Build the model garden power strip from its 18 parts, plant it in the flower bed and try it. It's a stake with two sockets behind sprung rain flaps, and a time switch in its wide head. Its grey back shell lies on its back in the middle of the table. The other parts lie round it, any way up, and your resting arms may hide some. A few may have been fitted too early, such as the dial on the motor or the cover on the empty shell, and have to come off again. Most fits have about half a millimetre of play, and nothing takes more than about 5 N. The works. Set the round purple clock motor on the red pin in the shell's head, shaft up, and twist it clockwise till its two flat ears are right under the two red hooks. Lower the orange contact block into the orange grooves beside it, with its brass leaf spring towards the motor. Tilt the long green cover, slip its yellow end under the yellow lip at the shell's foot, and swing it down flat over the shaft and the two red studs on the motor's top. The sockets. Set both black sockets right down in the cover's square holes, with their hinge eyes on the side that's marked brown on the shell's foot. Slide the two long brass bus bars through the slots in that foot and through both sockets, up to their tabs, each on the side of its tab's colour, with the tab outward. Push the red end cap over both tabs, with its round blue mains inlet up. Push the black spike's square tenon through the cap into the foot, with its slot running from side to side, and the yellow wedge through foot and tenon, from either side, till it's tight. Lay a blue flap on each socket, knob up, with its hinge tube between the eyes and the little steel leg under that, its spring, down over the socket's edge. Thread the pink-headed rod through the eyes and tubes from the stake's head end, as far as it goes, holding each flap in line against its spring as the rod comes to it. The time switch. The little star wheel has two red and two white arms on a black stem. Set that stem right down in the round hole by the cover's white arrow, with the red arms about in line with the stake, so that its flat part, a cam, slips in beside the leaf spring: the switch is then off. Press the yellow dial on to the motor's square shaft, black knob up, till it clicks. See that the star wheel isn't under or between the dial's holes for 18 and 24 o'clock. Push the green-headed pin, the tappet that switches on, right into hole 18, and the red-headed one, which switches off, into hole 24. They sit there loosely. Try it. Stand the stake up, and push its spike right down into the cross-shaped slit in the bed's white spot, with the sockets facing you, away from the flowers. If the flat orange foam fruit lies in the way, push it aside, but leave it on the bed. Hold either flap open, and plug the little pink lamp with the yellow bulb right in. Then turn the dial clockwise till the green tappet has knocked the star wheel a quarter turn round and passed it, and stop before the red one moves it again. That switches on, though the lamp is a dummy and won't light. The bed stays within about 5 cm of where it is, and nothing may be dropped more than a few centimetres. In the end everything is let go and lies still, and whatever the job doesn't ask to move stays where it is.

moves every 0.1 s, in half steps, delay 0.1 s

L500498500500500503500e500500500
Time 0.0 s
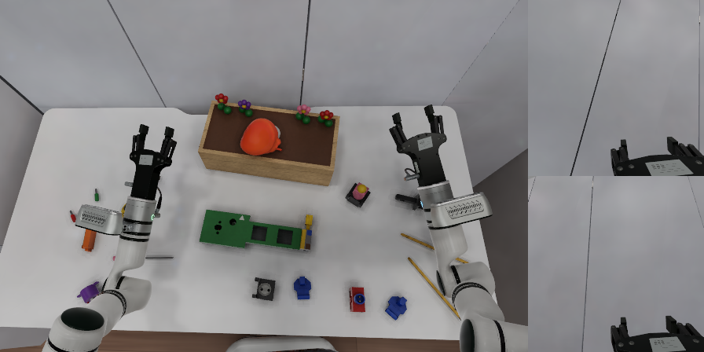C567 R568647345478469592597499523060e574630242 L439652343519470593592474472060e428629243

L500494500503500512500e497498500
L499488502506502525500e496498502
L500482503511504536500e496498502
L501476506515506547500e496498502
L504470505519506557500e495496504
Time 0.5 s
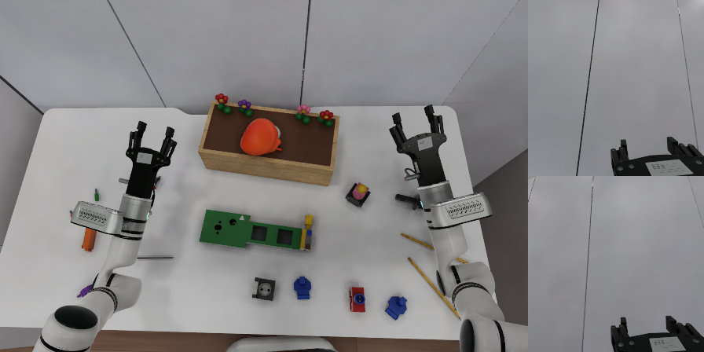C567 R568647345478469592597499523060e574630242 L440649343529470591595499470060e426628244

L508466503524508568500e489494504
L514466501527510576500e482490507
L517462501533512583500e478488509
L521462499539514587500e473484509
L525464494545518592500e469480511
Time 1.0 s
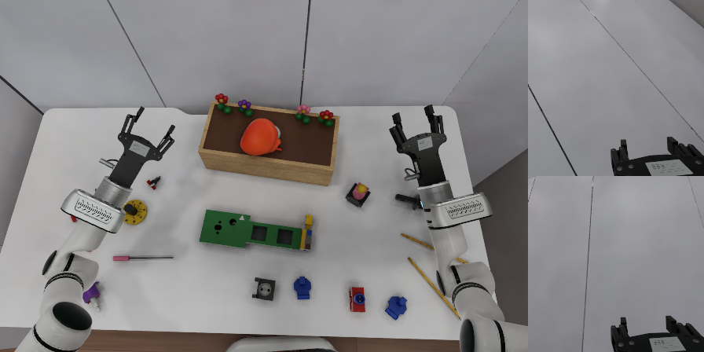C567 R568647345478469592597499523060e574630242 L444641343557478579567569471060e422626245

L528466489550520596500e469480511
L535472484556524598500e474482508
L539484475559530598500e470480510
L539490469561536599500e467476510
L539496465566542598500e470474510
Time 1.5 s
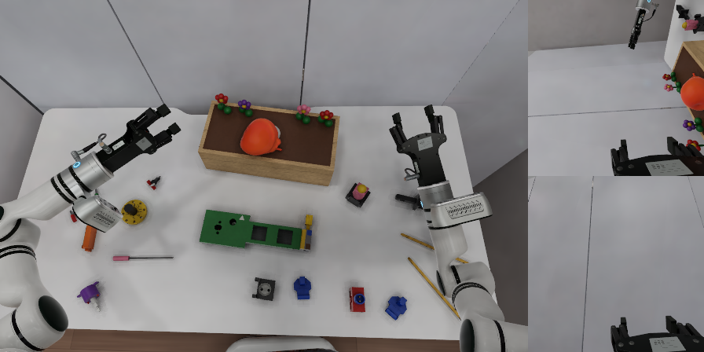C567 R568647345478469592597499523060e574630242 L454636337582507556483598514060e414621248

L538508456567548596500e470474510
L534518448568556592500e468472509
L528528443568562589500e468470509
L519536439566566585500e470470507
L511542436562572580500e472470507
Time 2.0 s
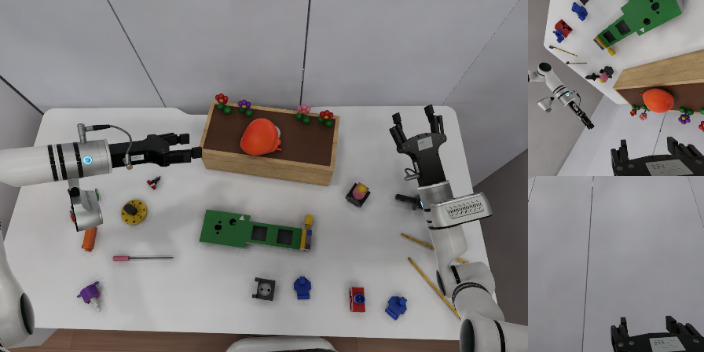C567 R568647345478469592597499523060e574630242 L463643323581551529451531581060e407614250

L500548430557578576500e472468507
L492548428554582571500e472466507
L481548425549584565500e474468505
L471548425541584559500e478468503
L466548426533584555500e479468504
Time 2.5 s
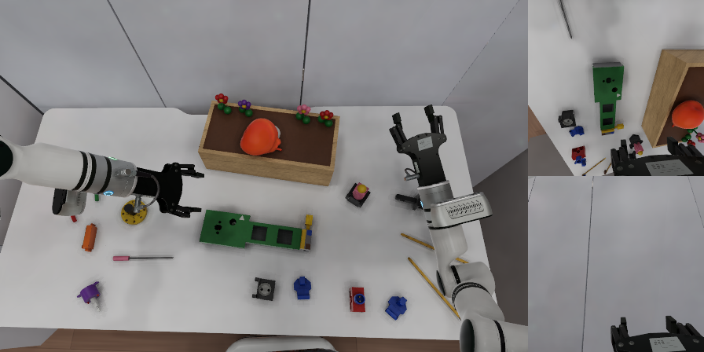C567 R568647345478469592597499523060e574630242 L461656303552585510523475594060e400607250

L462544428530582550500e480468503
L456536432524580544500e480470500
L452532434518576539500e483472499
L450528437513572535500e484474501
L454522442510566530500e487476500
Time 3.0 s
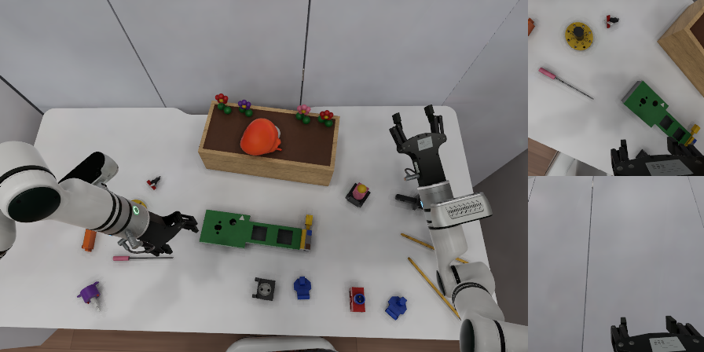C567 R568647345478469592597499523060e574630242 L451666284520598502587481546060e396600251

L456518449507558528500e489478502
L461514455505552524500e492480501
L468508463502544517500e491484498
L472506471500534513500e491486498
L479504479500524510500e494490498
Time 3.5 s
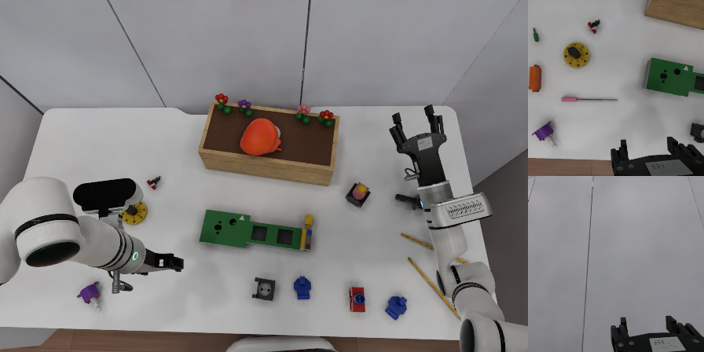C567 R568647345478469592597499523060e574630242 L442670273503600499600497503060e394596251

L487502488501514506500e496494499
L494500498e498498499
hold
hold
hold
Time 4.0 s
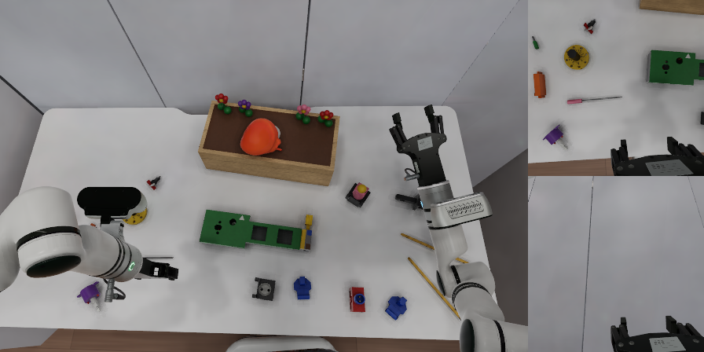C567 R568647345478469592597499523060e575631239 L441670271500600500600500497060e393595251

hold
R505508476498498499500
R512516451497496498500
R514522448485488496500
R511518456476478492500
R515510461477476487500
R518508463477476487500
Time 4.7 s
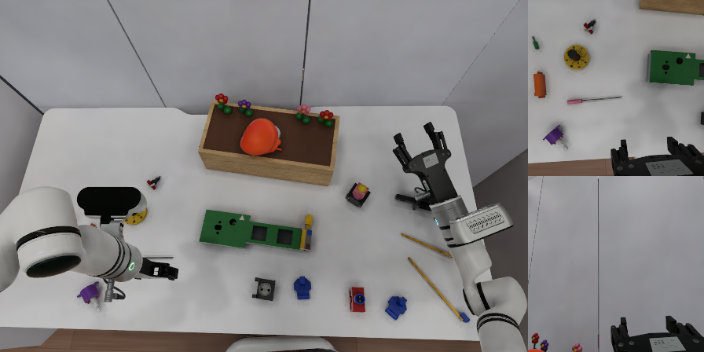C567 R569651335462483591592501538060e581633223 L441670271500600500600500497060e393595251

R512510461474476491500
R512510461473476489500
R509512462472476491500
R509510462472476494500
R507510460471478495500
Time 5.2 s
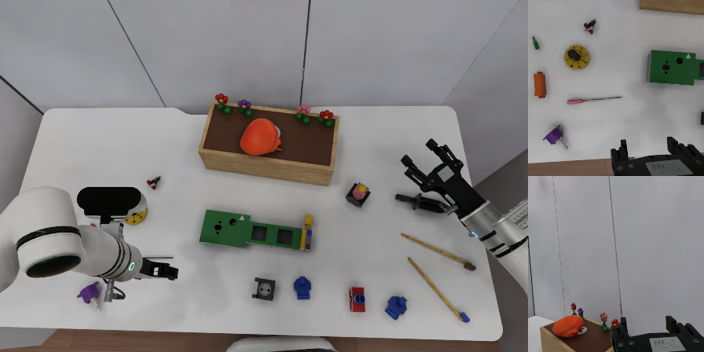C567 R569655325442507582582510557060e596625215 L441670271500600500600500497060e393595251

R506510459469478494500
R506510456468480496500
R506510456468482496500
R504510455467484497500
R504510455465486496500
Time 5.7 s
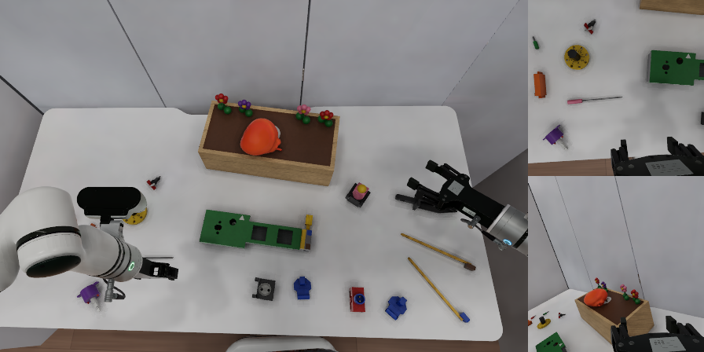C567 R570658314430530565572529563060e609614215 L441670271500600500600500497060e393595251

R504510455465490496500
R502510454464494495500
R504512452463498492500
R506512452464500491500
R506512452466504489500
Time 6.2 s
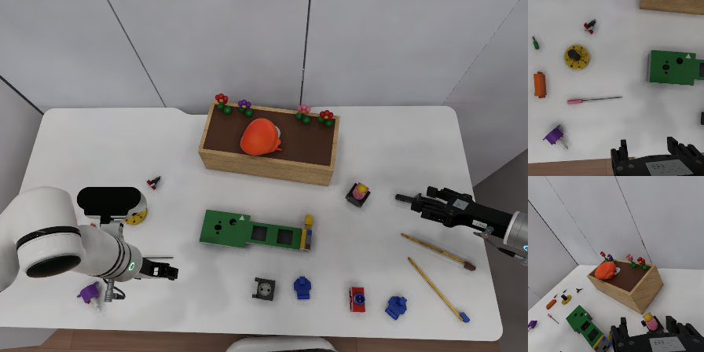C567 R570661302429551549571547553060e617600214 L441670271500600500600500497060e393595251

R506512452467506487500
R505512451468508483500
R506512452469510481500e520416500
R505510454470508480500
R507510458473510477500
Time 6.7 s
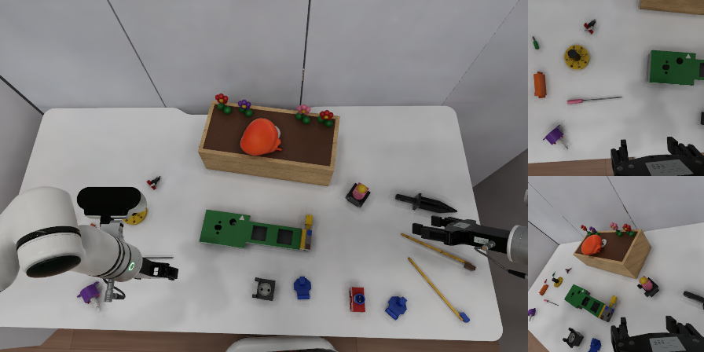C567 R571665290441573535581551529060e622583213 L441670271500600500600500497060e393595251

R505506464475510473500
R503506460475508473500
R504504465479506471500
R503504467480506470500
R501500468482506471500
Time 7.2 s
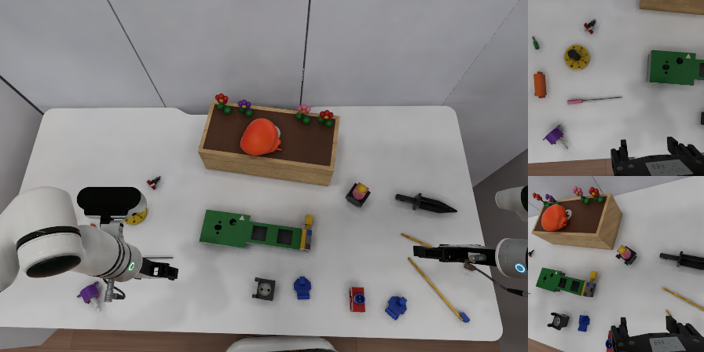C567 R573669279464591521593535507060e621565221 L441670271500600500600500497060e393595251

R499498472482504471500
R497498485491498483500
R494498488492496484500
R501506478487504480500
R494504478489498482500
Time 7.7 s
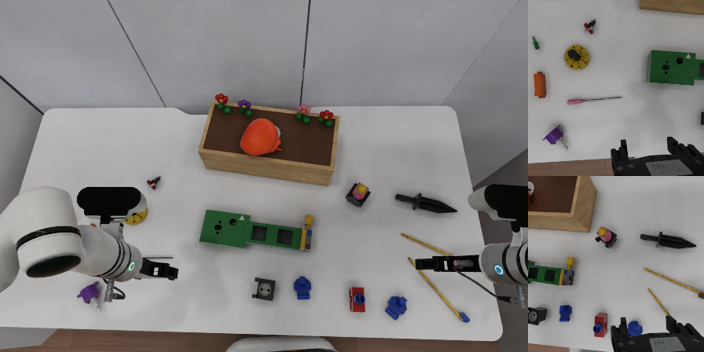C567 R574669273484598510599516499060e618559232 L441670271500600500600500497060e393595251

R494502488494496491500
R494500491494498491500
R500502487492502487500
R497504485492498487500
R497504485491498488500
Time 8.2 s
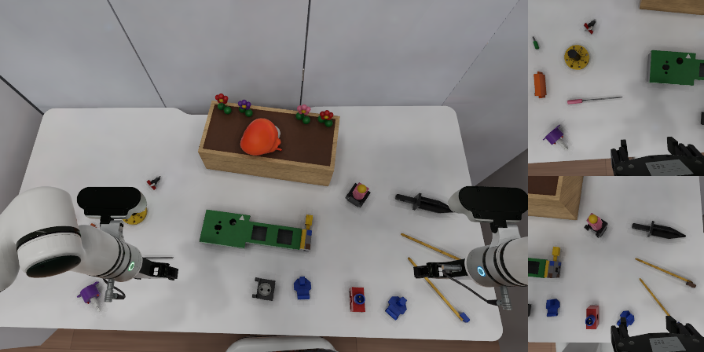C567 R574670270495600503600505497060e616560240 L441670271500600500600500497060e393595251

R497504485493500490500
R495502494496500495500
R497500498
hold
hold
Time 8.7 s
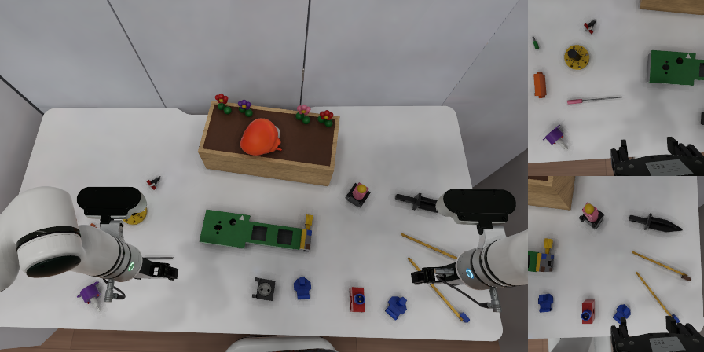C567 R573670268499600500600501497060e614561244 L441670271500600500600500497060e393595251

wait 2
R499474502
R499448502
R477462523507502498472
R454488538510504497472
R449502527504498501482
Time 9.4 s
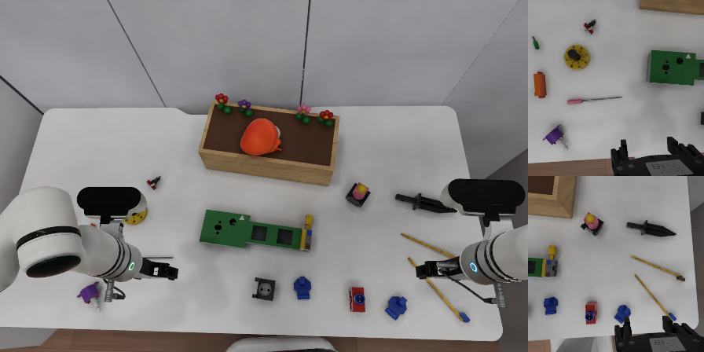C567 R569664272501600503600500494035e612560246 L441670271500600500600500497060e393595251

R453516525504498501500
R453530532506502499500
R440536532504500501500
R440536532504500501500
R440536532504500501500
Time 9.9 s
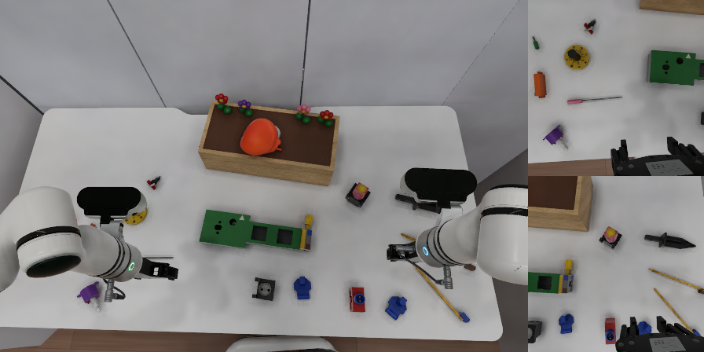C567 R557670280501600508600500493032e604569259 L441670271500600500600500497060e393595251

R442536534504502501500
R442538534506502502500
R442538534506502502500
R441536531504502501500
R441536531506502499500
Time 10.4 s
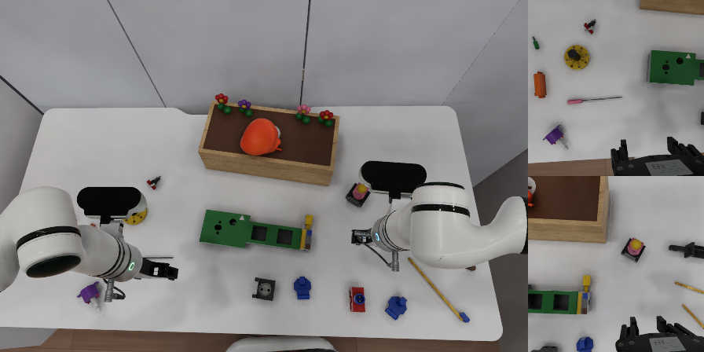C567 R543679289501599513599501490032e592580268 L441670271500600500600500497060e393595251

R443538532506502499500
R441538531504500501500e447548517
R442536534504502501500e445546513
R441538531504504501500
R444536530504502501500
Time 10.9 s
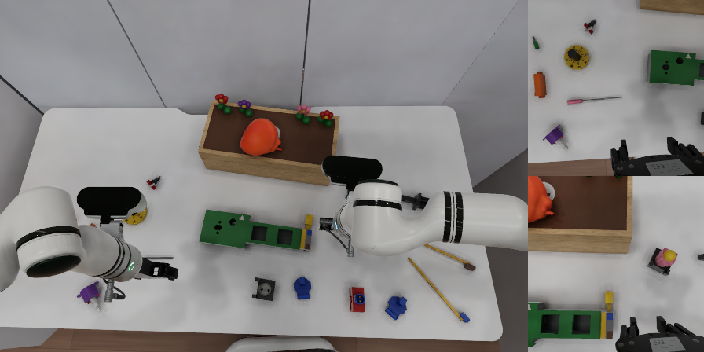C567 R530688299502598519599501487032e579590273 L441670271500600500600500497060e393595251

R465522516
R472518514504500501500
R474522518
R469524514502502501500
R475518513
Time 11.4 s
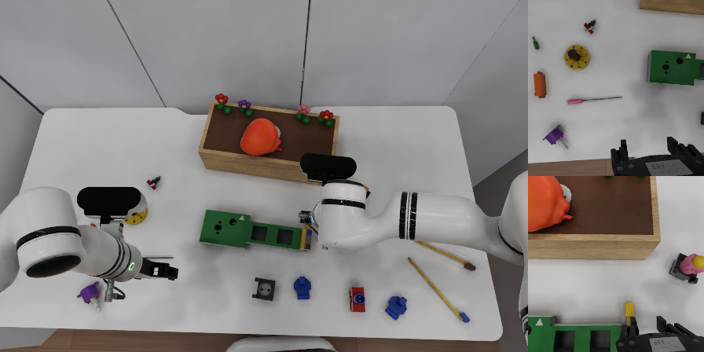C567 R522694303501598521599502486032e570594274 L441670271500600500600500497060e393595251

R483512509503500500500
R488514506
R492516504
R495514504
R496514505
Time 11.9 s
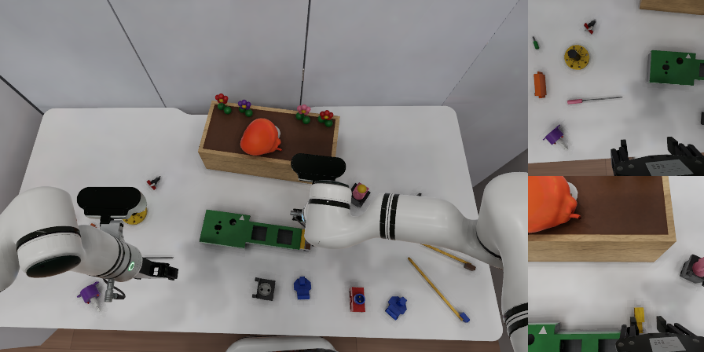C567 R520697306502597522599502486032e566597274 L441670271500600500600500497060e393595251

R496516505
R498516503502502501500
R497510500
R500504497
hold
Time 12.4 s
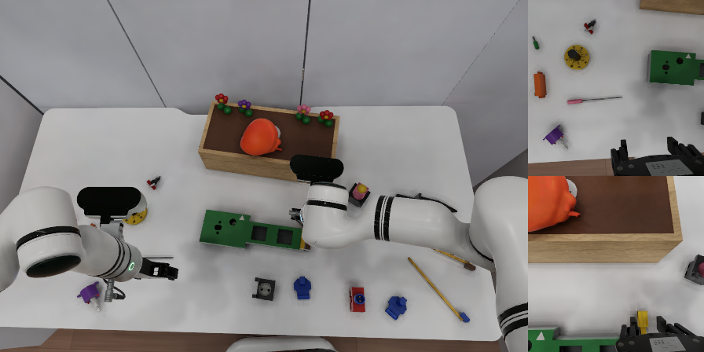C567 R519699306501597523599502485032e565599273 L441670271500600500600500497060e393595251

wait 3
R502514501
R502524504
R502522501
R500518500
R499518502
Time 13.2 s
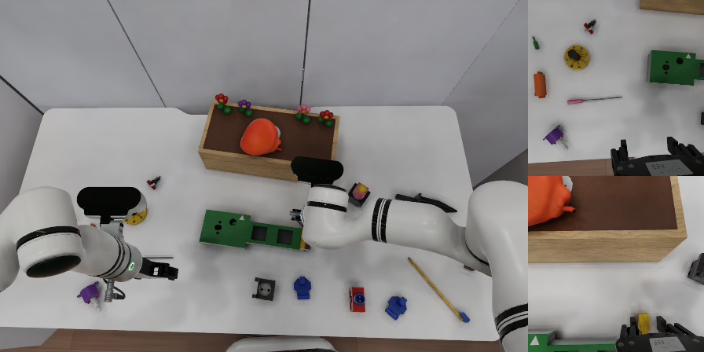C567 R520703307501597523599502485032e564601272 L441670271500600500600500497060e393595251

R500518503
R499514502
R500514500
R499516502
R500514500
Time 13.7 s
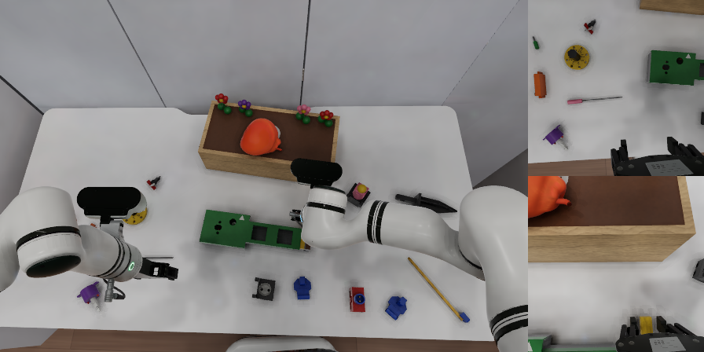C567 R520707308501597523599502485032e563602272 L441670271500600500600500497060e393595251

R500506500500500500475
R500502500500500500475
R500502500500500500485
R500502500500500500493
R498500499500500500493
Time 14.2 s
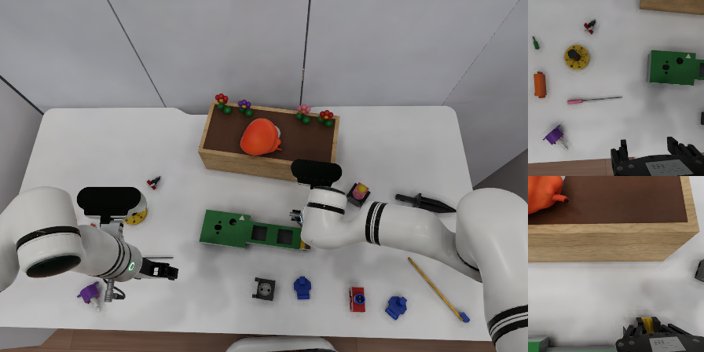C567 R520708308501597523599502485015e563603271 L441670271500600500600500497060e393595251

R498500499500500500493
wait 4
R500500503
R501500506
R501500508
R502500511
R502500514
R503498515
R503498515
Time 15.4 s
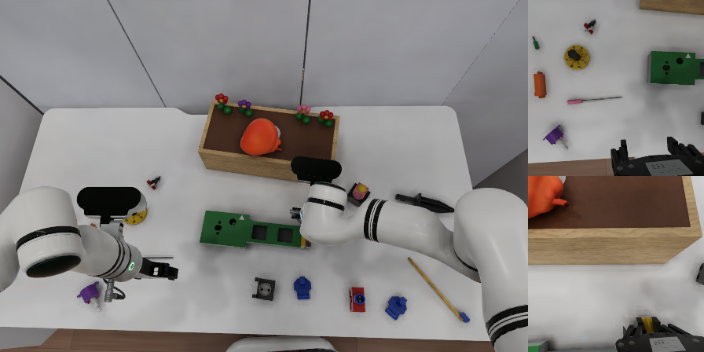C567 R520708310501597523599502485015e562603271 L441670271500600500600500497060e393595251

R503498515
R502500517
R502500514
R503498515
R502498517
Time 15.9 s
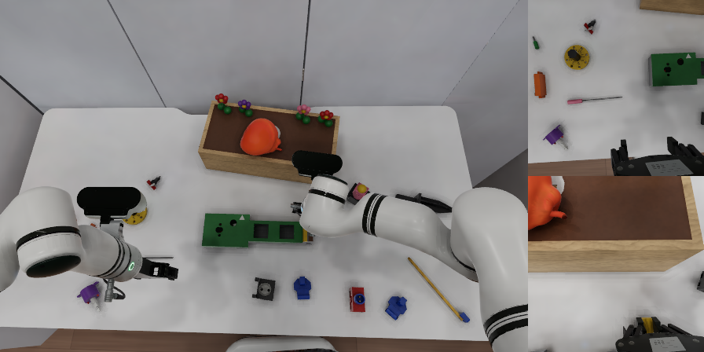C567 R520708313501597523599502485015e561603271 L441670271500600500600500497060e393595251

R502498517
R501498516
R501498516
R502498514
R502498514
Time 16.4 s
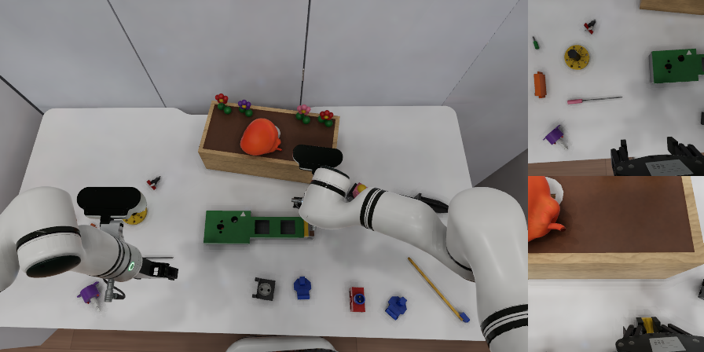C567 R521708316502597523599502485015e560603272 L441670271500600500600500497060e393595251

R502498517
R502498517
R499502514501500498490
R496504512502500497490
R496506512502502497490
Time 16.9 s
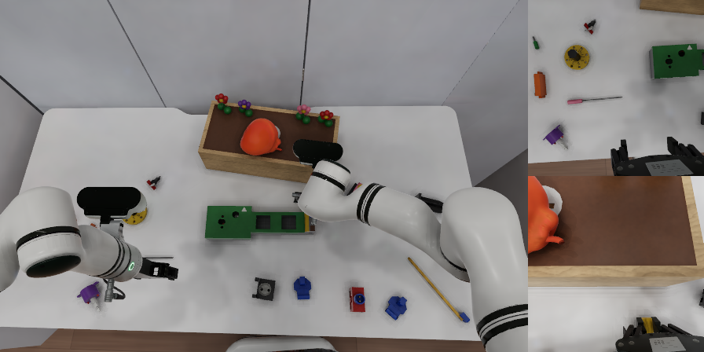C567 R521708319503597524599501485015e558603272 L441670271500600500600500497060e393595251

R500500500500500500490
R500500500
hold
R504500505
hold
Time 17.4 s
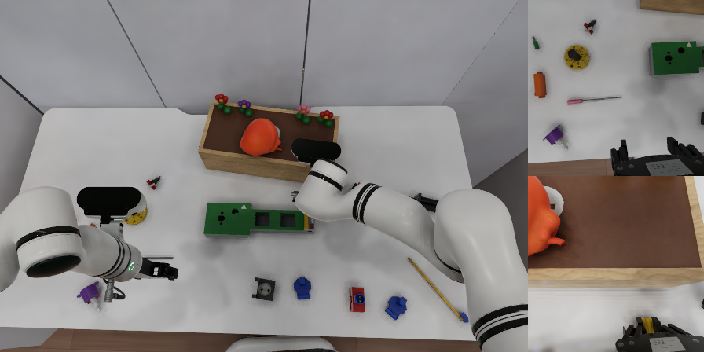C567 R521708320503597524599501485015e557603271 L441670271500600500600500497060e393594251

hold
R502498501501496498490 L502474501501494498500
R499496502501492498490 L502450501500490497500
R497496500500490500490 L513458512499480494500
R499496502500490500490 L527476523500470490500
R500496500502490501490 L538500529498466489500
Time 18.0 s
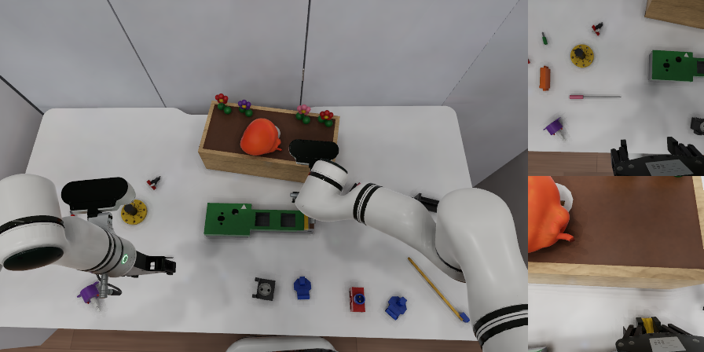C567 R520708320502597524600501491015e557603272 L443663274504600500599496513060e393593252

R498496499500490503490 L544520531497466488500
R500498500499494502490 L546530532495466486500
L545532530495466486500
L545532530495466486500
L545532530494466485500
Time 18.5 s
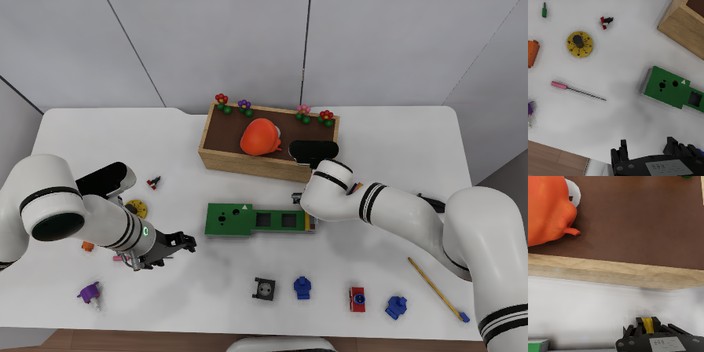C567 R521708319500597524600501496015e559603272 L453669282515599500589487544060e398599254

L544532528492466487500
L544532528491466486500
L545532527491466486500
L545532530490466487500
L545532530490466487500
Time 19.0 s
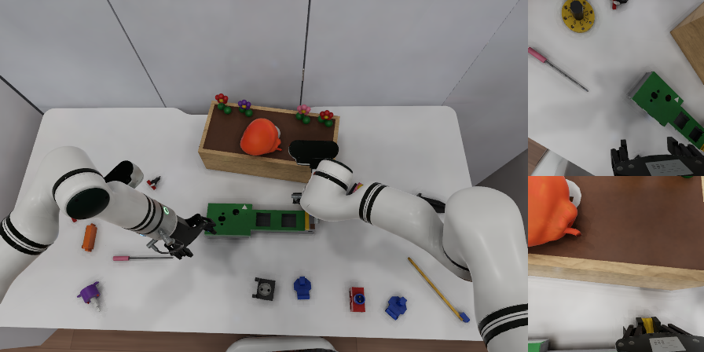C567 R520708319500597524600501496015e559603272 L462677290526597499568483571060e404606255

L547530531490466487500
L547528531490468487500
L549528532488468486500
L549530532488466486500
L547530531487466488500
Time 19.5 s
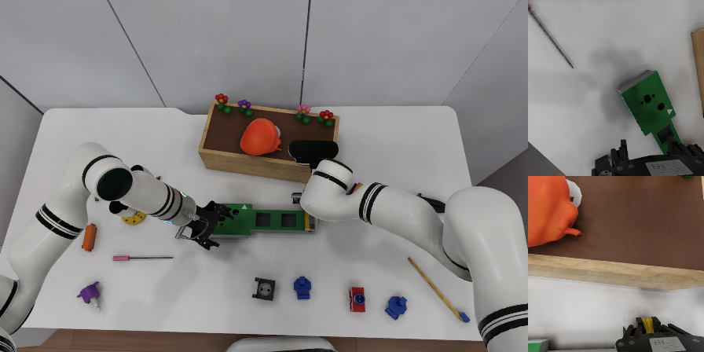C567 R520708319500597524600501496015e559603272 L472685298537593499541485590060e411611256

L547530531485468486500
L547528531485470486500
L533516515492482491500
L532512511493486492500
L529516515490484493500
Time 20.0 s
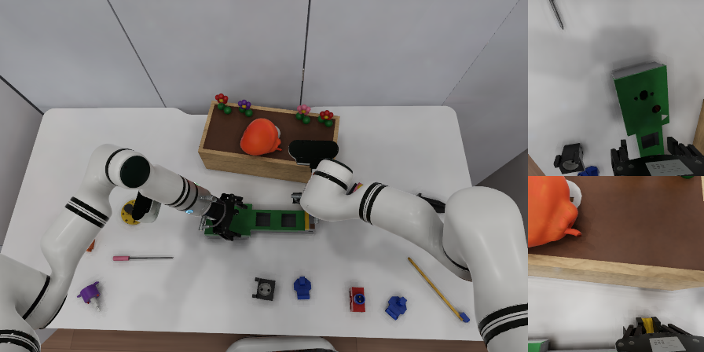C567 R520708320500597524600501496015e559603272 L480692304544590499518492598060e419614258

L529516515490484493500
L526510512495488494500
L521510506496492495500
L518510503495494496500
L516510502497494498500
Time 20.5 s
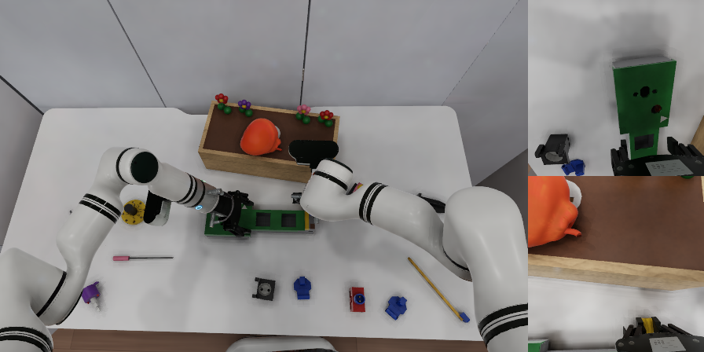C567 R520708320500597524600501496015e559603272 L484696306548588498507498600060e423615260

L516510502498496496500
L514512501497496498500
L514510501497494498500
L516504502
L507502500
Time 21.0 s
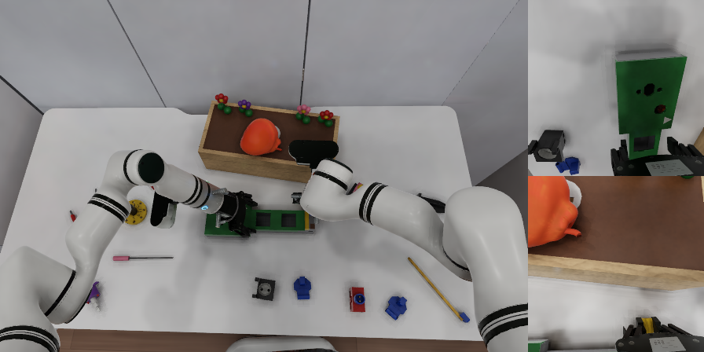C567 R520708320500597524600501496015e559603272 L486698307549587499503500600060e426616260

hold
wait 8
L513512502
L522520504498500499500
L522516501
L517512501
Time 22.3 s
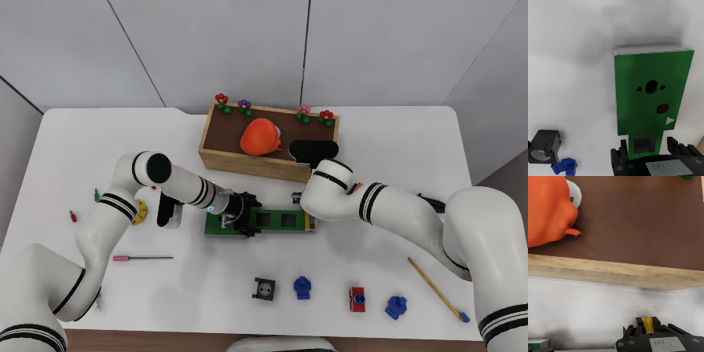C567 R520708320500597524600501496015e559603272 L489701307550587498503500600060e429616261

L513516500
L511516498
L511512498
L507506500
L507508500
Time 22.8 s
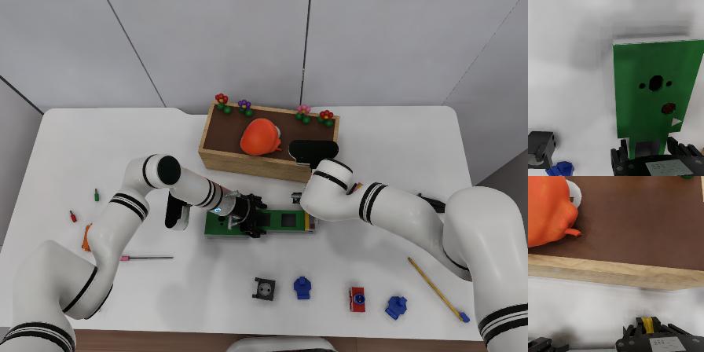C567 R520708320500597524600501496015e559603272 L492704307550586498503500600060e433616262

L507510500
L510512497
L506506499
L503502500498500499478
L502500501500500500478
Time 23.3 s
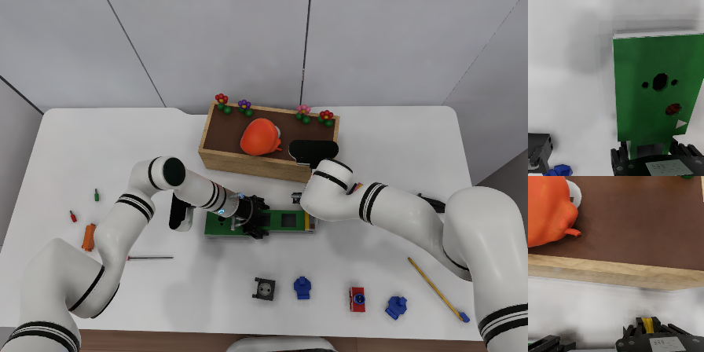C567 R520708320500597524600501496015e559603272 L493706307550586498503501600052e435616262

L500500500500500500486
L500500500500502500488
L500500500500500500488
L500500500500500500488
hold
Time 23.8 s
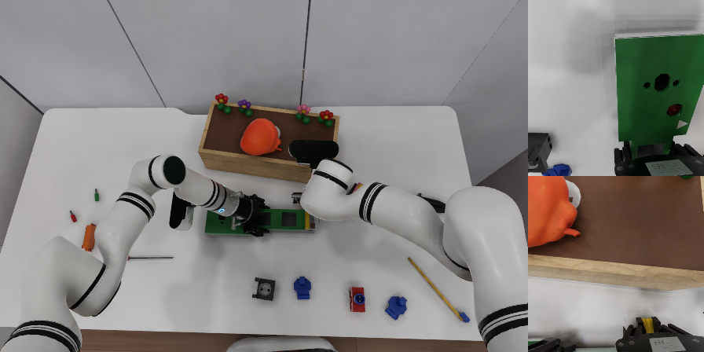C567 R521708320500597524600501496015e559602272 L493706308550586498504500600051e435616263

hold
hold
hold
L501500496
L500500493
L500500490
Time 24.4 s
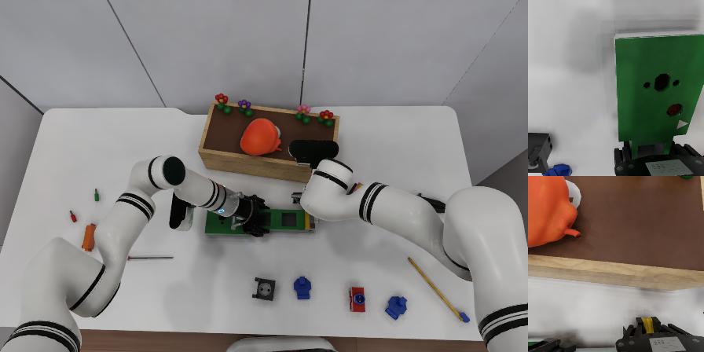C567 R521708320500597524600501496015e559602272 L493706307551586498503500600051e434616262

L498500489
L498500483
L497500480
L498502486
L498502486
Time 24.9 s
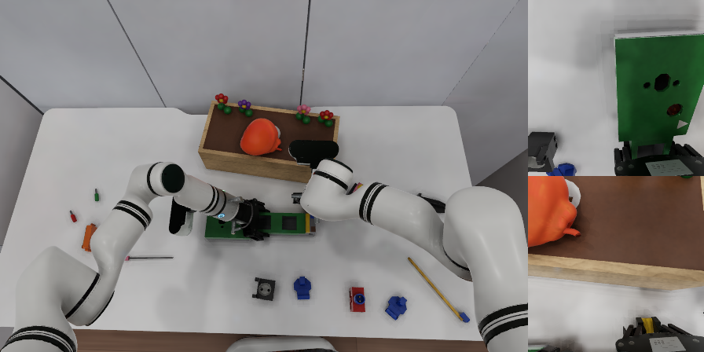C567 R521708319500597524600501496015e559602272 L493706305551586498503500600051e432618259

L498500483
L498500483
L498502483
L498502483
L497502485e484500495
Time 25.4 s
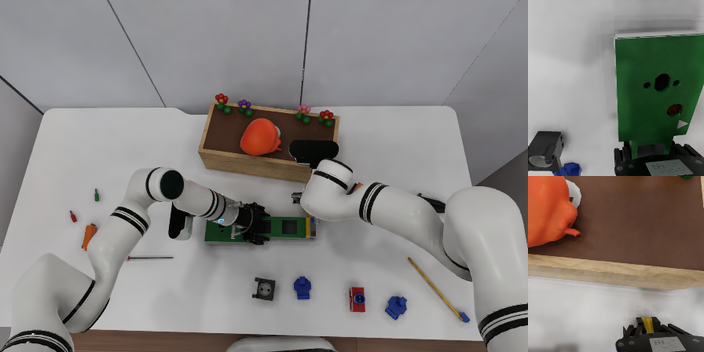C567 R521708319500597524600501496015e559602272 L493706302551586499503500600051e430620257

L496502482e482498497
L497500485
L497500488
L497502488
L497502485
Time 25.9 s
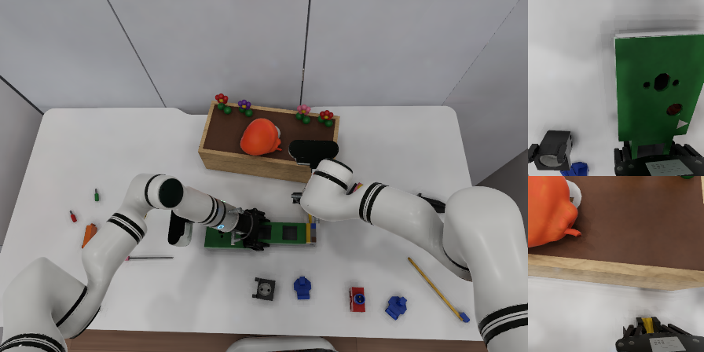C567 R520708320500597524600501496015e559602272 L493706299551586498504500600051e427621256

L497502488
L494502488
L494500488
L494502491
L495502496
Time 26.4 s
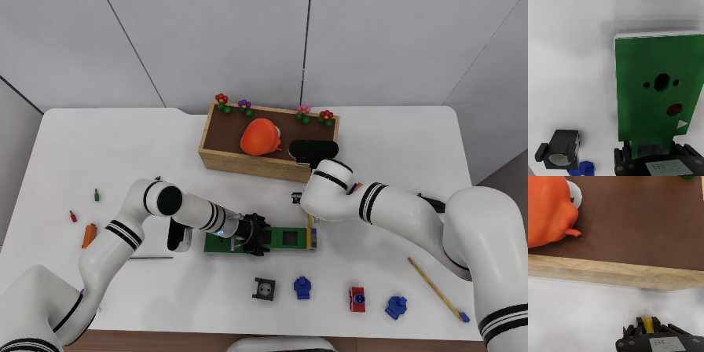C567 R520708320499597524600502496015e559603272 L493706296551586497504501600051e425622254

L497502500
hold
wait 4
R500504503 L497500500500500500514
R499510504 L497500500500500500509
R499510504 L496494502500500500507
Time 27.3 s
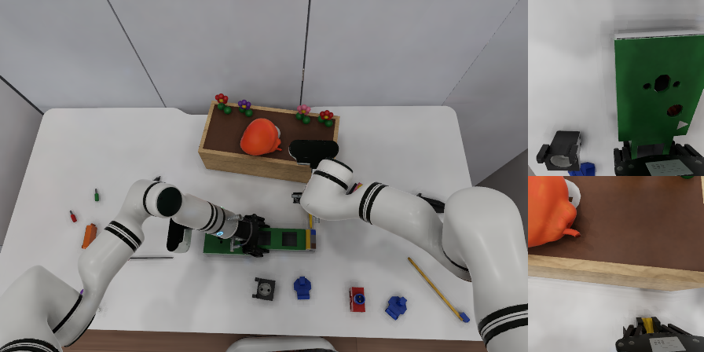C567 R521708320500597524600501496015e558603271 L493706296551586498504501600058e425622254

R499508502 L494488501
R499506502501500498490 L493486500
R499508502 L493486500
R497506500 L494492501
L494490501
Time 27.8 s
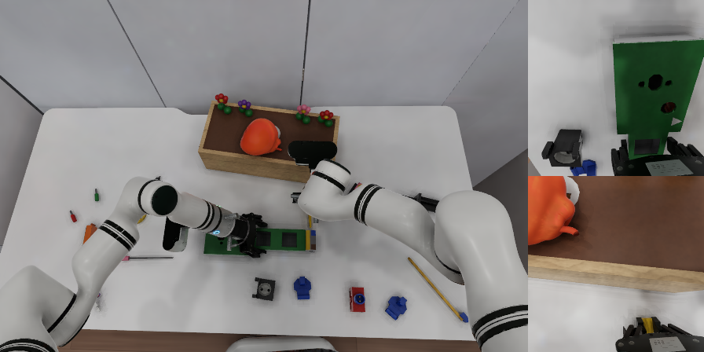C567 R521710321501597524600501496015e557604271 L491704296550586498504501600059e423621254

L493488500
L492486501
R500502500 L492486501
L493486500
R500502500 L493486500
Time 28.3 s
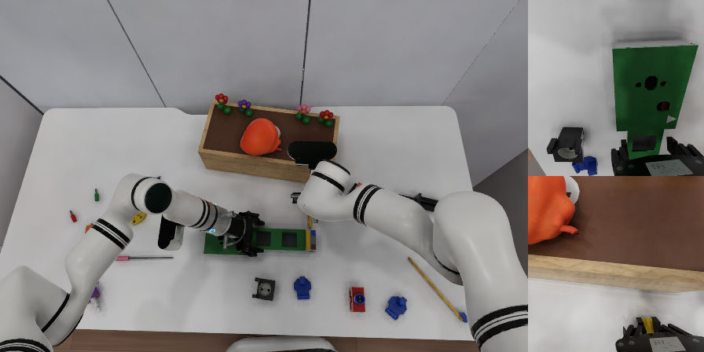C567 R520710320500597524600501496015e556604271 L490701296550586498504501600059e421620254

L493488500
R500504500 L494492501
R500506500
hold
hold
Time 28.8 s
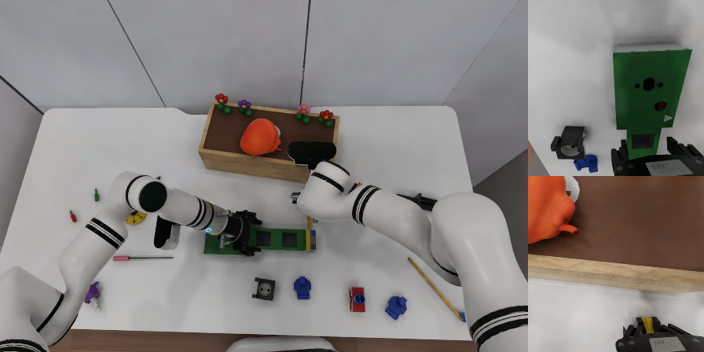C567 R520711321500597525600501496015e556604271 L488700296550586498504501600059e419620253

hold
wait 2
R502500501500502500514 L487478500
R500500503501502498514 L472456501502500501500
R500494500501500498511 L450454502513504510493
R498486499 L436462499522508517493
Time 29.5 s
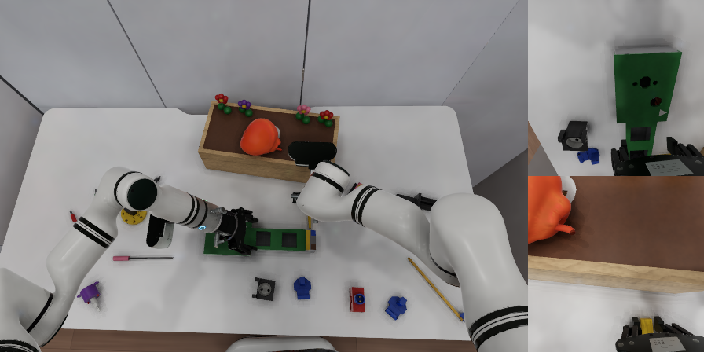C567 R520711320501597525600500495027e556604271 L484692296549587500505497600057e415618252

R500484500 L444476498519506515495
R503472500500504503500 L438488496518506513500
R500460493500506507500 L429492491521508516500
R502464497499504504500 L435496493518504516500
R504472498497512510532 L435498493517504518500
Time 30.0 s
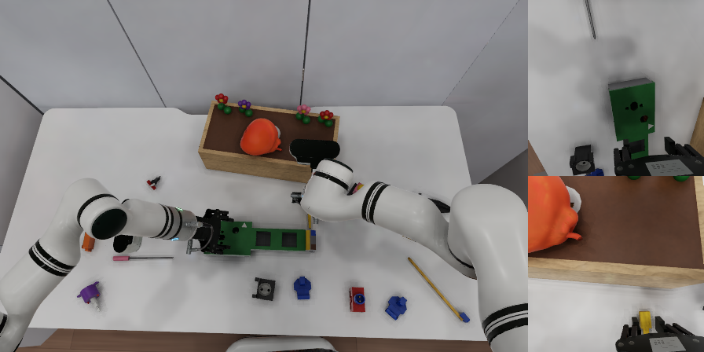C567 R520705319499597524600503493027e562601272 L469687295538591514512481597052e403615244

R498474496494520518532 L430498490520508520500
R501480498495516516521 L436500489517506518500
R500482497495518516505 L436502489515506517500
R495480494493522520500 L431500488518508519500
R498482496493518515500 L437502490515506517500
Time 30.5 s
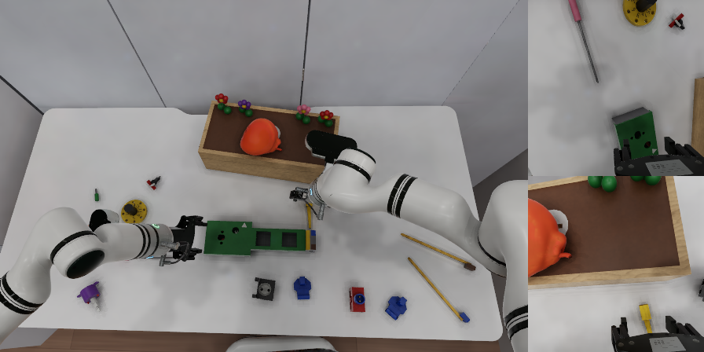C567 R519700317487597519595517476059e569600272 L454686293525593526523468592052e395613235

R496484495492518514500 L440502487515506517500
R488484489491520518500 L431500485519508522500
R492486491493516515500 L439502484514506518500
R490490490492516514500 L439502484514506518500
R484490488488520519500 L433500482517508521500
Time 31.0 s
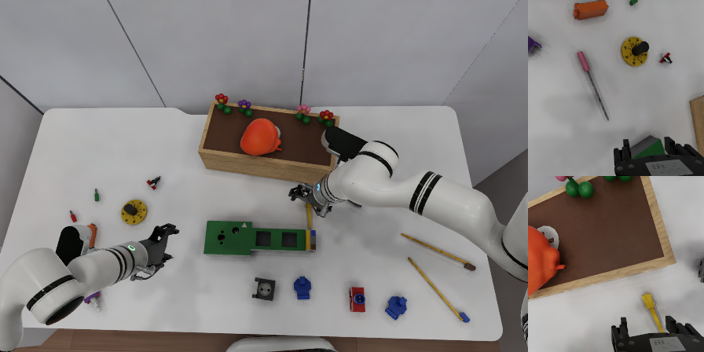C567 R516696314477596515587527460059e575600270 L439686290513592538534460585052e390610222

R487492490489518514500 L442502481513506520500
R492494491490518513500 L443502479513506520500
R486494489488520516500 L439500478516508522500
R488496489489516514500 L443504476511504518500
R487496490488518513500 L444502475510504520500
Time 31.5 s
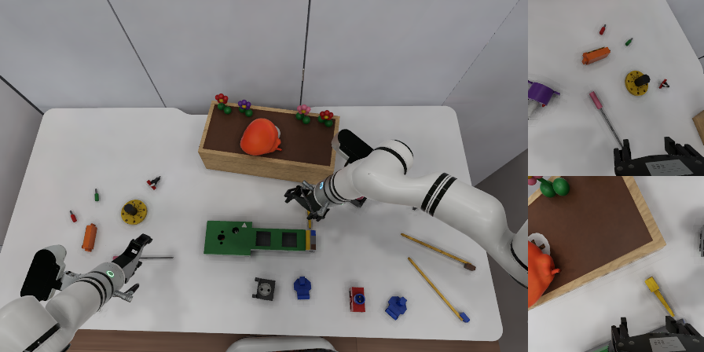C567 R513695311466593509576534444059e578602268 L423686285499587549546457578052e388607206

R484496488485520516500 L439500474513508522500
R487498490488516513500 L447502474510506520500
R488500489486516512500 L445504470509504522500
R484498485483518515500 L440504470512506524500
R488500486486516512500 L449506468510504520500
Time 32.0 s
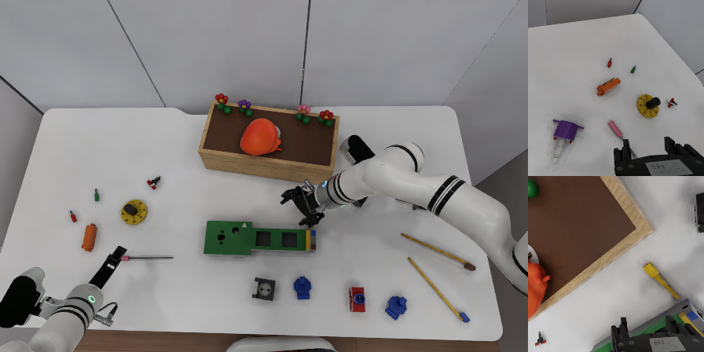C567 R508694308455589504561534428059e580605266 L409686279485579559559460570052e391603191

R487502485487518508500 L450508467509504522500
R481500483485524506500 L447508464509506524500
R481498485488518506500 L455510463507504520500
R482498487488518503500 L456512462507502520500
R479498484484524501500 L451514458509502524500
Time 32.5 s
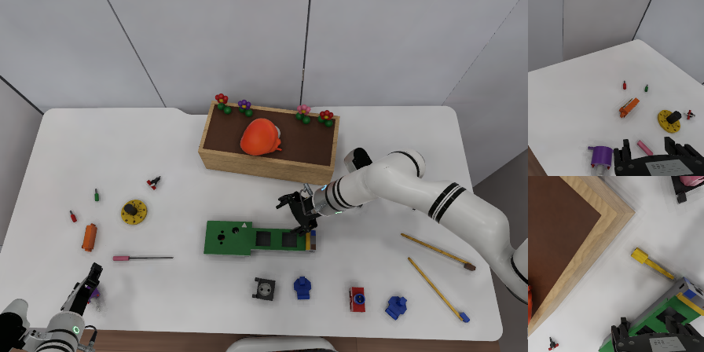C567 R505694304451587502544527414059e580607265 L396687272473570566570467564052e403602175

R481498485490518500500 L461516458507502520500
R479498484490518500500 L484530455506502522500
R478498483487524500500 L494526465510502523500
R484498485492514501500 L507536460503500515500e624536476
R489498492496506502500 L509530469499502512500
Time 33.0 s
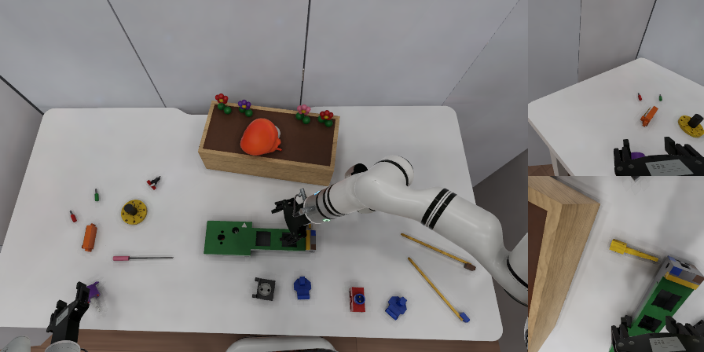C567 R500694300451587502528517405059e579608265 L389692262461558571575476561052e424608164

R489500492492514501500 L521536476501502516500
R482500487489520502500 L526536482503504522500
R482500484490518500500 L534532491504506521500
R488498489494510501500 L517514501505502514500
R486500489492512501500 L510516510504502508500
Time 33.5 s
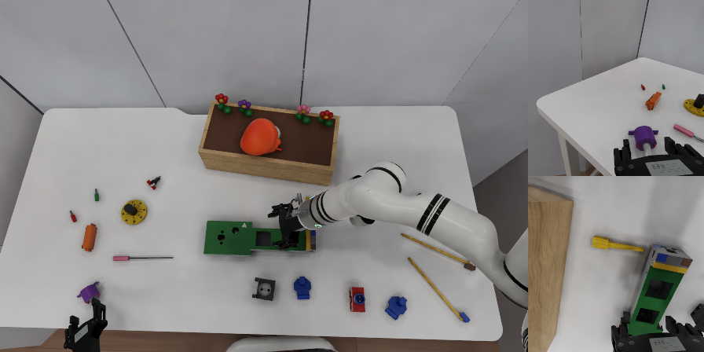C567 R498695298451587502514510401059e578609264 L394700256454552572579486560052e430613166

R483504489489520502500 L503520515504502508500
R481504488490518500500 L508522516502502507500
R487502490494510501500 L509510514
R491504496497504500500e492512494 L510504510e487508510
R491510498497506500500 L506502505e484504508
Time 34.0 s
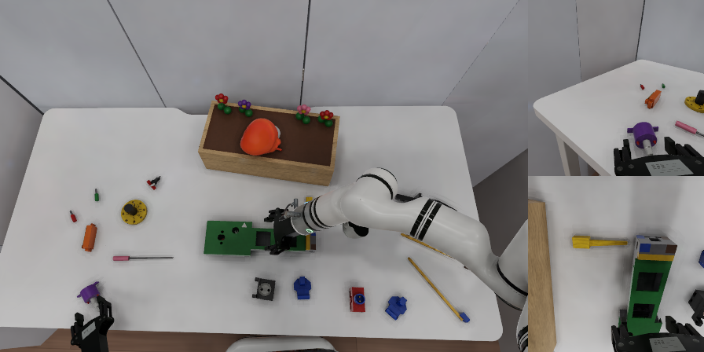C567 R495696296451587502502503400059e577610264 L394703258452548573579488560052e430618170

R490512497494508501500
R491512498494508501500
R492510501496508499500 L503502502
R492504501
R494500501
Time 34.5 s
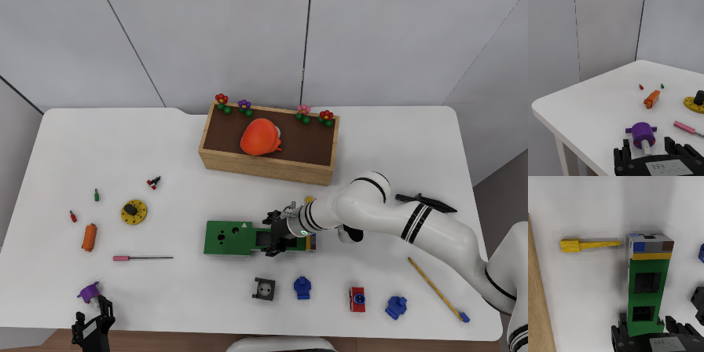C567 R493698295451587501495499400059e574613263 L394703258452548573579489560052e429618171

hold
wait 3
R494512501502500501500
R488522499
R491520496
R492516497
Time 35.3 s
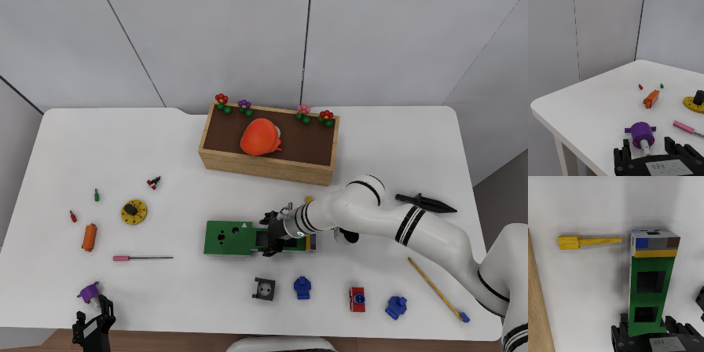C567 R491701295450587502495500400059e572614263 L394703258452548573580488560052e429618171

R493516500
R491516498
R491512498
R491512498
R491512498
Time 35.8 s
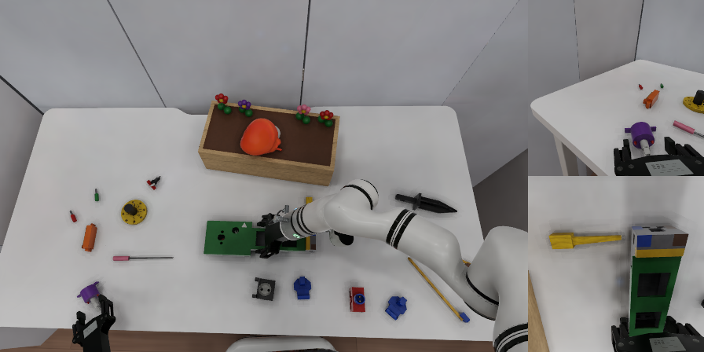C567 R489705295450587502495500400059e570615262 L394703258452548573580489560052e429618171

R493510500
R496504499500500503480
R497502500502500501480
R500500500500500500487
R500500500500500500489
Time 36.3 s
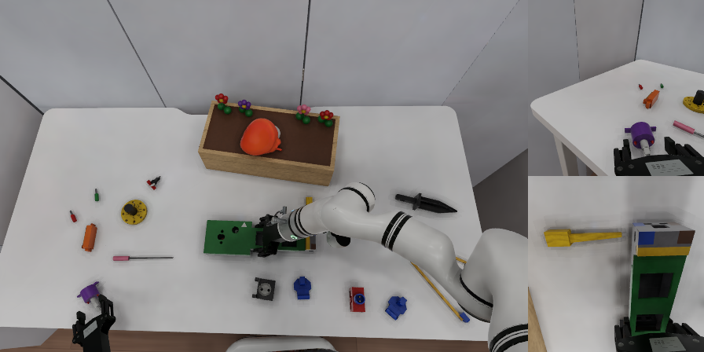C567 R488706295450586503495500400051e569616262 L394703258452548573580489560052e429618171

R501500498500500500489
R501500498500500500489
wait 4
R500496500501500506490
R500490500500498510490
R500488503500500513490
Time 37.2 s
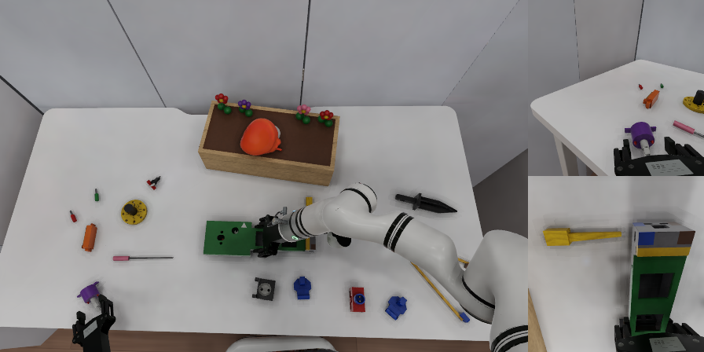C567 R488705295447585502497500400051e570617261 L394703258452548573580489560052e429618171

R500488503500502513490
R500488503502502511490
R499486502502500511490
R497486500500500513490
R496486502500502513490
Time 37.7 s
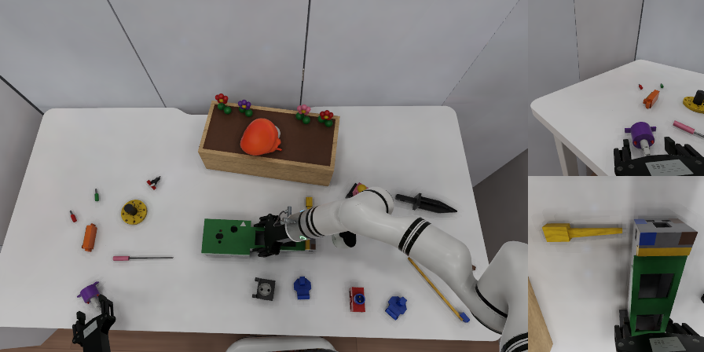C567 R488702295438578502497501400051e574619258 L394703258452548573580489560052e429618171

R496492502500502507490
R495496504
R490498503
R489498502
R492492501
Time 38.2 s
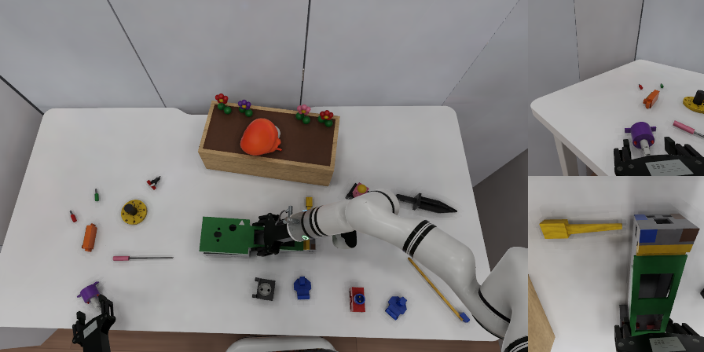C567 R486701295436577503496500400051e575619257 L394703258452548573580489560052e429618171

R494486501
R496484502
R499486502
R499486502
R497486500
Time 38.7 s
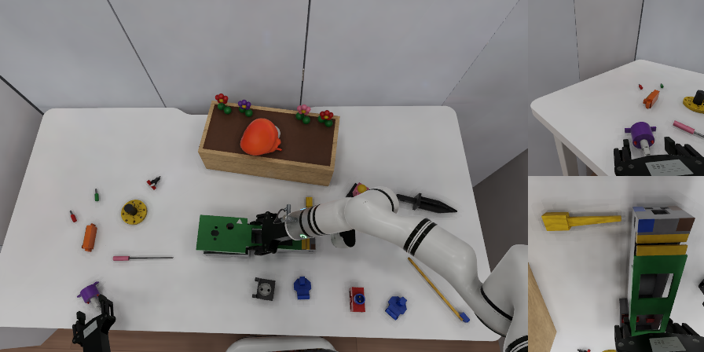C567 R486698295435576503495500400051e575619257 L394703258452548573580489560052e429618171

R497492500
hold
hold
hold
L496508509498498503500
L491514518495498504500
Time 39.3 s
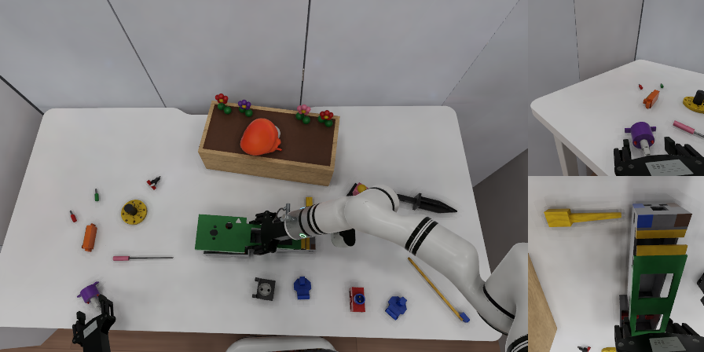C567 R486697295435576503496500400051e576618258 L393704258451548573580491560052e429618171

L497512520
L498508516
L495508514
L492508514
L495506514e481508515
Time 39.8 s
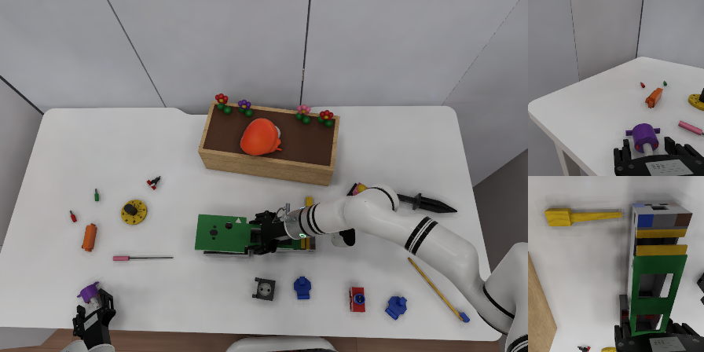C567 R485697295435576503496500400051e576618258 L392706262451549572579492560052e429621174

L496506512e481506515
L490504513
L491504508
L495502506500498500472
L499500502500498500472
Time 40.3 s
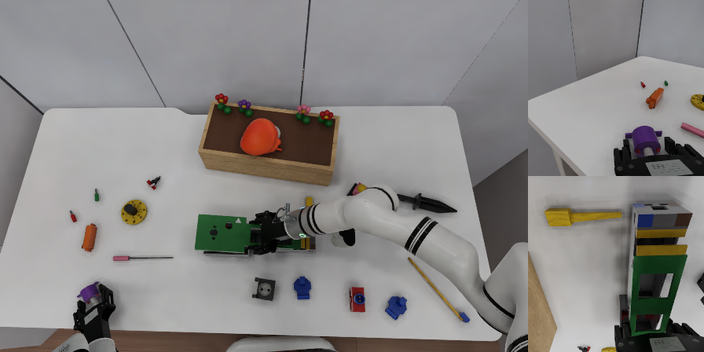C567 R485697295435576503496500400051e576618258 L390708264450549572579492560042e426622177

L502498501501498498482
L502498501501500498489e493500502
L502500501500500500489e493500502
L497498500500500500489
hold
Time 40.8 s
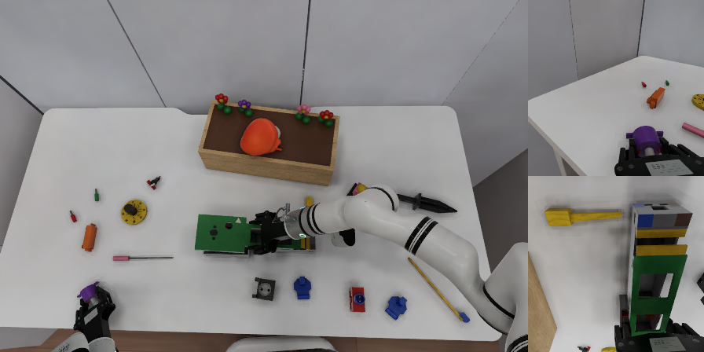C567 R485697295435576503496500400051e576618258 L391708264450549571579491561036e426622177

hold
hold
hold
hold
hold
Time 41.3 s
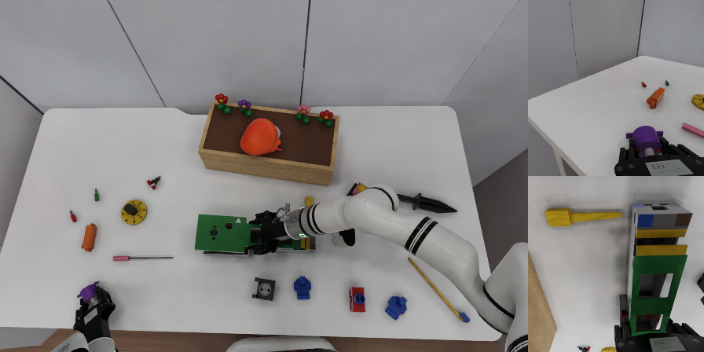C567 R485697295435576503496500400051e577617258 L391708264451549571579491561036e424621176

hold
R502472501 L502476501502502497490
R502444501 L502452501504504495490
R511430516 L498460496508510489490
R522434527 L500478493512514484490
R527444531 L498484496508516489490
R540460530 L501482506510516487490
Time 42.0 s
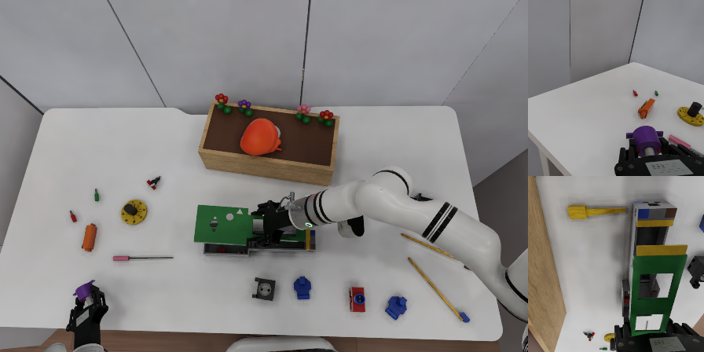C567 R489683299436576503496500400051e581612261 L392700265462548579581476553036e416614173

R555472534 L505484506511516486490
R567480541 L505482506510516487490
R545490527 L504488505506510495490
R548496516 L505492506506510492490
R560496508 L514494508508512483490e464492528
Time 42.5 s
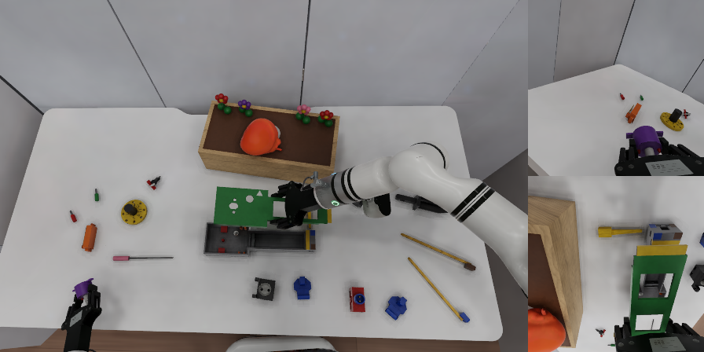C567 R500677305435576502497501400051e587607261 L394697266476545586582461543036e406610177

R579498515 L512488511509514484490
R553500510 L504490511509510492490
R552500504 L508494509507510490490
R562500497 L516496509506510482490
R581504499 L519492512506512482490
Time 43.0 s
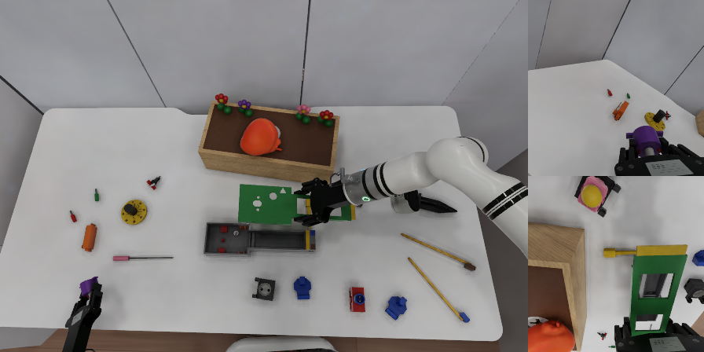C567 R516677306435576503497501400051e593606258 L397695267490542590578447533036e400609182

R554504498 L510494510504508491490
R549504492 L511496508506508489490
R558506484 L517498508505510481490
R576512480 L520496513506512479490
R550508488 L512496511504508488490
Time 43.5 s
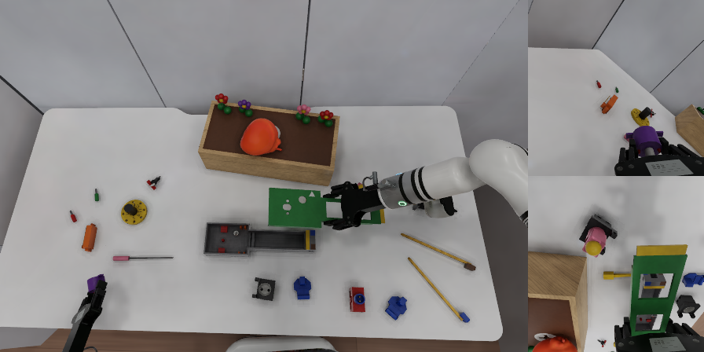C567 R531679303435576503497501400051e600605252 L401694269504538592570433525036e397610187

R543512477 L516498512502506484490
R547514465 L526498512502508474490
R545518467 L520496513502508481490
R535514471 L525496514498508476490
R529512469 L532498514495508466490
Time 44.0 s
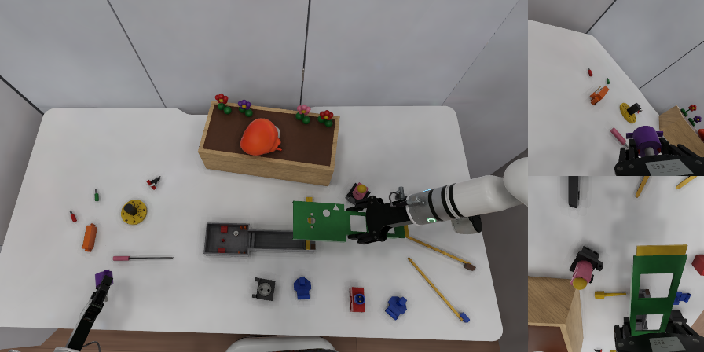C567 R540682297436576503497501400051e605606245 L406694271516536592556420522036e395611193

R520510480 L531496519490508467490
R508504493 L534496518486506469490
L531498516482504471490
L529500515476502472490
L528498516473500477490e470456513
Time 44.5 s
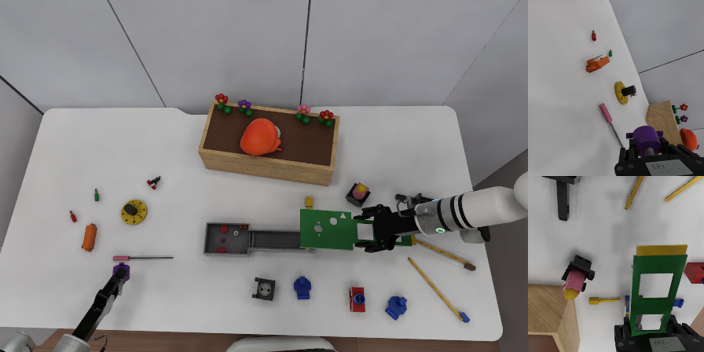C567 R543684294436577503496500400051e607606242 L415693275530542586531411533036e389606199

L525498517470500480490e472454511
L523502510468498483490
L521504509467498485490
L522498514465498486490
L522500514464498491490
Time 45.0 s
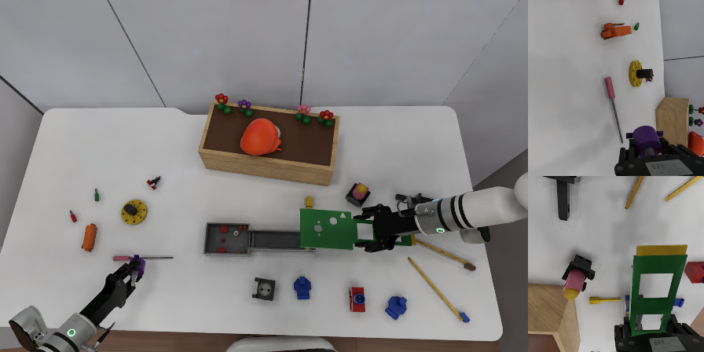C567 R543683294436576503496500400051e607606241 L423693278537559571514420559036e382594206

L522498514463498492490
L521498516464496495490
L521496516464498498490
L523498513462498497490
L522498514463500499490
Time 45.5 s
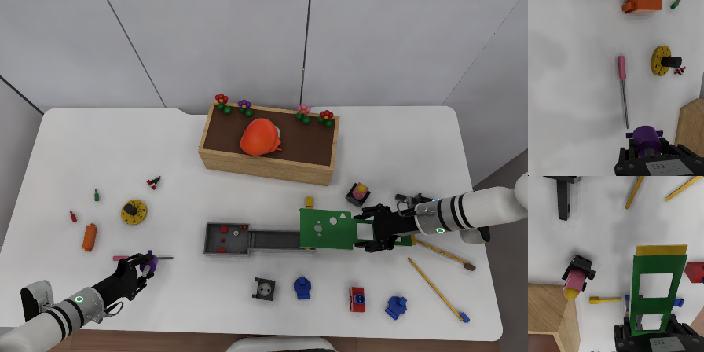C567 R543683294436576503496500400051e607606241 L429694279539578549506444583036e379584218

L524496518463500502490
L535492527471492498490e511488558
L548488536479482494490
L559498518480470487490
L558508509483474489490
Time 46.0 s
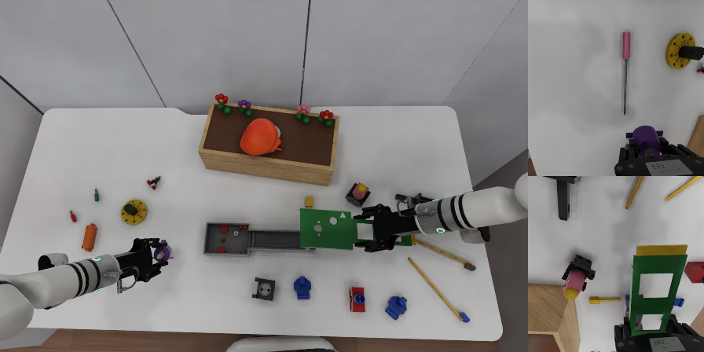C567 R543683294436576503496500400051e607606241 L439692286538586534491467594036e381584231

L562504517484470488490
L567500521484470488490
L567500521485470486490
L567500524487470488490
L568498526487470488490
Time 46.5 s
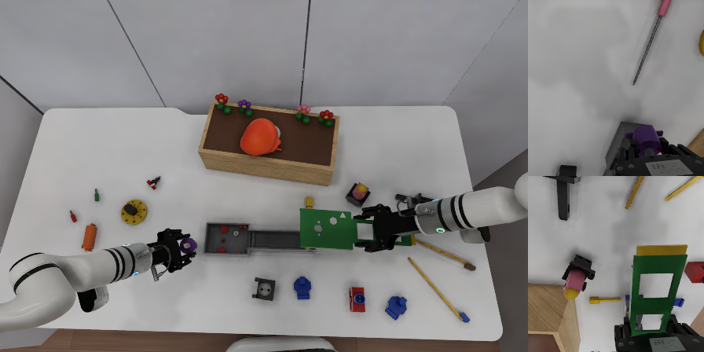C567 R543683294436576503496500400051e607606241 L453692291538587533460483590036e385598232

L566500525487472488490
L542500517492484491490
L532510511493486492490
L525520514492480494490e530542500
L532520511492482494490e533544500
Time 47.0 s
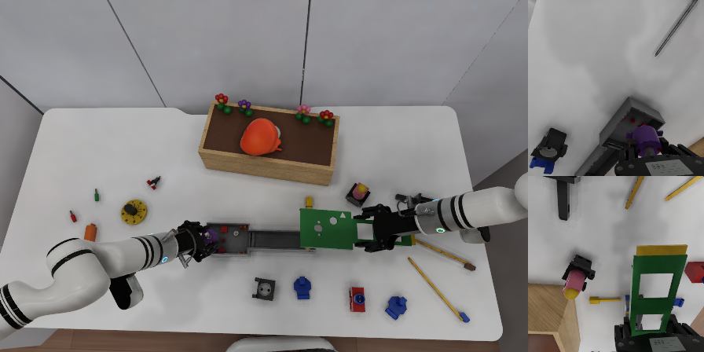C567 R543683294436576503496500400051e607606241 L463694296538586533442495582036e392608235

L525514507495488494490
L510516503497494498490
L502516504498496499490
L502516501
L503516500498498499490
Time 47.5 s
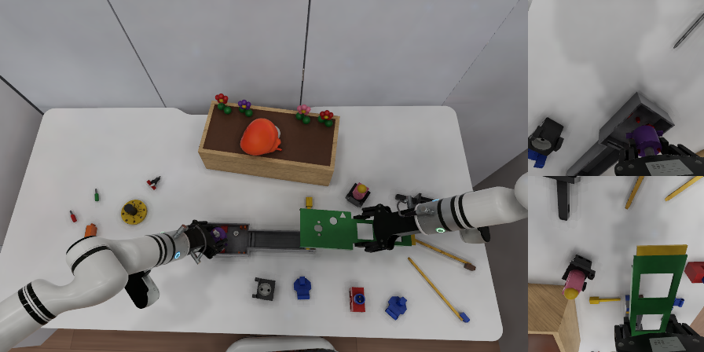C567 R543683294436576503496500400051e607606241 L466698297538586533438498578036e396613235

L503518500
L503516500498496499490
L503512500
L501506498
hold
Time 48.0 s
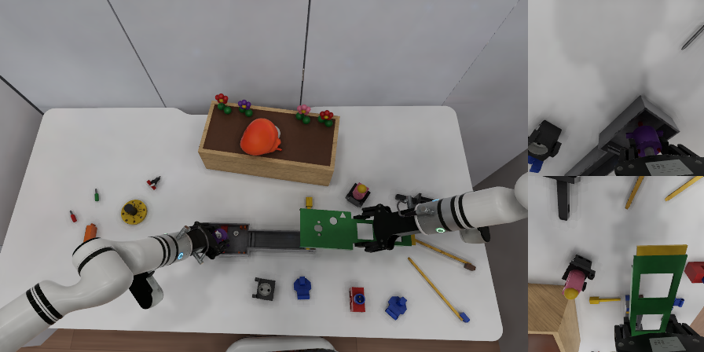C567 R543683294436576503496500400051e607606241 L466701297538586532436499577036e397615235

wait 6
L502502501
L503504500500502500490
L503508500
L502508501
L503508502
L503508502
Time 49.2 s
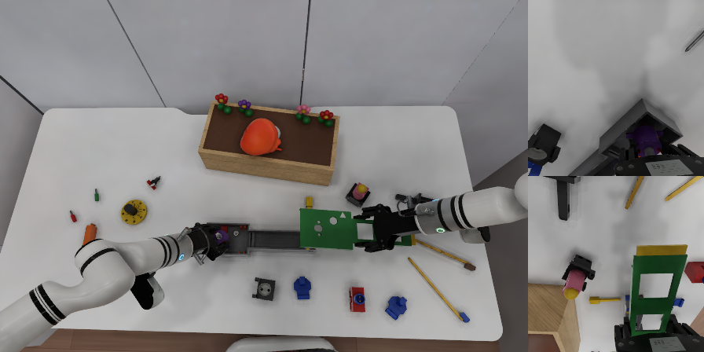C567 R543683294436576503496500400051e607606241 L466703297538587532436499577036e398616235

L504506501
L503504500
L502504501
L502504501
L502504501
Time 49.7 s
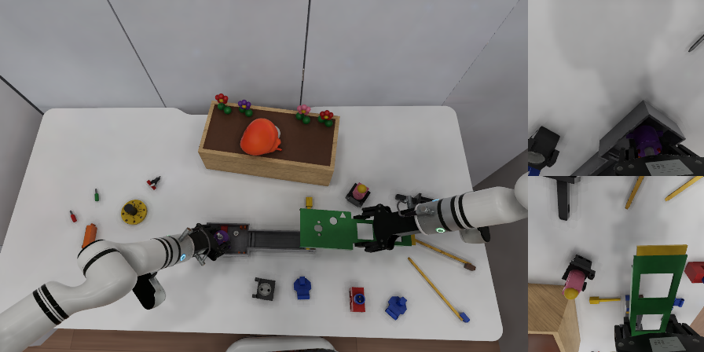C567 R543683294436576503496500400051e607606241 L467704297538587532436500577036e398616235

L502504501
L500506500
L502504501
L502506501
L502506501
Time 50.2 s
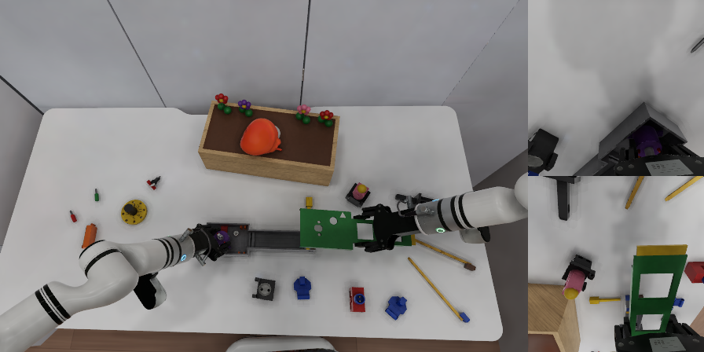C567 R543683294436576503496500400051e607606241 L467705297538587532436499577036e399617235

L501506498
L503506500
L500506500
L500506500
L500506500
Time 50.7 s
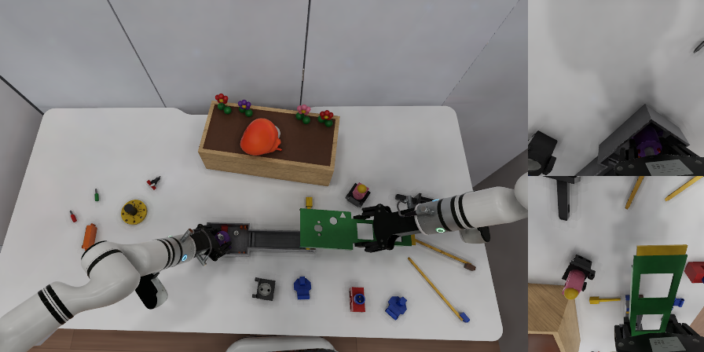C567 R543683294436576503496500400051e607606241 L467706297539586533437499577036e399617235

L500500500
L500500500
hold
hold
hold
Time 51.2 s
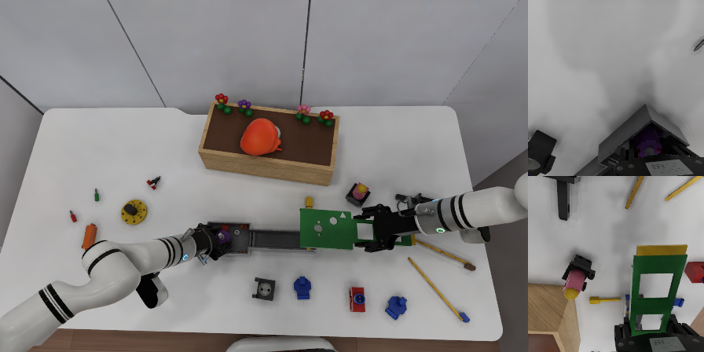C567 R543683294436576503496500400051e607606241 L467706297539586532437499577036e399616236

L500500500500508500490
L500500500500516500490
L496500502500520500490
L494500501500520500490
L494500501499524502490
L494502501499530502490
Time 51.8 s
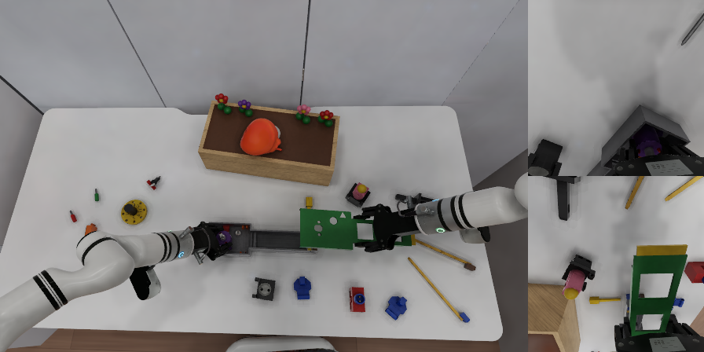C567 R543683294436576503496500400051e607606241 L468706297545586525453499588036e398612241

L496502502499532502490
L494500501497532500490
L494502501497532500490
L497502500497530500490
L500502500500532500490
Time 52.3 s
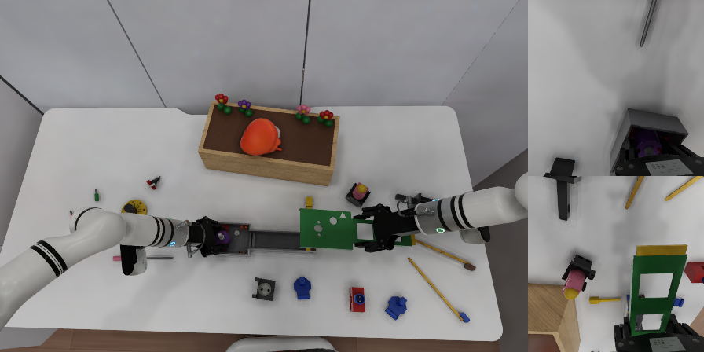C567 R543683294436576503496500400051e607606241 L467706297550586509482500598036e402609250

L500502500500534500490
L500502500499532502490
L500502500499532502490
L500502500500520500490
hold
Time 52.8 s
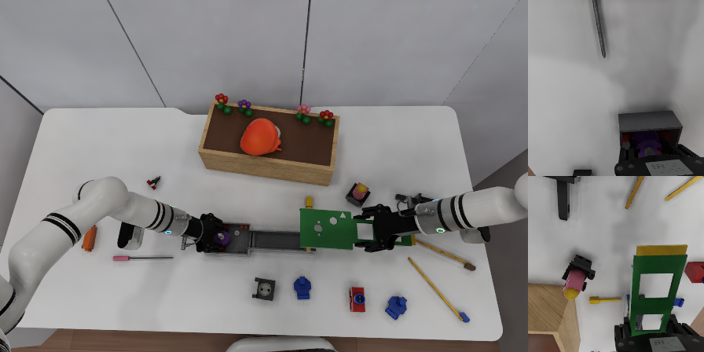C567 R543683294436576503496500400051e607606241 L467706297551586496509500600036e408610256

hold
hold
hold
hold
L500502500499500502514
L500502500499500502509
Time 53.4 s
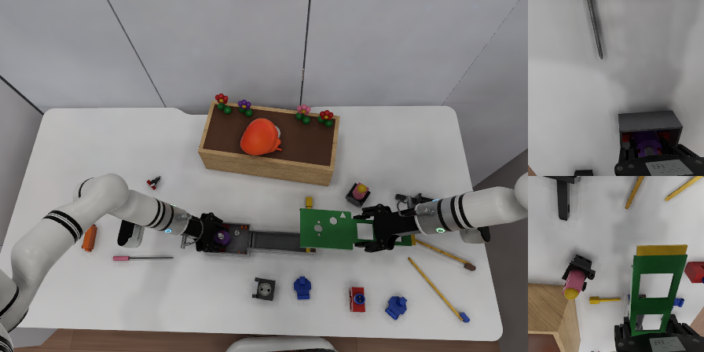C567 R543683294436576503496500400051e607606241 L467706297551586495509500600038e409610257

L500502500502500501506
L499500502
hold
L496500502
L494492501
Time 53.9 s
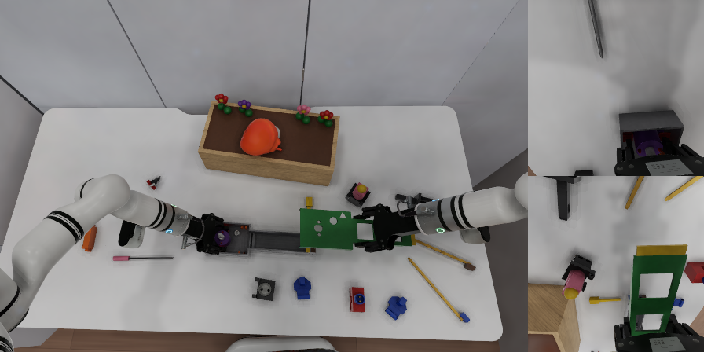C567 R543683294436576503496500400051e607606241 L467706297550586496509500600045e408609256

L490486503
L478468503502504501500
L470452503503506502500
L454452505510516507485
L442460504516526512485
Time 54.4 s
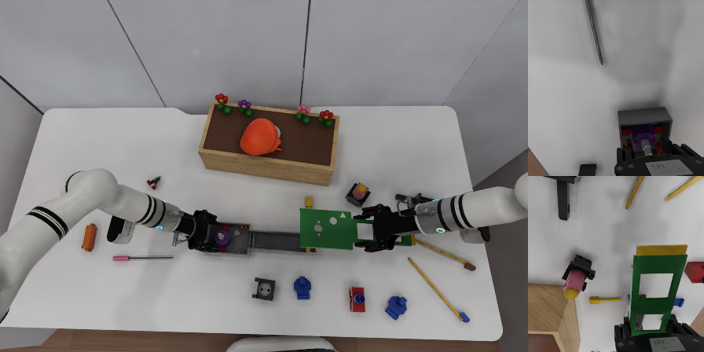C567 R543683294436576503496500400051e607606241 L462698297548588495516497599039e404604256

L432476504518530513491
L428488503516532512500
L424494500515530514500e476466495
L426496501515528514500e476466495
L429494504514530511500
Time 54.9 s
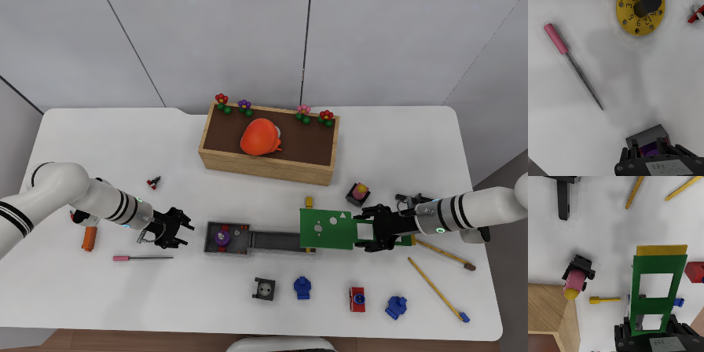C567 R543683294436576503496500400051e607606241 L444695297536593496544487589030e397597255

L431494505514532511500
L428498498510530513500
L427498500509530514500
L426500499509530514500
L426500499509532514500
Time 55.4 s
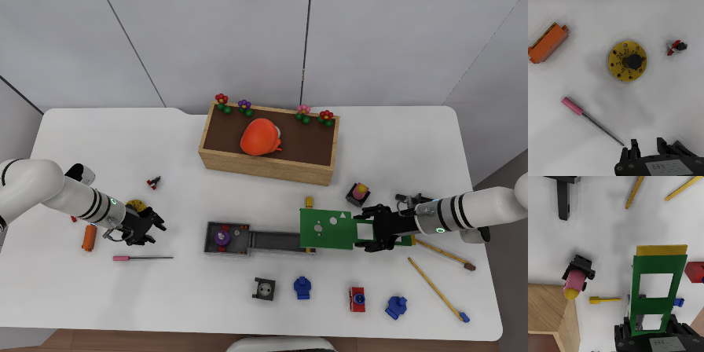C567 R543683294436576503496500400051e607606241 L427694298525597497570484569030e394592253

L425500496508532513500
L427498497508532513500
L427498497508530513500e490476497
L426498499505530514500e491476498
L428494505505532514500
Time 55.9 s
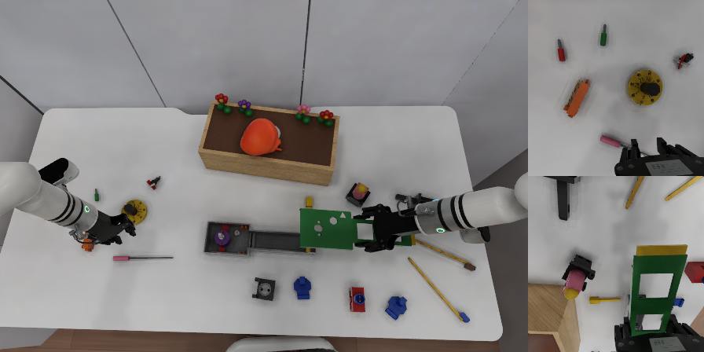C567 R543683294436576503496500400051e607606241 L407695296512599498589490544030e391589251

L432496506506534512500
L430498500505532514500
L433498499502528514500
L457500500501518508500
L467502500502514507500
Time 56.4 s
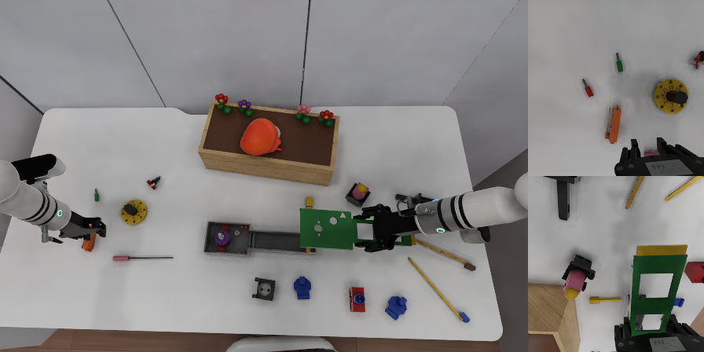C567 R543683294436576503496500400051e607606241 L392694297501600499598499518030e390587251

L467502500502518507500
L461502498500516507500
L470502500500512507500
L486502499499508504500
L496508502500506500500
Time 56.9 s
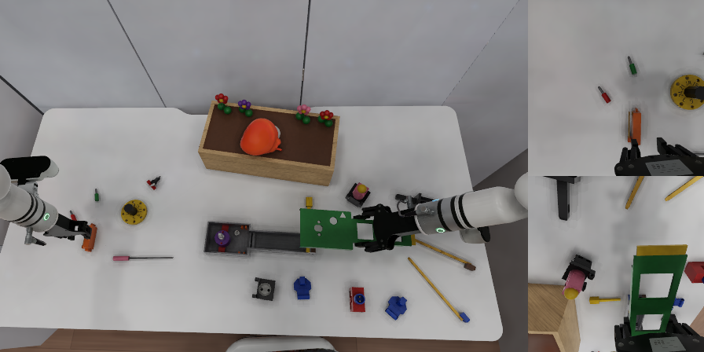C567 R543683294436576503496500400051e607606241 L384694297496600499600504506030e390587251

L496512502500506500500
L500514503502506501500
L500516503
L496516499499504502500
L495514496499504502500
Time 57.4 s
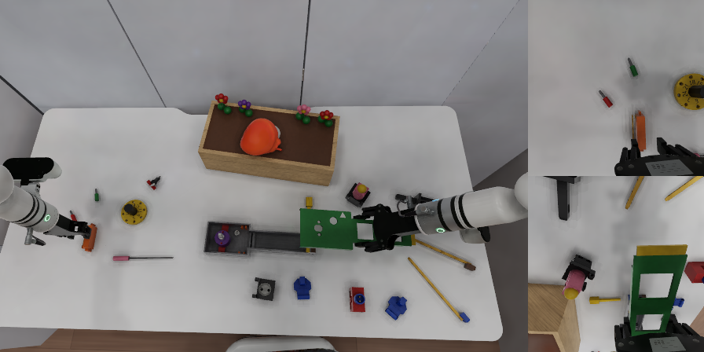C567 R543683294436576503496500400051e607606241 L382697297494600500600506502030e391588251

L503508500
L506504502
L506502499
L504502501
hold
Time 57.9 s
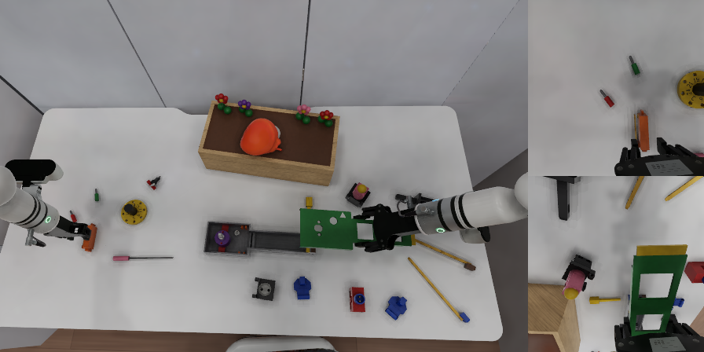C567 R543683294436576503496500400051e607606241 L382698297494600500600506500030e392590251

hold
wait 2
L503514500
L504526498500502500500
L505522496
L502518497
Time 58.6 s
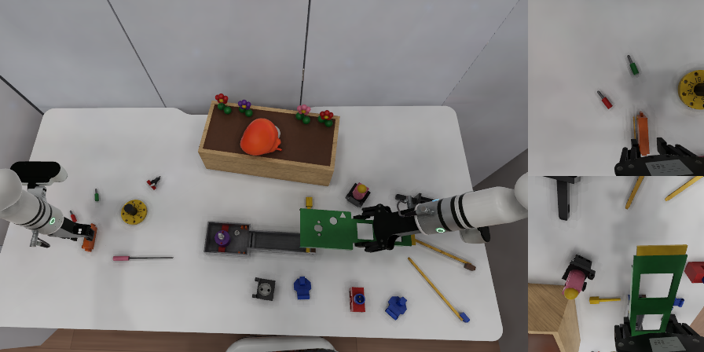C567 R543683294436576503496500400051e607606241 L383702297494600500600506499030e393592252

L497516498
L498518499
L500516497
L501516498
L500514500
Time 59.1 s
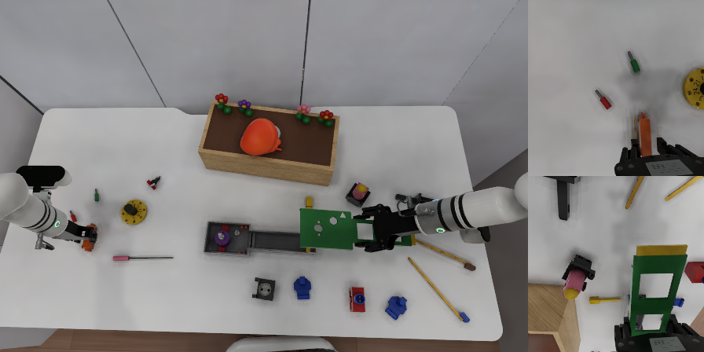C567 R543683294436576503496500400051e607606241 L382705297494600500600506499030e394594252

L502512501
L503506502501500498476
L503502502501500498476
L502500501501500498486
L502500501500500500493
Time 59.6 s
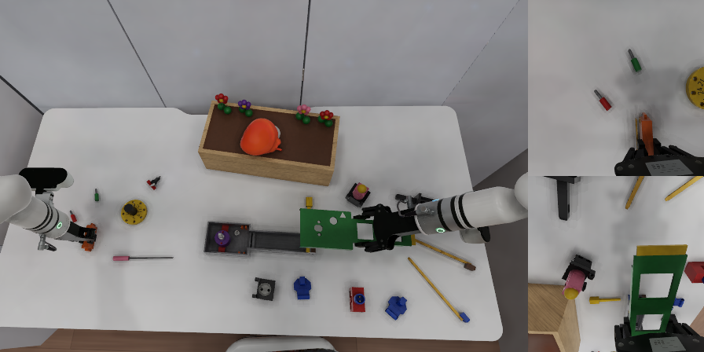C567 R543683294436576503496500400051e607606241 L382707297494600500600506499014e395596253

L502500501500500500493
L502500501500500500493
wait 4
L503474500
L503448500
L508422499
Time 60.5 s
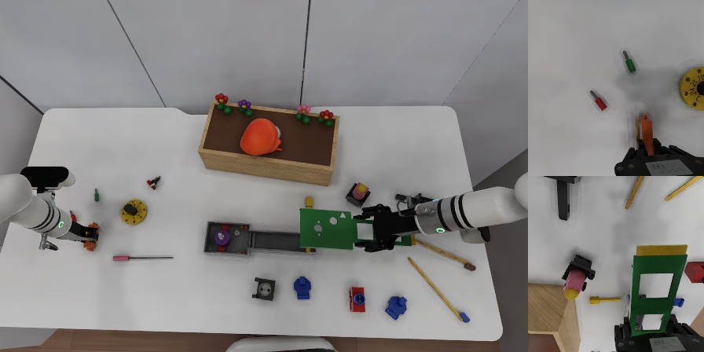C567 R543683294436576503496500400051e607606241 L385703297495600500600505498014e393592252

L518412496
L548420496502504501490
L566432500
L573452500
L562468502e511464521
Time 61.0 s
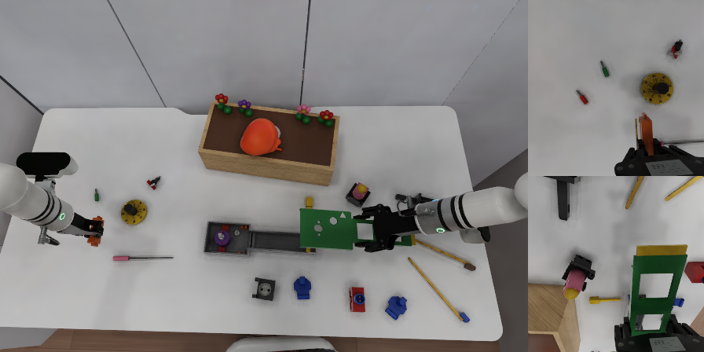C567 R543683294436576503496500400051e607606241 L400686296495600500600505499014e389580251

L560476500499504502490e515470524
L566478505
L569482505
L568490496502504501490
L573492500
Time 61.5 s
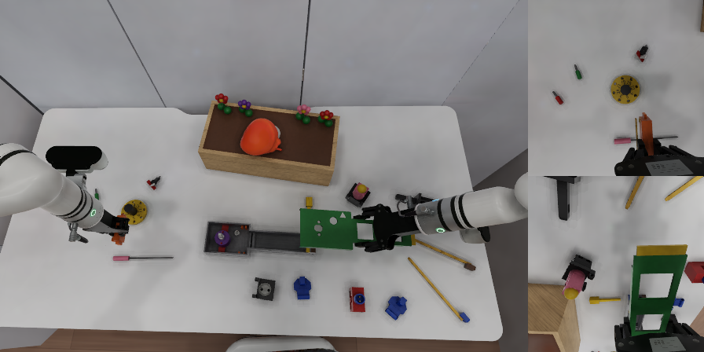C567 R543683294436576503496500400051e607606241 L417682296495600501600505498014e394576257

L571494499500506500490
L573494500
L572498497
L574500499
L574500499e547498538
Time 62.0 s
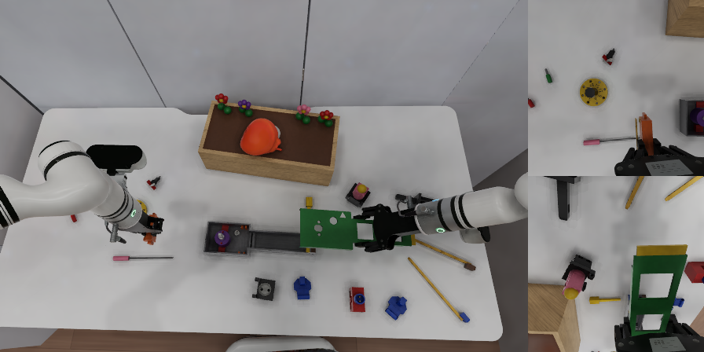C567 R543683294436576503496500400051e607606241 L435681295495600500600505497014e401577264

L574502499500506500490e551498536
L578500499
L577504498
L571508499
L573510500
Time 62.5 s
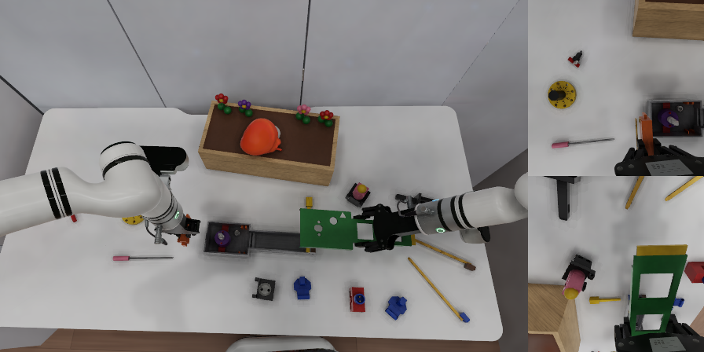C567 R543683294436576503496500400051e607606241 L453683295495600501600505495014e414579272

L572512497500504500490
L571518496
L570524498
L565524497500504500490e568514514
L541514496e541504509
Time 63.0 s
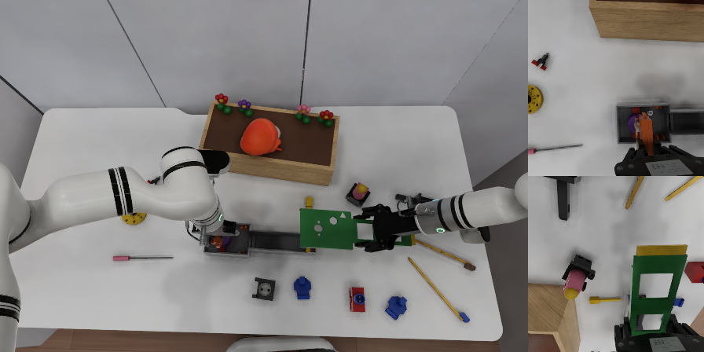C567 R543683294436576503496500400051e607606241 L470688294495600501600505493014e427584276

L531516499
L527524501
L530526497
L524522498
L514516501
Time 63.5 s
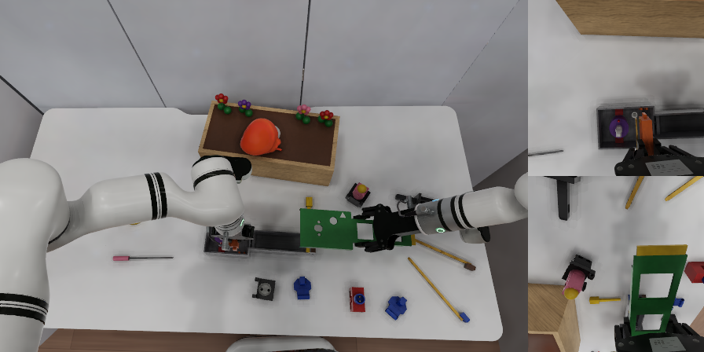C567 R543683294436576503496500400051e607606241 L477693294495600501600505493014e435587277

L507514500
L503514502
L502514501
L500516500
L500516500
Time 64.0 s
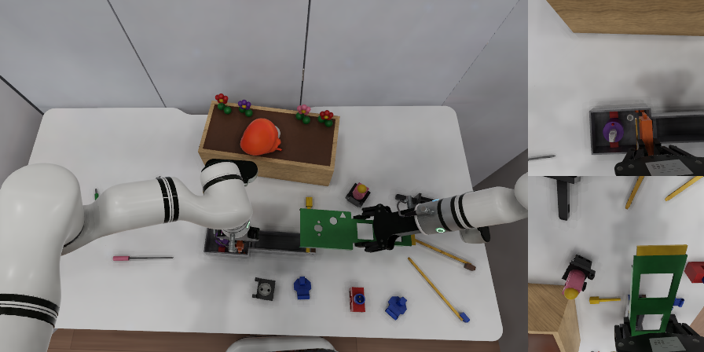C567 R543683294436576503496500400051e607606241 L479696294495600501600505492014e438590277

L500516500
L499510502
L497504500
hold
hold
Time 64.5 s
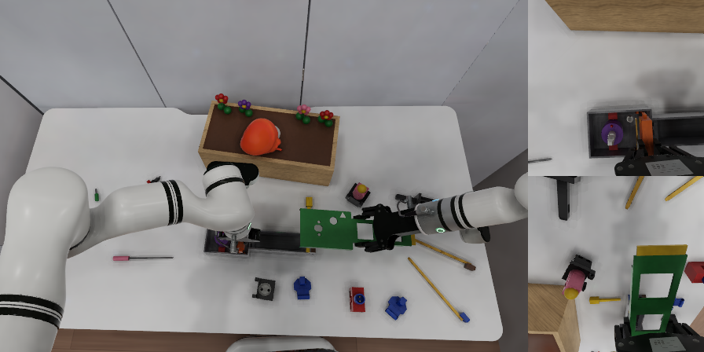C567 R543683294436576503496500400051e607606241 L479698294495600501600505492014e439591276

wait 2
L497502500
L497504500498500499490
L497506500
L499506502
L503506500
L502506497
L501506498
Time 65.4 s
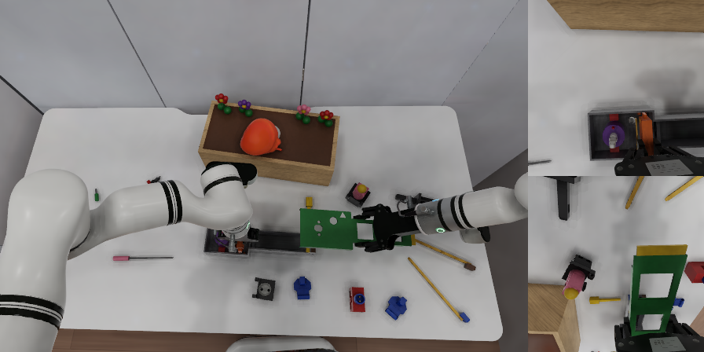C567 R543683294436576503496500400051e607606241 L479699294496600500600504492014e438592276

L500506500
L500506500e496514495
L500508500e496516495
L498508499
L500506497
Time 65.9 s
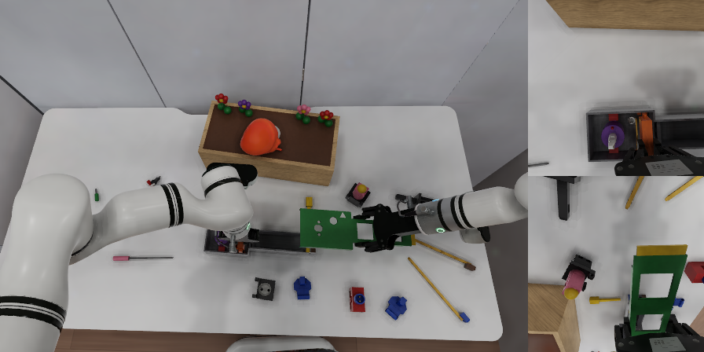C567 R543683294436576503496500400051e607606241 L479701294496600500600504492014e438594275

L501506498
L501506498
L501506498
L500506500
L500506500
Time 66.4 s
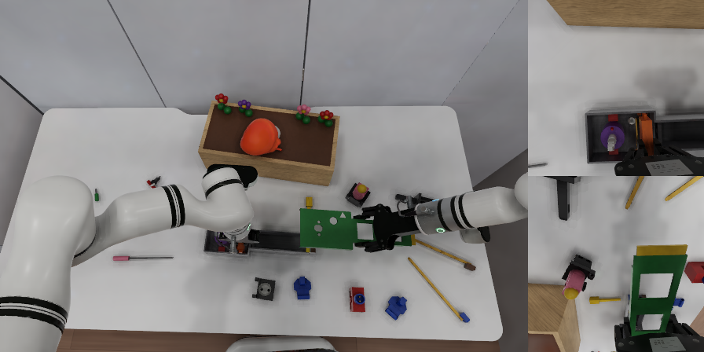C567 R543683294436576503496500400051e607606241 L479702294496600500600504492014e439595275

L500506500
L498510499
L498512499
L501512498
L501514498
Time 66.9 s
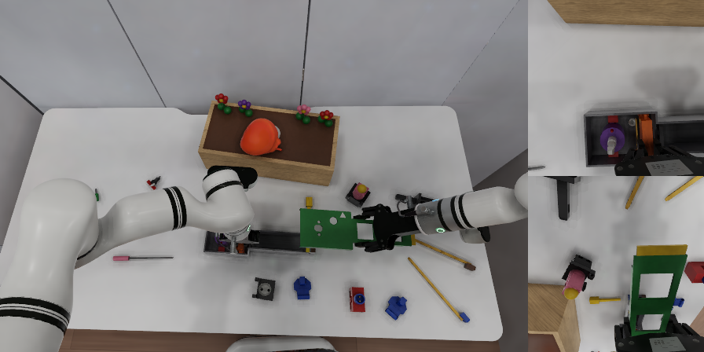C567 R543683294436576503496500400051e607606241 L479704294496600500600504492014e439597275

L501512498
L501508498
L500508500
L500508500
L500506500
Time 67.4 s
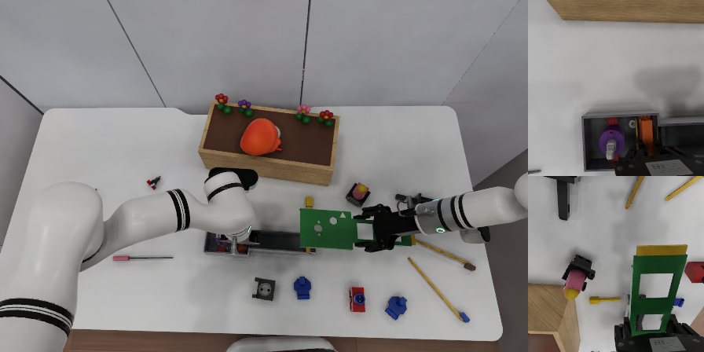C567 R543683294436576503496500400051e607606241 L479706294496600500600504492014e440598274

L500500500
hold
L500498500
L500496500
hold
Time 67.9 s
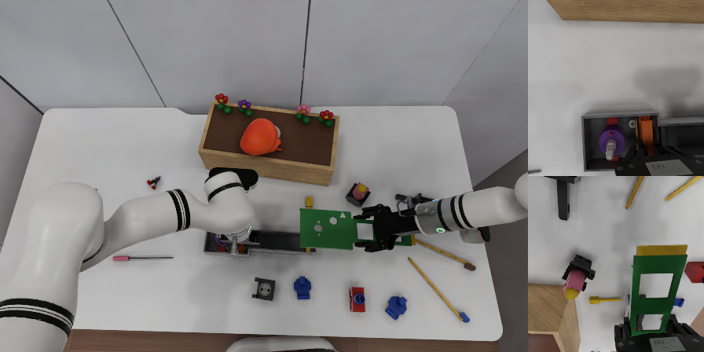C567 R543683294436576503496500400051e607606241 L479706294496600500600504492014e440598274

hold
hold
L499498502500500500514
L500500500500500500509
L500500500500500500506
hold
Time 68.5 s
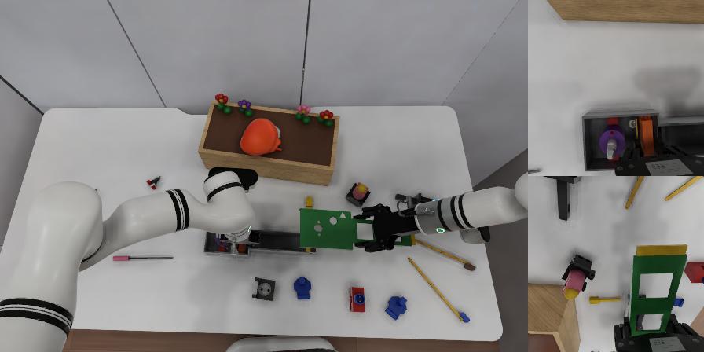C567 R543683294436576503496500400051e607606241 L479706294496600500600504492022e439597274

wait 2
L500492500
L500484500
R500474500 L500462503
R500450500 L502444504
R489428502 L498422506
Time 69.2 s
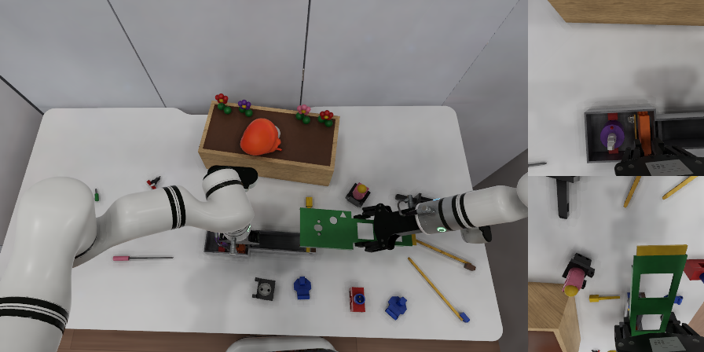C567 R543679294435576503495500400051e608605242 L479699293496600499600504492022e438593276

R479422501502500501490 L494410505
R453456502 L488414506
R440498502 L485422506
R431514498500498503490 L484428505
R427516500 L482428504
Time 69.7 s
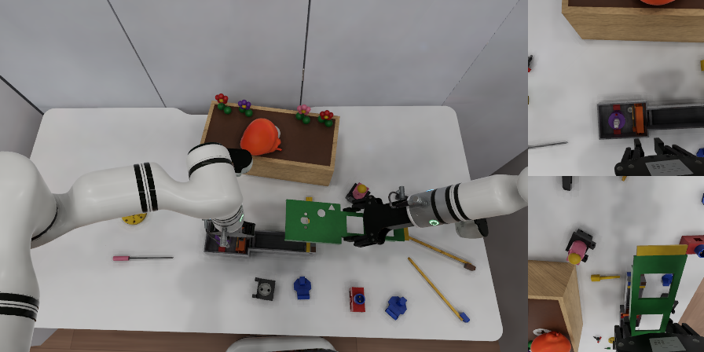C567 R532671295435576504495500400051e608602244 L477679293496600499600504492022e432580278

R427522500 L480428503501498498500e471438498
R427520500500500503490 L480432503e474438495
R427520500 L476432505
R427522500 L474430501
R427520500 L472432501
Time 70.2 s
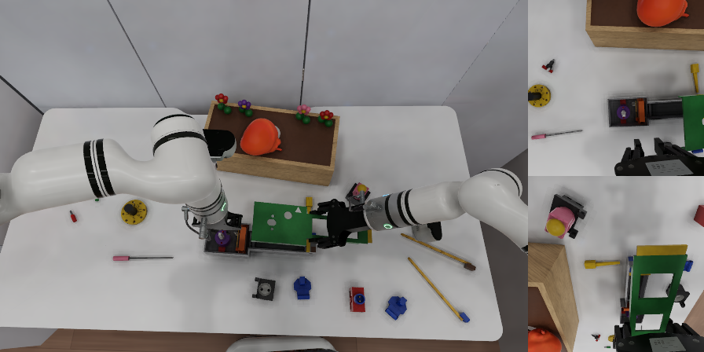C567 R515677295434575504494500400051e601608249 L472662292497600499600503493022e425568276

R429520501500500503490 L464438501501500498500
R427522500 L456442499
R430522500 L452446496
R430522500500500503490 L442460494
R430524500 L432474491e442464461
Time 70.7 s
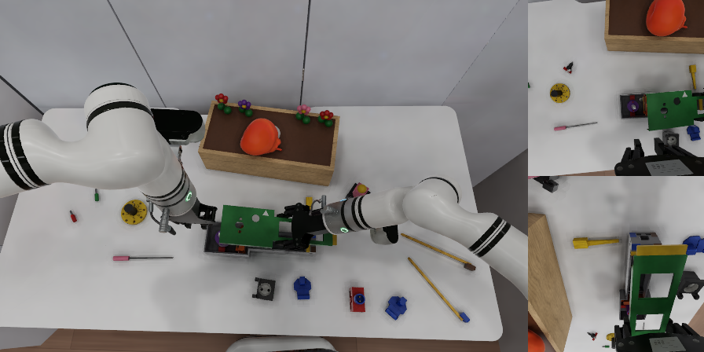C567 R499683295433574505493500400051e591613254 L462648291498600500600502491022e415559271

R432524496 L429480491e443466456
R448528498500500503490 L434496495501496498500
R463536499 L432516494
R471540498 L432524491
R481536498 L440538492501498498500
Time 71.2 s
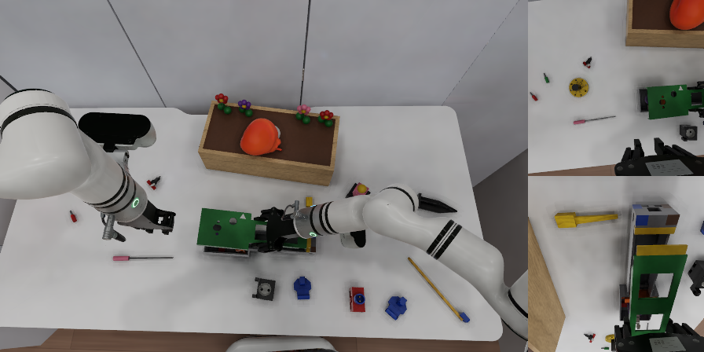C567 R487691295433574505493500400051e582618255 L445649288498600500600502492022e403555262

R491532498 L448552493
R498530499 L452556491
R497518498 L462560494
R497506498 L468566496
L475566493500500497500
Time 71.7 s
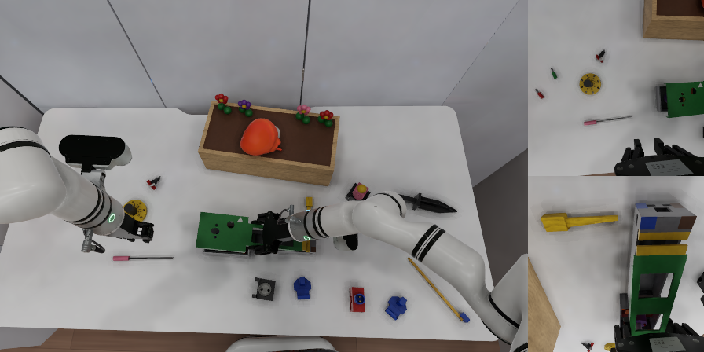C567 R486696295433574505493500400051e578620255 L434662287498600501600502492022e396560257

L482556494e492520497
L484546495e497516500
L492536501
L494532501
L495524496
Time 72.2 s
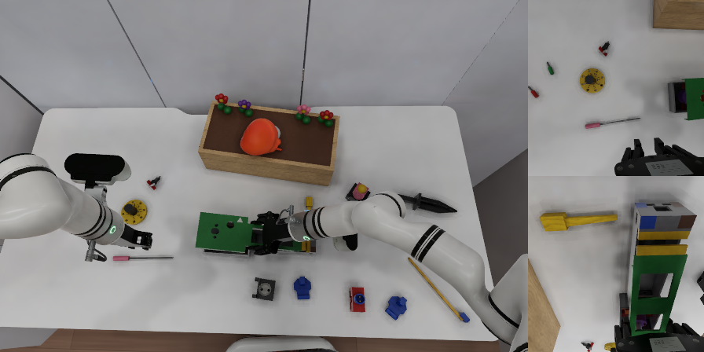C567 R486696295433574505493500400051e578620254 L430673286499600501600501492022e394565257

L496518499
L496516499
L496518499
L496518499
L496518499
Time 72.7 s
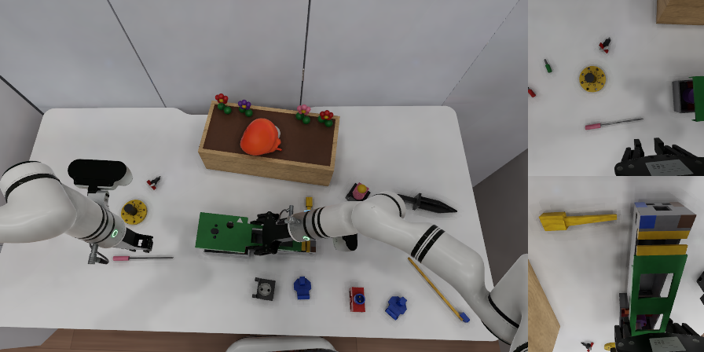C567 R486696295432574505493500400051e578620254 L429677286499600501600501492022e393567257

L497516500
L498510499
L500504500
hold
hold
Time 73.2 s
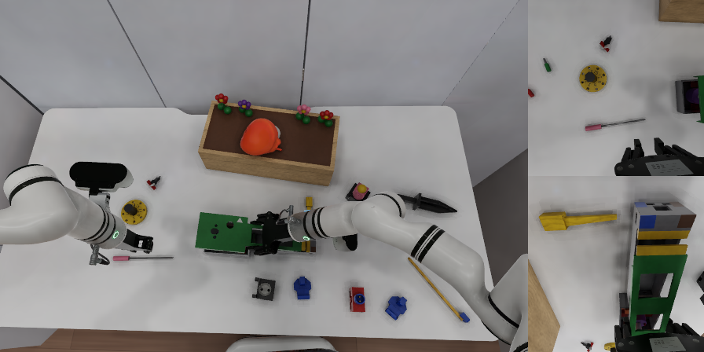C567 R486696295432573505493500400051e578620254 L429679286500600501600501492022e393568257

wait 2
R501504498
R501506498
R501508498
R503510500
R503510500
R503510500
R503508500
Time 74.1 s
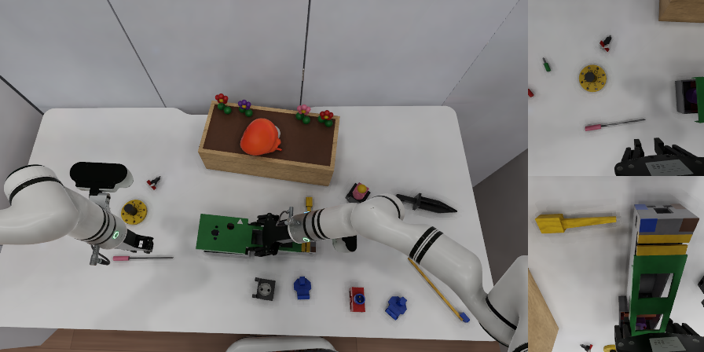C567 R486698295432574505493501400051e577621254 L429679286500600501600501492022e393568257

R503508500
R504506501
R506504502
R507504500
R507504500
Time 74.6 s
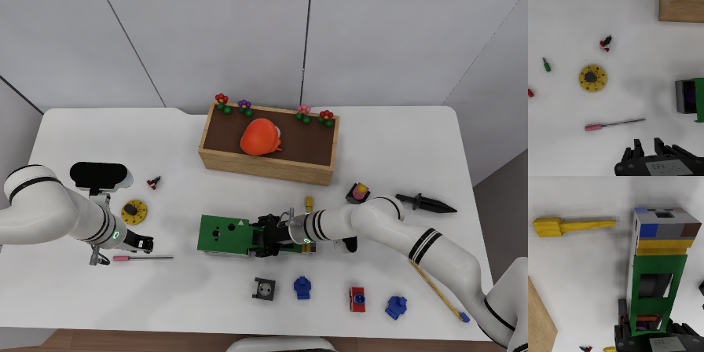C567 R487700295432574505493500400051e577621254 L429679286500600501600501492022e393568257

R509502502
R509504502500500497490
R509504502
R506502502
R504502501
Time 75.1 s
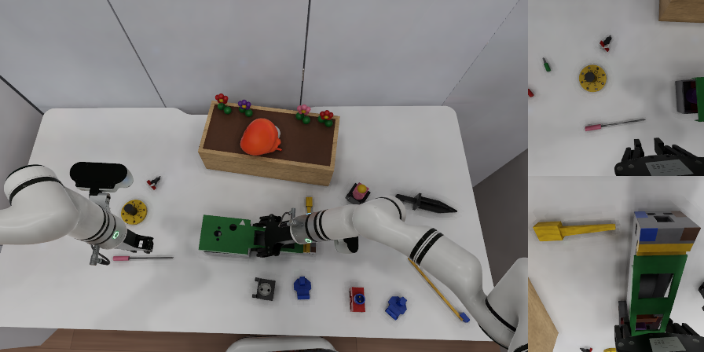C567 R487700295433574505493500400051e577621253 L429679286500600501600501492022e393568257

R504502501
hold
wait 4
R502504501500500497490
R503508500499502492490
R503510500499502492490
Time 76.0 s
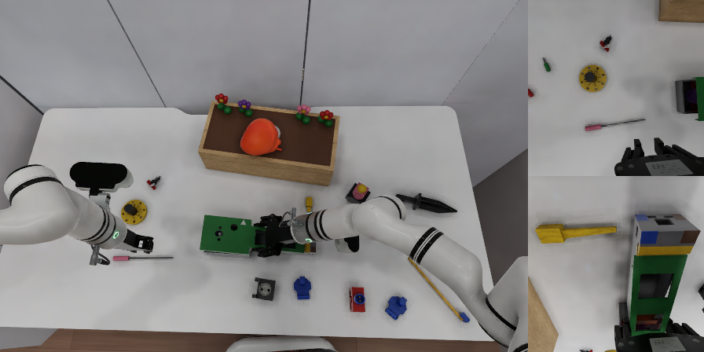C567 R488701295435576505492500400051e577621254 L429679286500600501600501492022e393569257

R498506499500498493490
R499508502500500490490
R497510500498500489490
R496510499500498490490
R496510499500500490490
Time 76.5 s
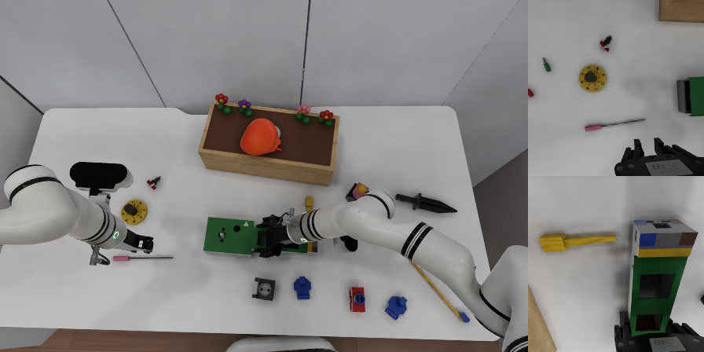C567 R489704295443582505492500400051e574619257 L429679286500600501600501492022e393569257

R496508499499500492490
R494504498
R496504499500500497490
R497504498
R497504498500500497490
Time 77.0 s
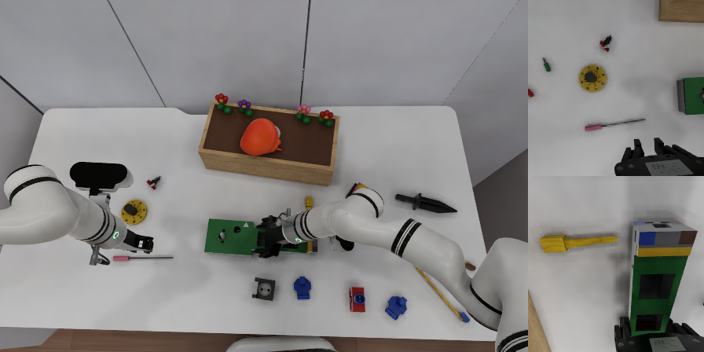C567 R489705295447585504492500400051e572618259 L429679286500600501600501492022e393569257

R497506498499500494490
R497504498
hold
hold
hold
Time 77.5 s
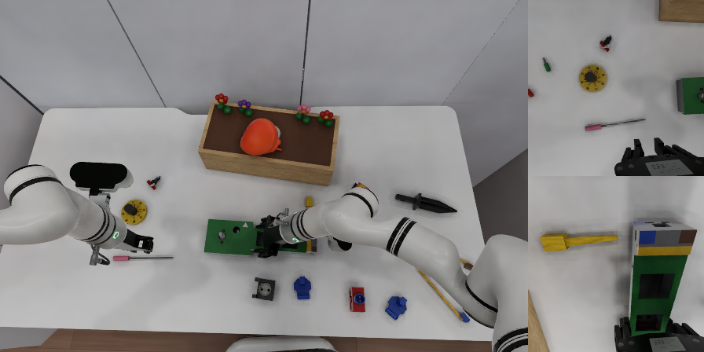C567 R489706295449586504492501400051e571618260 L429679286500600501600501492022e393568257

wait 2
R501502498500500500514 L501474498498494499500
R501502498500500500509 L503448500498490499500
R504494498499500502507 L522448497500478500538
R506484502 L542464491502466501538
R518466503 L558492489501466498526
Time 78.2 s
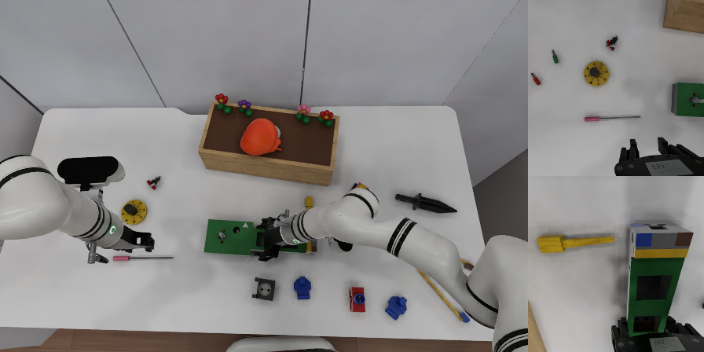C567 R489705294449586503493500400059e572616260 L433671284500600499599500510053e395565258

R529450502501500498500 L565510494501468498507
R538444506510490490500 L569520492500468500500
R541446509519480482500 L572520495500468500500
R546456515521474479500 L571522496498470499500
R553468520520472480500 L568522499498468499500
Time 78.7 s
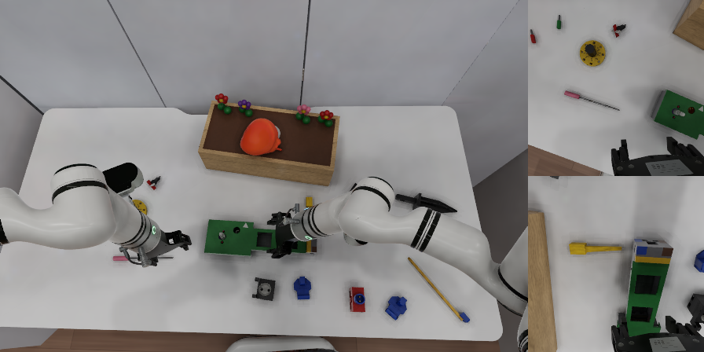C567 R498694294457590506504509400059e579610264 L449675283501600500590499543059e404569266

R561482529519474479500 L568522499500466500500e555522537
R560490530517476478500 L570524498500468500500e559522535
R559492532515476477500 L572522497501468498500
R557492531514474478500 L571522496501468498500
R559494532513474477500 L567522488500468500500
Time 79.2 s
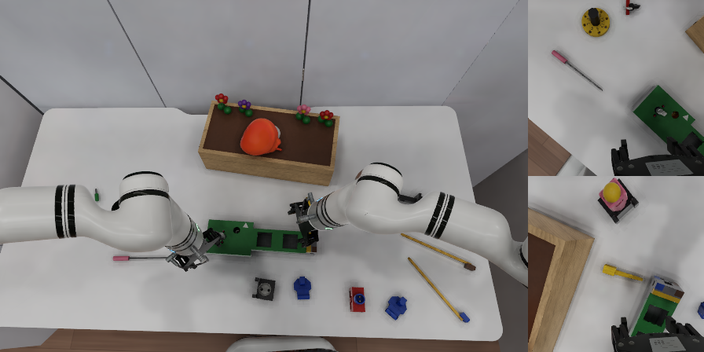C567 R513692301474596511531519407059e581601268 L466681283501600500570499571059e417576274

R561496532511476476500 L565522487500466500500
R559494532510474477500 L564522478498468499500
R559494532510474477500e498486506 L563522473498468499500
R559494532508476476500e496490505 L558522464499466502500
R555496530508476476500 L554520458499466502500
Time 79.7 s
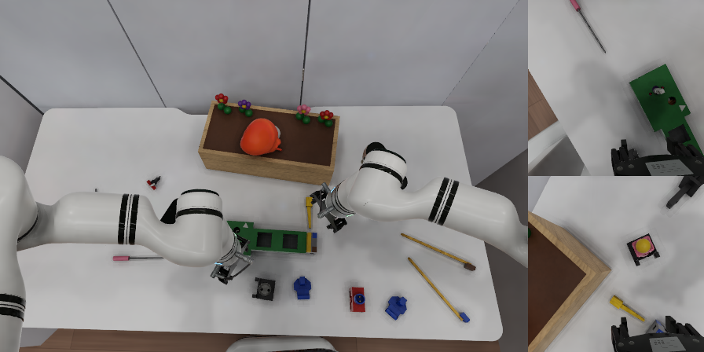C567 R529691308493599515556516419059e580596270 L481687278502600500541499591059e430584277

R555496530505474476500 L548520451500468500500
R554496528504476478500 L539520452500470500500
R534494521504486485500 L524512465498484499500
R528496516502488487500 L513514480500492500500
R529498517502486487500 L507520490500492500500
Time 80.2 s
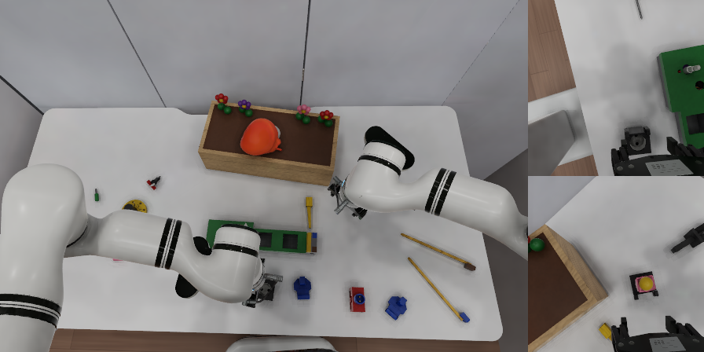C567 R541691313507598518572508431059e578594272 L489691269502600501520499598059e439590277

R529500517501486488500 L507520488499494502500
R522500514502488491500 L506516492500492500500
R511500508501496496500 L502508494e498522493
R505504506500498497500 L500504497e492518494
R502508507500496497500
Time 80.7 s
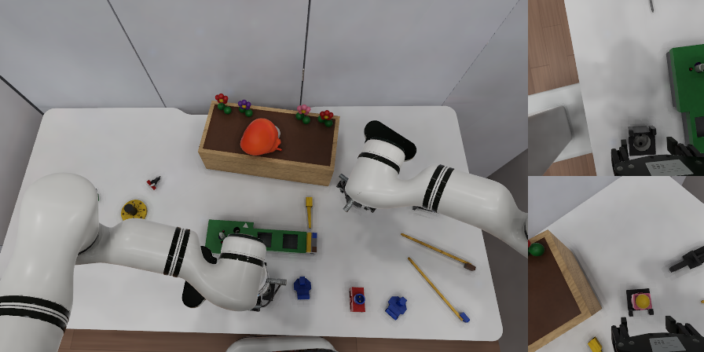C567 R546692316513597519577502437059e577593273 L490695267502600501515499599059e440594276

R504512505501496496500
R502512507502496497500
R501512506501494498500
R501510506
R502506501
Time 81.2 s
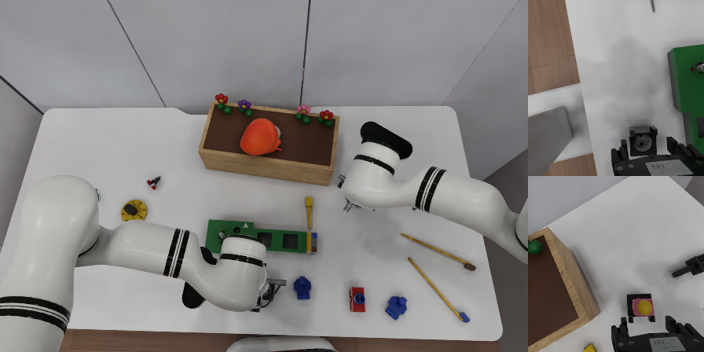C567 R547694317515597520580500440059e576594273 L490695267502600500515499599059e440595275

hold
hold
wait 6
L500514500
L499524502
L499522502
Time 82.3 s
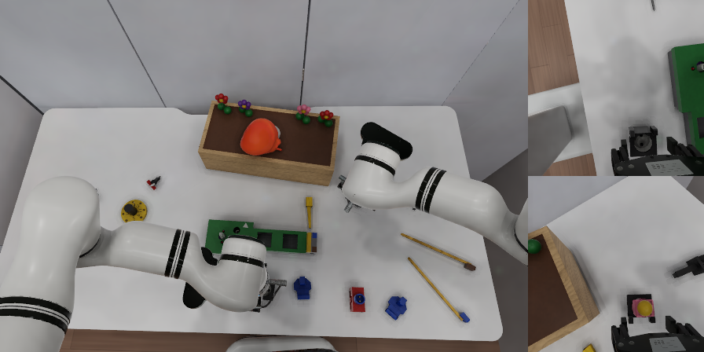C567 R547695317515597520580501440059e576594273 L490697267502600500515499599059e440596275

L500518500
L500518500502498501500
L500518500
L501516498e496524489
L500516500e491526488
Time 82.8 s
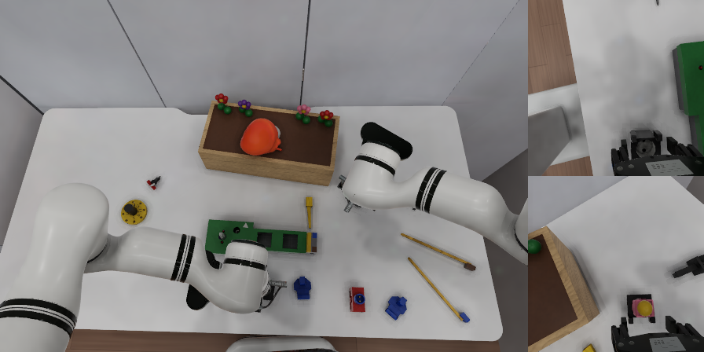C567 R547695317515597520580501440059e576594273 L490701267501600501515498599059e441599274

L498516499
L500512500
L500506500500500500473
L497504500500500500473
L499502502500500500483
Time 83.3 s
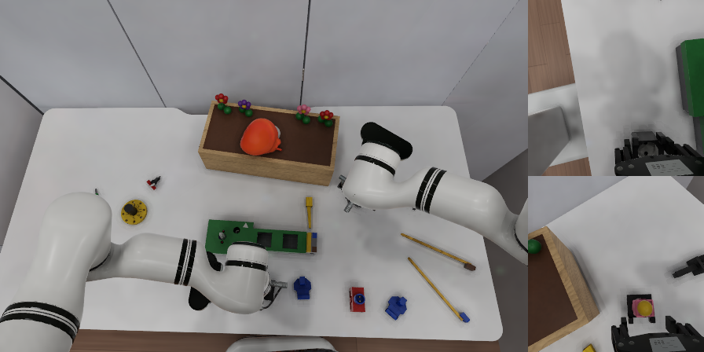C567 R547695317515597520580501440059e576594273 L490703267501600501514499599044e440602272

L499502502500500500489
L499502502500500500489
L499502502500500500489
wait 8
L499478502500496500490
L499454502500492500490
L498454506500480500490
L496466509502468501490
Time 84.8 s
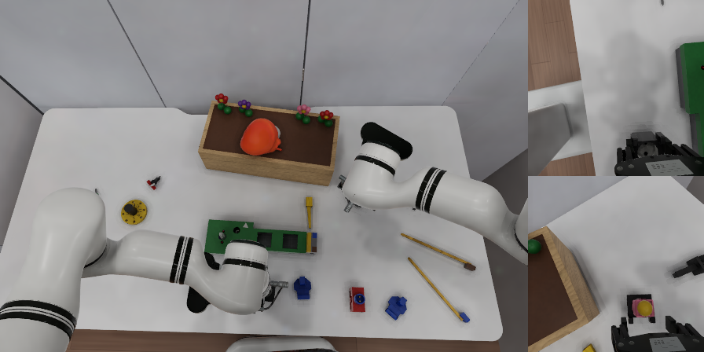C567 R547695317515597520580501440059e576594273 L491697267502600500507499600044e439600273

L496470509502462501490
L497470510500464500490
L497474518500464500490
L498480526500462500490
L500486530499462502490
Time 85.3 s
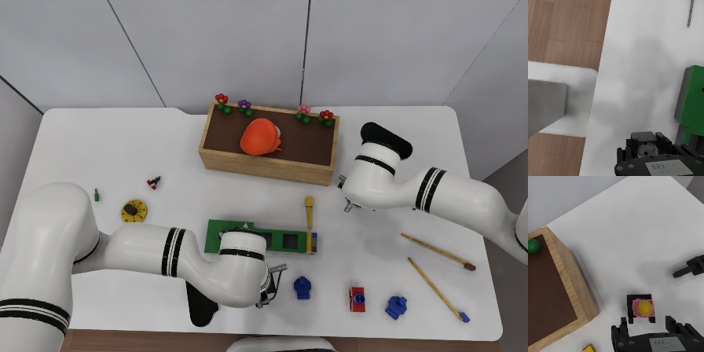C567 R547695317515597520580501440059e576594273 L491690269502600501472500596044e438598274

L497492533500462503490
L499494532502462501490
L501494528500462500490
L503494530500462500490
L501496528499462502490
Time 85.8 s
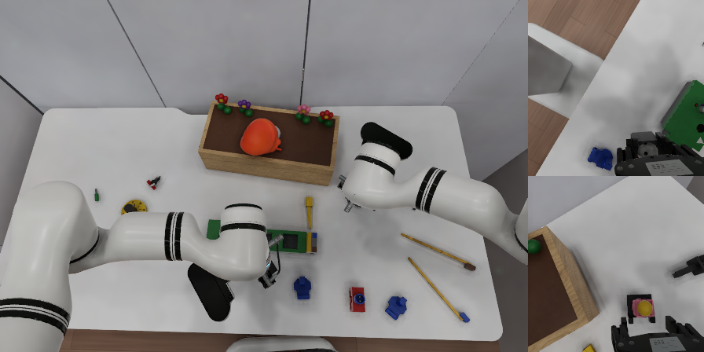C567 R547695317515597520580501440059e576594273 L491689277501600501440499580044e439597274

L503496530499462502490
L503494530500462500490e506486505
L504494528500462500490e505486506
L503492532500462500490
L502492534500462500490
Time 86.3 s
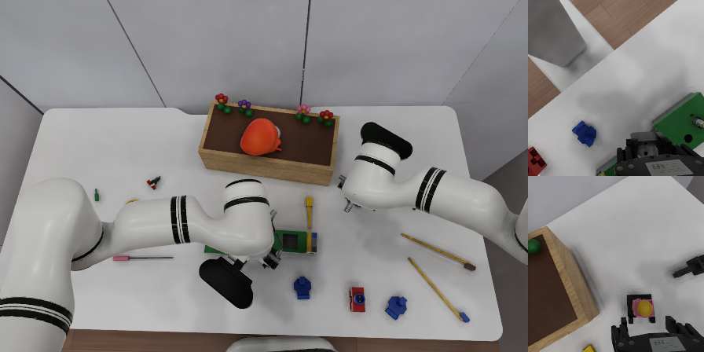C567 R547695317515597520580501440059e576594273 L491687285500600501416500554044e440596275

L503494530500464500490
L503496530500462500490
L504498528500462500490
L501510521500464500490
L503518512500468500490
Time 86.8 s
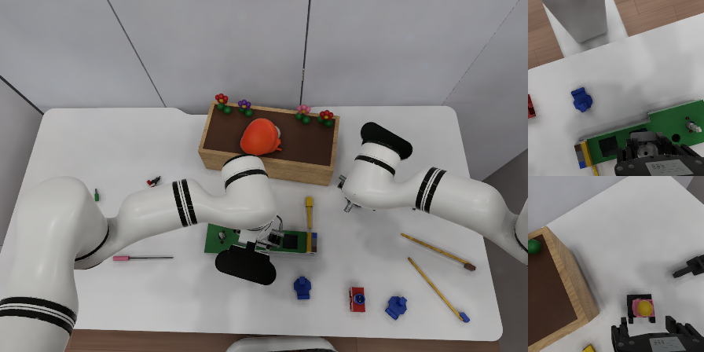C567 R547695317515597520580501440059e576594273 L491687292500600501403500522044e442596275

L504516508500478500490
L502514504500488500490
L503514502500494500490
L502516501500496500490
L500516500500494500490
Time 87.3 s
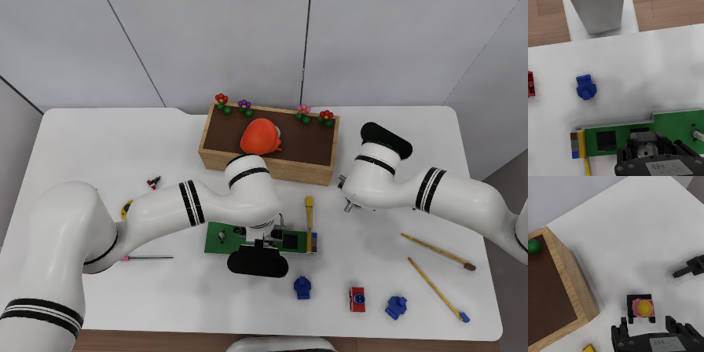C567 R547695317515597520580501440059e576594273 L492691293500600501401500511044e444598274

L499516502500494500490
L499512502
L499506502
hold
hold
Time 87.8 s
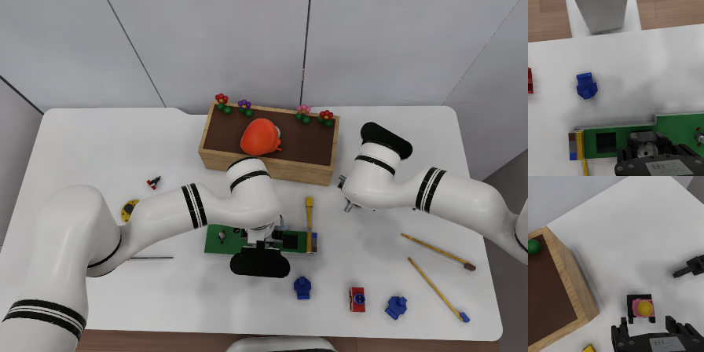C567 R547695317515597520580501440059e576594273 L492693293500600500400500508044e445599273

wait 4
L499502502
L499504502
L500506500
L500508500
L500508500
L500506500
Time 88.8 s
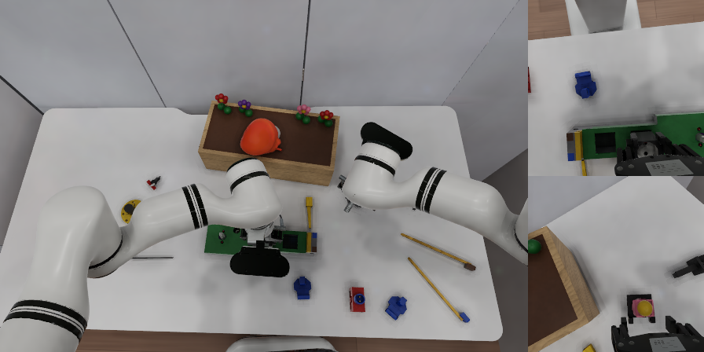C567 R547695317515597520580501440059e576594273 L492695293500600501400500508044e445600273

L501506498
L500508500
L498512499
L498514499
L500512500
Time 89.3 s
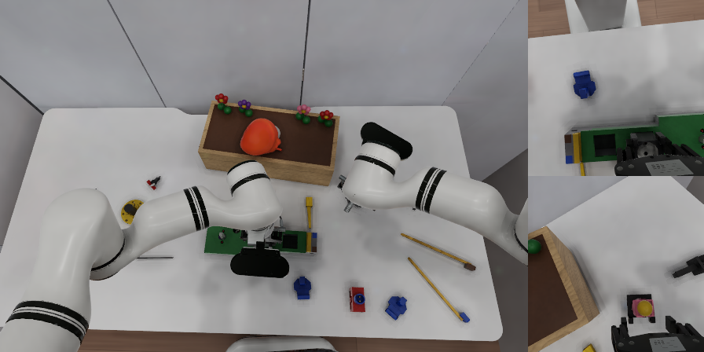C567 R547695317515597520580501440059e576594273 L492697293500600501400500508044e445601273

L500512500
L500512500
L501512498
L501512498
L501514498
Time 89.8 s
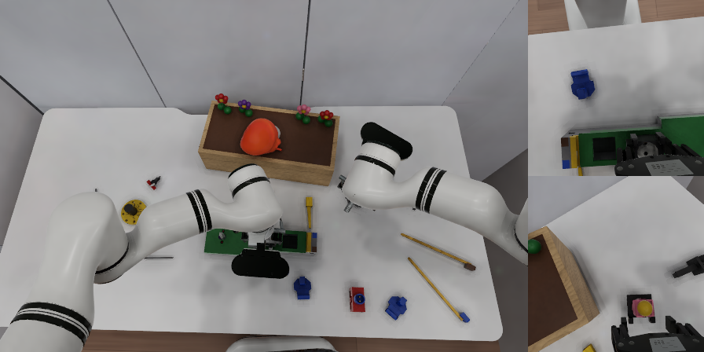C567 R547695317515597520580501440059e576594273 L492700293500600501400500508044e446602272

L500512500
L500508500
L500506500
L500506500e500492503
L500506500e502492504
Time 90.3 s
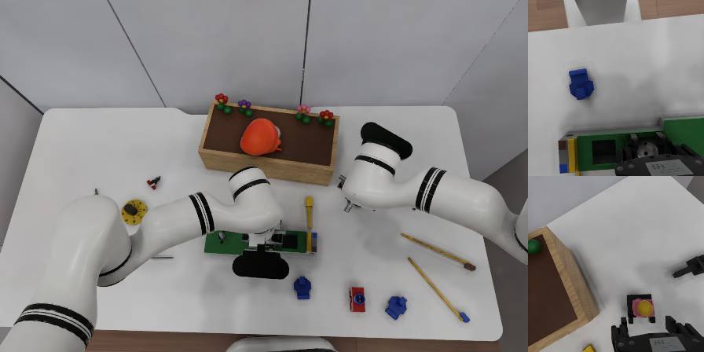C567 R547695317515597520580501440059e576594273 L492702293499600501400499509044e447603271

L502504501
L500500500
hold
L500498500
hold
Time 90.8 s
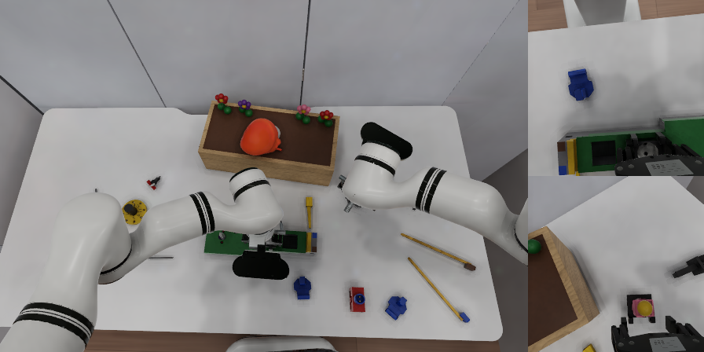C567 R547695317515597520580501440059e575595273 L492702293499600501400499509044e447602272

hold
R502514504500500497500
R502524507
R499522504
R499518502
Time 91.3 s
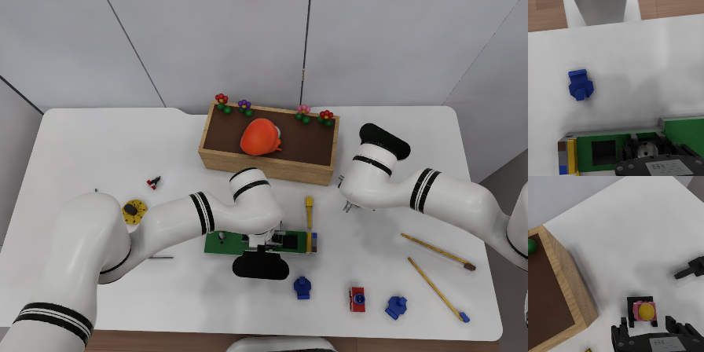C567 R548698318516597520580500440059e574596272 L492702293500600501400500509044e447602272

R502518501
R502518501
R503516502
R503516502
R504516501
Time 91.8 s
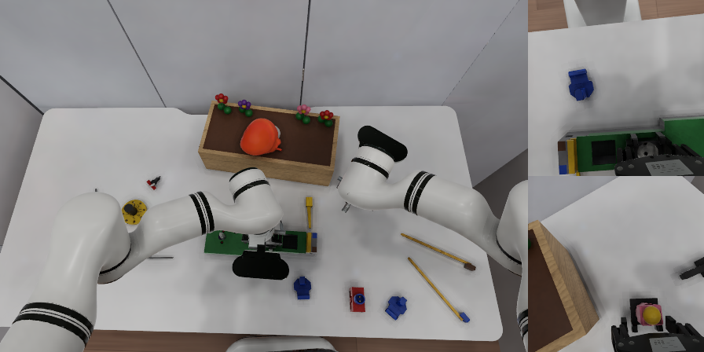C567 R548702319516597520580500440059e572598272 L492702293500600501400500509044e447602272

R503514500
R501508498498500499473
R498504499498500499473
R498502499500500500483
R498500499500500500489
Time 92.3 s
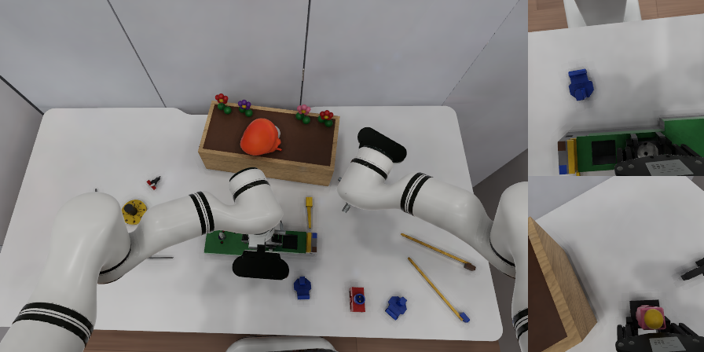C567 R549703319516597520580499440044e571599272 L492702293500600501400500509044e447602272

R498500499500500500489
R498500499500500500489
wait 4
R500472500 L500500500500500500514
R500444500500496500490 L500500500500500500508
R484434495500486500490 L500494500500500500505
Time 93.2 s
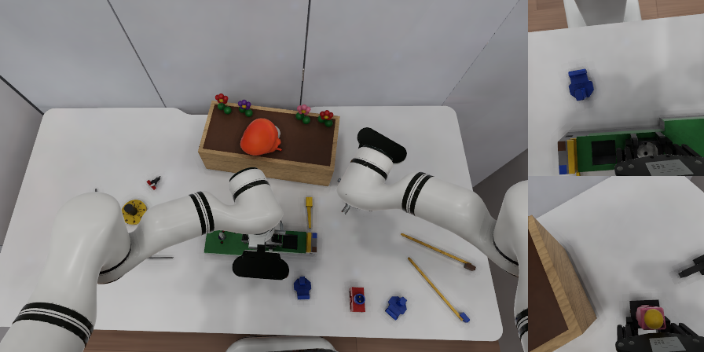C567 R548699318516597519580499441044e572597272 L492702293500600501400500509053e446602272

R468440483500480500490 L500488500
R463456479500482503490 L499486502
R458472476502482501490 L500474503
R451486468500482500490 L500462503
R437492460499478502490 L499454504
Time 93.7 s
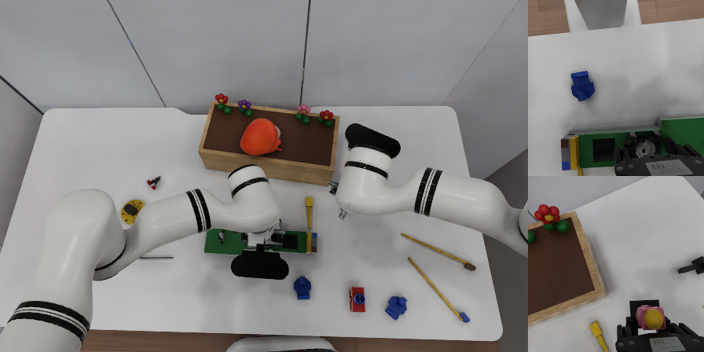C567 R538689312512597521589499454044e574591274 L492697292500600500400500508052e445600273

R459494474500486500490 L498470503
R461494473500486500490 L483468502
R453494466501482498490e479512501 L467460500
R436494456502478501490e472514501 L455454503
R455496470500486503490 L466470505e468472509
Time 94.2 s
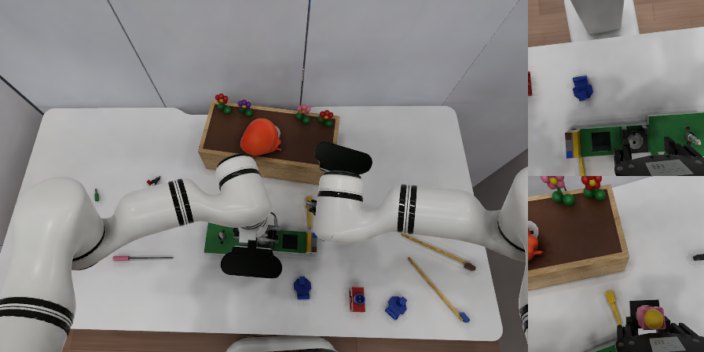C567 R526688303509597523595499468044e569592275 L487687292500600500400500509052e438595275

R458494473500486500490 L456484502e459476504
R451494468501482498490 L440488502
R433494456502478501490 L423488502
R459496471500486500490 L449494501
R467502477500488500490 L450496500
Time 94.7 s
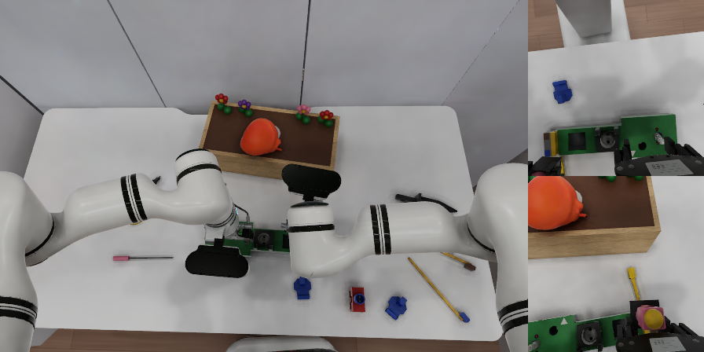C567 R514687295505597524598500481044e561594275 L474684292500600500400500508052e425591274

R464508478502486501490 L440494497
R453510469502484501490 L420494499
R470506480500490500490 L450496500
R486516492e492520494 L451496498
R499526502500496500490e500524490 L442494496
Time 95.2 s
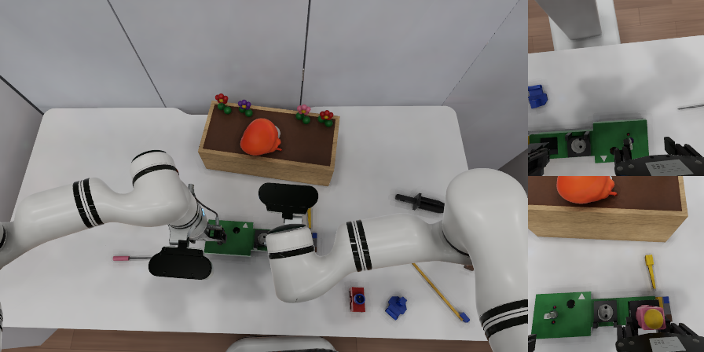C567 R507689291503597526600499490044e556596275 L461683291500600500400500509052e413588270

R498534496 L421494498e442472474
R498520499 L450496500e465476483
R500508500 L451494498
L442494494
L426494494
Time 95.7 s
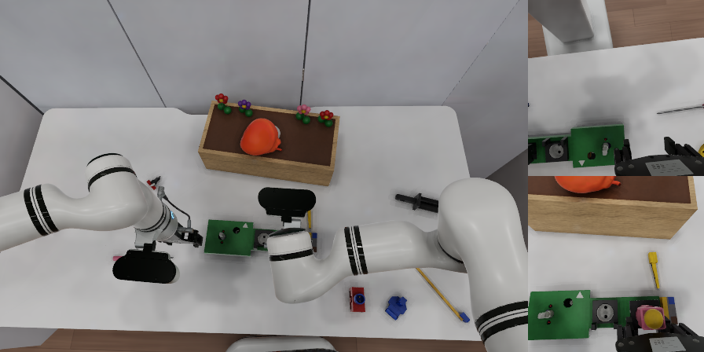C567 R507693290502597525600500492044e556599273 L446682289500600500400500510052e403584265

L451494498
L462494497
L465494496
L461496495
L471496498
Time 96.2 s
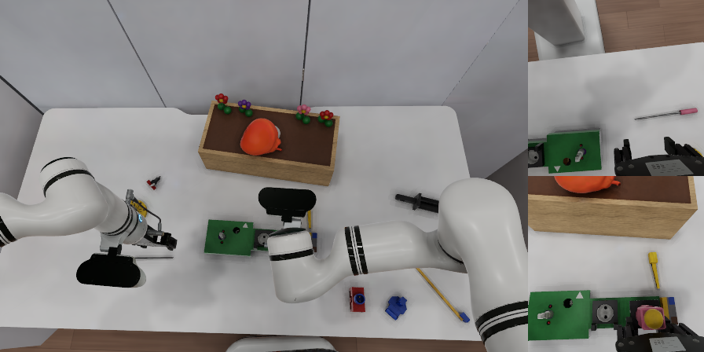C567 R507693290502597525600500492044e556599273 L435681288499600500400499509052e396580259

L478496499
L484496501
L487496498
L491494496
L489494494
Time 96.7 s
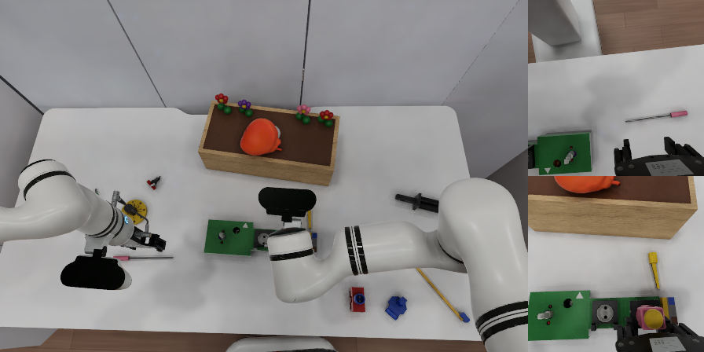C567 R507693290502597525600500492044e556599273 L430680287499600500400499508052e393579256

L489492494
L489494494
L496496499
hold
hold
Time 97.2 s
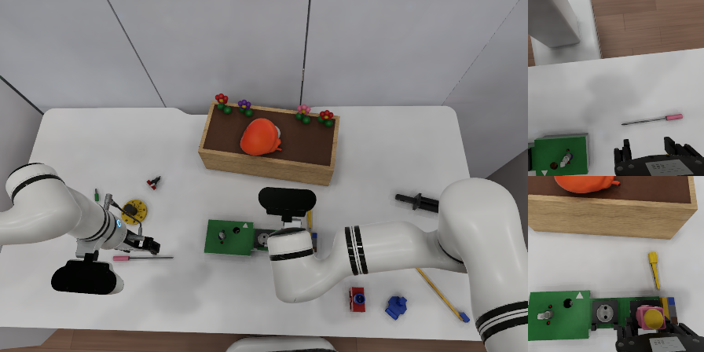C567 R507693290502597525600500492044e556599273 L429679286499600500400499508052e391577254

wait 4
R499502502501500498490
R498504503
R497504500
R498506499
R498506499
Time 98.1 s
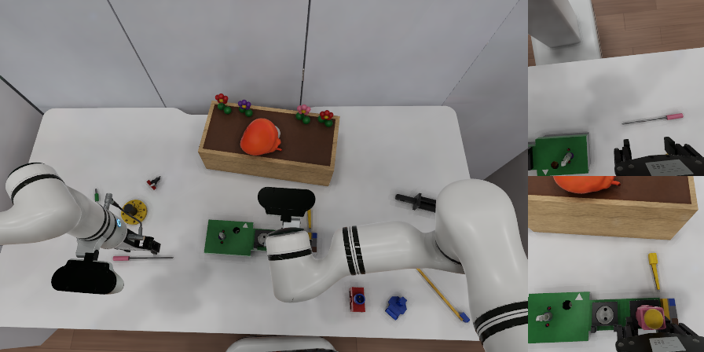C567 R507694291503597526600499491044e555599273 L429679286500600500400500508052e391577254

R498508499
R500508500
R500508497
R500510497
R500514497
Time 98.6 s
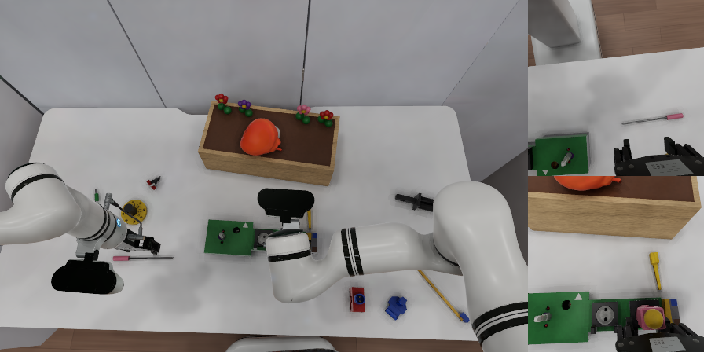C567 R507696291503597526600499492044e555600273 L429679286500600500400500508052e391577254

R498512499
R498512499
R498514499
R500514497
R500514497
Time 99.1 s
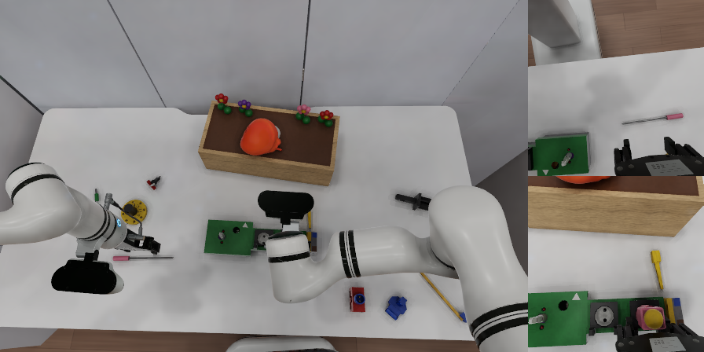C567 R507699291503597526600499492044e555602272 L429679286500600500400500508052e391577254

R498514499
R498512499
R500510497
R500508497
R500506497
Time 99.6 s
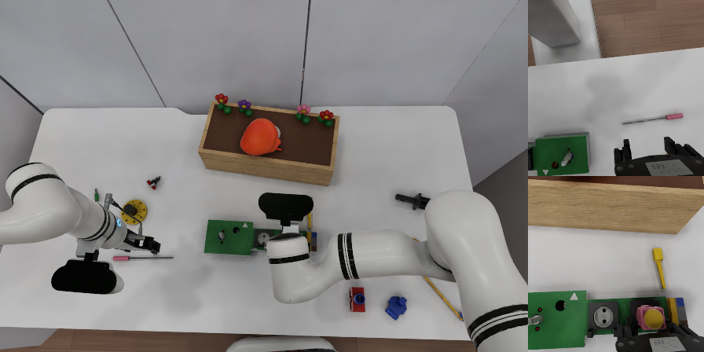C567 R507701291503597526600499492044e554603271 L429679286500600500400500508052e391577254

R498506499
R498508499
R498508499
R500504497
R500500500
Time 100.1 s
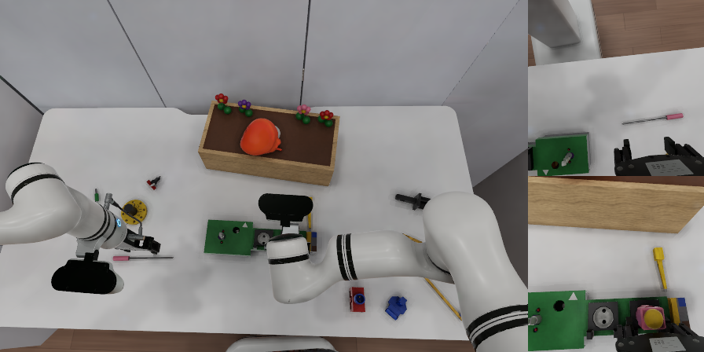C567 R507702291503597526600499492044e554604271 L429679286500600500400500508052e391577254

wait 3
R500500500500500500514
R500500500500500500508
R500500500500500500505
hold
hold
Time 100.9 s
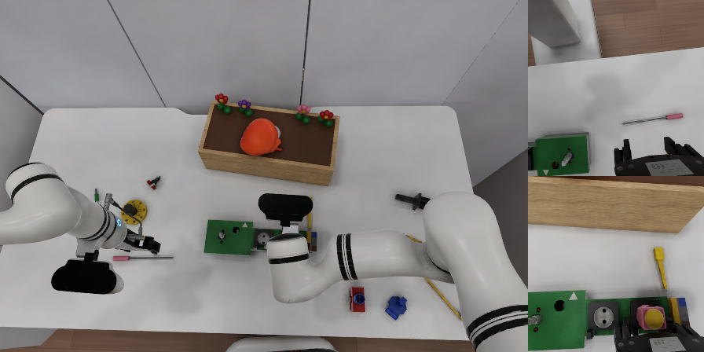C567 R507702291503597526600499492052e554603271 L429679286500600500400500508052e391577254

hold
R500492497
R501486496
R500460493500498500500
R502440491500496500500
R519428517500486500470
R540424540498478499470
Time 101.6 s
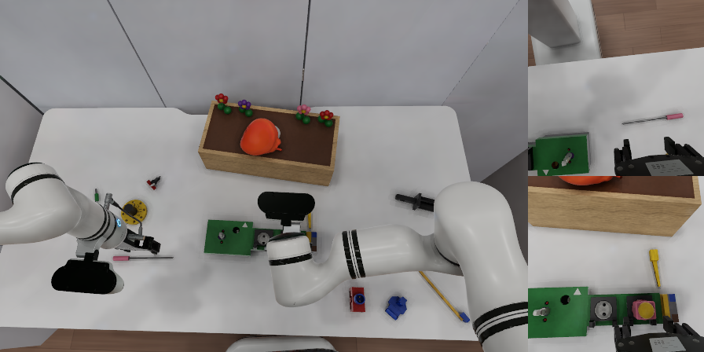C567 R508692289502597524600499498041e559598273 L429679286500600500400500508052e391577254

R554436558500482500480
R552454554500484500500e568466504
R552464547498486499500e562474497
R535478527499494502500
R541480526499494502500
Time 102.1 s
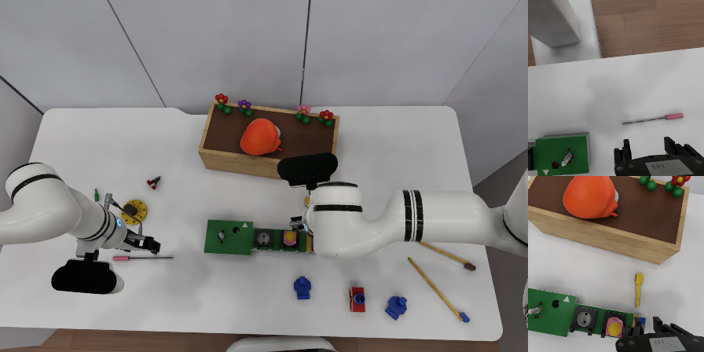C567 R520681301499597523599498512021e573588275 L429679286500600500400500508052e391577254

R551478526497486500500
R564474538500486500500
R543484526500492500500
R547486518500494500500
R556486515499486502500
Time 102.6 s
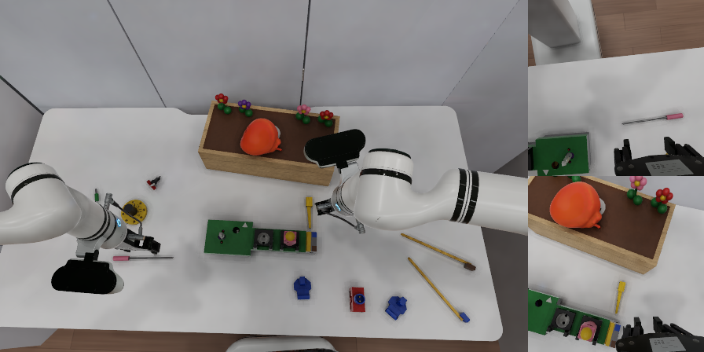C567 R531676306496598521597499525021e584583272 L429679286500600500400500508052e391577254

R574484521500486500500
R550490513
R550492508500494500500
R559494505499486502500
R580492508497488500500e555496461
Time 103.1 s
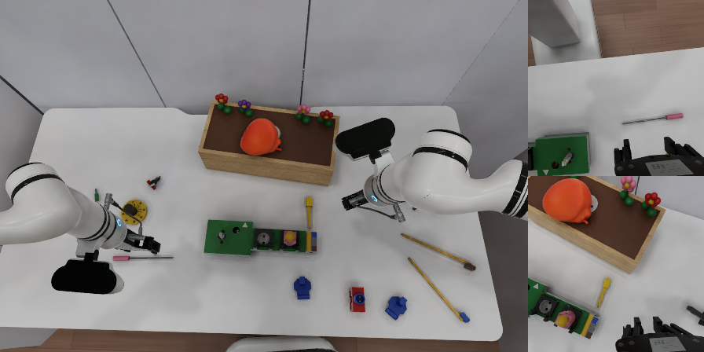C567 R545674309493598519593499538021e595580267 L429679286500600500400500508052e391577254

R554496506e532502474
R553500500500494500500
R560500493500484500500
R579500495498486499500
R551500499
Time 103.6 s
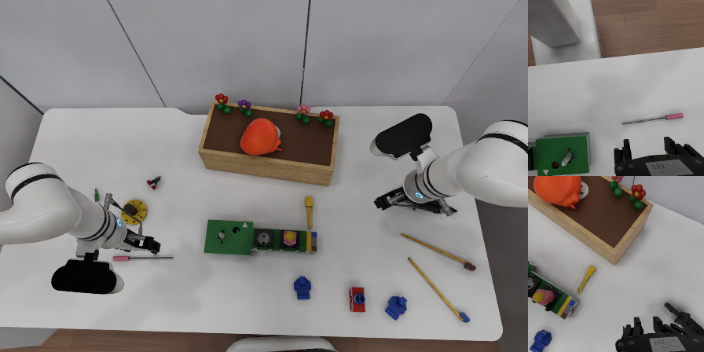C567 R561673308491598517587500550021e605578258 L429679286500600500400500508052e391577254

R552502497500496500500
R559504492500486503500
R581508489500488500500
R553504493
R550506488499494502500
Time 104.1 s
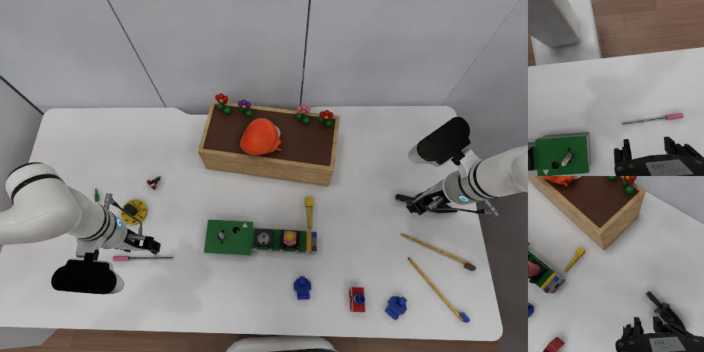C567 R575674307489598516583500556021e611577251 L429679286500600500400500508052e391577254

R555510484499484502500
R579516479498488499500
R547510485
R545514481500494500500
R549520475500484503500
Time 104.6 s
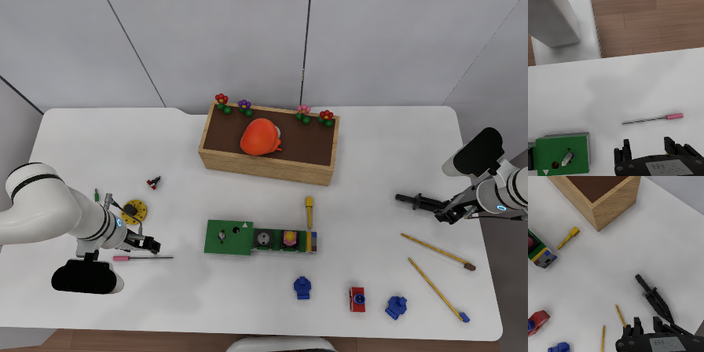C567 R586677303486598514574501568021e615578244 L429679286500600500400500508052e391577254

R568528466499488502500
R544518478
R538520473500494500500
R540528467502484501500
R555538454497486500500
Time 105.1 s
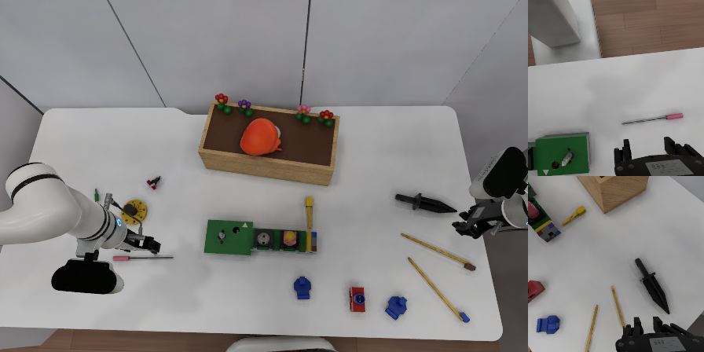C567 R599683296484598513564501576021e618581237 L429679286500600500400500508052e391577254

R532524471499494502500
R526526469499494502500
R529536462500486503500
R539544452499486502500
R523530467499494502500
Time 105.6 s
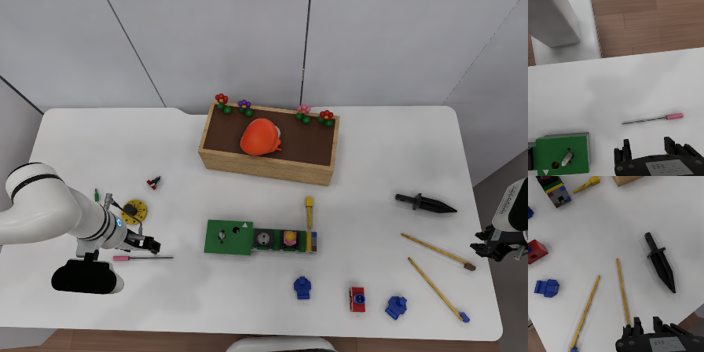C567 R609691286482598510555501584021e619585232 L429679286500600500400500508052e391577254

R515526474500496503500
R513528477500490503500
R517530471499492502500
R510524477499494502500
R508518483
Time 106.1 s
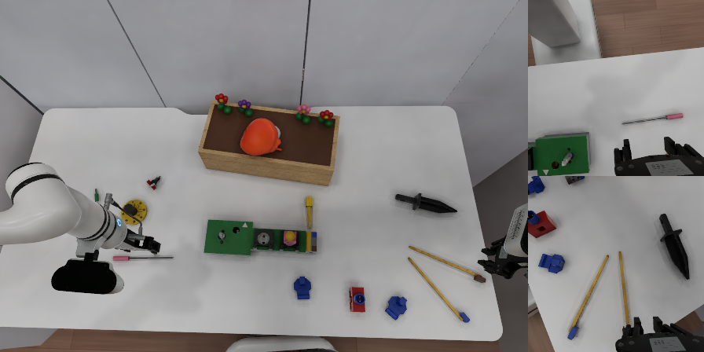C567 R613697281480598509549502587021e619589229 L429679286500600500400500508052e391577254

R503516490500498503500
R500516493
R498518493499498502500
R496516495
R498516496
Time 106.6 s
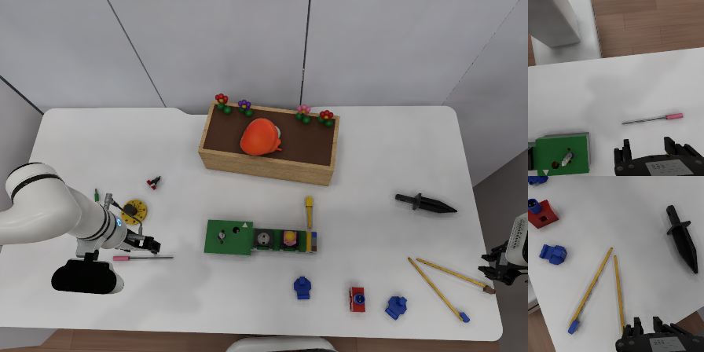C567 R614701279479597509547502588021e619592228 L429679286500600500400500508052e391577254

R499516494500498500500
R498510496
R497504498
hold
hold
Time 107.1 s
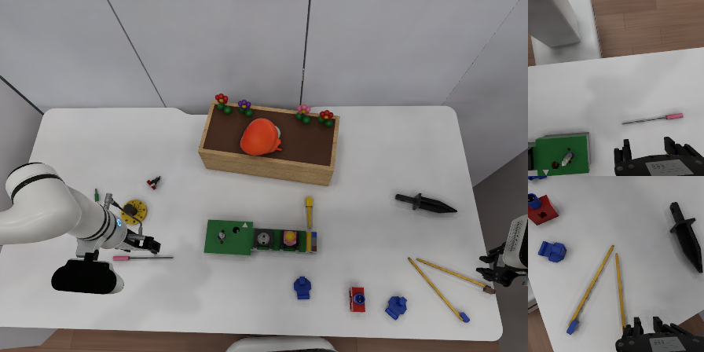C567 R614702278479597509546502589021e619593227 L429679286500600500400500508052e391577254

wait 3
R505476496
R511450496500498500500
R528454476501494498500
R536472457503494500500
R526488459
R519504469501498498500
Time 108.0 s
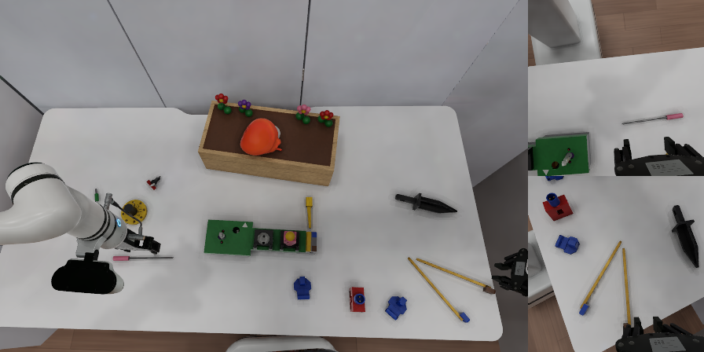C567 R619695271478597508544502590021e621588222 L429679286500600500400500508052e391577254

R515514474
R516518469
R513514477500498500500
R508508486
R503510492
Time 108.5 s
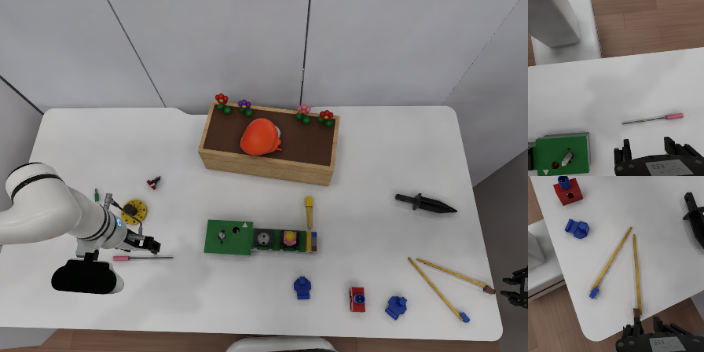C567 R622698266479597508540501591021e621589219 L429679286500600500400500508052e391577254

R498514499
R497516500
R499514502
R499514502
R499512502
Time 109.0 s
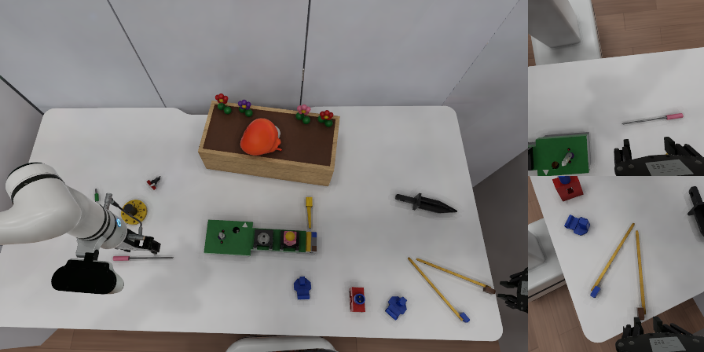C567 R621702265478597509541501591021e620591219 L429679286500600500400500508052e391577254

R499508502
R499502504
hold
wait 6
R499512502499498502500
R498524503
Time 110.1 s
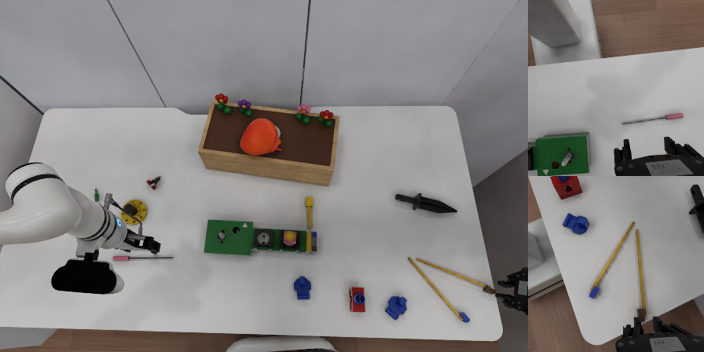C567 R621704265478597509540501592021e620593220 L429679286500600500400500508052e391577254

R493520502496500502500
R493518502
R495516504
R494516501
R494514501
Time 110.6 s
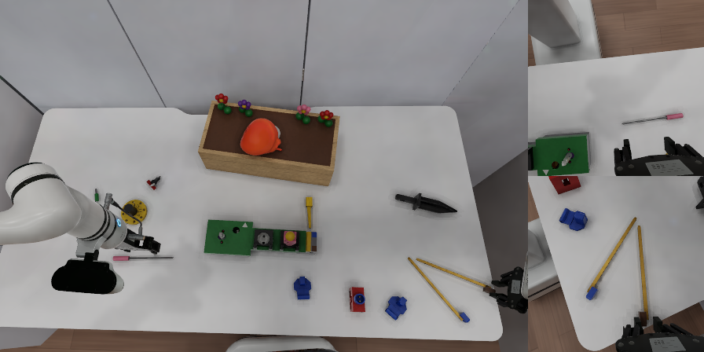C567 R620708266478597507540503592021e618597223 L429679286500600500400500508052e391577254

R496514502
R494514501
R496512502
R497506500500500500485
R500502500500500500485
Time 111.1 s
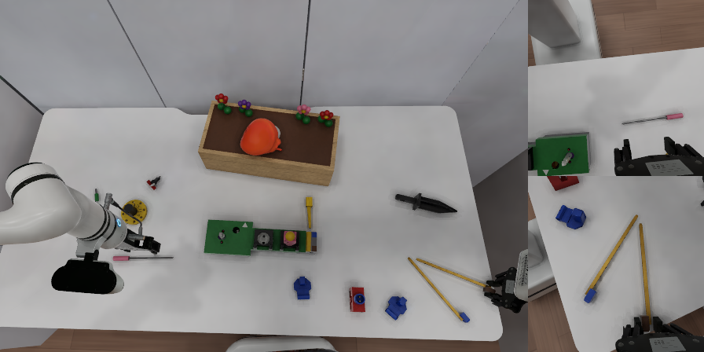C567 R620711266478597507540503592015e617599224 L429679286500600500400500508052e391577254

R498500499500500500492
R498500499500500500493
R498500499500500500493
R501500498500500500493
hold
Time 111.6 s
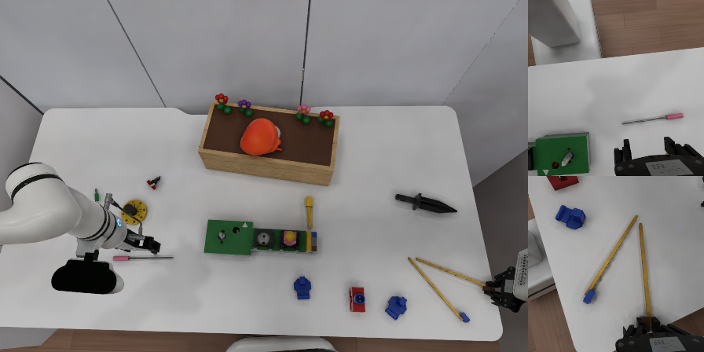C567 R619711266478597507540502592014e618598223 L429679286500600500400500508052e391576254

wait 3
R500476500 L500474500498502499500
R500450500 L501446498500504497500
R480438510500492500490 L509436504502518494508
R460438520502486501490 L516442505502532491508
R439466527502484501490 L528472506502530491505
R435492529503486500490 L535498507502524491500
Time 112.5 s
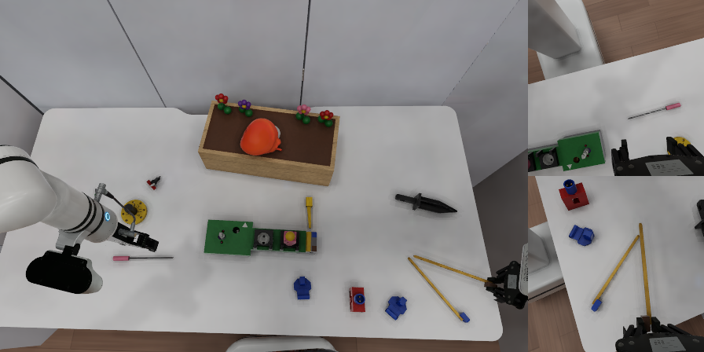C567 R613700269477597505535503594014e620591222 L432667287506600500404505527059e390571253

R429504531504486501490 L542510504500524490500
R429506531503486502490 L544514506500524490500
R426508531502486501490 L545518507502524491500
R427506533502488501490 L544518506502524491500e515512517
R425506533503486502490 L541518506502524491500e513512515
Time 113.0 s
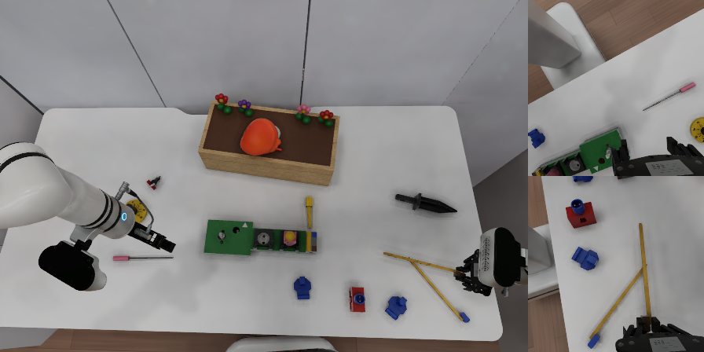C567 R596701275477597504525502597014e619592228 L442671288513599499413512548059e392575256

R427508533503486502490 L544518508504524491500
R426506531502488504490 L542520504504522491500
R426506531502488504490 L539520505503524490500
R426508531503486502490 L541520506503524490500
R428508528503488502490 L540520503503522492500
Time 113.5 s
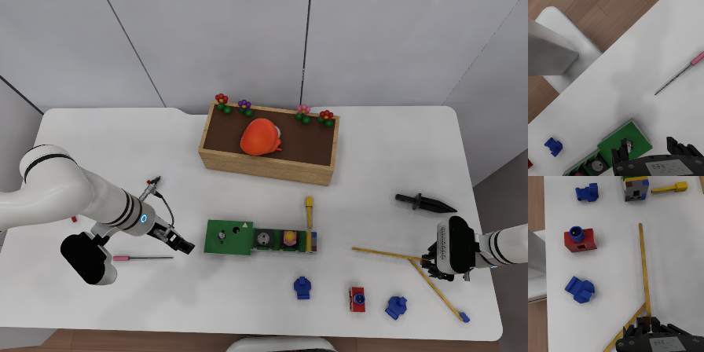C567 R580704282476597503515501599014e614596236 L452675290521598499427517566059e396580259

R428512528503488502490 L548524504506526489500
R427520527502486501490 L554526508507532488500
R449514517500492503490 L536518502503520492500
R467518510500496503490 L539518502504520491500
R478530506 L550524508508530489500
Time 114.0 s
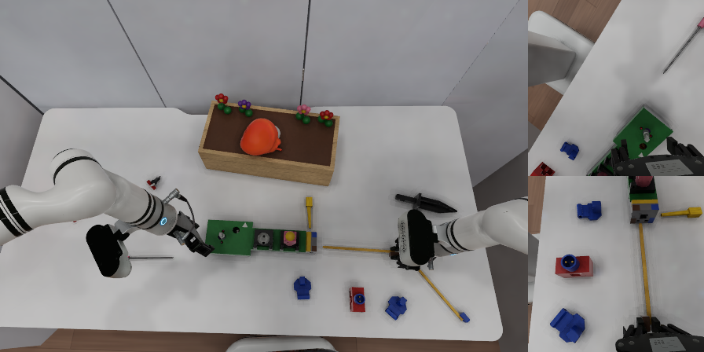C567 R568708286474597502508500600014e609601244 L462680291528596498445518582059e400586261

R479520504 L561528506510532487500e526524515
R488506503 L562528504511534486500e526524515
R496500505 L564526508512534484500
R495498504 L561528506511532486500
R495498504 L562528504511532486500
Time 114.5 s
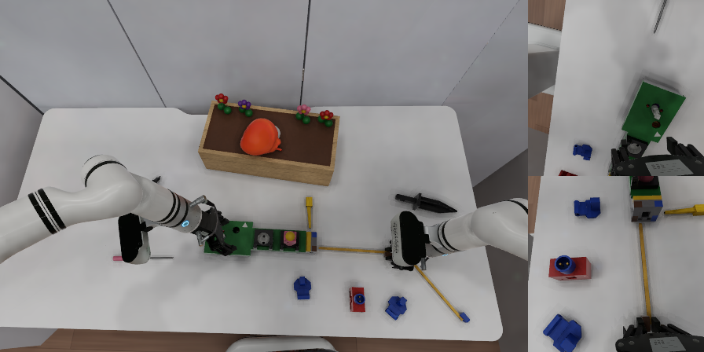C567 R566711286474597501507501600014e607603245 L476687294539592498475513596059e405593264

R495498504 L562526504511530486500
L542516501507518490500
L536514499506514492500
L532516504509518492500
L536516502507516490500
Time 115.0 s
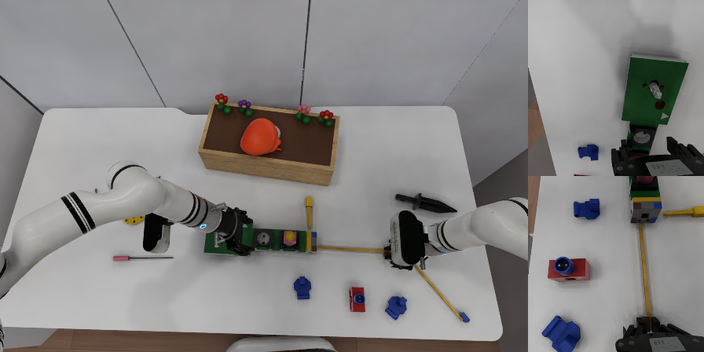C567 R565711287474597502507500600014e607603245 L486692295546589497497505600059e411600265

L527512501505510494500
L521512499502506497500
L516512499502506497500
L513512500502506497500
L513512500502504497500
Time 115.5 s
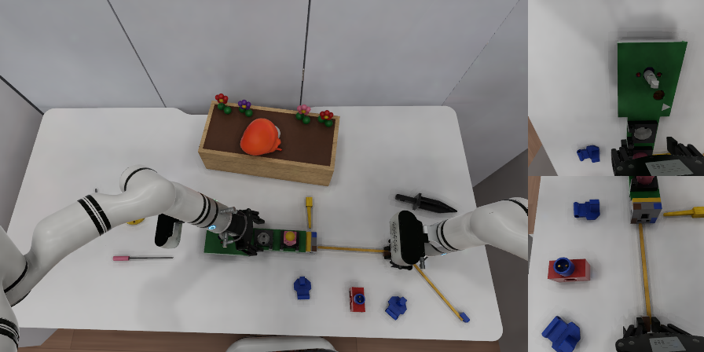C567 R565711287474597502507500600014e607603245 L491695296548587497505501600059e414603264

L514512498502504497500
L512512497502504497500
L508508499
L503504500
hold
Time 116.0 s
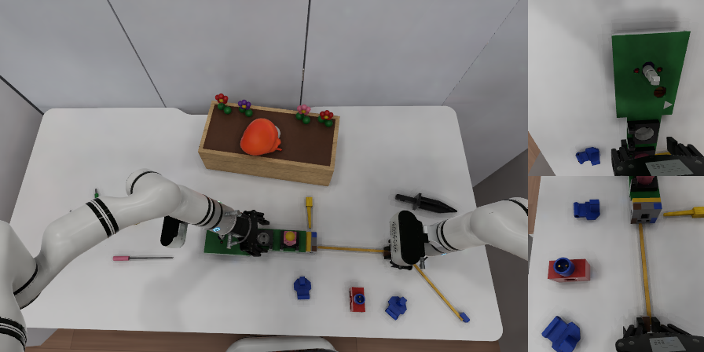C567 R565711287474597502507500600014e607603245 L493697295550587497507500600059e416606264

hold
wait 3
L508514499
L516526499
L516522495
L514518495
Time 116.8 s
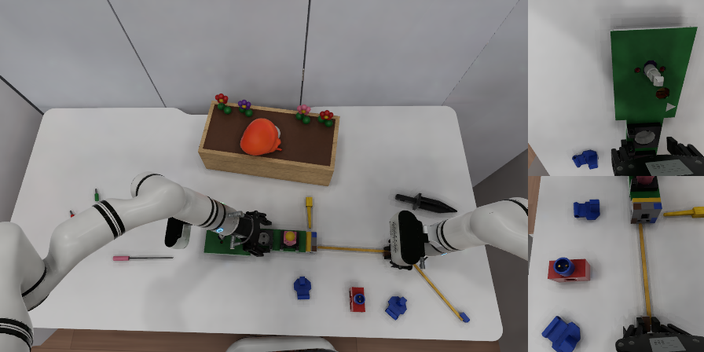C567 R565711287474597502507500600014e607603245 L495701295550586497507500600059e418608264

L511516498
L510516497
L510514497
L506508499
L506508499
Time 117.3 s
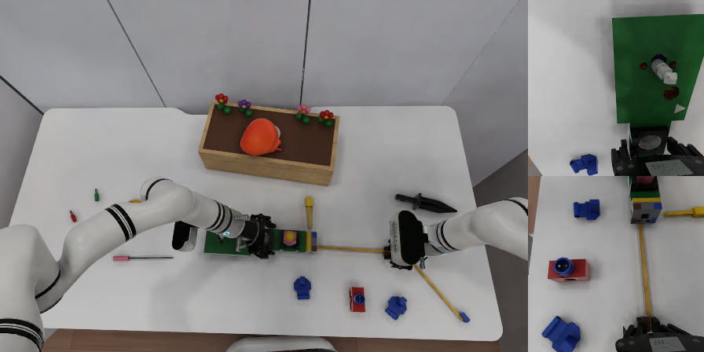C567 R565711287474597502507500600014e607603245 L497704295550586497507500600059e421610264

L506512499
L508512499
L506506499500502500479
L503502500500500500479
L503500500500500500487
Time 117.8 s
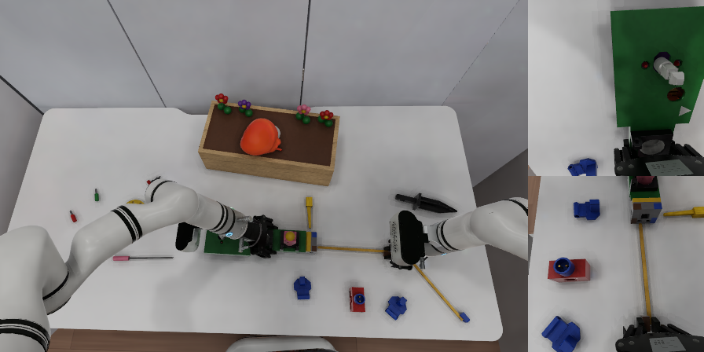C567 R565711287474597502507500600014e607603245 L498706295550586497507500600051e423611263

L501500498500500500488
L501500498500502500488
L501498498500502500488
hold
hold
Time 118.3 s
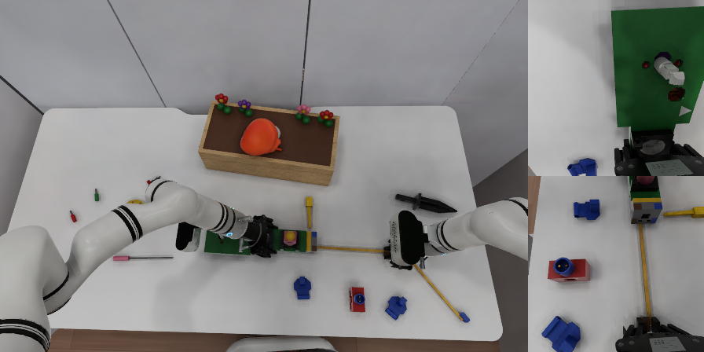C567 R565711287474597502507500600014e607603245 L498706295550586496507500600051e423611264

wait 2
R498500499500498500490
R497502500
R493502500
R492500501
R490500500
R489500502
R487500500
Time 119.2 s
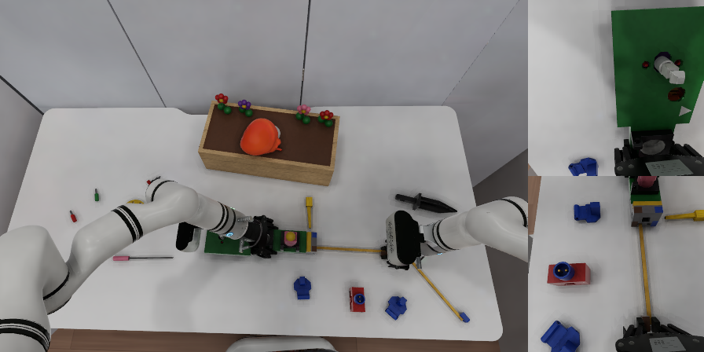C567 R563711287474597501507500600014e606604246 L498706295550586496507500600051e423611264

R486500502
R487500500
R487500500
R486500502
R486500502
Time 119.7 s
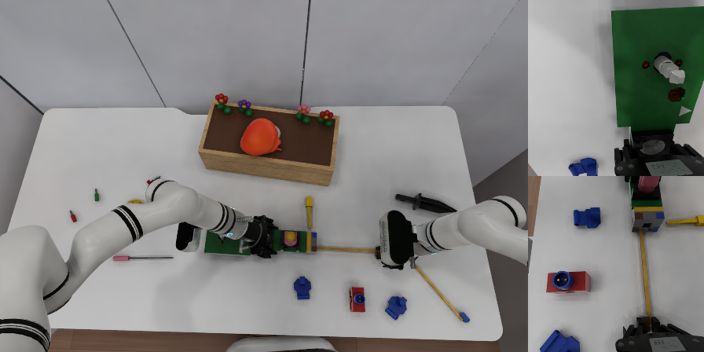C567 R560711287474597501507500600014e605604247 L498706295550586496507500600051e423611264

R487500500
R486500502
R487500500
R487500500
R486500502
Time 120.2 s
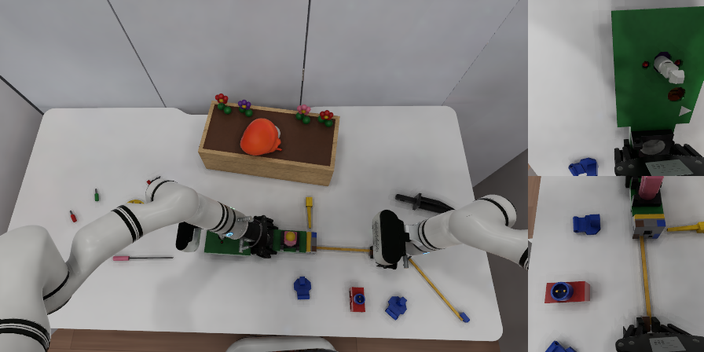C567 R557711287474597501507500600014e604605248 L498706295550587496507500600051e423611264

R486500502
R487500500
R487500500
R487500500
R486500502
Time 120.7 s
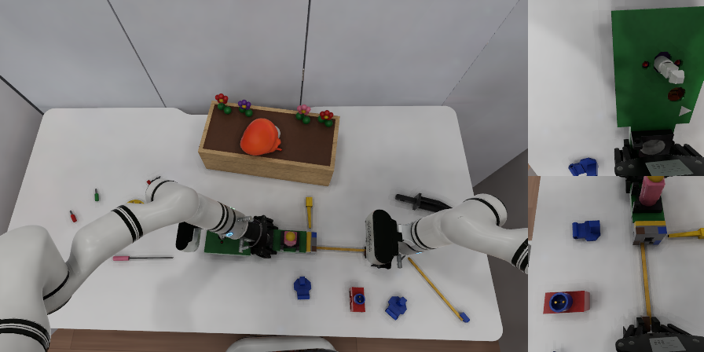C567 R553711288474597501507500600014e603605249 L498706295550587496507500600051e423611264

R486500502
R487500500
R487500500
R486500502
R487500500
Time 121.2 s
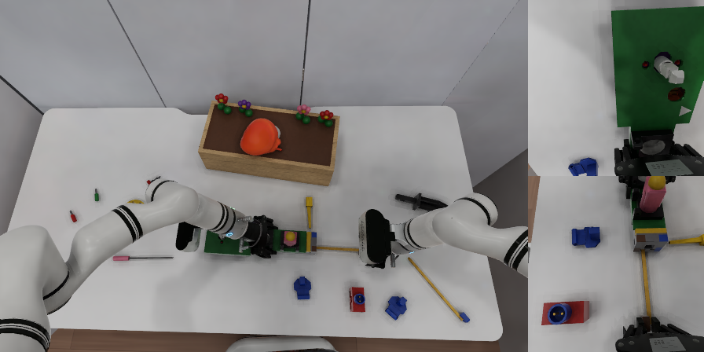C567 R550711288474597501507500600014e601606250 L498706295550587496507500600051e423611264

R487500500
R487500500
R487500500
R487500500
R486500502
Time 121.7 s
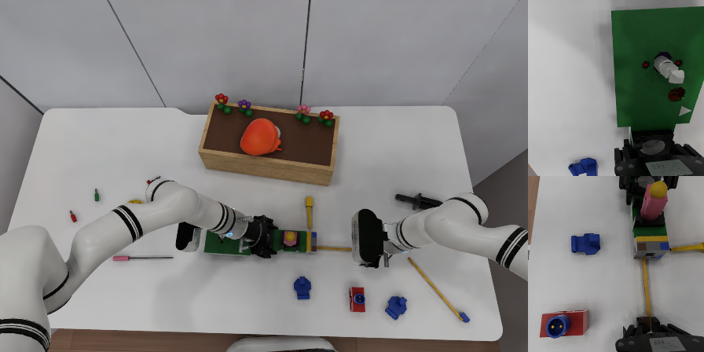C567 R547711288474597502507500600014e600606252 L498706295550587496507500600051e423611264

R489498502
R489500502
R486500502
R487500500
R487500500
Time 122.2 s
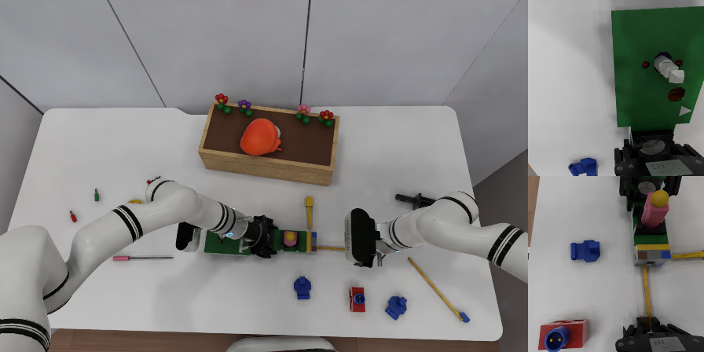C567 R544711288474597501506500600014e598607253 L498706295550587496507500600051e423611264

R486500502
R487500500
R487500500
R487500500
R487500500
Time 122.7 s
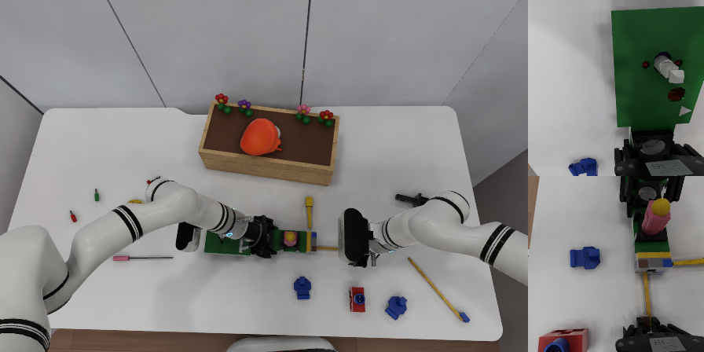C567 R540711288474597502507500600014e596607254 L498706295550587496507500600051e423611264

R489500502
R486500502
R487500500
R487500500
R489500502
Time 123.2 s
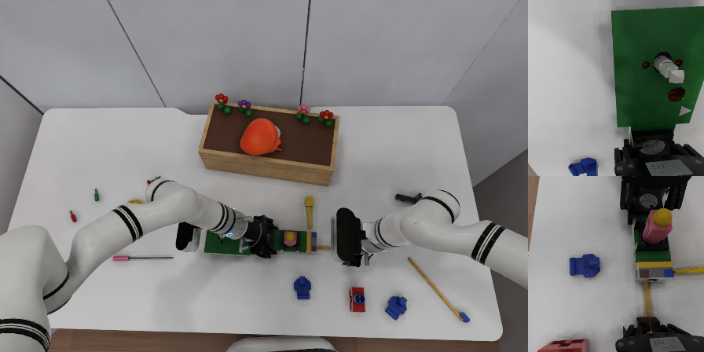C567 R537711289474597502507500600014e594608255 L498706295550587496507500600051e423611264

R489500502
R489500502
R486500502e494510498
R486500502e494510498
R483500499
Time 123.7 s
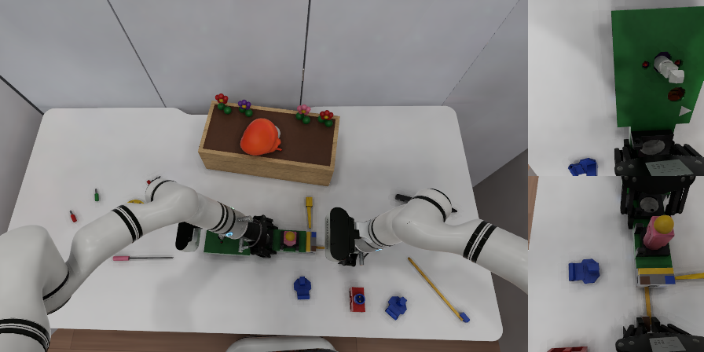C567 R534711289474597501506500600014e592609256 L497706295550587496507500600051e423611264

R484500501
R487500500
R487500500
R486500502
R487500500
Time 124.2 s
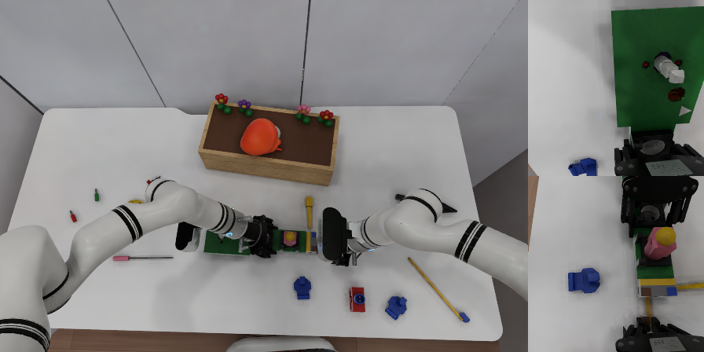C567 R531711289474597502506500600014e590610257 L498706295550587496507500600051e423611264

R487500500
R486500502
R487500500
R489500502
R487500500
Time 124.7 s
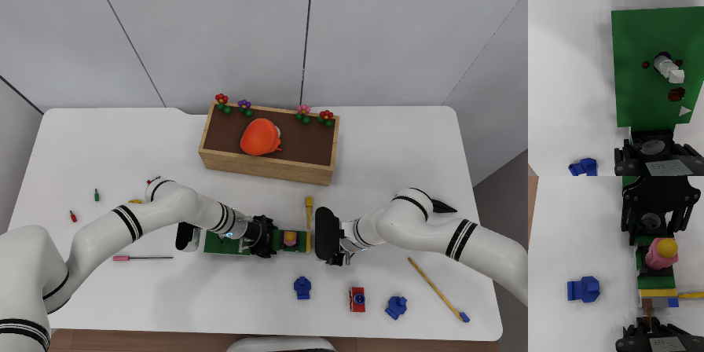C567 R528711289474597502506500600014e588611258 L498706295550587496507500600051e423611264

R487500500
R492500501
R492500501
R492500501
R490500500
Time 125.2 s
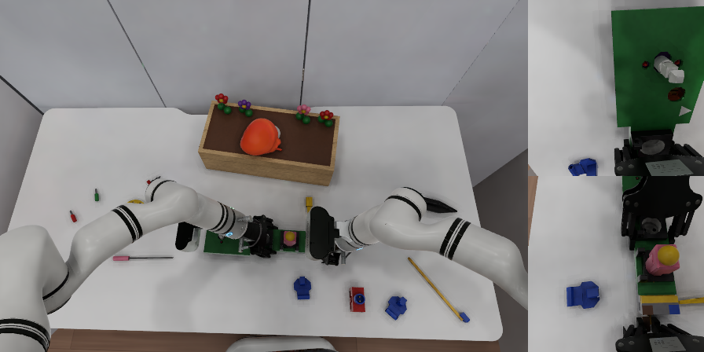C567 R526711289474597501507500600014e587611259 L497706295550587496507500600051e423611264

R500500500
R500500500
hold
hold
hold
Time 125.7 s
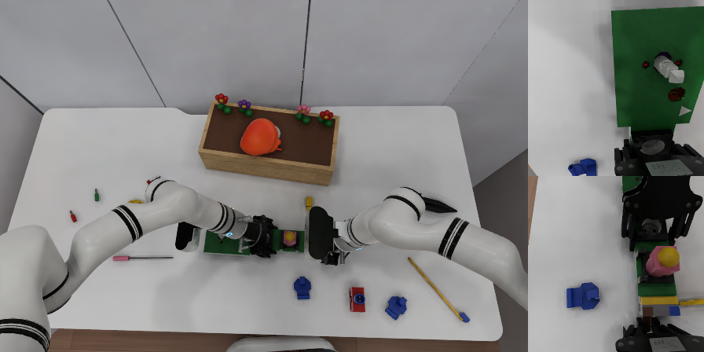C567 R526711289474597501506500600014e586611259 L497706295550587496507500600051e423611264

R500500500500500500514
hold
hold
R501500498500500500493
R500500500500500500491
R502500501498500499494
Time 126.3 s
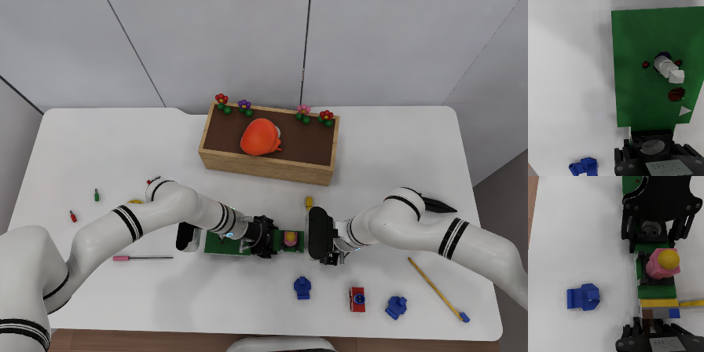C567 R525711289474597501506500600019e586611259 L498706295550586496507500600051e423611264

hold
hold
hold
hold
R501492498
R503484500
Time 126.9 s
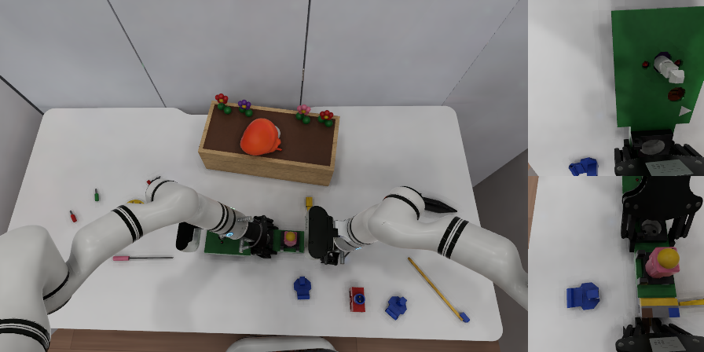C567 R526710289474597501506501600018e587610259 L498706295550586496507500600051e423611264

R512464501501504498500
R520446500
R540448490501510498500
R557460481500520497500
R558476476500518497500
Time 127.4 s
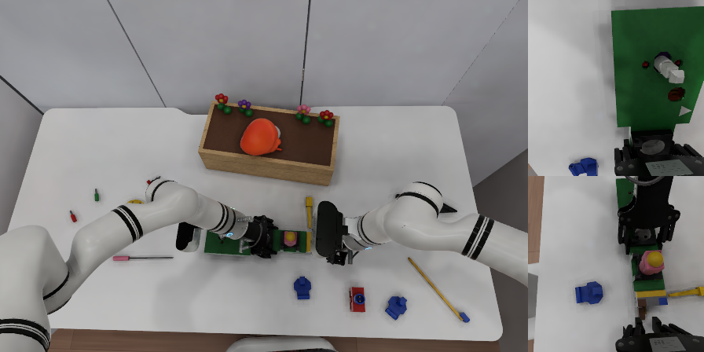C567 R532700287475597503515501599018e595605257 L498706295550587496507500600051e423611264

R558486474500516497500
R564496468500518497500
R569500465501520496500
R569500465500522497500
R568500464500520497500
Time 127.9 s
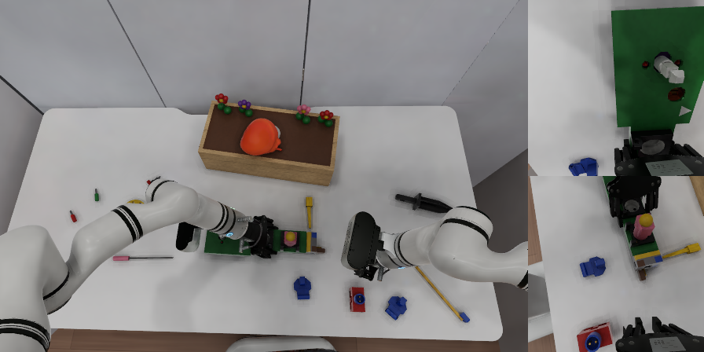C567 R546698279478597507531501595018e607602245 L498706295550587496507500600051e423611264

R571500463500520497500e539492432
R567500461498520499500e537492428
R571502459498522499500
R570502460500522497500
R569502462500522497500
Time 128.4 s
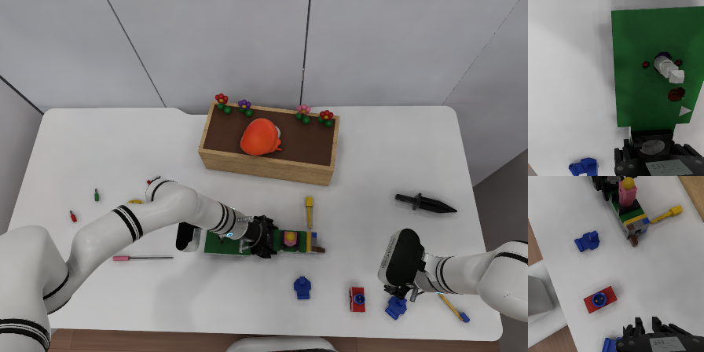C567 R563698271481598511548500588018e616598229 L498706295550587496507500600051e423611264

R567500461500522497500
R570500460500522497500
R570502460501522498500
R570502460501522498500
R570500458498522499500
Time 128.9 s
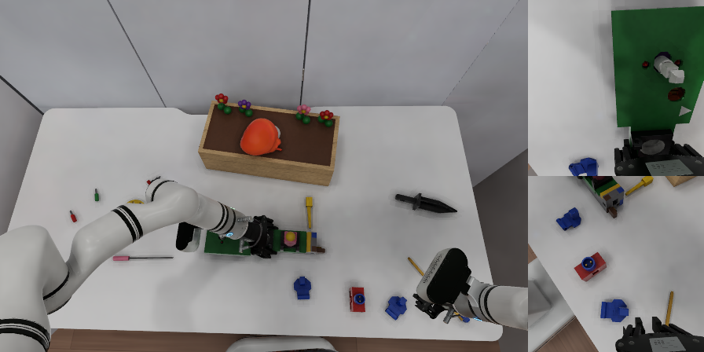C567 R579698262484598515564498577018e620591213 L498706295550587496507500600051e423611264

R569500459498522499500e502472438
R575502461501522498500e497474438
R567504458500522500500
R545502471498514499500
R537502481500510497500
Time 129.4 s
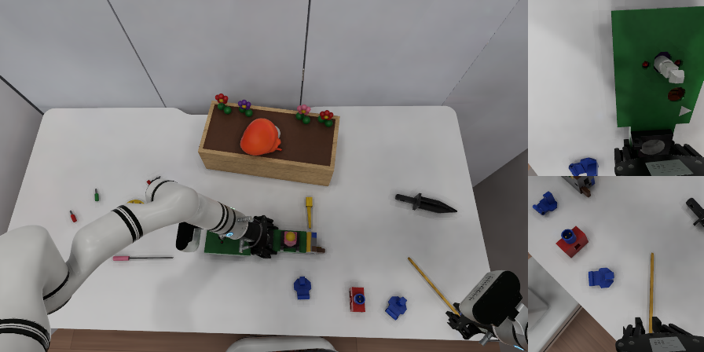C567 R594698253487598518576498565018e621584201 L498706295550587496507500600051e423611264

R533502483501510498500
R539504479500512500500
R531504483500510500500
R528504486500508497500
R517508491500506500500
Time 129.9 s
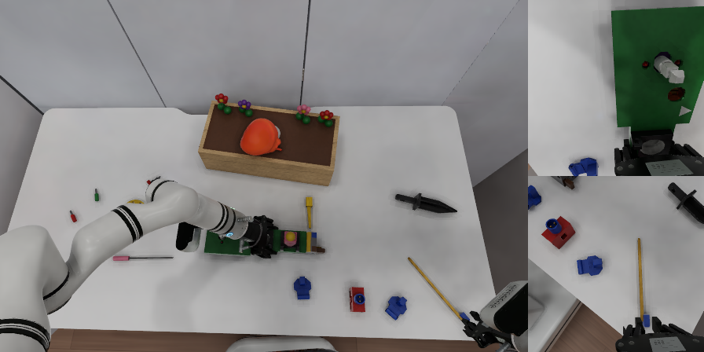C567 R600699250488597519580498559018e620581198 L498706295550587496507500600051e423611264

R514510495
R511514496
R506516495498504499500
R505516496
R503510500
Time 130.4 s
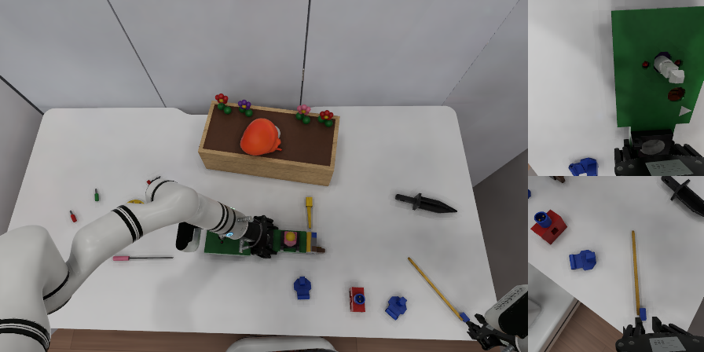C567 R603702249489597520582498557018e620582197 L498706295550587496507500600051e423611264

R503504500
Re496506492
Re496506492
R498502496
hold
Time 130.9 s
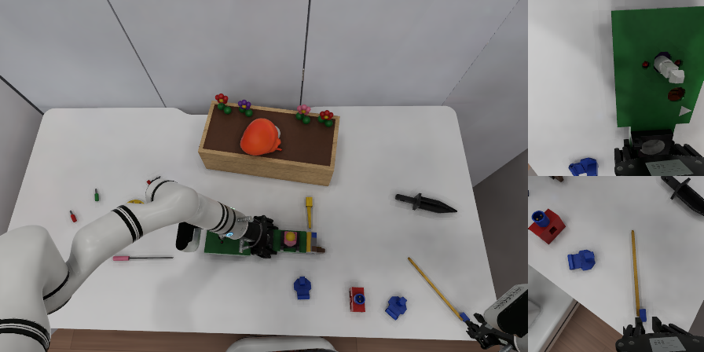C567 R603703249489597520582498557018e619584196 L498706295550587496507500600051e423611264

hold
hold
hold
hold
R498514503502502501500
R498524506
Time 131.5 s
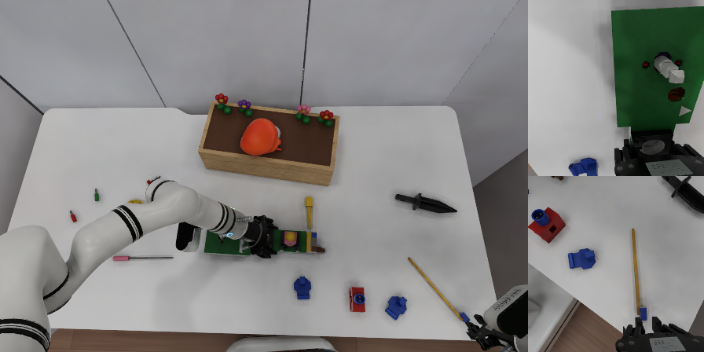C567 R603703250489597520582498557018e619585196 L498706295550587496507500600051e423611264

R499522504
R497516508
R498516506
R496516505
R498516503
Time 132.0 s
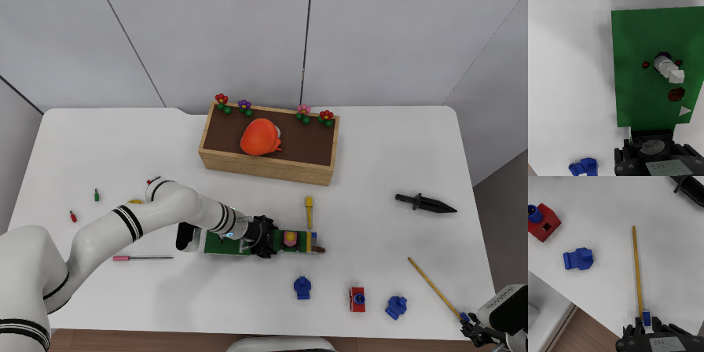C567 R602708250489597520583498556018e618589197 L498706295550587496507500600051e423611264

R496514505
R498514506
R499512504
R500508503499500502488
R499502502499500502488
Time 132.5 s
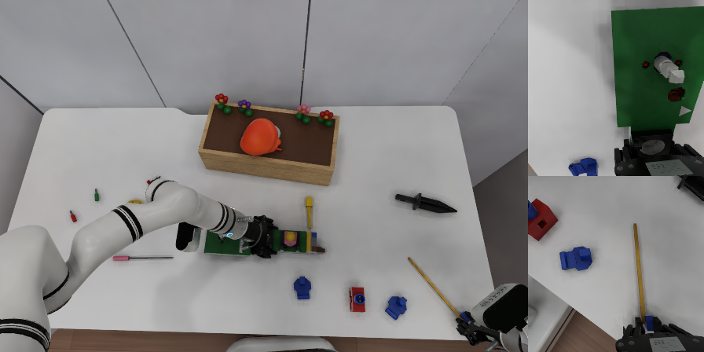C567 R602711251488597520583499556014e618592198 L498706295550587496507500600051e423611264

R500500503500500500493
R502500501500500500493
R500500500500500500493
hold
hold
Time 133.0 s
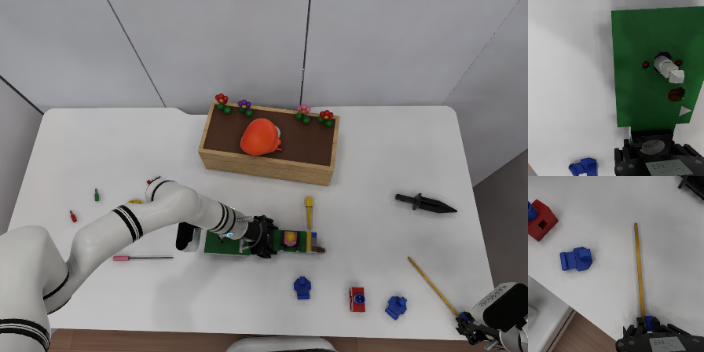C567 R602711251488597520583499556014e618591198 L498706295550587496507500600051e423611264

hold
hold
R500472500500496500490
R500444500500494500490
R486438522498480499490
R472446537497466498490
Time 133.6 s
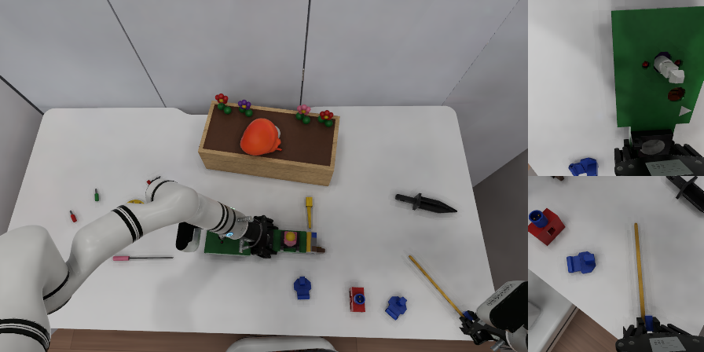C567 R601703251487598518579499561014e620588201 L498706295550587496507500600051e423611264

R460470560500462500490
R457494563500466500490
R461506551499476502490
R457508553500474503490
R456510554499472502490
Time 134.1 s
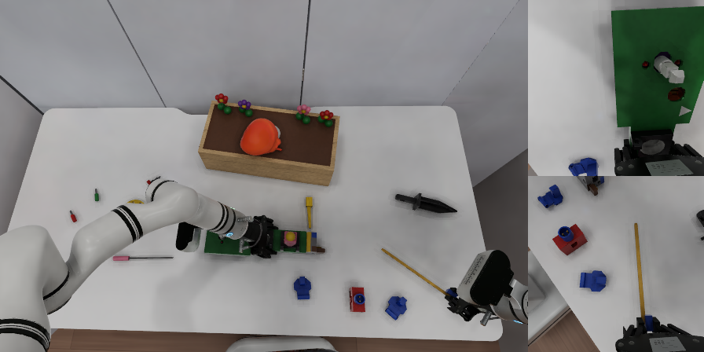C567 R591701265483598512559500581014e621589214 L498706295550587496507500600051e423611264

R457506553500476503490
R457506553500474503490
R454510553500472503490
R456508552500476503490e478534551
R456508552500476503490
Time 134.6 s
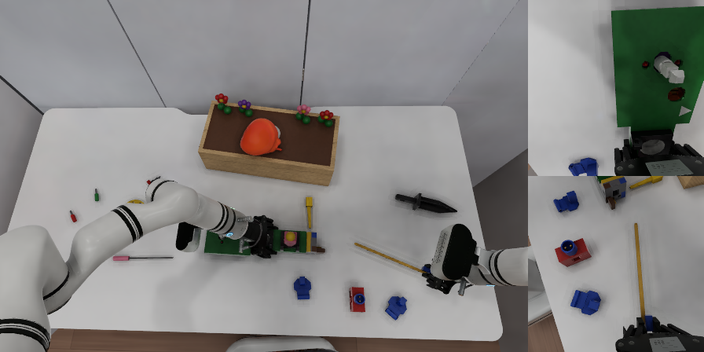C567 R581703277479597508538501592014e617596229 L498706295550587496507500600051e423611264

R453510555500472503490
R456508552502476504490
R460510540502480504490
R466512532500480503490
R468512529499484504490
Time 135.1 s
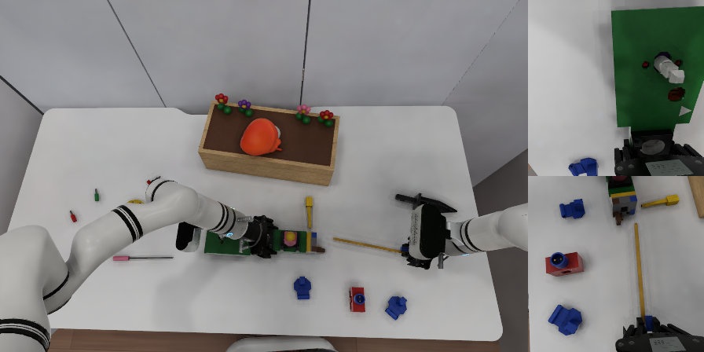C567 R572705289476597504517500599014e610601240 L498706295550587496507500600051e423611264

R473510525500488503490
R481508515499492502490
R484510508499494502490
R488514503
R487514500499496502490
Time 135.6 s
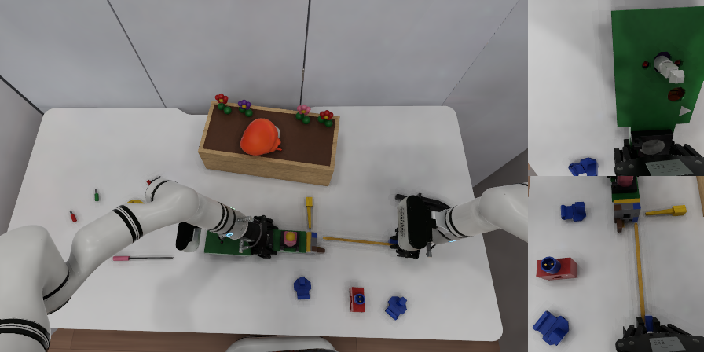C567 R568708292474597502511501599014e606604246 L498706295550587496507500600051e423611264

R488512503
R489512502502496501490
R487514500
R491510498
R494504498
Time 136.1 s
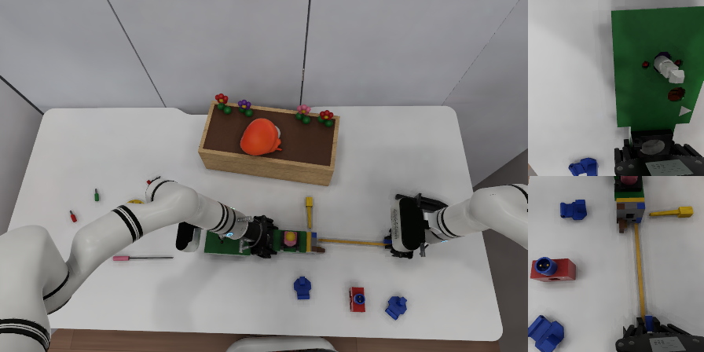C567 R566711293474597502508500600014e604606247 L498706295550587496507500600051e423611264

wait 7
R498502499 L500502500
R496502499
R493500500
R491500498
R489500502
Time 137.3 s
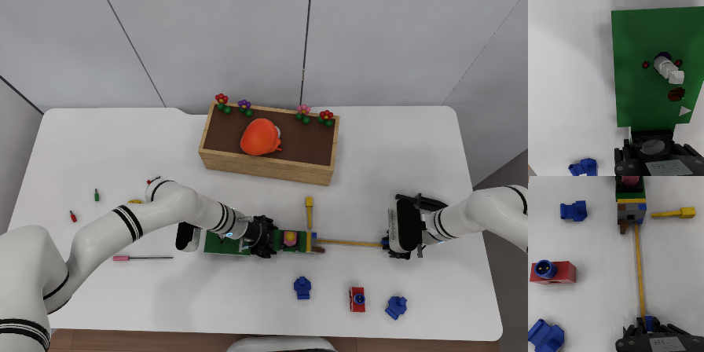C567 R565711293474596502508500600014e603607247 L498706295550587496508500600051e423611264

R487500500
R486500502
R482498501
R479498501
R476498502
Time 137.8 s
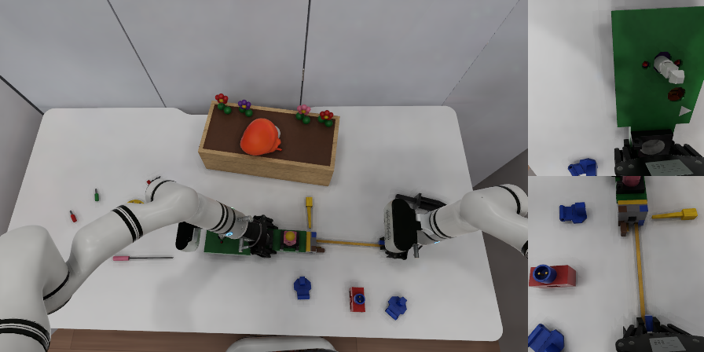C567 R562711293474597502508500600014e602607248 L498706295550586496507500600051e423611264

R483500502
R486500502
R486498502
R486498502
R486500502
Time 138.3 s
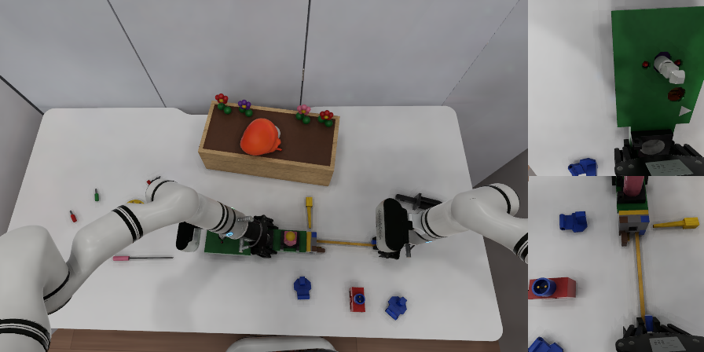C567 R559711293474597502508500600014e601607249 L498706295550586496507500600051e423611264

R483500502
R483500502
R486498502
R486498502
R483500502
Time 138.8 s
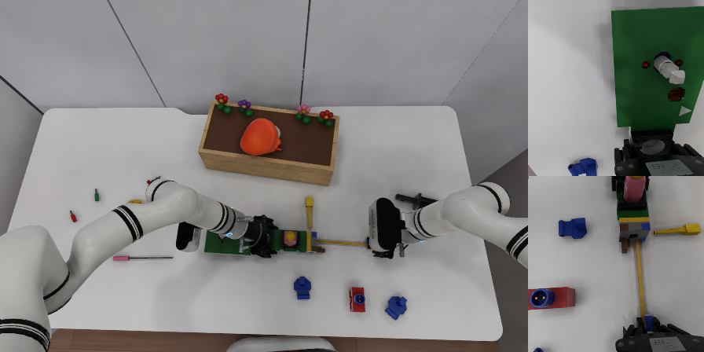C567 R556711293474597502508500600014e600608250 L498706295550586496507500600051e423611264

R484500501
R486500502
R486500502
R486498502
R486498502
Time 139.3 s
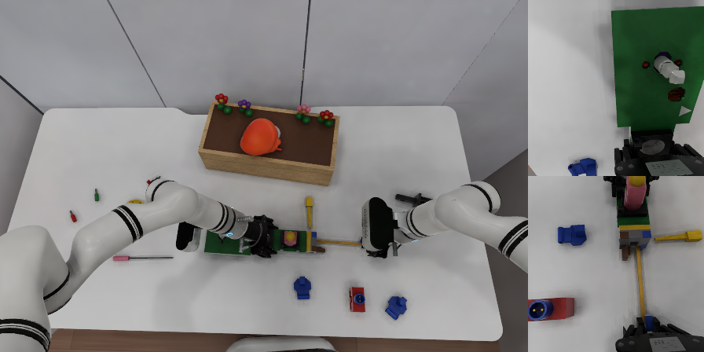C567 R552711293474596502508500600014e599608251 L498706295550586496507500600051e423611264

R484500501
R484500501
R486500502
R486498502
R486498502
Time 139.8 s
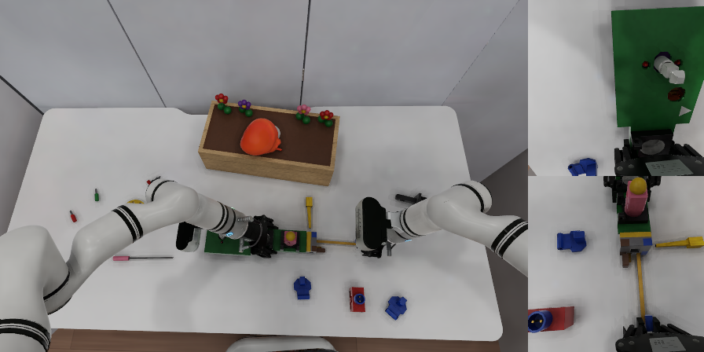C567 R549711294474597502508500600014e597609252 L498706295550586496507500600051e423611264

R484500501
R483500502
R484500501
R484498501
R484498501
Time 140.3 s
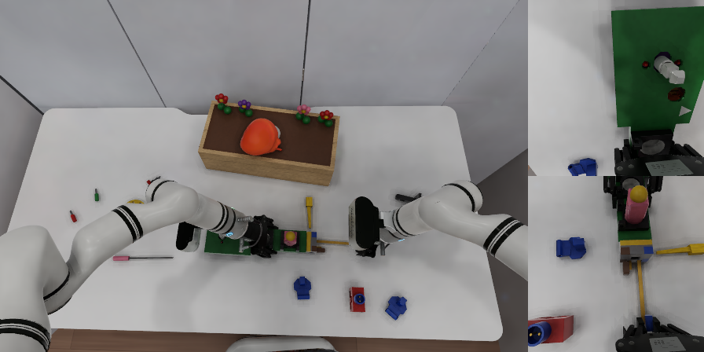C567 R546711294474597502508500600014e596609253 L498706295550586496507500600051e423611264

R486498502
R484500501
R483500502
R484500501
R486500502
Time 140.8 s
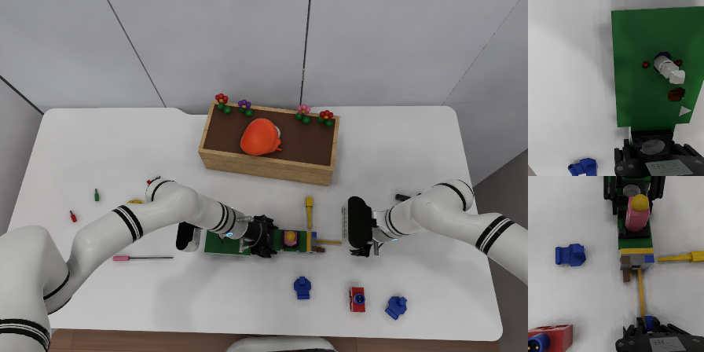C567 R543711294474596502508500600014e594609254 L498706295550586496507500600051e423611264

R484500501
R486498502
R487498500
R484500501
R484500501
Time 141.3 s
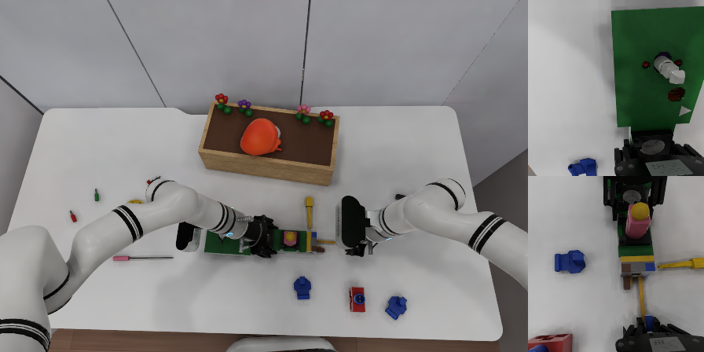C567 R540711294474597502508500600014e592610255 L498706295550586496507500600051e423611264

R484500501
R484500501
R486500502
R487500500
R487500500
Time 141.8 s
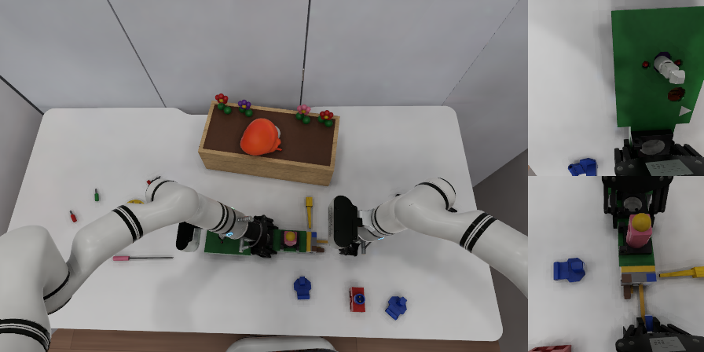C567 R537711295474596502508500600014e590610257 L498706295550586496507500600051e423611264

R487500500
R484500501
R484500501
R487500500
R487500500
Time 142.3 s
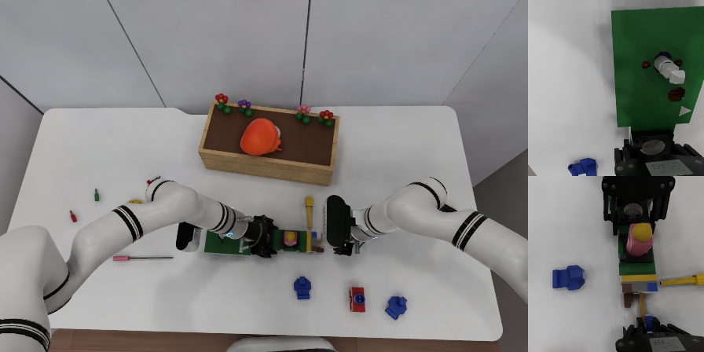C567 R533711295474596502508500600014e589611258 L498706295550586496507500600051e423611264

R484500501
R484500501
R487500500
R486500499
R487500500
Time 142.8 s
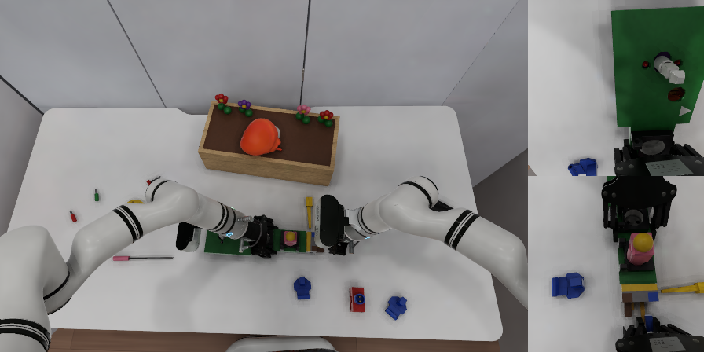C567 R530711295474596502508500600014e586611259 L498706295550586496507500600051e423611264

R484500501
R484500501
R487500500
R490500500
R493500500
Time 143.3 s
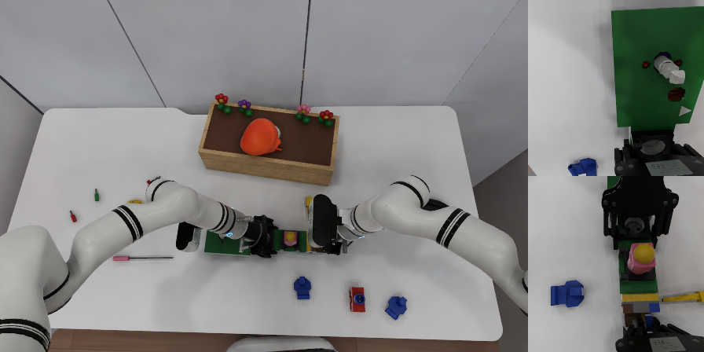C567 R527711295474597502508500600014e584611260 L498706295550586496507500600051e423611264

R493500500
R492500501
R490500500
R490500500
R490500500
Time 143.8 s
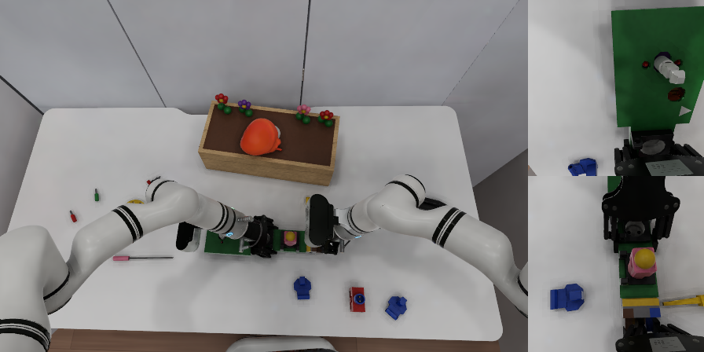C567 R526711295474597502507500600014e584611260 L498706295550586496507500600051e423611264

R490500500
R500500500
hold
hold
hold
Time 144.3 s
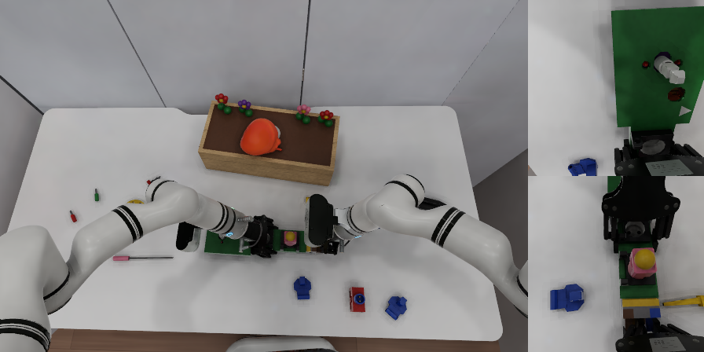C567 R526711295474597502507500600014e583611260 L498706295550586496507500600051e423611264

hold
R500500500500500500514
R500500500500500500505
hold
hold
hold
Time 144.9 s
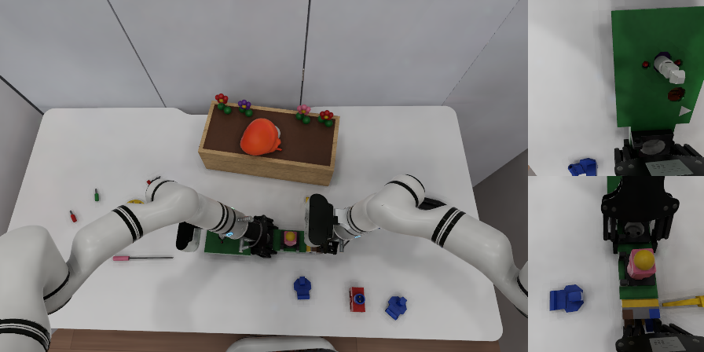C567 R526711296474596502508500600018e584611260 L498706295550586496507500600051e423611264

hold
hold
R503492500
R503484500
R510464500500500503500
R513446502501500508500
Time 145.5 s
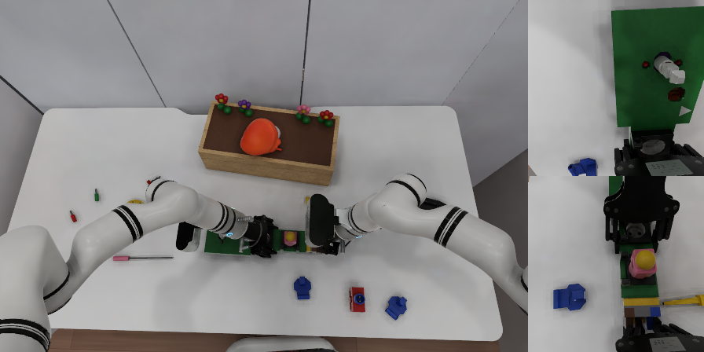C567 R526707295473596501507501600018e587610259 L498706295550586496507500600051e423611264

R510440503501502521525
R506440502503502532525
R488452499503502535516
R470460497503504535500
R455464493503502540500
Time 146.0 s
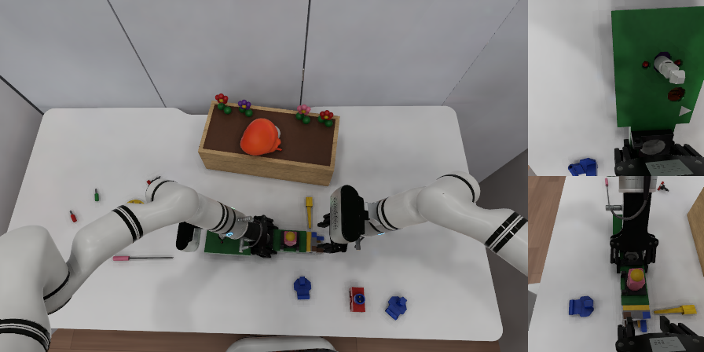C567 R523693294448585503506500600042e597609252 L498706295550586496507500600051e423611264

R452466494503502540500
R468488496499504524500
R481504498499504512500
R488508503501502506500
R488506503501502506500
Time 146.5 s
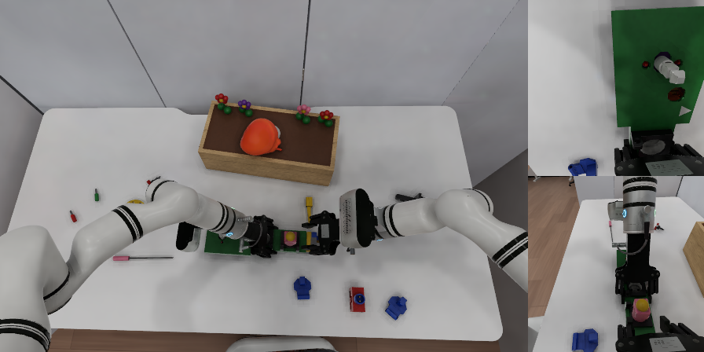C567 R515690293433574504507500600042e597615246 L498706295550586496507500600051e423611264

R486506502500502507500
R486508502500500507500
R493506502
hold
hold
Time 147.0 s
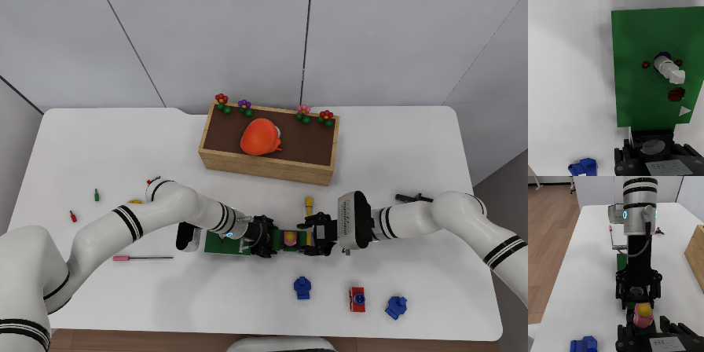C567 R513691293430571504507501600042e595617245 L498706295550586496507500600051e423611264

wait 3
R489508504
R482516504
R483514502
R487512500
R489512502
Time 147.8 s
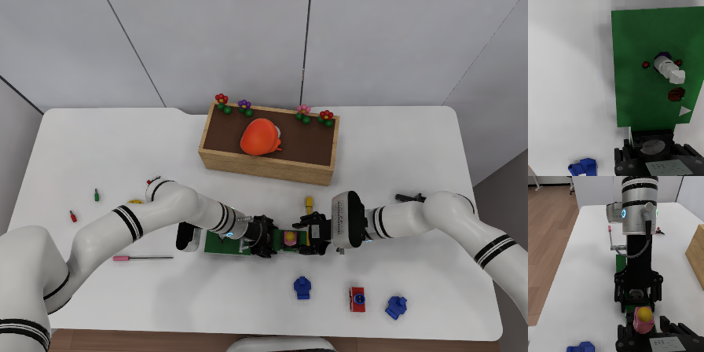C567 R510694294429571505507501600042e592618246 L498706295550586496507500600051e423611264

R487514500
R488512499
R490512500
R490512500
R492510501
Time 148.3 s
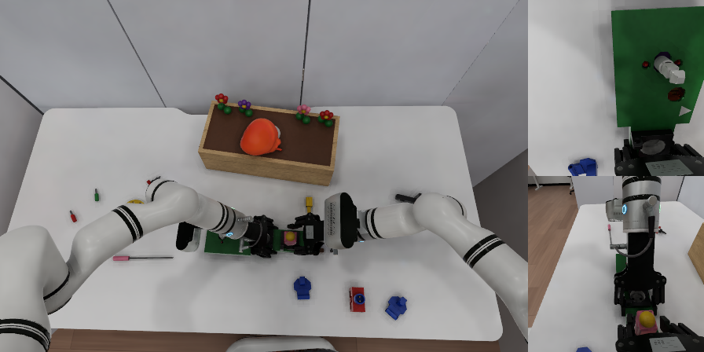C567 R507696294429571505507501600042e590620247 L498706295550586496507500600051e423611264

R494506501500502500473
R500502500501502498473
R501502498500500500482
R501502498500500500489
R503502500500500500489
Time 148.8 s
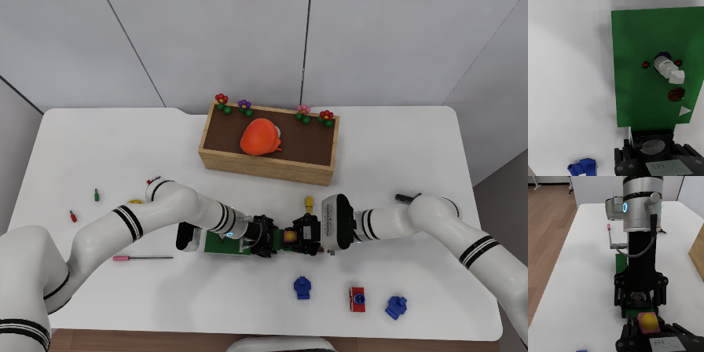C567 R506697294429570505508501600028e589620247 L498706295550586497507500600051e423611264

R501502498501500498489
R501502498
R501500498
R501500498
R502500501
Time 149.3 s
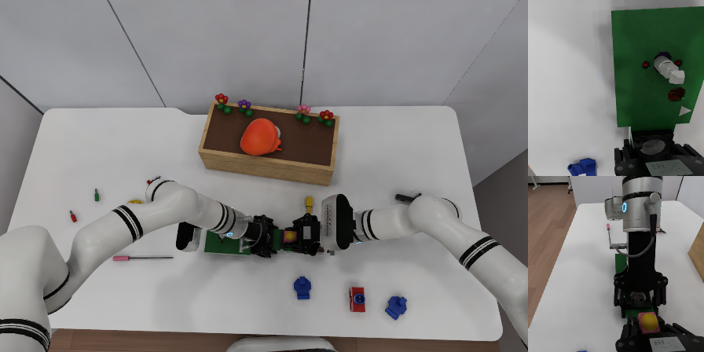C567 R506697294429571505508500600028e590620247 L498706295550586497507500600051e423611264

R500498500
R500494500
R499492502
R499492502
R499490502
R499490502
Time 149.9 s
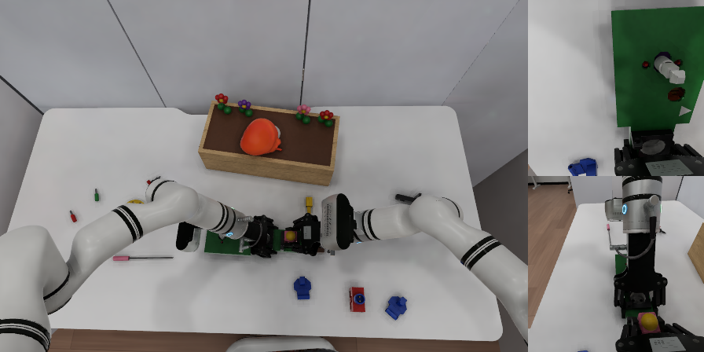C567 R506696294430571505508500600028e590619247 L498706295550586496507500600051e423611264

R499488502
R499486502
R499484502
R499484502
R497484500
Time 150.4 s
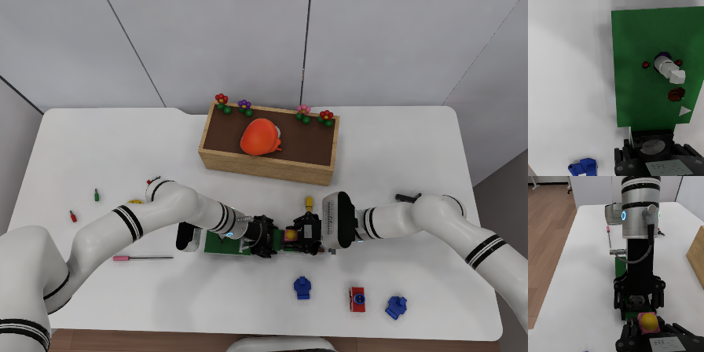C567 R507693294430571505508500600028e592618247 L498706295550586496507500600051e423611264

R497482500
R497486500
R498486503
R498484503
R496484502
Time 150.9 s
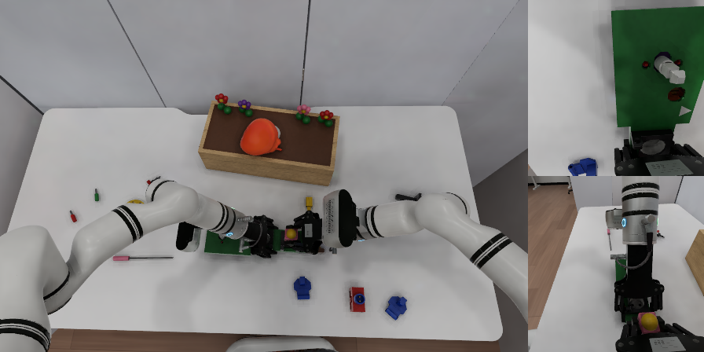C567 R507690294430571505508500600028e593617247 L498706295550586496507500600051e423611264

R496490502
R498494503
R498496503
R498496503
R498496503
R499496502
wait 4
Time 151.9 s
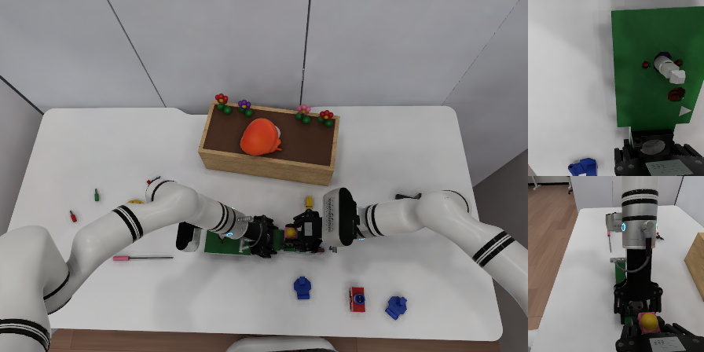C567 R506689294430571505508500600028e594616247 L498706295550586496507500600051e423611264

R500476500499504502490
R500452500497508500490
R504456501495520504490
R509468502492530507490
R515480497488534509490
R519482495490532510490
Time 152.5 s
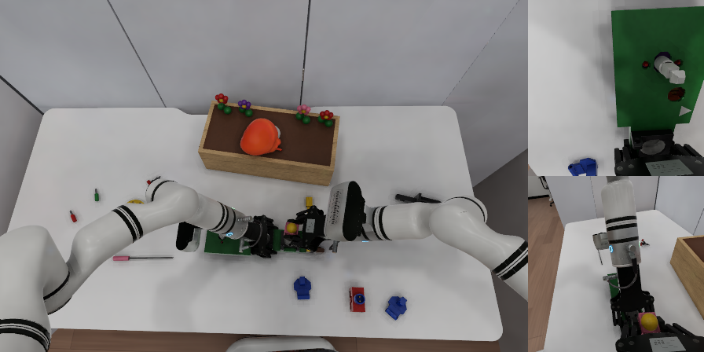C567 R507679294428568515528509596028e600615242 L498706295550586496507500600051e423611264

R525490494490532510490
R528496493489534512490
R528500493488534513490
R528504493488534513490
R529506495486534515490
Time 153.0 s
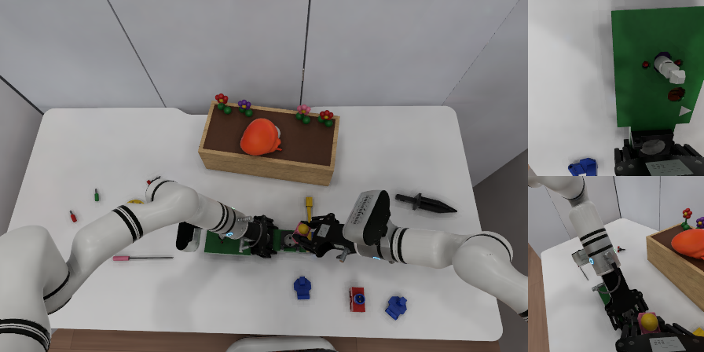C567 R513678293428563529553523581028e605616228 L498706295550586496507500600051e423611264

R529506492486532515490
R528506493487532518490
R526506492487532518490
R528510493485532519490
R526508492487532520490
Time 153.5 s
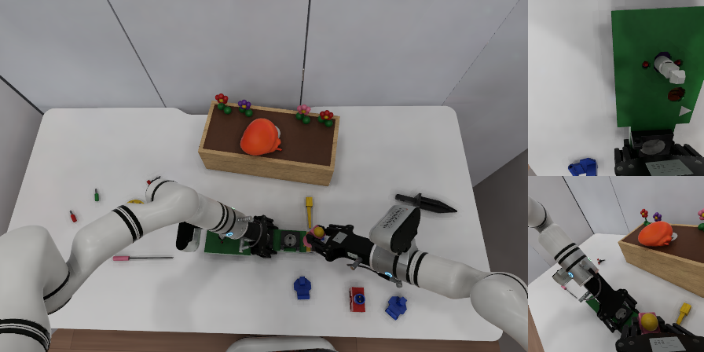C567 R520679292429556542568541561028e604619212 L498706295550586496507500600051e423611264

R529512495484532521490
R529512492484530521490
R530512493484530521490e469514441
R529512492485530523490
R529512492485530523490
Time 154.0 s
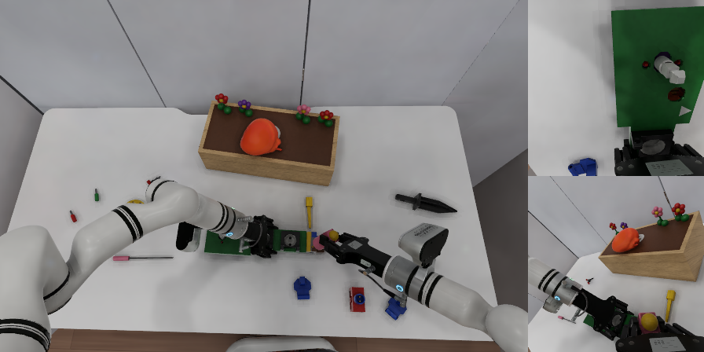C567 R527681291432549554571561535028e599621199 L498706295550586496507500600051e423611264

R530512490483528522490
R530512490485526523490
R529512492483526525490
R528514489482526527490
R530512490483526525490
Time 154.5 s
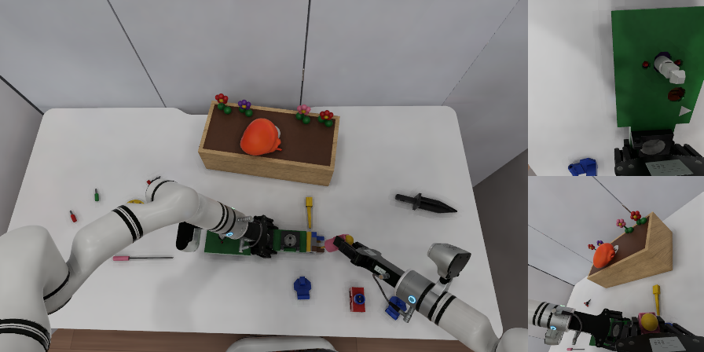C567 R535683289435542563561579509028e592623189 L498706295550586496507500600051e423611264

R530514490482526524490
R529512492483524525490
R530512490483524525490
R530514490482524527490
R530512490482524527490
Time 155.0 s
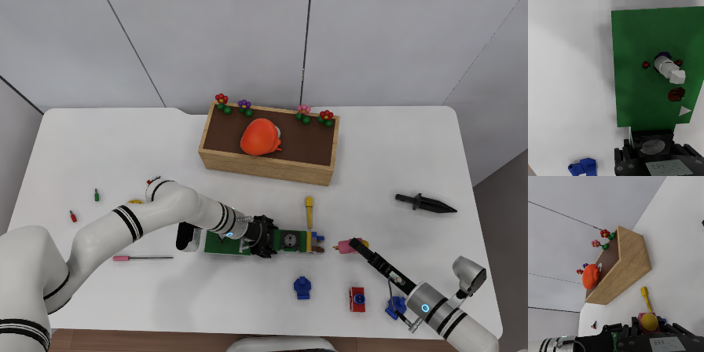C567 R543685287441538571541590485028e587623185 L498706295550586496507500600051e423611264

R530514490481522525490
R530514490481522525490
R531512489482522524490
R531512489482522524490
R530512490482522524490
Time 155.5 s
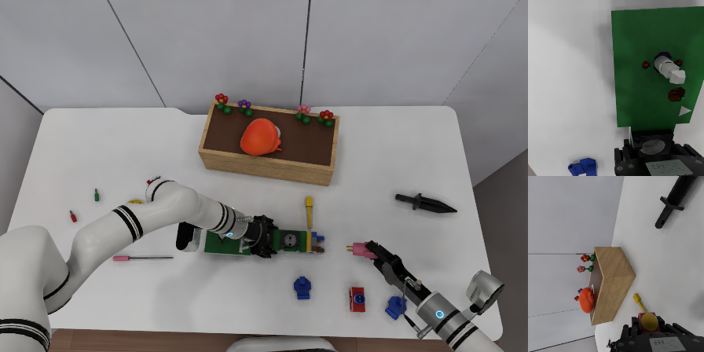C567 R550687286447537576514592464028e586623182 L498706295550586496507500600051e423611264

R533514490480524523490
R534514488480524523490
R531512489480522523490
R528512489480522523490
R531514489480522523490
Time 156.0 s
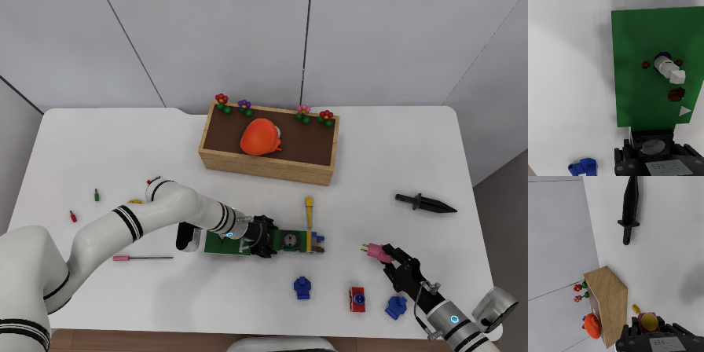C567 R559690284455540580485585449028e586621179 L498706295550586496507500600051e423611264

R528512489480524523490
R531512489481524521490
R528510489481524521490
R530512490481524521490
R528512489483524519490
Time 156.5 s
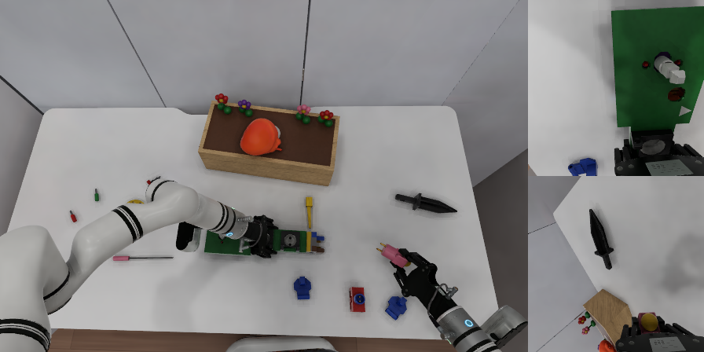C567 R567692282464545582456569442028e587618177 L498706295550586496507500600051e423611264

R528512489483526519490
R526510489483526519490
R527510491484528518490
R528510489484528518490
R527510488485528519490e513484492
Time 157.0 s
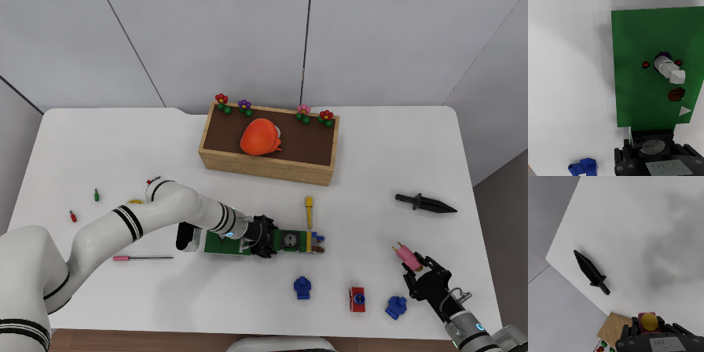C567 R574695280476552582431550448028e588615174 L498706295550586496507500600051e423611264

R527510491484528518490
R526512489484528518490
R527508491487528518490
R526510489487530518490
R526510489488530516490
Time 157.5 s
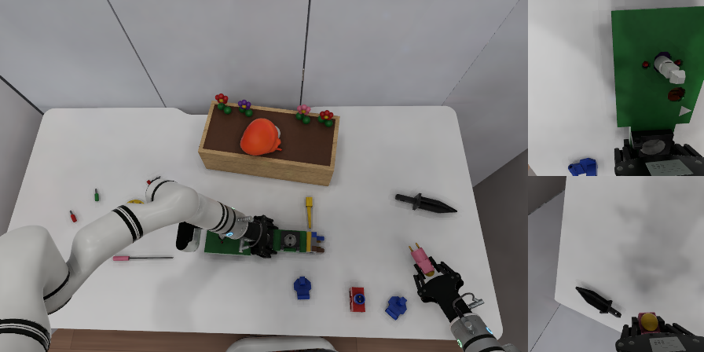C567 R582697278488559580412530465028e590612173 L498706295550586496507500600051e423611264

R523510490489532517490
R523512490489532517490
R522510491489532517490
R522510491492534517490
R520512493492534517490
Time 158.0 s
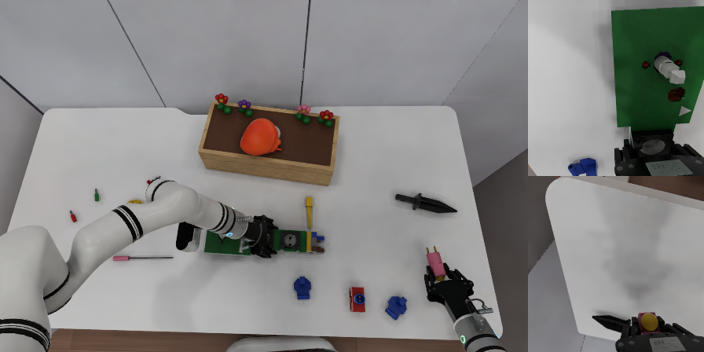C567 R588699276502565576401514490028e588612172 L498706295550586496507500600051e423611264

R520514493492534517490
R519514495495534514490
R514514495498532513490
R507512498497522510490
R504510498498512506490
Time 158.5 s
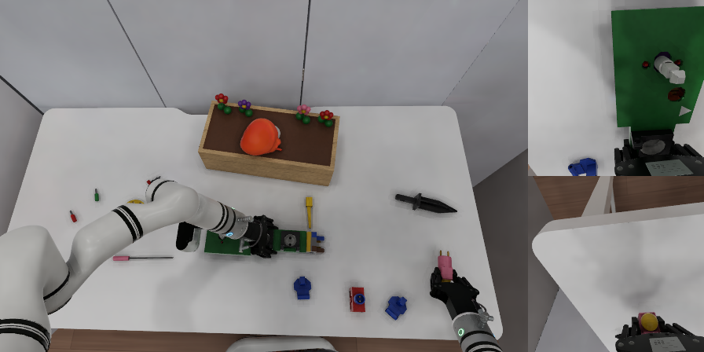C567 R593703275513570570401502517028e581616172 L498706295550586496507500600051e423611264

R502512501500508503490
R500516500500508503490
R500516497499508504490
R501514498499508504490
R500510500
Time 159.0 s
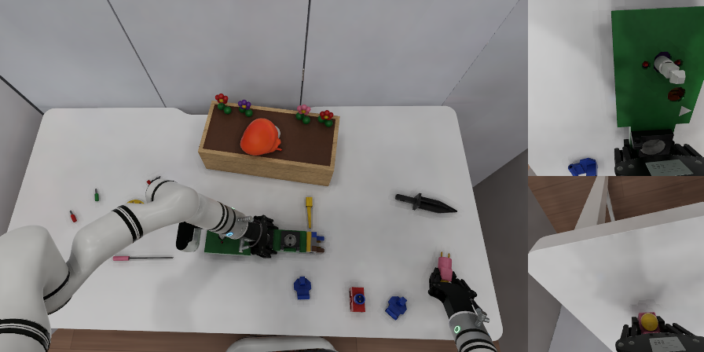C567 R594706275516570569403499524028e578619172 L498706295550586496507500600051e423611264

R497504500
R500502500
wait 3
R500506500
R500510500
R500512500
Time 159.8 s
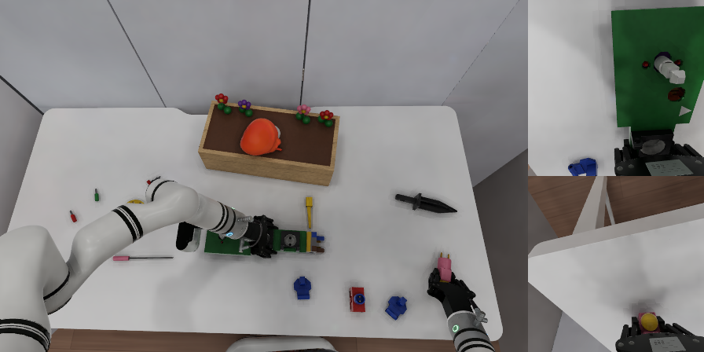C567 R594707275516571569403499525028e577620173 L498706295550586496507500600051e423611264

R500510500
R500510500
R499508502
R499504502
hold
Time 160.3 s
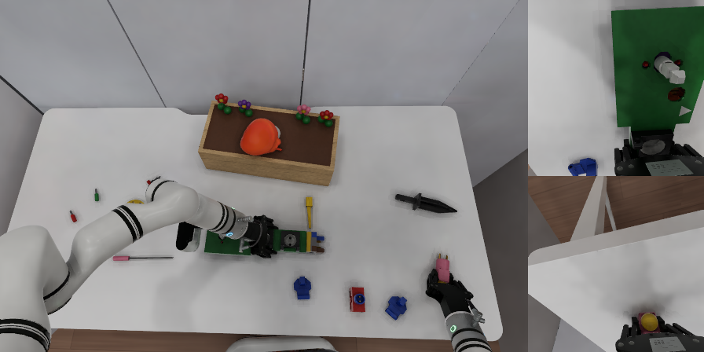C567 R594710275516571569403498525028e576621174 L498706295550586496507500600051e423611264

hold
hold
R500500500501500498514
R500500500501500498513
R500502497500500500510
hold
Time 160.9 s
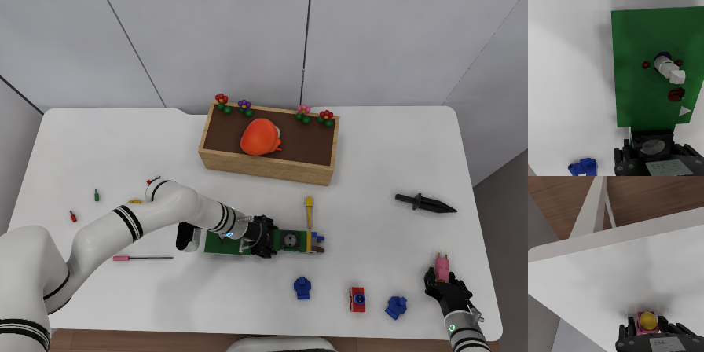C567 R593709275517570570403499524039e575621174 L498706295550586496507500600051e423611264

hold
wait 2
R499494494
R497488490
R493474477496500502500
R492466464491502506500
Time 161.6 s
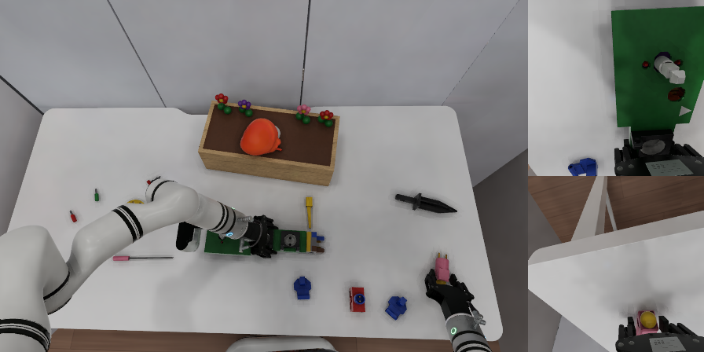C567 R593707273516571569403498525039e579618173 L498706295550586496507500600051e423611264

R498464463482504511500
R501468468472504517500
R507464485469500517500
R508462496469500514500
R496468509469502514500
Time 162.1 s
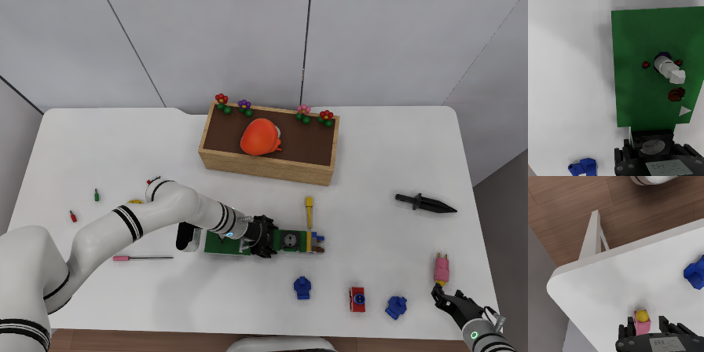C567 R593700265507587549406490532039e596610178 L498706295550586496507500600051e423611264

R477474517469502514500
R467478523469502514500e551512604
R467480523470502513500e536516608
R464484521469504514500
R467486517469506514500
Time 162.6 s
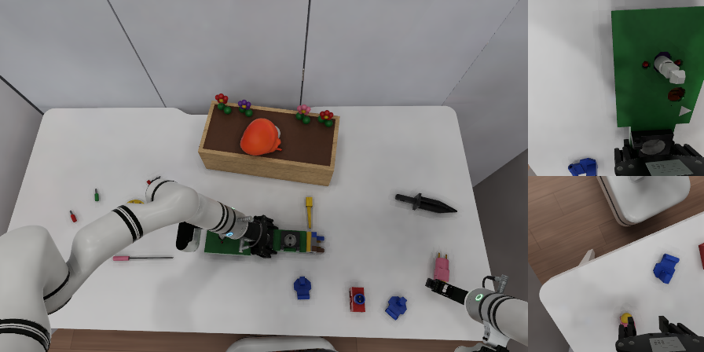C567 R584696267494598521409486540039e610609202 L498706295550586496507500600051e423611264

R467486517469506511500
R466488515467506510500
R463486515469506511500
R460488513469508511500
R448488508471512508500
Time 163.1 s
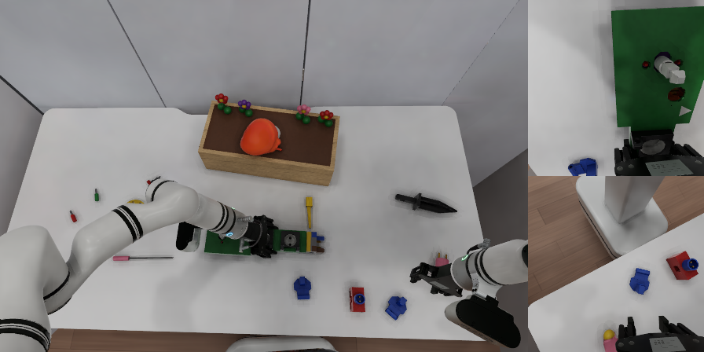C567 R575693268484598492414490550039e610611226 L498706295550586496507500600051e423611264

R435486506476516505500
R424488495486516502500
R423490489493516500500
R428490485497514498500
R455492493498508499500
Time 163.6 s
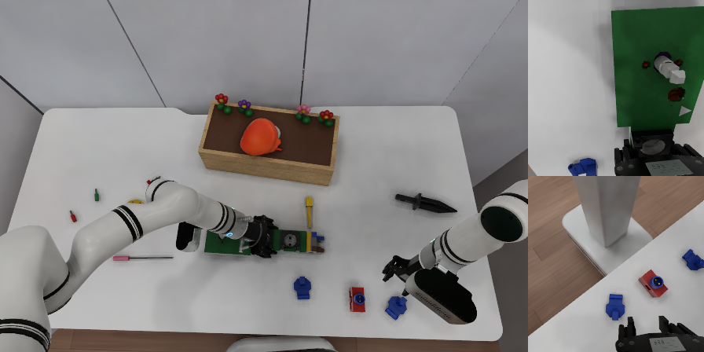C567 R558690267481597483424497565039e603614238 L498706295550586496507500600051e423611264

R462496491498506499500
R464500488498510499500
R458500486499506502500
R468500489498506499500
R476498492498506499500
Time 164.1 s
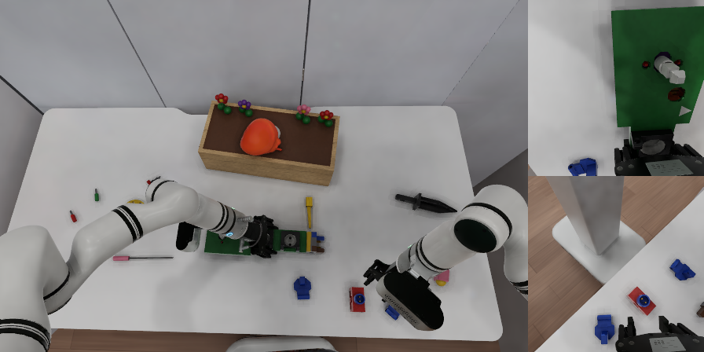C567 R550690264481597482430499571039e599617239 L498706295550586496507500600051e423611264

R482502494
R486508495500502500500
R488512493
R489512494500502500500
R489510494498504499500
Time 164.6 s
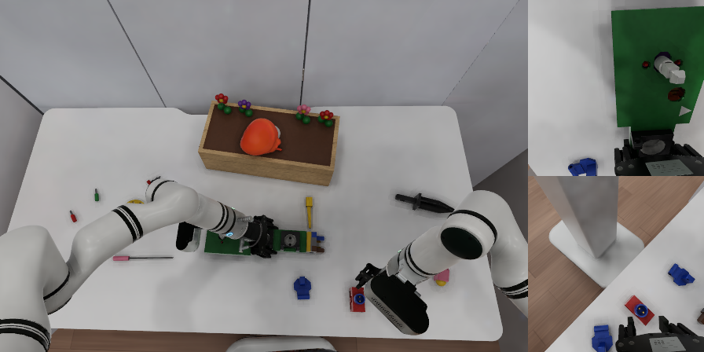C567 R547692263481597483431499573039e597619239 L498706295550586496507500600051e423611264

R490508497
R494504498
hold
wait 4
R497514498
R495524496
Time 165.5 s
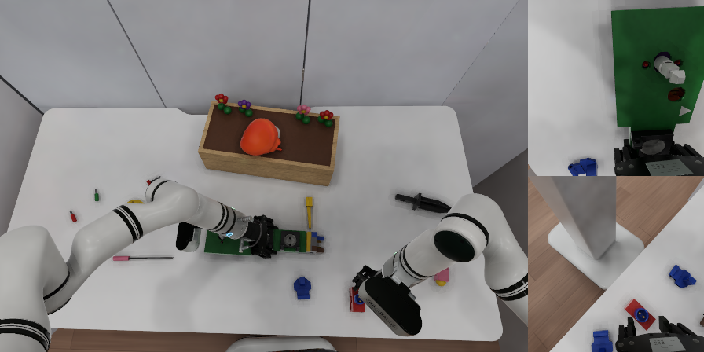C567 R545694263481597483432500573039e596620239 L498706295550586496507500600051e423611264

R495520494
R496518495
R496518495
R496516495
R498514496
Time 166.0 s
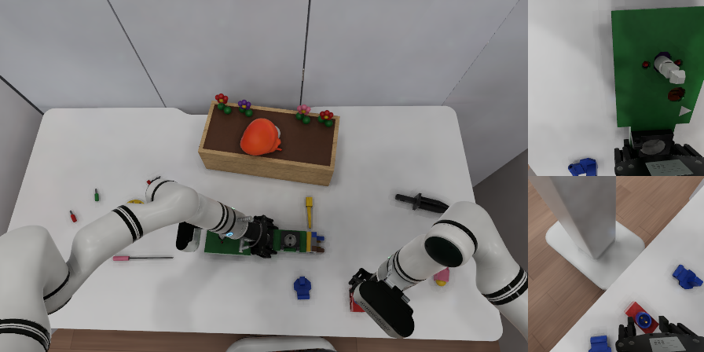C567 R544698262481597483432500573039e595622237 L498706295550586496507500600051e423611264

R498514496
R498516496
R498514496
R500506497500500500470
R501502498500500500470
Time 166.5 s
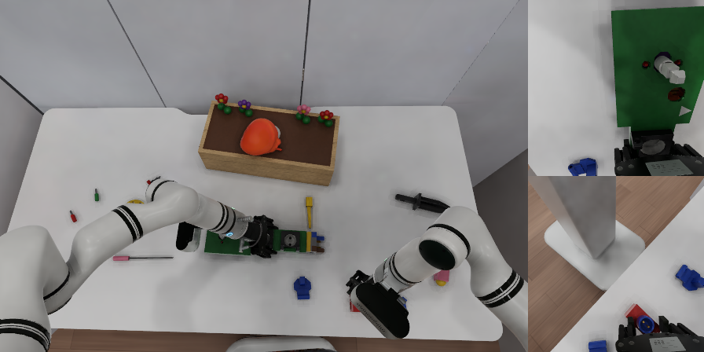C567 R544701261481597483432500573029e594623236 L498706295550586496507500600051e423611264

R501500498500500500481
R501502498500500500489
R501502498500500500489
R501500498500500500489
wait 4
R500476500
R500450500
R496438525
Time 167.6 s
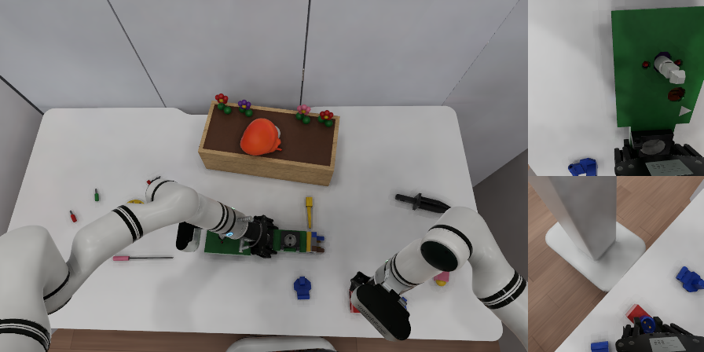C567 R543697260481596482432500574022e594622238 L498706295550586496507500600051e423611264

R493440545501502498490
R486470565
R484498571
R482508569
R480508570
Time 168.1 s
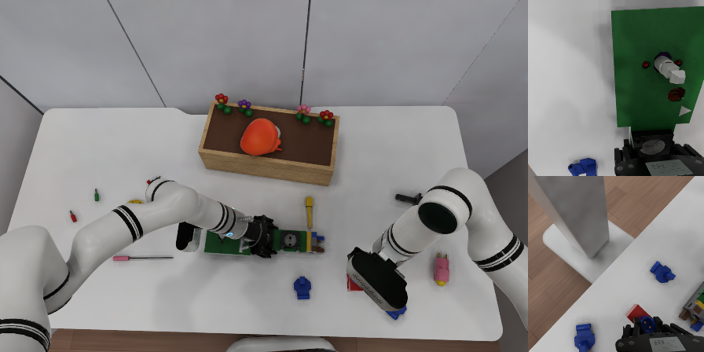C567 R541691274481597483433500574022e590618249 L498706295550586496507500600051e423611264

R478510571502502501490
R479508567
R488504539
R487510528
R483518525499502502490
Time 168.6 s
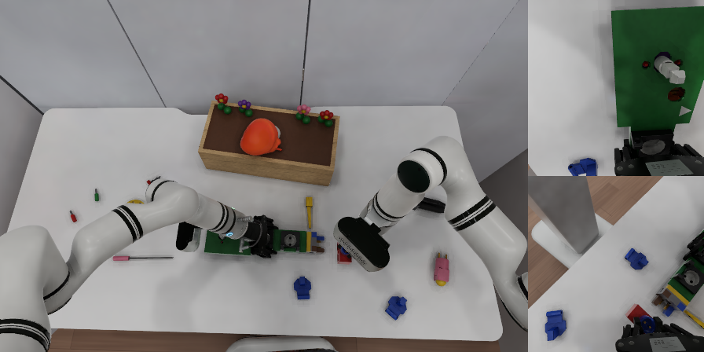C567 R537694287481597483434500575022e582615258 L498706295550586496507500600051e423611264

R482518527
R486516522
R491508516
R492508507
R492510504
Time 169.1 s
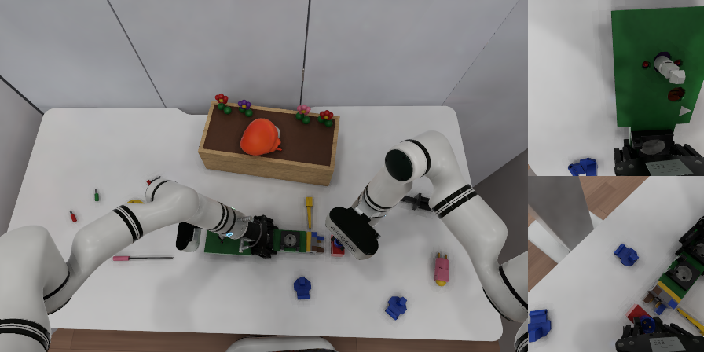C567 R535697291480597483435500576022e578614260 L498706295550586496507500600051e423611264

R492512501
R492512501
R492514501
R492512501
R494506501
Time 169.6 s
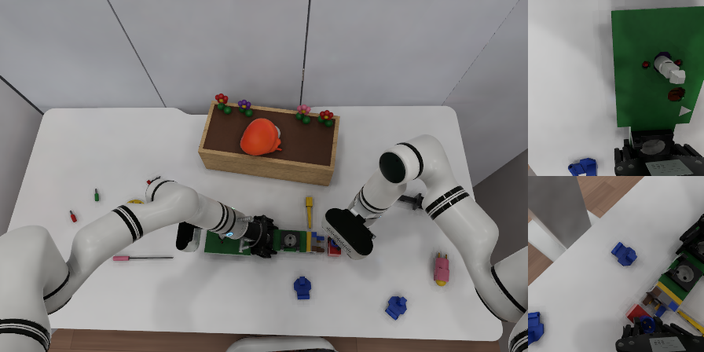C567 R533701292480597483435500576022e576615261 L498706295550586496507500600051e423611264

hold
hold
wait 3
R496498502
R494500501501500498490
R493500502
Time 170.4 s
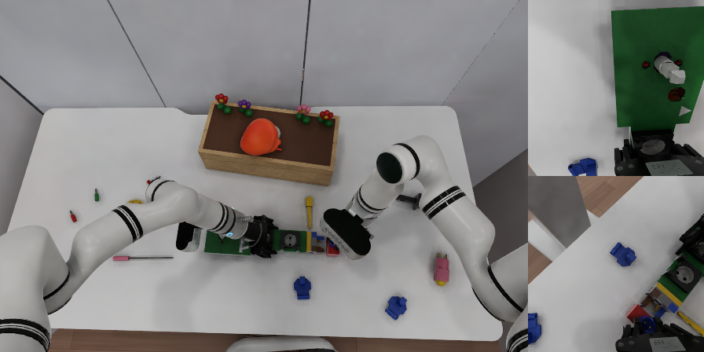C567 R533701292481597483435500576022e575615261 L498706295550586496507500600051e423611264

R492500501
R492498501
R493500500
R493500500
R493500500
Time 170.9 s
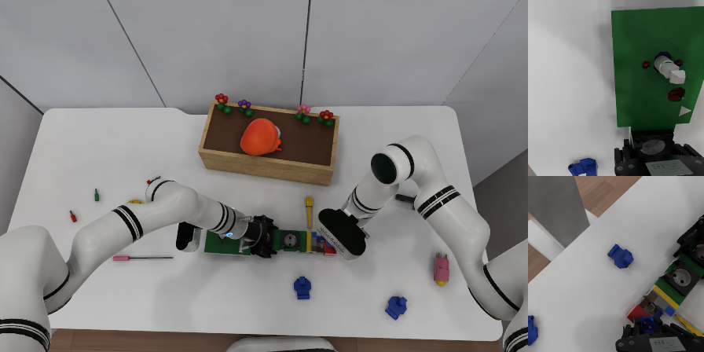C567 R531701292481597484434500575022e574615261 L498706295550586496507500600051e423611264

R493500500
R492500501
R492500501
R490498500
R490498500
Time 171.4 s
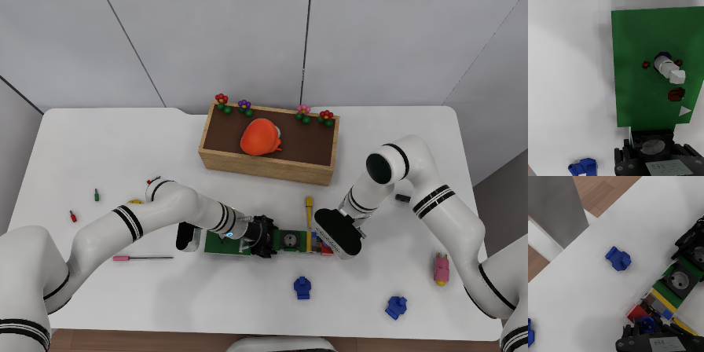C567 R529701292481597484434500576022e572615262 L498706295550586496507500600051e423611264

R489500502
R487500500
R487498500
R492498501
R492498501
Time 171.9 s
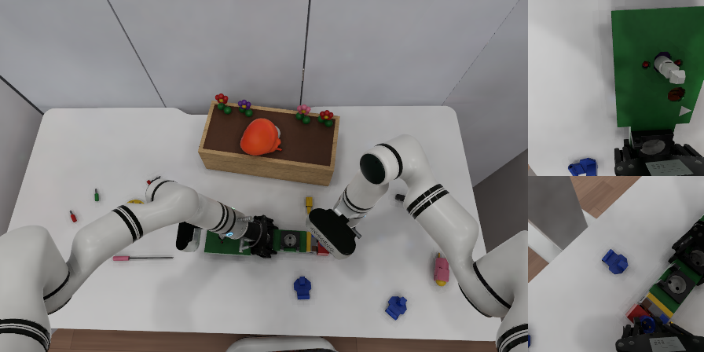C567 R527701292481597484434500575022e571615262 L498706295550586496507500600051e423611264

R492500501
R492500501
R492498501
R492498501
R493498500
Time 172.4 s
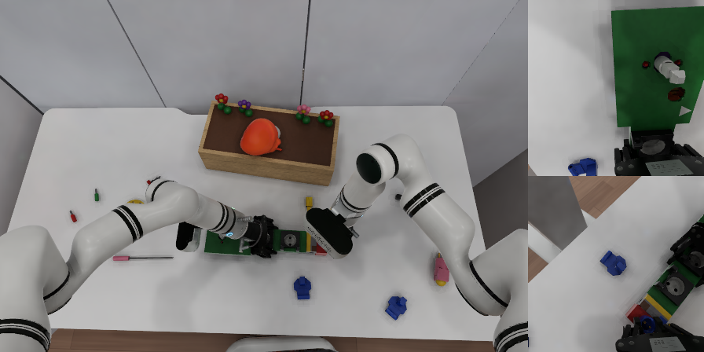C567 R526701293481597484434500575022e570615263 L498706295550586496507500600051e423611264

R493498500
R493498500
R493498500
R493498500
R493498500
R494498501
R494498501
R496498499500500500514
R497500500500500500509
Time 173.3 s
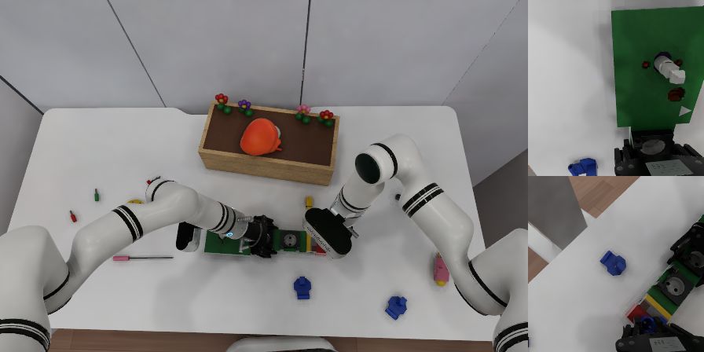C567 R526701293481597484435500576024e570614263 L498706295550586496507500600051e423611264

R502492501500500500506
R514486505
R520464510501504496500
R526446512502508494500
R547452521502518491517
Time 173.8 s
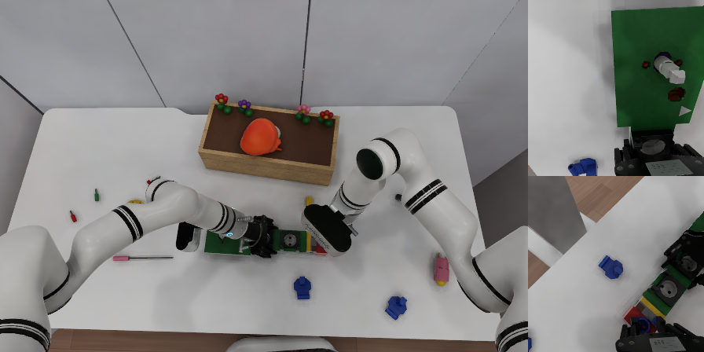C567 R525694293481597484436500577031e572613263 L498706295550586496507500600051e423611264

R569466528502528487517
R564482521503522490511
R564496518503520490500
R575506520503528490500
R573508520503526490500
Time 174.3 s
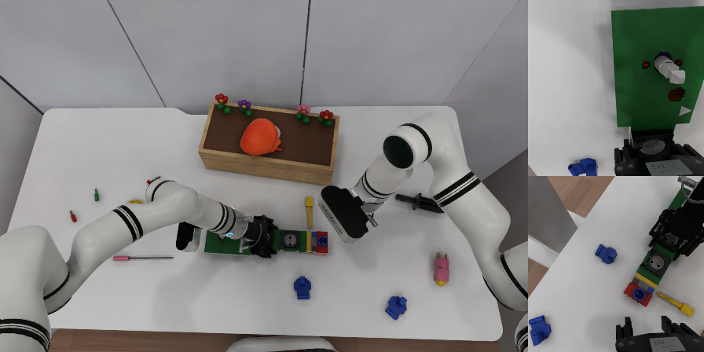C567 R538689299485598490454501589047e578611263 L498706295550586496507500600051e423611264

R574510521503526490500
R576510523503528490500
R574510519503526490500
R572508517502526491500
R580510521503528492500
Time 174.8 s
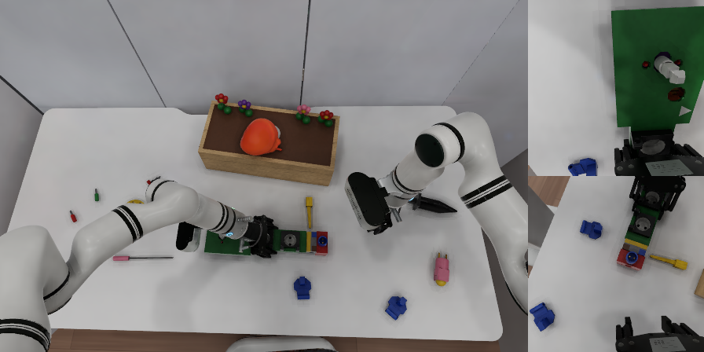C567 R553691304489599496474501597047e585611260 L498706295550586496507500600051e423611264

R577510518504526491500
R575510514504526491500
R577508518503528492500
R573508516503526492500
R573508516503526492500e510504490
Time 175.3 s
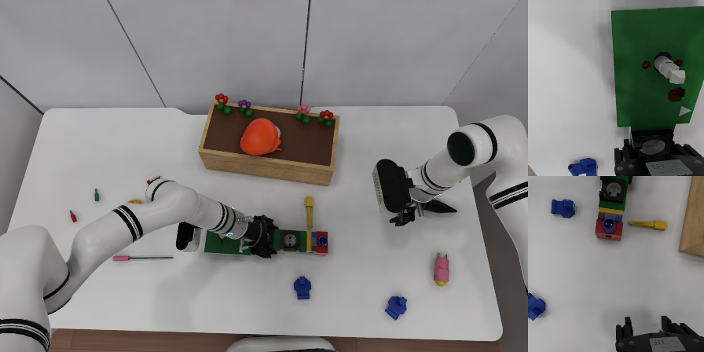C567 R569693310493600503496497600047e589610258 L498706295550586496507500600051e423611264

R578510517503528492500e509504492
R569512512502526494500
R561512509504522495500
R558510509504520495500
R554510506502518494500
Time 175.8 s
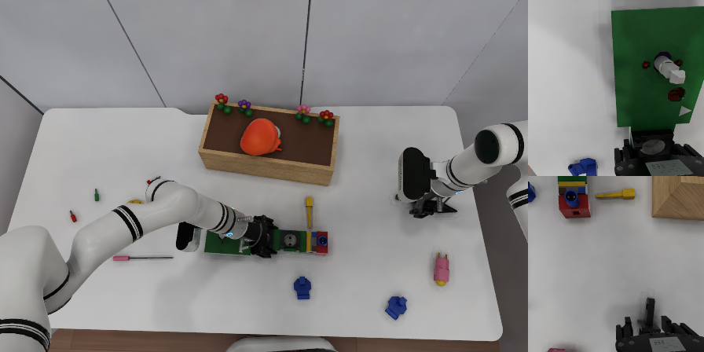C567 R582695315497600508516492598047e591610256 L498706295550586496507500600051e423611264

R544506506501516496500
R534506501500512497500
R527508501500508497500
R522512501500506497500
R518514499500506497500
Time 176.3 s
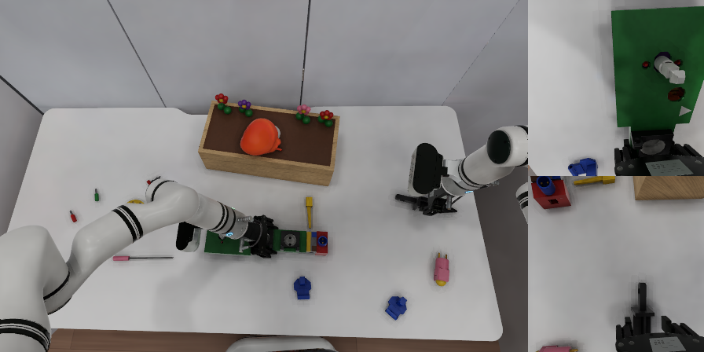C567 R588697316499600510524491597047e592610256 L498706295550586496507500600051e423611264

R517514498500506497500
R515514497
R516514495500504497500
R514510495
R512506494
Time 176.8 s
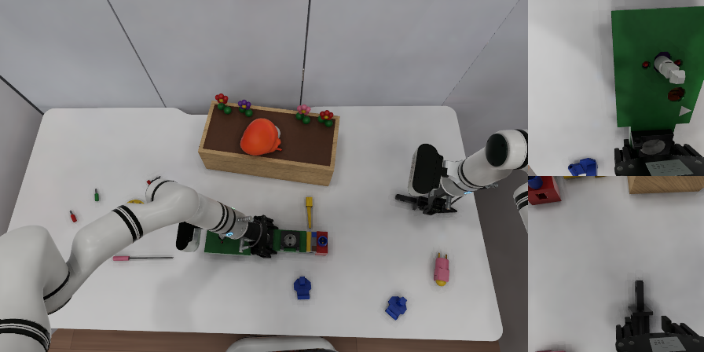C567 R589700317499599511526489596047e591611256 L498706295550586496507500600051e423611264

R510502493
R510502493
R510502493
R512502494
R509502494
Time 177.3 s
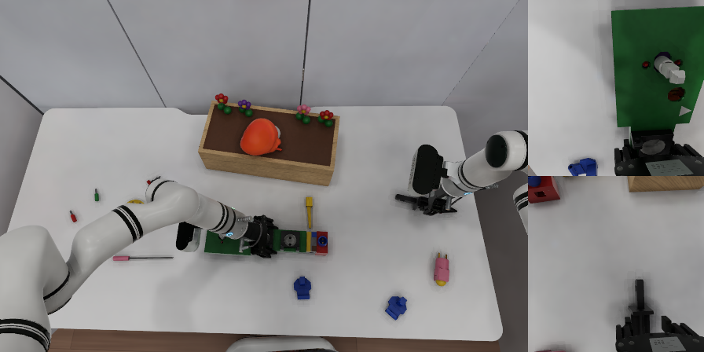C567 R589700317500599511527490596047e591611256 L498706295550586496507500600051e423611264

R505500496
hold
hold
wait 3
R502514501
R502526501
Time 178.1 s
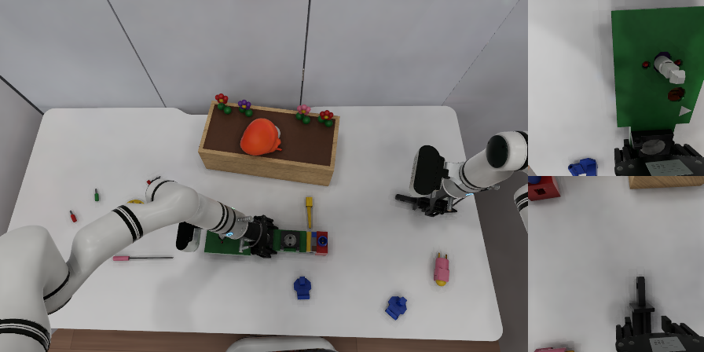C567 R591701317501599511527490596047e591611256 L498706295550586496507500600051e423611264

R497522500
R496518502
R496516505
R496516502
R495514504
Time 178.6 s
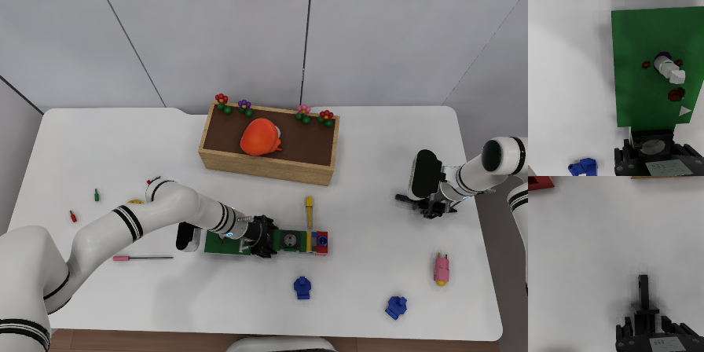C567 R591706317501599510527490596047e589612257 L498706295550586496507500600051e423611264

R496516502
R495516504
R496512502
R495506504500500500473
R495502504500500500473
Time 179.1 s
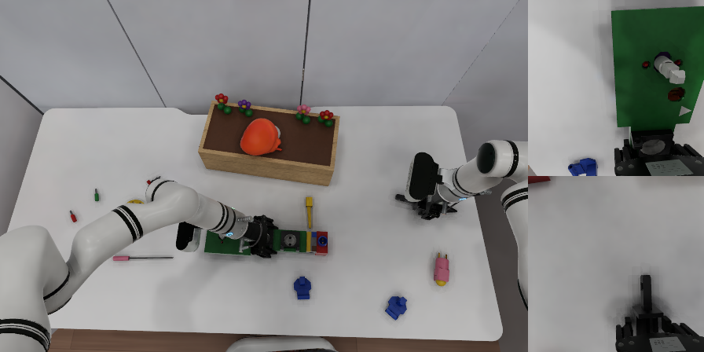C567 R591709317501599510527490596038e587612258 L498706295550586496507500600051e423611264

R495500504500500500482
R496500502500500500489
R496500502500498500489
R497500500500500500489
hold
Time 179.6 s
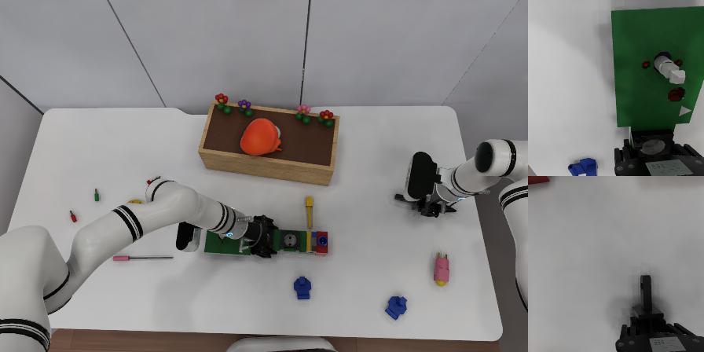C567 R591709317501599510527490596031e587611258 L498706295550586496507500600051e423611264

hold
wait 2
R500484500
R500466500
R503454502
R504454501
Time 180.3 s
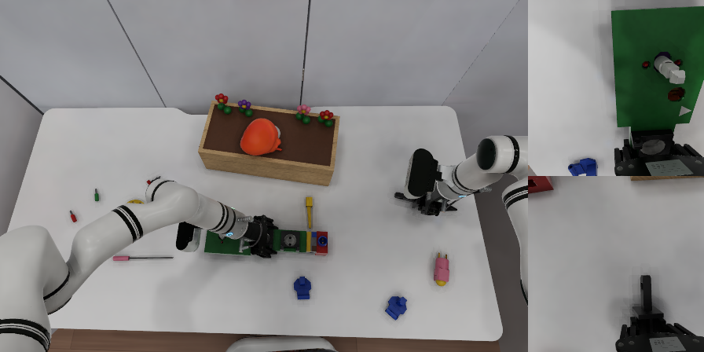C567 R590703317501600510527490596031e588611258 L498706295550586496507500600051e423611264

R504472501
R503490502
hold
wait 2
R499498504501500498490e502498501
R490494513505498496490e502498501
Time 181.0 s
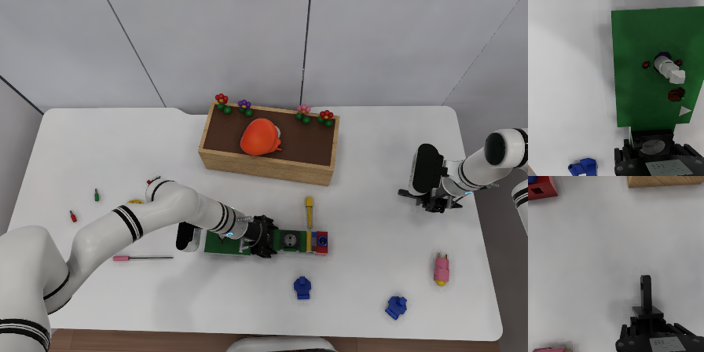C567 R590700317501599510528490596032e590610257 L498706295550586496507500600051e423611264

R475488526508494493490e500496503
R457484533510492493490e500492507
R440484532513490492490e501490508
R422488523514486495490e502490507
R406496501510484497490e501488508
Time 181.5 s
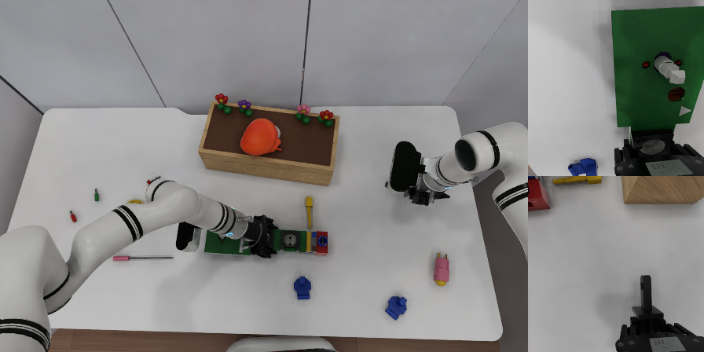C567 R579698323506598519521481596032e590608258 L498706295550586496507500600051e423611264

R396506478506482499490e500486510
R394518452502482501490e500486510
R403524429498484503490e501488508
R416528409492484504490e502488507
R435528400489488504490e501488508
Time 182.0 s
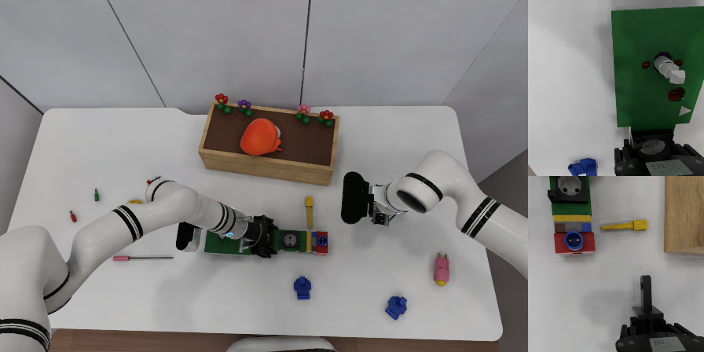C567 R554704308503598518510482598032e590606260 L498706295550586496507500600051e423611264

R453524406488490503490e501490506
R470518424489492502490e499492504
R482510454493496502490e500494503
R493502482e502496501
hold
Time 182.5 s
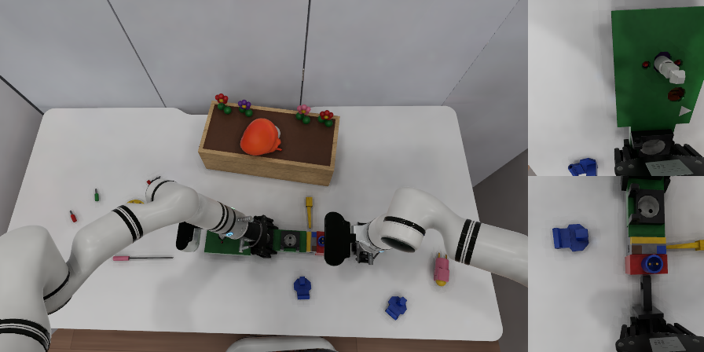C567 R547708291500599510506490599032e590604261 L498706295550586496507500600051e423611264

hold
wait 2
R497500500498500499490
R496500499496500499490
R493500500
R492500501
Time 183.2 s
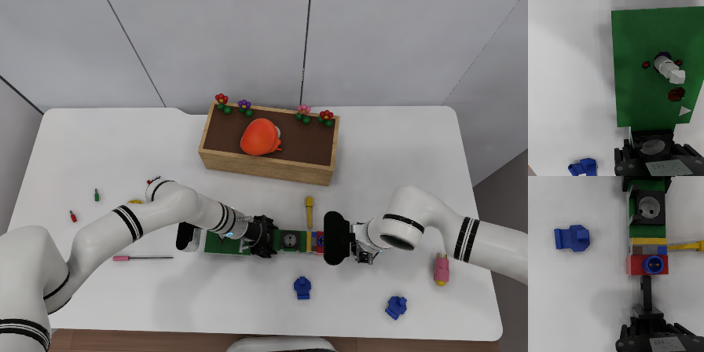C567 R547708291501600508506492599032e590604262 L498706295550586496507500600051e423611264

R492500501
R492500501
R489500502
R484498501
R483498499
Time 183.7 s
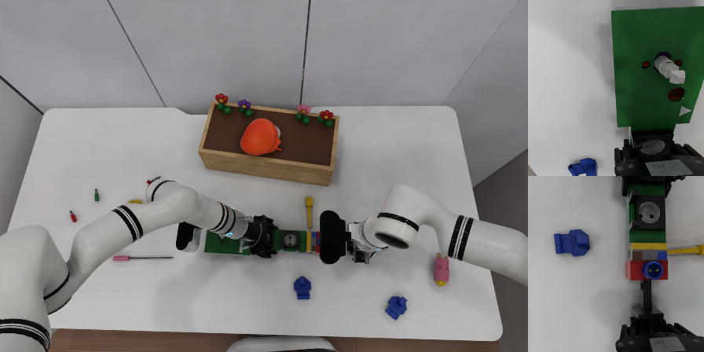C567 R545708291501600508506492599032e588604263 L498706295550586496507500600051e423611264

R483500502
R483500502
R483500502e490514497
R484500501e491514496
R484500498
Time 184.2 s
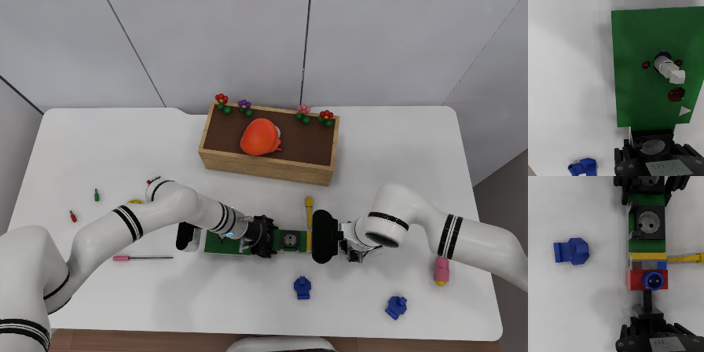C567 R542708292501600509506491599032e585606263 L498706295550586496507500600051e423611264

R486500499
R487500500
R486500502
R484500501
R484500501
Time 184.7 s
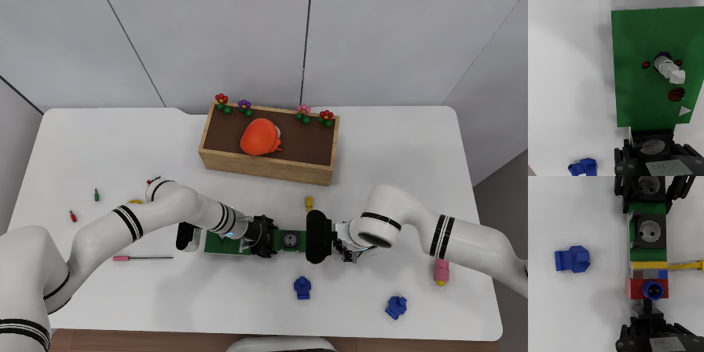C567 R539708292501600508506492599032e583607264 L498706295550586496507500600051e423611264

R483498499
R484498501
R482500501e488514496
R482500501e489516494
R483500499
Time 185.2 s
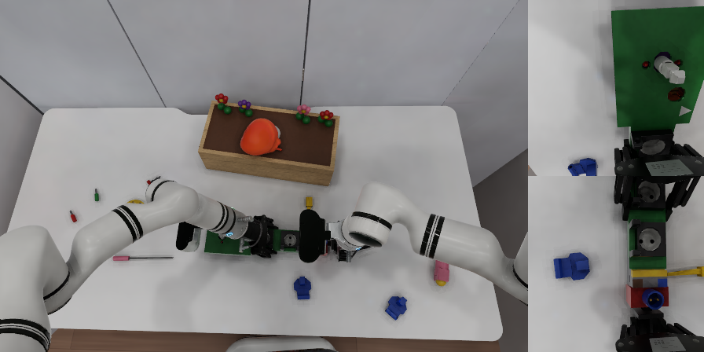C567 R536708292501600508506491599032e581608264 L498706295550586497507500600051e423611264

R488500499
R488500499
R487500500
R487498500
R487498500
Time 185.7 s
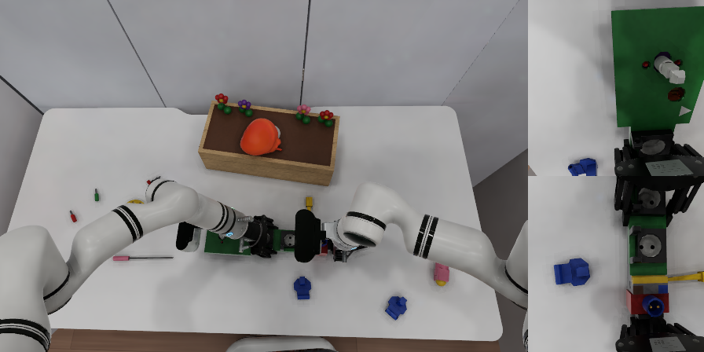C567 R535708292502600508506492599032e579609264 L498706295550586496507500600051e423611264

R500500500500500500490
hold
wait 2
R497500500500500500514
R498500499500500500509
R498500499500500500506
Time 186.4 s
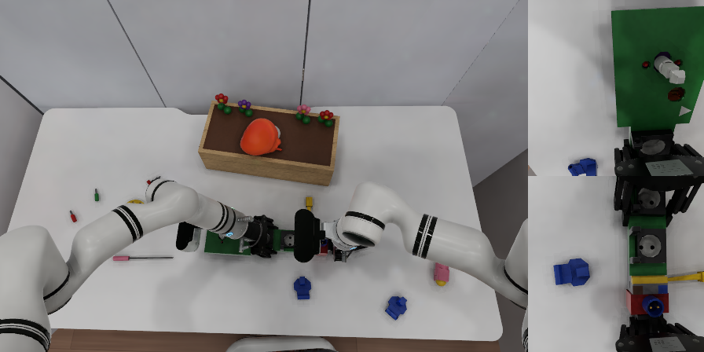C567 R535708292502600508506492599041e579609264 L498706295550586496507500600051e423611264

hold
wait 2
R500492500
R501484498
R500466500500496500500
R501452498501492498500
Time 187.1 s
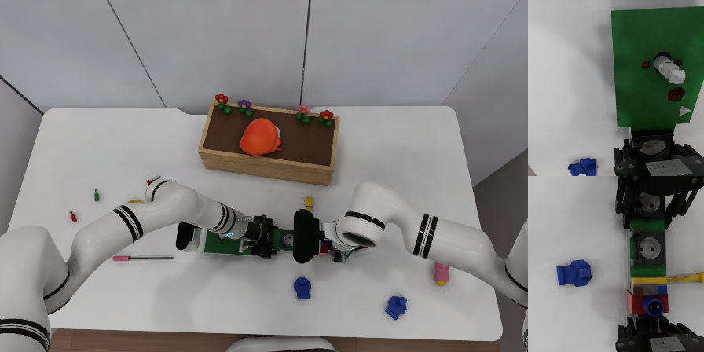C567 R534705291502600508505492600040e580607265 L498706295550586496507500600051e423611264

R500454503504478498492
R498462503504466498492
R497470510502464497494
R496474515504464495500
R492482524505464496500
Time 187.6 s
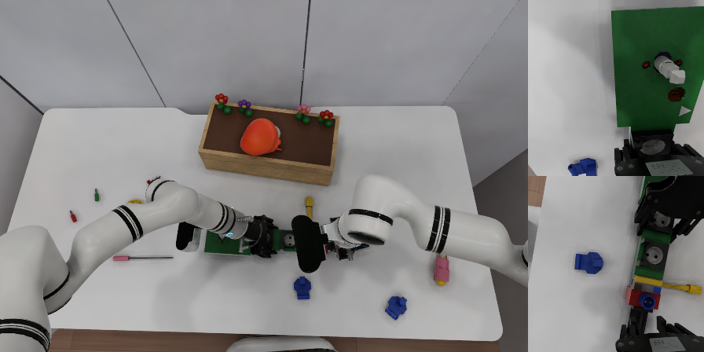C567 R533696293501599511478490597032e581602268 L498706295550586496507500600051e423611264

R488490526504464495500
R487496530504466495500
R485498529504466495500
R485500526504466495500
R484500528504464495500
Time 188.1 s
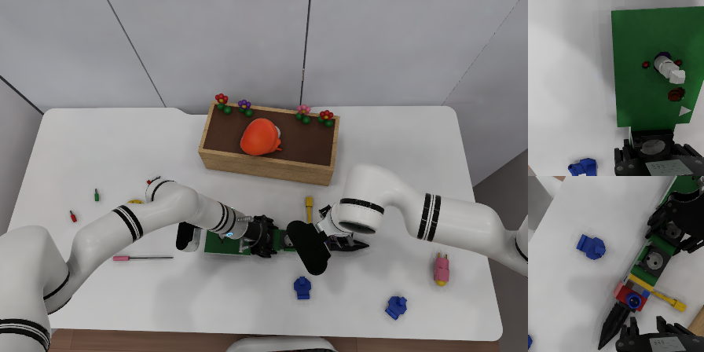C567 R530694300501599515447488584032e577598271 L498706295550586496507500600051e423611264

R484500528504464495500
R485500529505466494500
R485502526505466494500
R484502528504464495500
R484502528504466495500
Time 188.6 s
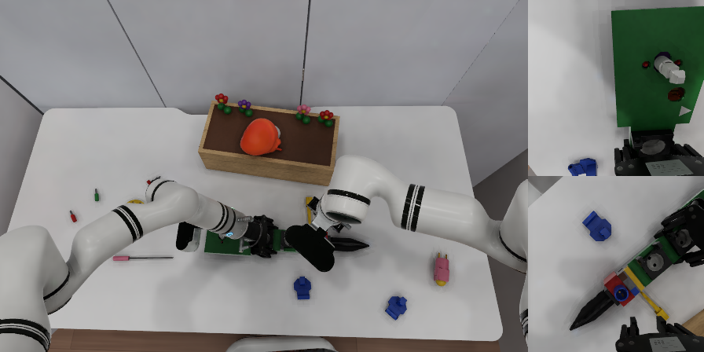C567 R526695306500598518421489561032e572596273 L498706295550586496507500600051e423611264

R485502529505466494500
R485504526503466492500
R485506526503466492500
R485508526505466494500
R486512525505466494500
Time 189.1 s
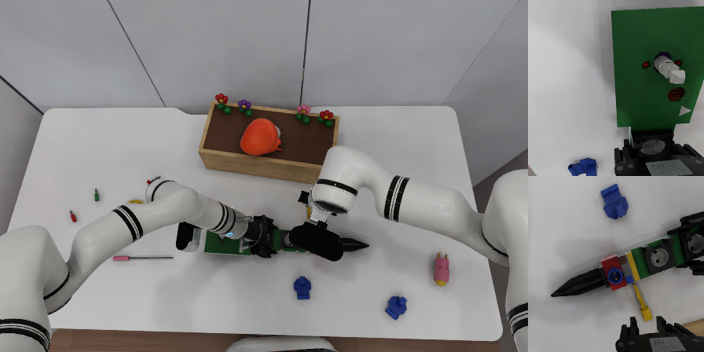C567 R522696313500597522406493532032e566596274 L498706295550586496507500600051e423611264

R489516522503468492500
R491516516503474492500
R492514511502480494500
R496512509502486497500
R498512506501490498500
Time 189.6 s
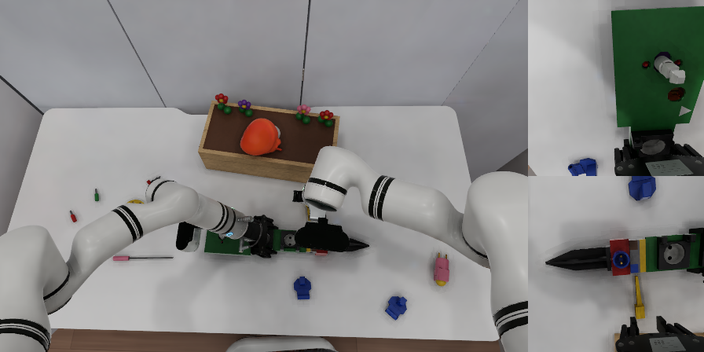C567 R520699318500597525401497511032e562597274 L498706295550586496507500600051e423611264

R499514504500492497500
R502516504500492497500
R500514503501494498500
R500508500
R501504498
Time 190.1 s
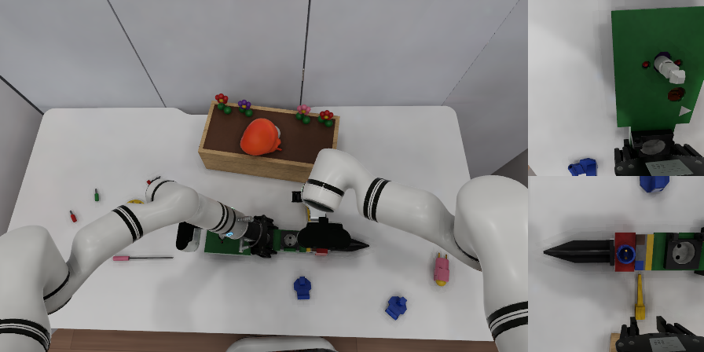C567 R520702318500597526400499504032e560598273 L498706295550586496507500600051e423611264

hold
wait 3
R505514504
R505526506
R503522502
R499518502
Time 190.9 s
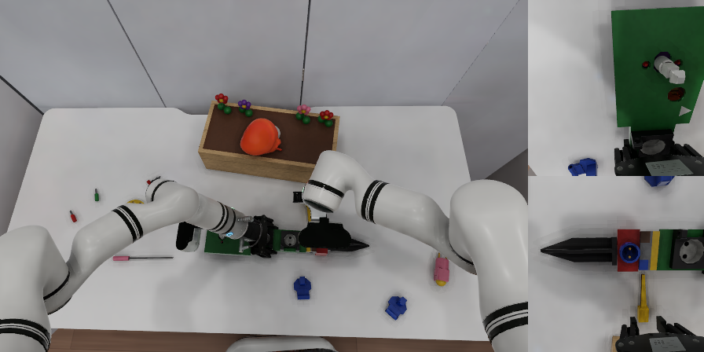C567 R521705319500597526400499505032e559600273 L498706295550586496507500600051e423611264

R499518504
R500518503
R500514500
R499514502
R500516503
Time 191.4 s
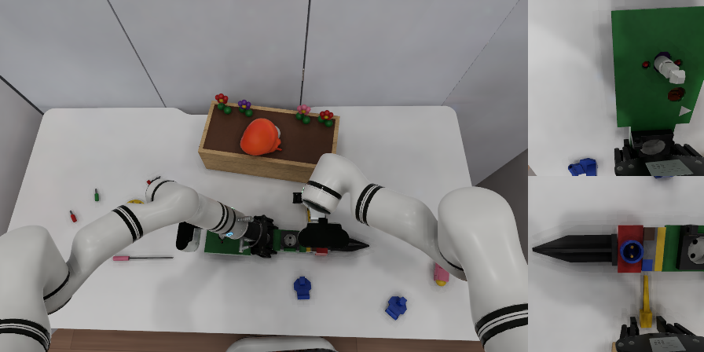C567 R521709321500597526400499504032e557603272 L498706295550586496507500600051e423611264

R499514502
R498506499500500500475
R498502499500500500475
R498500499500498500485
R500500500500500500493
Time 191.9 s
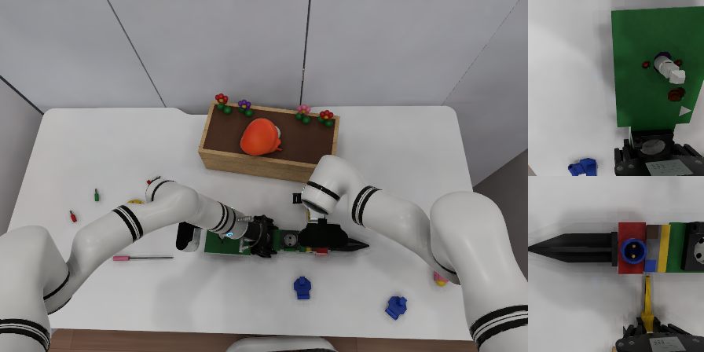C567 R521711321500597526400499504015e556604271 L498706295550586496507500600051e423611264

R500500500500500500493
R500500500500500500493
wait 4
R500496500
R500492500
R502490501
R503488502
R503488500
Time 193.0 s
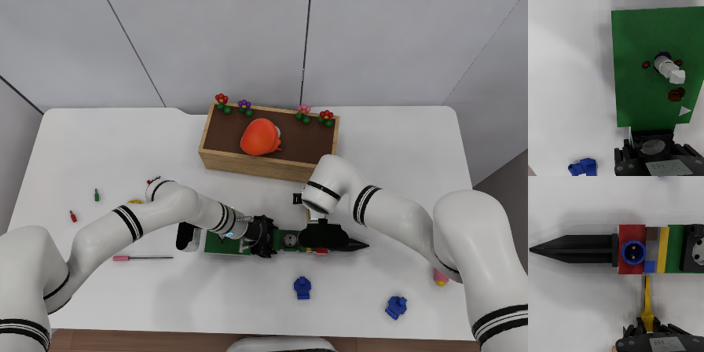C567 R521710320500597526400499504015e557603271 L498706295550586496507500600051e423611264

R502488497
R505490494
R508490493498502499490
R509494492
R506498492501504498490
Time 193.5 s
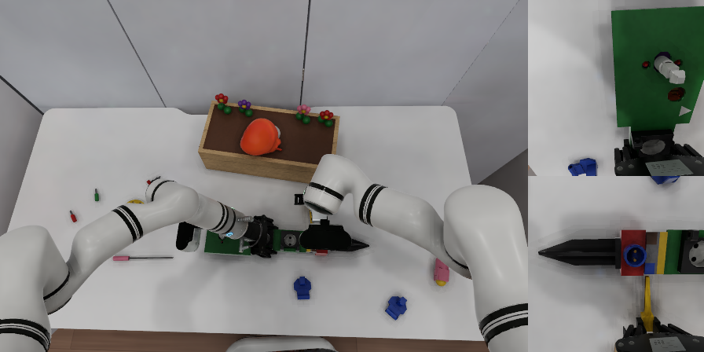C567 R522707319501597525400500505015e559602272 L498706295550586496507500600051e423611264

R502500494
hold
hold
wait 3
R501500498
R501498496
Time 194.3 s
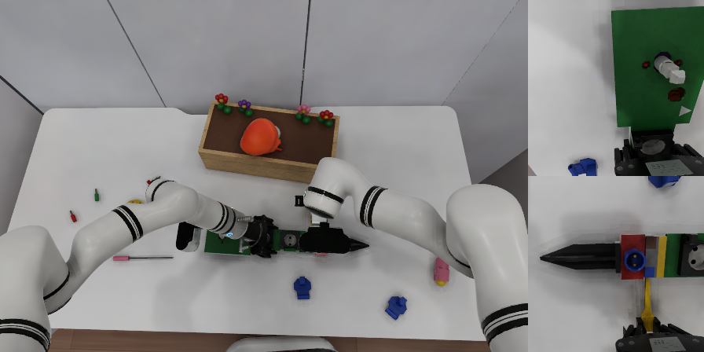C567 R522707318502597526400500506015e560601272 L498706295550586496507500600051e423611264

R501498496
R499500494
R499500494
R499500494
R501500496
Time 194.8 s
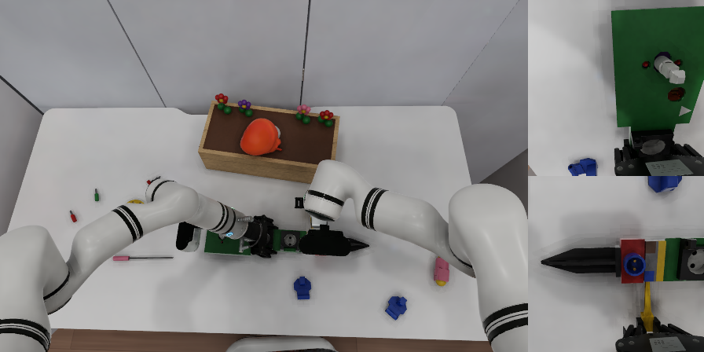C567 R522707317502597526400500506015e560601272 L498706295550586496507500600051e423611264

R499500494
R499500494
R499500494
R502500491
R500500490
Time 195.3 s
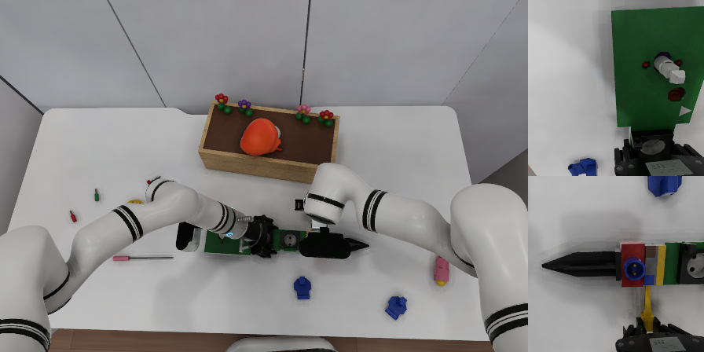C567 R522707315502597526400500507015e561601272 L498706295550586496507500600051e423611264

R498500489
R498500489
R500500490
R500500493
R499500494e506510495
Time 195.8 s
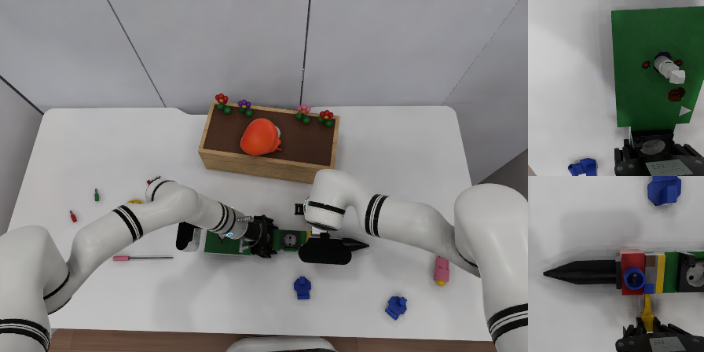C567 R522707313502597526400500506015e562602272 L498706295550586496507500600051e423611264

R499500494e505512494
R499502492
R497500490
R497500488
R498500486
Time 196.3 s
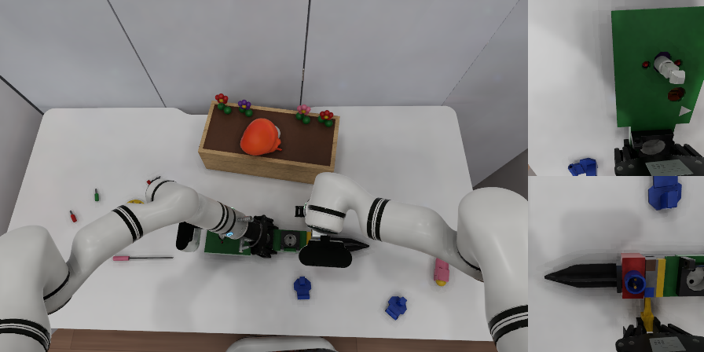C567 R522707311502597526400500507015e563603271 L498706295550586496507500600051e423611264

R499500484
R500500487
R500500487
R498500486
R499500484
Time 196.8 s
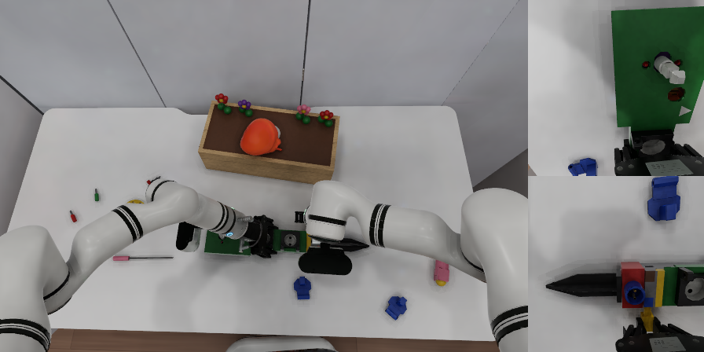C567 R522707308502597526400500507015e564603271 L498706295550586496507500600051e423611264

R499500484
R498500489
R499500492
R499500492
R500500490
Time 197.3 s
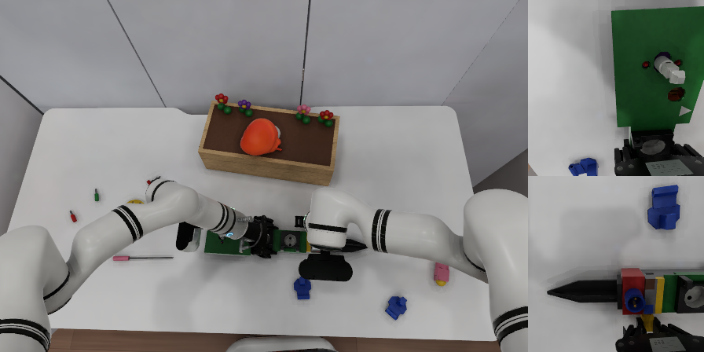C567 R522707305502596526400500506015e565604271 L498706295550586496508500600051e423611264

R498500489e505512494
R498500489e505512494
R497502488
R495502486 L498500503
R500500500500500500490 L496500505
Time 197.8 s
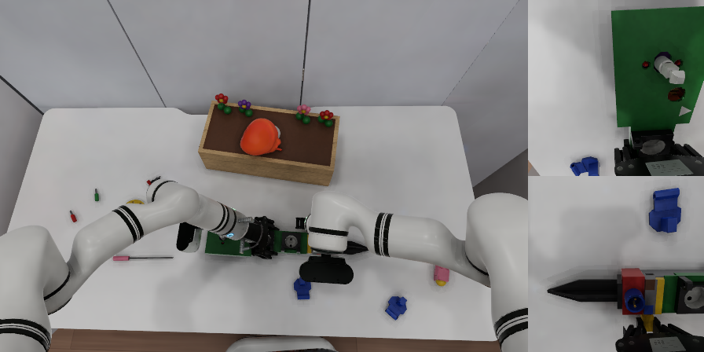C567 R522707305502596527400500507015e566605270 L498706294550586496508500600051e424611264

R500500500 L498500506
L497500508
L496500505
L496502505
R500500497 L497500508
R499502494 L498500509
R499502492 L498502509
R500502490 L499502512
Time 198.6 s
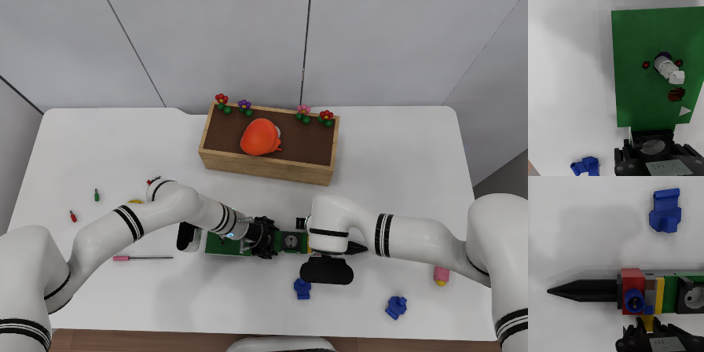C567 R522707305502596527400500507015e567605270 L498706294550586495508501600051e424611264

R498502489 L497500510
R497502485 L497500510
R496502482 L496502512
R495502481 L496502512
R500500500500500500490 L500500500500500500490
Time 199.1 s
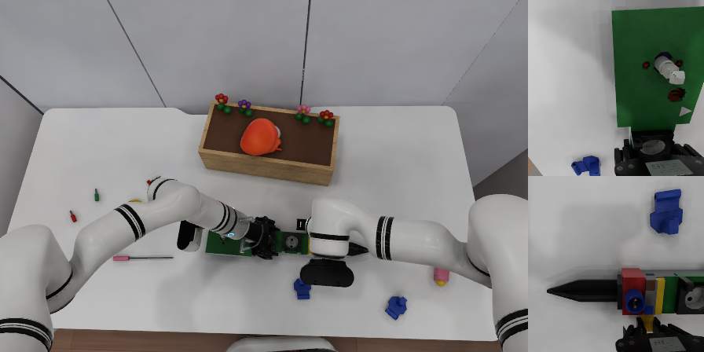C567 R523707304503596528400500508015e567605270 L499706294550586494509501600051e424611264

R500500500
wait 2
R498502496
R499504494 L499498504
R499504494 L500498507
R499506492 L498498509
R500504493 L500498507
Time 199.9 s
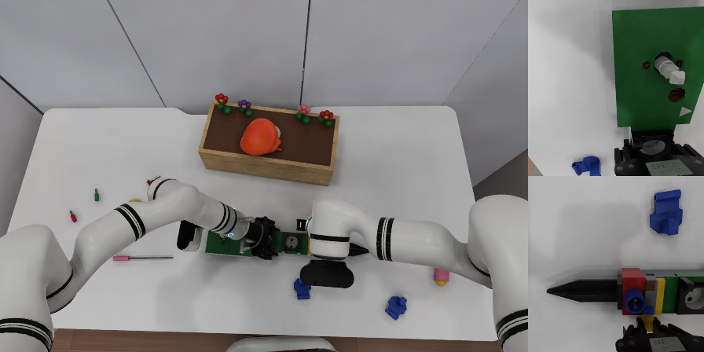C567 R522707304502596529400500508015e567605270 L498706294550586494510501600051e425611264

R500504493 L501498506
R500504493 L501498506
R500504493 L500498507
R500504493 L500498507
R500504493 L501498506
R502504494 L501496506
R502504494 L501496506
R502502494 L500498507
R501502496 L501498506
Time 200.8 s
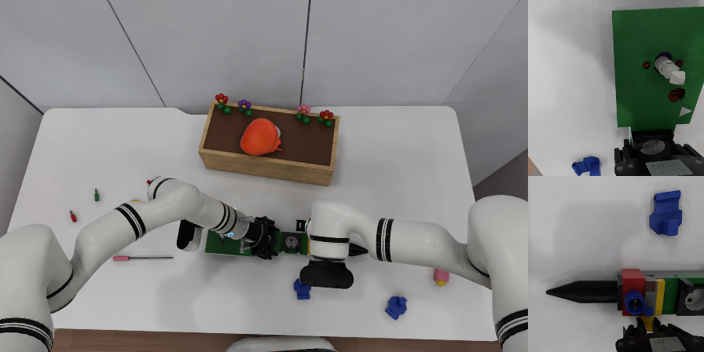C567 R522707304502596529400500507015e567605270 L498706294550586494510501600051e425611264

R501502496 L501498506
R501502496 L501498506
R502504494 L502496507
R502504491 L501496508
R501506488498502499490 L501496508
R502506487 L501496508
R502506487 L503496510
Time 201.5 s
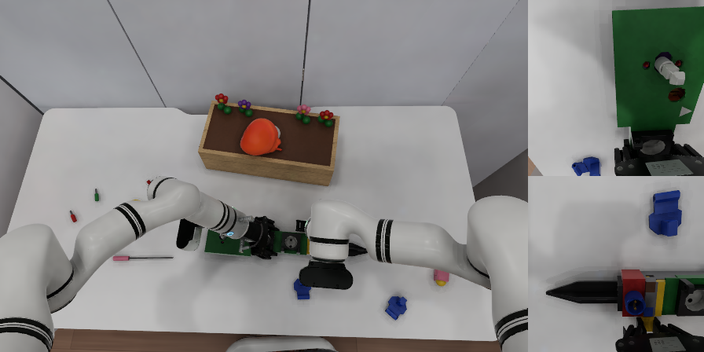C567 R522707303502596529400500508015e567606269 L498706294550586494510502600051e425611264

R502508487498502499490 L503496510
R502508487e502512491 L503496510
R501506488 L503496510
R501506488 L503496510
R501506488 L503496510
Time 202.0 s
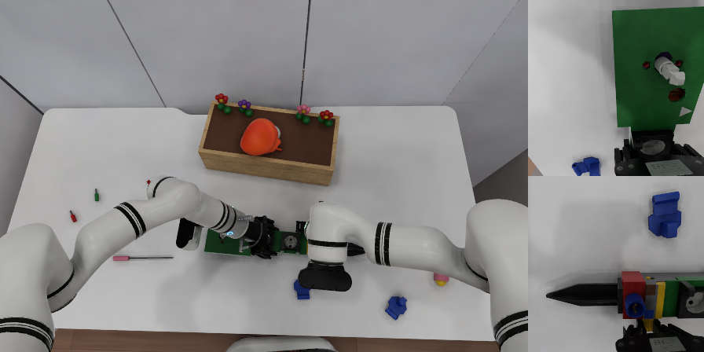C567 R522708303503596529400500509015e567607269 L498706294550586493510502599051e425611264

R501506488 L503496510
R501506488 L503496510
R503506490 L503496510
R501506488 L503496510
R501506488 L503496510
R503506490 L503496510
R502506487 L504496511
R501506486 L504496511
R501506486 L504496511
R501506486 L504496511
R501506486 L504496511
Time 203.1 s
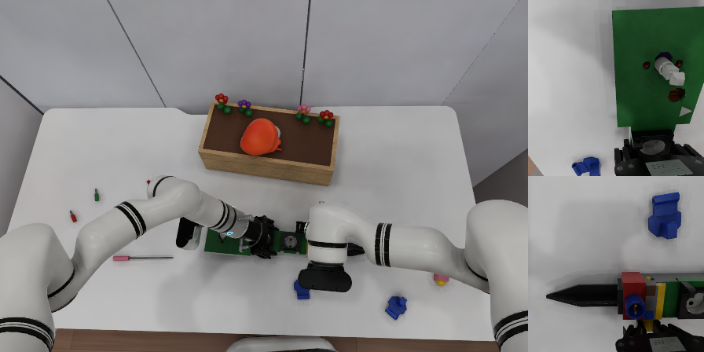C567 R522708303503595530400500509015e567607269 L498706294550586493510502599051e425611264

R501506488 L504496511
R501506488 L504496511
R501506488 L504496511
R501506488 L504496511
R501506488 L504496511
R501506488 L504496511
R501506488 L504496511
R500504493497500500514 L502498507501498498514
R501502496500500500510 L500500503500500500509
R500494493500500500507 L496490502500500500507
R497482498 L490480493
R496462495 L481468495
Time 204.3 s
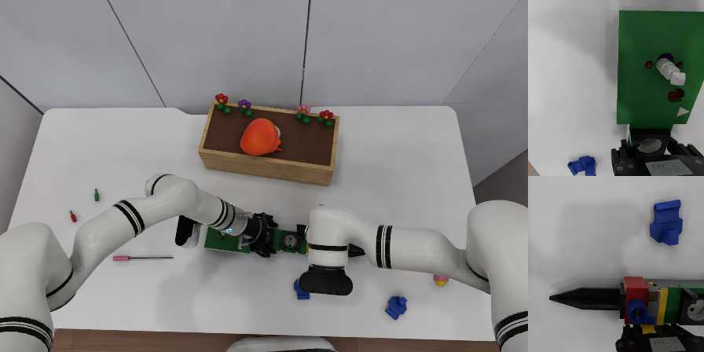C567 R523707301503596529400501509024e568606269 L497704296550586495509501600059e423609265

R494446491499498502500 L474462495
R495452494496482502509 L470456497502506501500
R497462500496468502509 L467452497504510501500
R500468503496466505506 L464462495512522501462
R497468500496466505500 L463472492516530502462
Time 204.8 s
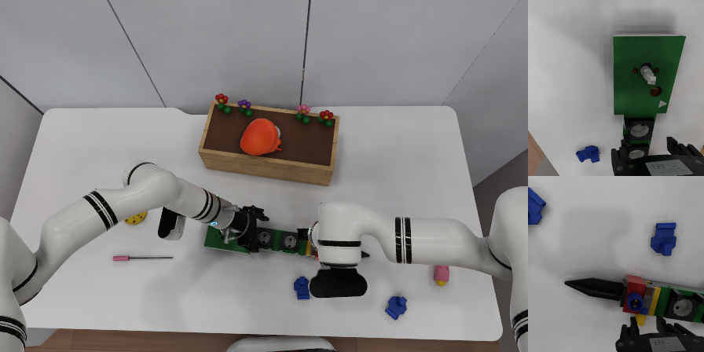C567 R522697297497597523401499489032e573600271 L490693297550587496517495598047e415603265

R498472499496466505500 L461484488515532504474
R497472498496466505500 L457490487516534502493e472476497
R498478493498466506500 L455498486516534502500e472480494
R497484488500466507500 L454500488515532504500
R499490482497466508500 L458502486515532504500
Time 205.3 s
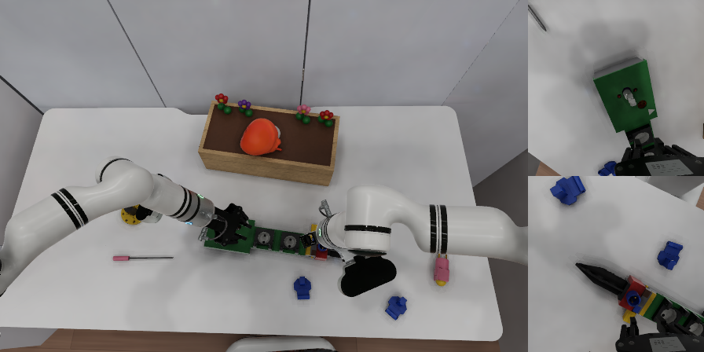C567 R521692293486598516410494457032e581593271 L480690297547588496546480587022e408598263

R500494480497466508500 L458504483515534504500
R501496483500466507500 L457506484516534502500
R500498480501466508500 L457506484514534501500
R497498480501466508500 L455506483513532502500
R499500479501468508500 L457506484513532502500
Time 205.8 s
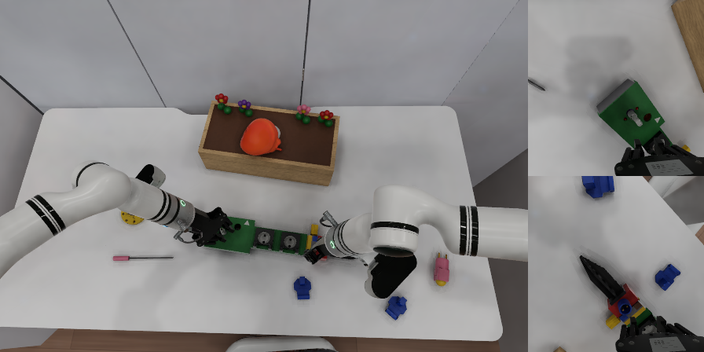C567 R520692285476597508430488430032e588591269 L470691296544590497570468564022e402597260

R497500480502468511500 L458506483513534502500
R500500480502466511500 L458506483512534504500
R501502483504468511500 L459506481512534504500e481486488
R501504483504470511500 L459506484513534502500
R500506480503468512500 L457506484513532502500
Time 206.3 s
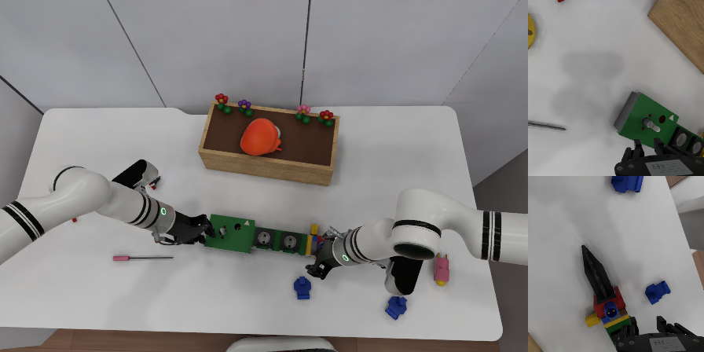C567 R519692278465594499458484411032e593591265 L459692294540592497587463533022e398595256

R499508484505468514500 L459506484513532502500
R501514488506470512500e521526476 L459506484513534502500
R500518487506472512500e517532475 L459506484510534503500
R495522486506472515500 L458506483510534503500
R494522491506470515500 L459506484510534503500
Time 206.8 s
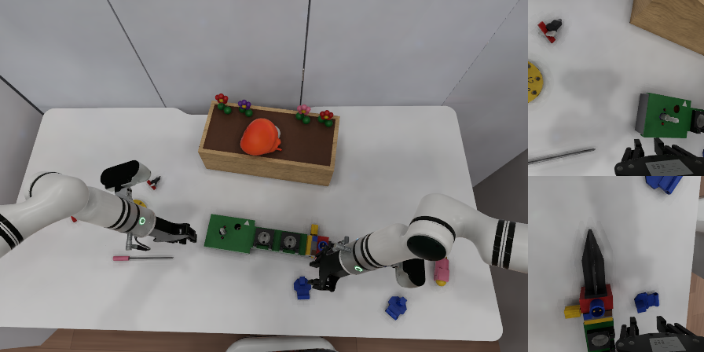C567 R519696272456589491491485402032e597596261 L448693293537593498593463499022e394594252

R490526500506478512500 L458506483510534503500
R486528502506484509500 L461506483510534503500e486486489
R489518502502492504500 L459506481510532503500e486486489
R496506505 L458504486510532503500
R500500507 L458504486510534503500
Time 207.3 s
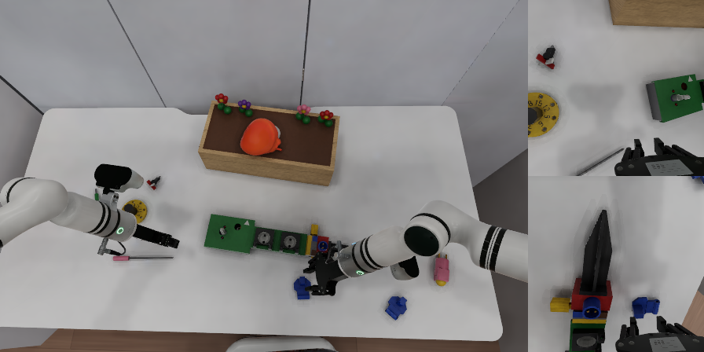C567 R517700271452586486505487401032e596601258 L437694292534594499588468465022e391592249

R498500509 L459506484510534503500
R500500510 L459506484508534503500
R500500510 L461506483508534503500
R501498506 L462506484509534502500
L461506483509534502500
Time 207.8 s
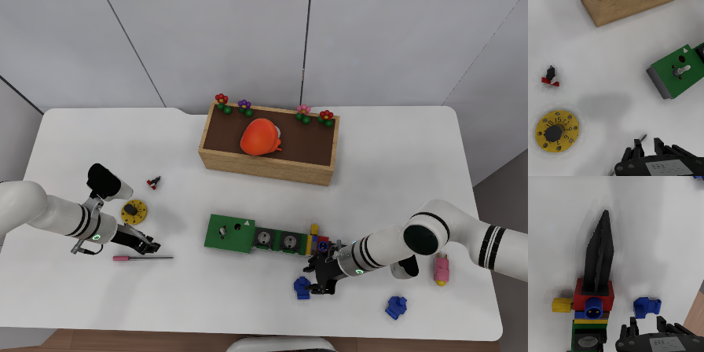C567 R517700271452586487505488401032e596601259 L427695291531595500572476435022e389591246

L461506483508534503500
L462506484508534503500
L461506483508534503500
L461506483508534503500
L461506483508534503500
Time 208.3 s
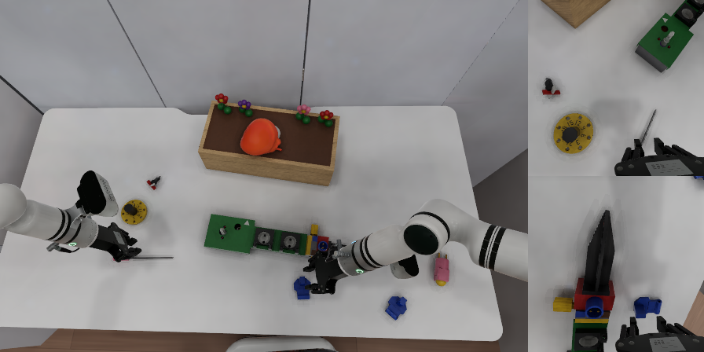C567 R517700272452587487505488401032e596601259 L416696290527596500548487413022e387591243

L462506484508534503500e494492495
L461506483508536503500e495492496
L462506487508534503500
L480504490502518501500
L485506486500516500500
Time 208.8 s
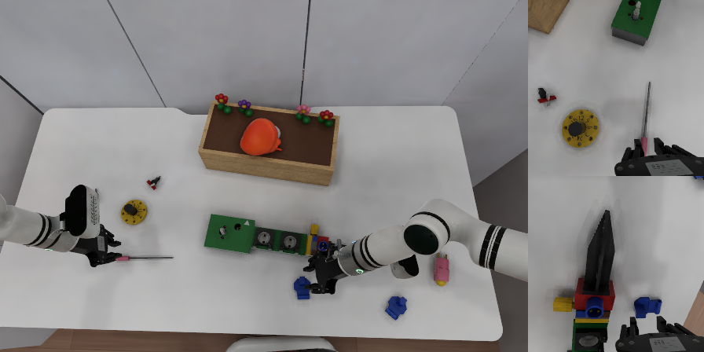C567 R517700272452587487505488401032e596601259 L405697288524597501522495403022e386590242

L486508489503522500500
L488510489503520500500
L497508485500514500500
L502510487498510499500
L504516488498510499500
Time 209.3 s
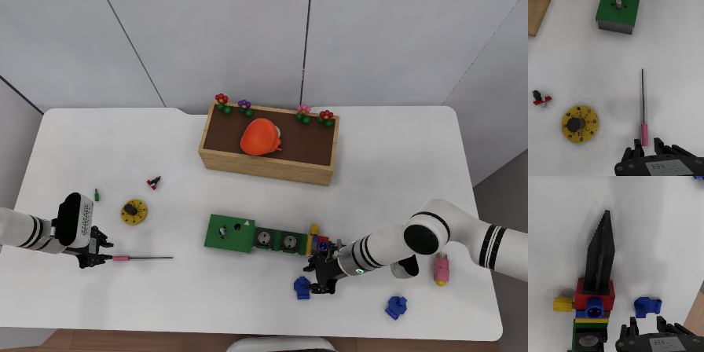C567 R517700272452587487505488401032e596601259 L401699288522597501507500400022e386591241

L506518489498508499500
L508518489501508498500
L506518492501510498500
L507512488498506499500
L510506490
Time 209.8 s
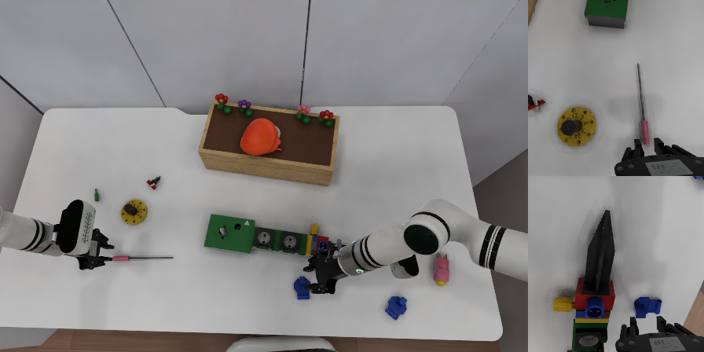C567 R517700272452587487505488401032e596601259 L400702287522598502502501400022e387593241

L512502491
L509502492
L509502492
L506502492
L505502494
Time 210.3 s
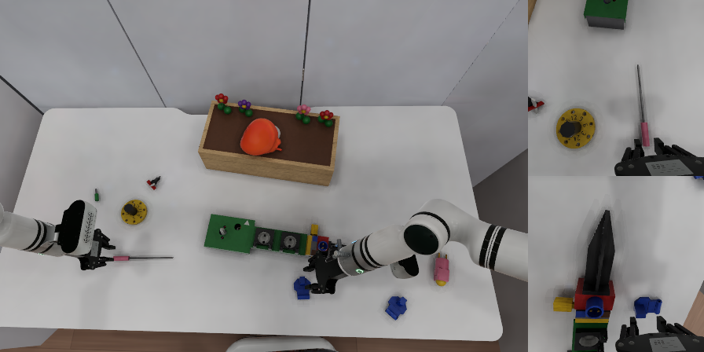C567 R517700272452587487505488401032e596601259 L401702287522597501501501400022e387593241

L505502494
L504502495
hold
hold
hold
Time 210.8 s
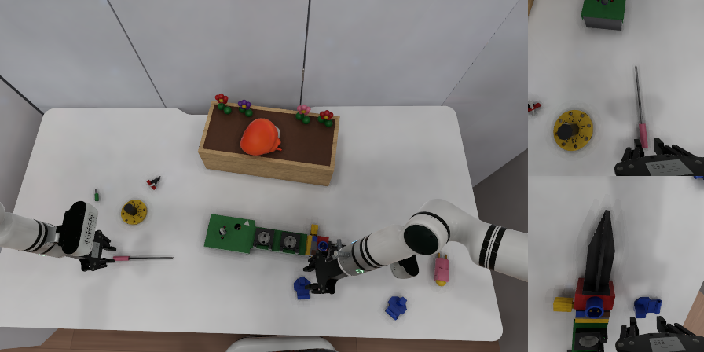C567 R517700272452587487505488401032e596601259 L401702287523597501501500400022e387594241

L504514498
L508524496
L507522498
L504518501
L500518503
L502516501
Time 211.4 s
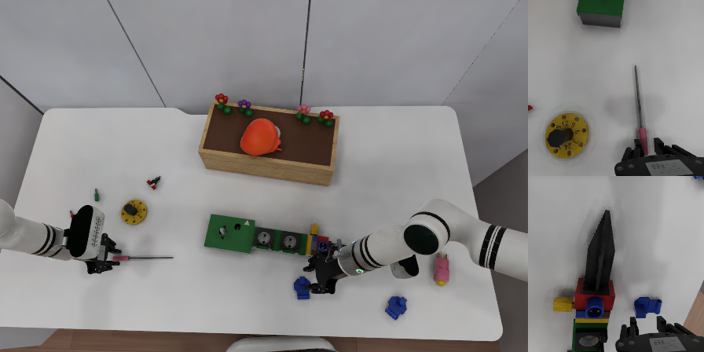C567 R517700272452587487505488401032e596601259 L403707285523597500501500400022e388597242

L503514502
L504514505
L502514504
L504512505
L501506506500500500479
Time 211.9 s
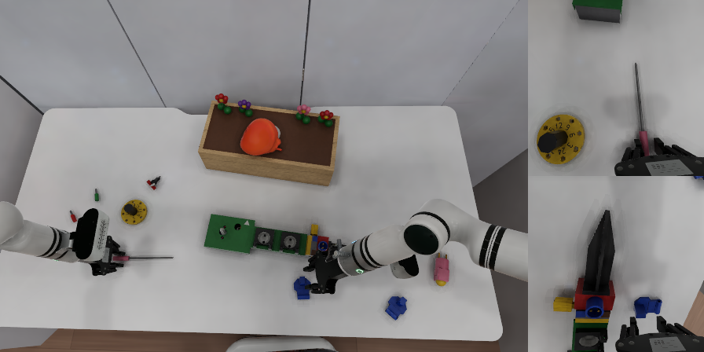C567 R517700272452587487505488401032e596601259 L404711285523597500501500400022e390599242

L501500506500500500479
L501498506500500500489
L502498504500502500491
L501498506500502500491
L500498503500500500491
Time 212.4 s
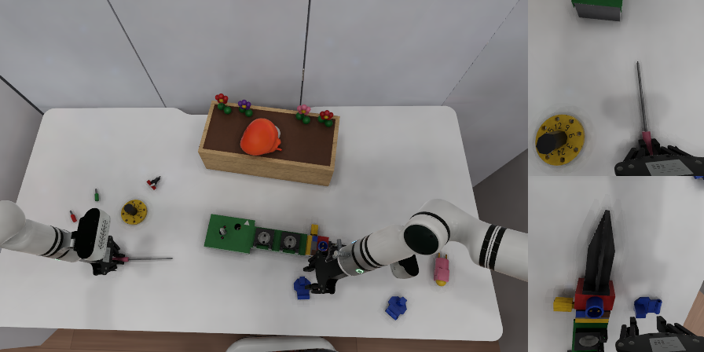C567 R517700272452587487505488401032e596601259 L404711285523597499501499400010e390600243

L500500503
hold
hold
hold
hold
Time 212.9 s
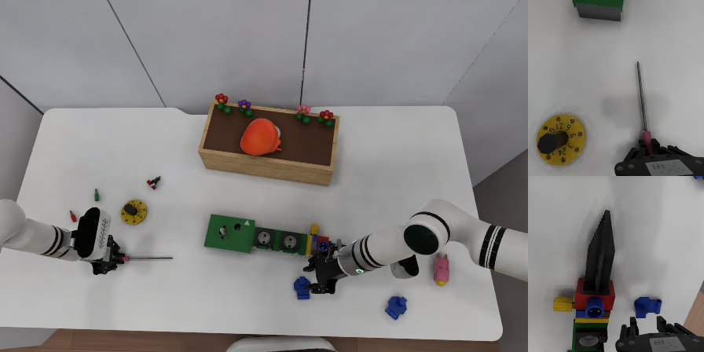C567 R517700272452587487505488401032e596602259 L404711286523597499501499400010e391600243

hold
R492512501
R486522499500502500500
R487520498
R489516494
R492518497
R492518494
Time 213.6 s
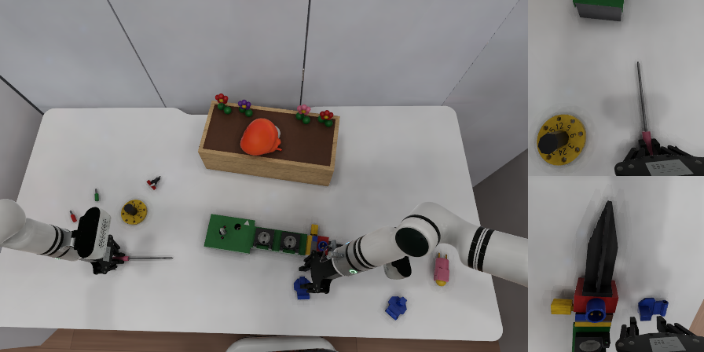C567 R514704272451587488504489401032e593604259 L404711286523597499501499400010e391600243

R492516494
R492514494
R494514495
R495514496
R498508496500500500475
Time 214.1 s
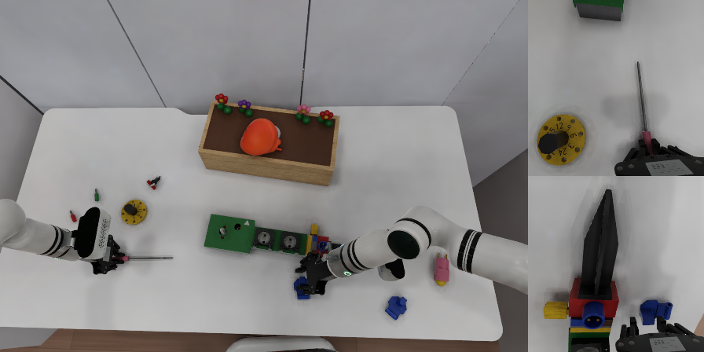C567 R512707272451587488504488401032e591606259 L404711286523597499501499400010e391600243

R499504494500500500475
R501502496500500500484
R501502496500500500492
R502502497500500500492
R502502497497500500492
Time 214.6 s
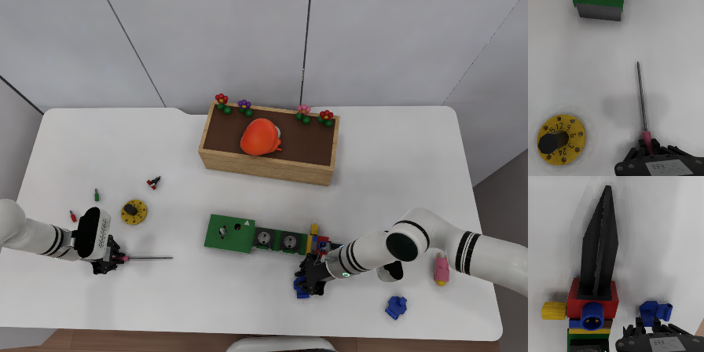C567 R512707271451586489504489401016e591607259 L404711286523597499501499400010e391600243

hold
hold
hold
hold
R500476500 L500472500
R500452500501500498490 L500444500
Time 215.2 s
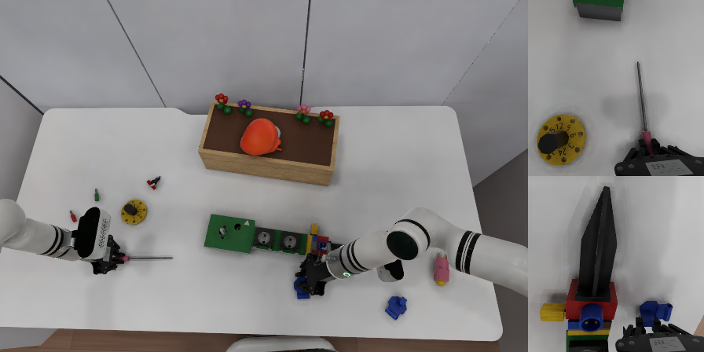C567 R512706271451586488503487401016e592605259 L405709286523597499501499400010e390598243

R488432516506504499490 L512426504506504499491
R477426530509508502490 L528424509508508499491
R464446543509508502490 L545454514510508500491
R458470551509508502490 L552484517509506502491
R454482553507508500490 L565498514507508500491
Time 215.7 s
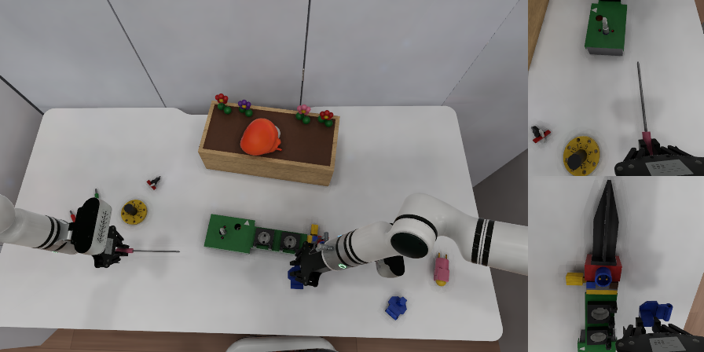C567 R507693279451587496495493400016e592598264 L415696288525597503497504400010e385589241

R469490531 L542498514506506499491e507490518
R467490533504502501490 L545500514504506498491e509492522
R463490542504506501490 L554498518506506499491
R453484552506508502490 L575496524510508497491
R469490531 L549500512506506499491
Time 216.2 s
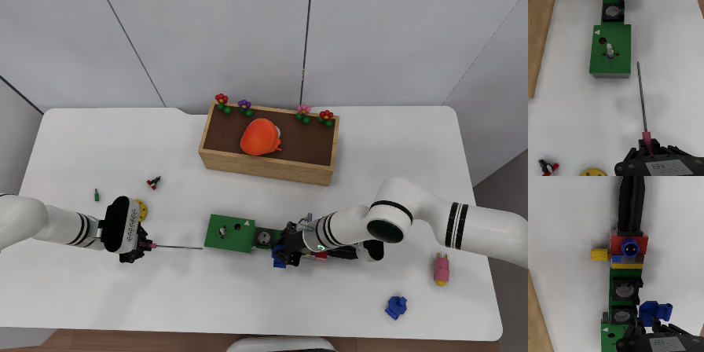C567 R498691289451587503488497401016e584597268 L429696292526596506492509401010e388589246

R472494527502504501490 L547500511506506499491
R471498531503506500490 L559502515506506499491
R463496535504506501490 L577500518507510498491
R474496521 L549498515506506499491
R486508509 L540500510504506498491
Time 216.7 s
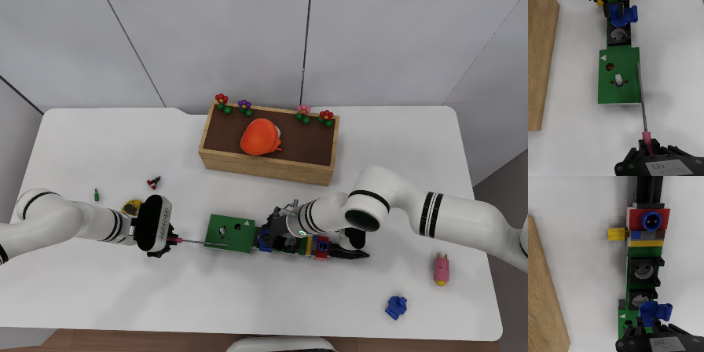C567 R492690296451587507484499401017e578598270 L443696295527596509488513402010e391590251

R495516504 L538504509504504498491
R494518501499502502490 L543502510504504498491e517498523
R496518499 L535502507504504501491e516496522
R497514500 L528498509
R498506499 L521506506504504498491
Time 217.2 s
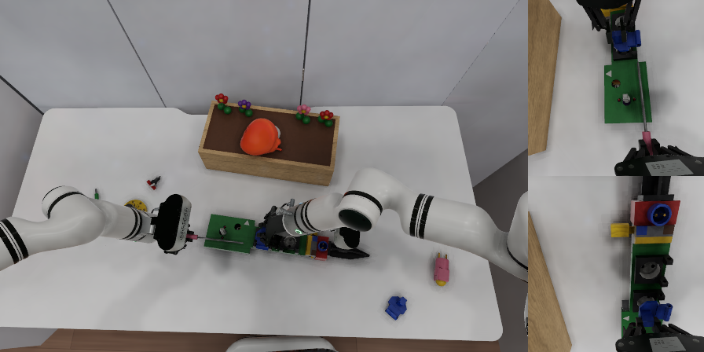C567 R491694297450586508484500401017e576600270 L450697297527596511486515402010e395591255

L510512503
L506514502
L506516499
L507516500
L507512500500502500491
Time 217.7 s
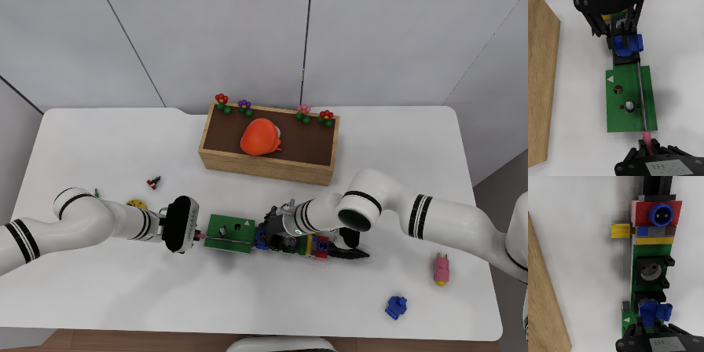C567 R491694297450586508483499401017e576601270 L453700297528595512485516403010e396593256

L503506500
hold
hold
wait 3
R499502502503500500490
R497504500
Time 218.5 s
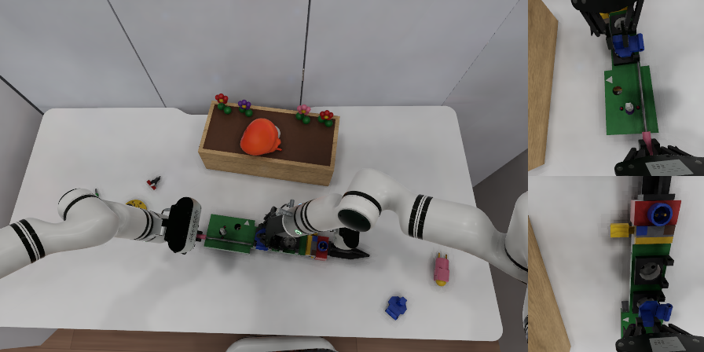C567 R491694298450586508483500401016e576601270 L453701297528595511484516403010e397594256

R497506498
R498508499
R502510501
R502510501
R502510501
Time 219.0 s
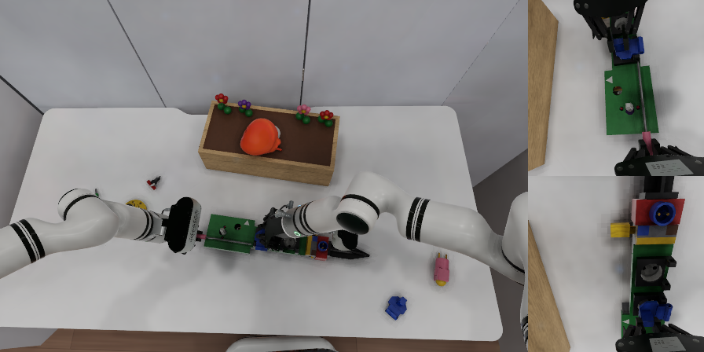C567 R490696297450586508484500401017e575602270 L453701297528595511484516403010e397594256

R500508500
R500506503
R500504503
R501502506
R501502508
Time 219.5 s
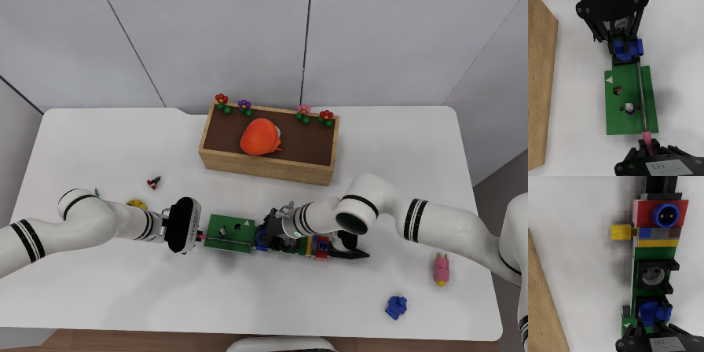C567 R491697297450586508484500401017e575603269 L453701297528595511484516403010e397594256

R502500511
R503500510
R501500508
R501500506
R502500504
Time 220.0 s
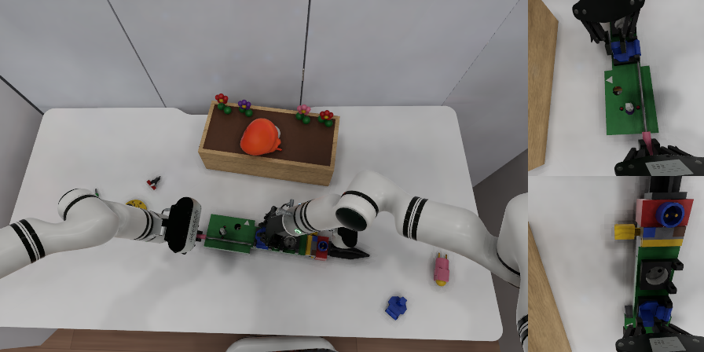C567 R491697298450586508484500401017e574603269 L453701297528595511484516403010e397594256

R502500504
R502500504
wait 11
L502500501
R499500502 L502500501503500500491
L504500501
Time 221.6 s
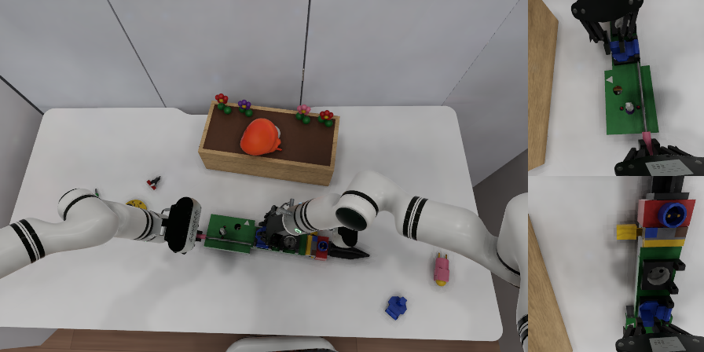C567 R491697299450586509483500401016e574603269 L453701298528595512484517403010e397594256

L507500498
L506500499
L508500499
L511500498
L513498500
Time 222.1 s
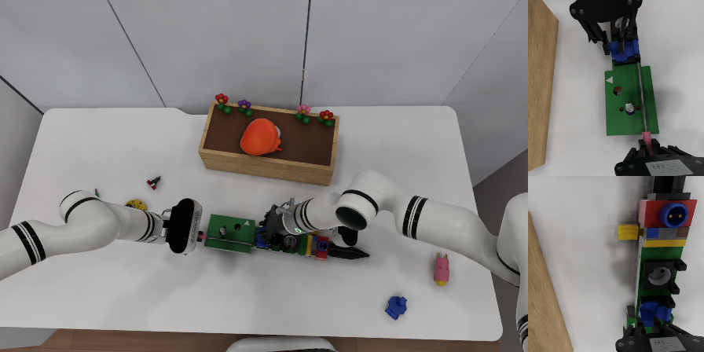C567 R491697299450586509483500401016e574603269 L454701297528595512484517403010e397594256

L513498500
L511498498
L511498498
L511498498
L511500498
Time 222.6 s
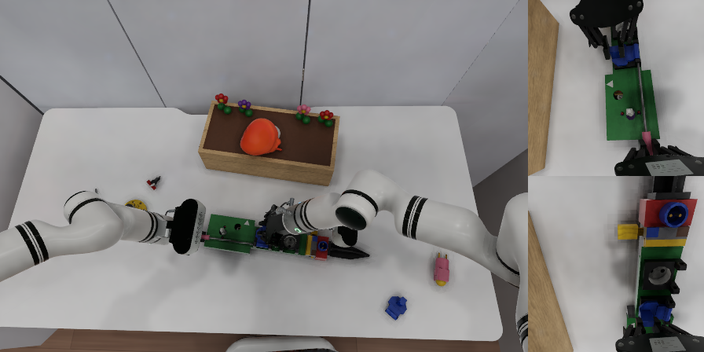C567 R491697299450586509483500401016e574603269 L455701297528595513484518403010e398595256

L511500498
L514500498
L517498498
L520498497
L522498497
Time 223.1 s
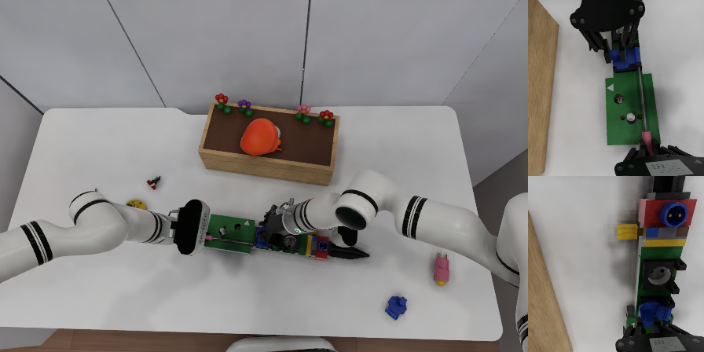C567 R491697299450586509484500401016e574603269 L457701297527595513484517403010e399595257

L525498497
L528498496
L522498497
L522498497
L518498496
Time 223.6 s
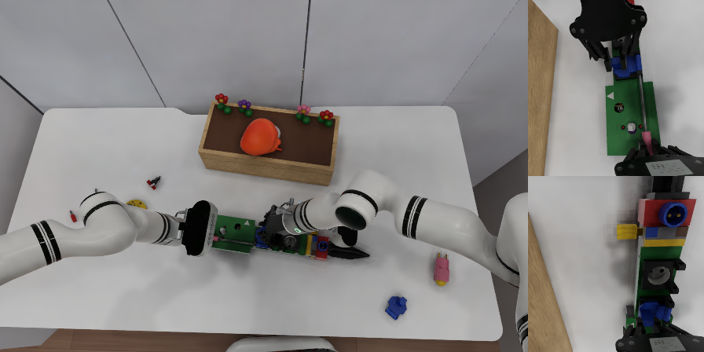C567 R491697299450586508484500401016e574603269 L461701296528595513484517403010e400596258

L514498498
L511498498
L514498498
L514498498
L514498498
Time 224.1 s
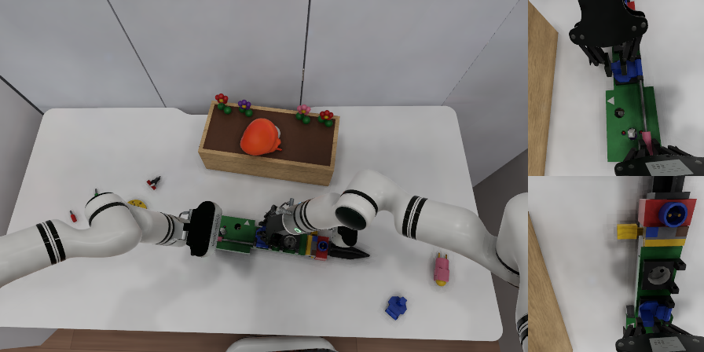C567 R491697299450586508484500401016e574603269 L463701296528595513484518403010e401596259

L514498498
L517498498
L518498496
L518498496
L520498497
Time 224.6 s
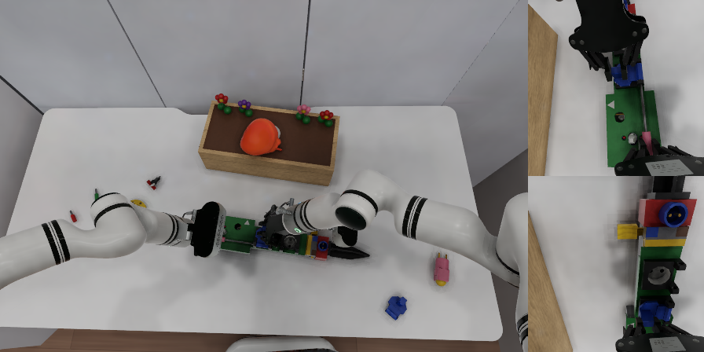C567 R491697299450586509484500401016e574603269 L465701296528595513484518403010e402597260

L521498496
L515498497
L510498497
L507498498
L507498498
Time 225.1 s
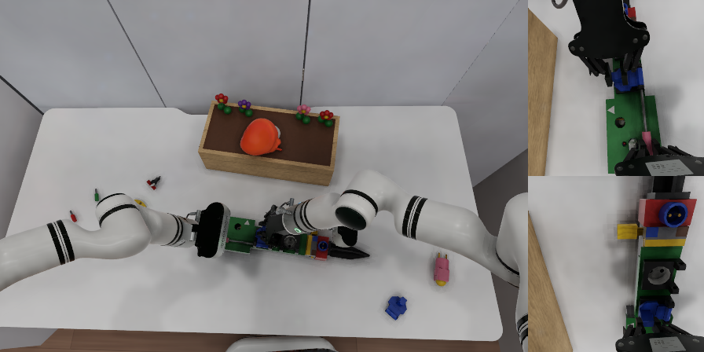C567 R491697299450586508484500401016e574603269 L467701295528595513484518403010e403597260

L507498498
L507498498
L507498498
L506498499
L506500499
L503500500
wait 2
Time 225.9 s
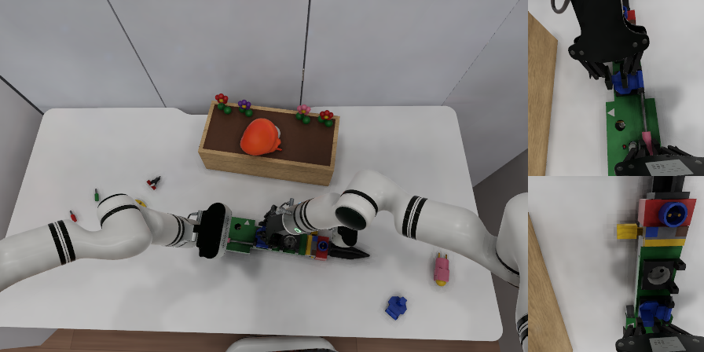C567 R491697299450586508484500401016e574603269 L467701295528595513484518403010e403597260

hold
R500500500500498500514
R500500500500498500509
R500502500499500502506
R500502497
hold
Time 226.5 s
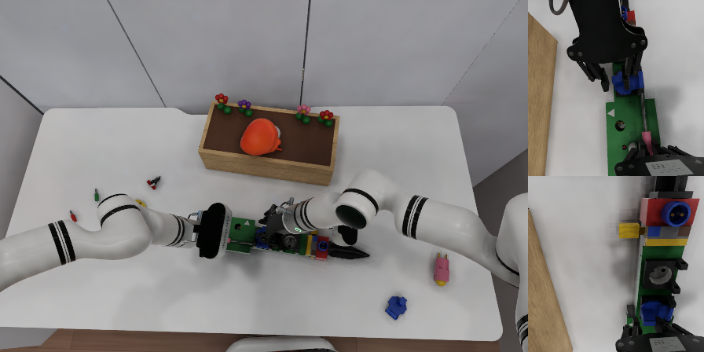C567 R491698299450586508484500401025e574603269 L468701295529595512484518403010e403597260

hold
R504492498
R510486497
R522466497
R534452495
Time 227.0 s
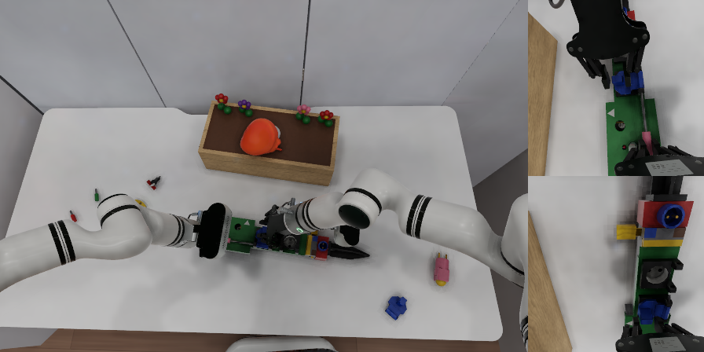C567 R492694298449586507484499401025e578601269 L468701295529595512484518403010e403597260

R551458489501500498508
R565472481501500498508
R564482478501500498505
R565494477
R566502472
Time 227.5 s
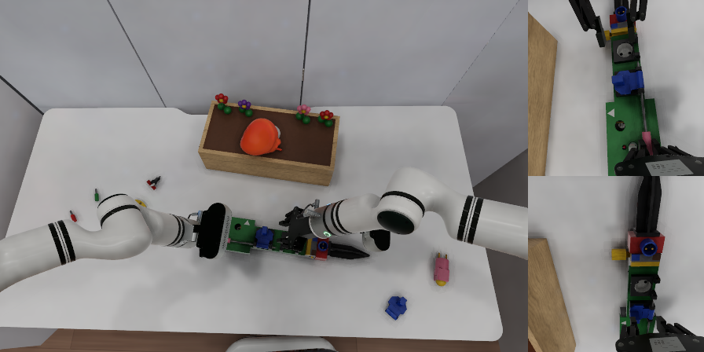C567 R505687294450586508484500401032e590594266 L468701295529595512484518403010e403597260

R573510467
R547506481
R546506482
R555506477
R573510470
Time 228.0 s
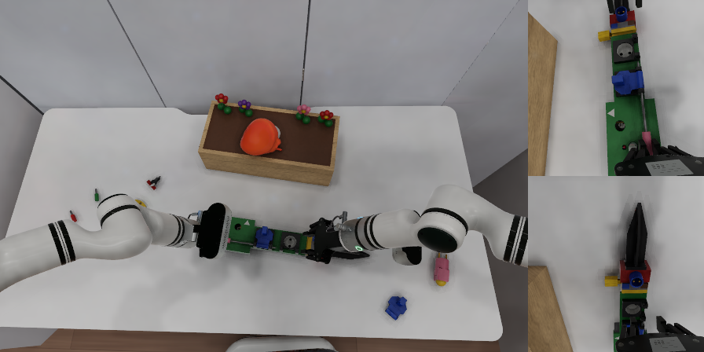C567 R519689288450586508485501401032e601592258 L468701295529595512484518403010e403597260

R547508481
R546506482497508498500
R555506477494510498500
R573510470494512495500
R573510470492518494500
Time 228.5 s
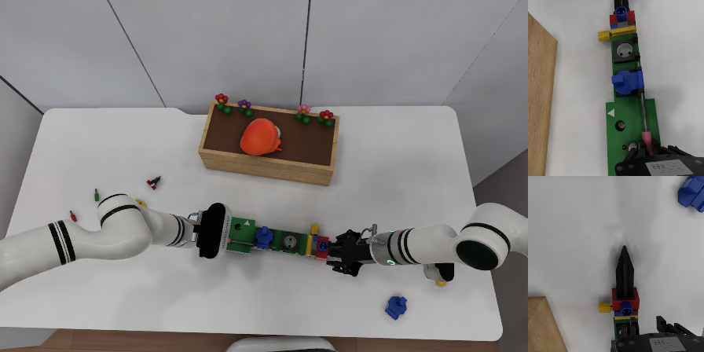C567 R533691282452587509479498402032e610589250 L468701295529595512484518403010e403597260

R571510469489522492500
R569510469490522490500
R567508468492520491500
R567508465492522491500
R567508468492522491500
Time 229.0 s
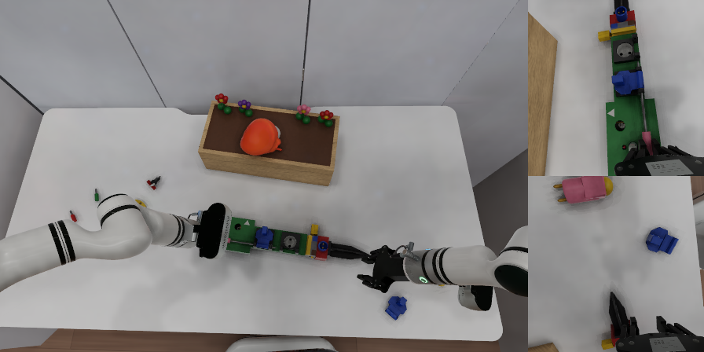C567 R550693274460591510459492409032e616584241 L468701295529595512484518403010e403597260

R563508463492522491500
R566510460492524491500
R560510458490522493500
R537504475495512496500
R529504479498510496500
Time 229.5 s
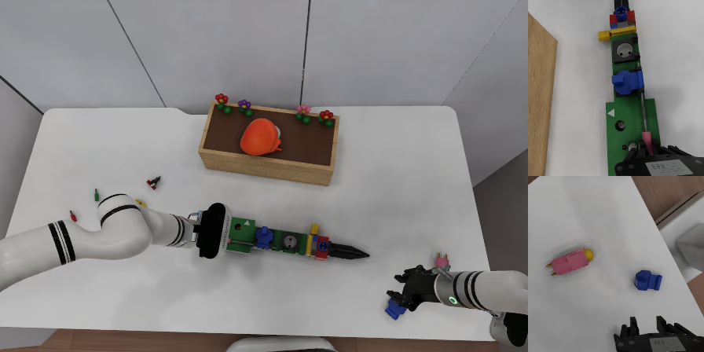C567 R563695266468594510443489419032e620580233 L468701295529595512484518403010e403597260

R528506476498512496500
R529508472495512496500
R524506478495510496500
R521504483498508496500
R511502488
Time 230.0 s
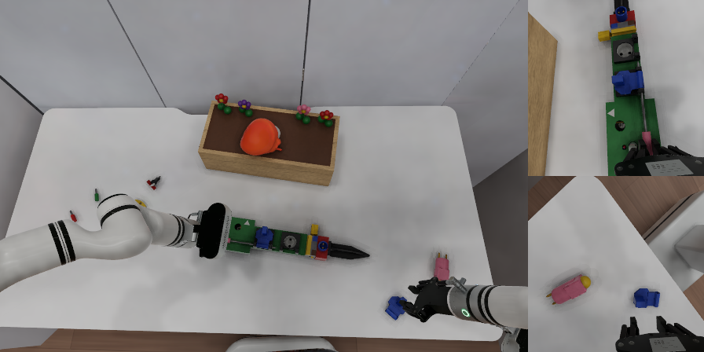C567 R569696261472595511435489425032e621579229 L468701295529595512484518403010e403597260

R506506492
R504510495498502499500
R504514495498504499500
R503516492
R505516494498504499500
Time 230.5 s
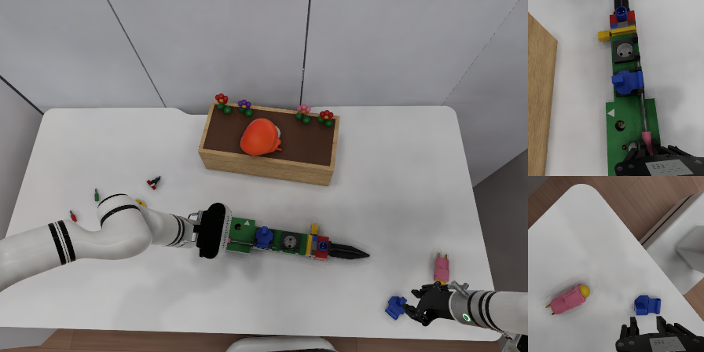C567 R571699260473596510433489426032e621580228 L468701295529595512484518403010e403597260

R504512495
R501506496
hold
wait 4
R495512504
R492522504
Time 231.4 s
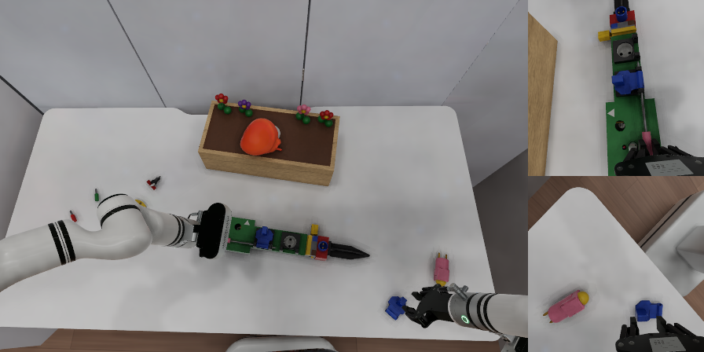C567 R571701259474596510432489427032e621582227 L468701295529595512484518403010e403597260

R490520503
R493518500
R496516499
R496516499
R496516499
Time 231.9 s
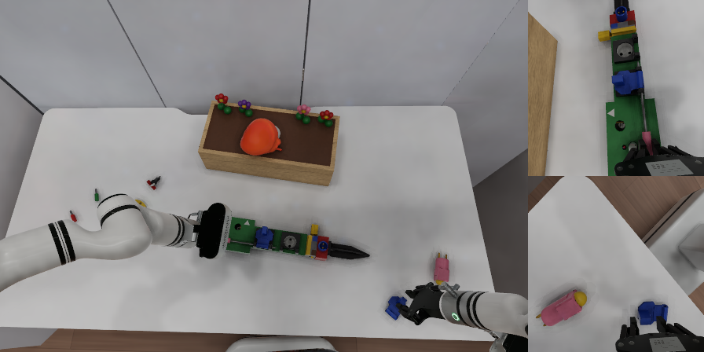C567 R569705260474596511432490427032e620588228 L468701295529595512484518403010e403597260

R496516499
R496514499
R497512498
R498508499500500500475
R500504497500502500475
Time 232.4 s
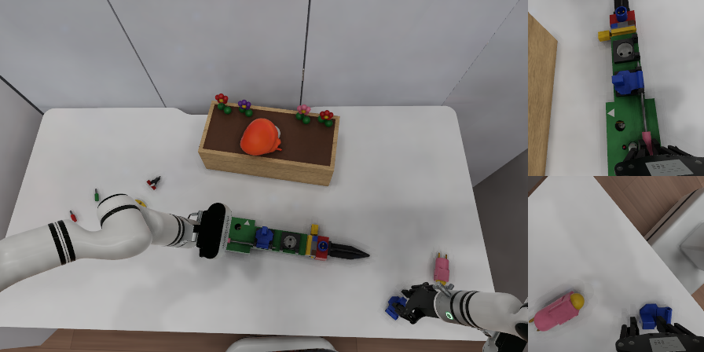C567 R568708260474596511432490427023e619590228 L468701295529595512484518403010e403597260

R500500497500502500485
R500500497500500500492
R500500497498500499492
R500500497498500499492
hold
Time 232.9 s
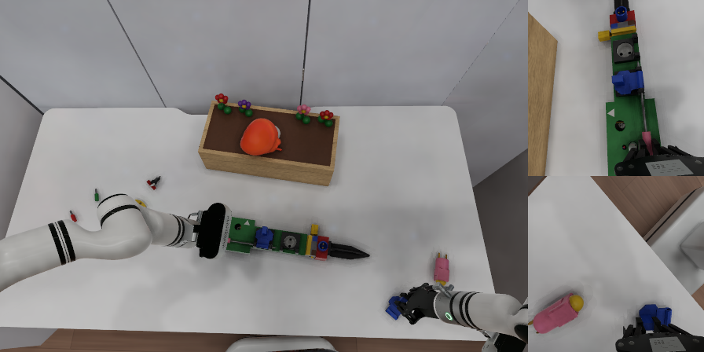C567 R568708260474596511432490428016e619590228 L468701295529595512484518403010e403597260

hold
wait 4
R499474502
R499448502500498500490
R485434523503488500490
R470434540504482498490
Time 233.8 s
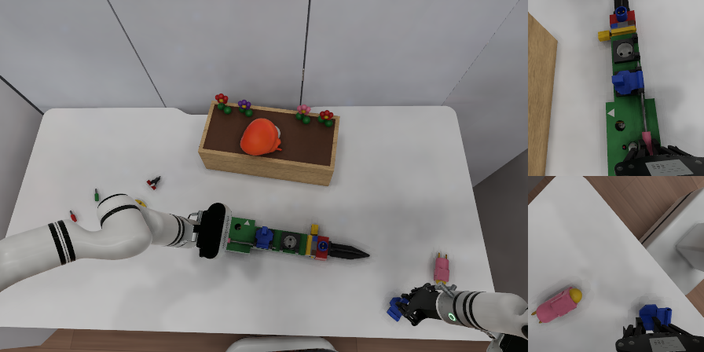C567 R567701260474596509434489426016e619587231 L468701295529595512484518403010e403597260

R452454554507480498490
R444478550504482498490
R438488546503482500490
R435490546504484501490
R434492540504484501490
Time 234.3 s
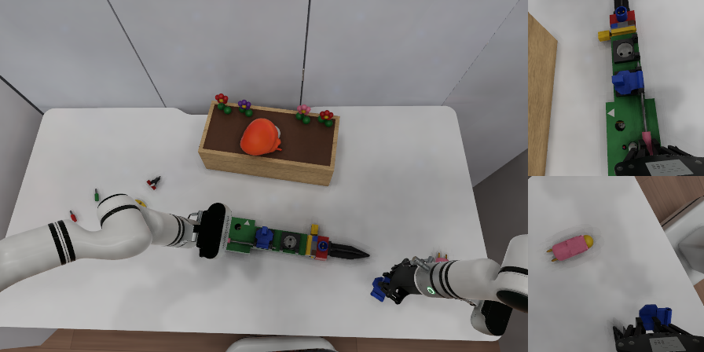C567 R554694272474596508446493416017e614586243 L468701295529595512484518403010e403597260

R432492536503484500490
R431492535503484500490
R428492535504484501490
R429492534503484500490
R430492532503484500490e443504555
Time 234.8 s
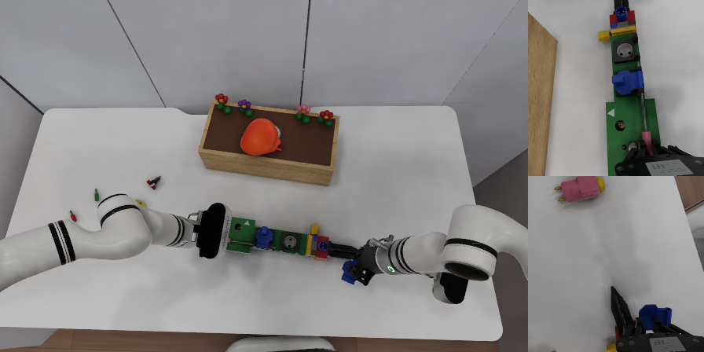C567 R538693280474596506458495409017e603590257 L468701295529595512484518403010e403597260

R429490534506484499490
R430492532504484498490
R429492531503484500490
R429492534503484500490
R433492532503484500490
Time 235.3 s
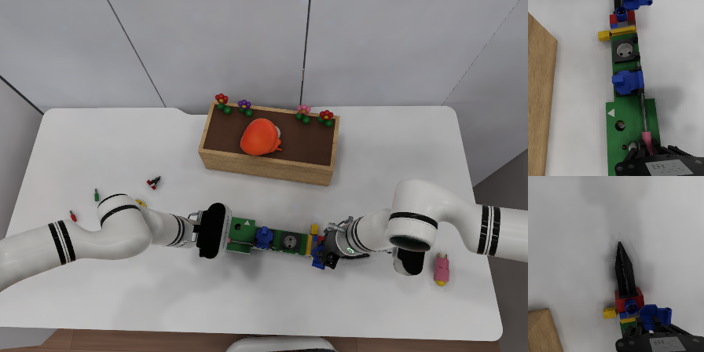C567 R521691288475597505472498404017e590591267 L468701295529595512484518403010e403597260

R457496520502492501490
R465500516502494501490
R467502517502492501490
R463500519502492501490
R469500517500494500490
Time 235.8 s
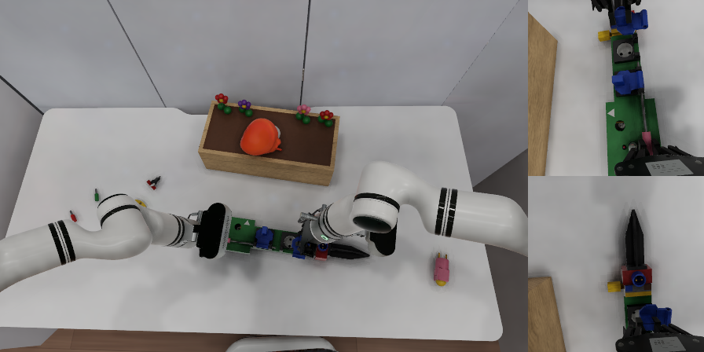C567 R511691292474596505480499402017e580592272 L468701295529595512484518403010e403597260

R479500511
R487506508502498501490
R492512504
R493514502
R496516502500498500490
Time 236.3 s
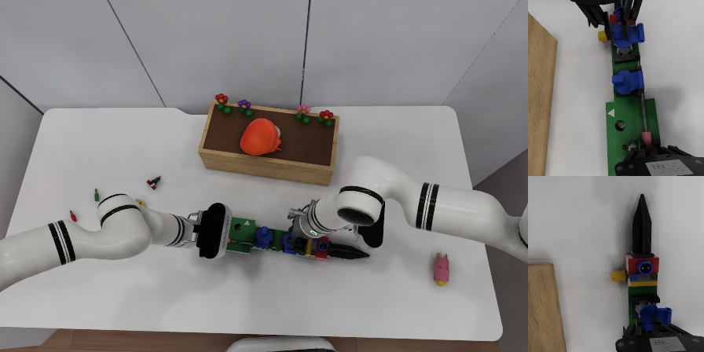C567 R508692294474596505482500402017e576594273 L468701295529595512484518403010e403597260

R496516502
R496514502
R499508502
hold
hold
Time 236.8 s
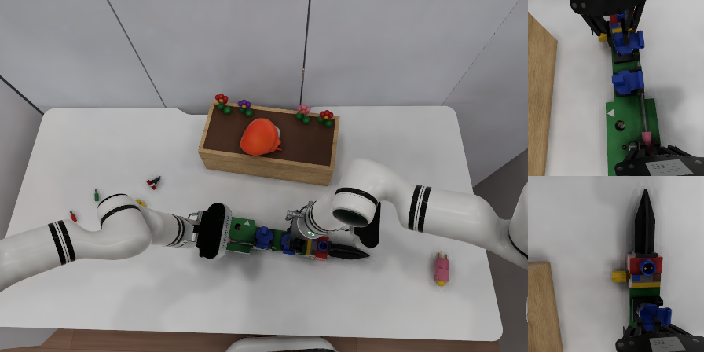C567 R507695294474596504483500401017e575595273 L468701295529595512484518403010e403597260

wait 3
R499502502500498500490
R497506500502496501490
R496508499
R498508499
R498508499
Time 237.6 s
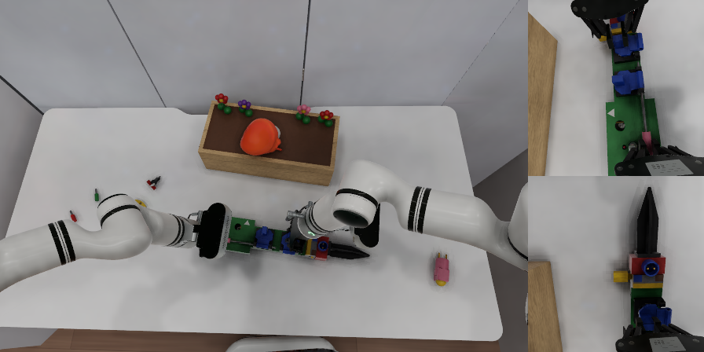C567 R507696295473596505484501401017e575596272 L468701295529595512484518403010e403597260

R500508500
R498510499
R500510500
R500506500
R500504503
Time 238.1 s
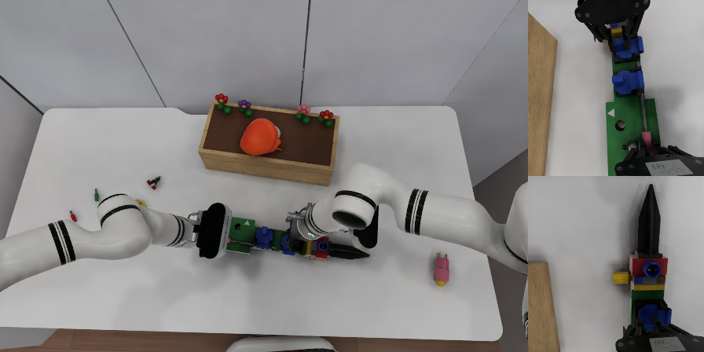C567 R507698295473596505484500401017e574597272 L468701295529595512484518403010e403597260

R501502506
R501500506
R501500508
R501500508
R501500508
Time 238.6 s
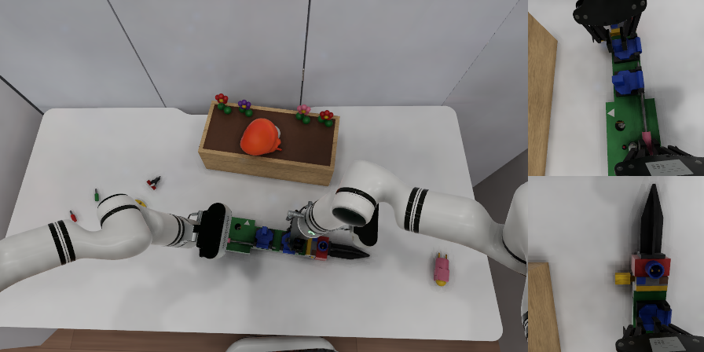C567 R507698296473596504484500401017e574598272 L468701295529595512484518403010e403597260

R501500506
hold
R500500500
hold
hold
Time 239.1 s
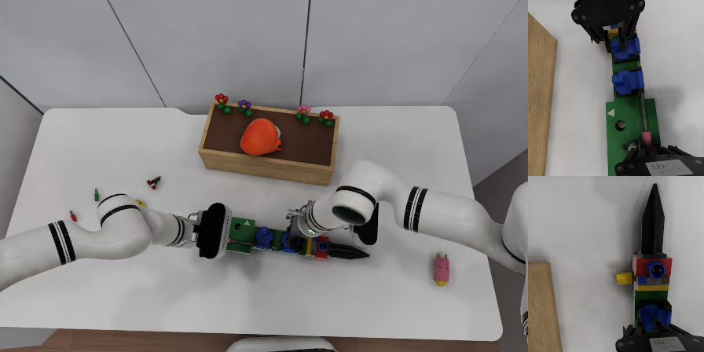C567 R507698296473596505484500401017e574598272 L468701295529595512484518403010e403597260

hold
hold
R499498494
R498498489497500500490
R499494492
R501490498
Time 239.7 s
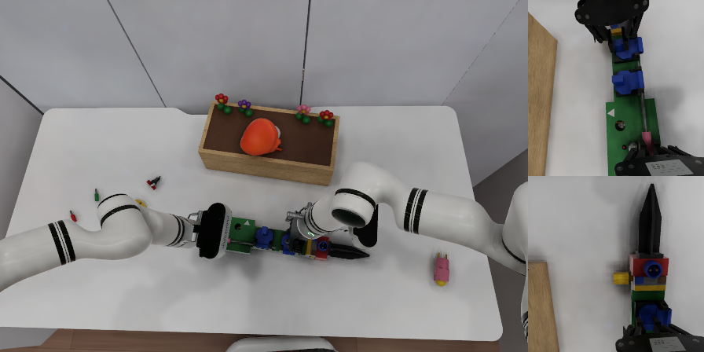C567 R507698294473596503484499401017e574597272 L468701295529595512484518403010e403597260

R502488501
R500486500
R499486502
R499486502
R497490500
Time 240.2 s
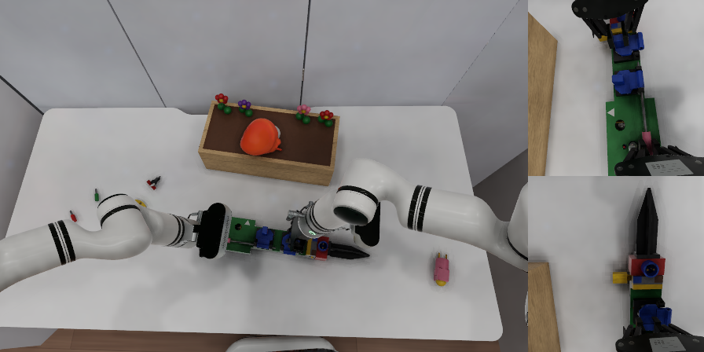C567 R507696294473596503484499401017e575596272 L468701295529595512484518403010e403597260

R497496500
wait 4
R497500500
R497502498502498501490
R497506498
R500508497
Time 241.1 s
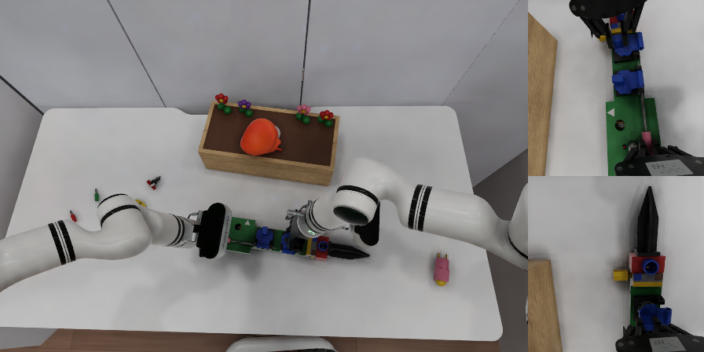C567 R506695294472596504485500401017e575596272 L468701295529595512484518403010e403597260

R501510498
R503510500
R501512498
R500500500
R500500500
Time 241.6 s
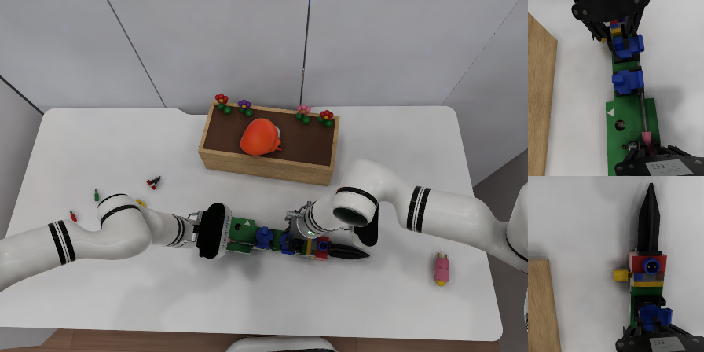C567 R506696295472596504485500401016e575596272 L468701295529595512484518403010e403597260

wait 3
R501502498
R504502498
R504496498
R504490498
R503492500
R502496501
R500498500
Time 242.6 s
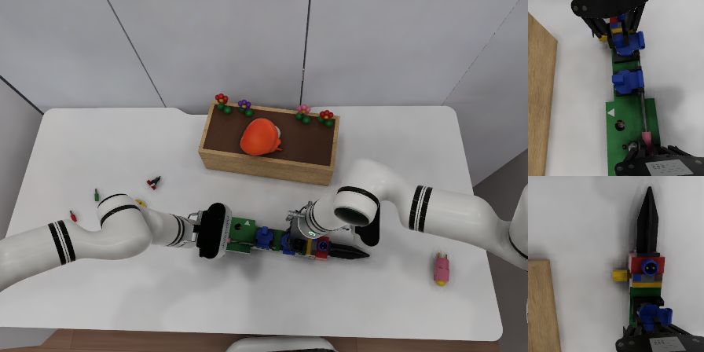C567 R507695294473596504485500401016e575596272 L467701295529595512484518403010e403597260

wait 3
R502500501
R500504500503500500490
R500506500
R500510497
R500510497
R500510497
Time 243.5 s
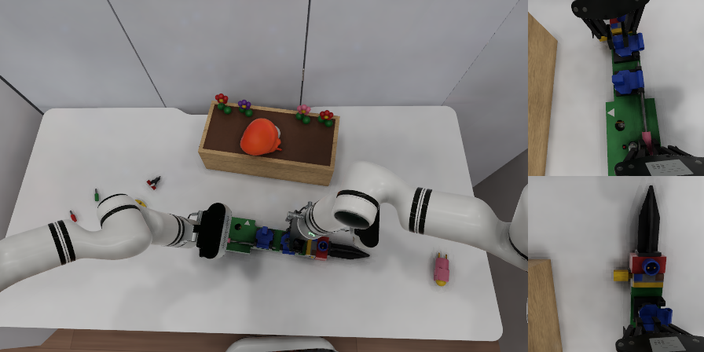C567 R507696294473596505485501401016e575596272 L467701295529595512484518403010e403597260

R501512498
R501512498
R500508500
R502504501
R500504503
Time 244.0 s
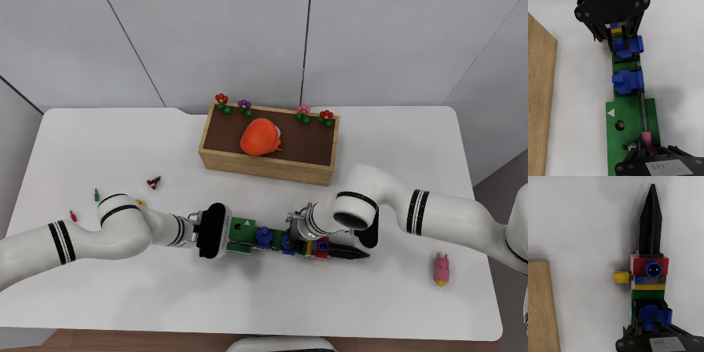C567 R507698295473596505485501401016e574597272 L467701295529595512484518403010e403597260

R500504503
R499504504
R501502506
R500500507
R501500508
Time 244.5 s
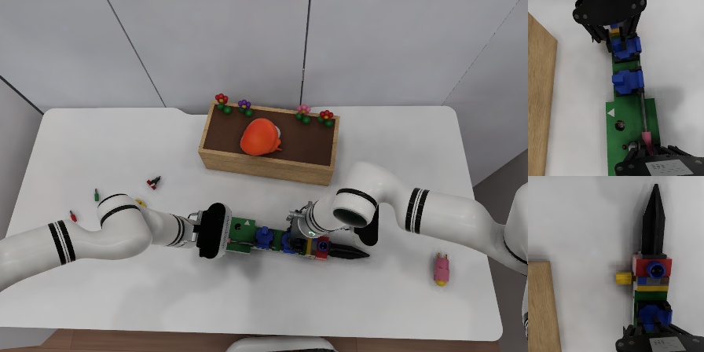C567 R507698296473596505485501401016e574598272 L467701295529595512484518403010e403597260

R501502506
hold
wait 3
L503500500
R499500502 L507500500
L510498500
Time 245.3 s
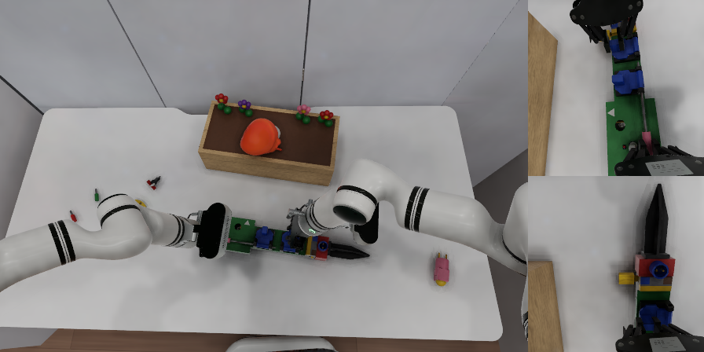C567 R507698297473596505485501401016e574598272 L468701295528595513484518403010e404597261

L511498498
L510500497
L511500498
L508500499
L508500499
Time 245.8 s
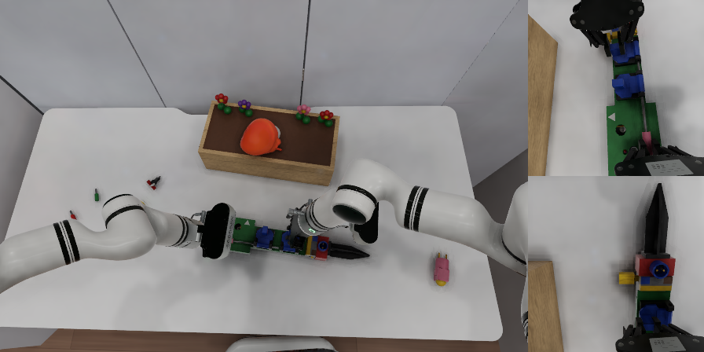C567 R507698297473596505485501401016e574598272 L470701295528595513484518403010e405598261

L508500499
L508500499
L508500499
L507498498
L508498499
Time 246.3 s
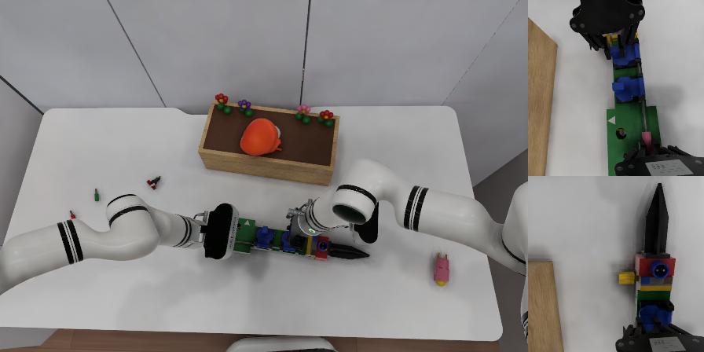C567 R507698297473596505485501401016e574598272 L471701295528595513484518403010e405598262

L508500499
L510500497
L508500499
L511500498
L515500497
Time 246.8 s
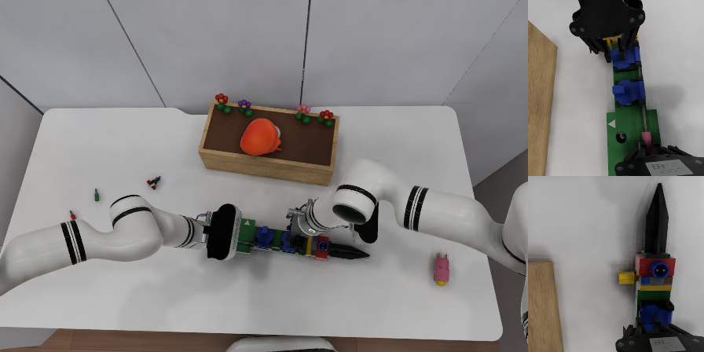C567 R507698297473596505485501401016e574598272 L472701294528595513484518403010e406599262

L518500496
L521498496
L525498494
L524498495
L522498494
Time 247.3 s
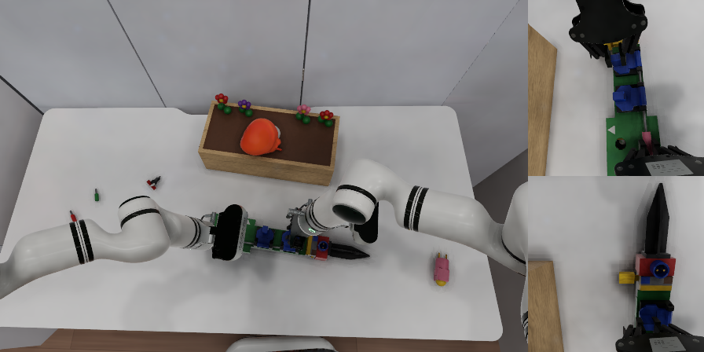C567 R507698297473596505485501401016e574598272 L475701294528595513484518403010e408599263

L522498494
L519498495
L515498497
L512498497
L514498495
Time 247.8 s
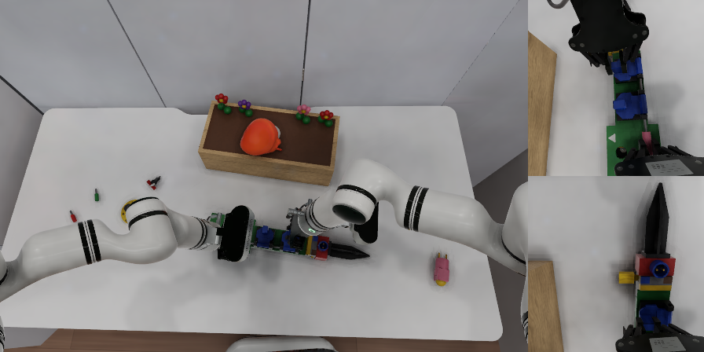C567 R507698297473596505485501401016e574598272 L478701294528595513484518403010e410600264

L514498495
L514498495
L514498495
L515498497
L515498497
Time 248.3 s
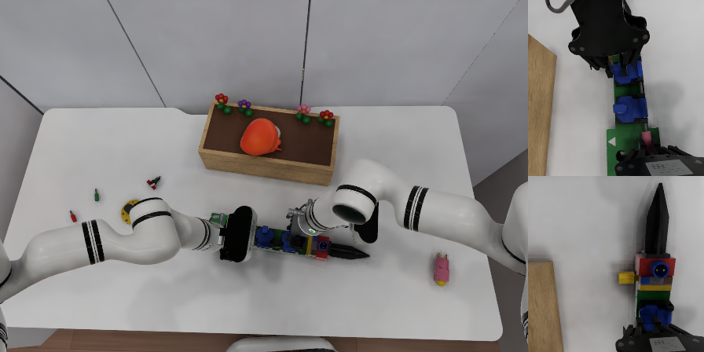C567 R507698297473596505485501401016e574598272 L479701293527595513484518403010e411601264

L515498497
L516498495
L516498495
L516498495
L500500500500500500491
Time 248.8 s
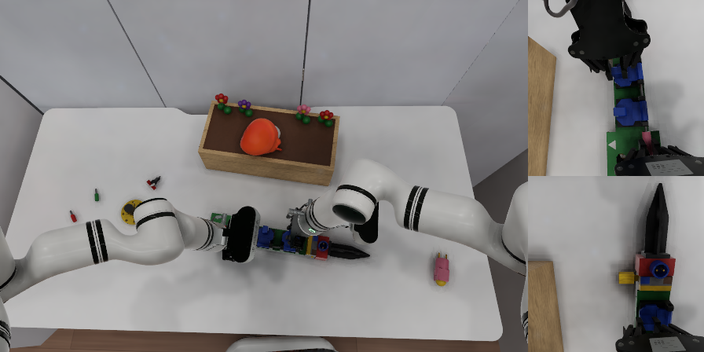C567 R507698297473596505485501401016e574598272 L480701293527595513484518403010e412601265

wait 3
L506500499
L508500499
L510500497
L511500498
L511500498
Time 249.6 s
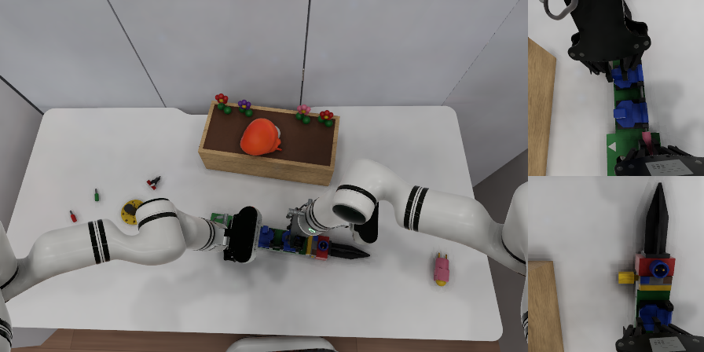C567 R507698297473596505485501401016e574598272 L481701293527595513484518403010e413601265

L512500497
L512498497
L512498497
L500500500
L500500500500500500491
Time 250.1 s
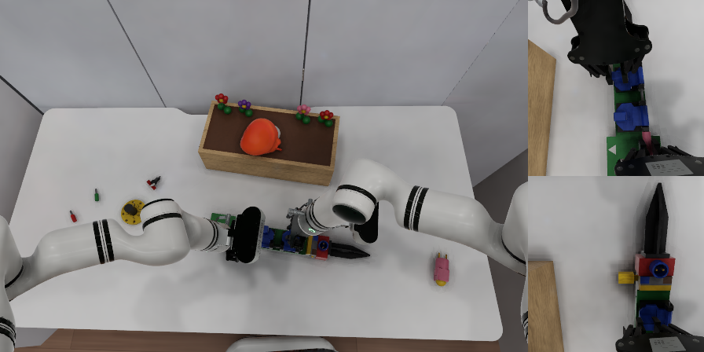C567 R507698297473596505485501401016e574598272 L482701293527596513484518403010e414601265

hold
hold
hold
hold
R500500500500500500514 L503500500500500500514
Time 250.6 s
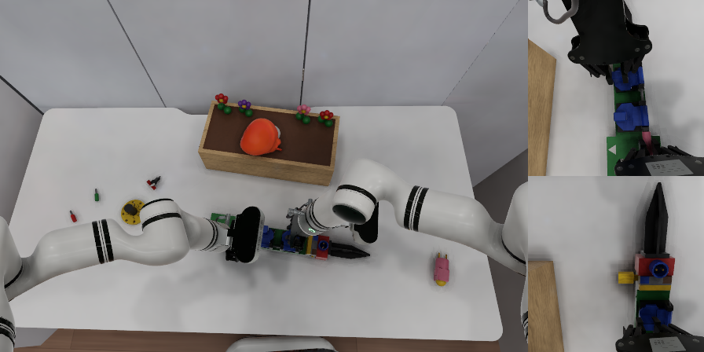C567 R507698297473596505485501401016e574598272 L482701293527596513485517403010e414601265

R500500500500500500509 L503500500500500500510
R501500498500500500506 L501500498500500500507
hold
hold
R503502502
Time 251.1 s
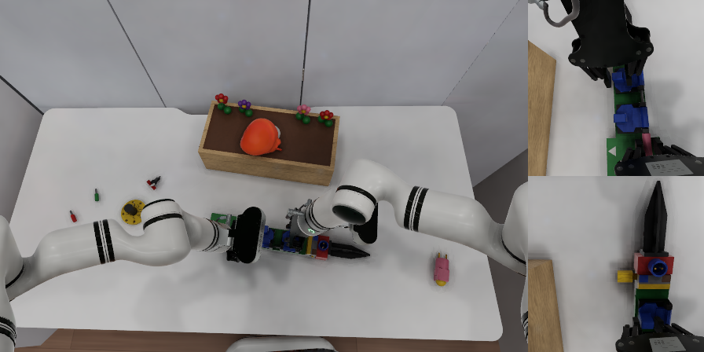C567 R507698297473596505485501401025e574597272 L482701293527595513484518403019e413600266

R504494501 L496492499
R506486499 L494484498
R504488498 L487464500502504501500
R502494501 L481448498502506501500
L462450511506518502526
L443460522511530506526
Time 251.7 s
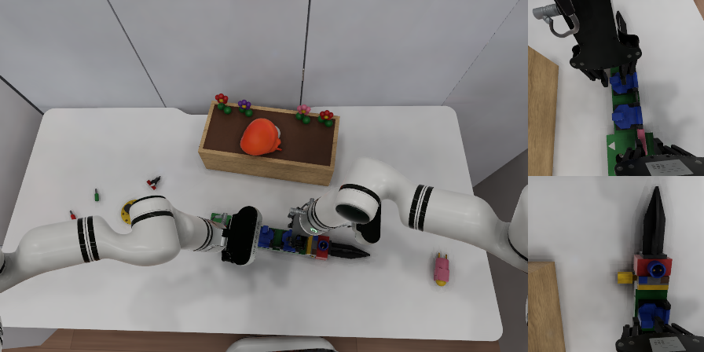C567 R508697296473596505485501401025e575597272 L479693292527595512476519405028e409595265

L432480534511530506517
L432496536509530504500
L451504525505514504500
L455506523505514504500
L447508530508526503500
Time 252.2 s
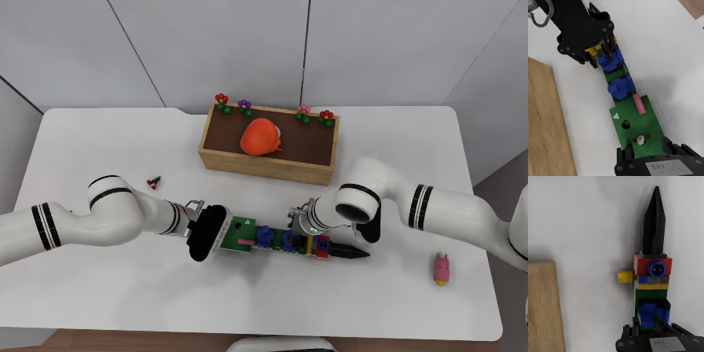C567 R508697297473596505485501401025e575596272 L466690299527595513451525416045e402588263

L452506524505514504500
L455506523503514502500
L447506530506526502500
L453506525506512502500
L458506519510510507500
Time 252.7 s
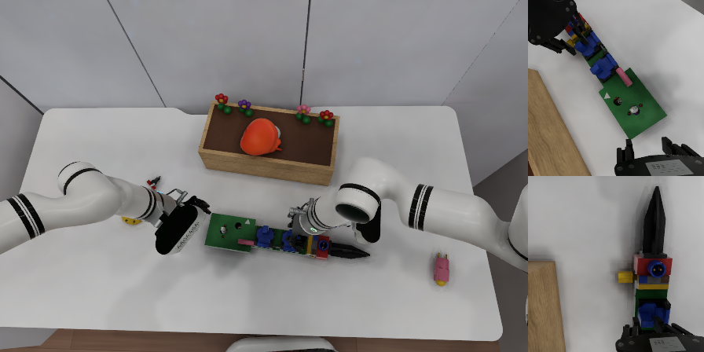C567 R508697297473596505485501401025e575596272 L453692306526596513436527428045e399587261

L452508526519520512500e491484496
L437508533521522516500e491480496
L441504535521522519500
L444504540523522520500
L443506535521524519500
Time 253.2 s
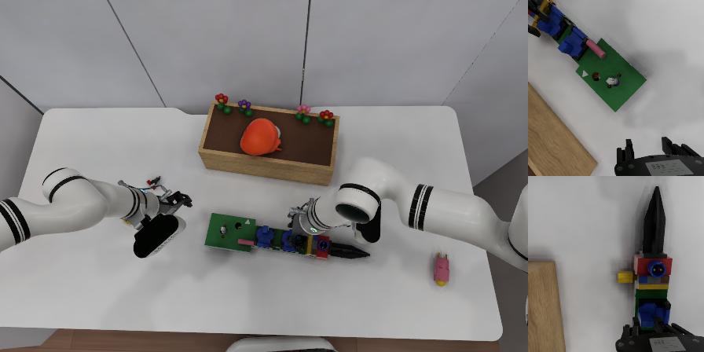C567 R508697297473596505485501401025e575596272 L440694313516595525419528448045e397585260

L442506534520524520500
L439508531519522522500
L440508532519522522500
L443508532516520522500
L461506518509512514500
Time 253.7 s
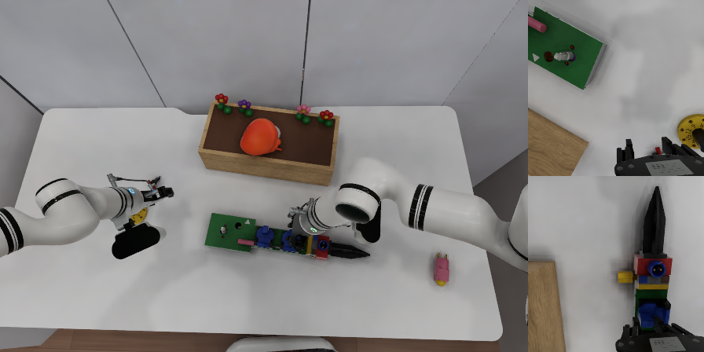C567 R508697297473596505485501401025e575596272 L426696321505592539406518470045e396585258

L472506517509510512500e494518488
L472510517509512512500e494522488
L469512511506510512500
L477510510506508509500
L488506506504504505500
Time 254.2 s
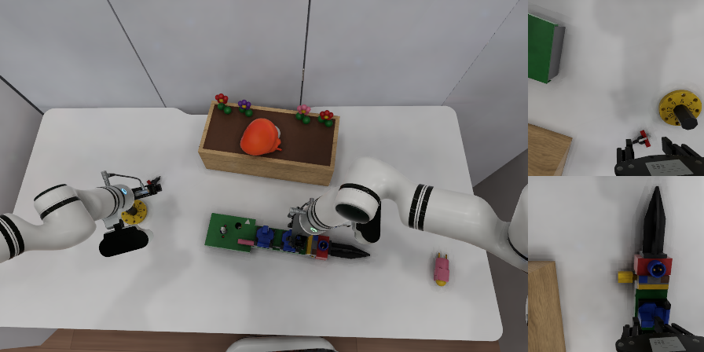C567 R508697297473596505485501401025e575596272 L420697326500589545403510480045e395588257

L493510502502502504500
L495512504502502504500
L494516505502504504500
L494516505
L495514506500502503500
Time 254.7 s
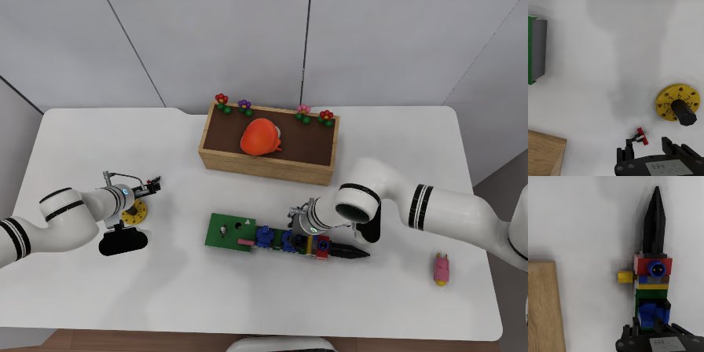C567 R508697297473596505485501401025e575596272 L418699328498588547402507483045e396591256

L496512505500502503500e504520495
L500506503e500516493
L498506496
L496504495
hold
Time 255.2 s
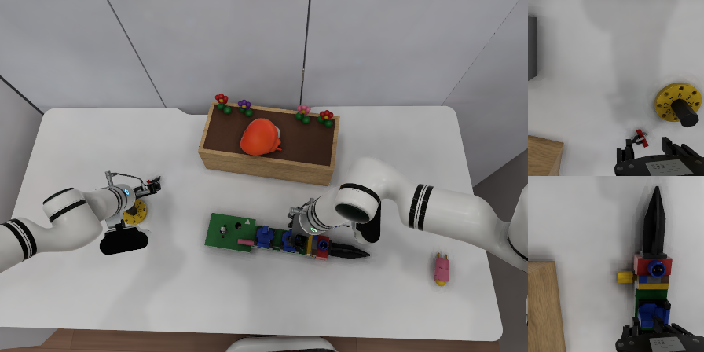C567 R508697297473596505485501401025e575596272 L418701328498588547402506484045e397593256

hold
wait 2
L500514507
L499522512
L503518510
L507514510
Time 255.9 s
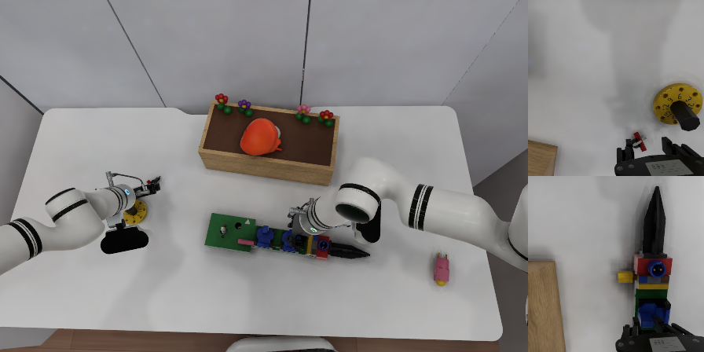C567 R508697297473596505485501401025e575596272 L417704329497588547402506483045e398595257

L503514510
L504514508
L506512509
L506512509
L504512508
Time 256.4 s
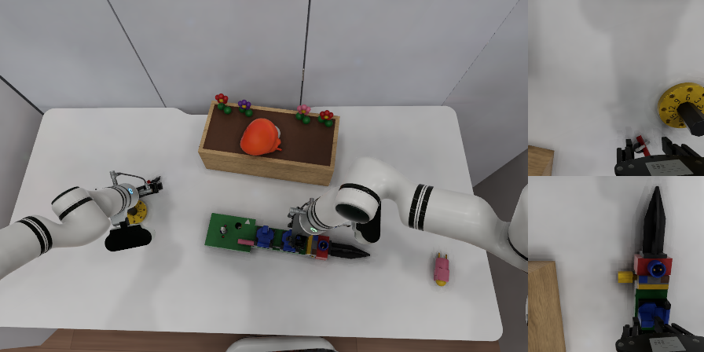C567 R508696297473596505485501401025e575596272 L417708331497588547402506483045e401598258

L505510506
L504504505498500499473
L505500504498500499473
L502498504501500498482e499506494
Le498508493
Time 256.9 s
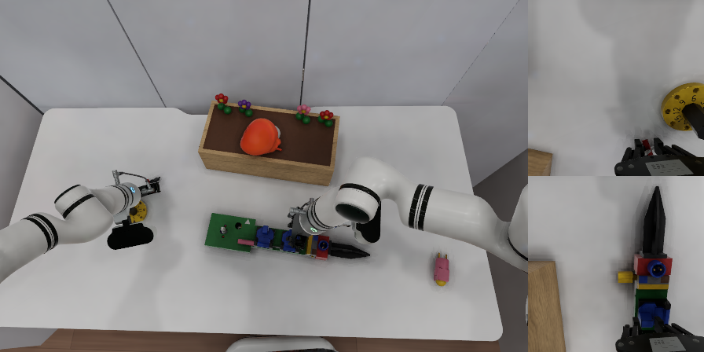C567 R508696297473596505485501401025e575596272 L418708333498588547402507484018e402599259

L497502498
hold
hold
hold
hold
hold
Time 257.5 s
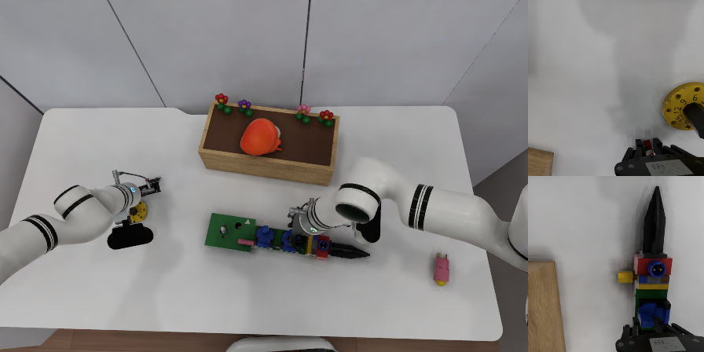C567 R508696297473596505485501401025e575596272 L417709332498589546402507483018e402599258

hold
hold
hold
L498500499500500500528
L498502499500500500528
L501502498500500500518
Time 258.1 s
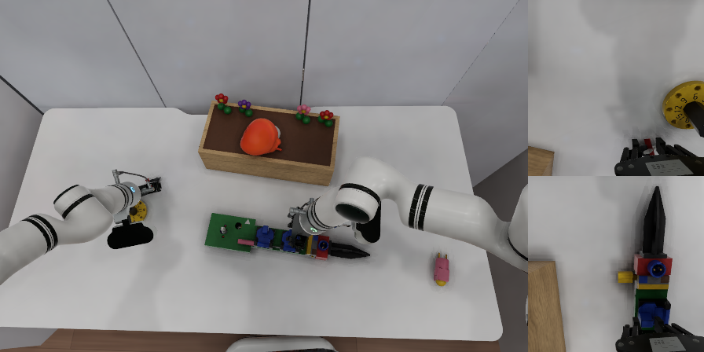C567 R508696297473596505485501401025e575596272 L417709332498589546402507484043e402599258

L500500500
hold
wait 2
L502484491
L503468482
L493460482
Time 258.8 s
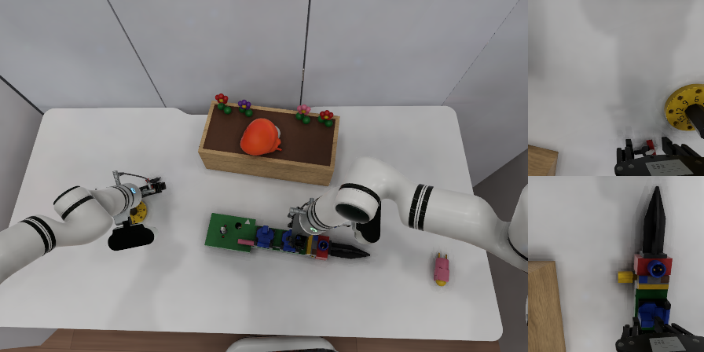C567 R508696297473596505485501401025e575596272 L419706330500589546402508484045e400598257

L488460483501500506500
L489476492
L491490498
L493498500
L494498501
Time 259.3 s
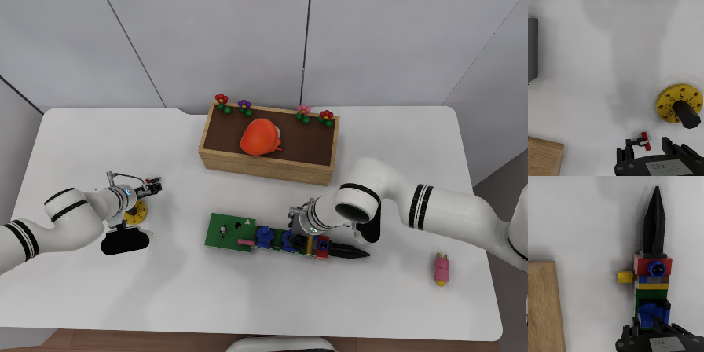C567 R508696297473596505485501401025e575596272 L418701328498589546402506484045e396593255

L496498502
L496498502
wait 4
L500480490500502500500
L500462480
L491460483501516498500
L481466485500528500500
L476492499501522498500
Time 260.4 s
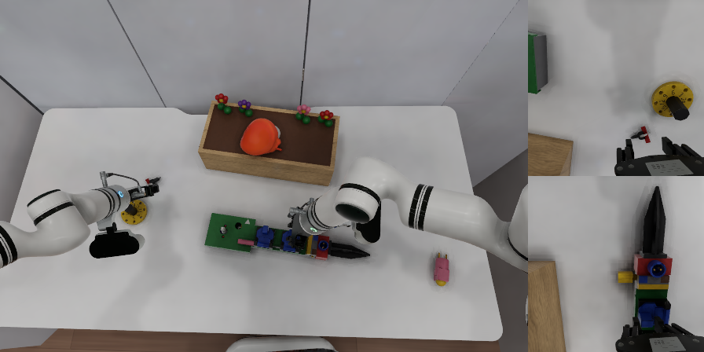C567 R508696297473596505485501401025e575596272 L417694324503589546400506496045e393588254

L483512515502516497500
L491518518501512496500
L501514516501510496500
L506508515501504496500e499526492
L508512506500502497500e498534486
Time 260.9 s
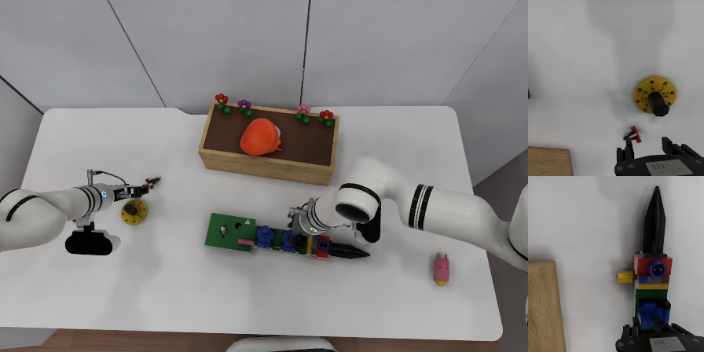C567 R508696297473596505485501401025e575596272 L414696329510588547401507508045e393586254

L503522492
L502524494496502499500
L508516506500504497500
L508518503500502497500
L507514498
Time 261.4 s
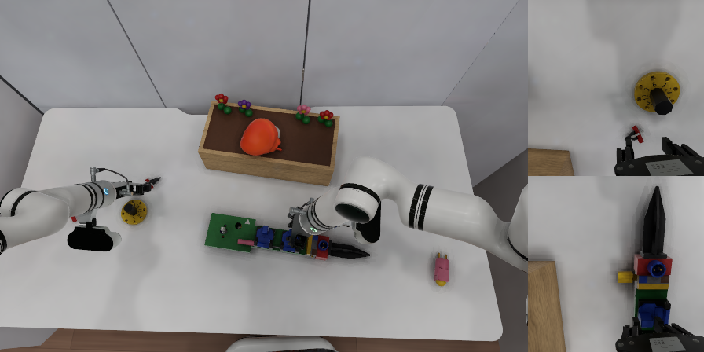C567 R508696297473596505485501401025e575596272 L413700330511588546401507511045e393591253

L507508498
L504504498
L504502498
L504502498
L502502497
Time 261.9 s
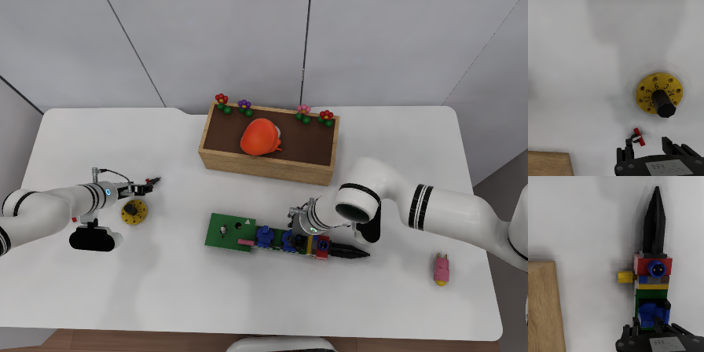C567 R508696297473596505485501401025e575596272 L414701330512588546401508510045e394592253

L504502498
L502502497
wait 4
L502512507
L504522511498502499500
L508520509
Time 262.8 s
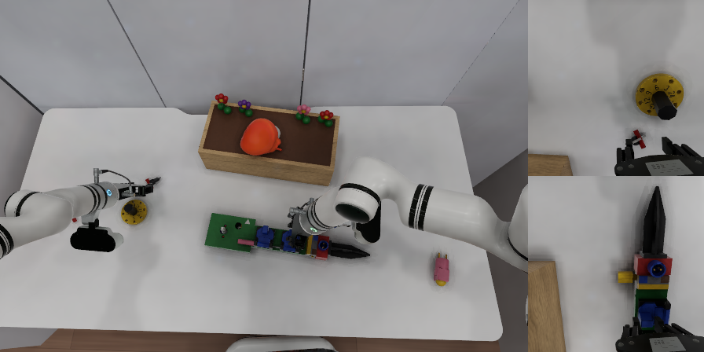C567 R508696297473596505485501401025e575596272 L414703331512588546401507513045e395594254

L509518504
L504516505
L504514508
L505514506
L504516505
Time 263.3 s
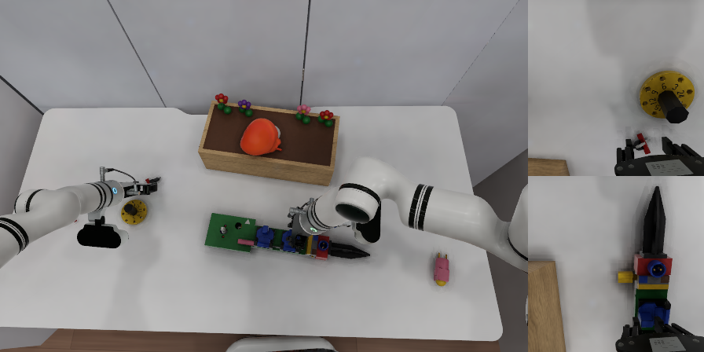C567 R508696297473596505485501401025e575596272 L415706332512588545401508511045e398599254

L502516504
L502514504
L502508501498502499472
L500502500498502499472
L497500500498502499482
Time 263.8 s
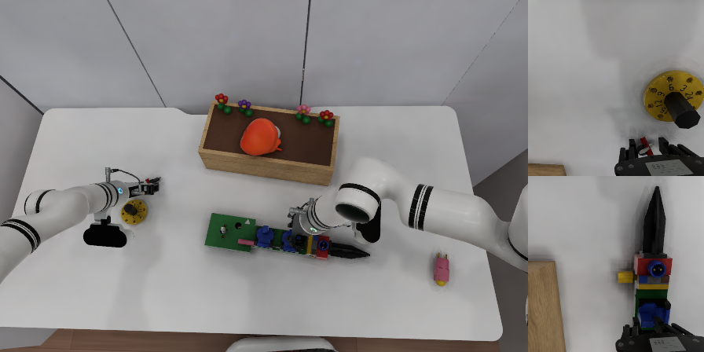C567 R508696297473596505485501401025e575596272 L416709333511588545401507511020e400602254

hold
hold
hold
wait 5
L500500500500500500528
L500500500500500500528
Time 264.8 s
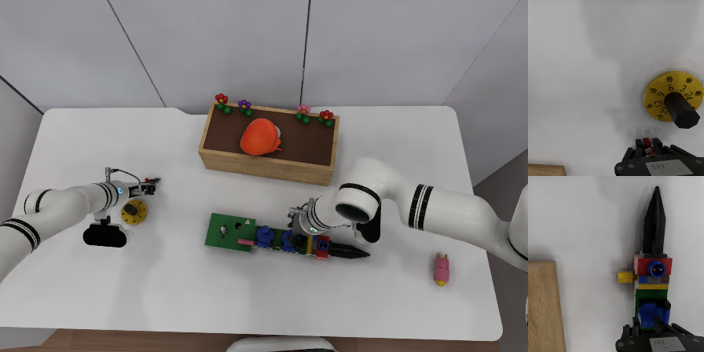C567 R508696297473596505485501401025e575596272 L416709333511589545401507511027e400602254

L500500500500500500518
hold
hold
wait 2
L498484493
L494468485
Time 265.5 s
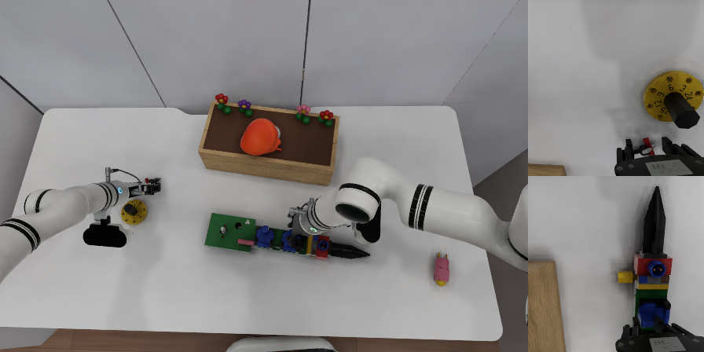C567 R508696297473596505485501401025e575596272 L416708332512589545401508510045e399601253

L488460483502500501500
L483460482
L490476490
L491490498
hold
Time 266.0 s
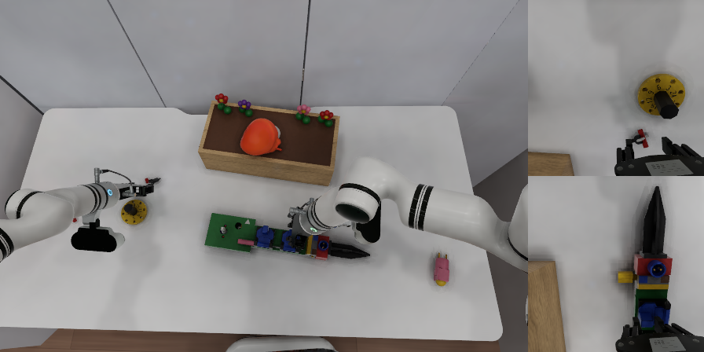C567 R508696297473596505485501401025e575596272 L414701329511588546401507510045e393594251

hold
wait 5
L497484490501494498500
L495466481500490497500
L488468486498484493500
L486480492495472486500
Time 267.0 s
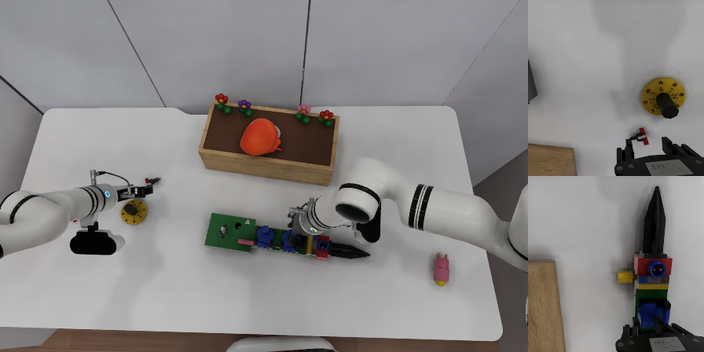C567 R508696297473596505485501401025e575596272 L414696327511588546401511502045e391591250

L494488491495468484500
L497488490495468484500
L496488492495470484500
L494488491495470484500
L497490488493468482500
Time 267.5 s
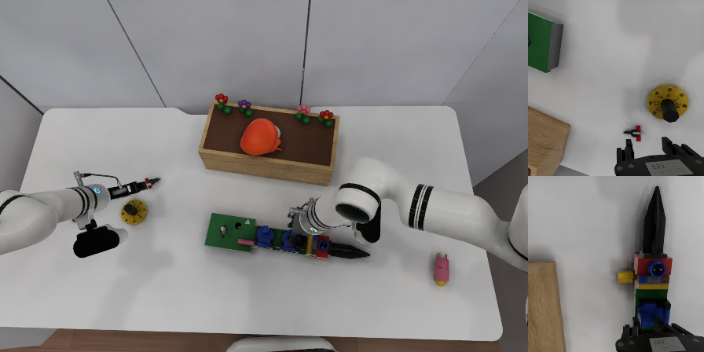C567 R508696297473596505485501401025e575596272 L414693324512589545408526473045e388588247

L495492486495468484500
L495494486495468484500
L495494486494468485500
L497494488495468484500
L498494486495470484500
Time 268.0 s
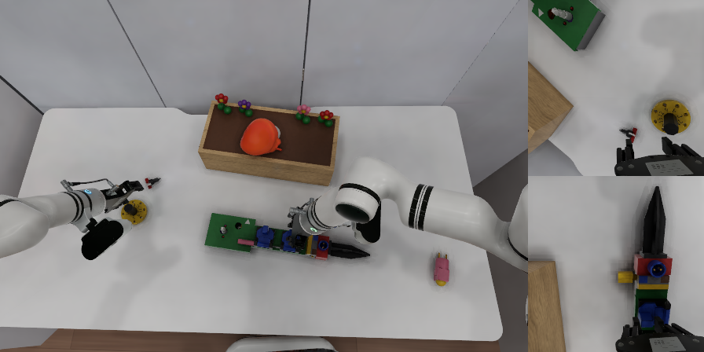C567 R508696297473596505485501401025e575596272 L414691321513589544425538445045e386587244

L495498484495468484500e493490492
L497498485495468484500e495488494
L497496488494470485500
L498496489495468484500
L498498486493468482500
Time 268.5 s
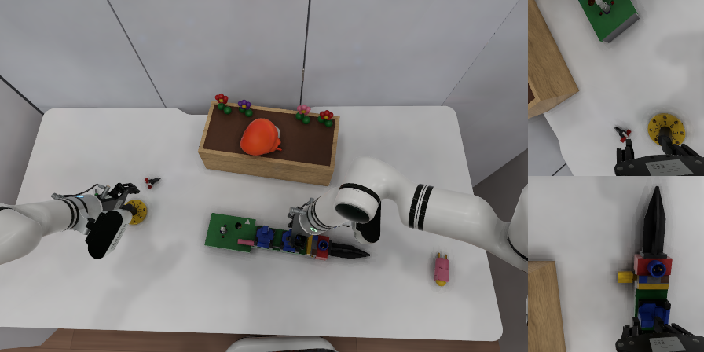C567 R508696297473596505485501401025e575596272 L413691317514589543452544424045e385586242

L497500485492470484500
L495498486494468485500
L497500485495468484500
L494502498495468484500
L496504509493466482500
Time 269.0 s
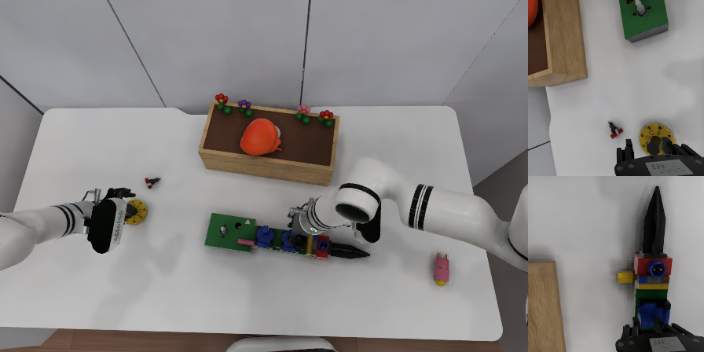C567 R508696297473596505485501401025e575596272 L412691314515589542483544412045e384586239

L501504516493468482500
L506506515493468482500
L507504518493468482500
L505506516492470484500
L505506516493468482500
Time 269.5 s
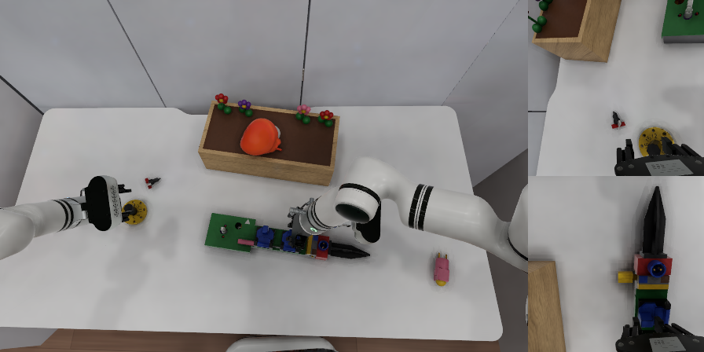C567 R508696297473596505485501401025e575596272 L411692317516590541517538409045e385589240

L507504518495468484500
L505506516495468484500
L507506518493468482500
L506506515493468482500e509504517
L508506516493468482500e511502518
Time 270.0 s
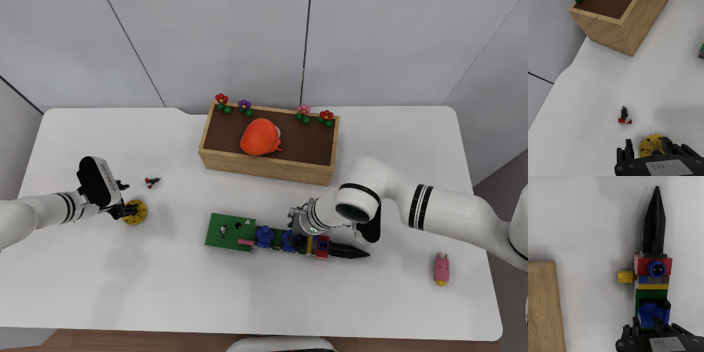C567 R508696297473596505485501401025e575596272 L411694321517590541549528418045e387591243

L505504519492468484500
L505504519492468484500
L511506516493470482500
L508506516495470484500
L508508513493468482500
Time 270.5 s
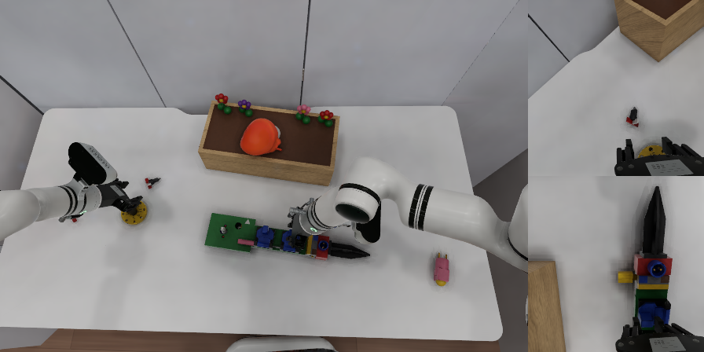C567 R508696297473596505485501401025e575596272 L411696324518590540575514435045e389593246

L509508514493468482500
L509508514492468484500
L509508514492468484500
L509508514492470484500
L509510512493470482500
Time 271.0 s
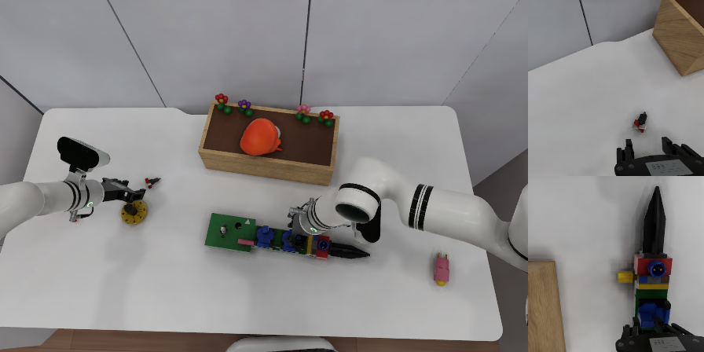C567 R508696297473596505485501401025e575596272 L411698327519590540592498460045e392596248

L511506508496482489500
L509508504496490495500
L510510507498492496500
L508514509499492494500
L510512507499492494500
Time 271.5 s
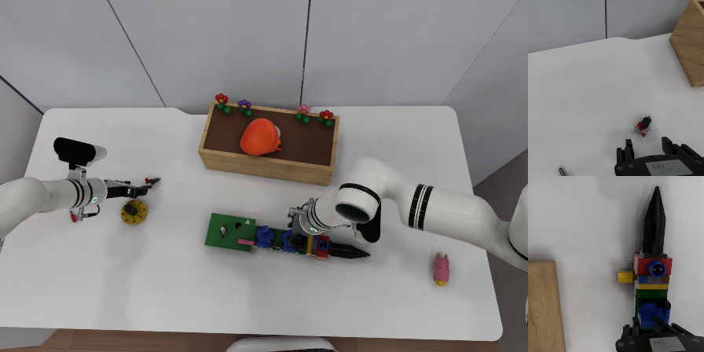C567 R508696297473596505485501401025e575596272 L412700329520590540596492472045e394598250

L508504506
L506500505
L503500502
L506500502
L506500502
L503500502
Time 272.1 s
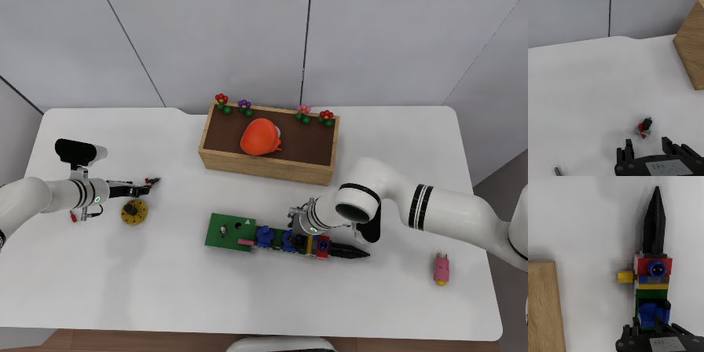C567 R508696297473596505485501401025e575596272 L413701329520589540596490474045e395599250

hold
hold
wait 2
L504512505502502501500
L504522511504504501500
L508520509
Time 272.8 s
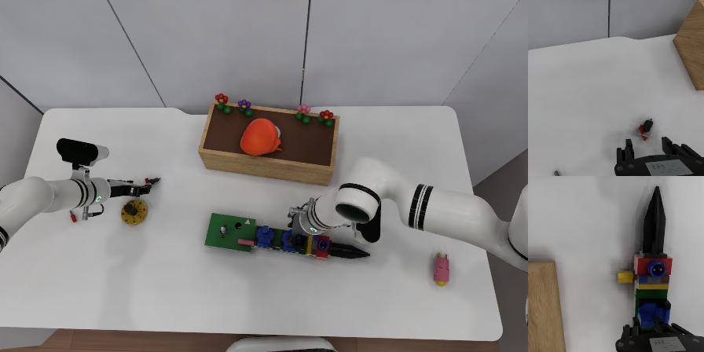C567 R508696297473596505485501401025e575596272 L413703331520589541596491472045e396601251

L508518506
L507516508
L509514504
L508514503
L506514505
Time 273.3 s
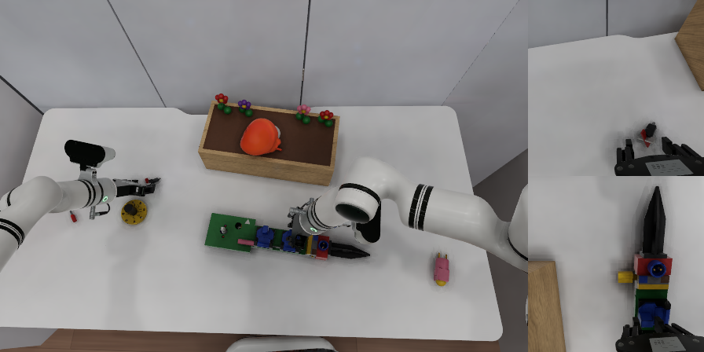C567 R508696297473596505485501401025e575596272 L414707333520589542596491472045e400605253

L506514505
L509510504
L504506501500500500472
L503502500500500500472
L501502498500500500482
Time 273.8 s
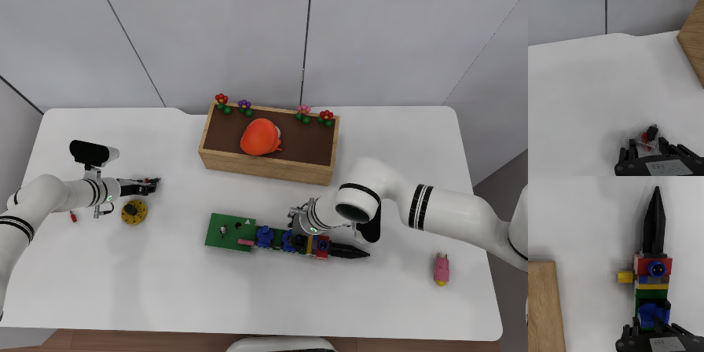C567 R508696297473596505485501401025e575596272 L415708334520588542596491473020e403606254

hold
hold
hold
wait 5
L500500500500500500528
L500500500500500500528
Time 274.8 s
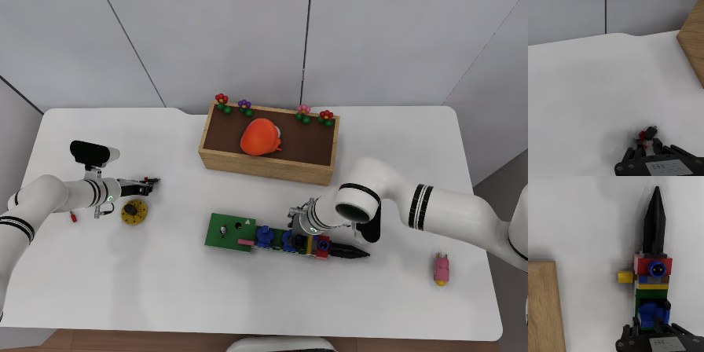C567 R508696297473596505485501401025e575596272 L415709334520588542596491473027e403606254

L500500500500500500518
hold
hold
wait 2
L496484492
L492468484497498500500
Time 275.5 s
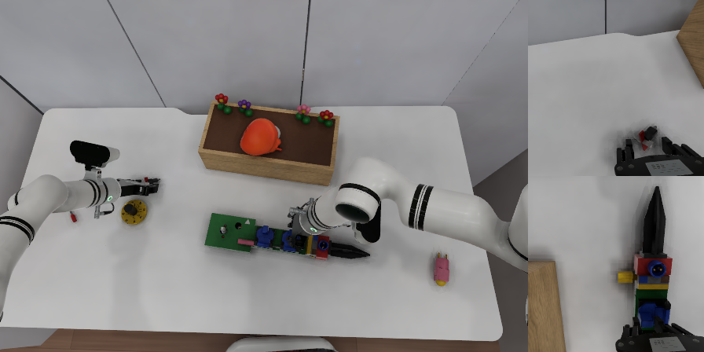C567 R508696297473596505485501401025e575596272 L416708333521588541596490473045e402605253

L477458485496498502500
L474456488
L484474491
L485490496
L492498501
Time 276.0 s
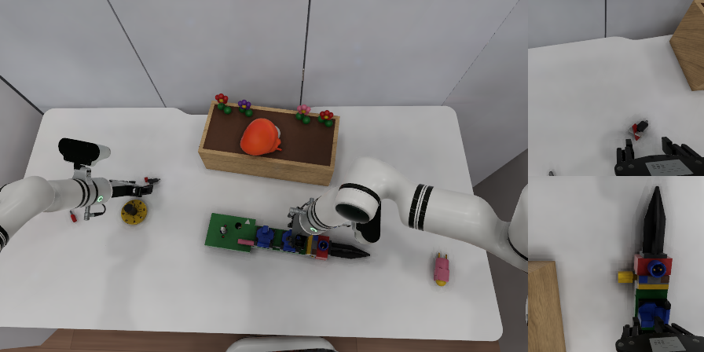C567 R508696297473596505485501401025e575596272 L414701330520589540596490474045e395599251

L496498502
L496498502
L496498502
hold
hold
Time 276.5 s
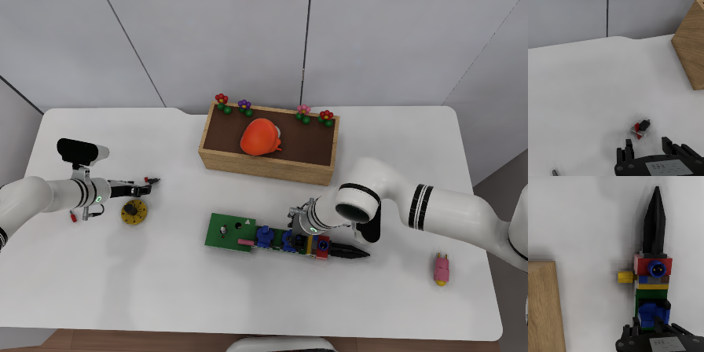C567 R508696297473596505485501401025e575596272 L413701330520589540596490474045e395599251

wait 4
L506498502500498497500e500500500
L518494509504494491500e500502497
L537490518508488483500e498506493
L550486523509480474500e498512489
L558480529513474467500e498516486
L562474534515468461500e499518484
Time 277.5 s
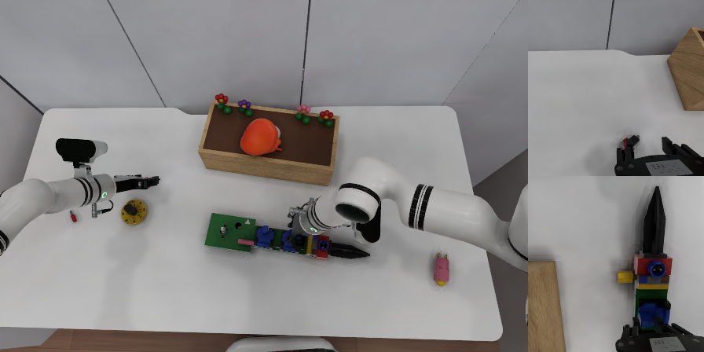C567 R508696297473596505485501401025e575596272 L422697336529582550596475486045e395601249

L552472537513460457500e499520482
L539470537510454454500e501524478
L523470533508450453500e501524476
L504476528505444454500e499524474
L484488518499440452500e501524473
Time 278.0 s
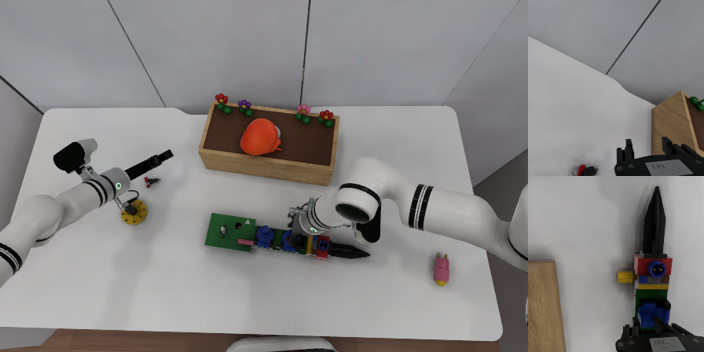C567 R508696297473596505485501401025e575596272 L429688346532563571577439519045e394605244

L472498507497440455500e501522473
L462516491490438457500e501520473
L455530476486440459500e501518473
L455542463483442462500e502520471
L459552451481446465500e503520472
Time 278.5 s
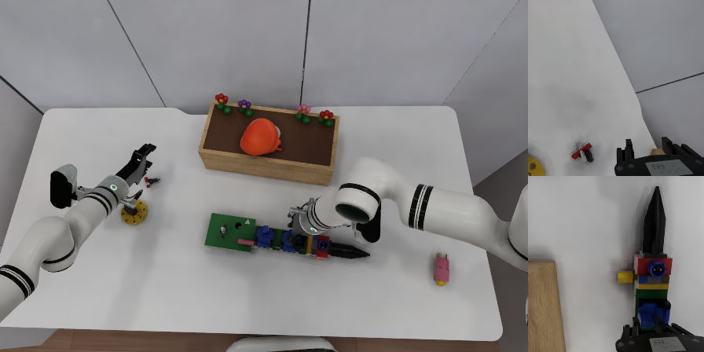C567 R508696297473596505485501401025e575596272 L419691344513560579529422555045e394610237

L470554444479452471500e503516477
L477550445479460474500e503514480
L486544449481468478500e502512484
L491536458487476485500e502508487
L498522473492486491500e503506492
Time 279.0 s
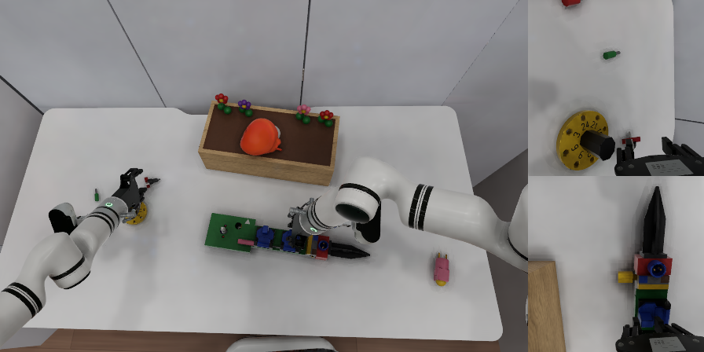C567 R508696297473596505485501401025e575596272 L413702332501570571492429570045e395613233

L504512485495496496500e501504496
L505504494
L504502498
L504502498
L502502497
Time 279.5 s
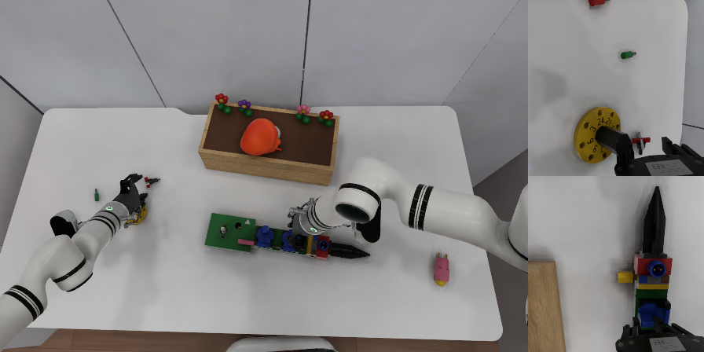C567 R508696297473596505485501401025e575596272 L413703330501572570490431571045e395613232

L502502497
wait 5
L500500500502500501467
L499500502502500501467
L500502500500500500478
L500500500500500500495
hold
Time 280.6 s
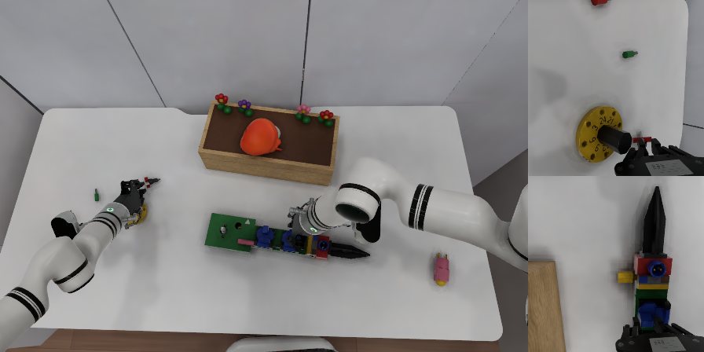C567 R508696297473596505485501401025e575596272 L413704330501571570490430571012e395614232

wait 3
L500506507
L500512513500500497500
L505512514
L509510512
L506510509
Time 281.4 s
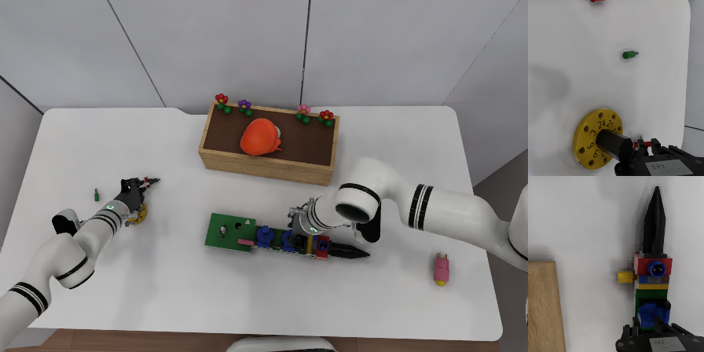C567 R508696297473596505485501401025e575596272 L412705333501571570489430571012e397615234

L506512509
L505508506
L508508506
L506510509
L505506506500502500488
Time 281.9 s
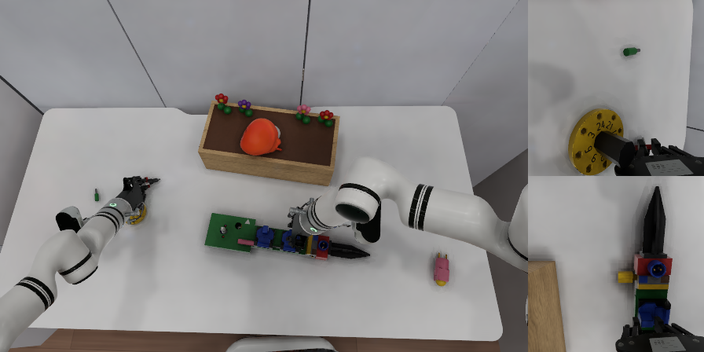C567 R508696297473596505485501401025e575596272 L412708335501571570489431571012e398616236

L506502502500502500488
L503502500
hold
hold
L503500500
L503500500
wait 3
L501476498
L500450500500504503499
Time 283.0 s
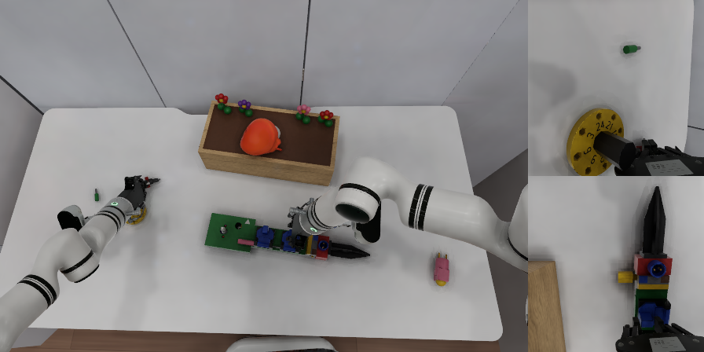C567 R508696297473596505485501401025e575596272 L415706335503572570490431571002e397614236

L488438496505514514499
L477440490507520523499
L489458472508524526499
L496470459508524526499
L514484455506524525499
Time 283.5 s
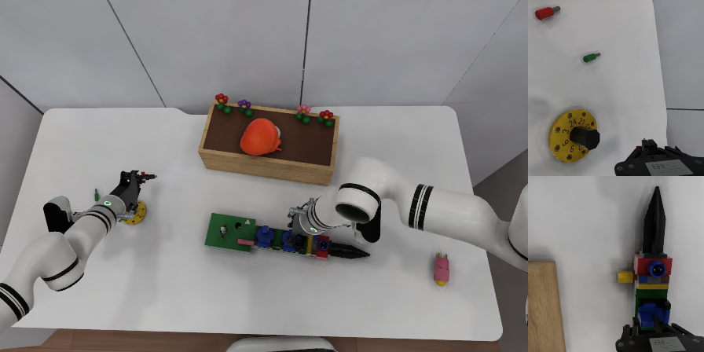C567 R508696297473596505485501401025e575596272 L416694331505568573515427566002e391609231

L527488461508524526499
L539492465508524526499
L545496464509524524499
L547496468509524524499
L547498468508522526499
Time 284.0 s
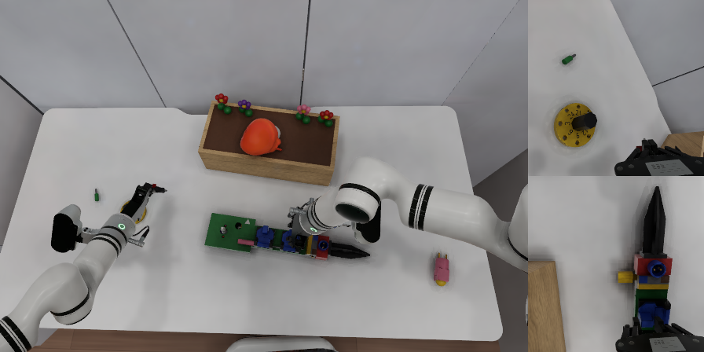C567 R508696297473596505485501401025e575596272 L427691322507563577547429553002e391612223

L549494472509522524499
L548492474509522524499
L548494474509522524499
L551494476511522526499
L551494476511522526499
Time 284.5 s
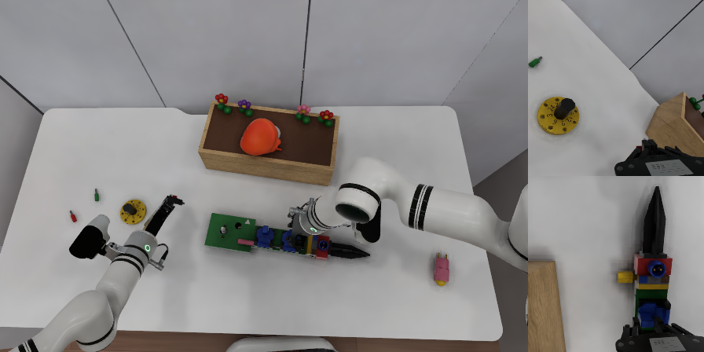C567 R508696297473596505485501401025e575596272 L440689316510558581572440535002e395616219

L553492477511520526499
L551492479511520526499
L554494478511520526499
L555494481512520527499
L556492482512520527499
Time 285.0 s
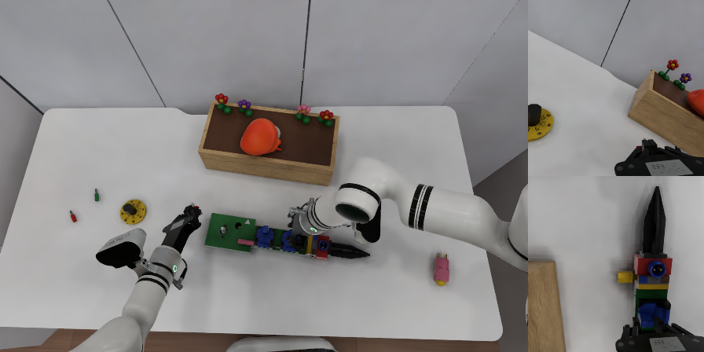C567 R508696297473596505485501401025e575596272 L454688309512553584590458513002e400622219

L554492486512518527499
L555494487512518527499
L557496488512518527499
L554496488511518526499
L535496494506510515499e527518481
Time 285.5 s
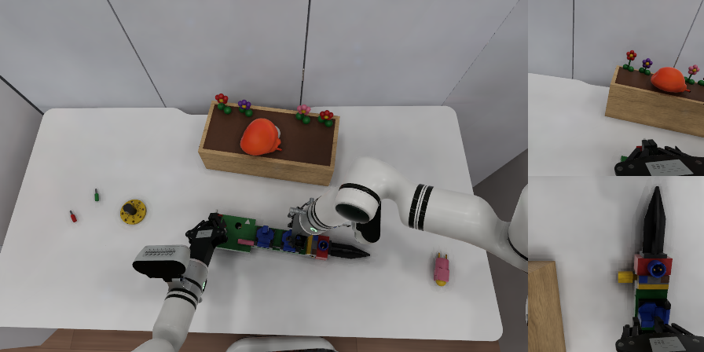C567 R508696297473596505485501401025e575596272 L468687305515548586598483493002e408627219

L528498496506508512499e528518473
L524506491506508515499
L530506490508508513499
L522504494506506512499
L514508498504504508499
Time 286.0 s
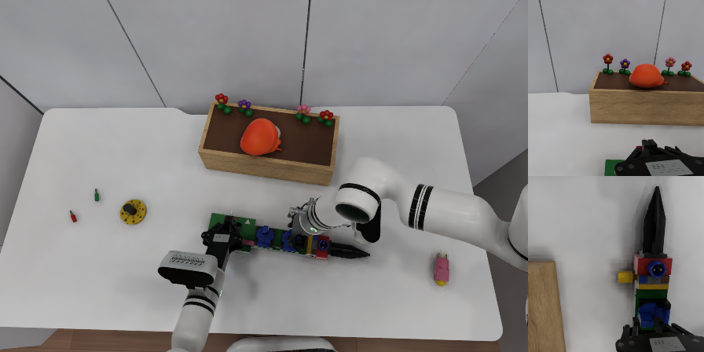C567 R508696297473596505485501401025e575596272 L475687304516545588599495485002e414631217

L507512500502502504499e516508479
L506512499502502504499e514506475
L504514495500502503499
L502516497502502504499
L504512498
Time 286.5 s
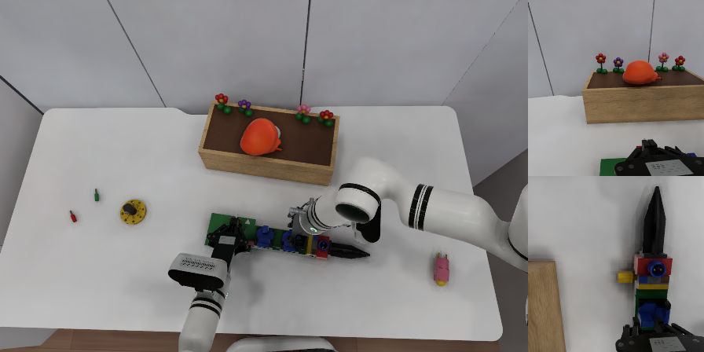C567 R508696297473596505485501401025e575596272 L476691304516544588598499483002e417632214

L504506498
Le503502490
hold
hold
hold
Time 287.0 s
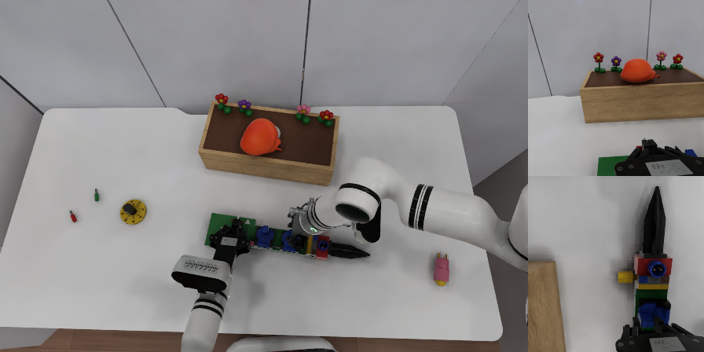C567 R508696297473596505485501401025e575596272 L477691303516544588598499482002e418633214

hold
hold
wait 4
L500502500
L499504502502500501499
L499504502
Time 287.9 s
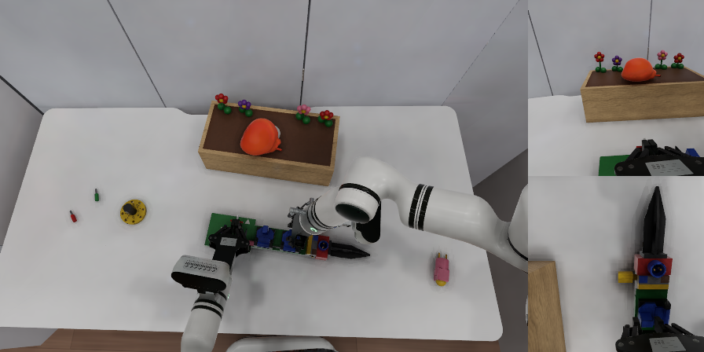C567 R508696297473596505485501401025e575596272 L477692303516543589598500483002e418633213

L500506500
L501506498e507502488
L503508500e508502486
L501510498
L501510498
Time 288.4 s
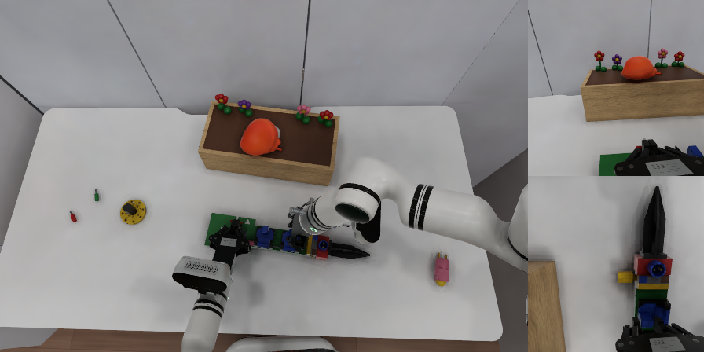C567 R508696297473596505485501401025e575596272 L476694304516543589598500482002e420633212

L501510498
L503510500
L503508500
L504508501
L504510501
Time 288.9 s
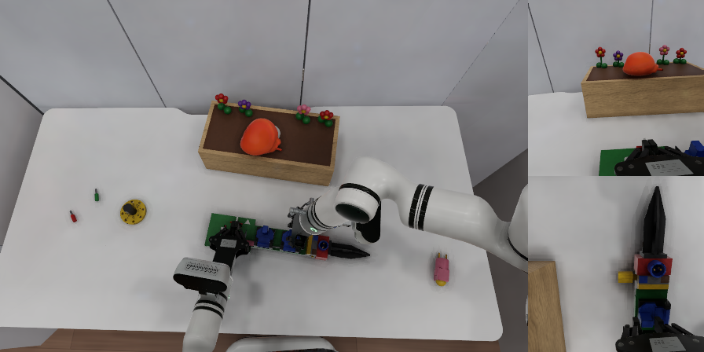C567 R508696297473596505485501401025e575596272 L476696303515543589599500483002e421634212

L504510501
L504508501
L504506498
L504504498
L503504500
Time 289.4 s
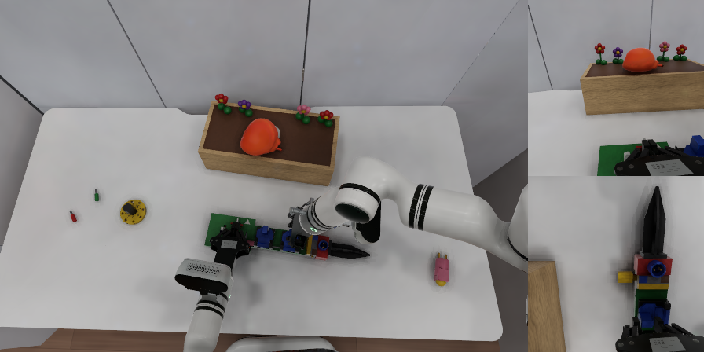C567 R508696297473596505485501401025e575596272 L476698303515543589599500483002e422634212

L502504501
L503504500e506502492
L503504500e504502491
L501504498
L500504500
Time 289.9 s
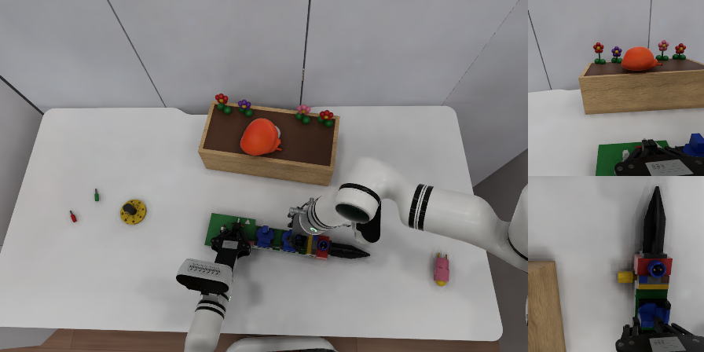C567 R508696297473596505485501401025e575596272 L477699303516543589598500482002e422634212

hold
hold
hold
hold
L500500500500500500514
L501498498500500500508
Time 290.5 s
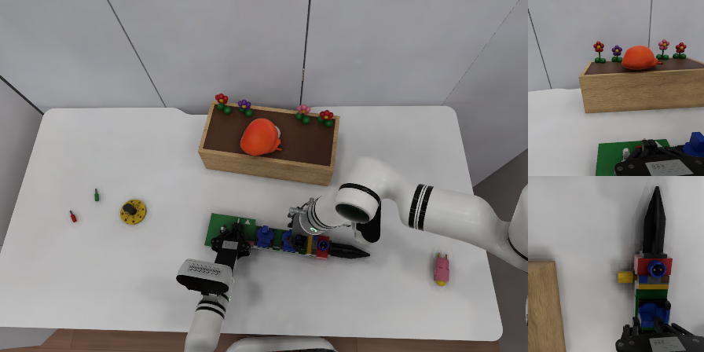C567 R508696297473596505485501401025e575596272 L476699303516543589598500483004e423634212

L501498498500500500505
hold
hold
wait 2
L497494488
L496488479
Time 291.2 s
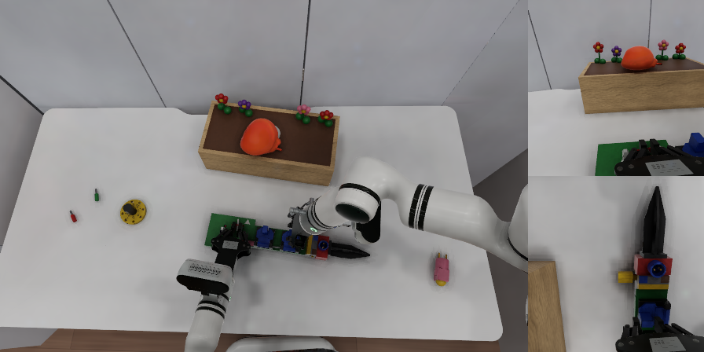C567 R508696297473596505485501401025e575596272 L477698303516543589598500482009e422634211

L491490476
L491496486
L493496490
L496494489
L495494486
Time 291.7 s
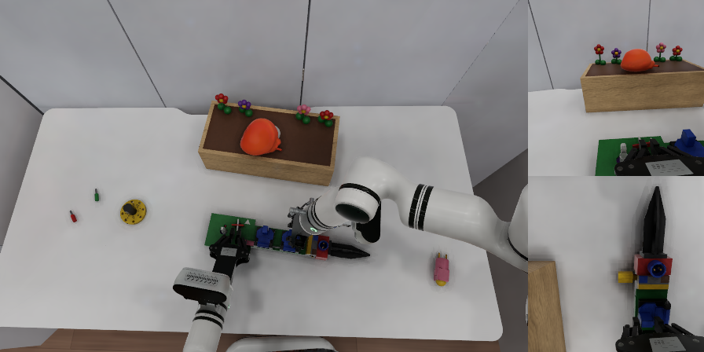C567 R508696297473596505485501401025e575596272 L476697298516543589598499483009e421633208

L492494487e498496473
L492494487e499494472
L494498488
L498498493
hold
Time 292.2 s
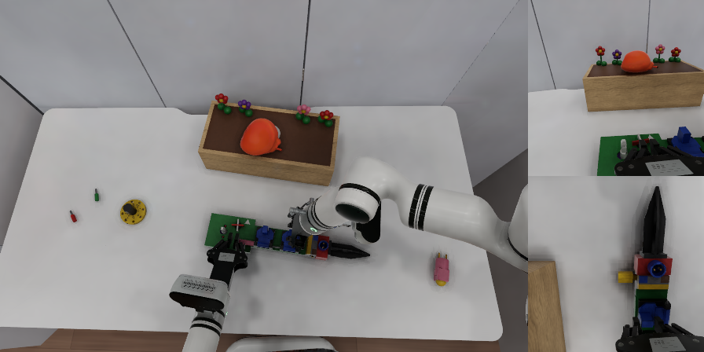C567 R508696297473596505485501401025e575596272 L475695296516543589599500483009e420632203

hold
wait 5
L494490478498500499500
L488478453494498498500
L456482462482490494528
L429492481472484491528
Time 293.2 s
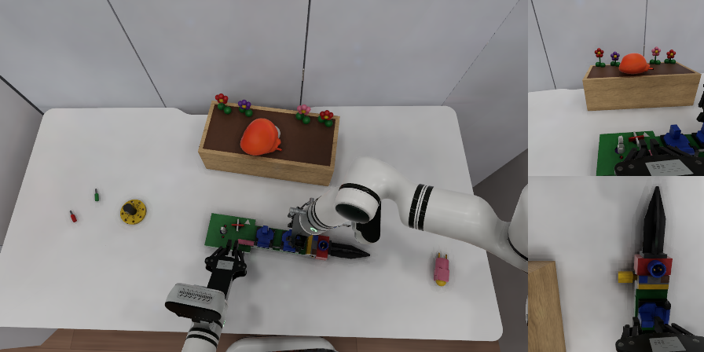C567 R508696297473596505485501401025e575596272 L473691290515548587599497484018e417630199

L445498493479488494518e480480470
L454506505482488494500e484488491
L445508519476486492500
L450502522482488494500
L453502522482488494500
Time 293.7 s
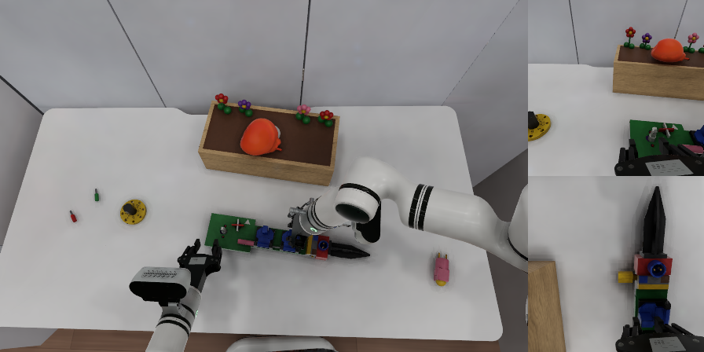C567 R508696297473596505485501401025e575596272 L458692292509562578599490497036e409626199

L442506526475484493500
L449500527481486495500
L455502523482488497500
L442504526478484496500
L449500527484488498500
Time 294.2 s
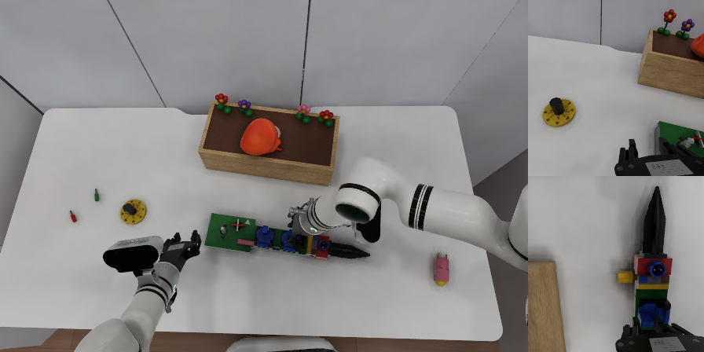C567 R508696297473596505485501401025e575596272 L444693297501576564598486514036e401623212

L455500526482488497500
L444504528478482496500
L448498528483486499500
L453500525483488499500
L441502528478482499500
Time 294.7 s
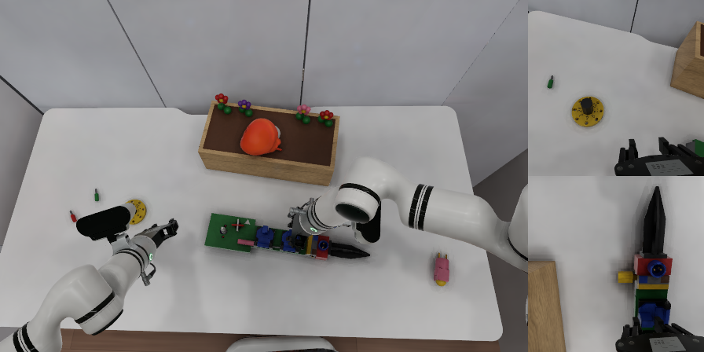C567 R508696297473596505485501401025e575596272 L432694303497586551595487528036e396616226

L447498527484484501500
L454498528486484499500
L447504527481482498500
L448498528484484501500e497464553
L463498525487486500500e502470547
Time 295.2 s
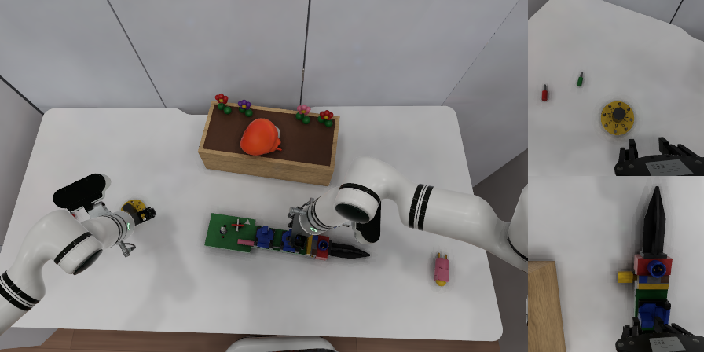C567 R508696297473596505485501401025e575596272 L418695309490593535590493544036e394610238

L467500523487488500500
L469500521490488500500
L477500517493490500500
L486500512494494501500
L493504510496496499500
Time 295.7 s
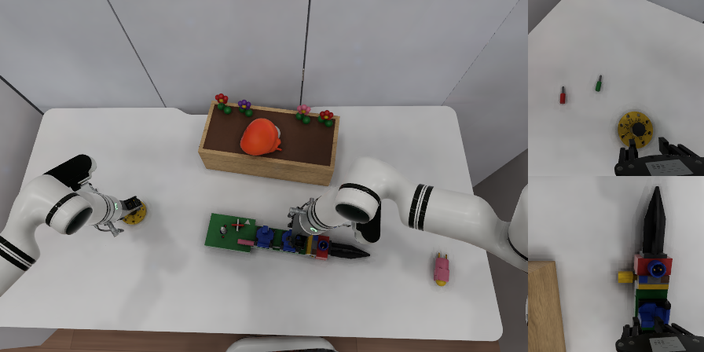C567 R508696297473596505485501401025e575596272 L410696312486596526585498552036e396606245

L496510509
L500512507498496499500
L504512508498496499500
L503512510496496499500
L502512507
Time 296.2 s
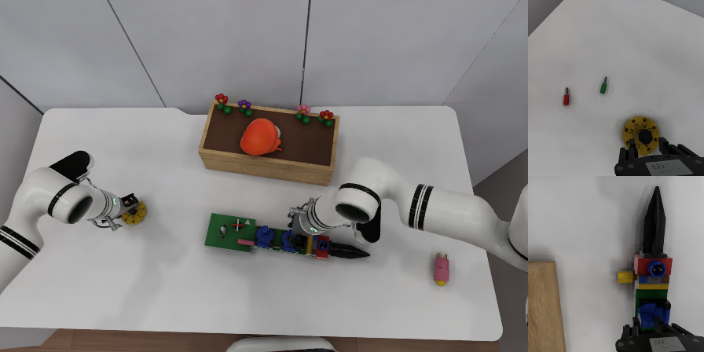C567 R508696297473596505485501401025e575596272 L407699314485596522584500555036e397606248

L506504505
L506502502
L504500501
L506500502
L506500502
L506500502
L504500501
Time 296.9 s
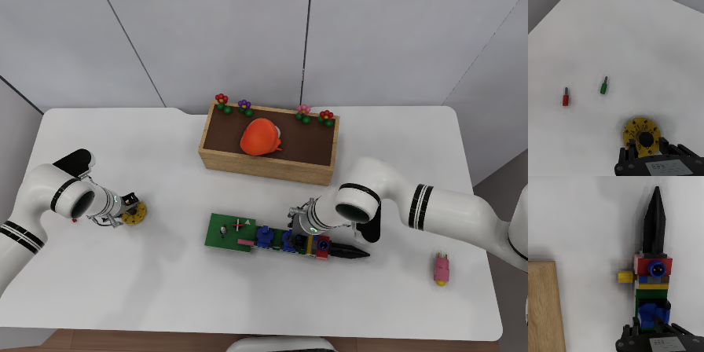C567 R508696297473596505485501401025e575596272 L408699314485596522584500555036e399606249

hold
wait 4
L496514505
L495526506500498500500
L496520505
L499516504
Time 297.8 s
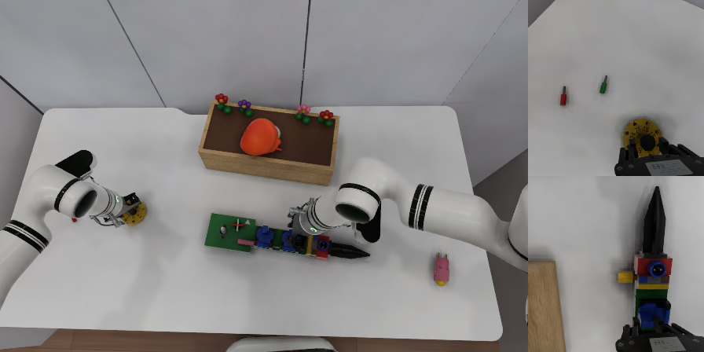C567 R508696297473596505485501401025e575596272 L408703315486597522583500556036e400608250

L498516506
L498518503
L498514503
L498514503
L499514504
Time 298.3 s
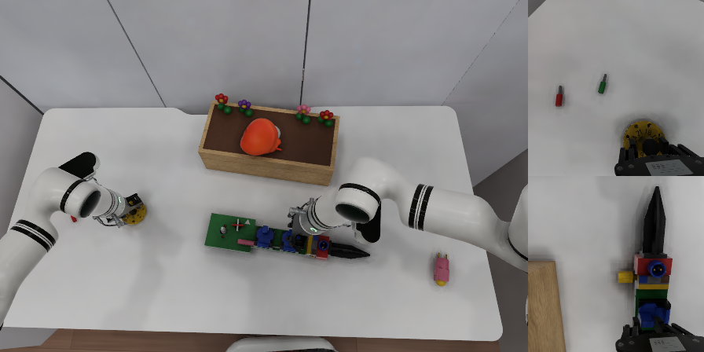C567 R508696297473596505485501401025e575596272 L407707316486597522583500556036e402609250

L499512504
L499506502500500500473
L499502502500500500473
L499500502500500500483
L500500500500500500490
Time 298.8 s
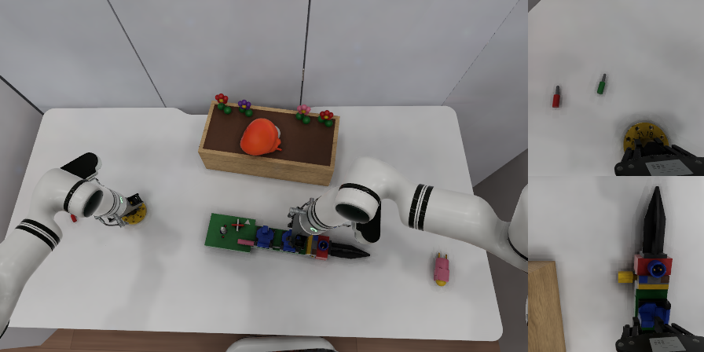C567 R508696297473596505485501401025e575596272 L407708316486597522583500556021e403610251

L500500500500500500489
L500500500500500500489
hold
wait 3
L500472500500502500490
L501446498500506500490
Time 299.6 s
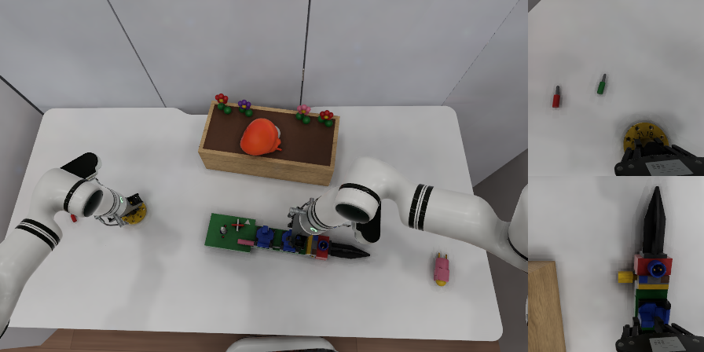C567 R508696297473596505485501401025e575596272 L408707316487597521583499555021e402609251

L518430496500516500490
L538430483499526502490
L556452482499528502490
L555474481499524502490
L561486479497522500490
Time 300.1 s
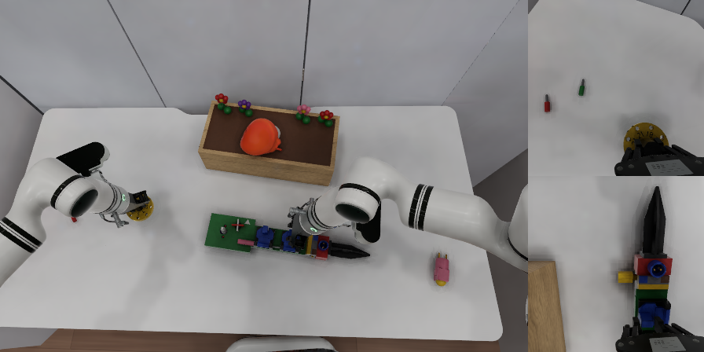C567 R508696297473596505485501401025e575596272 L420693313491597523593499538021e398604251

L540490490499514502490
L543492490499516502490
L555488487500520503490
L573486483500524500490
L544492491500516500490
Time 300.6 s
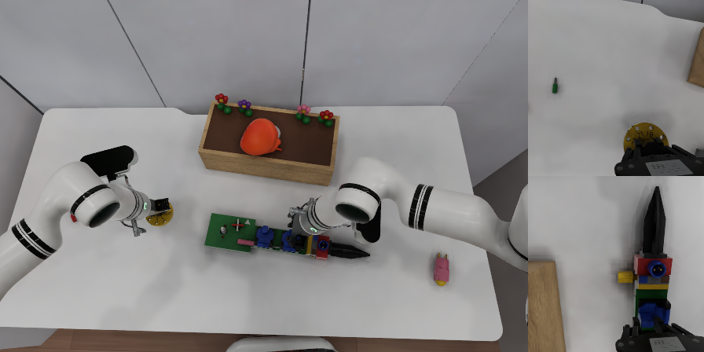C567 R508696297473596505485501401025e575596272 L434690309495597524598500522021e400604253

L543492490500516500490
L557490485502520501490
L573488483501524498490
L544492491500516500490
L543492490502516501490
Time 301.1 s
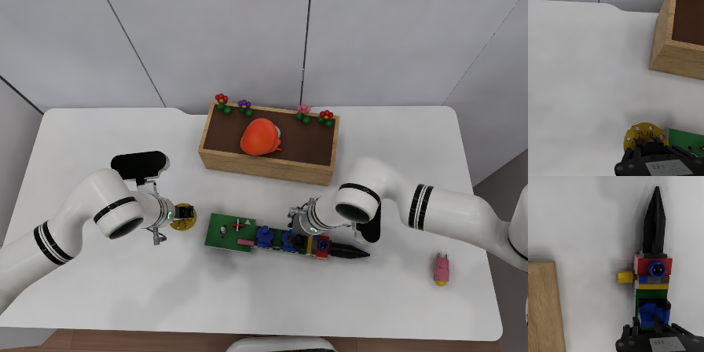C567 R508696297473596505485501401025e575596272 L447688306499597524600499507021e404605256

L558490484502520501490
L573488483500524500490e529494527
L544490491502516501490e519490522
L539492492502512501490
L537496491502512501490
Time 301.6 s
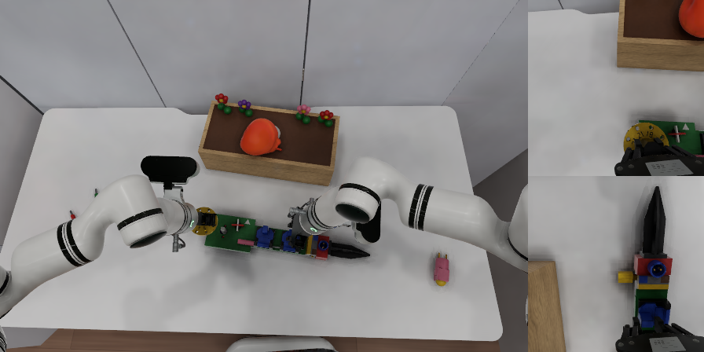C567 R508696297473596505485501401025e575596272 L459686303502597525600500492021e409605261

L542496491503514500490
L532498494502512501490
L524498495500508500490
L514506498500506500490
L505514496
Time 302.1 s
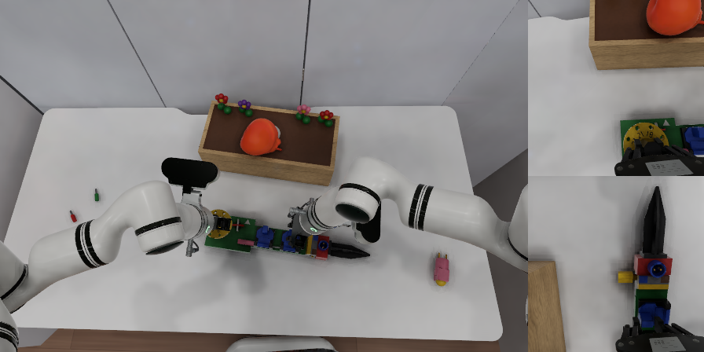C567 R508696297473596505485501401025e575596272 L467686301505597525599500483021e413605263

L504516498502504501490
L503514500
L501516498
L501516498500502500490
L501510498
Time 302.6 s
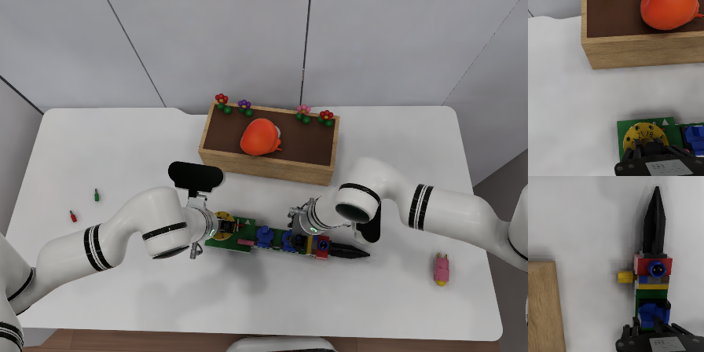C567 R508696297473596505485501401025e575596272 L468690301505596526598500481021e414607262

L498504499
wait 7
L500502500
L500504500
L500506500
L499508502
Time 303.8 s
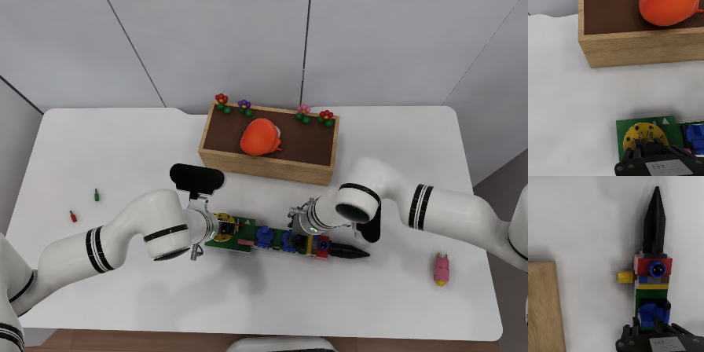C567 R508696297473596505485501401025e575596272 L468691301505596526598500481021e414607262

L497508500
L498506499
L500506500
L500508500
L499508502
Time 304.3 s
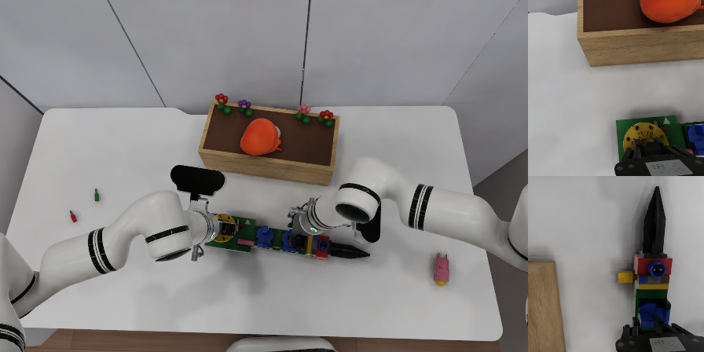C567 R508696297473596505485501401025e575596272 L468692301505596526598500481021e414608261

L499508502
L499508502
L498510499
L500510500
L500510500
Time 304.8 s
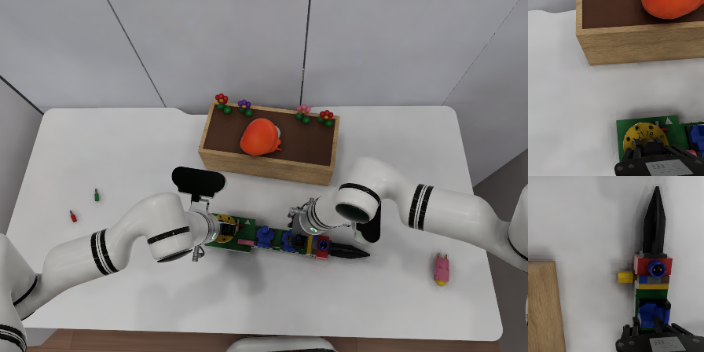C567 R508696297473596505485501401025e575596272 L468694301505596526598500481021e414609261

L500510500
L500510500
L500508500
L498506499
L498506499
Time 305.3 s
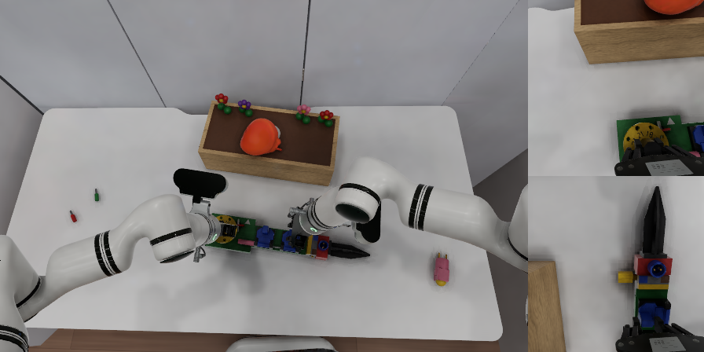C567 R508696297473596505485501401025e575596272 L468696301505596526598500481021e415610260

L498506499
L500506500
L500506500
L500506500
L500506500
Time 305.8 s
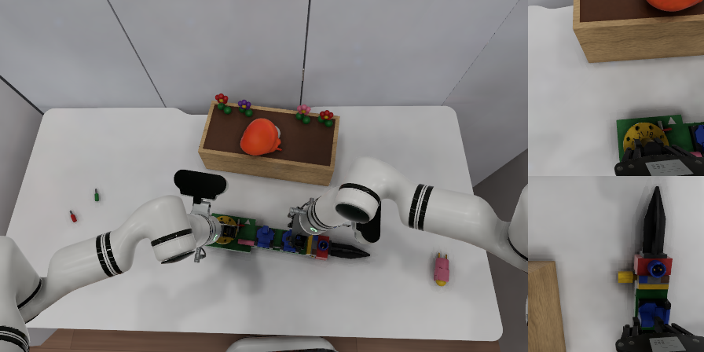C567 R508696297473596505485501401025e575596272 L468697301505596526598500481021e415610260

L497506500
L498506499
L500500500
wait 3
L500500500500492500490
L500500500500484500490
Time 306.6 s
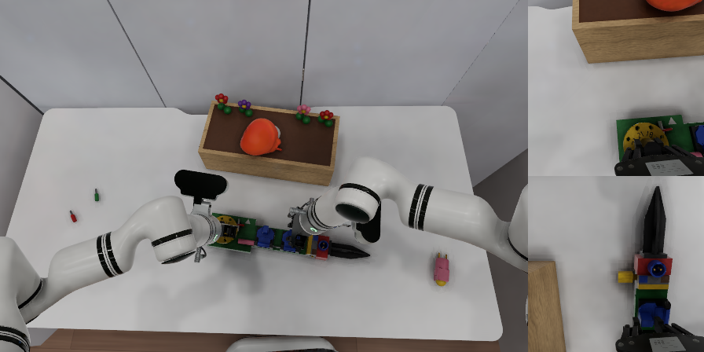C567 R508696297473596505485501401025e575596272 L468697301505596526599500483021e416611260

L500500500500474500490
L500500500500466500490
L500500500499464502490
L500500500499462502490
L501500498499462502490
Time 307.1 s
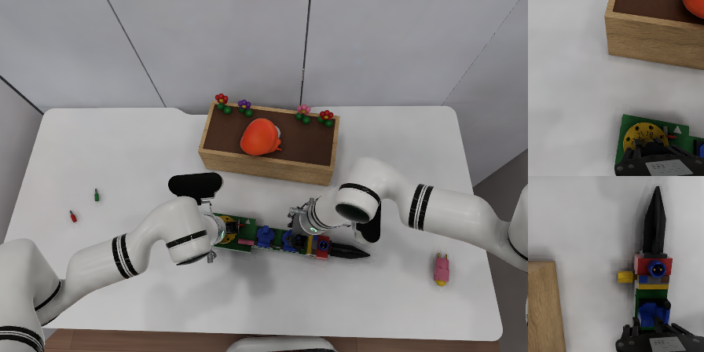C567 R508696297473596505485501401025e575596272 L468697301497596526599499514021e421614260

L501500498499462502490
L500500500500462500490
L500500500500462500490
L500500500499462502490
L501500498499462502490
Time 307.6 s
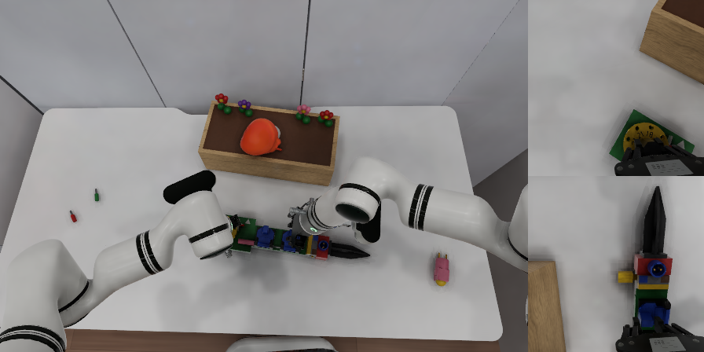C567 R508696297473596505485501401025e575596272 L468697301488597523588499548021e429617261

L501500498499462502490
L500500500499462502490
L500500500500462500490e528490513
L500500500502462501490e525486517
L500500500499464502490
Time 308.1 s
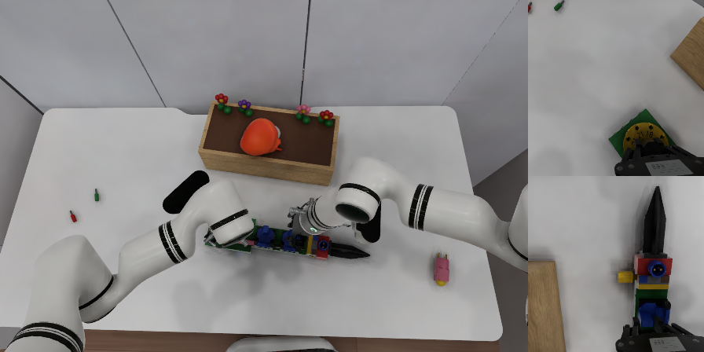C567 R508696297473596505485501401025e575596272 L468697301481596518565499576021e437617262

L500500500499464502490
L500500500500478500490
hold
hold
hold
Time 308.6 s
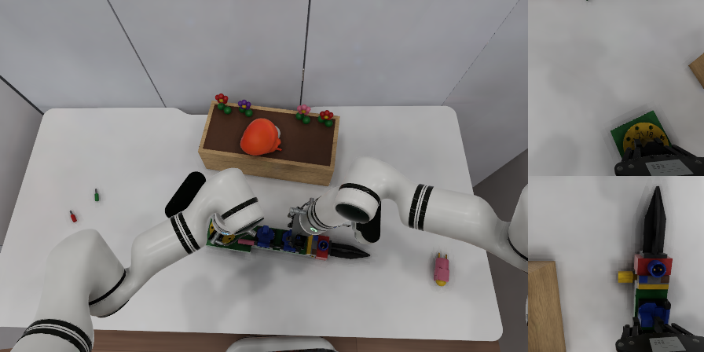C567 R508696297473596505485501401025e575596272 L468697301478596514552499585021e441615263

L500500500500500500514
L500500500500500500509
L500500500500500500506
hold
hold
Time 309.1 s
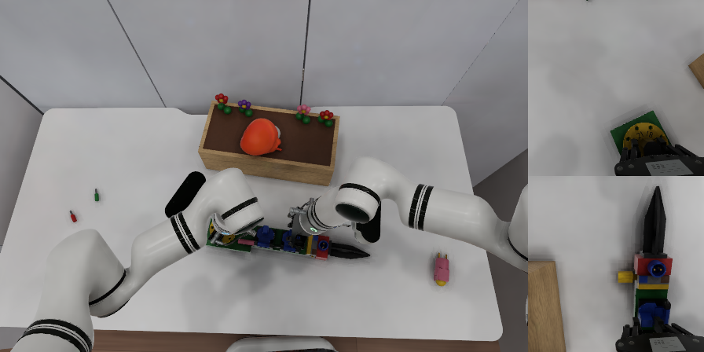C567 R508696297473596505485501401025e575596272 L468697301478596514552499585029e441615263

hold
L501492498
L502486497
L506466495503496500500
L508446496507492500500
L494450501516484499487e484484511
L481462505521478499487e474492505
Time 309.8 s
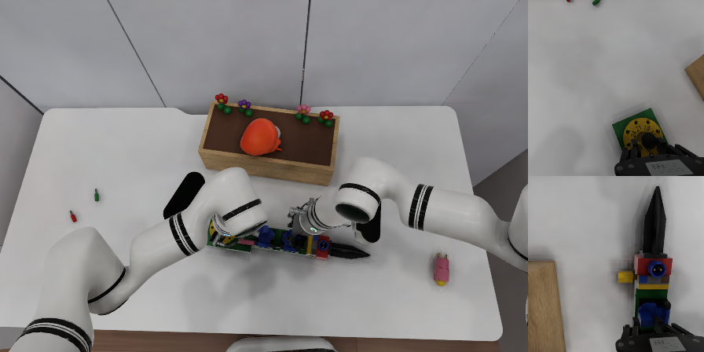C567 R508696297473596505485501401025e575596272 L470689300478596518545494589025e439615263

L461480508524476498492
L453494509524474498500
L448504506522472497500
L450506507525472494500
L450508507523474493500e451514472
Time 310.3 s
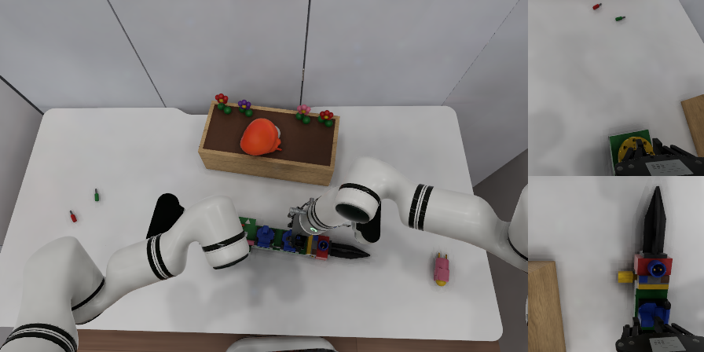C567 R508696297473596505485501401025e575596272 L460687302476591533522472593017e431618260

L450510510523474493500e453512472
L450508512524474491500
L451510508524476491500
L451510505524476491500
L452510506524476488500
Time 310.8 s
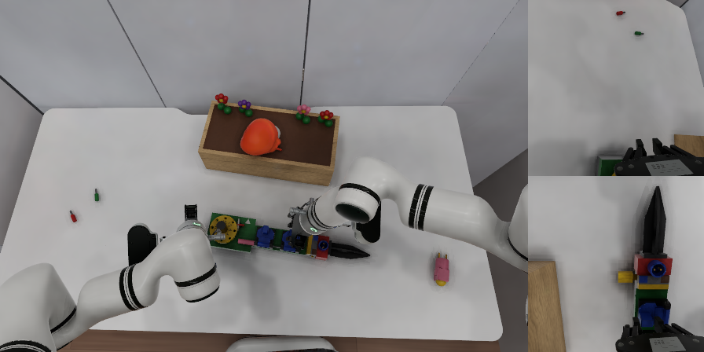C567 R508696297473596505485501401025e575596272 L449689304474584547497450587017e421622250

L452510506525476487500
L451508505525476487500
L452510506522478487500
L452510506524480485500
L452510506524480485500
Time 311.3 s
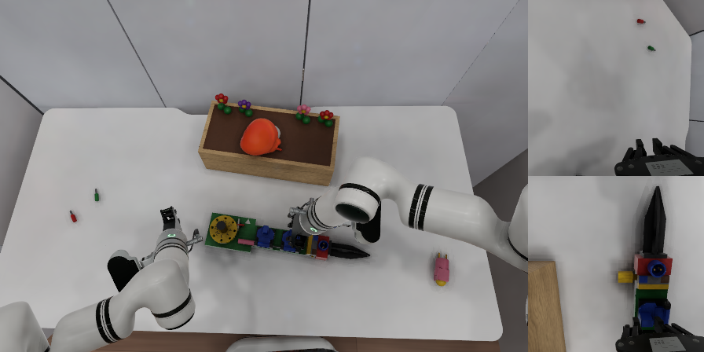C567 R508696297473596505485501401025e575596272 L438691307474576560471434570017e412625237

L450510502524480485500
L451510505525480484500
L450512502523482483500
L452510504523482483500
L452510504523482483500
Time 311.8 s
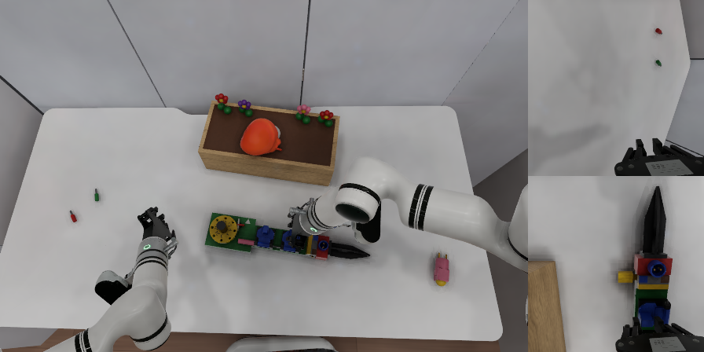C567 R508696297473596505485501401025e575596272 L427693309474565572448428546017e406626224

L452512504517482481500
L449512504513480477500
L447510507511480476500
L448512506509480474500
L446510504509478474500
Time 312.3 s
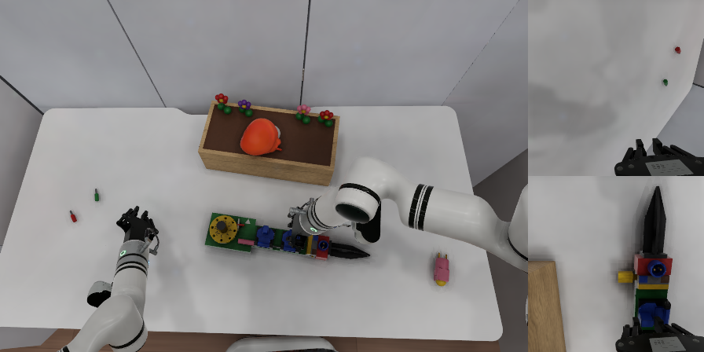C567 R508696297473596505485501401025e575596272 L416695312474561575426438525017e403624215

L449510504507478475500
L451512505507478475500
L450512507509478474500
L451514505509478474500
L451512505508480473500
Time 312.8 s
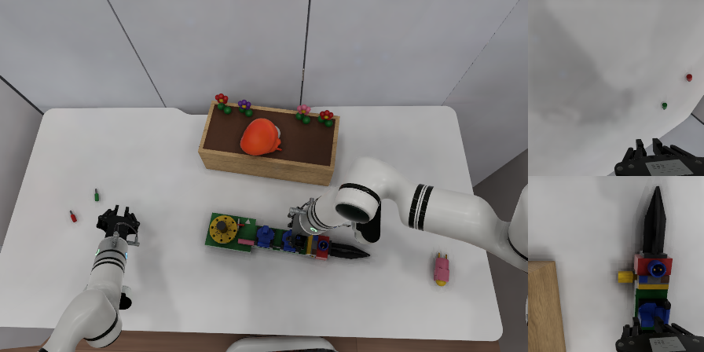C567 R508696297473596505485501401025e575596272 L403698314473560575410457502017e401623211

L454512505509480472500
L451510505508478473500
L452512506508478473500
L457510510511478473500
L474508505507488485500
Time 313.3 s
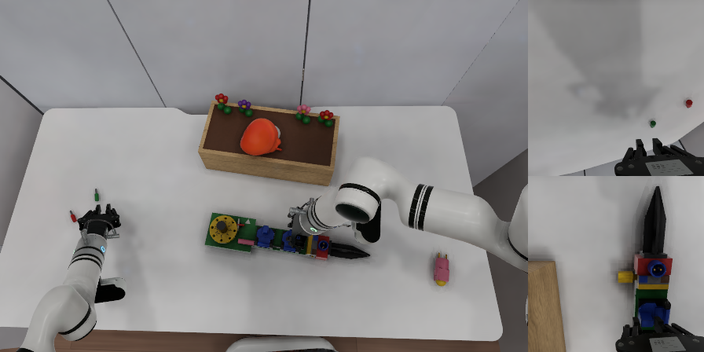C567 R508696297473596505485501401025e575596272 L390700316473560575404482480017e401623209

L485510503504490485500
L480508507505488484500
L476508509504488485500
L490506510504494488500
L495504514503496492500
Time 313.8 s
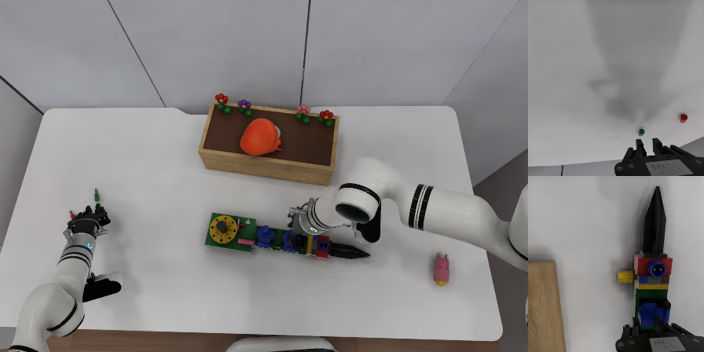C567 R508696297473596505485501401025e575596272 L385702317474561575404494471017e402623210

L494506511502496494500
L499506514502496494500
L498506513502496494500
L499506514504496495500
L498504513504498495500
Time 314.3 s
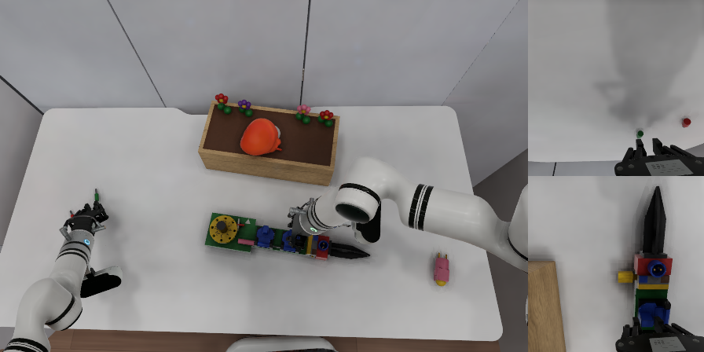C567 R508696297473596505485501401025e575596272 L382704319473561574406499467017e403624212

L504504508
L504498505
L502498504
L502498504
L502498504
hold
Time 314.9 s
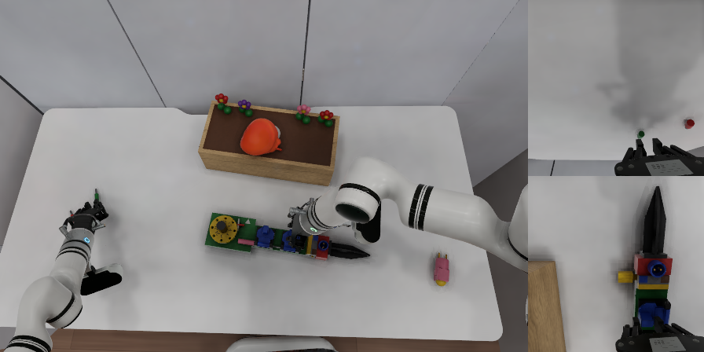C567 R508696297473596505485501401025e575596272 L383705320474561575406500467017e404625214

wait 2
L497508510
L495514519
L500510520
L504508518
L499510514
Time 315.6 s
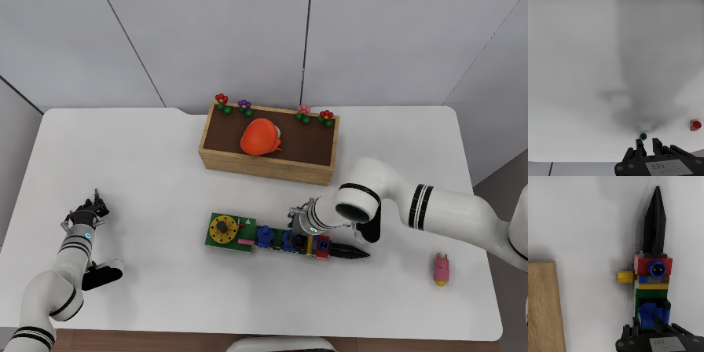C567 R508696297473596505485501401025e575596272 L381707323474561575406500467017e406626217

L499510514
L502508514
L500508513
L500510513
L502508511
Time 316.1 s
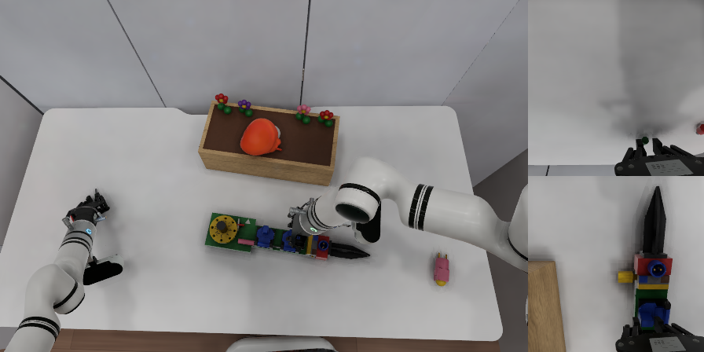C567 R508696297473596505485501401025e575596272 L380709326474561575406500467017e408627221

L505504506500500500483
L503502502500500500483
L503500500500500500493
L501500498500500500493
L501500498500500500493
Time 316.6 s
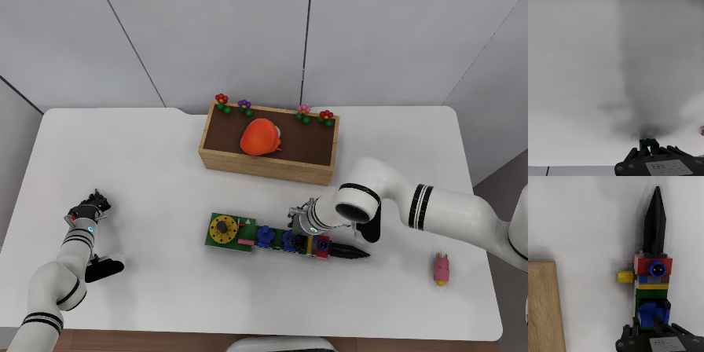C567 R508696297473596505485501401025e575596272 L381709327474561575406500467008e407627222

hold
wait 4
L502474501498498496493
L503448500498498493493
L497434498496494482493
L500442487492488471493
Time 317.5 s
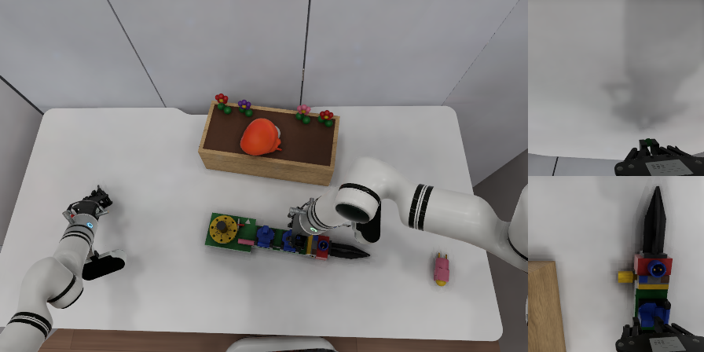C567 R508696297473596505485501401025e575596272 L384703327478564573406508466008e400620222

L523452490491486468493
L538462493491488468493
L553478490490488467493
L551482489490486467493
L558486489487486468493
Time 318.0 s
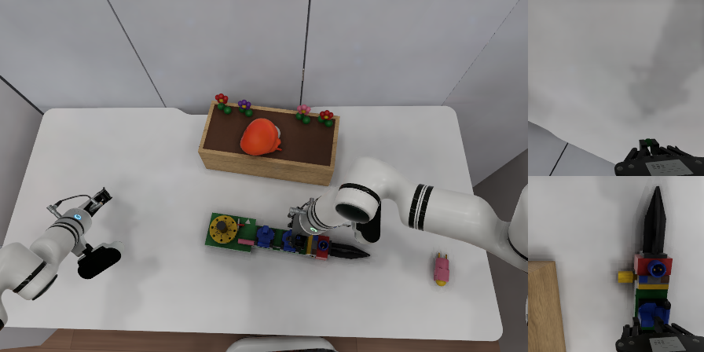C567 R508696297473596505485501401025e575596272 L396696323492575565418532453008e388607225

L558486489487484468493
L559484492486484469493
L558486489486484469493
L560486490485484471493
L560486490483484469493
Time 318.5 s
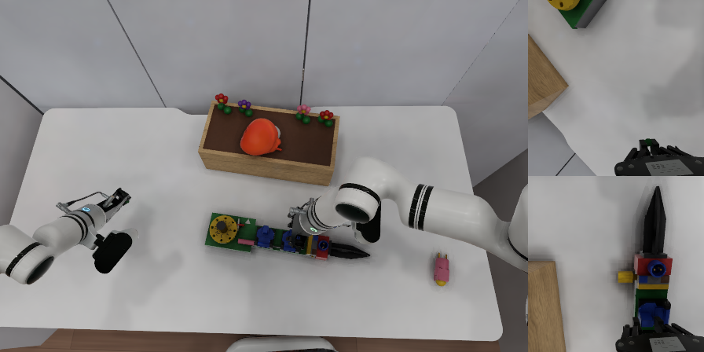C567 R508696297473596505485501401025e575596272 L412694318506584553437545436008e386601231

L562484492483482469493
L559484492483482472493
L563488490481482473493
L566488490479482471493
L566488490478482473493
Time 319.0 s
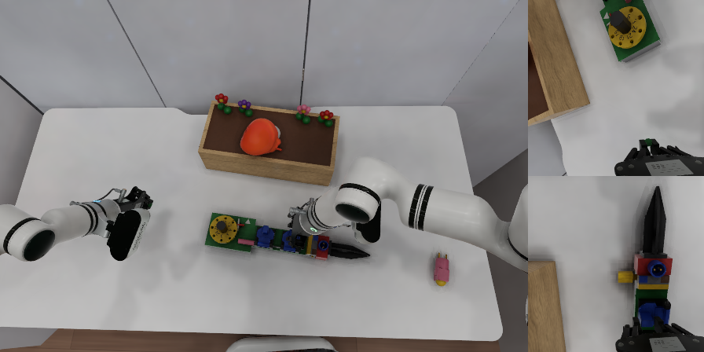C567 R508696297473596505485501401025e575596272 L427691315521589540462546420008e388600236

L566488490478482476493
L567488491478482476493
L567488488475482476493
L567488488474480478493
L568488489474482478493
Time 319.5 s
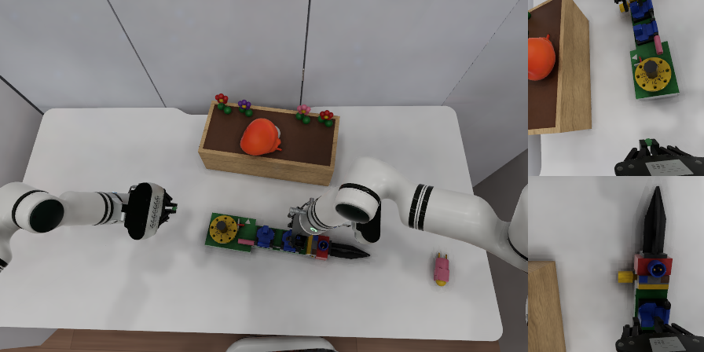C567 R508696297473596505485501401025e575596272 L443689311534591525486531406008e392602243

L568488489474482478493
L564488488475482481493
L542492494486490489493
L535496497487492490493
L535498494484490491493
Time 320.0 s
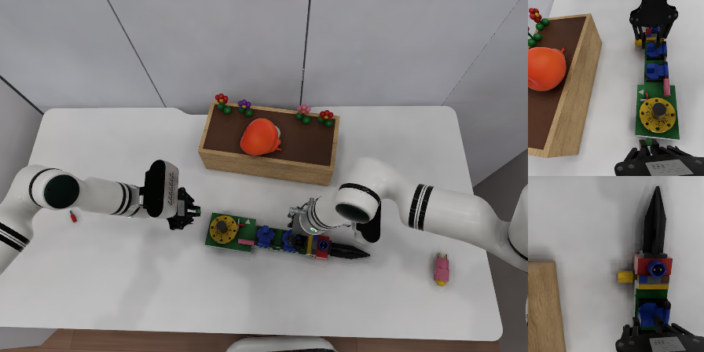C567 R508696297473596505485501401025e575596272 L455687308544589514502514401008e397604249

L539496495484492491493
L532496497488494493493
L520504500492494494493
L512510501495496496493
L507514500495496496493
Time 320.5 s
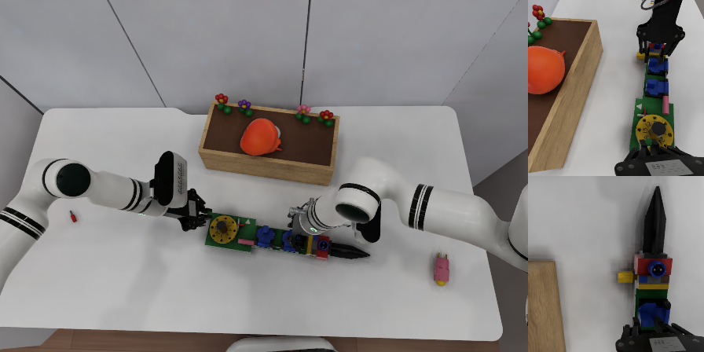C567 R508696297473596505485501401025e575596272 L462688306548587508508504400008e401605253

L509512502
L509510502497498498493
L508510503497498498493
L506506502
L504500501
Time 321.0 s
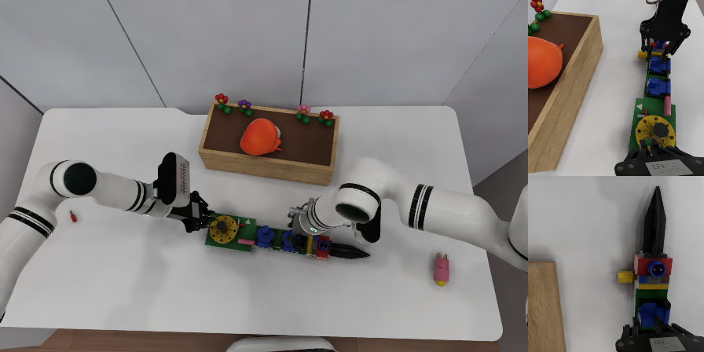C567 R508696297473596505485501401025e575596272 L463692306550587506510501400008e403607253

L503498502
L502498504
L502498504
L500498503
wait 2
L502502501497498500493
L502504501
L503504500
L501506498
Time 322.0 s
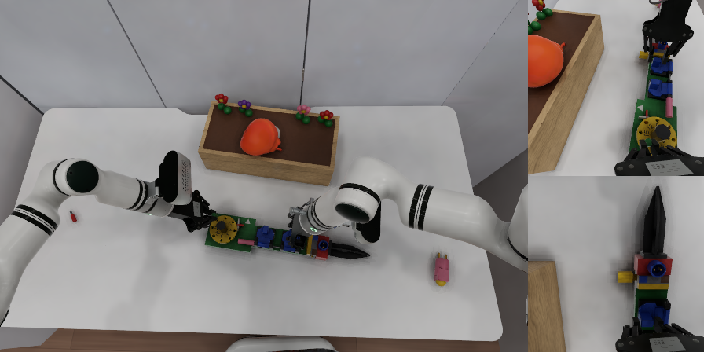C567 R508696297473596505485501401025e575596272 L463692306550587505511500401008e404607254

L500506500
L500508500
L500508500
L500506500
L500506500
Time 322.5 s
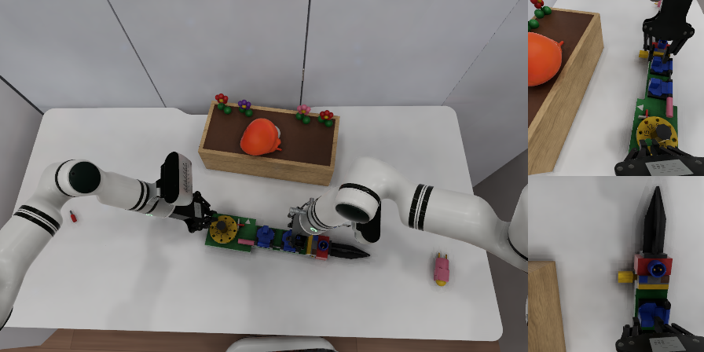C567 R508696297473596505485501401025e575596272 L464693306550586505511500401008e405608254

L500508500
L500510500
L497512500
L498512499
L500512500
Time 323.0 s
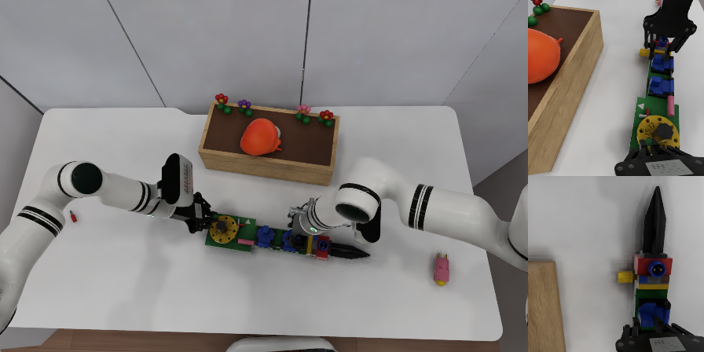C567 R508696297473596505485501401025e575596272 L464695306550586505511500401008e405609254

L500512500
L498510499
L500506500
L497506500
L497506500
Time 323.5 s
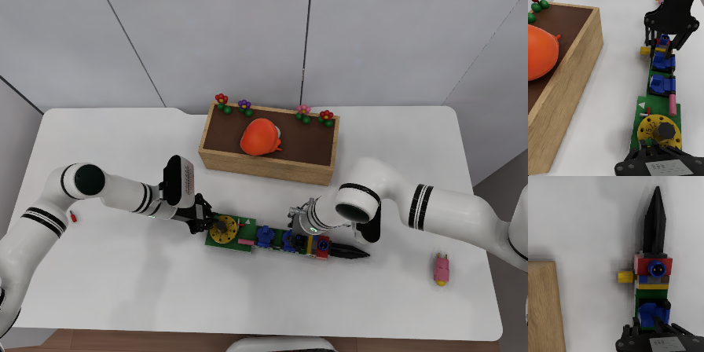C567 R508696297473596505485501401025e575596272 L464696306550586505511500401008e406609254

hold
hold
hold
L500502500500500500514
L500502500500500500509
L500500500500500500506
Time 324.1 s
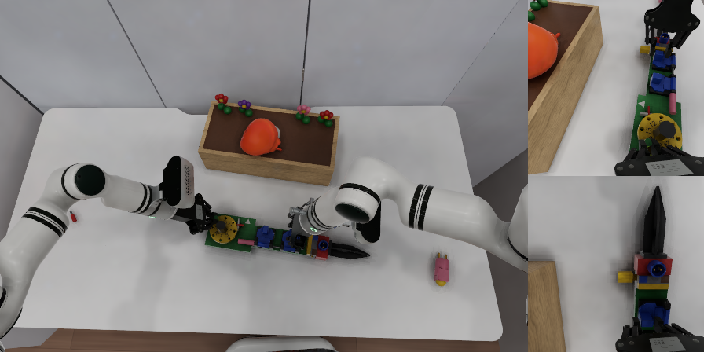C567 R508696297473596505485501401025e575596272 L463697306550586505511499401017e406610254

hold
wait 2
L496494499
L493486500
L477468497503502502500
L464452498506502505500
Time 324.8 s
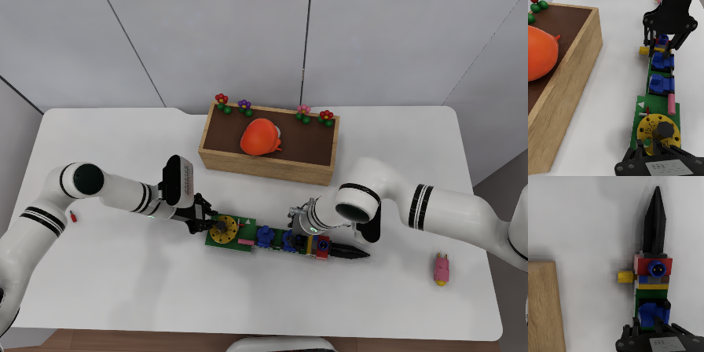C567 R508696297473596505485501401025e575596272 L463694306550586505510501400017e404608253

L443458499516506515500
L430472500526512522500
L421492498526514525500
L417506497525514527500
L420512497524514528500
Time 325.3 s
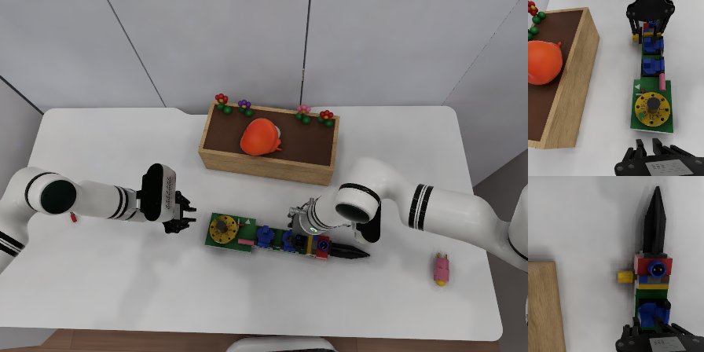C567 R508696297473596505485501401025e575596272 L448688306536591518497521402017e394602245

L422514496522514527500
L421514498521514529500
L421516498521514529500
L424516497520514530500
L424516495520514530500
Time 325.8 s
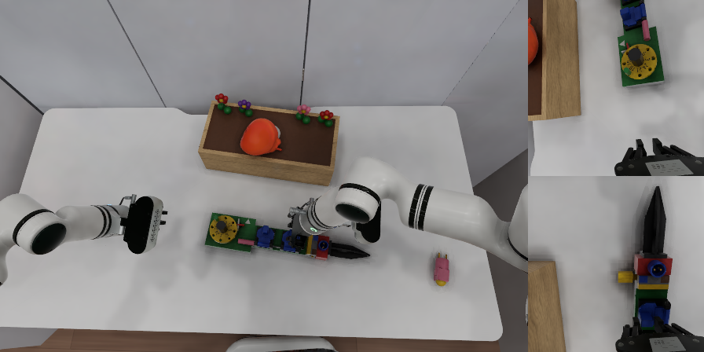C567 R508696297473596505485501401025e575596272 L430691306516593533476536410017e388601236

L427514497517514531500
L424514495516514532500
L428512495516514532500
L429516494513514532500
L432516494513514532500e500510470
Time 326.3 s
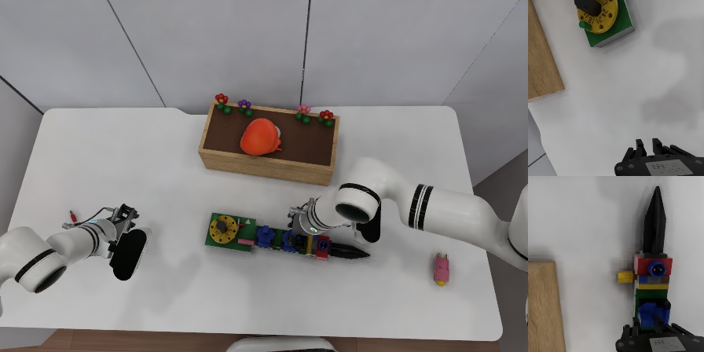C567 R508696297473596505485501401025e575596272 L412694306495589546453538420017e386602228

L432514494513514532500
L431514495510514533500
L431516495509512534500
L432516494508512536500
L433518492506510535500
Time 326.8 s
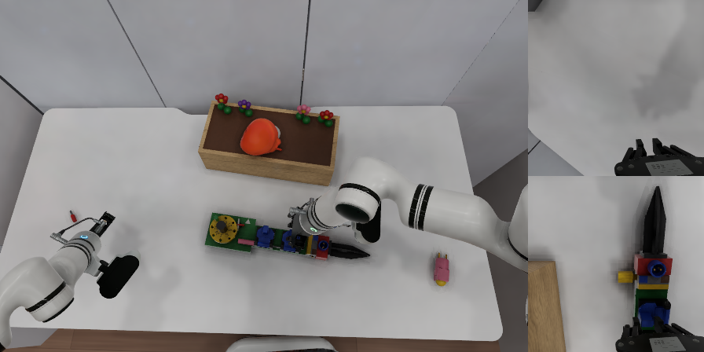C567 R508696297473596505485501401025e575596272 L394697306476579556433528431017e387607221

L430516492506510535500
L436516494505510534500
L462512494501506521500
L470510497502504517500e518524483
L466510499503504520500e519526485
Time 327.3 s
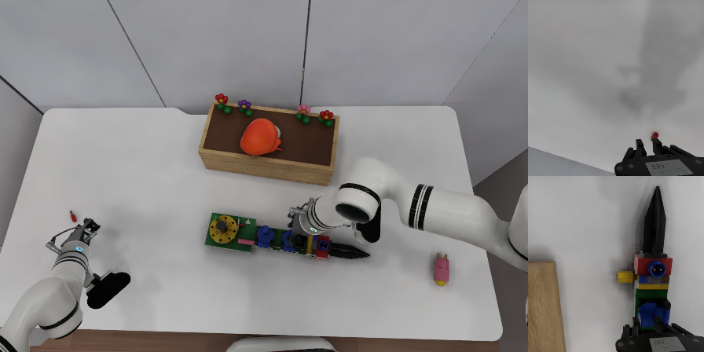C567 R508696297473596505485501401025e575596272 L381700306462569562423513438017e391612217

L463514492501502518500
L477510497500502513500
L487506498500502507500
L490508503501500506500
L488508506501500506500
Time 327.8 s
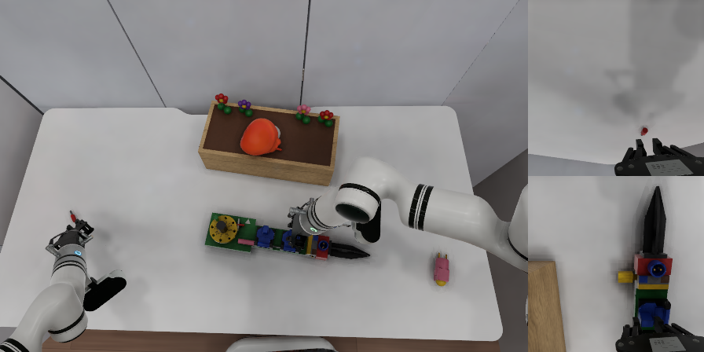C567 R508696297473596505485501401025e575596272 L375702305455564563421504439017e394616216

L490508507501502506500
L491506508
L491508506499500504500
L491508508501500506500
L495504506
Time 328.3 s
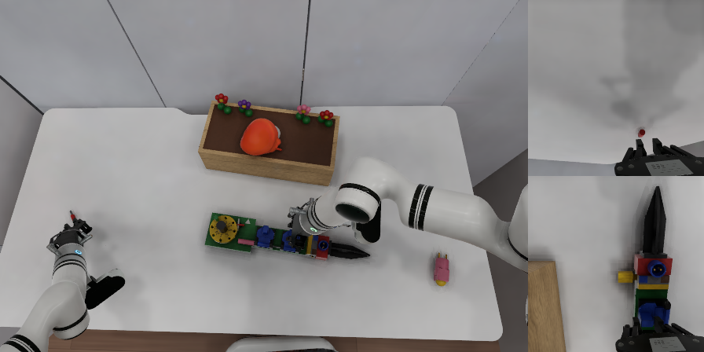C567 R508696297473596505485501401025e575596272 L372704307453561563420501440017e396618217

hold
hold
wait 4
L493508510
L488516516
L493512515
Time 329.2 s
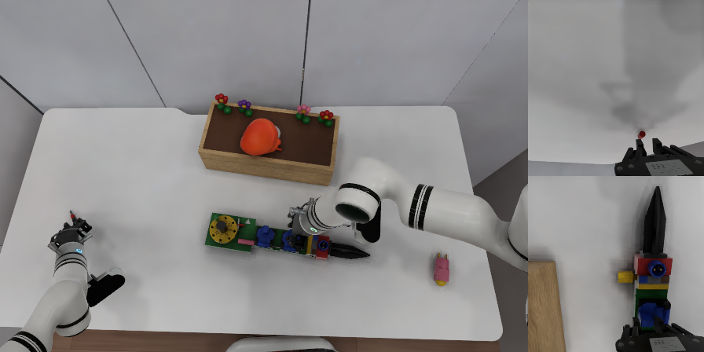C567 R508696297473596505485501401025e575596272 L370706308452561563420500439017e397619219

L498510513
L493510512
L492508511
L496508512
L496508512
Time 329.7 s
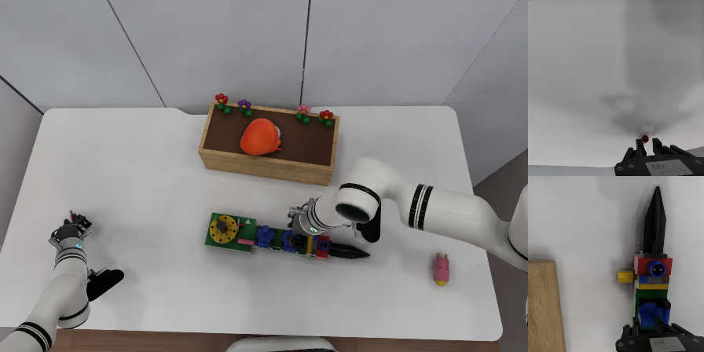C567 R508696297473596505485501401025e575596272 L368708311452561563420500440017e398620222

L496508512
L496506509
L499502504500500500483
L502500501500500500483
L500500500500500500493
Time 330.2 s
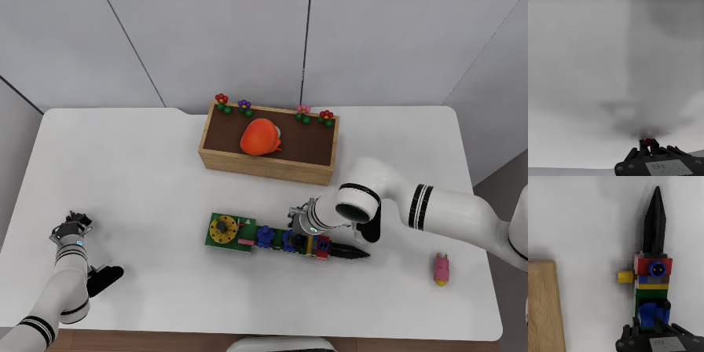C567 R508696297473596505485501401025e575596272 L368710313453561563420500440008e398620223

L500500500500500500493
L500500500500500500493
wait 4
L501472498500500497493
L503446500500498493493
L506438492502492481493
L514442485502488471493
L537458485501488466493
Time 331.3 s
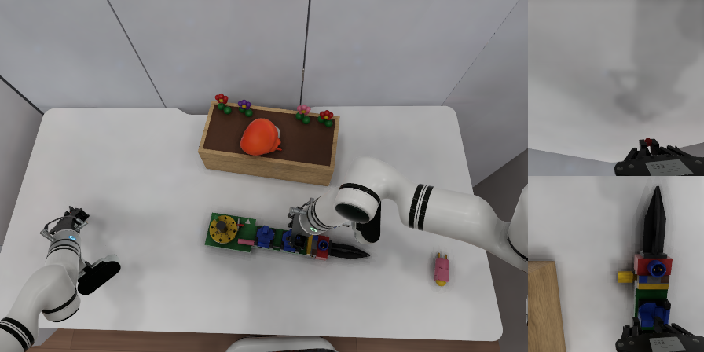C567 R508696297473596505485501401025e575596272 L374699313460567563423513438008e392613221

L546472482498488466493
L559486482497486465493
L559488485498486466493
L562490484497486465493e493488492
L565490484497484465493
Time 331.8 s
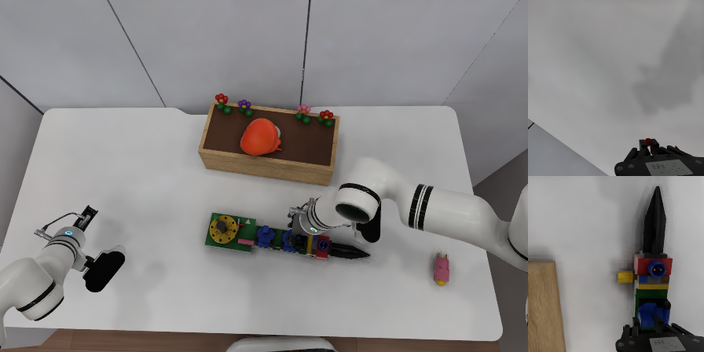C567 R508696297473596505485501401025e575596272 L390694310477578559439535429008e387606220

L565494481494482465493
L566494482491484466493
L565490487493484467493
L567490488493484467493
L568492486490484467493
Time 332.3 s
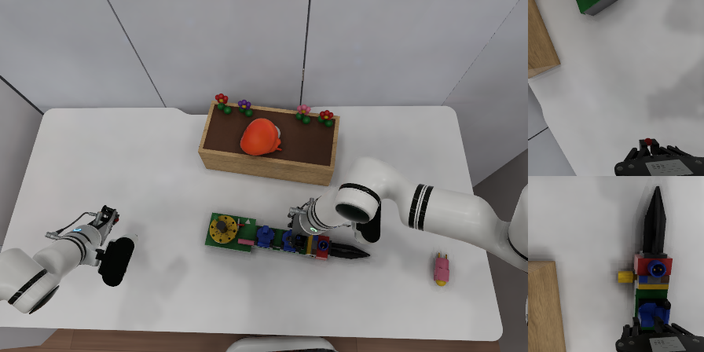C567 R508696297473596505485501401025e575596272 L408693306494586551464546419008e386604221

L567490488489484469493
L568490489489482469493
L570490488487482468493
L572490487486484469493
L574490486486482469493
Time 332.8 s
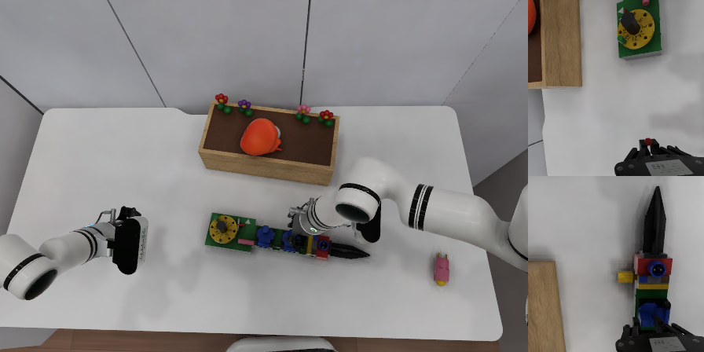C567 R508696297473596505485501401025e575596272 L425690303512590542491543410008e387604225

L575492487483482469493e515520514
L575492487482484471493
L575492487480482470493
L574492486480482470493
L572492487479482471493
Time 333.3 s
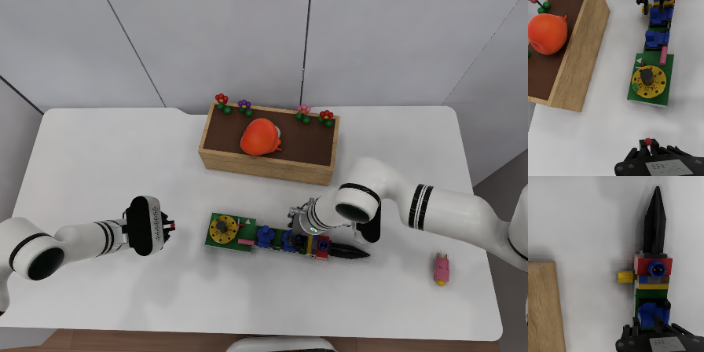C567 R508696297473596505485501401025e575596272 L444688300530590531517527405008e390608229

L570494488478484476493
L546496492487490485493
L538498493490492487493
L534502491487490488493
L538500493487492488493
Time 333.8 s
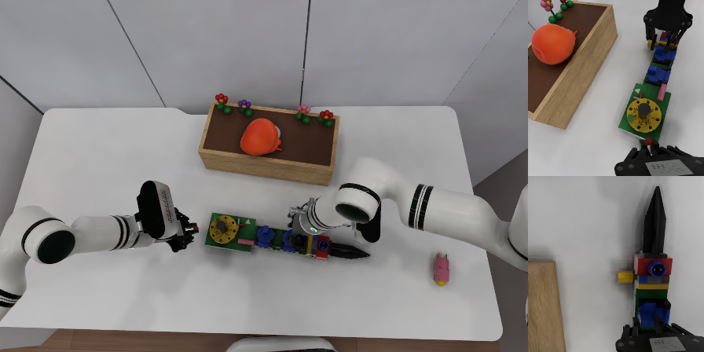C567 R508696297473596505485501401025e575596272 L456687298541588523530510405008e393611233

L531500496490494490493
L518500496495496494493
L511508496495498496493
L507514498
L507514498497498498493
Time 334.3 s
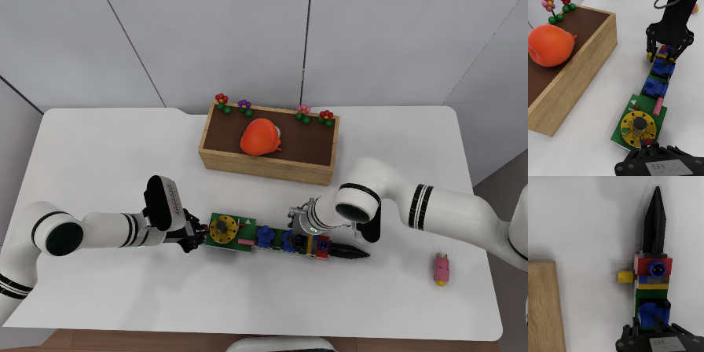C567 R508696297473596505485501401025e575596272 L460688297545587520534503406008e396613235

L507514498496498495493
L507516498495498496493
L507514498497496498493
L504508498
L500504497
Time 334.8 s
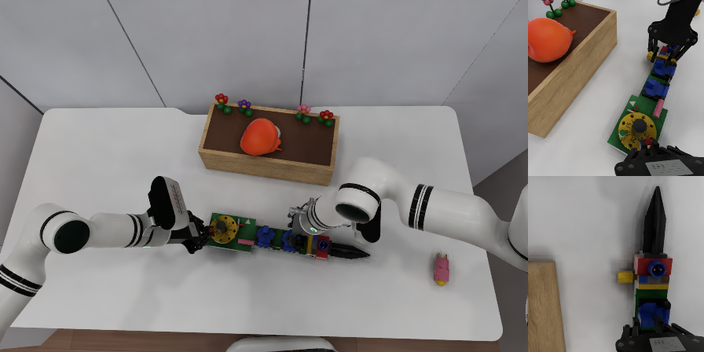C567 R508696297473596505485501401025e575596272 L462691297547586519536501407008e397614235

L498504496
L498504499
L500504497
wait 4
L497502500498504499493
L496504502498510499493
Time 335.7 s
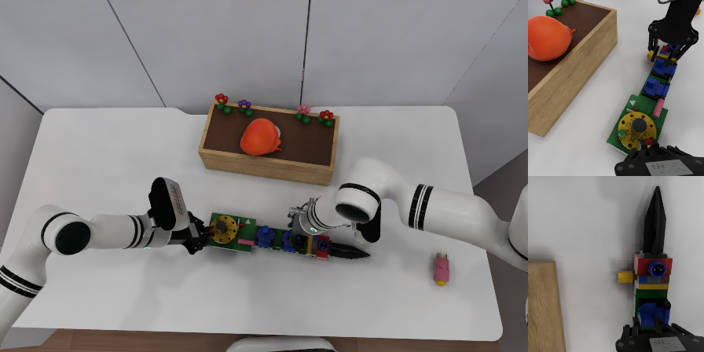C567 R508696297473596505485501401025e575596272 L462692296548586518535500406008e397615235

L498502503498506499493
L502502504
L500504503
L500504503
L502504501
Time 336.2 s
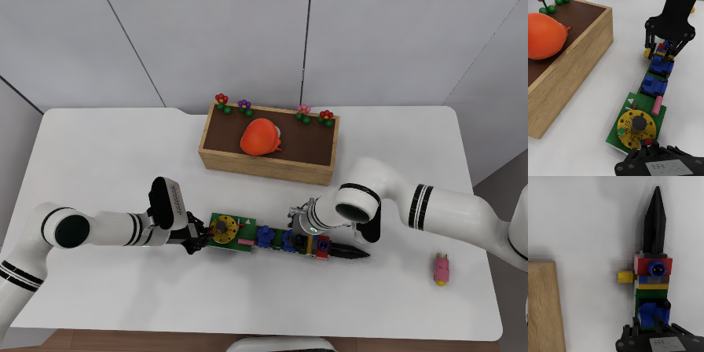C567 R508696297473596505485501401025e575596272 L461693297548586516532499405008e398615236

L502504501
L502506501
L500506500
L500508500
L499510502
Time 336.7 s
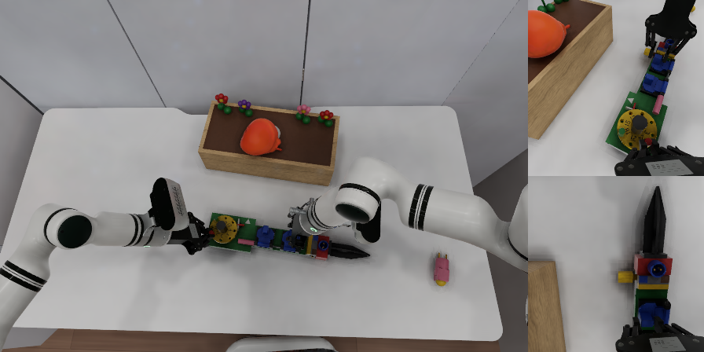C567 R508696297473596505485501401025e575596272 L462694297548586516532499405008e398615236

L502510501
L502510501
L500508500
L500506500
L500504500
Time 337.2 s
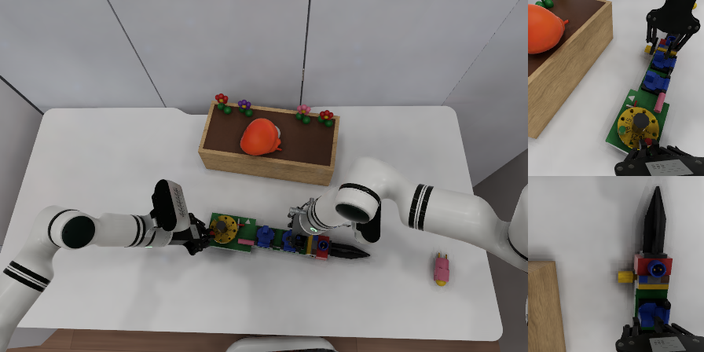C567 R508696297473596505485501401025e575596272 L462697297548586516532499405008e399616236

L500504500
hold
hold
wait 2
R507474498 L500502500500500500514
R515448497 L500502500500500500510
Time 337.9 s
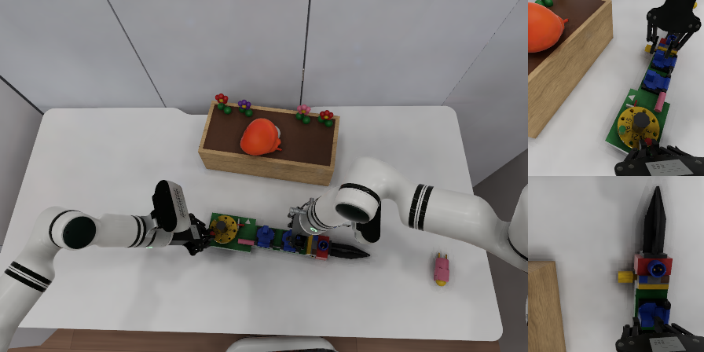C567 R508695296473596505485501401025e576595272 L462697297549586516532499405010e399616236

R531438499501500496500 L497494500500500500507
R546442495499500492500 L494490498
R542450494499498492500 L491488498
R552470494500500493500 L487480498502502501500
R564484488500500493500 L482470497503506502500
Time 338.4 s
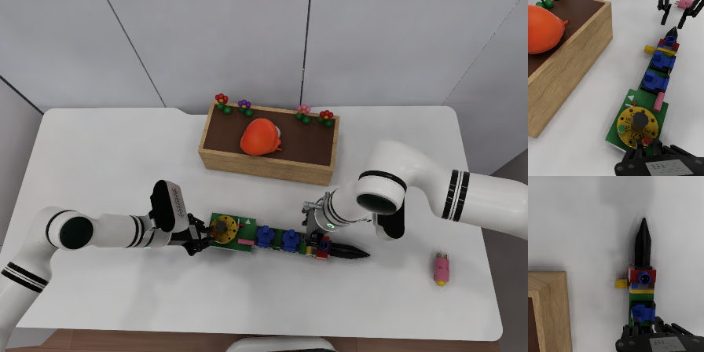C567 R517682294477597504486501401025e583586272 L461695296549586516531500405018e398615236

R578492484497502490500 L480468497504506501500
R550496490498500493500 L484480498
R548498489499500494500 L490486497505510504504
R561498483499500494500 L493484500509520504500
R577498481499502492500 L493480502512522504500
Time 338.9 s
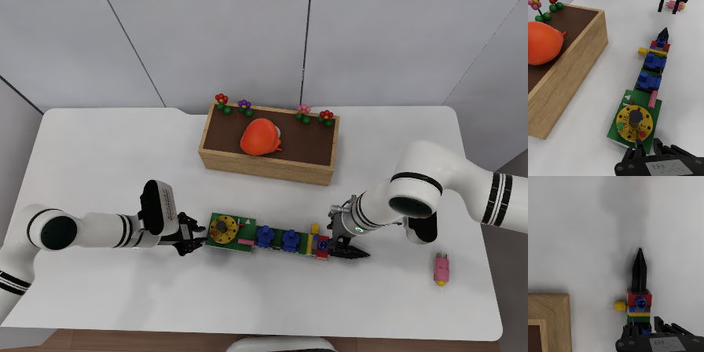C567 R532681291483598503486500401025e591582269 L458690295549586516522505403021e395612235

R550500490499502494500 L496484505508512503500
R548500489499500494500 L501486506508514503500
R561498486499500492500 L504484511512520504500
R576498483497500490500 L506482512512522504500
R547498488499500494500 L504488508508512503500
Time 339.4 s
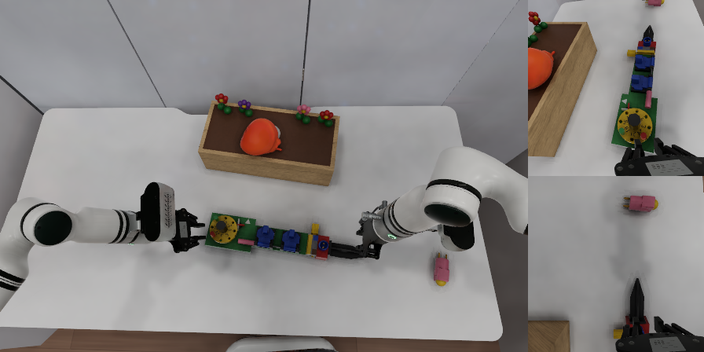C567 R547681288489599502486500401025e599578264 L458686297549586516506515401021e394610237

R550498488499502494500 L506490509508512503500
R561498483498500493500 L507490510512520504500
R578498484497502490500 L512488514514524505500
R577496481497502490500 L513490515514524505500
R577496481499502492500 L515488519516528505500
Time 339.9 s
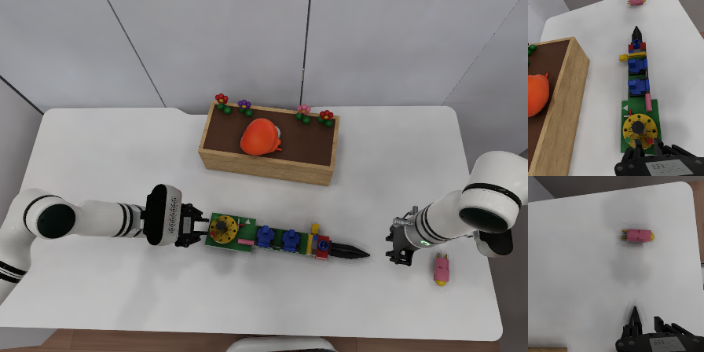C567 R562680284495600501486500401025e605574258 L461684299548586516488525404021e395609240

R555498487499502494500 L509492514512520504500
R544500488499502494500 L515492514512522504500
R541498489499500494500 L519492517516530505500
R530500490 L524488521518532506500
R511500496 L524488521518532506500
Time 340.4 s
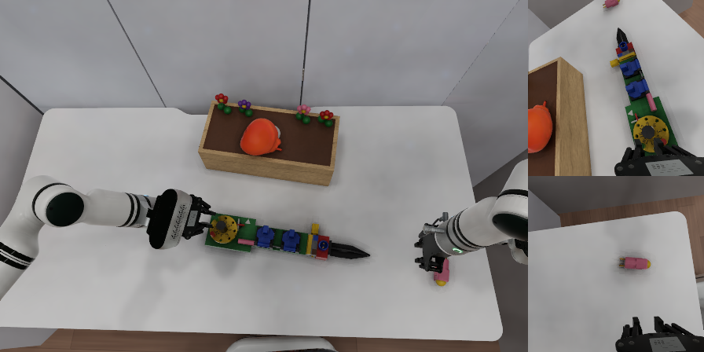C567 R573680281500600500485500401025e609571253 L465682303548586516464536414021e397608245

L523488523518534506500
L521490521518534506500
L525488519518534506500
L524490518518532506500
L525488519519532505500
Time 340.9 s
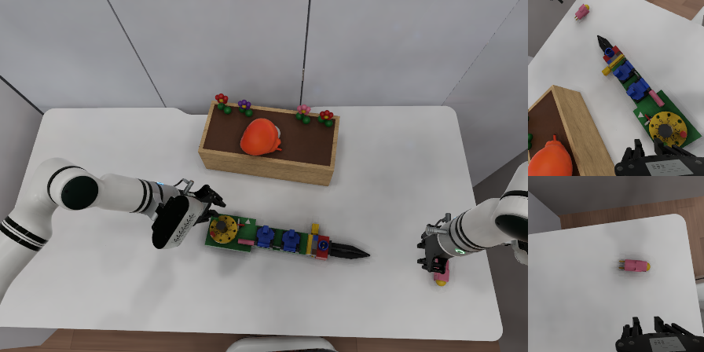C567 R573680281500600500486500401025e610571253 L470680309548586516438546436021e401606252

L524490521519532505500
L524488521518532506500
L525488519518534506500
L525488519518534506500
L524490518518532506500
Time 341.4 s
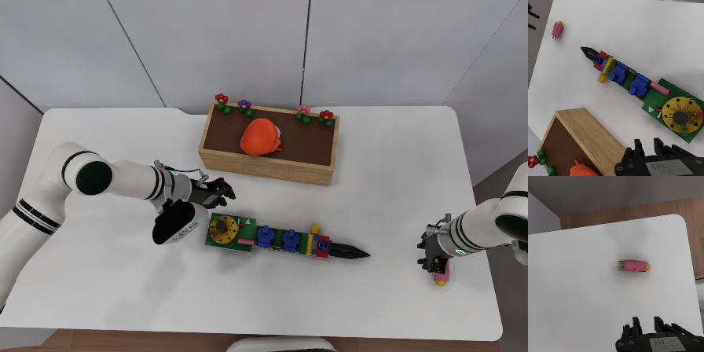C567 R573680281500600500485500401025e610571253 L475678314548586516420550466021e405604257

L525490519518532506500
L525490519518532506500
L525488519522530507500
L524488521524528508500
L523490520527528511500
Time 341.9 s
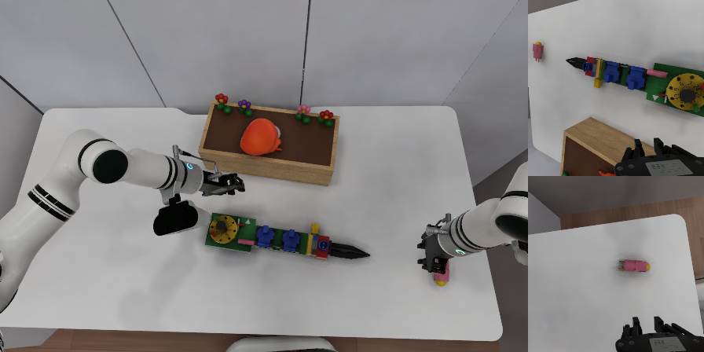C567 R573680281500600500485500401025e610571253 L480676318547586519412548499021e408603261

L524488521527526511500
L523488520526526512500
L521488521528528513500
L524488521526528515500
L524488521525526514500
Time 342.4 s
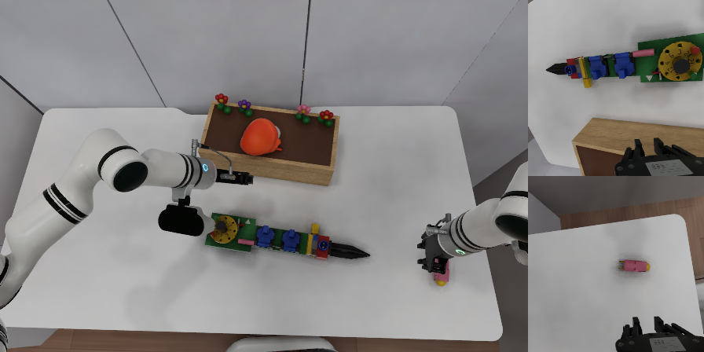C567 R573680281500600500485500401025e610571253 L484675323542586529411533530021e411601264

L527486521526528515500
L524488518525526517500
L525488519525526517500
L524486521525528517500
L524488521522528517500
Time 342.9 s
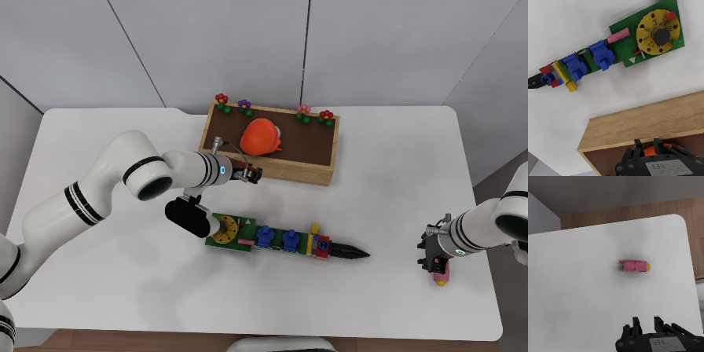C567 R573680281500600500485500401025e610571253 L489673328537585538418511556021e415599267

L524486521522526517500
L524488521524526518500
L525488519524526521500
L527486518523526520500
L527486518523526520500
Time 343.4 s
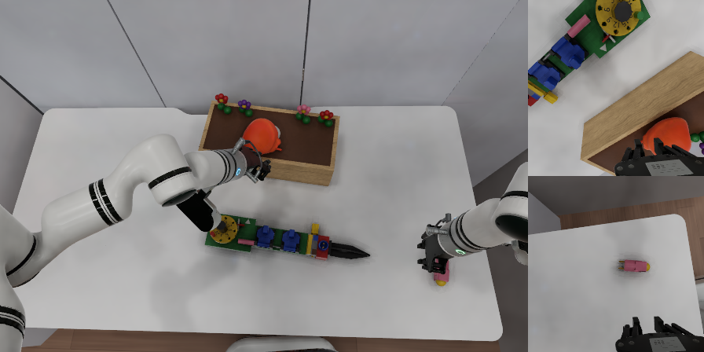C567 R573680281500600500485500401025e610571253 L494670333532582547433485573021e421597271

L524488521521526521500
L527488521520526523500
L526486522520524523500
L525486519520524523500
L523488520520524523500
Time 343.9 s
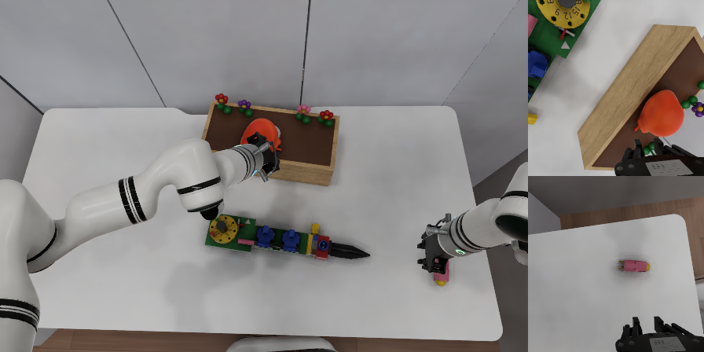C567 R573680281500600500485500401025e610571253 L499668338527579555456459580021e429594274

L523488520519524525500
L523488520518524526500
L525486519519524527500
L523488520519522527500e539496505
L525488519518522526500e540498503
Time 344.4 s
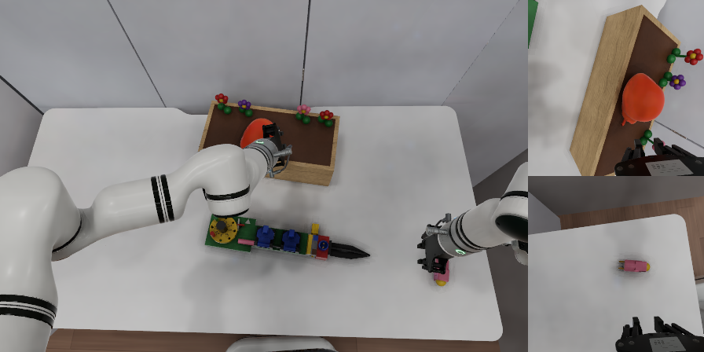C567 R573680281500600500485500401025e610571253 L504666343521575563486439578021e438591276

L522494517515520524500
L520494513513518520500
L519494512511514516500
L512494507506508509500
L509502504504506508500
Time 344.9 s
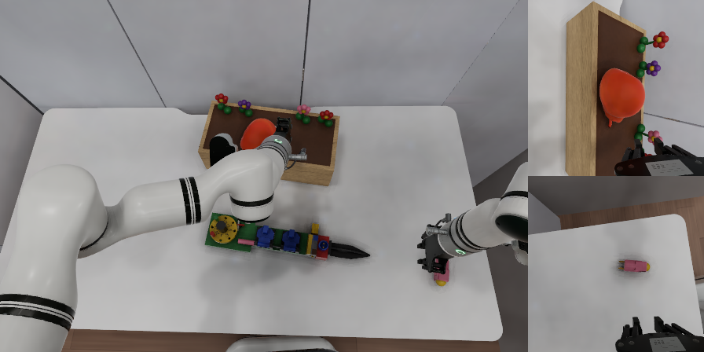C567 R573680281500600500485500401025e610571253 L508665347517572567507431572021e445590277

L506508505506506509500
L510510503506508509500
L512508504506508509500
L508504503504504505500
L506500499
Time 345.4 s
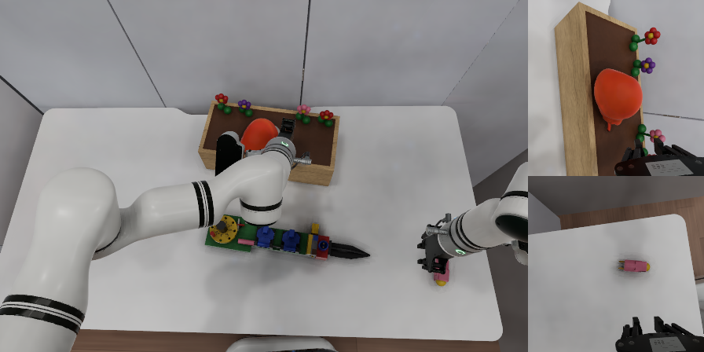C567 R573680281500600500485500401025e610571253 L509668348515571569515429569021e448591276

hold
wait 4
L503512500
L501526498500502500500
L502536494
L496538495500502500500
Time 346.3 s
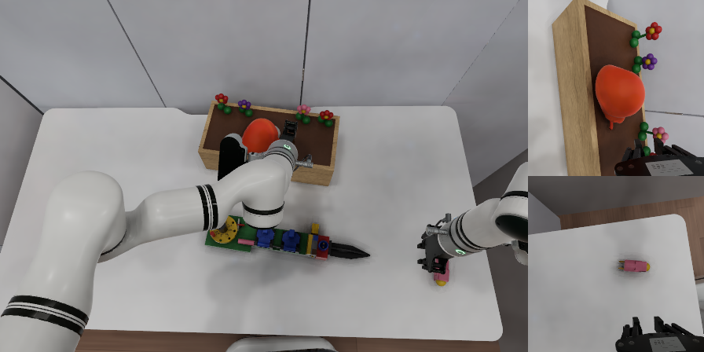C567 R573680281500600500485500401025e610571253 L509671348516570569516429568021e449593275

L498538496
L495538496
L484528501
L472518504
L463506509
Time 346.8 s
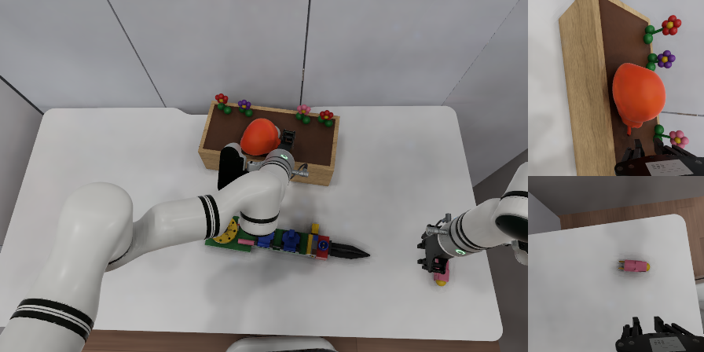C567 R573680281500600500485500401025e610571253 L507679347517570569517429568021e448597274

L459502511
L460500513
L459500511
L460500510
L459502511
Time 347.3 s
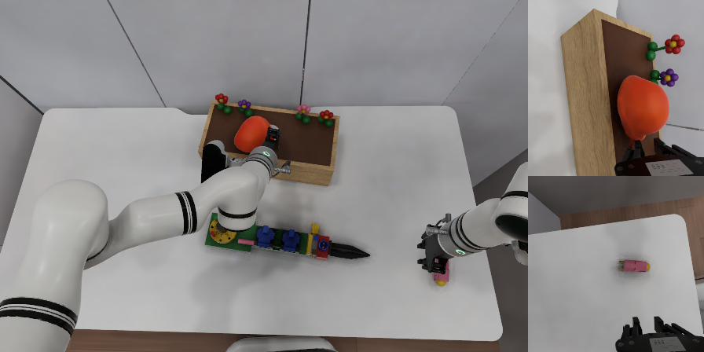C567 R573680281500600500485500401025e610571253 L499678349517570569517429568021e440596275

L459502511
L459500511
L462500511
L462500511
L460502510
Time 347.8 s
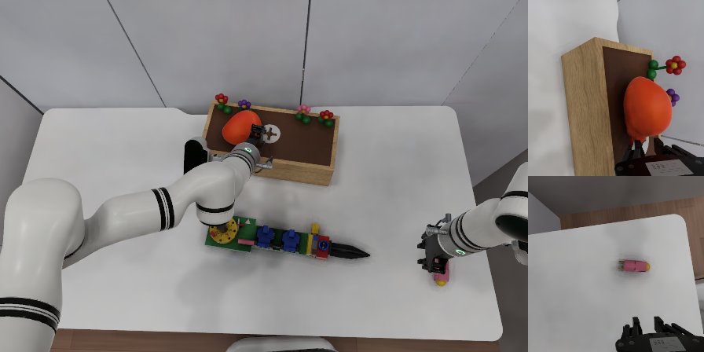C567 R573680281500600500485500401025e610571253 L491678352517570569517429568021e434596275

L460502510
L488498503
L519496495e511510498
L532468491e512494504
L529444492
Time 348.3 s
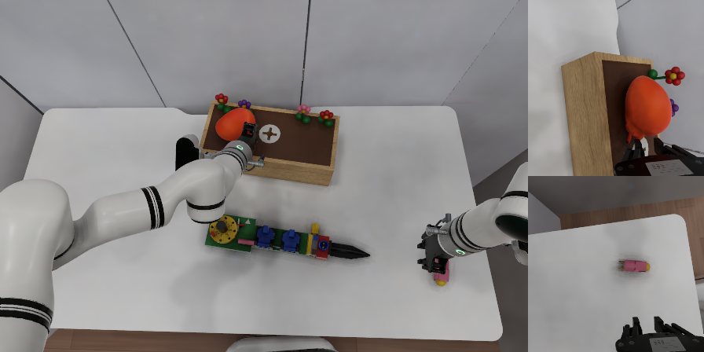C567 R573680281500600500485500401025e610571253 L490677351517571569517429568021e432594275

L514436501
L508442503
L503468502
L499488504
hold
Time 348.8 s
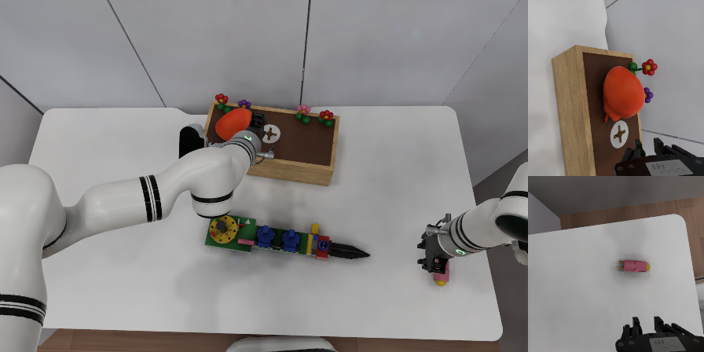C567 R573680281500600500485500401025e610571253 L493666351517570569517429568021e432588276

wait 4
L494484485497498498500
L490470470495496494500
L488472473488488483538
L483482479481482478538
L482490481478480476526
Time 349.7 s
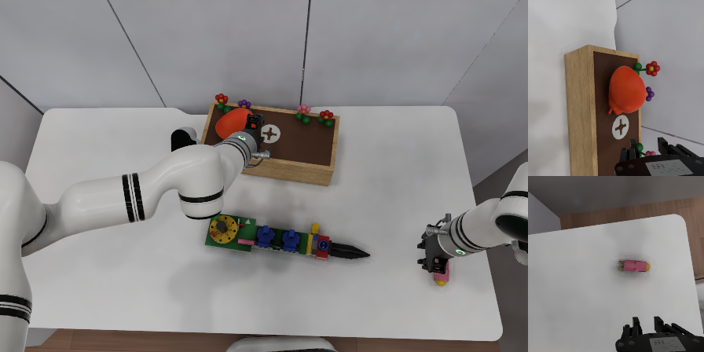C567 R573680281500600500485500401025e610571253 L491661346520574564505434575052e427586276

L483494479478480476507
L480500480478478476500
L480502480478478476500
L480508480477478477500
L480510480476478479500
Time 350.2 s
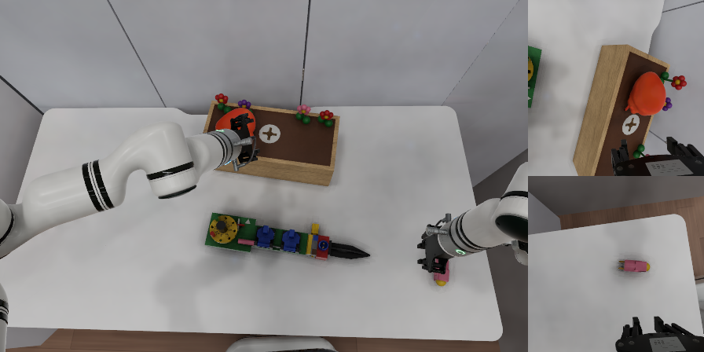C567 R573680281500600500485500401025e610571253 L487661340525581553477452585059e420584274

L481512483477478480500
L481512483477476480500
L483514479476476482500
L485514481476476482500
L486516479475476483500
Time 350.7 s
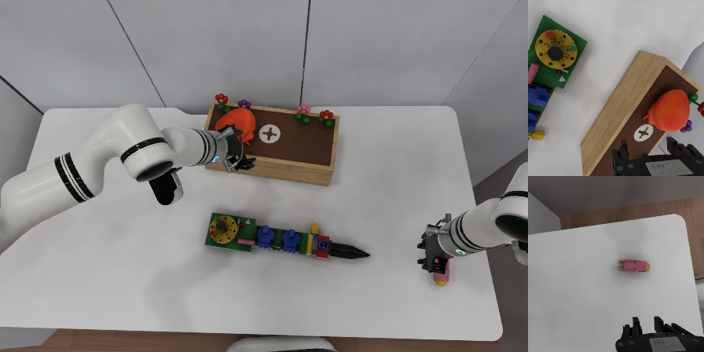C567 R573680281500600500485500401025e610571253 L483664336530586541454475585059e415585272

L487516478474474485500
L490516477474474485500
L495518476474476485500
L497522475472476487500
L498520473472476487500
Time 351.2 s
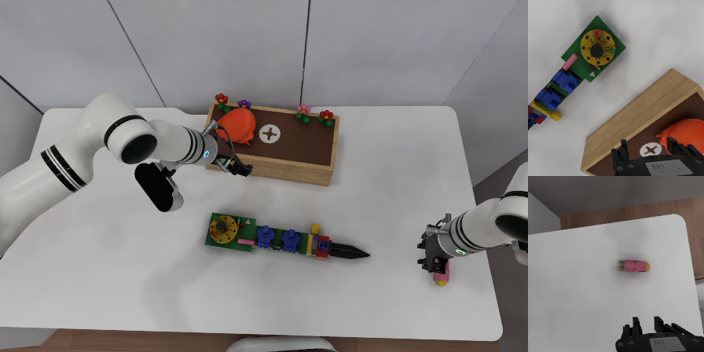C567 R573680281500600500485500401025e610571253 L480668331533590528434501575059e414587271

L501518473472474487500
L501520473473474489500
L505520474473476489500
L506518472472476491500
L508516473472476491500
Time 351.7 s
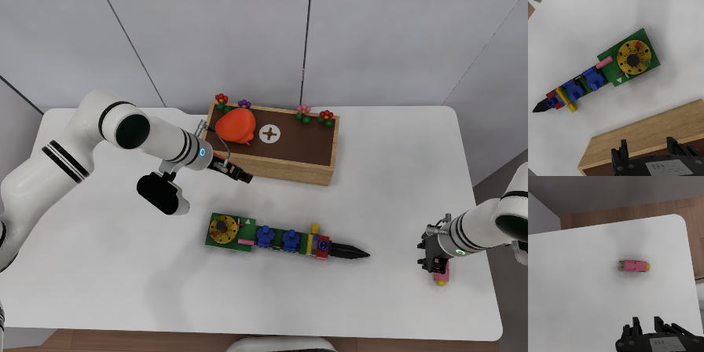C567 R573680281500600500485500401025e610571253 L479672325537592514419524554059e417590272

L509516474473476492500
L509516474472476494500
L511516473471476495500
L515514474471476495500
L515514474472476497500
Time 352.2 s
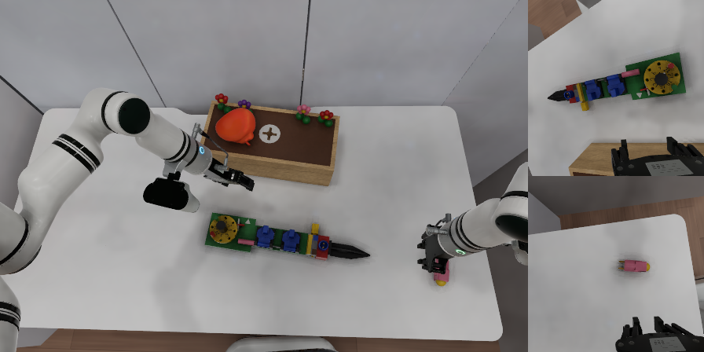C567 R573680281500600500485500401025e610571253 L480677319540592500411538526059e422592273

L515514474474474498500
L515516474476474499500
L515516474480472500500
L515516474484468501500
L511520473486468502500
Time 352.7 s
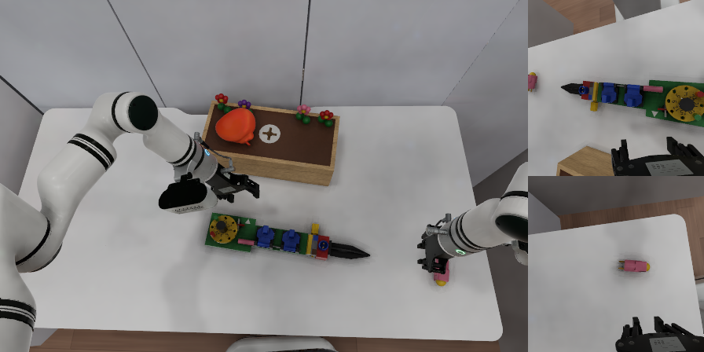C567 R573680281500600500485500401025e610571253 L484680312542591493409541493059e425594273

L503520477485468503500
L506518479485468503500
L511518478485468503500
L513518477486468502500
L515520477486468502500
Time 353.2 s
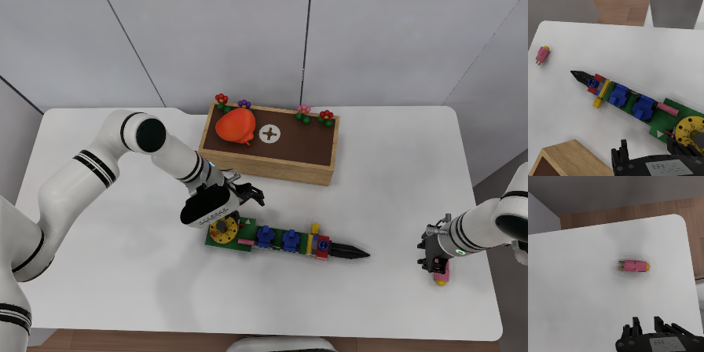C567 R573680281500600500485500401025e610571253 L486684307541591493416535459059e422597271

L515520477485468503500
L517516478486470502500
L521516479484470501500
L519518479483468502500
L524516478485468503500
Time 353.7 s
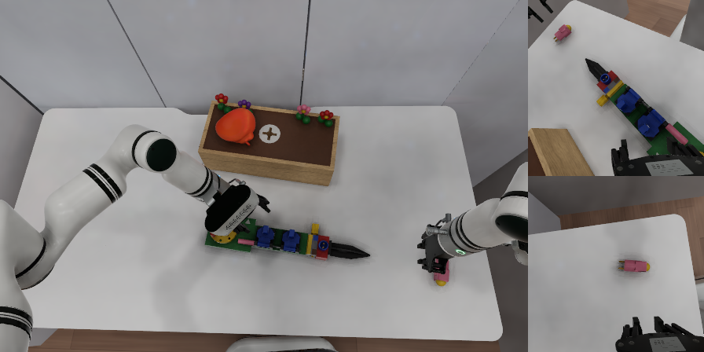C567 R573680281500600500485500401025e610571253 L490688302541591493433525431059e422600270

L524514478486468502500
L525514481486470502500e509522492
L523516483486470502500e512522491
L529514479484468501500
L527514481484468501500
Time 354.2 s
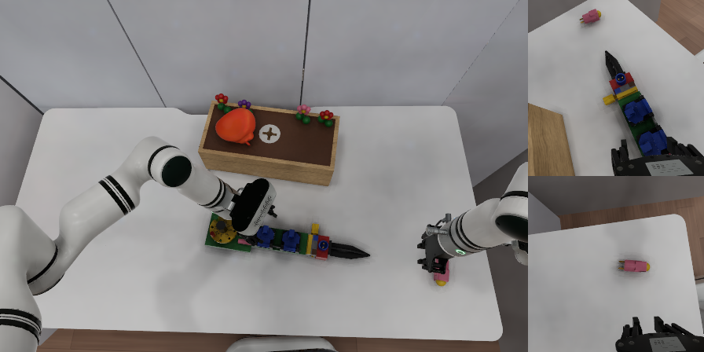C567 R573680281500600500485500401025e610571253 L495691298542591493457513411059e424604269

L525514484486470502500
L522514487488476503500
L518512489492482501500
L515510494494488501500
L512512494496492499500
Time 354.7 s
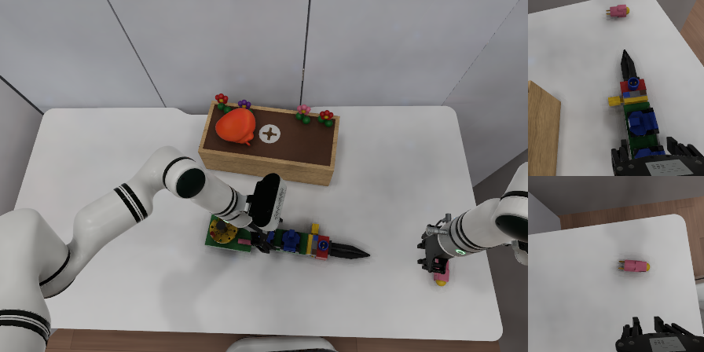C567 R573680281500600500485500401025e610571253 L500694296542591493477503403059e426606268

L511514496496492499500
L511514496497492500500
L509514494496494502500
L506508495
L505502496
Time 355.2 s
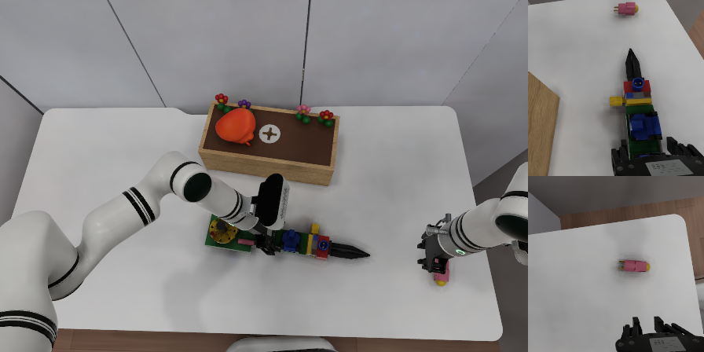C567 R573680281500600500485500401025e610571253 L501697296541591493483500401059e428607268

L504500495
L502500497
L502500497
L502500497
L502500497
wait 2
L507510498
L511520496
L514526498
L513524500
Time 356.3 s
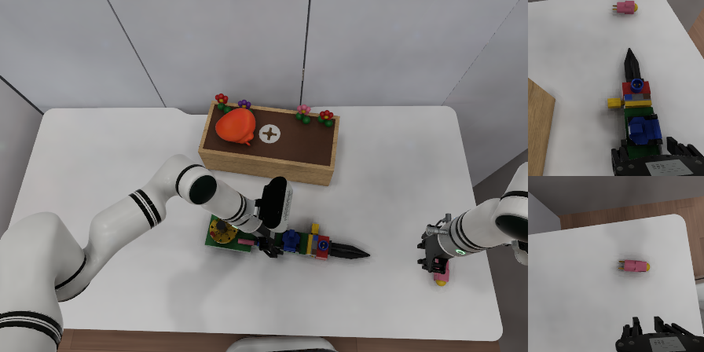C567 R573680281500600500485500401025e610571253 L503700294541591492483499402059e431609267

L510518500
L507514500
L506514502
L507514500
L504510501
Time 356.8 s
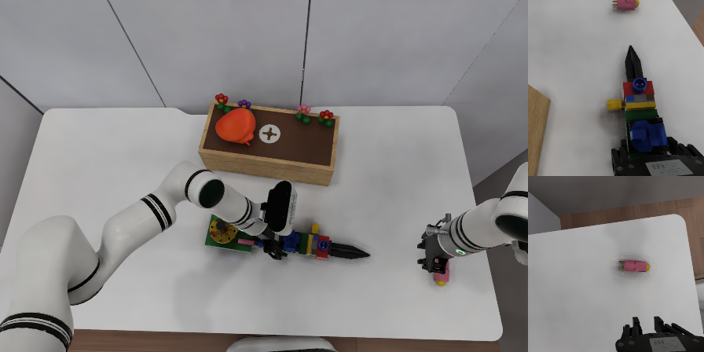C567 R573680281500600500485500401025e610571253 L505704294541591492483499402059e434610267

L504510501
L503512502
L503508502501500498480
L500504503501500498480
L500502503500498500484
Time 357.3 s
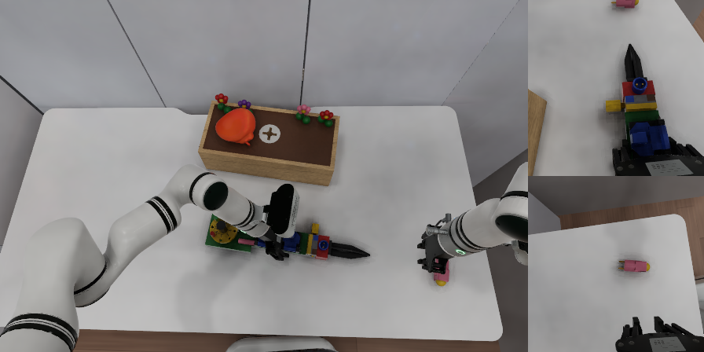C567 R573680281500600500485500401025e610571253 L506706294542591492482500402055e435611266

L500502503500498500485
L500502503502498501485
hold
hold
L498502503
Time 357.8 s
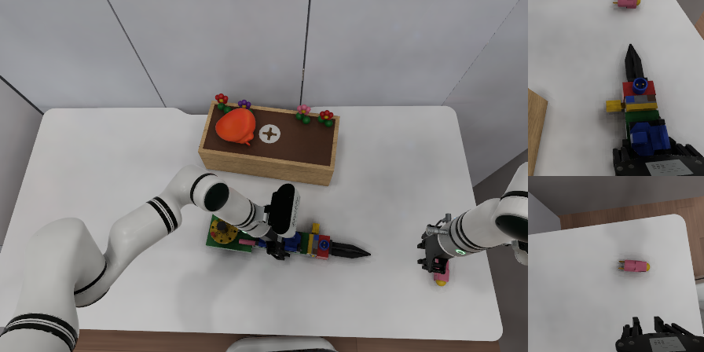C567 R573680281500600500485500401025e610571253 L506706294542591493483500401055e435611266

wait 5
L499486502
L499472502
L498462503
L498458506501500498488
L500472507501500498488
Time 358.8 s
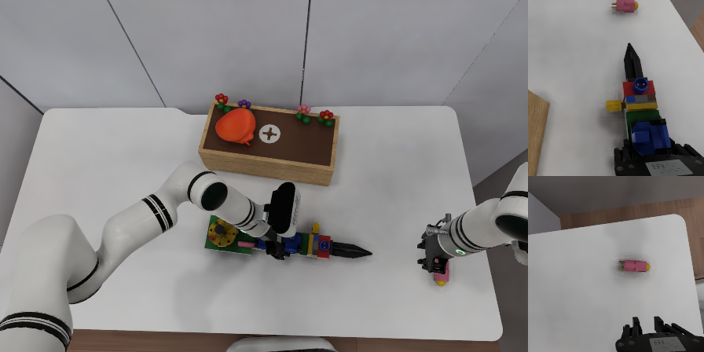C567 R573680281500600500485500401025e610571253 L506700293541591492482500402052e433610267

L501486508501500498488
L504494505
L504494505
L505492504
L505492504
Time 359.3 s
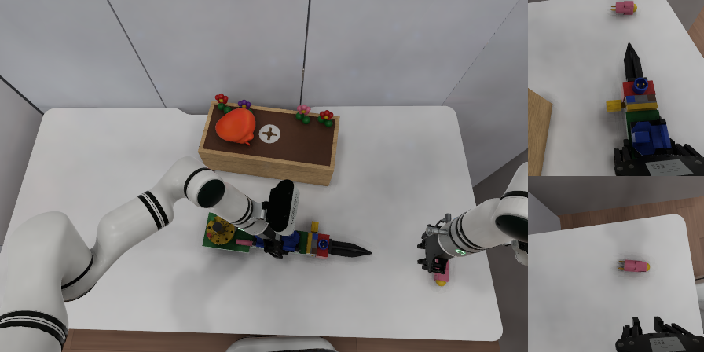C567 R573680281500600500485500401025e610571253 L505699294541591492482500402052e432608268

L505494504
L502498504
L502498501
hold
hold
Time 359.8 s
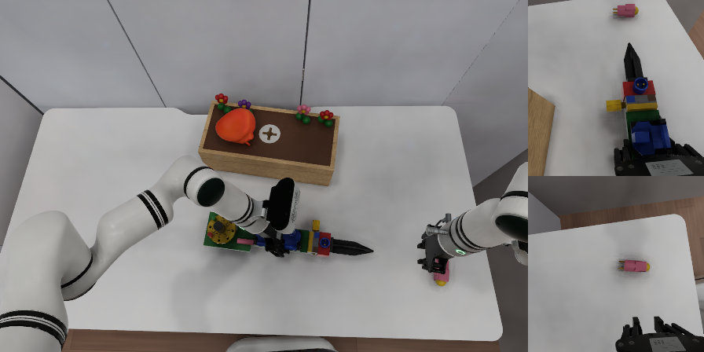C567 R573680281500600500485500401025e610571253 L506698294542591493482500402052e431608268

hold
hold
L499480502504502498490
L499460502508506493490
L496456505516514489490
L494464508521516486490
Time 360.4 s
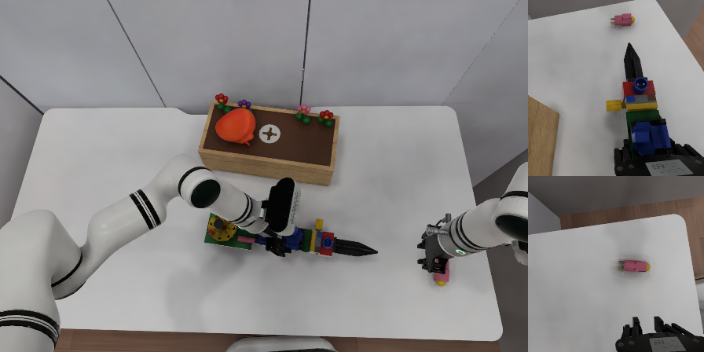C567 R573680281500600500485500401025e610571253 L507692294545589495477507403052e427607267

L496468509525518484490
L494468508527518485490
L496466509527516485490
L497466510527516485490
L496466512528516486490
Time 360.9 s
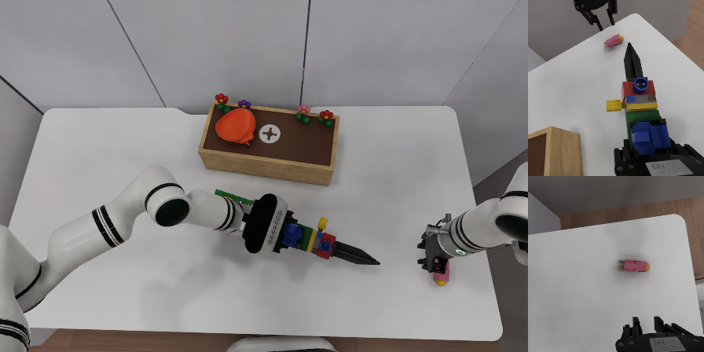C567 R573680281500600500485500401025e610571253 L506683295557582506463533413051e415607262

L497466510527516488490
L497466510528516489490
L499466512528516489490
L499464512530516490490
L499464512530516490490
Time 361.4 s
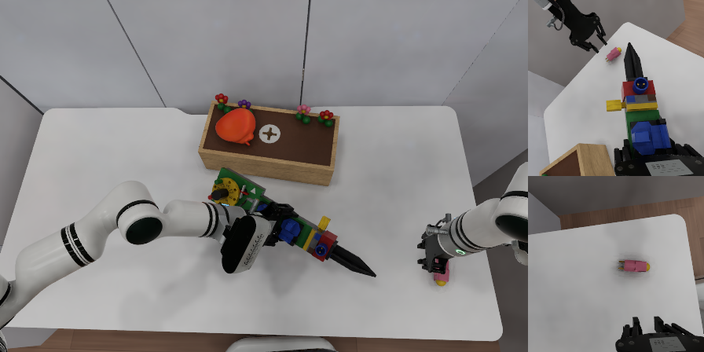C567 R573680281500600500485500401025e610571253 L506675297566573516453557432051e406607256

L500462510532516491490
L499464512529514492490
L502462511530514493490
L500462513532512494490
L502462511534514495490
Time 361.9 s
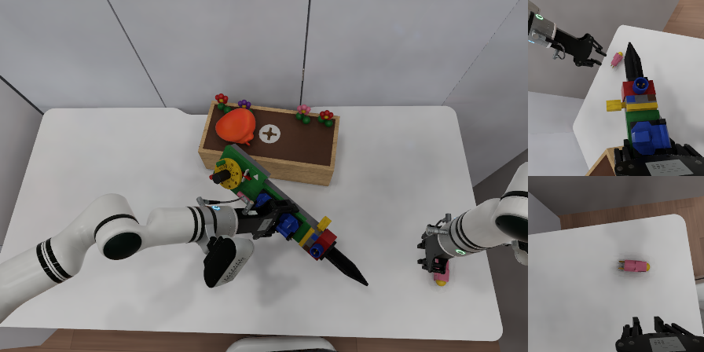C567 R573680281500600500485500401025e610571253 L506667299573564524448575458051e400606251

L500462513534514495490
L499462512532514497490
L499462512532512497490
L500464510533512500490e489502482
L502464511534512501490
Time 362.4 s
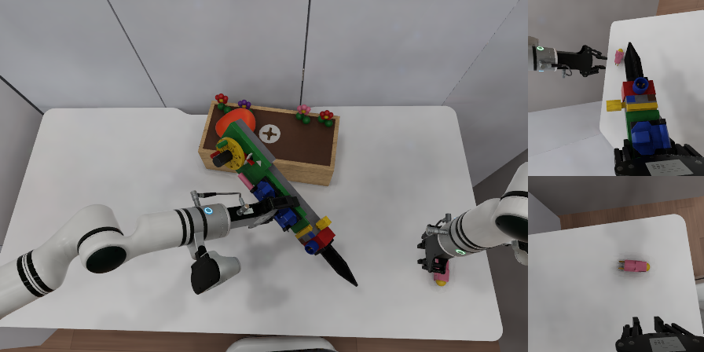C567 R573680281500600500485500401025e610571253 L505658301577555532445583489051e396605248

L500462513534512501490
L501460516534512501490
L499460514534510505490
L500460513534510505490
L502460514535512507490
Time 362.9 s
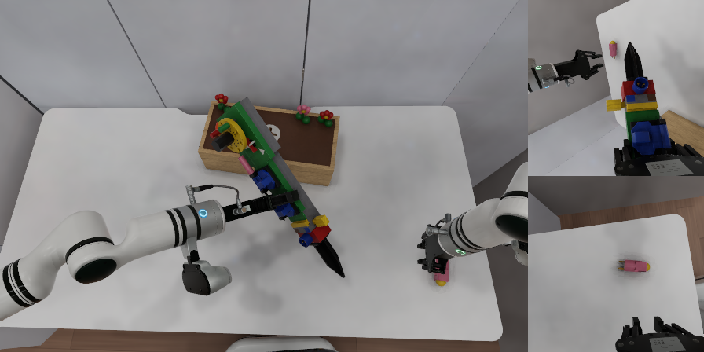C567 R573680281500600500485500401025e610571253 L505650304578549539441579520051e394604245

L501462516535510507490
L501460516536510509490
L501456518536508509490
L499460517534508511490
L501464516534508511490
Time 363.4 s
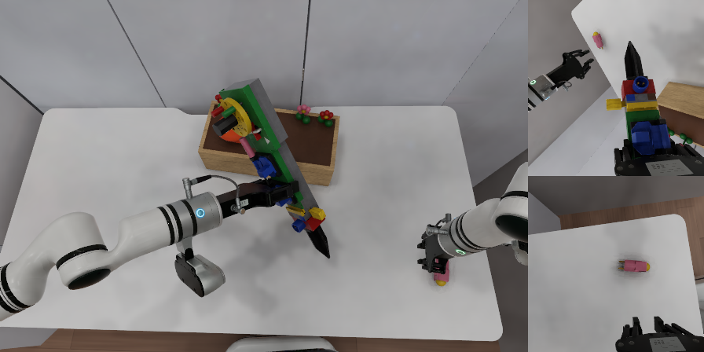C567 R573680281500600500485500401025e610571253 L504642308577544546437562546051e394603245

L501462518533508513490
L500460523533506515490
L499446544531496516490
L498432566528486513490
L498440572523482513490
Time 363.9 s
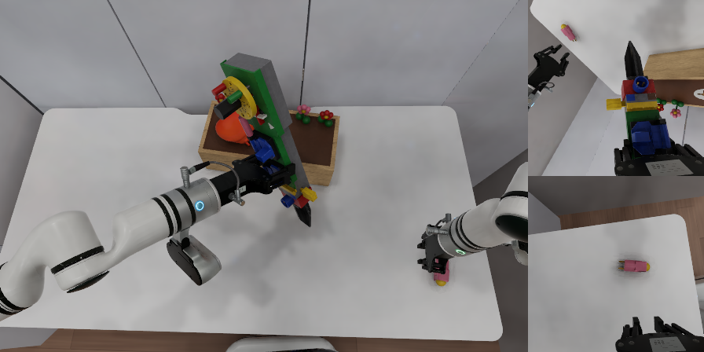C567 R573680281500600500485500401025e610571253 L502632318569542558428539557051e397604248

L500458566519482515490
L504472548513488510490
L502476554512484511490
L496484568512478517490
L501482548512486511490
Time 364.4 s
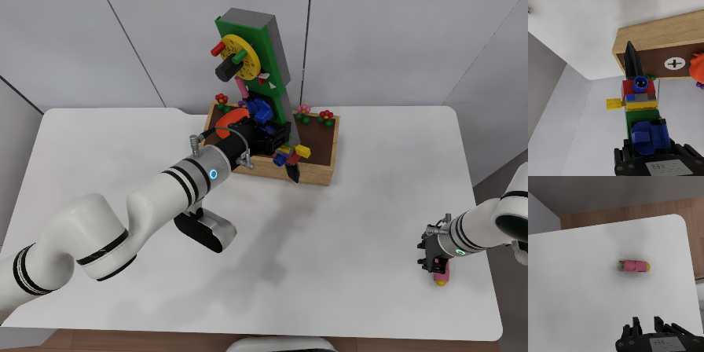C567 R573680281500600500485500401025e610571253 L499627334551544573414522547051e408607257

L506482542510486510490e554512528
L496492558509476514490e572510535
L495490569512470517490
L505488559511474516490
L508490536507486510490
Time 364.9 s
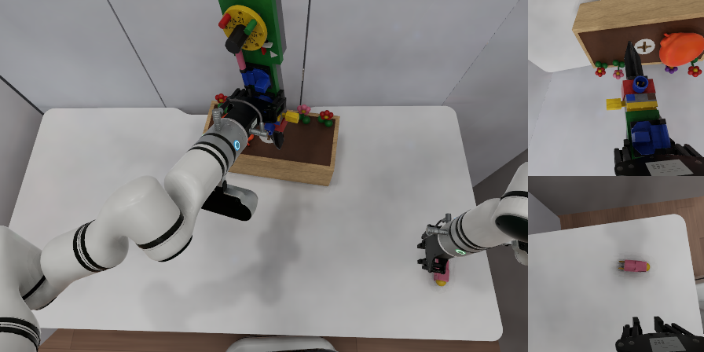C567 R573680281500600500485500401025e610571253 L496627348529545585404508528051e423608265

L508494529507486508490
L500504533506482509490
L501506528506484509490
L507498520505490506490
L504502511505494504490
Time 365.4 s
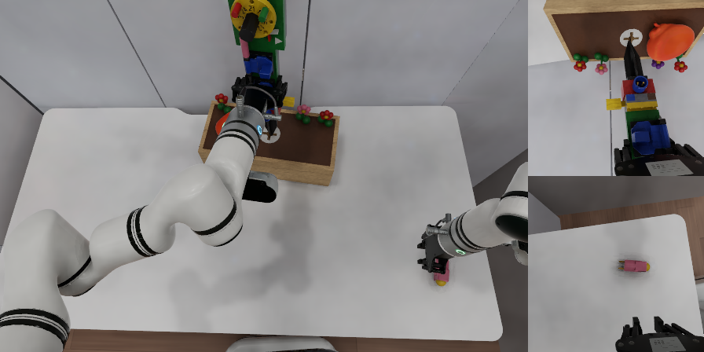C567 R573680281500600500485500401025e610571253 L496629354514544588401500516051e434608269

L504504505506496502490
L503510502
L502510504502498501490
L501510506502496501490
L502508504
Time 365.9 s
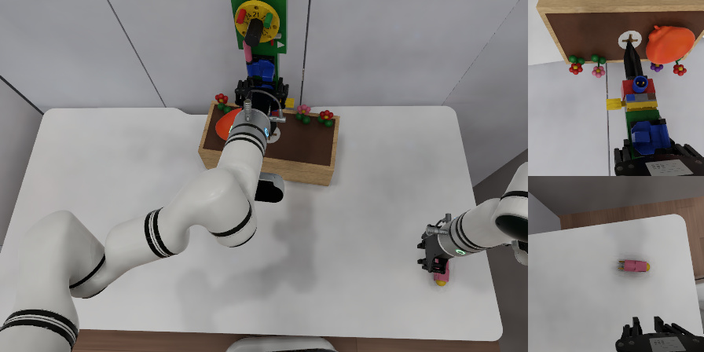C567 R573680281500600500485500401025e610571253 L496633355511544589401499512051e437609268

L506502502503500502490
L503496502
L500492503
L503490502
L503490502
L502492504
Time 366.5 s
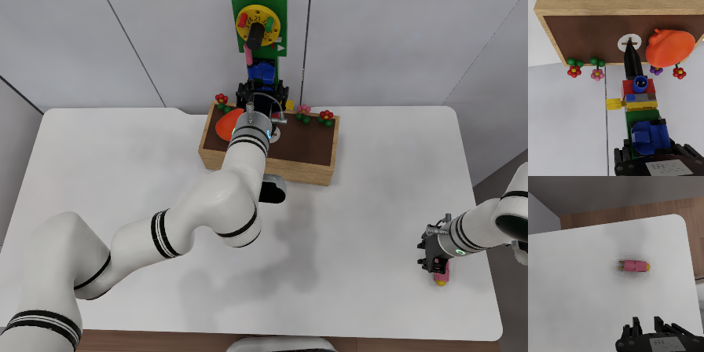C567 R573680281500600500485500401025e610571253 L496634355510544589401498512051e438609268

L502496501
hold
hold
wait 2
L500502500504498501490
L497504500509498502490
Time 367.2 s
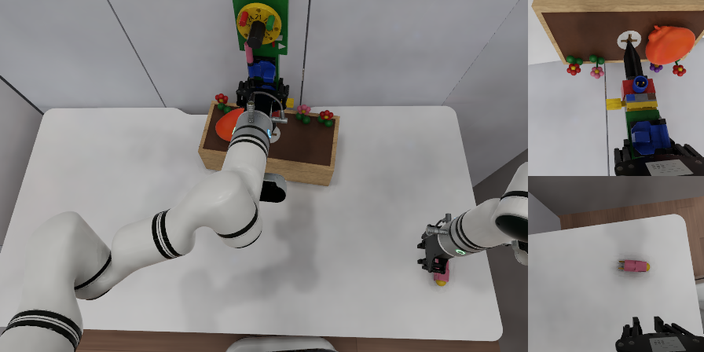C567 R573680281500600500485500401025e610571253 L497633355510541590401497512051e438610268

L496512499
L494514501
L497514500
L498516499
L497516500e493496502
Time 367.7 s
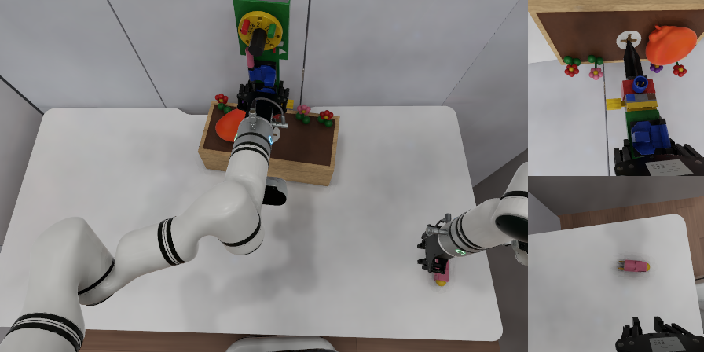C567 R573680281500600500485500401025e610571253 L496636355510540591401497512051e438611267

L497516500e494494505
L496510502
L496510502
L496510502
L494514501
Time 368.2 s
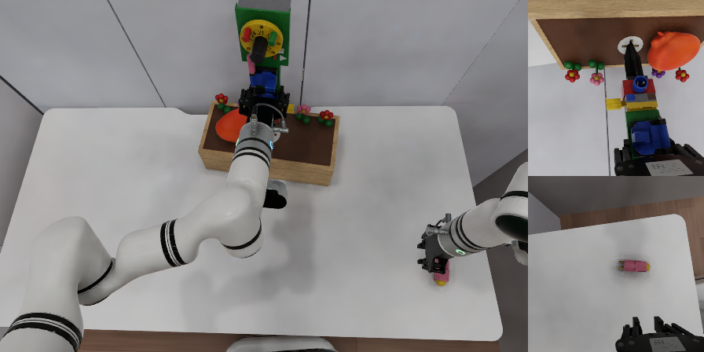C567 R573680281500600500485500401025e610571253 L496639355510540591401497512051e438611266

L497516500
L496514499
L496514499
L496516499e496494505
L496516499e496492505
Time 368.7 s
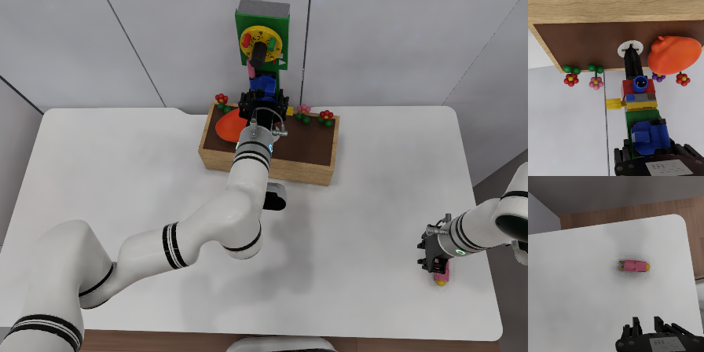C567 R573680281500600500485500401025e610571253 L496642355510539591401497512051e437612266

L496512502
L496514502
L496512499
L496514499
L496516499
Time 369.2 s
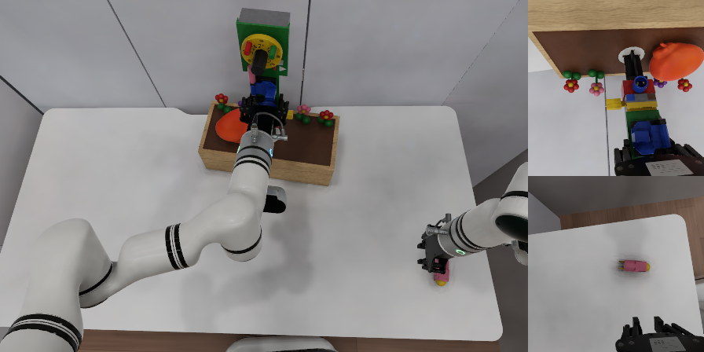C567 R573680281500600500485500401025e610571253 L496645355510539591401497512051e437612266

L497514500
L497514500
L496516499e499494504
L496512499e498492506
L496510502
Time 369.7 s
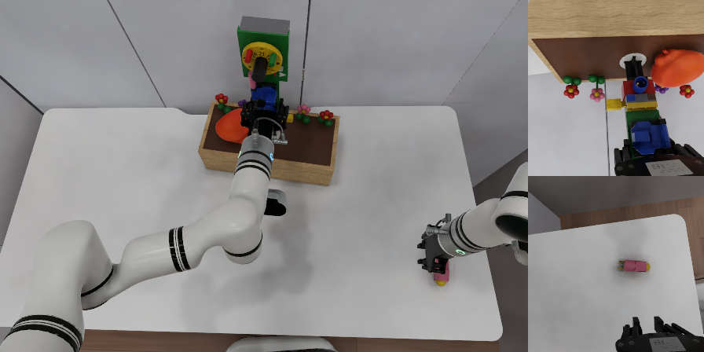C567 R573680281500600500485500401025e610571253 L497648354510539591401497512051e437612266

L496514502
L496512502
L496512499
L494514501
L494514501
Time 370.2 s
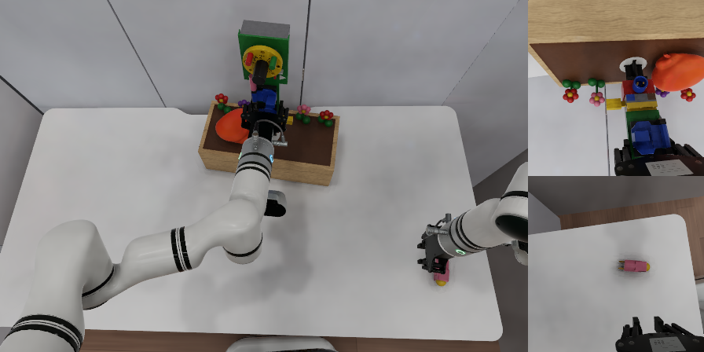C567 R573680281500600500485500401025e610571253 L496651355510540591401497512051e438612266

L496514499
L497514500e502494504
L497512500e501492506
L496512502
L494514501
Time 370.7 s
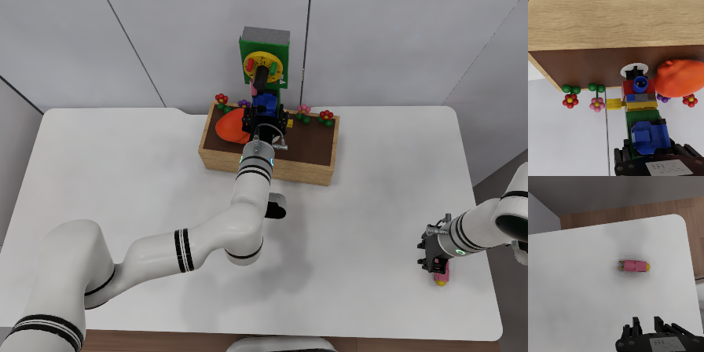C567 R573680281500600500485500401025e610571253 L496654355510539591401497512051e438612266

L496512499
L494512501
L494516501
L496514499
L496510499e501492506
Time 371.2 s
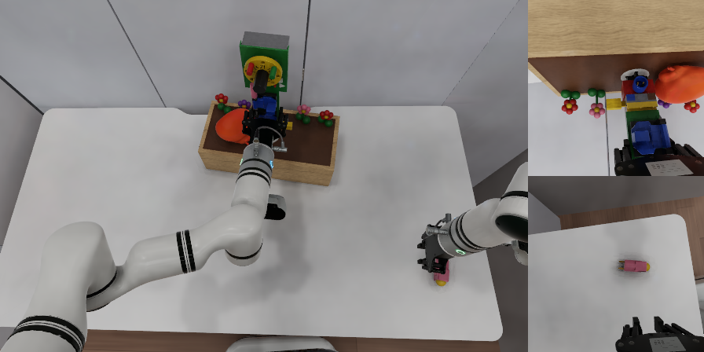C567 R573680281500600500485500401025e610571253 L496657355510539591401497512051e438613265

L494510501e501490508
L496508502
L496508502
L496508499
L496508499
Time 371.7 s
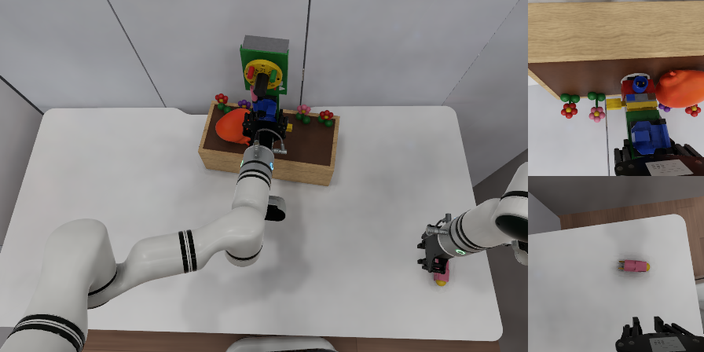C567 R573680281500600500485500401025e610571253 L496659355510539591401497512051e439612266

L496510499
L496512499
L496510499
L496508499
L496508499
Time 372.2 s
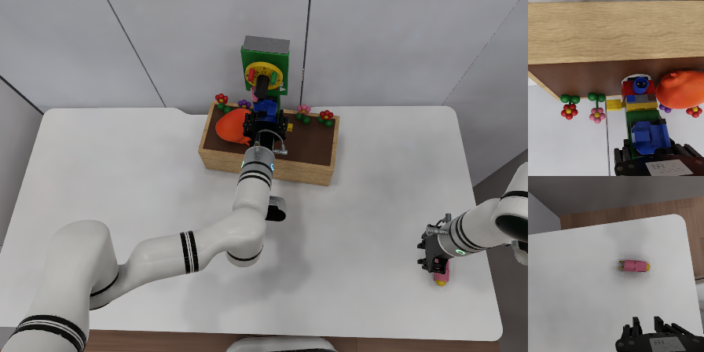C567 R573680281500600500485500401025e610571253 L497659355510539592401497512051e439613266

L494508498
L494508498
L496506499
L496506499
L496506499
R500476500500494500500 L498502499500500500514
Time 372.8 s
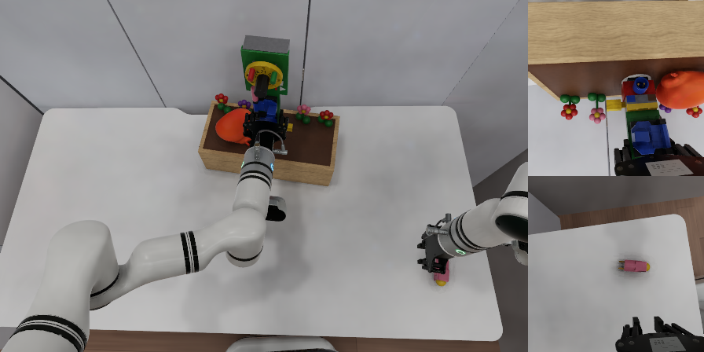C567 R573680281500600500485500401025e610570252 L497659355510539592401497512051e439613265

R502454501500490500500 L500500500500500500509
R507452500500478500514 L498498493500500500507
R512464494500466500514 L498494486
R517492485501464498509 L495488471
R520516480501466498500 L492482461
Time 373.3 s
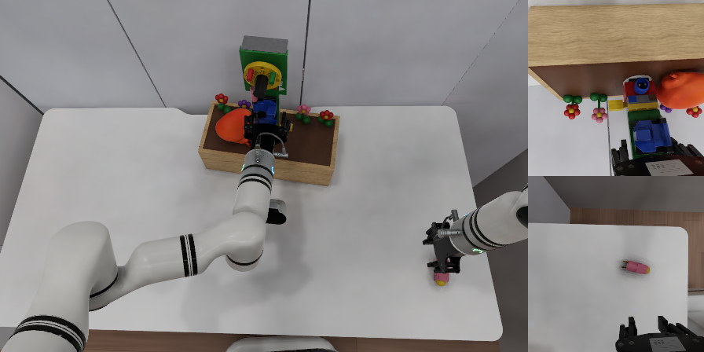C567 R575672280500600500509500400038e611565250 L497658352510538592401497512059e438613265

R519530475497464500500 L491490476e491494506
R518530476499464502500 L492498494e497490508
R517530478500466500500 L493496502
R517530475500466500500 L499496502
R516530479504466498500
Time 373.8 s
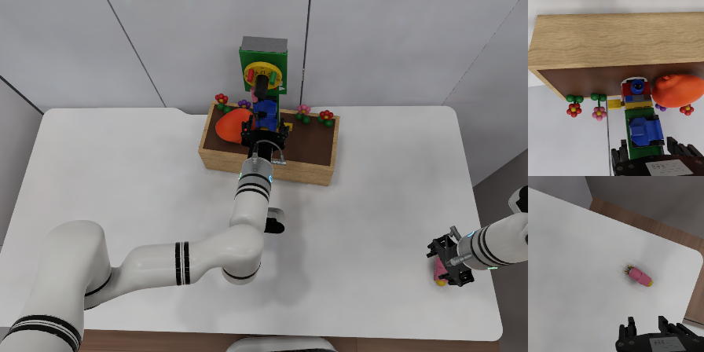C567 R580679275500600500542500409038e614567246 L496657348510538592401497512059e437612265

R514528478510468497500
R510524480516470495500
R511522478520474493500
R508522476522474491500
R508524473520474490500
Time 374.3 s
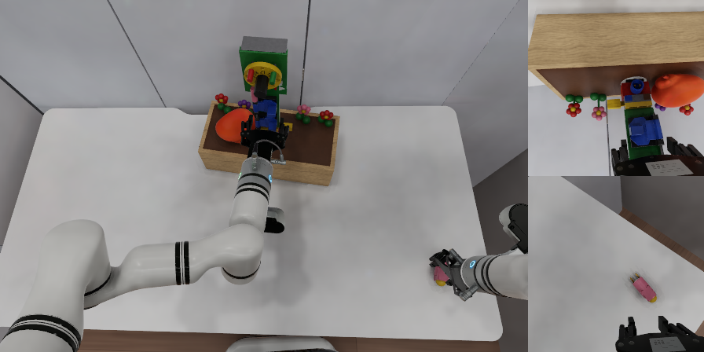C567 R584685272506598519564511424038e618572239 L496657349510538592401497512059e437612266

R503526472520474490500 Le504490508
R506526472518474489500 Le504488508
R506526469518476486500
R508526473519478485500e507572412
R505528474518478486500e501570400
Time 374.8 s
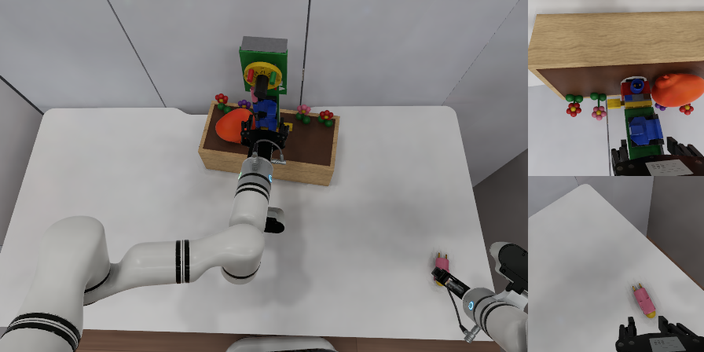C567 R587690269511591541583514446038e620584225 L496657349510538592401497512059e437611267

R510528470518482486500
R513528472518482483500
R511530473517480481500
R510528480517480481500e469544409
R508528483515484484500e467536415
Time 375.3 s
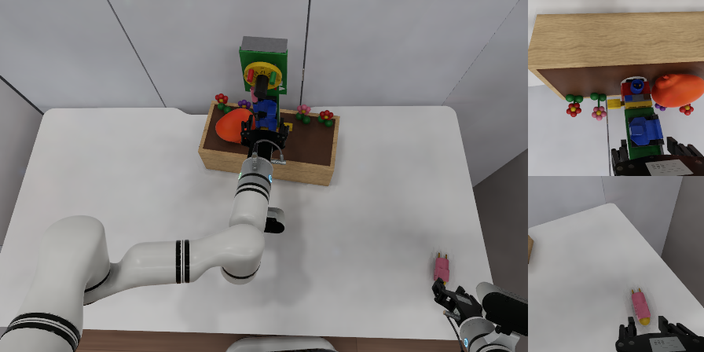C567 R590695266515579560594507467038e618597205 L496657349510538592401497512059e437611267

R509524484510492487500
R504520491506496492500
R503514502505496494500e480518470
R502514504505496494500e480516470 Le504490508
R502514504504496495500 Le504490508
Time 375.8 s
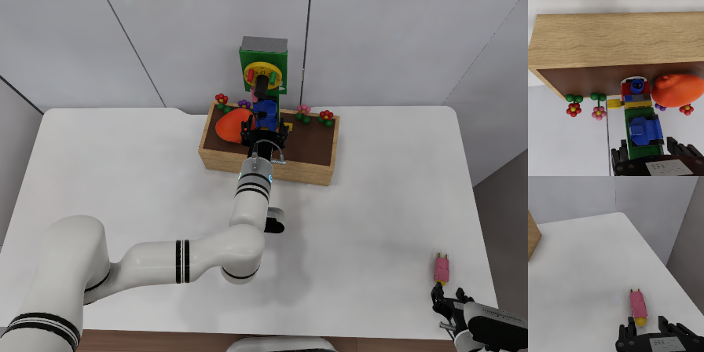C567 R591699266518572567596501473038e612602194 L496657348510539592401497512059e437611267

R500514503502496497500
R502506504e491506488
Re491504488
hold
hold
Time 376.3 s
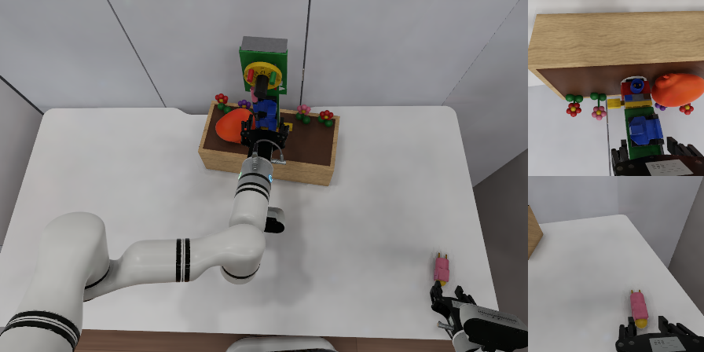C567 R592700267517572568597500475038e610604191 L496657349510538592401497512059e437610268

hold
hold
hold
R501510508
R502518517
R501514516
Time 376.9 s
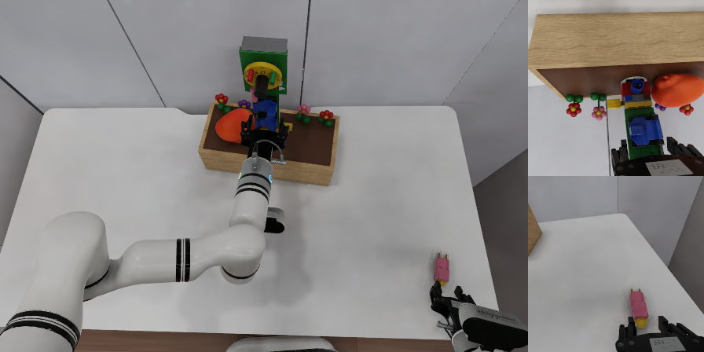C567 R592702268518572567597500475038e610605192 L496657349510538592401497512059e437610268

R499512514
R500512513
R502510514e492512501
R503510512e491512498
R501512508
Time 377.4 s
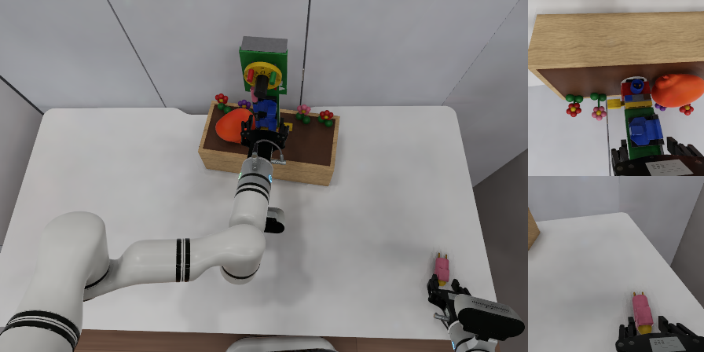C567 R593705271517571568597500475038e609608193 L496657349510538592401497512059e437609268

R502512507
R500508510
R501504506500500500473
R499500504500500500473
R500500503500500500483
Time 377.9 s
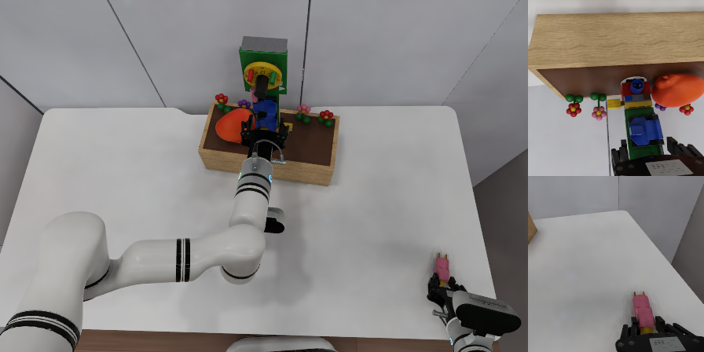C567 R593707272518572567597500475024e608609194 L496657349510538592401497512059e437609268

R499500502500502500489
R499500502500502500489
R499500502502500501489
hold
hold
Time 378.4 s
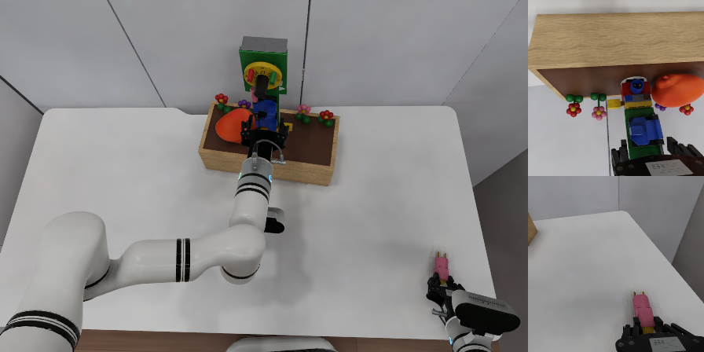C567 R592707272517571568597500475024e609609194 L496657349510538592401497512059e437610268

hold
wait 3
R500472500 L499492479504502498500
R500444503 L496482459505506496500
R493432522 L493486462510512493465
R487438540 L489488479517516491465
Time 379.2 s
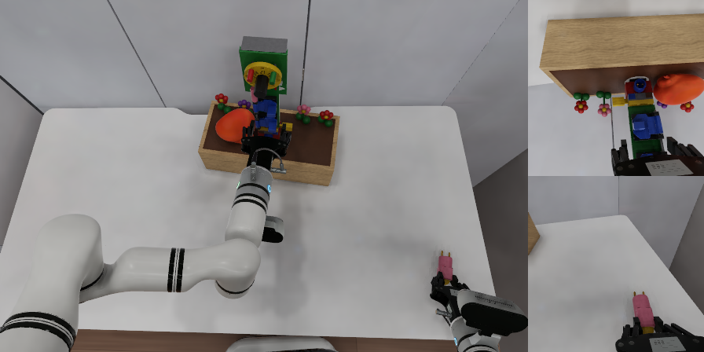C567 R593699273518572567597499474024e611606196 L497654343516534593401500517048e433611266

R482444549 L489494484518516493476
R479454557 L491494488512510491494
R476464565502496501490 L494496491507506485500e465526466
R470464573e511504578 L497496490505506484500e467530460
R480474550e508502556 L494504491503502490500
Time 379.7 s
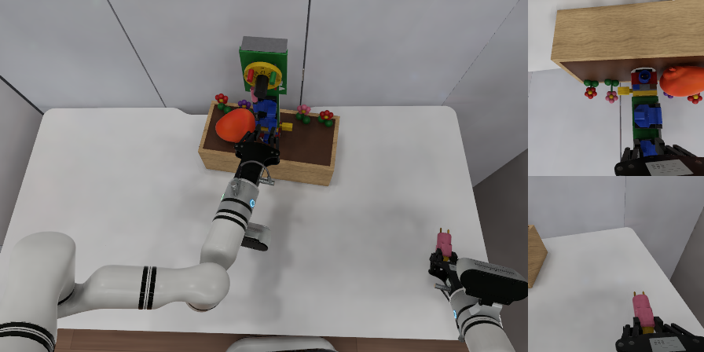C567 R588689286517572567597500475024e614605206 L495651340528521594404508527024e424614261

R475476549 L498504496497500488500
R472478554 L500502497495498481500
R461466571504496501490 L498500499494496475500e492520474
R471476548 L498502499497496485500e494520475
R469476544e493500555 L500504497495498486500
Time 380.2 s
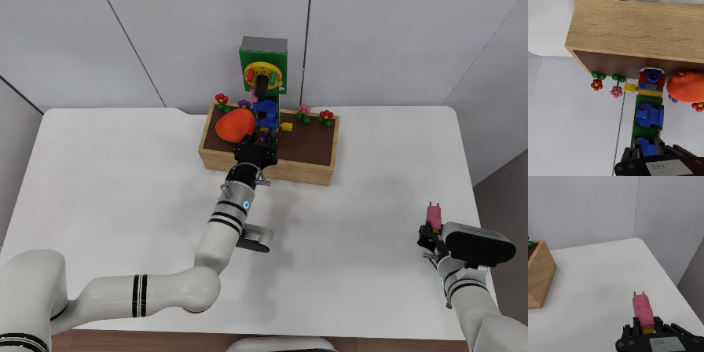C567 R583683299517571568597500476024e613606221 L495651339529520594406523525024e421618256

R462474549e488500569 L501502498493498480500
R453464565 L498500499493496477500
R467476543 L498502499495498486500
R465476539502496501490 L501500498497498485500
R460472543 L502498497496496479500
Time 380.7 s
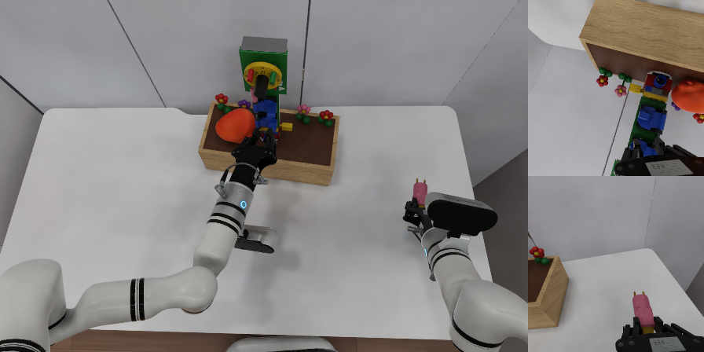C567 R576678308516572567597500477024e610607234 L495651339531519593410539521024e420620253

R449458557 L500502497494496478500
R465474536 L501504498495498486500
R462474534 L498502499495498486500
R458470536500498500490 L501500498494496478500
R442456549504496501490e465480566 L501500498493496477500
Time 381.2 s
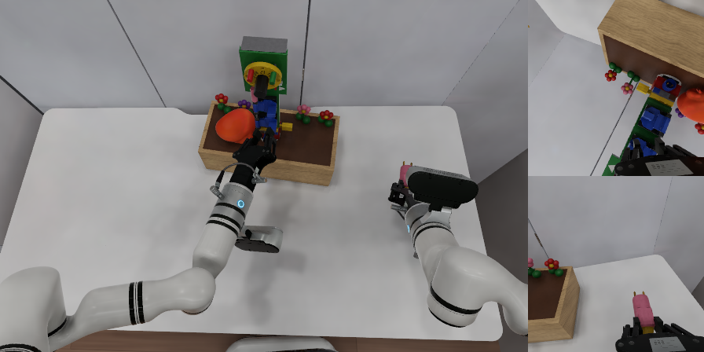C567 R566671318515572568597500478024e604606246 L495651339531518593418555516024e419622250

R463472532e475482546 L501502498495498486500
R461470531 L498502499497498485500e497512480
R455466529 L501500498494498478500e498514476
R438454538502496501490 L500502497493496477500
R458472526 L500502497495498486500
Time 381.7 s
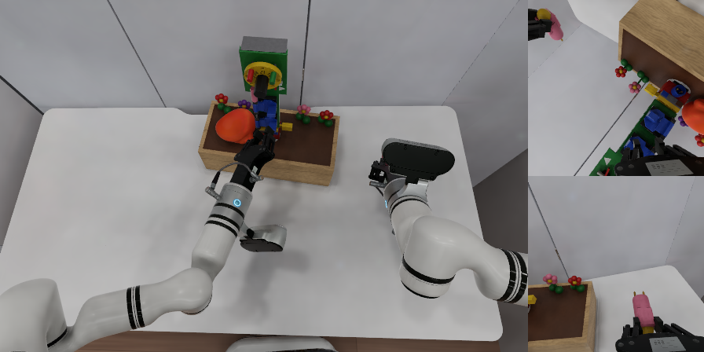C567 R555662326515571569598500478024e595603258 L495651339532517593429569511024e419624247

R459470521 L501502498495498486500
R451464518 L500500500493498480500
R435452526503496502490e449470547 L500500500493498477500
R455470516e469474531 L498500499497498485500
R458466506 L498500499497498485500
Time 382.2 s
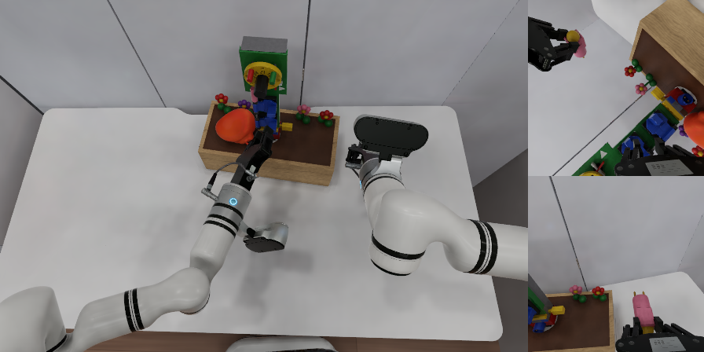C567 R544654331513571569598502480024e585599267 L495651338533517593440580507024e418625244

R451462495501498498490 L501500498493498480500
R431454495 L500500500493496477500
R455472496 L500500500495498486500
R461474483 L501502498495498484500
R460470467 L498502499491496476500
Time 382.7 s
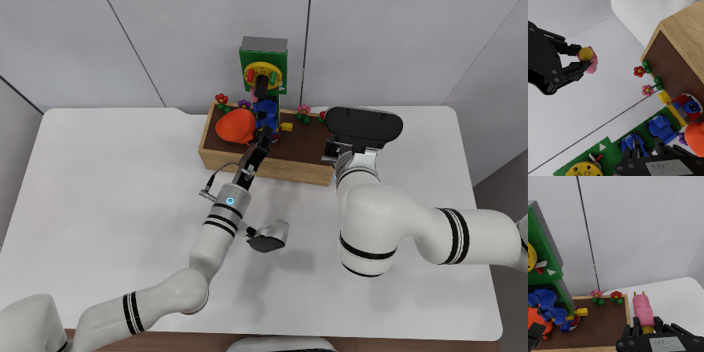C567 R535647329514571569598501479024e575595272 L495650338534516593455589501024e418627242

R453470469e458474519 L498502499493498480500
R462478471500494500490e468472516 L500500500491498476500
R474478475 L500500500491496473500
R480482480 L498500499494496478500
R486492489 L501500498493498477500
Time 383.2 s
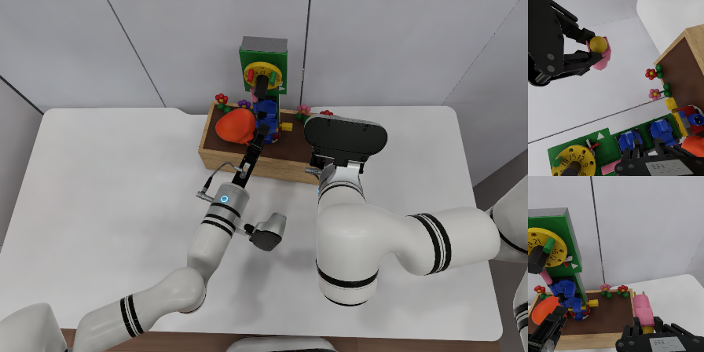C567 R527641322513571570598501481024e568591275 L495650338535515593476597494024e418628239

R494498498 L498502499489496469500
Re501476506 L498500499489496464500
Re501472508 L500500497489498464500
R498492503 L498502499488496466500e500504490
R498494503 L498502499487496468500
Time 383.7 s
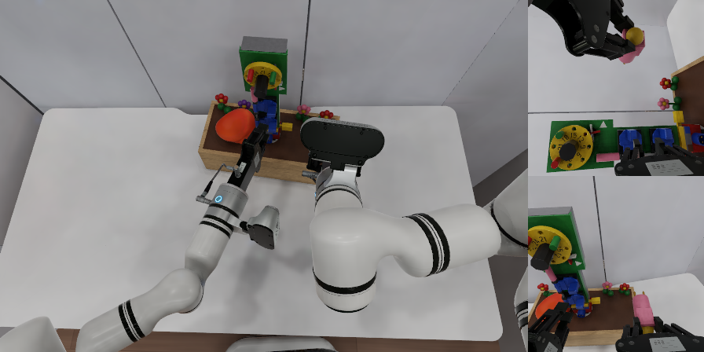C567 R527641322512571570598501482024e567589276 L494649338536513592508598483024e419630235

L500500500487498468500
L500498500487498465500
Re501476506 L500500497489496464500
Re501474506 L500500497489496464500
R500496503 L498504499487498468500e502504491
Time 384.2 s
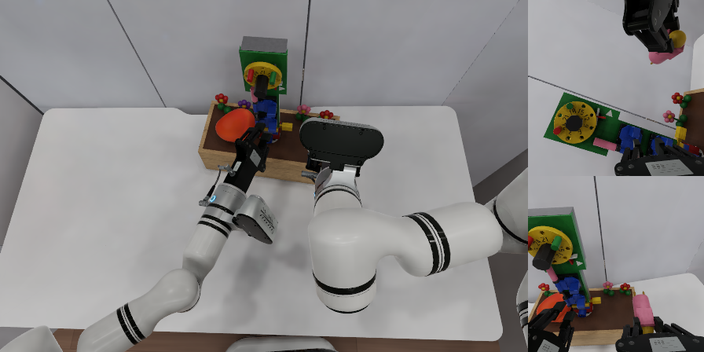C567 R526641321512571570598501482024e567587276 L495649338538511592539588474024e420631232

L497500500485498466500e498500496
L497500500487498468500
L498500499488498466500
Re499478504 L498502499488498466500
Re499476504 L498502499485498466500e498500499
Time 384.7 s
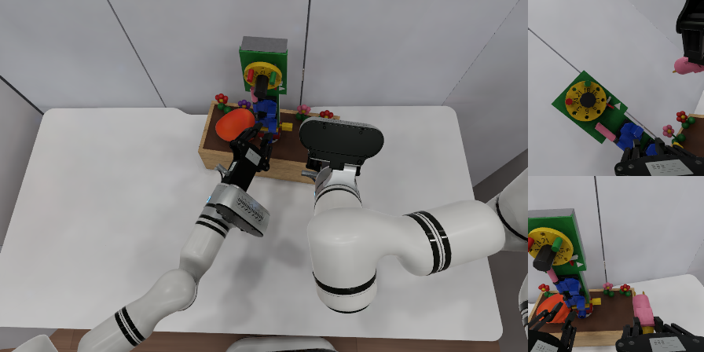C567 R526642321512571569598501482024e567585277 L494648338540509591565567465024e420632229

R500496503 L498502499485498466500e495498504
L499498502488498466500
L499498502489498469500
L498500499487498468500
L498500499485500466500
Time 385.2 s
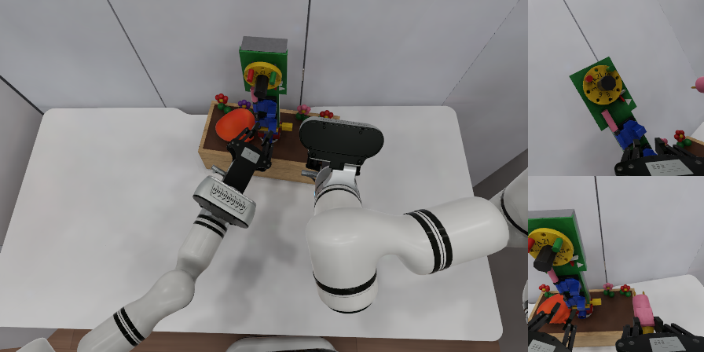C567 R526641321512571570598501482024e567583277 L494648338541508591583537459024e420632229

L498502499487500468500e491496508
Re499484502 L497502500487498468500e489494512
Re499482502 L496500502487498470500
R500496503 L499498502487500468500
L499500502487500468500
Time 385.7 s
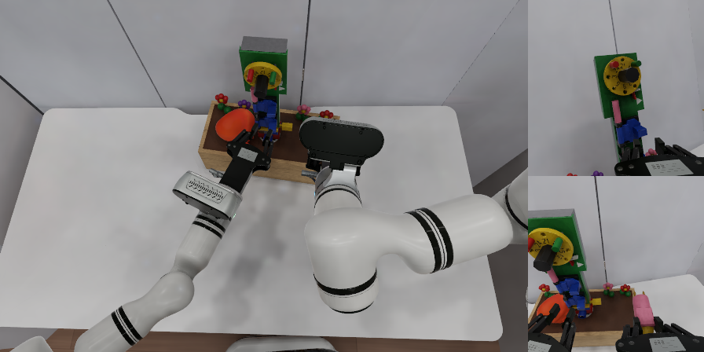C567 R526641321512571570598501482024e567581277 L495647338543506590590502457024e419632229

L496500502487500470500
L499498502487500468500
L499500502487500468500
L499500502486500469500e489492517
L499500502486500469500e488490519
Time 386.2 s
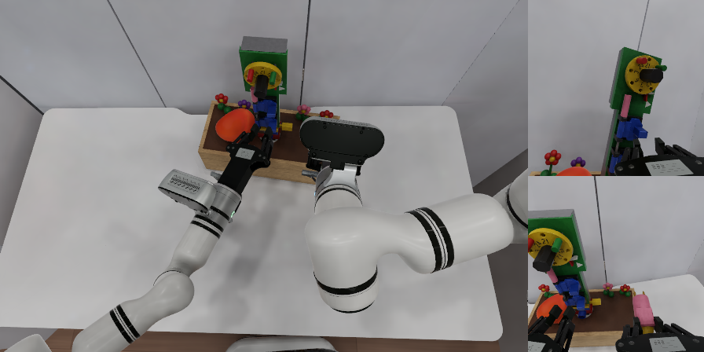C567 R526641321512571570598501482024e567581277 L494647338544504590586468459024e418631230

L498498503487500468500
L500500503487500470500
Re497488500 L500500503487500470500
Re497486500 L500500503485500466500
L500500503486502469500
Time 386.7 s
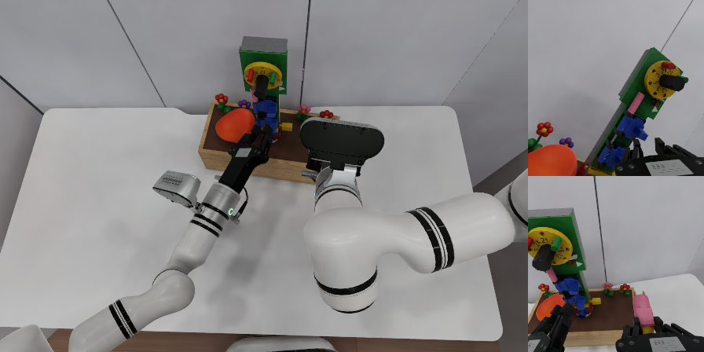C567 R526641321512571570598501482024e567580278 L495647338545502589570437466024e417629233

L500500503486502469500
L499500504486500469500
L500500503486500469500
L500500503486502469500e494490518
L500502503486502469500e493490520
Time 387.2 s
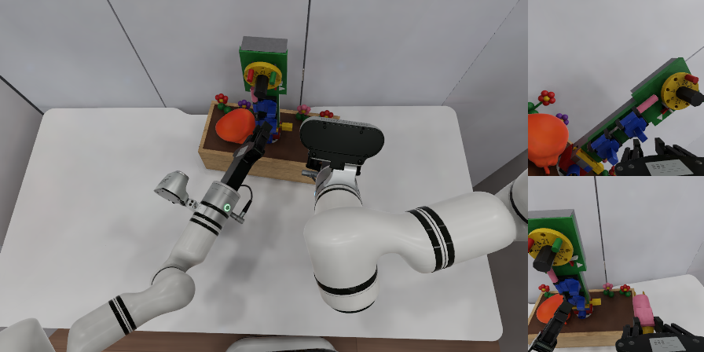C567 R526641321512571570598501482024e567579278 L495647338547501588546414476024e416628235

L496500505486502469500
L500500503486502469500
L500500503486502469500
L502500501486502469500
L500500503486502469500
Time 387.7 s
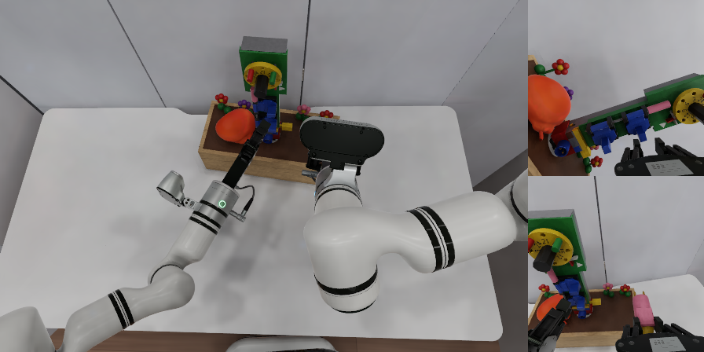C567 R526641321512571570598501482024e567579278 L495647339548499587516402489024e415627239

L502500507487502475500
L506500512490502480500
L504500511492500487500
L502498504
hold
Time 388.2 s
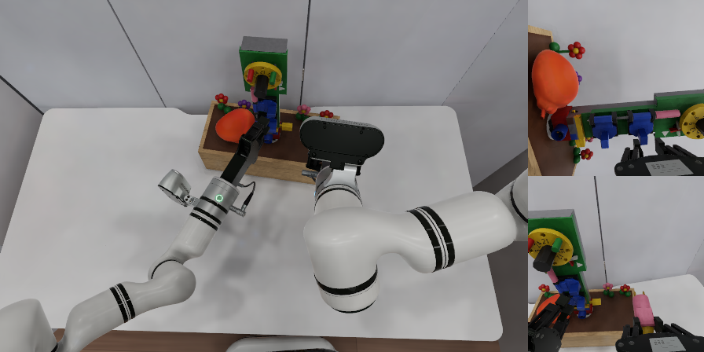C567 R526641321512571570598501482024e567579278 L496646341549498587501400497024e416626241

hold
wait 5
L506502512
L512500524497496498500
L517496528
L522498524
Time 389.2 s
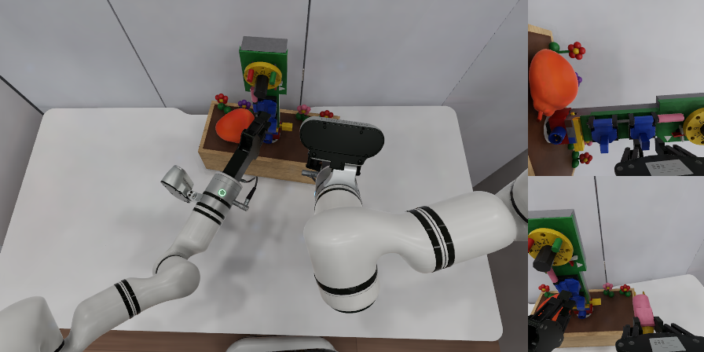C567 R526641321512571570598501482024e567579278 L497646345547499588499400499024e418626242

L516500522
L514496518
L508498509500502500495
L503498502500500500495
L499500502500500503495
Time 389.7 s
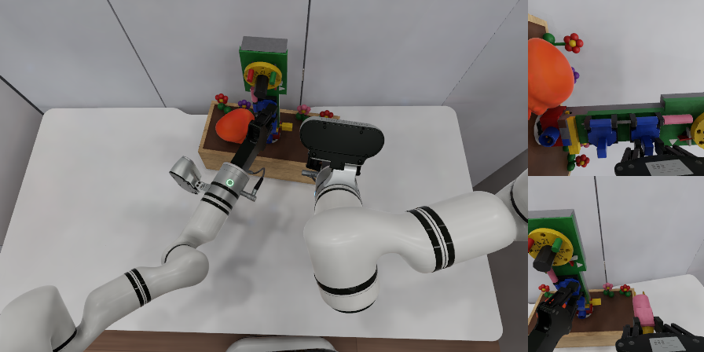C567 R526641321512571570598501482024e567579278 L499646348547499588500400499020e421626245

L500500500500500500495
L500500500500500500495
L499500502502500501495
L499500502502500501495
L500500500500500500495
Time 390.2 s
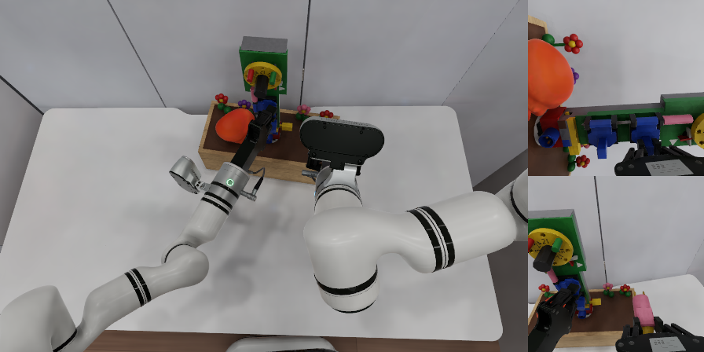C567 R526641321512571570598501482024e567579278 L499647348547499588500400499012e421626245

hold
hold
hold
L498500496500504500500
L496500492500506500500
L491500488500510503500
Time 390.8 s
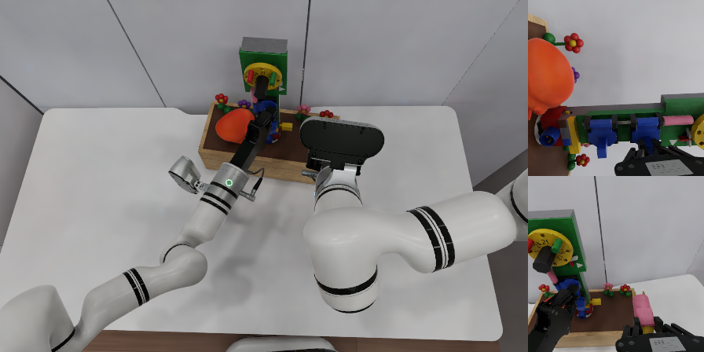C567 R526641321512571570598501482024e567579278 L499646347549499587499400499012e419625246

L488500486502512501500
L484500488502512501500
L484500491502510504500
L483500492502510504500
L480500493502510501500
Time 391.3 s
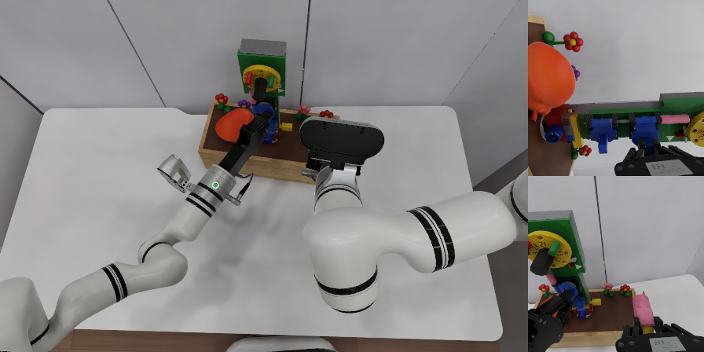C567 R526641321512571570598501482024e567579278 L497646344558499582499400500012e413620248

L479500494503510502500
L478500499502510504500
L477500500500510503500
L476500502502510501500
L476500505503510502500
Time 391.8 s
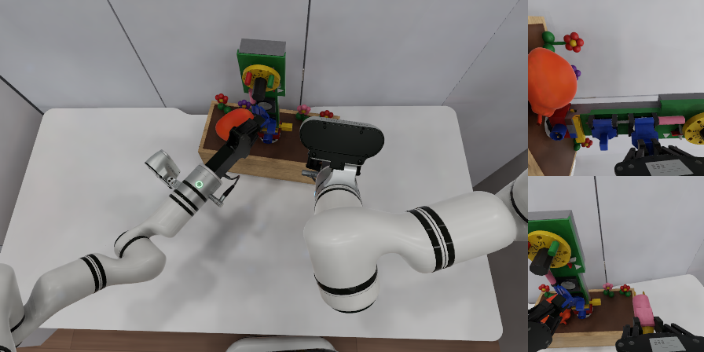C567 R526641321512571570598501482024e567579278 L493646342566499575498400500012e409613252

L477498507502510504500
L476498509502510504500
L474498511503510502500
L478500513503510502500
L479498514502508501500
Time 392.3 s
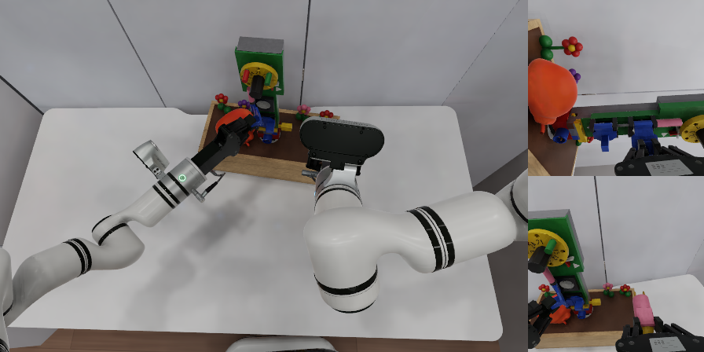C567 R526641321512571570598501482024e567579278 L489647343574499568499400500012e408609257

L478498516e502500501
L478498519e501506496
L477502520
L480500520
L486500515
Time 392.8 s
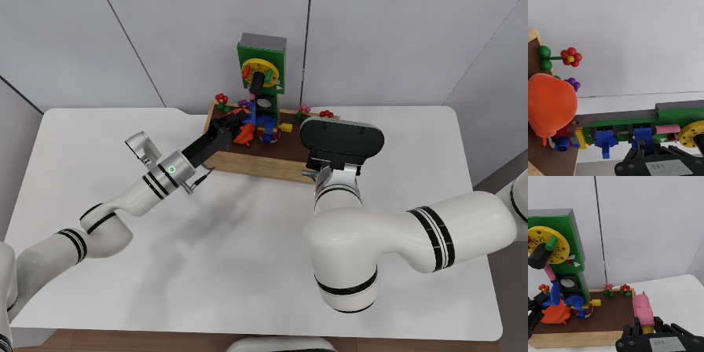C567 R526641321512571570598501482024e567579278 L485646346575499566499400499012e409608258

L489500514
L489500517
L491500518
L491500521
L493500520e510510500
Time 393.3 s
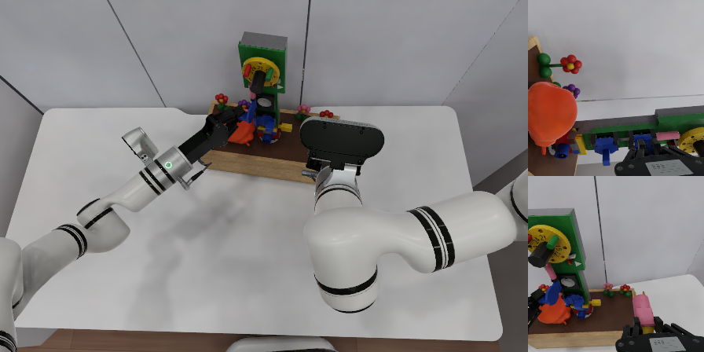C567 R526641321512571570598501482024e567579278 L483646349575499566499400499012e411609259

L495500516e507510498
L498502509
L499502504
hold
hold
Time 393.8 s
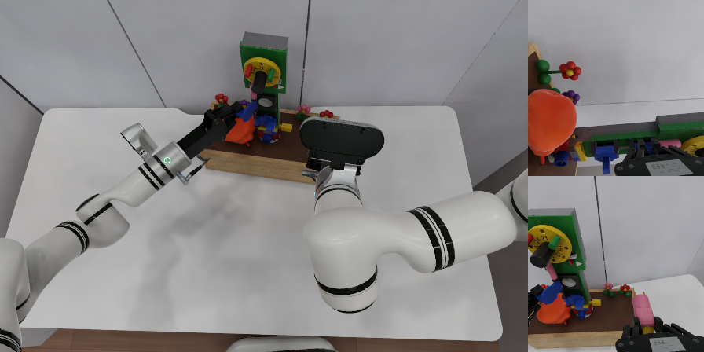C567 R526641321512571570598501482024e565579278 L483646350575499566499400499012e412610259

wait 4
R476502505
R454504510500502500490
R435508513497502500490
R428508513
R446506509
R444506508497502500490
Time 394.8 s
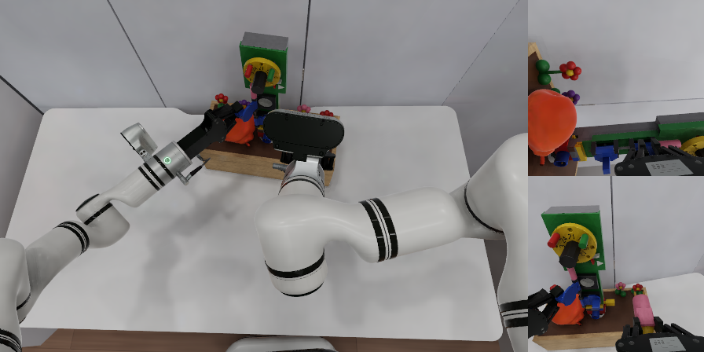C567 R513642324513571569598501481023e553579278 L483646350575499566499400499012e412610259

R436506514
R432506514497502500490
R435508513e432488484
R435508513497502500490e432488481
R438504513
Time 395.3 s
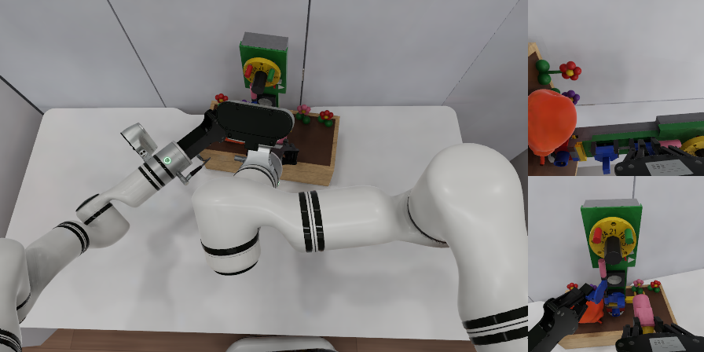C567 R498644329515573567598500478024e539578275 L483646350575499566499400499012e412610259

R461504521500502500490
R478506526
R489504527497504500490
R489502522
R493502512
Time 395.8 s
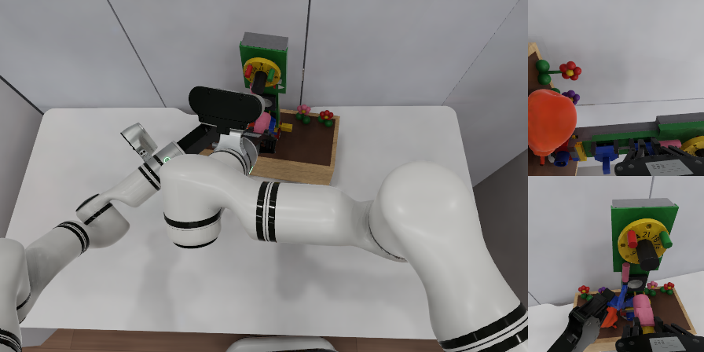C567 R492644335516574566597500476024e531578272 L483646350575499566499400499012e412610259

R498502509
R500502510
R502502514
R502502514
R503502512
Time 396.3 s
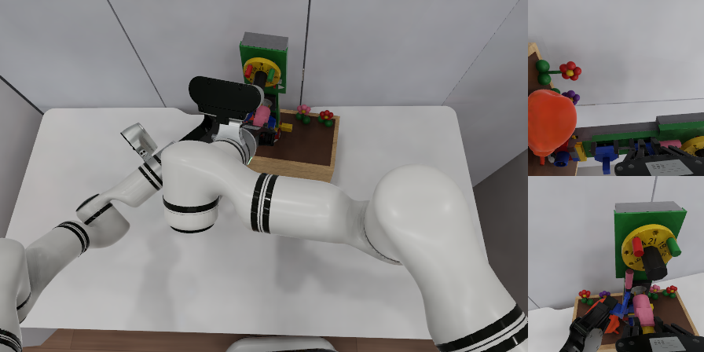C567 R492645338516574566597500476024e530578271 L483646350575499566499400499012e412610259

R501502508e498490499
Re498490499
R499496504
hold
hold
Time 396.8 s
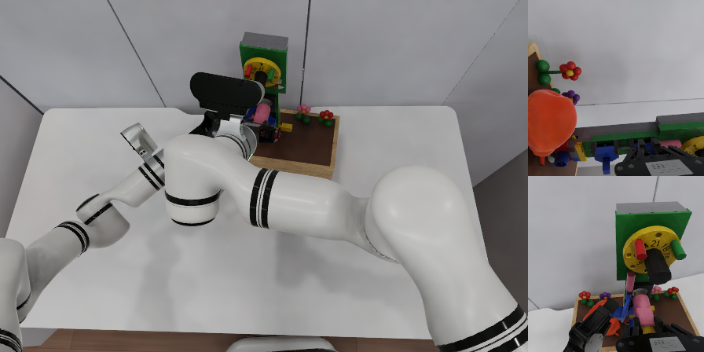C567 R492645339516574566597500476024e530577271 L483646350575499566499400499012e412610259

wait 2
R502500501
R499500504
R501500506
R501500506
R501500506
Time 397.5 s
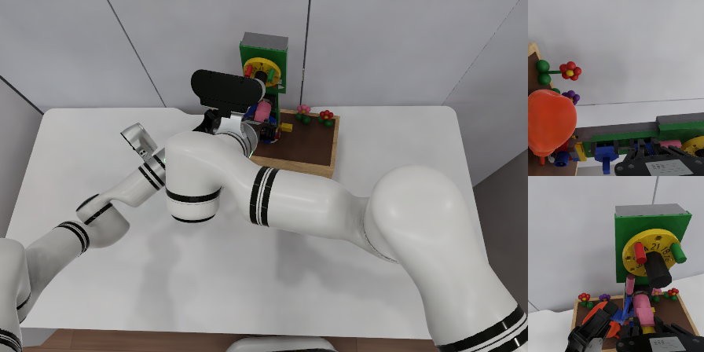C567 R493645340516574566597500476024e530577271 L483646350575499566499400499012e412610259

R501500506
R501502506
R499502504
R500502503
R500502503
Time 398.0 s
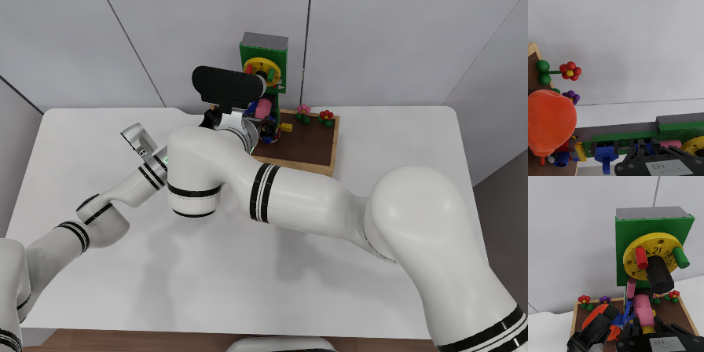C567 R493645341516574566597500476024e530577271 L483646350575499567499400499012e412610259

R501502506
R501502506
R502502504
R502502504
R501502506e494492498
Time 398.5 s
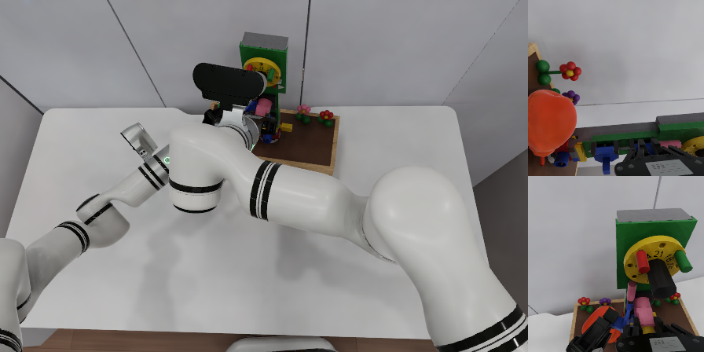C567 R493645343516574566597500476024e530577271 L483646350575499567499400499012e412610259

R501502506e494492498
R501502506
R501502506
R502502507
R502502507
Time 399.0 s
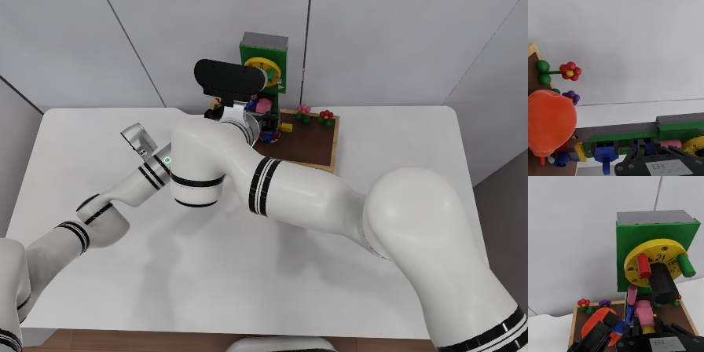C567 R493645344516574566597500476024e529576271 L483646351575499567499400499012e412610259

R501502508
R500500500
hold
hold
hold
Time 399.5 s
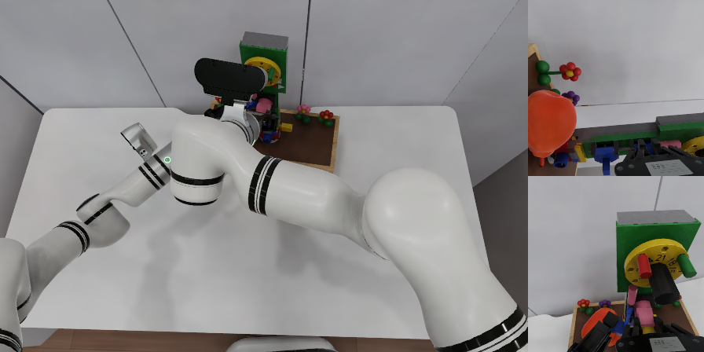C567 R493645344516574565597500476024e529576271 L483646351574499567499400499012e412610259

hold
R500500503 L500500497
L498500496
R502502504 L498502496
R501502506 L498500496
R500500500 L500500500
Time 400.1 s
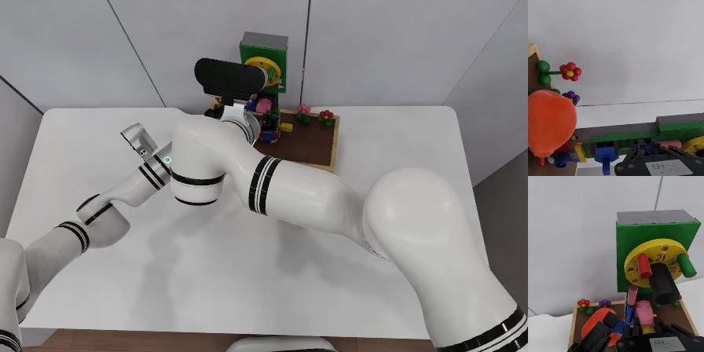C567 R493645344516574565597500476024e529576271 L483646351574499567499400499012e412610259

hold
hold
hold
hold
R502500501500500500514
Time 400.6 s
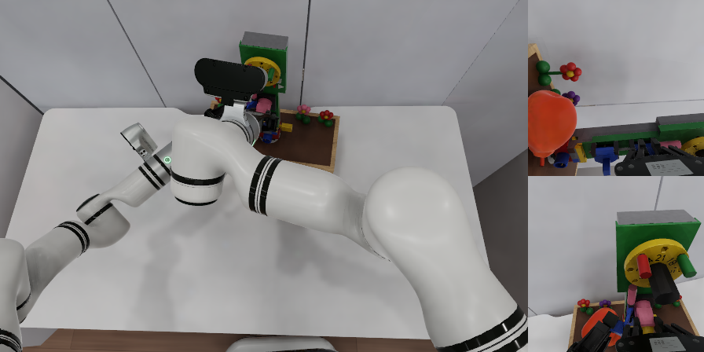C567 R493645344516574566597500476024e529576271 L483646351574499567499400499012e412610259

R502500501500500500507
hold
hold
hold
hold
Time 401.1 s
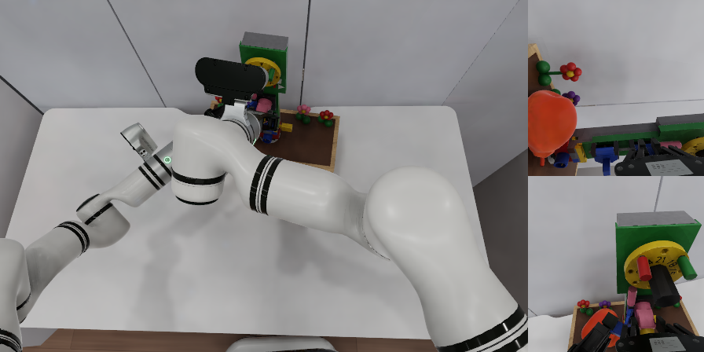C567 R494645345516574566597500476030e529575271 L483646351574499567499400499012e412610259

hold
R498496496
R496492492
R494482485
R493474480
R492466474
R490462470
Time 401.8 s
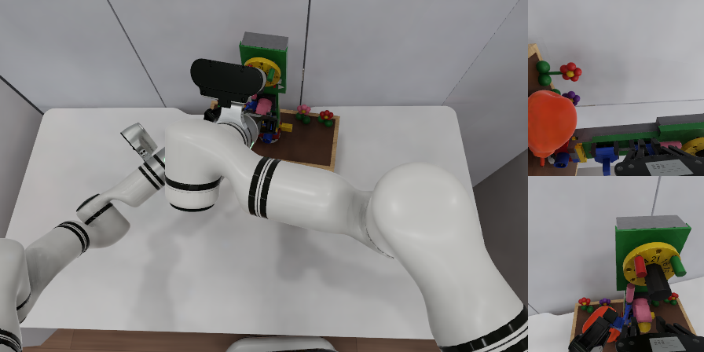C567 R493640340516574565597500476030e530572271 L483646351574499567499400499012e411609259

R490450470 L500498500496498502500
R493442472 L500496500492496504500
R503430490503498500510 L499498494495496504500
R509426504503498500510 L501498488
R512426511502500501507 L504498485
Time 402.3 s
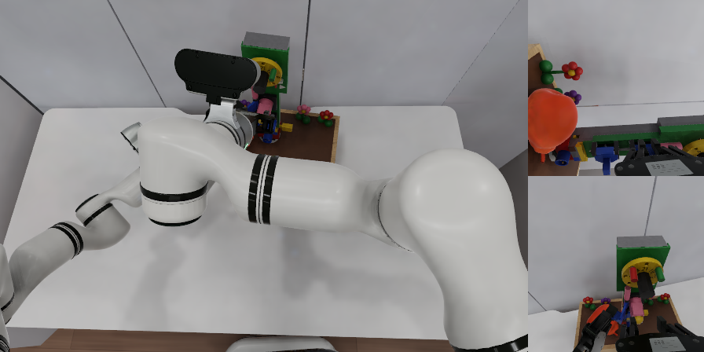C567 R493626336516574566597499477038e532564271 L484646350573503569501400503012e408607258

R515428514 L505498484
R521426516502500501500 L507498485
R522424517 L508498486
R514450511 L507498488
R522454507503500502500 L506498489501502498513
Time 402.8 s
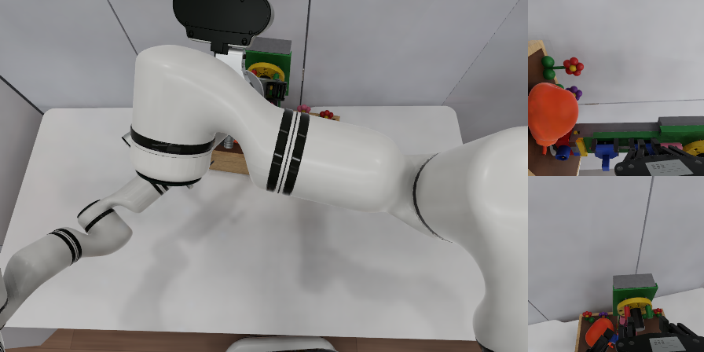C567 R497610339515573566597500477040e536556271 L484646348572503569501400503012e407608256

R535448504 L504498491501502498513
R546436510 L503498492501502498509
R528460506 L502498494
R539482492503500500500 L497500490
R556494480 L491500488
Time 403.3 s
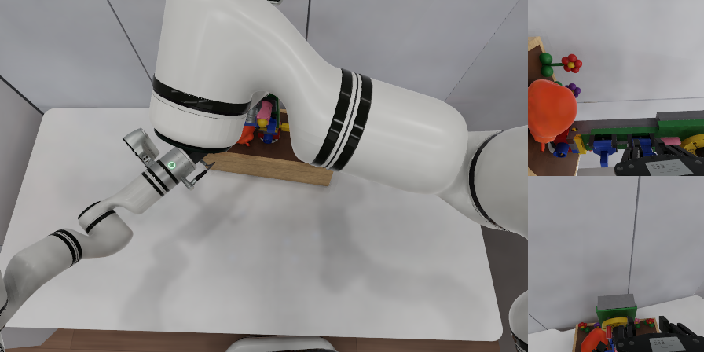C567 R505601339514572568598501479040e545550272 L485646347573502569500400502024e406608255

R573492480500498500500e582480505 L487500488
R563514477e575490504 L477498480
R554534476 L471500473
R547550471501498498500 L466500472
R532532481 L478500483
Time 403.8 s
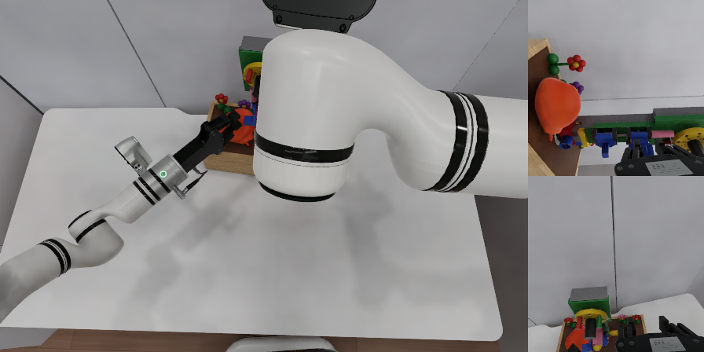C567 R519606332513572568598502479040e559550274 L480646342573502569500400502024e402607252

R523536483 L481498485497500498500
R520550480501498498500 L482498481492500494500
R523568473 L476498479490500493500
R515544481 L482498487495500496500
R510546480 L487496488493500492508
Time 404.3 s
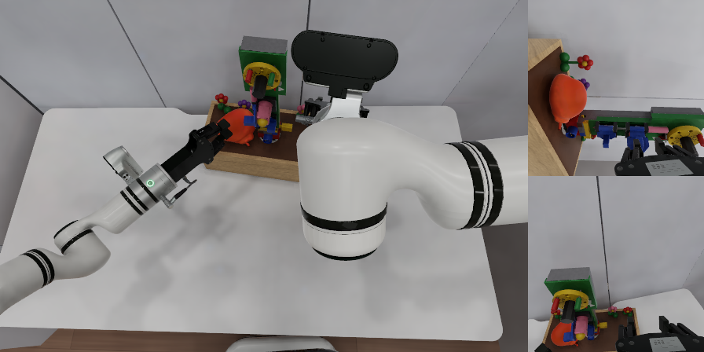C567 R525617327514572568598500480040e566556275 L476646338573503568497400508024e398605249

R510556480502498501500 L492494484487500485508
R513574472 L490496480482498484505
R507548480 L492496487490498490500
R506548479 L492498487487500488500
R506556479502498501500 L497494480481500483500
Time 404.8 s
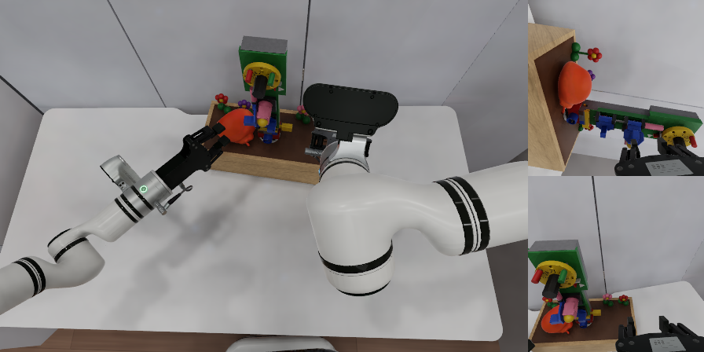C567 R527629324513571570598502481040e567563277 L475645334573502568484403520031e395604247

R507556478 L499492482485500486500
R505546481 L497492480482498484500
R505544484 L500490477474498478500
R504530485e494510501 L505486474472498474500
R499510494e494496501 L505486476474498475500
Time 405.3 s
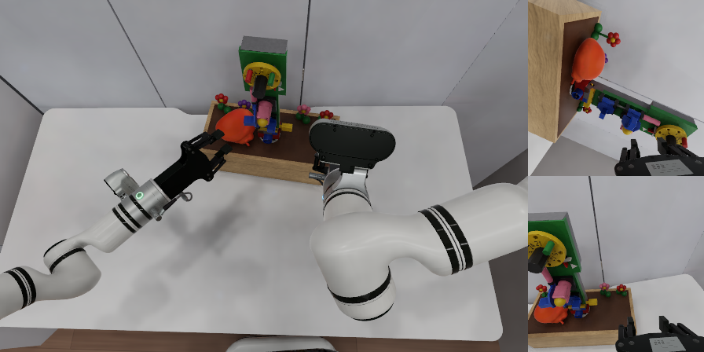C567 R529642319512571569598501481040e567569277 L477642328573502568466414538031e392601244

R496498502 L509484479473500477500
L509484482473500477500
L509480484475498476500
L512480487474498475500
L512478491474492475500
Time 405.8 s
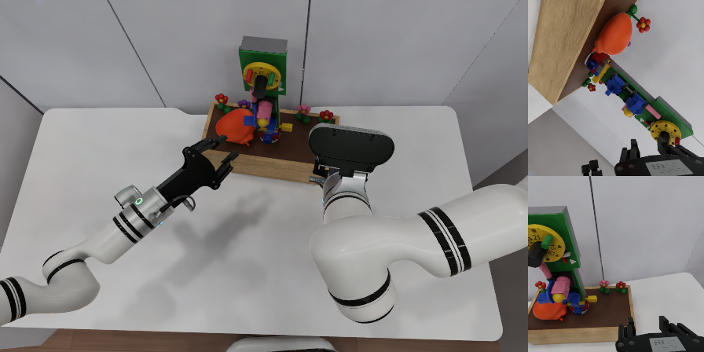C567 R529641319512571569598501482040e567569278 L480637323573502568449436557031e390600241

L511476496477488477500
L514480495477484477500
L515482497477480477500
L520476500485474483500
L514484501493480492500
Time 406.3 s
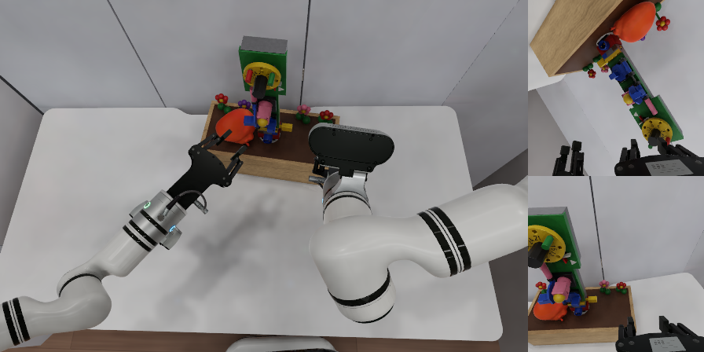C567 R529641319512571569598501482040e567569278 L484630324561502579432452554031e392607236

L524478501492476491500
L524470518497466498500
L533466525494464491500
L524480518496480492500
L520482520498482493500
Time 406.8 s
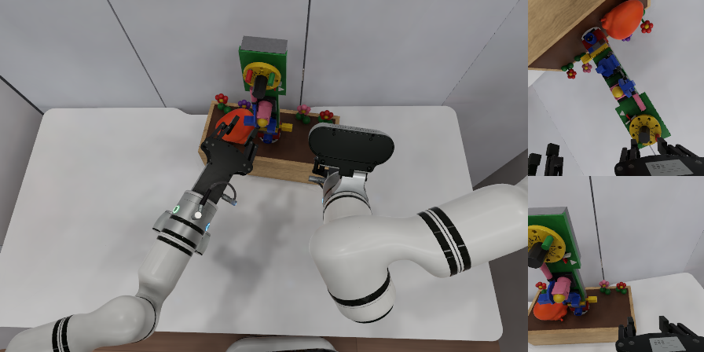C567 R529641319512571569598501482040e567569278 L489624327542502591419456539031e404621236

L509486527500478500500
L517484523500480497500e573538513
L511490518500486497500e556528505
L509496514498490496500
L505496516498492499500
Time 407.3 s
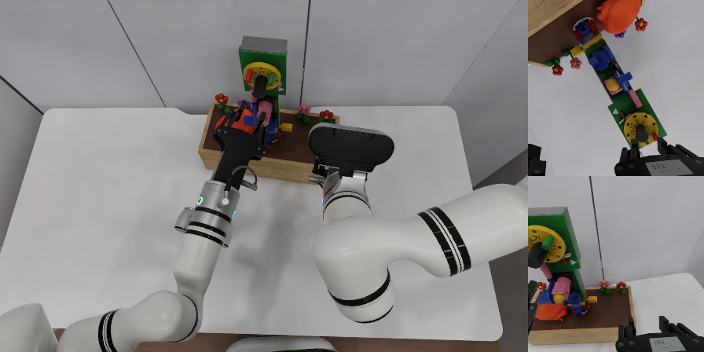C567 R529641319512571569598501482040e567569278 L491622333528502596414456526031e418627240

L505496516500492500500
L503496515500492500500
L505496514500492500500
L503496512500492500500
L502498507e511494518
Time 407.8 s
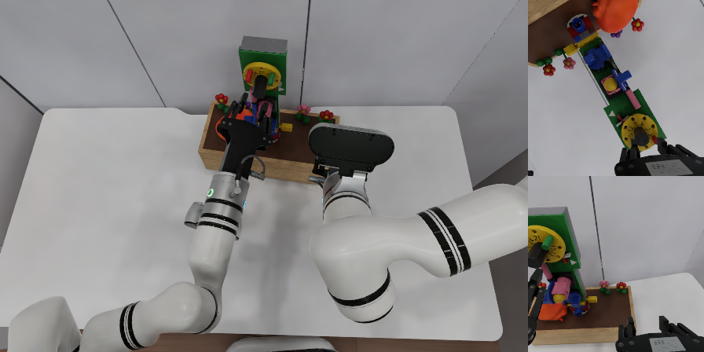C567 R529641319512571569598501482040e567569278 L492621336521503598413456520031e424628242

L500496503e501492516
hold
L496500502
L496500502
hold
hold
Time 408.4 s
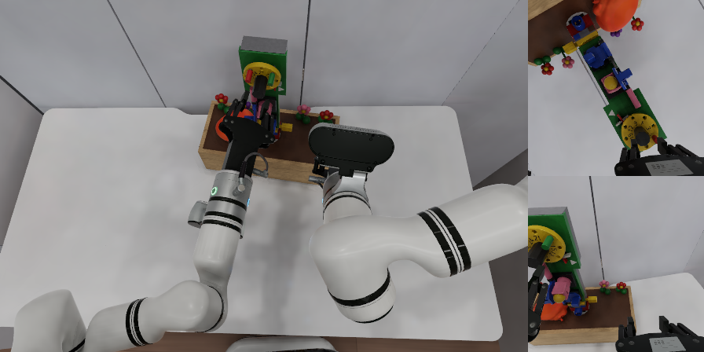C567 R529641319512571569598501482040e567569278 L493621337521503598412456520031e425628244

hold
L501506508503498500500
L505510514506496499500
L510506510506496499500
L512500507
L510500510e505488524
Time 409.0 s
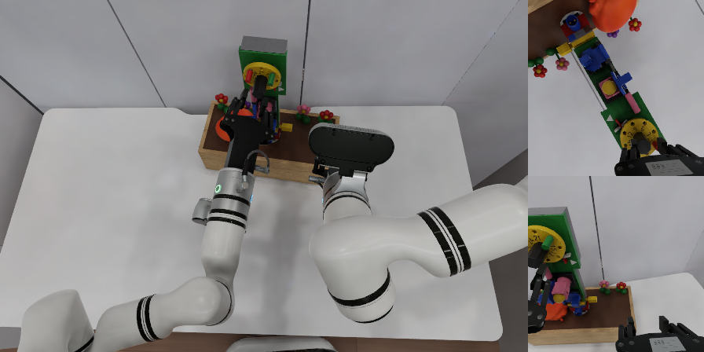C567 R529641319512571569598501482040e567569278 L493623339517500598412455516031e427628245

L506500512e501484528
L505498514
L503498512
L502498507501500498478
L503498502501500498478
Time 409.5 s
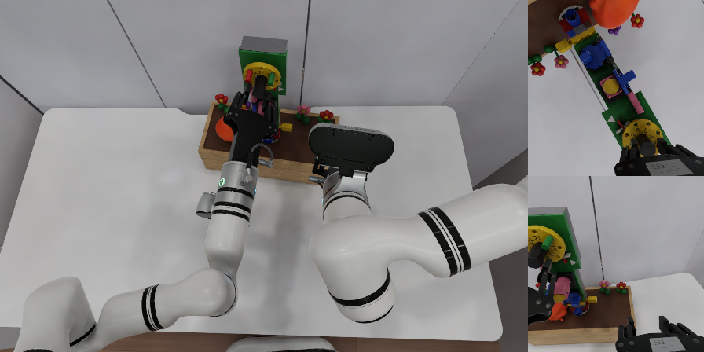C567 R529641319512571569598501482040e567569278 L493622342517500598412456515024e428626249

L503498500500500500486e500496507
L504500498500500500490
L503498500501502498490
L503500500501502498490
L500500500
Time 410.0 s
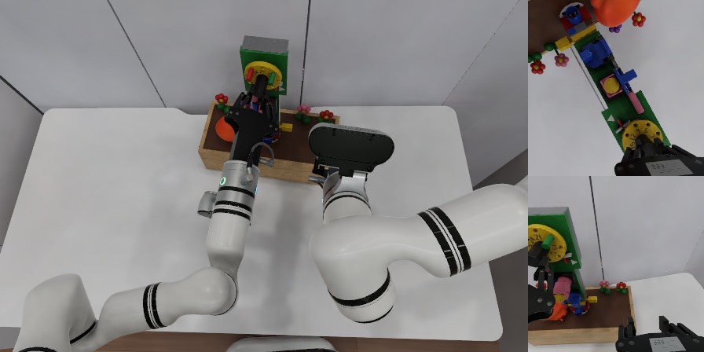C567 R529641319512571569598501482040e567569278 L494622342518499598411456516021e428625250

hold
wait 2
L500500500506500532490
L500500500512500564490
L500498500513498572490
L502500501513500572490
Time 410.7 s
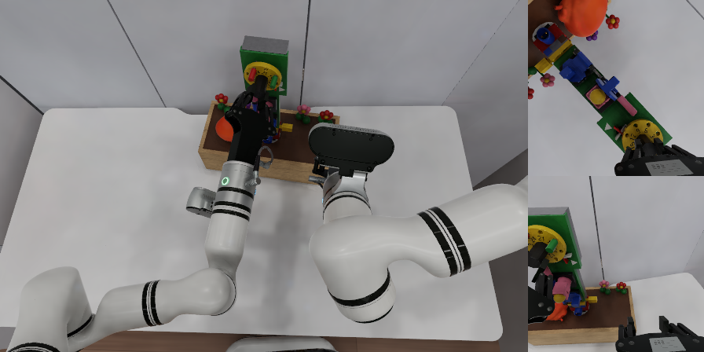C567 R529641319512571569598501482040e567569278 L493622342517499598434425511021e427623253

L503500500513500572490
L500500503513500572490e499486517
L502502501511500568490e500488513
L502502501510500566490
L503504500508500552490
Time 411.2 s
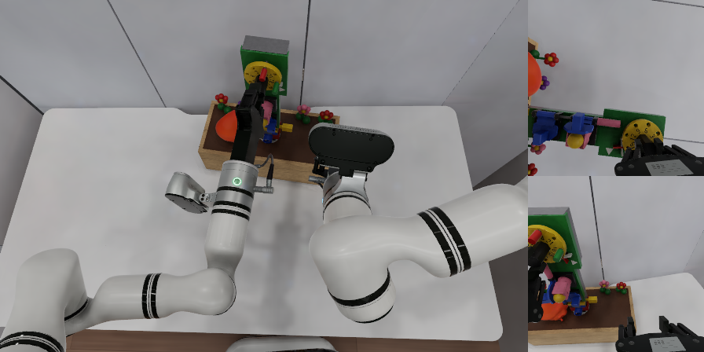C567 R529641319512571569598501482040e567569278 L493622342518499598495400499021e427618258

L503504500505500539490
L502504501503500535490
L502504501505500534490e500496503
L503506500505500534490e500500500
L501506498505500534490
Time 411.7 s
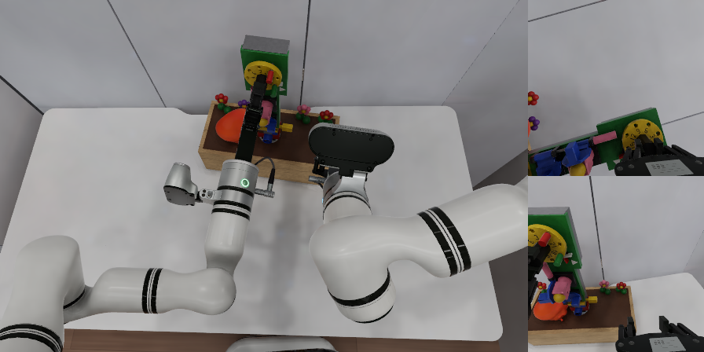C567 R529641319512571569598501482040e567569278 L493621343518498598529404493021e427615261

L501506498503500535490
L503506500503500535490
L503506500505500534490
L500508500505500534490
L499508502503500535490
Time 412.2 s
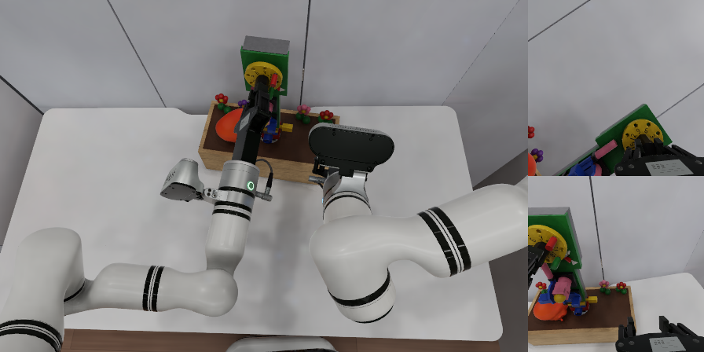C567 R529641319512571569598501482040e567569278 L494621342518498598557419488021e428613263

L499508502505500536490e500500500
L501508498503500535490e500502497
L501508498503500532490
L503508500503500532490
L502508501503500535490
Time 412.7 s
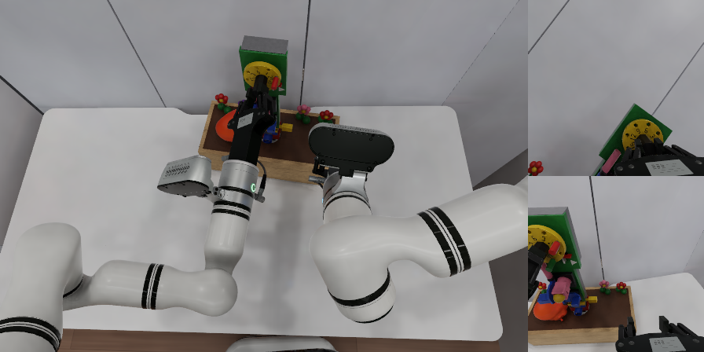C567 R529641319512571569598501482040e567569278 L494621342518498598580442484021e428611265

L500508500505500536490
L500508500505500536490e500504497
L500508500503498535490e499508494
L500510500503498532490
L500508500502500534490
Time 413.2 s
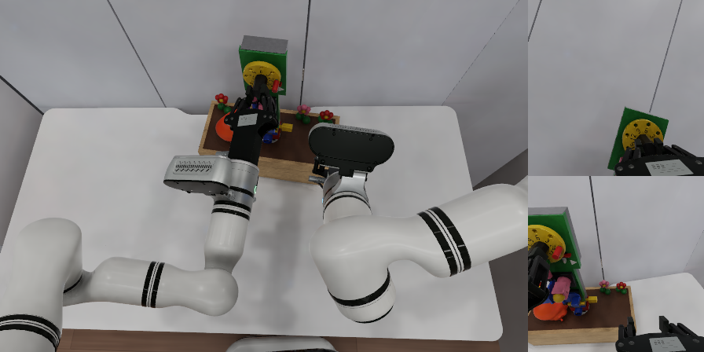C567 R529641319512571569598501482040e567569278 L494621342517498598594472483021e428610266

L500508500503500535490
L500508500501500521490e498506496
L500510500498500506490e497512490
L498510499
L501510498
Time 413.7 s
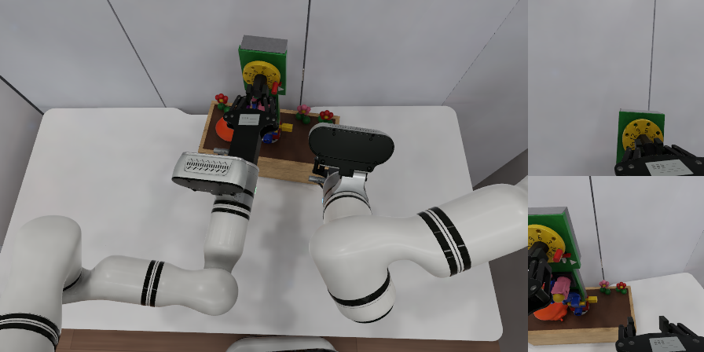C567 R529641319512571569598501482040e567569278 L494621342518498598598488482021e428609266

L501510498
L501508498
L500508500
L500508500
L500508500
L500504500500500500514
L499500502500500500511
L500494500500500500508
L500490500
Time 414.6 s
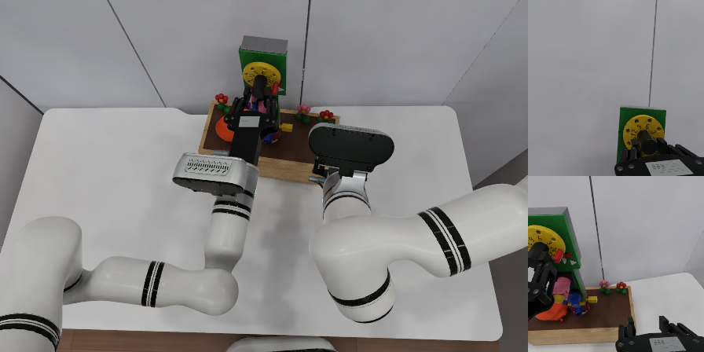C567 R529641319512571569598501482040e567569278 L494623342518501598598487482031e428610266

L498490496
L496490489
L495490481e492518484
L496490479e492522481
L499498484499500484500
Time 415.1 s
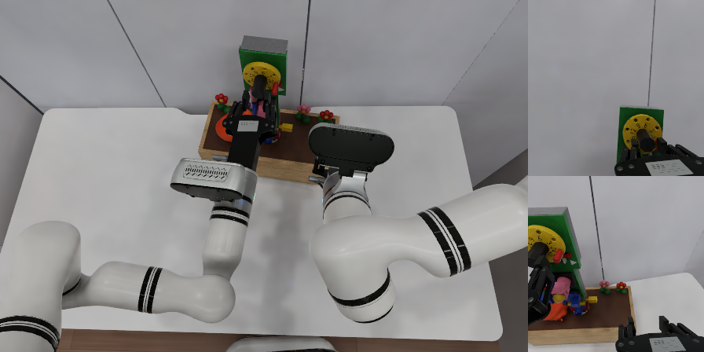C567 R529641319512571569598501482040e567569278 L493623339518501598598488482031e427612264

L503502490498500473500
L506504492497500470500
L506504492497500470500
L505502494498500476500e498526476
L505502494499500479500e499524474
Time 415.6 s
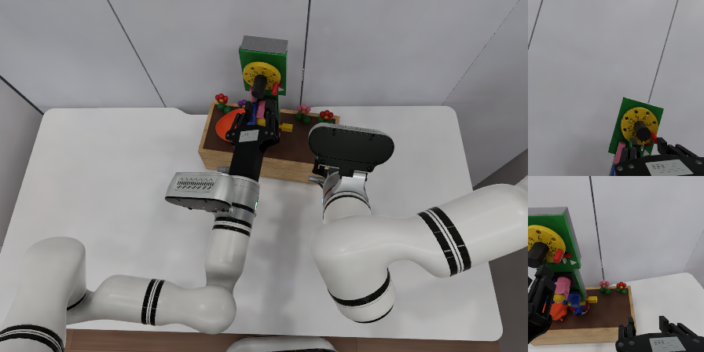C567 R529641319512571569598501482040e567569278 L494625337518500598592464483031e427617260

L505504494497500475500
L504502495498500476500
L501496498501500488500
L500494500
L500492500
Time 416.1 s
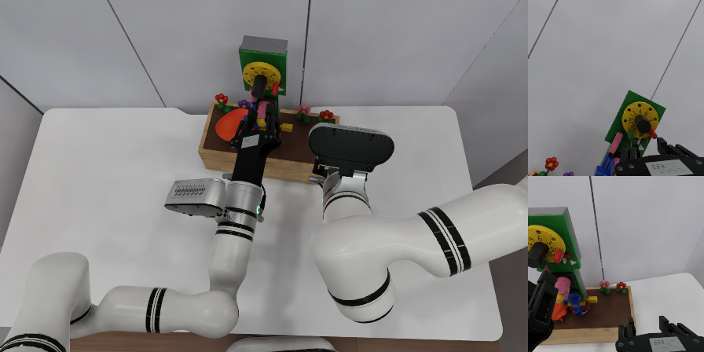C567 R529641319512571569598501482040e567569278 L495627336518500598586451484031e428620256

L500492500
L500492500
L500494500
L500496500
hold
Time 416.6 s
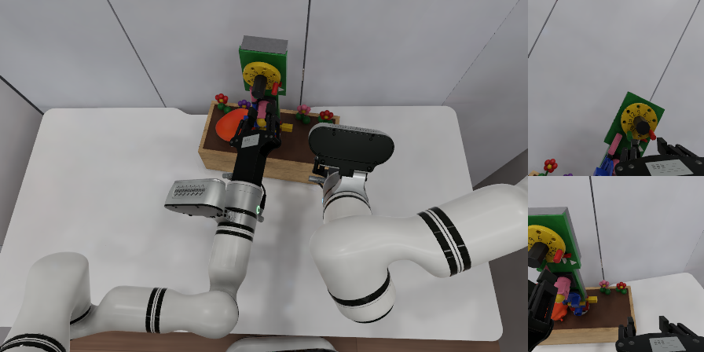C567 R529641319512571569598501482040e567569278 L495626335518499598586451484031e428620256

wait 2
L501500506
L502500511
L503500515
L502498517
L500498513
L500498513
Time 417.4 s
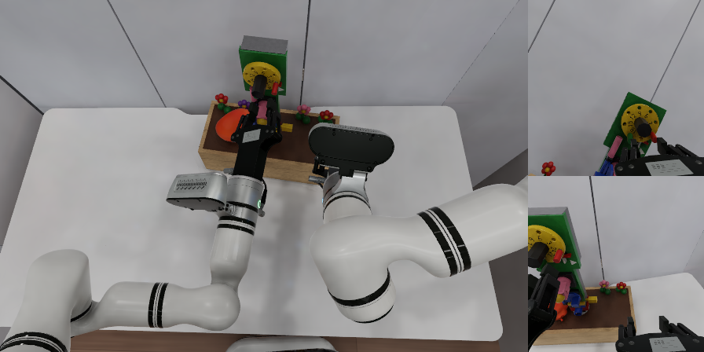C567 R529641319512571569598501482040e567569278 L495626338518499598586451484031e428620257

L503500515
L503500515
L503500512
L503500510
L501498508
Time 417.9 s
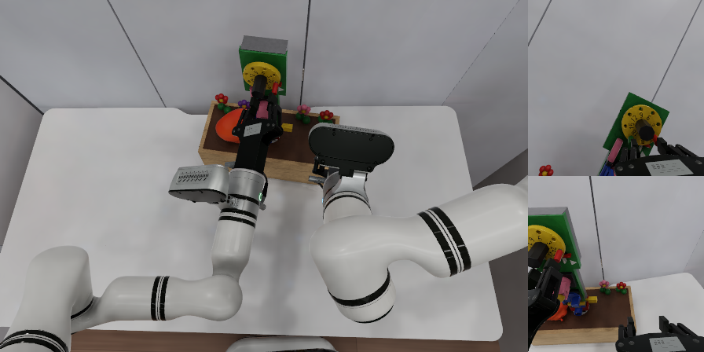C567 R529641319512571569598501482040e567569278 L496626341518499598586451484031e429619258

L501498506
L500500507
L500500507
L501498506
L501498506
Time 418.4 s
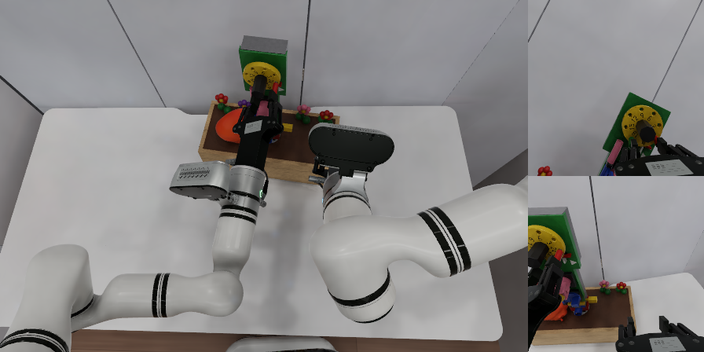C567 R529641319512571569598501482040e567569278 L496626342518499598586451484031e429618259

L501500506
L501500506
L501500506e500490510
L501500506e500490510
L499498504
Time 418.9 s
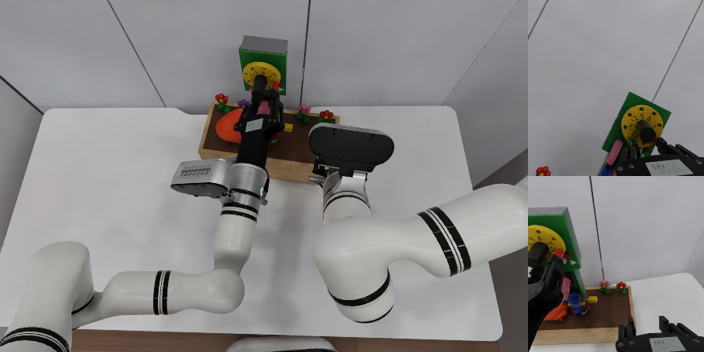C567 R529641319512571569598501482040e567569278 L497626343519499598586451483031e429618259

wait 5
L498500503
L499500504
L501500506
L502500504
L503500502
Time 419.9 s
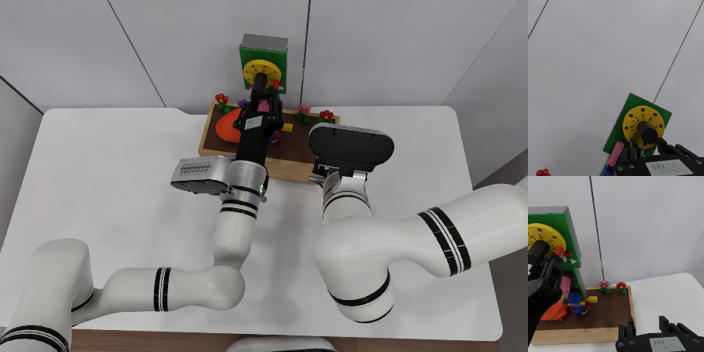C567 R529641319512571569598501482040e567569278 L496626344518499598586451484031e429617260

L503500502
L502500504
L502500504
L502500504
hold
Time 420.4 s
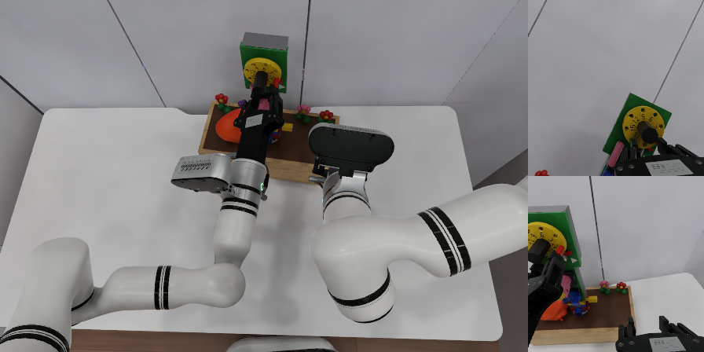C567 R529641319512571569598501482040e567569278 L496626345518499598586451484031e430617260

L500500500
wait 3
L500500497
L499500494
L498500493
L498500493
L498500493
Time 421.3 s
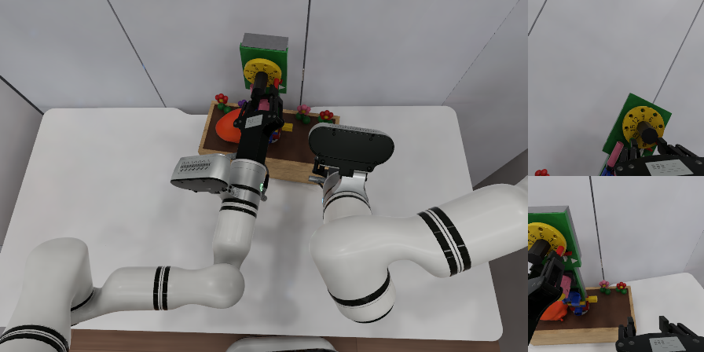C567 R529641319512571569598501482040e567569278 L496626344518499598585451484031e429617260

L499500492
L499500492
L499500492
L499502492
L500502490
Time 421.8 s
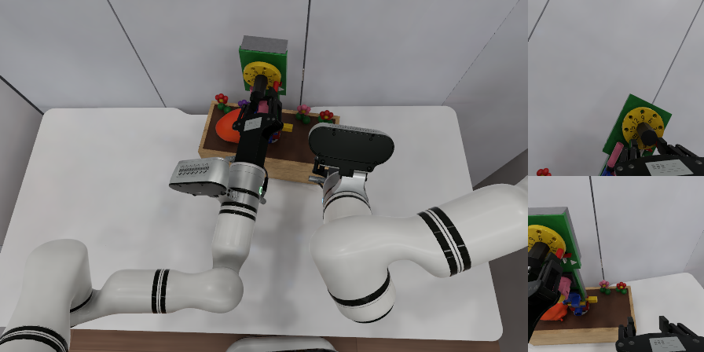C567 R529641319512571569598501482040e567569278 L496626343518499598586451484031e429617260

L498502486
L499500482
L497502478
L497502475
L495506466500500503500
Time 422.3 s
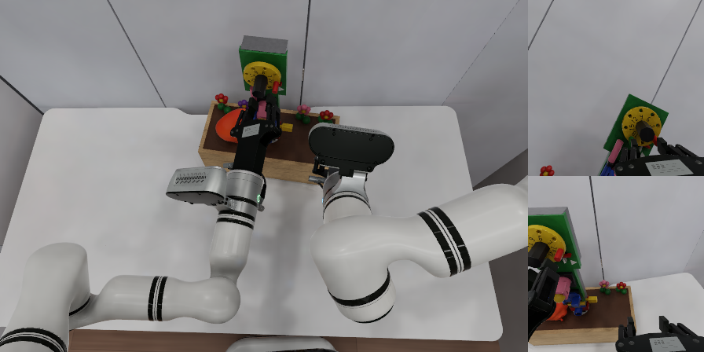C567 R529641319512571569598501482040e567569278 L495626339518499598586451484031e428618258

L495508461501500508500
L495532474501500516476
L496552489501500521476
L495560496502500524485
L500552497501500521500e503524472
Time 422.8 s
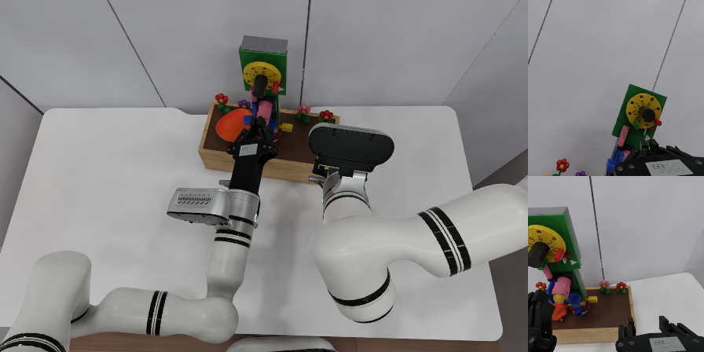C567 R529641319512571569598501482040e567569278 L493634334518500598592465483004e427621256

L501536498500500513500e500524470
L501534496498500509500
L500528497500500510500
L502526497502502511500
L504520498501502508500
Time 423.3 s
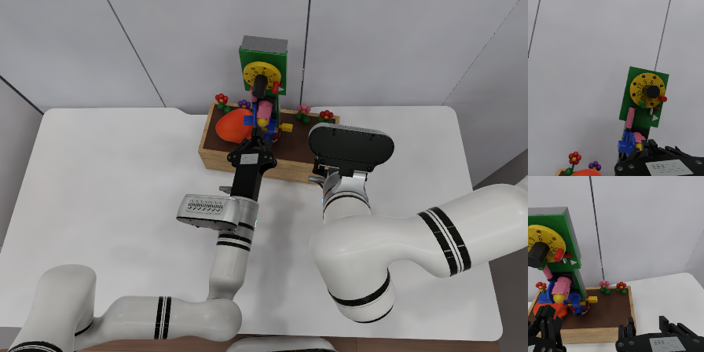C567 R529641319512571569598501482040e567569278 L492642334518502598596476483003e428624252

L504518498500500507500e501516478
L504514501e501516478
L504514505500500503500
L503510510501500506500
L507506508
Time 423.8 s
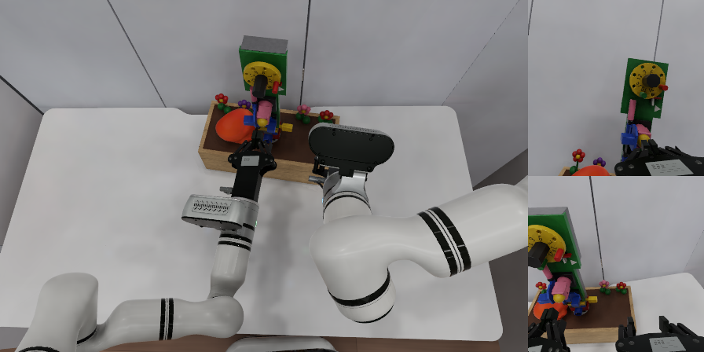C567 R529641319512571569598501482040e567569278 L492646336517502598597481483003e428626250

L508502503
L506500499
L504498498
L504500498
L504500498
L504498498
L504498498
L504500498
hold
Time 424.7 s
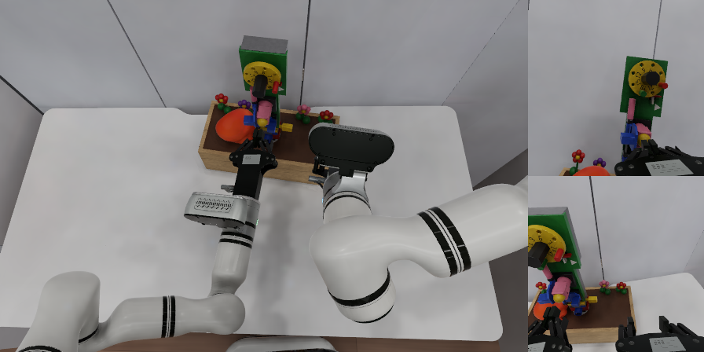C567 R529641319512571569598501482040e567569278 L493646336518503598597482483003e429625250

hold
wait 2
L499502502503502500500
L498506503507504498500
L500504507504504501500
L500502513
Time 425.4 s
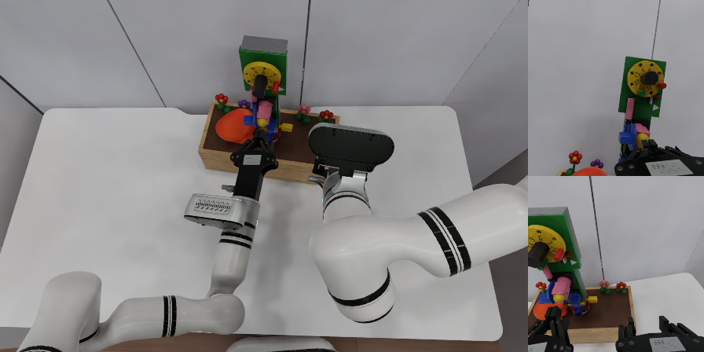C567 R529641319512571569598501482040e567569278 L493647337520500598596482481003e429626250

L501500516e500504493
L499500514e502506491
L500504507
L501504506
L501502506
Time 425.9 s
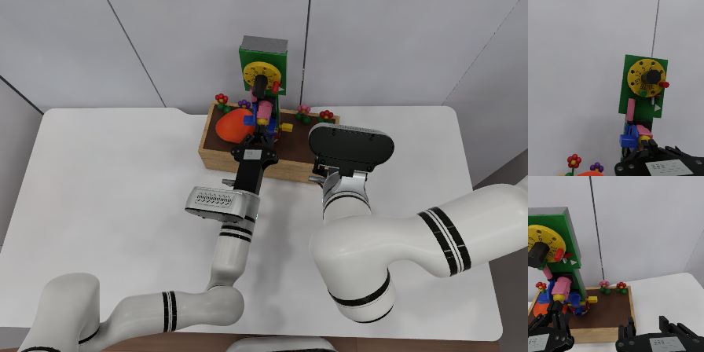C567 R529641319512571569598501482040e567569278 L493647339520500598596482480003e429626250

L504500505
L501500506
L501500506
L500500507
L500502507
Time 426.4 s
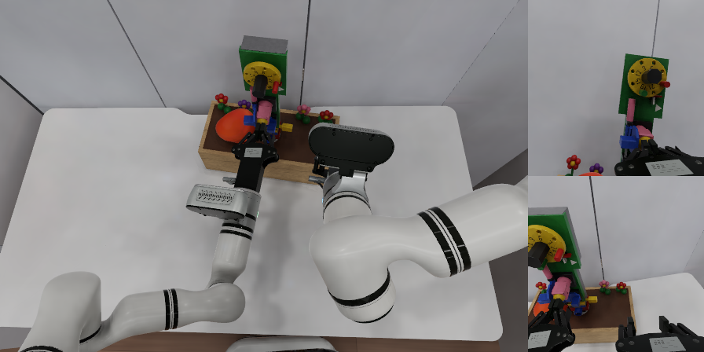C567 R529641319512571569598501482040e567569278 L494647341520500598596482480003e430626250

L501502506
L501502506
L501500506
L500500507
L500502507
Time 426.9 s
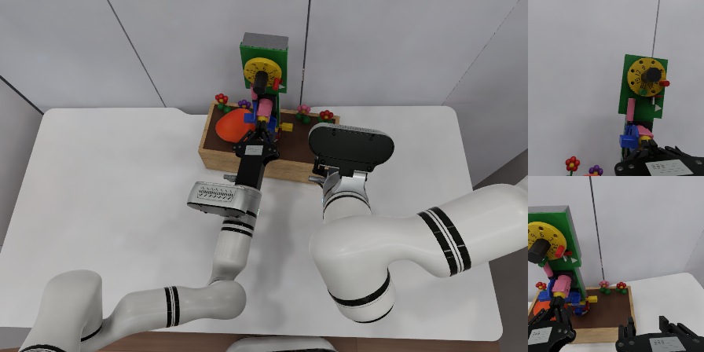C567 R529641319512571569598501482040e567569278 L494646342520500598596482480003e430625251

L500500500
L500500500
hold
hold
hold
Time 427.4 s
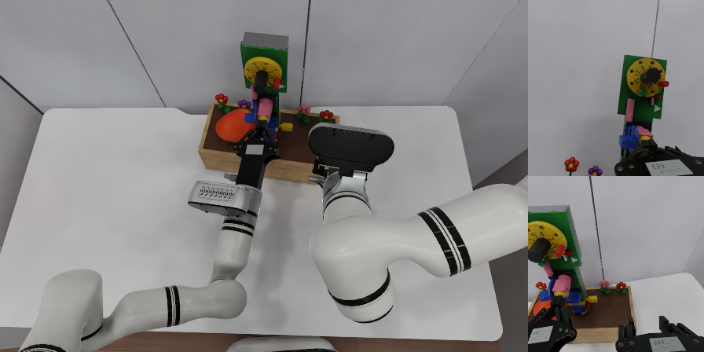C567 R529641319512571569598501482040e567569278 L495646342520500598596482480002e430625251

L497502500
L498502499
L498500496
L496500495
L496500495
L496502495
L496500495
L496500495
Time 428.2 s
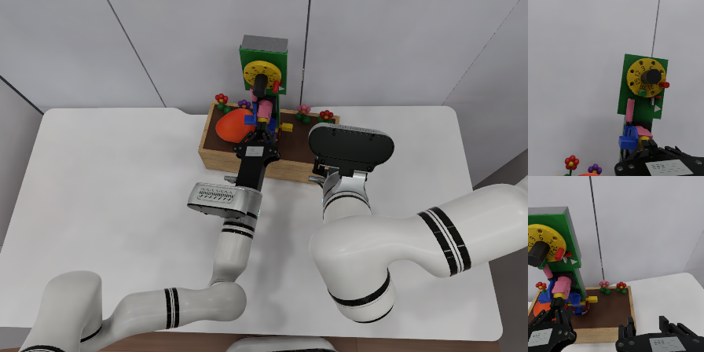C567 R529641319512571569598501482040e567569278 L495646340520500598596482480002e430626250

L496500492
L496500492
L494500488
L492500487
L489502474
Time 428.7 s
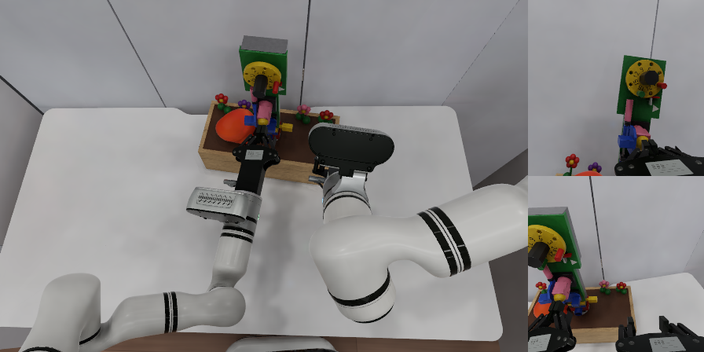C567 R529641319512571569598501482040e567569278 L494646338520500598596481480002e428626248

L486502462
L469502461502500501540
L450502470502498501540e453508459
L457502484500498500530e463508462
L465506493499498502511
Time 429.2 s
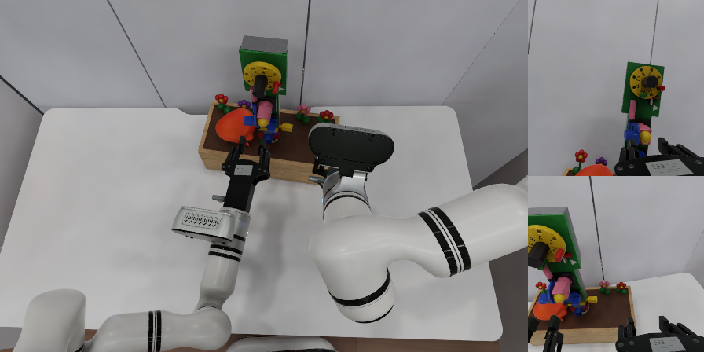C567 R529641319512571569598501482040e567569278 L488646330520499598596482480042e423627243

L466502499
L463502499
L471502498e473500477
L481502498e481504473
L482504497
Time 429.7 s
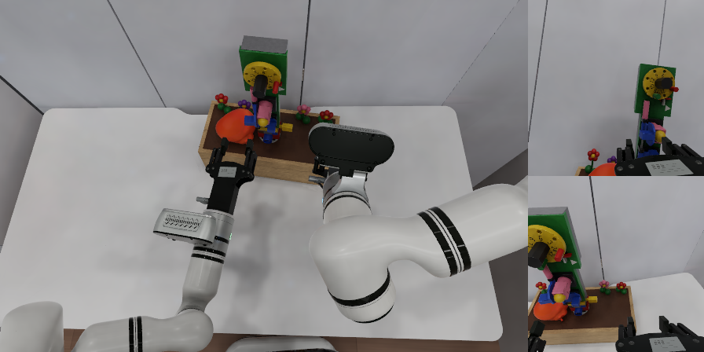C567 R529641319512571569598501482040e567569278 L481646330520499598596482480045e417627239

L482502497
L481500498
L483502499
L486502499e487500480
L491502498e491504478
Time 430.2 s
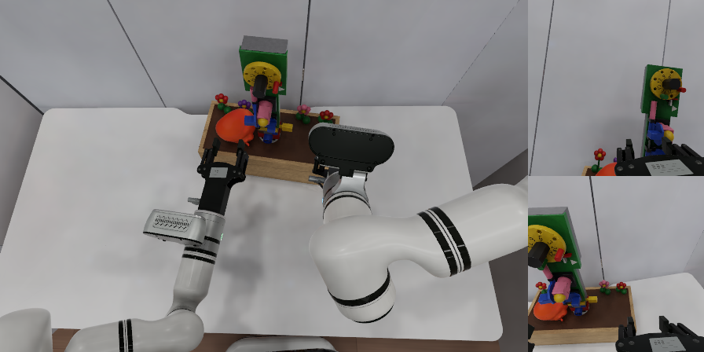C567 R529641319512571569598501482040e567569278 L478646330520499598596483480045e414627237

L494502498
hold
hold
hold
hold
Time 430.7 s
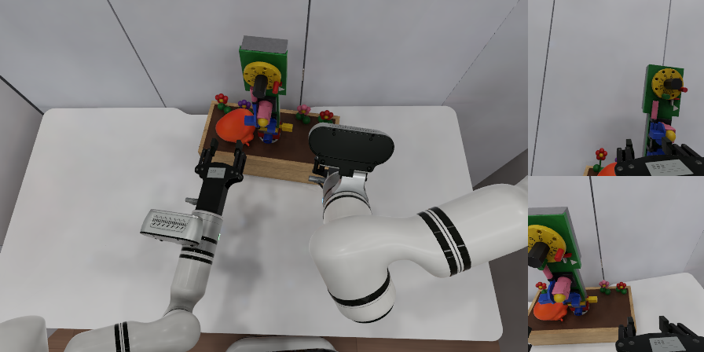C567 R529641319512571569598501482040e567569278 L477646330520500598597483481045e413627235

hold
hold
hold
hold
hold
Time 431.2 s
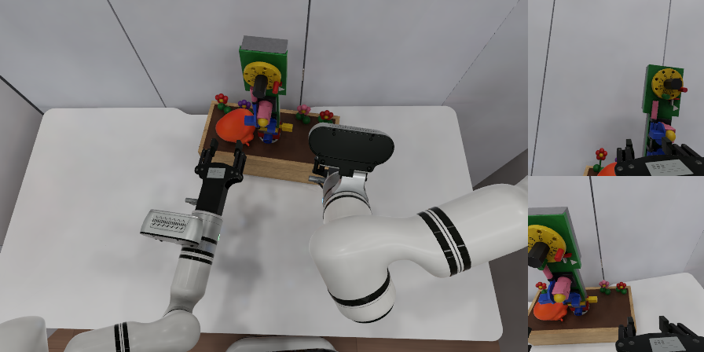C567 R529641319512571569598501482040e567569278 L477646330520500598597483480045e413627235

hold
hold
hold
hold
hold
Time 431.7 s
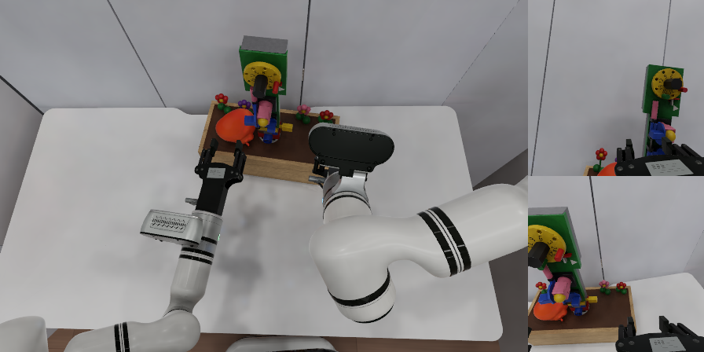C567 R529641319512571569598501482040e567569278 L477646330520500598597483480045e413627235

done
